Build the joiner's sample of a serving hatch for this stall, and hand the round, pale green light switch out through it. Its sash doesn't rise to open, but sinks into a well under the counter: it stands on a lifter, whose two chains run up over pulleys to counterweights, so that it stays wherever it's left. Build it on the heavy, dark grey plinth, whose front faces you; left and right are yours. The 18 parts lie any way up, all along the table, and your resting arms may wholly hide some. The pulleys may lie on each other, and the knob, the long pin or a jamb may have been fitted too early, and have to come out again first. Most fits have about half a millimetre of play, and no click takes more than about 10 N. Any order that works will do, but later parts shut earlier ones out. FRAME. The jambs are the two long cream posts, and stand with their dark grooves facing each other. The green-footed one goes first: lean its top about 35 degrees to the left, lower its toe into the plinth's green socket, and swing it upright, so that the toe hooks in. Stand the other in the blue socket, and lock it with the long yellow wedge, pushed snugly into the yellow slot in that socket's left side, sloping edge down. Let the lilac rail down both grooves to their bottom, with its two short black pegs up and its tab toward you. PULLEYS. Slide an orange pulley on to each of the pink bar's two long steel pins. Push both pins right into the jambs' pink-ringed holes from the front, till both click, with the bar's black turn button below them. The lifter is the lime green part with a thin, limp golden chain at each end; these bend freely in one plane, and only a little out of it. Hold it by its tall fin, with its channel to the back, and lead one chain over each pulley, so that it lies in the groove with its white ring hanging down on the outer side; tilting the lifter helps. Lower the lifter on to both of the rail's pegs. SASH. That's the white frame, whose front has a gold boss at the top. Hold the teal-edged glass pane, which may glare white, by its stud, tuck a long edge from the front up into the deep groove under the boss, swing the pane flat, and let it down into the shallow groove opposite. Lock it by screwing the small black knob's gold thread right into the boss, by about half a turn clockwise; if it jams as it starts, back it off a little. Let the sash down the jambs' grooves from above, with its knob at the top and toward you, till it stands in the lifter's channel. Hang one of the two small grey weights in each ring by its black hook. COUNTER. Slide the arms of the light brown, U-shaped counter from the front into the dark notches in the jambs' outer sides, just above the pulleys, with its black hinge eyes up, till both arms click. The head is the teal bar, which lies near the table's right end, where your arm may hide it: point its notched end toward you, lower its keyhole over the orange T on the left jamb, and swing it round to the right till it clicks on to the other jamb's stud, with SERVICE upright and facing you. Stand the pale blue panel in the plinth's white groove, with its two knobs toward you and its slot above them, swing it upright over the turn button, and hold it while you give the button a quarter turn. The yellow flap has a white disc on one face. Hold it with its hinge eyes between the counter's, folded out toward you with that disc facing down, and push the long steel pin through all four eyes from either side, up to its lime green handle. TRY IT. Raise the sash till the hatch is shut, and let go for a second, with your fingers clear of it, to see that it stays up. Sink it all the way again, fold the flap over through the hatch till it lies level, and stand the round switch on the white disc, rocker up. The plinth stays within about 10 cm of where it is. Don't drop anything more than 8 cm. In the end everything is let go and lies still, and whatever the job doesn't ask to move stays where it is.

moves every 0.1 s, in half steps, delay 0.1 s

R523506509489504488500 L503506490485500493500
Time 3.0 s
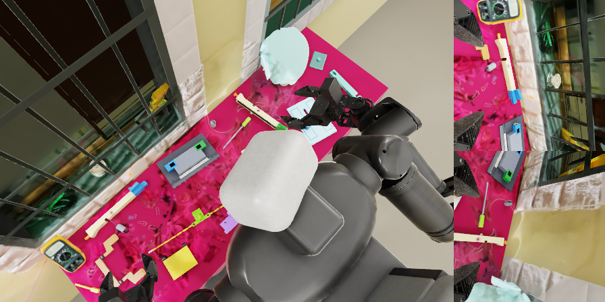C571 R543728373431559542549496587093e631689277 L426730252461558572587497549092e520692165

R548512517481508476500 L507512480473500485500
R552500531485508471500e522518610 L501498480469502487500
R551500533484508473500e515518625 L498498477468502488500e360546502
R554500535484508473500 L493496481468502491500e343490472
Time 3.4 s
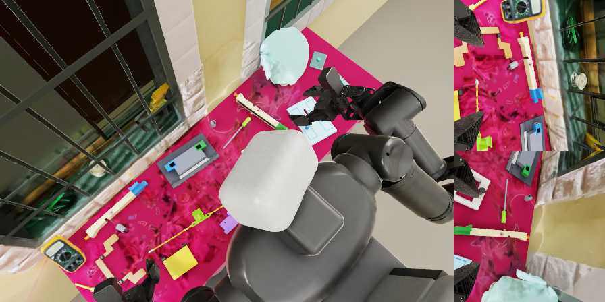C571 R554733375447578534554501584093e634690293 L430735247472578557586495550092e504695163

R554502535482510474500 L491498477468500491500
R550500534482510474500 L495506462462498483500e321364432
R567508533477512468500e544376627 L503504453454498477500e307316436
R576512531473514464500e533364625 L504504449448498474500e304298459
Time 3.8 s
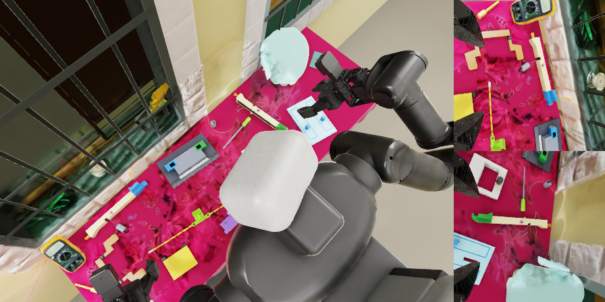C571 R563735380462589526559501580093e637683316 L429736245476585546587498549092e480685158

R576512531470514464500e515364618 L507508446444496471500e311310494
R548510520481508476500e504410569 L505510463458498478500e368372514
R538510514487506481500 L502512473468500486500e407422529
R539510510484506481500 L504512477473500488500
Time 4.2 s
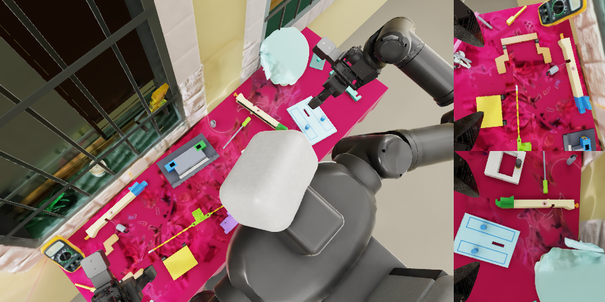C571 R573736384481597514565502576093e639663333 L431737238489597521586499551092e456662156

R540510515486506483500 L503510481479500490500
R525506508491504489500e494452526 L501506490490500494500
R519504506492504491500e493452520 L501504493491500495500
R523506507493502489500 L499502492490500494500
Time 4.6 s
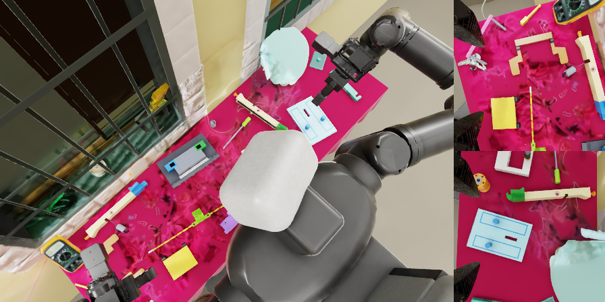C571 R579737386490599507568502574093e637656340 L432738236494599511586499551092e447657160

R520506507493504489500 L499504492490500494500
R516504506494504492500 L499504492491500498500
R513504506495502493500 L500502494493500496500
R512502505497502495500e492474512 L501502496494500498500
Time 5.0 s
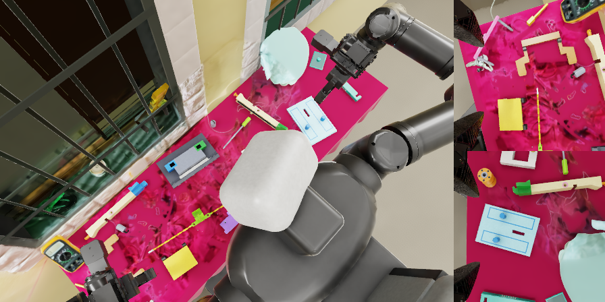C571 R582739388496600503569501572093e635651344 L432739234498600505586499551092e444655163

R510502503497502495500e492470512 L498502496494500498500
R516504503495500493500 L501502496494500498500
R512504502495500496500 L498502496494500498500
R505500504
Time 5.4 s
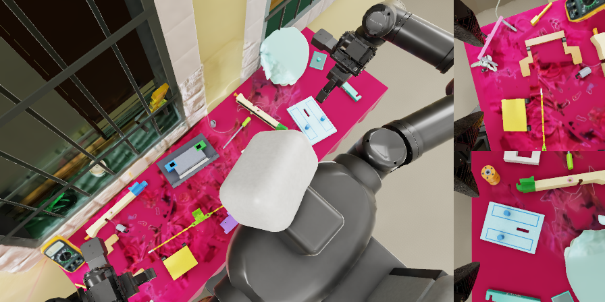C571 R584739388499600500570501572093e634648346 L433739233500600501586500551092e441654165

hold
hold
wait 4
R477518499500500497490
R453536500500498497490
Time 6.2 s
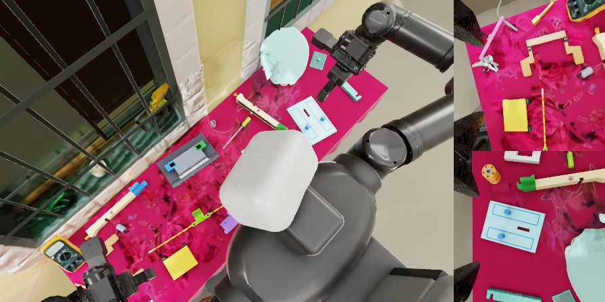C571 R582740389500600501570499571091e632648348 L432739233500600500586500551092e441654165

R443546493497494500492
R464532493
R464530496498498499490
R452538498500498500490
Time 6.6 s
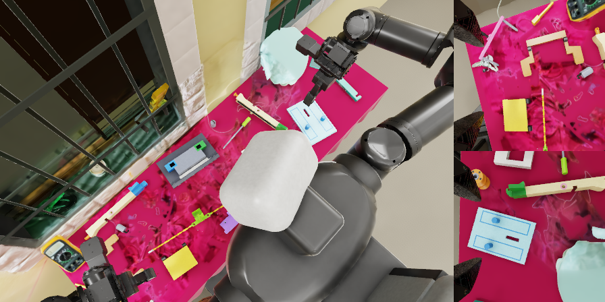C571 R573747389500600500569500573081e627649354 L432739233500600500586500551092e441654165

R443546493498496499492
R465532494
R463532495498496499489
R453540500500496500490
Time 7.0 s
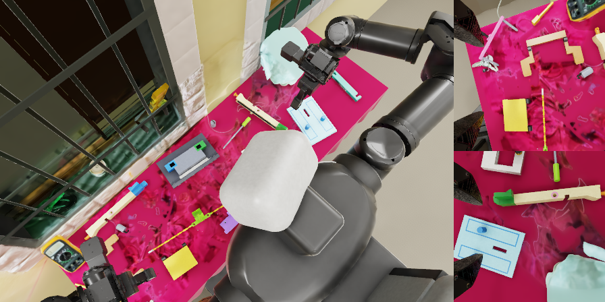C571 R563754389500600500567500574071e620651361 L432739233500600500586500551092e441654165

R443544496500494500492
R464532496
R464532496498498499490
R453540500498498499490
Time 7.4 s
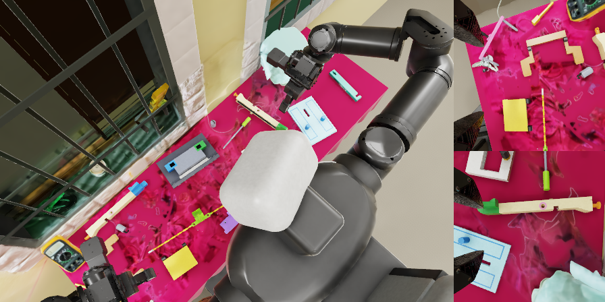C571 R553761388500600500565500576062e612653366 L432739233500600500586500551092e441654165

R446542496500496500492
R464530496
R471526497500498497489
R472526499500498497490
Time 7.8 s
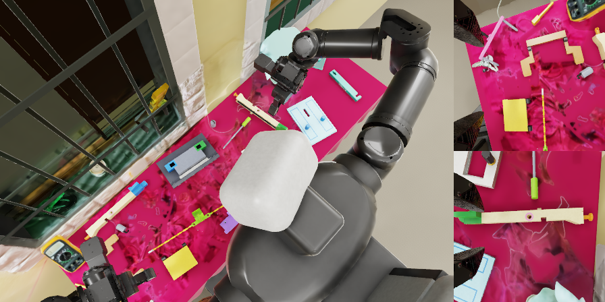C571 R544768388500600500564500577052e604656371 L432739233500600500586500551092e441654165

R471524497500498500493
R480518499
R486516498
R487514500500498500500
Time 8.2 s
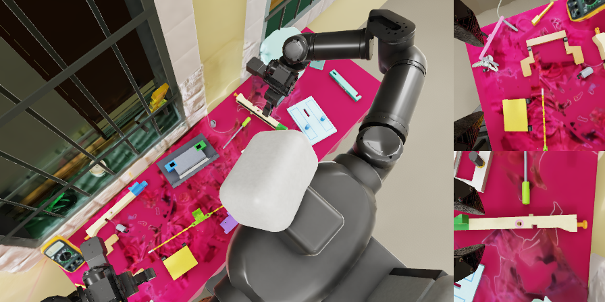C571 R538771388500600500563500578045e599658373 L432739233500600500586500551092e441654165

R490510499
R492508501
R493508499
R493508499
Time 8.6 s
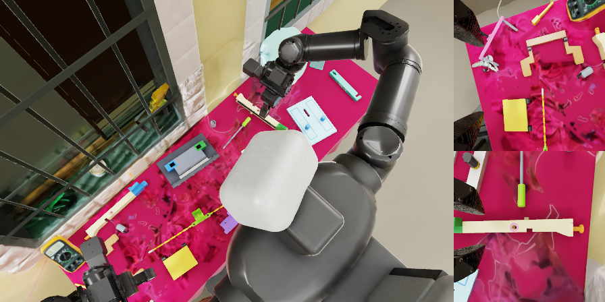C571 R536773388500600500562500578045e596659373 L432739233500600500586500551092e441654165

R493508499
R493508499
R498506499
hold
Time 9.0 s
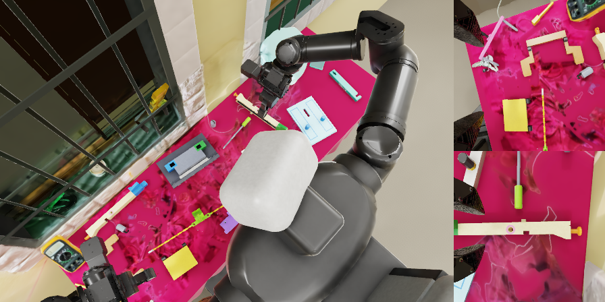C571 R535774388500600500562500578045e595660374 L432739233500600500586500551092e441654165

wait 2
R503522500
R503536500
R504538495
R503532497
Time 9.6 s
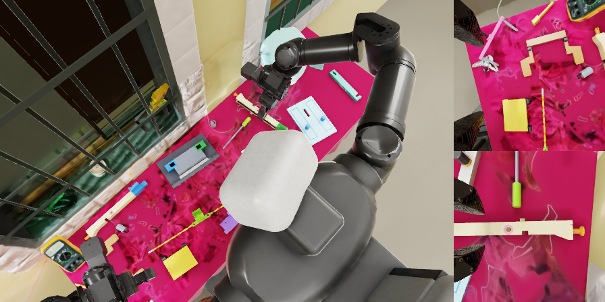C571 R535779388500600500562500578045e594662374 L432739233500600500586500551092e441654165

R503526497
R503518500
R501514498
R500512500
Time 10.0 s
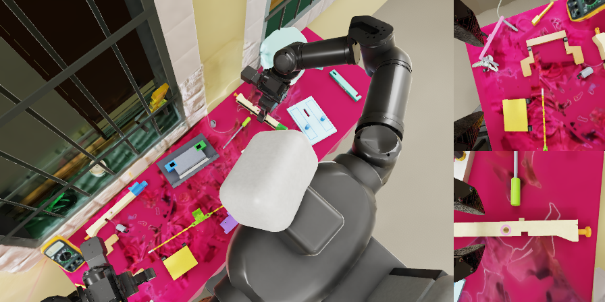C571 R535783388500600500562500578045e592663374 L432739233500600500586500551092e441654165

R501512498
R500512500
R500512500
R500512500
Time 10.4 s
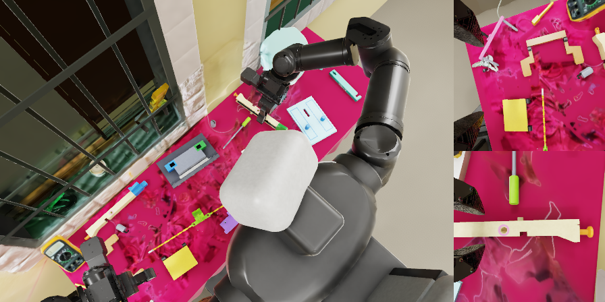C571 R535786387500600500562500578045e591664374 L432739233500600500586500551092e441654165

R502508501
R501504498498498499460
R500502500498498499460
R500500500500500500466
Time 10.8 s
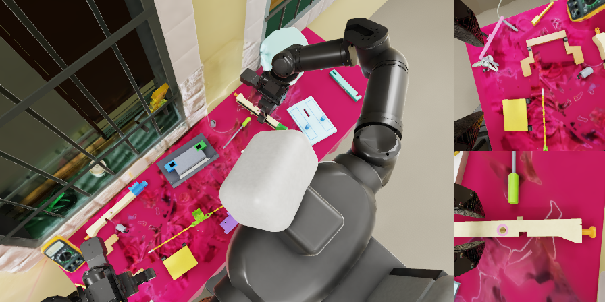C571 R535787387501600499562500579022e590665374 L432739233500600500586500551092e441654165

R499500502502500501479
R499500502500500500479
R500500500500500500479
hold
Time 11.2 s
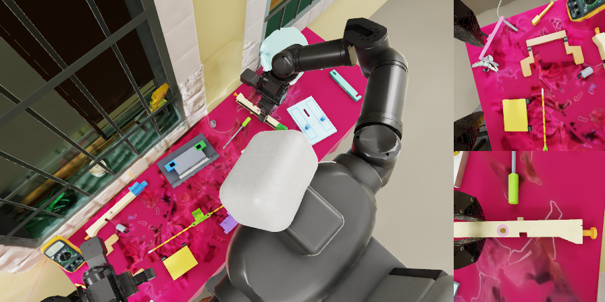C571 R535787387500600500562500579022e591664374 L432739233500600500586500551092e441654165

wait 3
R498472499 L506514526509502505500
R498444496502498501490 L513526553521506510500
R491432498 L522526561522508508500
R483436483504496511490 L523526559522508508500
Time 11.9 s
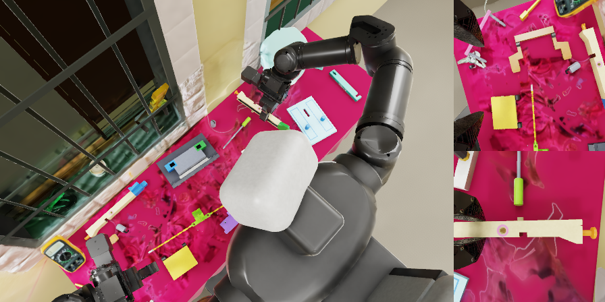C571 R536779387501600500562499579022e595661373 L433743242495599511587500549092e442655165

R476438467507492516490 L522528561522508508500
R478438455507490516490 L525526558520508507500
R482460472505494510490 L517516535512506505500
R482464472507494511490 L520518535512508502500
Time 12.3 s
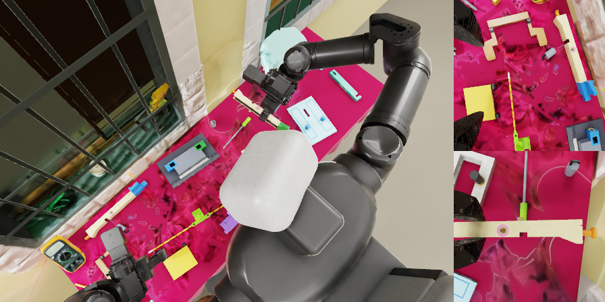C571 R532768380491599505558501582022e604657370 L436748252489596524590499544092e442656165

R477454459508490515490 L518524550517510504500
R475446450509488518490 L524528552520510504500
R480462468505492512490 L523520532513508500500
R479466466510492513490 L524520533513510500500
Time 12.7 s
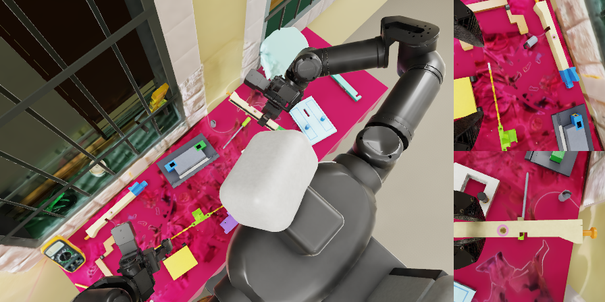C571 R528760372481598509553502585022e611655367 L438752262488592536592497538092e440657166

R470460459516492519490 L520524551519512503500
R470458443513488519490 L528528550517514501500
R470466443517490517490 L527532552519516503500
R464472443521492518490 L525534558521518502500
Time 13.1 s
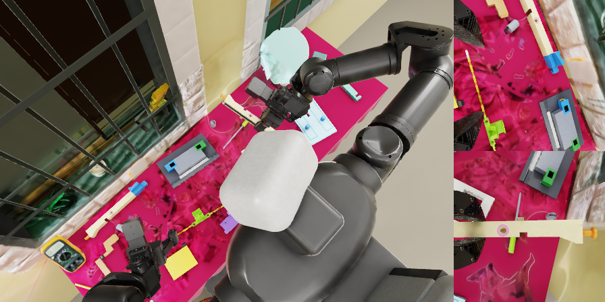C571 R521752366467592521548497588022e616654364 L440756274488585552596496529092e436657170

R473484443514490514490 L523532541516516500500
R472492447515492513490 L522532542516516500500
R463492451521494515490 L520532554521518500500
R470498446514492512490 L520530538514516499500
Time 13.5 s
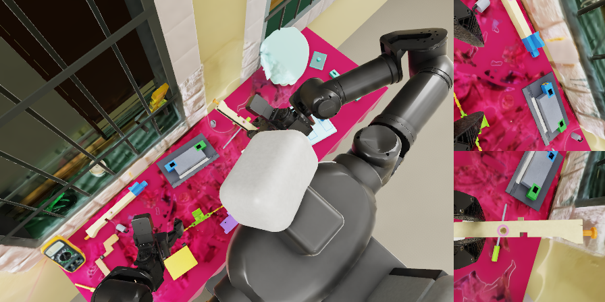C571 R514748357455583534545488589022e614657365 L444761286494575565599494516092e430658179

R470502451517494511490 L519534537513518500500
R459502455524496515490 L520532554520522501500
R470508451515494510490 L516528537513516500500
R467512459518496510490 L517530535514518499500
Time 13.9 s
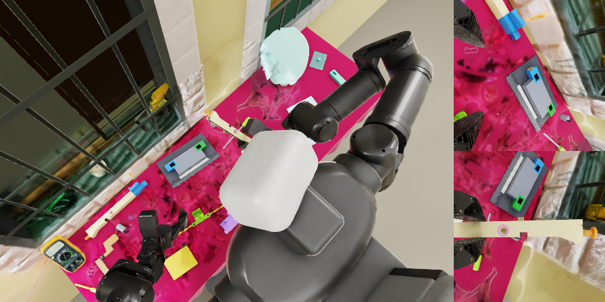C571 R507748348447573543543480588022e603667369 L447767295502568573600493503092e424662191

R449508470528498513490 L519528555521524500500
R462512468516496509490 L511526536513518500500
R458512478518498510490 L511524536513518500500
R442508488528502513490 L514524551520524501500
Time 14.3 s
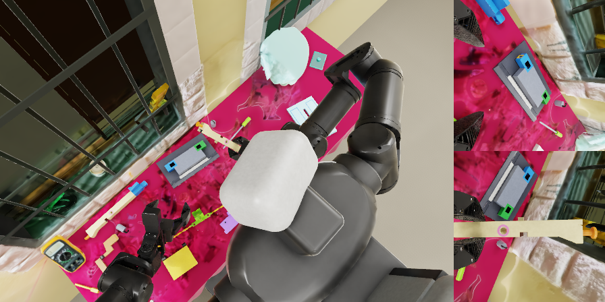C571 R498748345441559555546469583022e591679369 L450771304514558580599493488092e421668201

R457510479518500507490 L510522537513518500500
R454510490519500508490 L510522532511518499500
R439508501528504513490 L514522546517524499500
R453514497518506510490 L507520538513518500500
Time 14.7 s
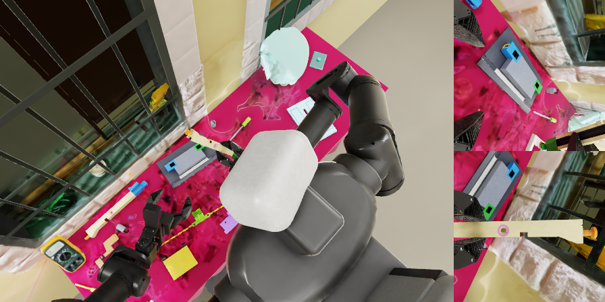C571 R488749343436545563548459578022e583691364 L453774312525550583596495474092e421674209

R455516501518506507490 L507520535513516500500
R438510511526506509490 L512520542516522500500
R444510507522506508490e472552447 L512522539514520502500
R445512509520506507490 L503512521507508501500
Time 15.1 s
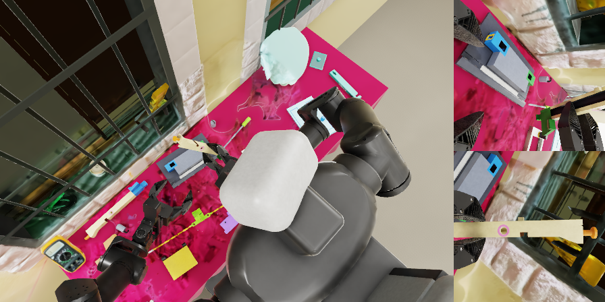C571 R475751344436528572555450568022e577706351 L455778321539540583591499458092e424683219

R443514512522506508490 L500506503
R443510512522506508490e463536448
R468508507513504503490e491530455
R479510506509504502490
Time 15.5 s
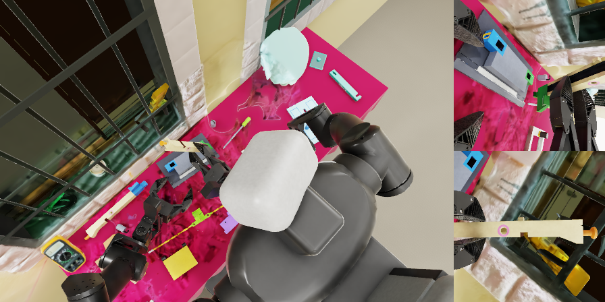C571 R465752345437515577559445559022e571713343 L455779322539539583591499458092e425686221

R474508509512504505490
R471506507510504503490e485520461
R476504503509502502490e495520459
R486506504506504502490
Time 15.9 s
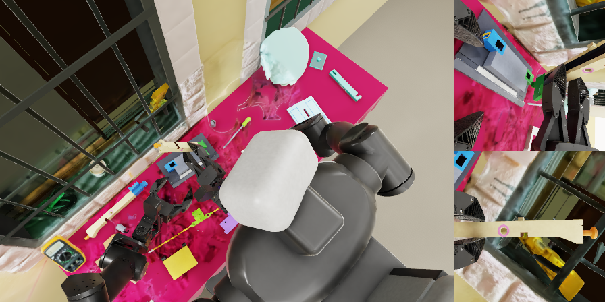C571 R460753346438507578562443554022e568716337 L455779322539539583591499458092e425686221

R488506505506502502490
R488502505
R488502505504502501490e504514467
R487500502504502501490e505516460
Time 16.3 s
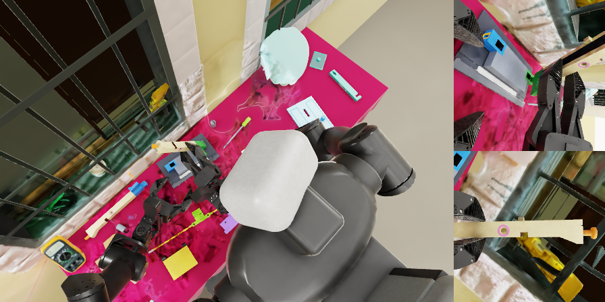C571 R457753347438502579563442551022e567718333 L455779321539539583591499458092e425686221

R495508503503504500490
R493506505
R495502503
R497498503e502504491
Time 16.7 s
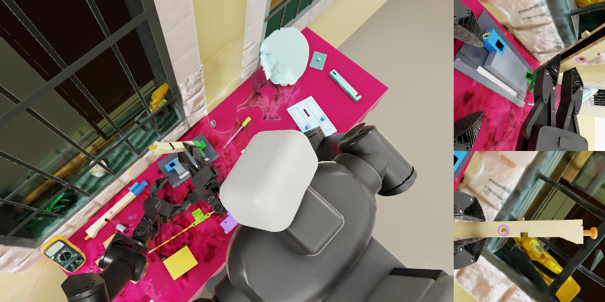C571 R456755347440502580564441550022e567720328 L455779321539539583591499458092e425686221

R497498503e502504491
hold
hold
hold
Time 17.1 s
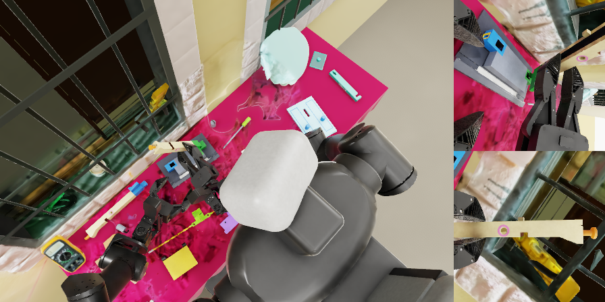C571 R455754347440501580564441549022e567720328 L455779321539539583591499458092e425686221

hold
R500502500
R502506501
R502508501
R500508500
R501510498e504506485
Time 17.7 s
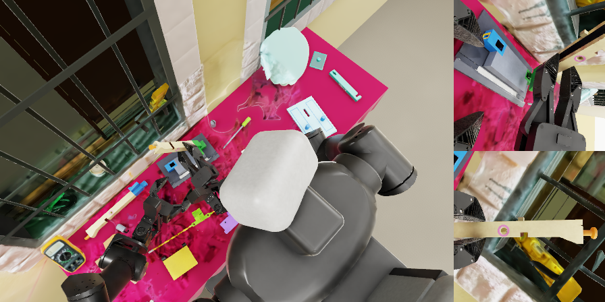C571 R456755347440501580564441549022e567720327 L455779321539539583591499458092e425686221

R501512498e506506484
R500512500
R500516500
R503520500496500499490
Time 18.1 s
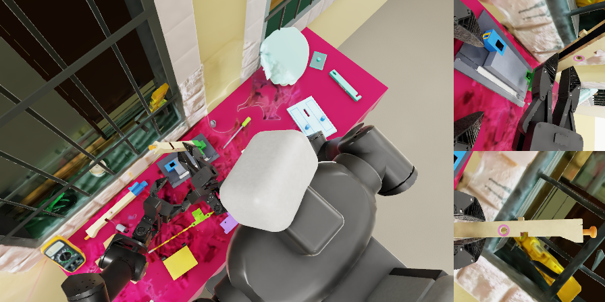C571 R456755347440500580565442548022e568721325 L455779321539539583591499458092e425686221

R504524501
R504518501
R501506498
R503506500
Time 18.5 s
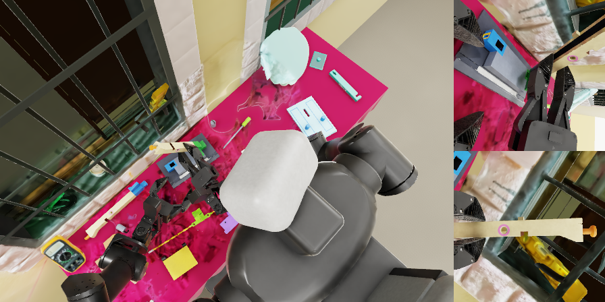C571 R456758348440501580565442549022e568721325 L455779321539539583591499458092e425686221

R503504500
R503504500
R503504500
R503504500
R503504500
R501504498
R501504498
R503504500
R501504498
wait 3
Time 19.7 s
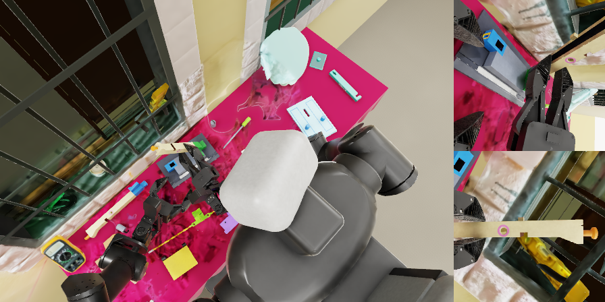C571 R456759347440502580565442550022e568721325 L455779321539539583591499458092e425686221

hold
R508494506491500513490
R517490511482500524490
R523490517478500526490
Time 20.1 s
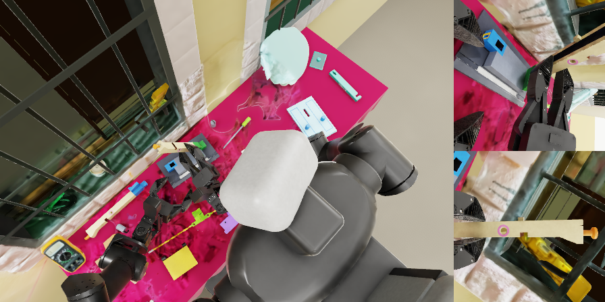C571 R458758348440501580570451553022e570721325 L455779321539539583591499458092e425686221

R523492517478500526490
R523494517478500526490
R523494517479500524490
R521496515482500524490
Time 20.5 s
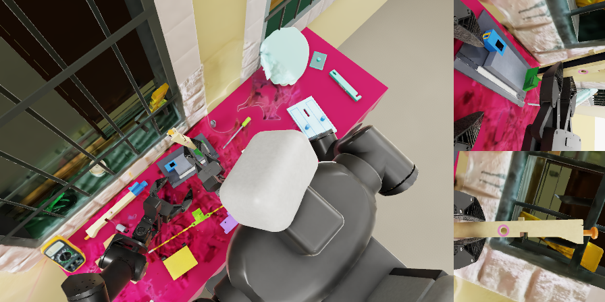C571 R462756352440502580577474559022e576720327 L455779321539539583591499458092e425686221

R518498513485500521490e508494515
R513500509487500515490e503494518
R506500502494498508490
R504500501495498506490
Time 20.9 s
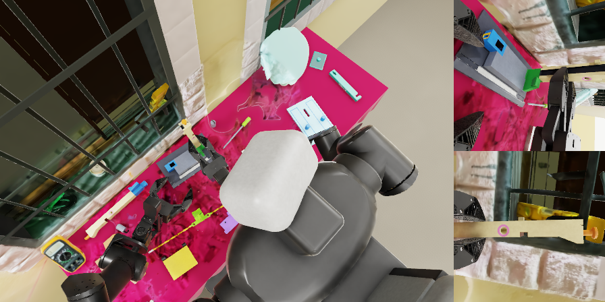C571 R465756354440502580579489560022e578720329 L455779321539539583591499458092e425686221

R506500502494500510490
R507500504492500512490
R507502504492500509490
R506502505492500509490e498496512
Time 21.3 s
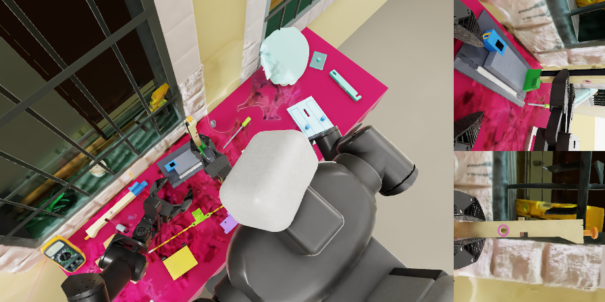C571 R467756356439502580579497561022e579719329 L455779321539539583591499458092e425686221

R505500504495500506490e496496515
hold
hold
hold
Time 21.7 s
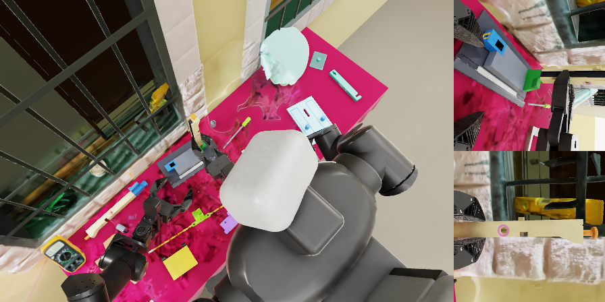C571 R468756356439502580580500561022e578719330 L455779321539539583591499458092e425686221

hold
R500500500499500502519
R500500500499500502519
R498500499500498500516
R498498499500498500507
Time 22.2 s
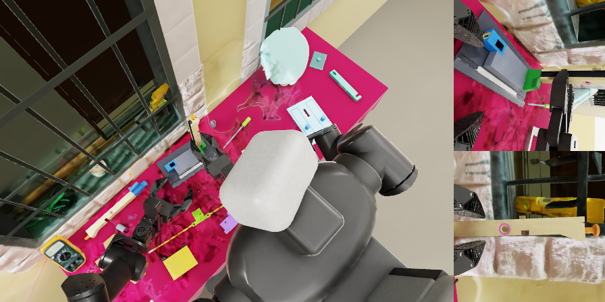C571 R468756356439503579579501561038e578719330 L455779321539539583591499458092e425686221

hold
hold
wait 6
R519498477 L488500495496486492500
R537498453 L477498491493474484500
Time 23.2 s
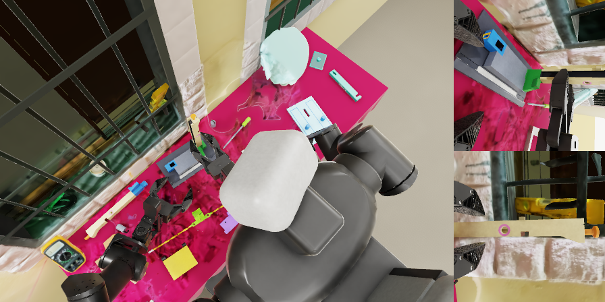C571 R469755355439502579579501561039e581718331 L454779322537539584592497461092e425685220

R555496460492496491500 L476498485490472481494
R565488482486492483500 L478496489493472481494
R549482497489494488500 L485496493496480486495
R547480500488492487500e547454559 L487498491495482488494
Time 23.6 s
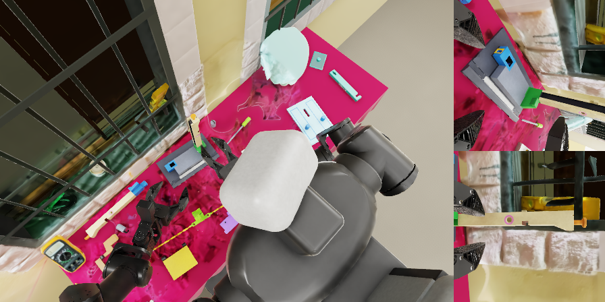C571 R480753350437512577577499564039e592713337 L449778319526540588596483480088e425684215

R556478508484490479500e554434575 L481496492493476486500
R545474512490490484500 L485496493495480488500
R545472509488490487500 L488498492496480486500
R559478511483488480500 L481498492494476485500
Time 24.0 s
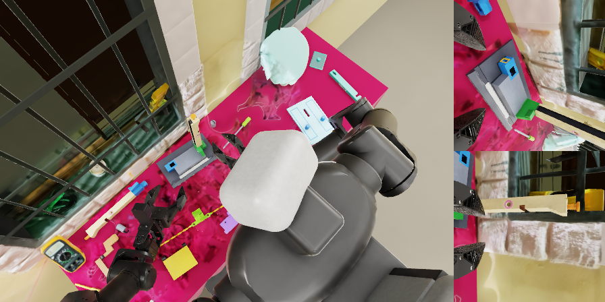C571 R490750352434528570572496569040e602701348 L445778318515542590596474496084e425683211

R548478512487492484500 L487498491495482488500
R546476510487492484500e533420544 L485496493495482488494
R556474511484490479500e541396548 L478496492493476484494
R548474515490492484500 L485496493495480488495
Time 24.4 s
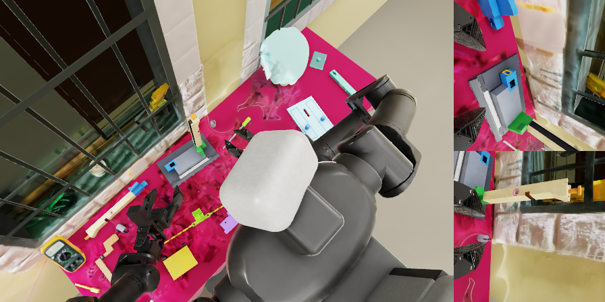C571 R502746354435546561567494574040e611684356 L441778316505545589592464513081e425682208

R545474512489490485500 L487496494495480488495
R558478512484488479500 L482498490493476484500
R548476517490492484500 L485496493496482486500
R545472518489494485500 L485496493496480486495
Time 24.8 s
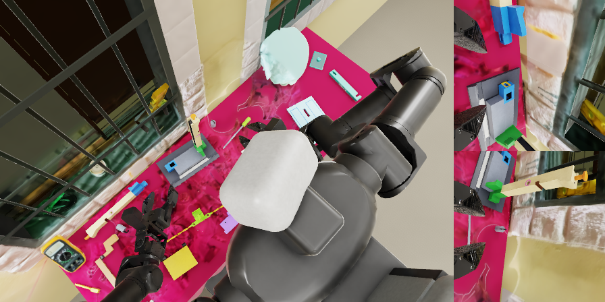C571 R512742356438558552560494580040e620662359 L437777314497548588586456527076e425681205

R558476515484490479500 L481498492494476485500
R547472519492492485500 L487496494495482488500
R546472520492492485500 L487494494495480488500
R558476515484490479500 L481496492494476485500
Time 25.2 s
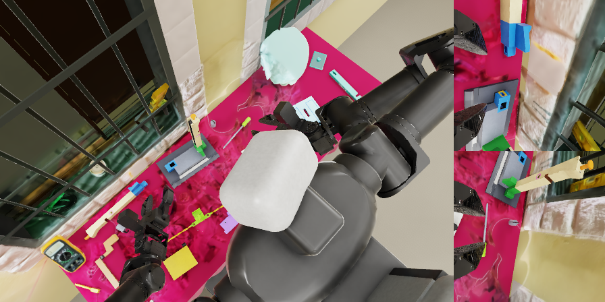C571 R523739357443572540554496584040e625640354 L433777312488553584575450542073e425681203

R546472523492494485500 L485494496496482486500
R544470522492492485500 L485496493495480488494
R558474515487490478500 L481496492494476485494
R543472526494492485500e508440447 L487494497496482489495
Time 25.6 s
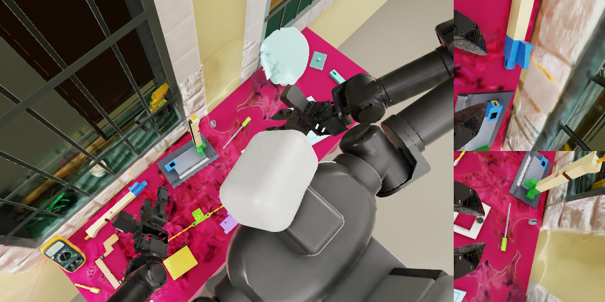C571 R535734360452583528548498588040e628621345 L429777310480558579562444556069e425680202

R543474523492492485500e507456451 L484494494495480488494
R556472524486490480500 L481496492493476484500
R545472530493492484500 L485494496496482489500
R518484526501498493500 L483492496496480486500
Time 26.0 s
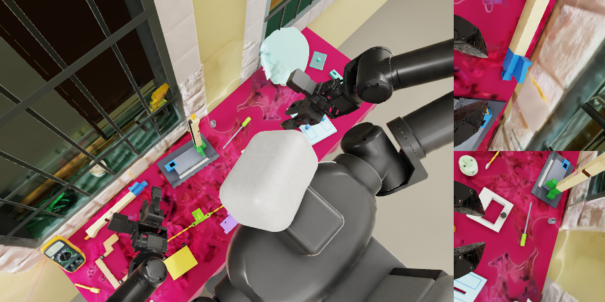C571 R544729363461591517541501591040e628610336 L426776309475563574548442566064e425679201

R504496508 L478496489493472481500
L474492491493468481494
L474492494493468481494
L475492492493470481492
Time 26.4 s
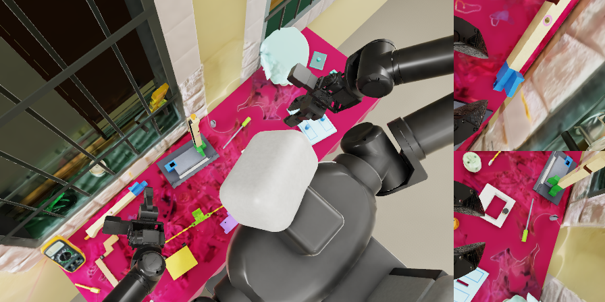C571 R545729363462591517541500591040e627609335 L420776305469572563523442578060e425678201

L475490492493470481495
L472490492493470481494
L473490495494470482500
Re507508498 L471488497494468482494
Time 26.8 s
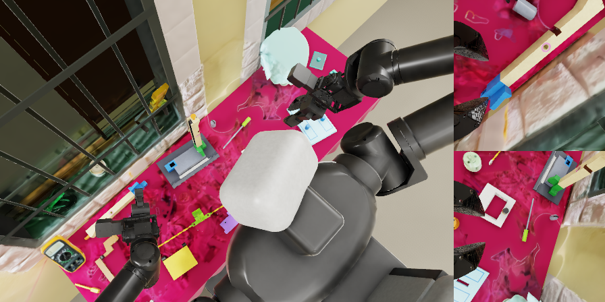C571 R545729363462591517542500591040e627609335 L415776302467580550496446584054e424677201

Re508510496 L475490495494468479495
L476490498496470480494
L471490497494470482495
L471492494493470481494
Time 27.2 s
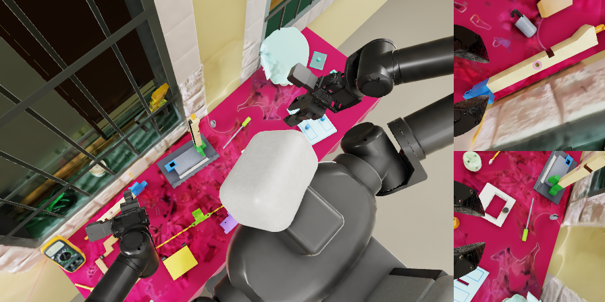C571 R545729364462591517541500591040e628610335 L410776299469587538468453583047e424677203

L470490495493468481500
L477490502496482492500
L482490503498486493500e506516502
L484498494495480488500e509522502
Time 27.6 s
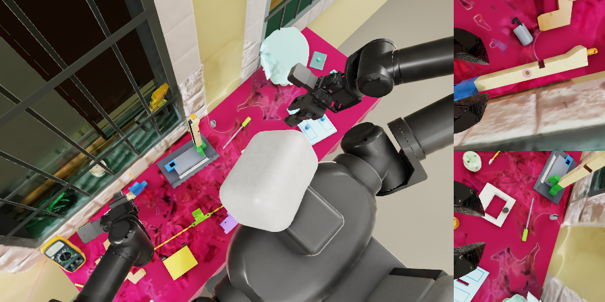C571 R545729364462591517542500591040e628610335 L406774298473592529451461578044e423678206

L481496497496480489500
L492496501498490493500
L493498499500492494493
L491500498498488493493e510522501
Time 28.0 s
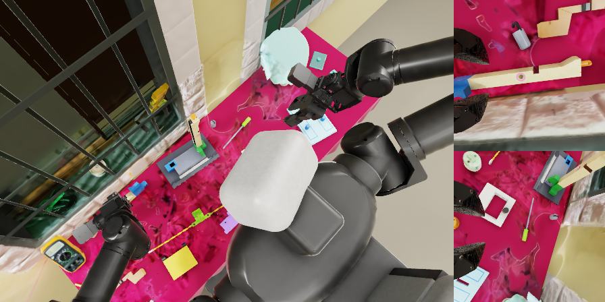C571 R545729364462591517542500591040e628610335 L403774297476594524441466573042e424680206

L488498498496488492495e513528500
L493500499498488490500
L490498499498488493500
Re508508496 L493498499498490496500
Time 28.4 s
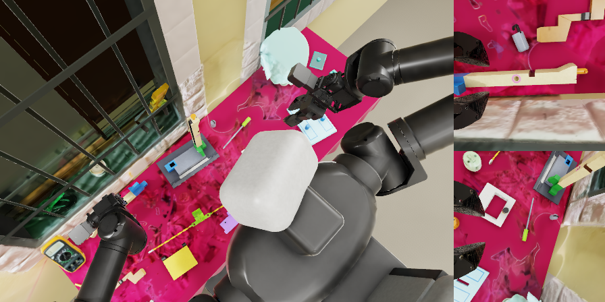C571 R545729364462591517542500591040e628610335 L401774296479596520433471568038e426683207

Re508508496 Le507516501
Le508514496
L504504501
hold
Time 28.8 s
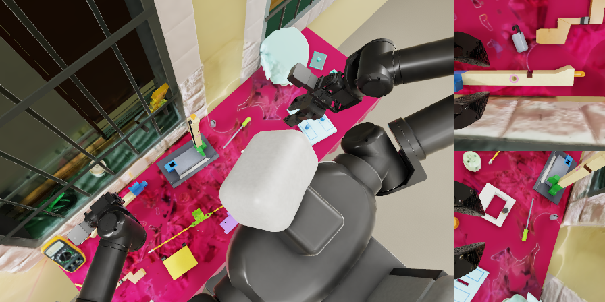C571 R545729364462591517542500591040e629611335 L400774295479596519431472567038e427685207

hold
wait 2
L495528506
L490550512
L492554509
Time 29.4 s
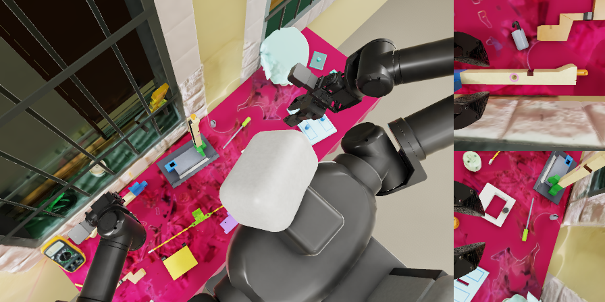C571 R545729364462591517542500591040e629611335 L399778297479596520432471567038e427687209

L496546505
L497538503e518530510
L500524500e519528503
L509514492490500487495
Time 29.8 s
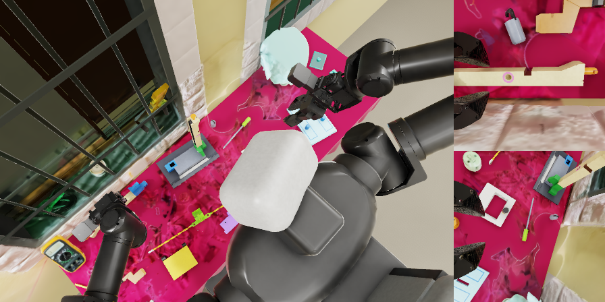C571 R545729364462591517542500591040e629611335 L398785298479596519432472567038e429691213

L513506488483500480495
L506500490485498484500
L506502492488500490494
L508502491489500491495e506510515
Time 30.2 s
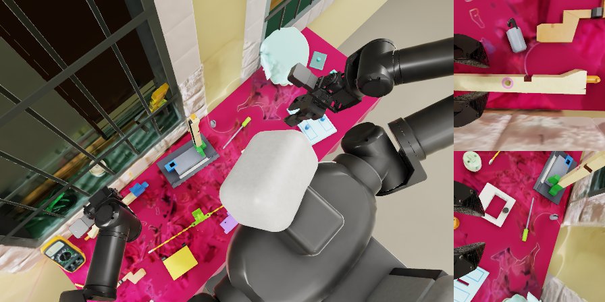C571 R545729364462591517542500591040e629611335 L400786296491599509429487569033e429692216

L509502492491500489500e507512514
L511504493492498488500
L508502491491498489500
L508502491491500492500
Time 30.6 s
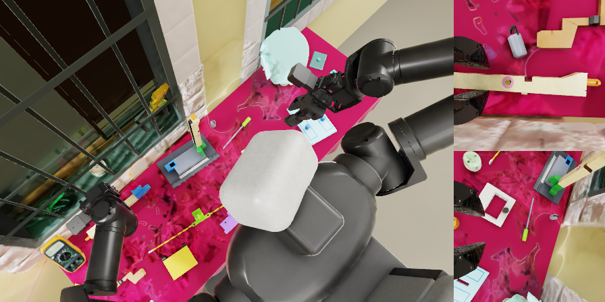C571 R545729364462591517542500591040e629611335 L402786295498600502428497570030e430692219

L504502495495500496470
L503504497498500499470
L504504495498500499478
L504504495500500500478
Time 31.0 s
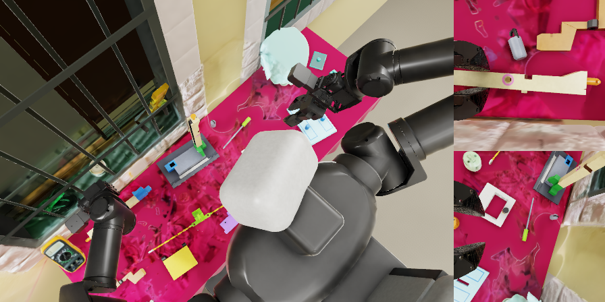C571 R545729364462591517542500591040e629611335 L402786295499600500429499570022e429692221

L505504497500500500478
L505504497
L503504497
L503504497
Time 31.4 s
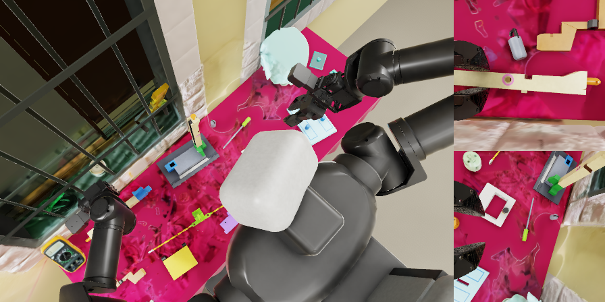C571 R545729364462591517542500591040e629612336 L402786294499600501428499570022e429692220

L503502497
L503502497
L504504498
L504504498
L503502497
L503502497
L504504498
L504504498
L503502497
L503502497
R480520493502498504540 L509478492
R458540488504496508540 L516454487500504500490
R450552476501496508540 L511438493
R469536481499498504523 L500452500
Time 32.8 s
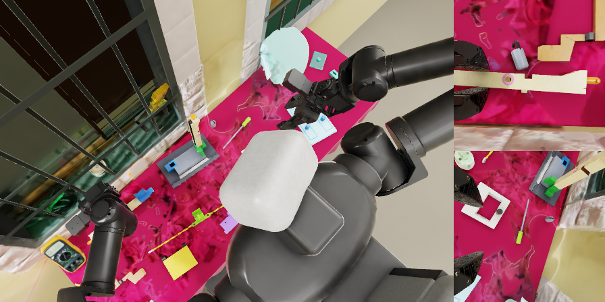C571 R538735362458589519540499592078e628619342 L406780291500600499430501571022e428690217

R467534483499494504514 L507460501503510505490
R456542487502492507506 L517458499502520510490
R448552477501492508500 L522456495504524511490
R469536484 L515470497505516507490
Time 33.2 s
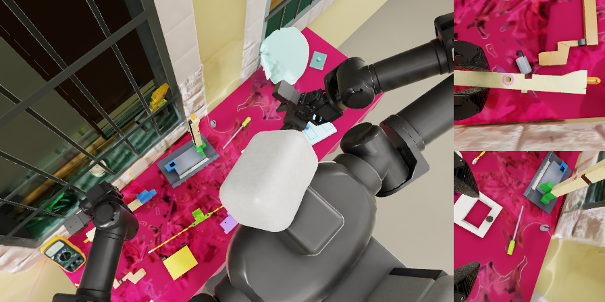C571 R530743360453586518536499593092e626631352 L409773290496600501438497578022e427687212

R469534484499494502500 L514474496502516507490
R456542487503490503500 L518474497502520510490e487470481
R445548482500488506500 L525470498505524510490e487466478
R466532487499492504500 L513476498504516508490
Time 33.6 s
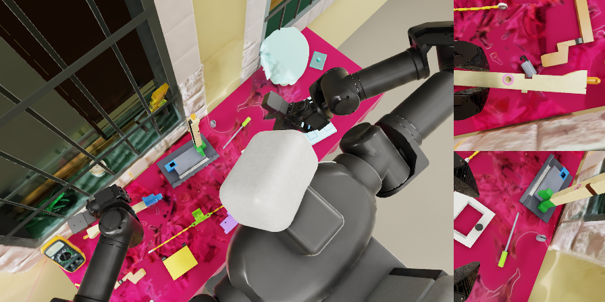C571 R521751356450585516530500595092e622645358 L414769289491600503449493586022e425683208

R467532490500490503500 L513476498502516507490
R458542485502486501500 L518472497504522508490
R446548480500486503500 L521468497504524511490
R462530489500490503500 L514478499504516508490
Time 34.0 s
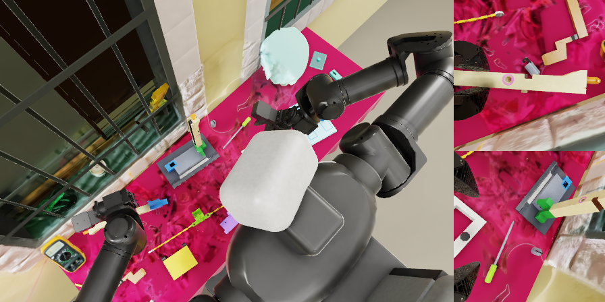C571 R513759354448584512521499598092e618658362 L418765287486599505462490592022e424679204

R465532489502488501500 L516478500503516505490
R458542488503484500500 L517472499504520508490e492472485
R447548482500482503500 L524468497504524511490e493468484
R464530490500488503500 L514476499504516508490
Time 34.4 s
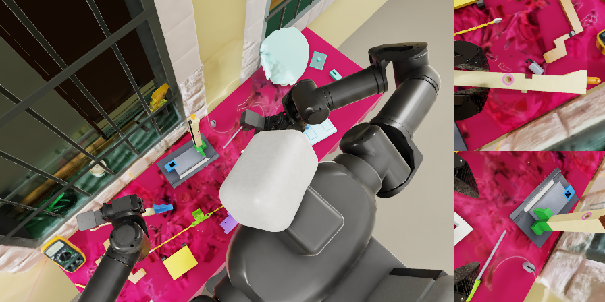C571 R505767351446584507511498599092e611670364 L422761286482598508476488596022e424676201

R468532488500486497500 L517480499503516505490
R456542487501480498500 L518474500505520510490
R445546485500478500500e443544509 L524470499504524511490
R469530490501486498500e461522509 L516478500502516507490
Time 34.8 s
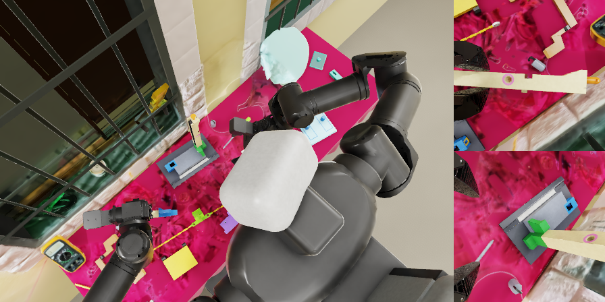C571 R497776347446584500498499600092e603679364 L427757285479597512490486598022e424673197

R467528493501484498500 L516478500505516507490
R458542488501476496500 L518472500505522510490
R449546486503476497500 L525472498504524511490
R470526493501486498500 L528468501506528515490
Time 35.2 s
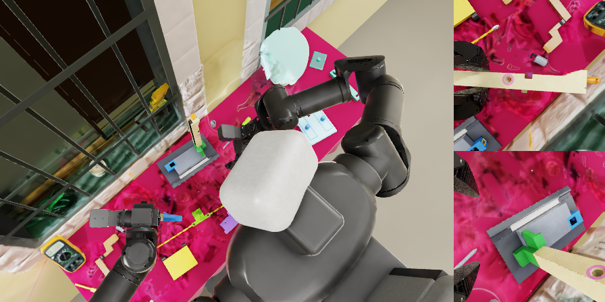C571 R489783345449585493483498598092e595684365 L431754284475595517504484599022e424671194

R493508499 L537466500506534515490e501478483
R502500504 L540466500507534516490e500478484
L537466503507534519490
L540472505507534519490
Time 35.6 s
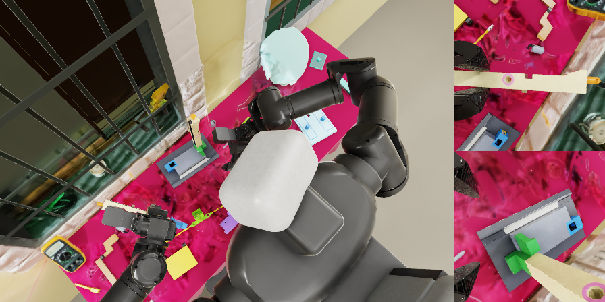C571 R488784345449586492481498598092e591686365 L438748284469591527530483594022e425668191

L536474510507534519490
L536480510507532519490
L535482514510530522490
L537488515510530522490
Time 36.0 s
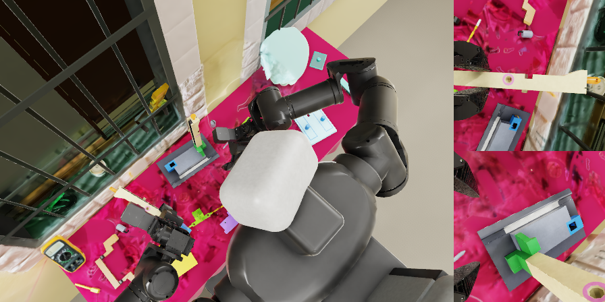C571 R488784345449586492481498598092e591686365 L444743286462583541554484583022e426669189

L537492518510530522490
L533492526512528523490
L532496530513528522490
L527500533515526523490
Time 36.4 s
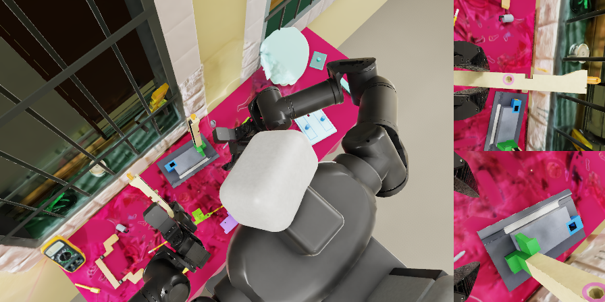C571 R488784345449586492481498598092e591686365 L451742291459572556573489568022e427673191

L521502537515524526490
L518504547519520527490
L513504556522518527490
L507508563523512525490
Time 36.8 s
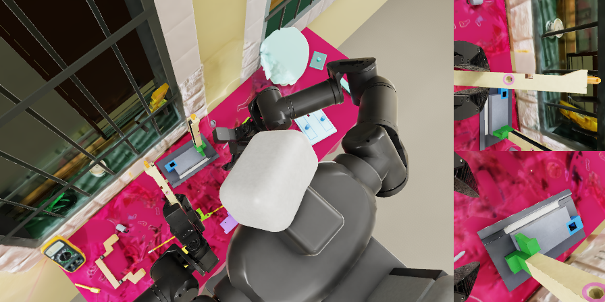C571 R488784345449586492481498598092e591686365 L454742300455554571583497555022e427679196

L497508571526508525490
L497506547517504514490
L490506546517500511490
L481500565525498514490
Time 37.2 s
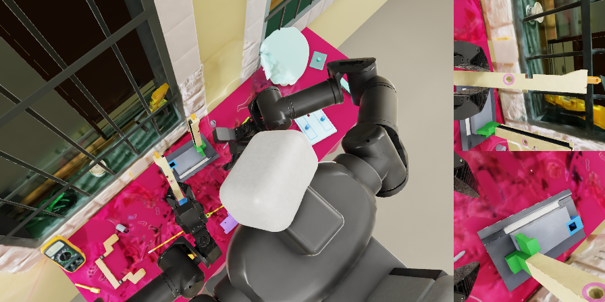C571 R488784345449586492481498598092e591686365 L453744311451538579585501552022e429688204

L482504561522496514490
L479504561521494512490e530550533
L478502566524494512490e537554534
L475502560523492509490
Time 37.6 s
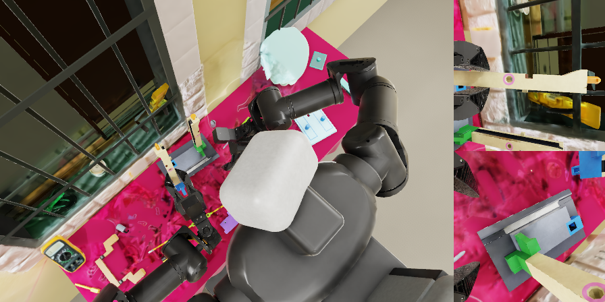C571 R488784345449586492481498598092e591686365 L449746323446520582583500555022e434697212

L483500538513496506490
L488498532512496505490
L487494534515496507490
L488496532513496506490
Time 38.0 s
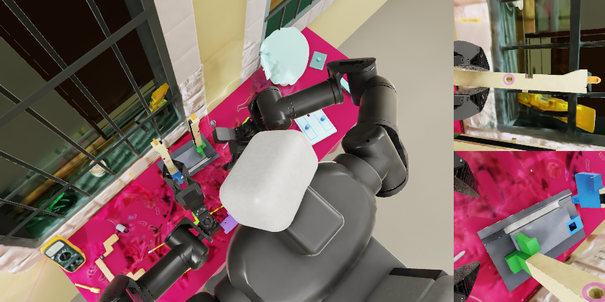C571 R488784345449586492481498598092e591686365 L447748330443510581582499558022e439703217

L488496527510498503490e525524508
L491494523509498505490e524522502
L489496517507496504490
L491494516507498501490
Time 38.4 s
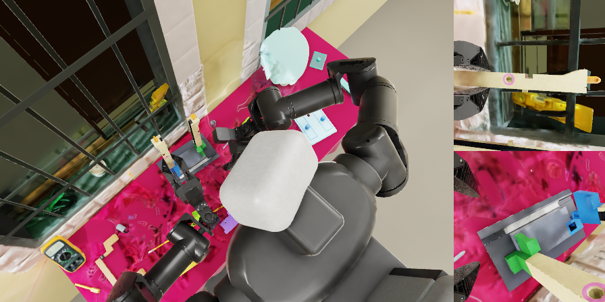C571 R488784345449586492481498598092e591686365 L445749334441505580580498559022e443707220

L494492516506500502490
L496490515506500502490
L496490515506500502490
L496492515506498502490
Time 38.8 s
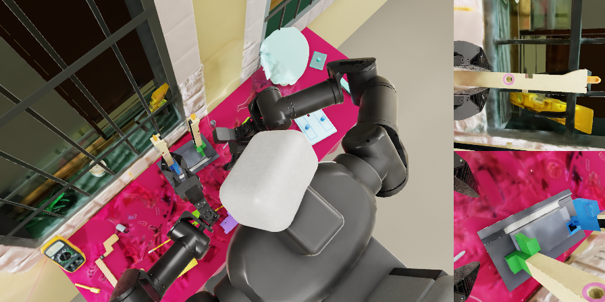C571 R488784345449586492481498598092e591686365 L444749336440502580580498560022e445709221

L497492510e514510499
L498490506e508506494
L496492502
L496490505
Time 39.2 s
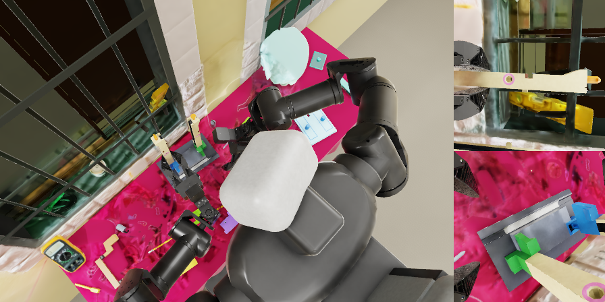C571 R488784345449586492481498598092e591686365 L444749337440501580580497560022e447710222

L496490505
L497490503
L499492502
L499494502
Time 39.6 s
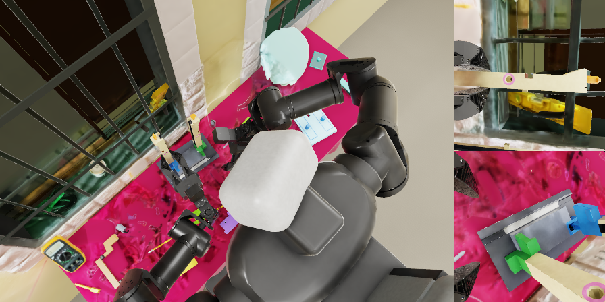C571 R488784345449586492481498598092e591686365 L444748337440501580580497560022e447710222

L499496502
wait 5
L500506500503502500490
L500510500506502500490
L500514497
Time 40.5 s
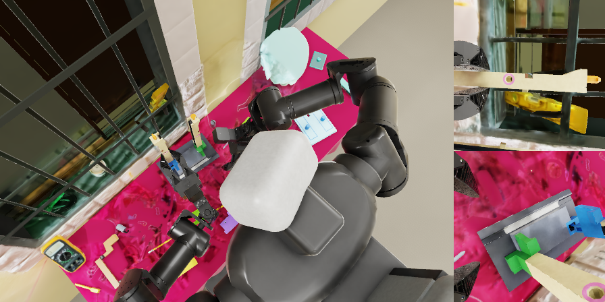C571 R488784345449586492481498598092e591686365 L443748337440498580580495559022e447710222

L504508498
L503504500
L501508498
L501512498
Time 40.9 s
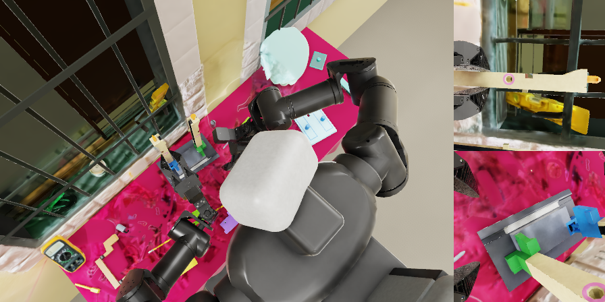C571 R488784345449586492481498598092e591686365 L443749337440498580580495559022e448711222

L501514498
L502514501
L502512501
L501508498
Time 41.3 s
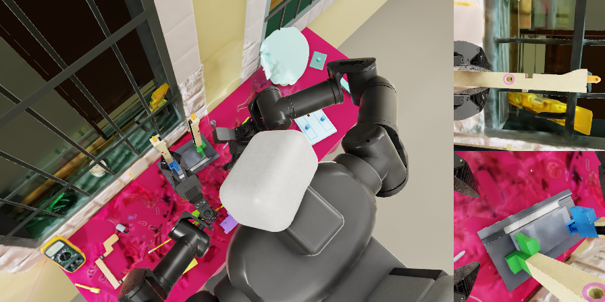C571 R488784345449586492481498598092e591686365 L443750338440498580580495560022e449712223

L504508498
L501508498
L501508498
L501506498
L503504500
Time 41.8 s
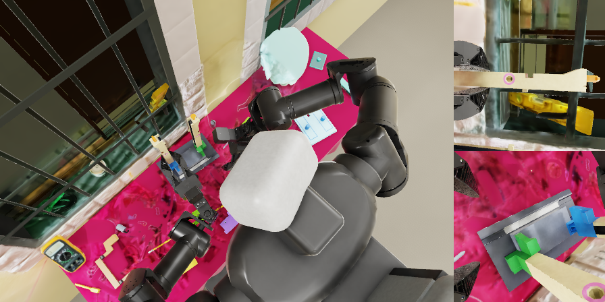C571 R488784345449586492481498598092e591686365 L443751337440498580580495559022e449712223

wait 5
L501508498
L501512498
L503512500
L502506501
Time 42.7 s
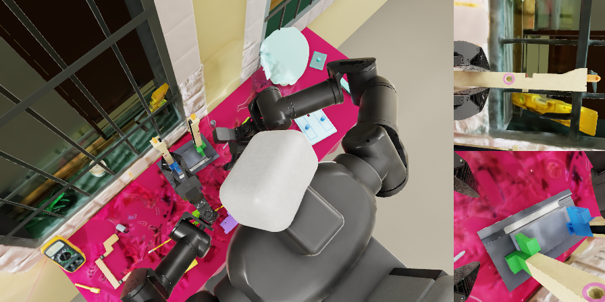C571 R488784345449586492481498598092e591686365 L443753337440499580580495560022e450713223

L502506501502500501490
L502508501
L502508501
L502506501503500503490
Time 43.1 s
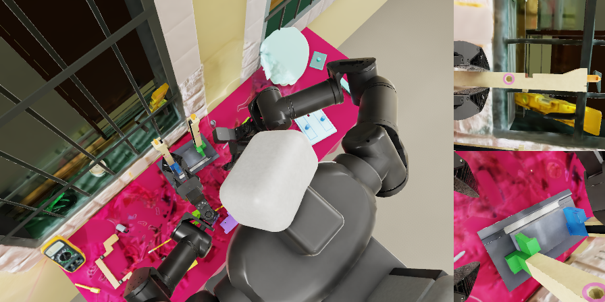C571 R488784345449586492481498598092e591686365 L443755337440498580580496560022e452713224

hold
hold
hold
hold
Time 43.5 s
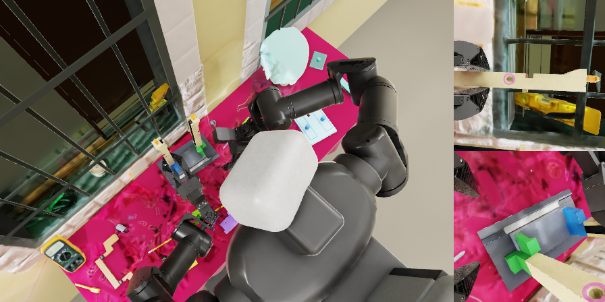C571 R488784345449586492481498598092e591686365 L443755337440496580580496560022e453714224

L502500501498500499519
L502500501498500499519
L500500500500500500516
L494500498500500500507
L496500499
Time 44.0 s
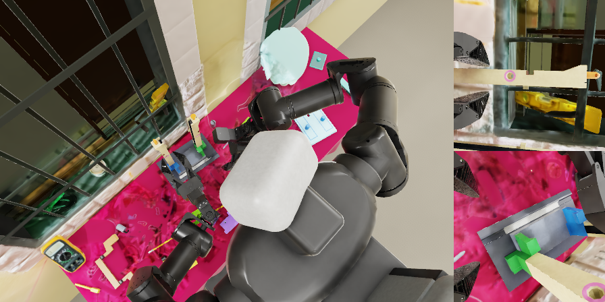C571 R488784345449586492481498598092e591686365 L444756338440497580580496560039e453714224

L496500499
hold
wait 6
L500518500490500494496
L500532500479500490500
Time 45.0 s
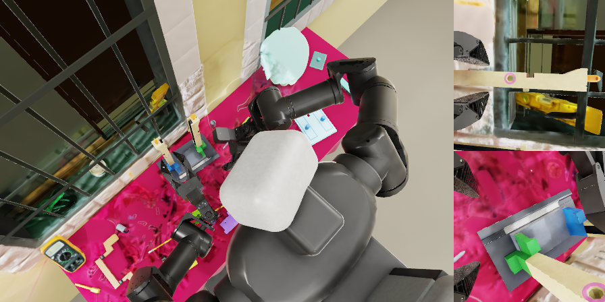C571 R488784345449586492481498598092e591686365 L443758337440501580580496560039e452713224

L503528500481500489500
L502512501490500494500
L502510501491502495494
L500516500490502494494
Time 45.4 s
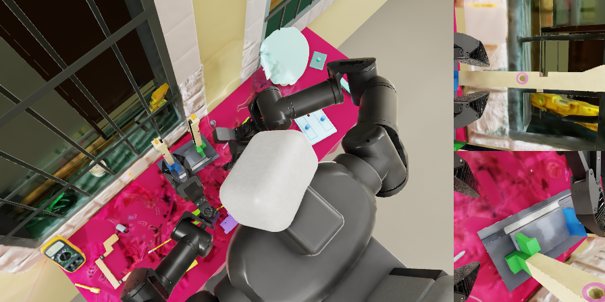C571 R488784345449586492481498598092e591686365 L444762337440514579580498560035e449712223

L502514501491500495500
L502510501493500496500
L502510501493500496500
L500510500493500496500
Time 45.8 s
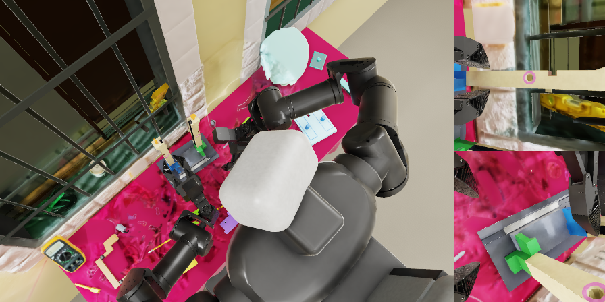C571 R488784345449586492481498598092e591686365 L444765337441521578580499561031e447711223

L502510501493500496500
L500508500494500495500
L499504502497502497470
L499500502500500500470
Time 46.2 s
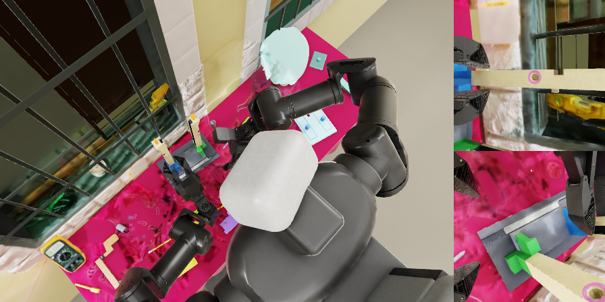C571 R488784345449586492481498598092e591686365 L444767337442526577580499560022e447710223

L499500502500500500478
L500500500500500500479
L500500500500500500479
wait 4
L504498495500494500490
L506498490500488500490
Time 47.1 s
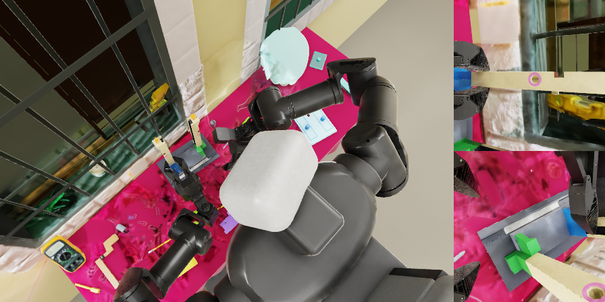C571 R488784345449586492481498598092e591686365 L444767337441526576579500561022e447710223

L506500492500492500490
L509502492500494500490
L511502491500492500490
L511502491500492500490
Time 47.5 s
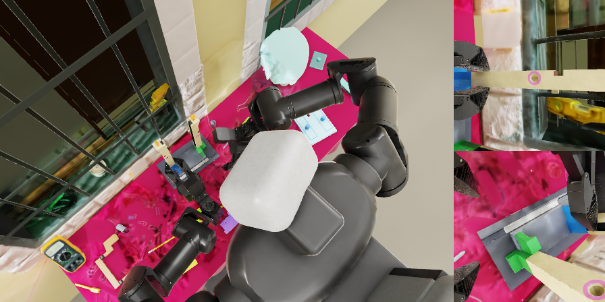C571 R488784345449586492481498598092e591686365 L444767335436525572575500566022e449712224

L512502492501492498490
L513502490501492498490
L515502492501492498490
L512502495e522514490
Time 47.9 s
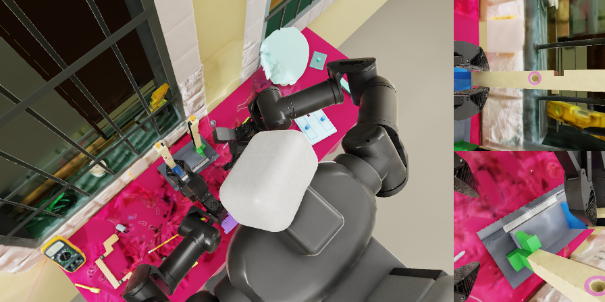C571 R488784345449586492481498598092e591686365 L445767333431525568570500571022e451713224

L511502499e518510489
L511502499
L511502499
L511502499
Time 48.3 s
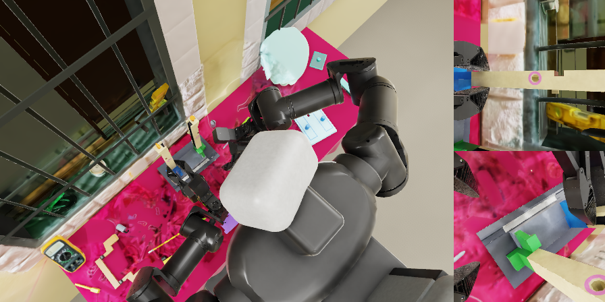C571 R488784345449586492481498598092e591686365 L445767333431525568570500572022e453714223

L511502499
L510502501
L510502501
L510502501
L510502501
L510502501
L508502499
L508502499
L510502501
L510502501498500499517
L508502499498500499517
L507500501500502500515
L496500499500500500506
L493500499
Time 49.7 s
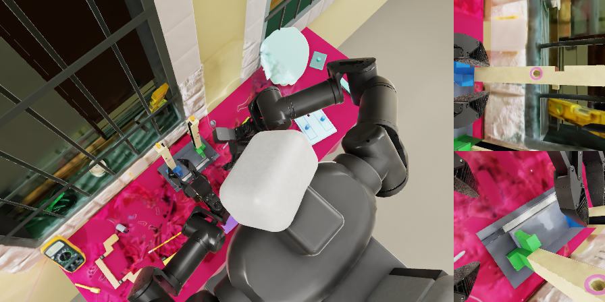C571 R488784345449586492481498598092e591686365 L447767333431525568570499571037e454715223

L493500499
L494498500
L494498500
L497498500
L497500500
hold
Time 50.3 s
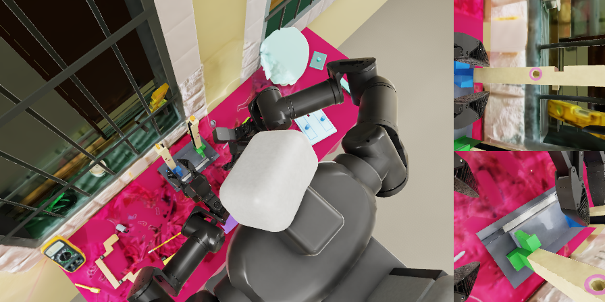C571 R488784345449586492481498598092e591686365 L446767333431525568570499571037e453715222

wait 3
L521492481
L542484460
L541492467
L513502456497500497500
L491502437497494495500e503496437
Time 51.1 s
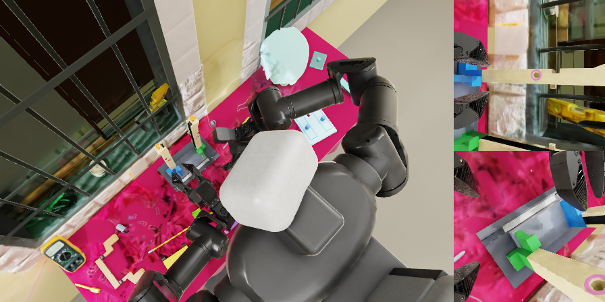C571 R488784345449586492481498598092e591686365 L451764326431525567569499572037e453714218

L490506434495494493500e507498433
L481508436495492490500
L468506439496492492500
L463508435495490493500
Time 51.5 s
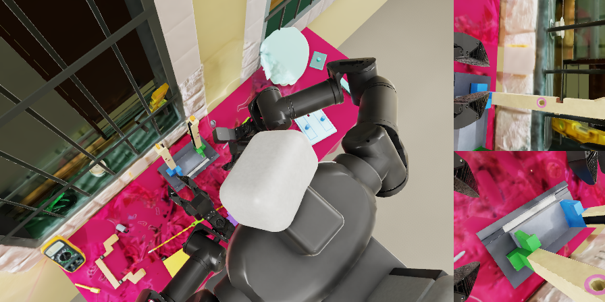C571 R488784345449586492481498598092e591686365 L447765315429531563566498575037e452713208

L476506454497494495500
L478506455497494495500
L470508446496492492500
L463510435495492490500
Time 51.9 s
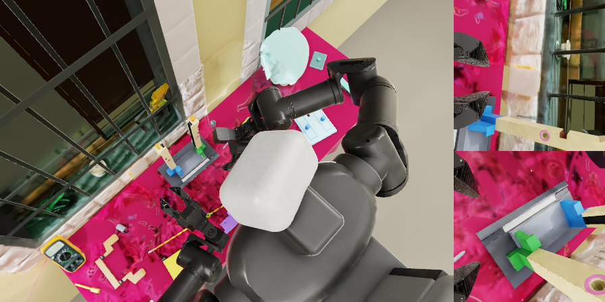C571 R488784345449586492481498598092e591686365 L440767303427536558561497579037e449708200

L476504454497494495500
L476504454497494495500
L473508445496492492500
L463510435494492492500
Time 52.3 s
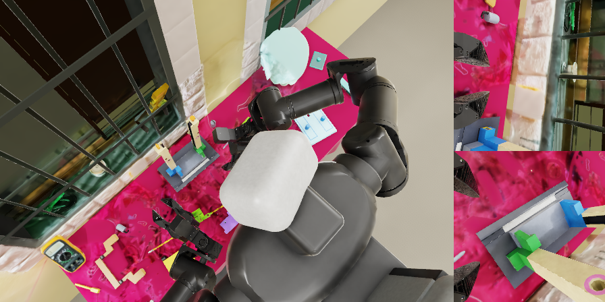C571 R488784345449586492481498598092e591686365 L433769292426541553556496582037e446703194

L477506457497494495500
L475504455497494495500
L471508444496492492500
L463508435495492493500
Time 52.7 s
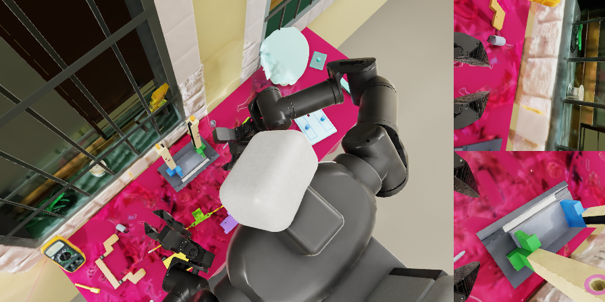C571 R488784345449586492481498598092e591686365 L427770282425546548552496585037e444698188

L478506455497494495500e482470487
L476506454497494495500e481470489
L472506447495494493500
L465508433494492492500
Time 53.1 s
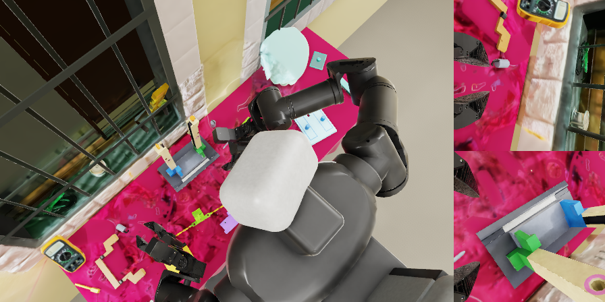C571 R488784345449586492481498598092e591686365 L421772271425551542547496588037e441691184

L478504455497494495500
L479508453495494493500
L476510445495494490500
L465508433494492492500
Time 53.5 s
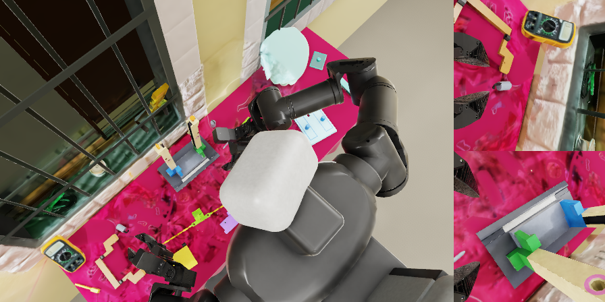C571 R488784345449586492481498598092e591686365 L414773261426556537542496591037e439685180

L479506453497494495500
L479506453497494495500
L475512442496494492500e491464489
L466510432494492492500e489458488
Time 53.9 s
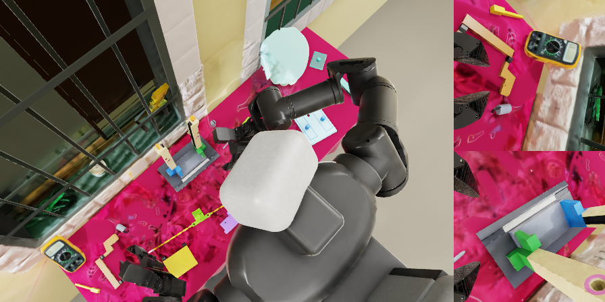C571 R488784345449586492481498598092e591686365 L408774251427560532537496593037e438678176

L476506454494494495500
L477504457495494496500
L473506448496494492500
L465506436495492493500
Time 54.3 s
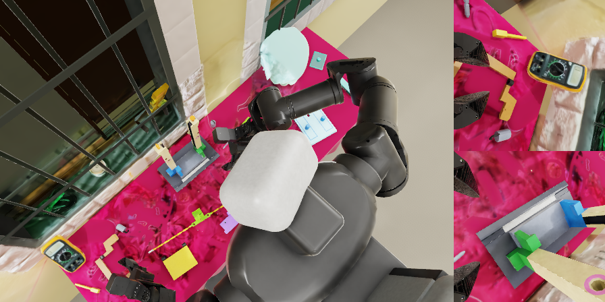C571 R488784345449586492481498598092e591686365 L402776240429565526532497595037e437671174

L475504452495494496500
L481504463497496495500
L483504465497496495500
L480502468497496497500
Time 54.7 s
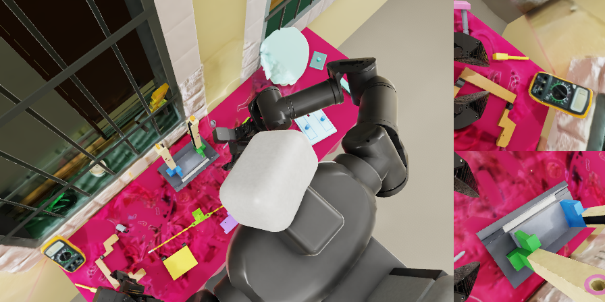C571 R488784345449586492481498598092e591686365 L397777231430568521528499596037e437666172

L485502477500496497500
L487502478
L490500484498498499500
L492502485
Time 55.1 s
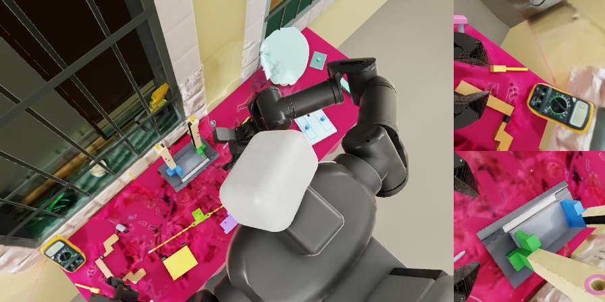C571 R488784345449586492481498598092e591686365 L395778227431569520526499597037e437663171

L493500489
L495500490498498499500
L495502488
L494500492
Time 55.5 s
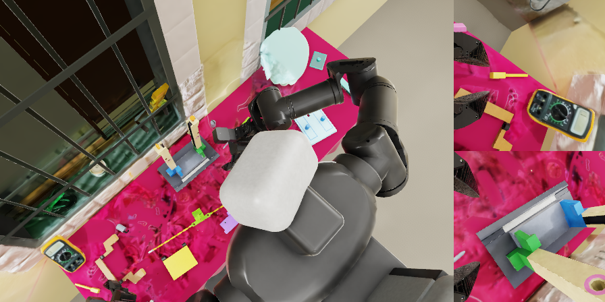C571 R488784345449586492481498598092e591686365 L394778225431570518525499597037e437662170

L495500493
L497500495
hold
hold
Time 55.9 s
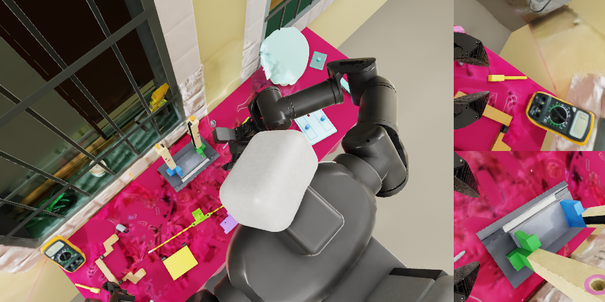C571 R488784345449586492481498598092e591686365 L393778224431570518525499597037e437663171

hold
L487516502
L476526503
L474526509
L479520509500498500500
L484516510
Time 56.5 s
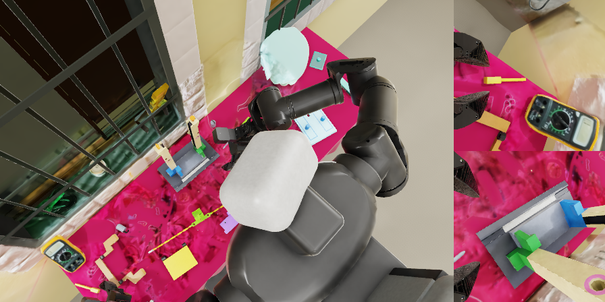C571 R488784345449586492481498598092e591686365 L388783224431570517524500597037e437665172

L488510508
L490508505
L493510505
L493510505
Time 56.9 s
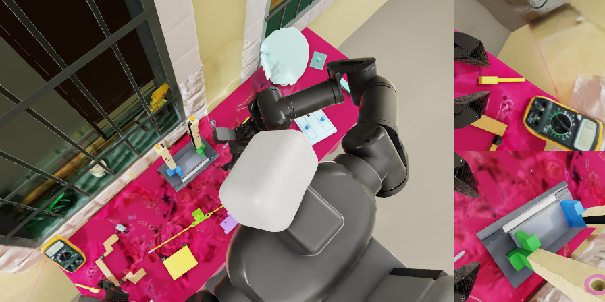C571 R488784345449586492481498598092e591686365 L386785225431570517524500597037e436667173

L493508505
L493508505
L493508505
L496506505
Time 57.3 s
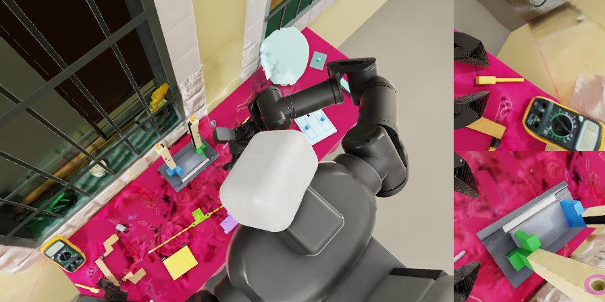C571 R488784345449586492481498598092e591686365 L385786225431570517524500597037e436668174

L497502503500500500463
L500502503500500500463
L500500503500500500472
L500500503500500500490
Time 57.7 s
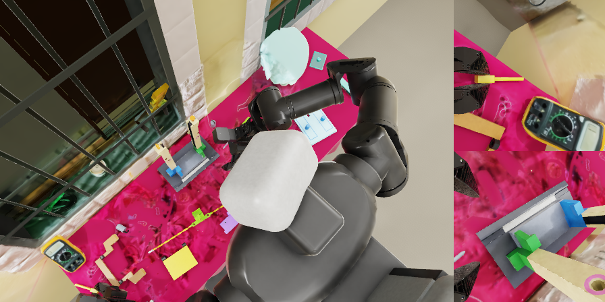C571 R488784345449586492481498598092e591686365 L384787226431570517524500597011e436669174

L502500501500500500490
L502500501501500498490
hold
hold
hold
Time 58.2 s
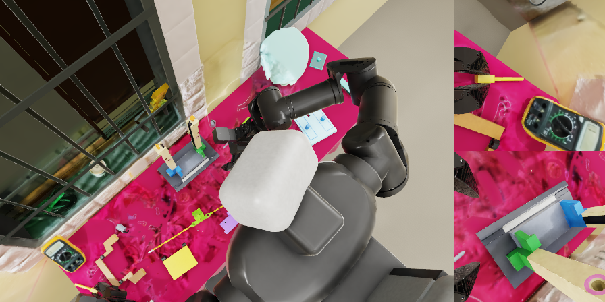C571 R488784345449586492481498598092e591686365 L384786226431571518524499597011e436666173

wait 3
L506462502500504500490
L512422502502506501490
L529426506509516502490
L553456511513528500490
L552486497506520500490
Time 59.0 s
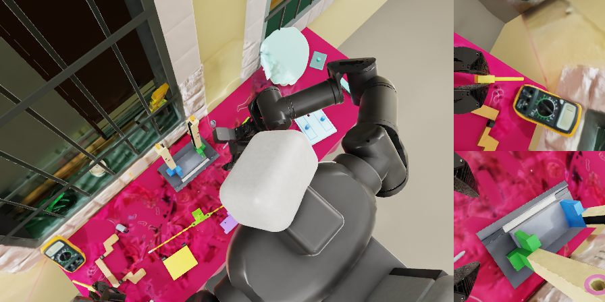C571 R488784345449586492481498598092e591686365 L390773229434568531537493593011e437658169

L552492494506522500490
L564488507513530500490
L548496493506520500490
L549498495506520500490
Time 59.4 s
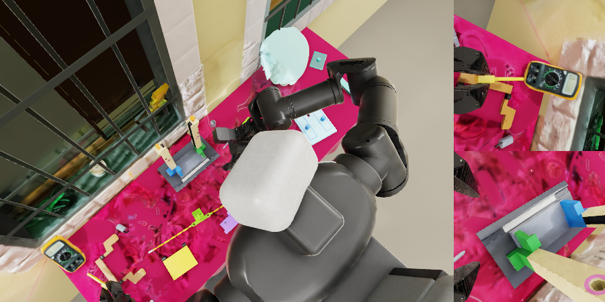C571 R488784345449586492481498598092e591686365 L401771230440566545551488585011e439655167

L559488511512532502490
L542500497506520500490
L538500498504520501490
L555492518509532502490
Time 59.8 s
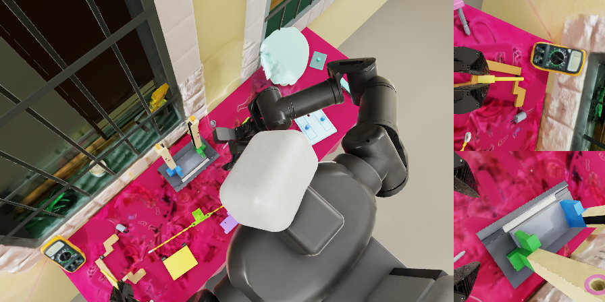C571 R488784345449586492481498598092e591686365 L410769234449561561566483573011e439654167

L567498520507536501490
L562498523506536502490
L556498529507538504490
L554500532507538504490
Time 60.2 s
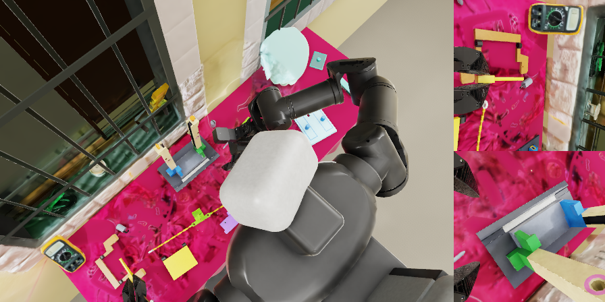C571 R488784345449586492481498598092e591686365 L424767240467556576584480550011e439655167

L550502537505538504490
L545500543503538505490
L535498551505538507490
L532502556505538507490
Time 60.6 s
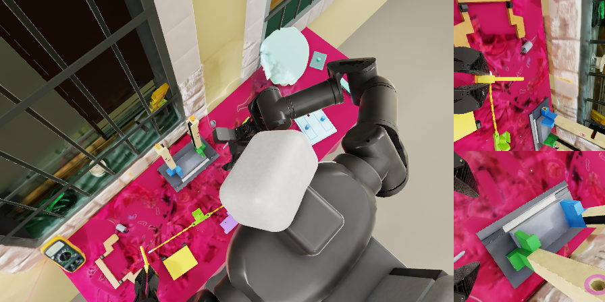C571 R488784345449586492481498598092e591686365 L435768248489553584595481524011e439657168

L524504562504538508490
L517506567501538508490
L506506573501538508490
L501506577501536508490
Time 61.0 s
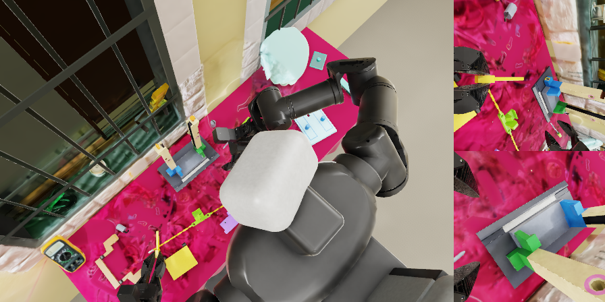C571 R488784345449586492481498598092e591686365 L441770260512553584599485496011e437661170

L494504553502522507490
L490504552501520508490
L493516557495528509490
L488504561499522507490
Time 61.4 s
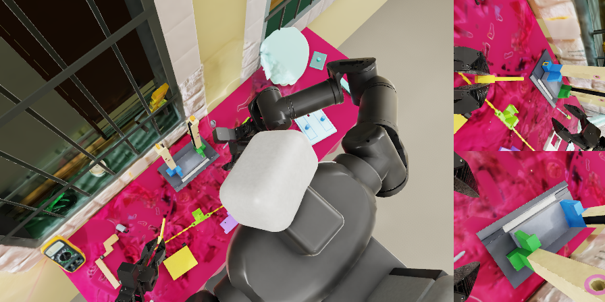C571 R488784345449586492481498598092e591686365 L441772271525556579597489477011e434666175

L482506561501520508490
L481516563498526509490e473530550
L479512568498524509490e472528558
L477516564495524509490
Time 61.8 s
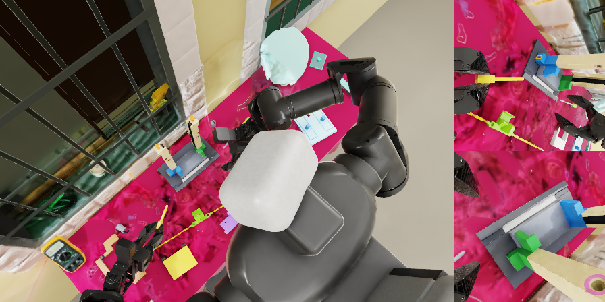C571 R488784345449586492481498598092e591686365 L438774284535558573592494461011e431672183

L480520564495524509490
L476516571497524510490
L475514570497524510490
L473514572497524510490
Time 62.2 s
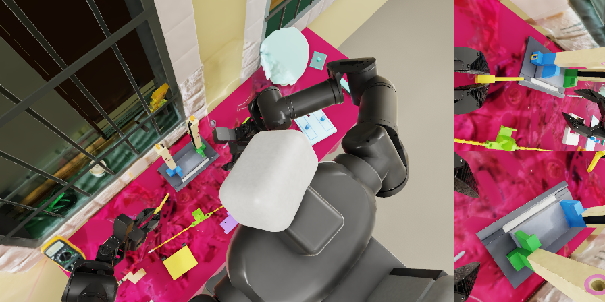C571 R488784345449586492481498598092e591686365 L435779296544564563584497445011e427678196

L474516567496522507490
L481510544498514506490
L484508534498510506490
L487510531498510506490
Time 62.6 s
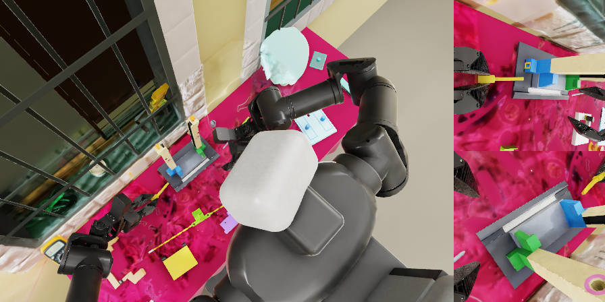C571 R488784345449586492481498598092e591686365 L431781305549567556576498435011e425682209

L489508535499510504490
L490506528499510504490
L489506522499508504490
L492504519499506502490
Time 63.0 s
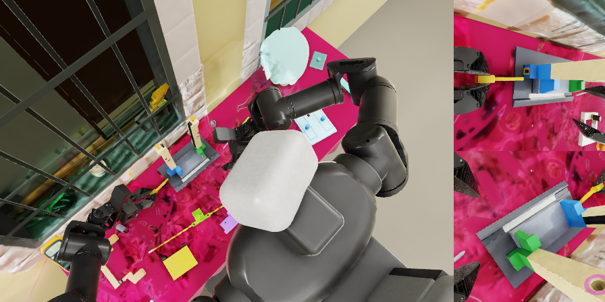C571 R488784345449586492481498598092e591686365 L429783311551569551572500430011e425684216

L493504515
L494502513500504503490
L495502512
L495502512500504503490
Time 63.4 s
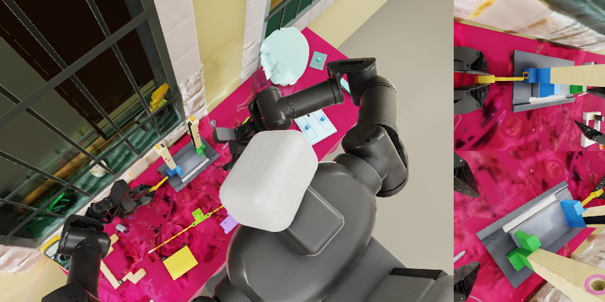C571 R488784345449586492481498598092e591686365 L428783313551570550570500428011e425685220

L495504509
L496502507500504500490
L497502503
L497500503
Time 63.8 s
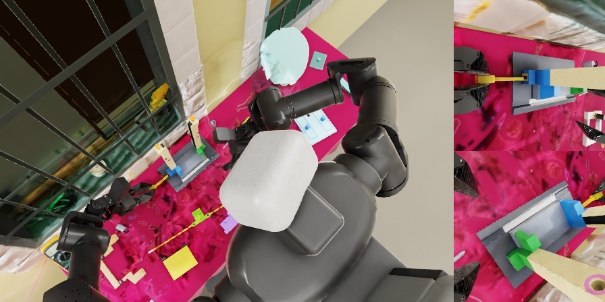C571 R488784345449586492481498598092e591686365 L428784315552570548568500427011e426686222

hold
hold
L500500503
L502498504
L502498504
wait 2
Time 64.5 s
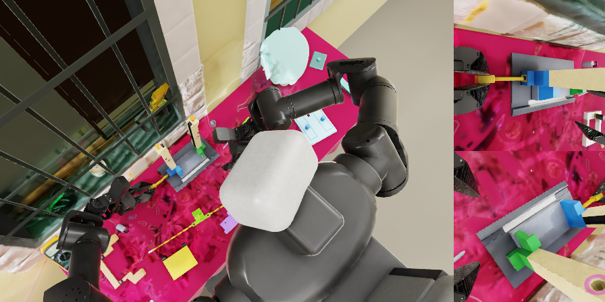C571 R488784345449586492481498598092e591686365 L428784315552570548568500427011e426686223

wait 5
L503500503
L506500505
L508500506
L509500508
L512500510
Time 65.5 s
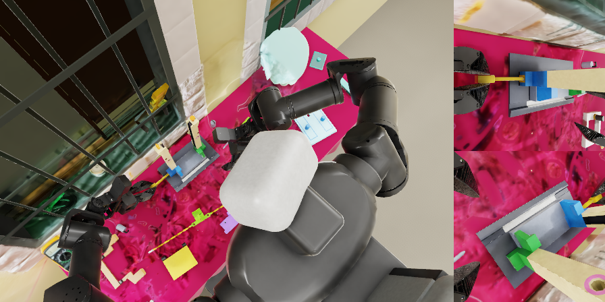C571 R488784345449586492481498598092e591686365 L429783316552570548568500427011e426686223

L514500512
L514498512
L511498509
L511500509
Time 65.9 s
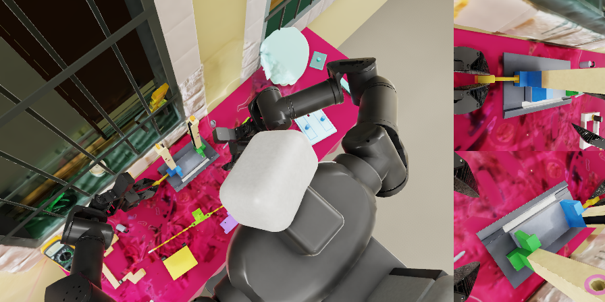C571 R488784345449586492481498598092e591686365 L431783318552570548568500427011e426686224

L509500508
L509500508
L509500508
L508498506
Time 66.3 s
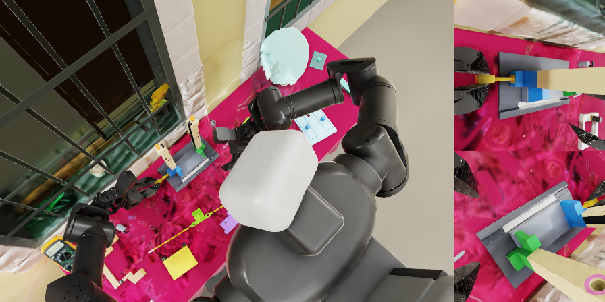C571 R488784345449586492481498598092e591686365 L433783320552570548568500427011e426686225

L505498504
hold
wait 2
L509500508
L517500514500498500490
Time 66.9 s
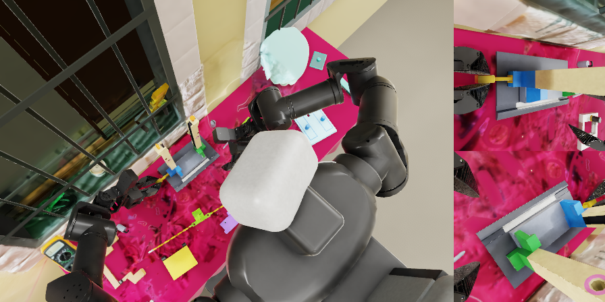C571 R488784345449586492481498598092e591686365 L434783321552570548568500427011e426686225

L514498512
L511498509
L511500509
L514500512
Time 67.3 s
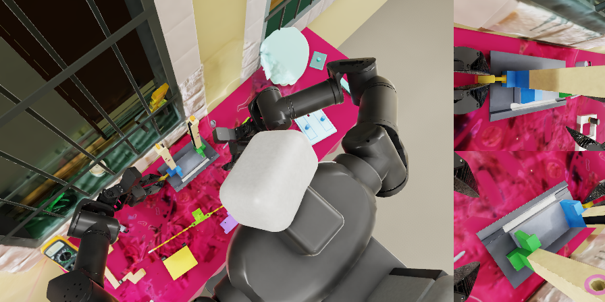C571 R488784345449586492481498598092e591686365 L436783323552571549569500427011e426686225

L509498508
L506498505
L508500506
L508500506
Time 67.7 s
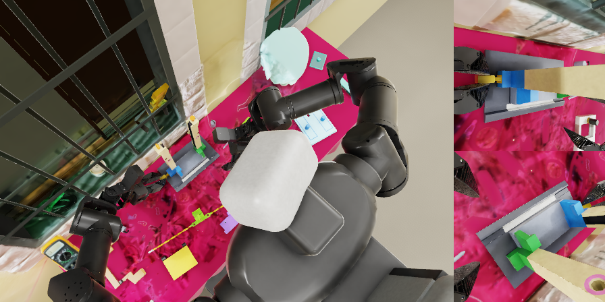C571 R488784345449586492481498598092e591686365 L438783324551571549569500427011e426686226

L508500506
L509498508
L509498508
L508498506
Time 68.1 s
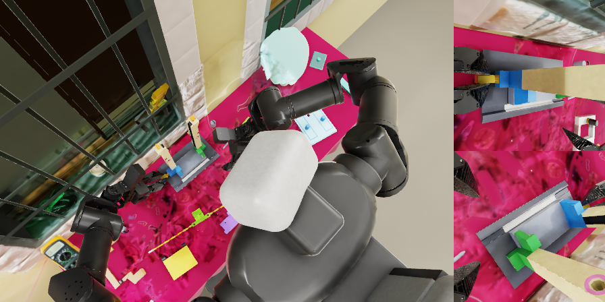C571 R488784345449586492481498598092e591686365 L438783325551571548569500427011e426686227

L508500506
L508500506
L508498506
L508498506
L508500506
L508500506
L508498506
L508498506
L508498506
L508498506
L508498506
L508498506
L508498506500500497520
L508498506500500497520
L506500505501500498516
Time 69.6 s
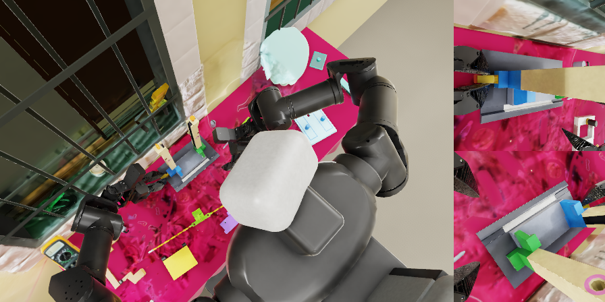C571 R488784345449586492481498598092e591686365 L440783326552570548569499427023e426686227

L495502496500500500507
L495502496
L497504495
L498502496
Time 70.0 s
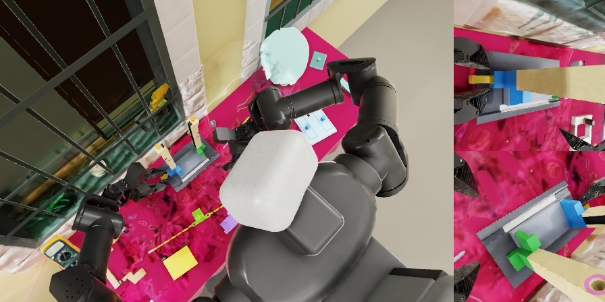C571 R488784345449586492481498598092e591686365 L439782326552570549568500427029e426686227

L500502497
hold
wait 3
R520480507500508500500 L491486489
R541460514498514499500 L480472480
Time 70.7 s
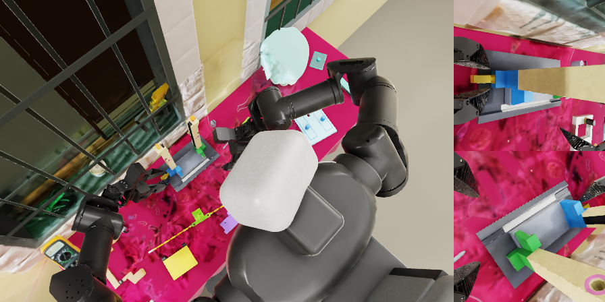C571 R489783345449586493483498599092e593684366 L439782325553570548568499427029e426686226

R550450519498514499500 L471462475
R529466512500508500500 L482472487
R531468510501510498500 L509478477500508503500
R542456509498514499500 L535478459500518503500
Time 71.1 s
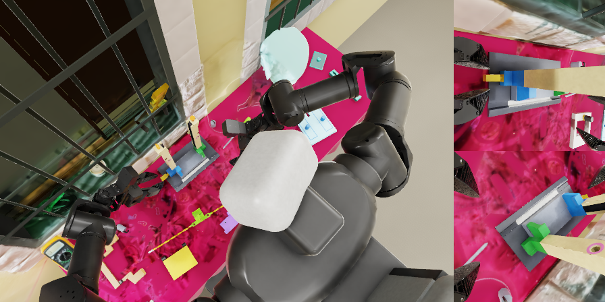C571 R497775348450586497492499600092e601677366 L436777320553571547567500426029e424682221

R550448516500514497500 L542478447500522503500
R529468512500508497500 L527486465500514503500
R528468510500508500500 L533488468500514503500
R539456512498514499500 L546486458500520503500
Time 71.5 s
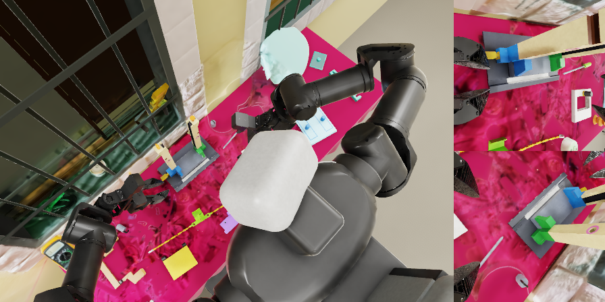C571 R505767351451587501500500600092e608669365 L443774312556572541557501418029e422679215

R550450516500516497500 L554486449500524503500
R531466510500508500500 L537490466500518503500
R532466512501508498500 L539490470500518503500
R542456512500514497500 L548488465502522504500
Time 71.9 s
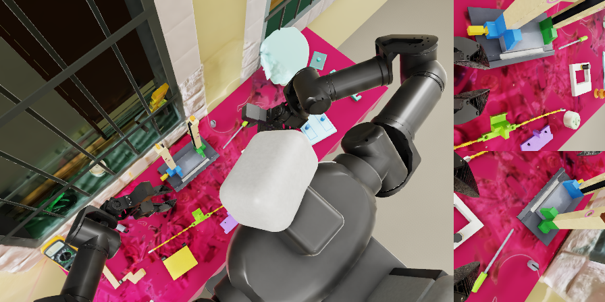C571 R514759353453588504510500600092e615659363 L451772304559574532545503411029e422676211

R547448519501516498500 L558488460502524504500
R530466515500508500500 L538492474500516503500
R531466510500508500500 L535492483499516502500
R541454514498514499500 L542494481499522504500
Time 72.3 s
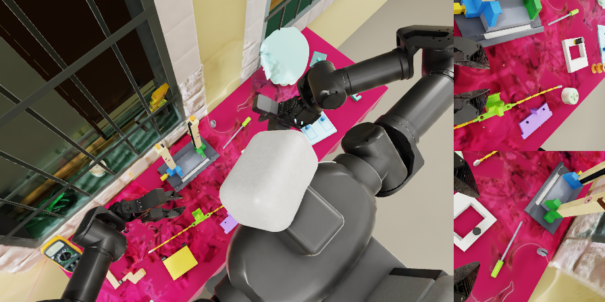C571 R522751356454589508518501598092e622647359 L460770298561575524532504405029e422675210

R550450519500516497500 L557492480502526504500
R528466513501508498500 L539494488502516501500
R531466510501508498500 L536494491499516502500
R539456512498512499500 L543496492499522504500
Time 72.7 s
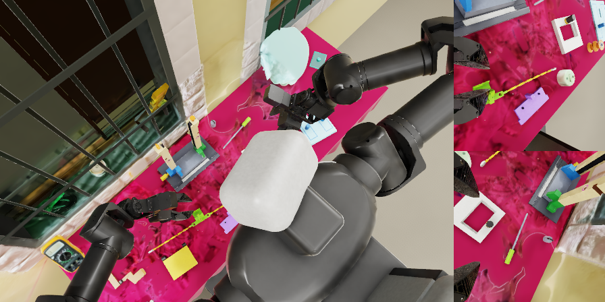C571 R530743358457590511527501596092e627636352 L468770294562577515519504402029e421675212

R550450519500516497500e535446438 L555494494502528504500
R530466515501510498500e525472458 L535496496502518501500
R529466512501510498500 L534496500500516503500
R541456511500512500500 L541500501499522504500
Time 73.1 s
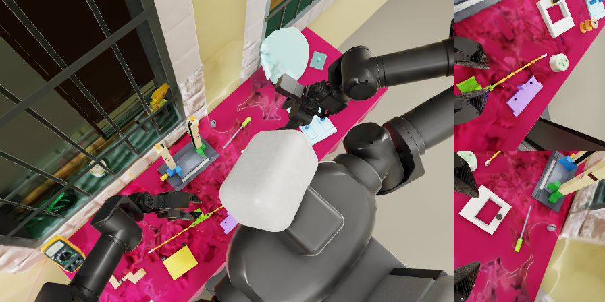C571 R538736361460590514535501593092e632627342 L475769293561579506504505400029e421675216

R548448520501514498500 L554496504500528503500
R530466515501510498500 L534498503502516501500
R508486506 L539498504502522504500
L547502503500532506500e504500561
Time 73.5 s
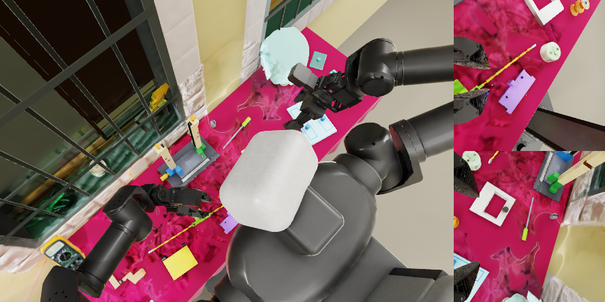C571 R545729364462591518542500591092e635620334 L483769294559581497488505401029e421677224

L542498507500524503500
L529504503500524506500
L528506501500528506500
L531502503500524503500
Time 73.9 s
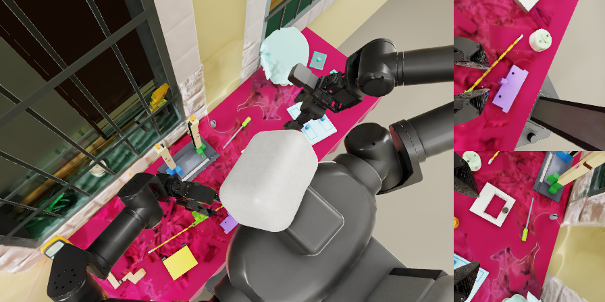C571 R545729364462591518542500591092e635620334 L491769295555582486468505405029e423677234

Re506510500 L519506503500524506500
Re506512500 L514508502500528506500
L514506502500524506500
L507510501500526506500
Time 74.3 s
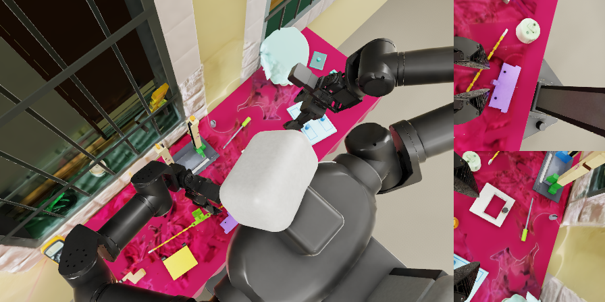C571 R545728364461591518541500591092e635621333 L495771295549584477452503412029e425678243

L504510498500530506500
L502510501500524506500
L499510502500522506500
L497512500500526506500
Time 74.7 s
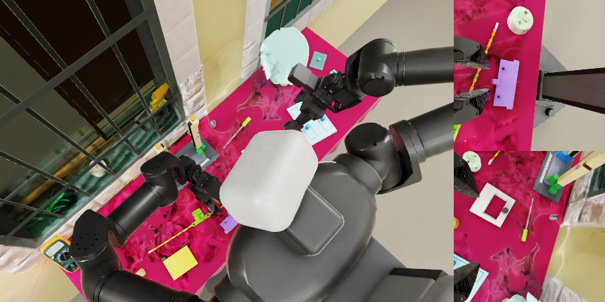C571 R545729364461591517541500591092e635621333 L495773295540586469437502423029e429679250

L498510499499526504500
L500506500500514503500
hold
hold
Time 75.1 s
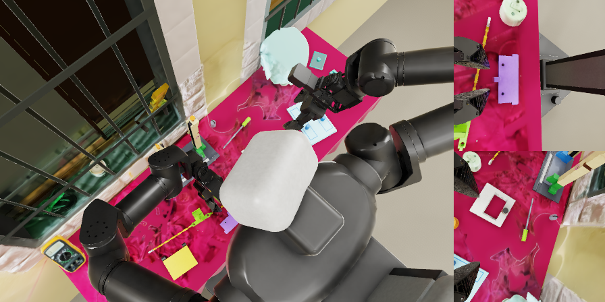C571 R545729364461591517541500591092e635621333 L495774295535587465428500430029e431679255

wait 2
L506518492
L512532486
L516534482
L513528485
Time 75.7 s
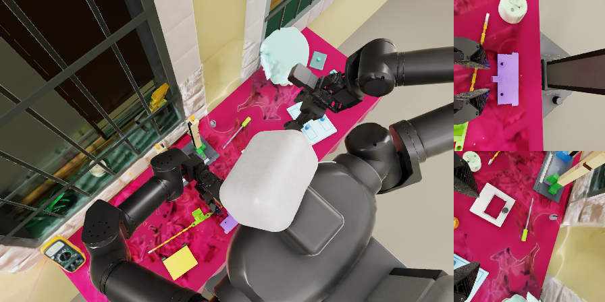C571 R545729364461591518541500591092e635621333 L496779293535587465428500430029e432681255

L510522488
L506516492
L507512495
L507512495
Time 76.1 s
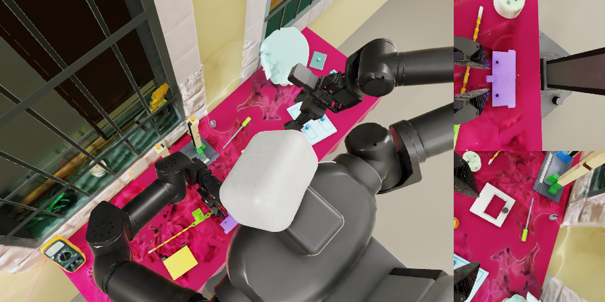C571 R545729364461591518541500591092e635621333 L498782292535587465428500430029e433683255

L505512494
L505512494
L505512494
L505512494
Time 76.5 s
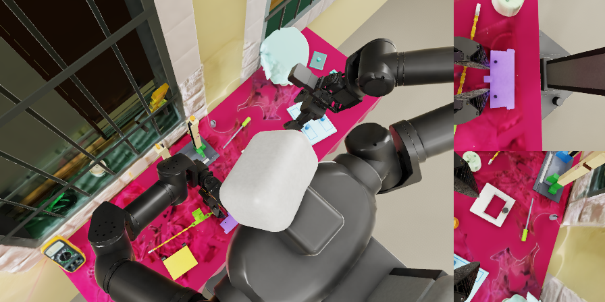C571 R545729364461591518541500591092e635621333 L499784291535587465428500430029e433684255

L504508495
L503504497497500500471
L501502498497500500471
L501502498500500500479
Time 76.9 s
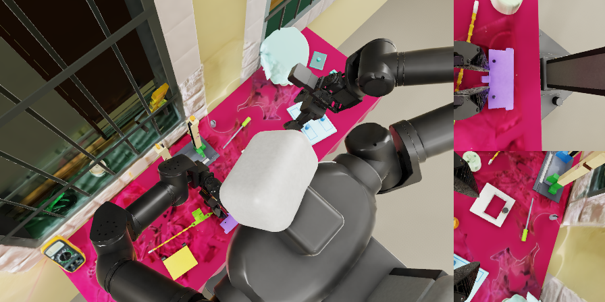C571 R545729364461591518541500591092e635621333 L499785291534587464428500430009e434685255

L501500498500500500491e501508493
L501500498500500500491
L503500500500500500491
hold
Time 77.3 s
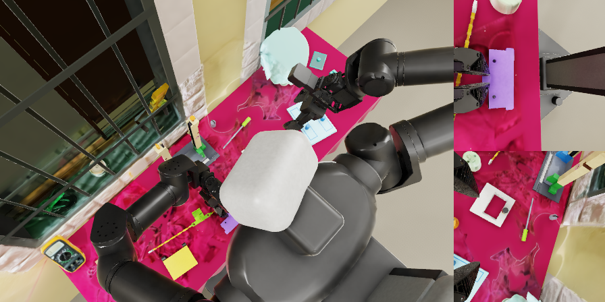C571 R545729364461591518541500591092e635621333 L499785290534587464428500430010e433684254

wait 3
L500460500
L500420500500496500491
L500390506501486498491
L498382506501476498491
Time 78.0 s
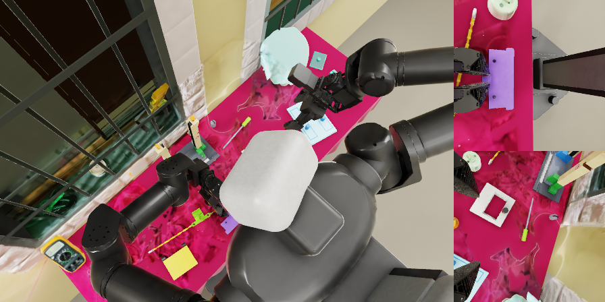C571 R545729364461591518541500591092e635621333 L499772290536587465432499427010e429680250

L499378504503472500491
L500378503503468500491
L502376501503468500491
L499376504503468500491
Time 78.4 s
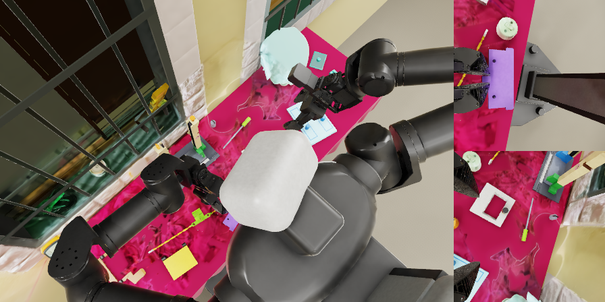C571 R545729364461591518541500591092e635621333 L499748290543586474451498413010e422669240

L499376504503468500491
L499378504504468501491e481432460
L499378507504466501491e484430466
L496376507504466501491
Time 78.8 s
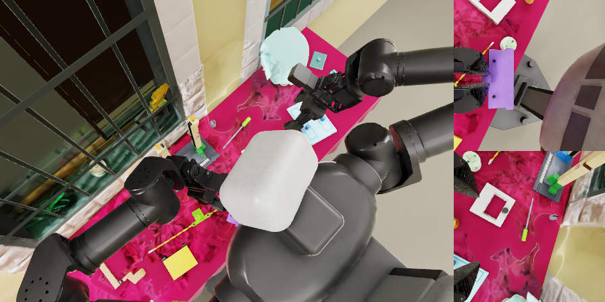C571 R545729364461591518541500591092e635621333 L500724290549586485475498403010e418657232

L495384512506464502491
L493392515506462502491
L491406516506462502491
L490418521506462502491
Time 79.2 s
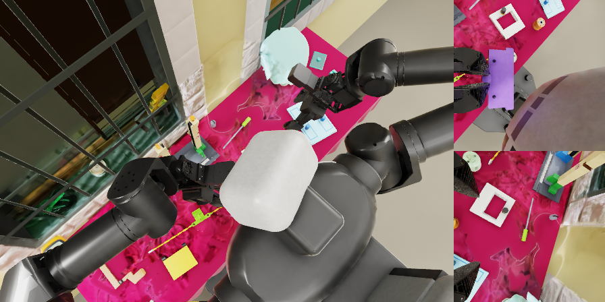C571 R545729364461591518541500591092e635621333 L499703292550586500504498400010e417647228

L490430521504464501491
L491436523504464501491
L488446527504462501491
L488452529504462501491e509448505
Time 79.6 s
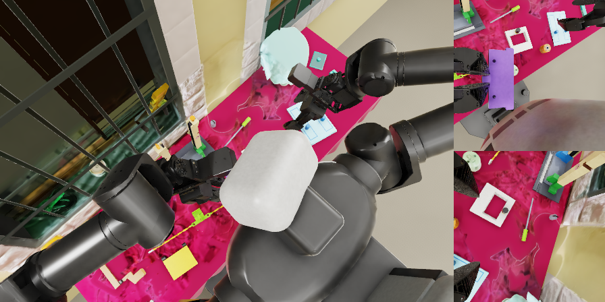C571 R545729364461591518541500591092e635621333 L497691295548587515532499405010e417639229

L488460529503462500491e510438498
L481470529502460501491
L482482527500460503491
L483486530499460502491
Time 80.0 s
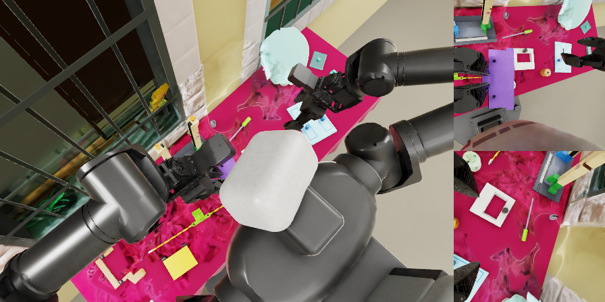C571 R545729364461591518541500591092e635621333 L494685301541587529558500418010e419630228

L483492530500460500491e517446480
L480498530500460500491e517450477
L475504526499460502491
L475504529500460500491
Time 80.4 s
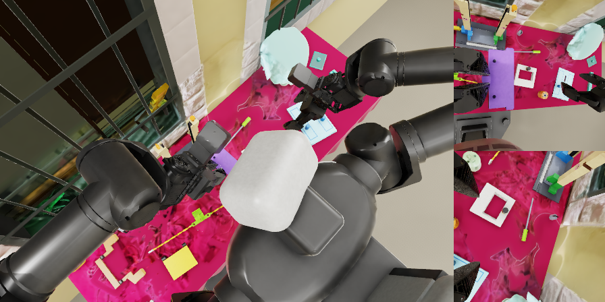C571 R545729364461591518541500591092e635621333 L491684307531587539578500438010e422621226

L478506529500460500491
L478510529500460500491
L478514526500460500491
L478518523497460500491
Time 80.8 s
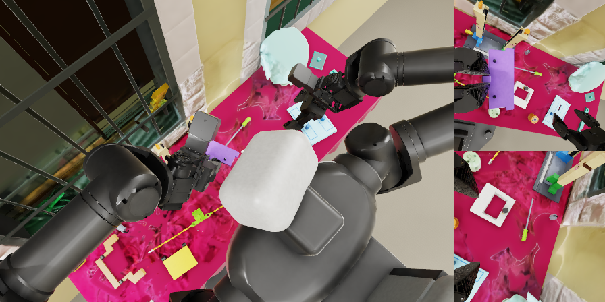C571 R545729364461591518541500591092e635621333 L486686313518586548593501464010e424617226

L478522523497462500491
L478524526498462499491
L478526523498460499491
L478530523500462500491e506492524
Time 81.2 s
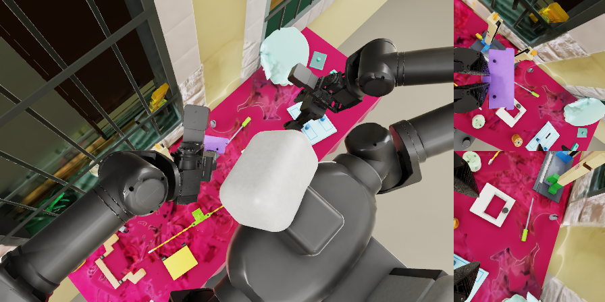C571 R545729364461591517541500591092e635621333 L481689319503586551600500493010e425616229

L478536523497462500491
L473538522497462500491
L474542525498462499491
L473546522498460499491
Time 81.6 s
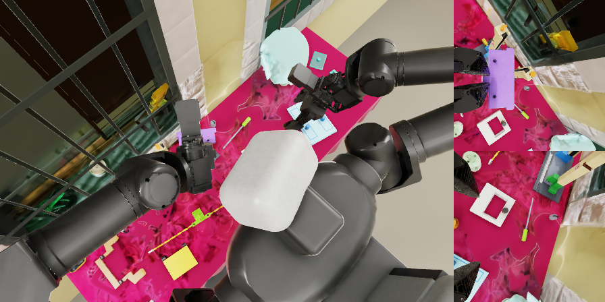C571 R545729364461591517541500591092e635621333 L475696325489586550598500521010e426616235

L473550522497460500491
L473552522497462500491
L476548522498466499491e500538552
L478540520498470499491e501538543
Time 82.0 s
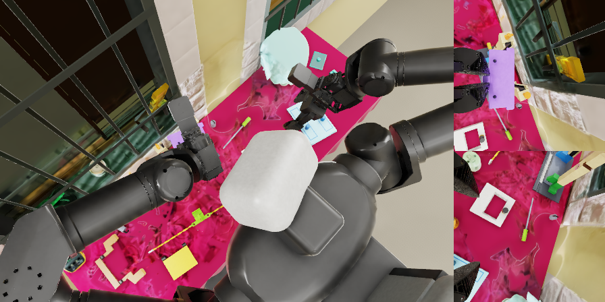C571 R545729364461591518541500591092e635621333 L469705330475586545588501548010e426620245

L484534515497476497491
L491518511498486499491
L491516508500488500491
L488516508500486500491
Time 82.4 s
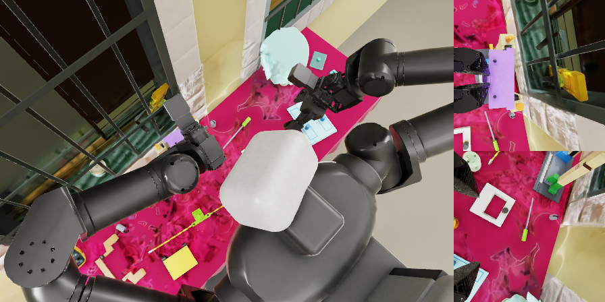C571 R545729364461591517541500591092e635621333 L467709333471586541582500557010e427625250

L489516507500488500491
L492512506500490500491
L493512505500492500491
L493510505500492500491
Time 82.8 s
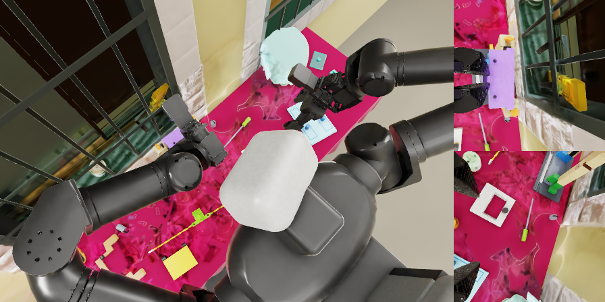C571 R545729364461591517541500591092e635621333 L465712335468586539577499564010e428627254

L492510504497492500491
L492510506498492499491
L493508505500492500491
L496506502e506494508
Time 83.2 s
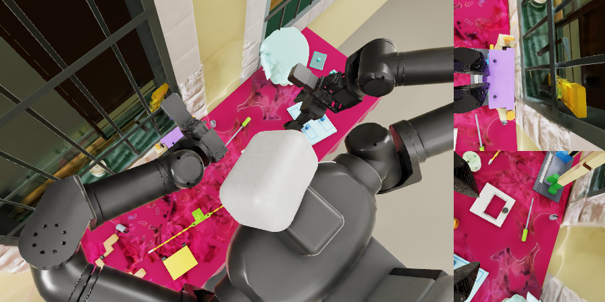C571 R545729364461591518541500591092e635621333 L464714335466586537573500568010e428627255

hold
L496498502
hold
hold
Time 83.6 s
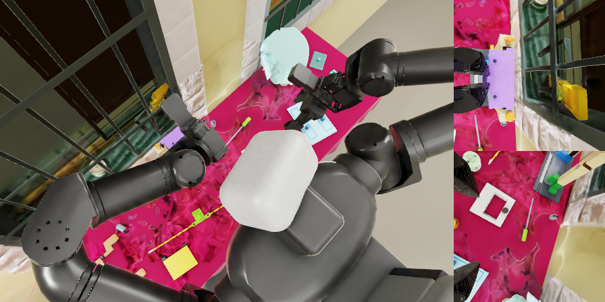C571 R545729364461591518541500591092e635621333 L464714336466586537573500568010e429627256

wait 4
L501504498498500499491
L501506496495500496491
L503506497
hold
L502502501
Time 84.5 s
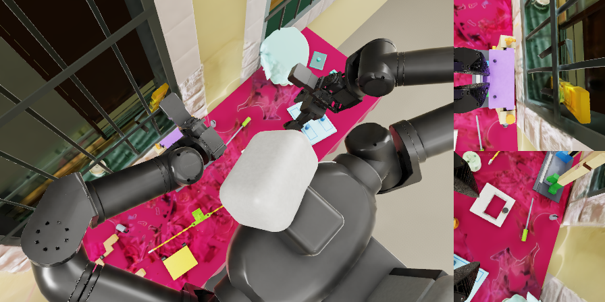C571 R545729364461591518541500591092e635621333 L464715335467588535573501568010e429627256

L502506501
L503510500
L501512498
L501514498
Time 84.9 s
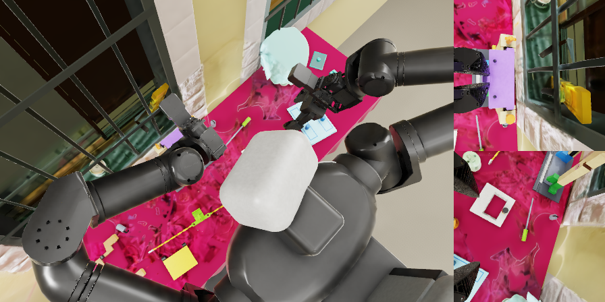C571 R545729364461591518541500591092e635621333 L464716335467588535573500569010e429628256

L501514498
L501514498
L501512498
L501512498
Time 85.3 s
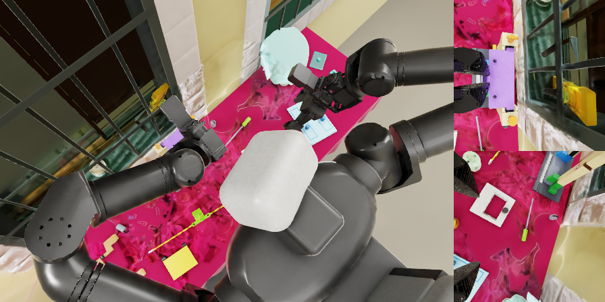C571 R545729364461591518541500591092e635621333 L464718335467588535573500568010e429629257

L500512500
L500510500
L500506500
hold
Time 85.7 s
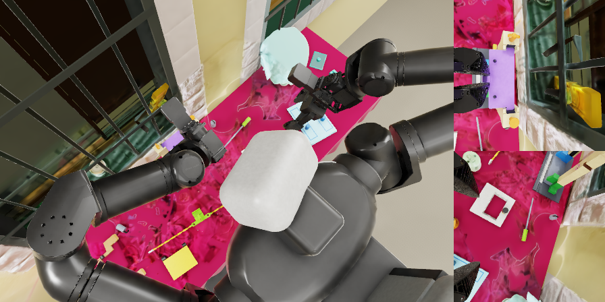C571 R545729364461591518541500591092e635621333 L464720335467588535573500568010e429630258

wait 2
L502530501
L502556501
L501572496
L498572496
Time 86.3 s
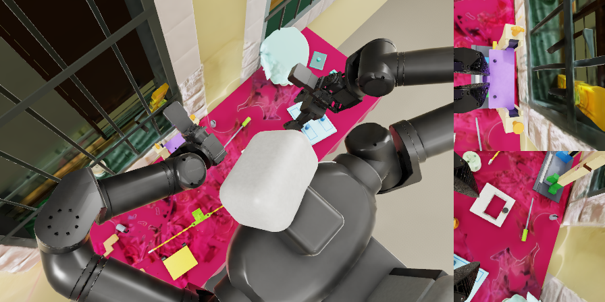C571 R545729364461591518541500591092e635621333 L464728336467587536573500568010e429634260

L498572496
L498572496
L500572497e501558511
L500572497e499564507
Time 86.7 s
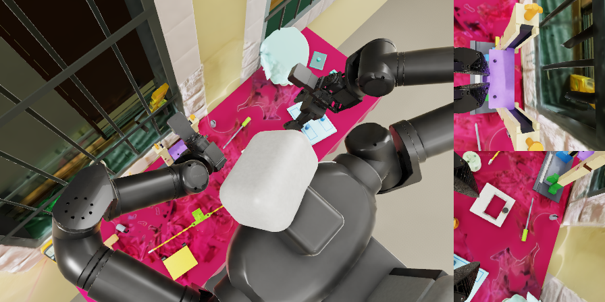C571 R545729364461591518541500591092e635621333 L464742336467587536573500568010e430643264

L500572497
L498570499
L498542499
L498536499e500540494
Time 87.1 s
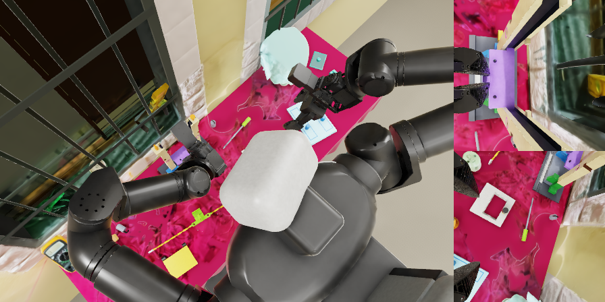C571 R545729364461591518541500591092e635621333 L464755335467588535573500568010e431653265

L499538502e499548492
L498542499
L500526500
L497520500
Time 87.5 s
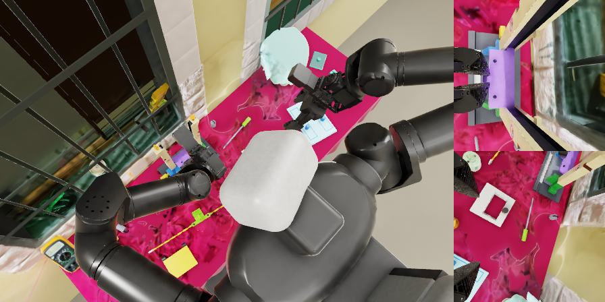C571 R545729364461591518541500591092e635621333 L464762335467588535573500568010e431660265

L497520500e499528492
L498518499e498532487
L498516499
L497508500
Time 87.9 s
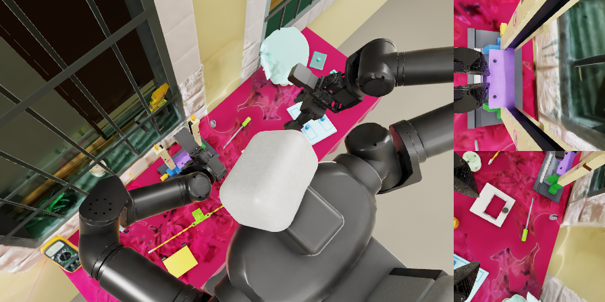C571 R545729364461591518541500591092e635621333 L464765335467588535573500568010e431664264

L499506502
L499508502
L499510502e498520490
L499510502e499524489
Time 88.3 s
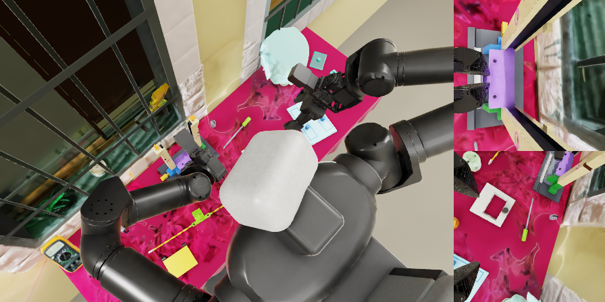C571 R545729364461591518541500591092e635621333 L464767335467588535574500568010e431665264

L497508500
L497504500
hold
hold
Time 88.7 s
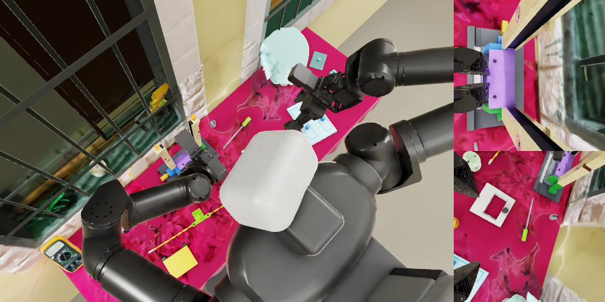C571 R545729364461591518541500591092e635621333 L464767335467588535573500568010e431668263

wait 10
L497502500500500500519
L497502500500500500519
L498502499500498500516
L500502497500500500507
hold
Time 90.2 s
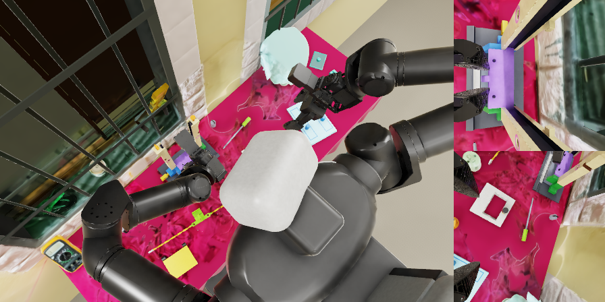C571 R545729364461591518541500591092e635621333 L464768336467588535573500568027e431668263

hold
hold
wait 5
L511472491
L520446480
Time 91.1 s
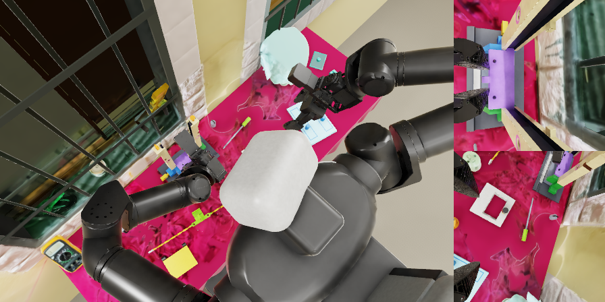C571 R545729364461591518541500591092e635621333 L464766334467588535573501568027e430667261

L510454461503504500506
L491478443503508500506
L480496434499508502500
L479502438502508501510
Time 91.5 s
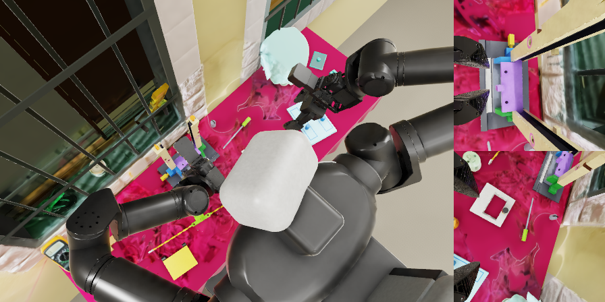C571 R545729364461591518541500591092e635621333 L464760324468587538576500565032e426663254

L476506435502510501509
L472512424500510500507
L482506453
L482508450499504502500
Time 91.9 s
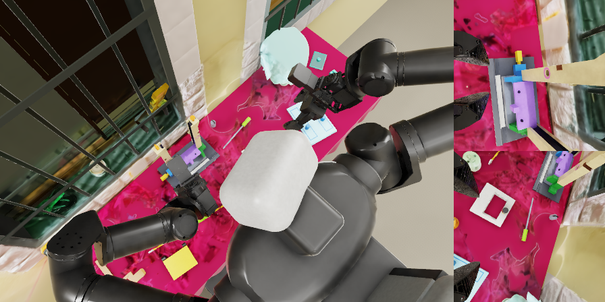C571 R545729364461591518541500591092e635621333 L460761313470586541580499560040e420660243

L480504443503510503500
L472512424500510503500
L480510449
L480508452500504500500
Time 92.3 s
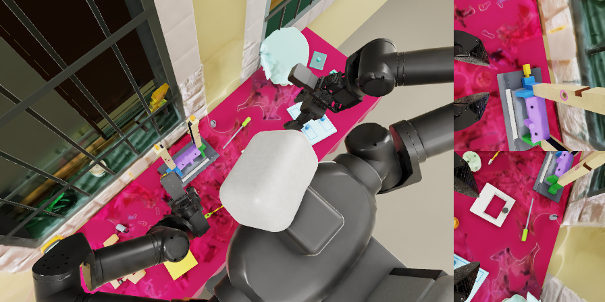C571 R545729364461591518541500591092e635621333 L456763302471585544583500555040e418658231

L478504445503510500500
L470512424499508502500
L479508451
L482508450499504502500e502494433
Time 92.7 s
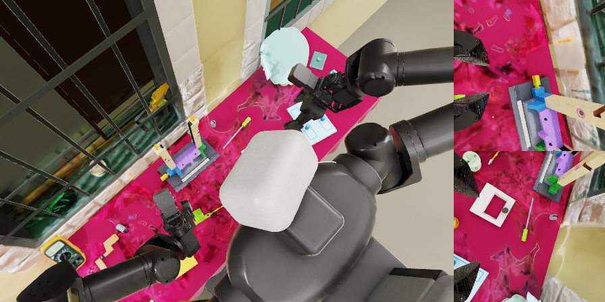C571 R545729364461591518541500591092e635621333 L451764291474584547586499550040e417655218

L480506443502510501500e508488410
L470512424500506500500
L478506452
L478506452499504502500
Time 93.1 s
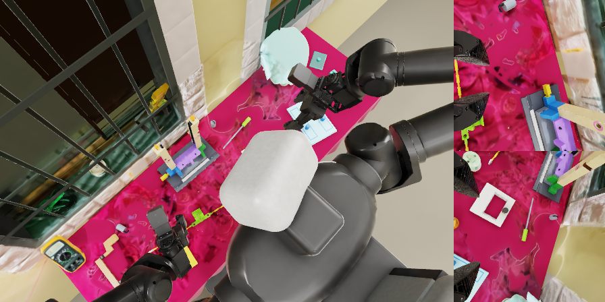C571 R545729364461591518541500591092e635621333 L447765280476584549589499545040e419653202

L478504445502510501500
L470510427502506501500
L478506452
L475508452499502502500e528484445
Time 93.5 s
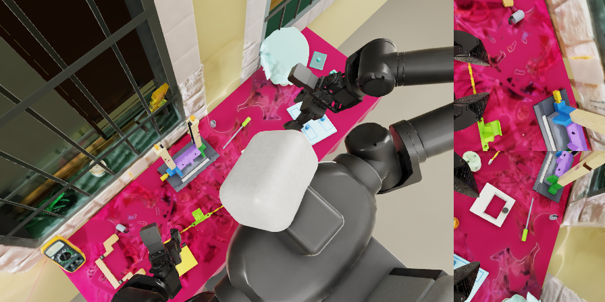C571 R545729364461591518541500591092e635621333 L444766270479583552592499540040e424649188

L473506443502508501500e514458478
L467510427500508503500
L476510445497506503500
L477512444496506502500
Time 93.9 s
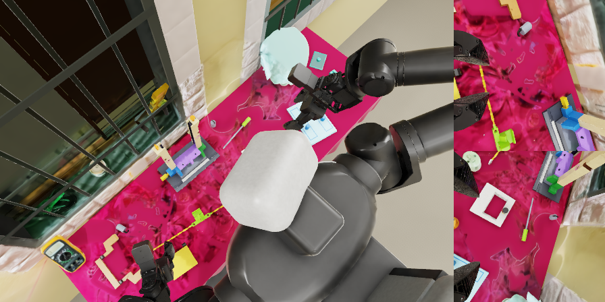C571 R545729364461591518541500591092e635621333 L440767260481582554594499534040e426642185

L474508438502508501500
L467512422500508503500
L478512445496504502500
L477510447496506502500
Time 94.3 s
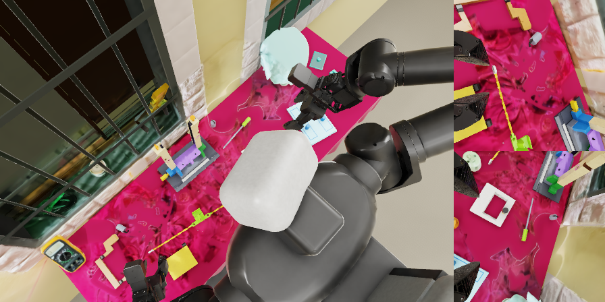C571 R545729364461591518541500591092e635621333 L436768249484581556596499529040e425638187

L474506441502510501500
L465512421499508504500
L477510447
L479508451499506502500
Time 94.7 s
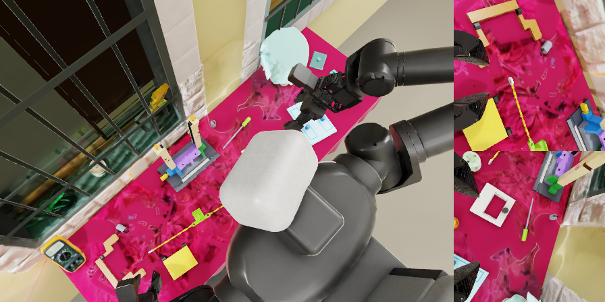C571 R545729364461591518541500591092e635621333 L431769238486581557597500524040e426637186

L477506444502510501500
L467512422499508502500
L479510448
L479510448499506502500
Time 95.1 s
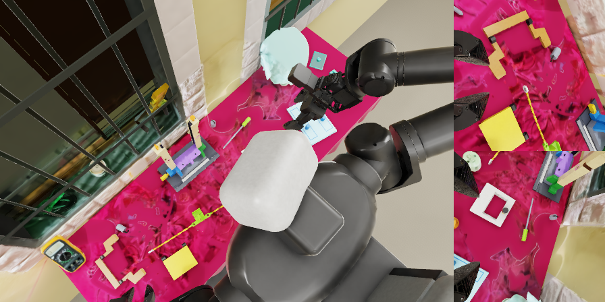C571 R545729364461591518541500591092e635621333 L427770227490580559598499518040e427638184

L478506442502508501500
L469512422499508502500
L482508450499506502500
L479508451497506503500
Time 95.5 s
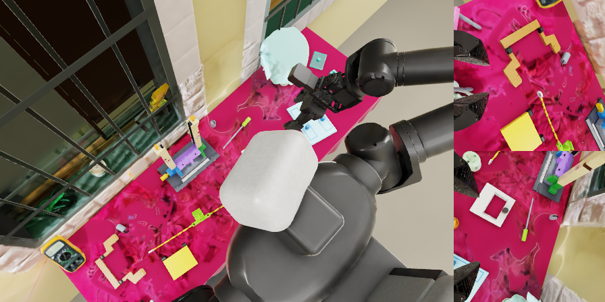C571 R545729364461591518541500591092e635621333 L423772217493579560599499513040e428641181

L477506441502508501500
L473512427499508502500
L479510448
L481506460500504503500
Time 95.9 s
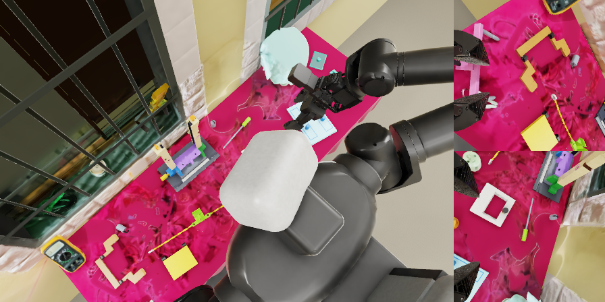C571 R545729364461591518541500591092e635621333 L420773207496579561600500507040e430645177

L484504463
L484506460499504502500
L486504470
L487504476500502500500
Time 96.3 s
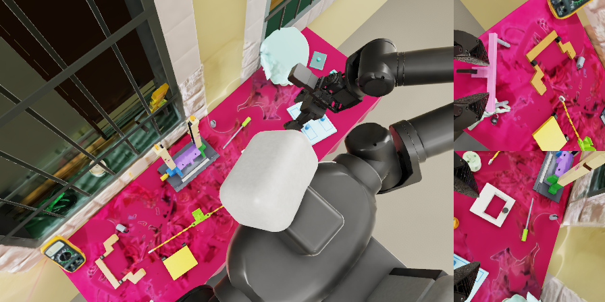C571 R545729364461591518541500591092e635621333 L417773200497578562600500504040e432648175

L491504479
L491502482499502502500
L493500486
L495502488
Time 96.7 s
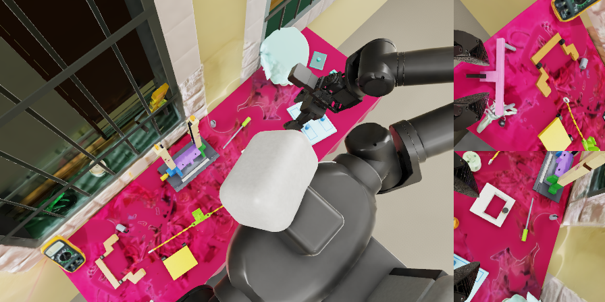C571 R545729364461591518541500591092e635621333 L416774197498578562600500503040e433650173

L495502488
L493502486502502501500
L495500488
L494502495
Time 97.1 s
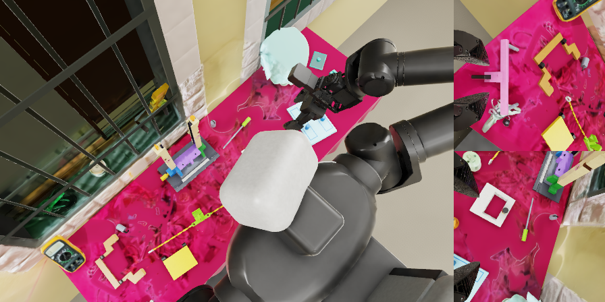C571 R545729364461591518541500591092e635621333 L416774195499578563600500502040e434651172

L496500499
hold
L496500499
L496500499
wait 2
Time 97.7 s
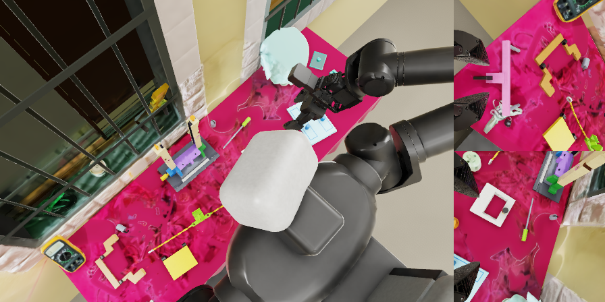C571 R545729364461591518541500591092e635621333 L415774195499578563600500502040e435652172

hold
L500514513
L499528523
L498528530
L498520527
L498516521
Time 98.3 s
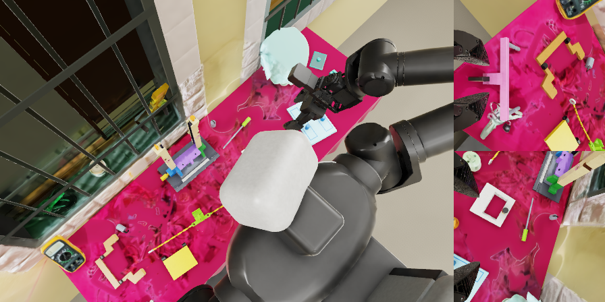C571 R545729364461591518541500591092e635621333 L415780199498578562600500502040e436654171

L500510516
L501508511
L499508510
L501508511
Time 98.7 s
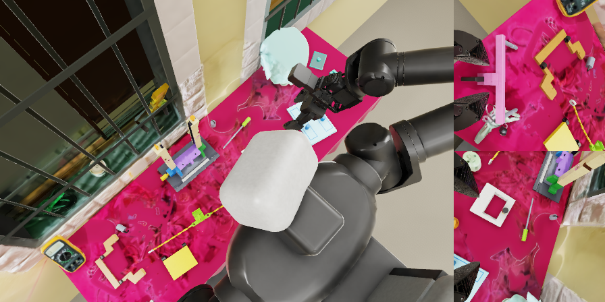C571 R545729364461591518541500591092e635621333 L415782201499578562600500502040e436656170

L499508510
L499508510
L499508510
L498506509
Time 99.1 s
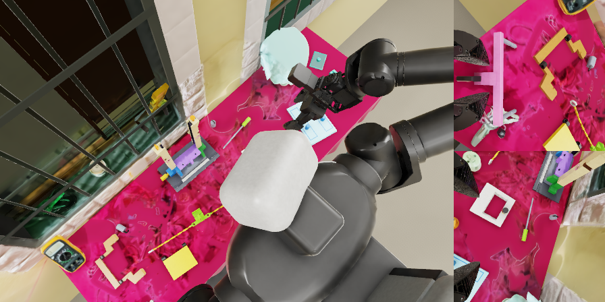C571 R545729364461591518541500591092e635621333 L415784202499578563600500502040e437657170

L499502504500500500460
L500500503500500500460
L500500503500500500468
L500498503500500500481
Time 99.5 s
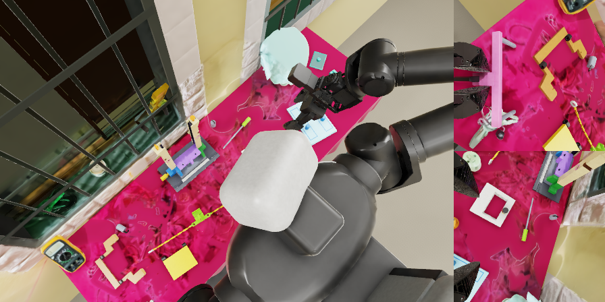C571 R545729364461591518541500591092e635621333 L415784203498578563600500502020e437657169

L499498502500500500481
L500500500500500500481
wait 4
R513526490495506493493 L503474503
R527552481490512487493 L505448507501502498490
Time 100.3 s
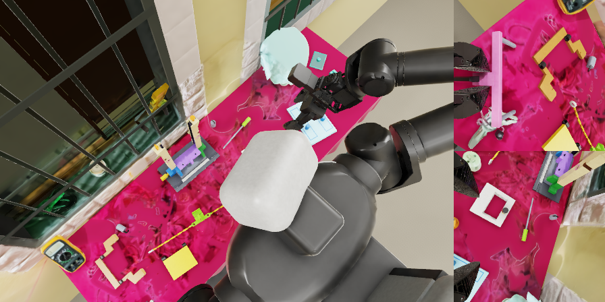C571 R546730364463591518543500590091e635622335 L415782203498578563600501503020e436655171

R533566473487516484494 L506438505
R521544481491510489500 L508462499
R522544480491510489492 L521478518507508498490
R530556481490514487492 L532480540518514497490
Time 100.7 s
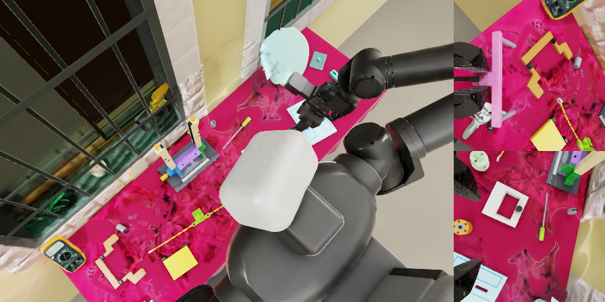C571 R551740360473595515551501586084e632626342 L417773206501576565600500499020e432649174

R532566472487514484494 L533478551521516497490
R521542481491508489500 L514486536513508500490
R521542481491510489492 L513488537513508500490
R530554481490514487492 L527486549518514497490
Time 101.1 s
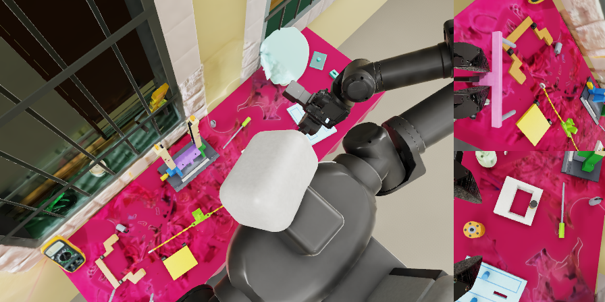C571 R555751356483598510558502581076e630632348 L422770214508568572600498490020e434652173

R535566472487514484494 L530484557521516497490
R524544481492510488500 L515490539514510499490
R521542481491510489492 L515488541514510499490
R528554479490514487492 L526486553517514499490
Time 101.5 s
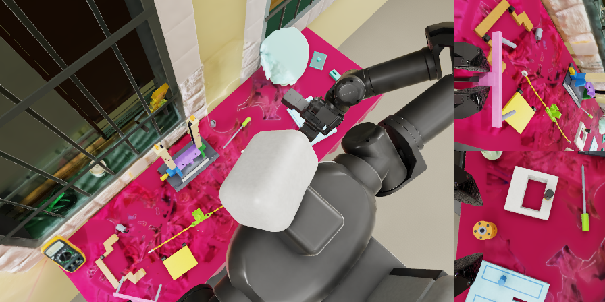C571 R560761352492600505565502576069e627639354 L428768222517560578598497480020e436656170

R535564474489516482494 L532482564521514497490
R524542481491510489500 L518488544514508499490
R509516492 L519488542513510498490
R503504500 L530484554515514497490
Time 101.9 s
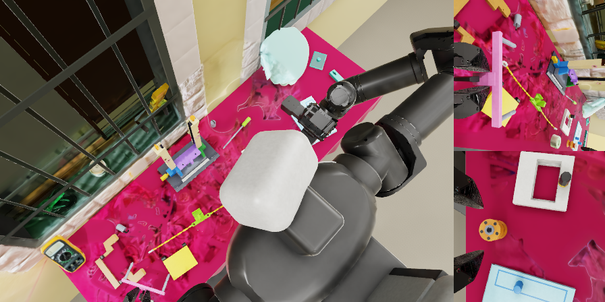C571 R565769349499600500570501571063e625645357 L434765232526551582596497471020e438661169

L534480568518514497490
L522486548514510496490
L521486549513510498490
L529486556514512496490
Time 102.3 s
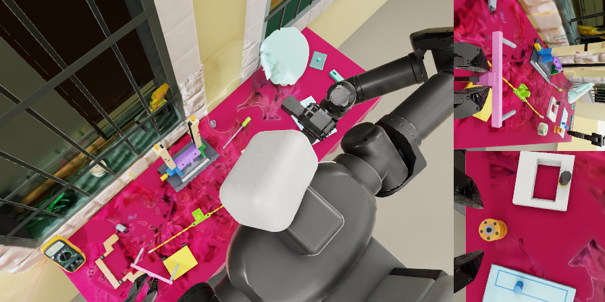C571 R565769349499600500570501571063e625645357 L440763242535542584593498463020e440666168

L535478567515514494490
L522484548511508496490
L521482549511510496490
L532484556512514495490
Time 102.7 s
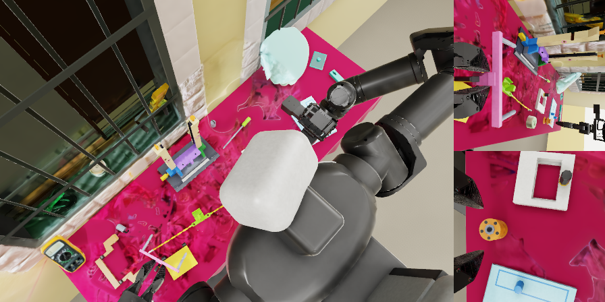C571 R565769349500600499570501571063e625645357 L447760252543534583589498455020e442671168

L537478568515514494490
L522484548510508498490
L522484548510510498490
L532484556511514493490e519544508
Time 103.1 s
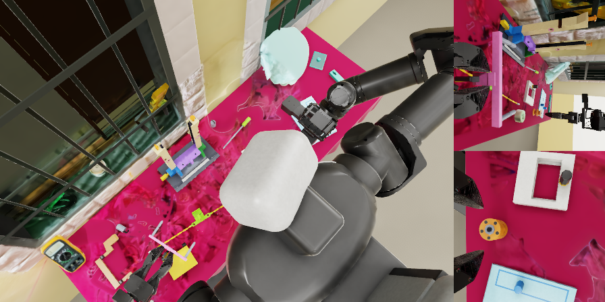C571 R565769349500600499570501571063e625645357 L453758262552527581585498447020e445678169

L537478568514514493490e524554512
L521482549511508496490
L520482548510510495490
L530484554508514494490
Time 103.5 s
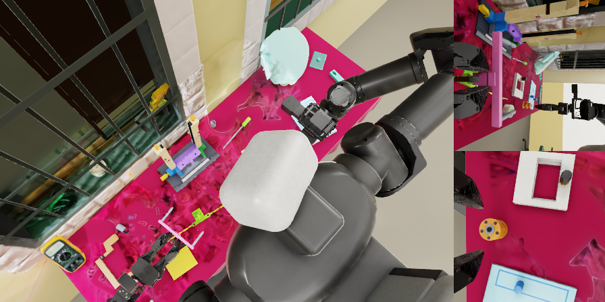C571 R565769349500600499570501571063e625645357 L459755273560519578579498439020e448686172

L537480565511516493490
L526484546510512495490
L525486548510510495490
L531488553508514494490
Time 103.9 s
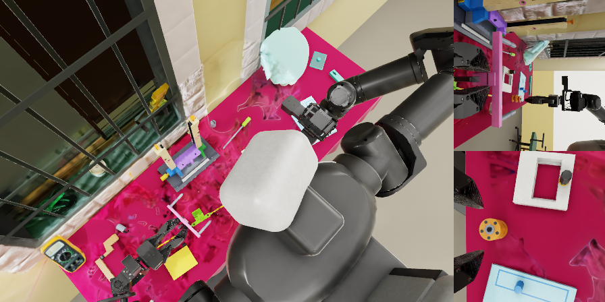C571 R565769349500600499570501571063e625645357 L465752283568512572573499432020e449695178

L538482561509518492490
L525488545507512495490
L520490538505510497490
L521494531504510495490
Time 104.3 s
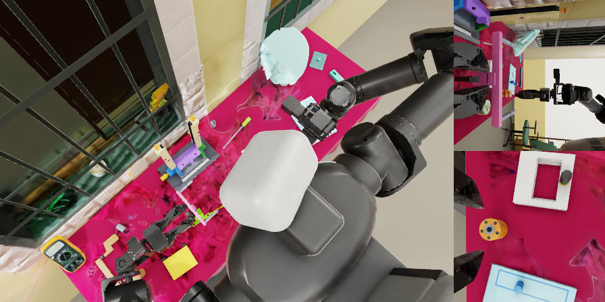C571 R565769349500600499570501571063e625645357 L472750292575505565566499424020e450702186

L518492531504508495490e514528530
L515494526503508497490e513524524
L507492522504504498490
L506494518504504498490
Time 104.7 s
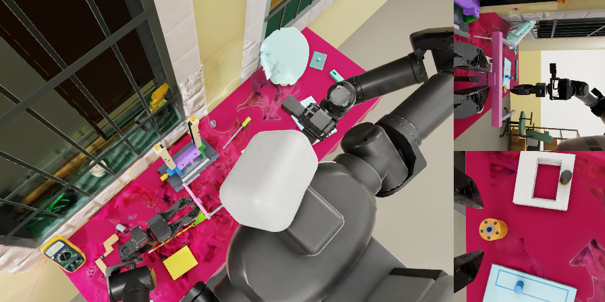C571 R565769349500600499570501571063e625645357 L475748298579502561561500421020e452706191

L505498512
L505498512501502498490
L505500510
L506498508501504498490
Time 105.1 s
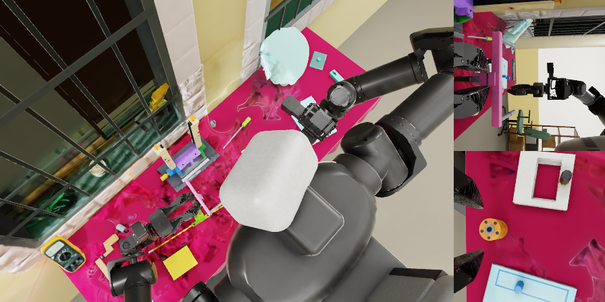C571 R565769349500600499570501571063e625645357 L476747300580500560560500420020e452708194

L506498508
L505498510
L502500504
hold
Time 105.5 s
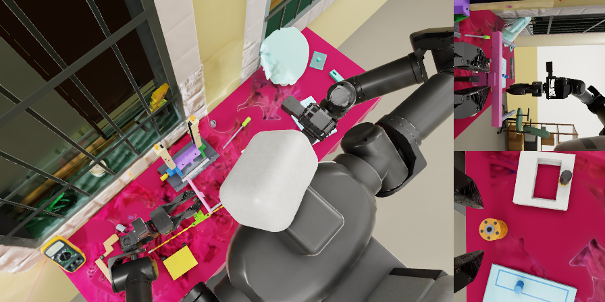C571 R565769349500600499570501571063e624646357 L477747301581500559559500419020e452708195

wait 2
R500520500
R500536500
R503536497
R503528497
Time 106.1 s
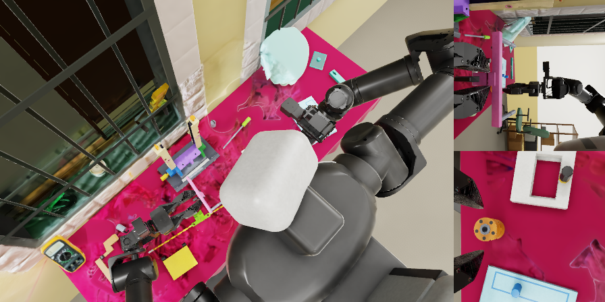C571 R565775349500600500570501571063e624649358 L477747301581500559559500419020e452709195

R501524498
R501516498
R501512498
R500512500
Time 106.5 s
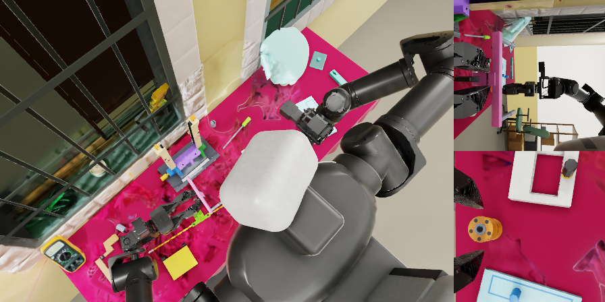C571 R565778349500600500570500571063e622652359 L477747301581500559559500419020e452709195

R501512498
R500512500
R500512500
R500512500
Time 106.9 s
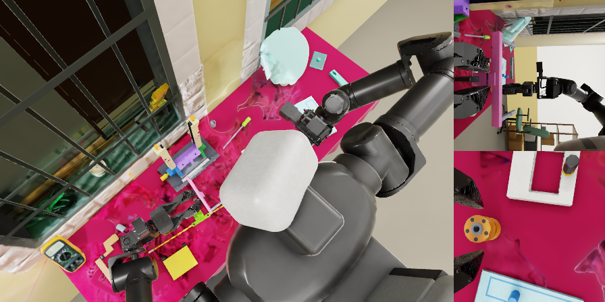C571 R565780349500600500570501571063e622653359 L477747301581500559559500419020e452709195

R501506498
R500502497500500500460
R498500499500500500460
R500500497500500500460
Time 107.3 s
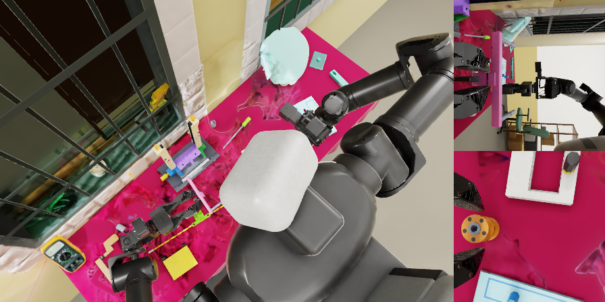C571 R565782349500600500570500571047e622654359 L477747301581500559559500419020e452709195

R501500498500500500461
R501500498500500500461
R501500498500500500461
hold
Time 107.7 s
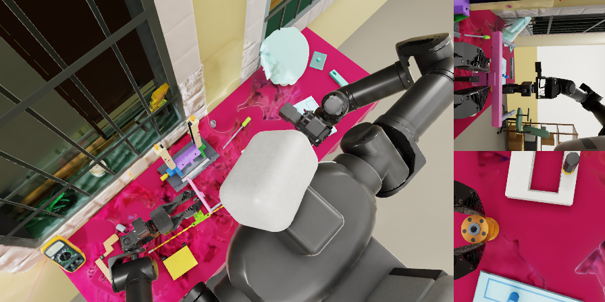C571 R565782349500600500570500571040e622652359 L477747301581500559559500419020e452709195

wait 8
R496460499
R490420497500500503490
R457426498501504514490
R436452493500506521490
R432462484499508523490
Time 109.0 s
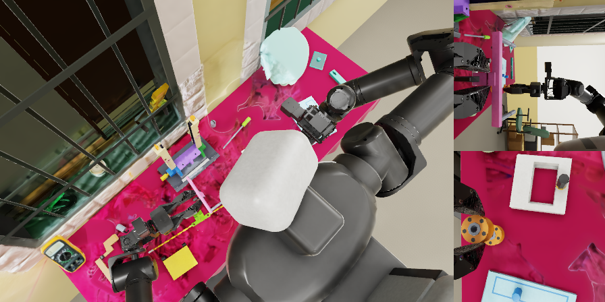C571 R559769347492600499572506569040e625646357 L477747301581500559559500419020e452709195

R455474491498506514490
R456480487497504516490
R439476485498504521490
R432472481496506523490
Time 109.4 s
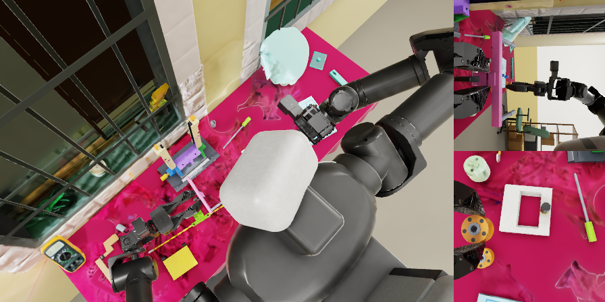C571 R548765344479598498574517565040e625644356 L477747301581500559559500419020e452709195

R455482488497504516490
R455482488497502516490
R440476484495502522490
R429472479494500526490
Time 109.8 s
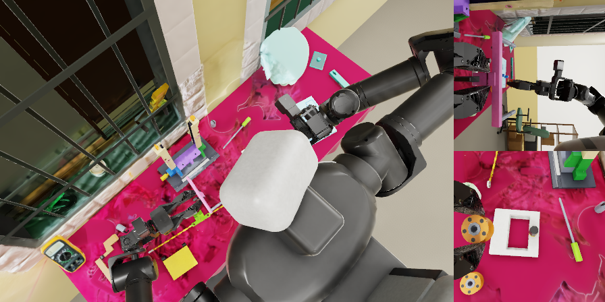C571 R537760341465594496572530563040e625645356 L477747301581500559559500419020e452709195

R458484488497500516490
R458484488494500516490
R440478484493498523490
R435476484494498526490
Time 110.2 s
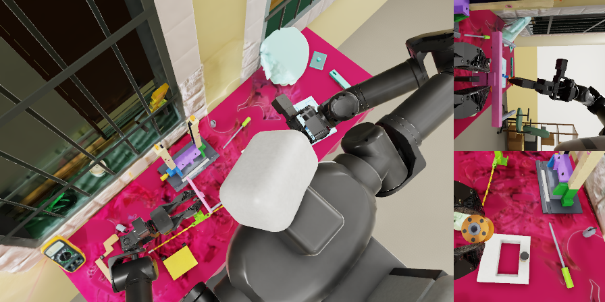C571 R526756337452587491566543561040e625647357 L477747301581500559559500419020e452709195

R436476483491498526490
R435476484491496526490
R442480488492496522490
R442478488493492523490
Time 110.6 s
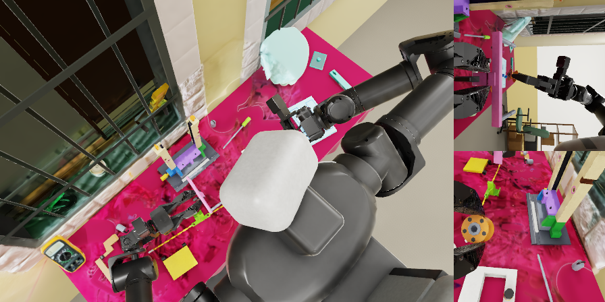C571 R514751333437576484556558559040e623651358 L477747301581500559559500419020e452709195

R435476487492490528490
R447482492493492523490
R447482492493490523490
R438476487492484528490
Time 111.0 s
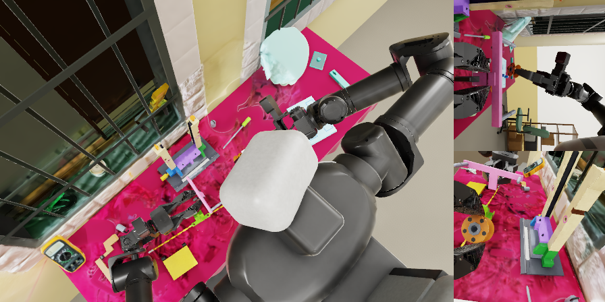C571 R503747329426563475540571559040e620656361 L477747301581500559559500419020e452709195

R455482494494488519490
R457484498494488519490
R447478492494482526490
R460486498497488519490
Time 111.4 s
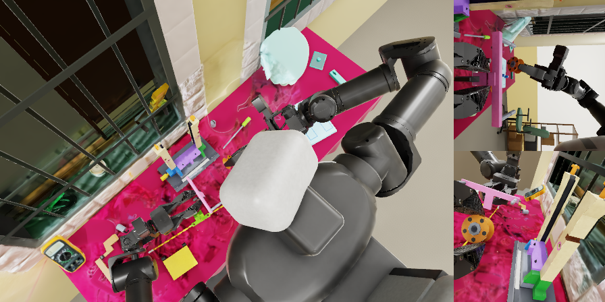C571 R493743326421547462520579558040e615662363 L477747301581500559559500419020e452709195

R466488500497488516490
R463484495494484519490
R460484498497486519490
R476492503499494510490e477508512
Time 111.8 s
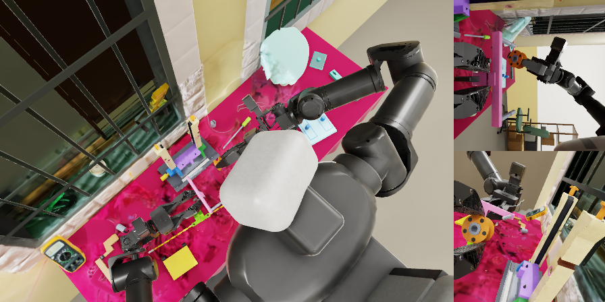C571 R487741324420536453504583556040e610668365 L477747301581500559559500419020e452709195

R480492502498494509490e477506512
R480492499498492509490
R477492499499492510490
R482492500499494507490
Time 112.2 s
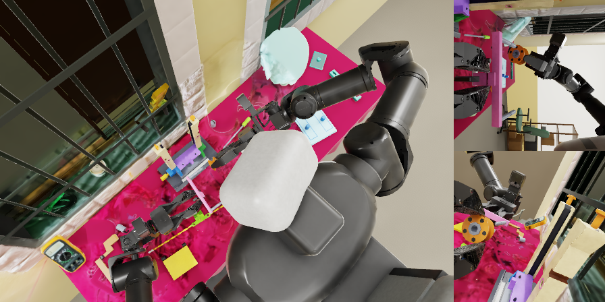C571 R483739323420531448496584555040e606670366 L477747301581500559559500419020e452709195

R484494500499496507490
R485492503499496507490
R486494501499496504490
R486494501500496506490
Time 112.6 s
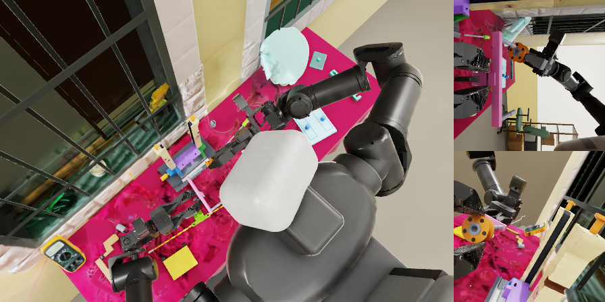C571 R481739322421527445492584553040e604672367 L477747301581500559559500419020e452709195

R486492501499496507490
R490494505
R493496505
R495496506
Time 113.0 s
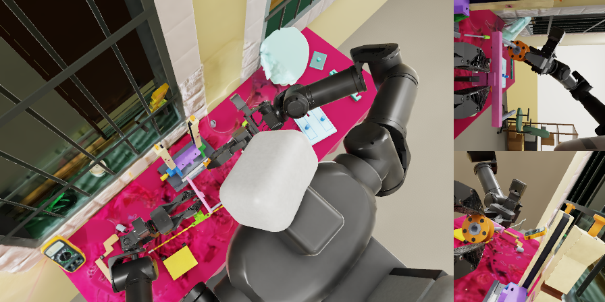C571 R480738322421525443489584553040e602674367 L477747301581500559559500419020e452709195

R496496505
R495496503
R495496503
R497498503
R497500503
hold
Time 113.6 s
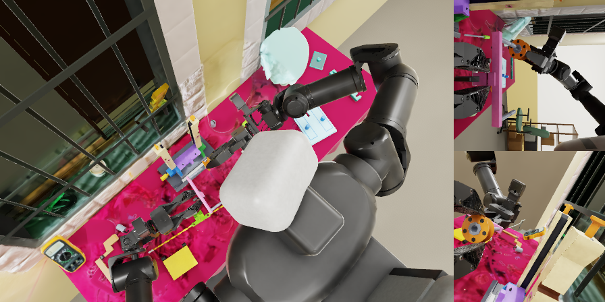C571 R480738322421525443488584553040e602674367 L477747301581500559559500419020e452709195

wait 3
R497500500
R494500498499500502490
R493502496
R493502496496498502490
R496502499
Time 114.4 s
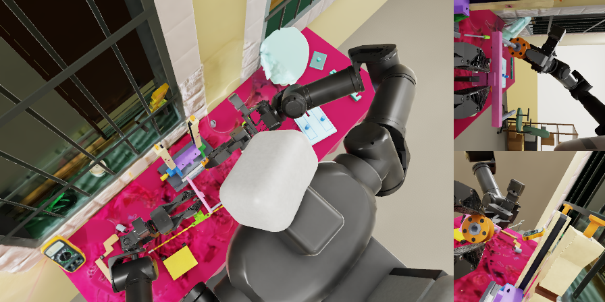C571 R478738322421523443487585552040e601674368 L477747301581500559559500419020e452709195

hold
R497500497
R494502495
R494502495
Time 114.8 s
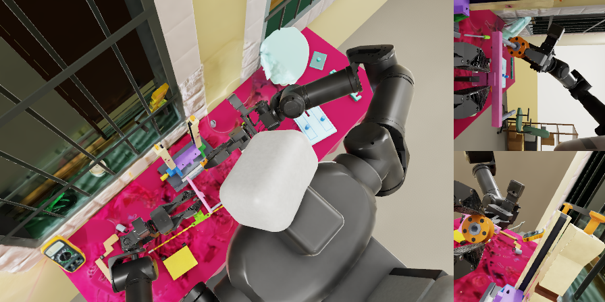C571 R477738322422523442487585551040e600675368 L477747301581500559559500419020e452709195

R495502496
R494502495
R492504494
R494504495
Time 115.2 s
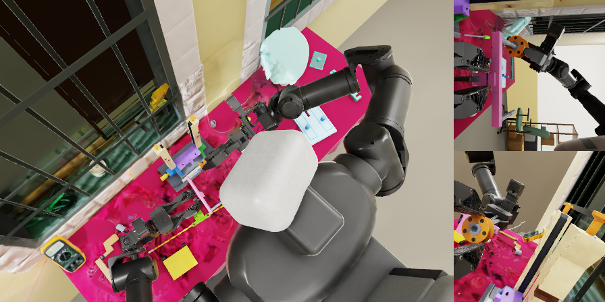C571 R476739321422523442486585551040e599676368 L477747302581500559559500419020e452709195

hold
hold
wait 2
R488504492
R476508482
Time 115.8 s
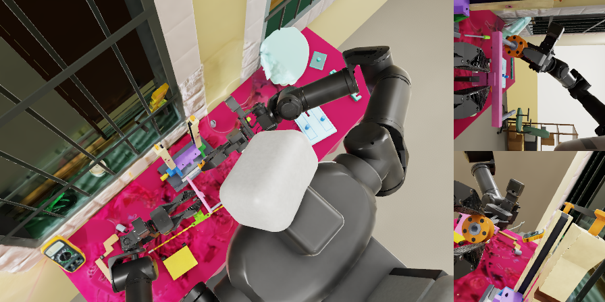C571 R475739320422523442487585551040e597678368 L477747302581500559559500419020e452709195

R473508480
R477508483
R482506487
R490504494
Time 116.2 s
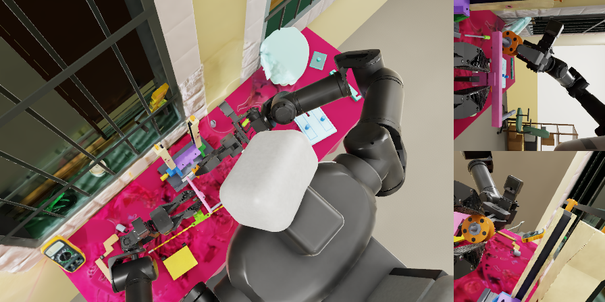C571 R470741316422523442487585551040e594680368 L477747302581500559559500419020e452709195

R493502496
R491504495
R490504494
R491504495
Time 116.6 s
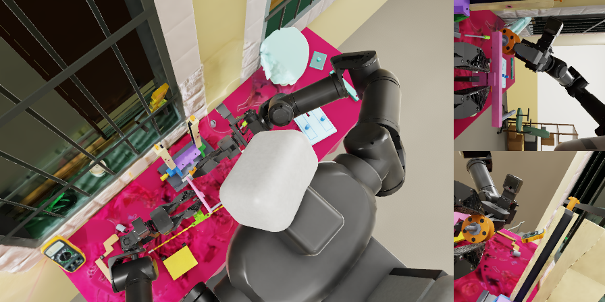C571 R468741315422522442487585551040e592682368 L477747302581500559559500419020e452709195

R491502495
R491502495
R493502496
R496502499
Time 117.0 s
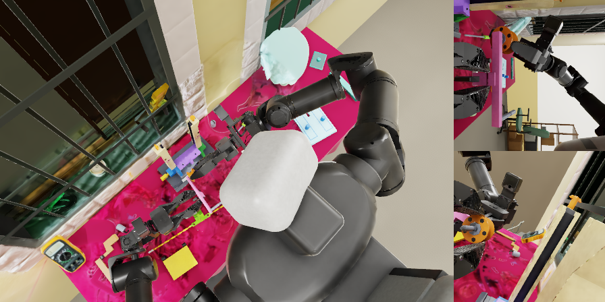C571 R467742314422523442487585551040e591683368 L477747302581500559559500419020e452709195

hold
hold
hold
R500500500500500500519
R500500500500500500519
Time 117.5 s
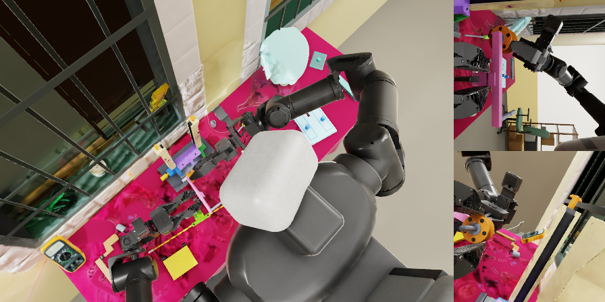C571 R467742314422522442486585551041e590683367 L477747302581500559559500419020e452709195

R500500500500500500517
R501500498500500500508
hold
hold
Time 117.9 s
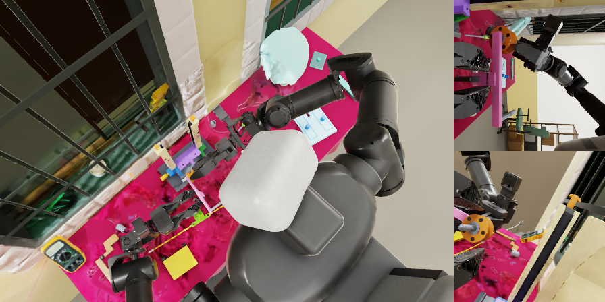C571 R466742314421522442487585551058e591682368 L477747301581500559559500419020e452709195

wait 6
R524492518
R547486534
R556486545
R556482542503500497500
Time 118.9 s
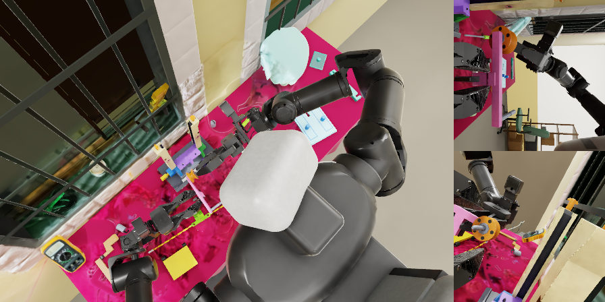C571 R474740319422522442487585551058e596678368 L477747301581500559559500419020e452709195

R535488527
R534502521508504491500
R551516517510506482500
R554518520508506481500
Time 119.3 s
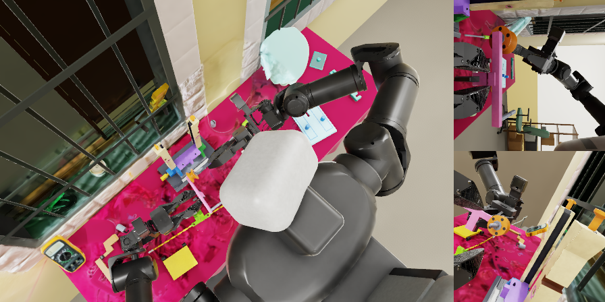C571 R484741324422532445495583556058e604671367 L477747301581500559559500419020e452709195

R552518516510504479500
R558522518512506476500
R548518517510506482500
R551518514508504481500
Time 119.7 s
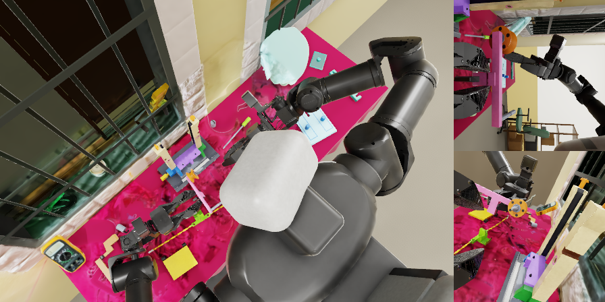C571 R495746328426547452510578562058e612663365 L477747301581500559559500419020e452709195

R560524516509506477500
R548518517511506481500
R551518514510504479500
R558522515511504478500
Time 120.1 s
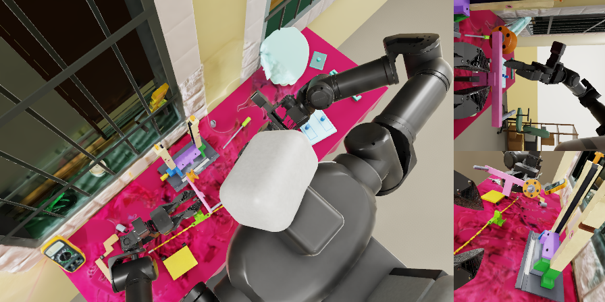C571 R507751331434562458524571566058e617658363 L477747301581500559559500419020e452709195

R547518519511506481500
R547518516510506479500
R555520518511506478500
R548518517510504482500
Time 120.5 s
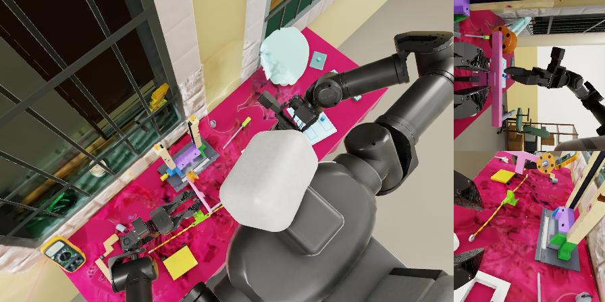C571 R519756335444576467539560571058e621653360 L477747301581500559559500419020e452709195

R550518516508504481500
R558522518512506476500
R550518516511506481500
R549518513508506481500
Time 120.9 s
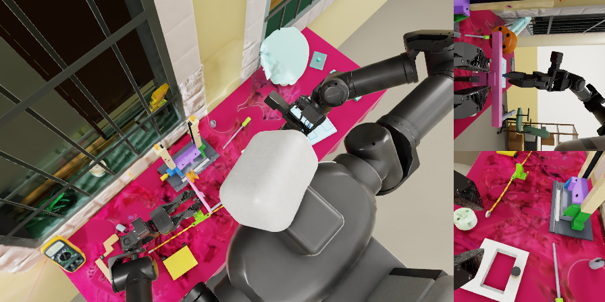C571 R530760338455586475549547573058e623650358 L477747301581500559559500419020e452709195

R560526516509506477500
R552522513508504481500
R552520510510504479500
R561524515511506475500
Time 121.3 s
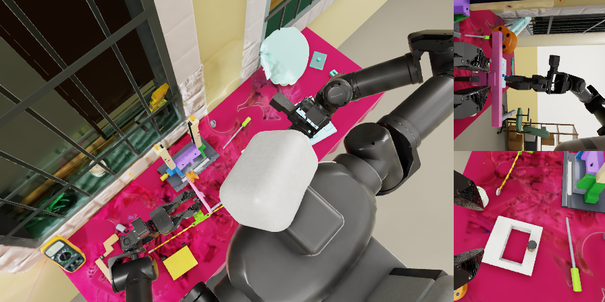C571 R541765342469594484559533574058e625649357 L477747301581500559559500419020e452709195

R549520510508506481500
R552522513508506481500
R555524513508506478500
R551522511508506481500
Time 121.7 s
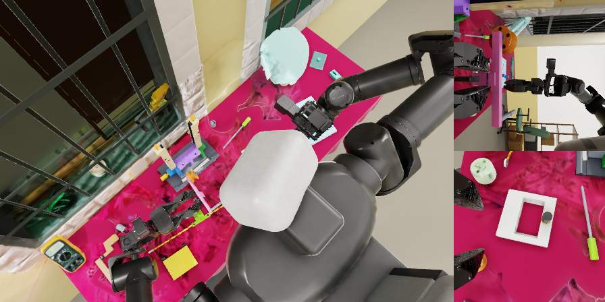C571 R553770345483598492566517573058e625648357 L477747301581500559559500419020e452709195

R528512508505502488500
R523510504503502490500
R523512509505502491500
R525512508505504491500
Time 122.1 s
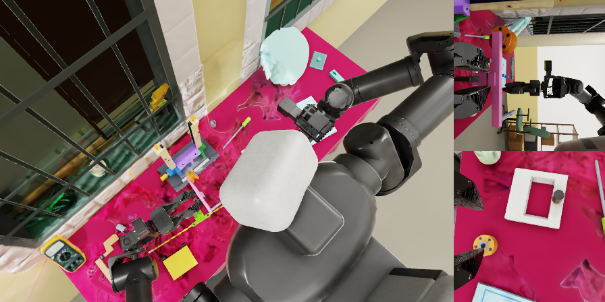C571 R559772347491600496568509573058e625649357 L477747301581500559559500419020e452709195

R520510507504502493500
R516508503502502494500
R515508504502502494500
R510506503
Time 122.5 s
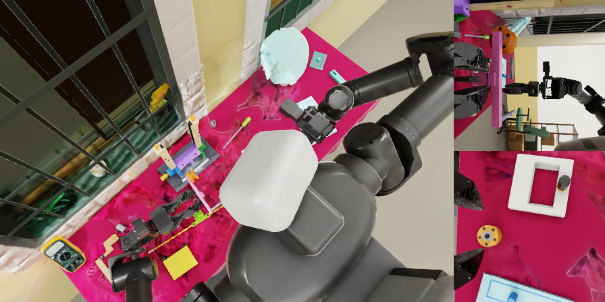C571 R563774348496600499569504572058e624649357 L477747301581500559559500419020e452709195

R509506502501502496500
R510506503
R509506502501502496500
R509504505
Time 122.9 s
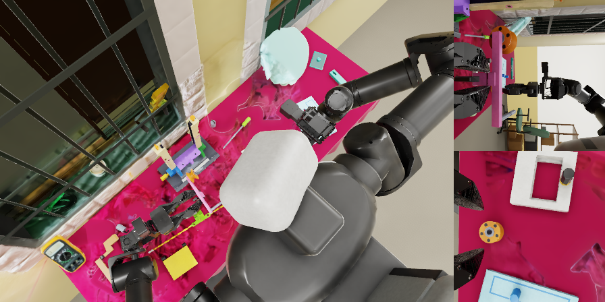C571 R565775349499600500570501571058e624650357 L477747301581500559559500419020e452709195

R502504501
hold
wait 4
R500520500
R502536501
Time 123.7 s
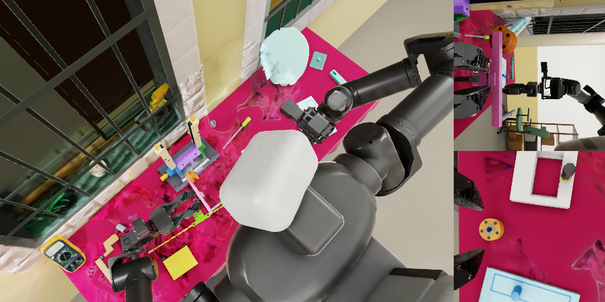C571 R565777349499600500570500571058e623651358 L477747301581500559559500419020e452709195

R504538498
R503530500
R501524498
R500516500
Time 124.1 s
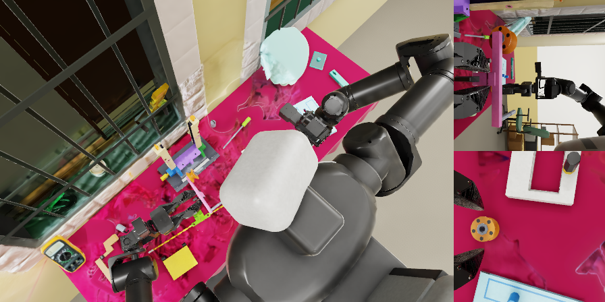C571 R565783349499600500570500571058e622655359 L477747301581500559559500419020e452709195

R500512500
R499512502
R500512500
R500512500
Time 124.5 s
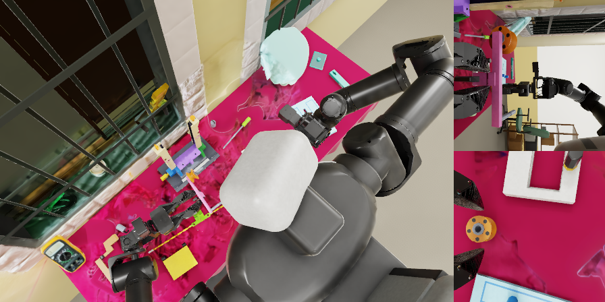C571 R565785349500600500570500571058e621657360 L477747301581500559559500419020e452709195

R500512500
R500512500
R500508500
R500502500500498500460
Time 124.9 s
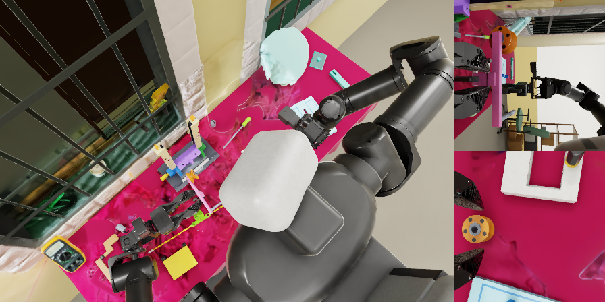C571 R565788349500600500570500571058e620658360 L477747301581500559559500419020e452709195

R500500500500498500460
R500500500500500500460
R499500502500500500461
R500500500500500500461
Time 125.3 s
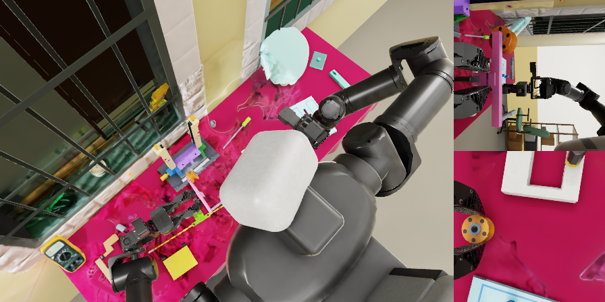C571 R565788349500600500570500571040e620658360 L477747301581500559559500419020e452709195

R500500500500500500461
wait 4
R495460496
R492420494497500503490
R458418478489502517490
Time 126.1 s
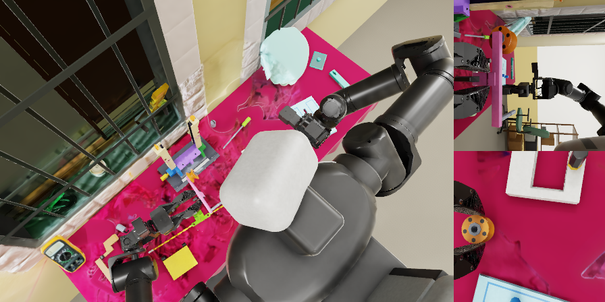C571 R565780347500600498570502571040e622655359 L477747301581500559559500419020e452709195

R435434463482504527490
R435452456480502527490
R444464461481502523490
R453472468484504518490
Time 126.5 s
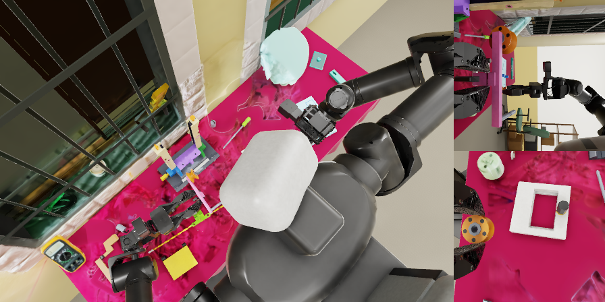C571 R553770339481597484570525568040e625648356 L477747301581500559559500419020e452709195

R453472468486504520490
R447470463483504523490
R454472464484502518490
R456474465484502518490
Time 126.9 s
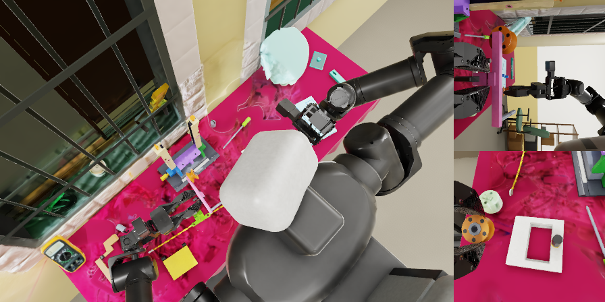C571 R543764332468591474566542562040e625648356 L477747301581500559559500419020e452709195

R449470462482502521490
R456474462483502520490
R454474464483504520490
R451472459480504520490
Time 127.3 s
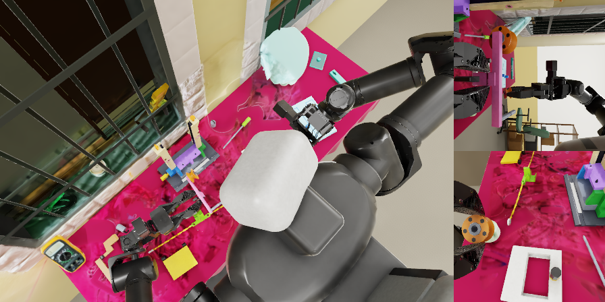C571 R533759325453581464560559554040e625649356 L477747301581500559559500419020e452709195

R456474460483502517490
R456474462484502518490
R451472459482502521490
R457476461482502519490
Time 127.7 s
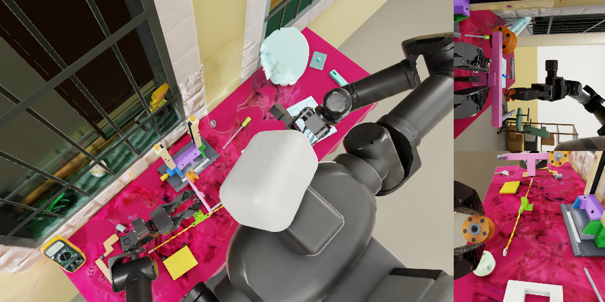C571 R522752316442568455551574545040e623652358 L477747301581500559559500419020e452709195

R457478464483502517490
R453474463483504520490
R459474462483504520490
R460476461482502519490
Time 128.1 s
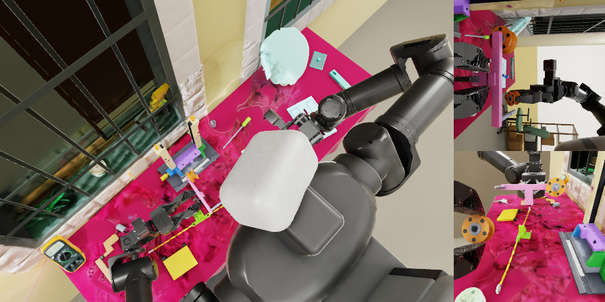C571 R513746309432552449540585534040e620657360 L477747301581500559559500419020e452709195

R457478461483502517490
R459478465484502515490
R478488479489502509490
R482492484492502509490
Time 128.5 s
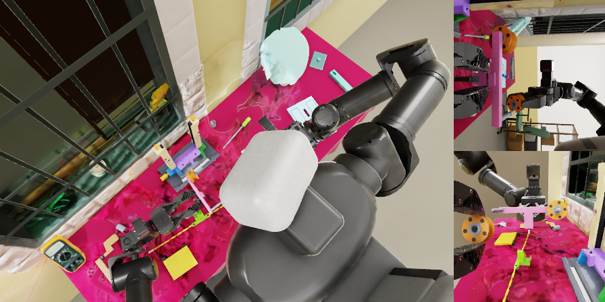C571 R505742303426539445531592524040e616663362 L477747301581500559559500419020e452709195

R480490483492502509490
R480490480492500509490
R483492486494500508490
R488494490495500503490
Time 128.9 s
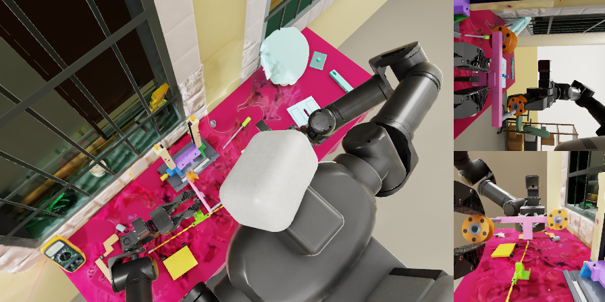C571 R501740300423531444524595519040e614667363 L477747301581500559559500419020e452709195

R492494491495500503490
R491496492
R492498494497502503490
R492496494
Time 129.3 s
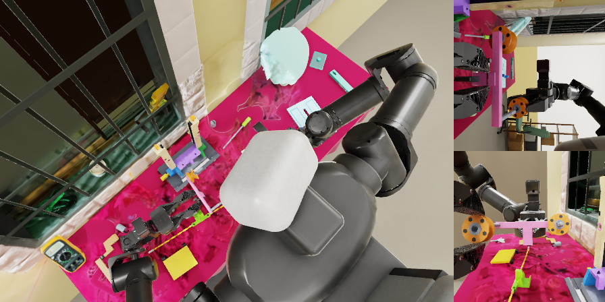C571 R499738298422528444522596516040e612668363 L477747301581500559559500419020e452709195

R494496492497500503490e488502508
R494496492e486502507
R495498496
hold
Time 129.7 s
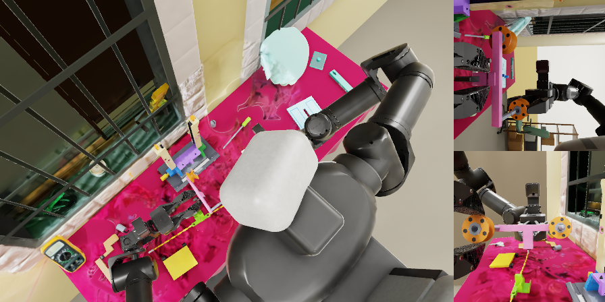C571 R498738297422526443521597515040e611669364 L477747301581500559559500419020e452709195

hold
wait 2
R498502499499500502490
R495502496
R494504495499500502490
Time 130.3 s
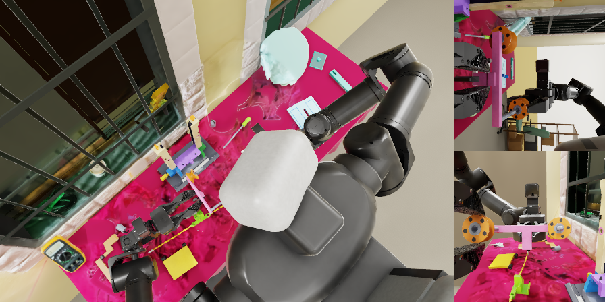C571 R497738297422525443520597515040e610670364 L477747301581500559559500419020e452709195

R492502494
R492504494499500502490
R492504494
R492504494
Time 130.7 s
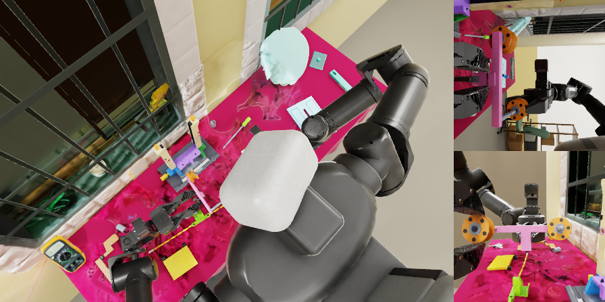C571 R495739296421524443519597514040e609672365 L477747301581500559559500419020e452709195

R492502494499500502490
R494502495
hold
hold
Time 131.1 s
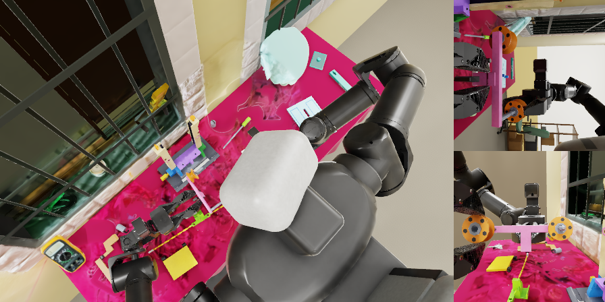C571 R494739295421523443519597514040e607673365 L477747302581500559559500419020e452709195

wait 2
R488504492
R477508483
R474508481
R477508483
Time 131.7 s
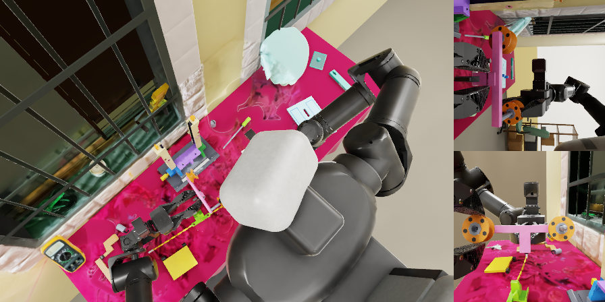C571 R491740292421523443519597514040e605676365 L477747302581500559559500419020e452709195

R480506486
R488504492
R491502495
R491502495
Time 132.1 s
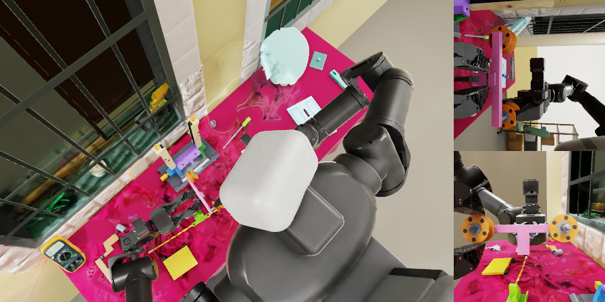C571 R488741290421523443519597513040e601679365 L477747301581500559559500419020e452709195

R490502494
R491502495
R491502495
R490504494
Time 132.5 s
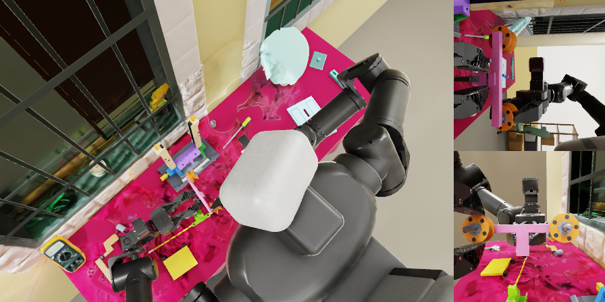C571 R486742289421523443519597513040e600681365 L477747301581500559559500419020e452709195

R494502495
R497500497
hold
hold
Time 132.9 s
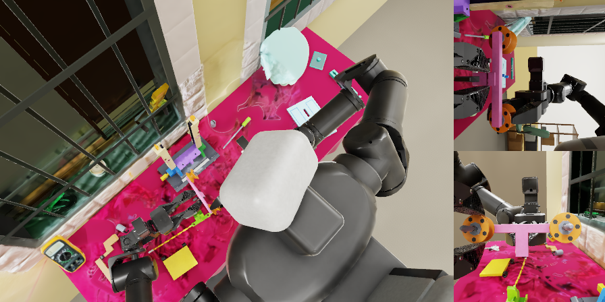C571 R485742288421523443519597513040e599682365 L477747301581500559559500419020e452709195

hold
R500500500500500500520
R500500500500500500519
R500500500500500500517
R500500500500500500507
hold
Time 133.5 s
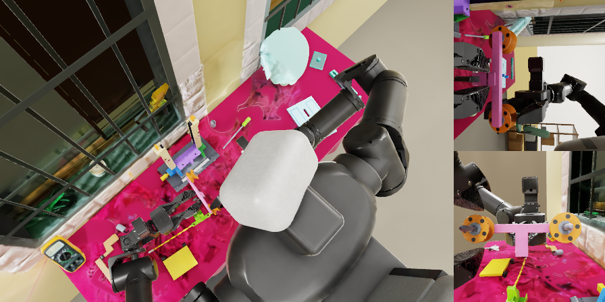C571 R485742288421523443519597514058e599681365 L477747301581500559559500419020e452709195

hold
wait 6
R523492517
R547484534
R535490530
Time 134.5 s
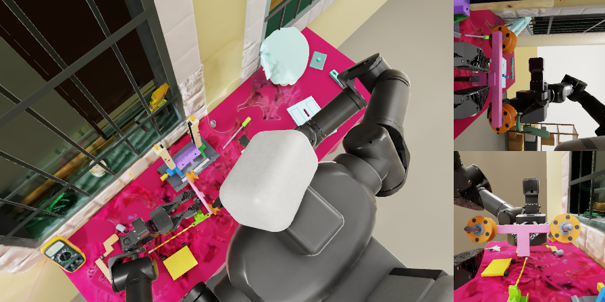C571 R490740292421523443519597513058e603678365 L477747301581500559559500419020e452709195

R532492530503502500500
R544486538503500503500
R534494534
R506510542516500503506
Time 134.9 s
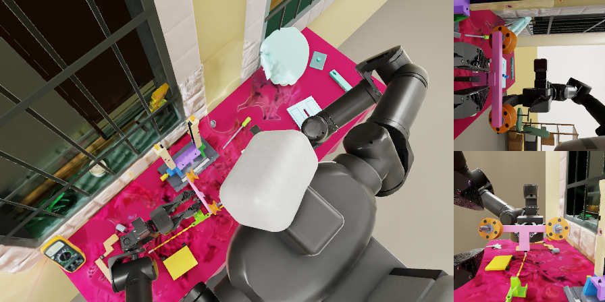C571 R496739298421523444518597515058e609671364 L477747301581500559559500419020e452709195

R492520556528500508507
R489520559525502508505
R491520558523502507509
R490524565528502508508
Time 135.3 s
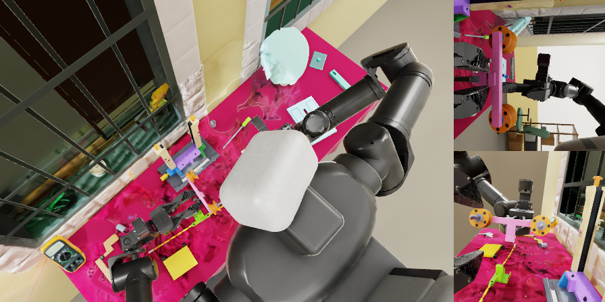C571 R495742308419528448513594531065e610669365 L477747301581500559559500419020e452709195

R489520559523504507506
R489520556523502507509
R488524563529502509508
R489520556525502508506
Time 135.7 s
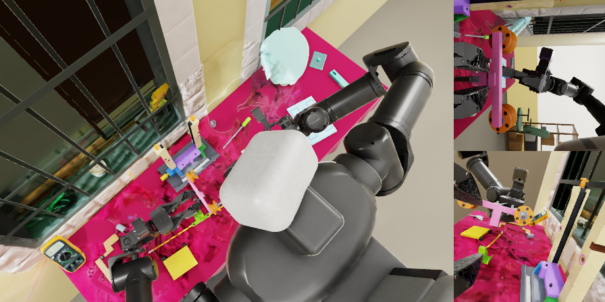C571 R493747321416533456508587549076e610669365 L477747301581500559559500419020e452709195

R491520550523502507509
R487520555525502508508
R489520553522502505506
R494512529512500502500
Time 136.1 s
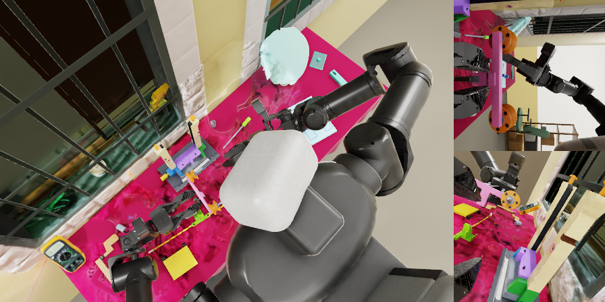C571 R491751331414535462505578562085e609669365 L477747301581500559559500419020e452709195

R495510525510500503508
R494510526512500505507
R496512526512500502505
R496508520509500502500
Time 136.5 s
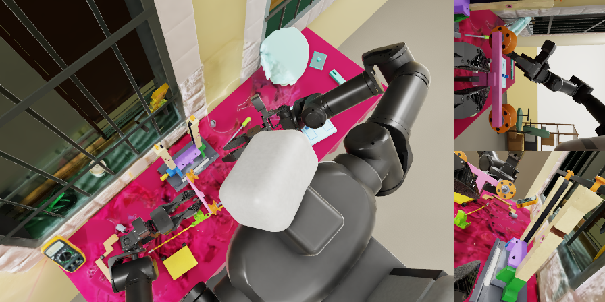C571 R490753336414536465503574568092e608670365 L477747301581500559559500419020e452709195

R494506519509502502500
R496506515506500502500
R499506510504500501500
R498506512506500502500
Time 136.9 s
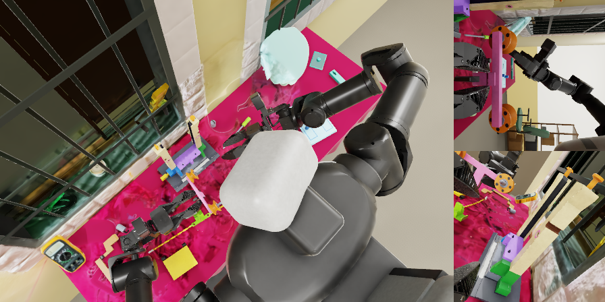C571 R489754339413536467503570571092e608671365 L477747301581500559559500419020e452709195

R498504512506500502500
R499506510
R499504507503500500500
R499502504
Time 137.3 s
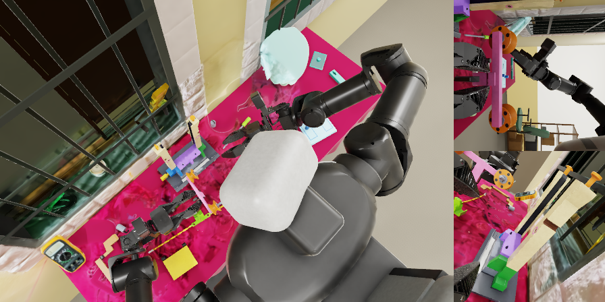C571 R489755340413537468502568573092e608671366 L477747301581500559559500419020e452708195

hold
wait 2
L499492510498486499490
L496484520496468499490
L499482517494464500490
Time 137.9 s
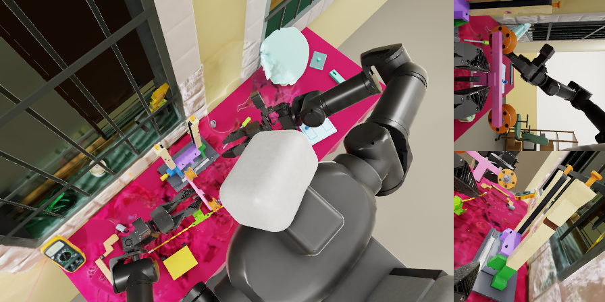C571 R489755341413537468502568573092e608671366 L476745305573500568568499427020e453707191

L501482514494464500490
L501482514494464500490
L502484513494466500490
L504486514496466502490
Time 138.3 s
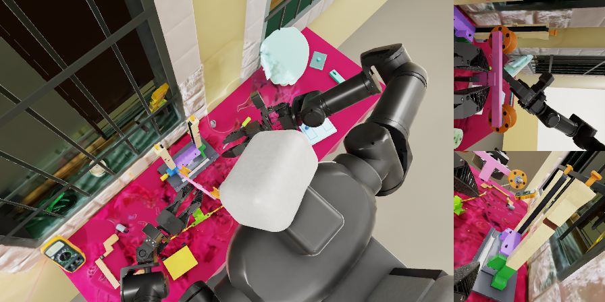C571 R488755341413537468502568573092e607671366 L475742309552503586586497448020e456702180

L504488514496464502490e535490462
L505490512496464499490e541496464
L504490514496462499490
L508492512496464499490
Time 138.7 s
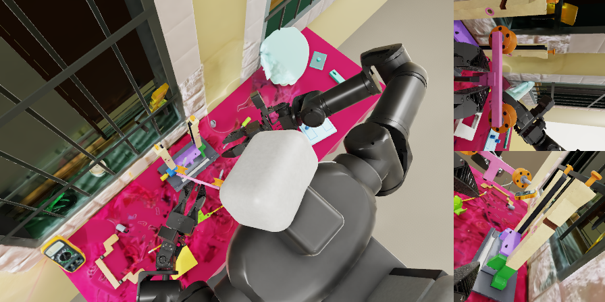C571 R488755341413537468502568573092e607671366 L475741312526507596597496474020e463700173

L509492511496464499490
L508498512496462499490
L510498513496464499490
L510502516496464499490
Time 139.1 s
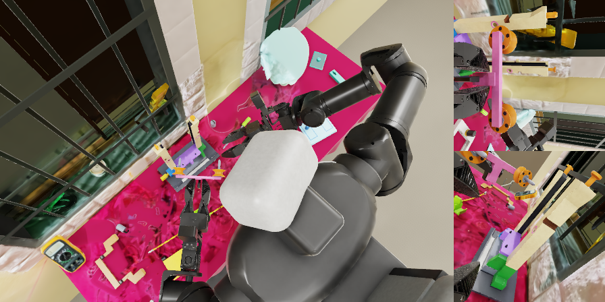C571 R488755341413537468502568573092e607671366 L475741315498511599600496502020e474703171

L506502518497464497490e587532511
L504510520497462497490e595534521
L498512521496460499490
L499518526496462499490
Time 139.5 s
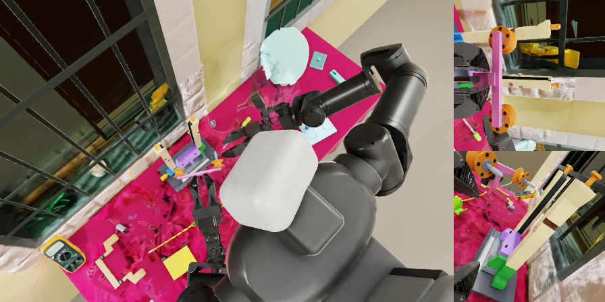C571 R488755341413537468502568573092e607671366 L474742319471514595595498530020e490709175

L497522529496464499490
L494526529497466497490
L492522528498472499490
L493520523497478500490
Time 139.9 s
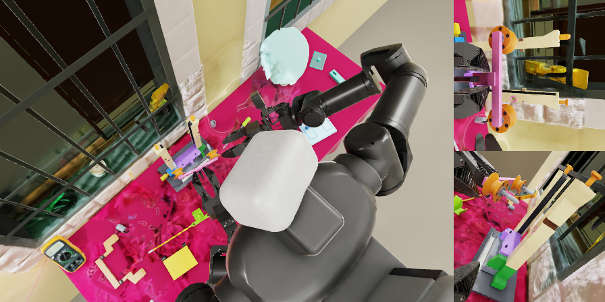C571 R488755341413537468502568573092e607671366 L472747324449516584585498552020e503715185

L497510513497488500490
L498508512498490499490e493512523
L494510510499488502490e485516527
L498508514499490502490
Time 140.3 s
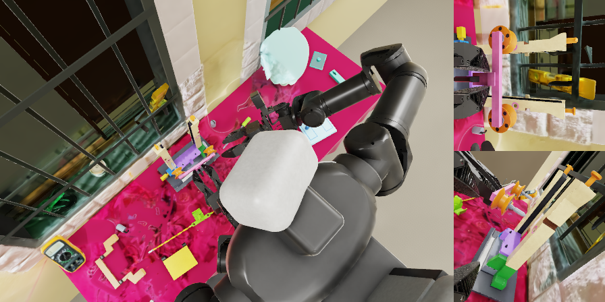C571 R488755341413537468502568573092e607671366 L471749326440518578579498561020e506718191

L501508511499492502490
L499506510499492502490e486512522
L498508509499492502490e478512523
L498504512499494502490
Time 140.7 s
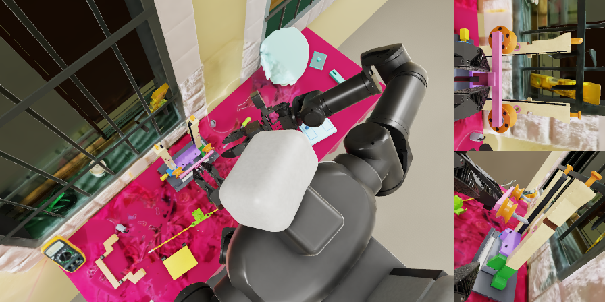C571 R488755341413537468502568573092e607671366 L470751328435518574575499566020e505720196

L499506507500494500490
L500502506
Le483504504
Le482504503
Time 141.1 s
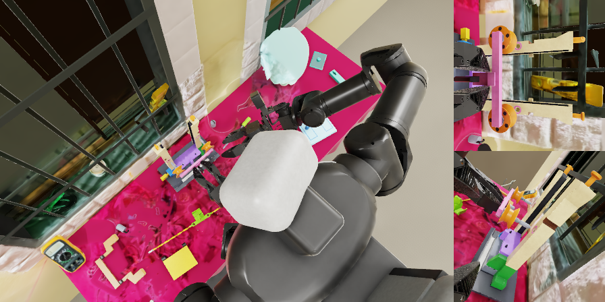C571 R488755341413537468502568573092e607671366 L470752329433519572573499568020e505721198

hold
hold
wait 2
L496498502497500500490
L493498502496500499490
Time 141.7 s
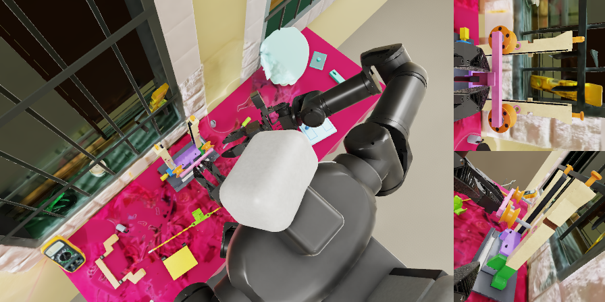C571 R488755341413537468502568573092e607671366 L470752329433519572573500568020e503721199

L495494503
L496496502e483502501
L496498502e483502501
L499496502
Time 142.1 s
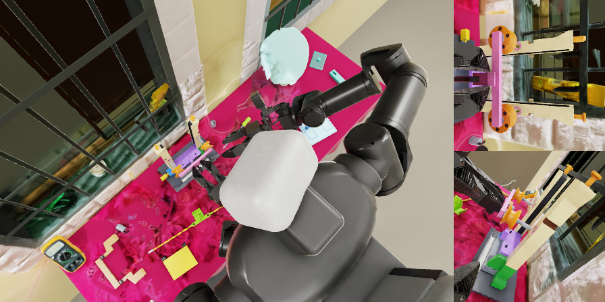C571 R488755341413537468502568573092e607671366 L469752329433520572573500568020e502721199

hold
hold
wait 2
L497500503
L495498506
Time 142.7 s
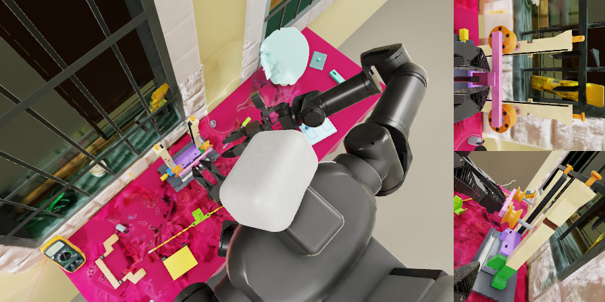C571 R488755341413537468502568573092e607671366 L469751330433520572573500568020e501721199

L492498509
L491498511e471506509
L489500509e466506513
L494498510500502500490
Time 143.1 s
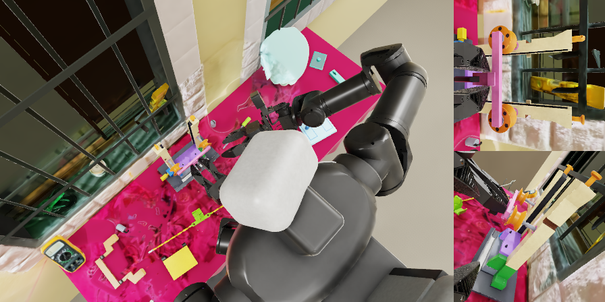C571 R488755341413537468502568573092e607671366 L467751331433520572573500568020e498722201

L496500507
L494500508
L492500509e477504509
L492500509e473504511
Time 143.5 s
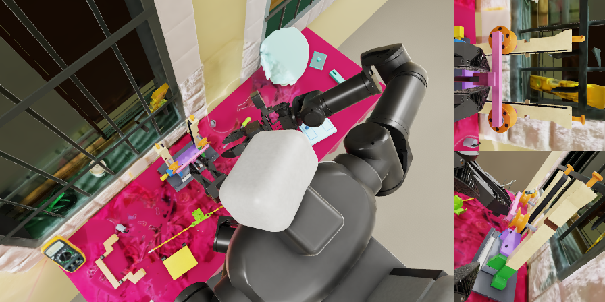C571 R488755341413537468502568573092e607671366 L466751332433521572573499568020e495723202

L495500506
hold
hold
hold
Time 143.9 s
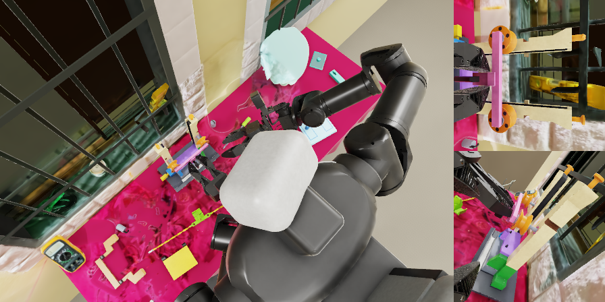C571 R488755341413537468502568573092e607671366 L466751333434521572573499568020e493723203

L499500502498500499514
L500500500498500499509
L500500500500500500507
hold
hold
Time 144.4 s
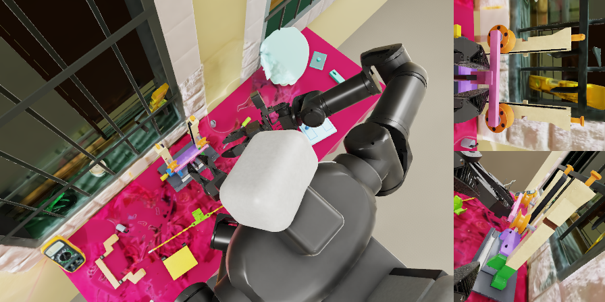C571 R488755341413537468502568573092e607671366 L466751333434521572573499568027e493723203

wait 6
L510496488502500501500
L519494477503500503500
L520482483511500512500
L511468493520502520500
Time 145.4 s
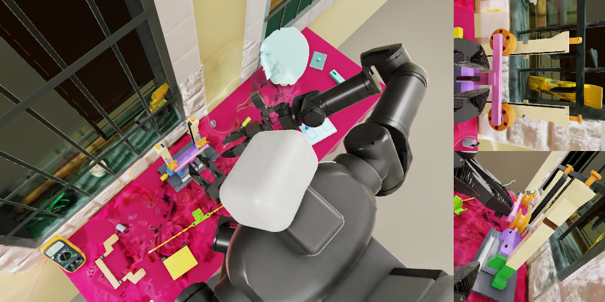C571 R488755341413537468502568573092e607671366 L468748331432515572573499568027e493723202

L502480501515502516500
L492492506508500509500
L491496511e480504514
L490498512e477504515
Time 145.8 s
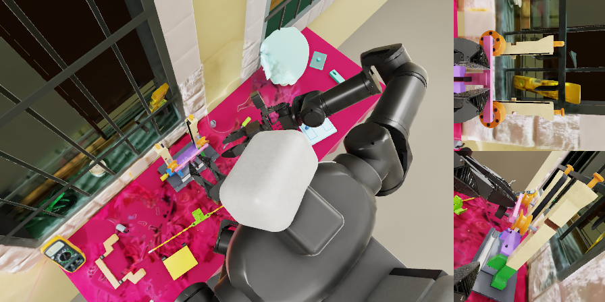C571 R488755341413537468502568573092e607671366 L467745331432504573573500568027e491723203

L490498512
L488498514
L487500512
L486500514
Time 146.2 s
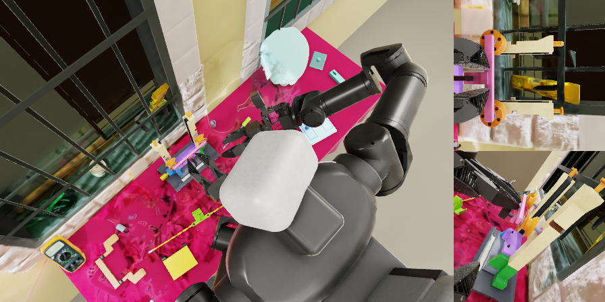C571 R488755341413537468502568573092e607671366 L466745333432504574574500568028e489723205

L488500508
L492502504
L505502497
L519502493
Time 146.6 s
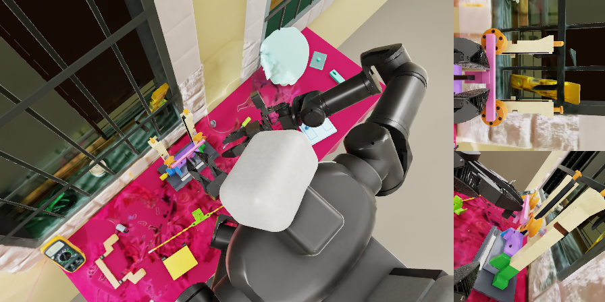C571 R488755341413537468502568573092e607671366 L466745334432503574574500568028e489724206

L532502506500496500500e509504521
L537502524498494499500e518508541
L537498537501496498500
L531496534501494498500
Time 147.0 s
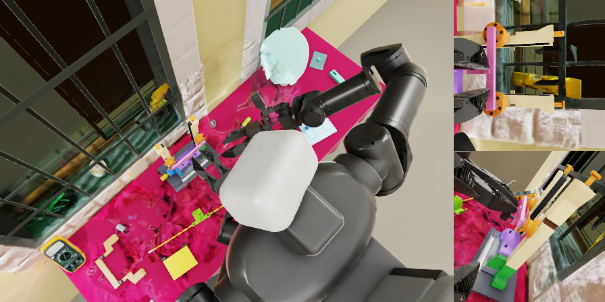C571 R488755341413537468502568573092e608671366 L472745337430504571571500570028e491724210

L519500518
R500496494 L509496518e482502521
R498494490 L503494518e470502519
R498494487 L500492521503506503500
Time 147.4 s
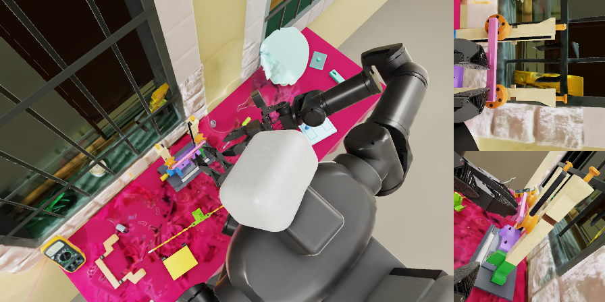C571 R489755343412538470503567574092e608671366 L472746340427505568569500573026e492725216

R499496486 L500494518
R499496486 L501496517
R499496486 L502496513
R499496486 L509496505
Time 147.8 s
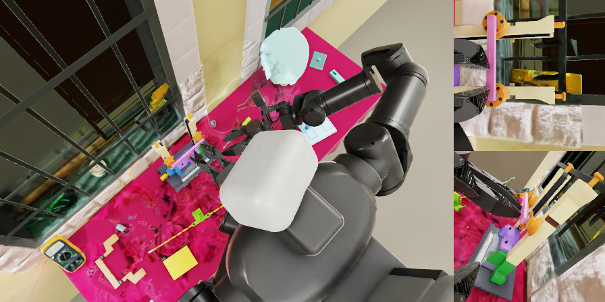C571 R489755343412538470503567574092e608671366 L471745341428503569569500572026e490725217

R499496486 L513496500
R499496486 L515496497e486500504
R496496489 L514496499e481500507
R495494493 L516494503
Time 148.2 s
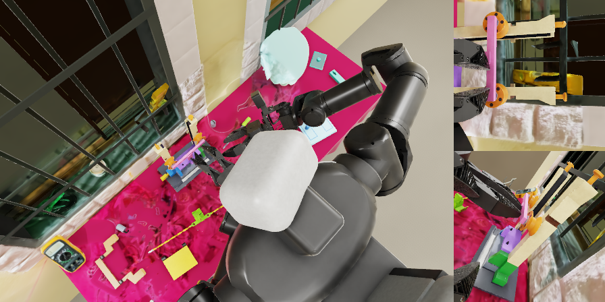C571 R489755342413538469503568574093e608671365 L471746340428504569569500572026e489725217

R495494493 L518494500
R497496495 L521496497
R495496496 L522496495
R497496497 L521498500
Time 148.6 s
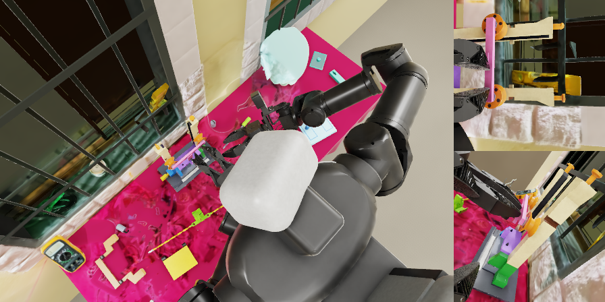C571 R489755341413537468502568573093e608671366 L472745339427503569569500573026e488725216

R496496499 L519498503
R496496499 L519498506
R496496499 L519498506
R496496499 L519498503
R496496499 L519498503
R496496499 L519498506
R496496499 L519498506
R496496499 L517498504
R496496499 L517498504
R496496499 L519498506
R496496499 L519498506
R496496499 L517498504
R496496499 L535494480497506500500
R496496499 L552492455495508503500
R497496500 L543496465496506502500
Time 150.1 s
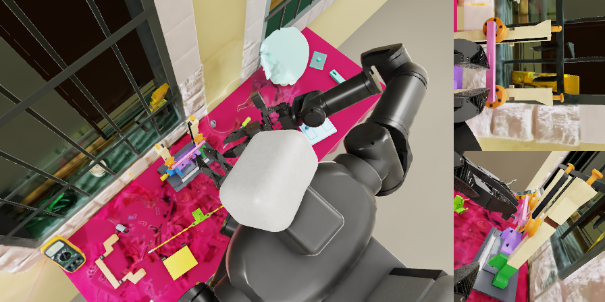C571 R489755341413537468502568573093e608671366 L476744334429503570570503571026e486724212

L506494471486512507500
L479486463477520515500
R502502504 L460482451474522518500
R503504505 L459480452475520521500
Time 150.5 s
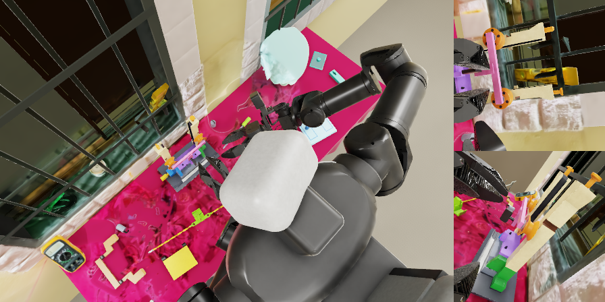C571 R488754340413536468501568573092e607671366 L474743327437508577577519561027e478721201

R502504504 L456478453475520521500e438458431
R503504503 L457478455476520519500e438452434
R503502503 L455478454476518519500
R503502503 L458482457473520519500
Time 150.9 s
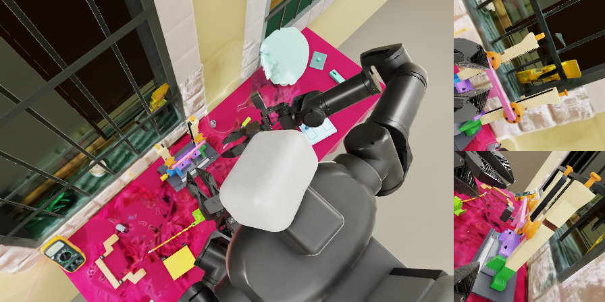C571 R488754340413536468502568573092e607671366 L466740318447516584581541543027e464711189

L460480461475522521500
L463480463476522519500
L466482466476522519500
L468482470476524519500
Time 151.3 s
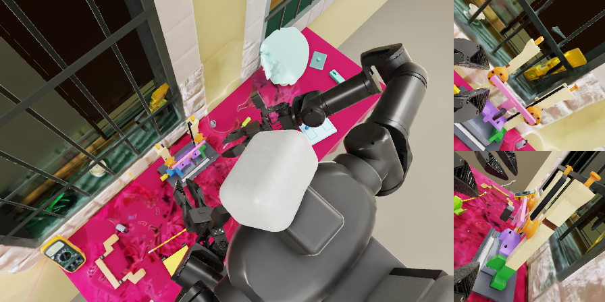C571 R488754341413537468502568573092e608671366 L459738310459526587579558520027e450697181

L469486471476526519500
L469484474477524517500
L471488475476524516500
L474488478476526516500
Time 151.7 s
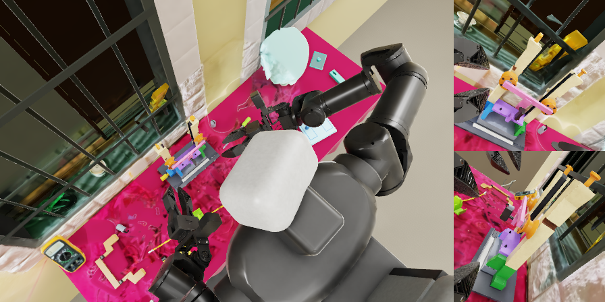C571 R488754341413537468502568573092e608671366 L454737304472539588573568494027e440681177

L476488479477526517500
L476488482477526517500
L479490485477526515500
L480490486479528516500
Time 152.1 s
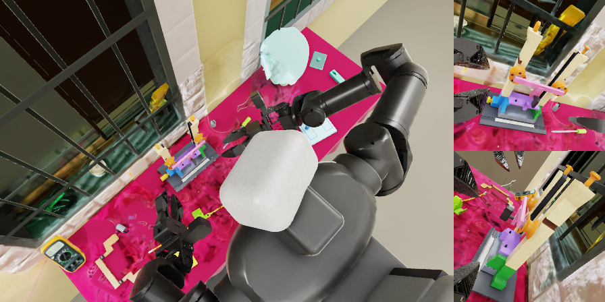C571 R488754341413537468502568573092e608671366 L451737300485553584562571467027e435666175

L482492487479528516500
L482496487477526515500
L482496490478528513500
L484496491478528513500
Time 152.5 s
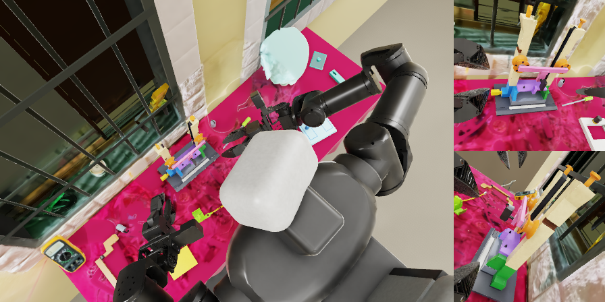C571 R488754341413537468502568573092e608671366 L449737297497565576546568443027e434657174

L484500491479528516500
L490502494480528514500
L492508491481528513500
L495508493481528513500
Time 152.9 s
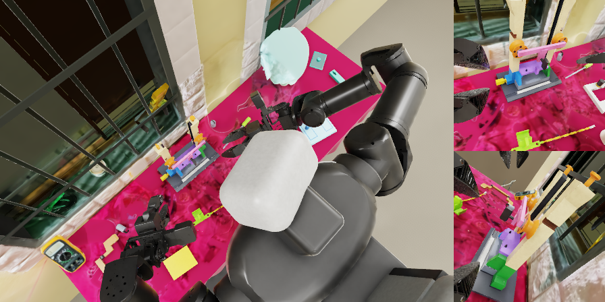C571 R488754341413537468502568573092e608671366 L448738294505577564525561425027e433656174

L500510494480528514500
L501510498483530514500
L507514498484532513500
L507518498484530513500
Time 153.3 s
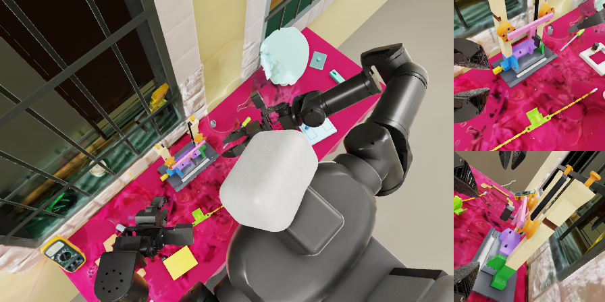C571 R488754341413537468502568573092e608671366 L449742291510586549501549413027e432662177

L514520499484530513500
L518522500484532513500e499566528
L524528499484532510500e503570534
L524528499487532510500
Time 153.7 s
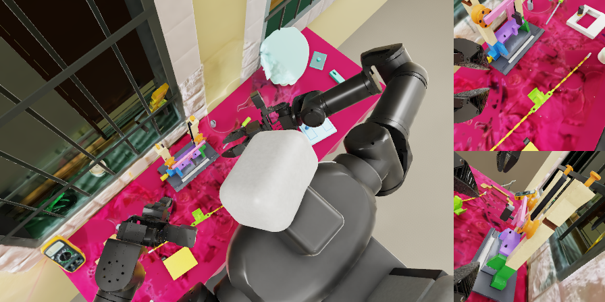C571 R488754341413537468502568573092e608671366 L453747290511593535476537410027e431673183

L527532499485532511500
L530534499485532511500
L537536500487534510500
L537538500487536510500
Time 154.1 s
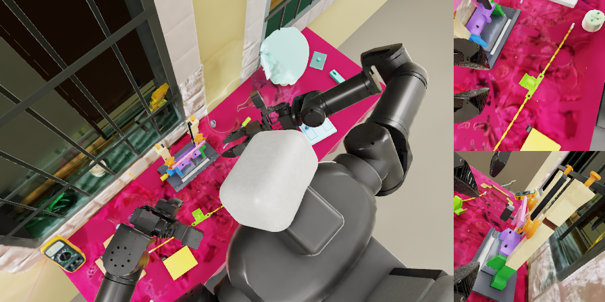C571 R489754341413537468502568573092e608671366 L458754289509597522452524416027e431684192

L540540500487536510500
L538540498485534511500
L524524499492520506500
L521520502493518505500
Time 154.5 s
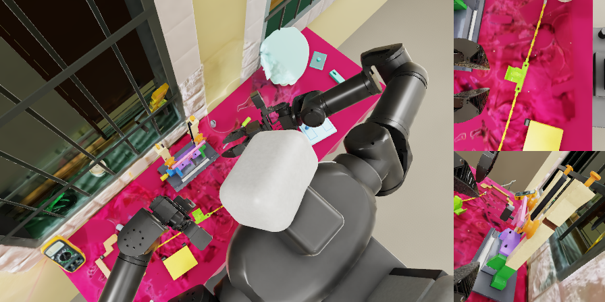C571 R489754341413537468502568573092e608671366 L465760288507599512433513427027e432691201

L518524497491522508500
L525524498490522505500
L514514499495512503500
L510512501497510503500
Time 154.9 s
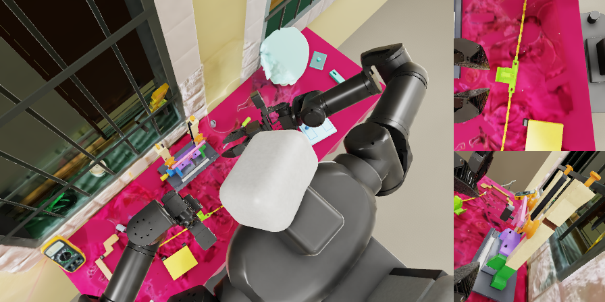C571 R489754341413537468502568573092e608671366 L468764288504600506424506435027e433695207

L510512498496512505500
L511512499495510503500
L510510501496508502500e492494522
L508510499496508502500e489490519
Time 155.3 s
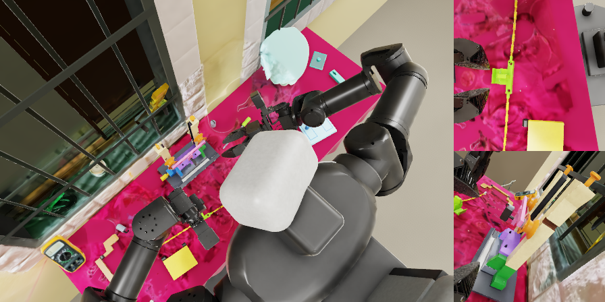C571 R489754341413537468502568573092e608671366 L470766288502600503420503440027e433696211

L507510498497508503500
L507510498497508503500
L507508498496508502500
L506504500
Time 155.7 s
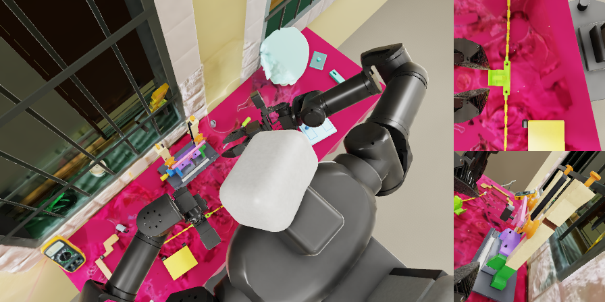C571 R489754341413537468502568573092e608671366 L472768287500600500417500445027e432695214

L503502500e491490508
Le490488505
hold
hold
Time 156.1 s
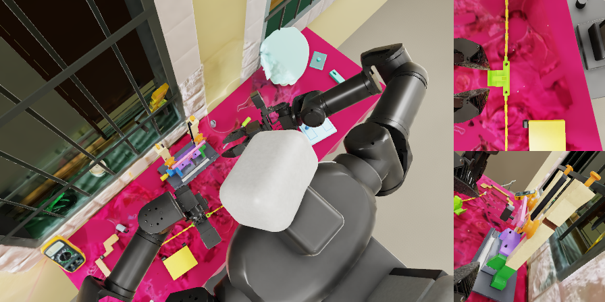C571 R489754341413537468502568573092e608671366 L472768287500600500416500445027e432695215

hold
L500520500
L500536500
L500540497
L503534497
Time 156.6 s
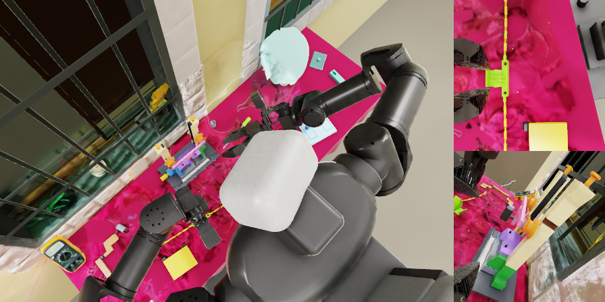C571 R489754341413537468502568573092e608671366 L472773288500600500416500445027e432695215

L501528498
L501518498
L501514498
L501514498
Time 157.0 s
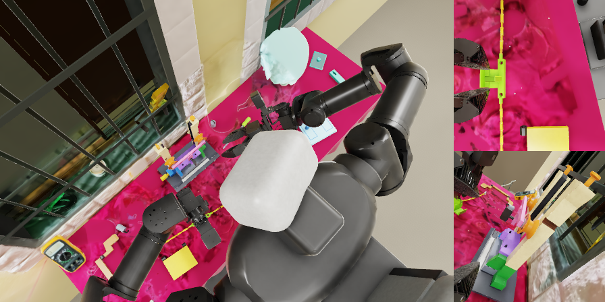C571 R489754341413537468502568573092e608671366 L472777288500600500416500445027e433697215

L501516498
L501514498
L501514498
L501514498
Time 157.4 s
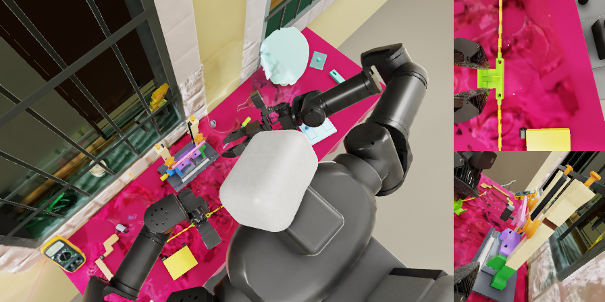C571 R489754341413537468502568573092e608671366 L472780288500600500416500445027e433697216

L501510498
L501506498499500502473
L501504498500500500473e495494503
L500502497500500500481e495492503
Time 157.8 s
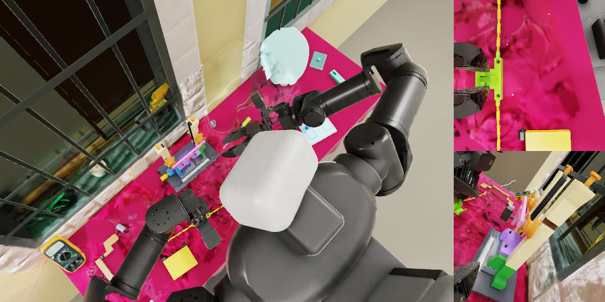C571 R489754341413537468502568573092e608671366 L472781288500600500416500445009e434697216

L497502497500500500492
L498502499499500502492
L498500499499500502492
hold
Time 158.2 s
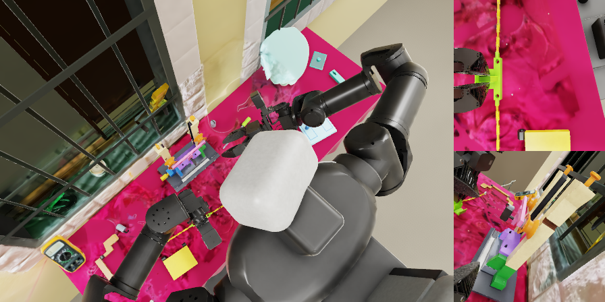C571 R489754341413537468502568573092e608671366 L472781287500600500416500445009e433697216

hold
hold
hold
R499508473498510499500 L500472500
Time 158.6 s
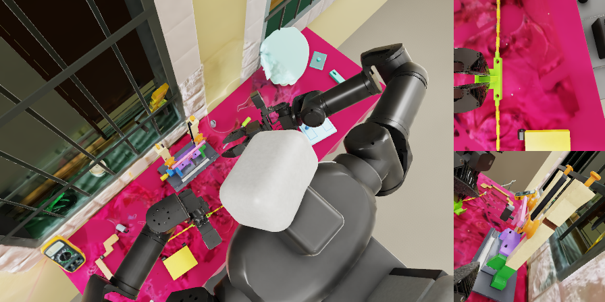C571 R489754341413537468502568573092e608672365 L472781287500600500416500445009e433696216

R499514449497520497500 L500442500
R501514430493516496500 L499438507
R502512433491518498500 L497436510
R497512435493522499500 L498428506
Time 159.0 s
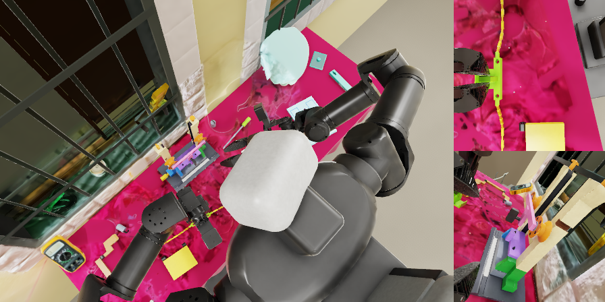C571 R488757333409538482514569571092e607676363 L472770286500600498416499445009e431694216

R502514433494516498500 L495436509
R500514435494516498500 L495436509
R499514436494522498500 L498428506e476462506
R500512435491516498500 L496436507e474458509
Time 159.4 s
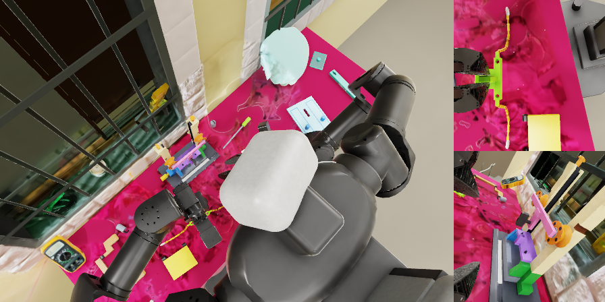C571 R488761322408539495526570567092e605686359 L473757287501600499417500445009e428690216

R502514436491516498500 L493438505
R499514439494522498500 L497432500
R502516436493518496500 L498438506
R501510464496508499500 L493438515510498495492e475450495
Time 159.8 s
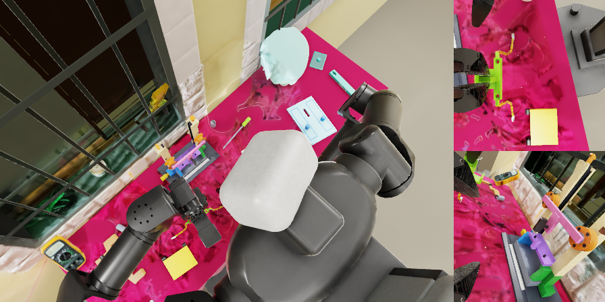C571 R488763310409541505536572559092e602696353 L472745287500600499416499445009e424683217

R499502492 L490430518513498488492e473436482
L481438516512498492492
R497496503 L482448524516496485492
R497496503 L483448530522494474492
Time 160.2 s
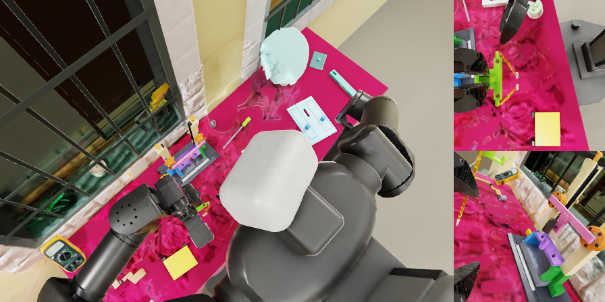C571 R488764308409541506536572559092e601699351 L472733290512599507418514445009e421674213

R497496500 L469448534525490474492
R499498502 L469450534525490474492
L471452531523490473492
L473452529522492474492
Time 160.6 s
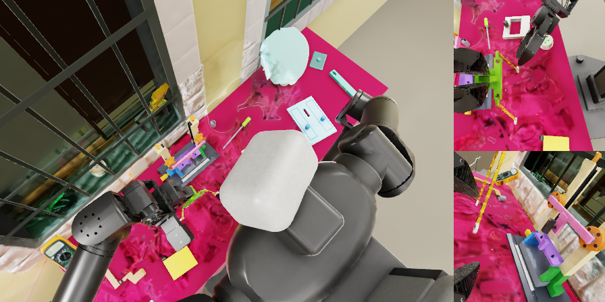C571 R488764309409541506536572559092e601699351 L468723296531592525427540445009e421669203

L473452529522492474492
L474452531523492473492
L480472517513494485492
L483476514509494487492
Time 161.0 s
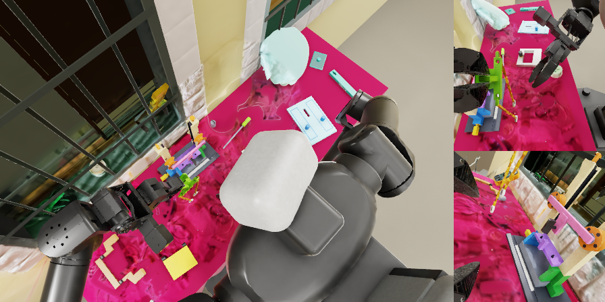C571 R488764309409541506536572559092e601699351 L463715302544581539437559449009e422666197

L489468519514496480492
L480468520514494483492
L488482511508496491492
L492484509506498492492
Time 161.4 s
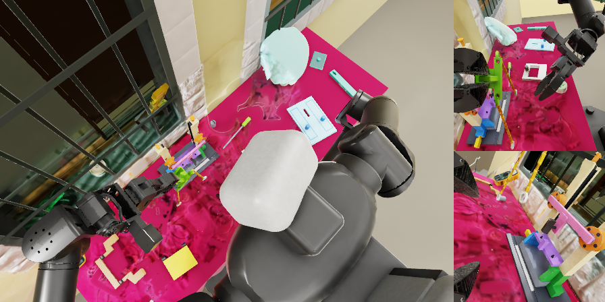C571 R488764309409541506536572559092e601699351 L462711305551572546446569452009e422666196

L494482510508498491492
L491482511508498491492
L494484508506498492492
L494486508507498495492
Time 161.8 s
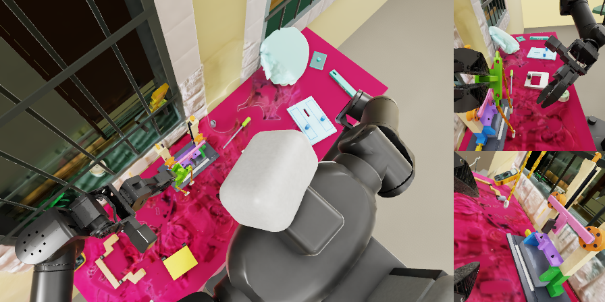C571 R488764309409541506536572559092e601699351 L461708306555567550451574455009e423666196

L495486506507498495492
L495488506505498494492
L495488506505498494492
L496490505
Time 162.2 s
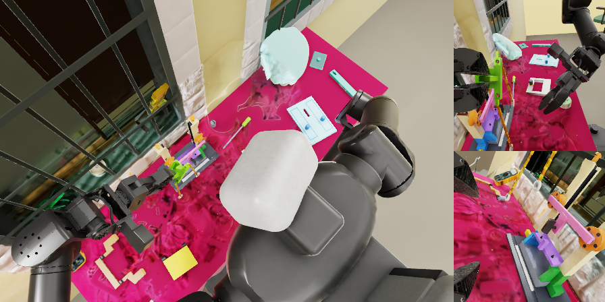C571 R488764309409541506536572559092e601699351 L460706307557562553455578457009e423666195

L497494503
L499496502
L499496502
L499496502
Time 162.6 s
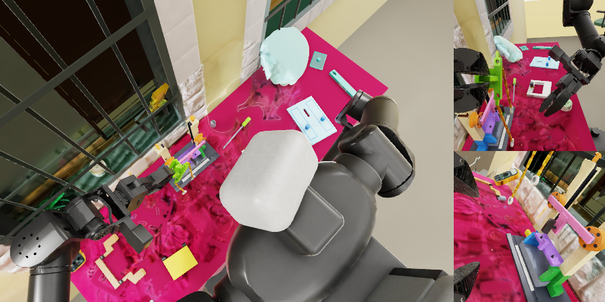C571 R488764309409541506536572559092e601699351 L460706308557562553455578457009e423666195

L499496502
hold
hold
hold
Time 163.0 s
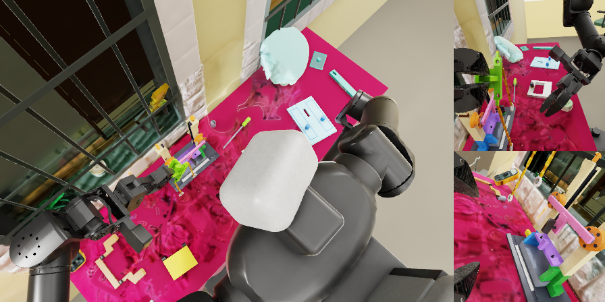C571 R488764309409541506536572559092e601699351 L460705308557562554455579458009e423666195

hold
hold
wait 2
L488498514
L474498528
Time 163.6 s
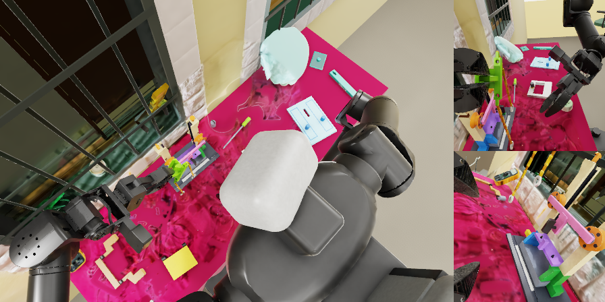C571 R488764309409541506536572559092e601699351 L459705308558562553455579458009e422667197

L467498535
L467500535
L467500535
L466500537
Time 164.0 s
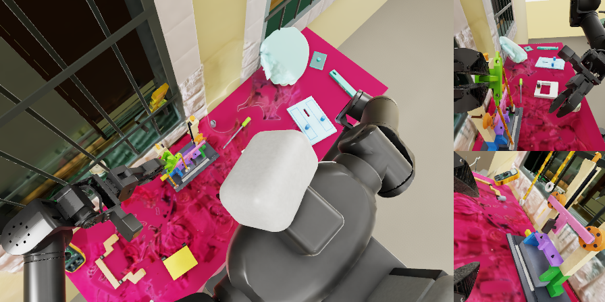C571 R488764309409541506536572559092e601699351 L452705315558562554455579458009e421669205

L467500535
L467498535
L476498535
L486500535
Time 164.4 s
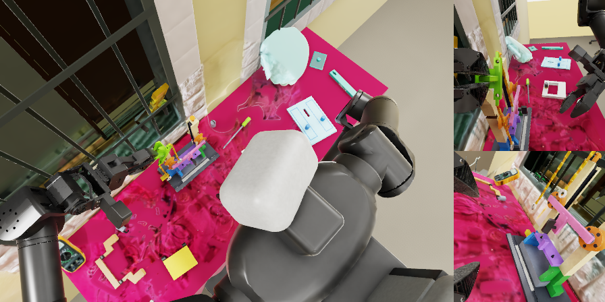C571 R488764309409541506536572559092e601699351 L446705323557562554455579458009e420671213

L507502529e502516528
L519502524e504518517
L526500522
L526500522503500500492
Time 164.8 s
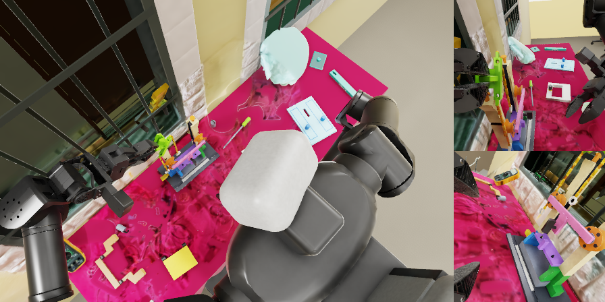C571 R488764309409541506536572559092e601699351 L448705328557562554455579458009e420673218

L526500522
L529500522
L527500523
L527502520
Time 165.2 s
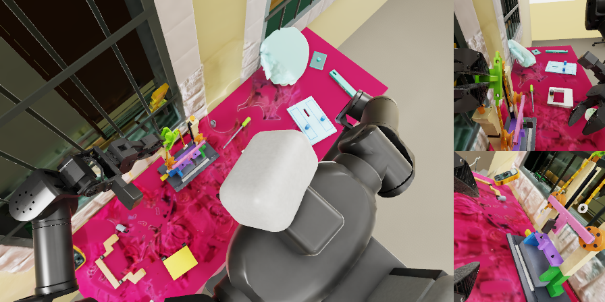C571 R488764309409541506536572559092e601699351 L453705333557561555456579459009e421675221

L527504520
L529504522
L529504519501502498492
L525502516
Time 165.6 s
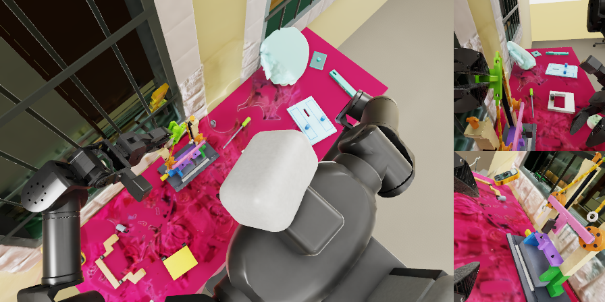C571 R488764309409541506536572559092e601699351 L458705337558560555456580459009e421676224

L521502515
L520502514
L518502513
L518502513
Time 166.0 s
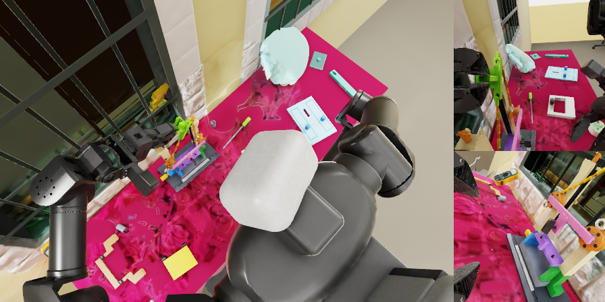C571 R488764309409541506536572559092e601699351 L461705341558560555456580459009e422678227

L520500514e507514514
L520500514501500498492e508516515
L518502513
L514506512
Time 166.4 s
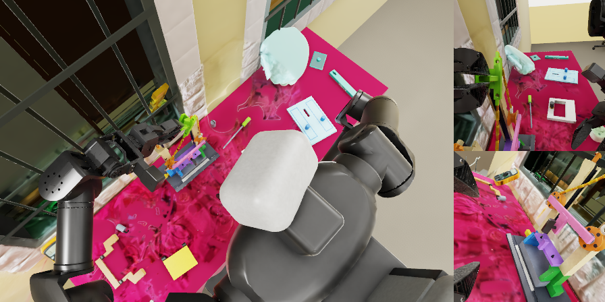C571 R488764309409541506536572559092e601699351 L464705343558559556457581460009e423680229

L508512506
L504520501
L497528495495500503492
L494530492492502506492
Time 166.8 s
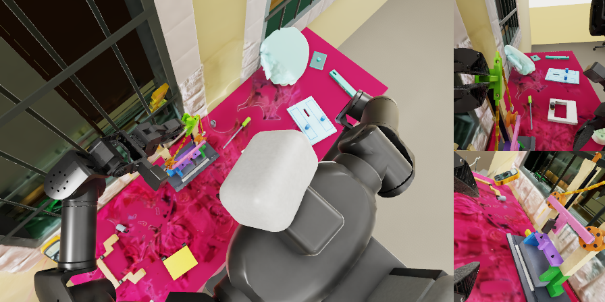C571 R488764309409541506536572559092e601699351 L465709344558560555456580459009e424681230

L491532489488502514492
L489530491484500518492
L497516495491500511492
L501512496490500512492
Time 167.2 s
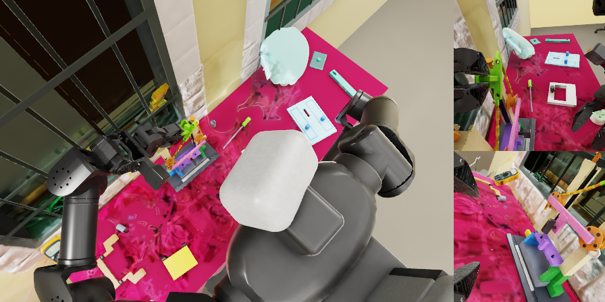C571 R488764309409541506536572559092e601699351 L463714342553569550449572453009e423680232

L497520495483500517492
L501514496483502517492
L503508497491502511492
L503506497494502508492
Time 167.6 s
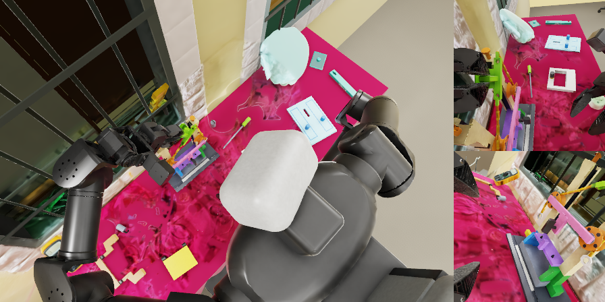C571 R488764309409541506536572559092e601699351 L462717342545578543443562446009e423678235

L498512496491500511492
L500510497491500511492
L500510497491502511492
L500510497491502511492
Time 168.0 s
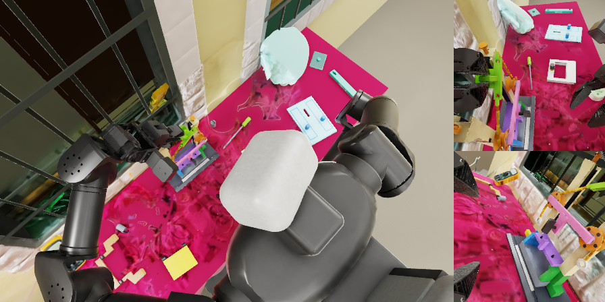C571 R488764309409541506536572559092e601699351 L462720341539584537438554443009e423677237

L501508498492500509492
L501504498496500505492e504506508
Le505508504
hold
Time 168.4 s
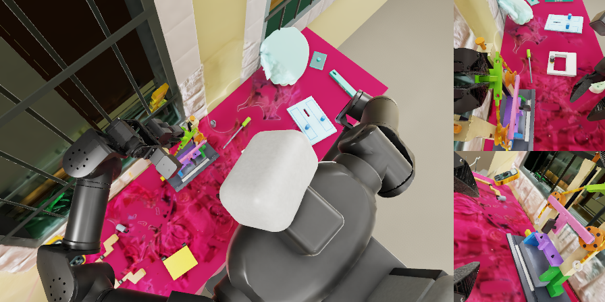C571 R488764309409541506536572559092e601699351 L462721341536587535437550441009e424677239

hold
hold
hold
hold
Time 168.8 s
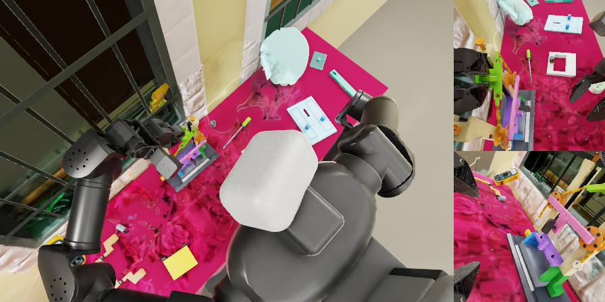C571 R488764309409541506536572559092e601699351 L462721341536587535437550441009e424677239

hold
hold
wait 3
L498508499488500511492
L497518497479500522492
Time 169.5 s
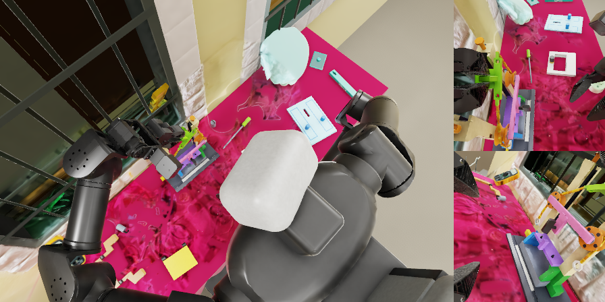C571 R488764309409541506536572559092e601699351 L461722340533589531435545439009e424676241

L503516500476502525492
L498518499475500526492
L498518499475500526492
L500520497475500526492
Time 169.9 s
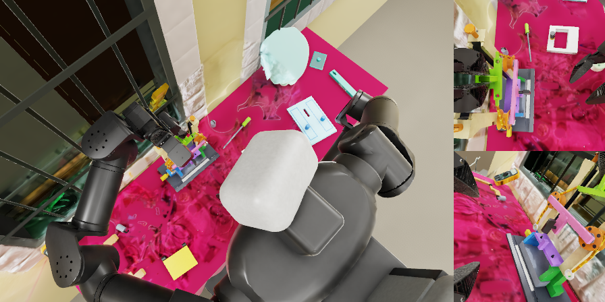C571 R488764309409541506536572559092e601699351 L461725339515598514429521433009e427673251

L498530499478500526492
L498538499481502523492e517462548
L500554497487500512492e508468531
L493562499494500508492
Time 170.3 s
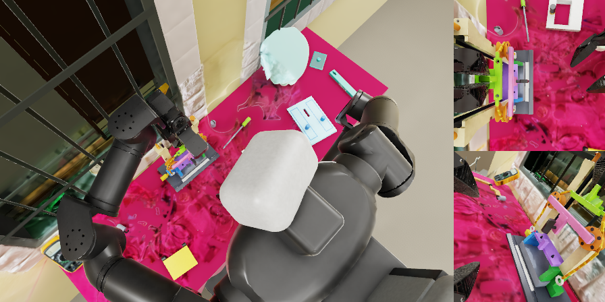C571 R488764309409541506536572559092e601699351 L461732340501600502427502432009e430670259

L493570496
L498570496
L500566494
L501556496e505508504
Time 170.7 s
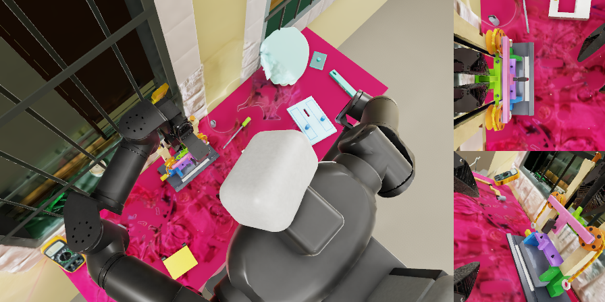C571 R488764309409541506536572559092e601699351 L460746339499600501427500432009e431671261

L501546496e505504504
L495526496
L497520497
L501522498
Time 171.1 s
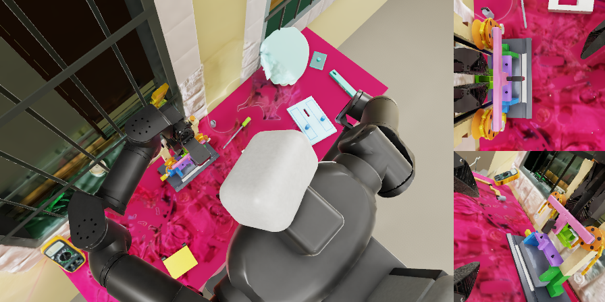C571 R488764309409541506536572559092e601699351 L460751339499600501427500432009e432673261

L500526497
L500522497
L500518497
L500514497
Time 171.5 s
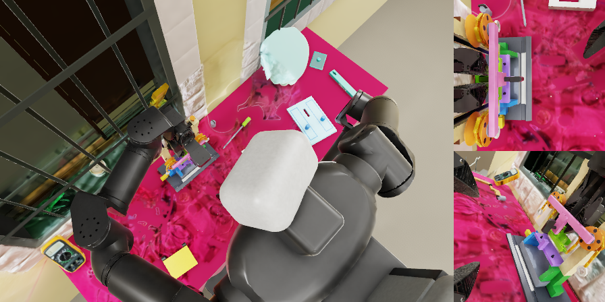C571 R488764309409541506536572559092e601699351 L460755339499600501427500432009e433674261

L500514497
L500514497
L500516497
L500512497
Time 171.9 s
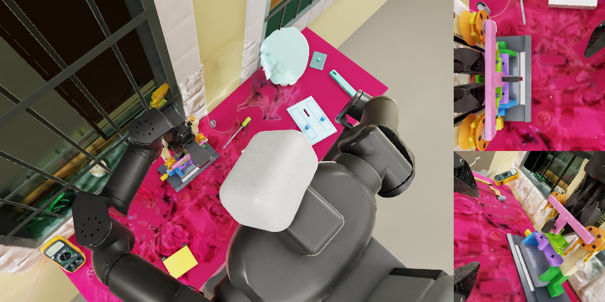C571 R488764309409541506536572559092e601699351 L460757339499600501427500432009e433675262

L500506497
hold
hold
hold
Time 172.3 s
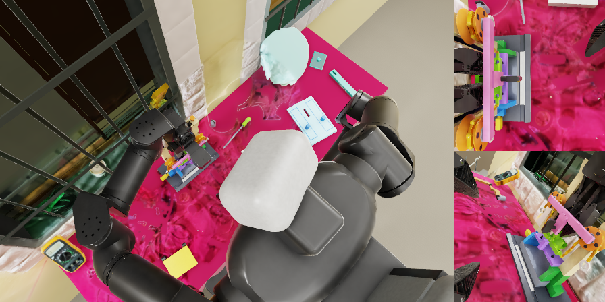C571 R488764309409541506536572559092e601699351 L460758339499600500427500432009e433675262

hold
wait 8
L500504500
L500508500
L500508500
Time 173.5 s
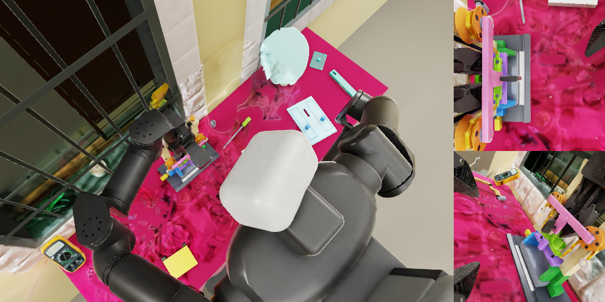C571 R488764309409541506536572559092e601699351 L460759339500600500427500432009e433675262

L503508500502500501492
L502510501
L503510500
L500510500
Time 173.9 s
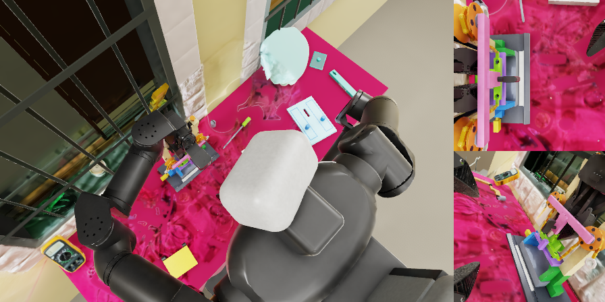C571 R488764309409541506536572559092e601699351 L460761339499600501427500432009e434676261

L500506500
hold
hold
hold
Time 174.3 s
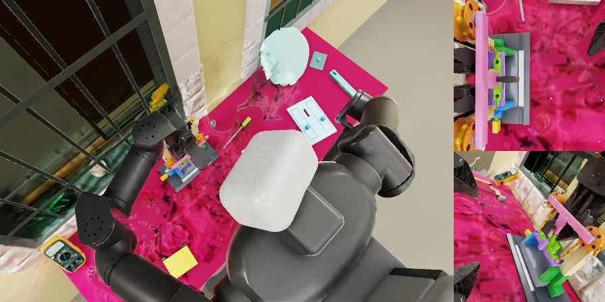C571 R488764309409541506536572559092e601699351 L460761339499600501427500432009e434677261

hold
hold
hold
hold
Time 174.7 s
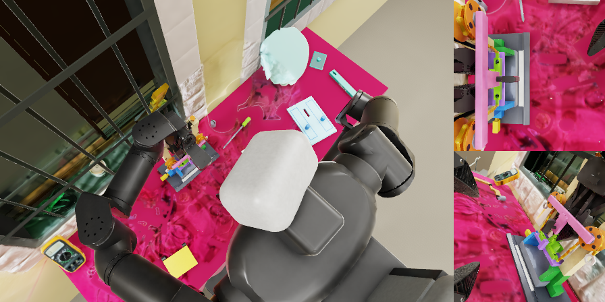C571 R488764309409541506536572559092e601699351 L460761339499600501427500432009e434677261

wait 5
L500500500500500500514
L500500500500500500509
L501500498500500500507
hold
hold
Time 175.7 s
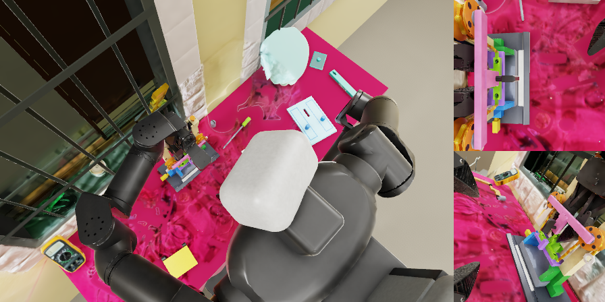C571 R488764309409541506536572559092e602698352 L460762339499600501427500432016e434676261

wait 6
R521504515510486498500 L499470502
R544510532518474497500 L499440502
R534508534515484497500 L499452507
R534506528515482497493 L499452504
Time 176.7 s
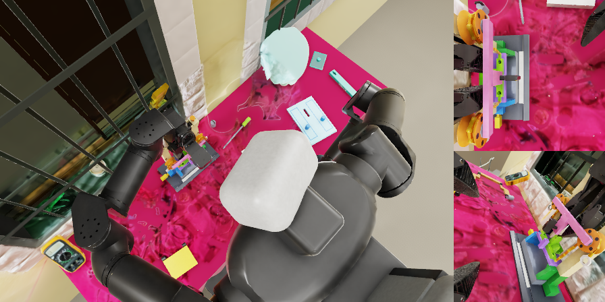C571 R494765313409542499530567568092e605691356 L460754339499600501427500432016e432674261

R545508528520472498493 L500438500
R534510534515484497495 L499450507
R534508531515484497494 L498452506
R545508530521474497500 L498440499
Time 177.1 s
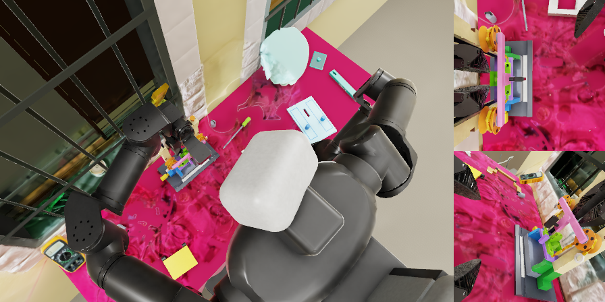C571 R501766316410543488518559579085e610682359 L460745338499600500427499432016e431670260

R534510534517484496500 L498452506
R531508532515484497495 L510460488503494500500
R544508529518474497500 L521456463500488500500e475472471
R537512534515482497500 L520464473501492498500e478466479
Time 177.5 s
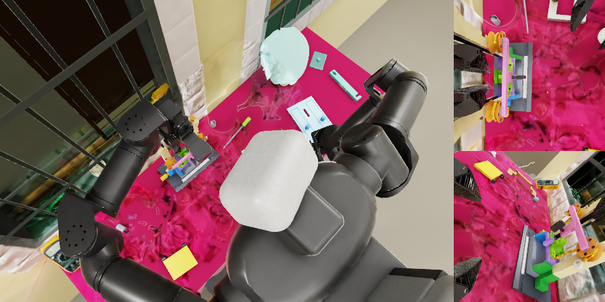C571 R509768322414547480505548588080e613675360 L462735335500600501431500428016e428667258

R525508529513486498500 L520482464502492501514
R529506525514482499500 L528492445500484500514
R536508535517482499500 L537492435500482500510
R523506525511490499500 L525494458500490500500e487484478
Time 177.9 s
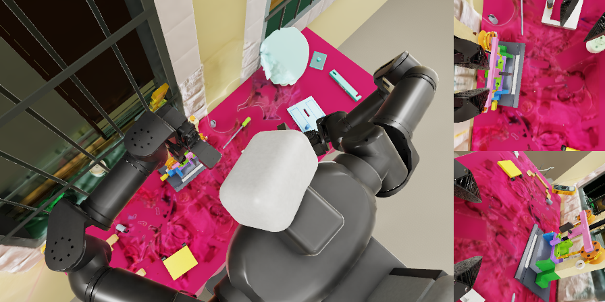C571 R516770326418550474494539592079e616669361 L467732326499600501439500421029e424664251

R525506526513486498493 L523490457500486500500e487476478
R535508527517478499493 L518486445499476502500
R534510537518482497495 L524490441500480500500
R541510538518478497494 L513488448500476500500
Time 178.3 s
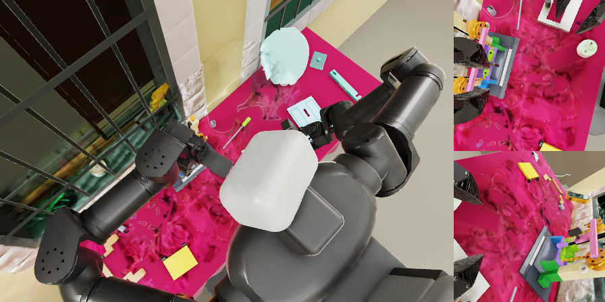C571 R522771331422554469484531594072e618665360 L472729317499600501451501413029e422661246

R548510543523472498500 L506484447498468499500e488474474
R555514552527472496493 L494480458498464499500e488466477
R555512549525470495495 L477478468500464503500
R555514549524470497494 L474480472500464500500
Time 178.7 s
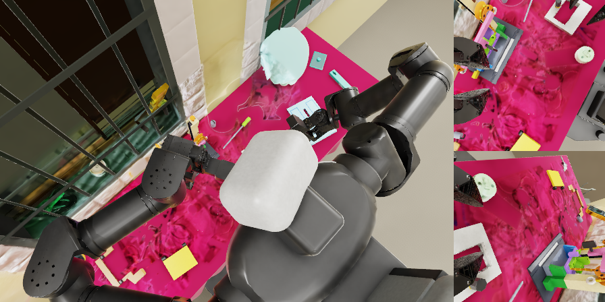C571 R533774338431561461463516591066e620661360 L470726308499600500476500403029e420658241

R548512549525472498500 L475482476500468500500
R531508532515484497500 L482486487500480500500e493466489
R524504528511488499495 L487488491500484500500e495462493
R529504525513484500500 L478486492502480501500
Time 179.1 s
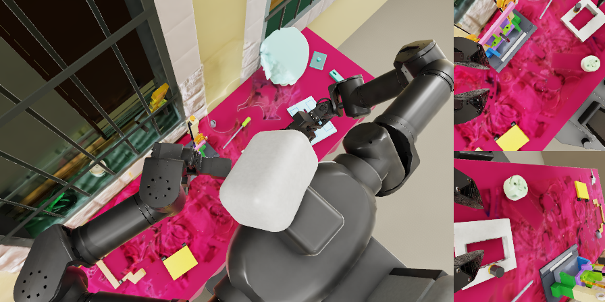C571 R541776344438567459449506586062e621659359 L466723304500600500494500400029e418655238

R529506527514484499500 L482490490502482501500
R522504524511488499500 L487492494502486501500
R510502516506494500500 L493494496500492500500e498476499
R505500510 L491492495500490500500e500474497
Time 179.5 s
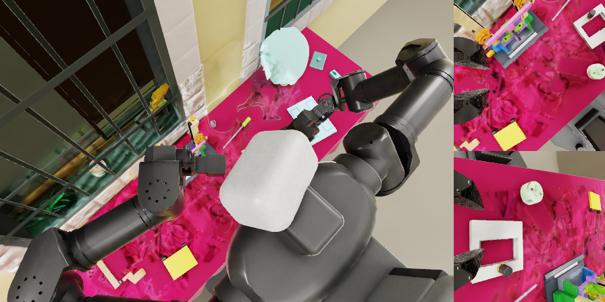C571 R545777348442570458442501581059e621658359 L464722302501600500504500400029e418652237

R502500504 L485490496502488501500
L488494495500488500500
L491494498500490500500
L491494498500492500500
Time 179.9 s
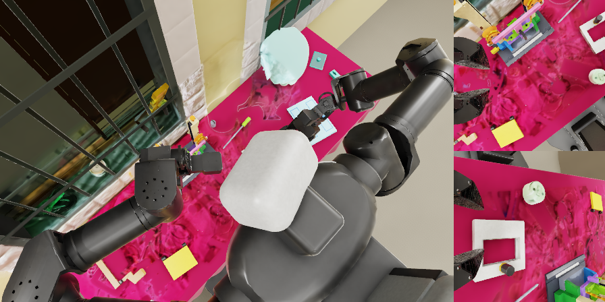C571 R546777348443570458442501581059e621658359 L461720301500600500513500401029e418649236

L491492498500492500500e500482497
L491492495500490500500e500480497
L490494499502494501500
hold
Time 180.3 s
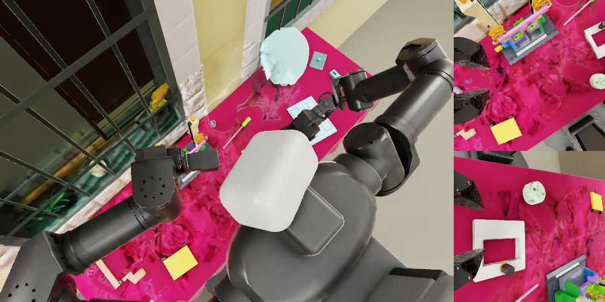C571 R546777348443570458442501581059e621659359 L460719300500600500518500402029e418647235

hold
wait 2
R488514492
R479524485
R477526478
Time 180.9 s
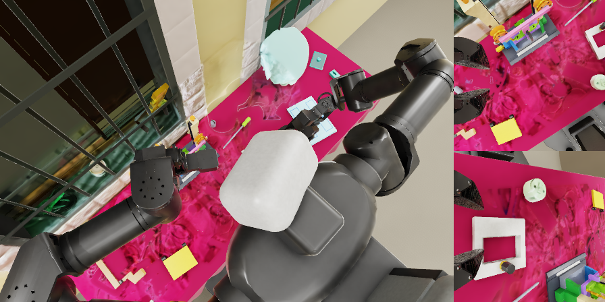C571 R543779348442570459442499581059e620660360 L460719300500600500518500402029e418647235

R487524481
R489520485
R495514488
R496512489
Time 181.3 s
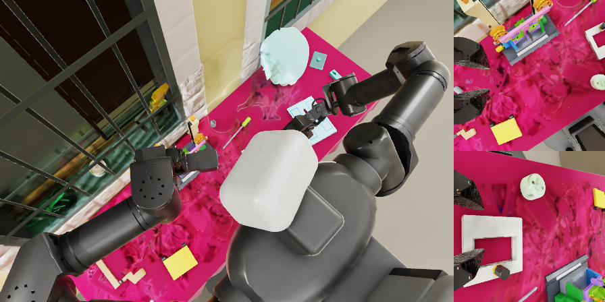C571 R540782345442570459442500581059e617663361 L460719300500600500518500402029e418647235

R498512490
R496512489
R495512490
R498512490
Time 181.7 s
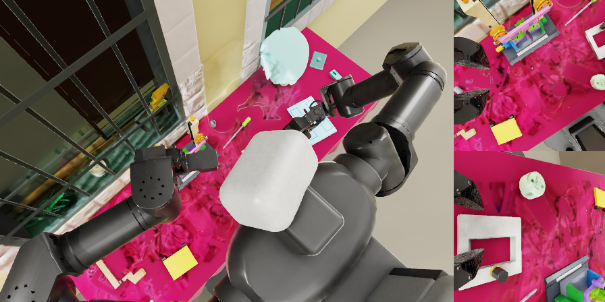C571 R539784344442570459442500581059e616665362 L460719300500600500518500402029e418647235

R498510490
R499508492
R501506493501500498460
R502504494501500498460
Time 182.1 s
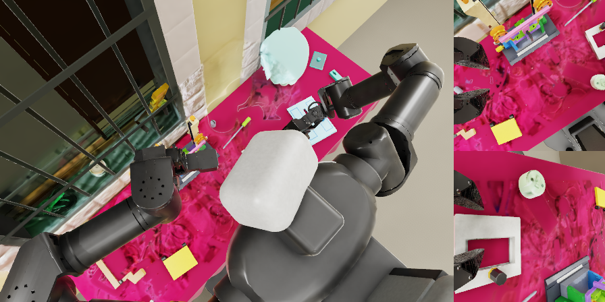C571 R538786344442571460442499581050e616666362 L460719300500600500518500402029e418647235

R501500493497500500460
R501500496497500500464
R502502494498500499464
R501500493498500499464
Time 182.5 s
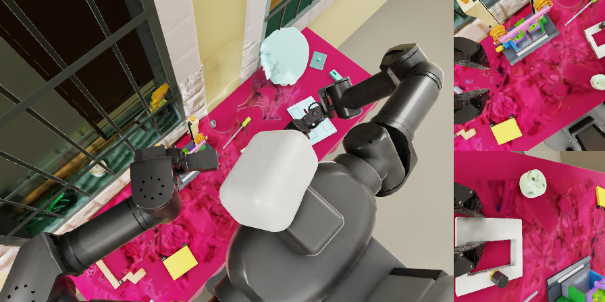C571 R538785344442571459442499581037e616666362 L460719300500600500518500402029e418647235

R501500496
hold
hold
hold
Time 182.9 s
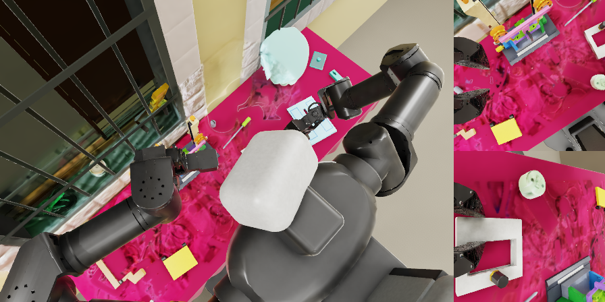C571 R538785343442571459442500581037e616665362 L460719300500600500518500402029e417649234

hold
R490476487 L510508495502488491500
R479450475500504500490 L519514490506476484500
R477452481 L518510491503482487500
R464464475502506504490 L515508494502486488500
R456474462503510503490 L514508496505484488500
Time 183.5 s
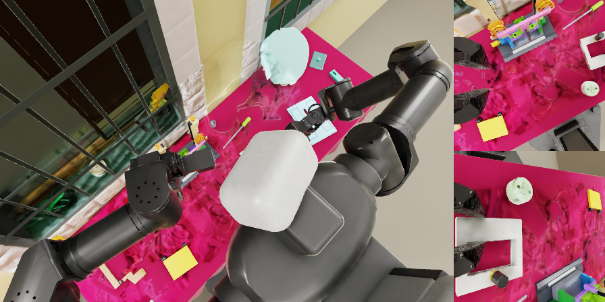C571 R536780338443572461445501583037e619661361 L462721299509600503532500405029e417654232

R444466445499508504490 L518510491504482485500
R460474464500506503490 L515506494503488490500
R459478465500506503490 L512506495503486490500
R451482459500508503490 L515508494506482487500
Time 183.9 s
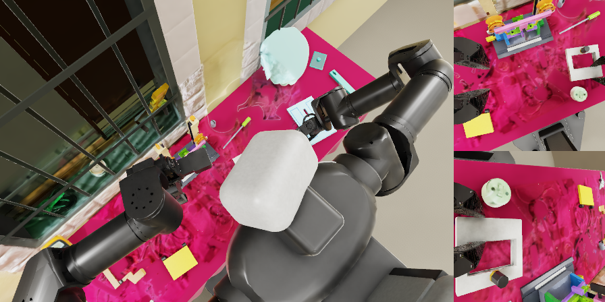C571 R528776329441572464449501586037e619661361 L465723298516598507542500409029e418660229

R443478444499508504490 L516510493504482485500
R458482459500506503490 L512508495502488488500
R462488458500506503490 L512508495503486490505
R455492454500510503490 L514508493505482488505
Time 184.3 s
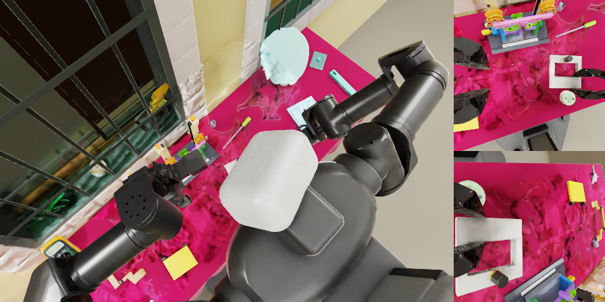C571 R520774321438572469454499589037e616665362 L467725297523597512552498415030e419668225

R448488438497508503490 L518510491504482485500
R464490456499506502490 L512506495503488490500
R462494458499506502490 L512508495503486490500
R455502454500510500490 L512508495505482488500
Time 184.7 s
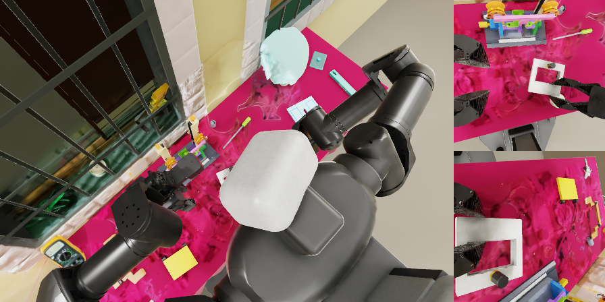C571 R512774311436572472460500592037e610672364 L470727295530594517560496420033e420674221

R444498439499508504490 L512506495503478487500e495482478
R460496458499504504490 L502500501504482493500e495482488
R466504460499506502490 L502500504505480494500
R457514458502510501490 L504506501505478491500
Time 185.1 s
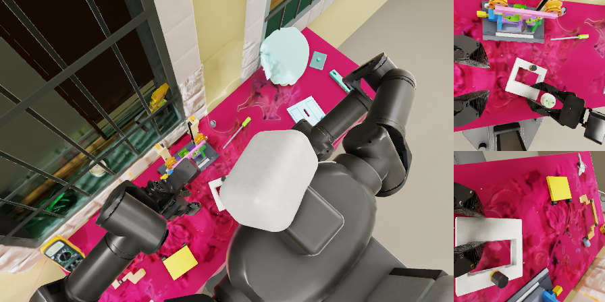C571 R504775302435572475465500594037e601681364 L473729294533591523569493428033e420674216

R450514445499510502490e434560494 L510510498502478488500
R464510465500506500490e451538495 L505508497501484493500e504506480
R468516467502504501490 L503510500502484494500
R459526465502510501490 L507514498504478493500
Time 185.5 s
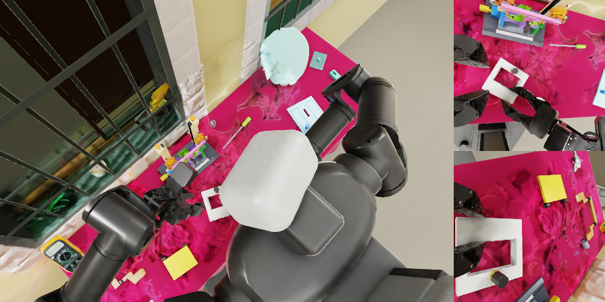C571 R497779292433571479470500595037e591691362 L475731294535589530577490437033e422677212

R455528451499510502490 L512516495501476490500
R471528473 L514520496501470490500e505496463
R487530494 L514524499501464493500e503484453
R494518508 L512534489497462497500
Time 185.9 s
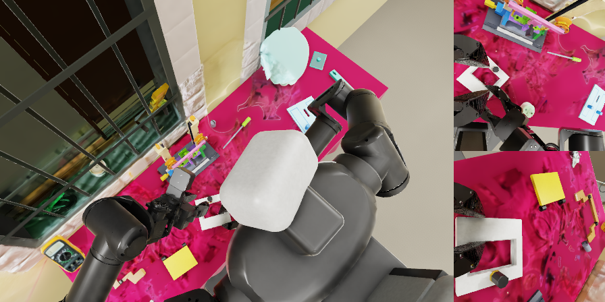C571 R491785286432571481473501596037e585699358 L478734294533586540589487456033e424679206

R496502505 L515534492496462499500
R498500506 L519534493492466504500
R498500506 L518534497491468508500
R498500506 L519534503491468508500
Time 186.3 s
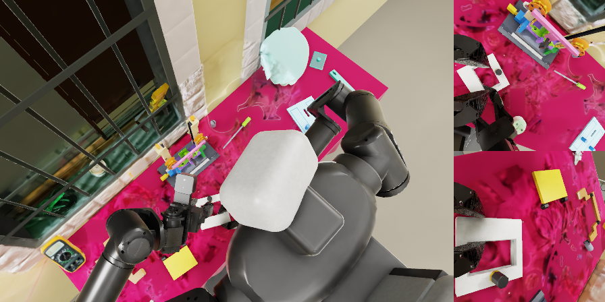C571 R491785285432571481473501596037e585700357 L479740294517588544598490483033e426682204

R498500506 L520534501488468508500
R499500504 L519538506485470508500
R499500504 L519542508482472509500
R499500504 L515550513478474505500
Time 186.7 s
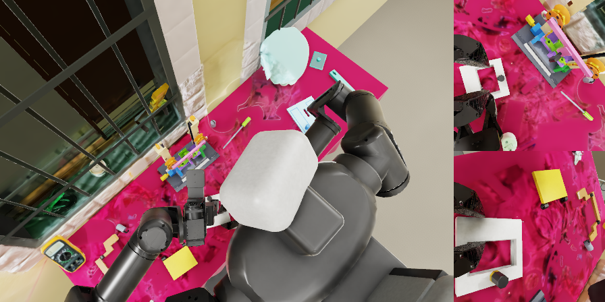C571 R491785286432571481473500596037e585700357 L480747296499593537600498508033e428689213

L517556517475474502500e512524576
L507558522472480499500e504504579
L502550520474490496500
L493542520480492499500
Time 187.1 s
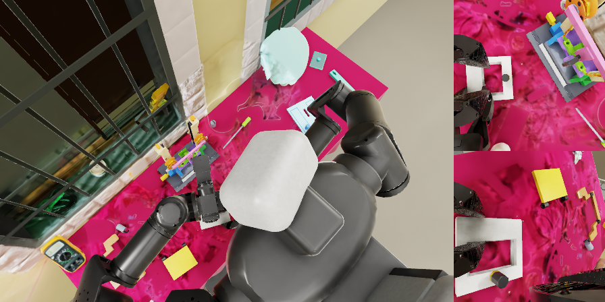C571 R491785286432571481474500596037e585700357 L482758299496598518598500522033e431693226

L498524512490496499500
L501518508491498498500e487472534
L499520510488498495500e484464541
L490520512490498499500
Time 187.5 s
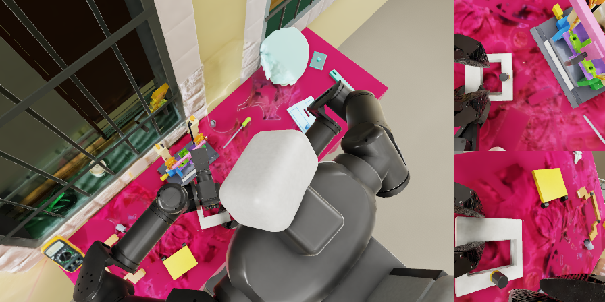C571 R491785286432571481474500596037e585700357 L482763301498600510597500525033e430691234

L496518507491498498500
L502514507491498498500e493476530
L501510508e488466532
L495510506496500502500
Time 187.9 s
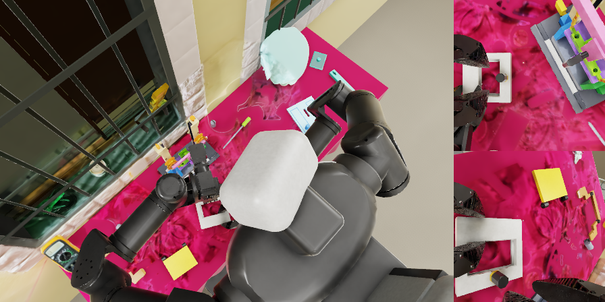C571 R491785286432571481474500596037e585700357 L481765303499600504596500527033e429687240

L497512503493500499500
L500510506e495476525
L500508506497500497500e491468523
L496504502
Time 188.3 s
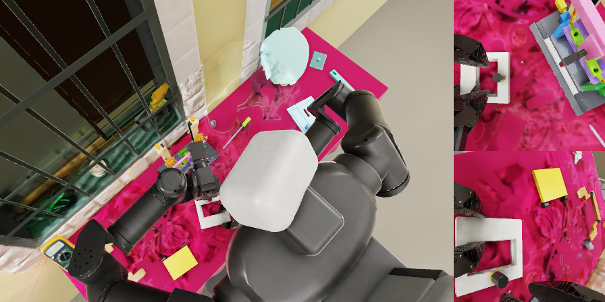C571 R491785286432571481474500596037e585700357 L481767304500600501596500527033e428684244

hold
hold
hold
L502522501
L502540501
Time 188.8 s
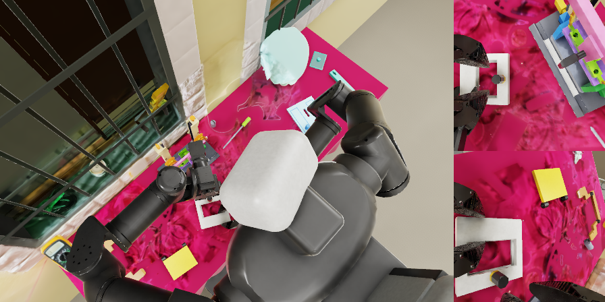C571 R491785286432571481474500596037e585700357 L481769304500600501596500527033e428682245

L501544496
L503536497e506498515
L503528497497502500500e503492518
L496522499
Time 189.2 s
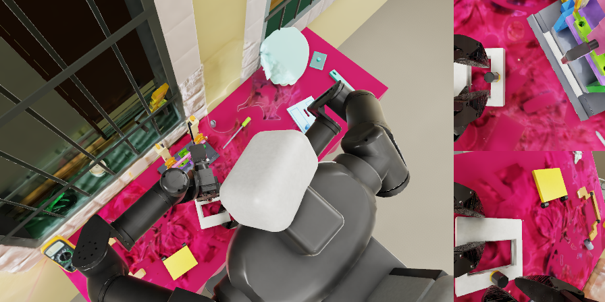C571 R491785286432571481474500596037e585700357 L481776304500600500596500526033e429684246

L497516500
L498514499
L503514497
L501514496
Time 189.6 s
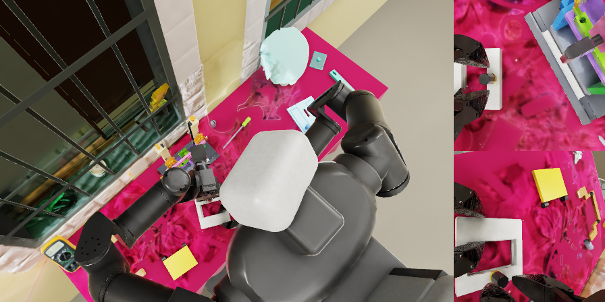C571 R491785286432571481474500596037e585700357 L481779304500600500597500526033e430684248

L501512498
L501512498e501494508
L501510498e499492507
L496506499499500502467
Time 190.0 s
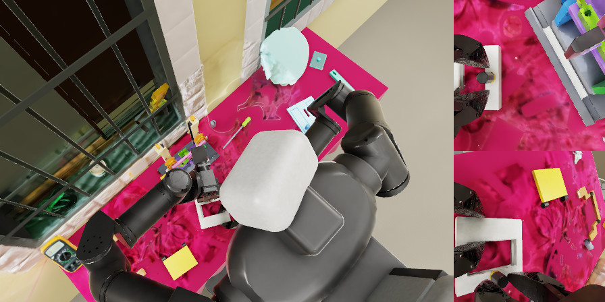C571 R491785286432571481474500596037e585700357 L481781304500600499597500526033e430684249

L497502500500500500467
L500500500500500500475
L500500500500500500484
L500500500500500500484
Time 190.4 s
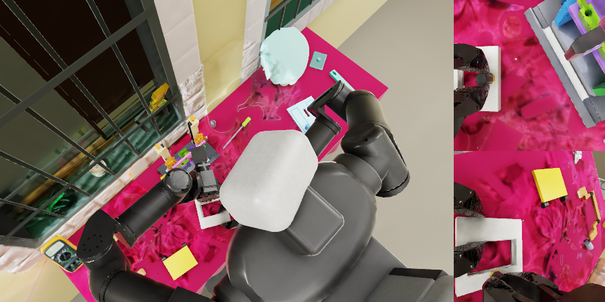C571 R491785286432571481474500596037e585700357 L481782304500600499597500526017e430685247

L500500500500500500484
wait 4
L500498500
hold
L500498500500466500490
L500498500502432501490
L503500497500420500490
L504500495501418498490
L504500495501418498490
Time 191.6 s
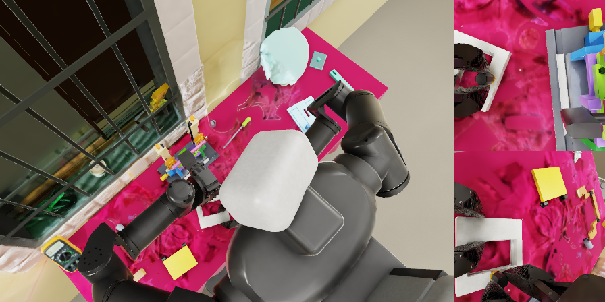C571 R490785287432571482474500597037e585699357 L481781304499600500568501573017e432691240

L504500495501420498490
L504498498498454499490
L504498498498488499490e495490509
L502498501500464500490e502500510
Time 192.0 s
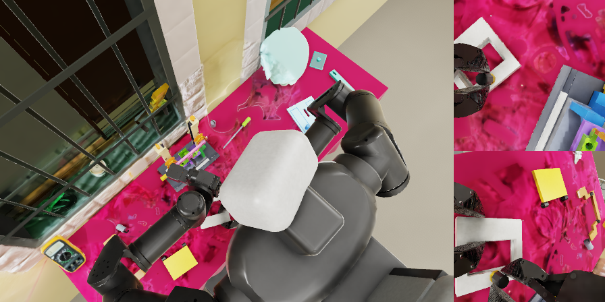C571 R491785286432571481474500596037e585700357 L481781304500600499538501592017e436698236

L500498500502432501490
L504500498500422500490
L504500498501420498490
L506500500501418498490
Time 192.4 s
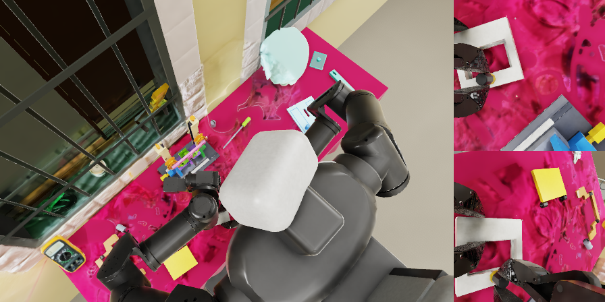C571 R490785286432571481474500596037e585700357 L480781304499600499485500599017e440702238

L504502501500420500490e539522538
L504502501500454500490e518504531
L502502501500490500490
hold
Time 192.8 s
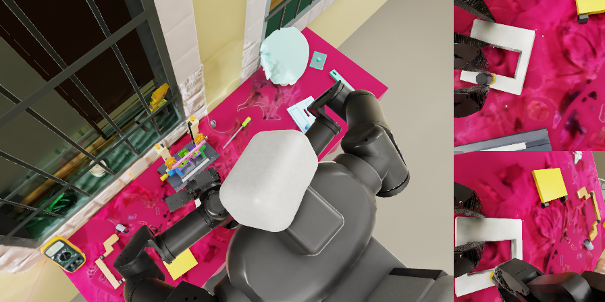C571 R491785286432571481474500596037e585700357 L481781304500600499451500587017e445705242

hold
hold
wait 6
L500500500500500500514
L500500500500500500513
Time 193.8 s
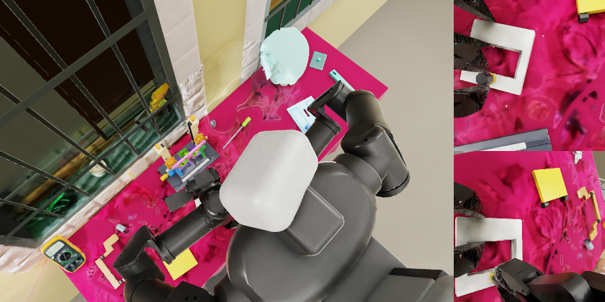C571 R491785286432571481474500596037e585700357 L481781304500600499451500587018e445705242

L500500500500500500511
L500500500500500500505
hold
hold
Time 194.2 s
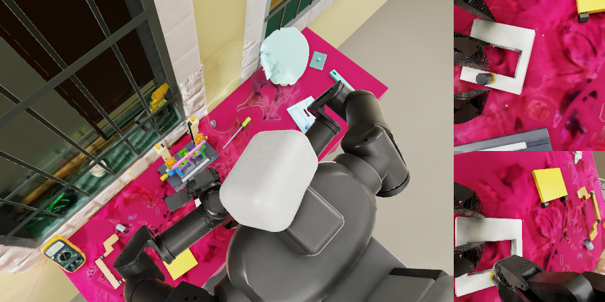C571 R491785286432571481474500596037e585700357 L481781304500600500451500587029e444705241

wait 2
L498500499500546500500
L498500499500590500500
L491498498500602500500
L491496498499604502500e439428504
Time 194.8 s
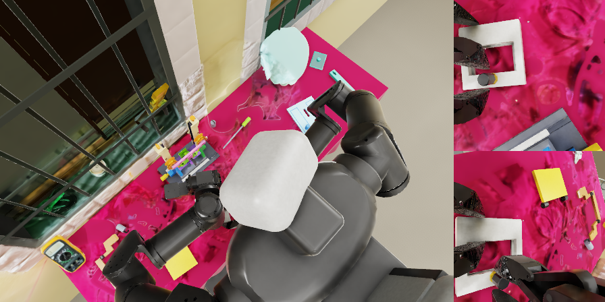C571 R491785286432571481474500596037e585700357 L482781304501600499502501600029e438699239

L489496501500604503500e446424520
L486498501502604504500
L484500500500602503500
L486500498499604502500
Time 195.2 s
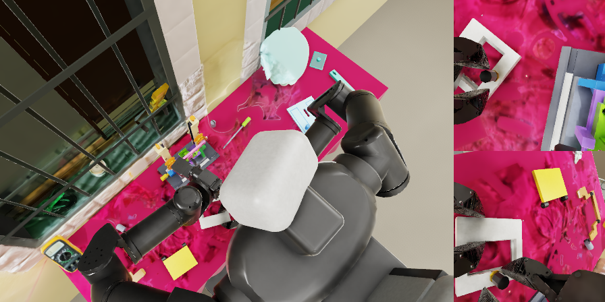C571 R491785286432571481474500596037e585700357 L483781303501600500572499569029e430686244

L486500504500604503500
L486500504500604503500e509460563
L489500504500604503500e521470562
L492498506502602501500
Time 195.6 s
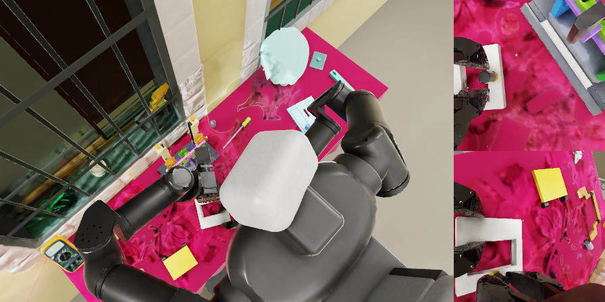C571 R491785286432571481474500596037e585700357 L482781303501600499600499498029e430677255

L494496508500558503471
L495498503499514504471
L496502499499500502480
L498502499500500500483
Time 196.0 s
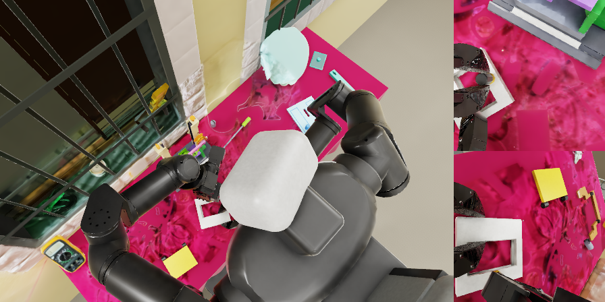C571 R491785286432571481474500596037e585700357 L481781304500600500596500473017e432674261

L498502499500500500483
L500502497500500500483
L498502499
L498502499
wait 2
L500500497
L500498497
L498498499500464500490
L498498499499428502490
L498502496500416500490
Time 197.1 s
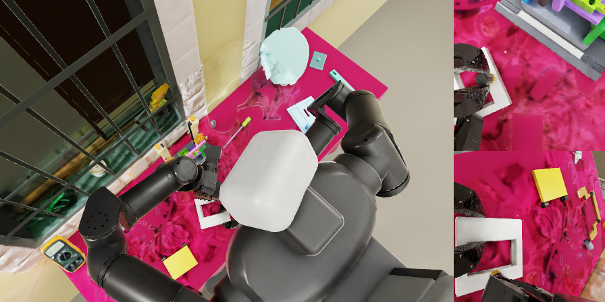C571 R491785286432571481474500597037e585700357 L481780304499600499600501499017e431677256

L501500496500416500490e491558424
L501500496500414500490e498562425
L503500497501414498490
L501498496500450497490
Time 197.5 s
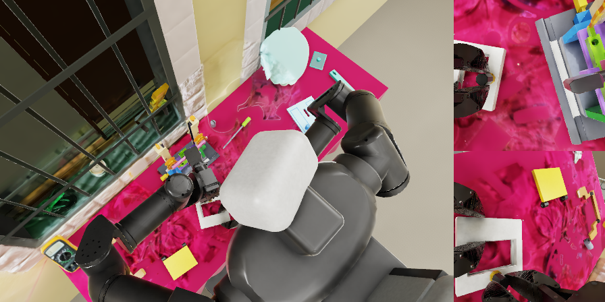C571 R491785286432571481474500596037e585700357 L481780304499600500581501558017e430686245

L501498496498486499490
L501498498500462500490
L501498498500428500490e512530473
L504500495500416500490e519538474
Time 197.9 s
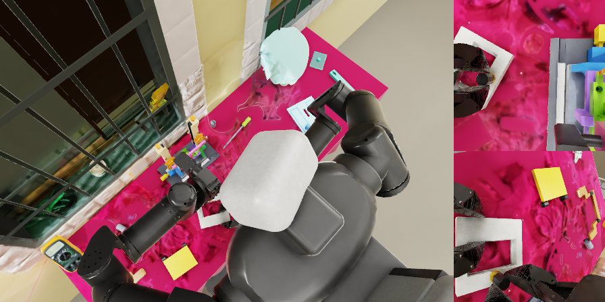C571 R491785286432571482474500597037e585700357 L481780304499600500559500581017e432692239

L504500495500414500490
L504500495498414499490
L504500495498416499490
L504500498501452498490
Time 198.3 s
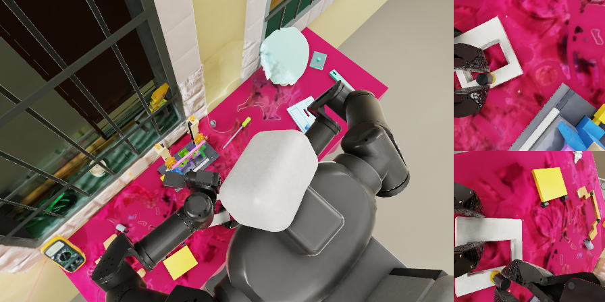C571 R491785286432571481474500596037e585700357 L480780304499600499499501600017e437699237

L506500500500488497490e493488518
L504500498498462499490e505496528
L501500498499428502490
L506500500500452500490
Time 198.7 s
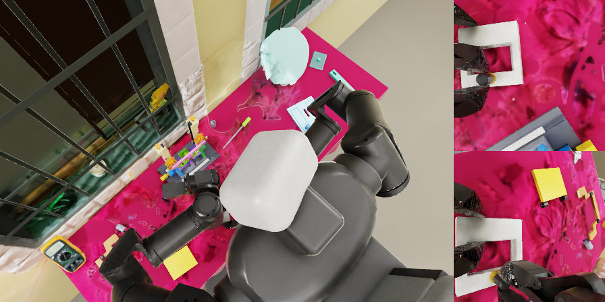C571 R491785286432571481474500596037e585700357 L480780304499600499467500595017e440701240

L506500500500488500490
hold
hold
hold
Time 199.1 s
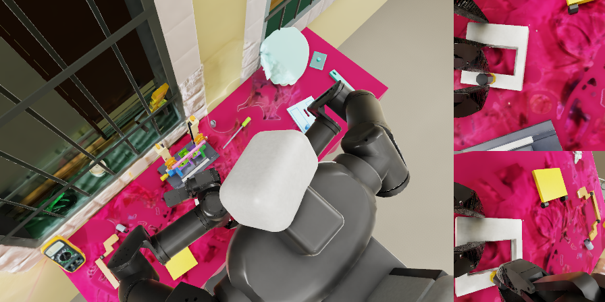C571 R491785286432571481474500596037e585700357 L481780304499600499462500593017e443703242

hold
L502494501
L502486501
L502488501
L502494501e490490505
Le492490504
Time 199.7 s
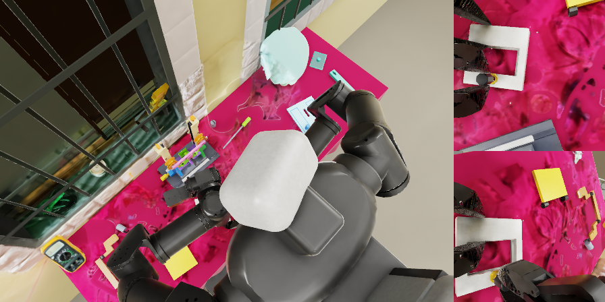C571 R491785286432571481474500596037e585700357 L481778304499600499462501592017e442702243

hold
hold
hold
L500486500
L500472500
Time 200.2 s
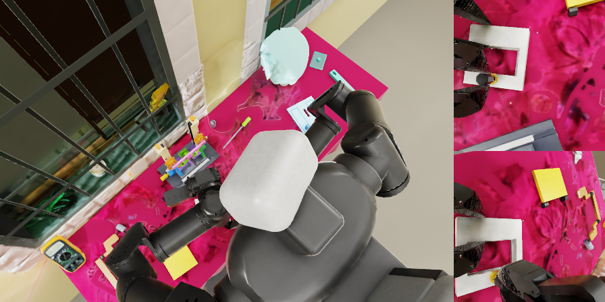C571 R491785286432571481474500596037e585700357 L481777304499600499462501593017e440701243

L480466483
L459468465
L457476461e453458468
R500500500500500500514 L457478461e453454466
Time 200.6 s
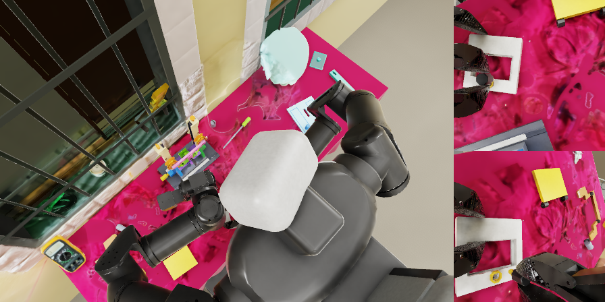C571 R491785286432571481474500596037e585700357 L476772298500600498462501592017e435696238

R500500500500500500511 L450474460
R500500500500500500509 L445478451
L465486467
L463484469
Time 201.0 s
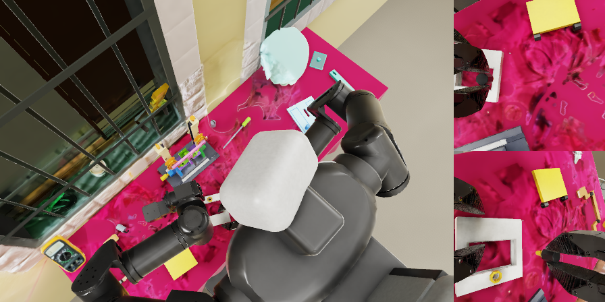C571 R491785286432571481474500596046e585700357 L467768289499600499462501593017e428689228

L456480460e471456441
L447480455e470450433
L462482470
L469486474
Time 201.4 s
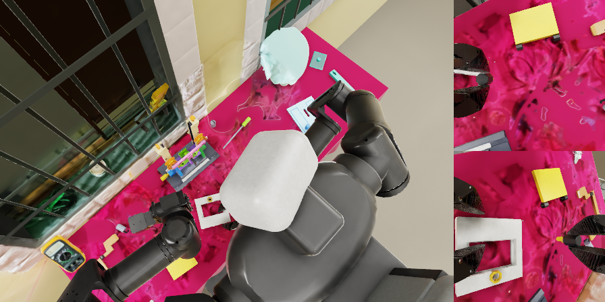C571 R491785286432571481474500596046e585700357 L460765282499600499462501593017e424683218

L473486477
L470488477
L477490483
L480492486e493474478
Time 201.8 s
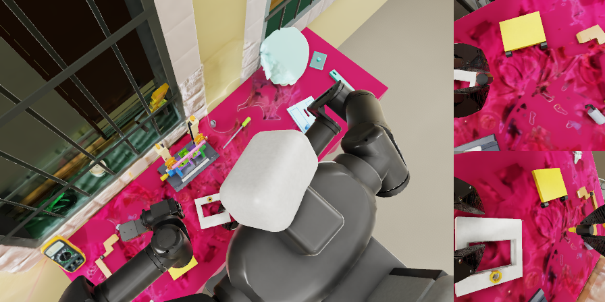C571 R491785286432571481474500596046e585700357 L455762277499600499462501593017e423679211

L485492490e493474484
L485492493
L488496492
L491496492
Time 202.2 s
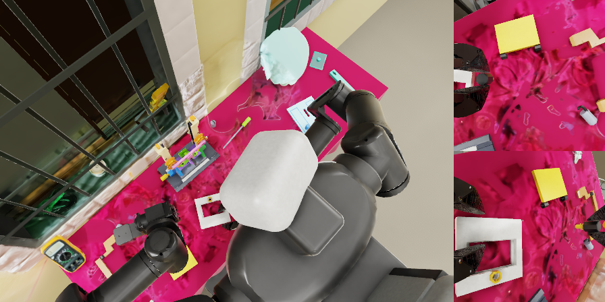C571 R491785286432571481474500596046e585700357 L453761275499600499462501593017e422675208

L490496494
L490496497
L490496497
L494496500
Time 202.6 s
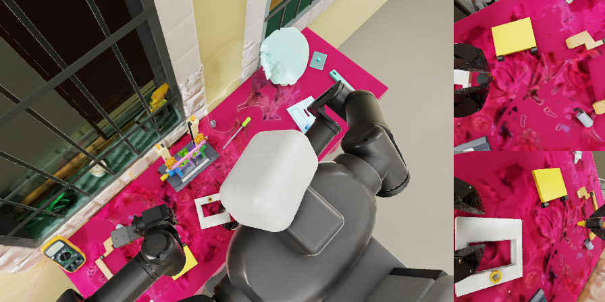C571 R491785286432571481474500596046e585699357 L452761273499600499462501593017e422674206

L496496502
L497498503
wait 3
R517474504
R536448510
R541452529498508499493
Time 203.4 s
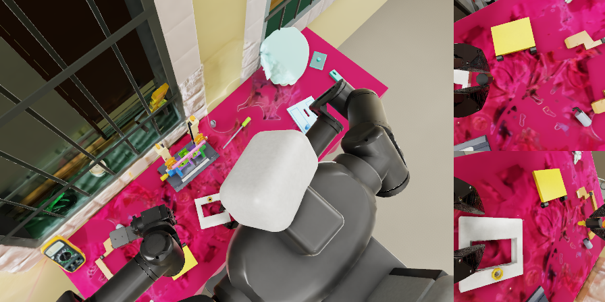C571 R494781287432571482474500597046e589696359 L451761274499600499462501593017e422674205

R538470548498518499493
R540478558498520499495
R526486528497510497500
R525490532497512497487
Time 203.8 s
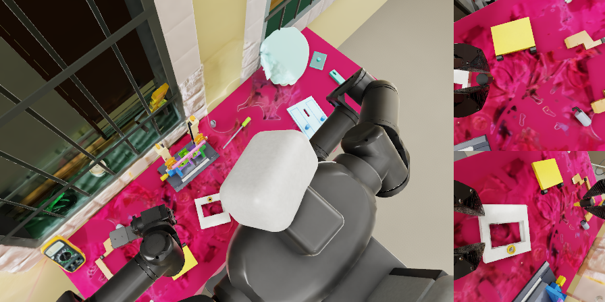C571 R501776297431572489485501599040e598688361 L451761274499600499462500593017e422674205

R530486549496520499487
R538490564498524496490
R526492540498516499500
R523490541498516499492
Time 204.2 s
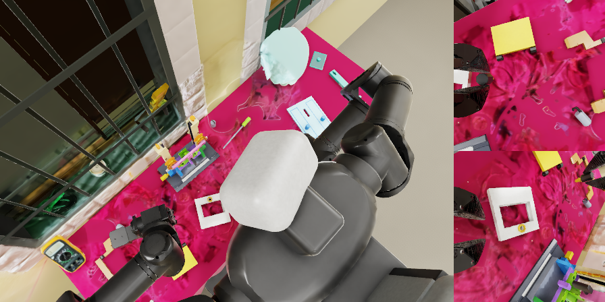C571 R507774307431572497499503600028e606682361 L451761274499600499462500593017e422674205

R533490551497520497493
R538488561497522497495
R528492542498516499500
R526492540498516499500
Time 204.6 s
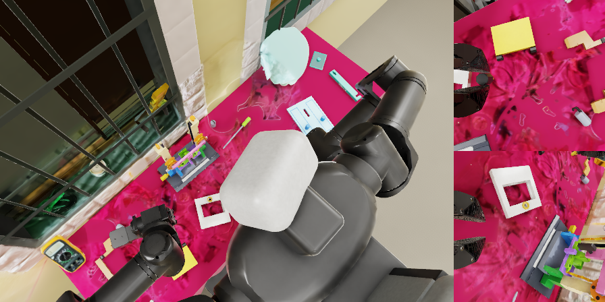C571 R513772318432573505512504599021e613675361 L451761274499600499462500593017e422674205

R534490550497520497500
R542490562497522497500
R528492542498516499500
R530496539498516499500
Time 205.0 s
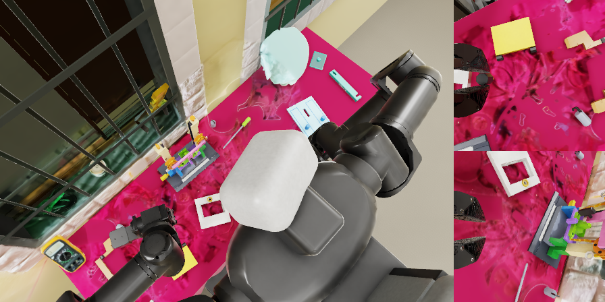C571 R520770328435574514526505596021e618667360 L451761274499600499462500593017e422674205

R535492548497520497500
R546496557498524496500
R530494539498516499500
R536500535497516497500
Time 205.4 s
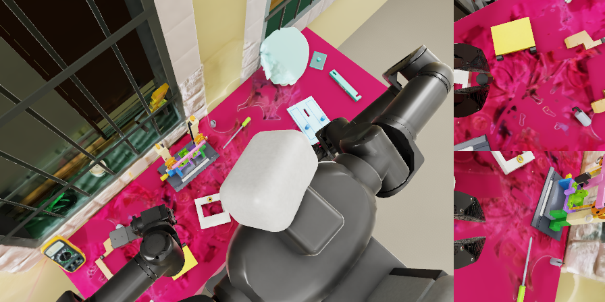C571 R527769338438575521539506592021e622661358 L451761274499600499462500593017e422674205

R542498549497522497500
R550500555498524496500
R536500538497516497500
R536500538497516497500
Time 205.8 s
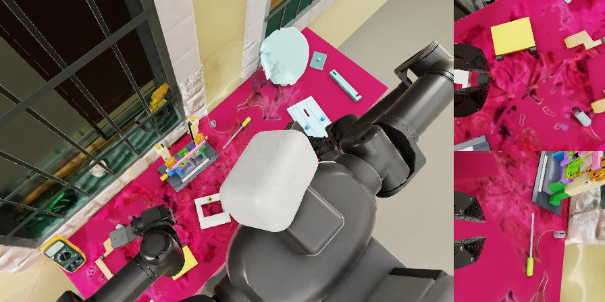C571 R535768347442577529552507585021e624655356 L451761274499600499462500593017e422674205

R544500550498520499500
R553502555498522496500
R540502536498516496500
R534500537498516499500
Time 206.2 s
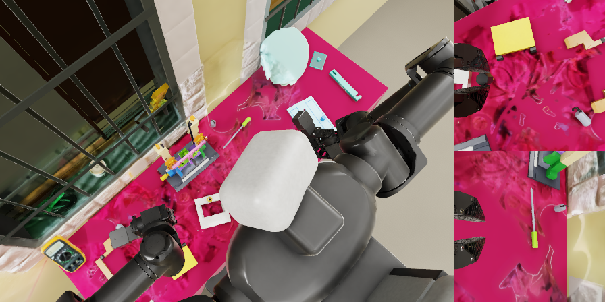C571 R543768357448578535563507577021e627650355 L451761274499600499462500593017e422674205

R542500546497522497500
R554502557498524496500
R534498540498516499500
R536502541498516499500
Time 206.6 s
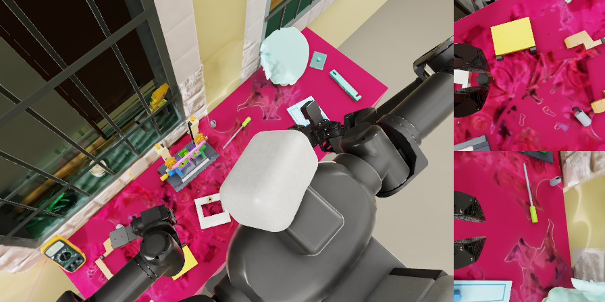C571 R551768366455580541574508567021e628647353 L451761274499600499462500593017e422674205

R540500549498522499500
R550500558500524497500e514486483
R533500538498516499500e513490485
R532500543498516499500
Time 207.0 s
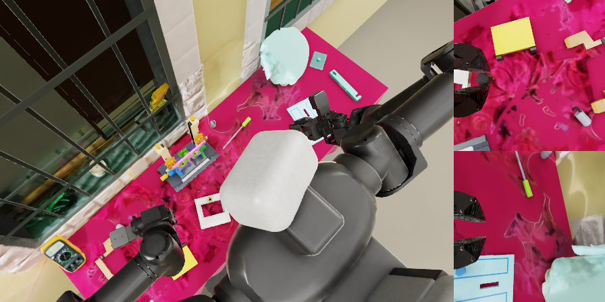C571 R560768375462581546583508555021e630644351 L451761274499600499462500593017e422674205

R536500554498520499500
R544500566500524497500
R526500546501516498500
R524500546501514498500
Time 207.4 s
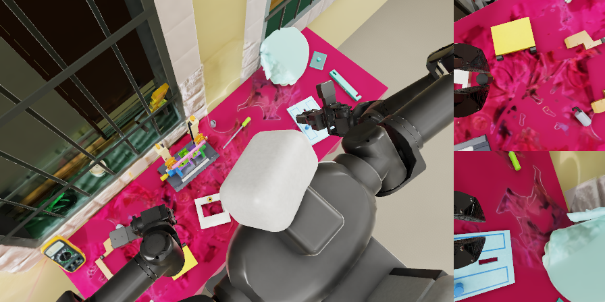C571 R567768385470582549590507543021e631642350 L451761274499600499462500593017e422674205

R533502557498520499500
R537500568498522499500
R524498549498516499500
R520498551501516498500
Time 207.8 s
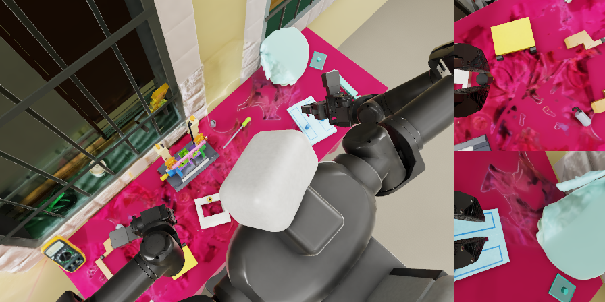C571 R574769396478583551595507530021e631642350 L451761274499600499462500593017e422674205

R525502560498520499500
R529504571498522499500
R514498554501514498500
R513500553501514498500
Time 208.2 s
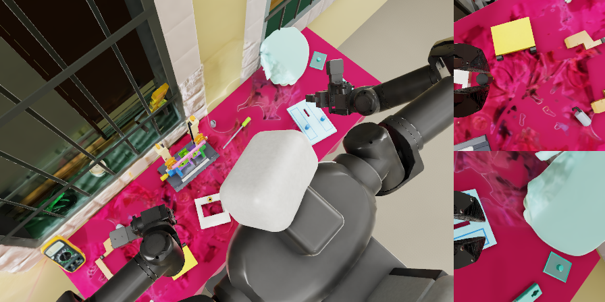C571 R580770407487584553599505516021e630643351 L451761274499600499462500593017e422674205

R518506560498518499500
R522504573500520500500
R512500554500514500500
R512502554500514500500
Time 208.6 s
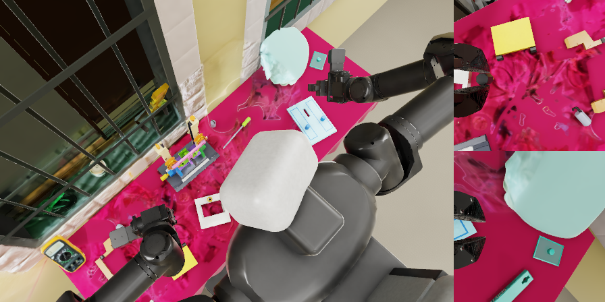C571 R584771418495585553600504503021e628646353 L451761274499600499462500593017e422674205

R514506564498518499500
R518504575500520497500
R507500556501514498500
R509502555500514500500
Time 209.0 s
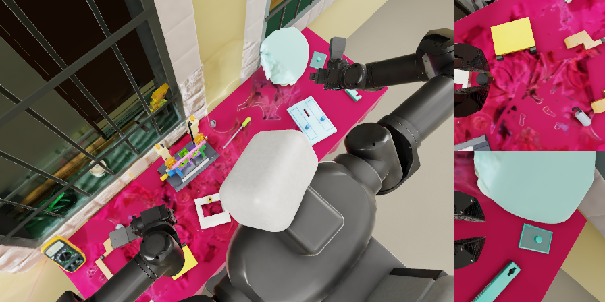C571 R588772430503585552600503491021e625650356 L451761274499600499462500593017e422674205

R514508561498518499500
R516504574501520498500
R507502556500514500500
R508500546500512500500
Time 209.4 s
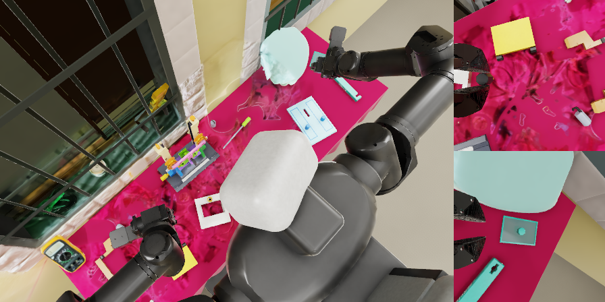C571 R591774441509586550598501479021e620655360 L451761274499600499462500593017e422674205

R508502543500512500500
R506502539500510500500
R504502532500508500500
R502500525500508500500
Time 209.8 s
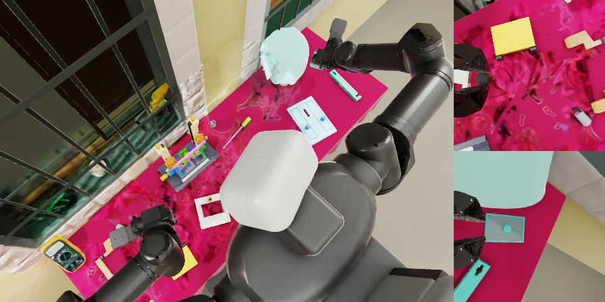C571 R593775448514587548596501472021e617658363 L451761274499600499462500593017e422674205

R502500520
R499500517500504500500
R500500516
R497500513500504500500
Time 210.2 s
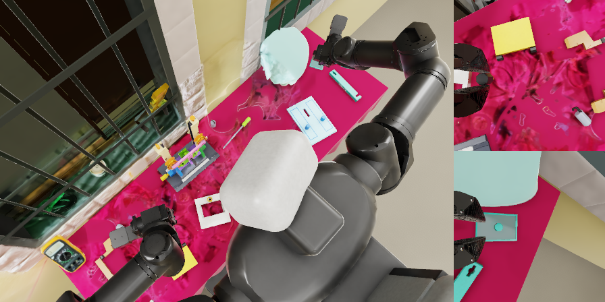C571 R594775451516587547595500469021e615660364 L451761274499600499462500593017e422674205

R500500513
R500500513
R498500512502502501500
R496500507
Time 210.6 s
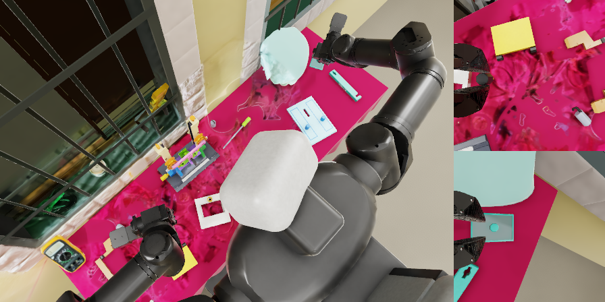C571 R595775453517586547594500467021e613661365 L451761274499600499462500593017e422674205

R495500503
hold
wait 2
R501518508
R504532517
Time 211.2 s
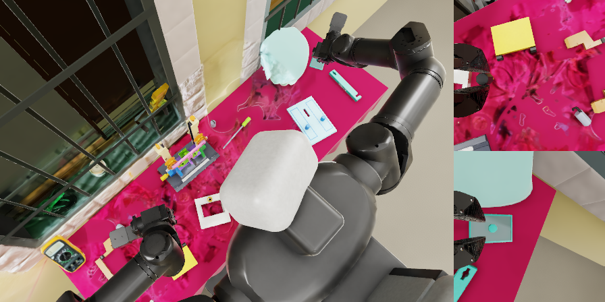C571 R594776455516586548594501466021e612662365 L451761274499600499462500593017e422674205

R508536512
R511530509
R508524506
R506518502
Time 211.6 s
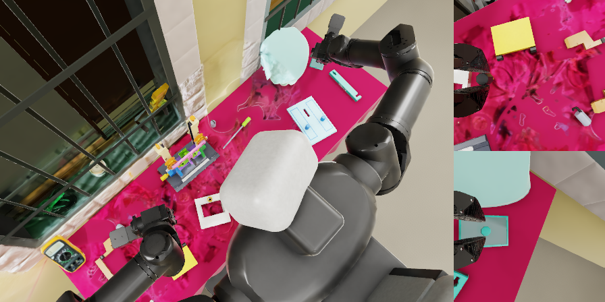C571 R594782458516586548594501467021e608666367 L451761274499600499462500593017e422674205

R506514502
R506514502
R506514502
R506514500
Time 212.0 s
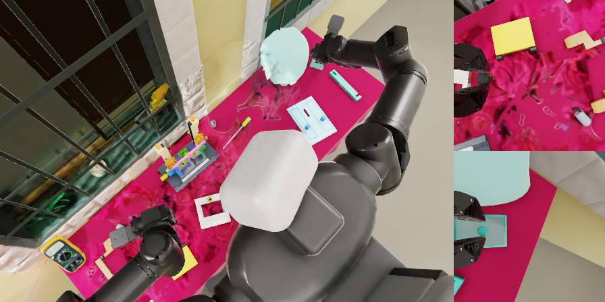C571 R595784459516586548594501466021e605669368 L451761274499600499462500593017e422674205

R506514500
R504514501
R504510501
R504506498498500499479
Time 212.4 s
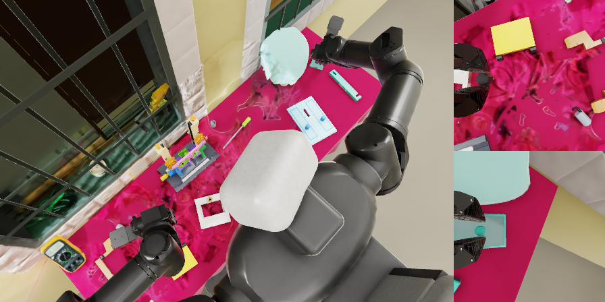C571 R595786460516586548594501466021e604670368 L451761274499600499462500593017e422674205

R504504495498500499479
R503502497498500499485
R503502497498500499485
R501502496498500499485
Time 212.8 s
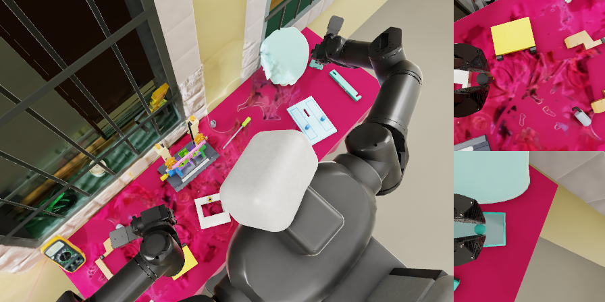C571 R595786460516586548594501466016e603670368 L451761274499600499462500593017e422674205

R501502496
R500502497
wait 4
R510466485
R520430470500498500490
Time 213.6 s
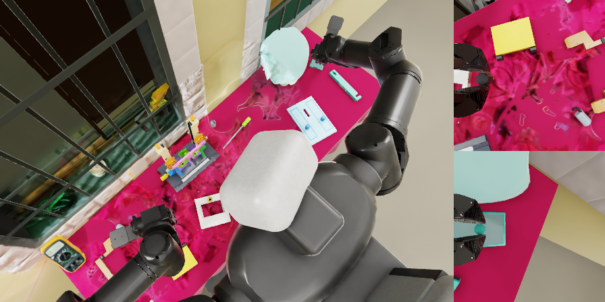C571 R596785457517587546594499467016e607667366 L451761274499600499462500593017e422674205

R510416454503484503490
R485428435505470504490
R468452426503468505490
R473466433503472503490
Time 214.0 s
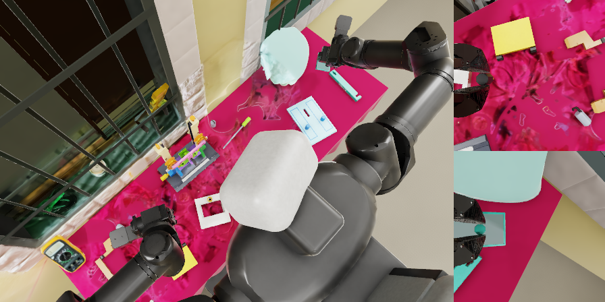C571 R595771445508586550599501483016e621654360 L451761274499600499462500593017e422674205

R480472441502474501490
R478470442502474501490
R481468442504474501490
R480472441503476503490
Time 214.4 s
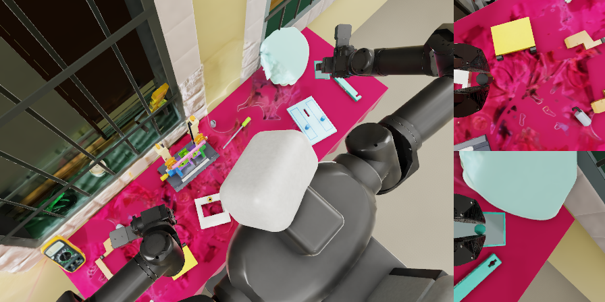C571 R591766432498586551600501503016e628646353 L451761274499600499462500593017e422674205

R480474441502476501490
R477470441503474503490
R478472442503474503490
R477474444502474501490
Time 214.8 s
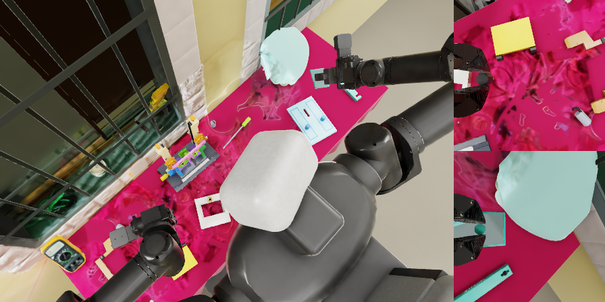C571 R586761419487585551598502522016e633639346 L451761274499600499462500593017e422674205

R473474443502474501490
R473474443502476501490e518478463
R470476443502476501490e517482465
R463476445502474504490
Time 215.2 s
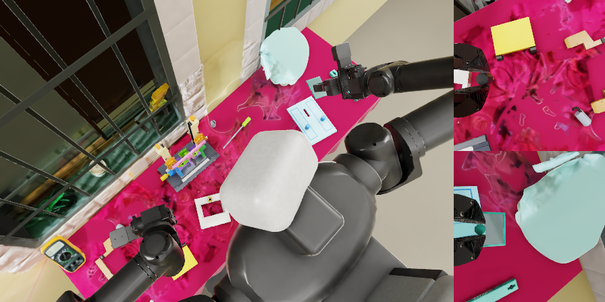C571 R581757406478585547592502540016e636633340 L451761274499600499462500593017e422674205

R461476444502474504490
R465480442502474501490
R463484442502474501490
R460484442500474503490
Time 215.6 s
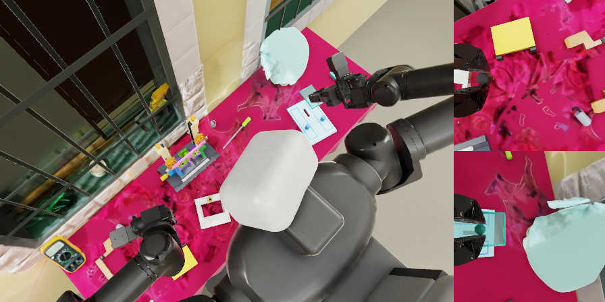C571 R573754394468585543582502557016e637630336 L451761274499600499462500593017e422674205

R474488465500486503490
R473490470502486501490
R462488458502478501490
R453486444500474503490e505498488
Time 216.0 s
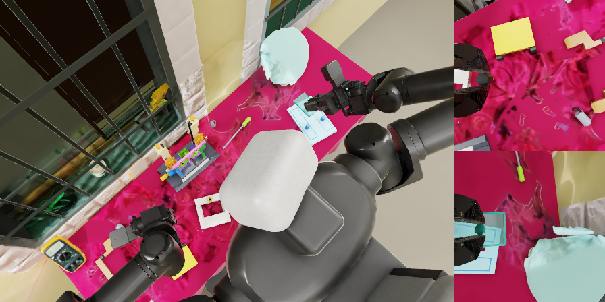C571 R566752384462585537573503568016e637628335 L451761274499600499462500593017e422674205

R468488467502484501490e506502490
R465490470500486503490
R456490460500480503490
R445490448500476503490
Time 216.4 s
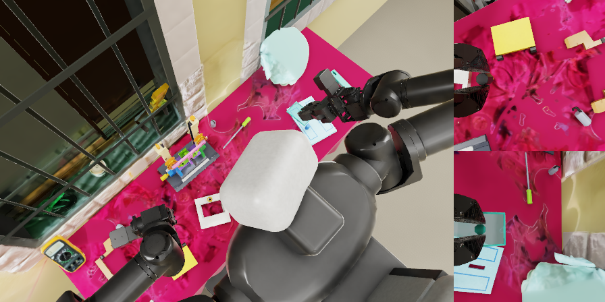C571 R559751375457585531563504577016e637628334 L451761274499600499462500593017e422674205

R460492464500482503490
R460494466500484503490
R453496460500480503490
R442494448499476504490
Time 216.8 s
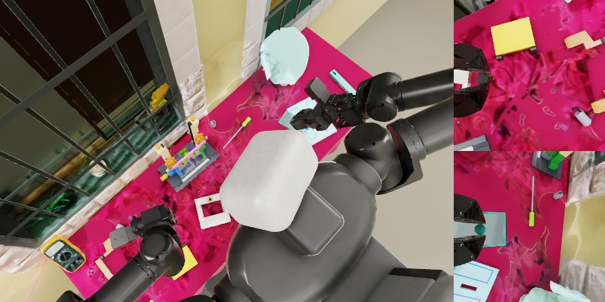C571 R551751366452585524552505585016e636629337 L451761274499600499462500593017e422674205

R460494466500484503490
R459496468500484503490
R451498459499480502490
R441496450499478502490
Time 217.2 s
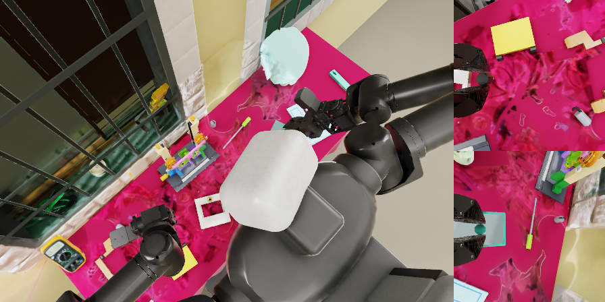C571 R543751357449585516540507591016e635633341 L451761274499600499462500593017e422674205

R456496468500484503490e496526517
R455498467499484504490e493530520
R450502460499482504490
R441502450499480504490
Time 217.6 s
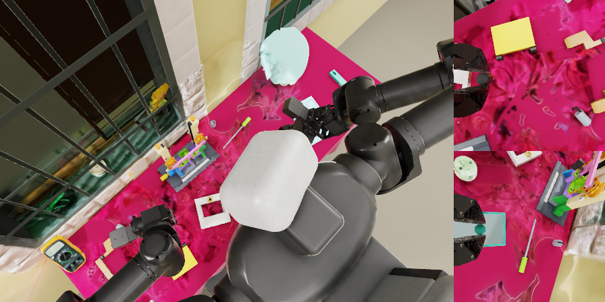C571 R534752348447585508528508596016e632639347 L451761274499600499462500593017e422674205

R459500468500486503490
R458502467497486503490
R451508461499484502490
R442508454497482503490
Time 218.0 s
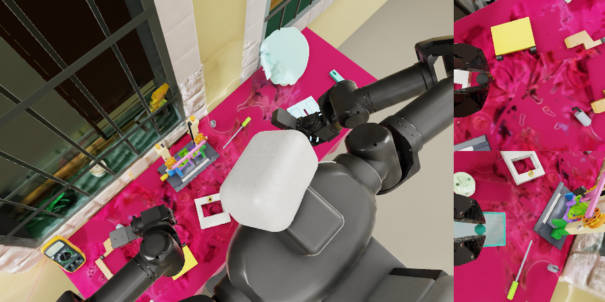C571 R526754339447585501517510598016e627647354 L451761274499600499462500593017e422674205

R459504471499488504490
R460508474500490503490
R453516466499488502490
R444516452496484502490
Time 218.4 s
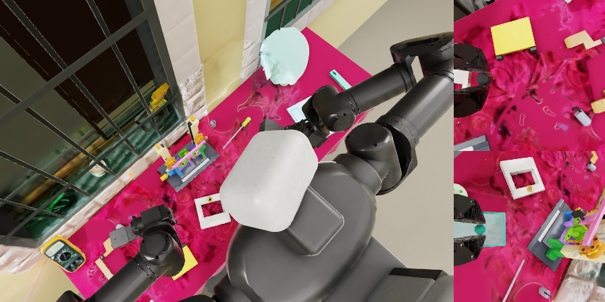C571 R518757330447584494507512599016e620656361 L451761274499600499462500593017e422674205

R461510472499490502490
R458510472497490503490
R454520464499488502490
R447522458497488503490
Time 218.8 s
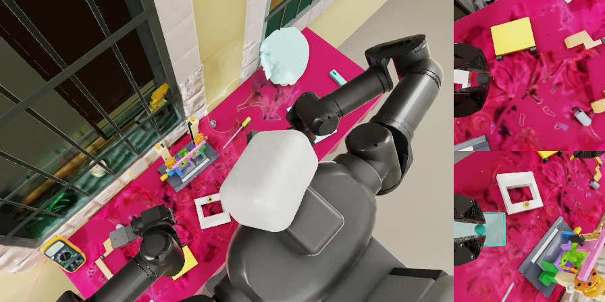C571 R510761322448584488498513599016e610665366 L451761274499600499462500593017e422674205

R462516470496492502490
R466520472497492500490
R459526462497490500490
R451530453496490499490
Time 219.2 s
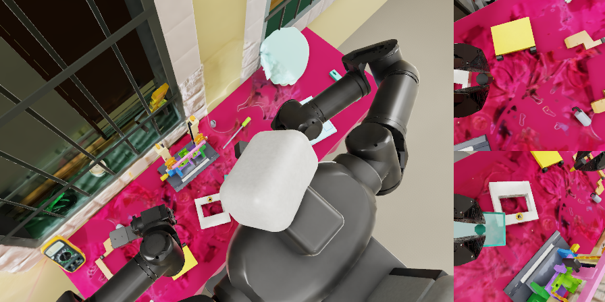C571 R502766314448584481490516598016e599673369 L451761274499600499462500593017e422674205

R468522470497494500490e448524509
R465520470497492500490e448520506
R459528465497490500490
R450526457496490502490
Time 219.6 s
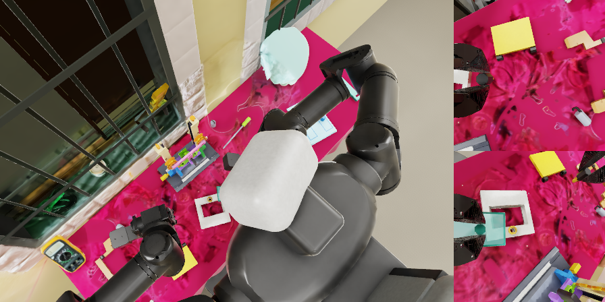C571 R495771305451584476483518597016e587680370 L451761274499600499462500593017e422674205

R464520472497494500490
R471518475497494500490
R474518478497496500490
R476516479497496500490
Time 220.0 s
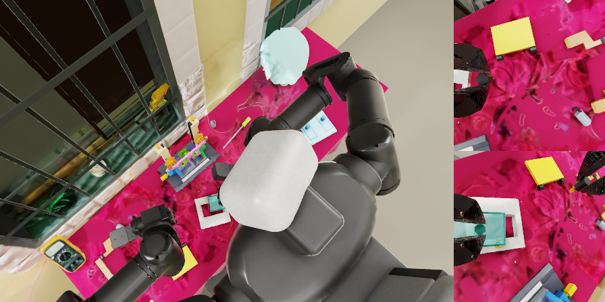C571 R489775299452583472479520596016e578685368 L451761274499600499462500593017e422674205

R479512485
R481510489499498502490
R484508491
R487506494499498502490
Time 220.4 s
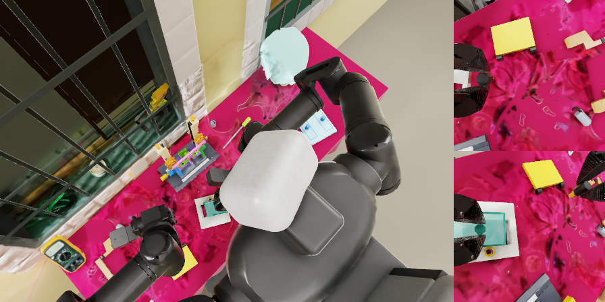C571 R486778295453583470476521595016e573688367 L451761274499600499462500593017e422674205

R487504494
R487504497
R487502497500500500490
R487502497500498500490
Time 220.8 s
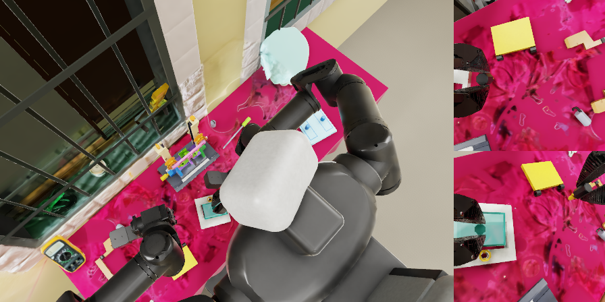C571 R485779294454583469475522594016e571689366 L451761274499600499462500593017e422674205

R488502498
R490500502
R493498505
R493498505
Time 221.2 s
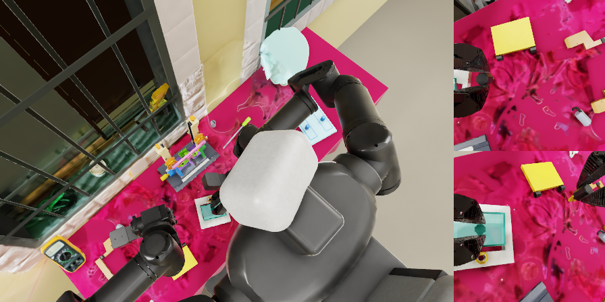C571 R484780293454583468474522594016e570690366 L451761274499600499462500593017e422674205

R493498505
R496498505
R495498503
R497498503
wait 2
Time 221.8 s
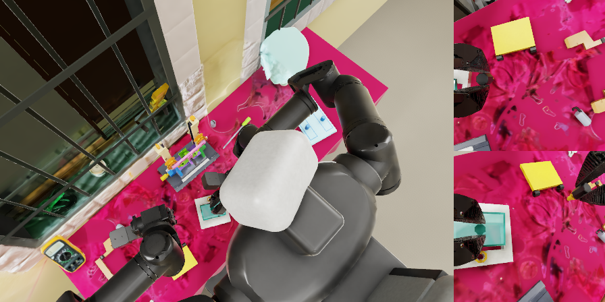C571 R483779293454583468474522594016e570690366 L451761274499600499462500593017e422674205

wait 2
R499500502
R496500502503500503490
hold
R503500497
R504504493
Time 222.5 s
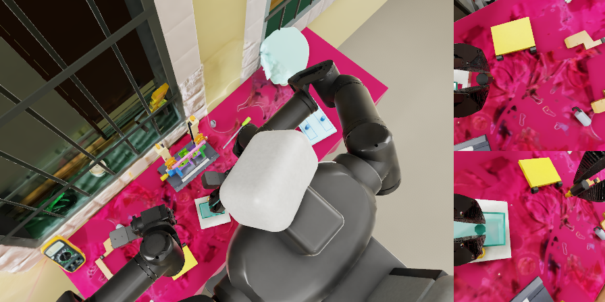C571 R482779295452583470474520595016e570690366 L451761274499600499462500593017e422674205

R504508495
R503512497
R503514500
R503514497
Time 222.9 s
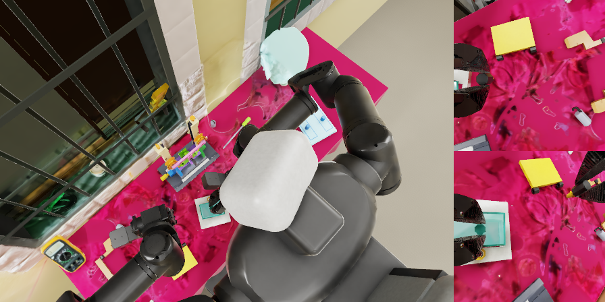C571 R482781294452583470474520595016e570690366 L451761274499600499462500593018e422674205

R503514497
R503514497
R504512498
R506510500
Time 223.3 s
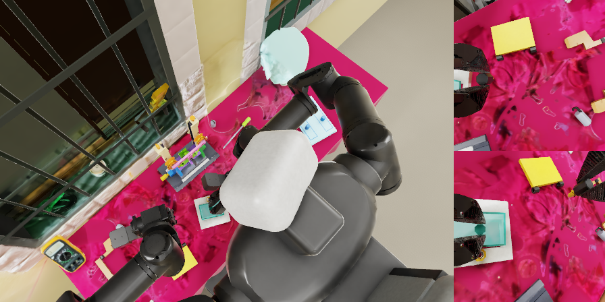C571 R482782294452582469474520594016e569691365 L451761274499600499462500593018e422674205

R507508501
R507508501
R507508501
R506508500
R506508500
R506506500
R504506501
R504506501
R504506501
R504506501
R504506501
R504506501
R504506501
R506508502501498496490
R507508504502496494490
R505508510
R503508515
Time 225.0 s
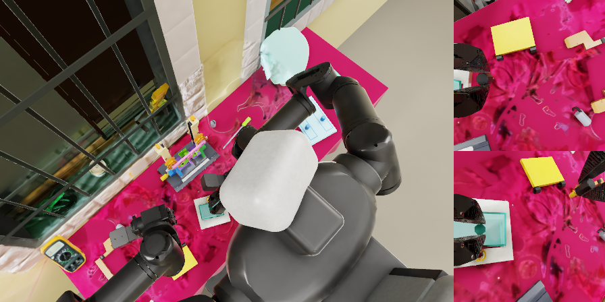C571 R482782294454583469473520594016e568691365 L451761274499600499462500593018e422674205

R504508514
R503508518
R500508521
R501508524
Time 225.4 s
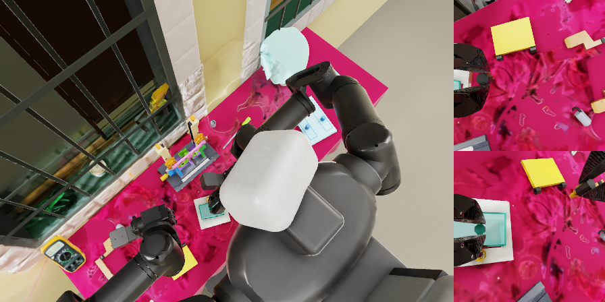C571 R482782294454583467472522594016e568691366 L451761274499600499462500593018e422674205

R502510523516502503490
R500514521529504506490
R505514507532502506490
R506514505530500505490
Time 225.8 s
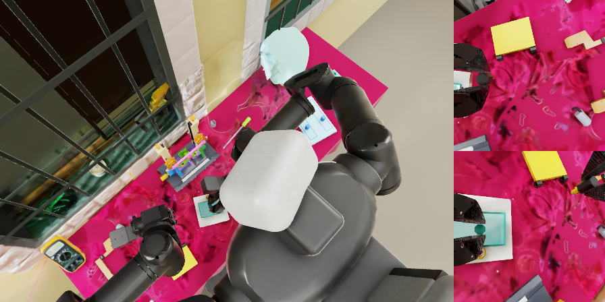C571 R481782296450585480473507596016e567692365 L451761274499600499462500593018e422674205

R508514506517500501490
R509514508506500500490
R509512508
R509512508
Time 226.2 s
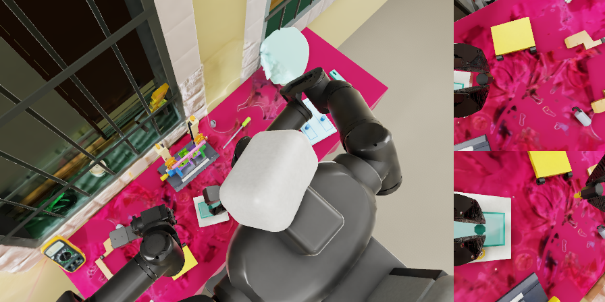C571 R481782295449585486473500596016e565694363 L451761274499600499462500593018e422674205

R509512508
R509512508
R509512508
R509512508
R509512508
R509512508
R509512508
R509512508
R509512508
R509512508503500497514
R509512508503500497506
R509512508
R509510505
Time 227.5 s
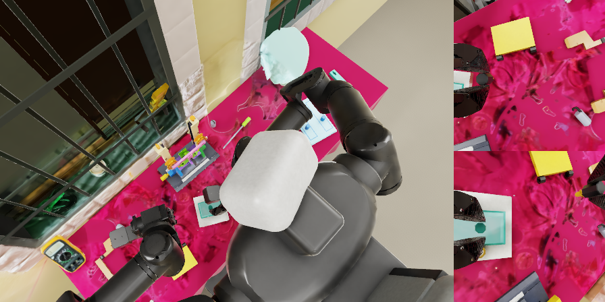C571 R481783296449585486473499596022e565694363 L451761274499600499462500593018e422674205

R509510505
R509510505
R509510505
R509510505
R509510505
R509510505
R509510505
R509510505
R509510505
R509510505
R509510505
R509510505
R509510505
R509510505
R509510505
R510510501
R511510496
R511510496
R514510493
R515510489
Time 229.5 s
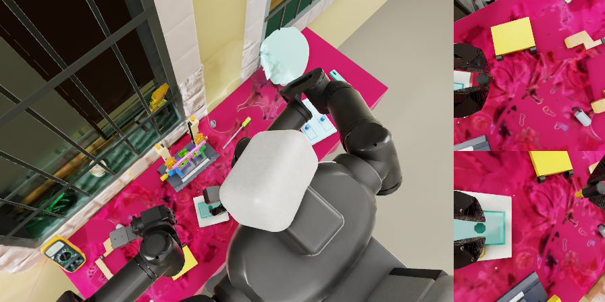C571 R481783296448585487473498596021e565694363 L451761274499600499462500593018e422674205

R515510489
R515510489
R516510490
R515508492
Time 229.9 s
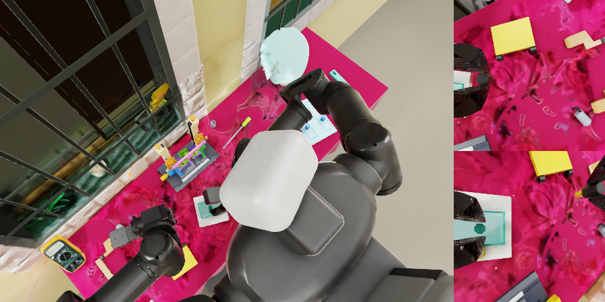C571 R481783296448585488474498597020e565694363 L451761274499600499462500593018e422674205

R515508492
R515508492
R515508492
R515508492
R515508492
R515508492
R515508492
R515508492
R515508492
R515508492
R514504493491498492500
R512502495483500489500
R504498508482502490500
R498494512482502493500
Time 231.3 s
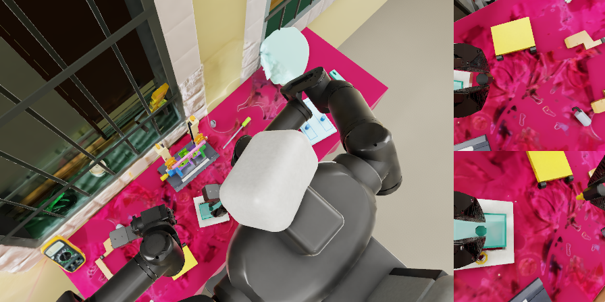C571 R483783294453586478473510596021e565693364 L451761274499600499462500593018e422674205

R495492512491502495500
R492494509
R495494503
R496496502
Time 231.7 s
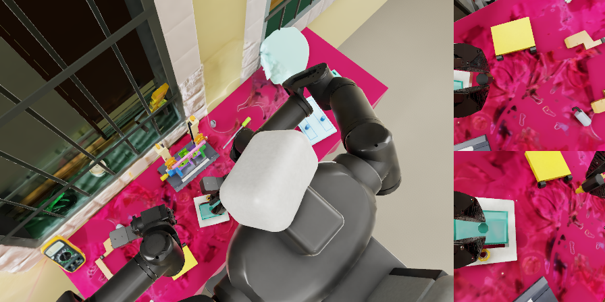C571 R483783295456586475474514596021e566691365 L451761274499600499462500593018e422674205

R496496502
R496496502
R496496502
R497498500
hold
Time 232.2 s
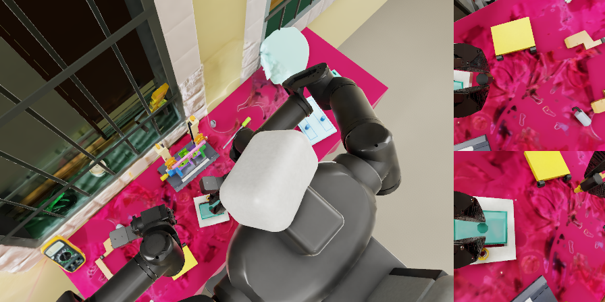C571 R482782296455586476475514596021e566691365 L451761274499600499462500593018e422674205

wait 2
R499500502493500499500
R497504503484502497500
R497506516493502499500
R497506519
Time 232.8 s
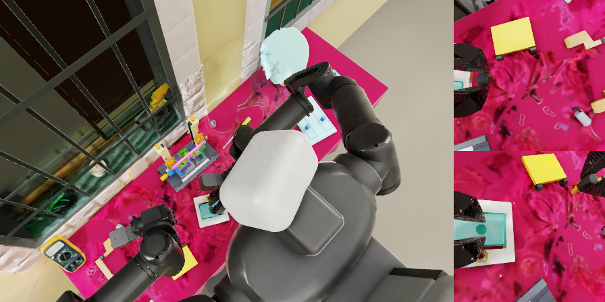C571 R482783296456585470475520595021e567691365 L451761274499600499462500593018e422674205

R498502509
R499504510503502500500
R498504514506502500500
R499504510
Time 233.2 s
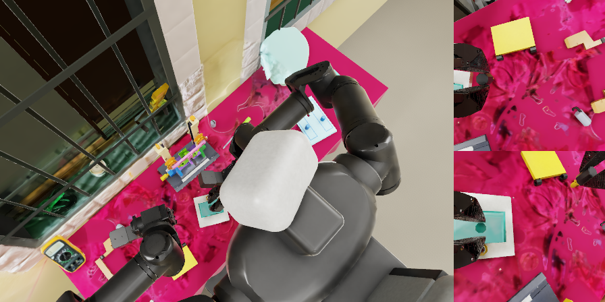C571 R481783298455585472475518595021e567690366 L451761274499600499462500593018e422674205

hold
hold
hold
hold
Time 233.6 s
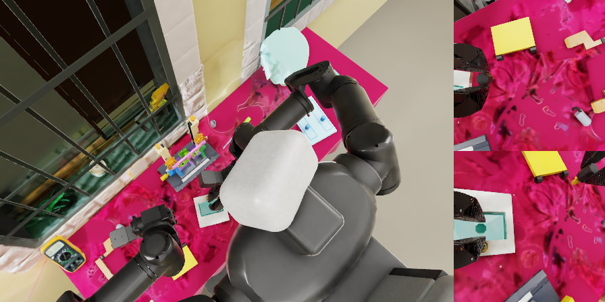C571 R481783298455585473475517595021e567690366 L451761274499600499462500593018e422674205

R502504501509500502500
R501506498519500506500
R505506494522498505500
R509508492520498504500
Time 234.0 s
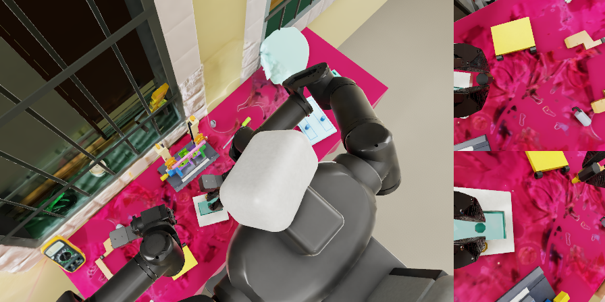C571 R481784299453586483475506597021e566692365 L451761274499600499462500593018e422674205

R506504487510498503500
R508502481504498501500
R506500484
R507500480
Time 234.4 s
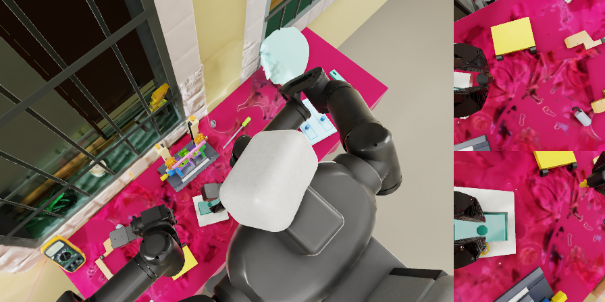C571 R481784297451586488475499597021e564694363 L451761274499600499462500593018e422674205

R507500485
R506500490
R505500491
R504500493
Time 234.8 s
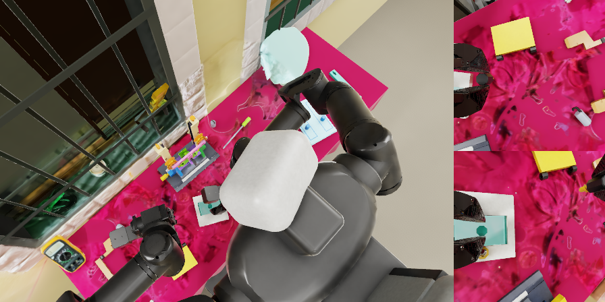C571 R481784297451586488475499597021e564694363 L451761274499600499462500593018e422674205

R505500494
R505500494
R505500494
R503502497
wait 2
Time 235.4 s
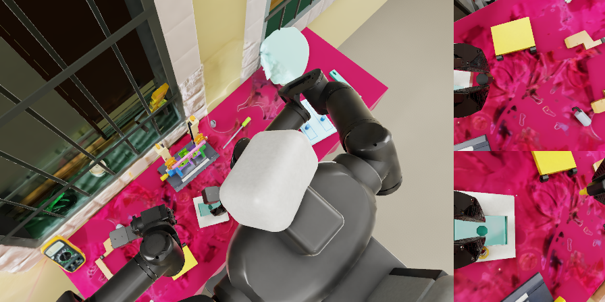C571 R482784296451586487474500597021e564694363 L451761274499600499462500593018e422674205

hold
hold
R512474510
R526450519
R530442536505506497500
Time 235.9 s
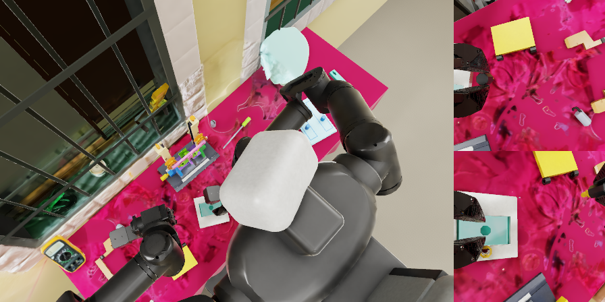C571 R486780297452587487474501597021e566692364 L451761274499600499462500593018e422674205

R532448546511510493500
R526456540511508496500
R526460543512510495500 L519510521
R535460548516514490500 L539520541
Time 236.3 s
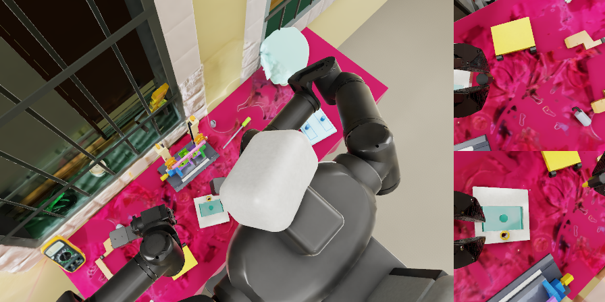C571 R494772305457590497481494598021e571687368 L452761275499600499461500592018e422676209

R535460551516514490500 L552526550499502502490
R534460550512512492500 L551528548
R534460553512514492500 L552526550
R534460553511514493500 L551526548499502502490
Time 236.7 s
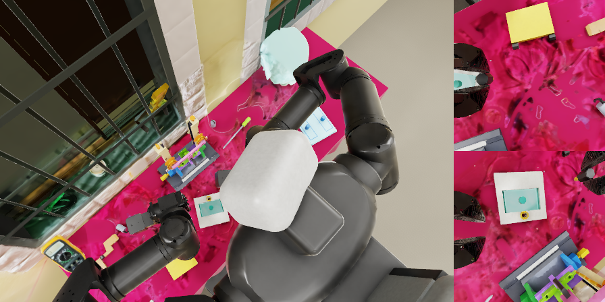C571 R502764315466593510490486598021e574683370 L461766286498600499462500592018e424682224

R518474531507508498500 L532518527
R518474534506510500500 L534518528
R532468543504514498500 L537522540499498502490
R537462555505516497500e542450515 L550526550500500503490
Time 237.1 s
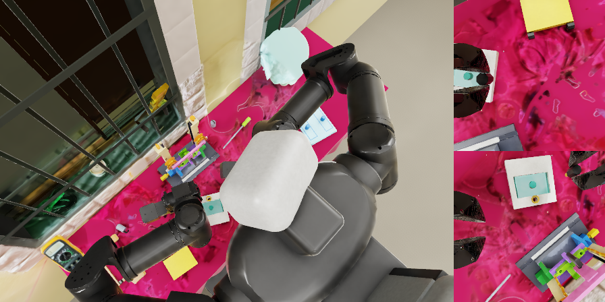C571 R509759323469594516498482598021e579678372 L468770293496600499462500592018e428687236

R520474532504510498500e519462511 L531518529
R521474534504508501500 L534518528
R535468543503512500500 L539522541499500502490
R540462552503516500500 L551524551e547518569
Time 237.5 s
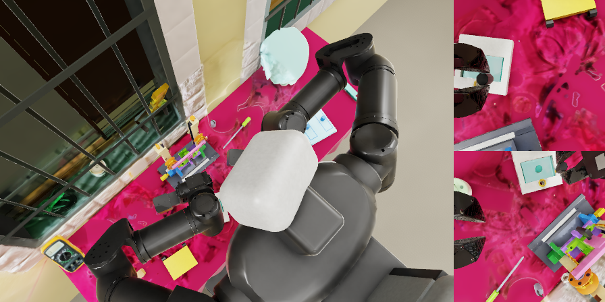C571 R516754330473594520506480598021e587670373 L476774301495600499462499592018e434691246

R518474534502510501500 L529516530
R521474534500510503500 L509504511
R532466543500512503500
R538460554500516503500
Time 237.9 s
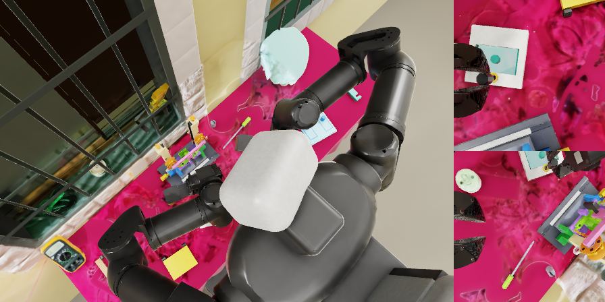C571 R523748337474594522514481597021e599663371 L479776305495600499462499593018e438693252

R520474535500510503500
R521474537500510506500
R533468541496512507500
R539460556499516507500
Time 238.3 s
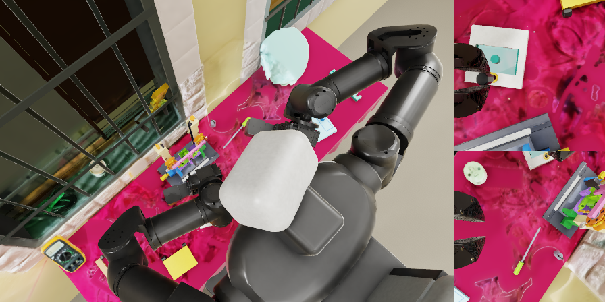C571 R529743344474594521522485596021e613655365 L479776305495600499462499593018e438693252

R520472538503510505500
R521472537498508509500
R532466543492510512500
R536462559498516512500
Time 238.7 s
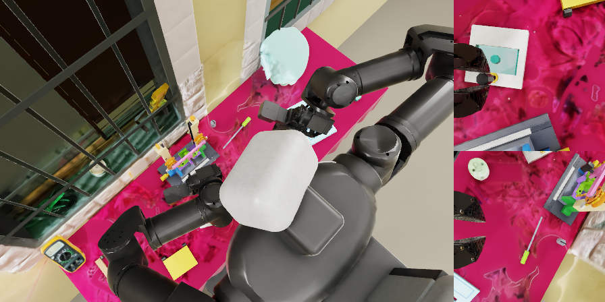C571 R535737351470594519530490595021e626648355 L479776305495600499462499593018e438693252

R522474539501510508500
R518478534499508507500e536502449
R519478530496508507500e534506448
R516478534498508509500
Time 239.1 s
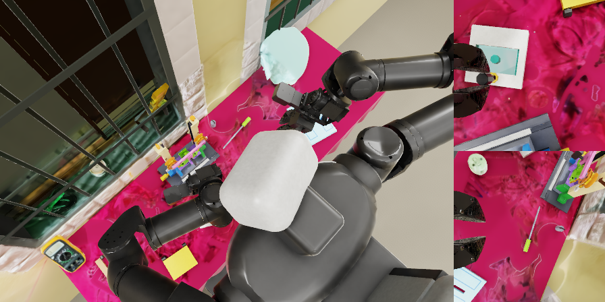C571 R540733357466592518536495593021e636645343 L479776305495600499462499593018e438693252

R515482529499506507500
R512486526500506506500
R510488522500506503500
R509490518
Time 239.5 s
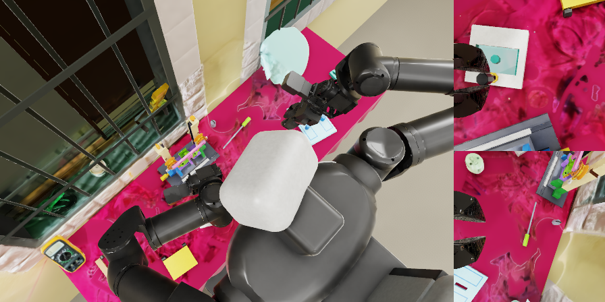C571 R543731361464592517539498592021e640645336 L479776305495600499462499593018e438693252

R506490515500502503500
R506492515502502504500
R507492516502504504500
R505492512
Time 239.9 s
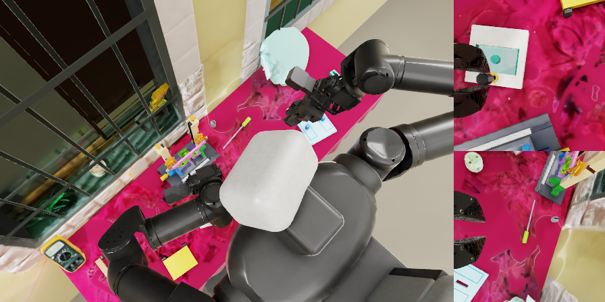C571 R544729362462591517540500591021e641645333 L479776305495600499462499593018e438693252

R504494511
R502494510
R501496508
R499496507
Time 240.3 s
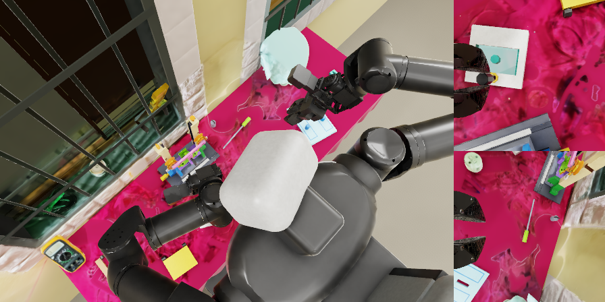C571 R545729363462591517541500591021e641645332 L479776305495600499462499593018e438693252

R499498507
R499498507
R499498504
hold
hold
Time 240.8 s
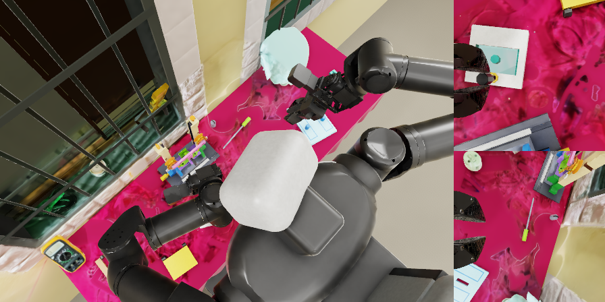C571 R545729364462591518541499591021e641645332 L479776305495600499462499593018e438694251

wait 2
L502500501509500505490
L502502501518500507490
L511504493520502504490
L508506488517500504490
L509512484507500501490
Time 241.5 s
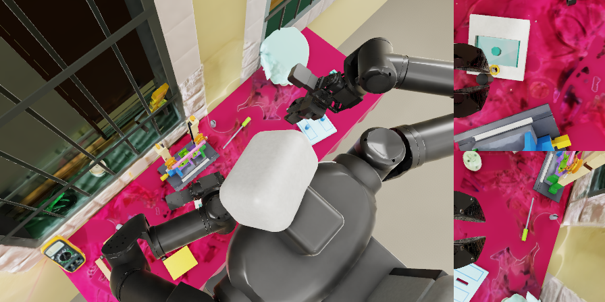C571 R545729364462591518541499591021e641645332 L479775307490598515462483591018e439697247

L507518485
L498510496
L496508499
L498512499
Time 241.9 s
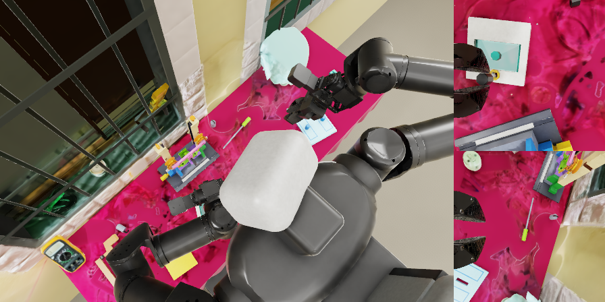C571 R545729364462591518541499591021e641645332 L480777305491599514462483591018e441701243

L498512499
L496512499
L494512498
L494510498
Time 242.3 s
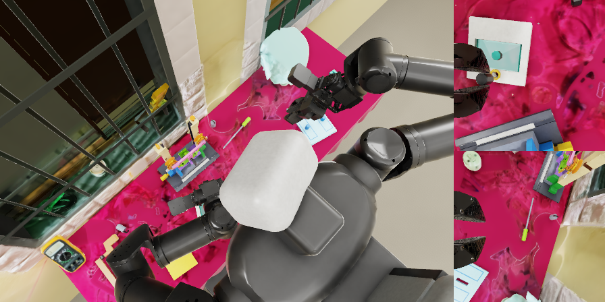C571 R545729364462591518541499591021e641645332 L481777306491599515462483591018e441701242

L494510498
L493510496
L493510496
L493510496
L493508496
L493508496
L493508496
L493508496
L493508496
L493508496
L492510494493500499490
L492510494487500497490
L491510492485500496490
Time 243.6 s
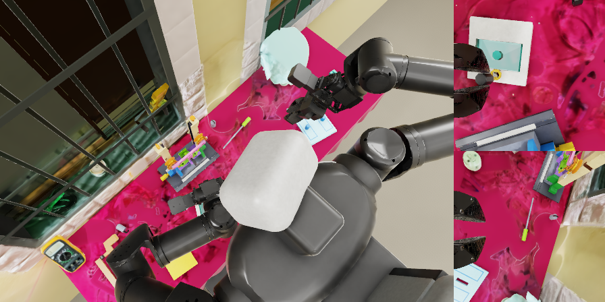C571 R545729364462591518541499591021e641645332 L481777306493599512462487592018e441701243

L492510491485500496490
L492512488484500494490
L492512488483500496490
L493514486488500498490
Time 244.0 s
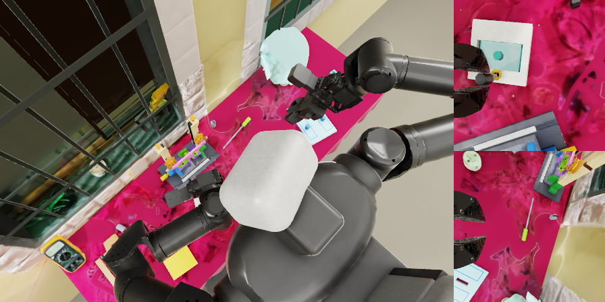C571 R545729364462591518541499591021e641645332 L481777306497600503463496593018e440700245

L493516486493500499490
L494520485e495492503
L494522485e495492506
L493520486
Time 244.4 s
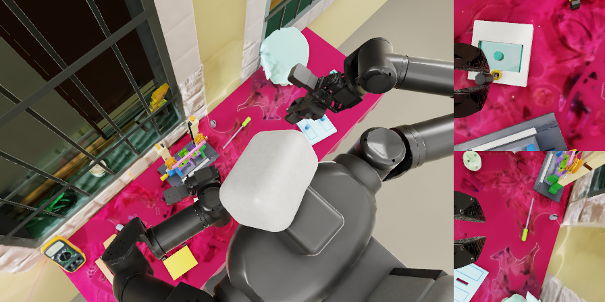C571 R545729364462591518541499591021e641645332 L481778306499600502462498593018e440698246

L493520484
L493518484
L492518485
L492516485
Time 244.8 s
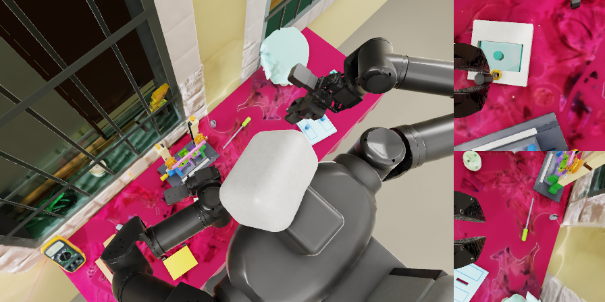C571 R545729364462591518541499591021e641645332 L481778307499600502463498593018e440698246

L493516484
L493516484
L492516485
L492516485
L493516484
L493516484
L492516485
L492516485
L495510488
L496504492499500502490
L498498496
L498492499
L500492497498506499490
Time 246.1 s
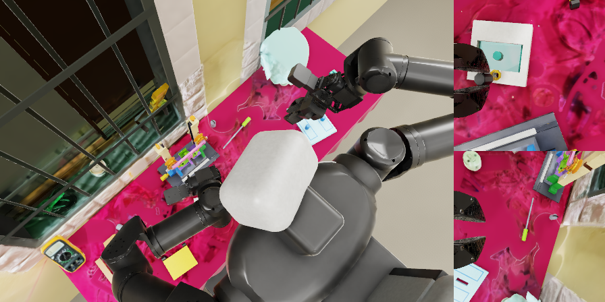C571 R545729364462591518541499591021e641645332 L480778306498600501462498593018e439698246

L500490497501512496490
L494494492501516496490
L491496495503520497490e473476482
L491498492501522496490e473474485
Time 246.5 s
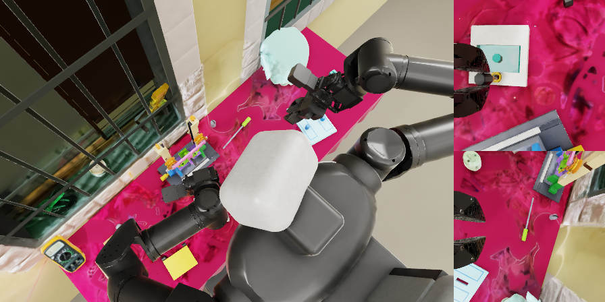C571 R545729364462591518541499591021e641645332 L481777305502600502473499596018e436695244

L489498491500522497490
L492500494500512500490
L497498497
hold
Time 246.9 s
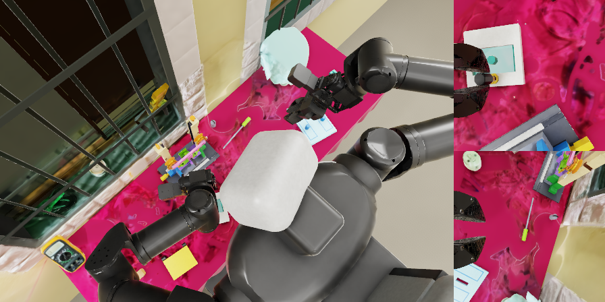C571 R545729364462591518541499591021e641645332 L480777304503600502482499598018e433692241

hold
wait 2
L497504500500502497490
L499508502
L496510502
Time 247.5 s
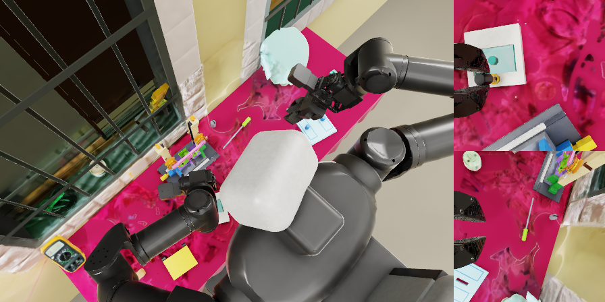C571 R545729364462591518541499591021e641645332 L479777304504600502484499599018e433692241

L500512500
L500508500
L500506500
L501510498
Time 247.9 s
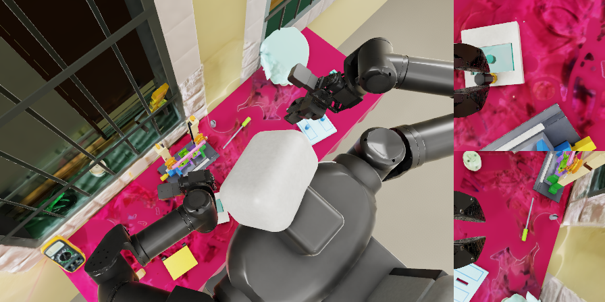C571 R545729364462591518541499591021e641645332 L479778305504600502484499599018e433693241

L500512500
L500510500
L501508498
L501504498
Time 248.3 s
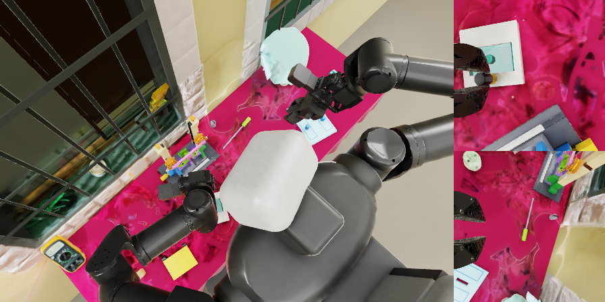C571 R545729364462591518541499591021e641645332 L479780305504600502483499599018e433693240

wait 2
L501504498
L501504498
L501504498500532500490
L500502500503566500490
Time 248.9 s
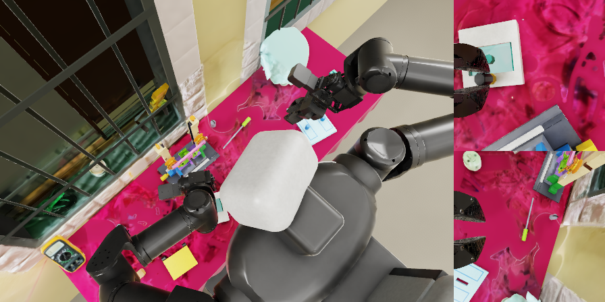C571 R545729364462591518541499591021e641645332 L481780305506600502494499600018e432691241

L487500500503576503490
L486500498503574505490
L487500500505574504490
L486500501505574504490
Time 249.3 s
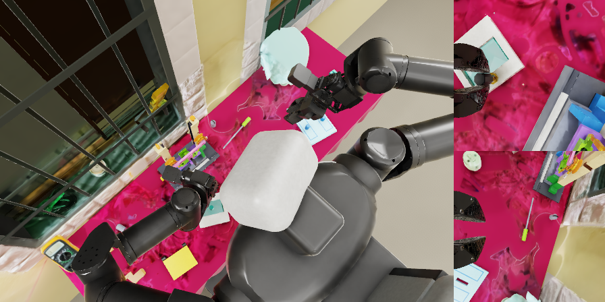C571 R545729364462591518541499591021e641645332 L482780304506600502549496587017e428684242

L485502503502542504490e495486506
L489502504500510503490e501504498
L497502503503532500490
L499502502503564500490
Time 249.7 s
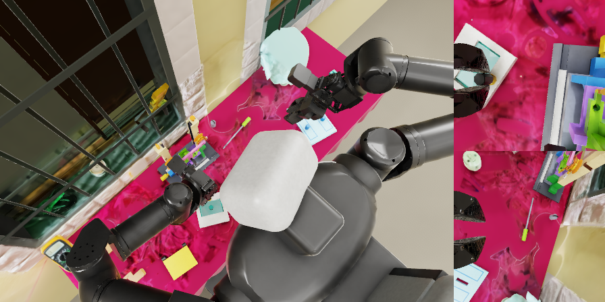C571 R545729364462591518541499591021e641645332 L481781304506600502571495570017e427679245

L493502502503576503490
L490500502505576504490e506476539
L493500502505576504490e510482537
L495500503503574503490
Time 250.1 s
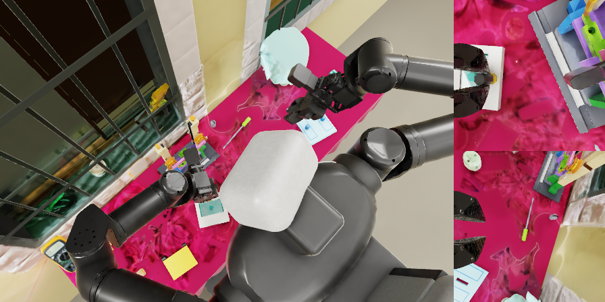C571 R545729364462591518541499591021e641645332 L480781304506600502598494520018e427674252

L495500503502542501490
L495500503500510503490
L496500502502532501490
L497500503504566501490
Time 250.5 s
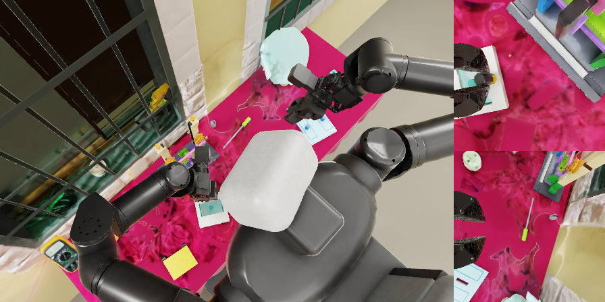C571 R545729364462591518541499591021e641645332 L480781304506600501600494492018e429671257

L496498505503544503490e510494519
L496496505500510503490e503506503
L499498504
L499498504
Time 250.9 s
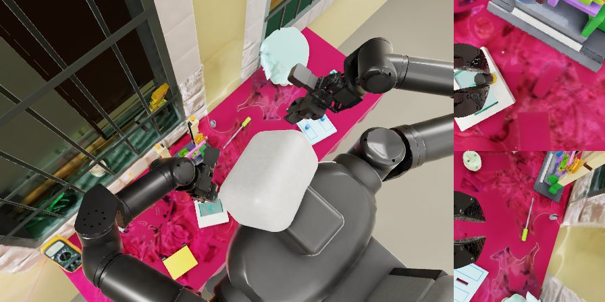C571 R545729364462591518541499591021e641645332 L480781304505600501596496473018e430670260

hold
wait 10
L500500500500500500514
L500500500500500500513
L500500500500500500511
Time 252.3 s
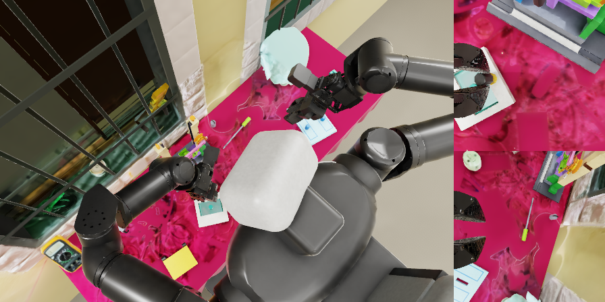C571 R545729364462591518541499591021e641645332 L480781305505600501596496473025e430670260

L501500498500500500505
hold
hold
hold
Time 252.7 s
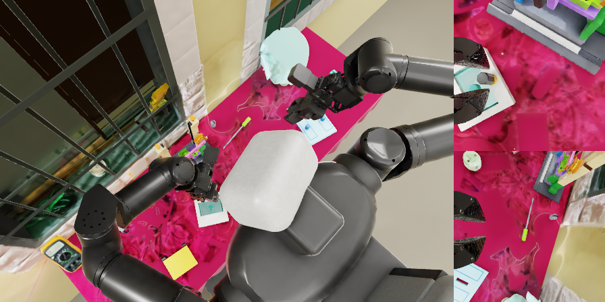C571 R545729364462591518541499591021e641645332 L480781304505600501596496473029e430672258

hold
L501500498498456499500
L500500500496410499500
L497504495494396498500
L502504494495396496500e494572411
L505502494495396496500e506578413
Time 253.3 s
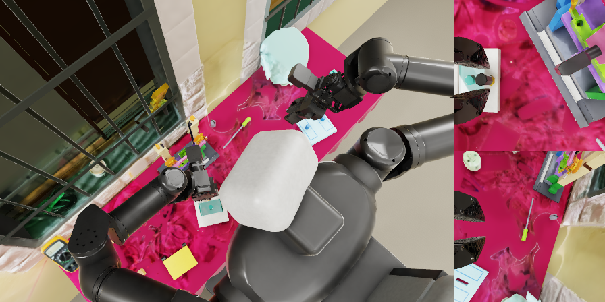C571 R545729364462591518541499591021e641645332 L478781305503600502590497543029e428680247

L511500493494394495500
L511498496495396496500
L511498496497398495500
L511500496498442496471
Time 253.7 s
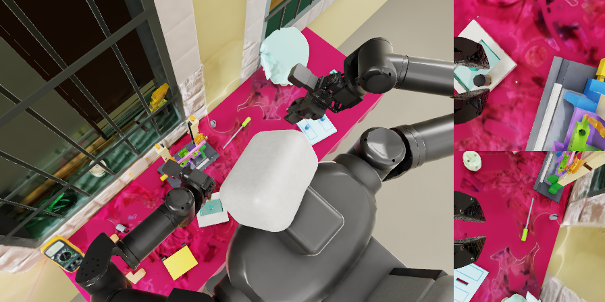C571 R545729364462591518541499591021e641645332 L478781305504600501532498595029e431691236

L510500498500486497471
L503498503500500500479
L502498501500500500484
L500498503500500500484
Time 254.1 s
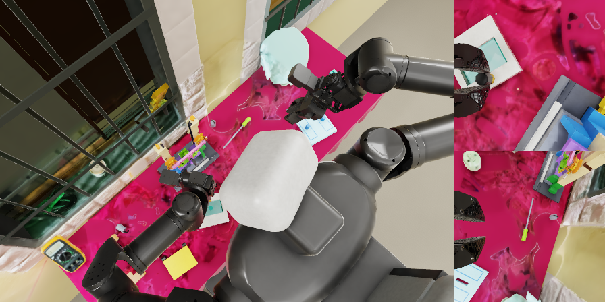C571 R545729364462591518541499591021e641645332 L480781304505600501526498596017e433695234

L500498503500500500484
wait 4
L500502500
hold
L500502500503536500490
L500502500504572501490e473454522
L488502498505582504490e473446532
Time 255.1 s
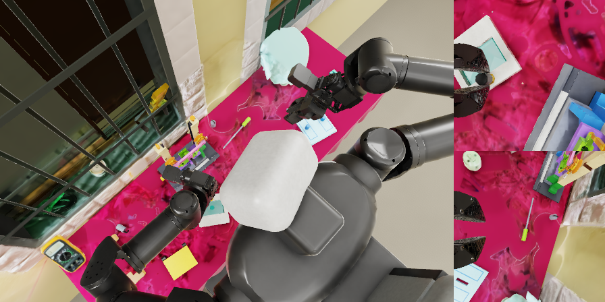C571 R545729364462591518541499591021e641645332 L481781305506600502551495586017e431691236

L486502498505584504490
L489502501505584504490
L489502501503582505490
L490502502502546504490
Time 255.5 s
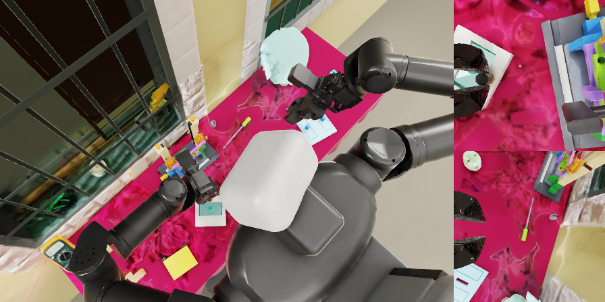C571 R545729364462591518541499591021e641645332 L481781304506600502591494540017e428683244

L492504501500512503490e503504505
L497504497502538501490e506498515
L501502498503572500490
L497500503504582501490
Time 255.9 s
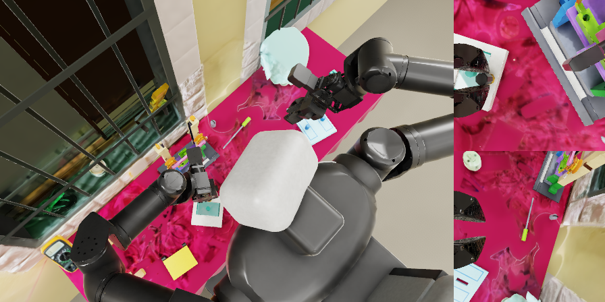C571 R545729364462591518541499591021e641645332 L480781304506600502599494509017e429679250

L493500502505582504490
L494500500502548504490
L497500500499512502490e505506504
L497502497e501510493
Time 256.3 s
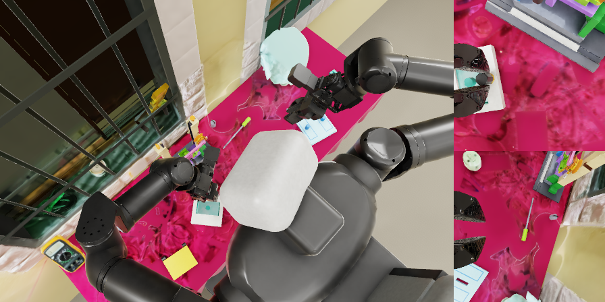C571 R545729364462591518541499591021e641645332 L480781305505600501596496473017e431676257

hold
hold
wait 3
L498500499500500500514
L500500500500500500513
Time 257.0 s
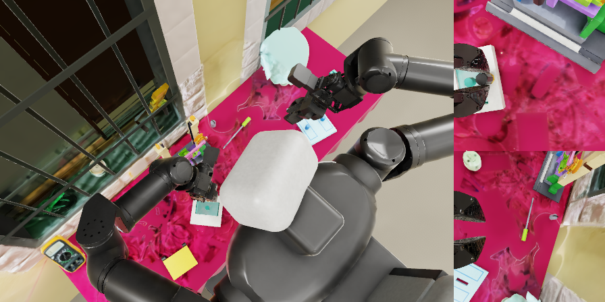C571 R545729364462591518541499591021e641645332 L480781304505600501596495473018e431676257

L500500500500500500511
L501500498500500500505
hold
hold
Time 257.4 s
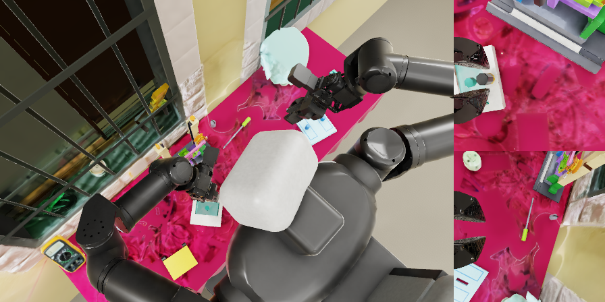C571 R545729364462591518541499591021e641645332 L480781304505600501596496473029e430677255

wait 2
L500500500498456499500
L500500500496410499500
L495504493493394499500
L501504493494396498500e503566413
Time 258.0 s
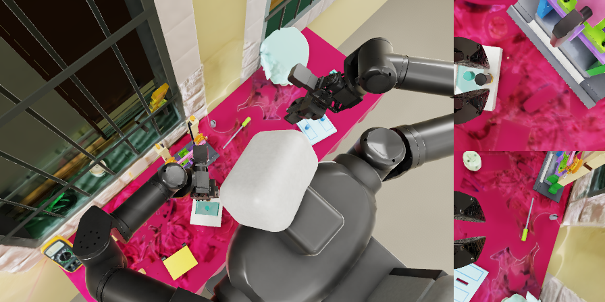C571 R545729364462591518541499591021e641645332 L479781305504600502596496526029e430683247

L505502494495398496500e513568417
L511500493495396493500
L511498496495396496500
L510500495495396496500
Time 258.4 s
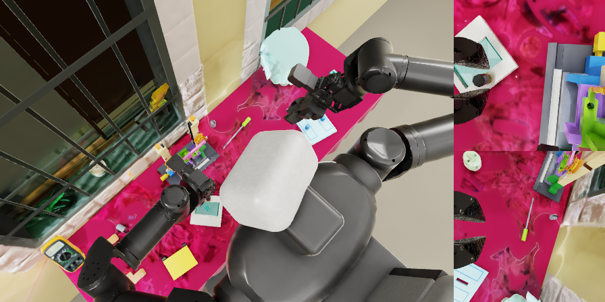C571 R545729364462591518541499591021e641645332 L478781305503600501550497587029e432694234

L514500496498442496471
L515500497500488497471
L503498503500500500480
L500498503500500500483
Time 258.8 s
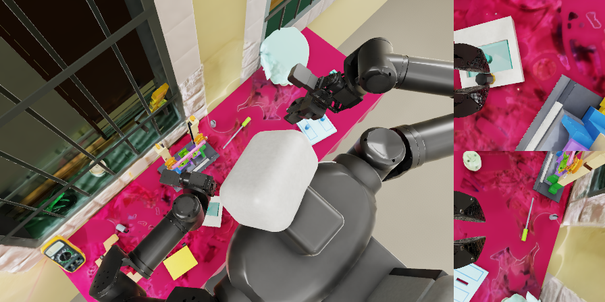C571 R545729364462591518541499591021e641645332 L480781304505600501527498596017e436700230

L500500503500500500483
L500500503500500500483
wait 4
L499502502
L499504502
L500502500503536500490
L500502500504574501490e465450526
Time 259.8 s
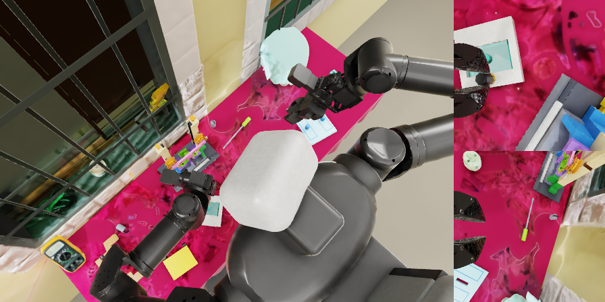C571 R545729364462591518541499591021e641645332 L481781305506600502537496593018e435697232

L490502497505586504490e463442537
L486502498505586504490
L490502499505584504490
L490502502505584504490
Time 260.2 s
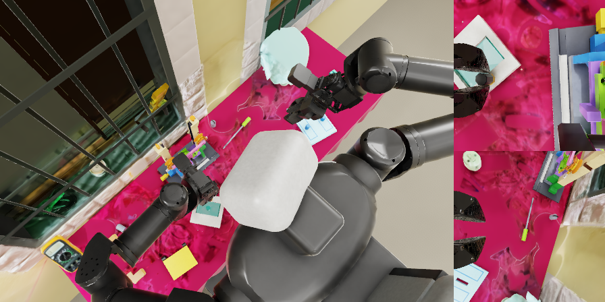C571 R545729364462591518541499591021e641645332 L481781304506600502585494552018e430689239

L490504502502548504490
L487504502499512504490
L495504496502538501490
L498504496504574501490
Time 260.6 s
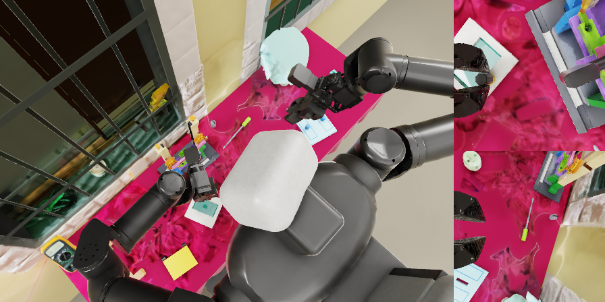C571 R545729364462591518541499591021e641645332 L480782304506600502596494527018e429684245

L492502504502548504490e508492531
L490502502499512504490e506506505
hold
hold
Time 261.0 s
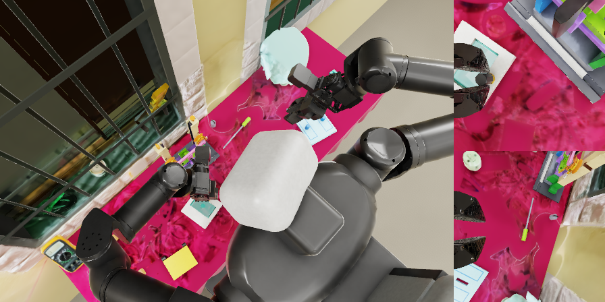C571 R545729364462591518541499591021e641645332 L480782305505600501600495501018e430682250

hold
L500500497500500500519
L501500498500500500519
L500500500500500500516
L500500500500500500507
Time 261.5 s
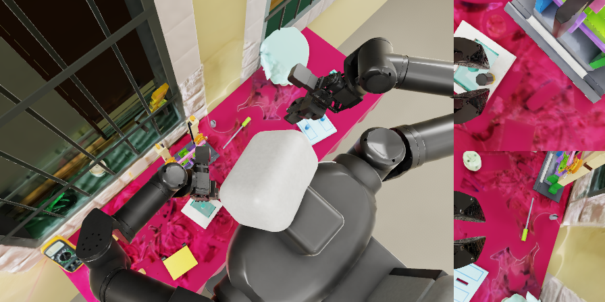C571 R545729364462591518541499591021e641645332 L480782304505600501600495501033e430683250

hold
hold
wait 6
R480516483497490510500 L498472499
R460532466496478517500 L498444499
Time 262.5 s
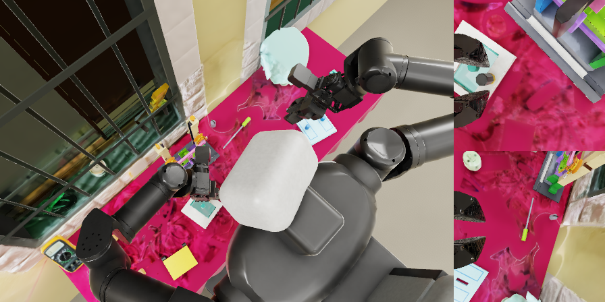C571 R543729364458589517538501592021e642645332 L480780304505600501600495501035e430682249

R474528465495484512500 L496450505
R473526464492484512500 L482456490512494502500
R462532465496478517500 L471452470517490504500
R472530465495482512500 L475460471513492503500
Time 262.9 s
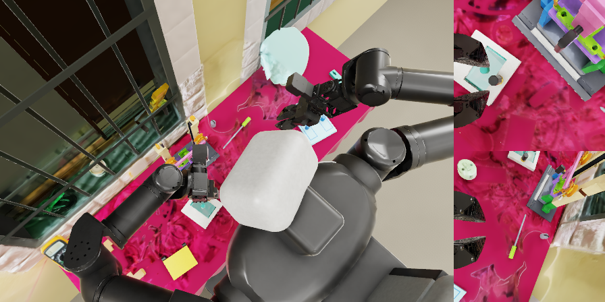C571 R535735358446584508523506597021e642648331 L476770302503600508600497504035e426678242

R475532461494482510500 L476468467517490504500
R464532465494478516500 L466466460523484507500e483500381
R476534464492484512500 L472472455519486503500e491500393
R479532469494484510505 L472472458519488503500
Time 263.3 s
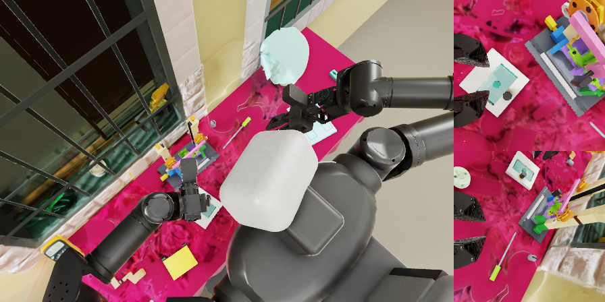C571 R528740351438578497509511599021e640649334 L470764295498598521599500513035e422676222

R473532467495482512505 L465466455520488504500
R473536467495482512500 L463466448519486506500
R474534465495482512500 L463464448517486504500
R476534469495482512500 L464464446514488502500
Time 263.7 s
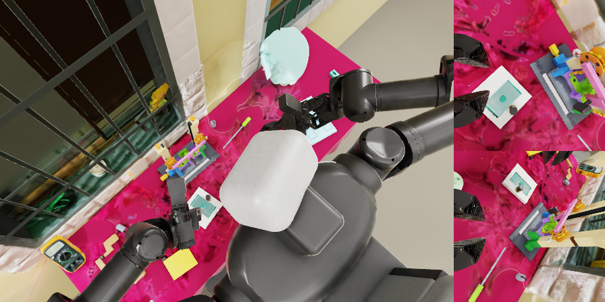C571 R521746345431571487494513599025e637651341 L463757286492593535598501522035e423671201

R475532468495482512500 L459464447513486503500
R487526478496488505500 L471476463509490502500
R487526478495488506500 L474478462506492502500
R475526476497484513500 L467470456509492502500
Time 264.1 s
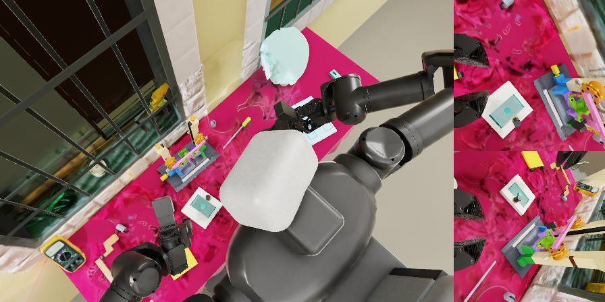C571 R516749340427565477482514597025e631654350 L456751278487590541596501529035e428661183

R478534471497482510500 L459464447509488502500
R487526478498488506500 L469474463504490501500
R486526480498488506506 L469474466503492503500
R478530473497484510506 L464468459503494503500
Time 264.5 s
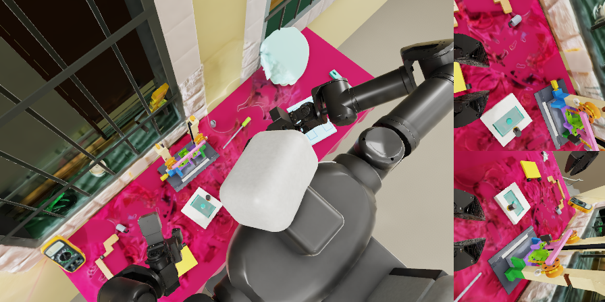C571 R511754335425558468471514595027e621657359 L450745270484588544594499534035e437651169

R475534471498480512505 L455464448503492503500
R488528480498486506500 L466474466503492503500e545446465
R487526481498488506500 L464474465499494502500e540446474
R478528476497484510500 L468470454496496499500
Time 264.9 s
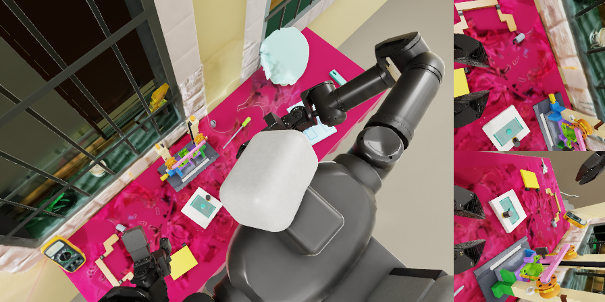C571 R505758330425551459460513591031e609661367 L443739262483588545592499538035e448641160

R475534471498482512500 L452464449496492502500
R486528480499488507500 L465474467
R483526480498488509500e446530514 L463472466497496500500
R475526476498484512500 L461468456494496498500
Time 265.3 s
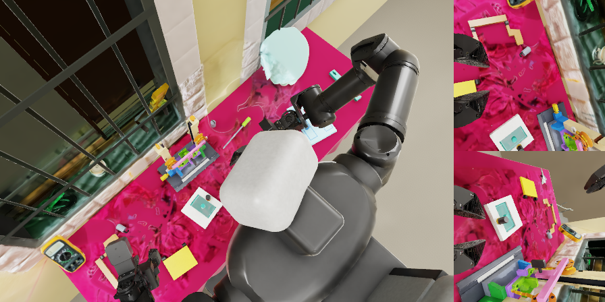C571 R500762325425544450449511585031e597668371 L437734253483589542591498540035e456634156

R475534471498480512500 L446462449492494501500
R484524481498486506500 L462472468494496500500
R478528479498486509506 L478486489
R469528474498482514506 L494496498
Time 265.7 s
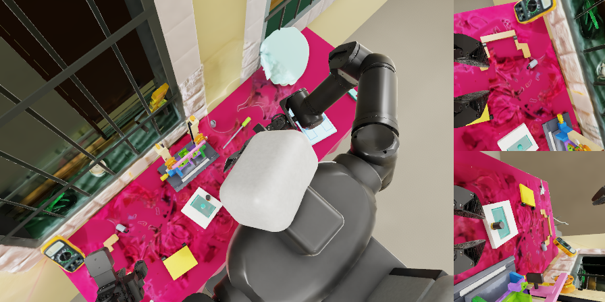C571 R495767320429537441439508579033e586676372 L430729247482591538590500543035e462630154

R471532473497482513505
R485522487498492506500
R489520491499494504500
R486516488499490507500
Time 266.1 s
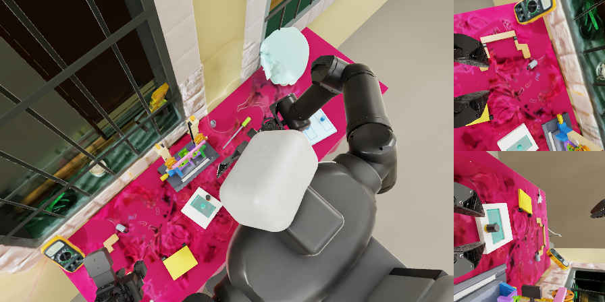C571 R491771316432531433431504572037e577685369 L430729247482591538590500543035e462630154

R483516486499490507500
R488514490499494504500
R491512492500496503500
R492508494500496503500
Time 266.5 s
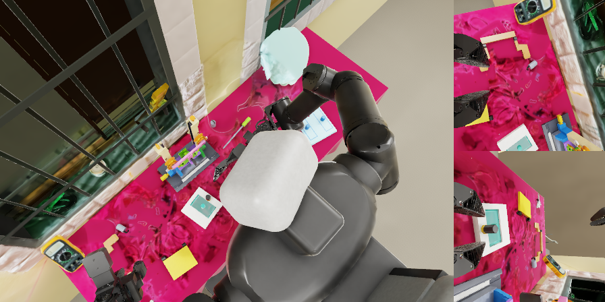C571 R488774314435528430427502568037e572690366 L430729246482591538590500543035e462630154

R494506495499496504500
R494508495
R494510495499496502500
R494506495
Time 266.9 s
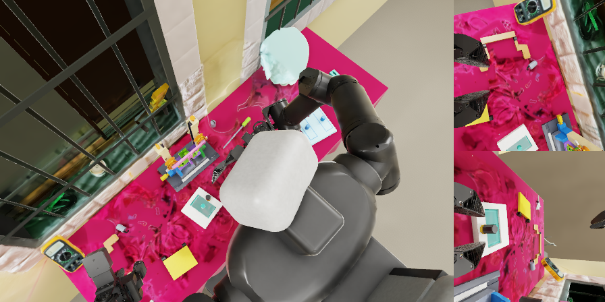C571 R487775312437526427425501566037e570692364 L430729246482591538590500543035e462630154

R496504499
hold
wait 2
R489510488
R480516478
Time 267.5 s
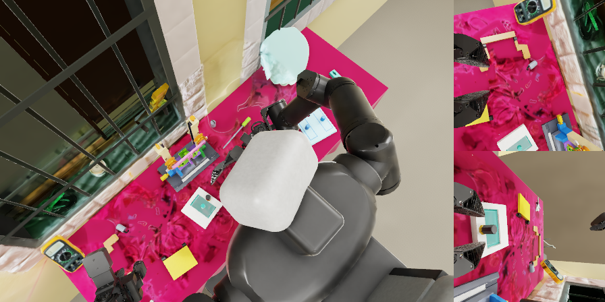C571 R486776312437526427425501566037e568694363 L430729246482591538590500543035e462630154

R478516473
R483514480
R486512486
R491508489
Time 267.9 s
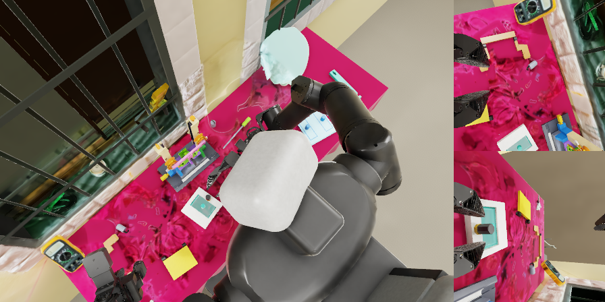C571 R482779307437526427424501565037e565697361 L430729246482591538590500543035e462630154

R492508491
R492506494
R494504492
R492504494
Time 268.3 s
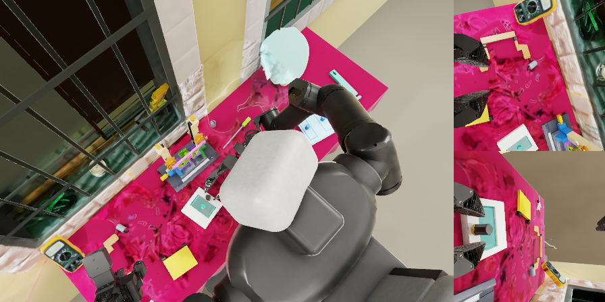C571 R481779305437526427424501566037e564698360 L430729246482591538590500543035e462630154

R492504491
R492504491
R497504495
R500504500502500501462
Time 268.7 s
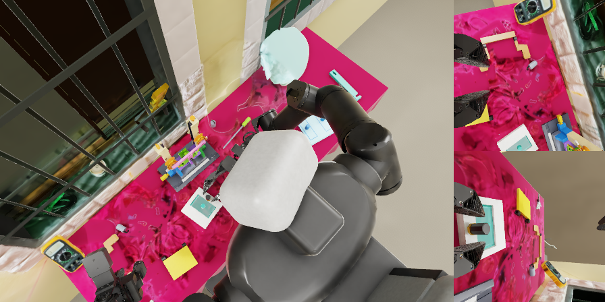C571 R479780304437526427425501566037e563698359 L430729246482591538590500543035e462630154

R502502501502500501462
R500500500500500500473
R498500499500500500483
R498500499500500500483
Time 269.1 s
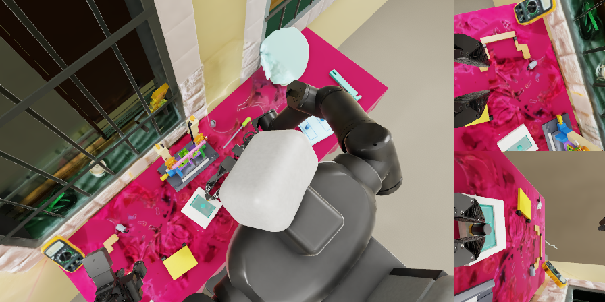C571 R479780304437526427425500566018e564697360 L430729246482591538590500543035e462630154

R498500499500500500483
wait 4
R500470500
R500440500
R500428503500498503490
R499428504502494504490
R499426504505490504490
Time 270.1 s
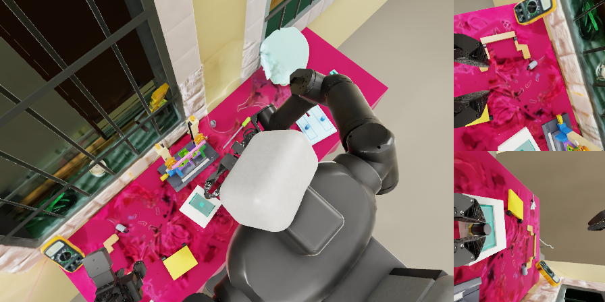C571 R479769304438527426424499564018e566688367 L430729246482591538590500543035e462630154

R495420509507490504490
R496444507505492504490
R498446506506492505490 L505504531506502502540
R500438506507490504490 L512510560510506503540
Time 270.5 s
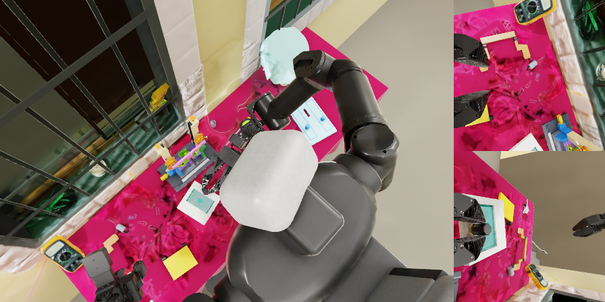C571 R479758305442529424420495559018e568678372 L429729248480590539590501543043e460631155

R495418509508488506490 L523516572512508502540
R496442507506492505490 L518512550507506501531
R498444506506492505490 L521512549507512501520
R500438506507488504490 L518514562509516502511
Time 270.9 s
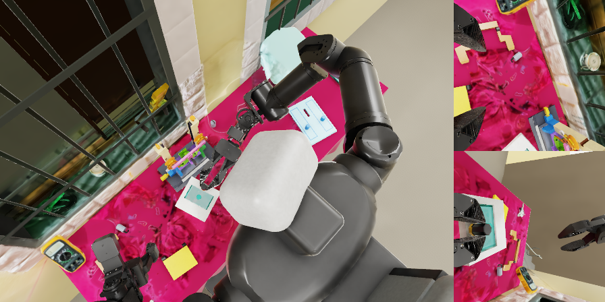C571 R479745306447532422416490553018e570668376 L431730261480586547593501538088e452637158

R494420508508488506490 L521516571510518501500
R494442508505492504490e519470506 L513512550507512501500
R496444507505492504490e520472504 L515512547507514498500
R496432507506490505490 L514512554508520499500
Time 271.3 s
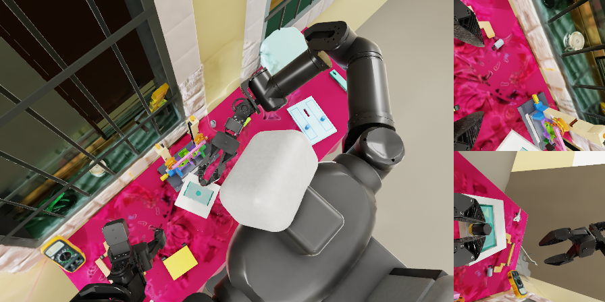C571 R478734307452535419412486546018e573660377 L434732272485583554596499528092e443643163

R492418509509488508490 L518512562508522499500
R494442508506492505490 L513510543506514500500
R495442506506492505490 L512510539506516500500
R498434506509488505490 L512512544506522500500
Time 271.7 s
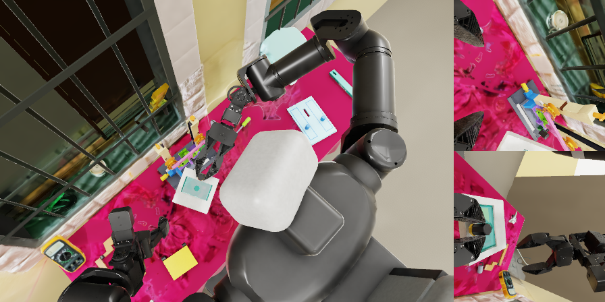C571 R478722308457538418409482538018e575653378 L436734283492580560599499514092e437648169

R492418509509488508490 L515512550506524500500
R494442508508492506490 L510508535504516501500
R496444507510490506490 L508506533503516500500
R499436507515486504490 L510508537504522498500
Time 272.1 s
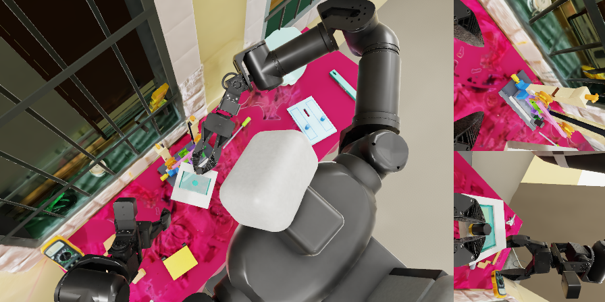C571 R477710310463542417407477529018e576645378 L439736290501578562600498500092e433653174

R492418509515484507490 L510506547507524501500
R496446505509490505490 L504504529504514501500
R498448506515486507490 L510506535504520498500
R501438508520480507490 L511508549506530500500
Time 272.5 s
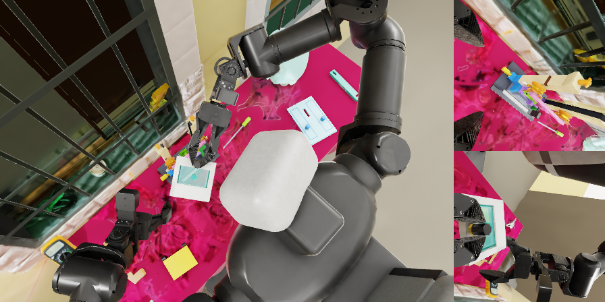C571 R478699311470549418406472517018e575638377 L440737298511576564599499484092e429656179

R494440508518484510490 L509506542506522500500
R495456512522486508490 L504504520503508500500
R501460511528480508490 L503504503
R497464510531478510490e482468493 L503502500
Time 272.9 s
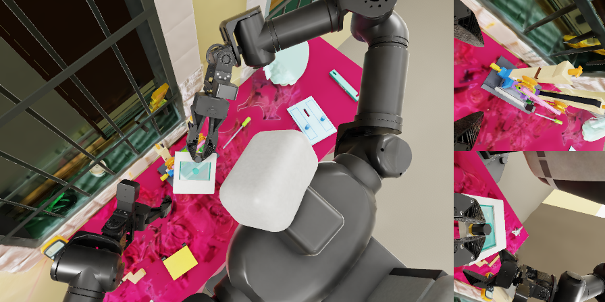C571 R478688313479561424406466499018e573631376 L441738303517574565597499475092e427659183

R498480512533478510490e482472493
R500492513532480509490
R497494513533482510490
R493500518535482508490
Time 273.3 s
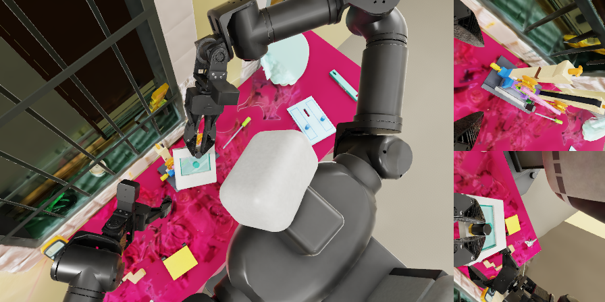C571 R478687316485577438410463476018e569625374 L441738303517574565597499475092e427659183

R493500518535482508490
R488502524535486508490
R482502527536486510490
R478506529538486508490
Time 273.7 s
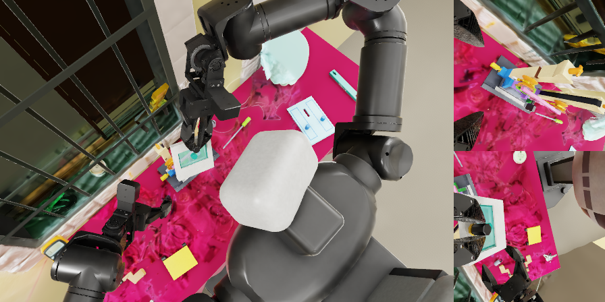C571 R475688320486590459416467457018e565618371 L441738303517574565597499475092e427659183

R476508535538488508490
R472510539536490510490
R468510541536492510490
R470510538533492507490
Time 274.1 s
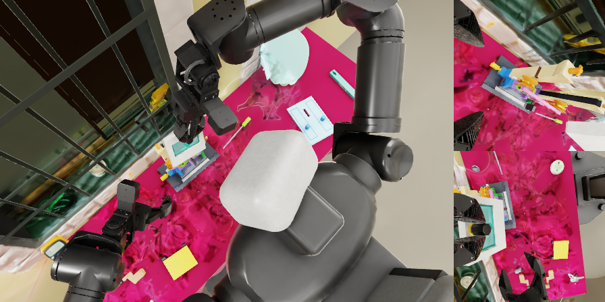C571 R469691329482597483422475443018e560613368 L441738303517574565597499475092e427659183

R476510532529494506490
R480508527523496507490
R491504513513496503490
R492504512510498501490
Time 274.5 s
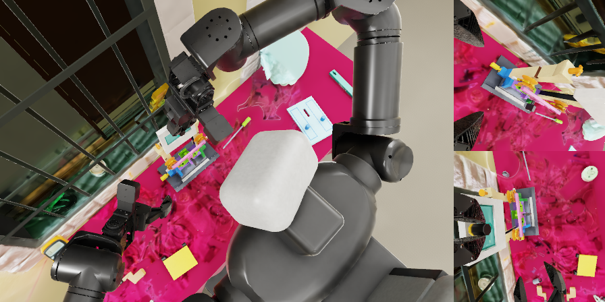C571 R465692334478598498425482436017e556610365 L441738303517574565597499475092e427659183

R490504515512498502490
R491504516512498502490
R494504513510498503490
R494504510509498502490
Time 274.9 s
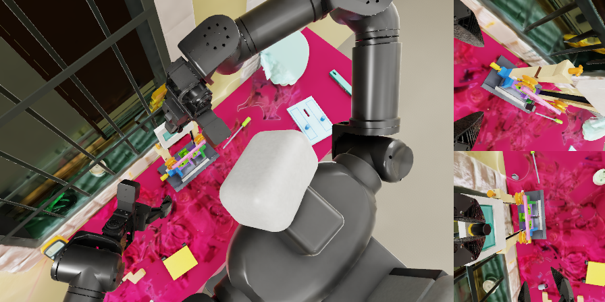C571 R463693336476597505426486434017e554608364 L441738303517574565597499475092e427659183

R495502509507498501490
R494502510507500501490
R494502513507500504490
R497502510506500502490
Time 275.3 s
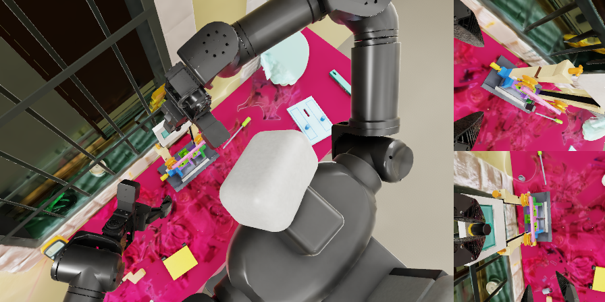C571 R461694338475596510427488432017e553608363 L441738303517574565597499475092e427659183

R499500504
hold
hold
hold
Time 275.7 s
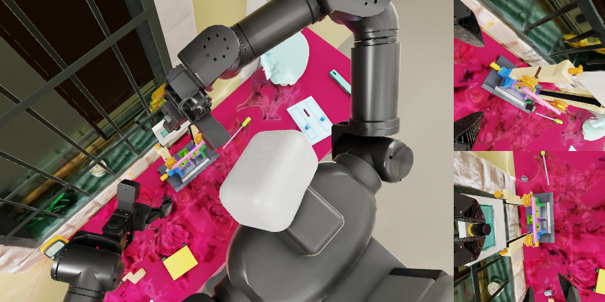C571 R461694339475596511427489432017e553608363 L441738303517574565597499475092e427659183

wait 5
R502504501
R502510501497500500490
R500508500
R501506498
R500504500
R501508498
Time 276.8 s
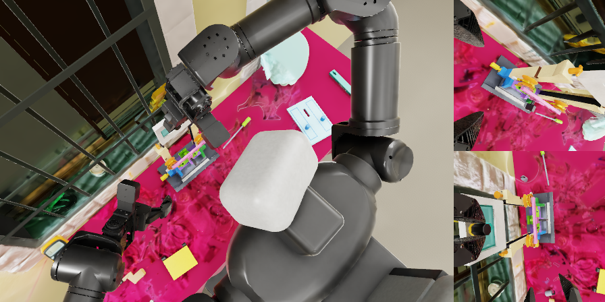C571 R461695339474596510427488433017e553608364 L441738303518574565597499475092e427659183

R501510498
R501512498
R501514498
R503516497
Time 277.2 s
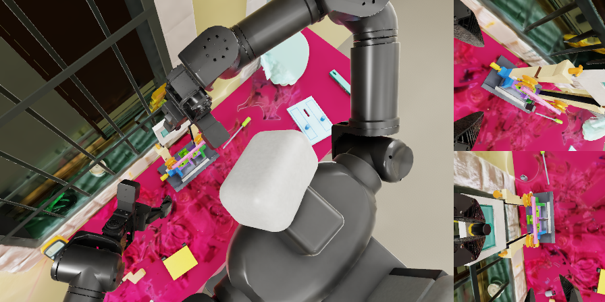C571 R461697339474596510427488433017e553609364 L441738303518574565597499475092e427659183

R501514496
R501514496
R501514498
R501516498
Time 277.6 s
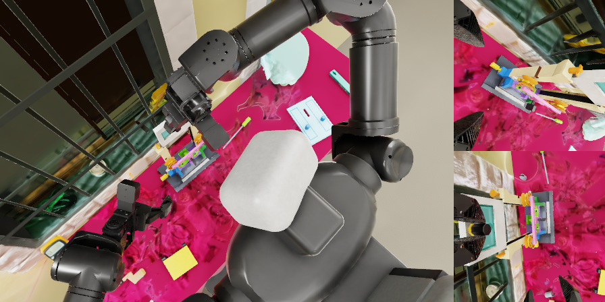C571 R461699339474596510427488433017e553609364 L441738303518574565597499475092e427659183

R501510498
R503506497
R501502496
R500502497
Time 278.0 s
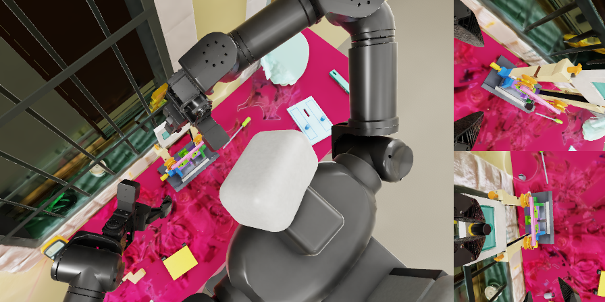C571 R461700339474596510427488433017e552609364 L441738303518574565597499475092e427659183

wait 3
R501490498503500497490
R501480498505500497490
R497470497507500498490
R497468500507500498490
R497478500
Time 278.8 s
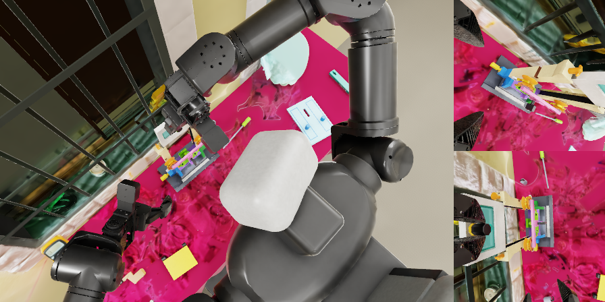C571 R462696338477596514427493432017e551608363 L441738303518574565597499475092e427659183

R497490500
hold
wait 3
R497500500500500497490
R497502500498500496490
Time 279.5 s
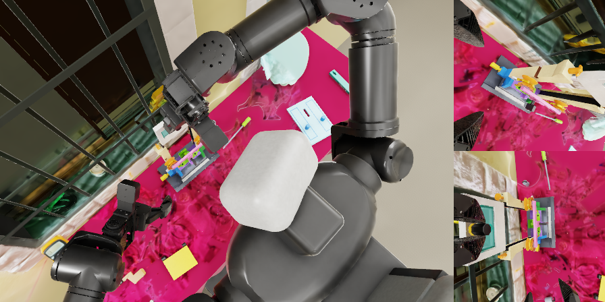C571 R462695339478596515427494432017e551607362 L441738303518574565597499475092e427659183

R498506499
R503508500
R503512500
R502516501
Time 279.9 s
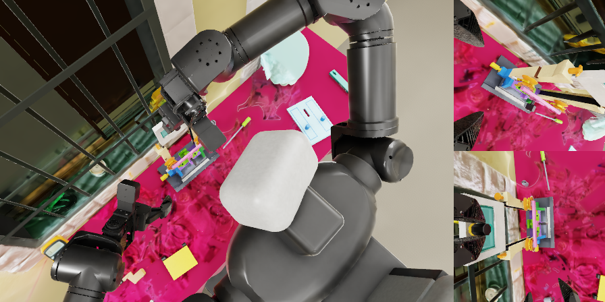C571 R461696338478597514427493432017e550607362 L441738303518574565597499475092e427659183

R502518501
R503518500
R504516498
R504516498
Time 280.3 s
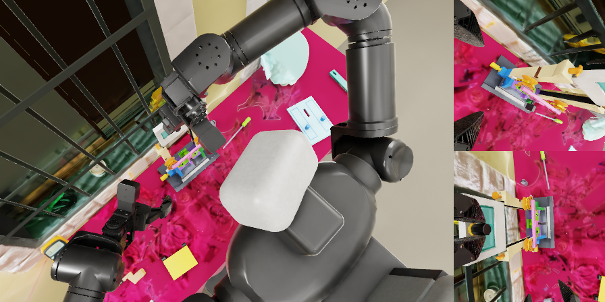C571 R461698339478597514427493432017e549608362 L441738303518574565597499475092e427659183

R503516500
R503516500
R503512500
R503506500
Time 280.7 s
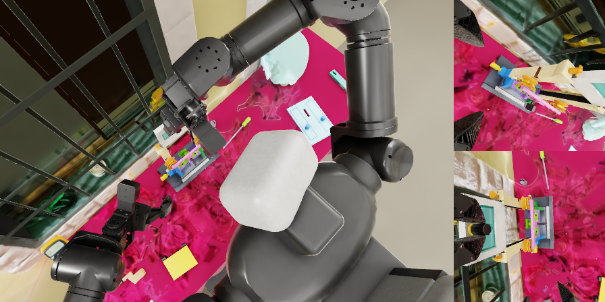C571 R461700339478597514427493432017e549609362 L441738303518574565597499475092e427659183

R503504500
R503504500
R503504500
R503504500
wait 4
R500512500
R500522500503500500490
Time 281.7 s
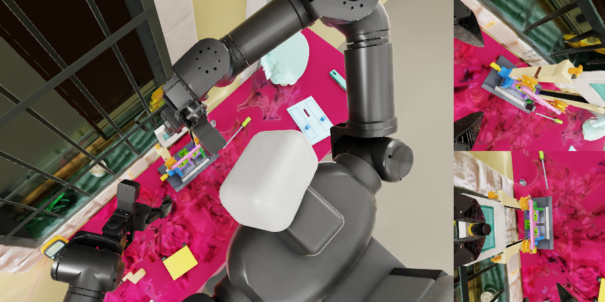C571 R461701339479597514427494432017e548609363 L441738303518574565597499475092e427659183

R501534498
R501538498
R503546500
R503552500
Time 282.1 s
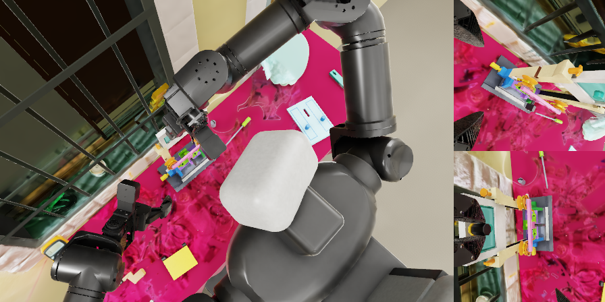C571 R461709339478596515427494432017e546611363 L441738303518574565597499475092e427659183

R503556500
R503554500
R503554500
R503554500
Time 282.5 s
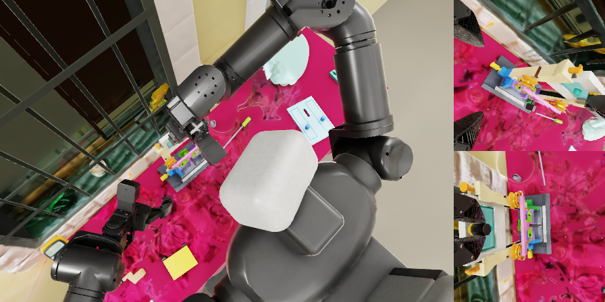C571 R461720338479596515427494432017e542616364 L441738303518574565597499475092e427659183

R502554501
R502554501
R502548501
R500540503
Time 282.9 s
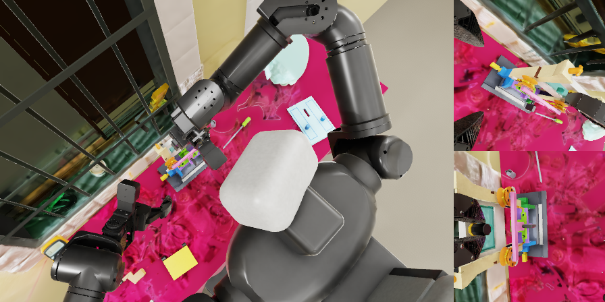C571 R462731338479597515427495432017e539620364 L441738303518574565597499475092e427659183

R499532502
R499518502
R499514502e499520507
R497516503e499522507
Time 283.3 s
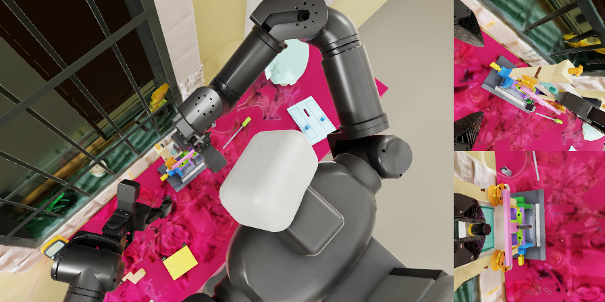C571 R462735338479597515427495432017e537623365 L441738303518574565597499475092e427659183

R499516502
R499512502
R499512502
R497512503
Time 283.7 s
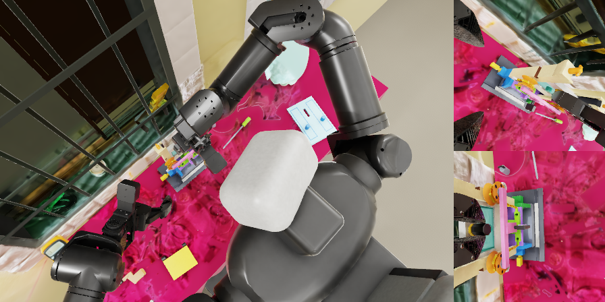C571 R462738338479597515427495432017e536626365 L441738303518574565597499475092e427659183

R497510503
R499510502
R499506502
Re503510505
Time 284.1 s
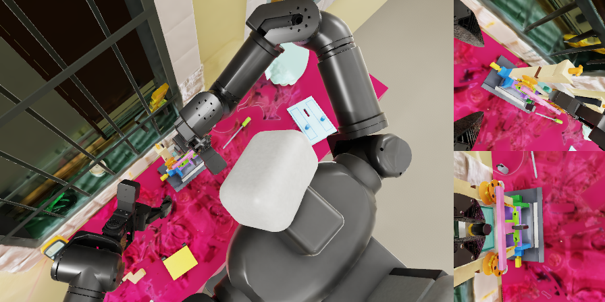C571 R462740338479597515427495432017e536627365 L441738303518574565597499475092e427659183

Re503508505
hold
R497498503
R497498503
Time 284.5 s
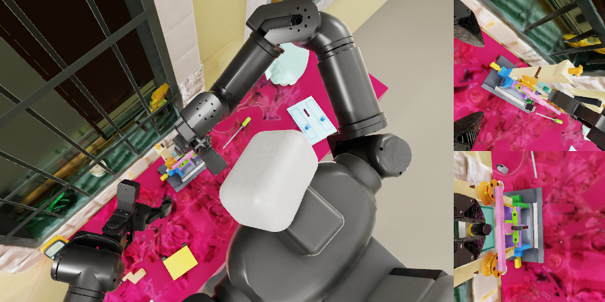C571 R462740338479597515427495432017e536628366 L441738303518574565597499475092e427659183

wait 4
R500504500
R500510500500498497490
R500514500
R500514500
R500512500
R500512500
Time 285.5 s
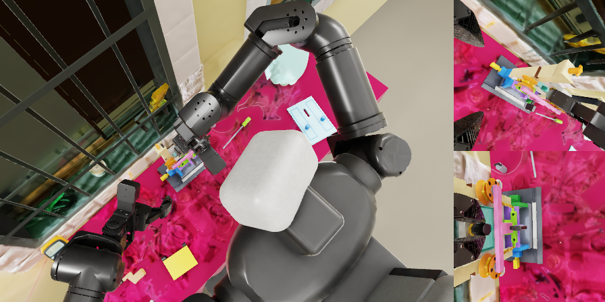C571 R462743338480597515427495432017e535630366 L441738303518574565597499475092e427659183

R500512500e500518506
R502514501e502520507
R500508500
hold
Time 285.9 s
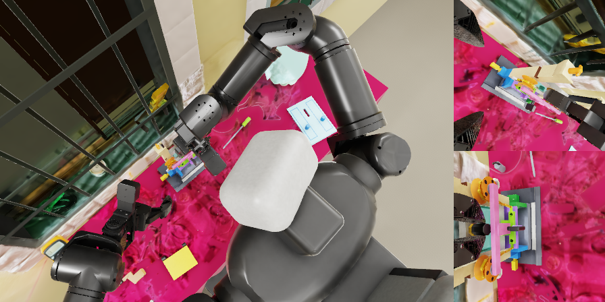C571 R462745338480597515427496431017e535632366 L441738303518574565597499475092e427659183

hold
hold
R500500500500500500519
R500500500500500500519
R500500500500500500516
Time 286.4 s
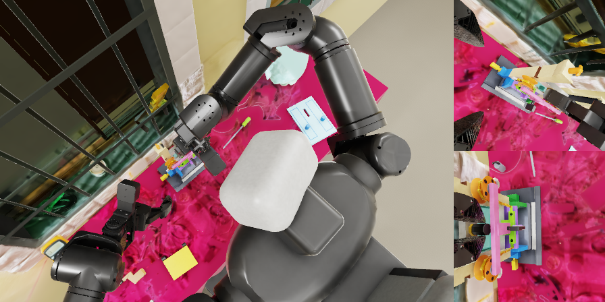C571 R462745338480597515427495432029e535632366 L441738303518574565597499475092e427659183

R500500500500500500507
hold
hold
hold
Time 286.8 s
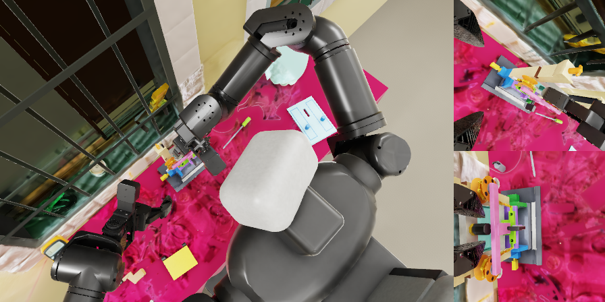C571 R462745338480597515427495432035e536631367 L441738303518574565597499475092e427659183

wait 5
R507470495
R513440490
R519430484496504502500
R527436484492508504500
R539476485486516507500
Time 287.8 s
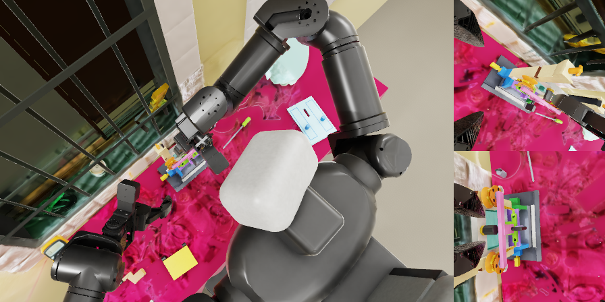C571 R466733336480597513425493435035e542628369 L441738303518574565597499475092e427659183

R547510488481526510500
R561532484476528506506
R562534482475528505506
R558532484475528508505
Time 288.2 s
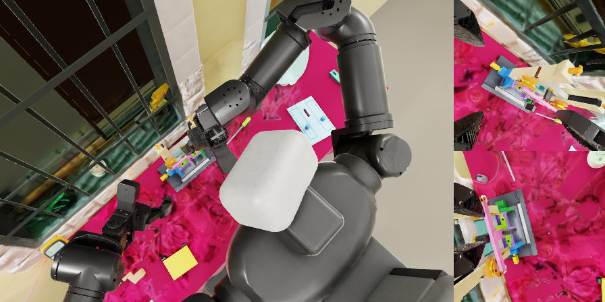C571 R475736335474597503414478453039e555631374 L441738303518574565597499475092e427659183

R557532485475530508500
R556530487476530506500
R552526489476528506500
R549524492475528508500
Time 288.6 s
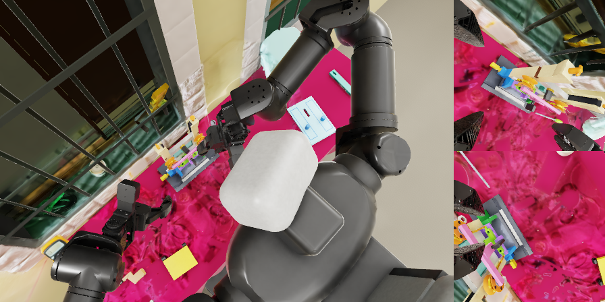C571 R484741333467594493409466477041e570639377 L441738303518574565597499475092e427659183

R547522498475530508500
R543520499475530508500
R538516501475530508500
R536514504475530508500
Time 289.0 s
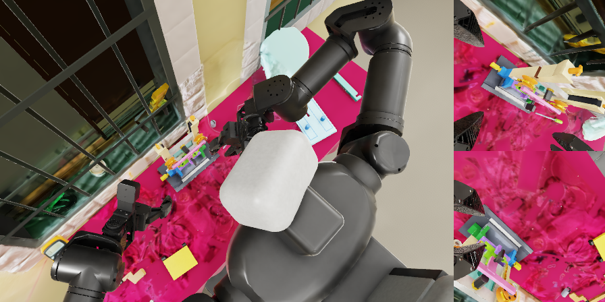C571 R491744334458590486409458504041e587646376 L441738303518574565597499475092e427659183

R533512507477530509500
R531512510477530509500
R529510509475530508500
R525510516475530508500
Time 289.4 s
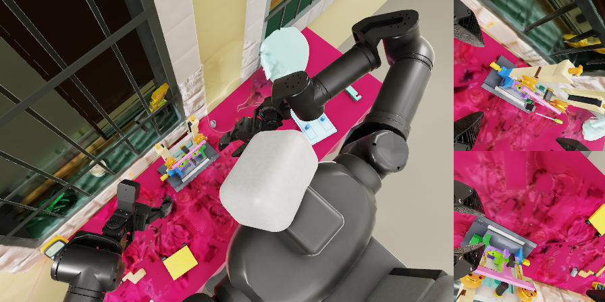C571 R497746336448583481416455531041e603651371 L441738303518574565597499475092e427659183

R522510521477530509500
R521514525478532507500
R519516524476532506500
R515518529475530508500
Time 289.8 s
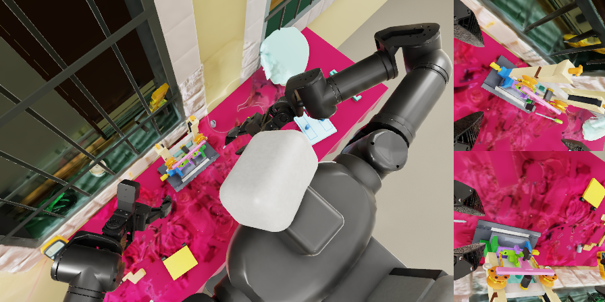C571 R500748341438576480429457556041e614654365 L441738303518574565597499475092e427659183

R513522532477530509500
R510528537478532507500
R509532536476530506500
R503538542476530506500
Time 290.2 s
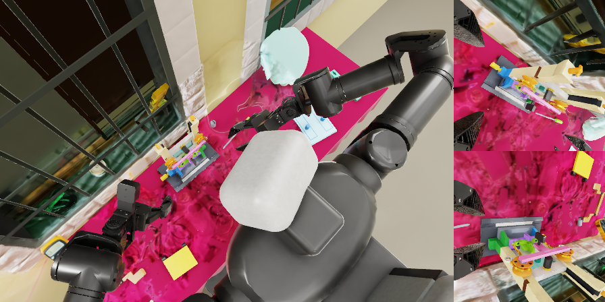C571 R501752348429568483447464577041e616656363 L441738303518574565597499475092e427659183

R501542545478530507500
R497548547478530507500
R494554550476530506500
R498540530487516502500
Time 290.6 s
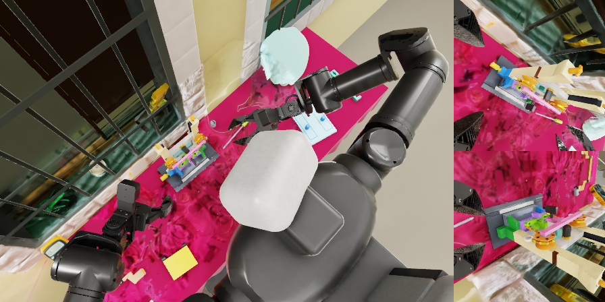C571 R499759359420560489469475592041e610658367 L441738303518574565597499475092e427659183

R498540530489514501500
R486542538482520506500
R490544539486518504500
R490544536486518504500
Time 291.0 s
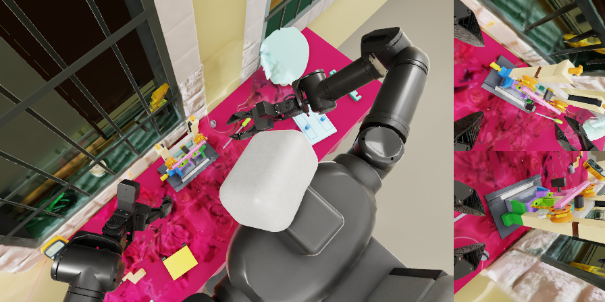C571 R497767366418556493481483597041e602662371 L441738303518574565597499475092e427659183

R485542540485520506500
R489544538488518505500
R496528517493510502500
R497522513494508500500
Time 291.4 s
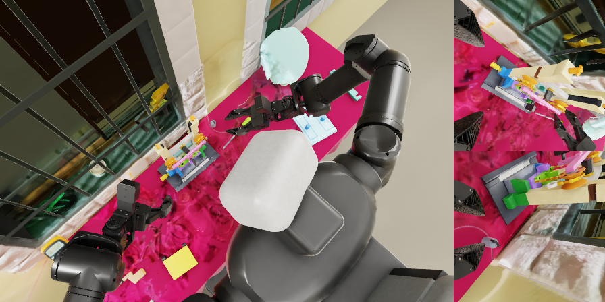C571 R495774373415553498493491599041e595669372 L441738303518574565597499475092e427659183

R492518519492508504500
R492520519492508504500
R496518515494508500500
R494512508496506502500
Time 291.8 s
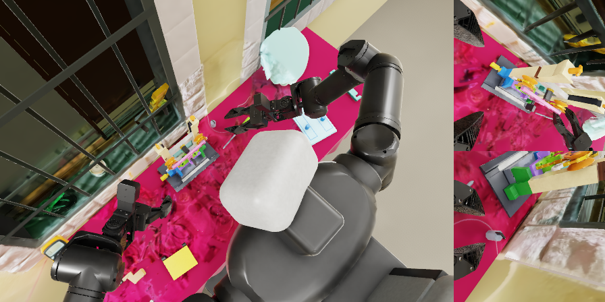C571 R493777377414552501499496600041e592673372 L441738303518574565597499475092e427659183

R494508508
R496510507496504502500
R496508507496504502500
R496508505497504500500
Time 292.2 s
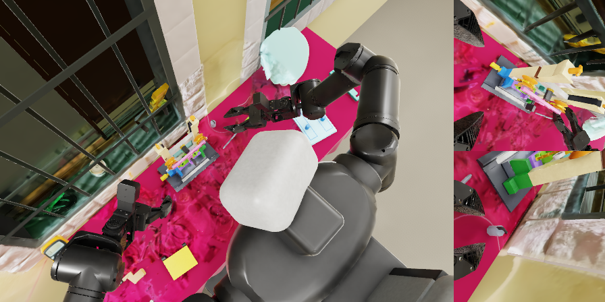C571 R493779379414551503502499600041e590675371 L441738303518574565597499475092e427659183

R495506506497504500500
R495504503
hold
hold
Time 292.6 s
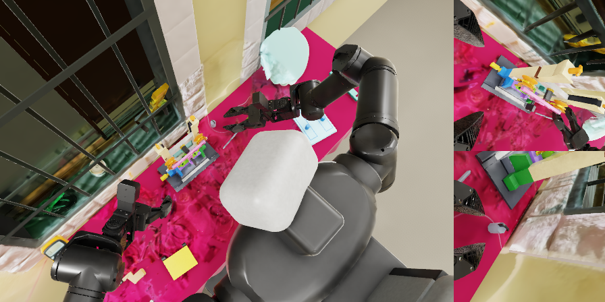C571 R492780380414551504504500600041e589676371 L441738303518574565597499475092e427659183

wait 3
R482510500499498502500
R467518501499496502500
R466518500500494500500
R475514502
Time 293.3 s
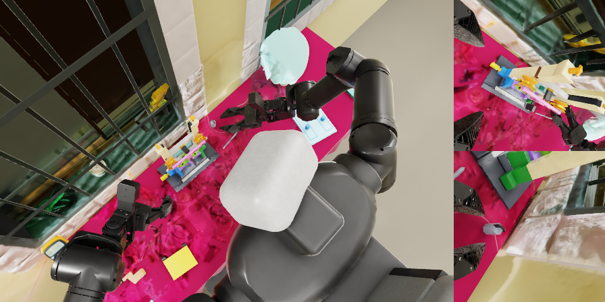C571 R487782380413550501501501600041e585679371 L441738303518574565597499475092e427659183

R480514502500498500500
R487510500
R490508499
R492506501503498500500
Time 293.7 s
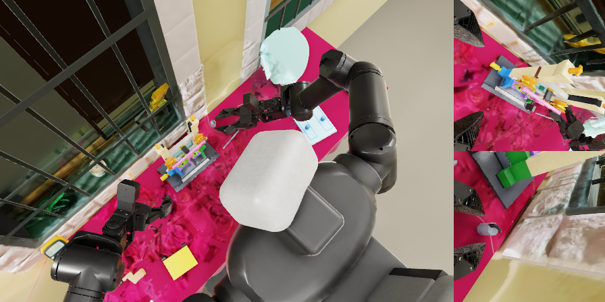C571 R484784380413550500501501600041e582681370 L441738303518574565597499475092e427659183

R490506499
R490506499
R490506499
R490506499
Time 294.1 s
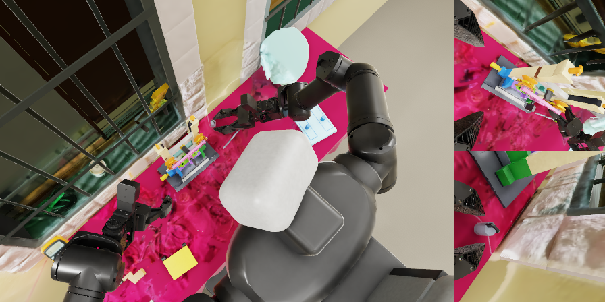C571 R482785380413550500499500600041e580682370 L441738303518574565597499475092e427659183

R494504500
R497504500498500499460
R502502501498500499460
R500500500500500500469
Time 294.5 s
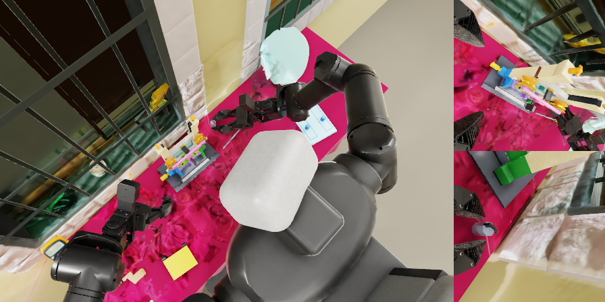C571 R481786380413550499499500600020e580682370 L441738303518574565597499475092e427659183

R500500500500500500481
R500500500500500500481
R500500500500500500481
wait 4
R501462496
R499422492
R493420471
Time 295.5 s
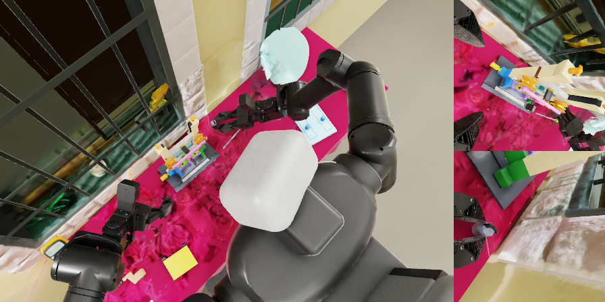C571 R482780379414551500500500600020e582679371 L441738303518574565597499475092e427659183

R490442447500502503490
R497462429497502500490
R498476456
R498478456499502502490
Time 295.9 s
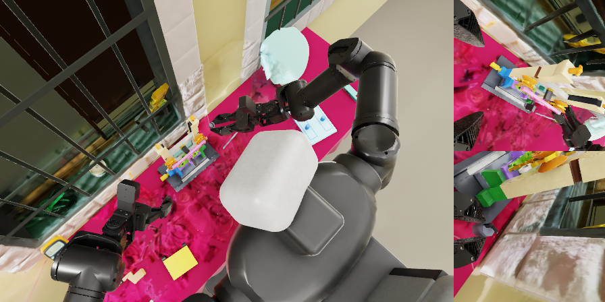C571 R480771369413550501501501600020e588671373 L441738303518574565597499475092e427659183

R500476445
R497474426498502499490
R497480451
R498480456
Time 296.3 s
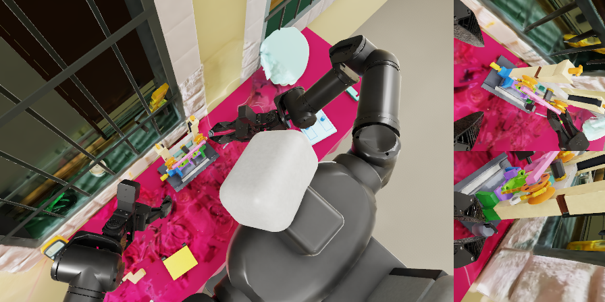C571 R480767358414551503503500600020e589670373 L441738303518574565597499475092e427659183

R500484463
R498486462499500502490
R499488470
R501492474
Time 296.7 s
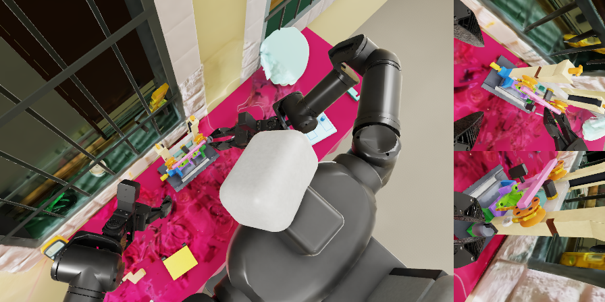C571 R480764353414550504505500600020e589669373 L441738303518574565597499475092e427659183

R501494477500502500490
R499494483
R500496479
R500496484
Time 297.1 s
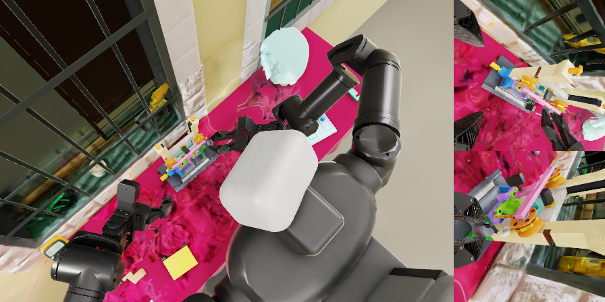C571 R480763350414550505506499600020e589669373 L441738303518574565597499475092e427659183

R500496484
R500496484
R500496484
R501498490
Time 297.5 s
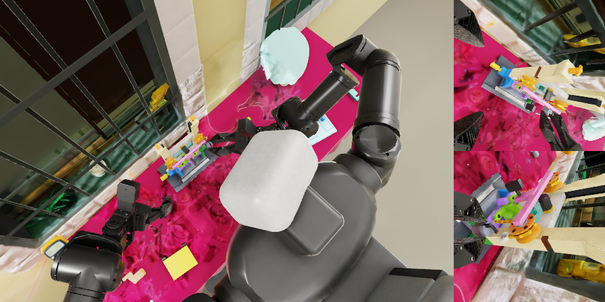C571 R480762348414550505506499600020e589669373 L441738303518574565597499475092e427659183

R500500494
R501500496
hold
hold
hold
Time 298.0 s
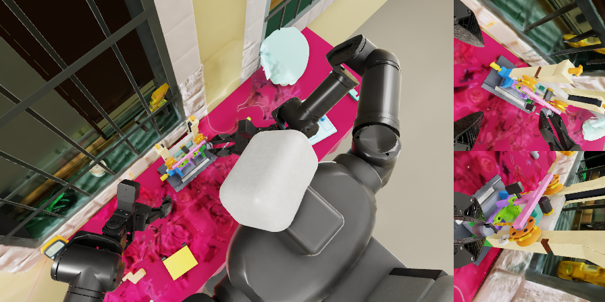C571 R480762347414550505505500600020e589669373 L441738303518574565597499475092e427659183

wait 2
R495496506
R491490513
R490492515
R490494512
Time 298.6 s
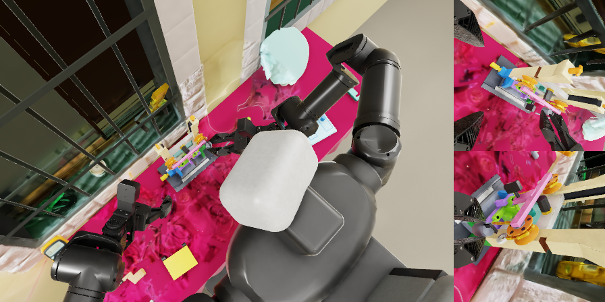C571 R479761348414550505505500600020e589669374 L441738303518574565597499475092e427659183

R492498509
R491498511
R490500512
R488500514
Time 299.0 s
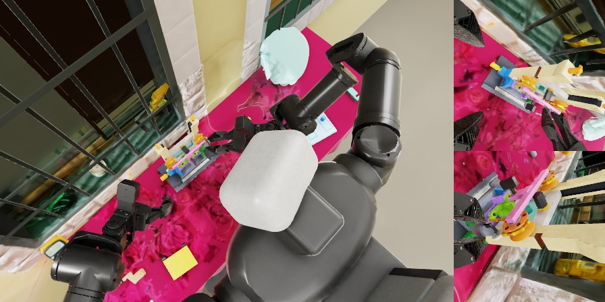C571 R477761349414550504505500600020e588668374 L441738303518574565597499475092e427659183

R488498514
R488498514
R491500511
R496504507
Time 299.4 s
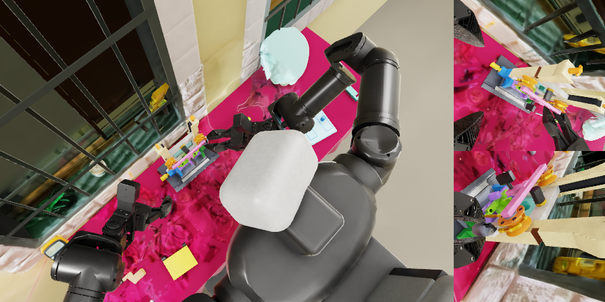C571 R476761351414550505505500600020e587669374 L441738303518574565597499475092e427659183

R499508504
R497508503
R503506500
R506502500
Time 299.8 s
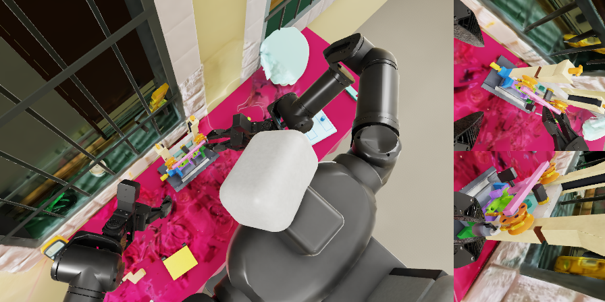C571 R476762351414550504505500600020e587669374 L441738303518574565597499475092e427659183

R508504499
R506502500
hold
hold
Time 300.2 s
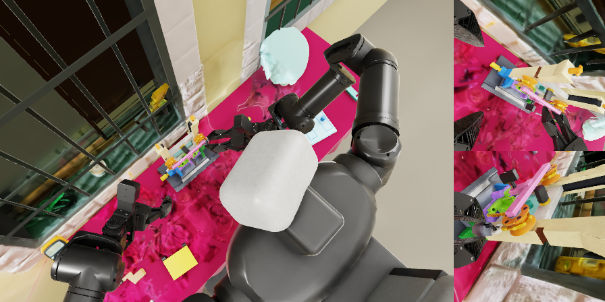C571 R476762351414550505505500600020e587669374 L441738303518574565597499475092e427659183

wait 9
R500500500500500500519
R500500500500500500519
R500500500498500499516
R502502501498500499507
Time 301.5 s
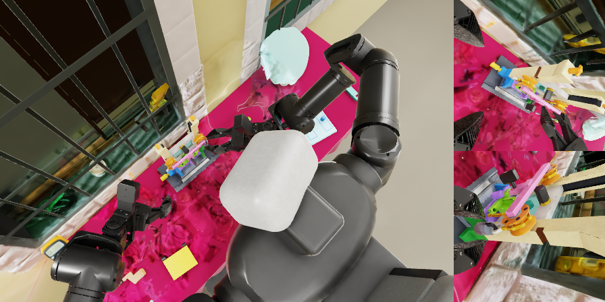C571 R477762351414551505505500600036e587669374 L441738303518574565597499475092e427659183

R500500503
hold
hold
hold
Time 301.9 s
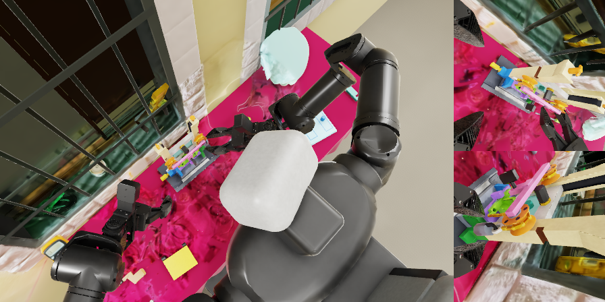C571 R477762351414551504505500600037e589668374 L441738303518574565597499475092e427659183

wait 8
R525486498 L489512491504512511473
R552470497 L479522485509522521473
R542476494 L488524480502514513477
R540476500498506493500 L488524480501512511465
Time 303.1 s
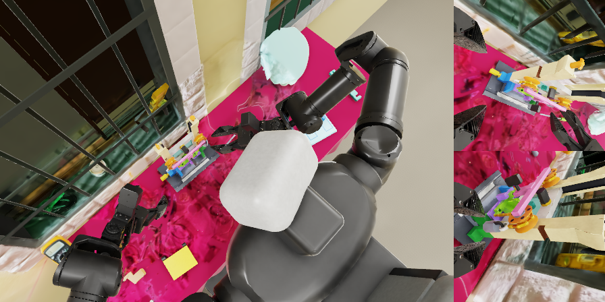C571 R484759352414551505506500600038e596665372 L438740301517573566593510465068e428659181

R551468504496510483500 L482520484506518518474
R552466507494512485500 L481524479506516515481
R546460508496512486500 L484526479504516514493
R556464508496514480500 L480528478501518517500
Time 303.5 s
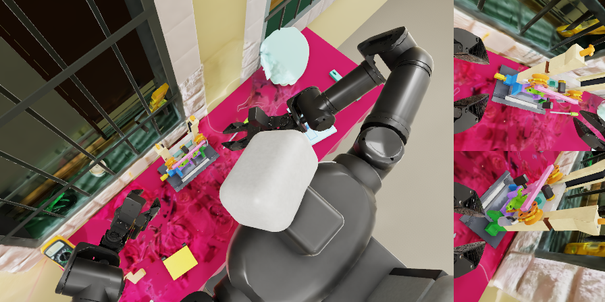C571 R496755353423563510514501599038e609659367 L435743299517572567585524454043e430658179

R548460509496514483500 L481526479503516515500
R543456511497514485500 L481524482501516514500
R549456513496512483500 L481526479498516514500
R551454514497512485500 L480524483500516516500
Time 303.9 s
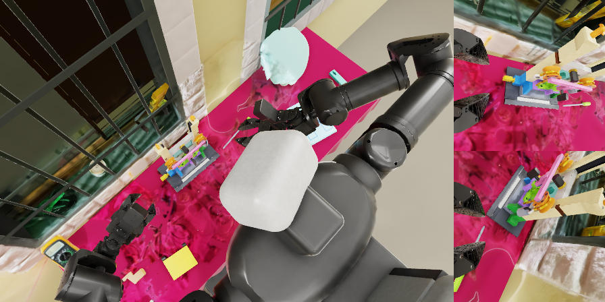C571 R509749355435575514524502597038e622656358 L431747296517573566575534444043e431659178

R531464513499508492500 L488518487499512510500
R531466510499508492500 L488518487498512509500
R549466513498510487500 L485518487497516513500
R554458517498510487500 L483522483496516515500
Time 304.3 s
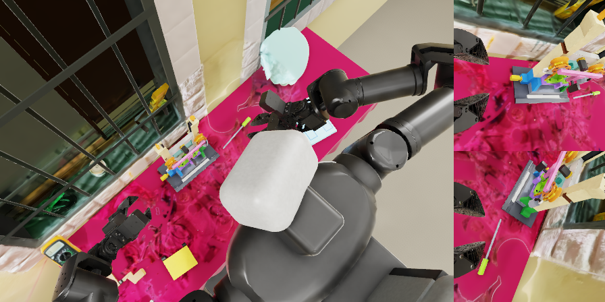C571 R519743357444581517531502595038e631655350 L428751294517575564565540436043e431659178

R534468516499506492500 L489516488498512509500
R535468517501506493500 L488516487498512509500
R554468514499506489500 L483520486496516515500
R557462519499508489500 L482522484496516515500
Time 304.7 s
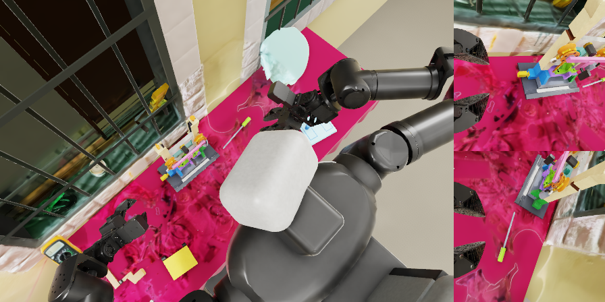C571 R530738359453586517536501593038e636655342 L425754291517578561554545428043e430660178

R535470517500506494500 L488516490498512509500
R537470518500506494500 L486516488495512509500
R555468515498506490500 L485518487493516515500
R559464524499506492500 L482518487493516515500
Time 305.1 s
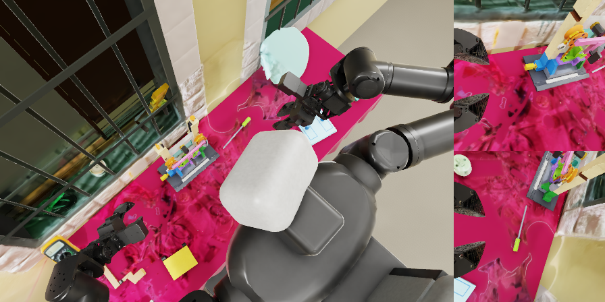C571 R540732361459590516540501592038e639655336 L422757289516581556541546422043e430661179

R538474520501504496500 L489512491495512509500
R515486513 L483516489493516515500
R503496503 L476524482489524522500
L474526481488526524500
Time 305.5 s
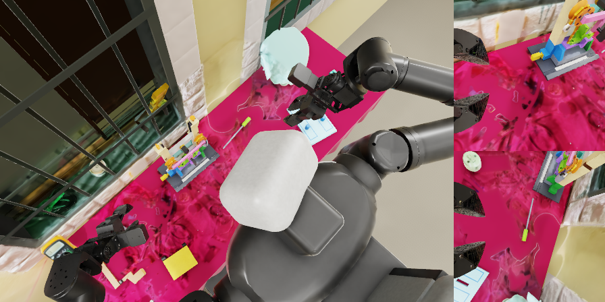C571 R545729364461591517542500591038e641654332 L419761286513586549524545414043e429662181

L474524481485526524500
L477522483485526524500
L478522486485524524500
L479522485482524524500
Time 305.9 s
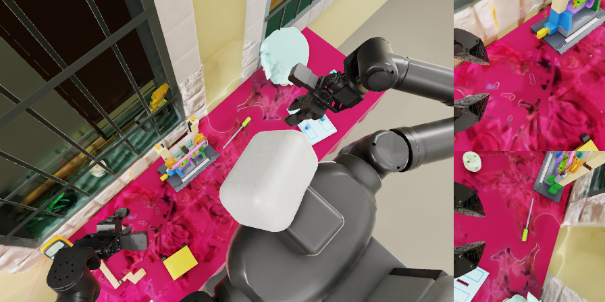C571 R545729364461591517542500591038e641654332 L413766282505593537499537407043e427664184

L482520487482524524500e497522516
L481518489482524524500e497524516
L483518489481522523500
L490510497488512514500
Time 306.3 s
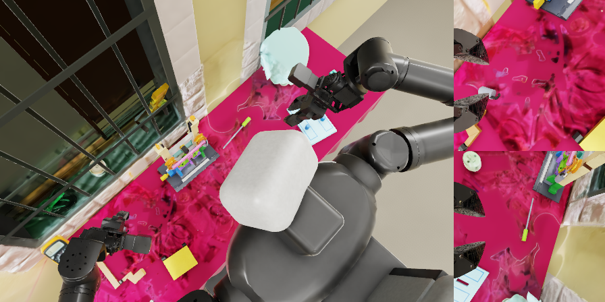C571 R545729364461591517541500591038e641655332 L409770278492597523477521405043e427667187

Re497510503 L494508498492512512500
Re497510503 L487512491489514517500
L492512491488514514500
L497506497494508508500
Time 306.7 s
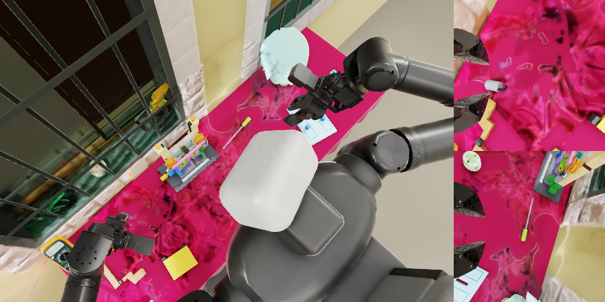C571 R545729364461591518541500591038e641655332 L407772277485597518467512406043e426669190

L495506496495506506500
L494506495494508508500
L494508495492508509500
L494508495492508509500
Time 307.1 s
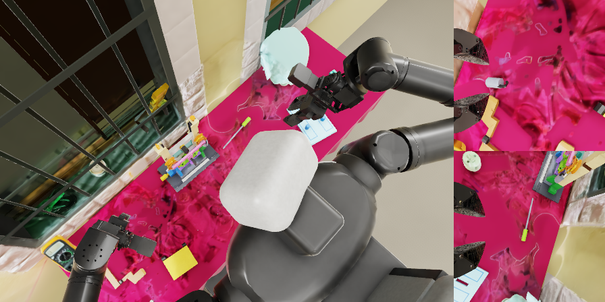C571 R545729364461591517541500591038e641655332 L406773276480597514462506408043e425670191

L494508495492510509500
L494506495495506506500
L497502497
hold
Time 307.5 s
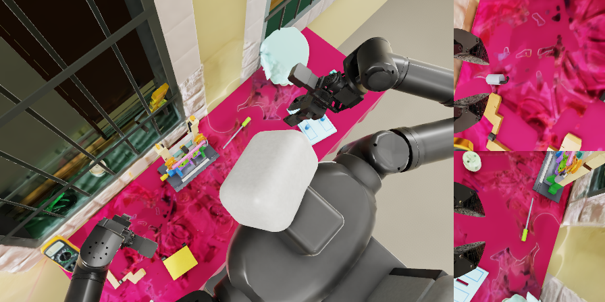C571 R545729364461591517541500591038e641656332 L405775276477597512458501409043e425671193

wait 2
L493520502
L489536504
L493540502
L497532500498502499500
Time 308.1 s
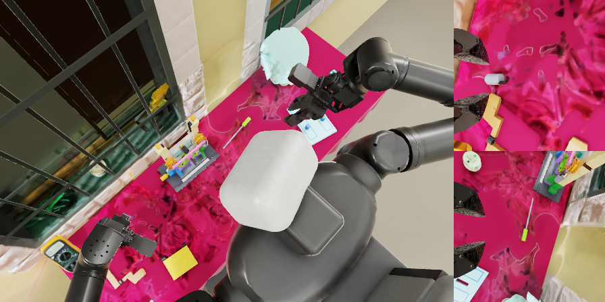C571 R545729364461591517541500591038e641656332 L403779276476596512458501409043e425673195

L497526500
L497518500
L498516499
L500514500
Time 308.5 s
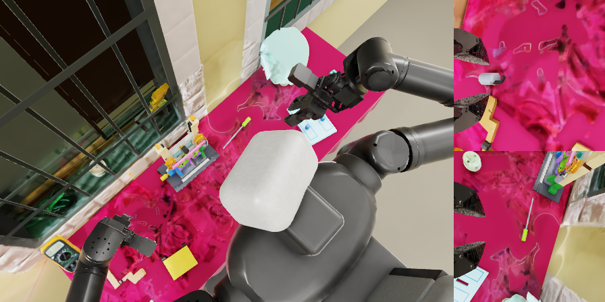C571 R545729364461591517541500591038e641656332 L402783277476596512457501410043e425675197

L500514500
L500514500
L500514500
L501512498
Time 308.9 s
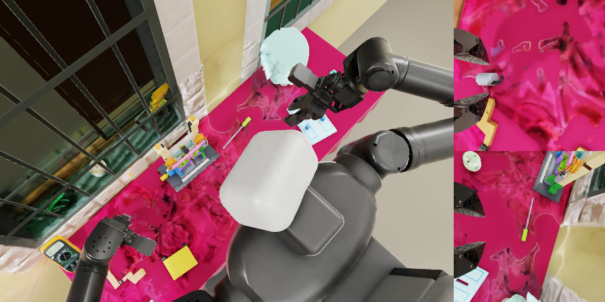C571 R545729364461591517541500591038e641656332 L402785277477597512457500410043e425676198

L501510498
L501506498500500500460
L503504500500500500460
L503502500500500500466
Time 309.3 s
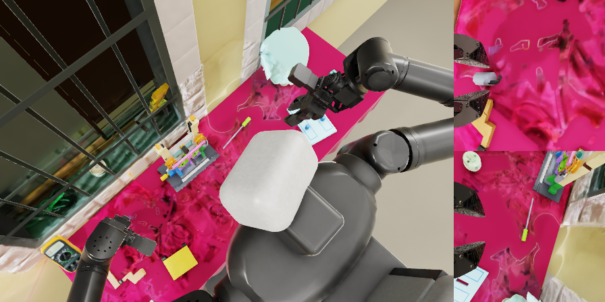C571 R545729364461591517541500591038e641656332 L401786277476596512457500410019e425677198

L503502500500500500481
L503502500500500500481
L503502500500500500481
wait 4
L504462501500498497490
L507424504502496494490
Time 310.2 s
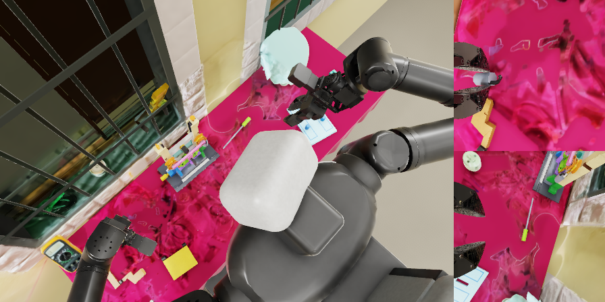C571 R545729364461591517541500591038e641656332 L403785276478597510458500409020e425675197

L507424522512486489490
L514452530517478480490
L525476529518476476490
L521482528517474477490
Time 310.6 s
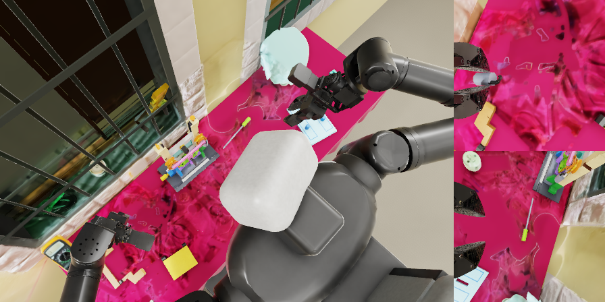C571 R545729364461591517541500591038e641656332 L408775281489598518471514405020e425672194

L523486525515474476490
L524486528517476477490
L522488527517474477490
L523488525515474476490
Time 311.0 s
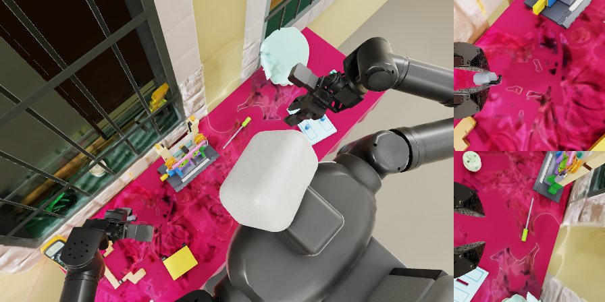C571 R545729364461591517541500591038e641656332 L414773286503596528493528404020e425672192

L525488526515476476490
L524486528515476476490
L523486525516474475490
L523486525518474476490e510510485
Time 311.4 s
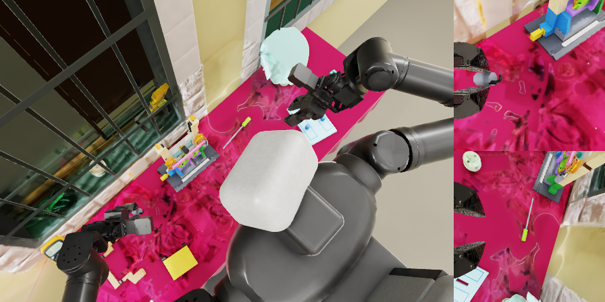C571 R545729364461591517541500591038e641656332 L420771292515590540517538409020e427673191

L523488525515474476490e510512485
L526488528515476476490
L524486528517476477490
L526488525516476475490
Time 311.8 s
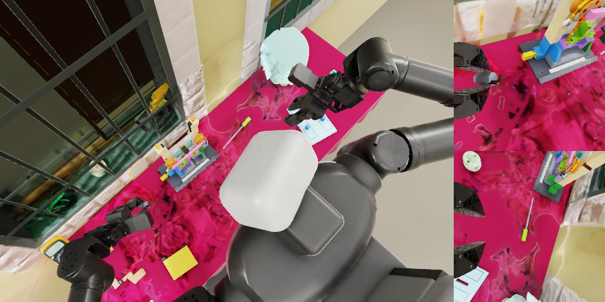C571 R545729364461591517541500591038e641656332 L426769297522581554540543419020e428674188

L526488525515474476490
L523488525515474476490
L528488526516476475490
L526488525515476476490
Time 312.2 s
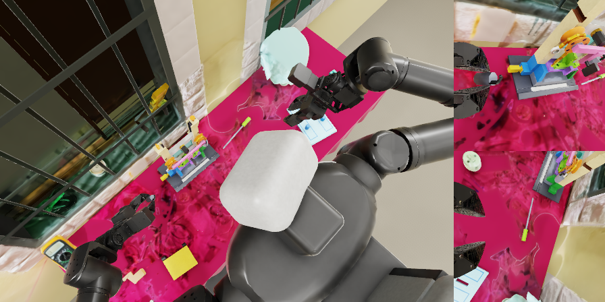C571 R545729364461591517541500591038e641656332 L432767303525570567562541434020e430676187

L526490525515476476490
L529488527516476475490
L529488527516476475490
L528488526516476475490
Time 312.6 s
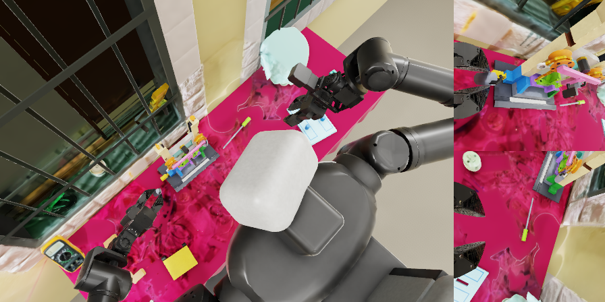C571 R545729364461591517541500591038e641656332 L438765308523557579580535451020e432679186

L528488526516476475490
L528490526515476476490
L528490526515476476490
L529488527516476475490e527538496
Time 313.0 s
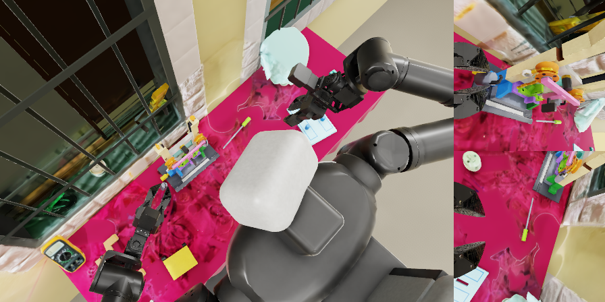C571 R545729364461591517541500591038e641656332 L443763313517544588593523470020e434684186

L518492516509486484490e520528496
L512494513509486487490
L507486519512484486490
L519492518510486482490
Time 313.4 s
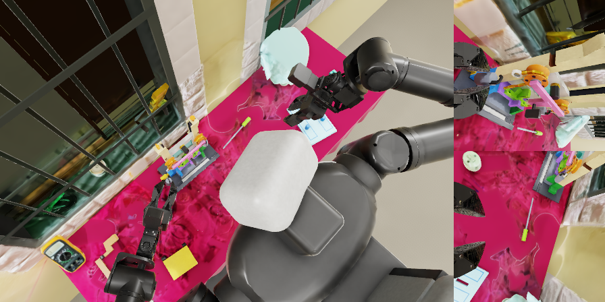C571 R545729364461591517541500591038e641656332 L448761317512535593598513482020e438689186

L507496511505490491490
L504494508505492494490
L505492510506492492490
L507494511506492492490
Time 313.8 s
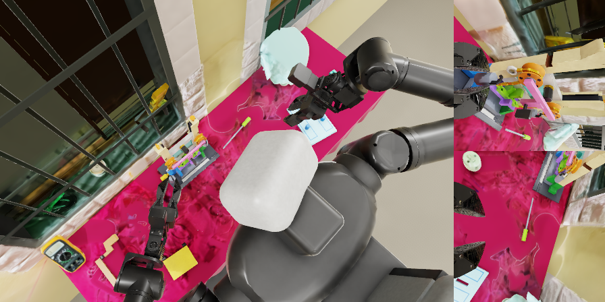C571 R545729364461591517541500591038e641656332 L450761318508531595599507489020e440692186

L504494508505492494490
L504494508504492493490
L505494510505492491490
L505492510505494494490
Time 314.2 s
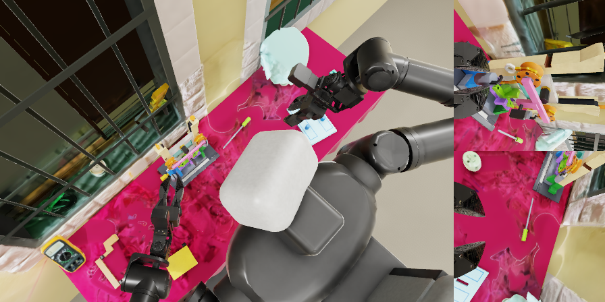C571 R545729364461591517541500591038e641656332 L452760320505528596600502495020e442694187

L500494506
L495496503
L495496503
L495496503
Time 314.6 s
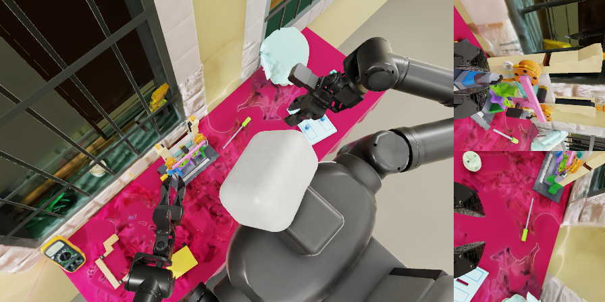C571 R545729364461591517541500591038e641656332 L452760320504527596600501496020e442695187

L495496503
L496496502
L496496502
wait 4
L492496504
L485494508
L487496510
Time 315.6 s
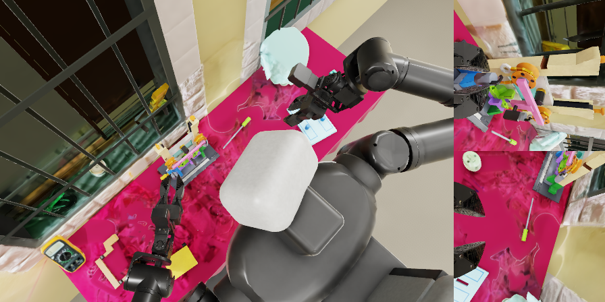C571 R545729364461591517541500591038e641656332 L450759321504527596600501496020e442695187

L492500506
L495500506
L494500508
L492500509
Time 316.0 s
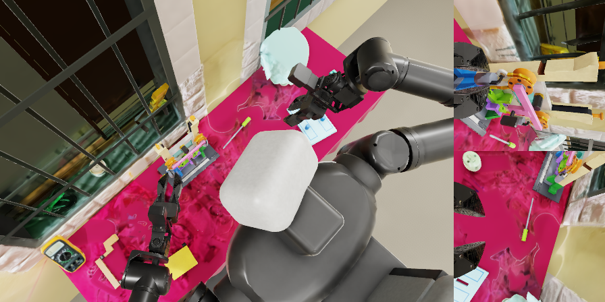C571 R545729364461591517541500591038e641656332 L448759323503527596600501496020e442695188

L494502510
L494500510
L491500511
L495500506
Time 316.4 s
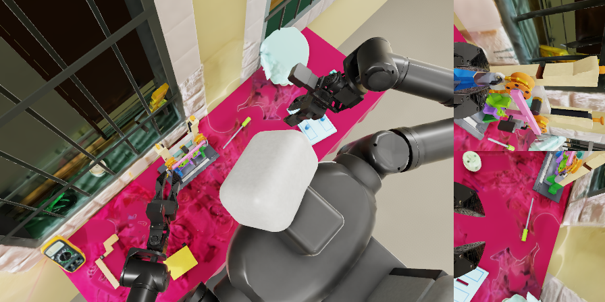C571 R545729364461591517541500591038e641656332 L447759324504527596600501496020e441696189

L497506503
L502512501
L502510501
L507506495
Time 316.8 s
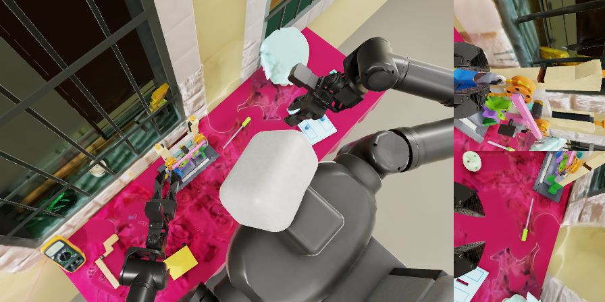C571 R545729364461591517541500591038e641656332 L446760325503527596600501497020e442697190

L508504491
L508506488
L508504494
L508504496
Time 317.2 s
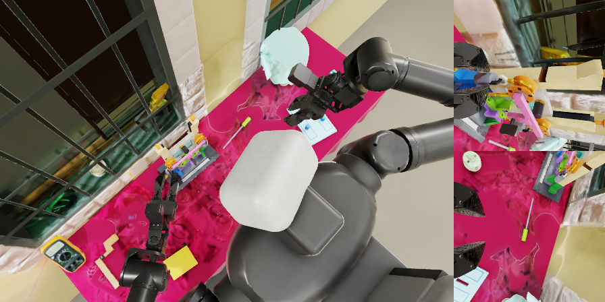C571 R545729364461591517541500591038e641656332 L446760324503526596600501497020e442696189

L507504498
L505504497
L505504497
L505504497
L504502498
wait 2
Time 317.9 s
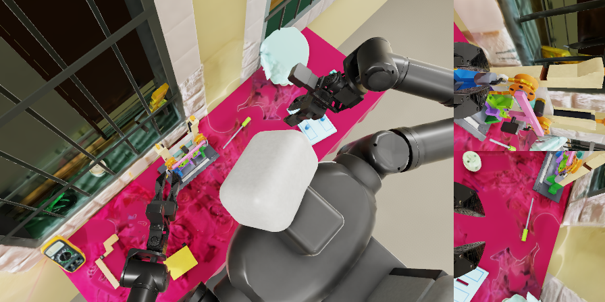C571 R545729364461591517541500591038e641656332 L447760324503527596600501496020e442697189

hold
L501502498501500498519
L500502500501500498519
L500502500500500500517
L500502500500500500508
hold
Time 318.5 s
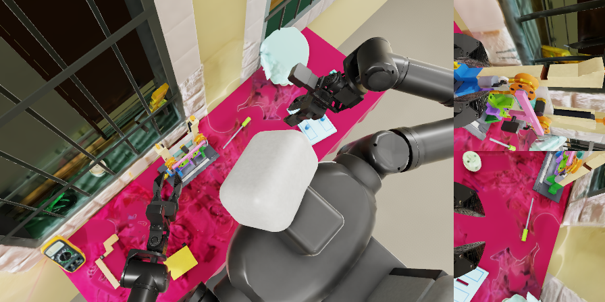C571 R545729364461591517541500591038e641656332 L447760324504526596600501496037e442697189

hold
hold
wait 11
L499492470
L498484443
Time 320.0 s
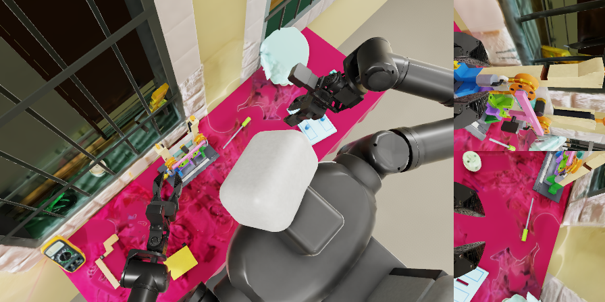C571 R545729364461591517541500591038e641656332 L447759322504525597600500496038e442695188

L496490452
L488498458491504513500
L478500452487510528500
L466502453484514534500
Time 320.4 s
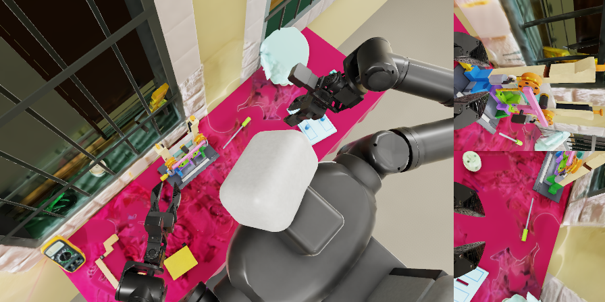C571 R545729364461591517541500591038e641656332 L445759311505531595599510492038e439688182

L466504460484514534500
L467504464484514534500
L467504464483514533500
L467502464484514531500
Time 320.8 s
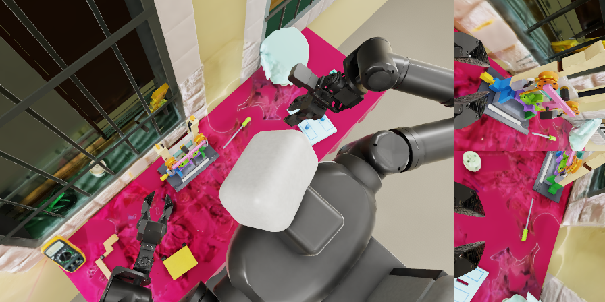C571 R545729364461591517541500591038e641656332 L439761303505544590593532479038e436678179

L467502464486516532500
L467504462484518531500
L464504462483520530500
L461504462484522528500
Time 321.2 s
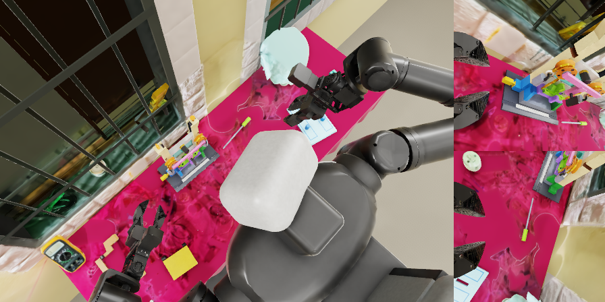C571 R545729364461591517541500591038e641656332 L433764294506556583579547462038e434670177

L461502462485524527500
L458504459484526525500
L456504460482526524500
L454502461483526523500
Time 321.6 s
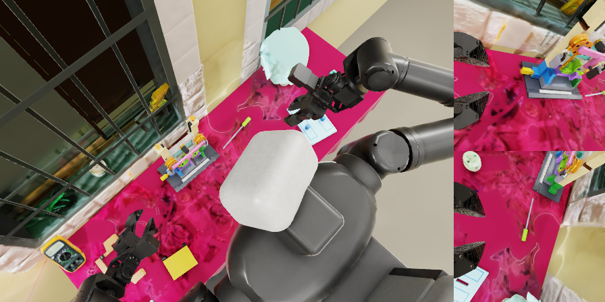C571 R545729364461591517541500591038e641656332 L427766285511568573561553441038e433665175

L456502462485526521500
L456504462483528520500
L456504462483530517500
L453502466483530517500
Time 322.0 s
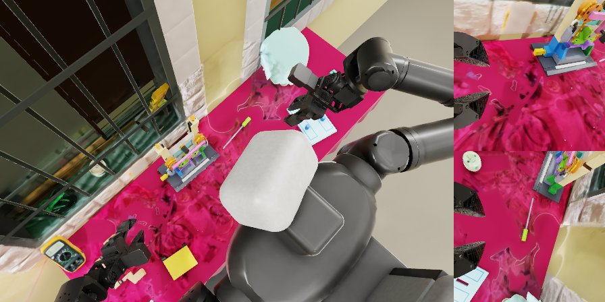C571 R545729364461591517541500591038e641656332 L421768276517578560538551423038e433663176

L455502467483528517500
L458500469486530514500
L459502468486532514500
L456502468486530514500
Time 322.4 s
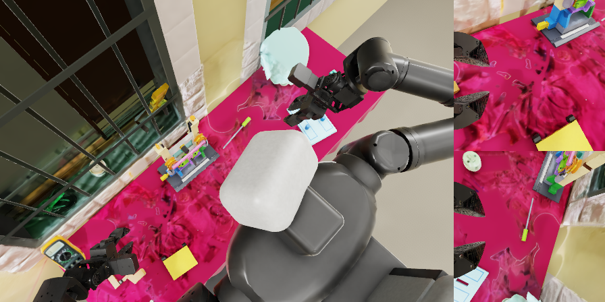C571 R545729364461591517541500591038e641656332 L414770267521587544513542410038e431666179

L459502471485532511500e495536522
L459502471485532511500e494542529
L461502475487530510500
L464502475487532510500
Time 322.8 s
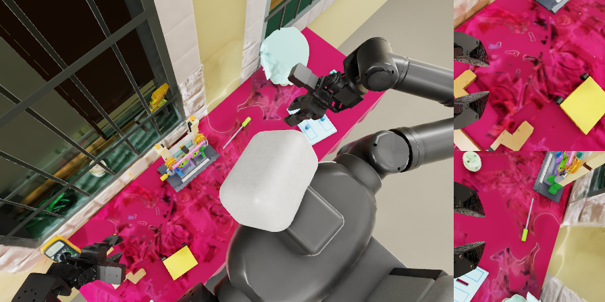C571 R545729364461591517541500591038e641656332 L408772258524594526487530405038e430672185

L461500478488532508500
L463500476486532507500
L465502476485532506500
L468502478486534504500
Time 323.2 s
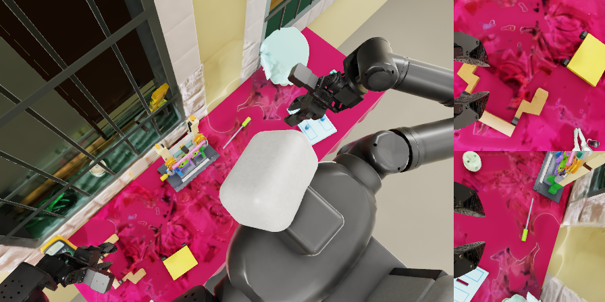C571 R545729364461591517541500591038e641656332 L401773251524597509462517409038e427677195

L468502478486534504500
L481498494493518502500
L484498497494516500500
L483502483490522502500
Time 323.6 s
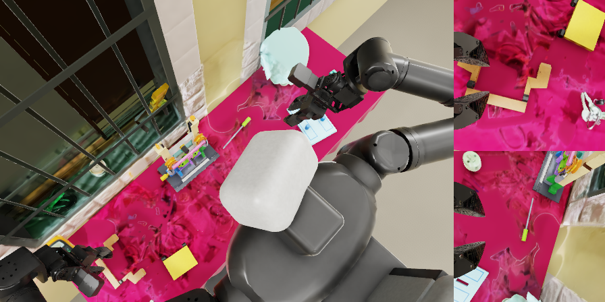C571 R545729364461591517541500591038e641656332 L397774246522597495445509417038e424678205

L482498493493520502500e486482535
L490496499497510500500e487478518
L488496492495510503500
L488500490495512503500
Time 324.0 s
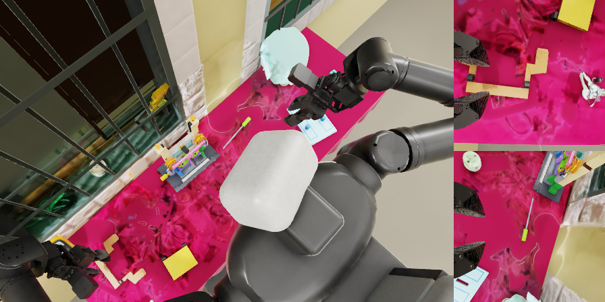C571 R545729364461591517541500591038e641656332 L394775243520597488436504423038e422676211

L491500495497512500500
L494498500497510500500
L493498496496510502500
L493500496497510500500e491478511
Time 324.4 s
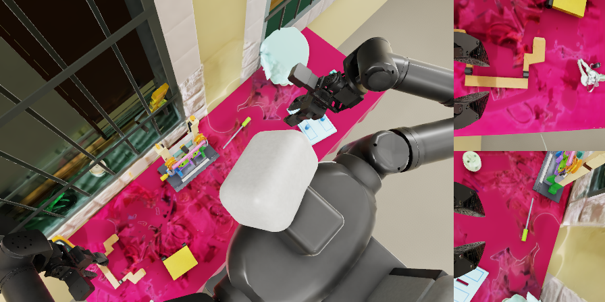C571 R545729364461591517541500591038e641656332 L393775242519597484431501428038e421674213

L493500496497510500500e491478511
L491496492496506502500
L497498497
L499498504
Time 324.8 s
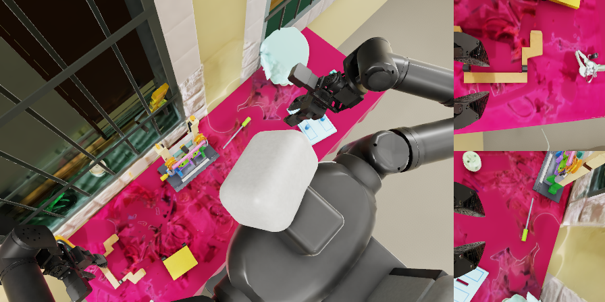C571 R545729364461591517541500591038e641656332 L392775241518597481428500431038e420672215

L499498504
L499498504
L499498504
hold
L504518498
L507534495
L509538489
L509532492
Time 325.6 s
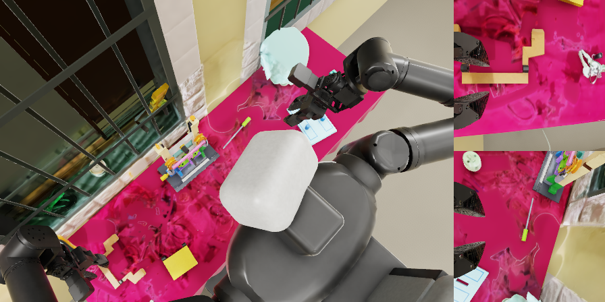C571 R545729364461591517541500591038e641656332 L392780241518597482428500431038e420673215

L506526492
L505518494e497492503
L504514495e495488503
L498510490
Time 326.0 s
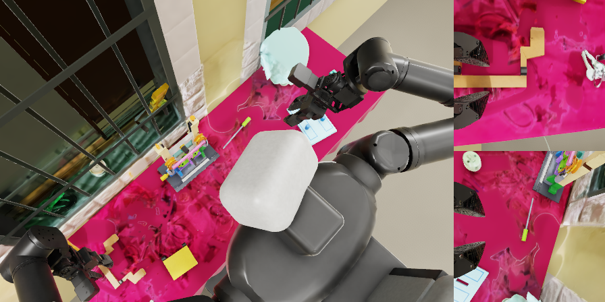C571 R545729364461591517541500591038e641656332 L394784240518597482428501431038e421674215

L501510493
L501510498
L503512497
L504514495
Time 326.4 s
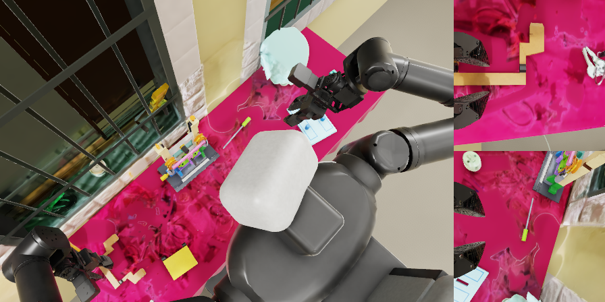C571 R545729364461591517541500591038e641656332 L394786240518597482428500431038e420674216

L504510495
L503506497499500502462
L501502498499500502462e496490502
L500500500500500500471e497490503
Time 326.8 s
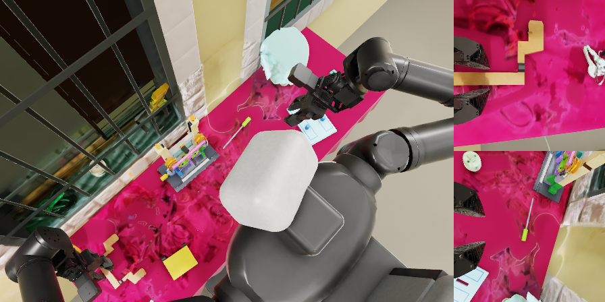C571 R545729364461591517541500591038e641656332 L395787240518597482428500430019e421674216

L497498495500502500482
L498500499500500500481
L502500501500500500481
hold
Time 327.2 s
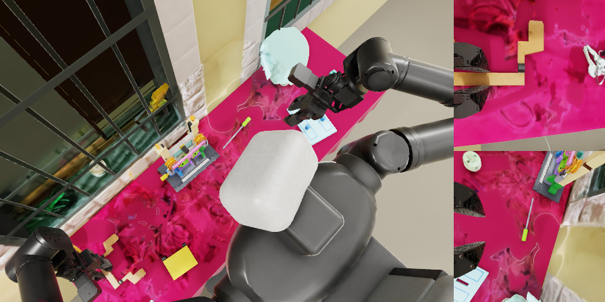C571 R545729364461591517541500591038e641656332 L394787239518597481428500431019e420673216

hold
hold
hold
hold
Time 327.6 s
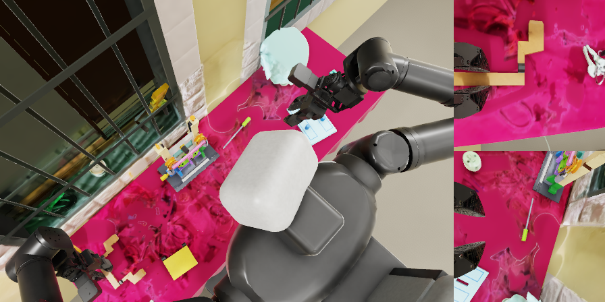C571 R545729364461591517541500591038e641656332 L394787239518597481428500431019e420673215

R481512489491496508508 L502470501
R461524478483492514508 L503440500
R463526476481492513506 L497436503502498501490
R465526476482492511510 L510440506502494501490
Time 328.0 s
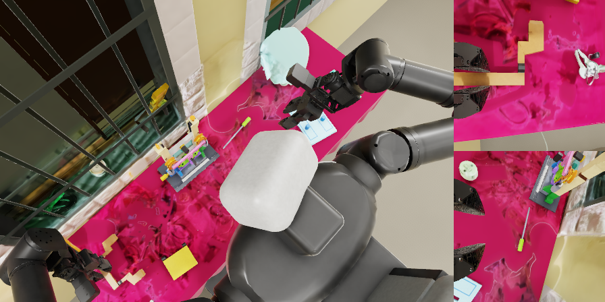C571 R539732360454588507537512592045e641657333 L395778239518597481428500430019e420669211

R464526477483492514509 L526438506500490500490
R464528475480492514506 L529436503500490500490
R479520485488496508500 L514462499502494501490
R479520485489496507509 L520464498499494502490
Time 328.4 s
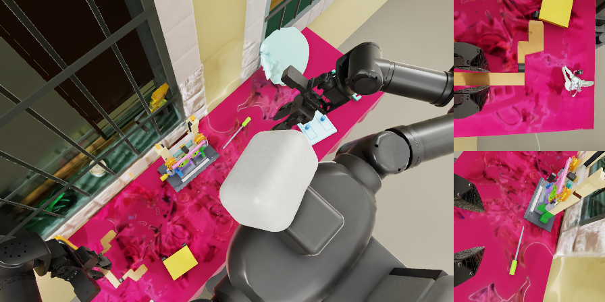C571 R533737356446584495531525592053e639658336 L400767241519597483433501426020e420664203

R468522478485492511508 L533450502497490500490e505468460
R465526476481492513506 L537442503500488500490e510464451
R477520483488496508500 L522462495499492502490
R480522483489494507509 L525462498500494500490
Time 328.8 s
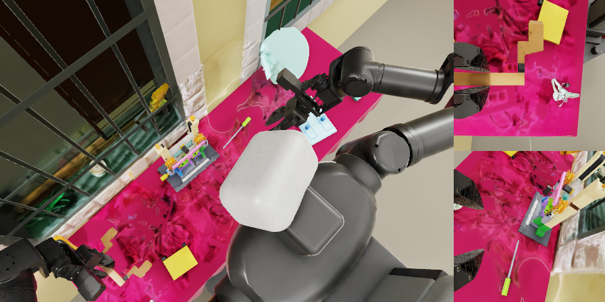C571 R526740352440578485524536590060e637659340 L406757242520597484439500421020e422660195

R468522478484492513509 L536450504500490500490
R467528477481492513507 L537440505500488500490
R482522484488496505500 L527460502500494500490
R480522483488494505508 L526462504500492500490
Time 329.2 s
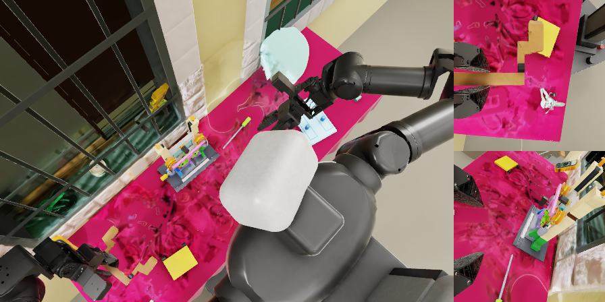C571 R520744348435571474517547587069e632658347 L413747243522597486444500417020e424656188

R467522480484492513508 L535450506500488500490
R468532476482492511506 L540442508502488501490
R484526481488494505500 L526460506502494501490
R486524480488494505509 L526460509502492501490
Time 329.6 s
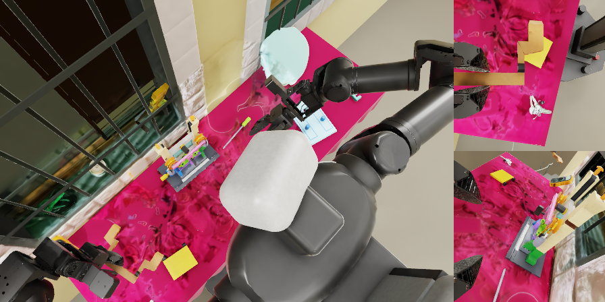C571 R514748345431562463508557582076e624657356 L420738244523597487450500413020e428654181

R471524478484494513508 L537450513499486502490
R471534473482490511506 L544442516500486500490
R488530480489494504500 L528462510502492501490
R488528480489494504509 L528466513502490501490
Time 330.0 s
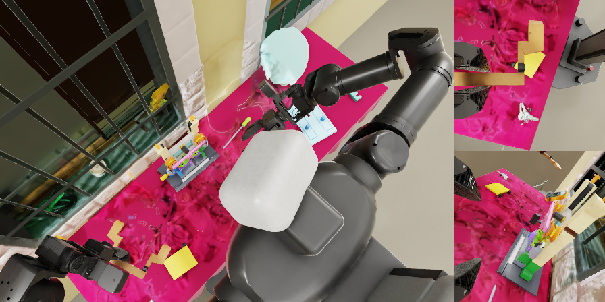C571 R507752341428552455499565576084e612656366 L428729247524596489459500409020e431652177

R473526477482492511508 L540458518499484502490
R471534473481490510507 L547450524500482503490
R487530478489494504500 L531466516502490501490
R498516490 L533472520502488501490
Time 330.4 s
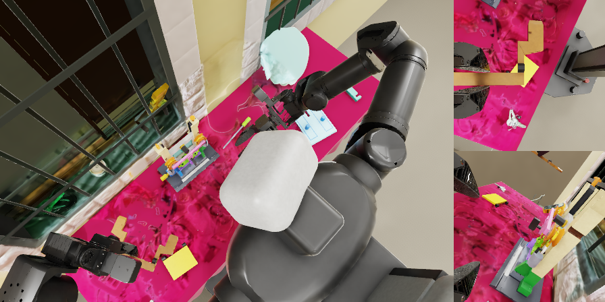C571 R502756337427541446491572569092e600657372 L436721250525596492469500405020e433651174

R501504498 L544468529500480500490
L553464537502480501490
L530476523500488503490
L534484528502486501490
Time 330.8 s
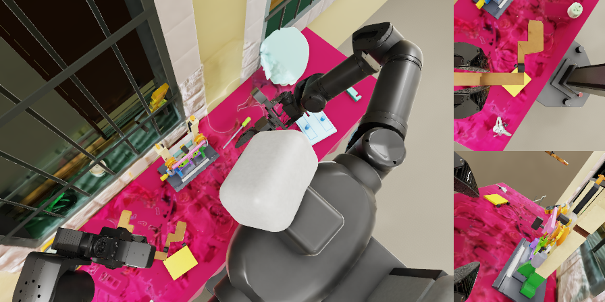C571 R502757337427541446491572568092e599658373 L444716256526596495482500402020e432651174

L544486540500476500490
L553484545502478501490
L551492548502480501490
L550500553502478501490
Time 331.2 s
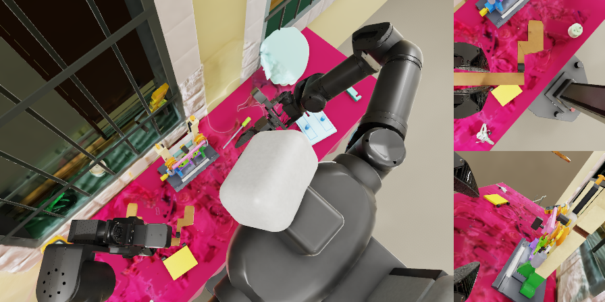C571 R502756337427541446491572568092e599658373 L453714265527596500502500400020e429650180

L548502551500478500490
L544506553499478502490e462520575
L540510558500478503490e462530588
L549512560501480498490
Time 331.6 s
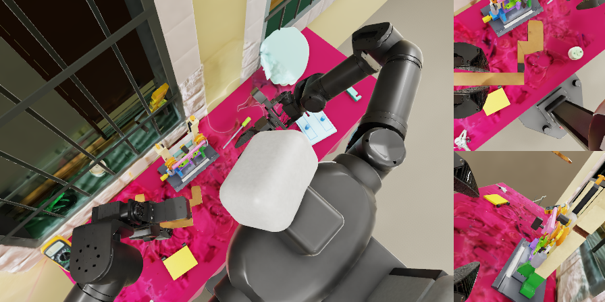C571 R502756337427541446491572568092e599658373 L461716276525597505521499402020e422652194

L543516557501480498490
L538520561501480498490
L535524561500478500490
L523514541500486500490
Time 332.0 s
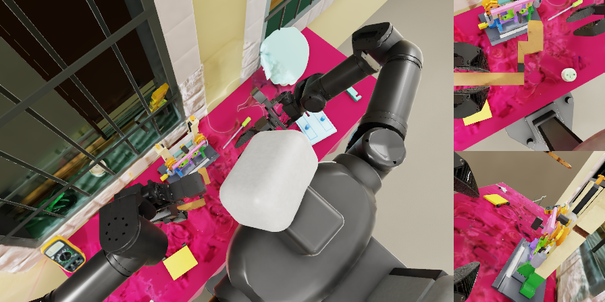C571 R502756337427541446491572568092e599658373 L468720288524597509538500407020e417657213

L522518542501490498490
L517528557501482498490
L526534562500480497490
L520522541498486499490
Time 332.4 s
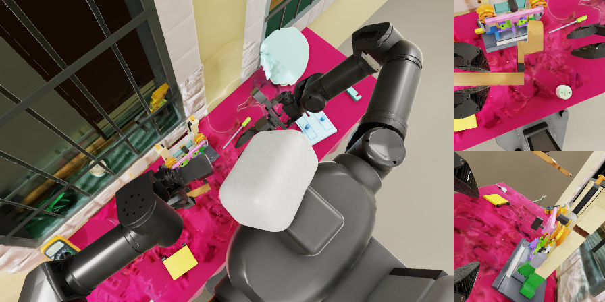C571 R502756337427541446491572568092e599658373 L472725298523597512548500412020e418663228

L518522541498488499490
L513530556501482498490
L507528566503480500490
L504518548500486500490
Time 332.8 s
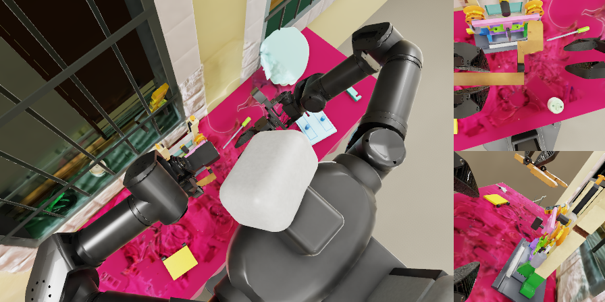C571 R502756337427541446491572568092e599658373 L475731308522596515557500418020e420665240

L506518536500488500490e510494537
L507518535500488500490
L504518532500490500490
L508516525498492499490
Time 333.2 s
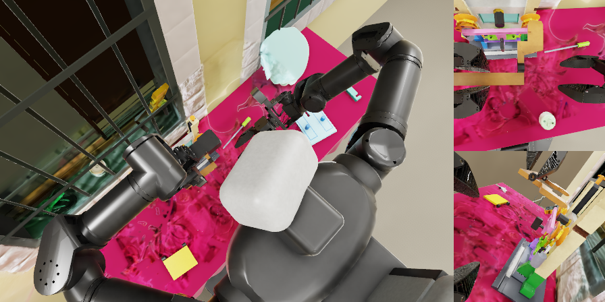C571 R502756337427541446491572568092e599658373 L476735315520596517563500423019e423665247

L507512519498494499490
L504510517500494500490
L504510511e499484510
L504508508498496499490e498476509
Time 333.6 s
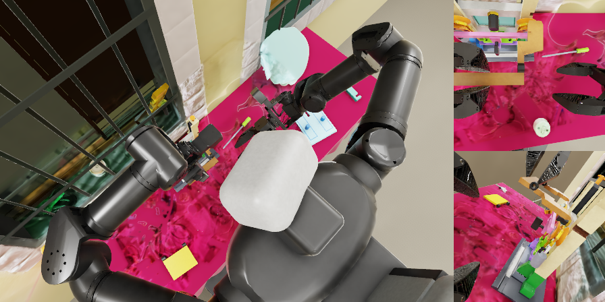C571 R502756337427541446491572568092e599658373 L478737318521596517566499425019e424665251

L497506510
L498506512
L502506513500496500490
L502504510e499474507
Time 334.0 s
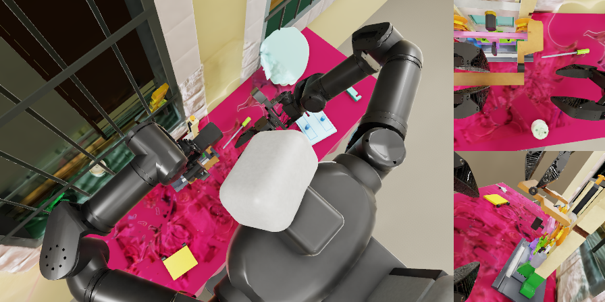C571 R502756337427541446491572568092e599658373 L477738320519597517568500427019e424662252

L503502505e496470502
L490502502
L494502500
hold
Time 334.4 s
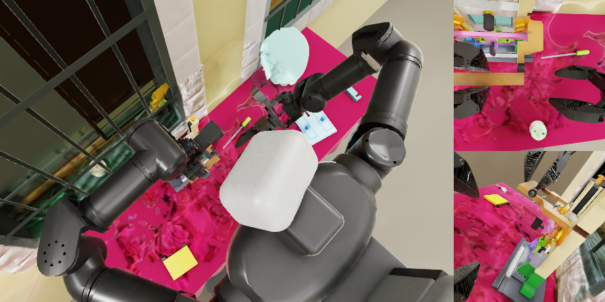C571 R502756337427541446491572568092e599658373 L478738320520597517568499427020e424660253

hold
L496500505502500501490
L495502506503500503490
L495502506
L496500505e497460503
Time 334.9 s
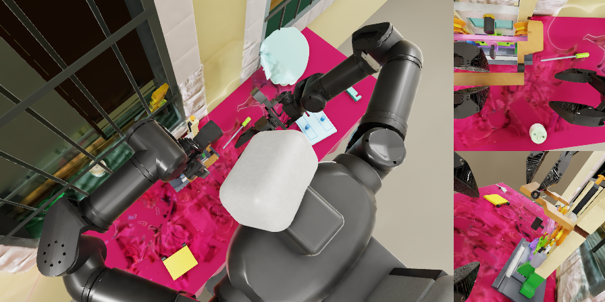C571 R502756337427541446491572568092e599658373 L477739321519596519568501427020e424658253

L497500503e496450505
L483502504
L492502501
hold
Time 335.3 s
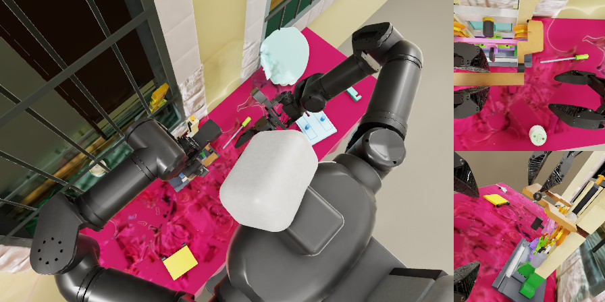C571 R502756337427541446491572568092e599658373 L476739322519596519568501427020e423653253

hold
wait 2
L499500502
L496500505
L492500509
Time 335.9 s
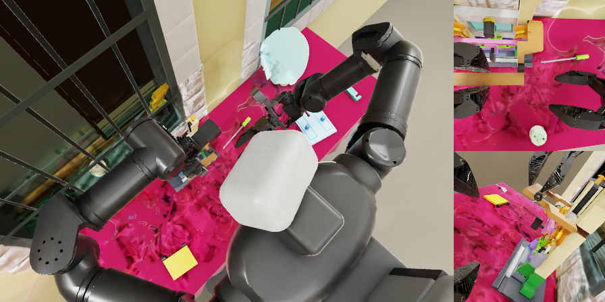C571 R502756337427541446491572568092e599658373 L476738322519596518568501427020e423652253

L492500509e502472507
L495500506e502468507
L490500505
L489500509
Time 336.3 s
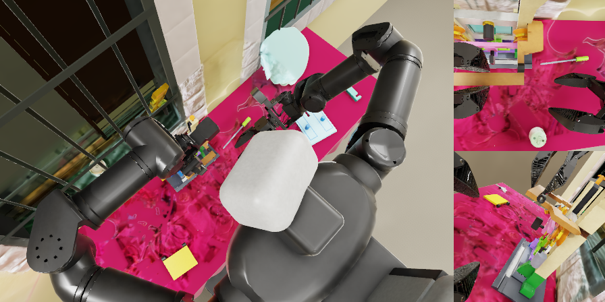C571 R502756337427541446491572568092e599658373 L475739323519596518568500427020e424649254

L491500511
L495500506
L497500503
hold
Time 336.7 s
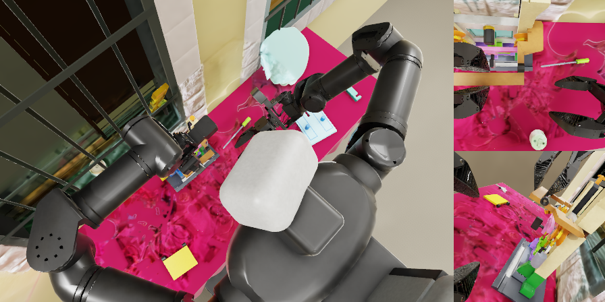C571 R502756337427541446491572568092e599658373 L474739324519596518568500427020e424648254

hold
L494500508
L490500512
L491500511
L491500511
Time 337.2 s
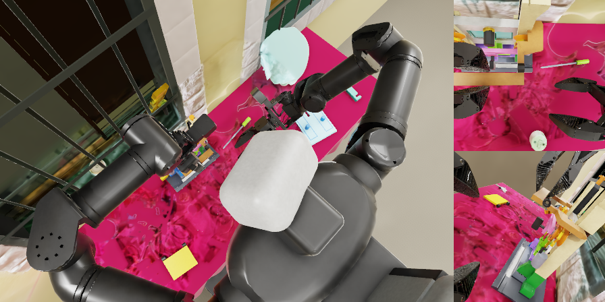C571 R502756337427541446491572568092e599658373 L473739326519596518568500427020e424648254

L490500512
L490500512
L487500512
L486500514500500500490e503486505
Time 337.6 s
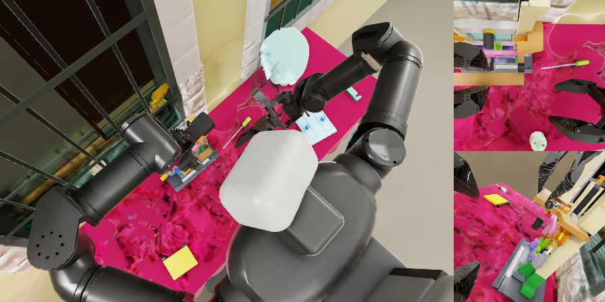C571 R502756337427541446491572568092e599658373 L472738327520596518568500427020e424647255

L490500512e503486505
L491502508
L495500503
L495500503
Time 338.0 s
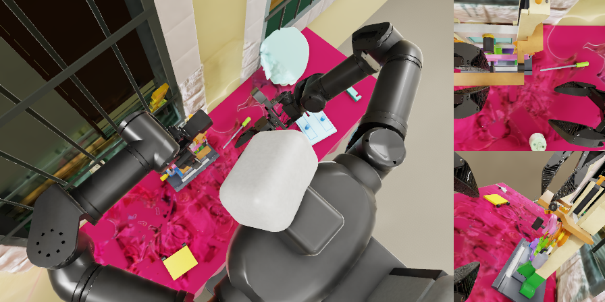C571 R502756337427541446491572568092e599658373 L471738328520596517568499427019e424646255

L496500505
L496500505
L495500503
hold
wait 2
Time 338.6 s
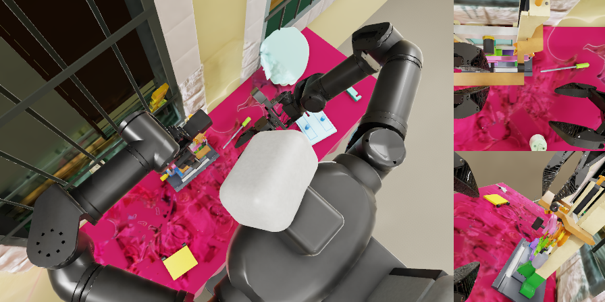C571 R502756337427541446491572568092e599658373 L471738328520596517568499427019e424646255

hold
L497500503
L496500505500498500490
L498500506
L498498506498498499490
L499500504
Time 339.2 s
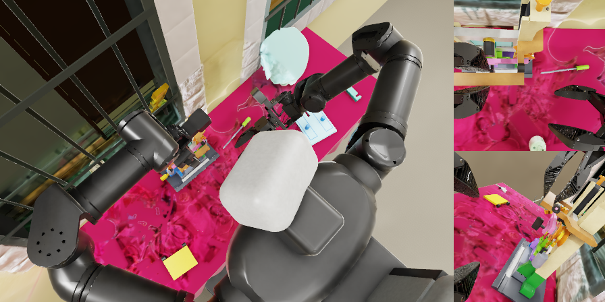C571 R502756337427541446491572568092e599658373 L470738329520596517569499427020e425646255

hold
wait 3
L500500500
L503502497
L505502497503500503490
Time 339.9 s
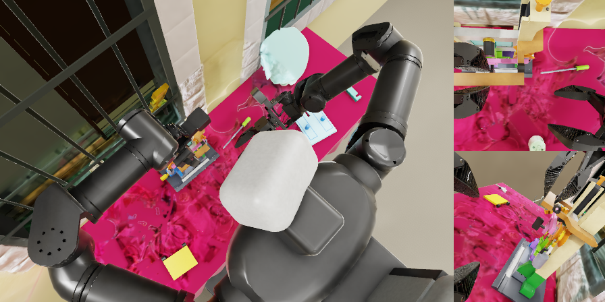C571 R502756337427541446491572568092e599658373 L470738329520596517569499428020e425646256

L507502495
L507500495
L504500495
L504500495
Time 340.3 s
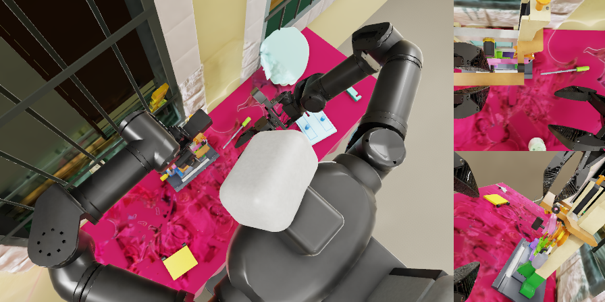C571 R502756337427541446491572568092e599658373 L470739329518597519569501428020e425646255

L505500497
L505500497
L505500497
L504500498
L504500498
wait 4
L499498502
L497498503498500499490
L497498503
hold
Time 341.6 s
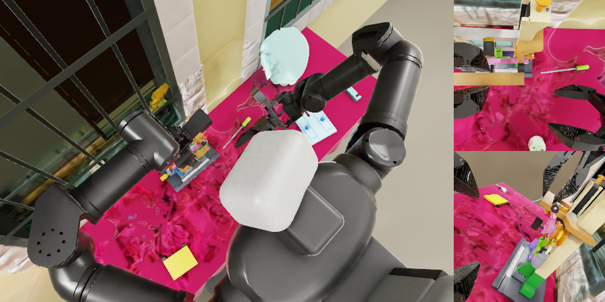C571 R502756337427541446491572568092e599658373 L470738329519596518569499428020e425646255

hold
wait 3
L499500502500500500519
L499500502500500500519
L497500500500500500517
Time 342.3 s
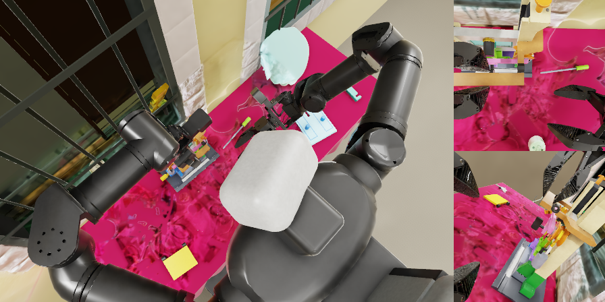C571 R502756337427541446491572568092e599658373 L470738329519596518569500428030e425646255

L500502497498500499508
hold
hold
hold
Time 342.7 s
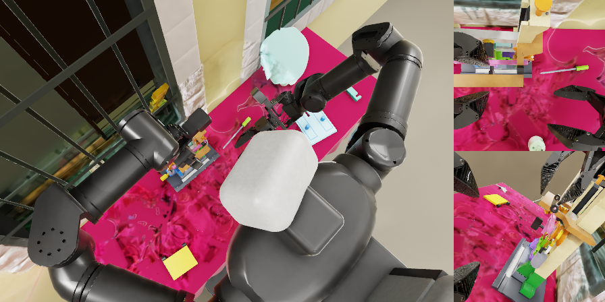C571 R502756337427541446491572568092e601658372 L470738329520596517569499428037e424645255

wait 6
R524504518503504497500 L495480496
R548508536506510492500 L492460494
R560510543508512491500 L490448494
R535502524504508495500 L494466498
R533502526505508494493 L490480478503492500500
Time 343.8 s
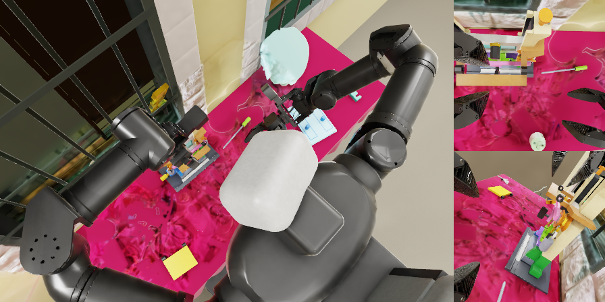C571 R511758344426547453499570572092e610657367 L468731328520596518569499428037e423642251

R548506533506508492493 L482486456503482500500
R557508544509512492495 L476484448504478501500
R532504527507508495500 L487488468503488500500
R529500527505510497500 L486494467503488500500
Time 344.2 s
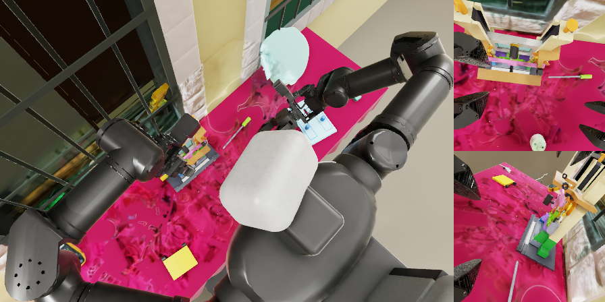C571 R521760350426554460507566575086e620657360 L464729319517596522578500437037e420643243

R544502535508510494500 L480498452503480500500e485496440
R559508545508512491500 L474500441503476500500e484496426
R529498530505508497500 L481500463503486500500
R531500532505508497493 L483500462503486500500
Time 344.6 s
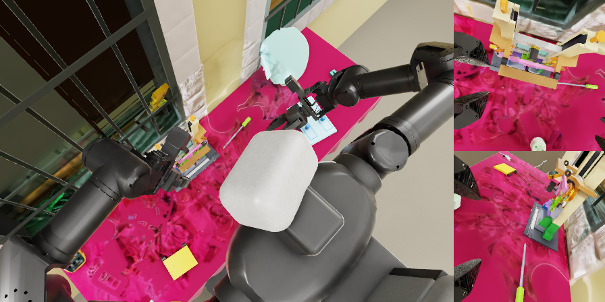C571 R530761356426559467515562577086e628657352 L460729310514596526586501448037e417643231

R547506537508510494493 L479500451503478500500
R559508545509512492495 L474502438503474500500
R536506528505508494500 L484500463503486500500
R536504528505508494500 L485500461501486498500
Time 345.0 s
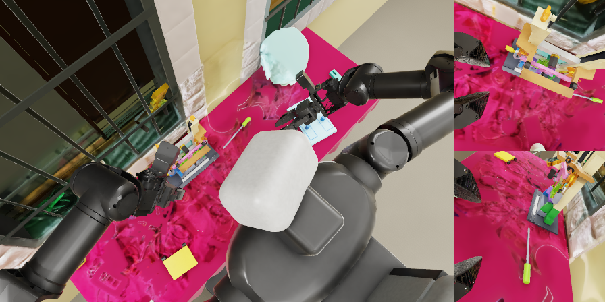C571 R539763363427564474523558579079e634658345 L456729301510595529592502461037e417644219

R550506537508510491500 L479498451503480500500
R560510543509512489500 L472500440503476500500
R538506530507508495500 L486500464503486500500
R539506528505508494493 L485500461503484500500
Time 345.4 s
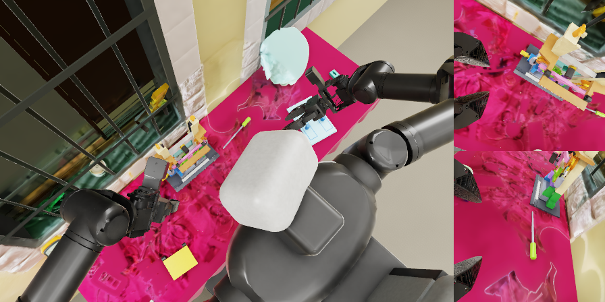C571 R548764370430569482530552580079e637657340 L451729292507594533597502474037e418646205

R551508536506510492493 L479498451503478500500
R562510545509514489494 L475500440503476500500
R540506526505508494500e512504476 L486498464503486500500
R539506528505508494500e510506479 L487500463501484498500
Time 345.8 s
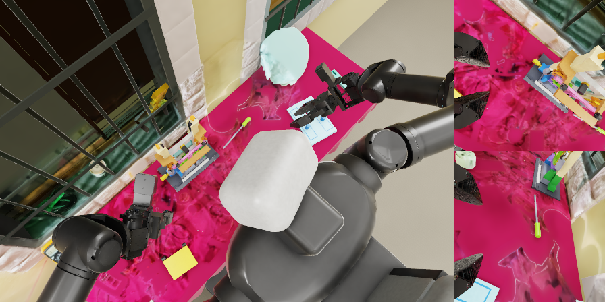C571 R558766376433573489538547580073e639657336 L447729283502594535599503488037e423648191

R549508539508510494500 L479498451503478500500
R562510545511512491500 L475500440504474498500
R539504528505508494500 L487500463503486500500
R539504528505508494494 L486500464503486500500
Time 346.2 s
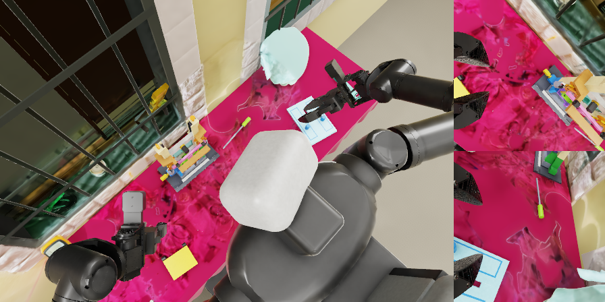C571 R567767383436577497546541579073e641657333 L443729274497593537600502503037e430650178

R551508536506510492494 L480500452503480500500
R565512544509512489495 L472498440503474500500
R539506528505508494500 L484498463503484500500
R539504528505508494500 L483498465504484501500
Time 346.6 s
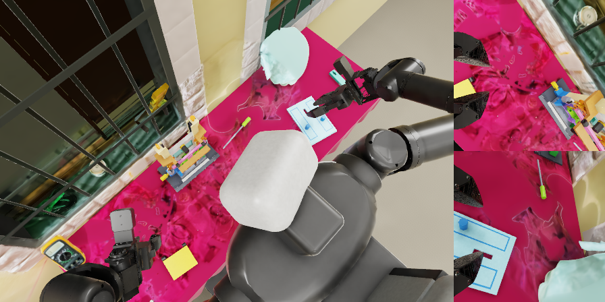C571 R576769390440580505553535578067e642657331 L438729265492592538599501517037e440652167

R551506536508510491500 L478498452504480501500
R565510544511512491500 L474498441503474500500e573488441
R540506526507508495500 L484496466502484501500e544482467
R542508525505508494493 L483498462502486501500
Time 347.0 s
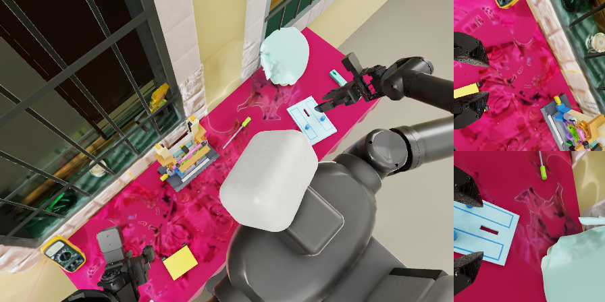C571 R586770397445582513559528576067e642657330 L434729256487591538595501531037e451652157

R550508534506510492493 L478498452503480500500
R563510543508514491494 L472500440503474500500
R539506525505508494500e502512491 L484498463503484500500
R540508524505508494500e502514491 L498500487
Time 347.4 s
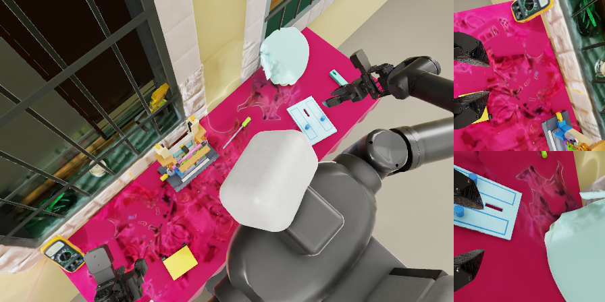C571 R596772403451585520565521573060e642658329 L430729246482591538590500544037e461652152

R548508536506510492500
R563510543509512489500
R538506527505506494500
R537506524505508494493
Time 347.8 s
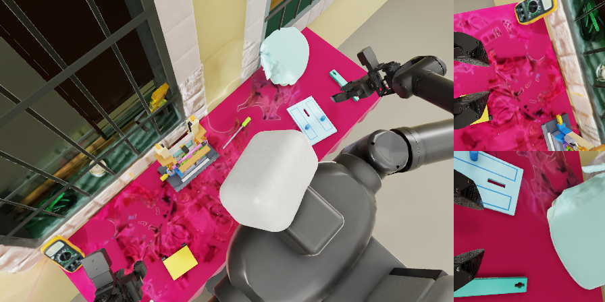C571 R605773410456586527571514569060e642660329 L430729246482591538590499544037e463652151

R550508534506510492493
R557510538508510491495
R538508527505506494500
R529506522504506495500
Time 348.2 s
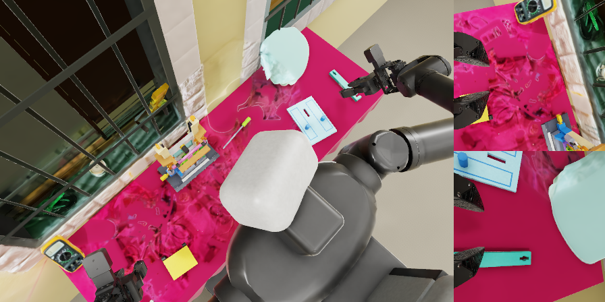C571 R614774416463587533575507565054e641661330 L430729246482591538590499544037e463652151

R530504520504506495500
R529504519504506495500
R523504517504504495500
R518504513504504498500
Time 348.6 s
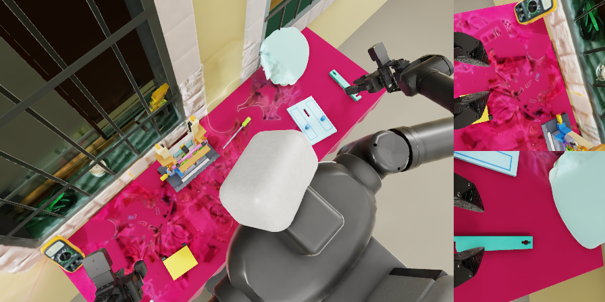C571 R620775420467587537578503563054e641662331 L430729246482591538590499544037e463652151

R515504510e498512496
R515504507501502498500
R510502506
R509502505501502498500
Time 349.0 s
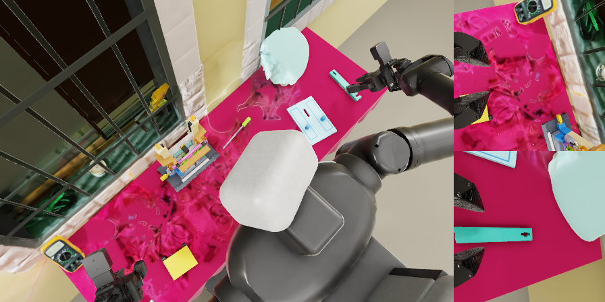C571 R622776422468586539579502561054e640663331 L430729246482591538590499544037e463652151

R510502506501502498500
R510502506501502498500
R507502504
hold
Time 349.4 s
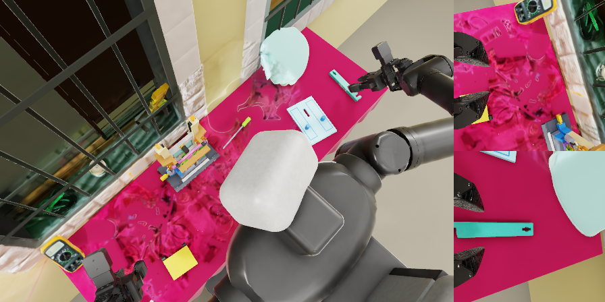C571 R624776423469586539580501560054e640664331 L430729246482591538590499544037e463652151

hold
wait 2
R495518509
R490532515
R486534514
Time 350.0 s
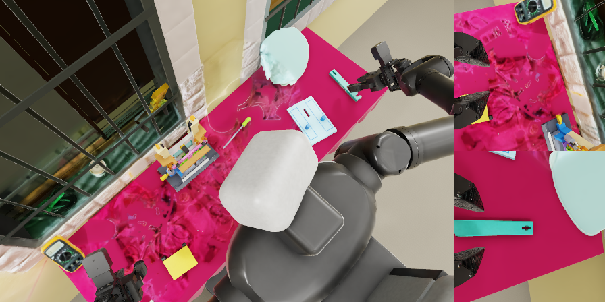C571 R623779424469586540579501561054e639666333 L430729247482591538590499544037e463652151

R488526511
R491520508
R495514506
R495512506
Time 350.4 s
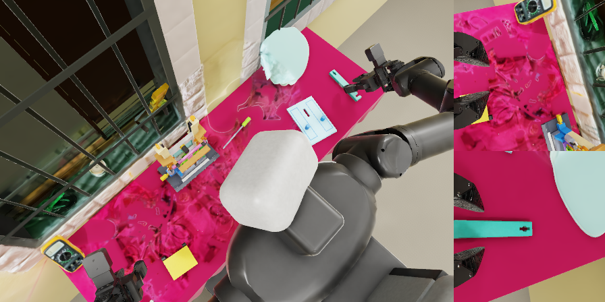C571 R622783426469587540579501561054e636669336 L430729247482591538590499544037e463652151

R495510506
R495510506
R496510505
R495510503
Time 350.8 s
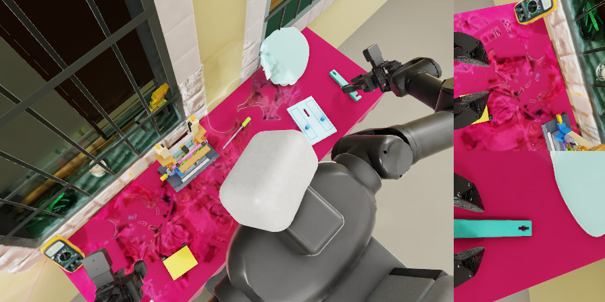C571 R621786427469587540580501560054e635671338 L430729247482591538590499544037e463652151

R495510503
R497506503
R499502502500500500460
R499500502501500498460
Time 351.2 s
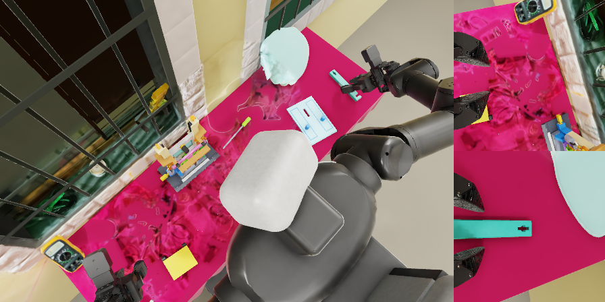C571 R620787428469586540580501560045e634672338 L430729247482591538590499544037e463652151

R500500500500500500460
R497500497500500500473
R498500499500500500473
R498500499500500500473
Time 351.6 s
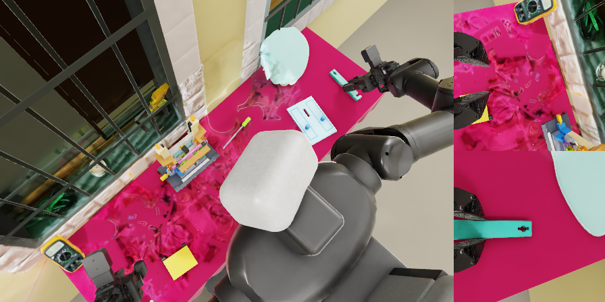C571 R620787428470587540580500560028e635671338 L430729247482591538590499544037e463652151

hold
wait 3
R497460500
R494420500
R475396508502494501490
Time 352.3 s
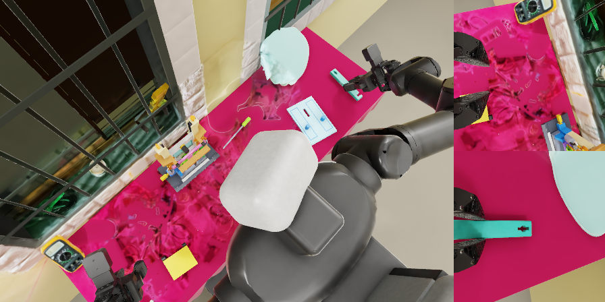C571 R620779427470587540580500560028e637667337 L430729247482591538590499544037e463652151

R459394505502490501490
R446394504502486501490
R441394508503484503490
R440394509503484503490
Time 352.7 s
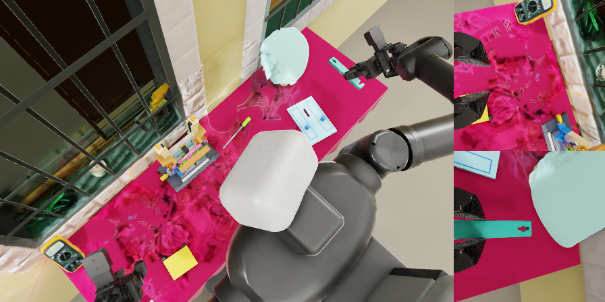C571 R610759428466586537575501567028e641657333 L430729247482591538590499544037e463652151

R440394509503486503490
R438394508504486501490
R438394508504486501490
R434396504503486503490
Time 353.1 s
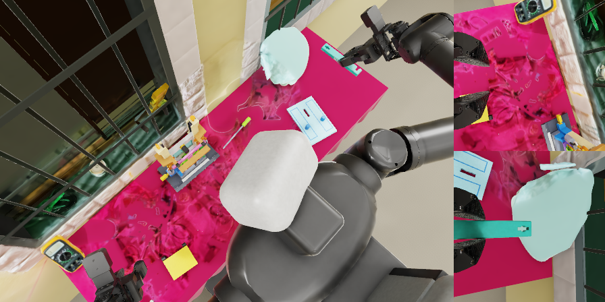C571 R598738428461586534568501574028e642652331 L430729247482591538590499544037e463652151

R432398500503486503490e498494506
R424404491503484503490e498498506
R417406487505486504490
R411416472505486504490
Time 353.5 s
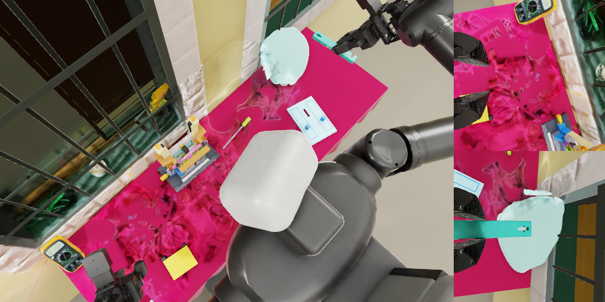C571 R584719426457585531561502579028e641650332 L430729247482591538590499544037e463652151

R409426462504488501490
R421446460502490501490
R432460463503492503490
R442470464502496501490
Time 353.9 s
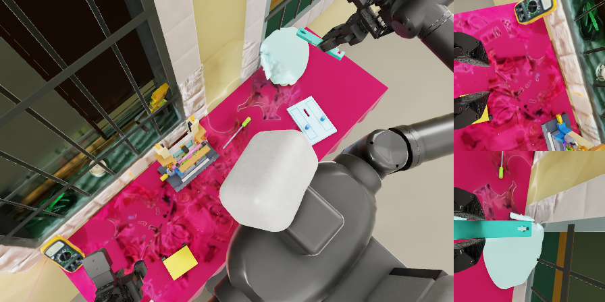C571 R569708417455585529556501583028e640650335 L430729247482591538590499544037e463652151

R457478477
R458484475503496503490
R453488460503496500490
R443488449
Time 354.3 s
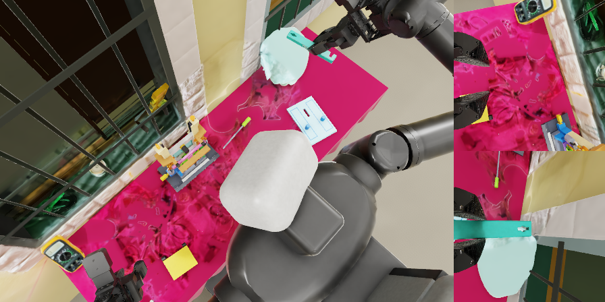C571 R560705410454584529554501584028e640651336 L430729247482591538590499544037e463652151

R459488471
R461492469e498484506
R454494458e498480506
R449500446498496499490
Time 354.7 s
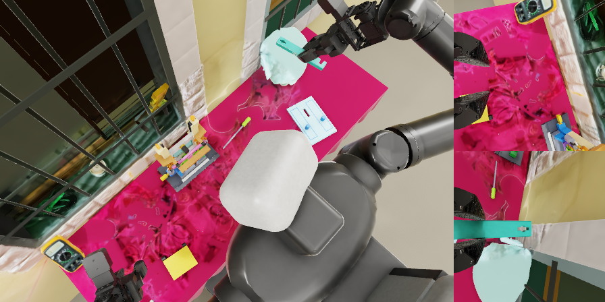C571 R551704402454584529554501584028e639650338 L430729247482591538590499544037e463652151

R464500465
R463500466
R454500458
R445502448
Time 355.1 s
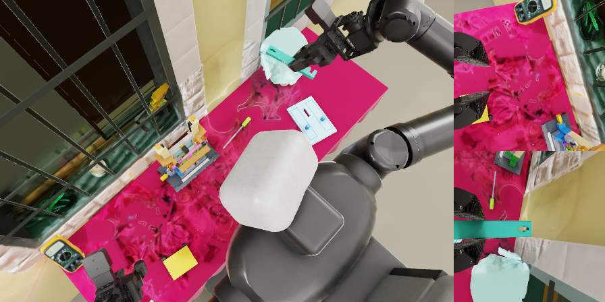C571 R542704394454584528553501585028e638648340 L430729247482591538590499544037e463652151

R464502465
R463502463
R452500457
R444504445
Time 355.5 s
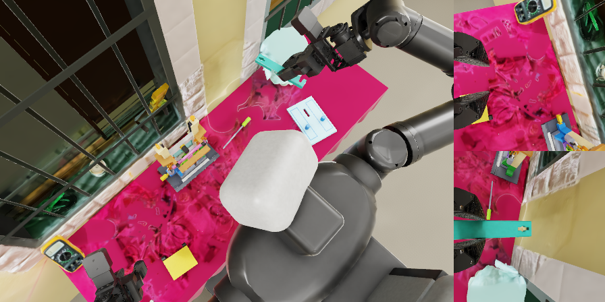C571 R534704386454584528553501585028e636647343 L430729247482591538590499544037e463652151

R466504463
R464504462498500499490
R452502457
R443506444498500499490
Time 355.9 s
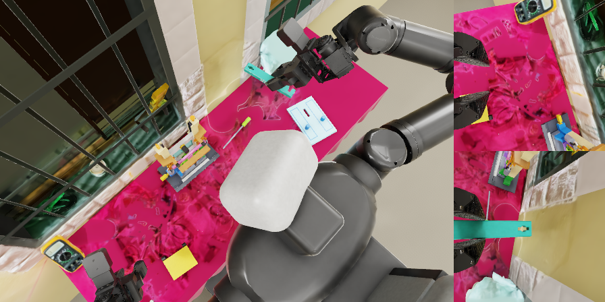C571 R525704378455584529554500584028e632646349 L430729247482591538590499544037e463652151

R463506463
R463506460498500499490
R452504457
R444508442497500500490
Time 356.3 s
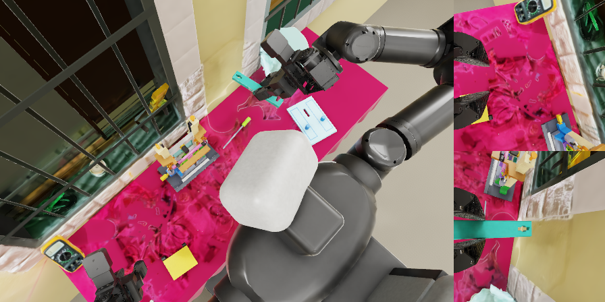C571 R516704370455584530556500583028e625646356 L430729247482591538590499544037e463652151

R464508462
R466510460497500497490
R452506457498504499490
R444508442498502499490
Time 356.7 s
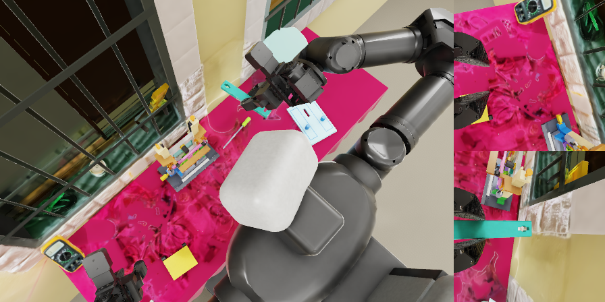C571 R507705363456585531558501581028e615647364 L430729247482591538590499544037e463652151

R464508459
R464510459497502497490
R454508458498506499490
R446510443497502497490
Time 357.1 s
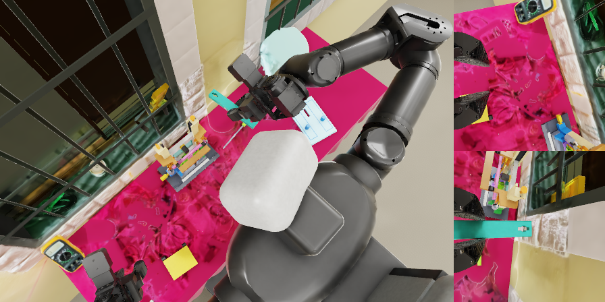C571 R498706354458585532561501579028e601650372 L430729247482591538590499544037e463652151

R463508463
R462508465498502499490
R451508461498506499490e408490519
R443510446498504499490e392482516
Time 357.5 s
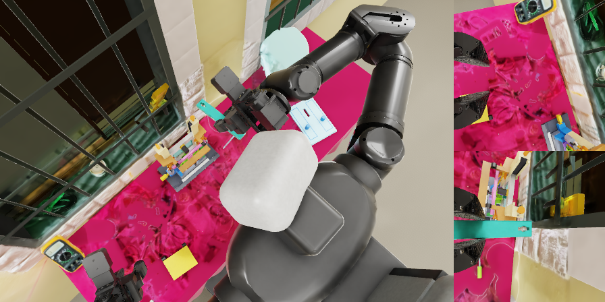C571 R489707346460586531564502577028e585652377 L430729247482591538590500544037e463652151

R464506472
R463506469501502498490
R452506464498508499490e406476496
R442508451498506499490e391460489
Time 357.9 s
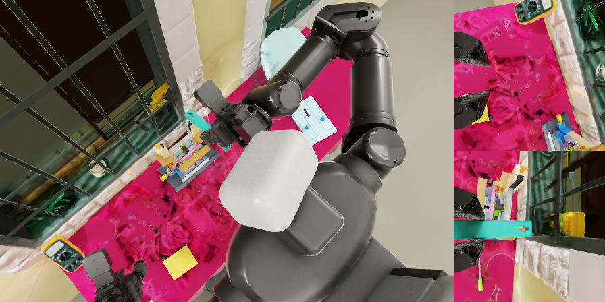C571 R479708338462586532567502574028e567649378 L430729247482591538590500544037e463652151

R462504473
R464506472501502498490
R452508464500506497490e414468474
R445506456500506497490e406460465
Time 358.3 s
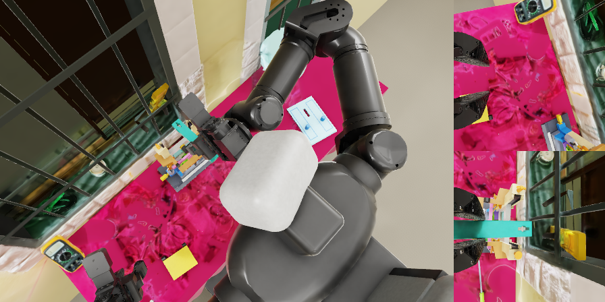C571 R470710330464587533569501572028e551644375 L430729247482591538590500544037e463652151

R460502474
R468504478500504500490
R471504478e452468473
R473504477501504498490e455456470
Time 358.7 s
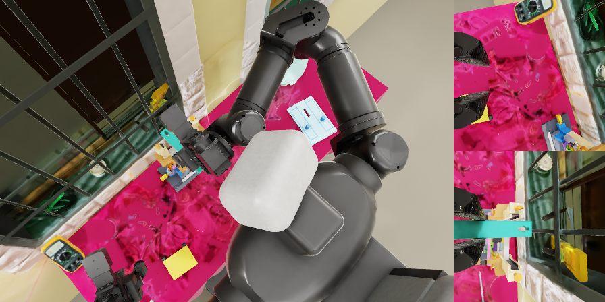C571 R463711324465588533571502570028e538640369 L430729247482591538590500544037e463652151

R473500488
R479502490
R484502491500502500490e481466479
R488502492e483456477
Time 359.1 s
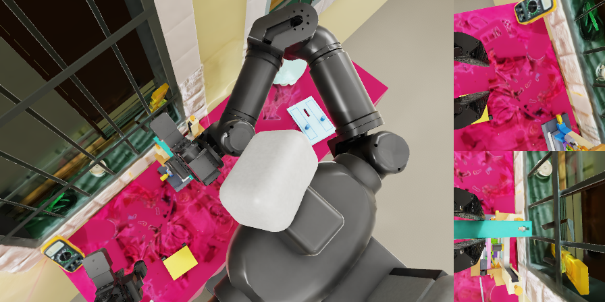C571 R459711321466588534572501569028e532634365 L430729247482591538590500544037e463652151

R488496498
R488500498500504500490
R490502497e487478484
R490500494e487474481
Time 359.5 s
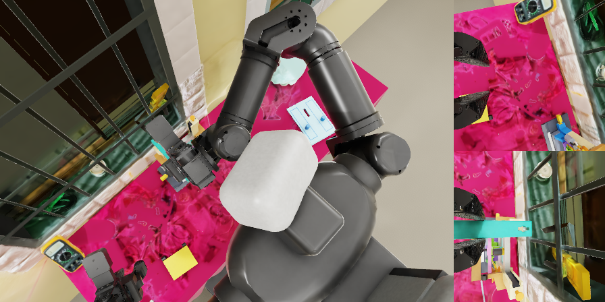C571 R457711319467588534573501568028e529630362 L430729247482591538590500544037e463652151

R490496499
R494500500
R497500503
hold
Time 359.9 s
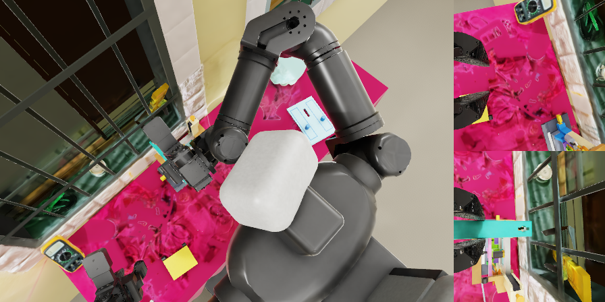C571 R456711319467587535573501568028e527627360 L430729247482591538590500544038e463652151

hold
R499506502503500500490
R499510502504500501490
R500508500
R503506500
R503506500
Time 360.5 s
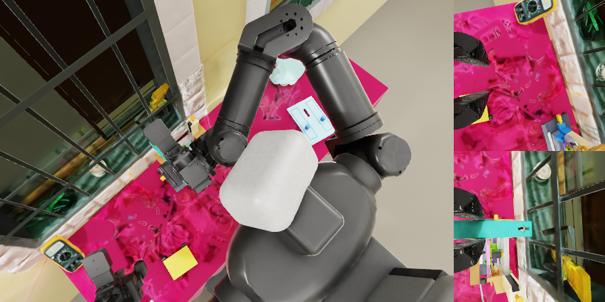C571 R456712319466587537573500568028e527627359 L430729247482591538590500544038e463652151

R501508498
R501508498e495494493
R501508498e497492495
R504510501
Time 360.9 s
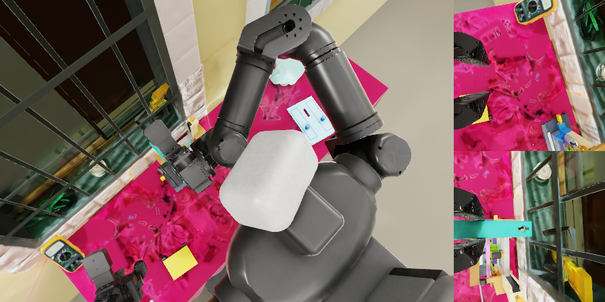C571 R456713319465586537573500568028e526627359 L430729247482591538590500544038e463652151

R506508500
R506508500
R504506498
R504506498
R506506500
R506506500
R503506500
R503504500
R503504500
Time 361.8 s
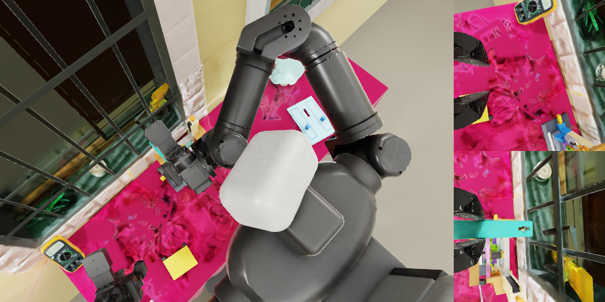C571 R456714319466586537573500568028e526627359 L430729247482591538590500544038e463652151

hold
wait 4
R501494498498500499490
R501490498497500495490
R497486500
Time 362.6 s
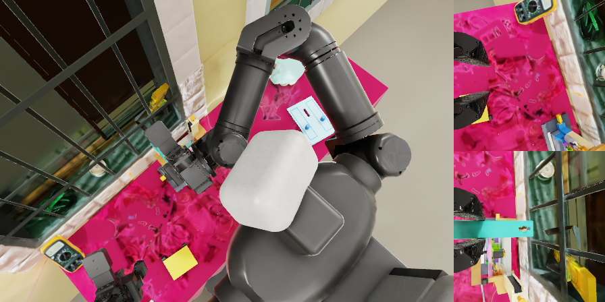C571 R457714319468588536573498569028e526627359 L430729247482591538590500544038e463652151

R493482502497502497490
R493486502
R490488505
R492490504
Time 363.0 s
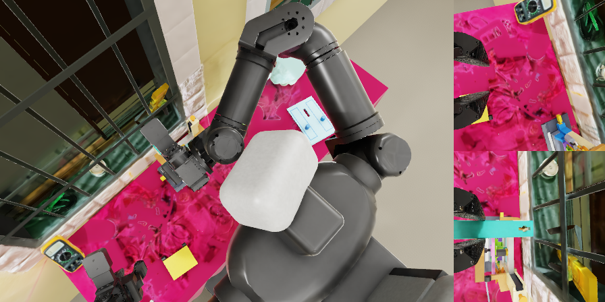C571 R458713319471589534573498568028e527627359 L430729247482591538590500544038e463652151

R492490504
R493490502
R493492502
R493494502
R496494502
R497496500
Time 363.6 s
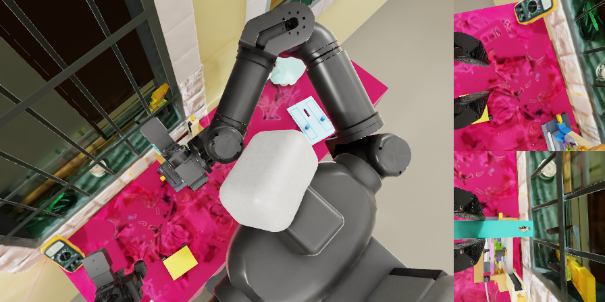C571 R457712319470589535573498568028e527626359 L430729247482591538590500544038e463652151

hold
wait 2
R500502500497500500490
R500504500496500499490
R500506500
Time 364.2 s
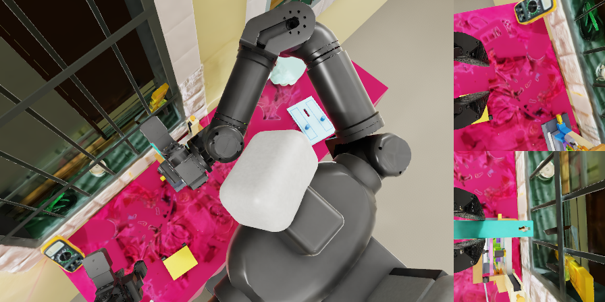C571 R457712319470589534573499568028e527627360 L430729247482591538590500544038e463652151

R498506499
R500508500
R501510498e500516506
R501510498e500516506
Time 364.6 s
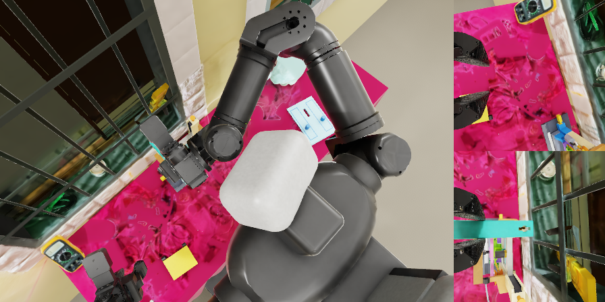C571 R456713319470589533573499568028e528628360 L430729247482591538590500544038e463652151

R501508498
R499504502
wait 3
R502498501498500499490
R502492501497500497490
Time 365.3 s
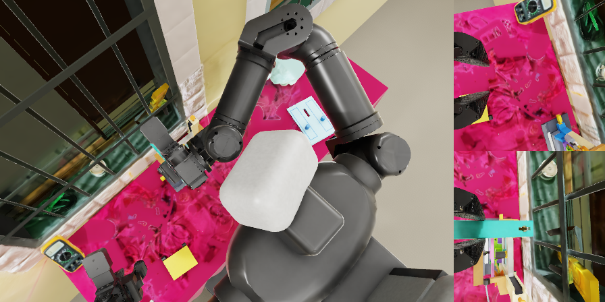C571 R456714319470590533573499568028e528629361 L430729247482591538590500544038e463652151

R500488500
R499486502496500499490
R499490502
R496494502
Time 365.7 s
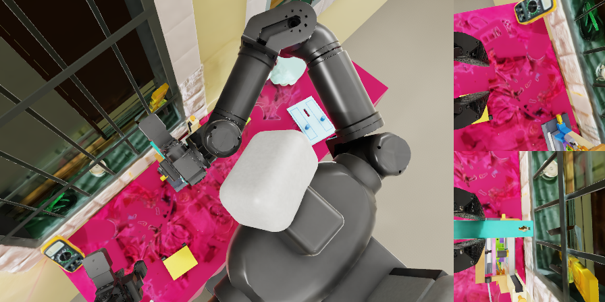C571 R457712319471591531573500568028e529629361 L430729247482591538590500544038e463652151

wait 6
R501502498
R501504498
R501506498
R500508500
R501510498
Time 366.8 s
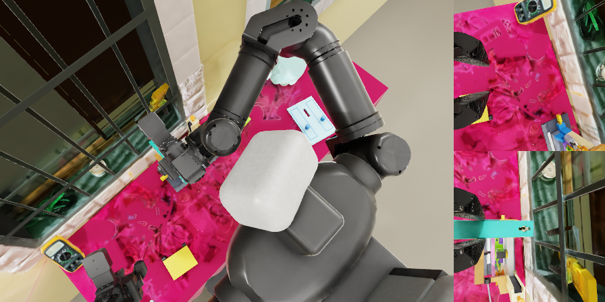C571 R456712319471591530573500568028e529629362 L430729247482591538590500544038e463652151

R502510501
R502508501
R502508501
R502506501
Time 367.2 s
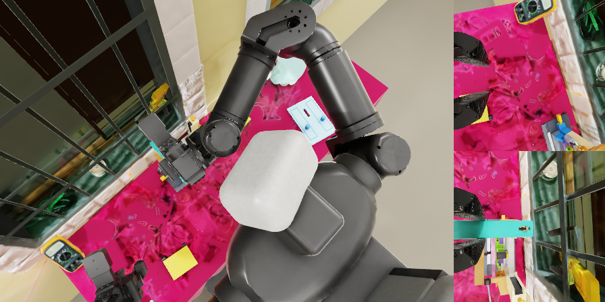C571 R456713319471591530573500568028e529629362 L430729247482591538590500544038e463652151

R502506501
R502506501
R502504501
R502504501
R502504501
R502504501
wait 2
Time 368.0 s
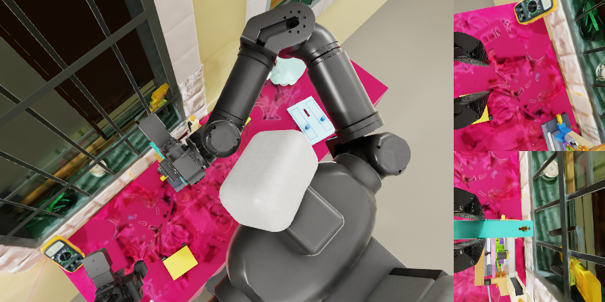C571 R456714319471591530573500568028e528630362 L430729247482591538590500544038e463652151

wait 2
R500506500
R500512500
R502514501
R502508501
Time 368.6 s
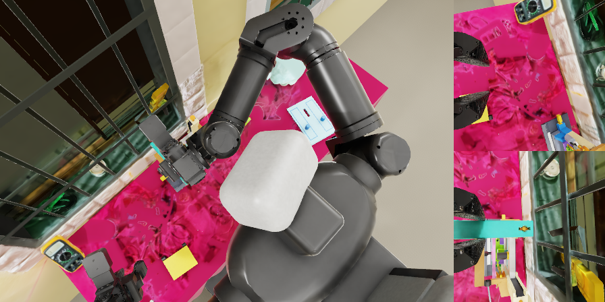C571 R456716319471591530573500568028e528630361 L430729247482591538590500544038e463652151

R502508501
R500510500503500500490
R502512501
R502512501
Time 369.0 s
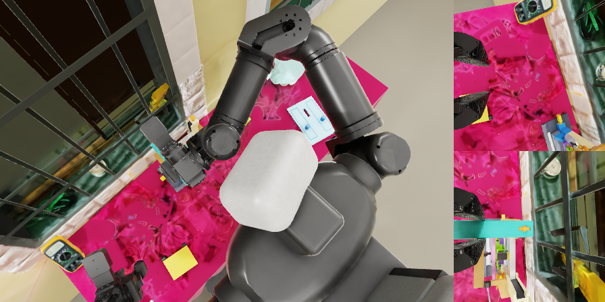C571 R456718319471590531573500568028e527631361 L430729247482591538590500544038e463652151

R502506501
hold
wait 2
R505502504498492499490
R506500508498484499490
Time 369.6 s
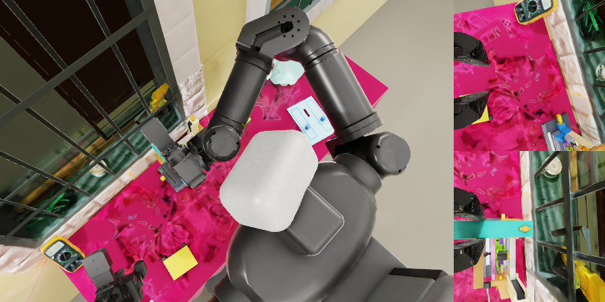C571 R456718319470591530571500570028e528631362 L430729247482591538590500544038e463652151

R509500511498482499490
R508500506500490500490
R508500506500490500490
R506500508500486500490
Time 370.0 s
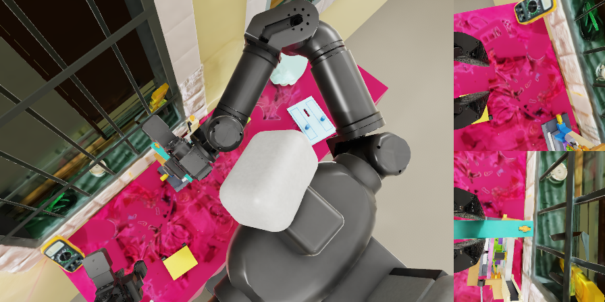C571 R457718321468591527564500577028e533630364 L430729247482591538590500544038e463652151

R507500511500484500490
R506500508500488500490
R505500504
hold
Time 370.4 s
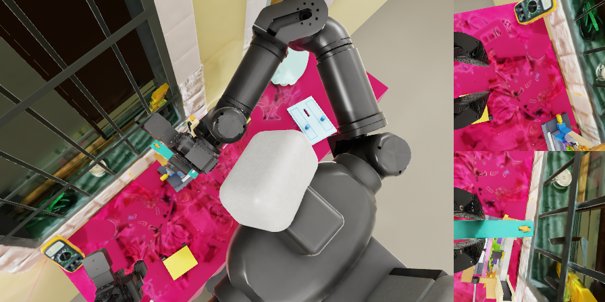C571 R458718322465591524557501582028e536629366 L430729247482591538590500544038e463652151

hold
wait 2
R506500508500484500490
R511500515501470498490
R513500522501466498490
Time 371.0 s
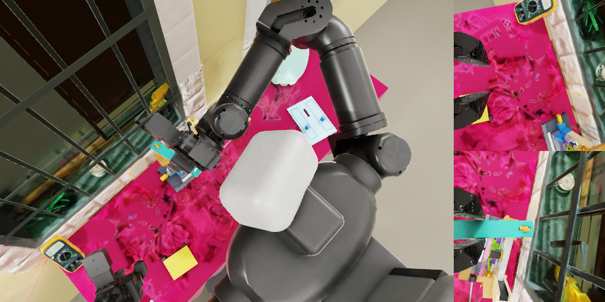C571 R460718323463591520547500588028e540628368 L430729247482591538590500544038e463652151

R507500522500466500490
R506500524500466500490
R506500524500466500490
R505500525500466500490
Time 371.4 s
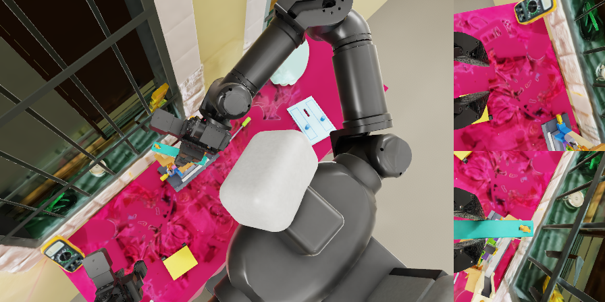C571 R461718327459591509522500598028e548625370 L430729247482591538590500544038e463652151

R502498525500466500490
R501498524500466500490
R499500526500466500490
R498500524500466500490
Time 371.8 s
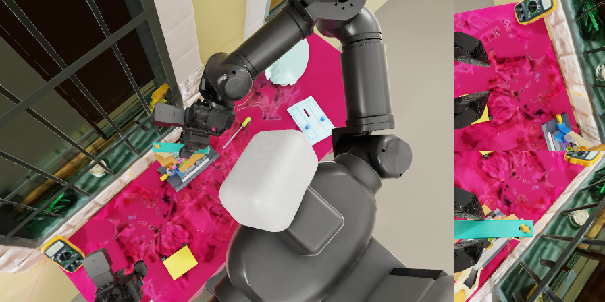C571 R462718331458591498495500600028e553624372 L430729247482591538590500544038e463652151

R496498523500466500490
R498498514500480500490
R497498513500484500490
R495498512500476500490
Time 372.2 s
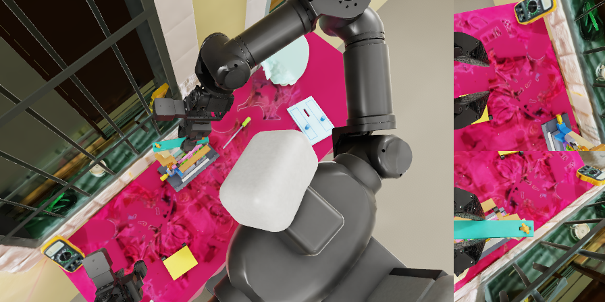C571 R462718335459591490477500597028e554624372 L430729247482591538590500544038e463652151

R494498513500478500490
R496498507500490500490
R495498506500490500490
R494498508500484500490
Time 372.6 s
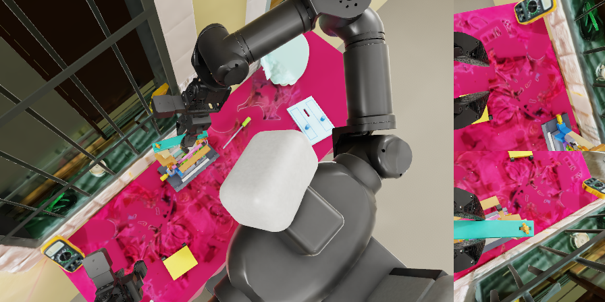C571 R461718337461591485465500594028e554624372 L430729247482591538590500544038e463652151

R494498510502482501490
R494498508502482501490
R496498505500490500490
hold
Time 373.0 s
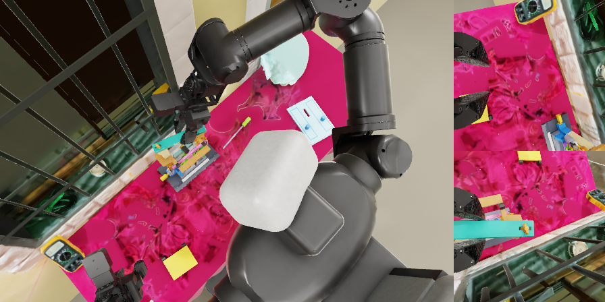C571 R460718338463591481455500589028e554624372 L430729247482591538590500544038e463652151

hold
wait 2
R495500506498488499490
R491498511500478497490
R491500511500478500490
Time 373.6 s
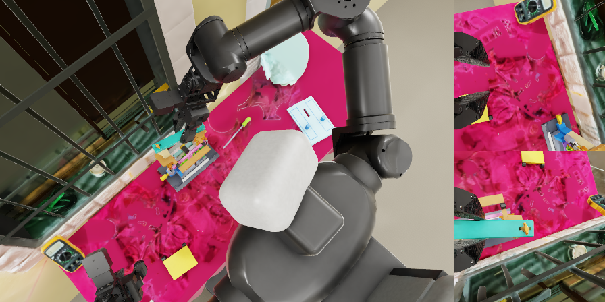C571 R460718340465591478448501585028e554624372 L430729247482591538590500544038e463652151

R492500509500480500490
R495500509500486500490
R494500508500486500490
R494500508500484500490
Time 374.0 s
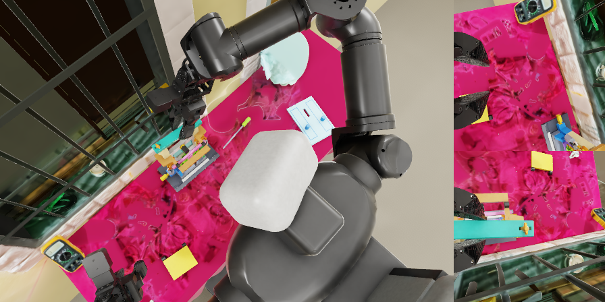C571 R458718341468591474437501578028e552624371 L430729247482591538590500544038e463652151

R492500509500482500490
R496500505500490500490
hold
hold
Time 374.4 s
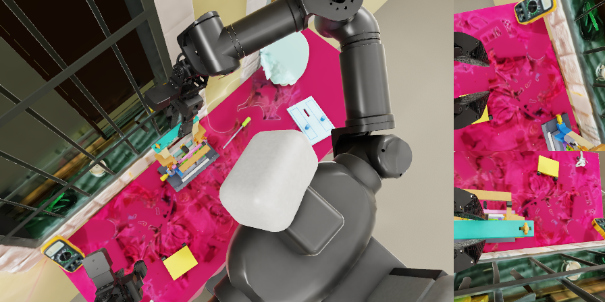C571 R458718342471591471431501573028e551624371 L430729247482591538590500544038e463652151

hold
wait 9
R500500500500500500519
R500500500500500500519
R500500500500500500517
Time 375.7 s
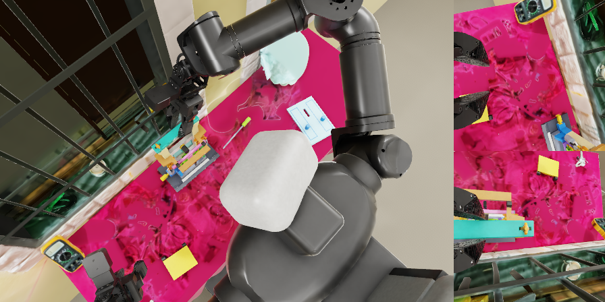C571 R458718342470591471431501573039e551624371 L430729247482591538590500544038e463652151

R500500500500500500507
hold
hold
hold
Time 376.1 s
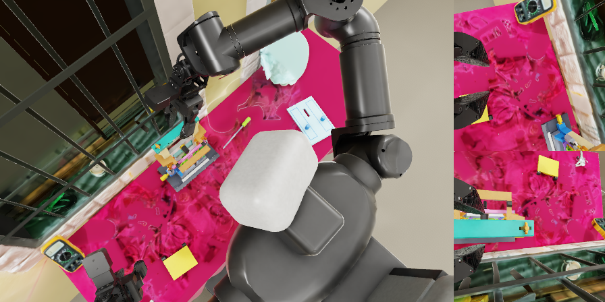C571 R458718342470591471431501573045e553623371 L430729247482591538590500544038e463652151

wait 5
R509470508
R519442518
R538446527500506503500
R556466527500512503500
R567478523500514500500
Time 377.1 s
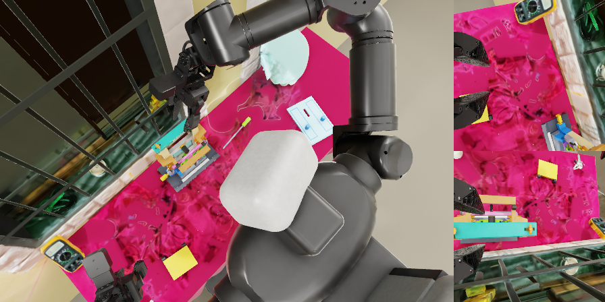C571 R465709346469591472434500575045e561620372 L430729247482591538590500544038e463652151

R566480522500512500492
R567482520500514503492
R568486521500516503494e585518504
R549490513499510502500
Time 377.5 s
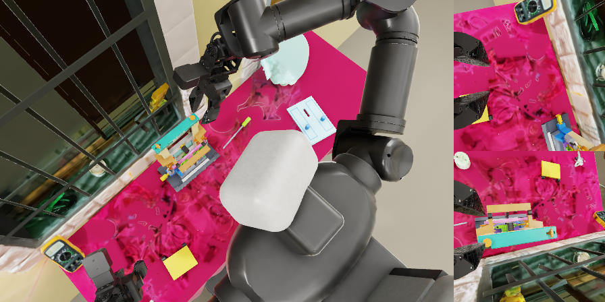C571 R479706351466591476442500582039e577621372 L430729247482591538590500544038e463652151

R545490512499508502500
R558488518500512500500
R568488521500514503500
R545490512500510503500
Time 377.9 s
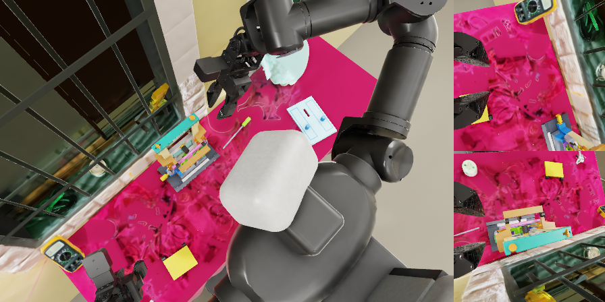C571 R490704354463590478449500586038e590625372 L430729247482591538590500544038e463652151

R546494513499510502500
R561494518499512502500
R568494521500516503500
R545492512500510503500
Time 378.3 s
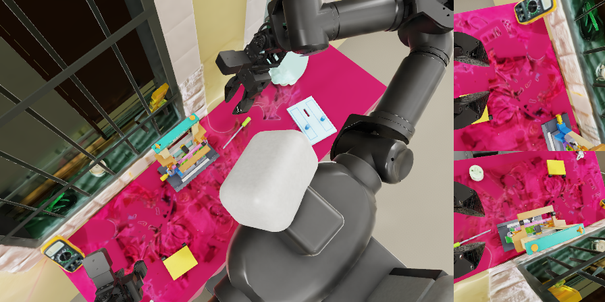C571 R502703357460590481457500590038e604632369 L430729247482591538590500544038e463652151

R544494513500508503500
R560496519500512500500
R568496519499516502500
R544494513500510503500
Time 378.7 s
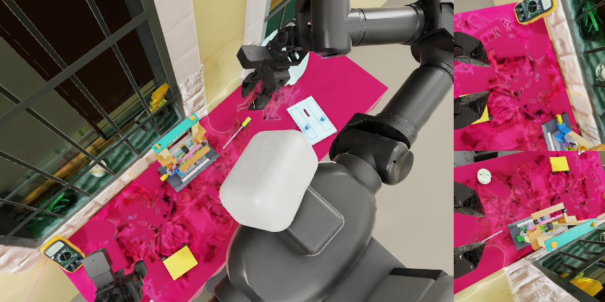C571 R514703361459590484464500593038e615642364 L430729247482591538590500544038e463652151

R544494513500510503500
R558494518500512503500
R564494520499514504500
R544496513500510503500
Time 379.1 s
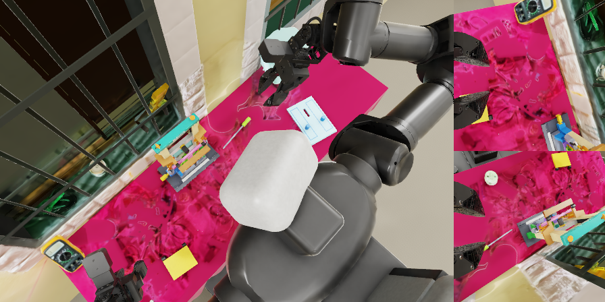C571 R525702364457589488472500596038e624654357 L430729247482591538590500544038e463652151

R545504512500512503500
R561506518502514501500
R571508518499516502500e553528425
R548506512499510502500e538506446
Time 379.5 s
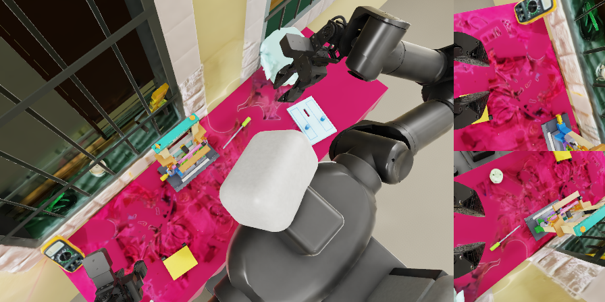C571 R536702368454588492480499598038e632662346 L430729247482591538590500544038e463652151

R551516514498512499500
R560524516500512500500
R570528517499516502500
R549520510498512499500
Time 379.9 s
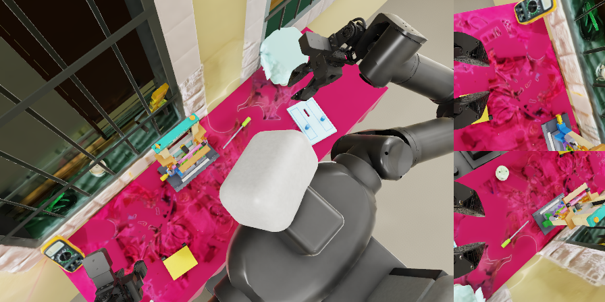C571 R547706371453588496488498599038e639665333 L430729247482591538590500544038e463652151

R546526510498510499500
R552536516499510502500
R564544517497516500500
R546532510496512499500e513492451
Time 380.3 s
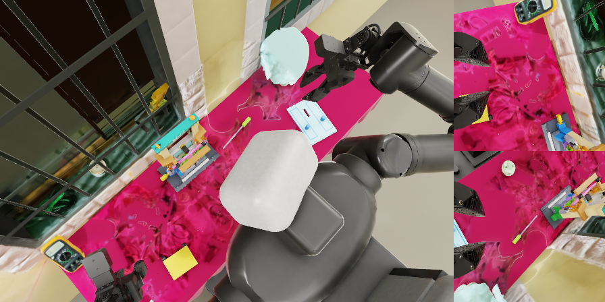C571 R555711374452588499494498600038e643666321 L430729247482591538590500544038e463652151

R542536509497510500500e511490457
R549546513500510500500
R558556512497512500500
R539540507497510500500
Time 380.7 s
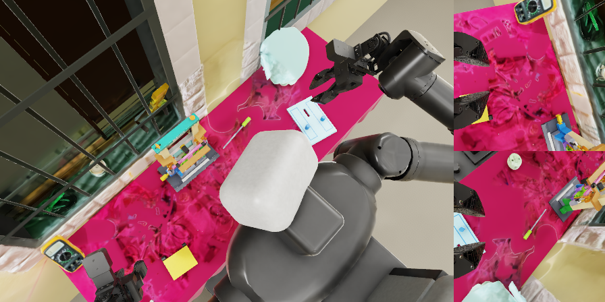C571 R565720376451587502500498600038e645666310 L430729247482591538590500544038e463652151

R536544507497510500500
R539554510498508499500
R549564510496512499500
R532544506497508500500
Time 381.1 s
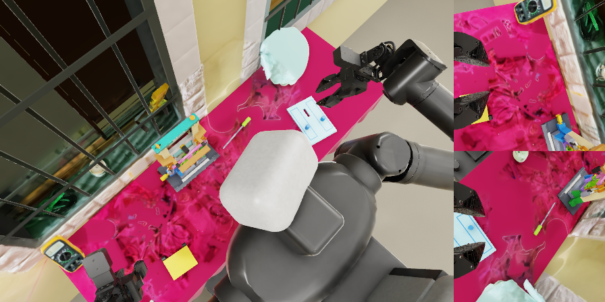C571 R572729379452587504506499600038e645666304 L430729247482591538590500544038e463652151

R532546506497508500500
R535556508500508500500
R546566508497510500500
R531546503497506500500
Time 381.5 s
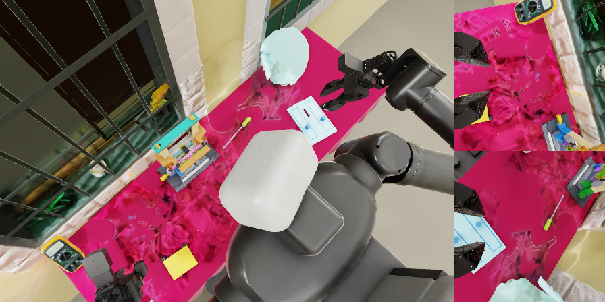C571 R578740380451587506511499599038e645668301 L430729247482591538590500544038e463652151

R532548506498508499500
R535556508500508500500
R542566507497510500500
R530546505497506500500
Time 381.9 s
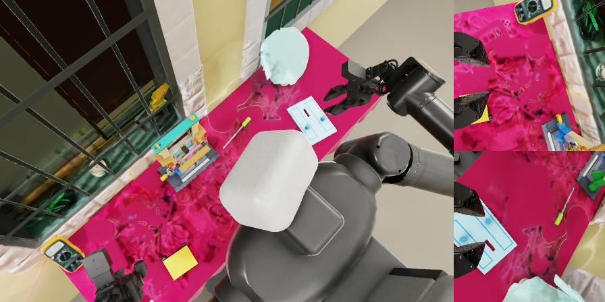C571 R585750382451587508516499599038e644670300 L430729247482591538590500544038e463652151

R529546506499506502500
R536556510500508500500
R542564507498510499500
R527546505497506500500
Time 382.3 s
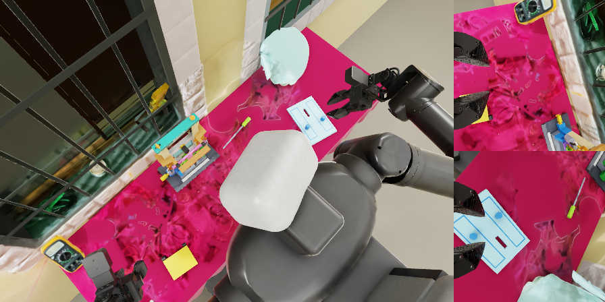C571 R590760384451587510520499598038e644673300 L430729247482591538590500544038e463652151

R525540505497506500500
R523536507
R523534504500506500500
R517526504
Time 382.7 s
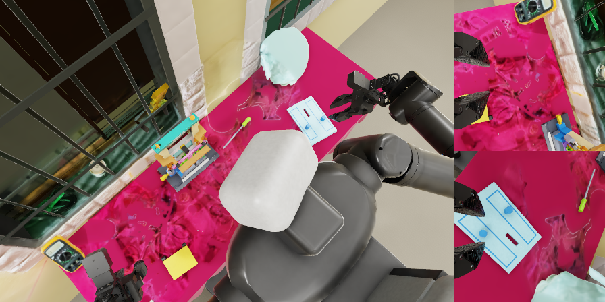C571 R594767385451587511523500597038e643676301 L430729247482591538590500544038e463652151

R514522502
R514518502
R512516502500504500500
R510514503
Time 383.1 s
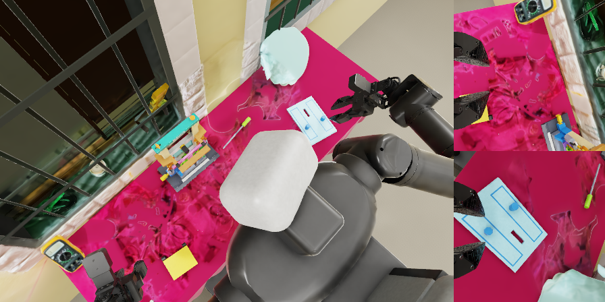C571 R596771386451586512524500597038e642677301 L430729247482591538590500544038e463652151

R510512501
R510512501
R510512501
R509510502
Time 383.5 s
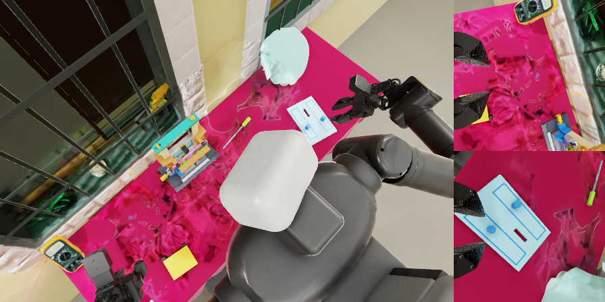C571 R598773386451586512525500597038e642678301 L430729247482591538590500544038e463652151

R506506502
R503502500
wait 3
R493518502
R485532503
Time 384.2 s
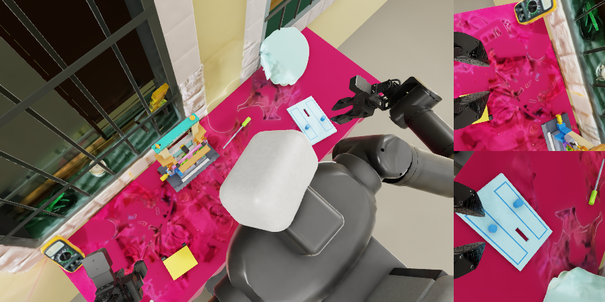C571 R598775386452587513525500597038e641679302 L430729247482591538590500544038e463652151

R480534502
R483526504
R486520504
R490514502
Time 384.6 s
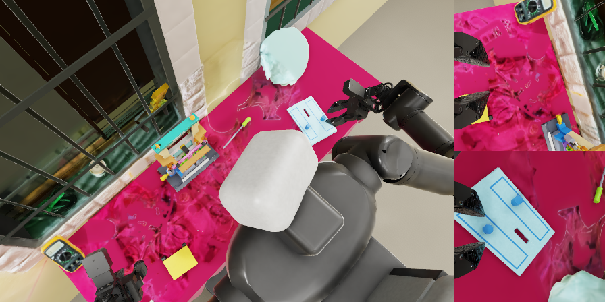C571 R595780387451587513525500597038e640682304 L430729247482591538590500544038e463652151

R493512502
R495510503
R492510504
R493510502
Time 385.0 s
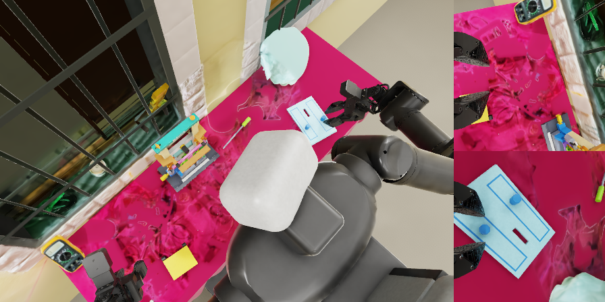C571 R593783387451586513525500597038e639683305 L430729247482591538590500544038e463652151

R493510502
R495510503
R496506502
R499502502500502500462
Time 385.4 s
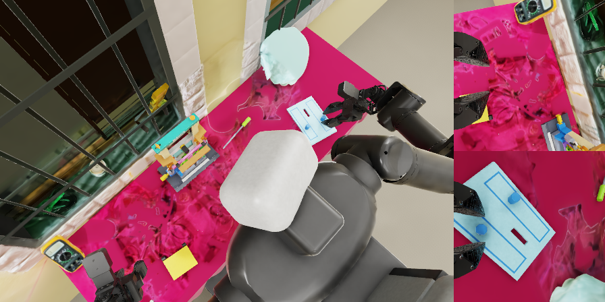C571 R592784387451586512525500597038e639684306 L430729247482591538590500544038e463652151

R499500502500502500462
R497500500500500500472
R496498502500500500485
R496498502500500500485
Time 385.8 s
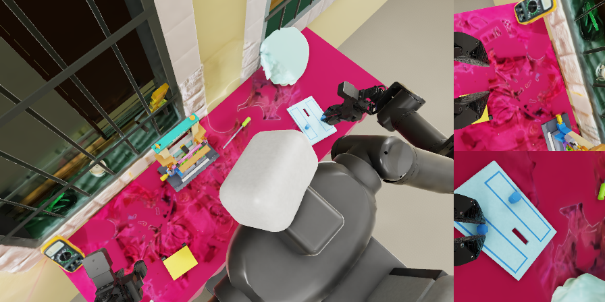C571 R593785387452587513526500597016e639684306 L430729247482591538590500544038e463652151

R497498500500500500485
hold
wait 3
R498470499 L517502514510498495493
R495440496502498501490 L535504530519494487493
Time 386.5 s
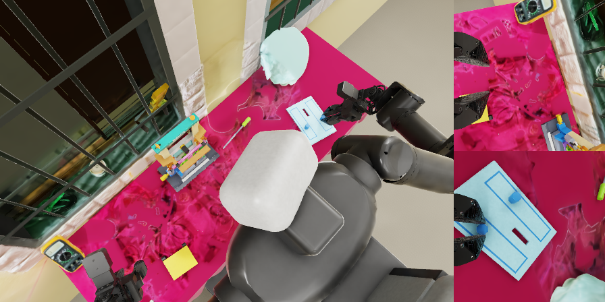C571 R592783387452587512526501597016e639683305 L431729248483590541590497544037e464652151

R494438500 L539506525517494486494
R479456485512498508490 L538506527518492489495
R458462469520494514490 L541504532522492487500
R460472464517494511490 L540506526519494487500
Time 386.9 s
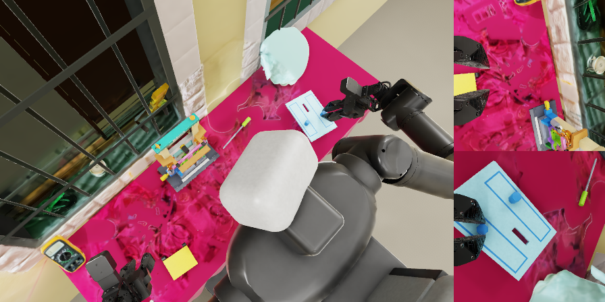C571 R587772384446583518523494597016e640680298 L439730254489584553587482547030e470655149

R459476468519494511490 L538506527517492486500e533502492
R450476463521494515490 L545506533521492484500e533502492
R456486462515496513490 L540508524517494486500
R454486464518494513490 L542508525517494486500
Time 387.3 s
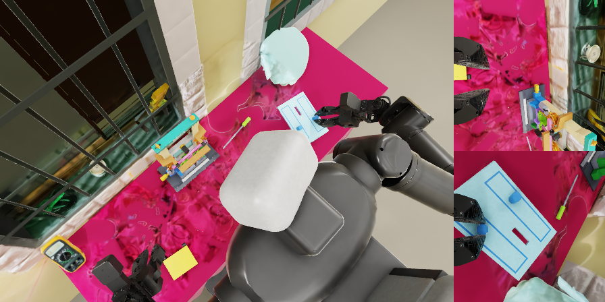C571 R578767378439574527520482596016e638681286 L446730260493577563582468548029e477657147

R447480460522492514490 L541506535521492484500
R459486462515494513490 L539506531519494484500
R456484465517494514490e500486479 L538506530517494486500
R450482463521494515490e501482483 L541504535521492484500
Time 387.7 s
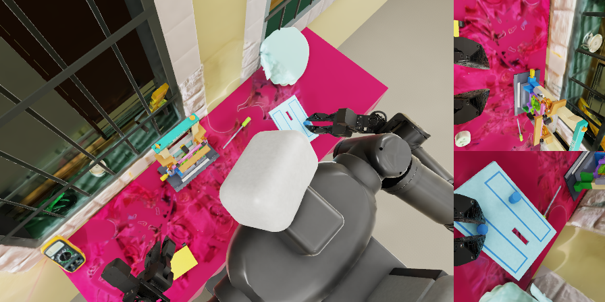C571 R567762372430562535518468593016e636681278 L452731267496568573576455546029e483660147

R460492458515494510490 L539504531520494486500
R460490461517496511490 L539506531520494486500e516508500
R450482460521494515490e499494492 L540506536521492484500e513510500
R456488465515494513490e509490508 L540510526516494485500
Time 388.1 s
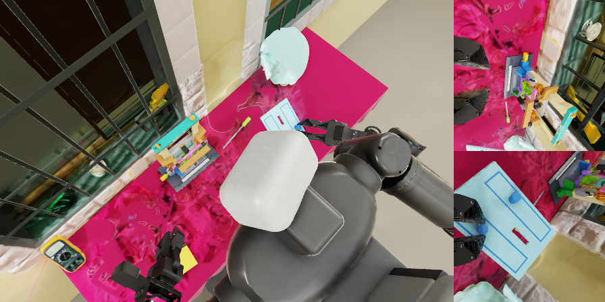C571 R557758365423549541518456588016e635680275 L460732274499556583569441541029e488663147

R457492461515492510490 L539506528517494486500
R451486459520492514490 L540506534521492484500
R456486465517494514490e500506506 L536506528519492484500
R458486469518496513490e504504514 L538506530519492484500
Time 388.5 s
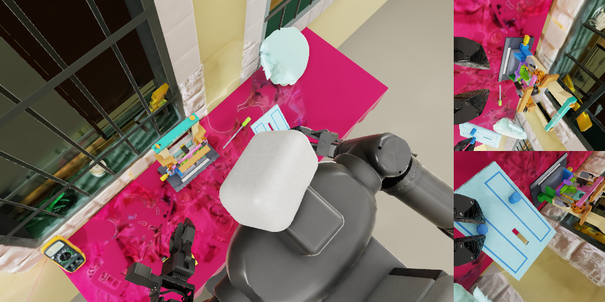C571 R548755358417536542519446582016e634681274 L467733280499545589561430536029e492669148

R448484459521492512490 L541506535521492484500e527536512
R453488463515494513490 L535506530519494484500e527534512
R453484468517494514490e495518509 L538508530519494484500
R449480464521494515490e497518516 L538506535521490484500
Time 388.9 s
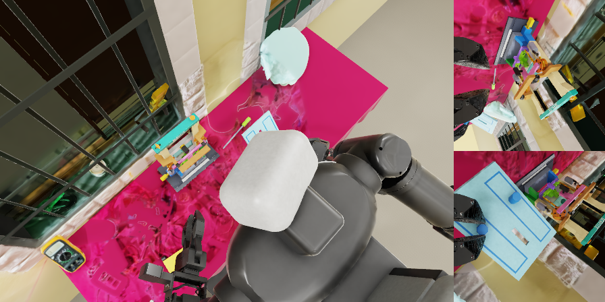C571 R538751351412522543521436574016e633684275 L474733286499532595553420527029e499676151

R454484464517492511490 L535506530517492486500
R453484466518492513490 L518504516509496492500e560526522
R449480464523494517490 L505502504e557516519
R453484468517494514490e494520519 L493500499
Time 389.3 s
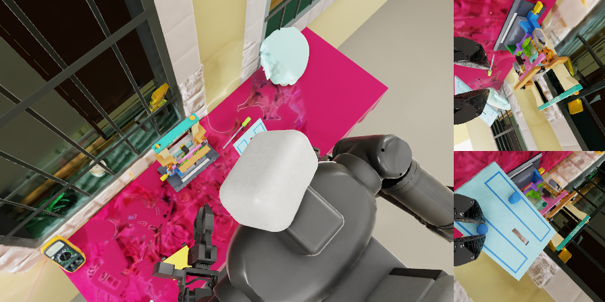C571 R528747343408506540523427565016e631688277 L479734290498524597546414522029e508681154

R454484471517494514490e501516530 L494498500
R446480459522490514490 Le532508514
R452482464517494511490 Le540510518
R453480468517496514490 L492496501
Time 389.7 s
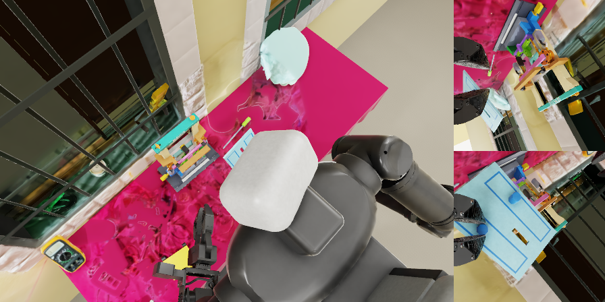C571 R519743337407493536527421556016e628694280 L479734290497524597546414523029e512682156

R447478463523492517490e488528527
R452482467518492513490e496522536
R452482464518492513490 Le530508515
R446478459521492515490 Le531508516
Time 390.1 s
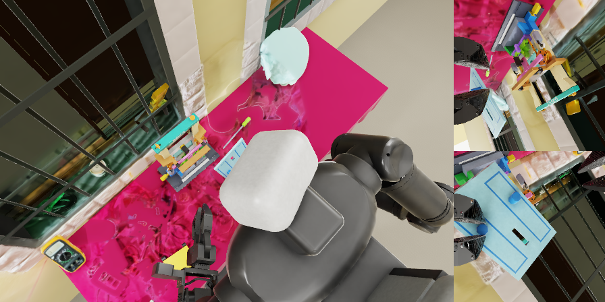C571 R509739330407479529533417544016e624699283 L479734290498524597547414523029e514683157

R452482470517494514490
R454482471517494514490e481526529
R452484467520494514490e482526534
R453482463517492511490
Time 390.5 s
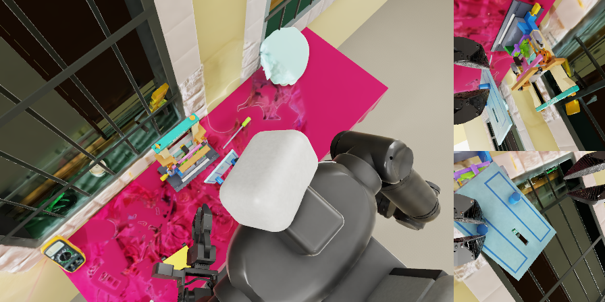C571 R499735323408465521540415534016e620705285 L478734290497524597547414523029e517683158

R473490480508496506490
R480492486508498506490
R477494483510496506490e491512523
R476492485508496506490e492512528
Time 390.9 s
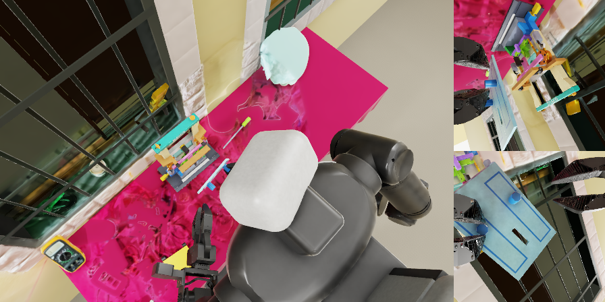C571 R494733319410460516543414528016e616708288 L478734290497524597547414523029e517684158

R482494484506496505490
R486496486506498502490
R488496490506498502490
R488496492 Le509502505
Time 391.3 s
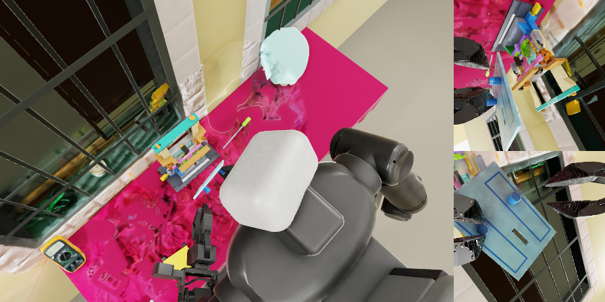C571 R491731317411457512545414525016e615710291 L478734290497524597547414523029e518684159

R490496494503500503490e496506517 Le509502505
R491498492503500503490e498506521
R491498489503496503490
R492500494
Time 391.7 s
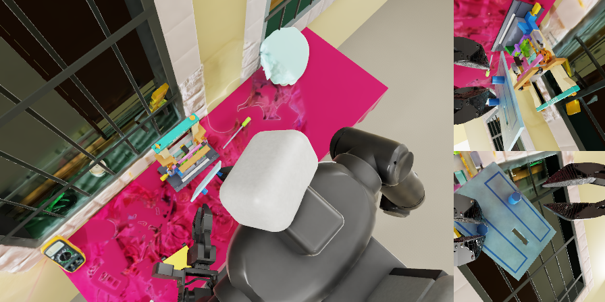C571 R489730316411455510546415524016e614711293 L478734290497524597547414523029e519684159

hold
hold
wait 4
L500504521
L499508538
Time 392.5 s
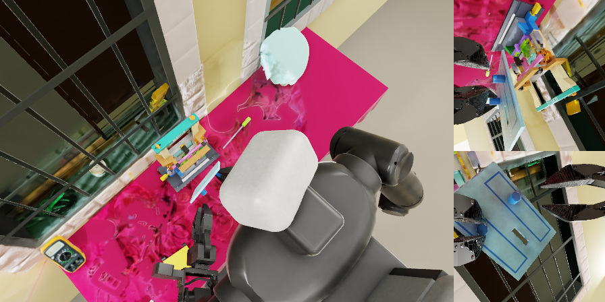C571 R489731315411455510546414523016e614711294 L478734291497524597547415523029e518686160

L499506538
L500506531
L502506525
L502506523
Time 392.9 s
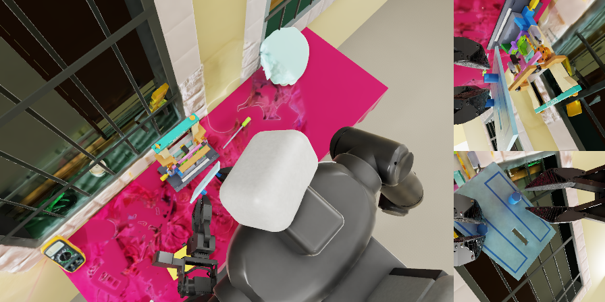C571 R489731315411455510546414523016e614711294 L478735298497524597547415522029e517692164

L501508517
L501506514
L504506511e508514515
L502506510e510514516
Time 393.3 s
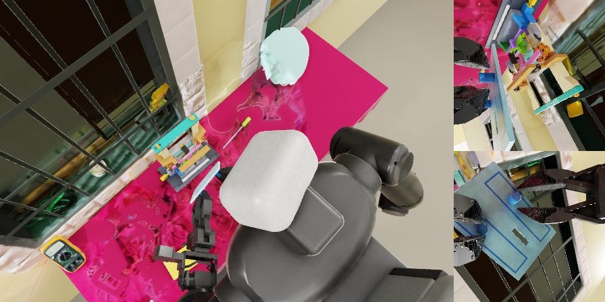C571 R489731315411455510546414523016e614711294 L478736301497524597547415523029e517695166

L501504511
L501504511
L502506510
L502506504498500499471
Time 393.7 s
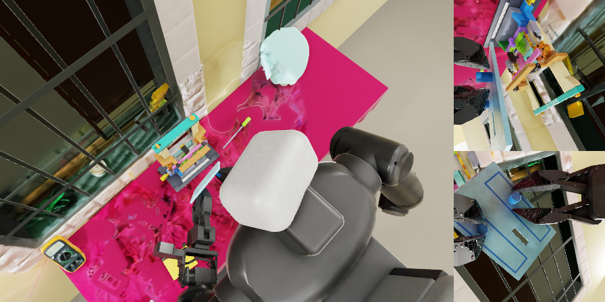C571 R489731315411455510546414523016e614711294 L477736303497524597547415522029e518697168

L503504500498500499471
L503502500498500499480
L503500500501502498485
L503500500501502498485
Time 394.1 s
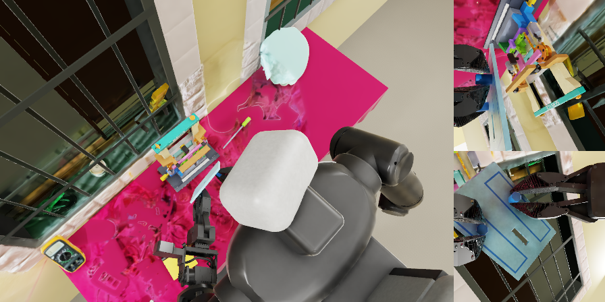C571 R489731315411455510546415523016e614711294 L477737303497524597547415523016e518698168

L503500500500500500485
hold
hold
hold
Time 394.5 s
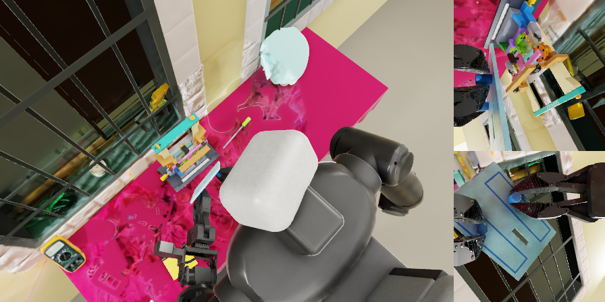C571 R489731315411455510546415523016e614711294 L477736303497524597547415523016e518697168

hold
R500500500502500501519
R500500500502500501519
R500500500500500500516
R502500501500500500507
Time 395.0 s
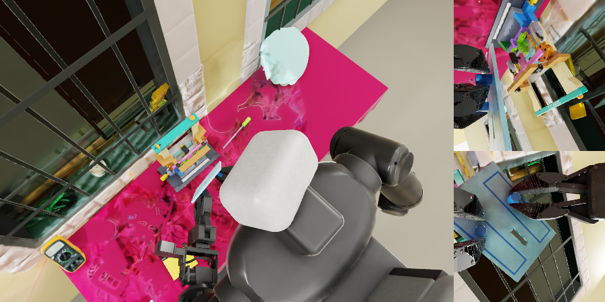C571 R488731315411454509546414523032e614711294 L478737303498524597547414523016e518697168

hold
hold
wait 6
R517508499
R532516496
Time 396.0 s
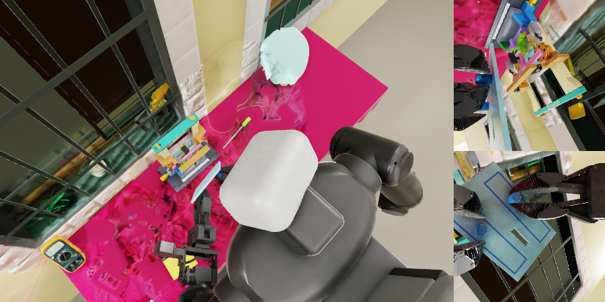C571 R490730315412453509548415523034e614711294 L478737303497524597547415523016e518697168

R534524494
R520516496
R515512497
R517510496
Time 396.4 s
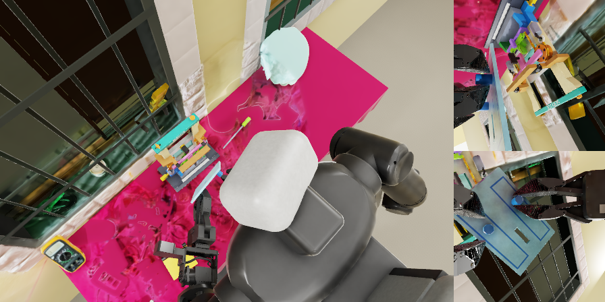C571 R495733315412454509547415523034e616710295 L478737303497524597547415523016e518697168

R517512496
R513510498
R511510499
R513510498
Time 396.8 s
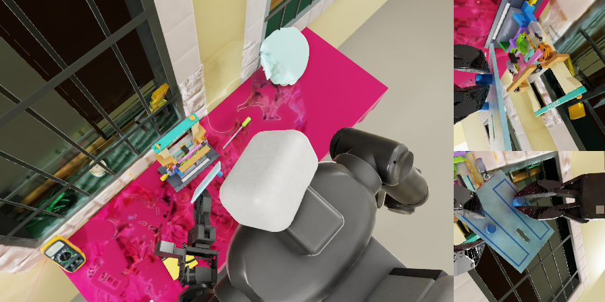C571 R498735315412454509547415523034e617709295 L478737303497524597547415523016e518697168

R511508496
R510508498
R508508499
R504506498
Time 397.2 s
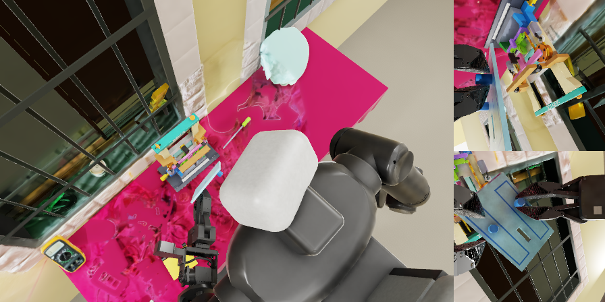C571 R499736314412454509547415523034e618709295 L478737303497524597547415523016e518697168

R503504497
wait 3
L483494477509494502490
L462488455516486506490
L458500444510482506490
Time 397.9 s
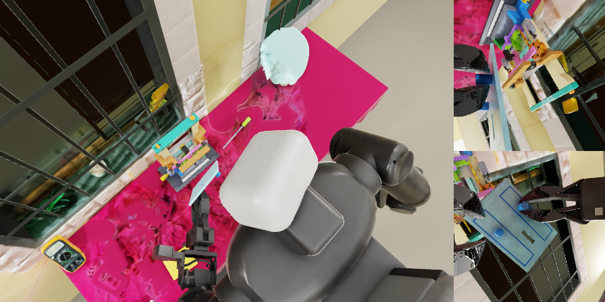C571 R500736314412454509547415523034e618708295 L474734299492517598548414519016e520694167

L460498442512482505490
L458494441516482506490
L458500444513482506490e513472488
L460498445512482505490e505476488
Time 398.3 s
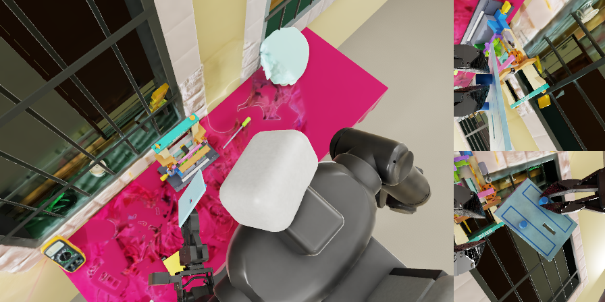C571 R500736314412454509547415523034e618708295 L464731288478505597551415516016e526688166

L463494445513484506490
L460496445513484506490
L458496444515482507490
L457494443515480507490e497498497
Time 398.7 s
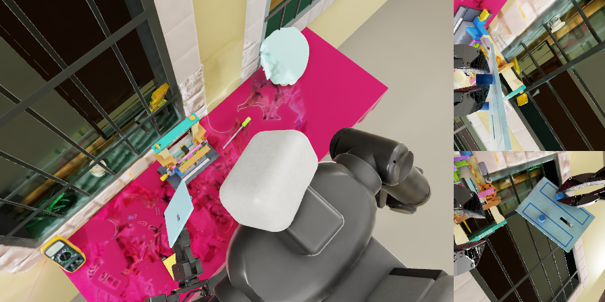C571 R500736314412454509547415523034e618708295 L456728277467492594554417511016e528685165

L457496445515482504490e488500492
L465496449515486504490
L459494447515484507490
L456492447515482507490
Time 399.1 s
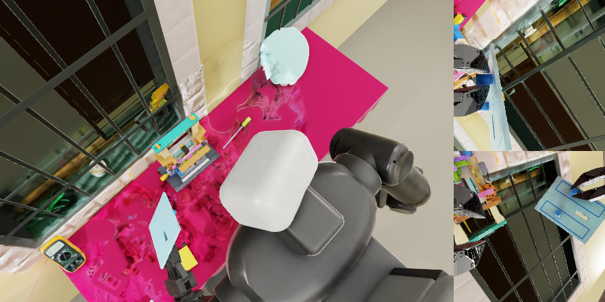C571 R500736314412454509547415523034e618708295 L447725266456479587557418509016e528686165

L456492447515482507490e489514501
L456490447516482509490e483514499
L465494455513486506490
L478500473509492502490
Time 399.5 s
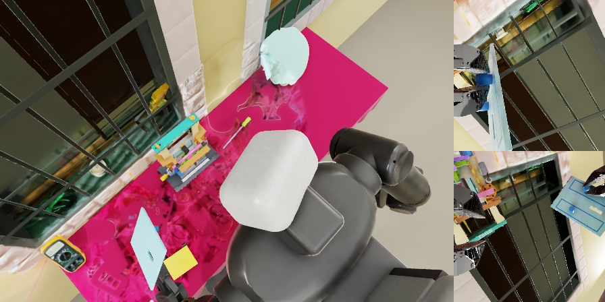C571 R500736314412454509547415523034e618708295 L439723255447467578560420507016e527689167

L481498476507492504490
L479496475507492504490
L478498476506492502490e484506494
L481498479506492502490e481504492
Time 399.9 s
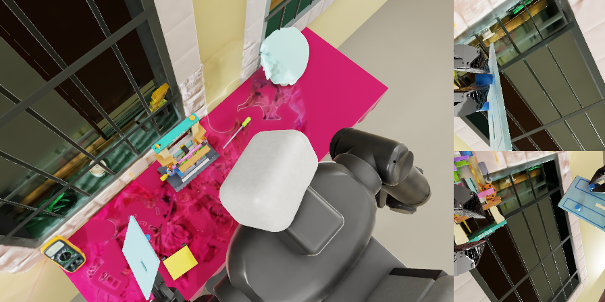C571 R500736314412454509547415523034e618708295 L434721250443461573562422507016e527691168

L491500489506496502490
L494500492
L492500491503498500490
L492500491502498501490
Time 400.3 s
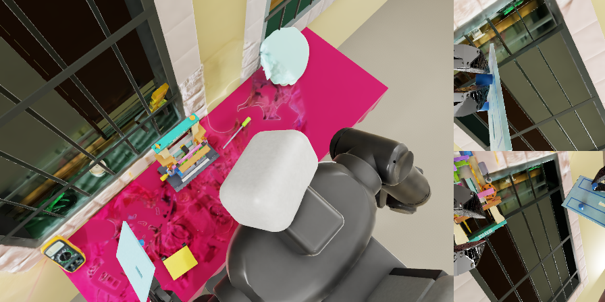C571 R500736314412454509547415523034e618708295 L432721247442458570563422506016e525692168

L494502492502498501490
L492500491504496501490
L492500491
L494500495e488500492
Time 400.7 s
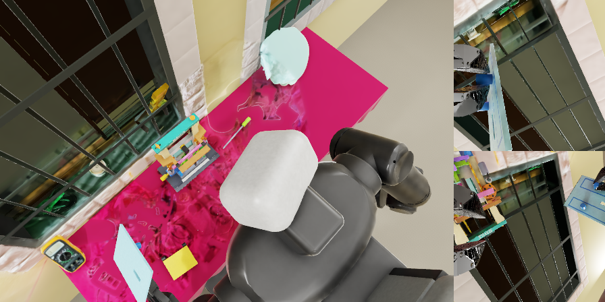C571 R500736314412454509547415523034e618708295 L431720246441456568563423505016e524692168

L497502497e488498492
L503504503
L503506500
L503504500
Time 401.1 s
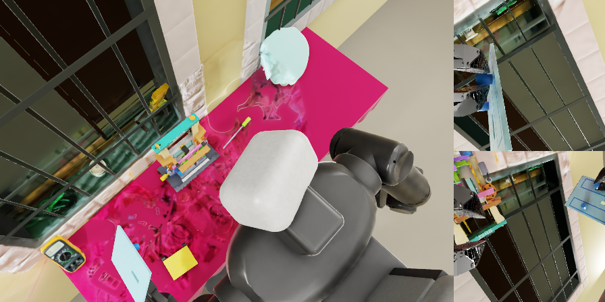C571 R500736314412454509547415523034e618708295 L431720245441456568563423505016e524692167

L502504501
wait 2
L498502496497500500490e501498498
L496506486493498499490e502488491
L490510468483494499490e503474481
L486510454474494499490e502458473
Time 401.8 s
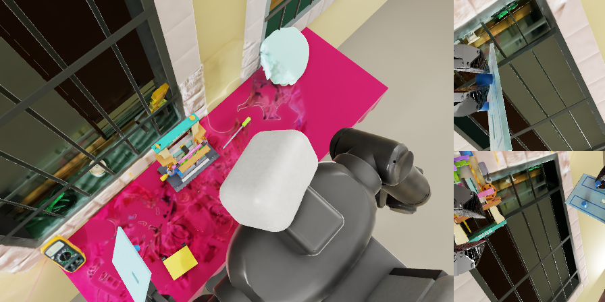C571 R500736314412454509547415523034e618708295 L430722243439461569562422511016e524689165

L481508442467494498490e503444466
L477506428462492499490e501430462
L476502420456492499490e497418458
L473496417450494500490e491404458
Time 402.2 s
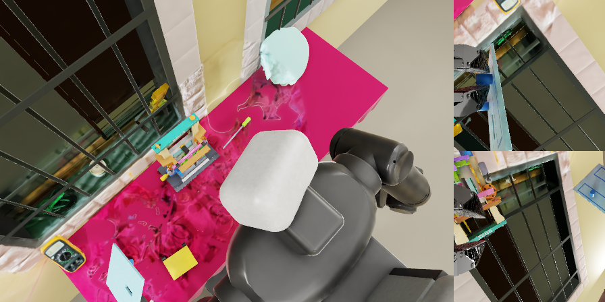C571 R500736314412454509547415523034e618708295 L425725229434482573559427535016e523676158

L470488417446496502490e484394460
L466478419445496503490e477386465
L464470428444498505490e468378470
L464464441444502505490e457372479
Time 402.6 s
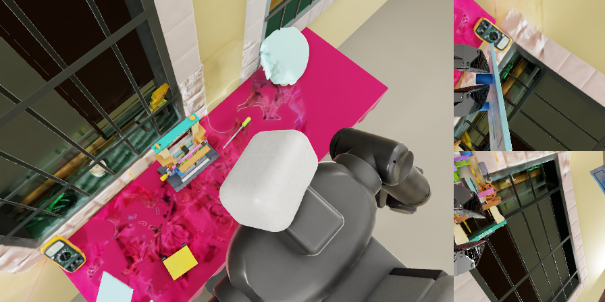C571 R500736314412454509547415523034e618708295 L419722212431510572558447562016e519654151

L464460459445506506490e447370489
L466458479447510507490e438372499
L466460500449514507490e428376510
L470464519454516505490e419382521
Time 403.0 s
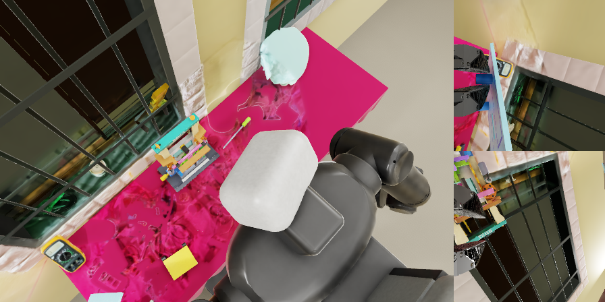C571 R500736314412454509547415523034e618708295 L411715206433535566562476575016e507629151

L479472540458518506490e412392530
L489482559464520506490e405406538
L499494572469522503490e402420545
L511504580474522499490e400432549
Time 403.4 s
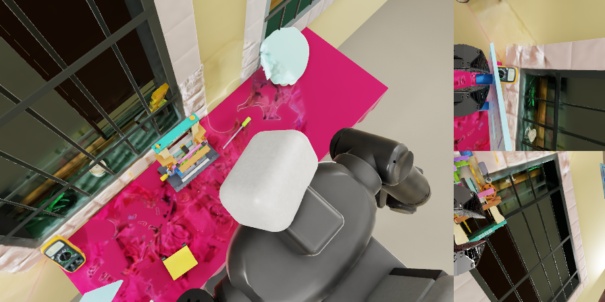C571 R500736314412454509547415523034e618708295 L407711215439550562571499570016e489610157

L521510586480522499490e402446553
L531516587485522496490e404462555
L541522585490520494490e409474554
L548524580492518494490e415484551
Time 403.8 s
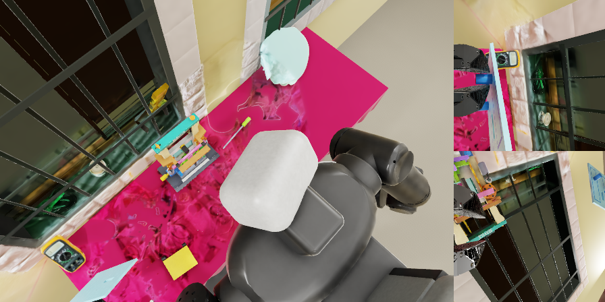C571 R500736314412454509547415523034e618708295 L412714231449558563580506560016e470601167

L553524574494514492490e423494547
L551522564496512492490e434500544
L550518555499510492490e443506536
L543516545499508492490e453508531
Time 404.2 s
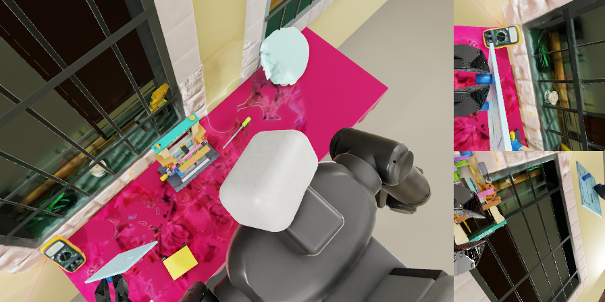C571 R500736314412454509547415523034e618708295 L422719243457563564584503554016e457600176

L537510537501506493490e464508524
L529506527501504496490e473508516
L519504518e484506510
L508500509e493502505
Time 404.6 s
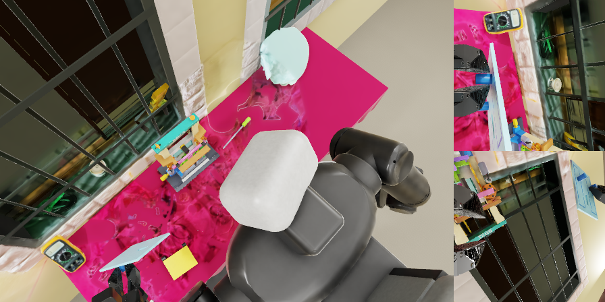C571 R500736314412454509547415523034e618708295 L427721248461565565586500552016e451602179

L502496504
L500496503
L500498503
L502498504
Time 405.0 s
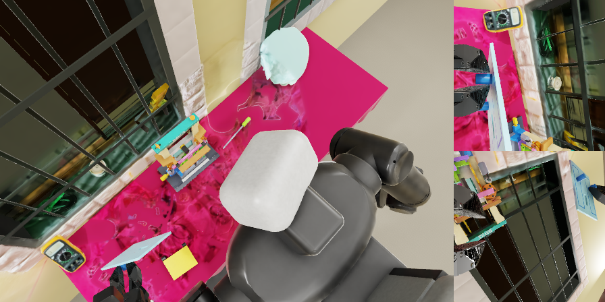C571 R500736314412454509547415523034e618708295 L428721249461564566586500551016e450602180

hold
hold
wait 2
R498508509492500494505 L512514523505500494490
R496518517486498486505 L524530546508502488490
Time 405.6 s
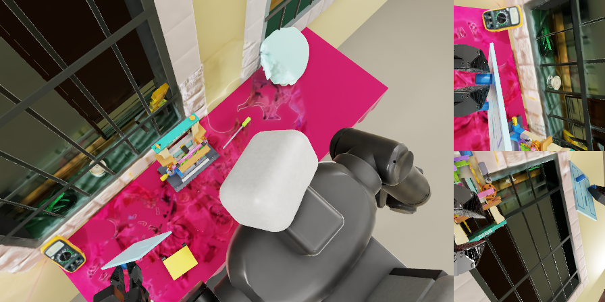C571 R499737314411456510545414525035e618708295 L428722250461564566586498551016e449604179

R498520521485496484500 L530536560510502485490
R501510514491498489500 L519520540508502491490
R500510513491498489505 L520522541506502492490
R496516517486496486505 L522532548508500491490
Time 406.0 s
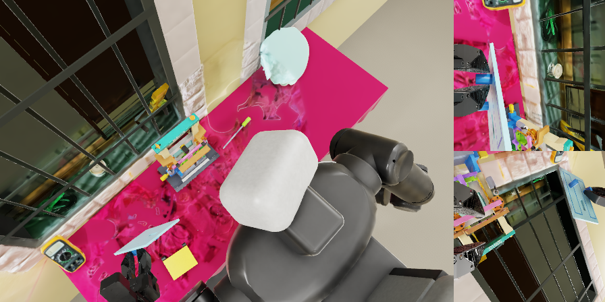C571 R499741317406467512535413535039e621706297 L433728259467564570586489550016e443614176

R496518523485496484500 L530534560512502486490
R498508514491498492500 L519522537508500491490
R498510512492498491506 L517522538508500491490
R496518517486496486505 L524532549508502488490
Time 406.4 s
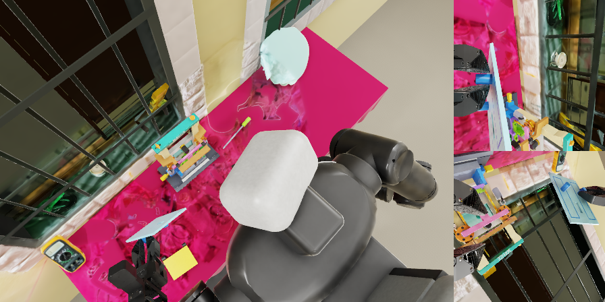C571 R498745321403477513526414543044e622705298 L438733268472562574585480549016e438628172

R496518523483496483500 L529536559510502488490
R498508514491498489500 L516520540508500494490
R498506512492498491506 L517522538508500491490
R497516516486496486506 L522532548508500488490
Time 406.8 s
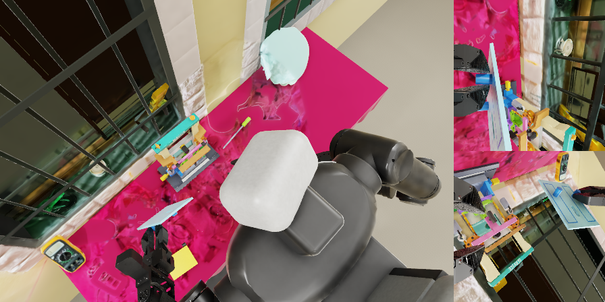C571 R498749324401488512516416552049e624704300 L443739277477560577583471547016e436642171

R496518523485496484500 L529534559509502487490
R497510513489498491500 L515518541508500491490
R497508513489498491505 L515518541509500492490
R496516517486496486505 L523530551509500489490
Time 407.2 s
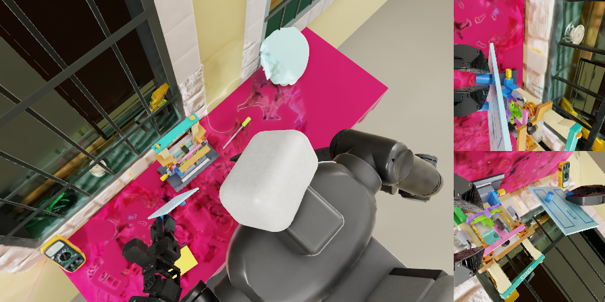C571 R497752327401499510507421561054e625702303 L447745286482557580581462545016e436657171

R496518523487496484500 L529536559509502487490
R496508515492498491500 L516520540508502491490
R494506516492498491506 L515520541509500492490
R494516519486496486506 L521530552509500489490
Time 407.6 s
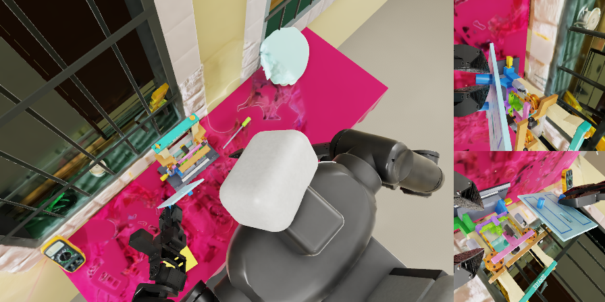C571 R497756330401510508498427568058e626701305 L452751295487554583578454542016e437670173

R493516523485496484500 L530534560509502487490
R496506515492498491500 L516520540506500492490
R496506515491498492505 L516520540508500491490
R496516517486496486505 L523530551509500489490
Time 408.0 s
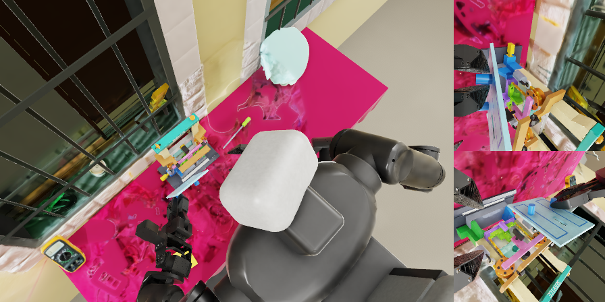C571 R497760333402520504490434575064e626701309 L457756305491550586575446539016e440683177

R492518522485496484500 L529536559509500487490
R493504515491496492500 L520524538506502490490
R494506513492496491505 L519524537506502492490
R496516517486496486505 L524532549509500489490
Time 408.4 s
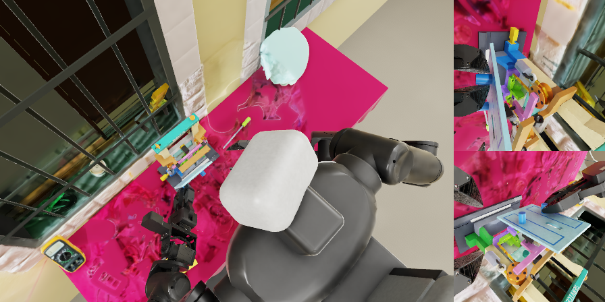C571 R496764336405530499481443580068e626701312 L461762314495546589571439535016e444693183

R492514522485496484500 L535536558510502485490
R494506516492498491500 L520524538505500491490
R492508519488496487506 L506510515
R494526526477494478506
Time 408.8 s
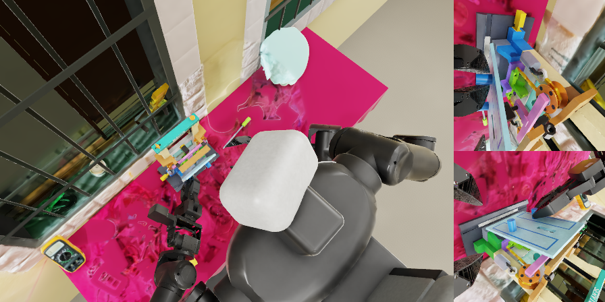C571 R496768339409541493473455585073e624701317 L465766321498542591567433533016e447700188

R487522534477494478509
R488526532477494475507
R493514520486496486500
R492510519491496489507
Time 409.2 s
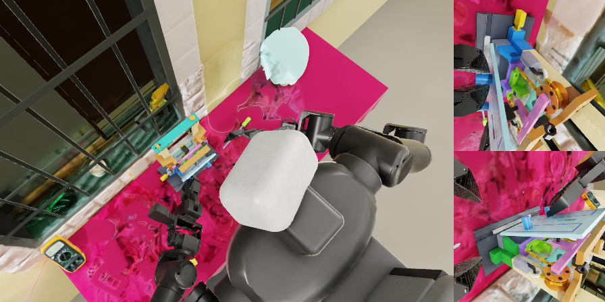C571 R494772345416552483465473590082e620703324 L465766321498542591567433533016e447701188

R496522517485496484505
R493516523486496486500
R494506513494498492500
R494506510494498492506
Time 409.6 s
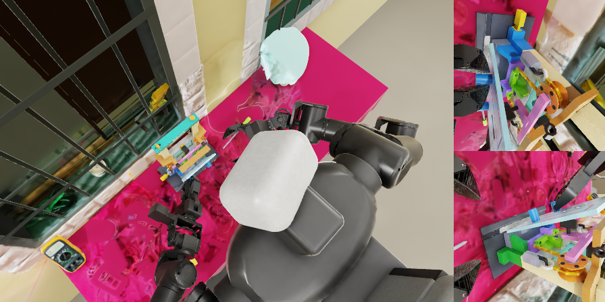C571 R494776348422558476461485591087e616705329 L465766322498542591567433533016e447701188

R496510507491498492505
R494506513492498494500
R498508509494498492500
R496506507495498493500
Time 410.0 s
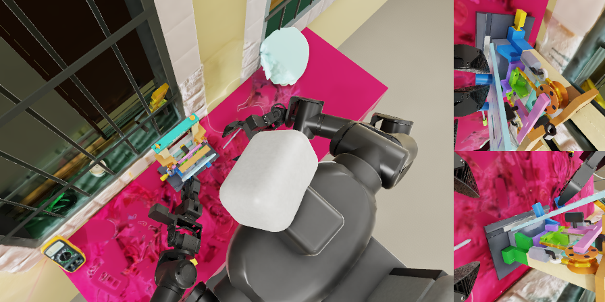C571 R494778350426561471458492591092e613705332 L465766322498542591567433533016e447701188

R496506507494498495500
R496506507492498494500
R496504505495500496500
R496500502
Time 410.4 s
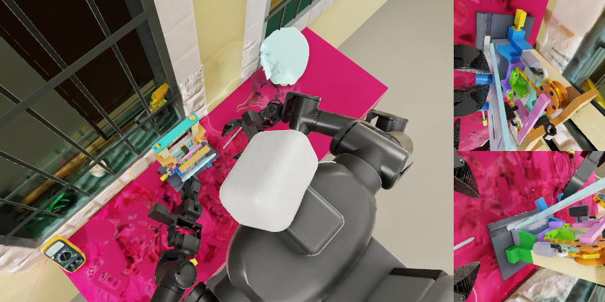C571 R493779351429563468457497590092e610706334 L465766322498542591567433533016e447701188

hold
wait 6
L500506500500500497490
L499510502
L499508502497500497490
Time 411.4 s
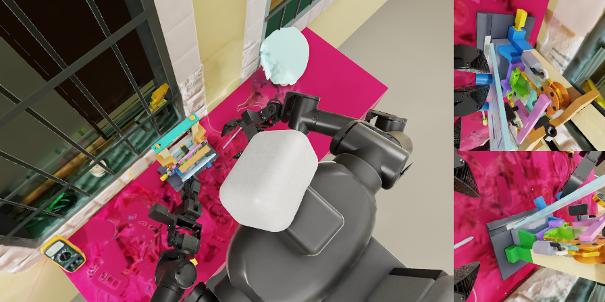C571 R493780351429563468457498590092e610706334 L465767322498542591566432533016e447701189

L499508502
L499508502
L499512502498500499490
L500512500
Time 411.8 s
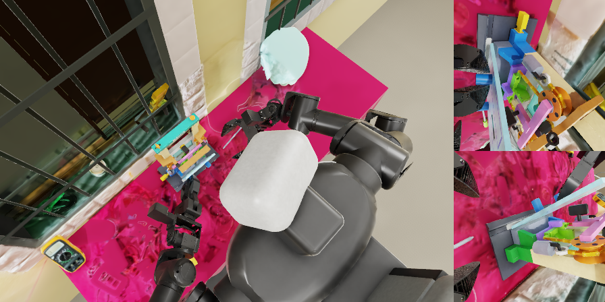C571 R493779351429563468457498590092e610706334 L465769322499543590566432533016e447701189

L500508500
L501504498
hold
hold
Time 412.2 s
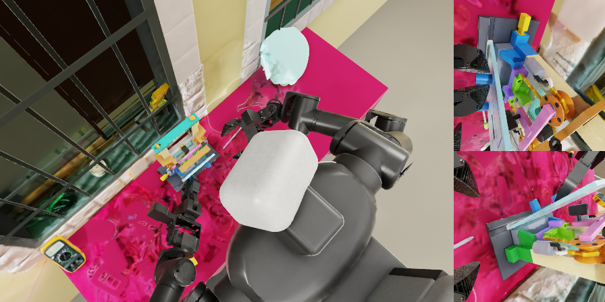C571 R493779351429563468457498590092e610706334 L465770322499544590565432534016e447702190

hold
L502502501498500496490
L500500503497500495490
L496496505492502494490
L492494506491500492490
L491494508491500492490
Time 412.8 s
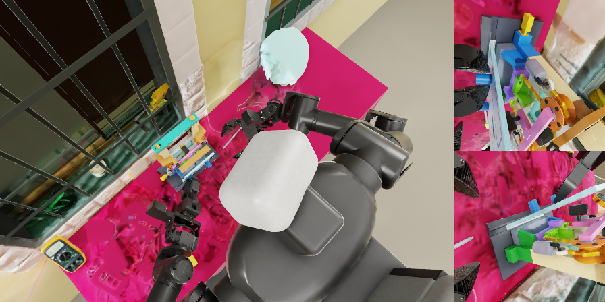C571 R493779351429563468457498590092e610706334 L464771322502548588562431537016e445701190

L492492509491500489490
L493494505494500495490
L496494502
hold
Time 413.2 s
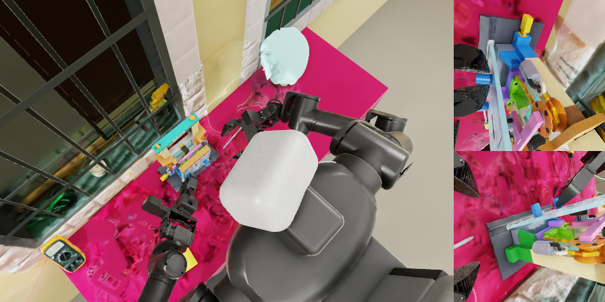C571 R493779351429563468457498590092e610706334 L464770323504552586559430540016e444700192

hold
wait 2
L496498505494500495490
L492498506489500491490
L491496508491500492490
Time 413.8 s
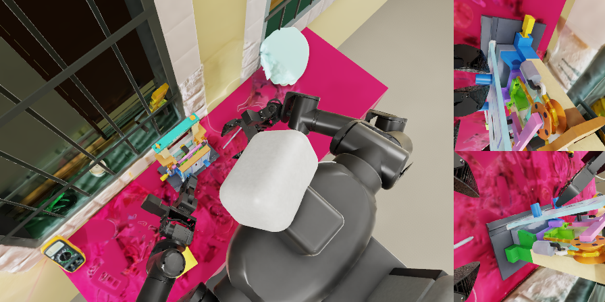C571 R493779351429563468457498590092e610706334 L463770324506555583557430543016e442699192

L489496509492500491490
L491496511489500488490
L489498509491500492490
L492498506
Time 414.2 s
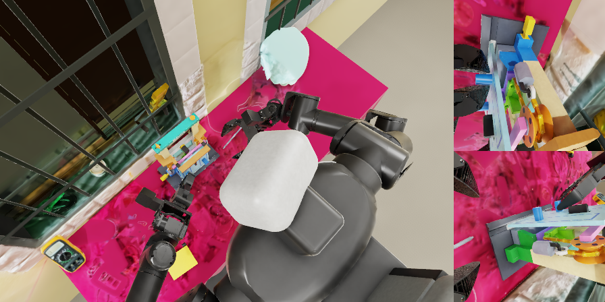C571 R493779351429563468457498590092e610706334 L462769325510560579552429547016e440698195

hold
hold
hold
R483470483498510509477
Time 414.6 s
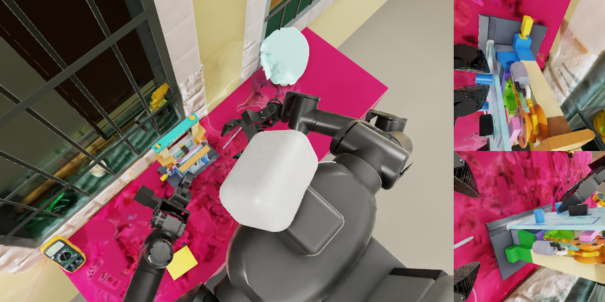C571 R493779351429563468457498590092e611706332 L462769325510560579552429548016e440698195

R467438464494522519477
R462422449492524522460
R465424452493524520469
R464422453493524523460
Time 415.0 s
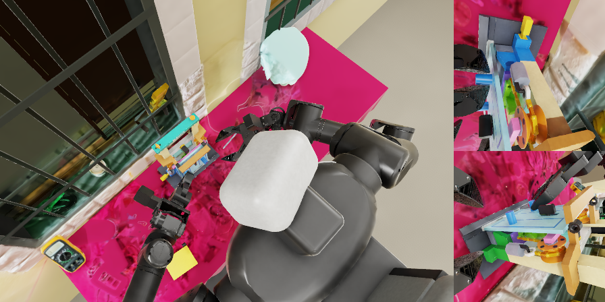C571 R485766344416551479474496597053e615707323 L462769325510560579552429548016e440698195

R465422452493524523469
R466424453492524522460
R465422455492524522469
R481456470495514512482
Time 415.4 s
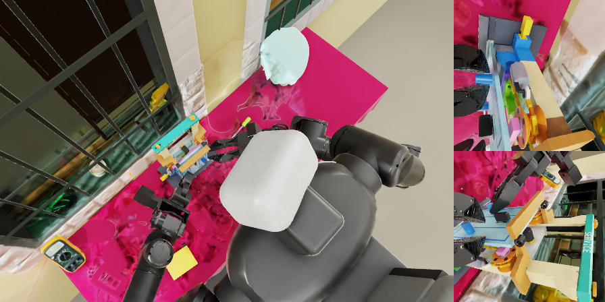C571 R478750336407535494493498600002e618709311 L462769325510560579552429548016e440698195

R496486483
hold
hold
hold
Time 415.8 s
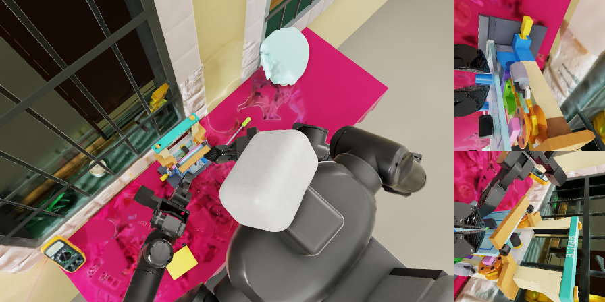C571 R477749334406534495494500600000e617710307 L462769325510560579552429548016e440698195

R484504500
R467512498
R465510494
R471508491
R476504488
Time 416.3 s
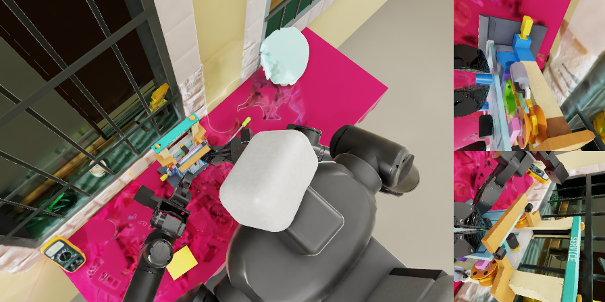C571 R471750333406534495495499600000e613712307 L462769325510560579552429548016e440698195

R480502486
R483500486
R485502484
R488506487
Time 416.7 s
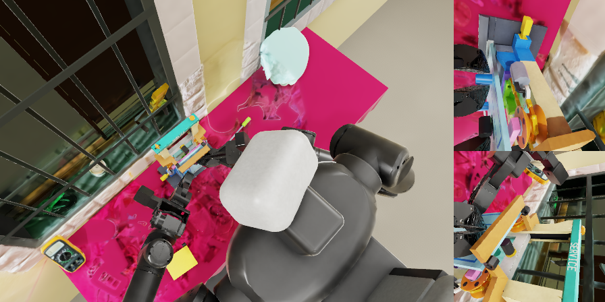C571 R468750330406534495495499600000e610714307 L462769325510560579552429548016e440698195

R489510488
R494512492
R497514495
R498510499
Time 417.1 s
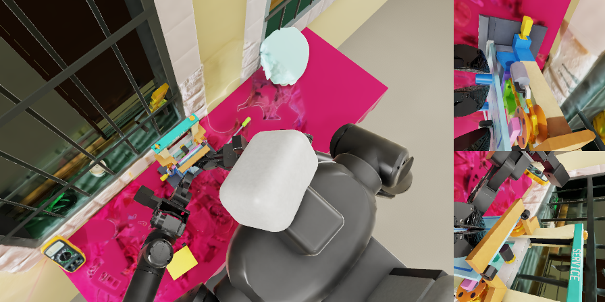C571 R466752329406534495494499600000e609715306 L462769325510560579552429548016e440698195

R500506500
R509498502
R517488504
R528484508
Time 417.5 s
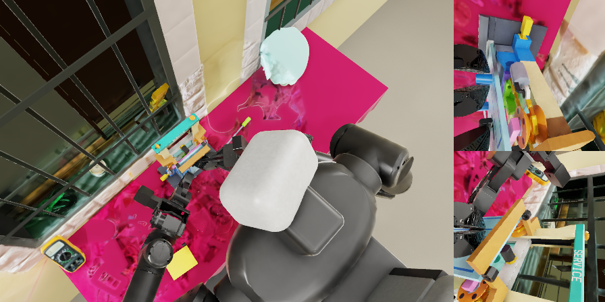C571 R468751329406534495495500600000e610714306 L462769325510560579552429548016e440698195

R528484510
R523490509
R519490506
R517494504
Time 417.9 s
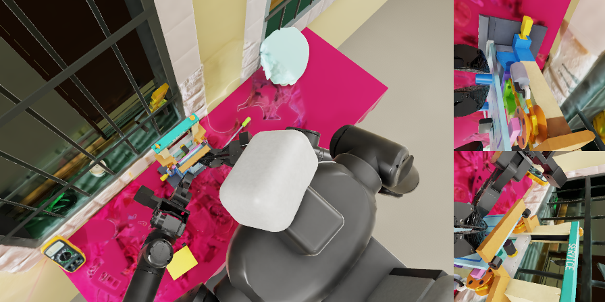C571 R472749331406534495495499600000e614711306 L462769325510560579552429548016e440698195

R515496504
R512496505
R512494505
R512494505
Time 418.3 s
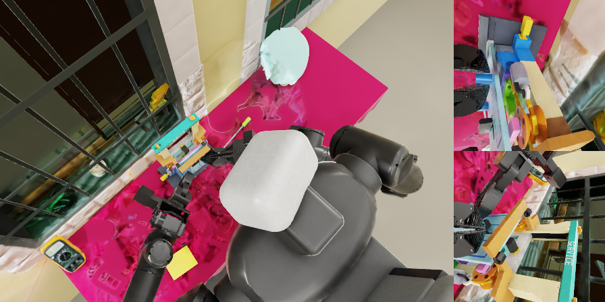C571 R475748331406534495495499600000e616710306 L462769325510560579552429548016e440698195

R510496503
R509496502
R506496500
R503498500
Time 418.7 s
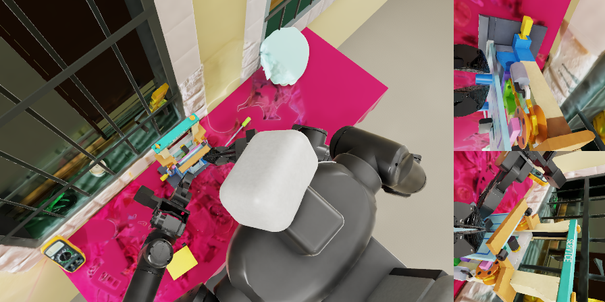C571 R477748332406534495495499600000e618709306 L462769325510560579552429548016e440698195

hold
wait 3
L500500500500500500519
L500500500500500500519
L500500500500500500517
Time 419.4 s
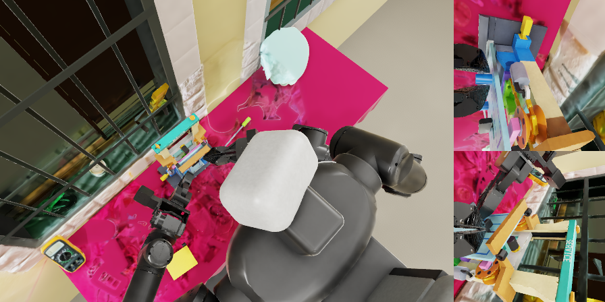C571 R477748332406534495494499600000e618709306 L461769325510560579552429548027e440698195

L501500498498500499507
hold
hold
hold
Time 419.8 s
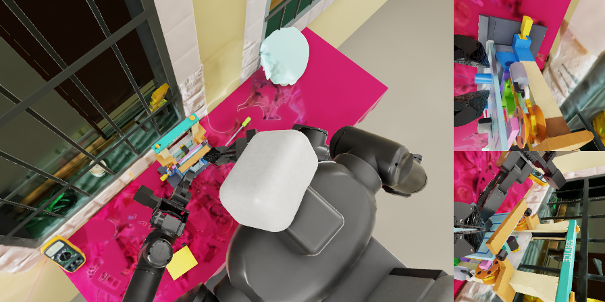C571 R477748332406534495494499600000e619708306 L462769325510561579551429548033e439697194

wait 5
R524492518498506499500 L497488485
R547484534495512493500 L495476469
R557480544494516492500 L492472459
R535484527497510497500 L498484475
R535490530497510495500 L499494473500508506500
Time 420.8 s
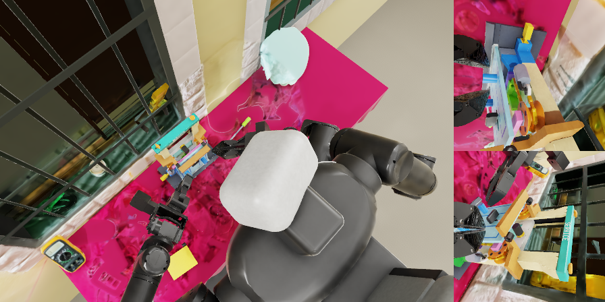C571 R486745339407537501503503600000e624704303 L460765319510561579552429548033e438692190

R543486542492516491500 L499496465499516510500
R550478553492520491500 L493500455497518513500
R531484532495512496500 L496498473499512507500
R532486533497512495500 L498504477498512506507
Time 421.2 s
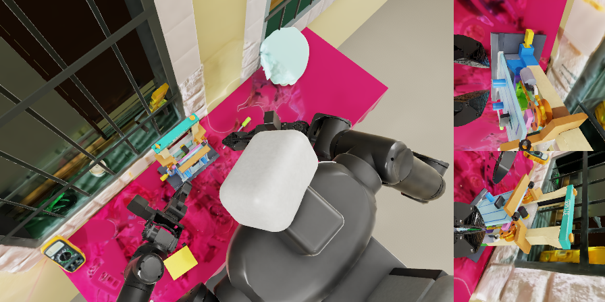C571 R494742346410543509513508599000e627701300 L460764313514562577561433543033e436686186

R545484543494516492500 L499506470497518510507
R551478554494518492500 L494508466497520513505
R533486536497512495500 L495506478498514509500
R533486536495512493500 L497506479498514509505
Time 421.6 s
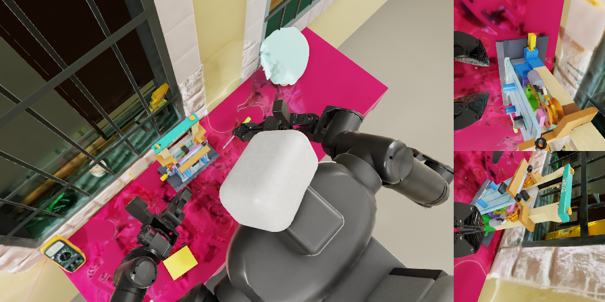C571 R502740354414548515523511597000e628699298 L459765308519565574570438536039e434682185

R543486542492516491500 L496506471498518512505
R550478558495518490500 L494508466497520513500
R530482539497512495500 L498506477499512507500
R530482541498512493500 L500504479499512507505
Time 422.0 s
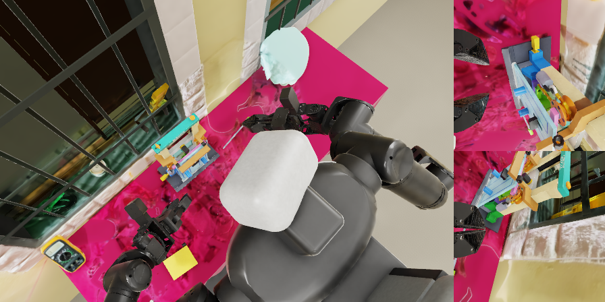C571 R511738362419555521534515593000e627700298 L458766303522567571578445528043e433678184

R542486543493512489500 L499506470498518512505
R549480560495516488500 L496506465497522513500
R530482541498510493500 L498504477498514509500
R529482543498508490500 L497504479499514507505
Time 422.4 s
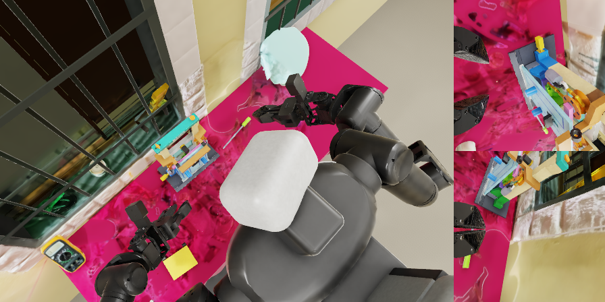C571 R519736370425562524543517589000e625703303 L458767297525570567585451519047e432675182

R543492545493510484500 L501506472498518509505
R549480565496514483500e482510574 L494508464497520513500
R528486542498508490500e500492552 L500504479498514509500
R538484532499504483500 L499506473497516510505
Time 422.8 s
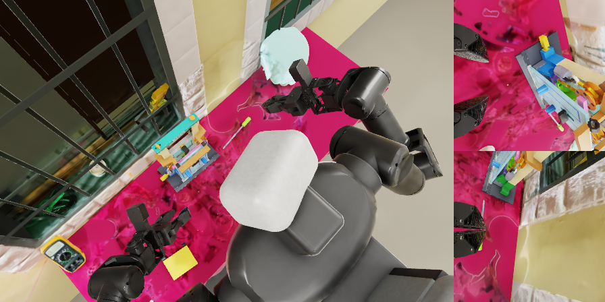C571 R527735378434571525550516585000e622704314 L457768292528573563590458509052e432672181

R560490516492502472500 L498508459498526514505
R542480528499504483500 L497506466497518510500
R542486494500496479500e545430546 L497506469497516510506
R540486456499488473500e556410539 L499506465498524514505
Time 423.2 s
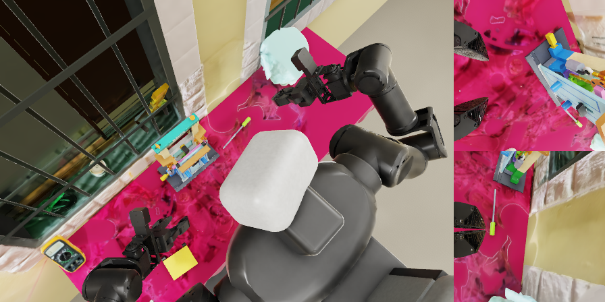C571 R536732378446581522552512585000e626695326 L457769285530576557594466495057e432669180

R536490460501490477500 L499508465497520510500
R533494455501488480500 L499506467497518510506
R529488441502484479500e541410514 L499506465497522513505
R529486438502484479500e538402517 L499506465497522513500
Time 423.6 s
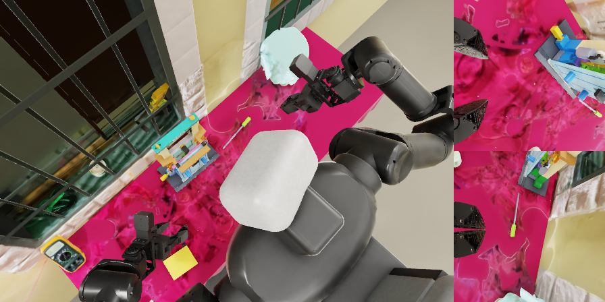C571 R542729368457588518545504589000e634681331 L455770278531580551595476481063e432666178

R522498461502490486500 L498508459496526515506
R509502489 L499510449496530517505
Re508478496 L498510446496532517508
Re511472496 L500510445496532517506
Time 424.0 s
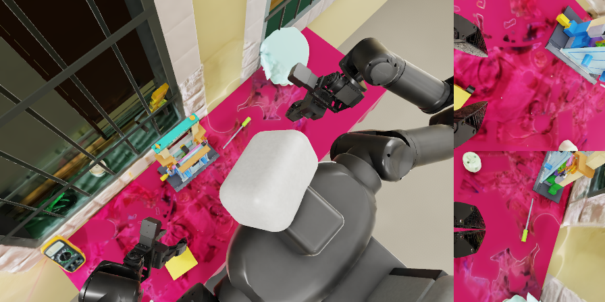C571 R544728364461590517542501591000e637671333 L454772269530586542591487461068e433662176

R504502498 L500512445496532517508
R504502498 L501512443494532516506
L501510443494532516508
Re508474499 L501510443494532519506
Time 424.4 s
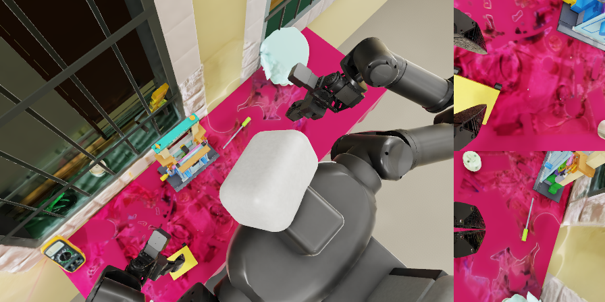C571 R545729363461591517541500591000e639669332 L452773259526591533580499441077e434658173

Re508468499 L505508463497518510500
R503502500 L509506468498516506506
L501508464497520510505
L504508461495518509500
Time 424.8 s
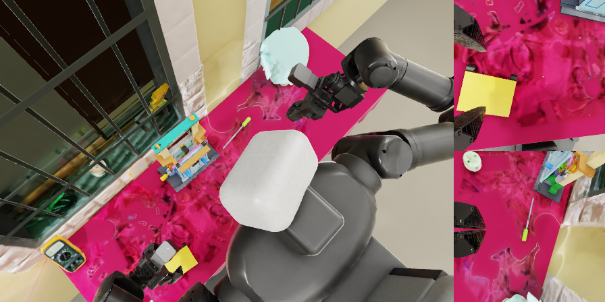C571 R545729364462591517541500591000e639666332 L451775252521594528570505429083e435655172

L507506477496510505500
Re506476500 L504506480497510503505
Re506474500 L504506480499512504505
R504502498 L504506477496510505500
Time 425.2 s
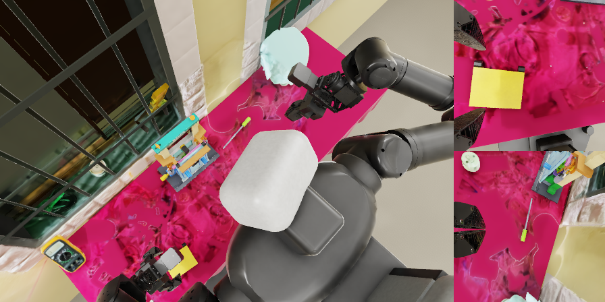C571 R545729364461591517541500591000e640664332 L451775248520595525564507423087e435653171

L504504480496508505500
L504504485497506503500
L503504484499506502500
L503504484499508502500
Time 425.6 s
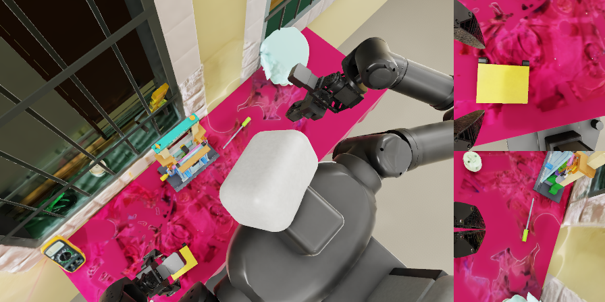C571 R545729364461591517541500591000e640663332 L451776246518596524560509420089e436652170

Re503482500 L503506481497506503500
Re503482500 L502506486
L504502493
L504502495
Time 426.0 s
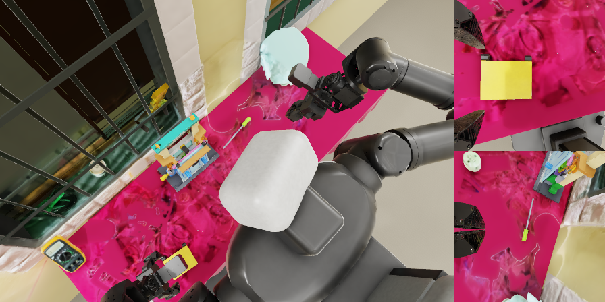C571 R545729364461591517541500591000e641661332 L450776244517596522557509419089e436652170

L504502495
L503502497
L503502497
L503502497
hold
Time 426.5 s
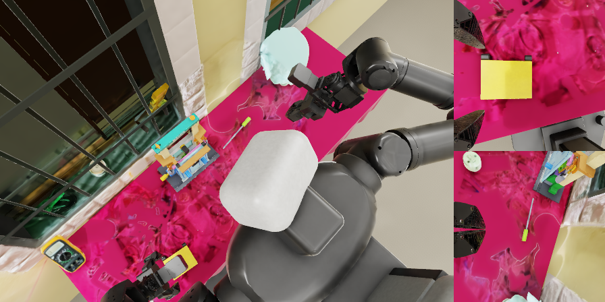C571 R545729364461591517541500591000e641661332 L451776244517596522557509419089e436652170

hold
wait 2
L505518504
L506534508
L509538508
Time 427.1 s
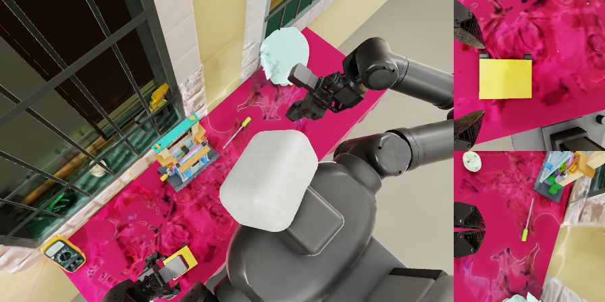C571 R545729364461591517541500591000e641661332 L452780244517596522557508418089e436654171

L505530507
L503524505
L500516503
L502514501
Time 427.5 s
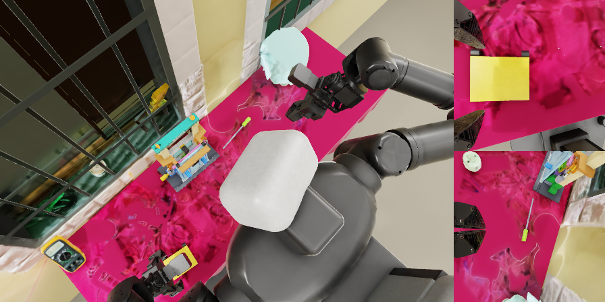C571 R545729364461591517541500591000e641661332 L453784245517596522557508418089e435660172

L500514503
L502512504
L500512503
L500512503
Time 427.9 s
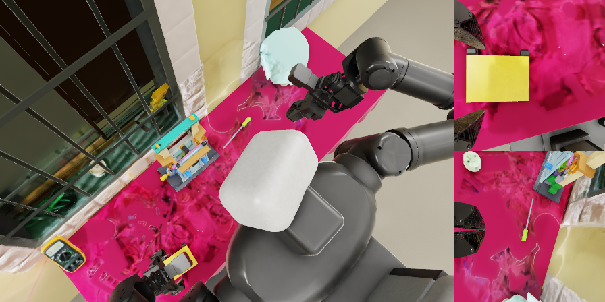C571 R545729364461591517541500591000e641661332 L453787246517596522557508418089e435662173

L500512503
L500508503
L500504500500500500460
L498502499500500500460
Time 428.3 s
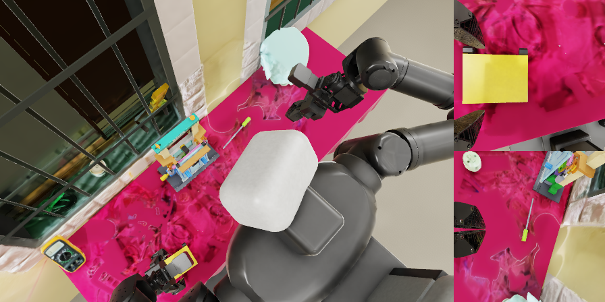C571 R545729364461591517541500591000e641661332 L453788246517596522557508418085e435663173

L497500500500500500460
L497500500500500500460
L497500500500500500460
L497500500499500502460
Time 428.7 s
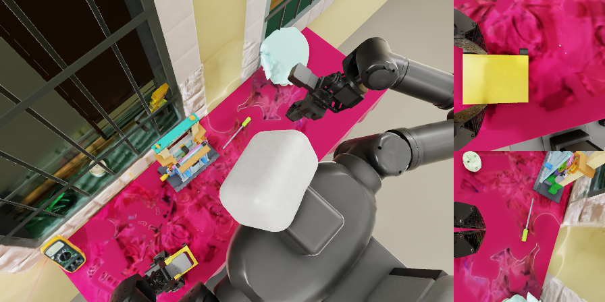C571 R545729364461591517541500591000e641661332 L453788246518596522557508418073e435664173

hold
hold
hold
hold
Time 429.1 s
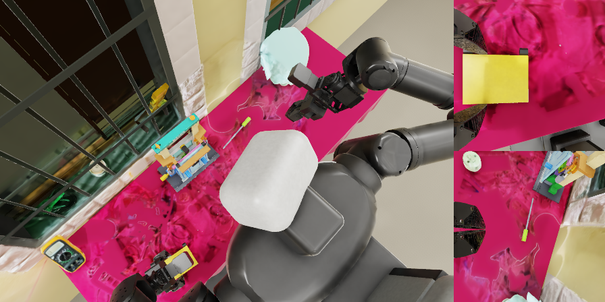C571 R545729364461591517541500591000e641661332 L453788246517596522557508418073e435662173

L500460500
L500420500
L499438507
L498478506
L502498501
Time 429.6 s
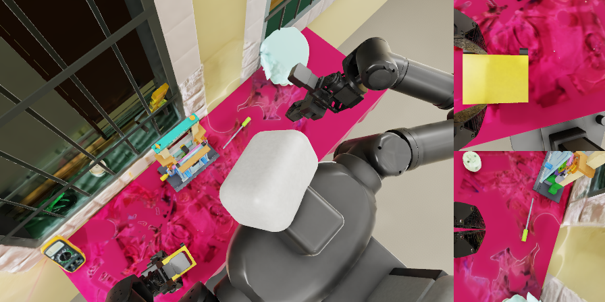C571 R545729364461591517541500591000e641661332 L453779246517596521557508418073e435656171

L503498503
L503498503
L503498503
L503498503
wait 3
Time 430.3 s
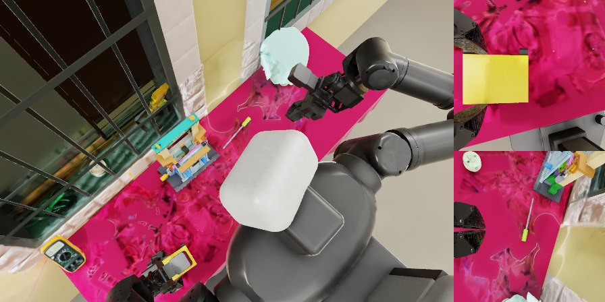C571 R545729364461591517541500591000e640661333 L453779246517596521557508418073e435655171

hold
R492514506500490500527 L501470511
R484528513500478500527 L502442520501498498490
R481534516499474502522 L498428527
R489520509499486502508 L496458515
R489518507499488502512e496486515 L498460521500500500490
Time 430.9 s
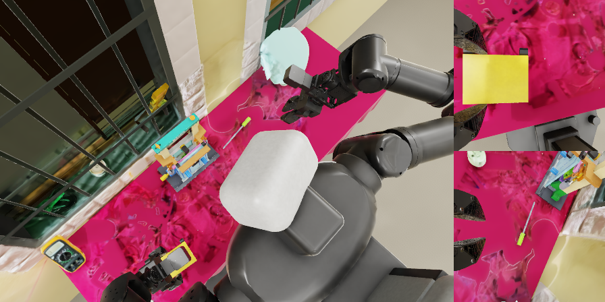C571 R542734366459590512528500596026e639662336 L454768250518596522558508419073e436651170

R485524511500480500510e493480520 L502448525
R491532511500476497507 L500432540501500498490
R493524505498484499500 L499452528
R495522503496484499500 L495452530
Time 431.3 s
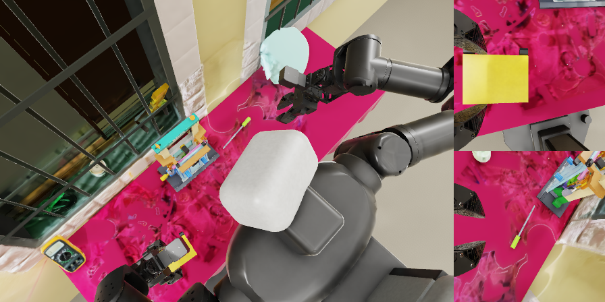C571 R539738368457590506513500599035e637659339 L454757255519596521558506419073e435649171

R492524506497480500500 L501442530498498499490
R494526510498478499500 L502432541
R499522504498484499500 L498452533
R499518504498484499500 L501454535503500500490
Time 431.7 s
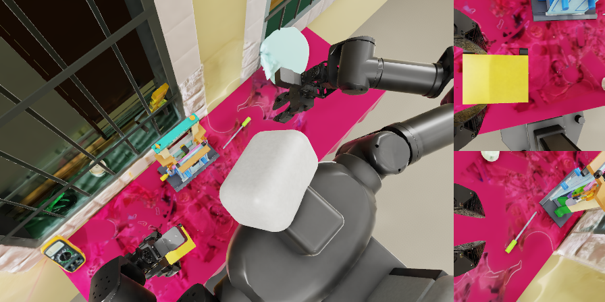C571 R536742370456590499498500600035e635657343 L455747260520596521559505420073e434650172

R497518503498480499500 L506446536500500497490
R496520507500478500500 L504434548503500497490
R500516503498486499500 L500452537
R503516503498486499500 L501458543503500500490
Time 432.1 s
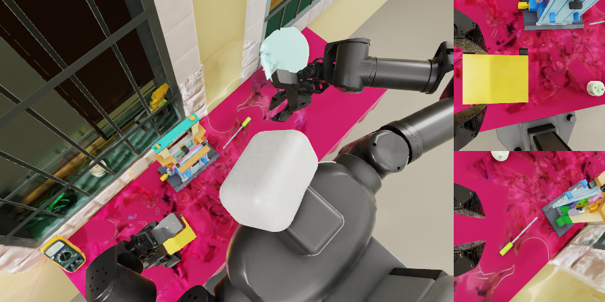C571 R535744371456590492484501599035e634655346 L456736267522595520560503420073e431655177

R496514505500480500500 L511456549498498496490
R499518507498478499500 L516448561
R500514506498484499500 L510460547
R501518508498486499500 L514474551503500497490
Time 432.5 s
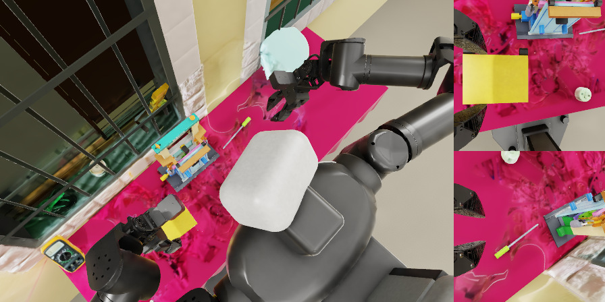C571 R534746372457589486470501595035e631654349 L458728275524595520561501421073e425664189

R494522508499480502500 L519482561498498493490
R492528512500478500500 L527482573499498492490
R499522510500486497500 L518488550
R494526513498484499500 L518498550498498496490
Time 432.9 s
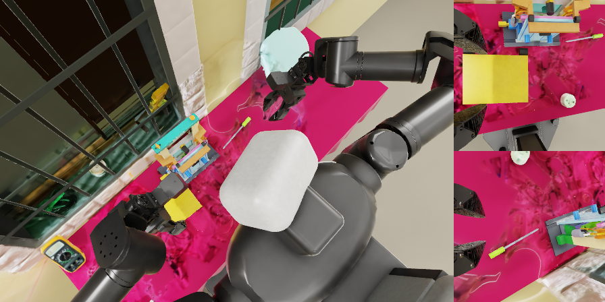C571 R532750373459589480456500590035e626654355 L462725287527594520562498422073e421670205

R486534517500480500500 L520506559497496495490
R486544522500478497500 L527506570498498493490e493512591
R493532515498484499500 L518504550e496502560
R489538522498486499500 L514506551498498496490
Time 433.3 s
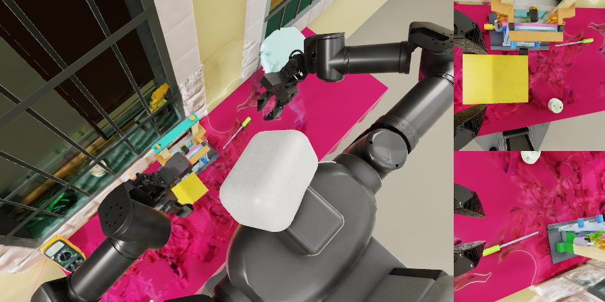C571 R527756376462588473443500582035e618654362 L466725298530593519564495423073e420673220

R482552527500482500500 L516514561497498495490
R480558530501480498500 L520518566498498493490
R491546523500486497500 L514514549497496495490
R489538522500488497500 L512514539
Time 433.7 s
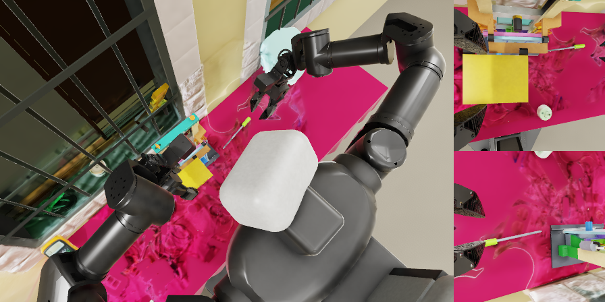C571 R523765380465588468432500573035e606655369 L469728309534592518565491425073e422675231

R490536521500488497500 L510514537498498496490
R490532518501490498500 L510512535e504494529
R494528516501492498500 L507512529e502490525
R496524515498494499500 L501506524498498499490
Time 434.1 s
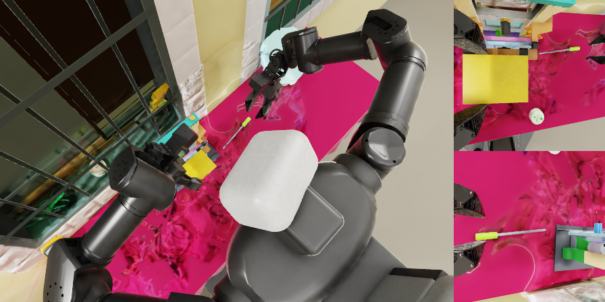C571 R520770383468588465426500567035e597657373 L471730316535592518566489425073e423676237

R497520513498496499500 L504506517
R498516512501498498500 L504506514
R498510509 L504506511
R498508509500496500500 L501506511
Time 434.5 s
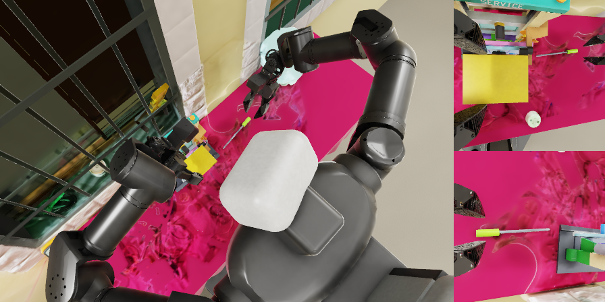C571 R519773384470588464424500565035e593659375 L472731319536592517566488426073e423675240

R497510510 L504504511
R497510510501498498500 L502504513498500499490e498486509
R496508507 L502504510e496484507
R498504506 L495502506
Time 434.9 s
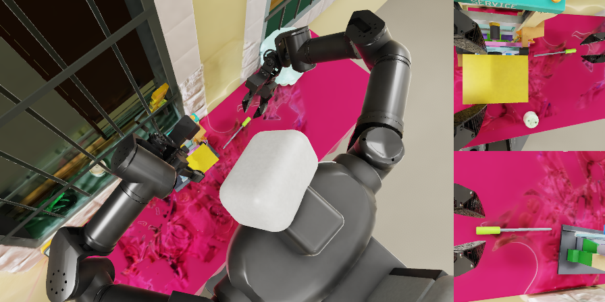C571 R518775385471588463422501563035e590660375 L472732321537592517566487426073e424675242

R500502506
R502500504
R502500504
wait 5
R494518495
R489532488
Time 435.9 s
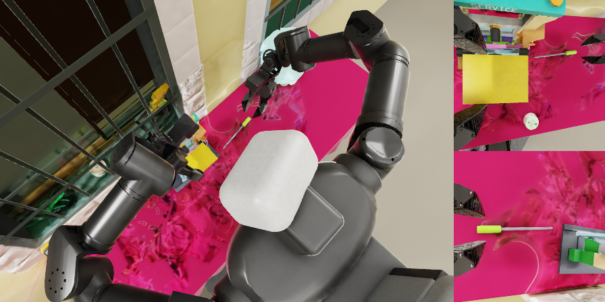C571 R517776386470588464423500564035e589661375 L472732321536592517566487426073e423674242

R490534481
R493528486
R493522489
R496516492
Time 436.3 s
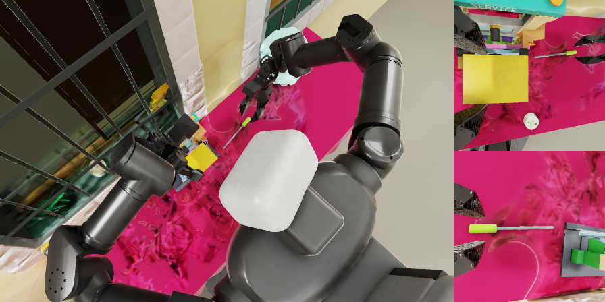C571 R516782383471588464423500564035e586664375 L472732321536592517566487426073e423674242

R498514493
R497512495
R495512493
R495510493
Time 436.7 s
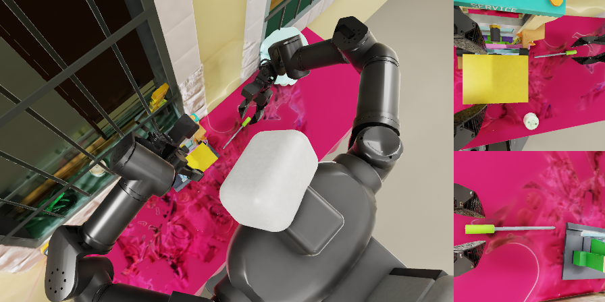C571 R515784382471588464423501563035e584665375 L472732321536592517566487426073e423674242

R497510495
R497510495
R497508495
R497504497499498502465
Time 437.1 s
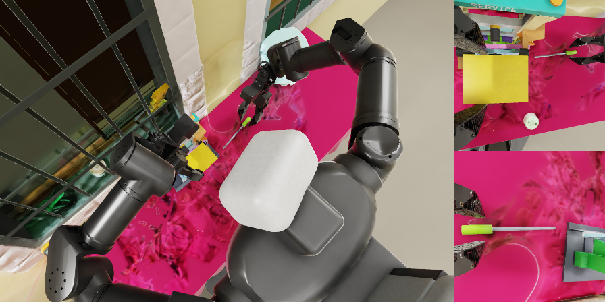C571 R515786382471588464423501563035e583666375 L472732321536592517566487426073e423674242

R498502499499498502465
R500502500500500500475
R498500499500500500487
R498500499500500500487
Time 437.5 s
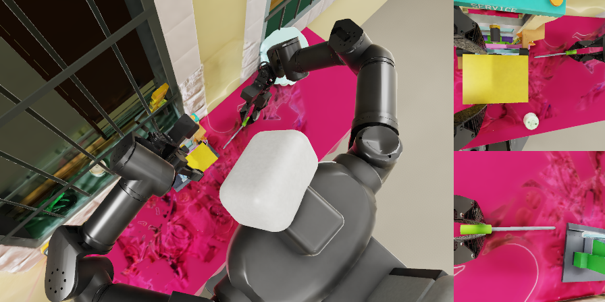C571 R514786382470588463422500563013e584665375 L472732321536592517566487426073e423674242

R498500499500500500487
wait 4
R500470497502500501490
R500440497503500503490
R497434500503500505490
R494442498513500516490
R494448492522502524490
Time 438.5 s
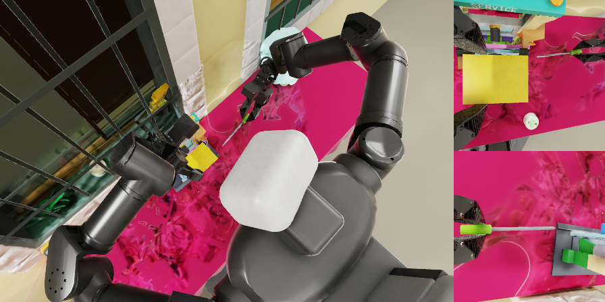C571 R513775381465588468423492563013e593660374 L472732321536592517566487426073e423673242

R494454485524502528490
R491460482525502529490 Le494482498
R496466483524502528490 Le491480498
R496466480524502528490 L493500502
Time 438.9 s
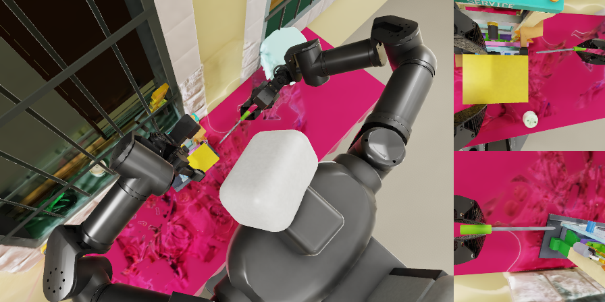C571 R512767379447584485428465560013e608656369 L472732321537592517566487426073e423672242

R496468483524502528490
R496468480522502527490 L504502498
R499472483522502527490 Le493478496
R498470480524502528490 Le493476496
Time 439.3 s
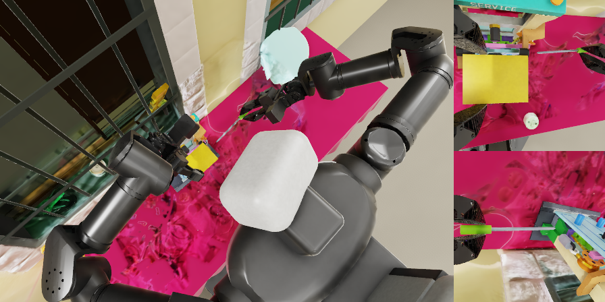C571 R509760377430571501439440552013e618656362 L473732321537591516565487426073e423671242

R501474483522502527490 L492498501
R500474479522502527490
R500474484523504525490
R500474479523502525490
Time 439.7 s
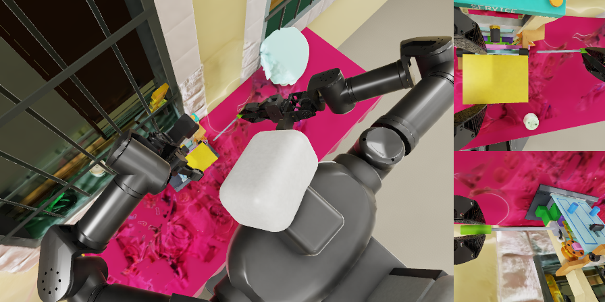C571 R508754375418556513453422541013e622656359 L472732321536592517566487426073e422669242

R498474480522502527490 Le493474496
R500476479522502527490 Le491472498
R498476477523500525490 L493500502
R499476476523500525490
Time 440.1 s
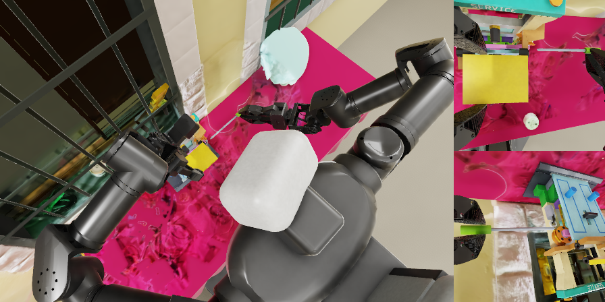C571 R507745373408531525474406523013e621658360 L472732321536592517566488426073e421666242

R498480477520500522490
R498486480516500519490 Le494476498
R499488486514500514490 Le493472496
R502500491508500506490 L493500502
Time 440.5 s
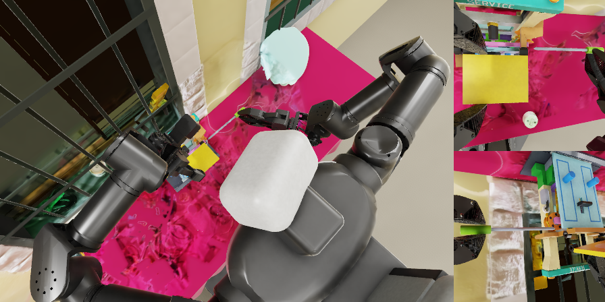C571 R506740370405512529490401510013e615661363 L472732321536592517566487426073e421664242

R502500494506500505490
R503496497506500508490
R501496496506500508490 Le495476496
R500496497508502506490 Le495474496
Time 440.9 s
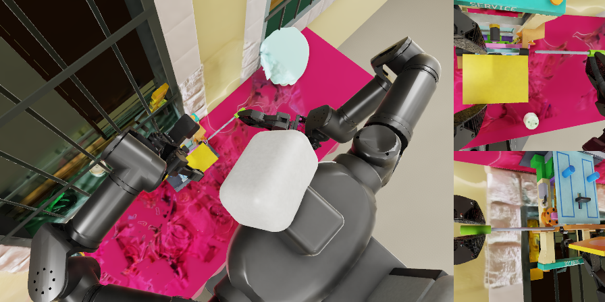C571 R506738369405505529496400505013e612663365 L473732321537591516566487426073e421663242

R500496497508502506490 L494498500
R500494494508500506490 L501500498
R501498498505500504490
hold
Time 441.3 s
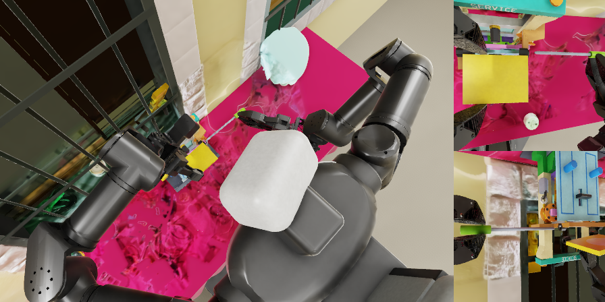C571 R505737367405499530501400500013e609665366 L472732321537592517566487426073e420660242

Le497484497
Le497486497
L494500500
hold
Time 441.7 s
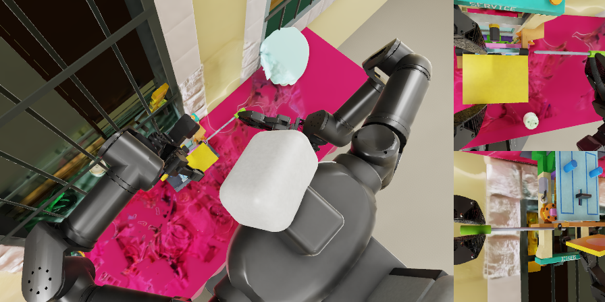C571 R505737368405499530501400500013e609665366 L472732321536592517566487426073e420659242

hold
hold
hold
hold
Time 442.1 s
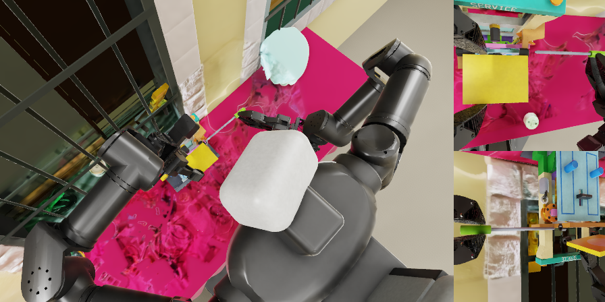C571 R506737368405499530501400500013e609665366 L472732321537592517566487426073e420659242

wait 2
L502502501503498497490
L502504501502498494490
L501508498
L500510500
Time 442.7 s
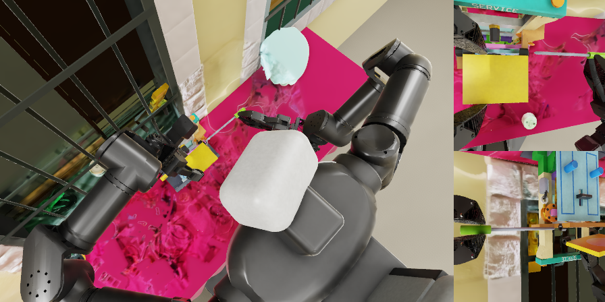C571 R506737368405499530501400500013e609665366 L472732322538591518566487426073e420659241

L501512498
L500508497
L498504496e496490492
L497502495e496488492
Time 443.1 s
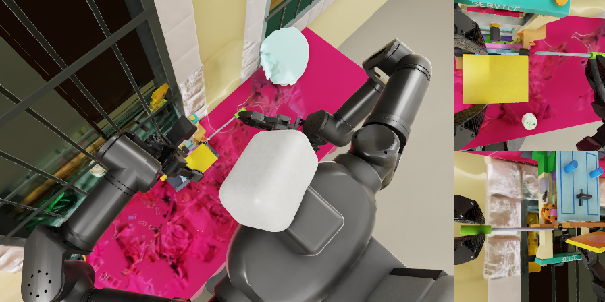C571 R506737368405499530501400500013e609665366 L472734321539590518566486426073e419660240

L493500496
L496500499
hold
hold
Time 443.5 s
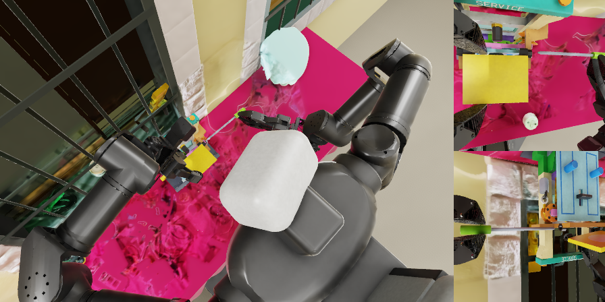C571 R506737368405499530501400500013e609665366 L471734321539590518566486426073e419658241

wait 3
L501504498497500503490
L501506498494500508490
L502506501491500511490
L500506503491500511490
L502506501491500511490e512474539
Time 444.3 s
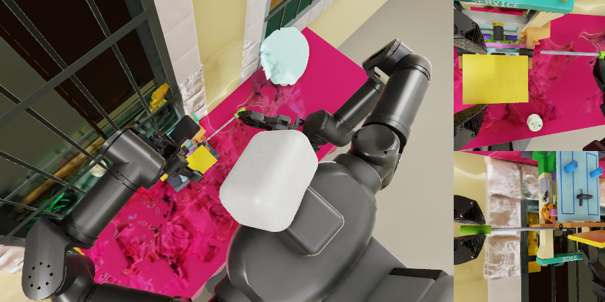C571 R506737368405499530501400500013e609665366 L471735320533594513567487427073e421657245

L502506501489500509490e512468539
L497504503495500506490
L497506503
L499506502
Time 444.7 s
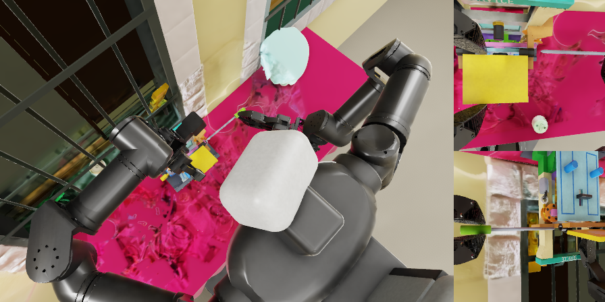C571 R506737368405499530501400500013e609665366 L472736321529595509568487428073e422653250

L500506500e500482503
L500504500e500480503
L496502499
hold
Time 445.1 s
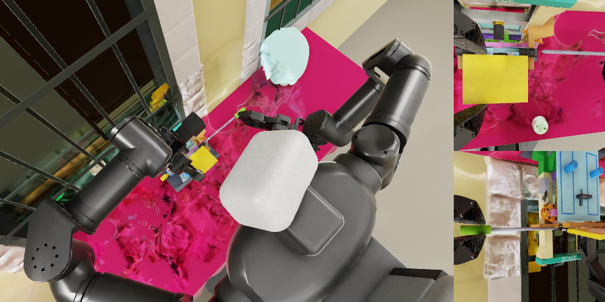C571 R506737368405499530501400500013e609665366 L472737321529595509568487428073e422652250

hold
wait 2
R498500496
R496500492500498500490
R493500489
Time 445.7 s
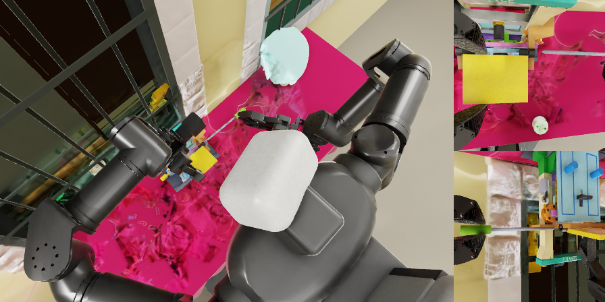C571 R505737368405500530500400500013e609665367 L472737321529595509568486428073e422651250

R491500489
R494500492
R497496495
R498498499
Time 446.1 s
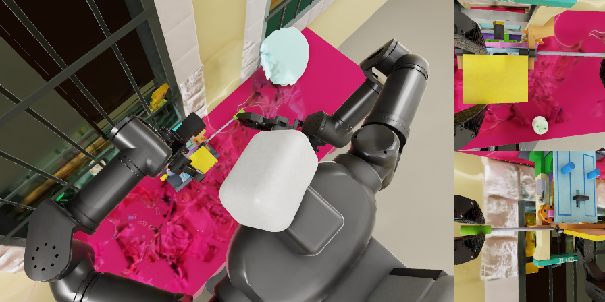C571 R504738366404500529500400500013e608666367 L472737321529595509568486428073e422651250

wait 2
R495498496
R495498493
R492498491
R492498491
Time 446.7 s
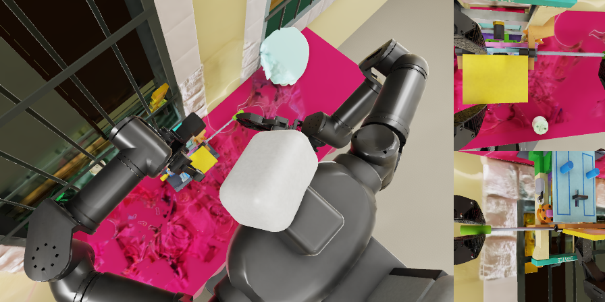C571 R504738366404500529500400500013e607666367 L472737321529595509568486428073e422651250

R491498489
R491500489
R489500488
R489498488
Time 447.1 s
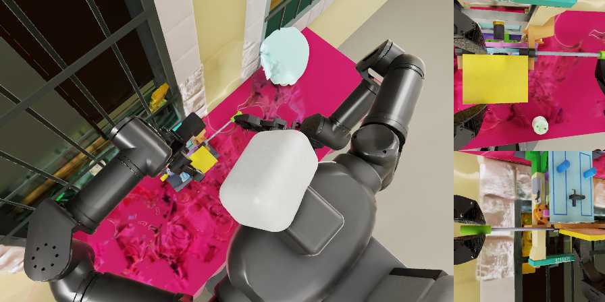C571 R502737364404500529500400500013e605668368 L472737321529595509568486428073e422651250

R481498482
R474500475
R472500471
R477498475
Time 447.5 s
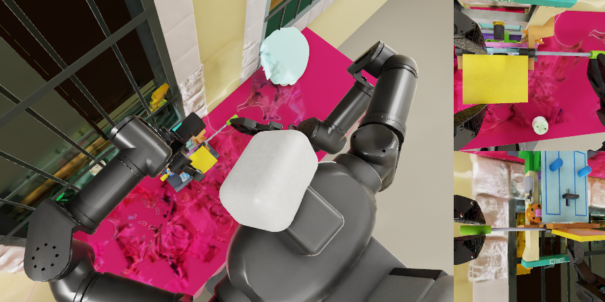C571 R498738360404499529500400499014e601670369 L471737321529595509568486428073e422651250

R480498480
R488500487
R489500488
R491498489
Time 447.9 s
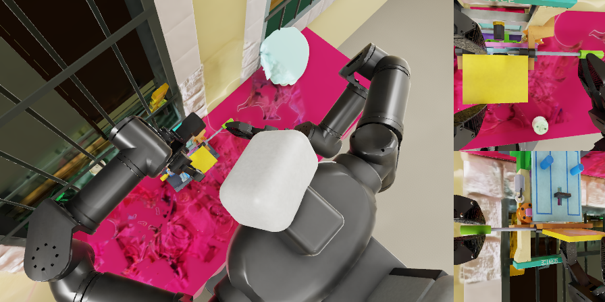C571 R495738358404500529500400500014e598672370 L471737321529595509568486428073e422651250

R491498489
R491500489
R491500489
R491498489
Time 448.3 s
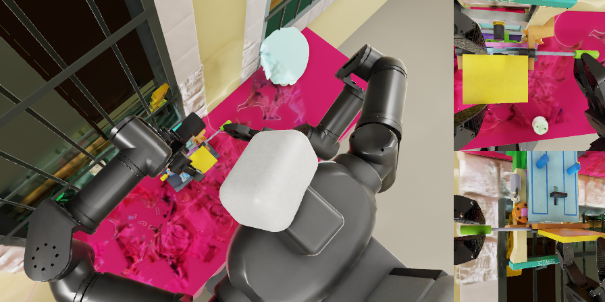C571 R493738356404500529500400500014e596674370 L471737321529595509568486428073e422651250

R492498491
R495498493
R498500496
hold
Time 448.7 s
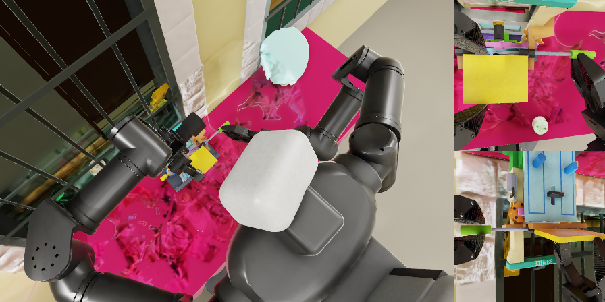C571 R492737355404500529500400500014e594675370 L471737321529595509568486428073e422651250

hold
R492498491
R483500483
R478500479
R480498480
R488498487
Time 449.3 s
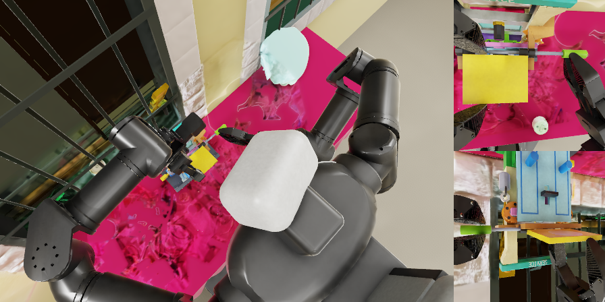C571 R489737352404499529500400500013e592677370 L471737321529595509568486428073e422651250

R489500488502500501490
R489500488
R491500489
R492500494
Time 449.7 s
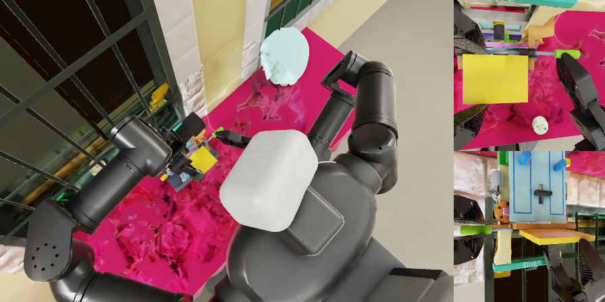C571 R487737350404499529501400499013e589680370 L472737321529595509568486428073e422651250

R492500494
R495498496
R494498495
R492500494
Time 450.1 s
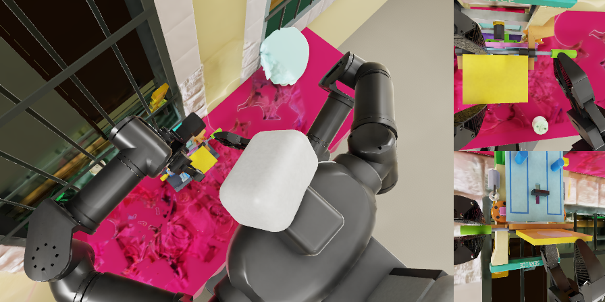C571 R486737349404499529501400499013e588681369 L472737321529595509568486428073e422651250

R494500492
hold
hold
hold
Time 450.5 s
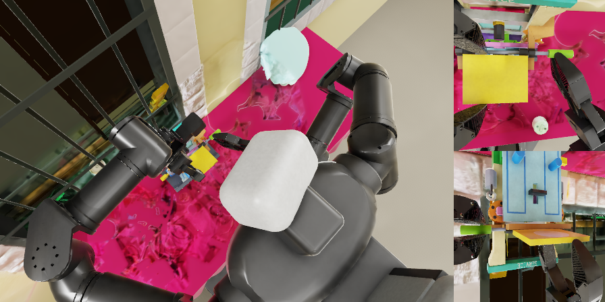C571 R485737348404499529501400499013e587681369 L472737321529595509568486428073e422651250

hold
R497498497
R494498495
R492500494
R492500491
R492500491
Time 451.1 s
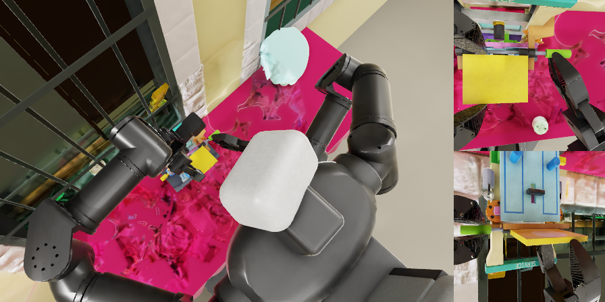C571 R484737347404499529501400499013e586682369 L472737321529595509568486428073e422651250

R491500492
R491500492
R491500492
R495500493
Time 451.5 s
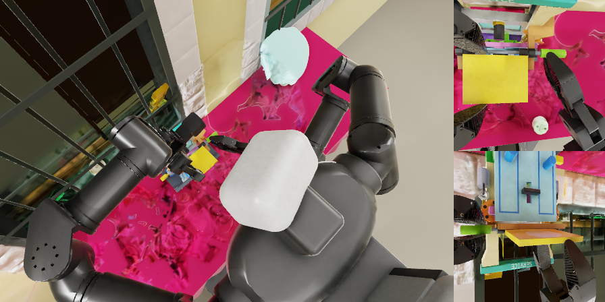C571 R482737345404499529501400499013e584684369 L472737321529595509568486428073e422651250

R495500493
R492500494
R492500494
R495500496
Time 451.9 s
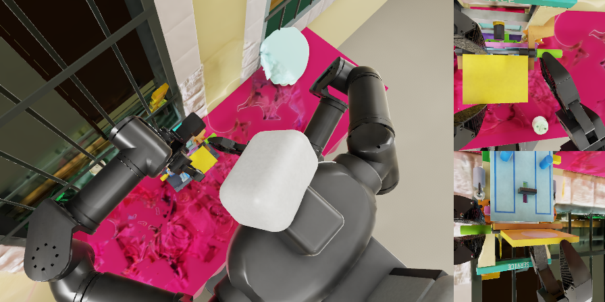C571 R481737344404499529501400499013e583685368 L472737321529595509568486428073e422651250

hold
hold
hold
R500500500502500501517 L500500500500500500514
R500500500502500501517 L500500500500500500512
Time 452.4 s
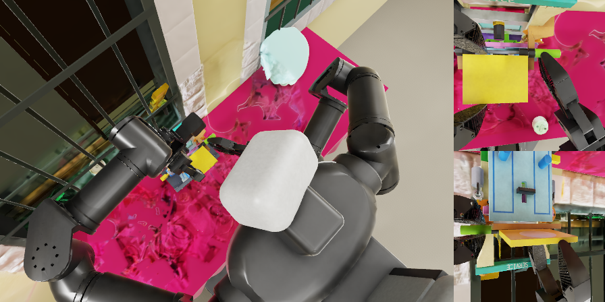C571 R480737344404499529501400499014e583685368 L472737321529595509568486428074e422651250

R500500500502500501515 L500500500500500500511
R500500500500500500506 L500500500500500500505
hold
hold
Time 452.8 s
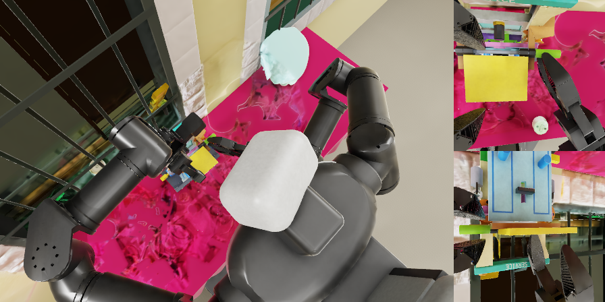C571 R480738344404498529501400499029e583685368 L472737321529595509568486428085e422651250

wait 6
R528500492 L491470498
R558500484 L483442496
R546508486 L486454501
R523498488503496487500 L489466501509508505489
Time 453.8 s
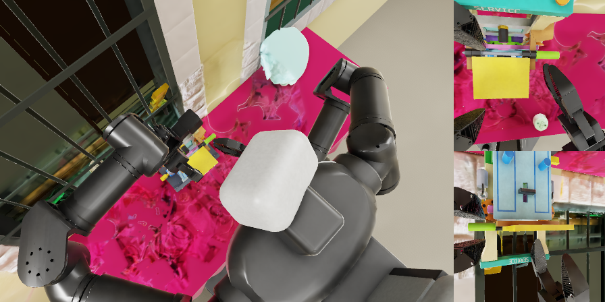C571 R487737342404498529501400499029e585683369 L469730321529595510568487428085e421646248

R515480489508492478500 L491464495516516509489e492456469
R501468490510488472505 L491468498522520514460e490458460
R484464494512486471505 L493482496524522515460
R474458494512484471500 L501490493525524514460
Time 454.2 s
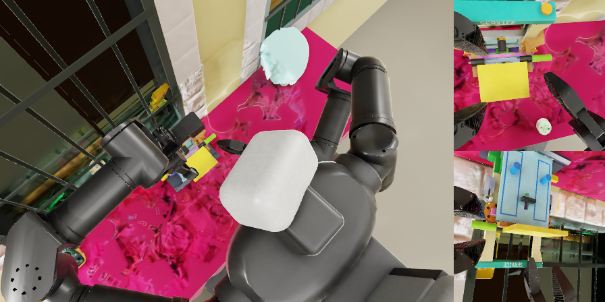C571 R488733340404516523482402491032e582672373 L468724321523595520558504418052e420641242

R473462495513484469500 L499490492525522514472
R474468496513484469500 L499492489524522515484
R474472496512484471500e454392511 L498494487524524515493
R473474498513484472500e462392502 L499496483525524514500
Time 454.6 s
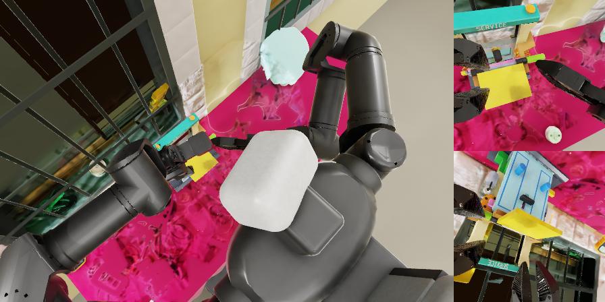C571 R483729339409538515460410481033e570653377 L468722321517592536541526413025e418640231

R474480499515484470500 L498498477524522512500
R474484499515484470500 L498500475522522514500
R470484501513484472500 L498502475522522514500
R470486501513484472500 L498504472524522512500
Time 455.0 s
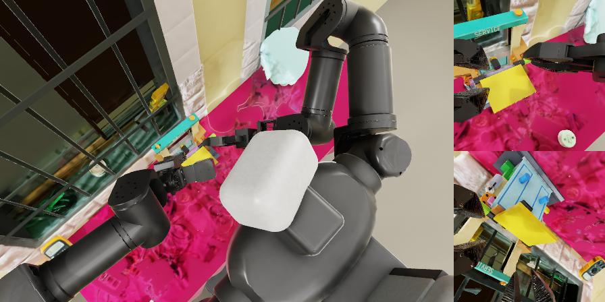C571 R480728337419558508443424469033e563632375 L467720318515585550522546414025e417641217

R465486507516484472500 L496508471524522512500
R466490506516486472500 L496512468521522512500
R465490507515486473500 L497514469521522512500
R466496503513484472500 L498516472522520511500
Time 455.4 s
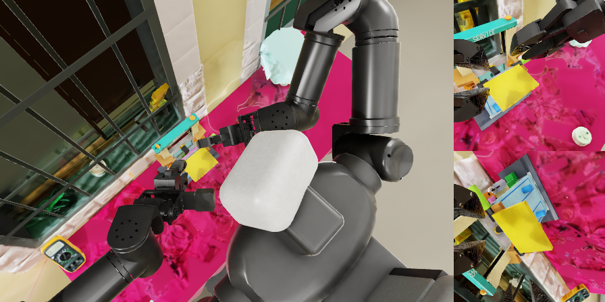C571 R475728337434575506431443456033e557616369 L466720314516576563501564423025e419644201

R464498509515486473500 L498518475522520511500
R464502506515486473500 L497522479522520511500
R466506503513486472500 L491524482522520511500
R466510503513486469500e450492473 L492530485522520511500
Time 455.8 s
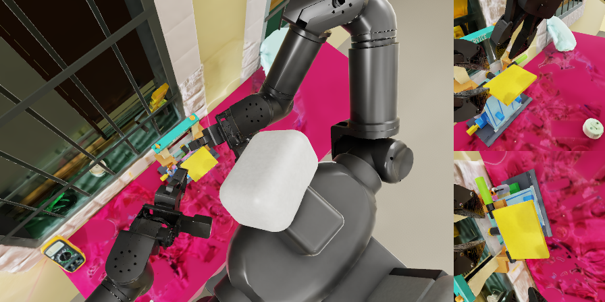C571 R471730337452588507426464443033e549608362 L466722311521565573482576438025e424650188

R466512503513486469500e446504478 L492534491521518512500
R469514500511486475500 L496538492519518511500
R473514498508488478500 L498534493516516509500
R479512500507492482500 L495530493512512508500
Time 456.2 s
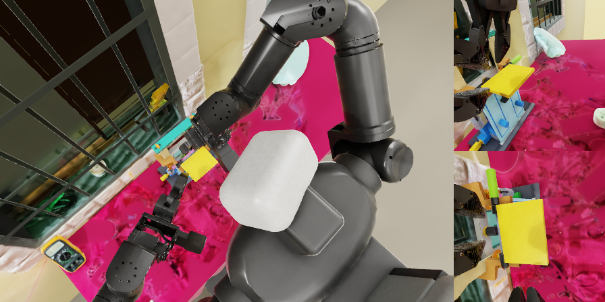C571 R466733337471595511427485434033e539608358 L466728310527554580467583455025e426653185

R483504501505496491500e487526510 L498518496506506505500
R493502499e505530525 L501516496506506502500
R497502495 L501514498507508504500
L498518496506508505500
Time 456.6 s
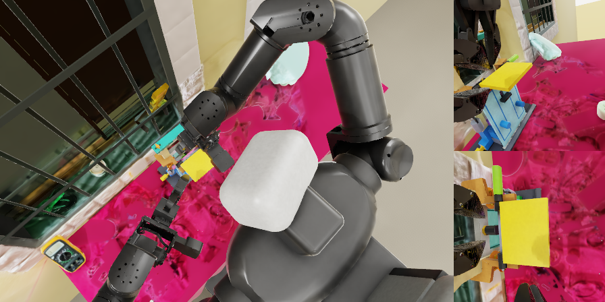C571 R465734337475596512427490432033e536612358 L465730310529550582462584462025e425654186

L501516498507508504500
Re510516516 L500516497506506502500
Re512520520 L500516497505506504500
L500510497
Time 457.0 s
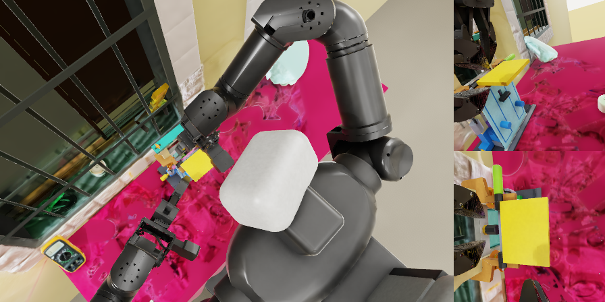C571 R465734337475596512427490432033e537613360 L466732310533546583457585469025e424654187

L500508497
L500504497
hold
hold
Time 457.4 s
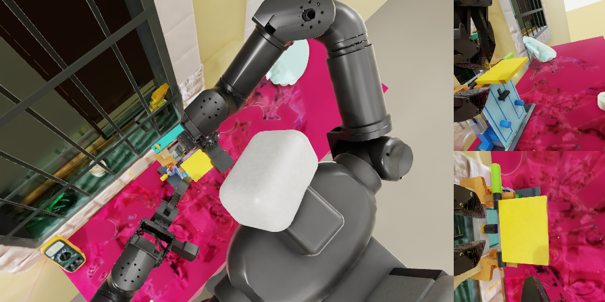C571 R464734337475596512427490432033e537614360 L466733310533546582457585469025e424654188

hold
hold
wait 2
R495518503
R493532505
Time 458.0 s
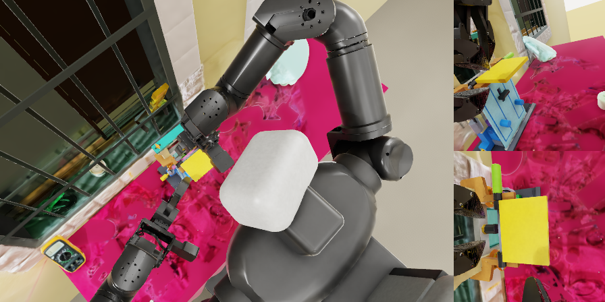C571 R464734337475596512427489432033e537615361 L466733310533546582457585469025e424654188

R496536505
R497530503e492534512
R496524502e497534516
R497518497
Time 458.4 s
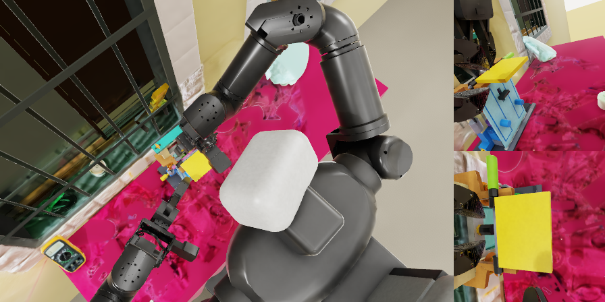C571 R463740338475596513428490432033e535620362 L465733310533546582457585469025e424654188

R498514499
R497512500
R498512499
R499512502e502524510
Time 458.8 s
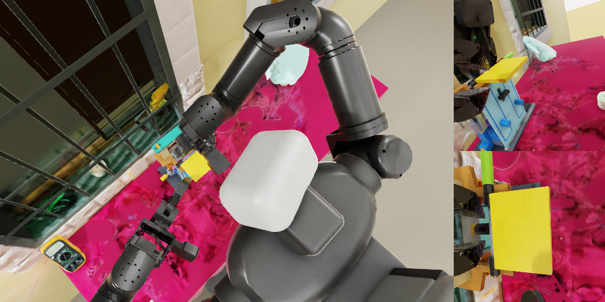C571 R462743338475596512427489432033e534623363 L466733310533546582457585469025e424654188

R499514502e504526514
R498512499
R500506497500500500466
R501502498500500500466
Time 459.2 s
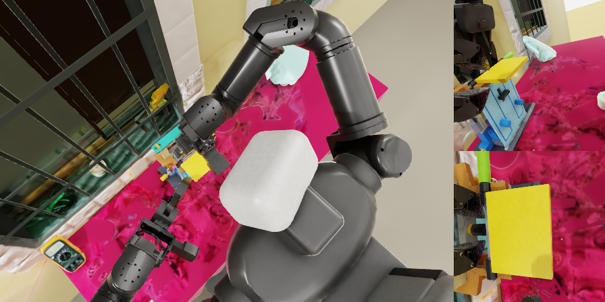C571 R461745339475596512427489432024e535626364 L466733310533546582457585469025e424654188

R503500497498500499476
R503502497498498499483
R503502497500498500483
R503502497500500500483
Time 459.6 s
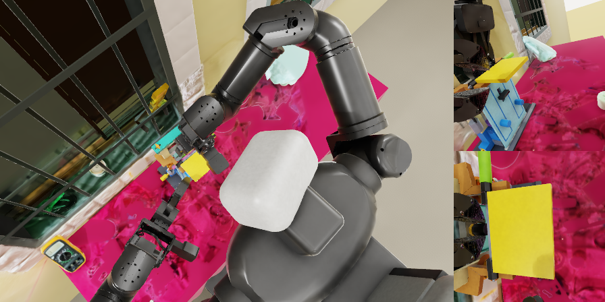C571 R461745339474596512427489432018e535626364 L466733310533546582457585469025e424654188

R503502497
hold
hold
hold
R501478498
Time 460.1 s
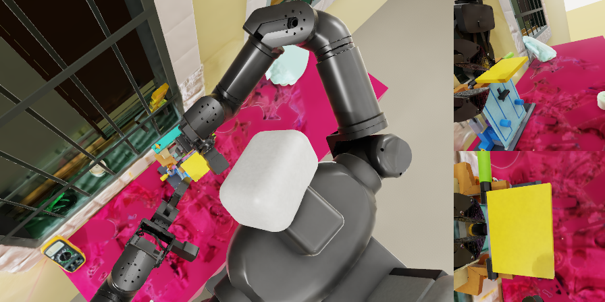C571 R461745339474596512427489432018e535625364 L466733310533546582457585469025e424654188

R501456498
R500440497
R500440497
R498440499
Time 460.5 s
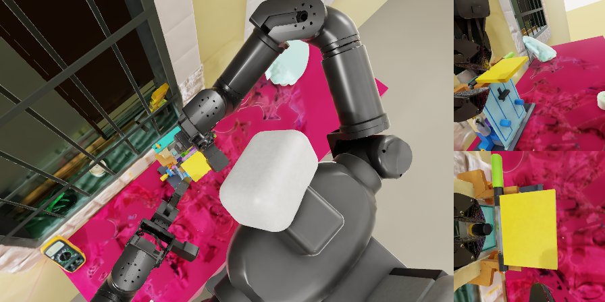C571 R462736339475596512427490433018e538621364 L466733310533546582457585469025e424654188

R497442497
R497452497e520486504
R497464497e517492504
R498474499
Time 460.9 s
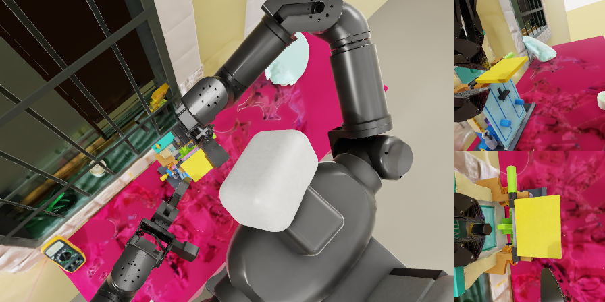C571 R462727339475596512427490432018e542617365 L466733310533546582457585469025e424654188

R498476499
R498484499
R498492499
R500496500
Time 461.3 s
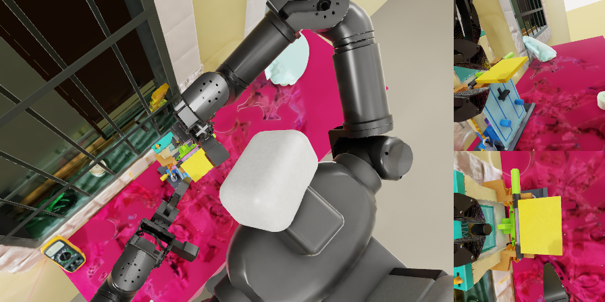C571 R462724339475596512427490432018e543616365 L466733310533546582457585469025e424654188

R498496499
hold
hold
hold
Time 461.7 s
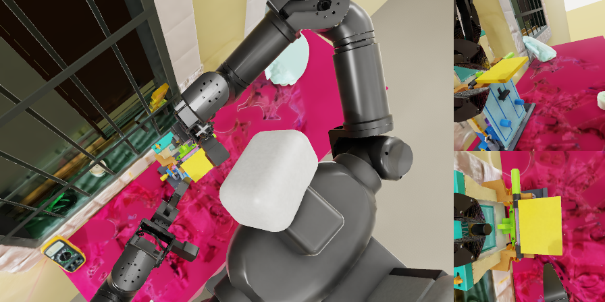C571 R462724339475596512427490432018e543616365 L466733310533546582457585469025e424654188

hold
hold
hold
hold
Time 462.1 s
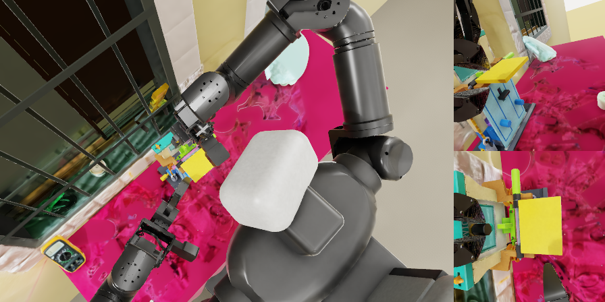C571 R462724338475596512427490432018e543616365 L466733310533546582457585469025e424654188

hold
hold
hold
hold
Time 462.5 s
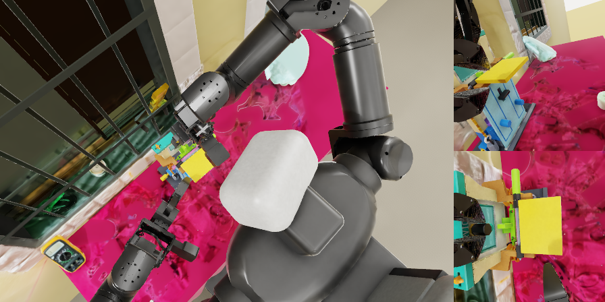C571 R462724338475596512427489432018e543616365 L466733310533546582457585469025e424654188

hold
hold
hold
hold
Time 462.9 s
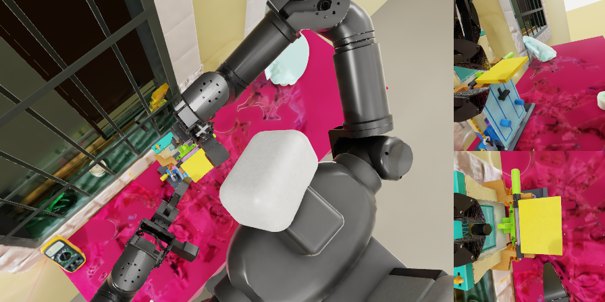C571 R462724338475596512427490432018e543616365 L466733310533546582457585469025e424654188

hold
hold
hold
hold
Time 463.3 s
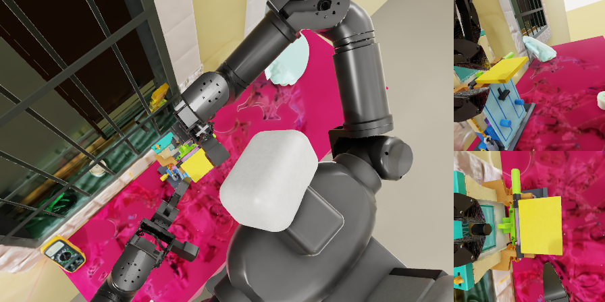C571 R462724338475596512427489432018e543616365 L466733310533546582457585469025e424654188

hold
hold
hold
hold
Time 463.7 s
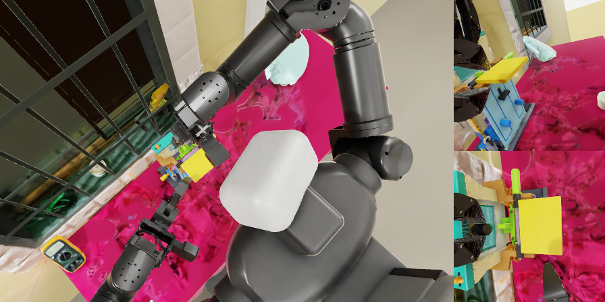C571 R462724338475596512427489432018e543616365 L466733310533546582457585469025e424654188

hold
hold
hold
hold
hold
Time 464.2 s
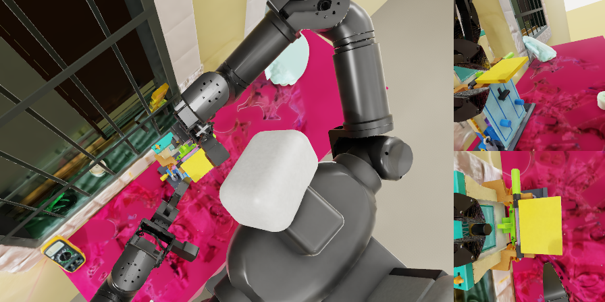C571 R462724338475596512427489432018e543616365 L466733310533546582457585469025e424654188

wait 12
R500498500
hold
hold
hold
hold
hold
hold
hold
R499500502500500500523
R499500502500500500523
R505502497500500500527
R518512491500500497516
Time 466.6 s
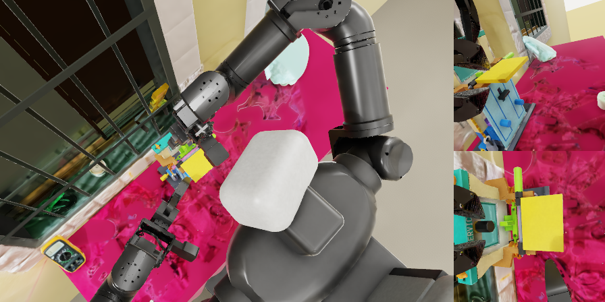C571 R461722338474596512427489432039e543616364 L466733310533546582457585469025e424654188

R519510490500500497508
R515508492
R515508492
R515508492
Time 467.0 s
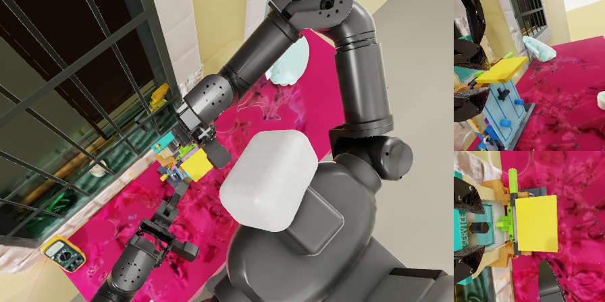C571 R463723336474596513427489432047e544615364 L466733310533546582457585469025e424654188

R515508492
R514508493
R511508496
R507508498
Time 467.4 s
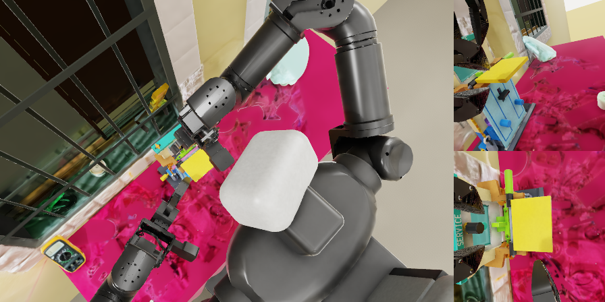C571 R464723335474596512428489432047e544615364 L466733310533546582457585469025e424654188

R506508500
R506508500
R506508500
R506508500
R506506500
R504504501
R503504500
hold
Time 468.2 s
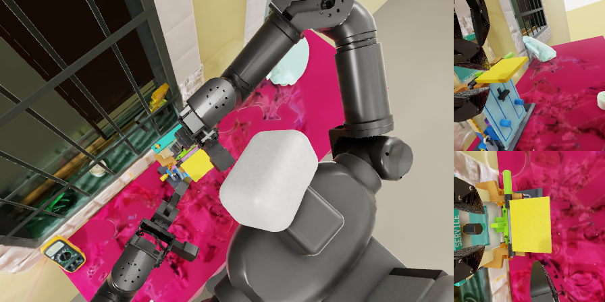C571 R465724335475596512427489432047e544615365 L466733310533546582457585469025e424654188

hold
hold
hold
hold
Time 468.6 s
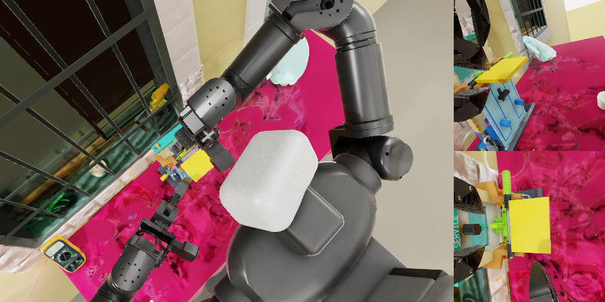C571 R465724335475596512427490432047e544615365 L466733310533546582457585469025e424654188

hold
hold
hold
hold
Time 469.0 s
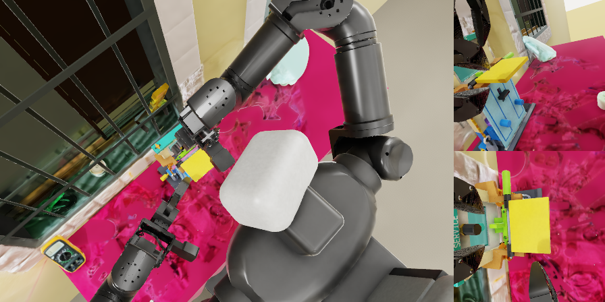C571 R465724335475596512427490432047e544615365 L466733310533546582457585469025e424654188

hold
hold
hold
hold
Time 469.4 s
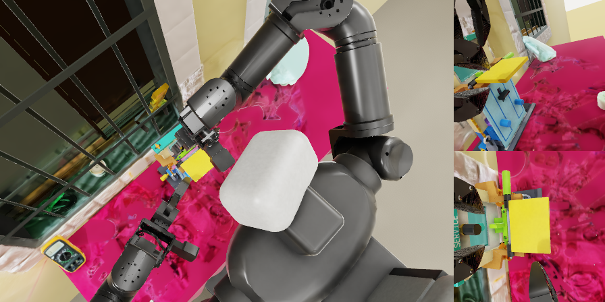C571 R465724335475596512427490432047e544615365 L466733310533546582457585469025e424654188

hold
hold
R495500506500500500493
R491500511500500500493
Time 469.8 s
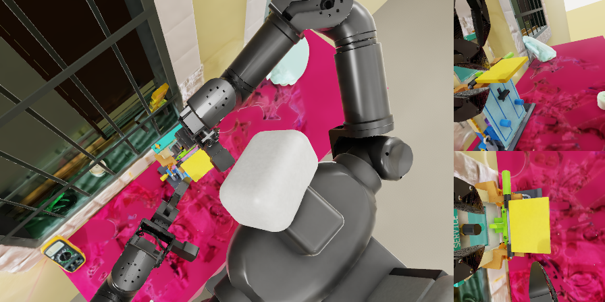C571 R465724335475596512427490432046e544616365 L466733310533546582457585469025e424654188

R488500514500500500494
R491500508
R492500506500500500491
R491500508500500500492
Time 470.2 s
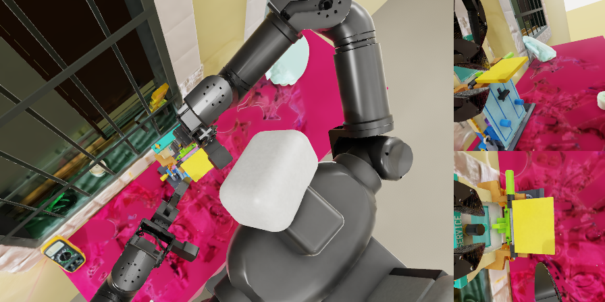C571 R463724336475596512428490432038e543616365 L466733310533546582457585469025e424654188

R489500509500502500494
R491500511
R494500508
R496500505500500500467
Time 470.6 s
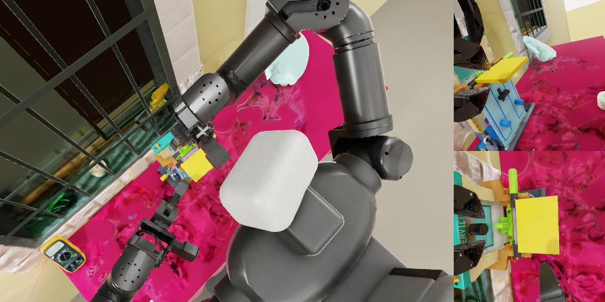C571 R462724338476596512427490432033e543616364 L466733310533546582457585469025e424654188

R499500502500500500467
R499500502500500500478
R499498502500500500483
R497498503500500500483
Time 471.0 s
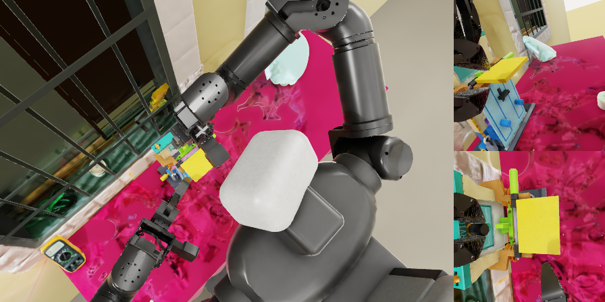C571 R462724338476596512427490432018e543616364 L466733310533546582457585469025e424654188

R497498503502500501483
hold
hold
hold
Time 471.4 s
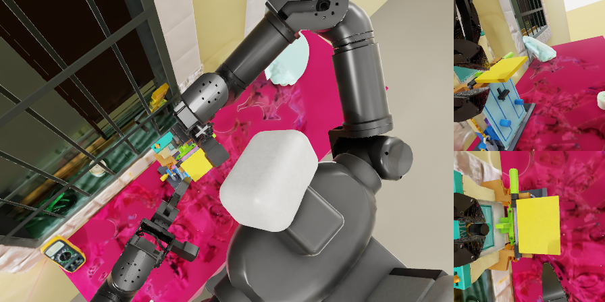C571 R462724338475596512427490432018e543617364 L466733310533546582457585469025e424654188

hold
R500522500
R500544500
R504560498
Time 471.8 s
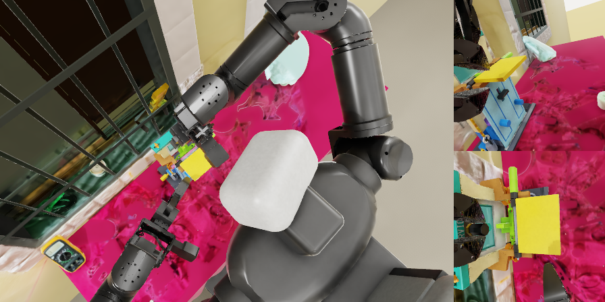C571 R461728338474596513427490432018e541618365 L466733310533546582457585469025e424654188

R506560500
R504538501
R504532501
R499532502
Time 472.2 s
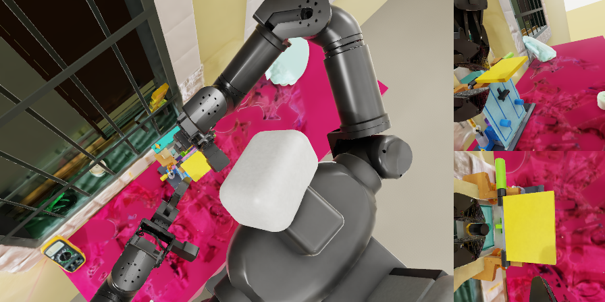C571 R461736338475596513428490432018e538622365 L466733310533546582457585469025e424654188

R503534500
R502526501
R500520503e499524507
R500518503e501524508
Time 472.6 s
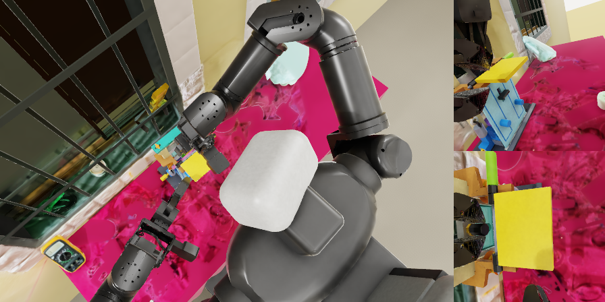C571 R462741338475596513428491431018e536625365 L466733310533546582457585469025e424654188

R500516500
R499512502
R499510502
R500512503
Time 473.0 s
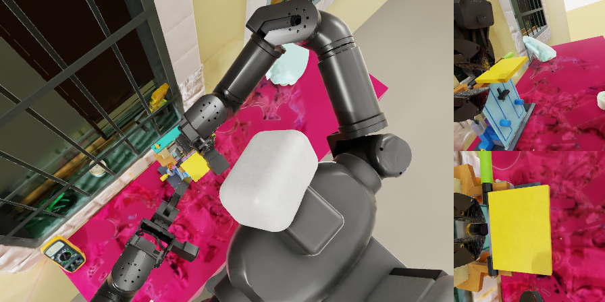C571 R462744338475596513428490432018e536628366 L466733310533546582457585469025e424654188

R500514503
R500512503
R500506503
Re503510505
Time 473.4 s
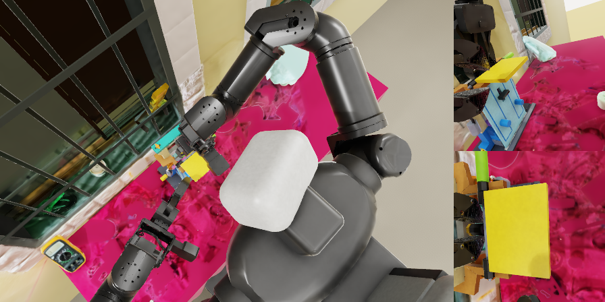C571 R462745338475596513428490432018e535629366 L466733310533546582457585469025e424654188

Re503510505
hold
hold
hold
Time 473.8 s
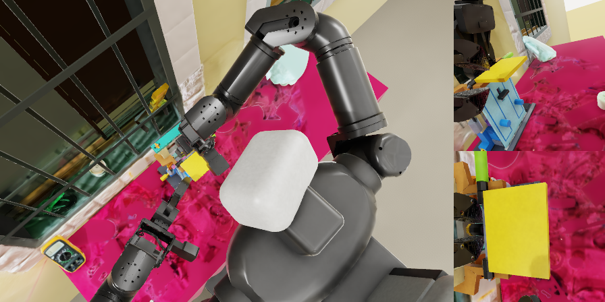C571 R461745338475596513427490432018e536630366 L466733310533546582457585469025e424654188

hold
hold
hold
hold
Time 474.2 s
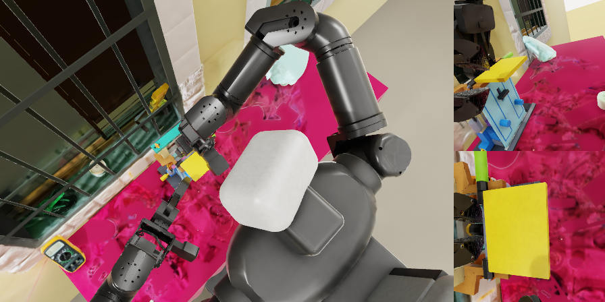C571 R461745338475596513427490432018e536630366 L466733310533546582457585469025e424654188

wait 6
R503502500498500499514
R503502500498500499506
R500502500
hold
hold
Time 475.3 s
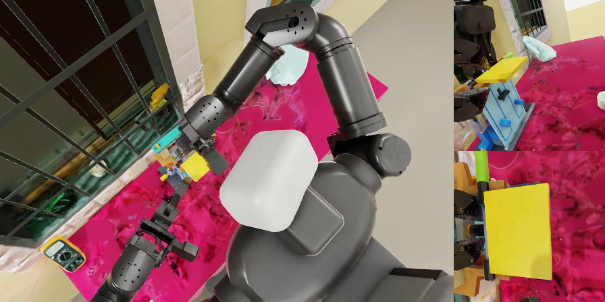C571 R462746338475596512427490432024e537629367 L466733310533546582457585469025e424654188

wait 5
R504478498
R510456495
R510434488
R513424482
R534426463497502503500
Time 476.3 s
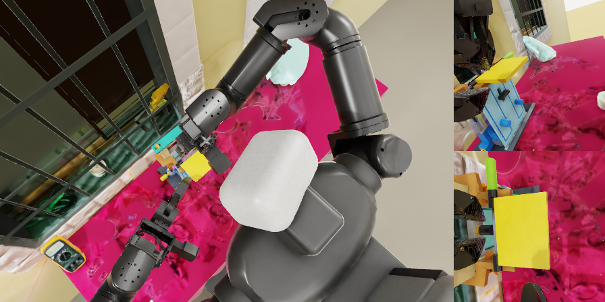C571 R464735336476596512427491432024e541625367 L466733310533546582457585469025e424654188

R554434446496504502500
R567474446487508500519
R561506460482514500519
R557522470480516499514
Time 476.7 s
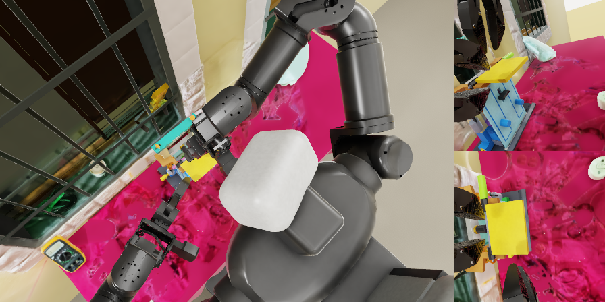C571 R475728327476597506422484439037e549622369 L466733310533546582457585469025e424654188

R558530468479516498537
R561532471479518498534
R555530476481514497525
R555530476479516498509
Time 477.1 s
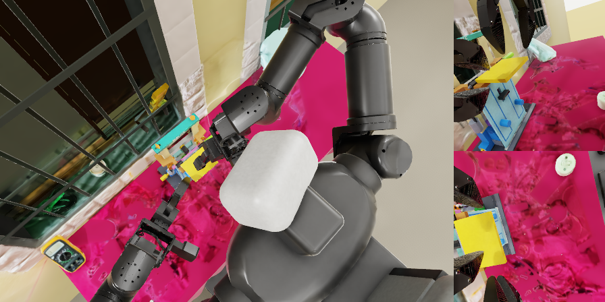C571 R486733322477597495416477451072e558627374 L466733310533546582457585469025e424654188

R560532475476522498500
R548524480481516497500
R543522484481516497500
R547524485474522499500
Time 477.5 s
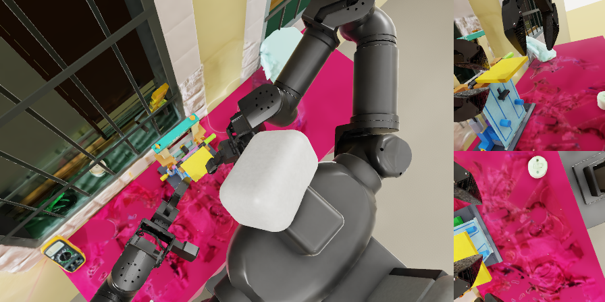C571 R495738318476596484410471467074e570634376 L466733310533546582457585469025e424654188

R557528485469524497500e595550505
R552526491470526495500
R543522499471526497500
R537520503470526498500
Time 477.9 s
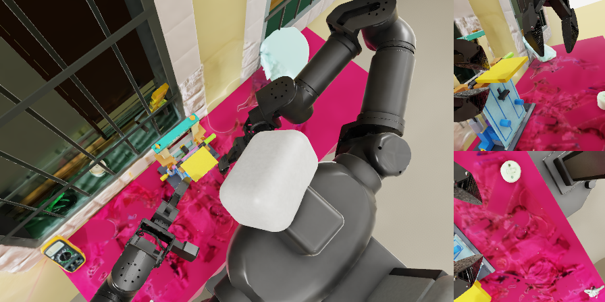C571 R505742316473591467406468489074e587643376 L466733310533546582457585469025e424654188

R535522508471528497500
R533522510471528497500
R532522509470528498500
R533526510471528497500
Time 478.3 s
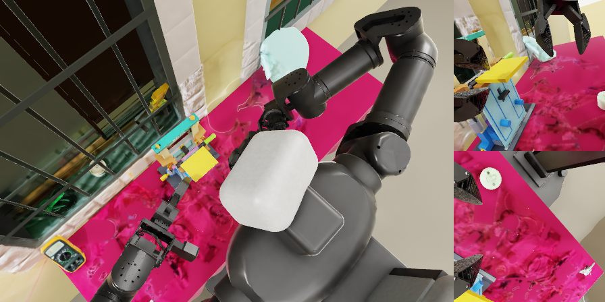C571 R511746317466582454406469514074e603649371 L466733310533546582457585469025e424654188

R536534510471526497500
R537538505471526497500
R541548504471528497500
R544552501471526497500
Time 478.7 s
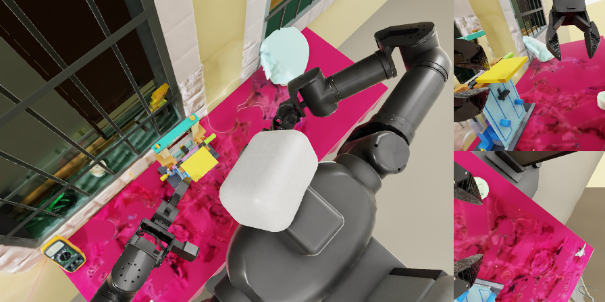C571 R518752318457572445410475537074e612654367 L466733310533546582457585469025e424654188

R548562499473526495500
R548566496473524495500
R539550494481514494500
R538552495484512494500
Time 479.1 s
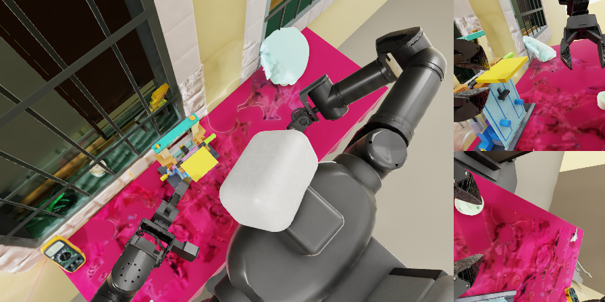C571 R526763317450562440417485554074e610658367 L466733310533546582457585469025e424654188

R533550492481516497500
R543558492484514494500
R529536491491508495500
R521528494493506496500
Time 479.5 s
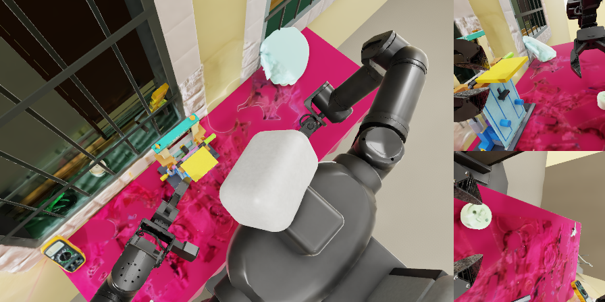C571 R531771316445556439423492563074e604663370 L466733310533546582457585469025e424654188

R517524496490508499500
R521530497491506498500
R517524496494506498500
R511518496494504498500
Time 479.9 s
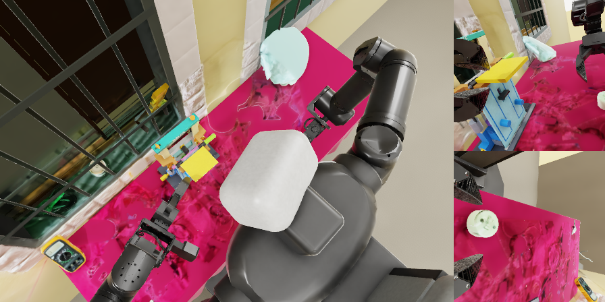C571 R534776316441553439426496567074e600667370 L466733310533546582457585469025e424654188

R510514498496504499500
R507512498497504500500
R508510496496502499500
R507510498496502499500
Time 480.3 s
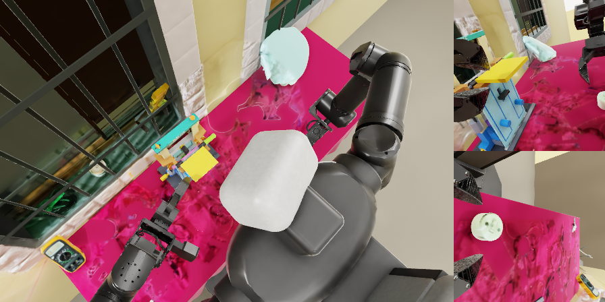C571 R535778315440551438428499569074e599670370 L466733310533546582457585469025e424654188

R506512500
R504510498497502500500
R501504498
hold
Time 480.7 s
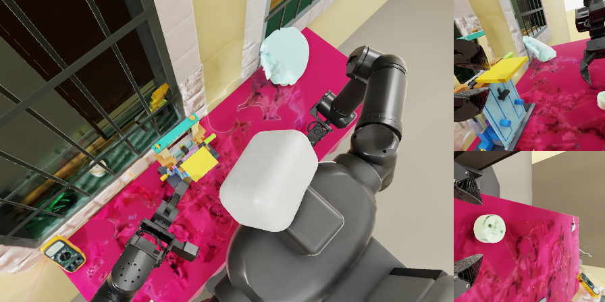C571 R536779315439550438429500570074e597672370 L466733310533546582457585469025e424654188

hold
hold
R486510488
R478518479
R479518475
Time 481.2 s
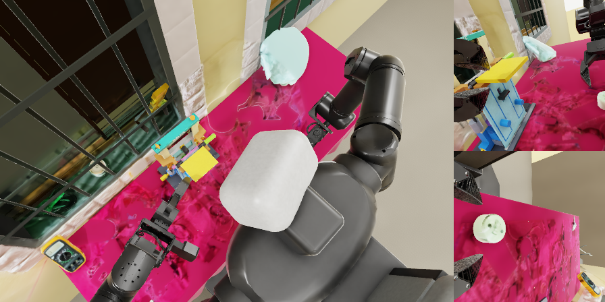C571 R534781313439550438429500570074e595674370 L466733310533546582457585469025e424654188

R486516480
R487514484
R492510491
R492508494
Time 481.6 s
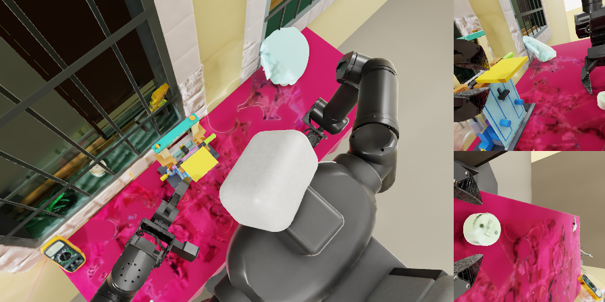C571 R531783310439549438429500570074e592677370 L466733310533546582457585469025e424654188

R492508494
R492506494
R495506493
R494508495
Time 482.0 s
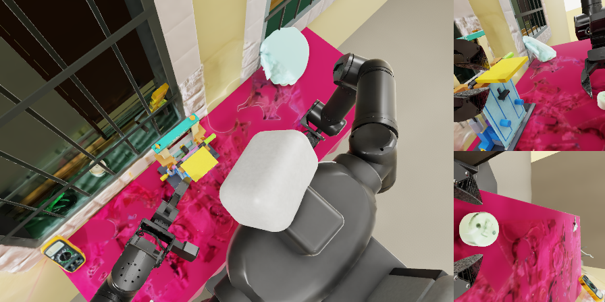C571 R530785309439550438429500570074e591678370 L466733310533546582457585469025e424654188

R492508494
R495504496
R500502497501500498460
R500500500500500500460
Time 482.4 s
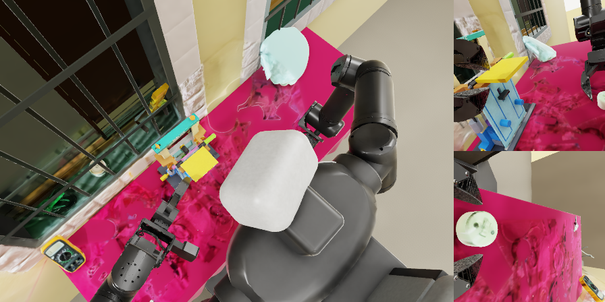C571 R529786308439550438429500570067e590679370 L466733310533546582457585469025e424654188

R500498500500500500460
R503502500500500500460
R501500498500500500460
R501500498500500500460
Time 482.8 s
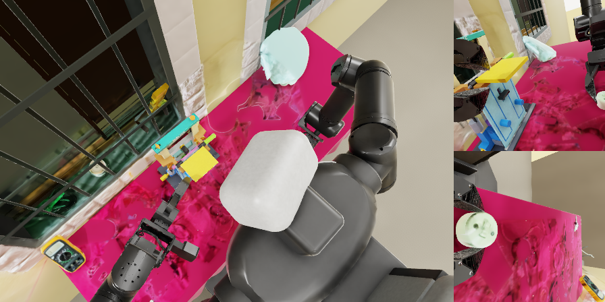C571 R529786308439550438429500570051e590679370 L466733310533546582457585469025e424654189

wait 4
L506508515
L511516530
L517520535
L518520534
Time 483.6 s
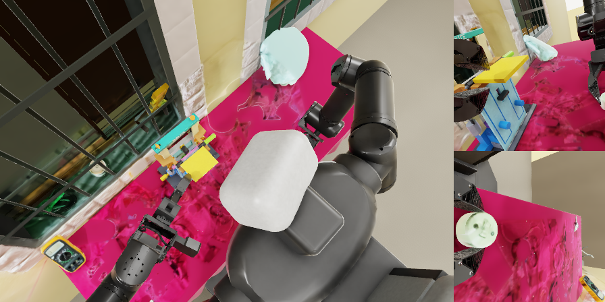C571 R529786308439550438429500570051e590679370 L467736314532546583457585469025e421654194

L512506523495494488500
L506494515489488475500
L499484510491484471500
L498480509492484469500
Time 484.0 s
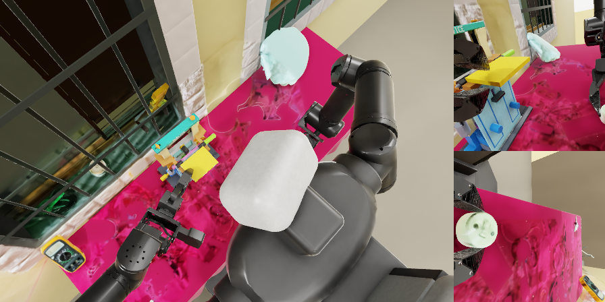C571 R529786308439550438429500570051e590679370 L468736318532547582473588461025e420655199

L498480506490484468500
L494482508489482470500
L492482509489482470500
L495480509489484470500
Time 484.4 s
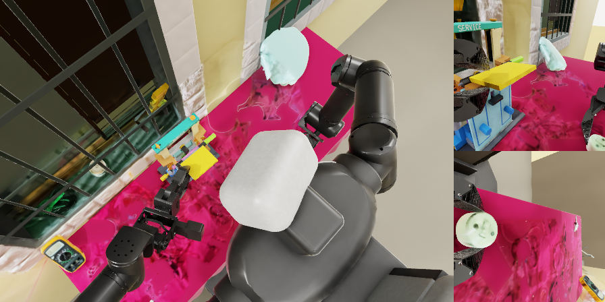C571 R529786308439550438429500570051e590679370 L467733319532546582500587451025e420655198

L492484509489484470500
L489486509489482470500
L489490509489482470500
L489490509489484470500
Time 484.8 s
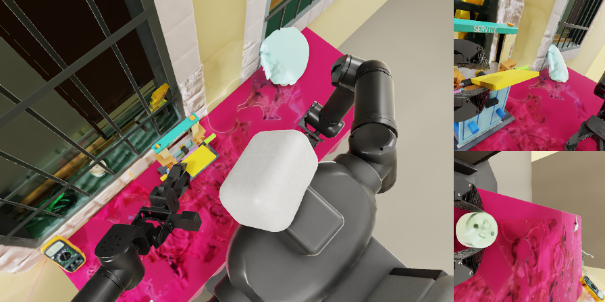C571 R529786308439550438429500570051e590679370 L466730320533546582527579445025e420654197

L488492508489484470500
L487492510488482471500
L488494508488482471500
L489492509489482470500e502510494
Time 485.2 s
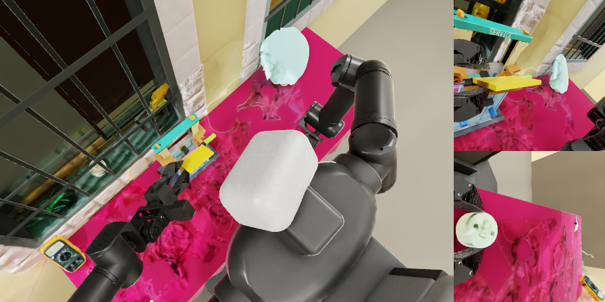C571 R529786308439550438429500570051e590679370 L464729322533546582551565443025e420655197

L491496508489482470500e502512494
L491496508489482470500
L491498508487482468500
L489498507489482470500
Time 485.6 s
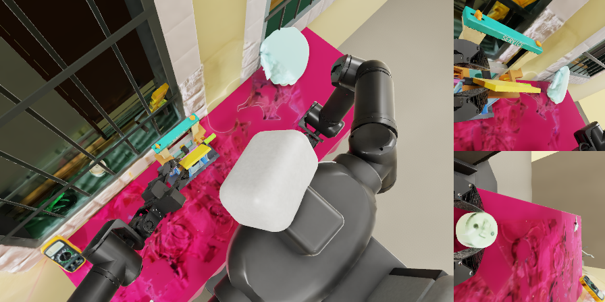C571 R529786308439550438429500570051e590679370 L462729323532546583572545447025e421656197

L491498508489484470500
L494500508489484470500
L496498507493490484500
hold
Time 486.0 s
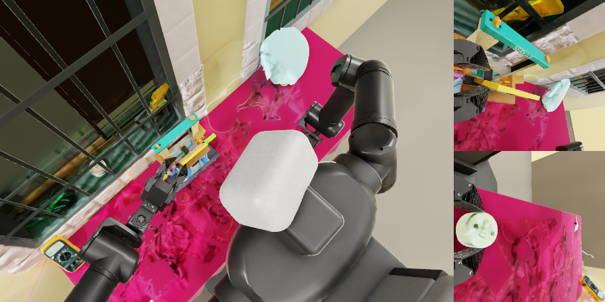C571 R529786308439550438429500570051e590679370 L460729324532546583584526452025e421657197

hold
L502496501
L502496501
hold
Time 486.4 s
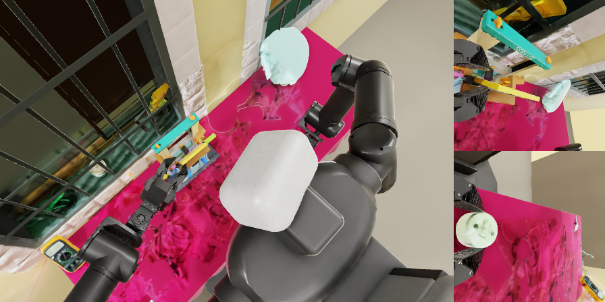C571 R529786308439550438429500570051e590679370 L461729324532546583584526452025e420657197

hold
L499500504495494488500
L496500507491486474500
L494502508489482470500
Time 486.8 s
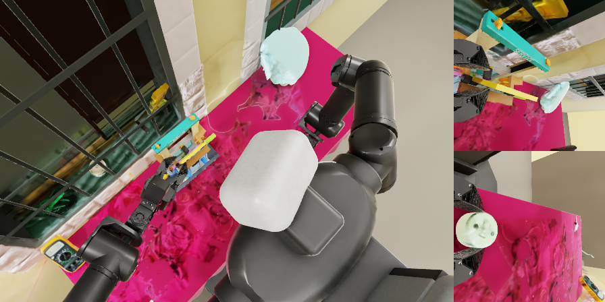C571 R529786308439550438429500570051e590679370 L460728325533546583588516456025e420657198

L495506506487482468500
L495506509487482468500
L495506509487484468500
L494506510486484470500
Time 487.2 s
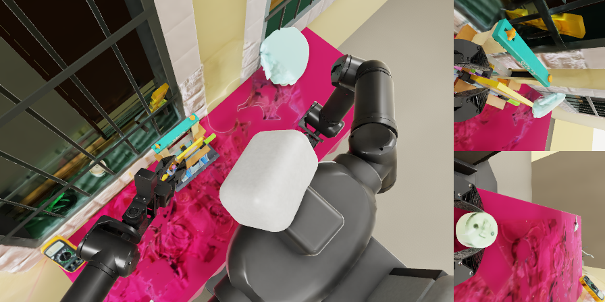C571 R529786308439550438429500570051e590679370 L460729327533546583594491468025e420657199

L494506510488482471500
L492508509489482470500
L492510506487482468500
L490510505488484471500
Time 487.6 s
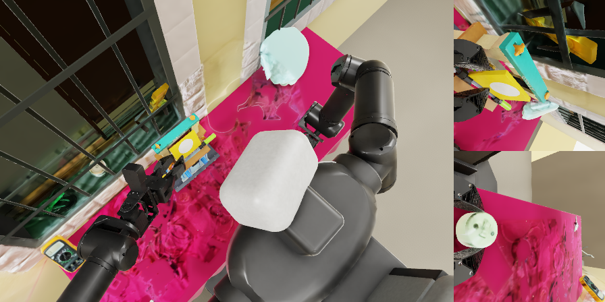C571 R529786308439550438429500570051e590679370 L458730329532546583593466483025e419658201

L490510505489486473500
L492512504491488477500
L493510502491488479500
L496508502491488479500
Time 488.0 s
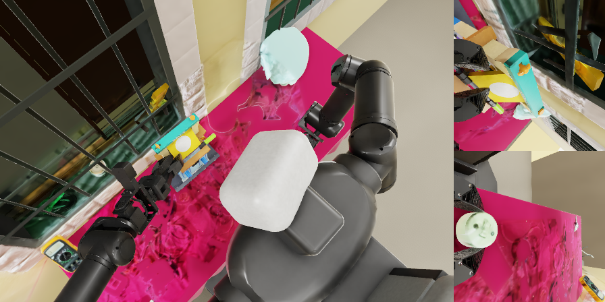C571 R529786308439550438429500570051e590679370 L457731330532546583586449495025e419659202

L494508500491488479500
L493508499491488479500
L491508498491488479500
L493506496493490481500
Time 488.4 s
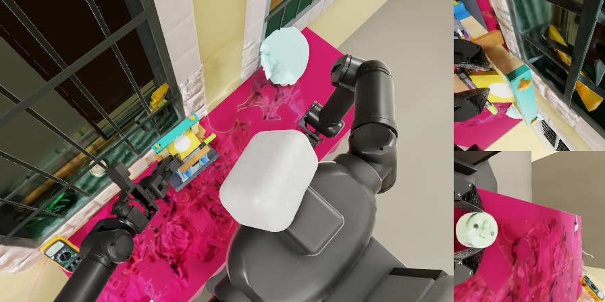C571 R529786308439550438429500570051e590679370 L456732330532546583577437506025e419659202

L492504494493490481500
L493502489495494488500
L495500488
L493498489
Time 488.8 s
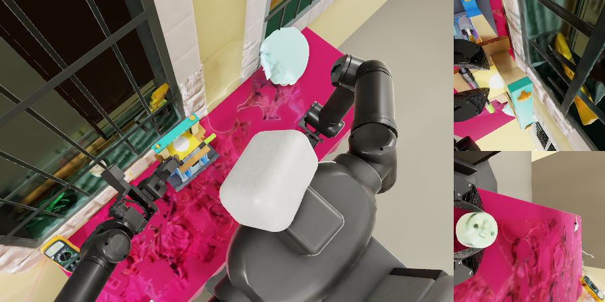C571 R529786308439550438429500570051e590679370 L454732328532546582571431511025e420659201

L498496490
L499496489
L499498489
L499500492
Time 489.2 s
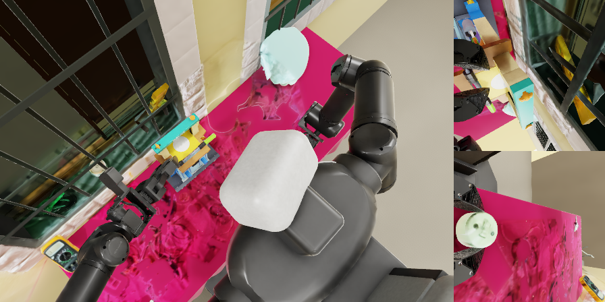C571 R529786308439550438429500570051e590679370 L454731327532546583571430511025e420659199

L501500496
hold
hold
L500502497
L500502497
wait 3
R499470502 L493492481
R497440503 L486482464
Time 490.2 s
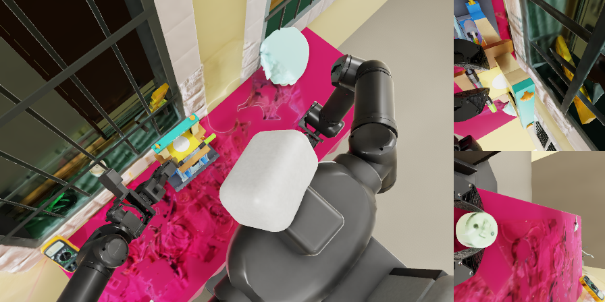C571 R529784308440550438429500570051e592676370 L454731325533546582571430511025e421658197

R493434502500502500490 L481478463
R482436509502508501490 L481500476504504508483
R475432511500510503490 L479522485507508514483
R470430514499512502490 L476536485506508515488
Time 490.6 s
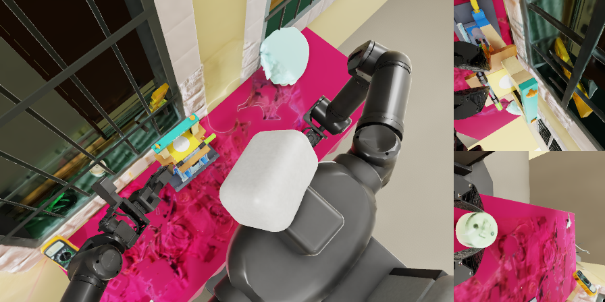C571 R527771309437550441432500573051e601667370 L450730319533546583575434506012e423657191

R478456510499508502490 L483526489502504510500
R475454511500508503490 L485528496502506510491
R473446514500512500490 L484536500506510515492
R463430516499516502490 L482548500504512517500
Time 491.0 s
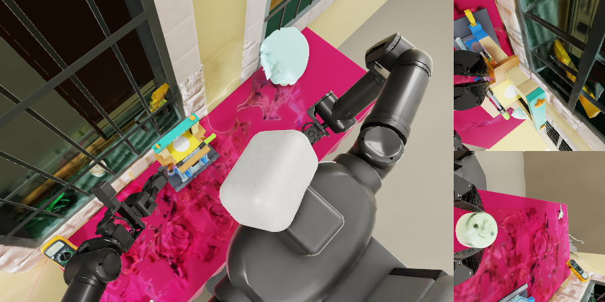C571 R522761311433551446437500578051e611661366 L447736318534546582581442499000e423658192

R474452512500510503490 L490534499502508510500
R474450512500510503490 L487524500504506511500
R471446515500512500490 L486524498506510515500
R459428518499516504490 L483528499507512516500
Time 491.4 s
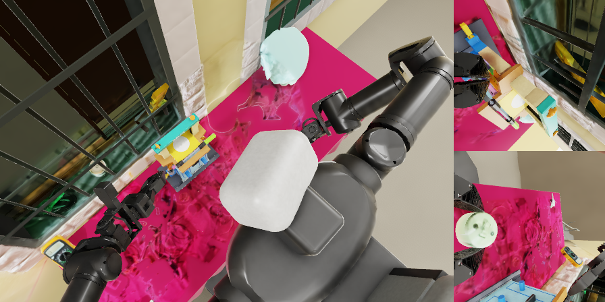C571 R517751314429551452444501583051e622658358 L445741318535546581586450491000e422660195

R471450512500510503490 L487520500504508511500
R471452512500512503490 L487518500502506510500
R465444517502516501490 L484516500506510515500
R459430518500518503490 L482518500506512518500
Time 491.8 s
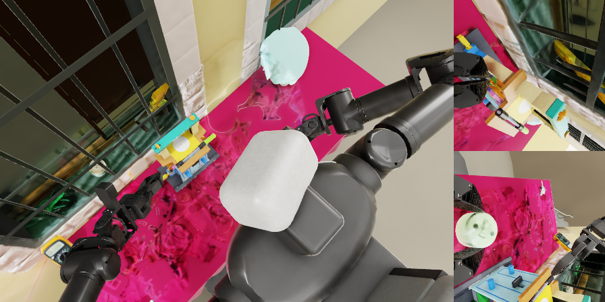C571 R511741317424551459453501588051e630657350 L442744318536547581590460483000e421661197

R471450512500512503490 L487514500504508511500
R468456513500516503490 L487520500505508512500
R459454518502524501490 L484532500507512516500
R454444511500522503490 L483536499504512517500
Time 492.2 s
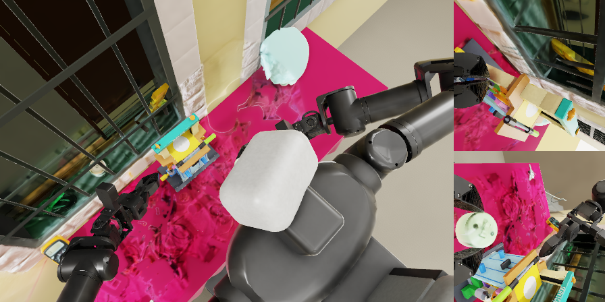C571 R504731321419550471466500594051e632657347 L439748318537547580592471474000e421663200

R458458506500524503490 L483552499506512518500
R458470509500526503490 L482566500507512519500
R467480498499520502490 L485570496503510515500
R469490500500520500490 L487568497502510513500
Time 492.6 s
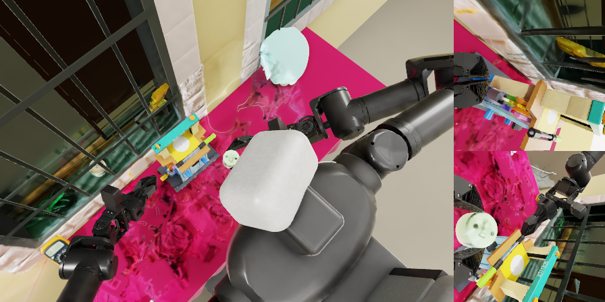C571 R496724324414549487485500599051e627657353 L435759318538548579592484465000e420668206

R467498498498522499490 L486572498505510512500
R470500495500522500490 L487578497504508514500e513556534
R470504495500522500490 L490580497502508513500
R470512495497522497490 L487574502505508512500
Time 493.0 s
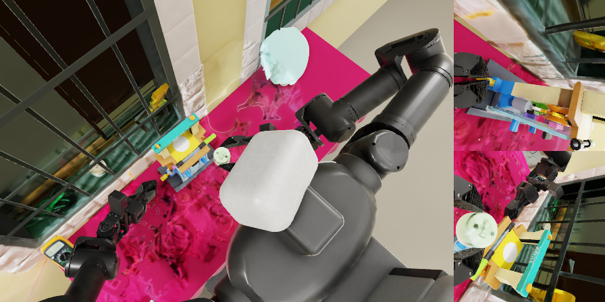C571 R489723325412548504505500600051e610656366 L433773318539549578591494458000e422677213

R470514498498520499490 L487574502505508512500
R458514503500526500490 L493546499502504507500
R448518509498534499490 L498516499
R444520505497530500490 L497498503
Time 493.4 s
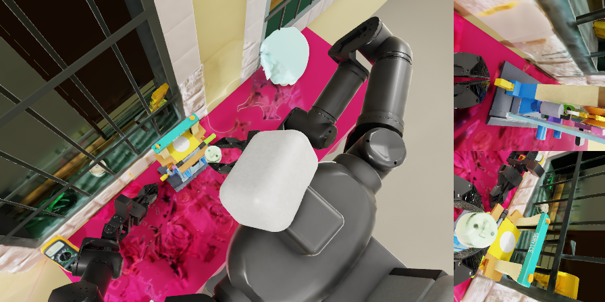C571 R480725328416549524527500596051e585660375 L431783317539550577589500455000e425685218

R451520505499526502490 L497498503
R459518508500522500490 L497498503
R476510501500510500490 L497498503
R479506503499508502490e485530490
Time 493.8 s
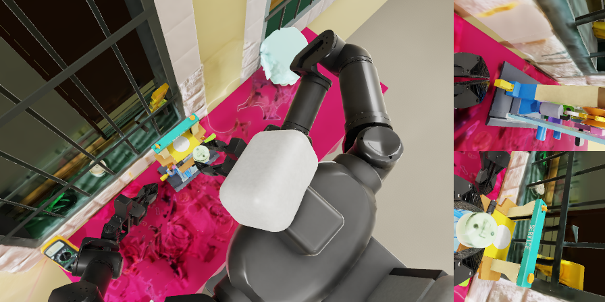C571 R473728329420549535540500591051e567669375 L431782318539549578589500455000e425685218

R479508509500512500490e485534487
R479508506500512500490
R482508503500510500490
R485506503500508500490
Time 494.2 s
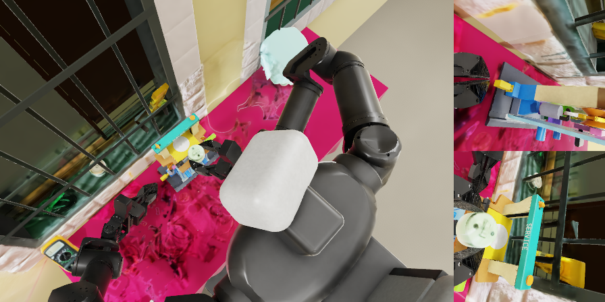C571 R469730331423549542548500588051e563674373 L431782318539549578589500455000e425685218

R487504502499506502490
R489504504499506502490e502524491
R489506504500506500490e503526490
R488506505500506500490
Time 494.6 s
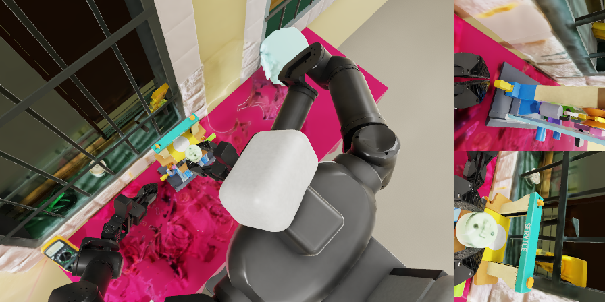C571 R467731331425549545552500586051e561677372 L431782318539549578589500455000e425685218

R490504502
R496502502
Re505510497
Re505510497
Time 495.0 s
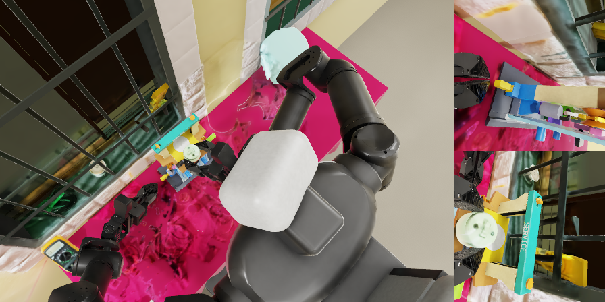C571 R466731332426549546553500585051e561679371 L431782318539549578589500455000e425685218

hold
hold
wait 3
L508500506
L514500512
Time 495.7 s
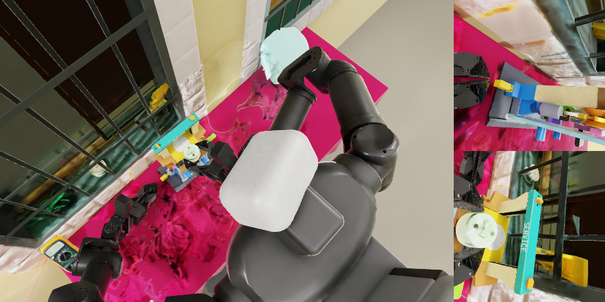C571 R466731332426549546553500585051e562680371 L431782318538549578590501456000e425685219

L518500513
L514498512
L509498508
L509498505
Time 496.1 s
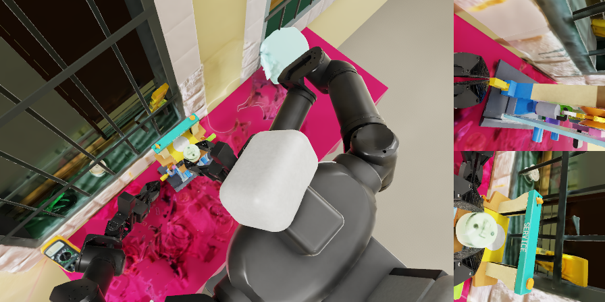C571 R466731332426549546553500585051e562680371 L433782320539549578589500455000e425685220

L509500505
L510500506
L510500506
L510500506
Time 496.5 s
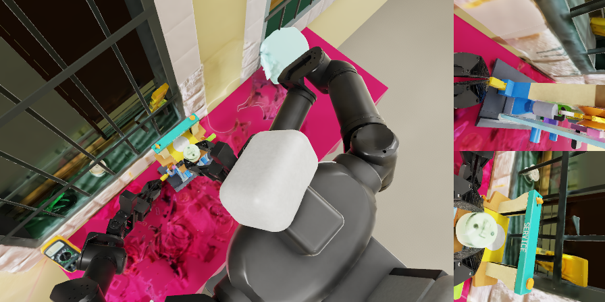C571 R466731332426549546553500585051e562680371 L434782321538550578590501456000e425685220

L512500505
L510498503
L512498502
L512498502
L512498502
L510498503
L509498502
L509498502
L509498502
L509498502
L509498502
L509498502
L509498502
R490502512499508502490 L498484480
R476504525500516503490 L488470456
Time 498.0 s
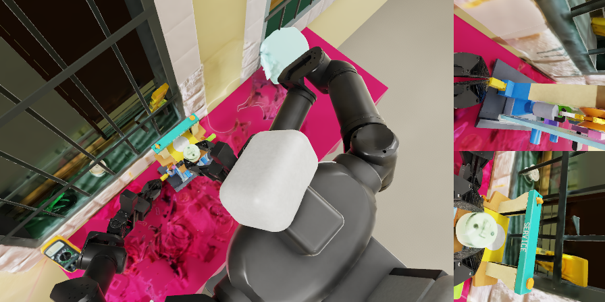C571 R466731333427548548555501584051e562681370 L435782321539550578589500455000e425684218

R474504525500516503490 L476466438500500500517
R480504520499514502490 L469474429499498502517
R484502518499512502490e523554473 L475478437499498502514
R490504515497510500490 L478482445497498500529
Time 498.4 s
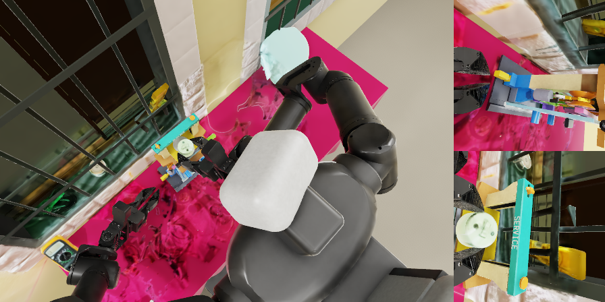C571 R461732338431547555563501578051e562688366 L432775309540549577589500454015e423678209

R491504511497506500490 L482482453499498502525
R492502506500504500490 L482486459499498502519
R493502505500504500490e506520487 L483490465500498500508
R495502503 L485492471
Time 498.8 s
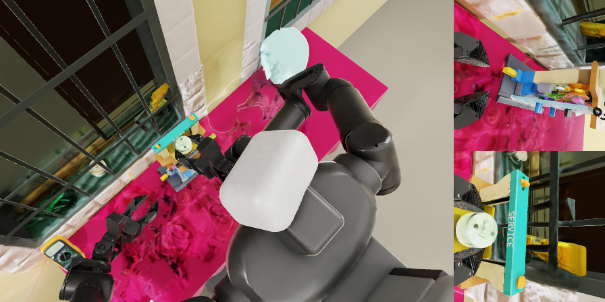C571 R459732340433547557565501576051e563692364 L431772301540549577589500454039e423675203

R497500503 L487496476
R499500502500502500490 L488498480
R495502503500504500490e503516487 L489500488
R492502506e502520486 L491502492
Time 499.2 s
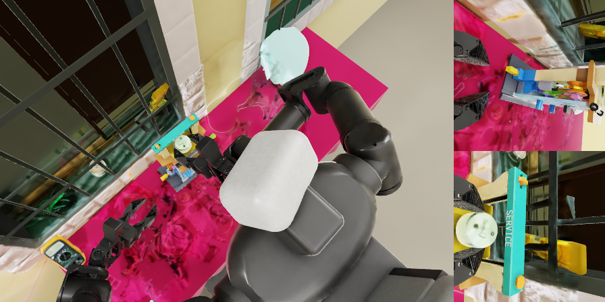C571 R459733341434547558567501575051e564694362 L430771299540549577589500454039e423674201

R492502506497504500490 L492502494
R494502508499506502490 L492502494
R492502506 L491502495
R495502503500504500490 L493502496
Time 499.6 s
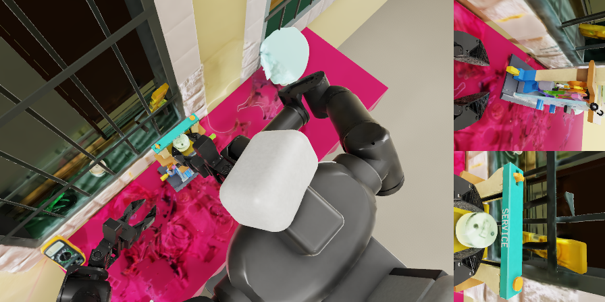C571 R457733342435547560569501573051e564697360 L430771298540549577589500454039e423674200

Re506516487 L494502498
L494502498
L498500499
hold
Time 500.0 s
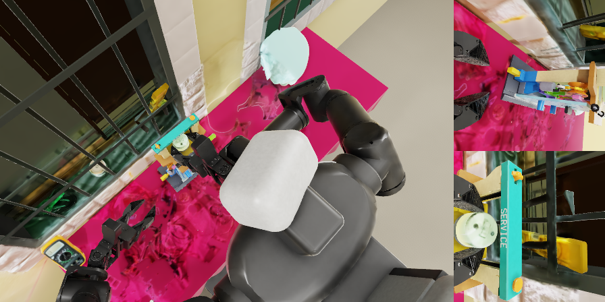C571 R457733343436547561570502572051e564699359 L429771298540549577589500454039e423674200

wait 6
R500502500
R500504500500498497490
R500508500
R499506502e512514489
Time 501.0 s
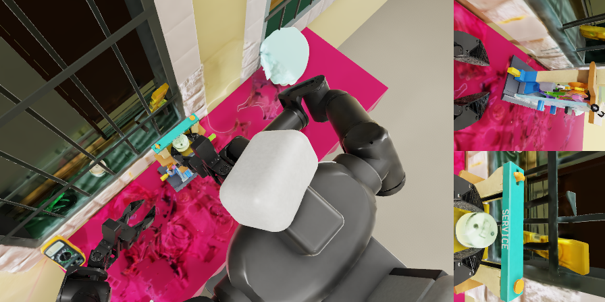C571 R457734342436548560569501572051e564699359 L429771298540549577589500454039e423673200

R500504503e512514489
R503504500
hold
hold
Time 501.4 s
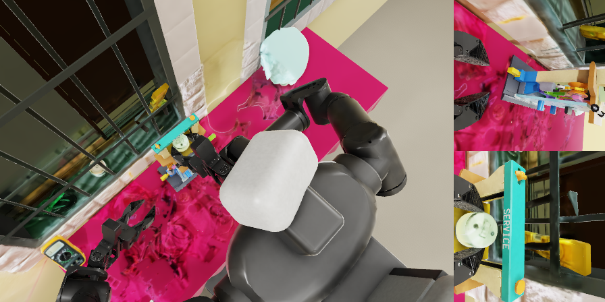C571 R457735342436548560569501572051e565700358 L429771298540549577589500454039e423673200

R500500500500500500514
R500500500500500500510
R500500500500500500508
hold
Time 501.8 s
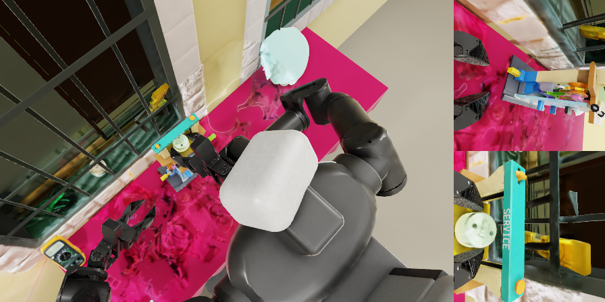C571 R457734342436548560569501572060e566700358 L429771298540549577589500454039e423673200

hold
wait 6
R506498492500498500500
R513496485500496500500
R521496478501494498500
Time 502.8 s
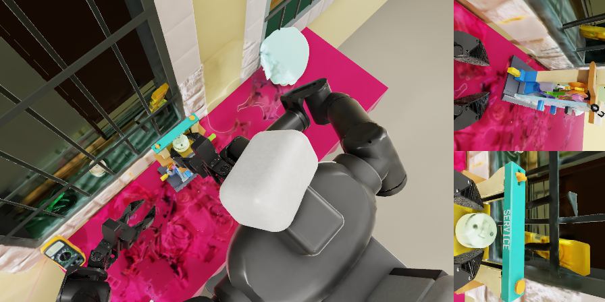C571 R458734341435548560568501573060e567700358 L429771298540549577589500454039e423673200

R524496475501492498500e529508493
R527494471500480500500e553496506
R530492468497468500500
R539492478500466500500
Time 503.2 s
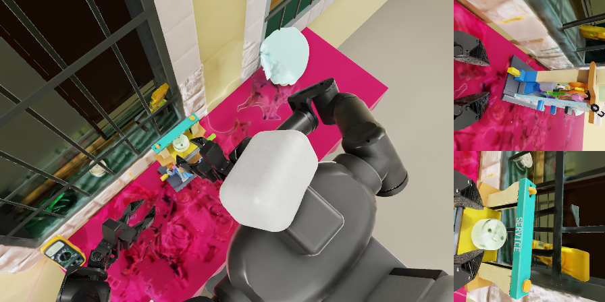C571 R462733335427548549557501582060e576698359 L429771298540549577589500454039e423673200

R543492484500466500500
R554492507501470498500
R563490527501474498500
R551494530501482498500
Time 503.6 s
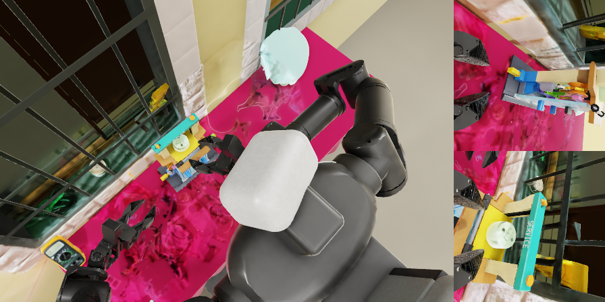C571 R473731335418548531536501593060e593685365 L429771298540549577589500454039e423673200

R551496530503482500500
R552494526500480500500
R552498531501484498500
R527494518500490500500
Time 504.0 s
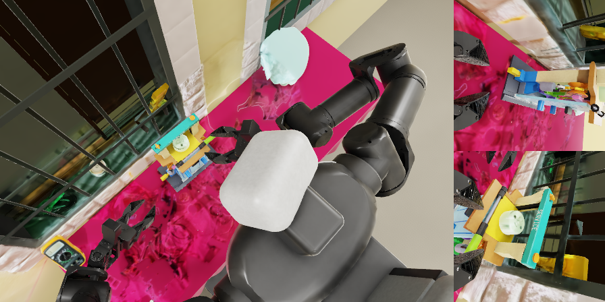C571 R482730340414548519522501598060e609670365 L429771298540549577589500454039e423673200

R524498515500492500500
R524494512500490500500
R527500518501494498500
R521498512500494500500
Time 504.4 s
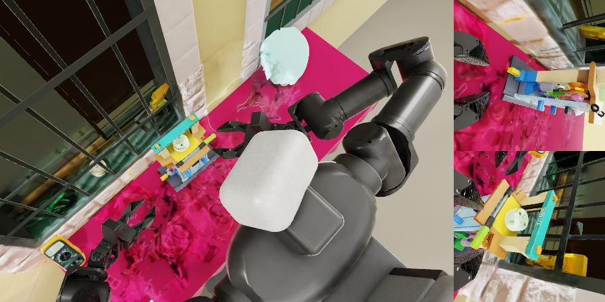C571 R487729342413548514516500599060e616662363 L429771298540549577589500454039e423673200

R516500509
R515502510501496498500
R512502508
R512500510500498500500
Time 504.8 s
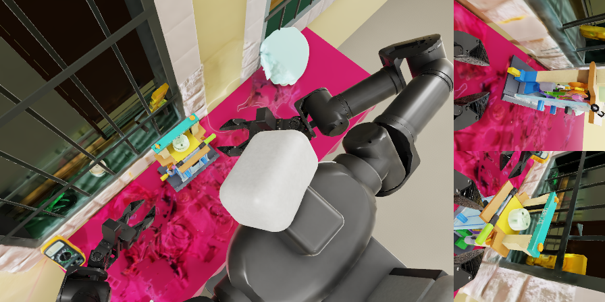C571 R489729343413548511512500599060e619658361 L429771298540549577589500454039e423673200

R512500508500496500500
R513502509
R509502508
R505502504
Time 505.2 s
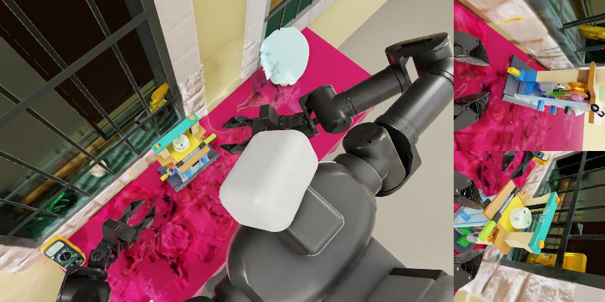C571 R491729344413548509510500599060e620655360 L429771298540549577589500454039e423673200

hold
hold
hold
hold
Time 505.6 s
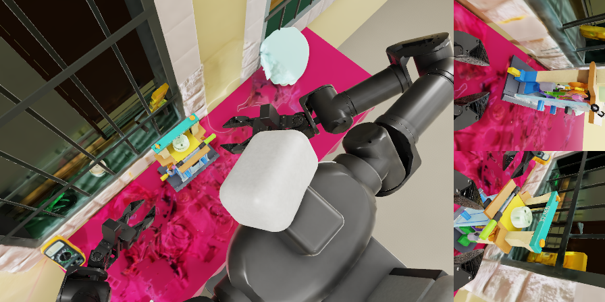C571 R491729345413548509511500599060e621655360 L429771298540549577589500454039e423673200

hold
hold
hold
hold
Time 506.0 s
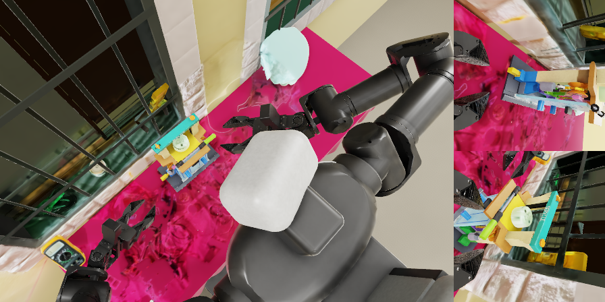C571 R491729345413548509511500599060e621655360 L429771298540549577589500454039e423673200

hold
hold
hold
hold
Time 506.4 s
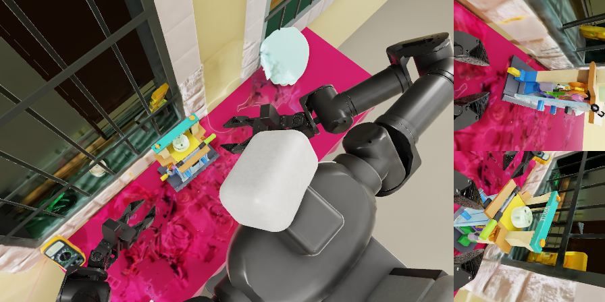C571 R491729345413548509511500599060e621655360 L429771298540549577589500454040e423673200

hold
hold
hold
hold
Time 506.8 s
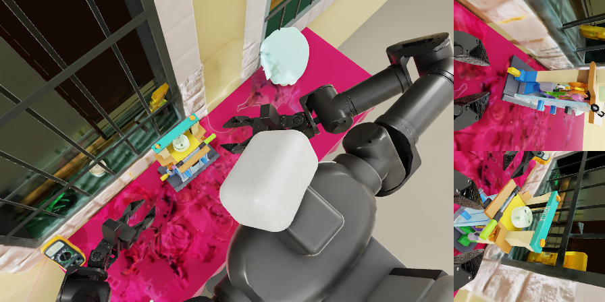C571 R491729345413548509511500599060e621655360 L429771298540549577589500454040e423673200

done
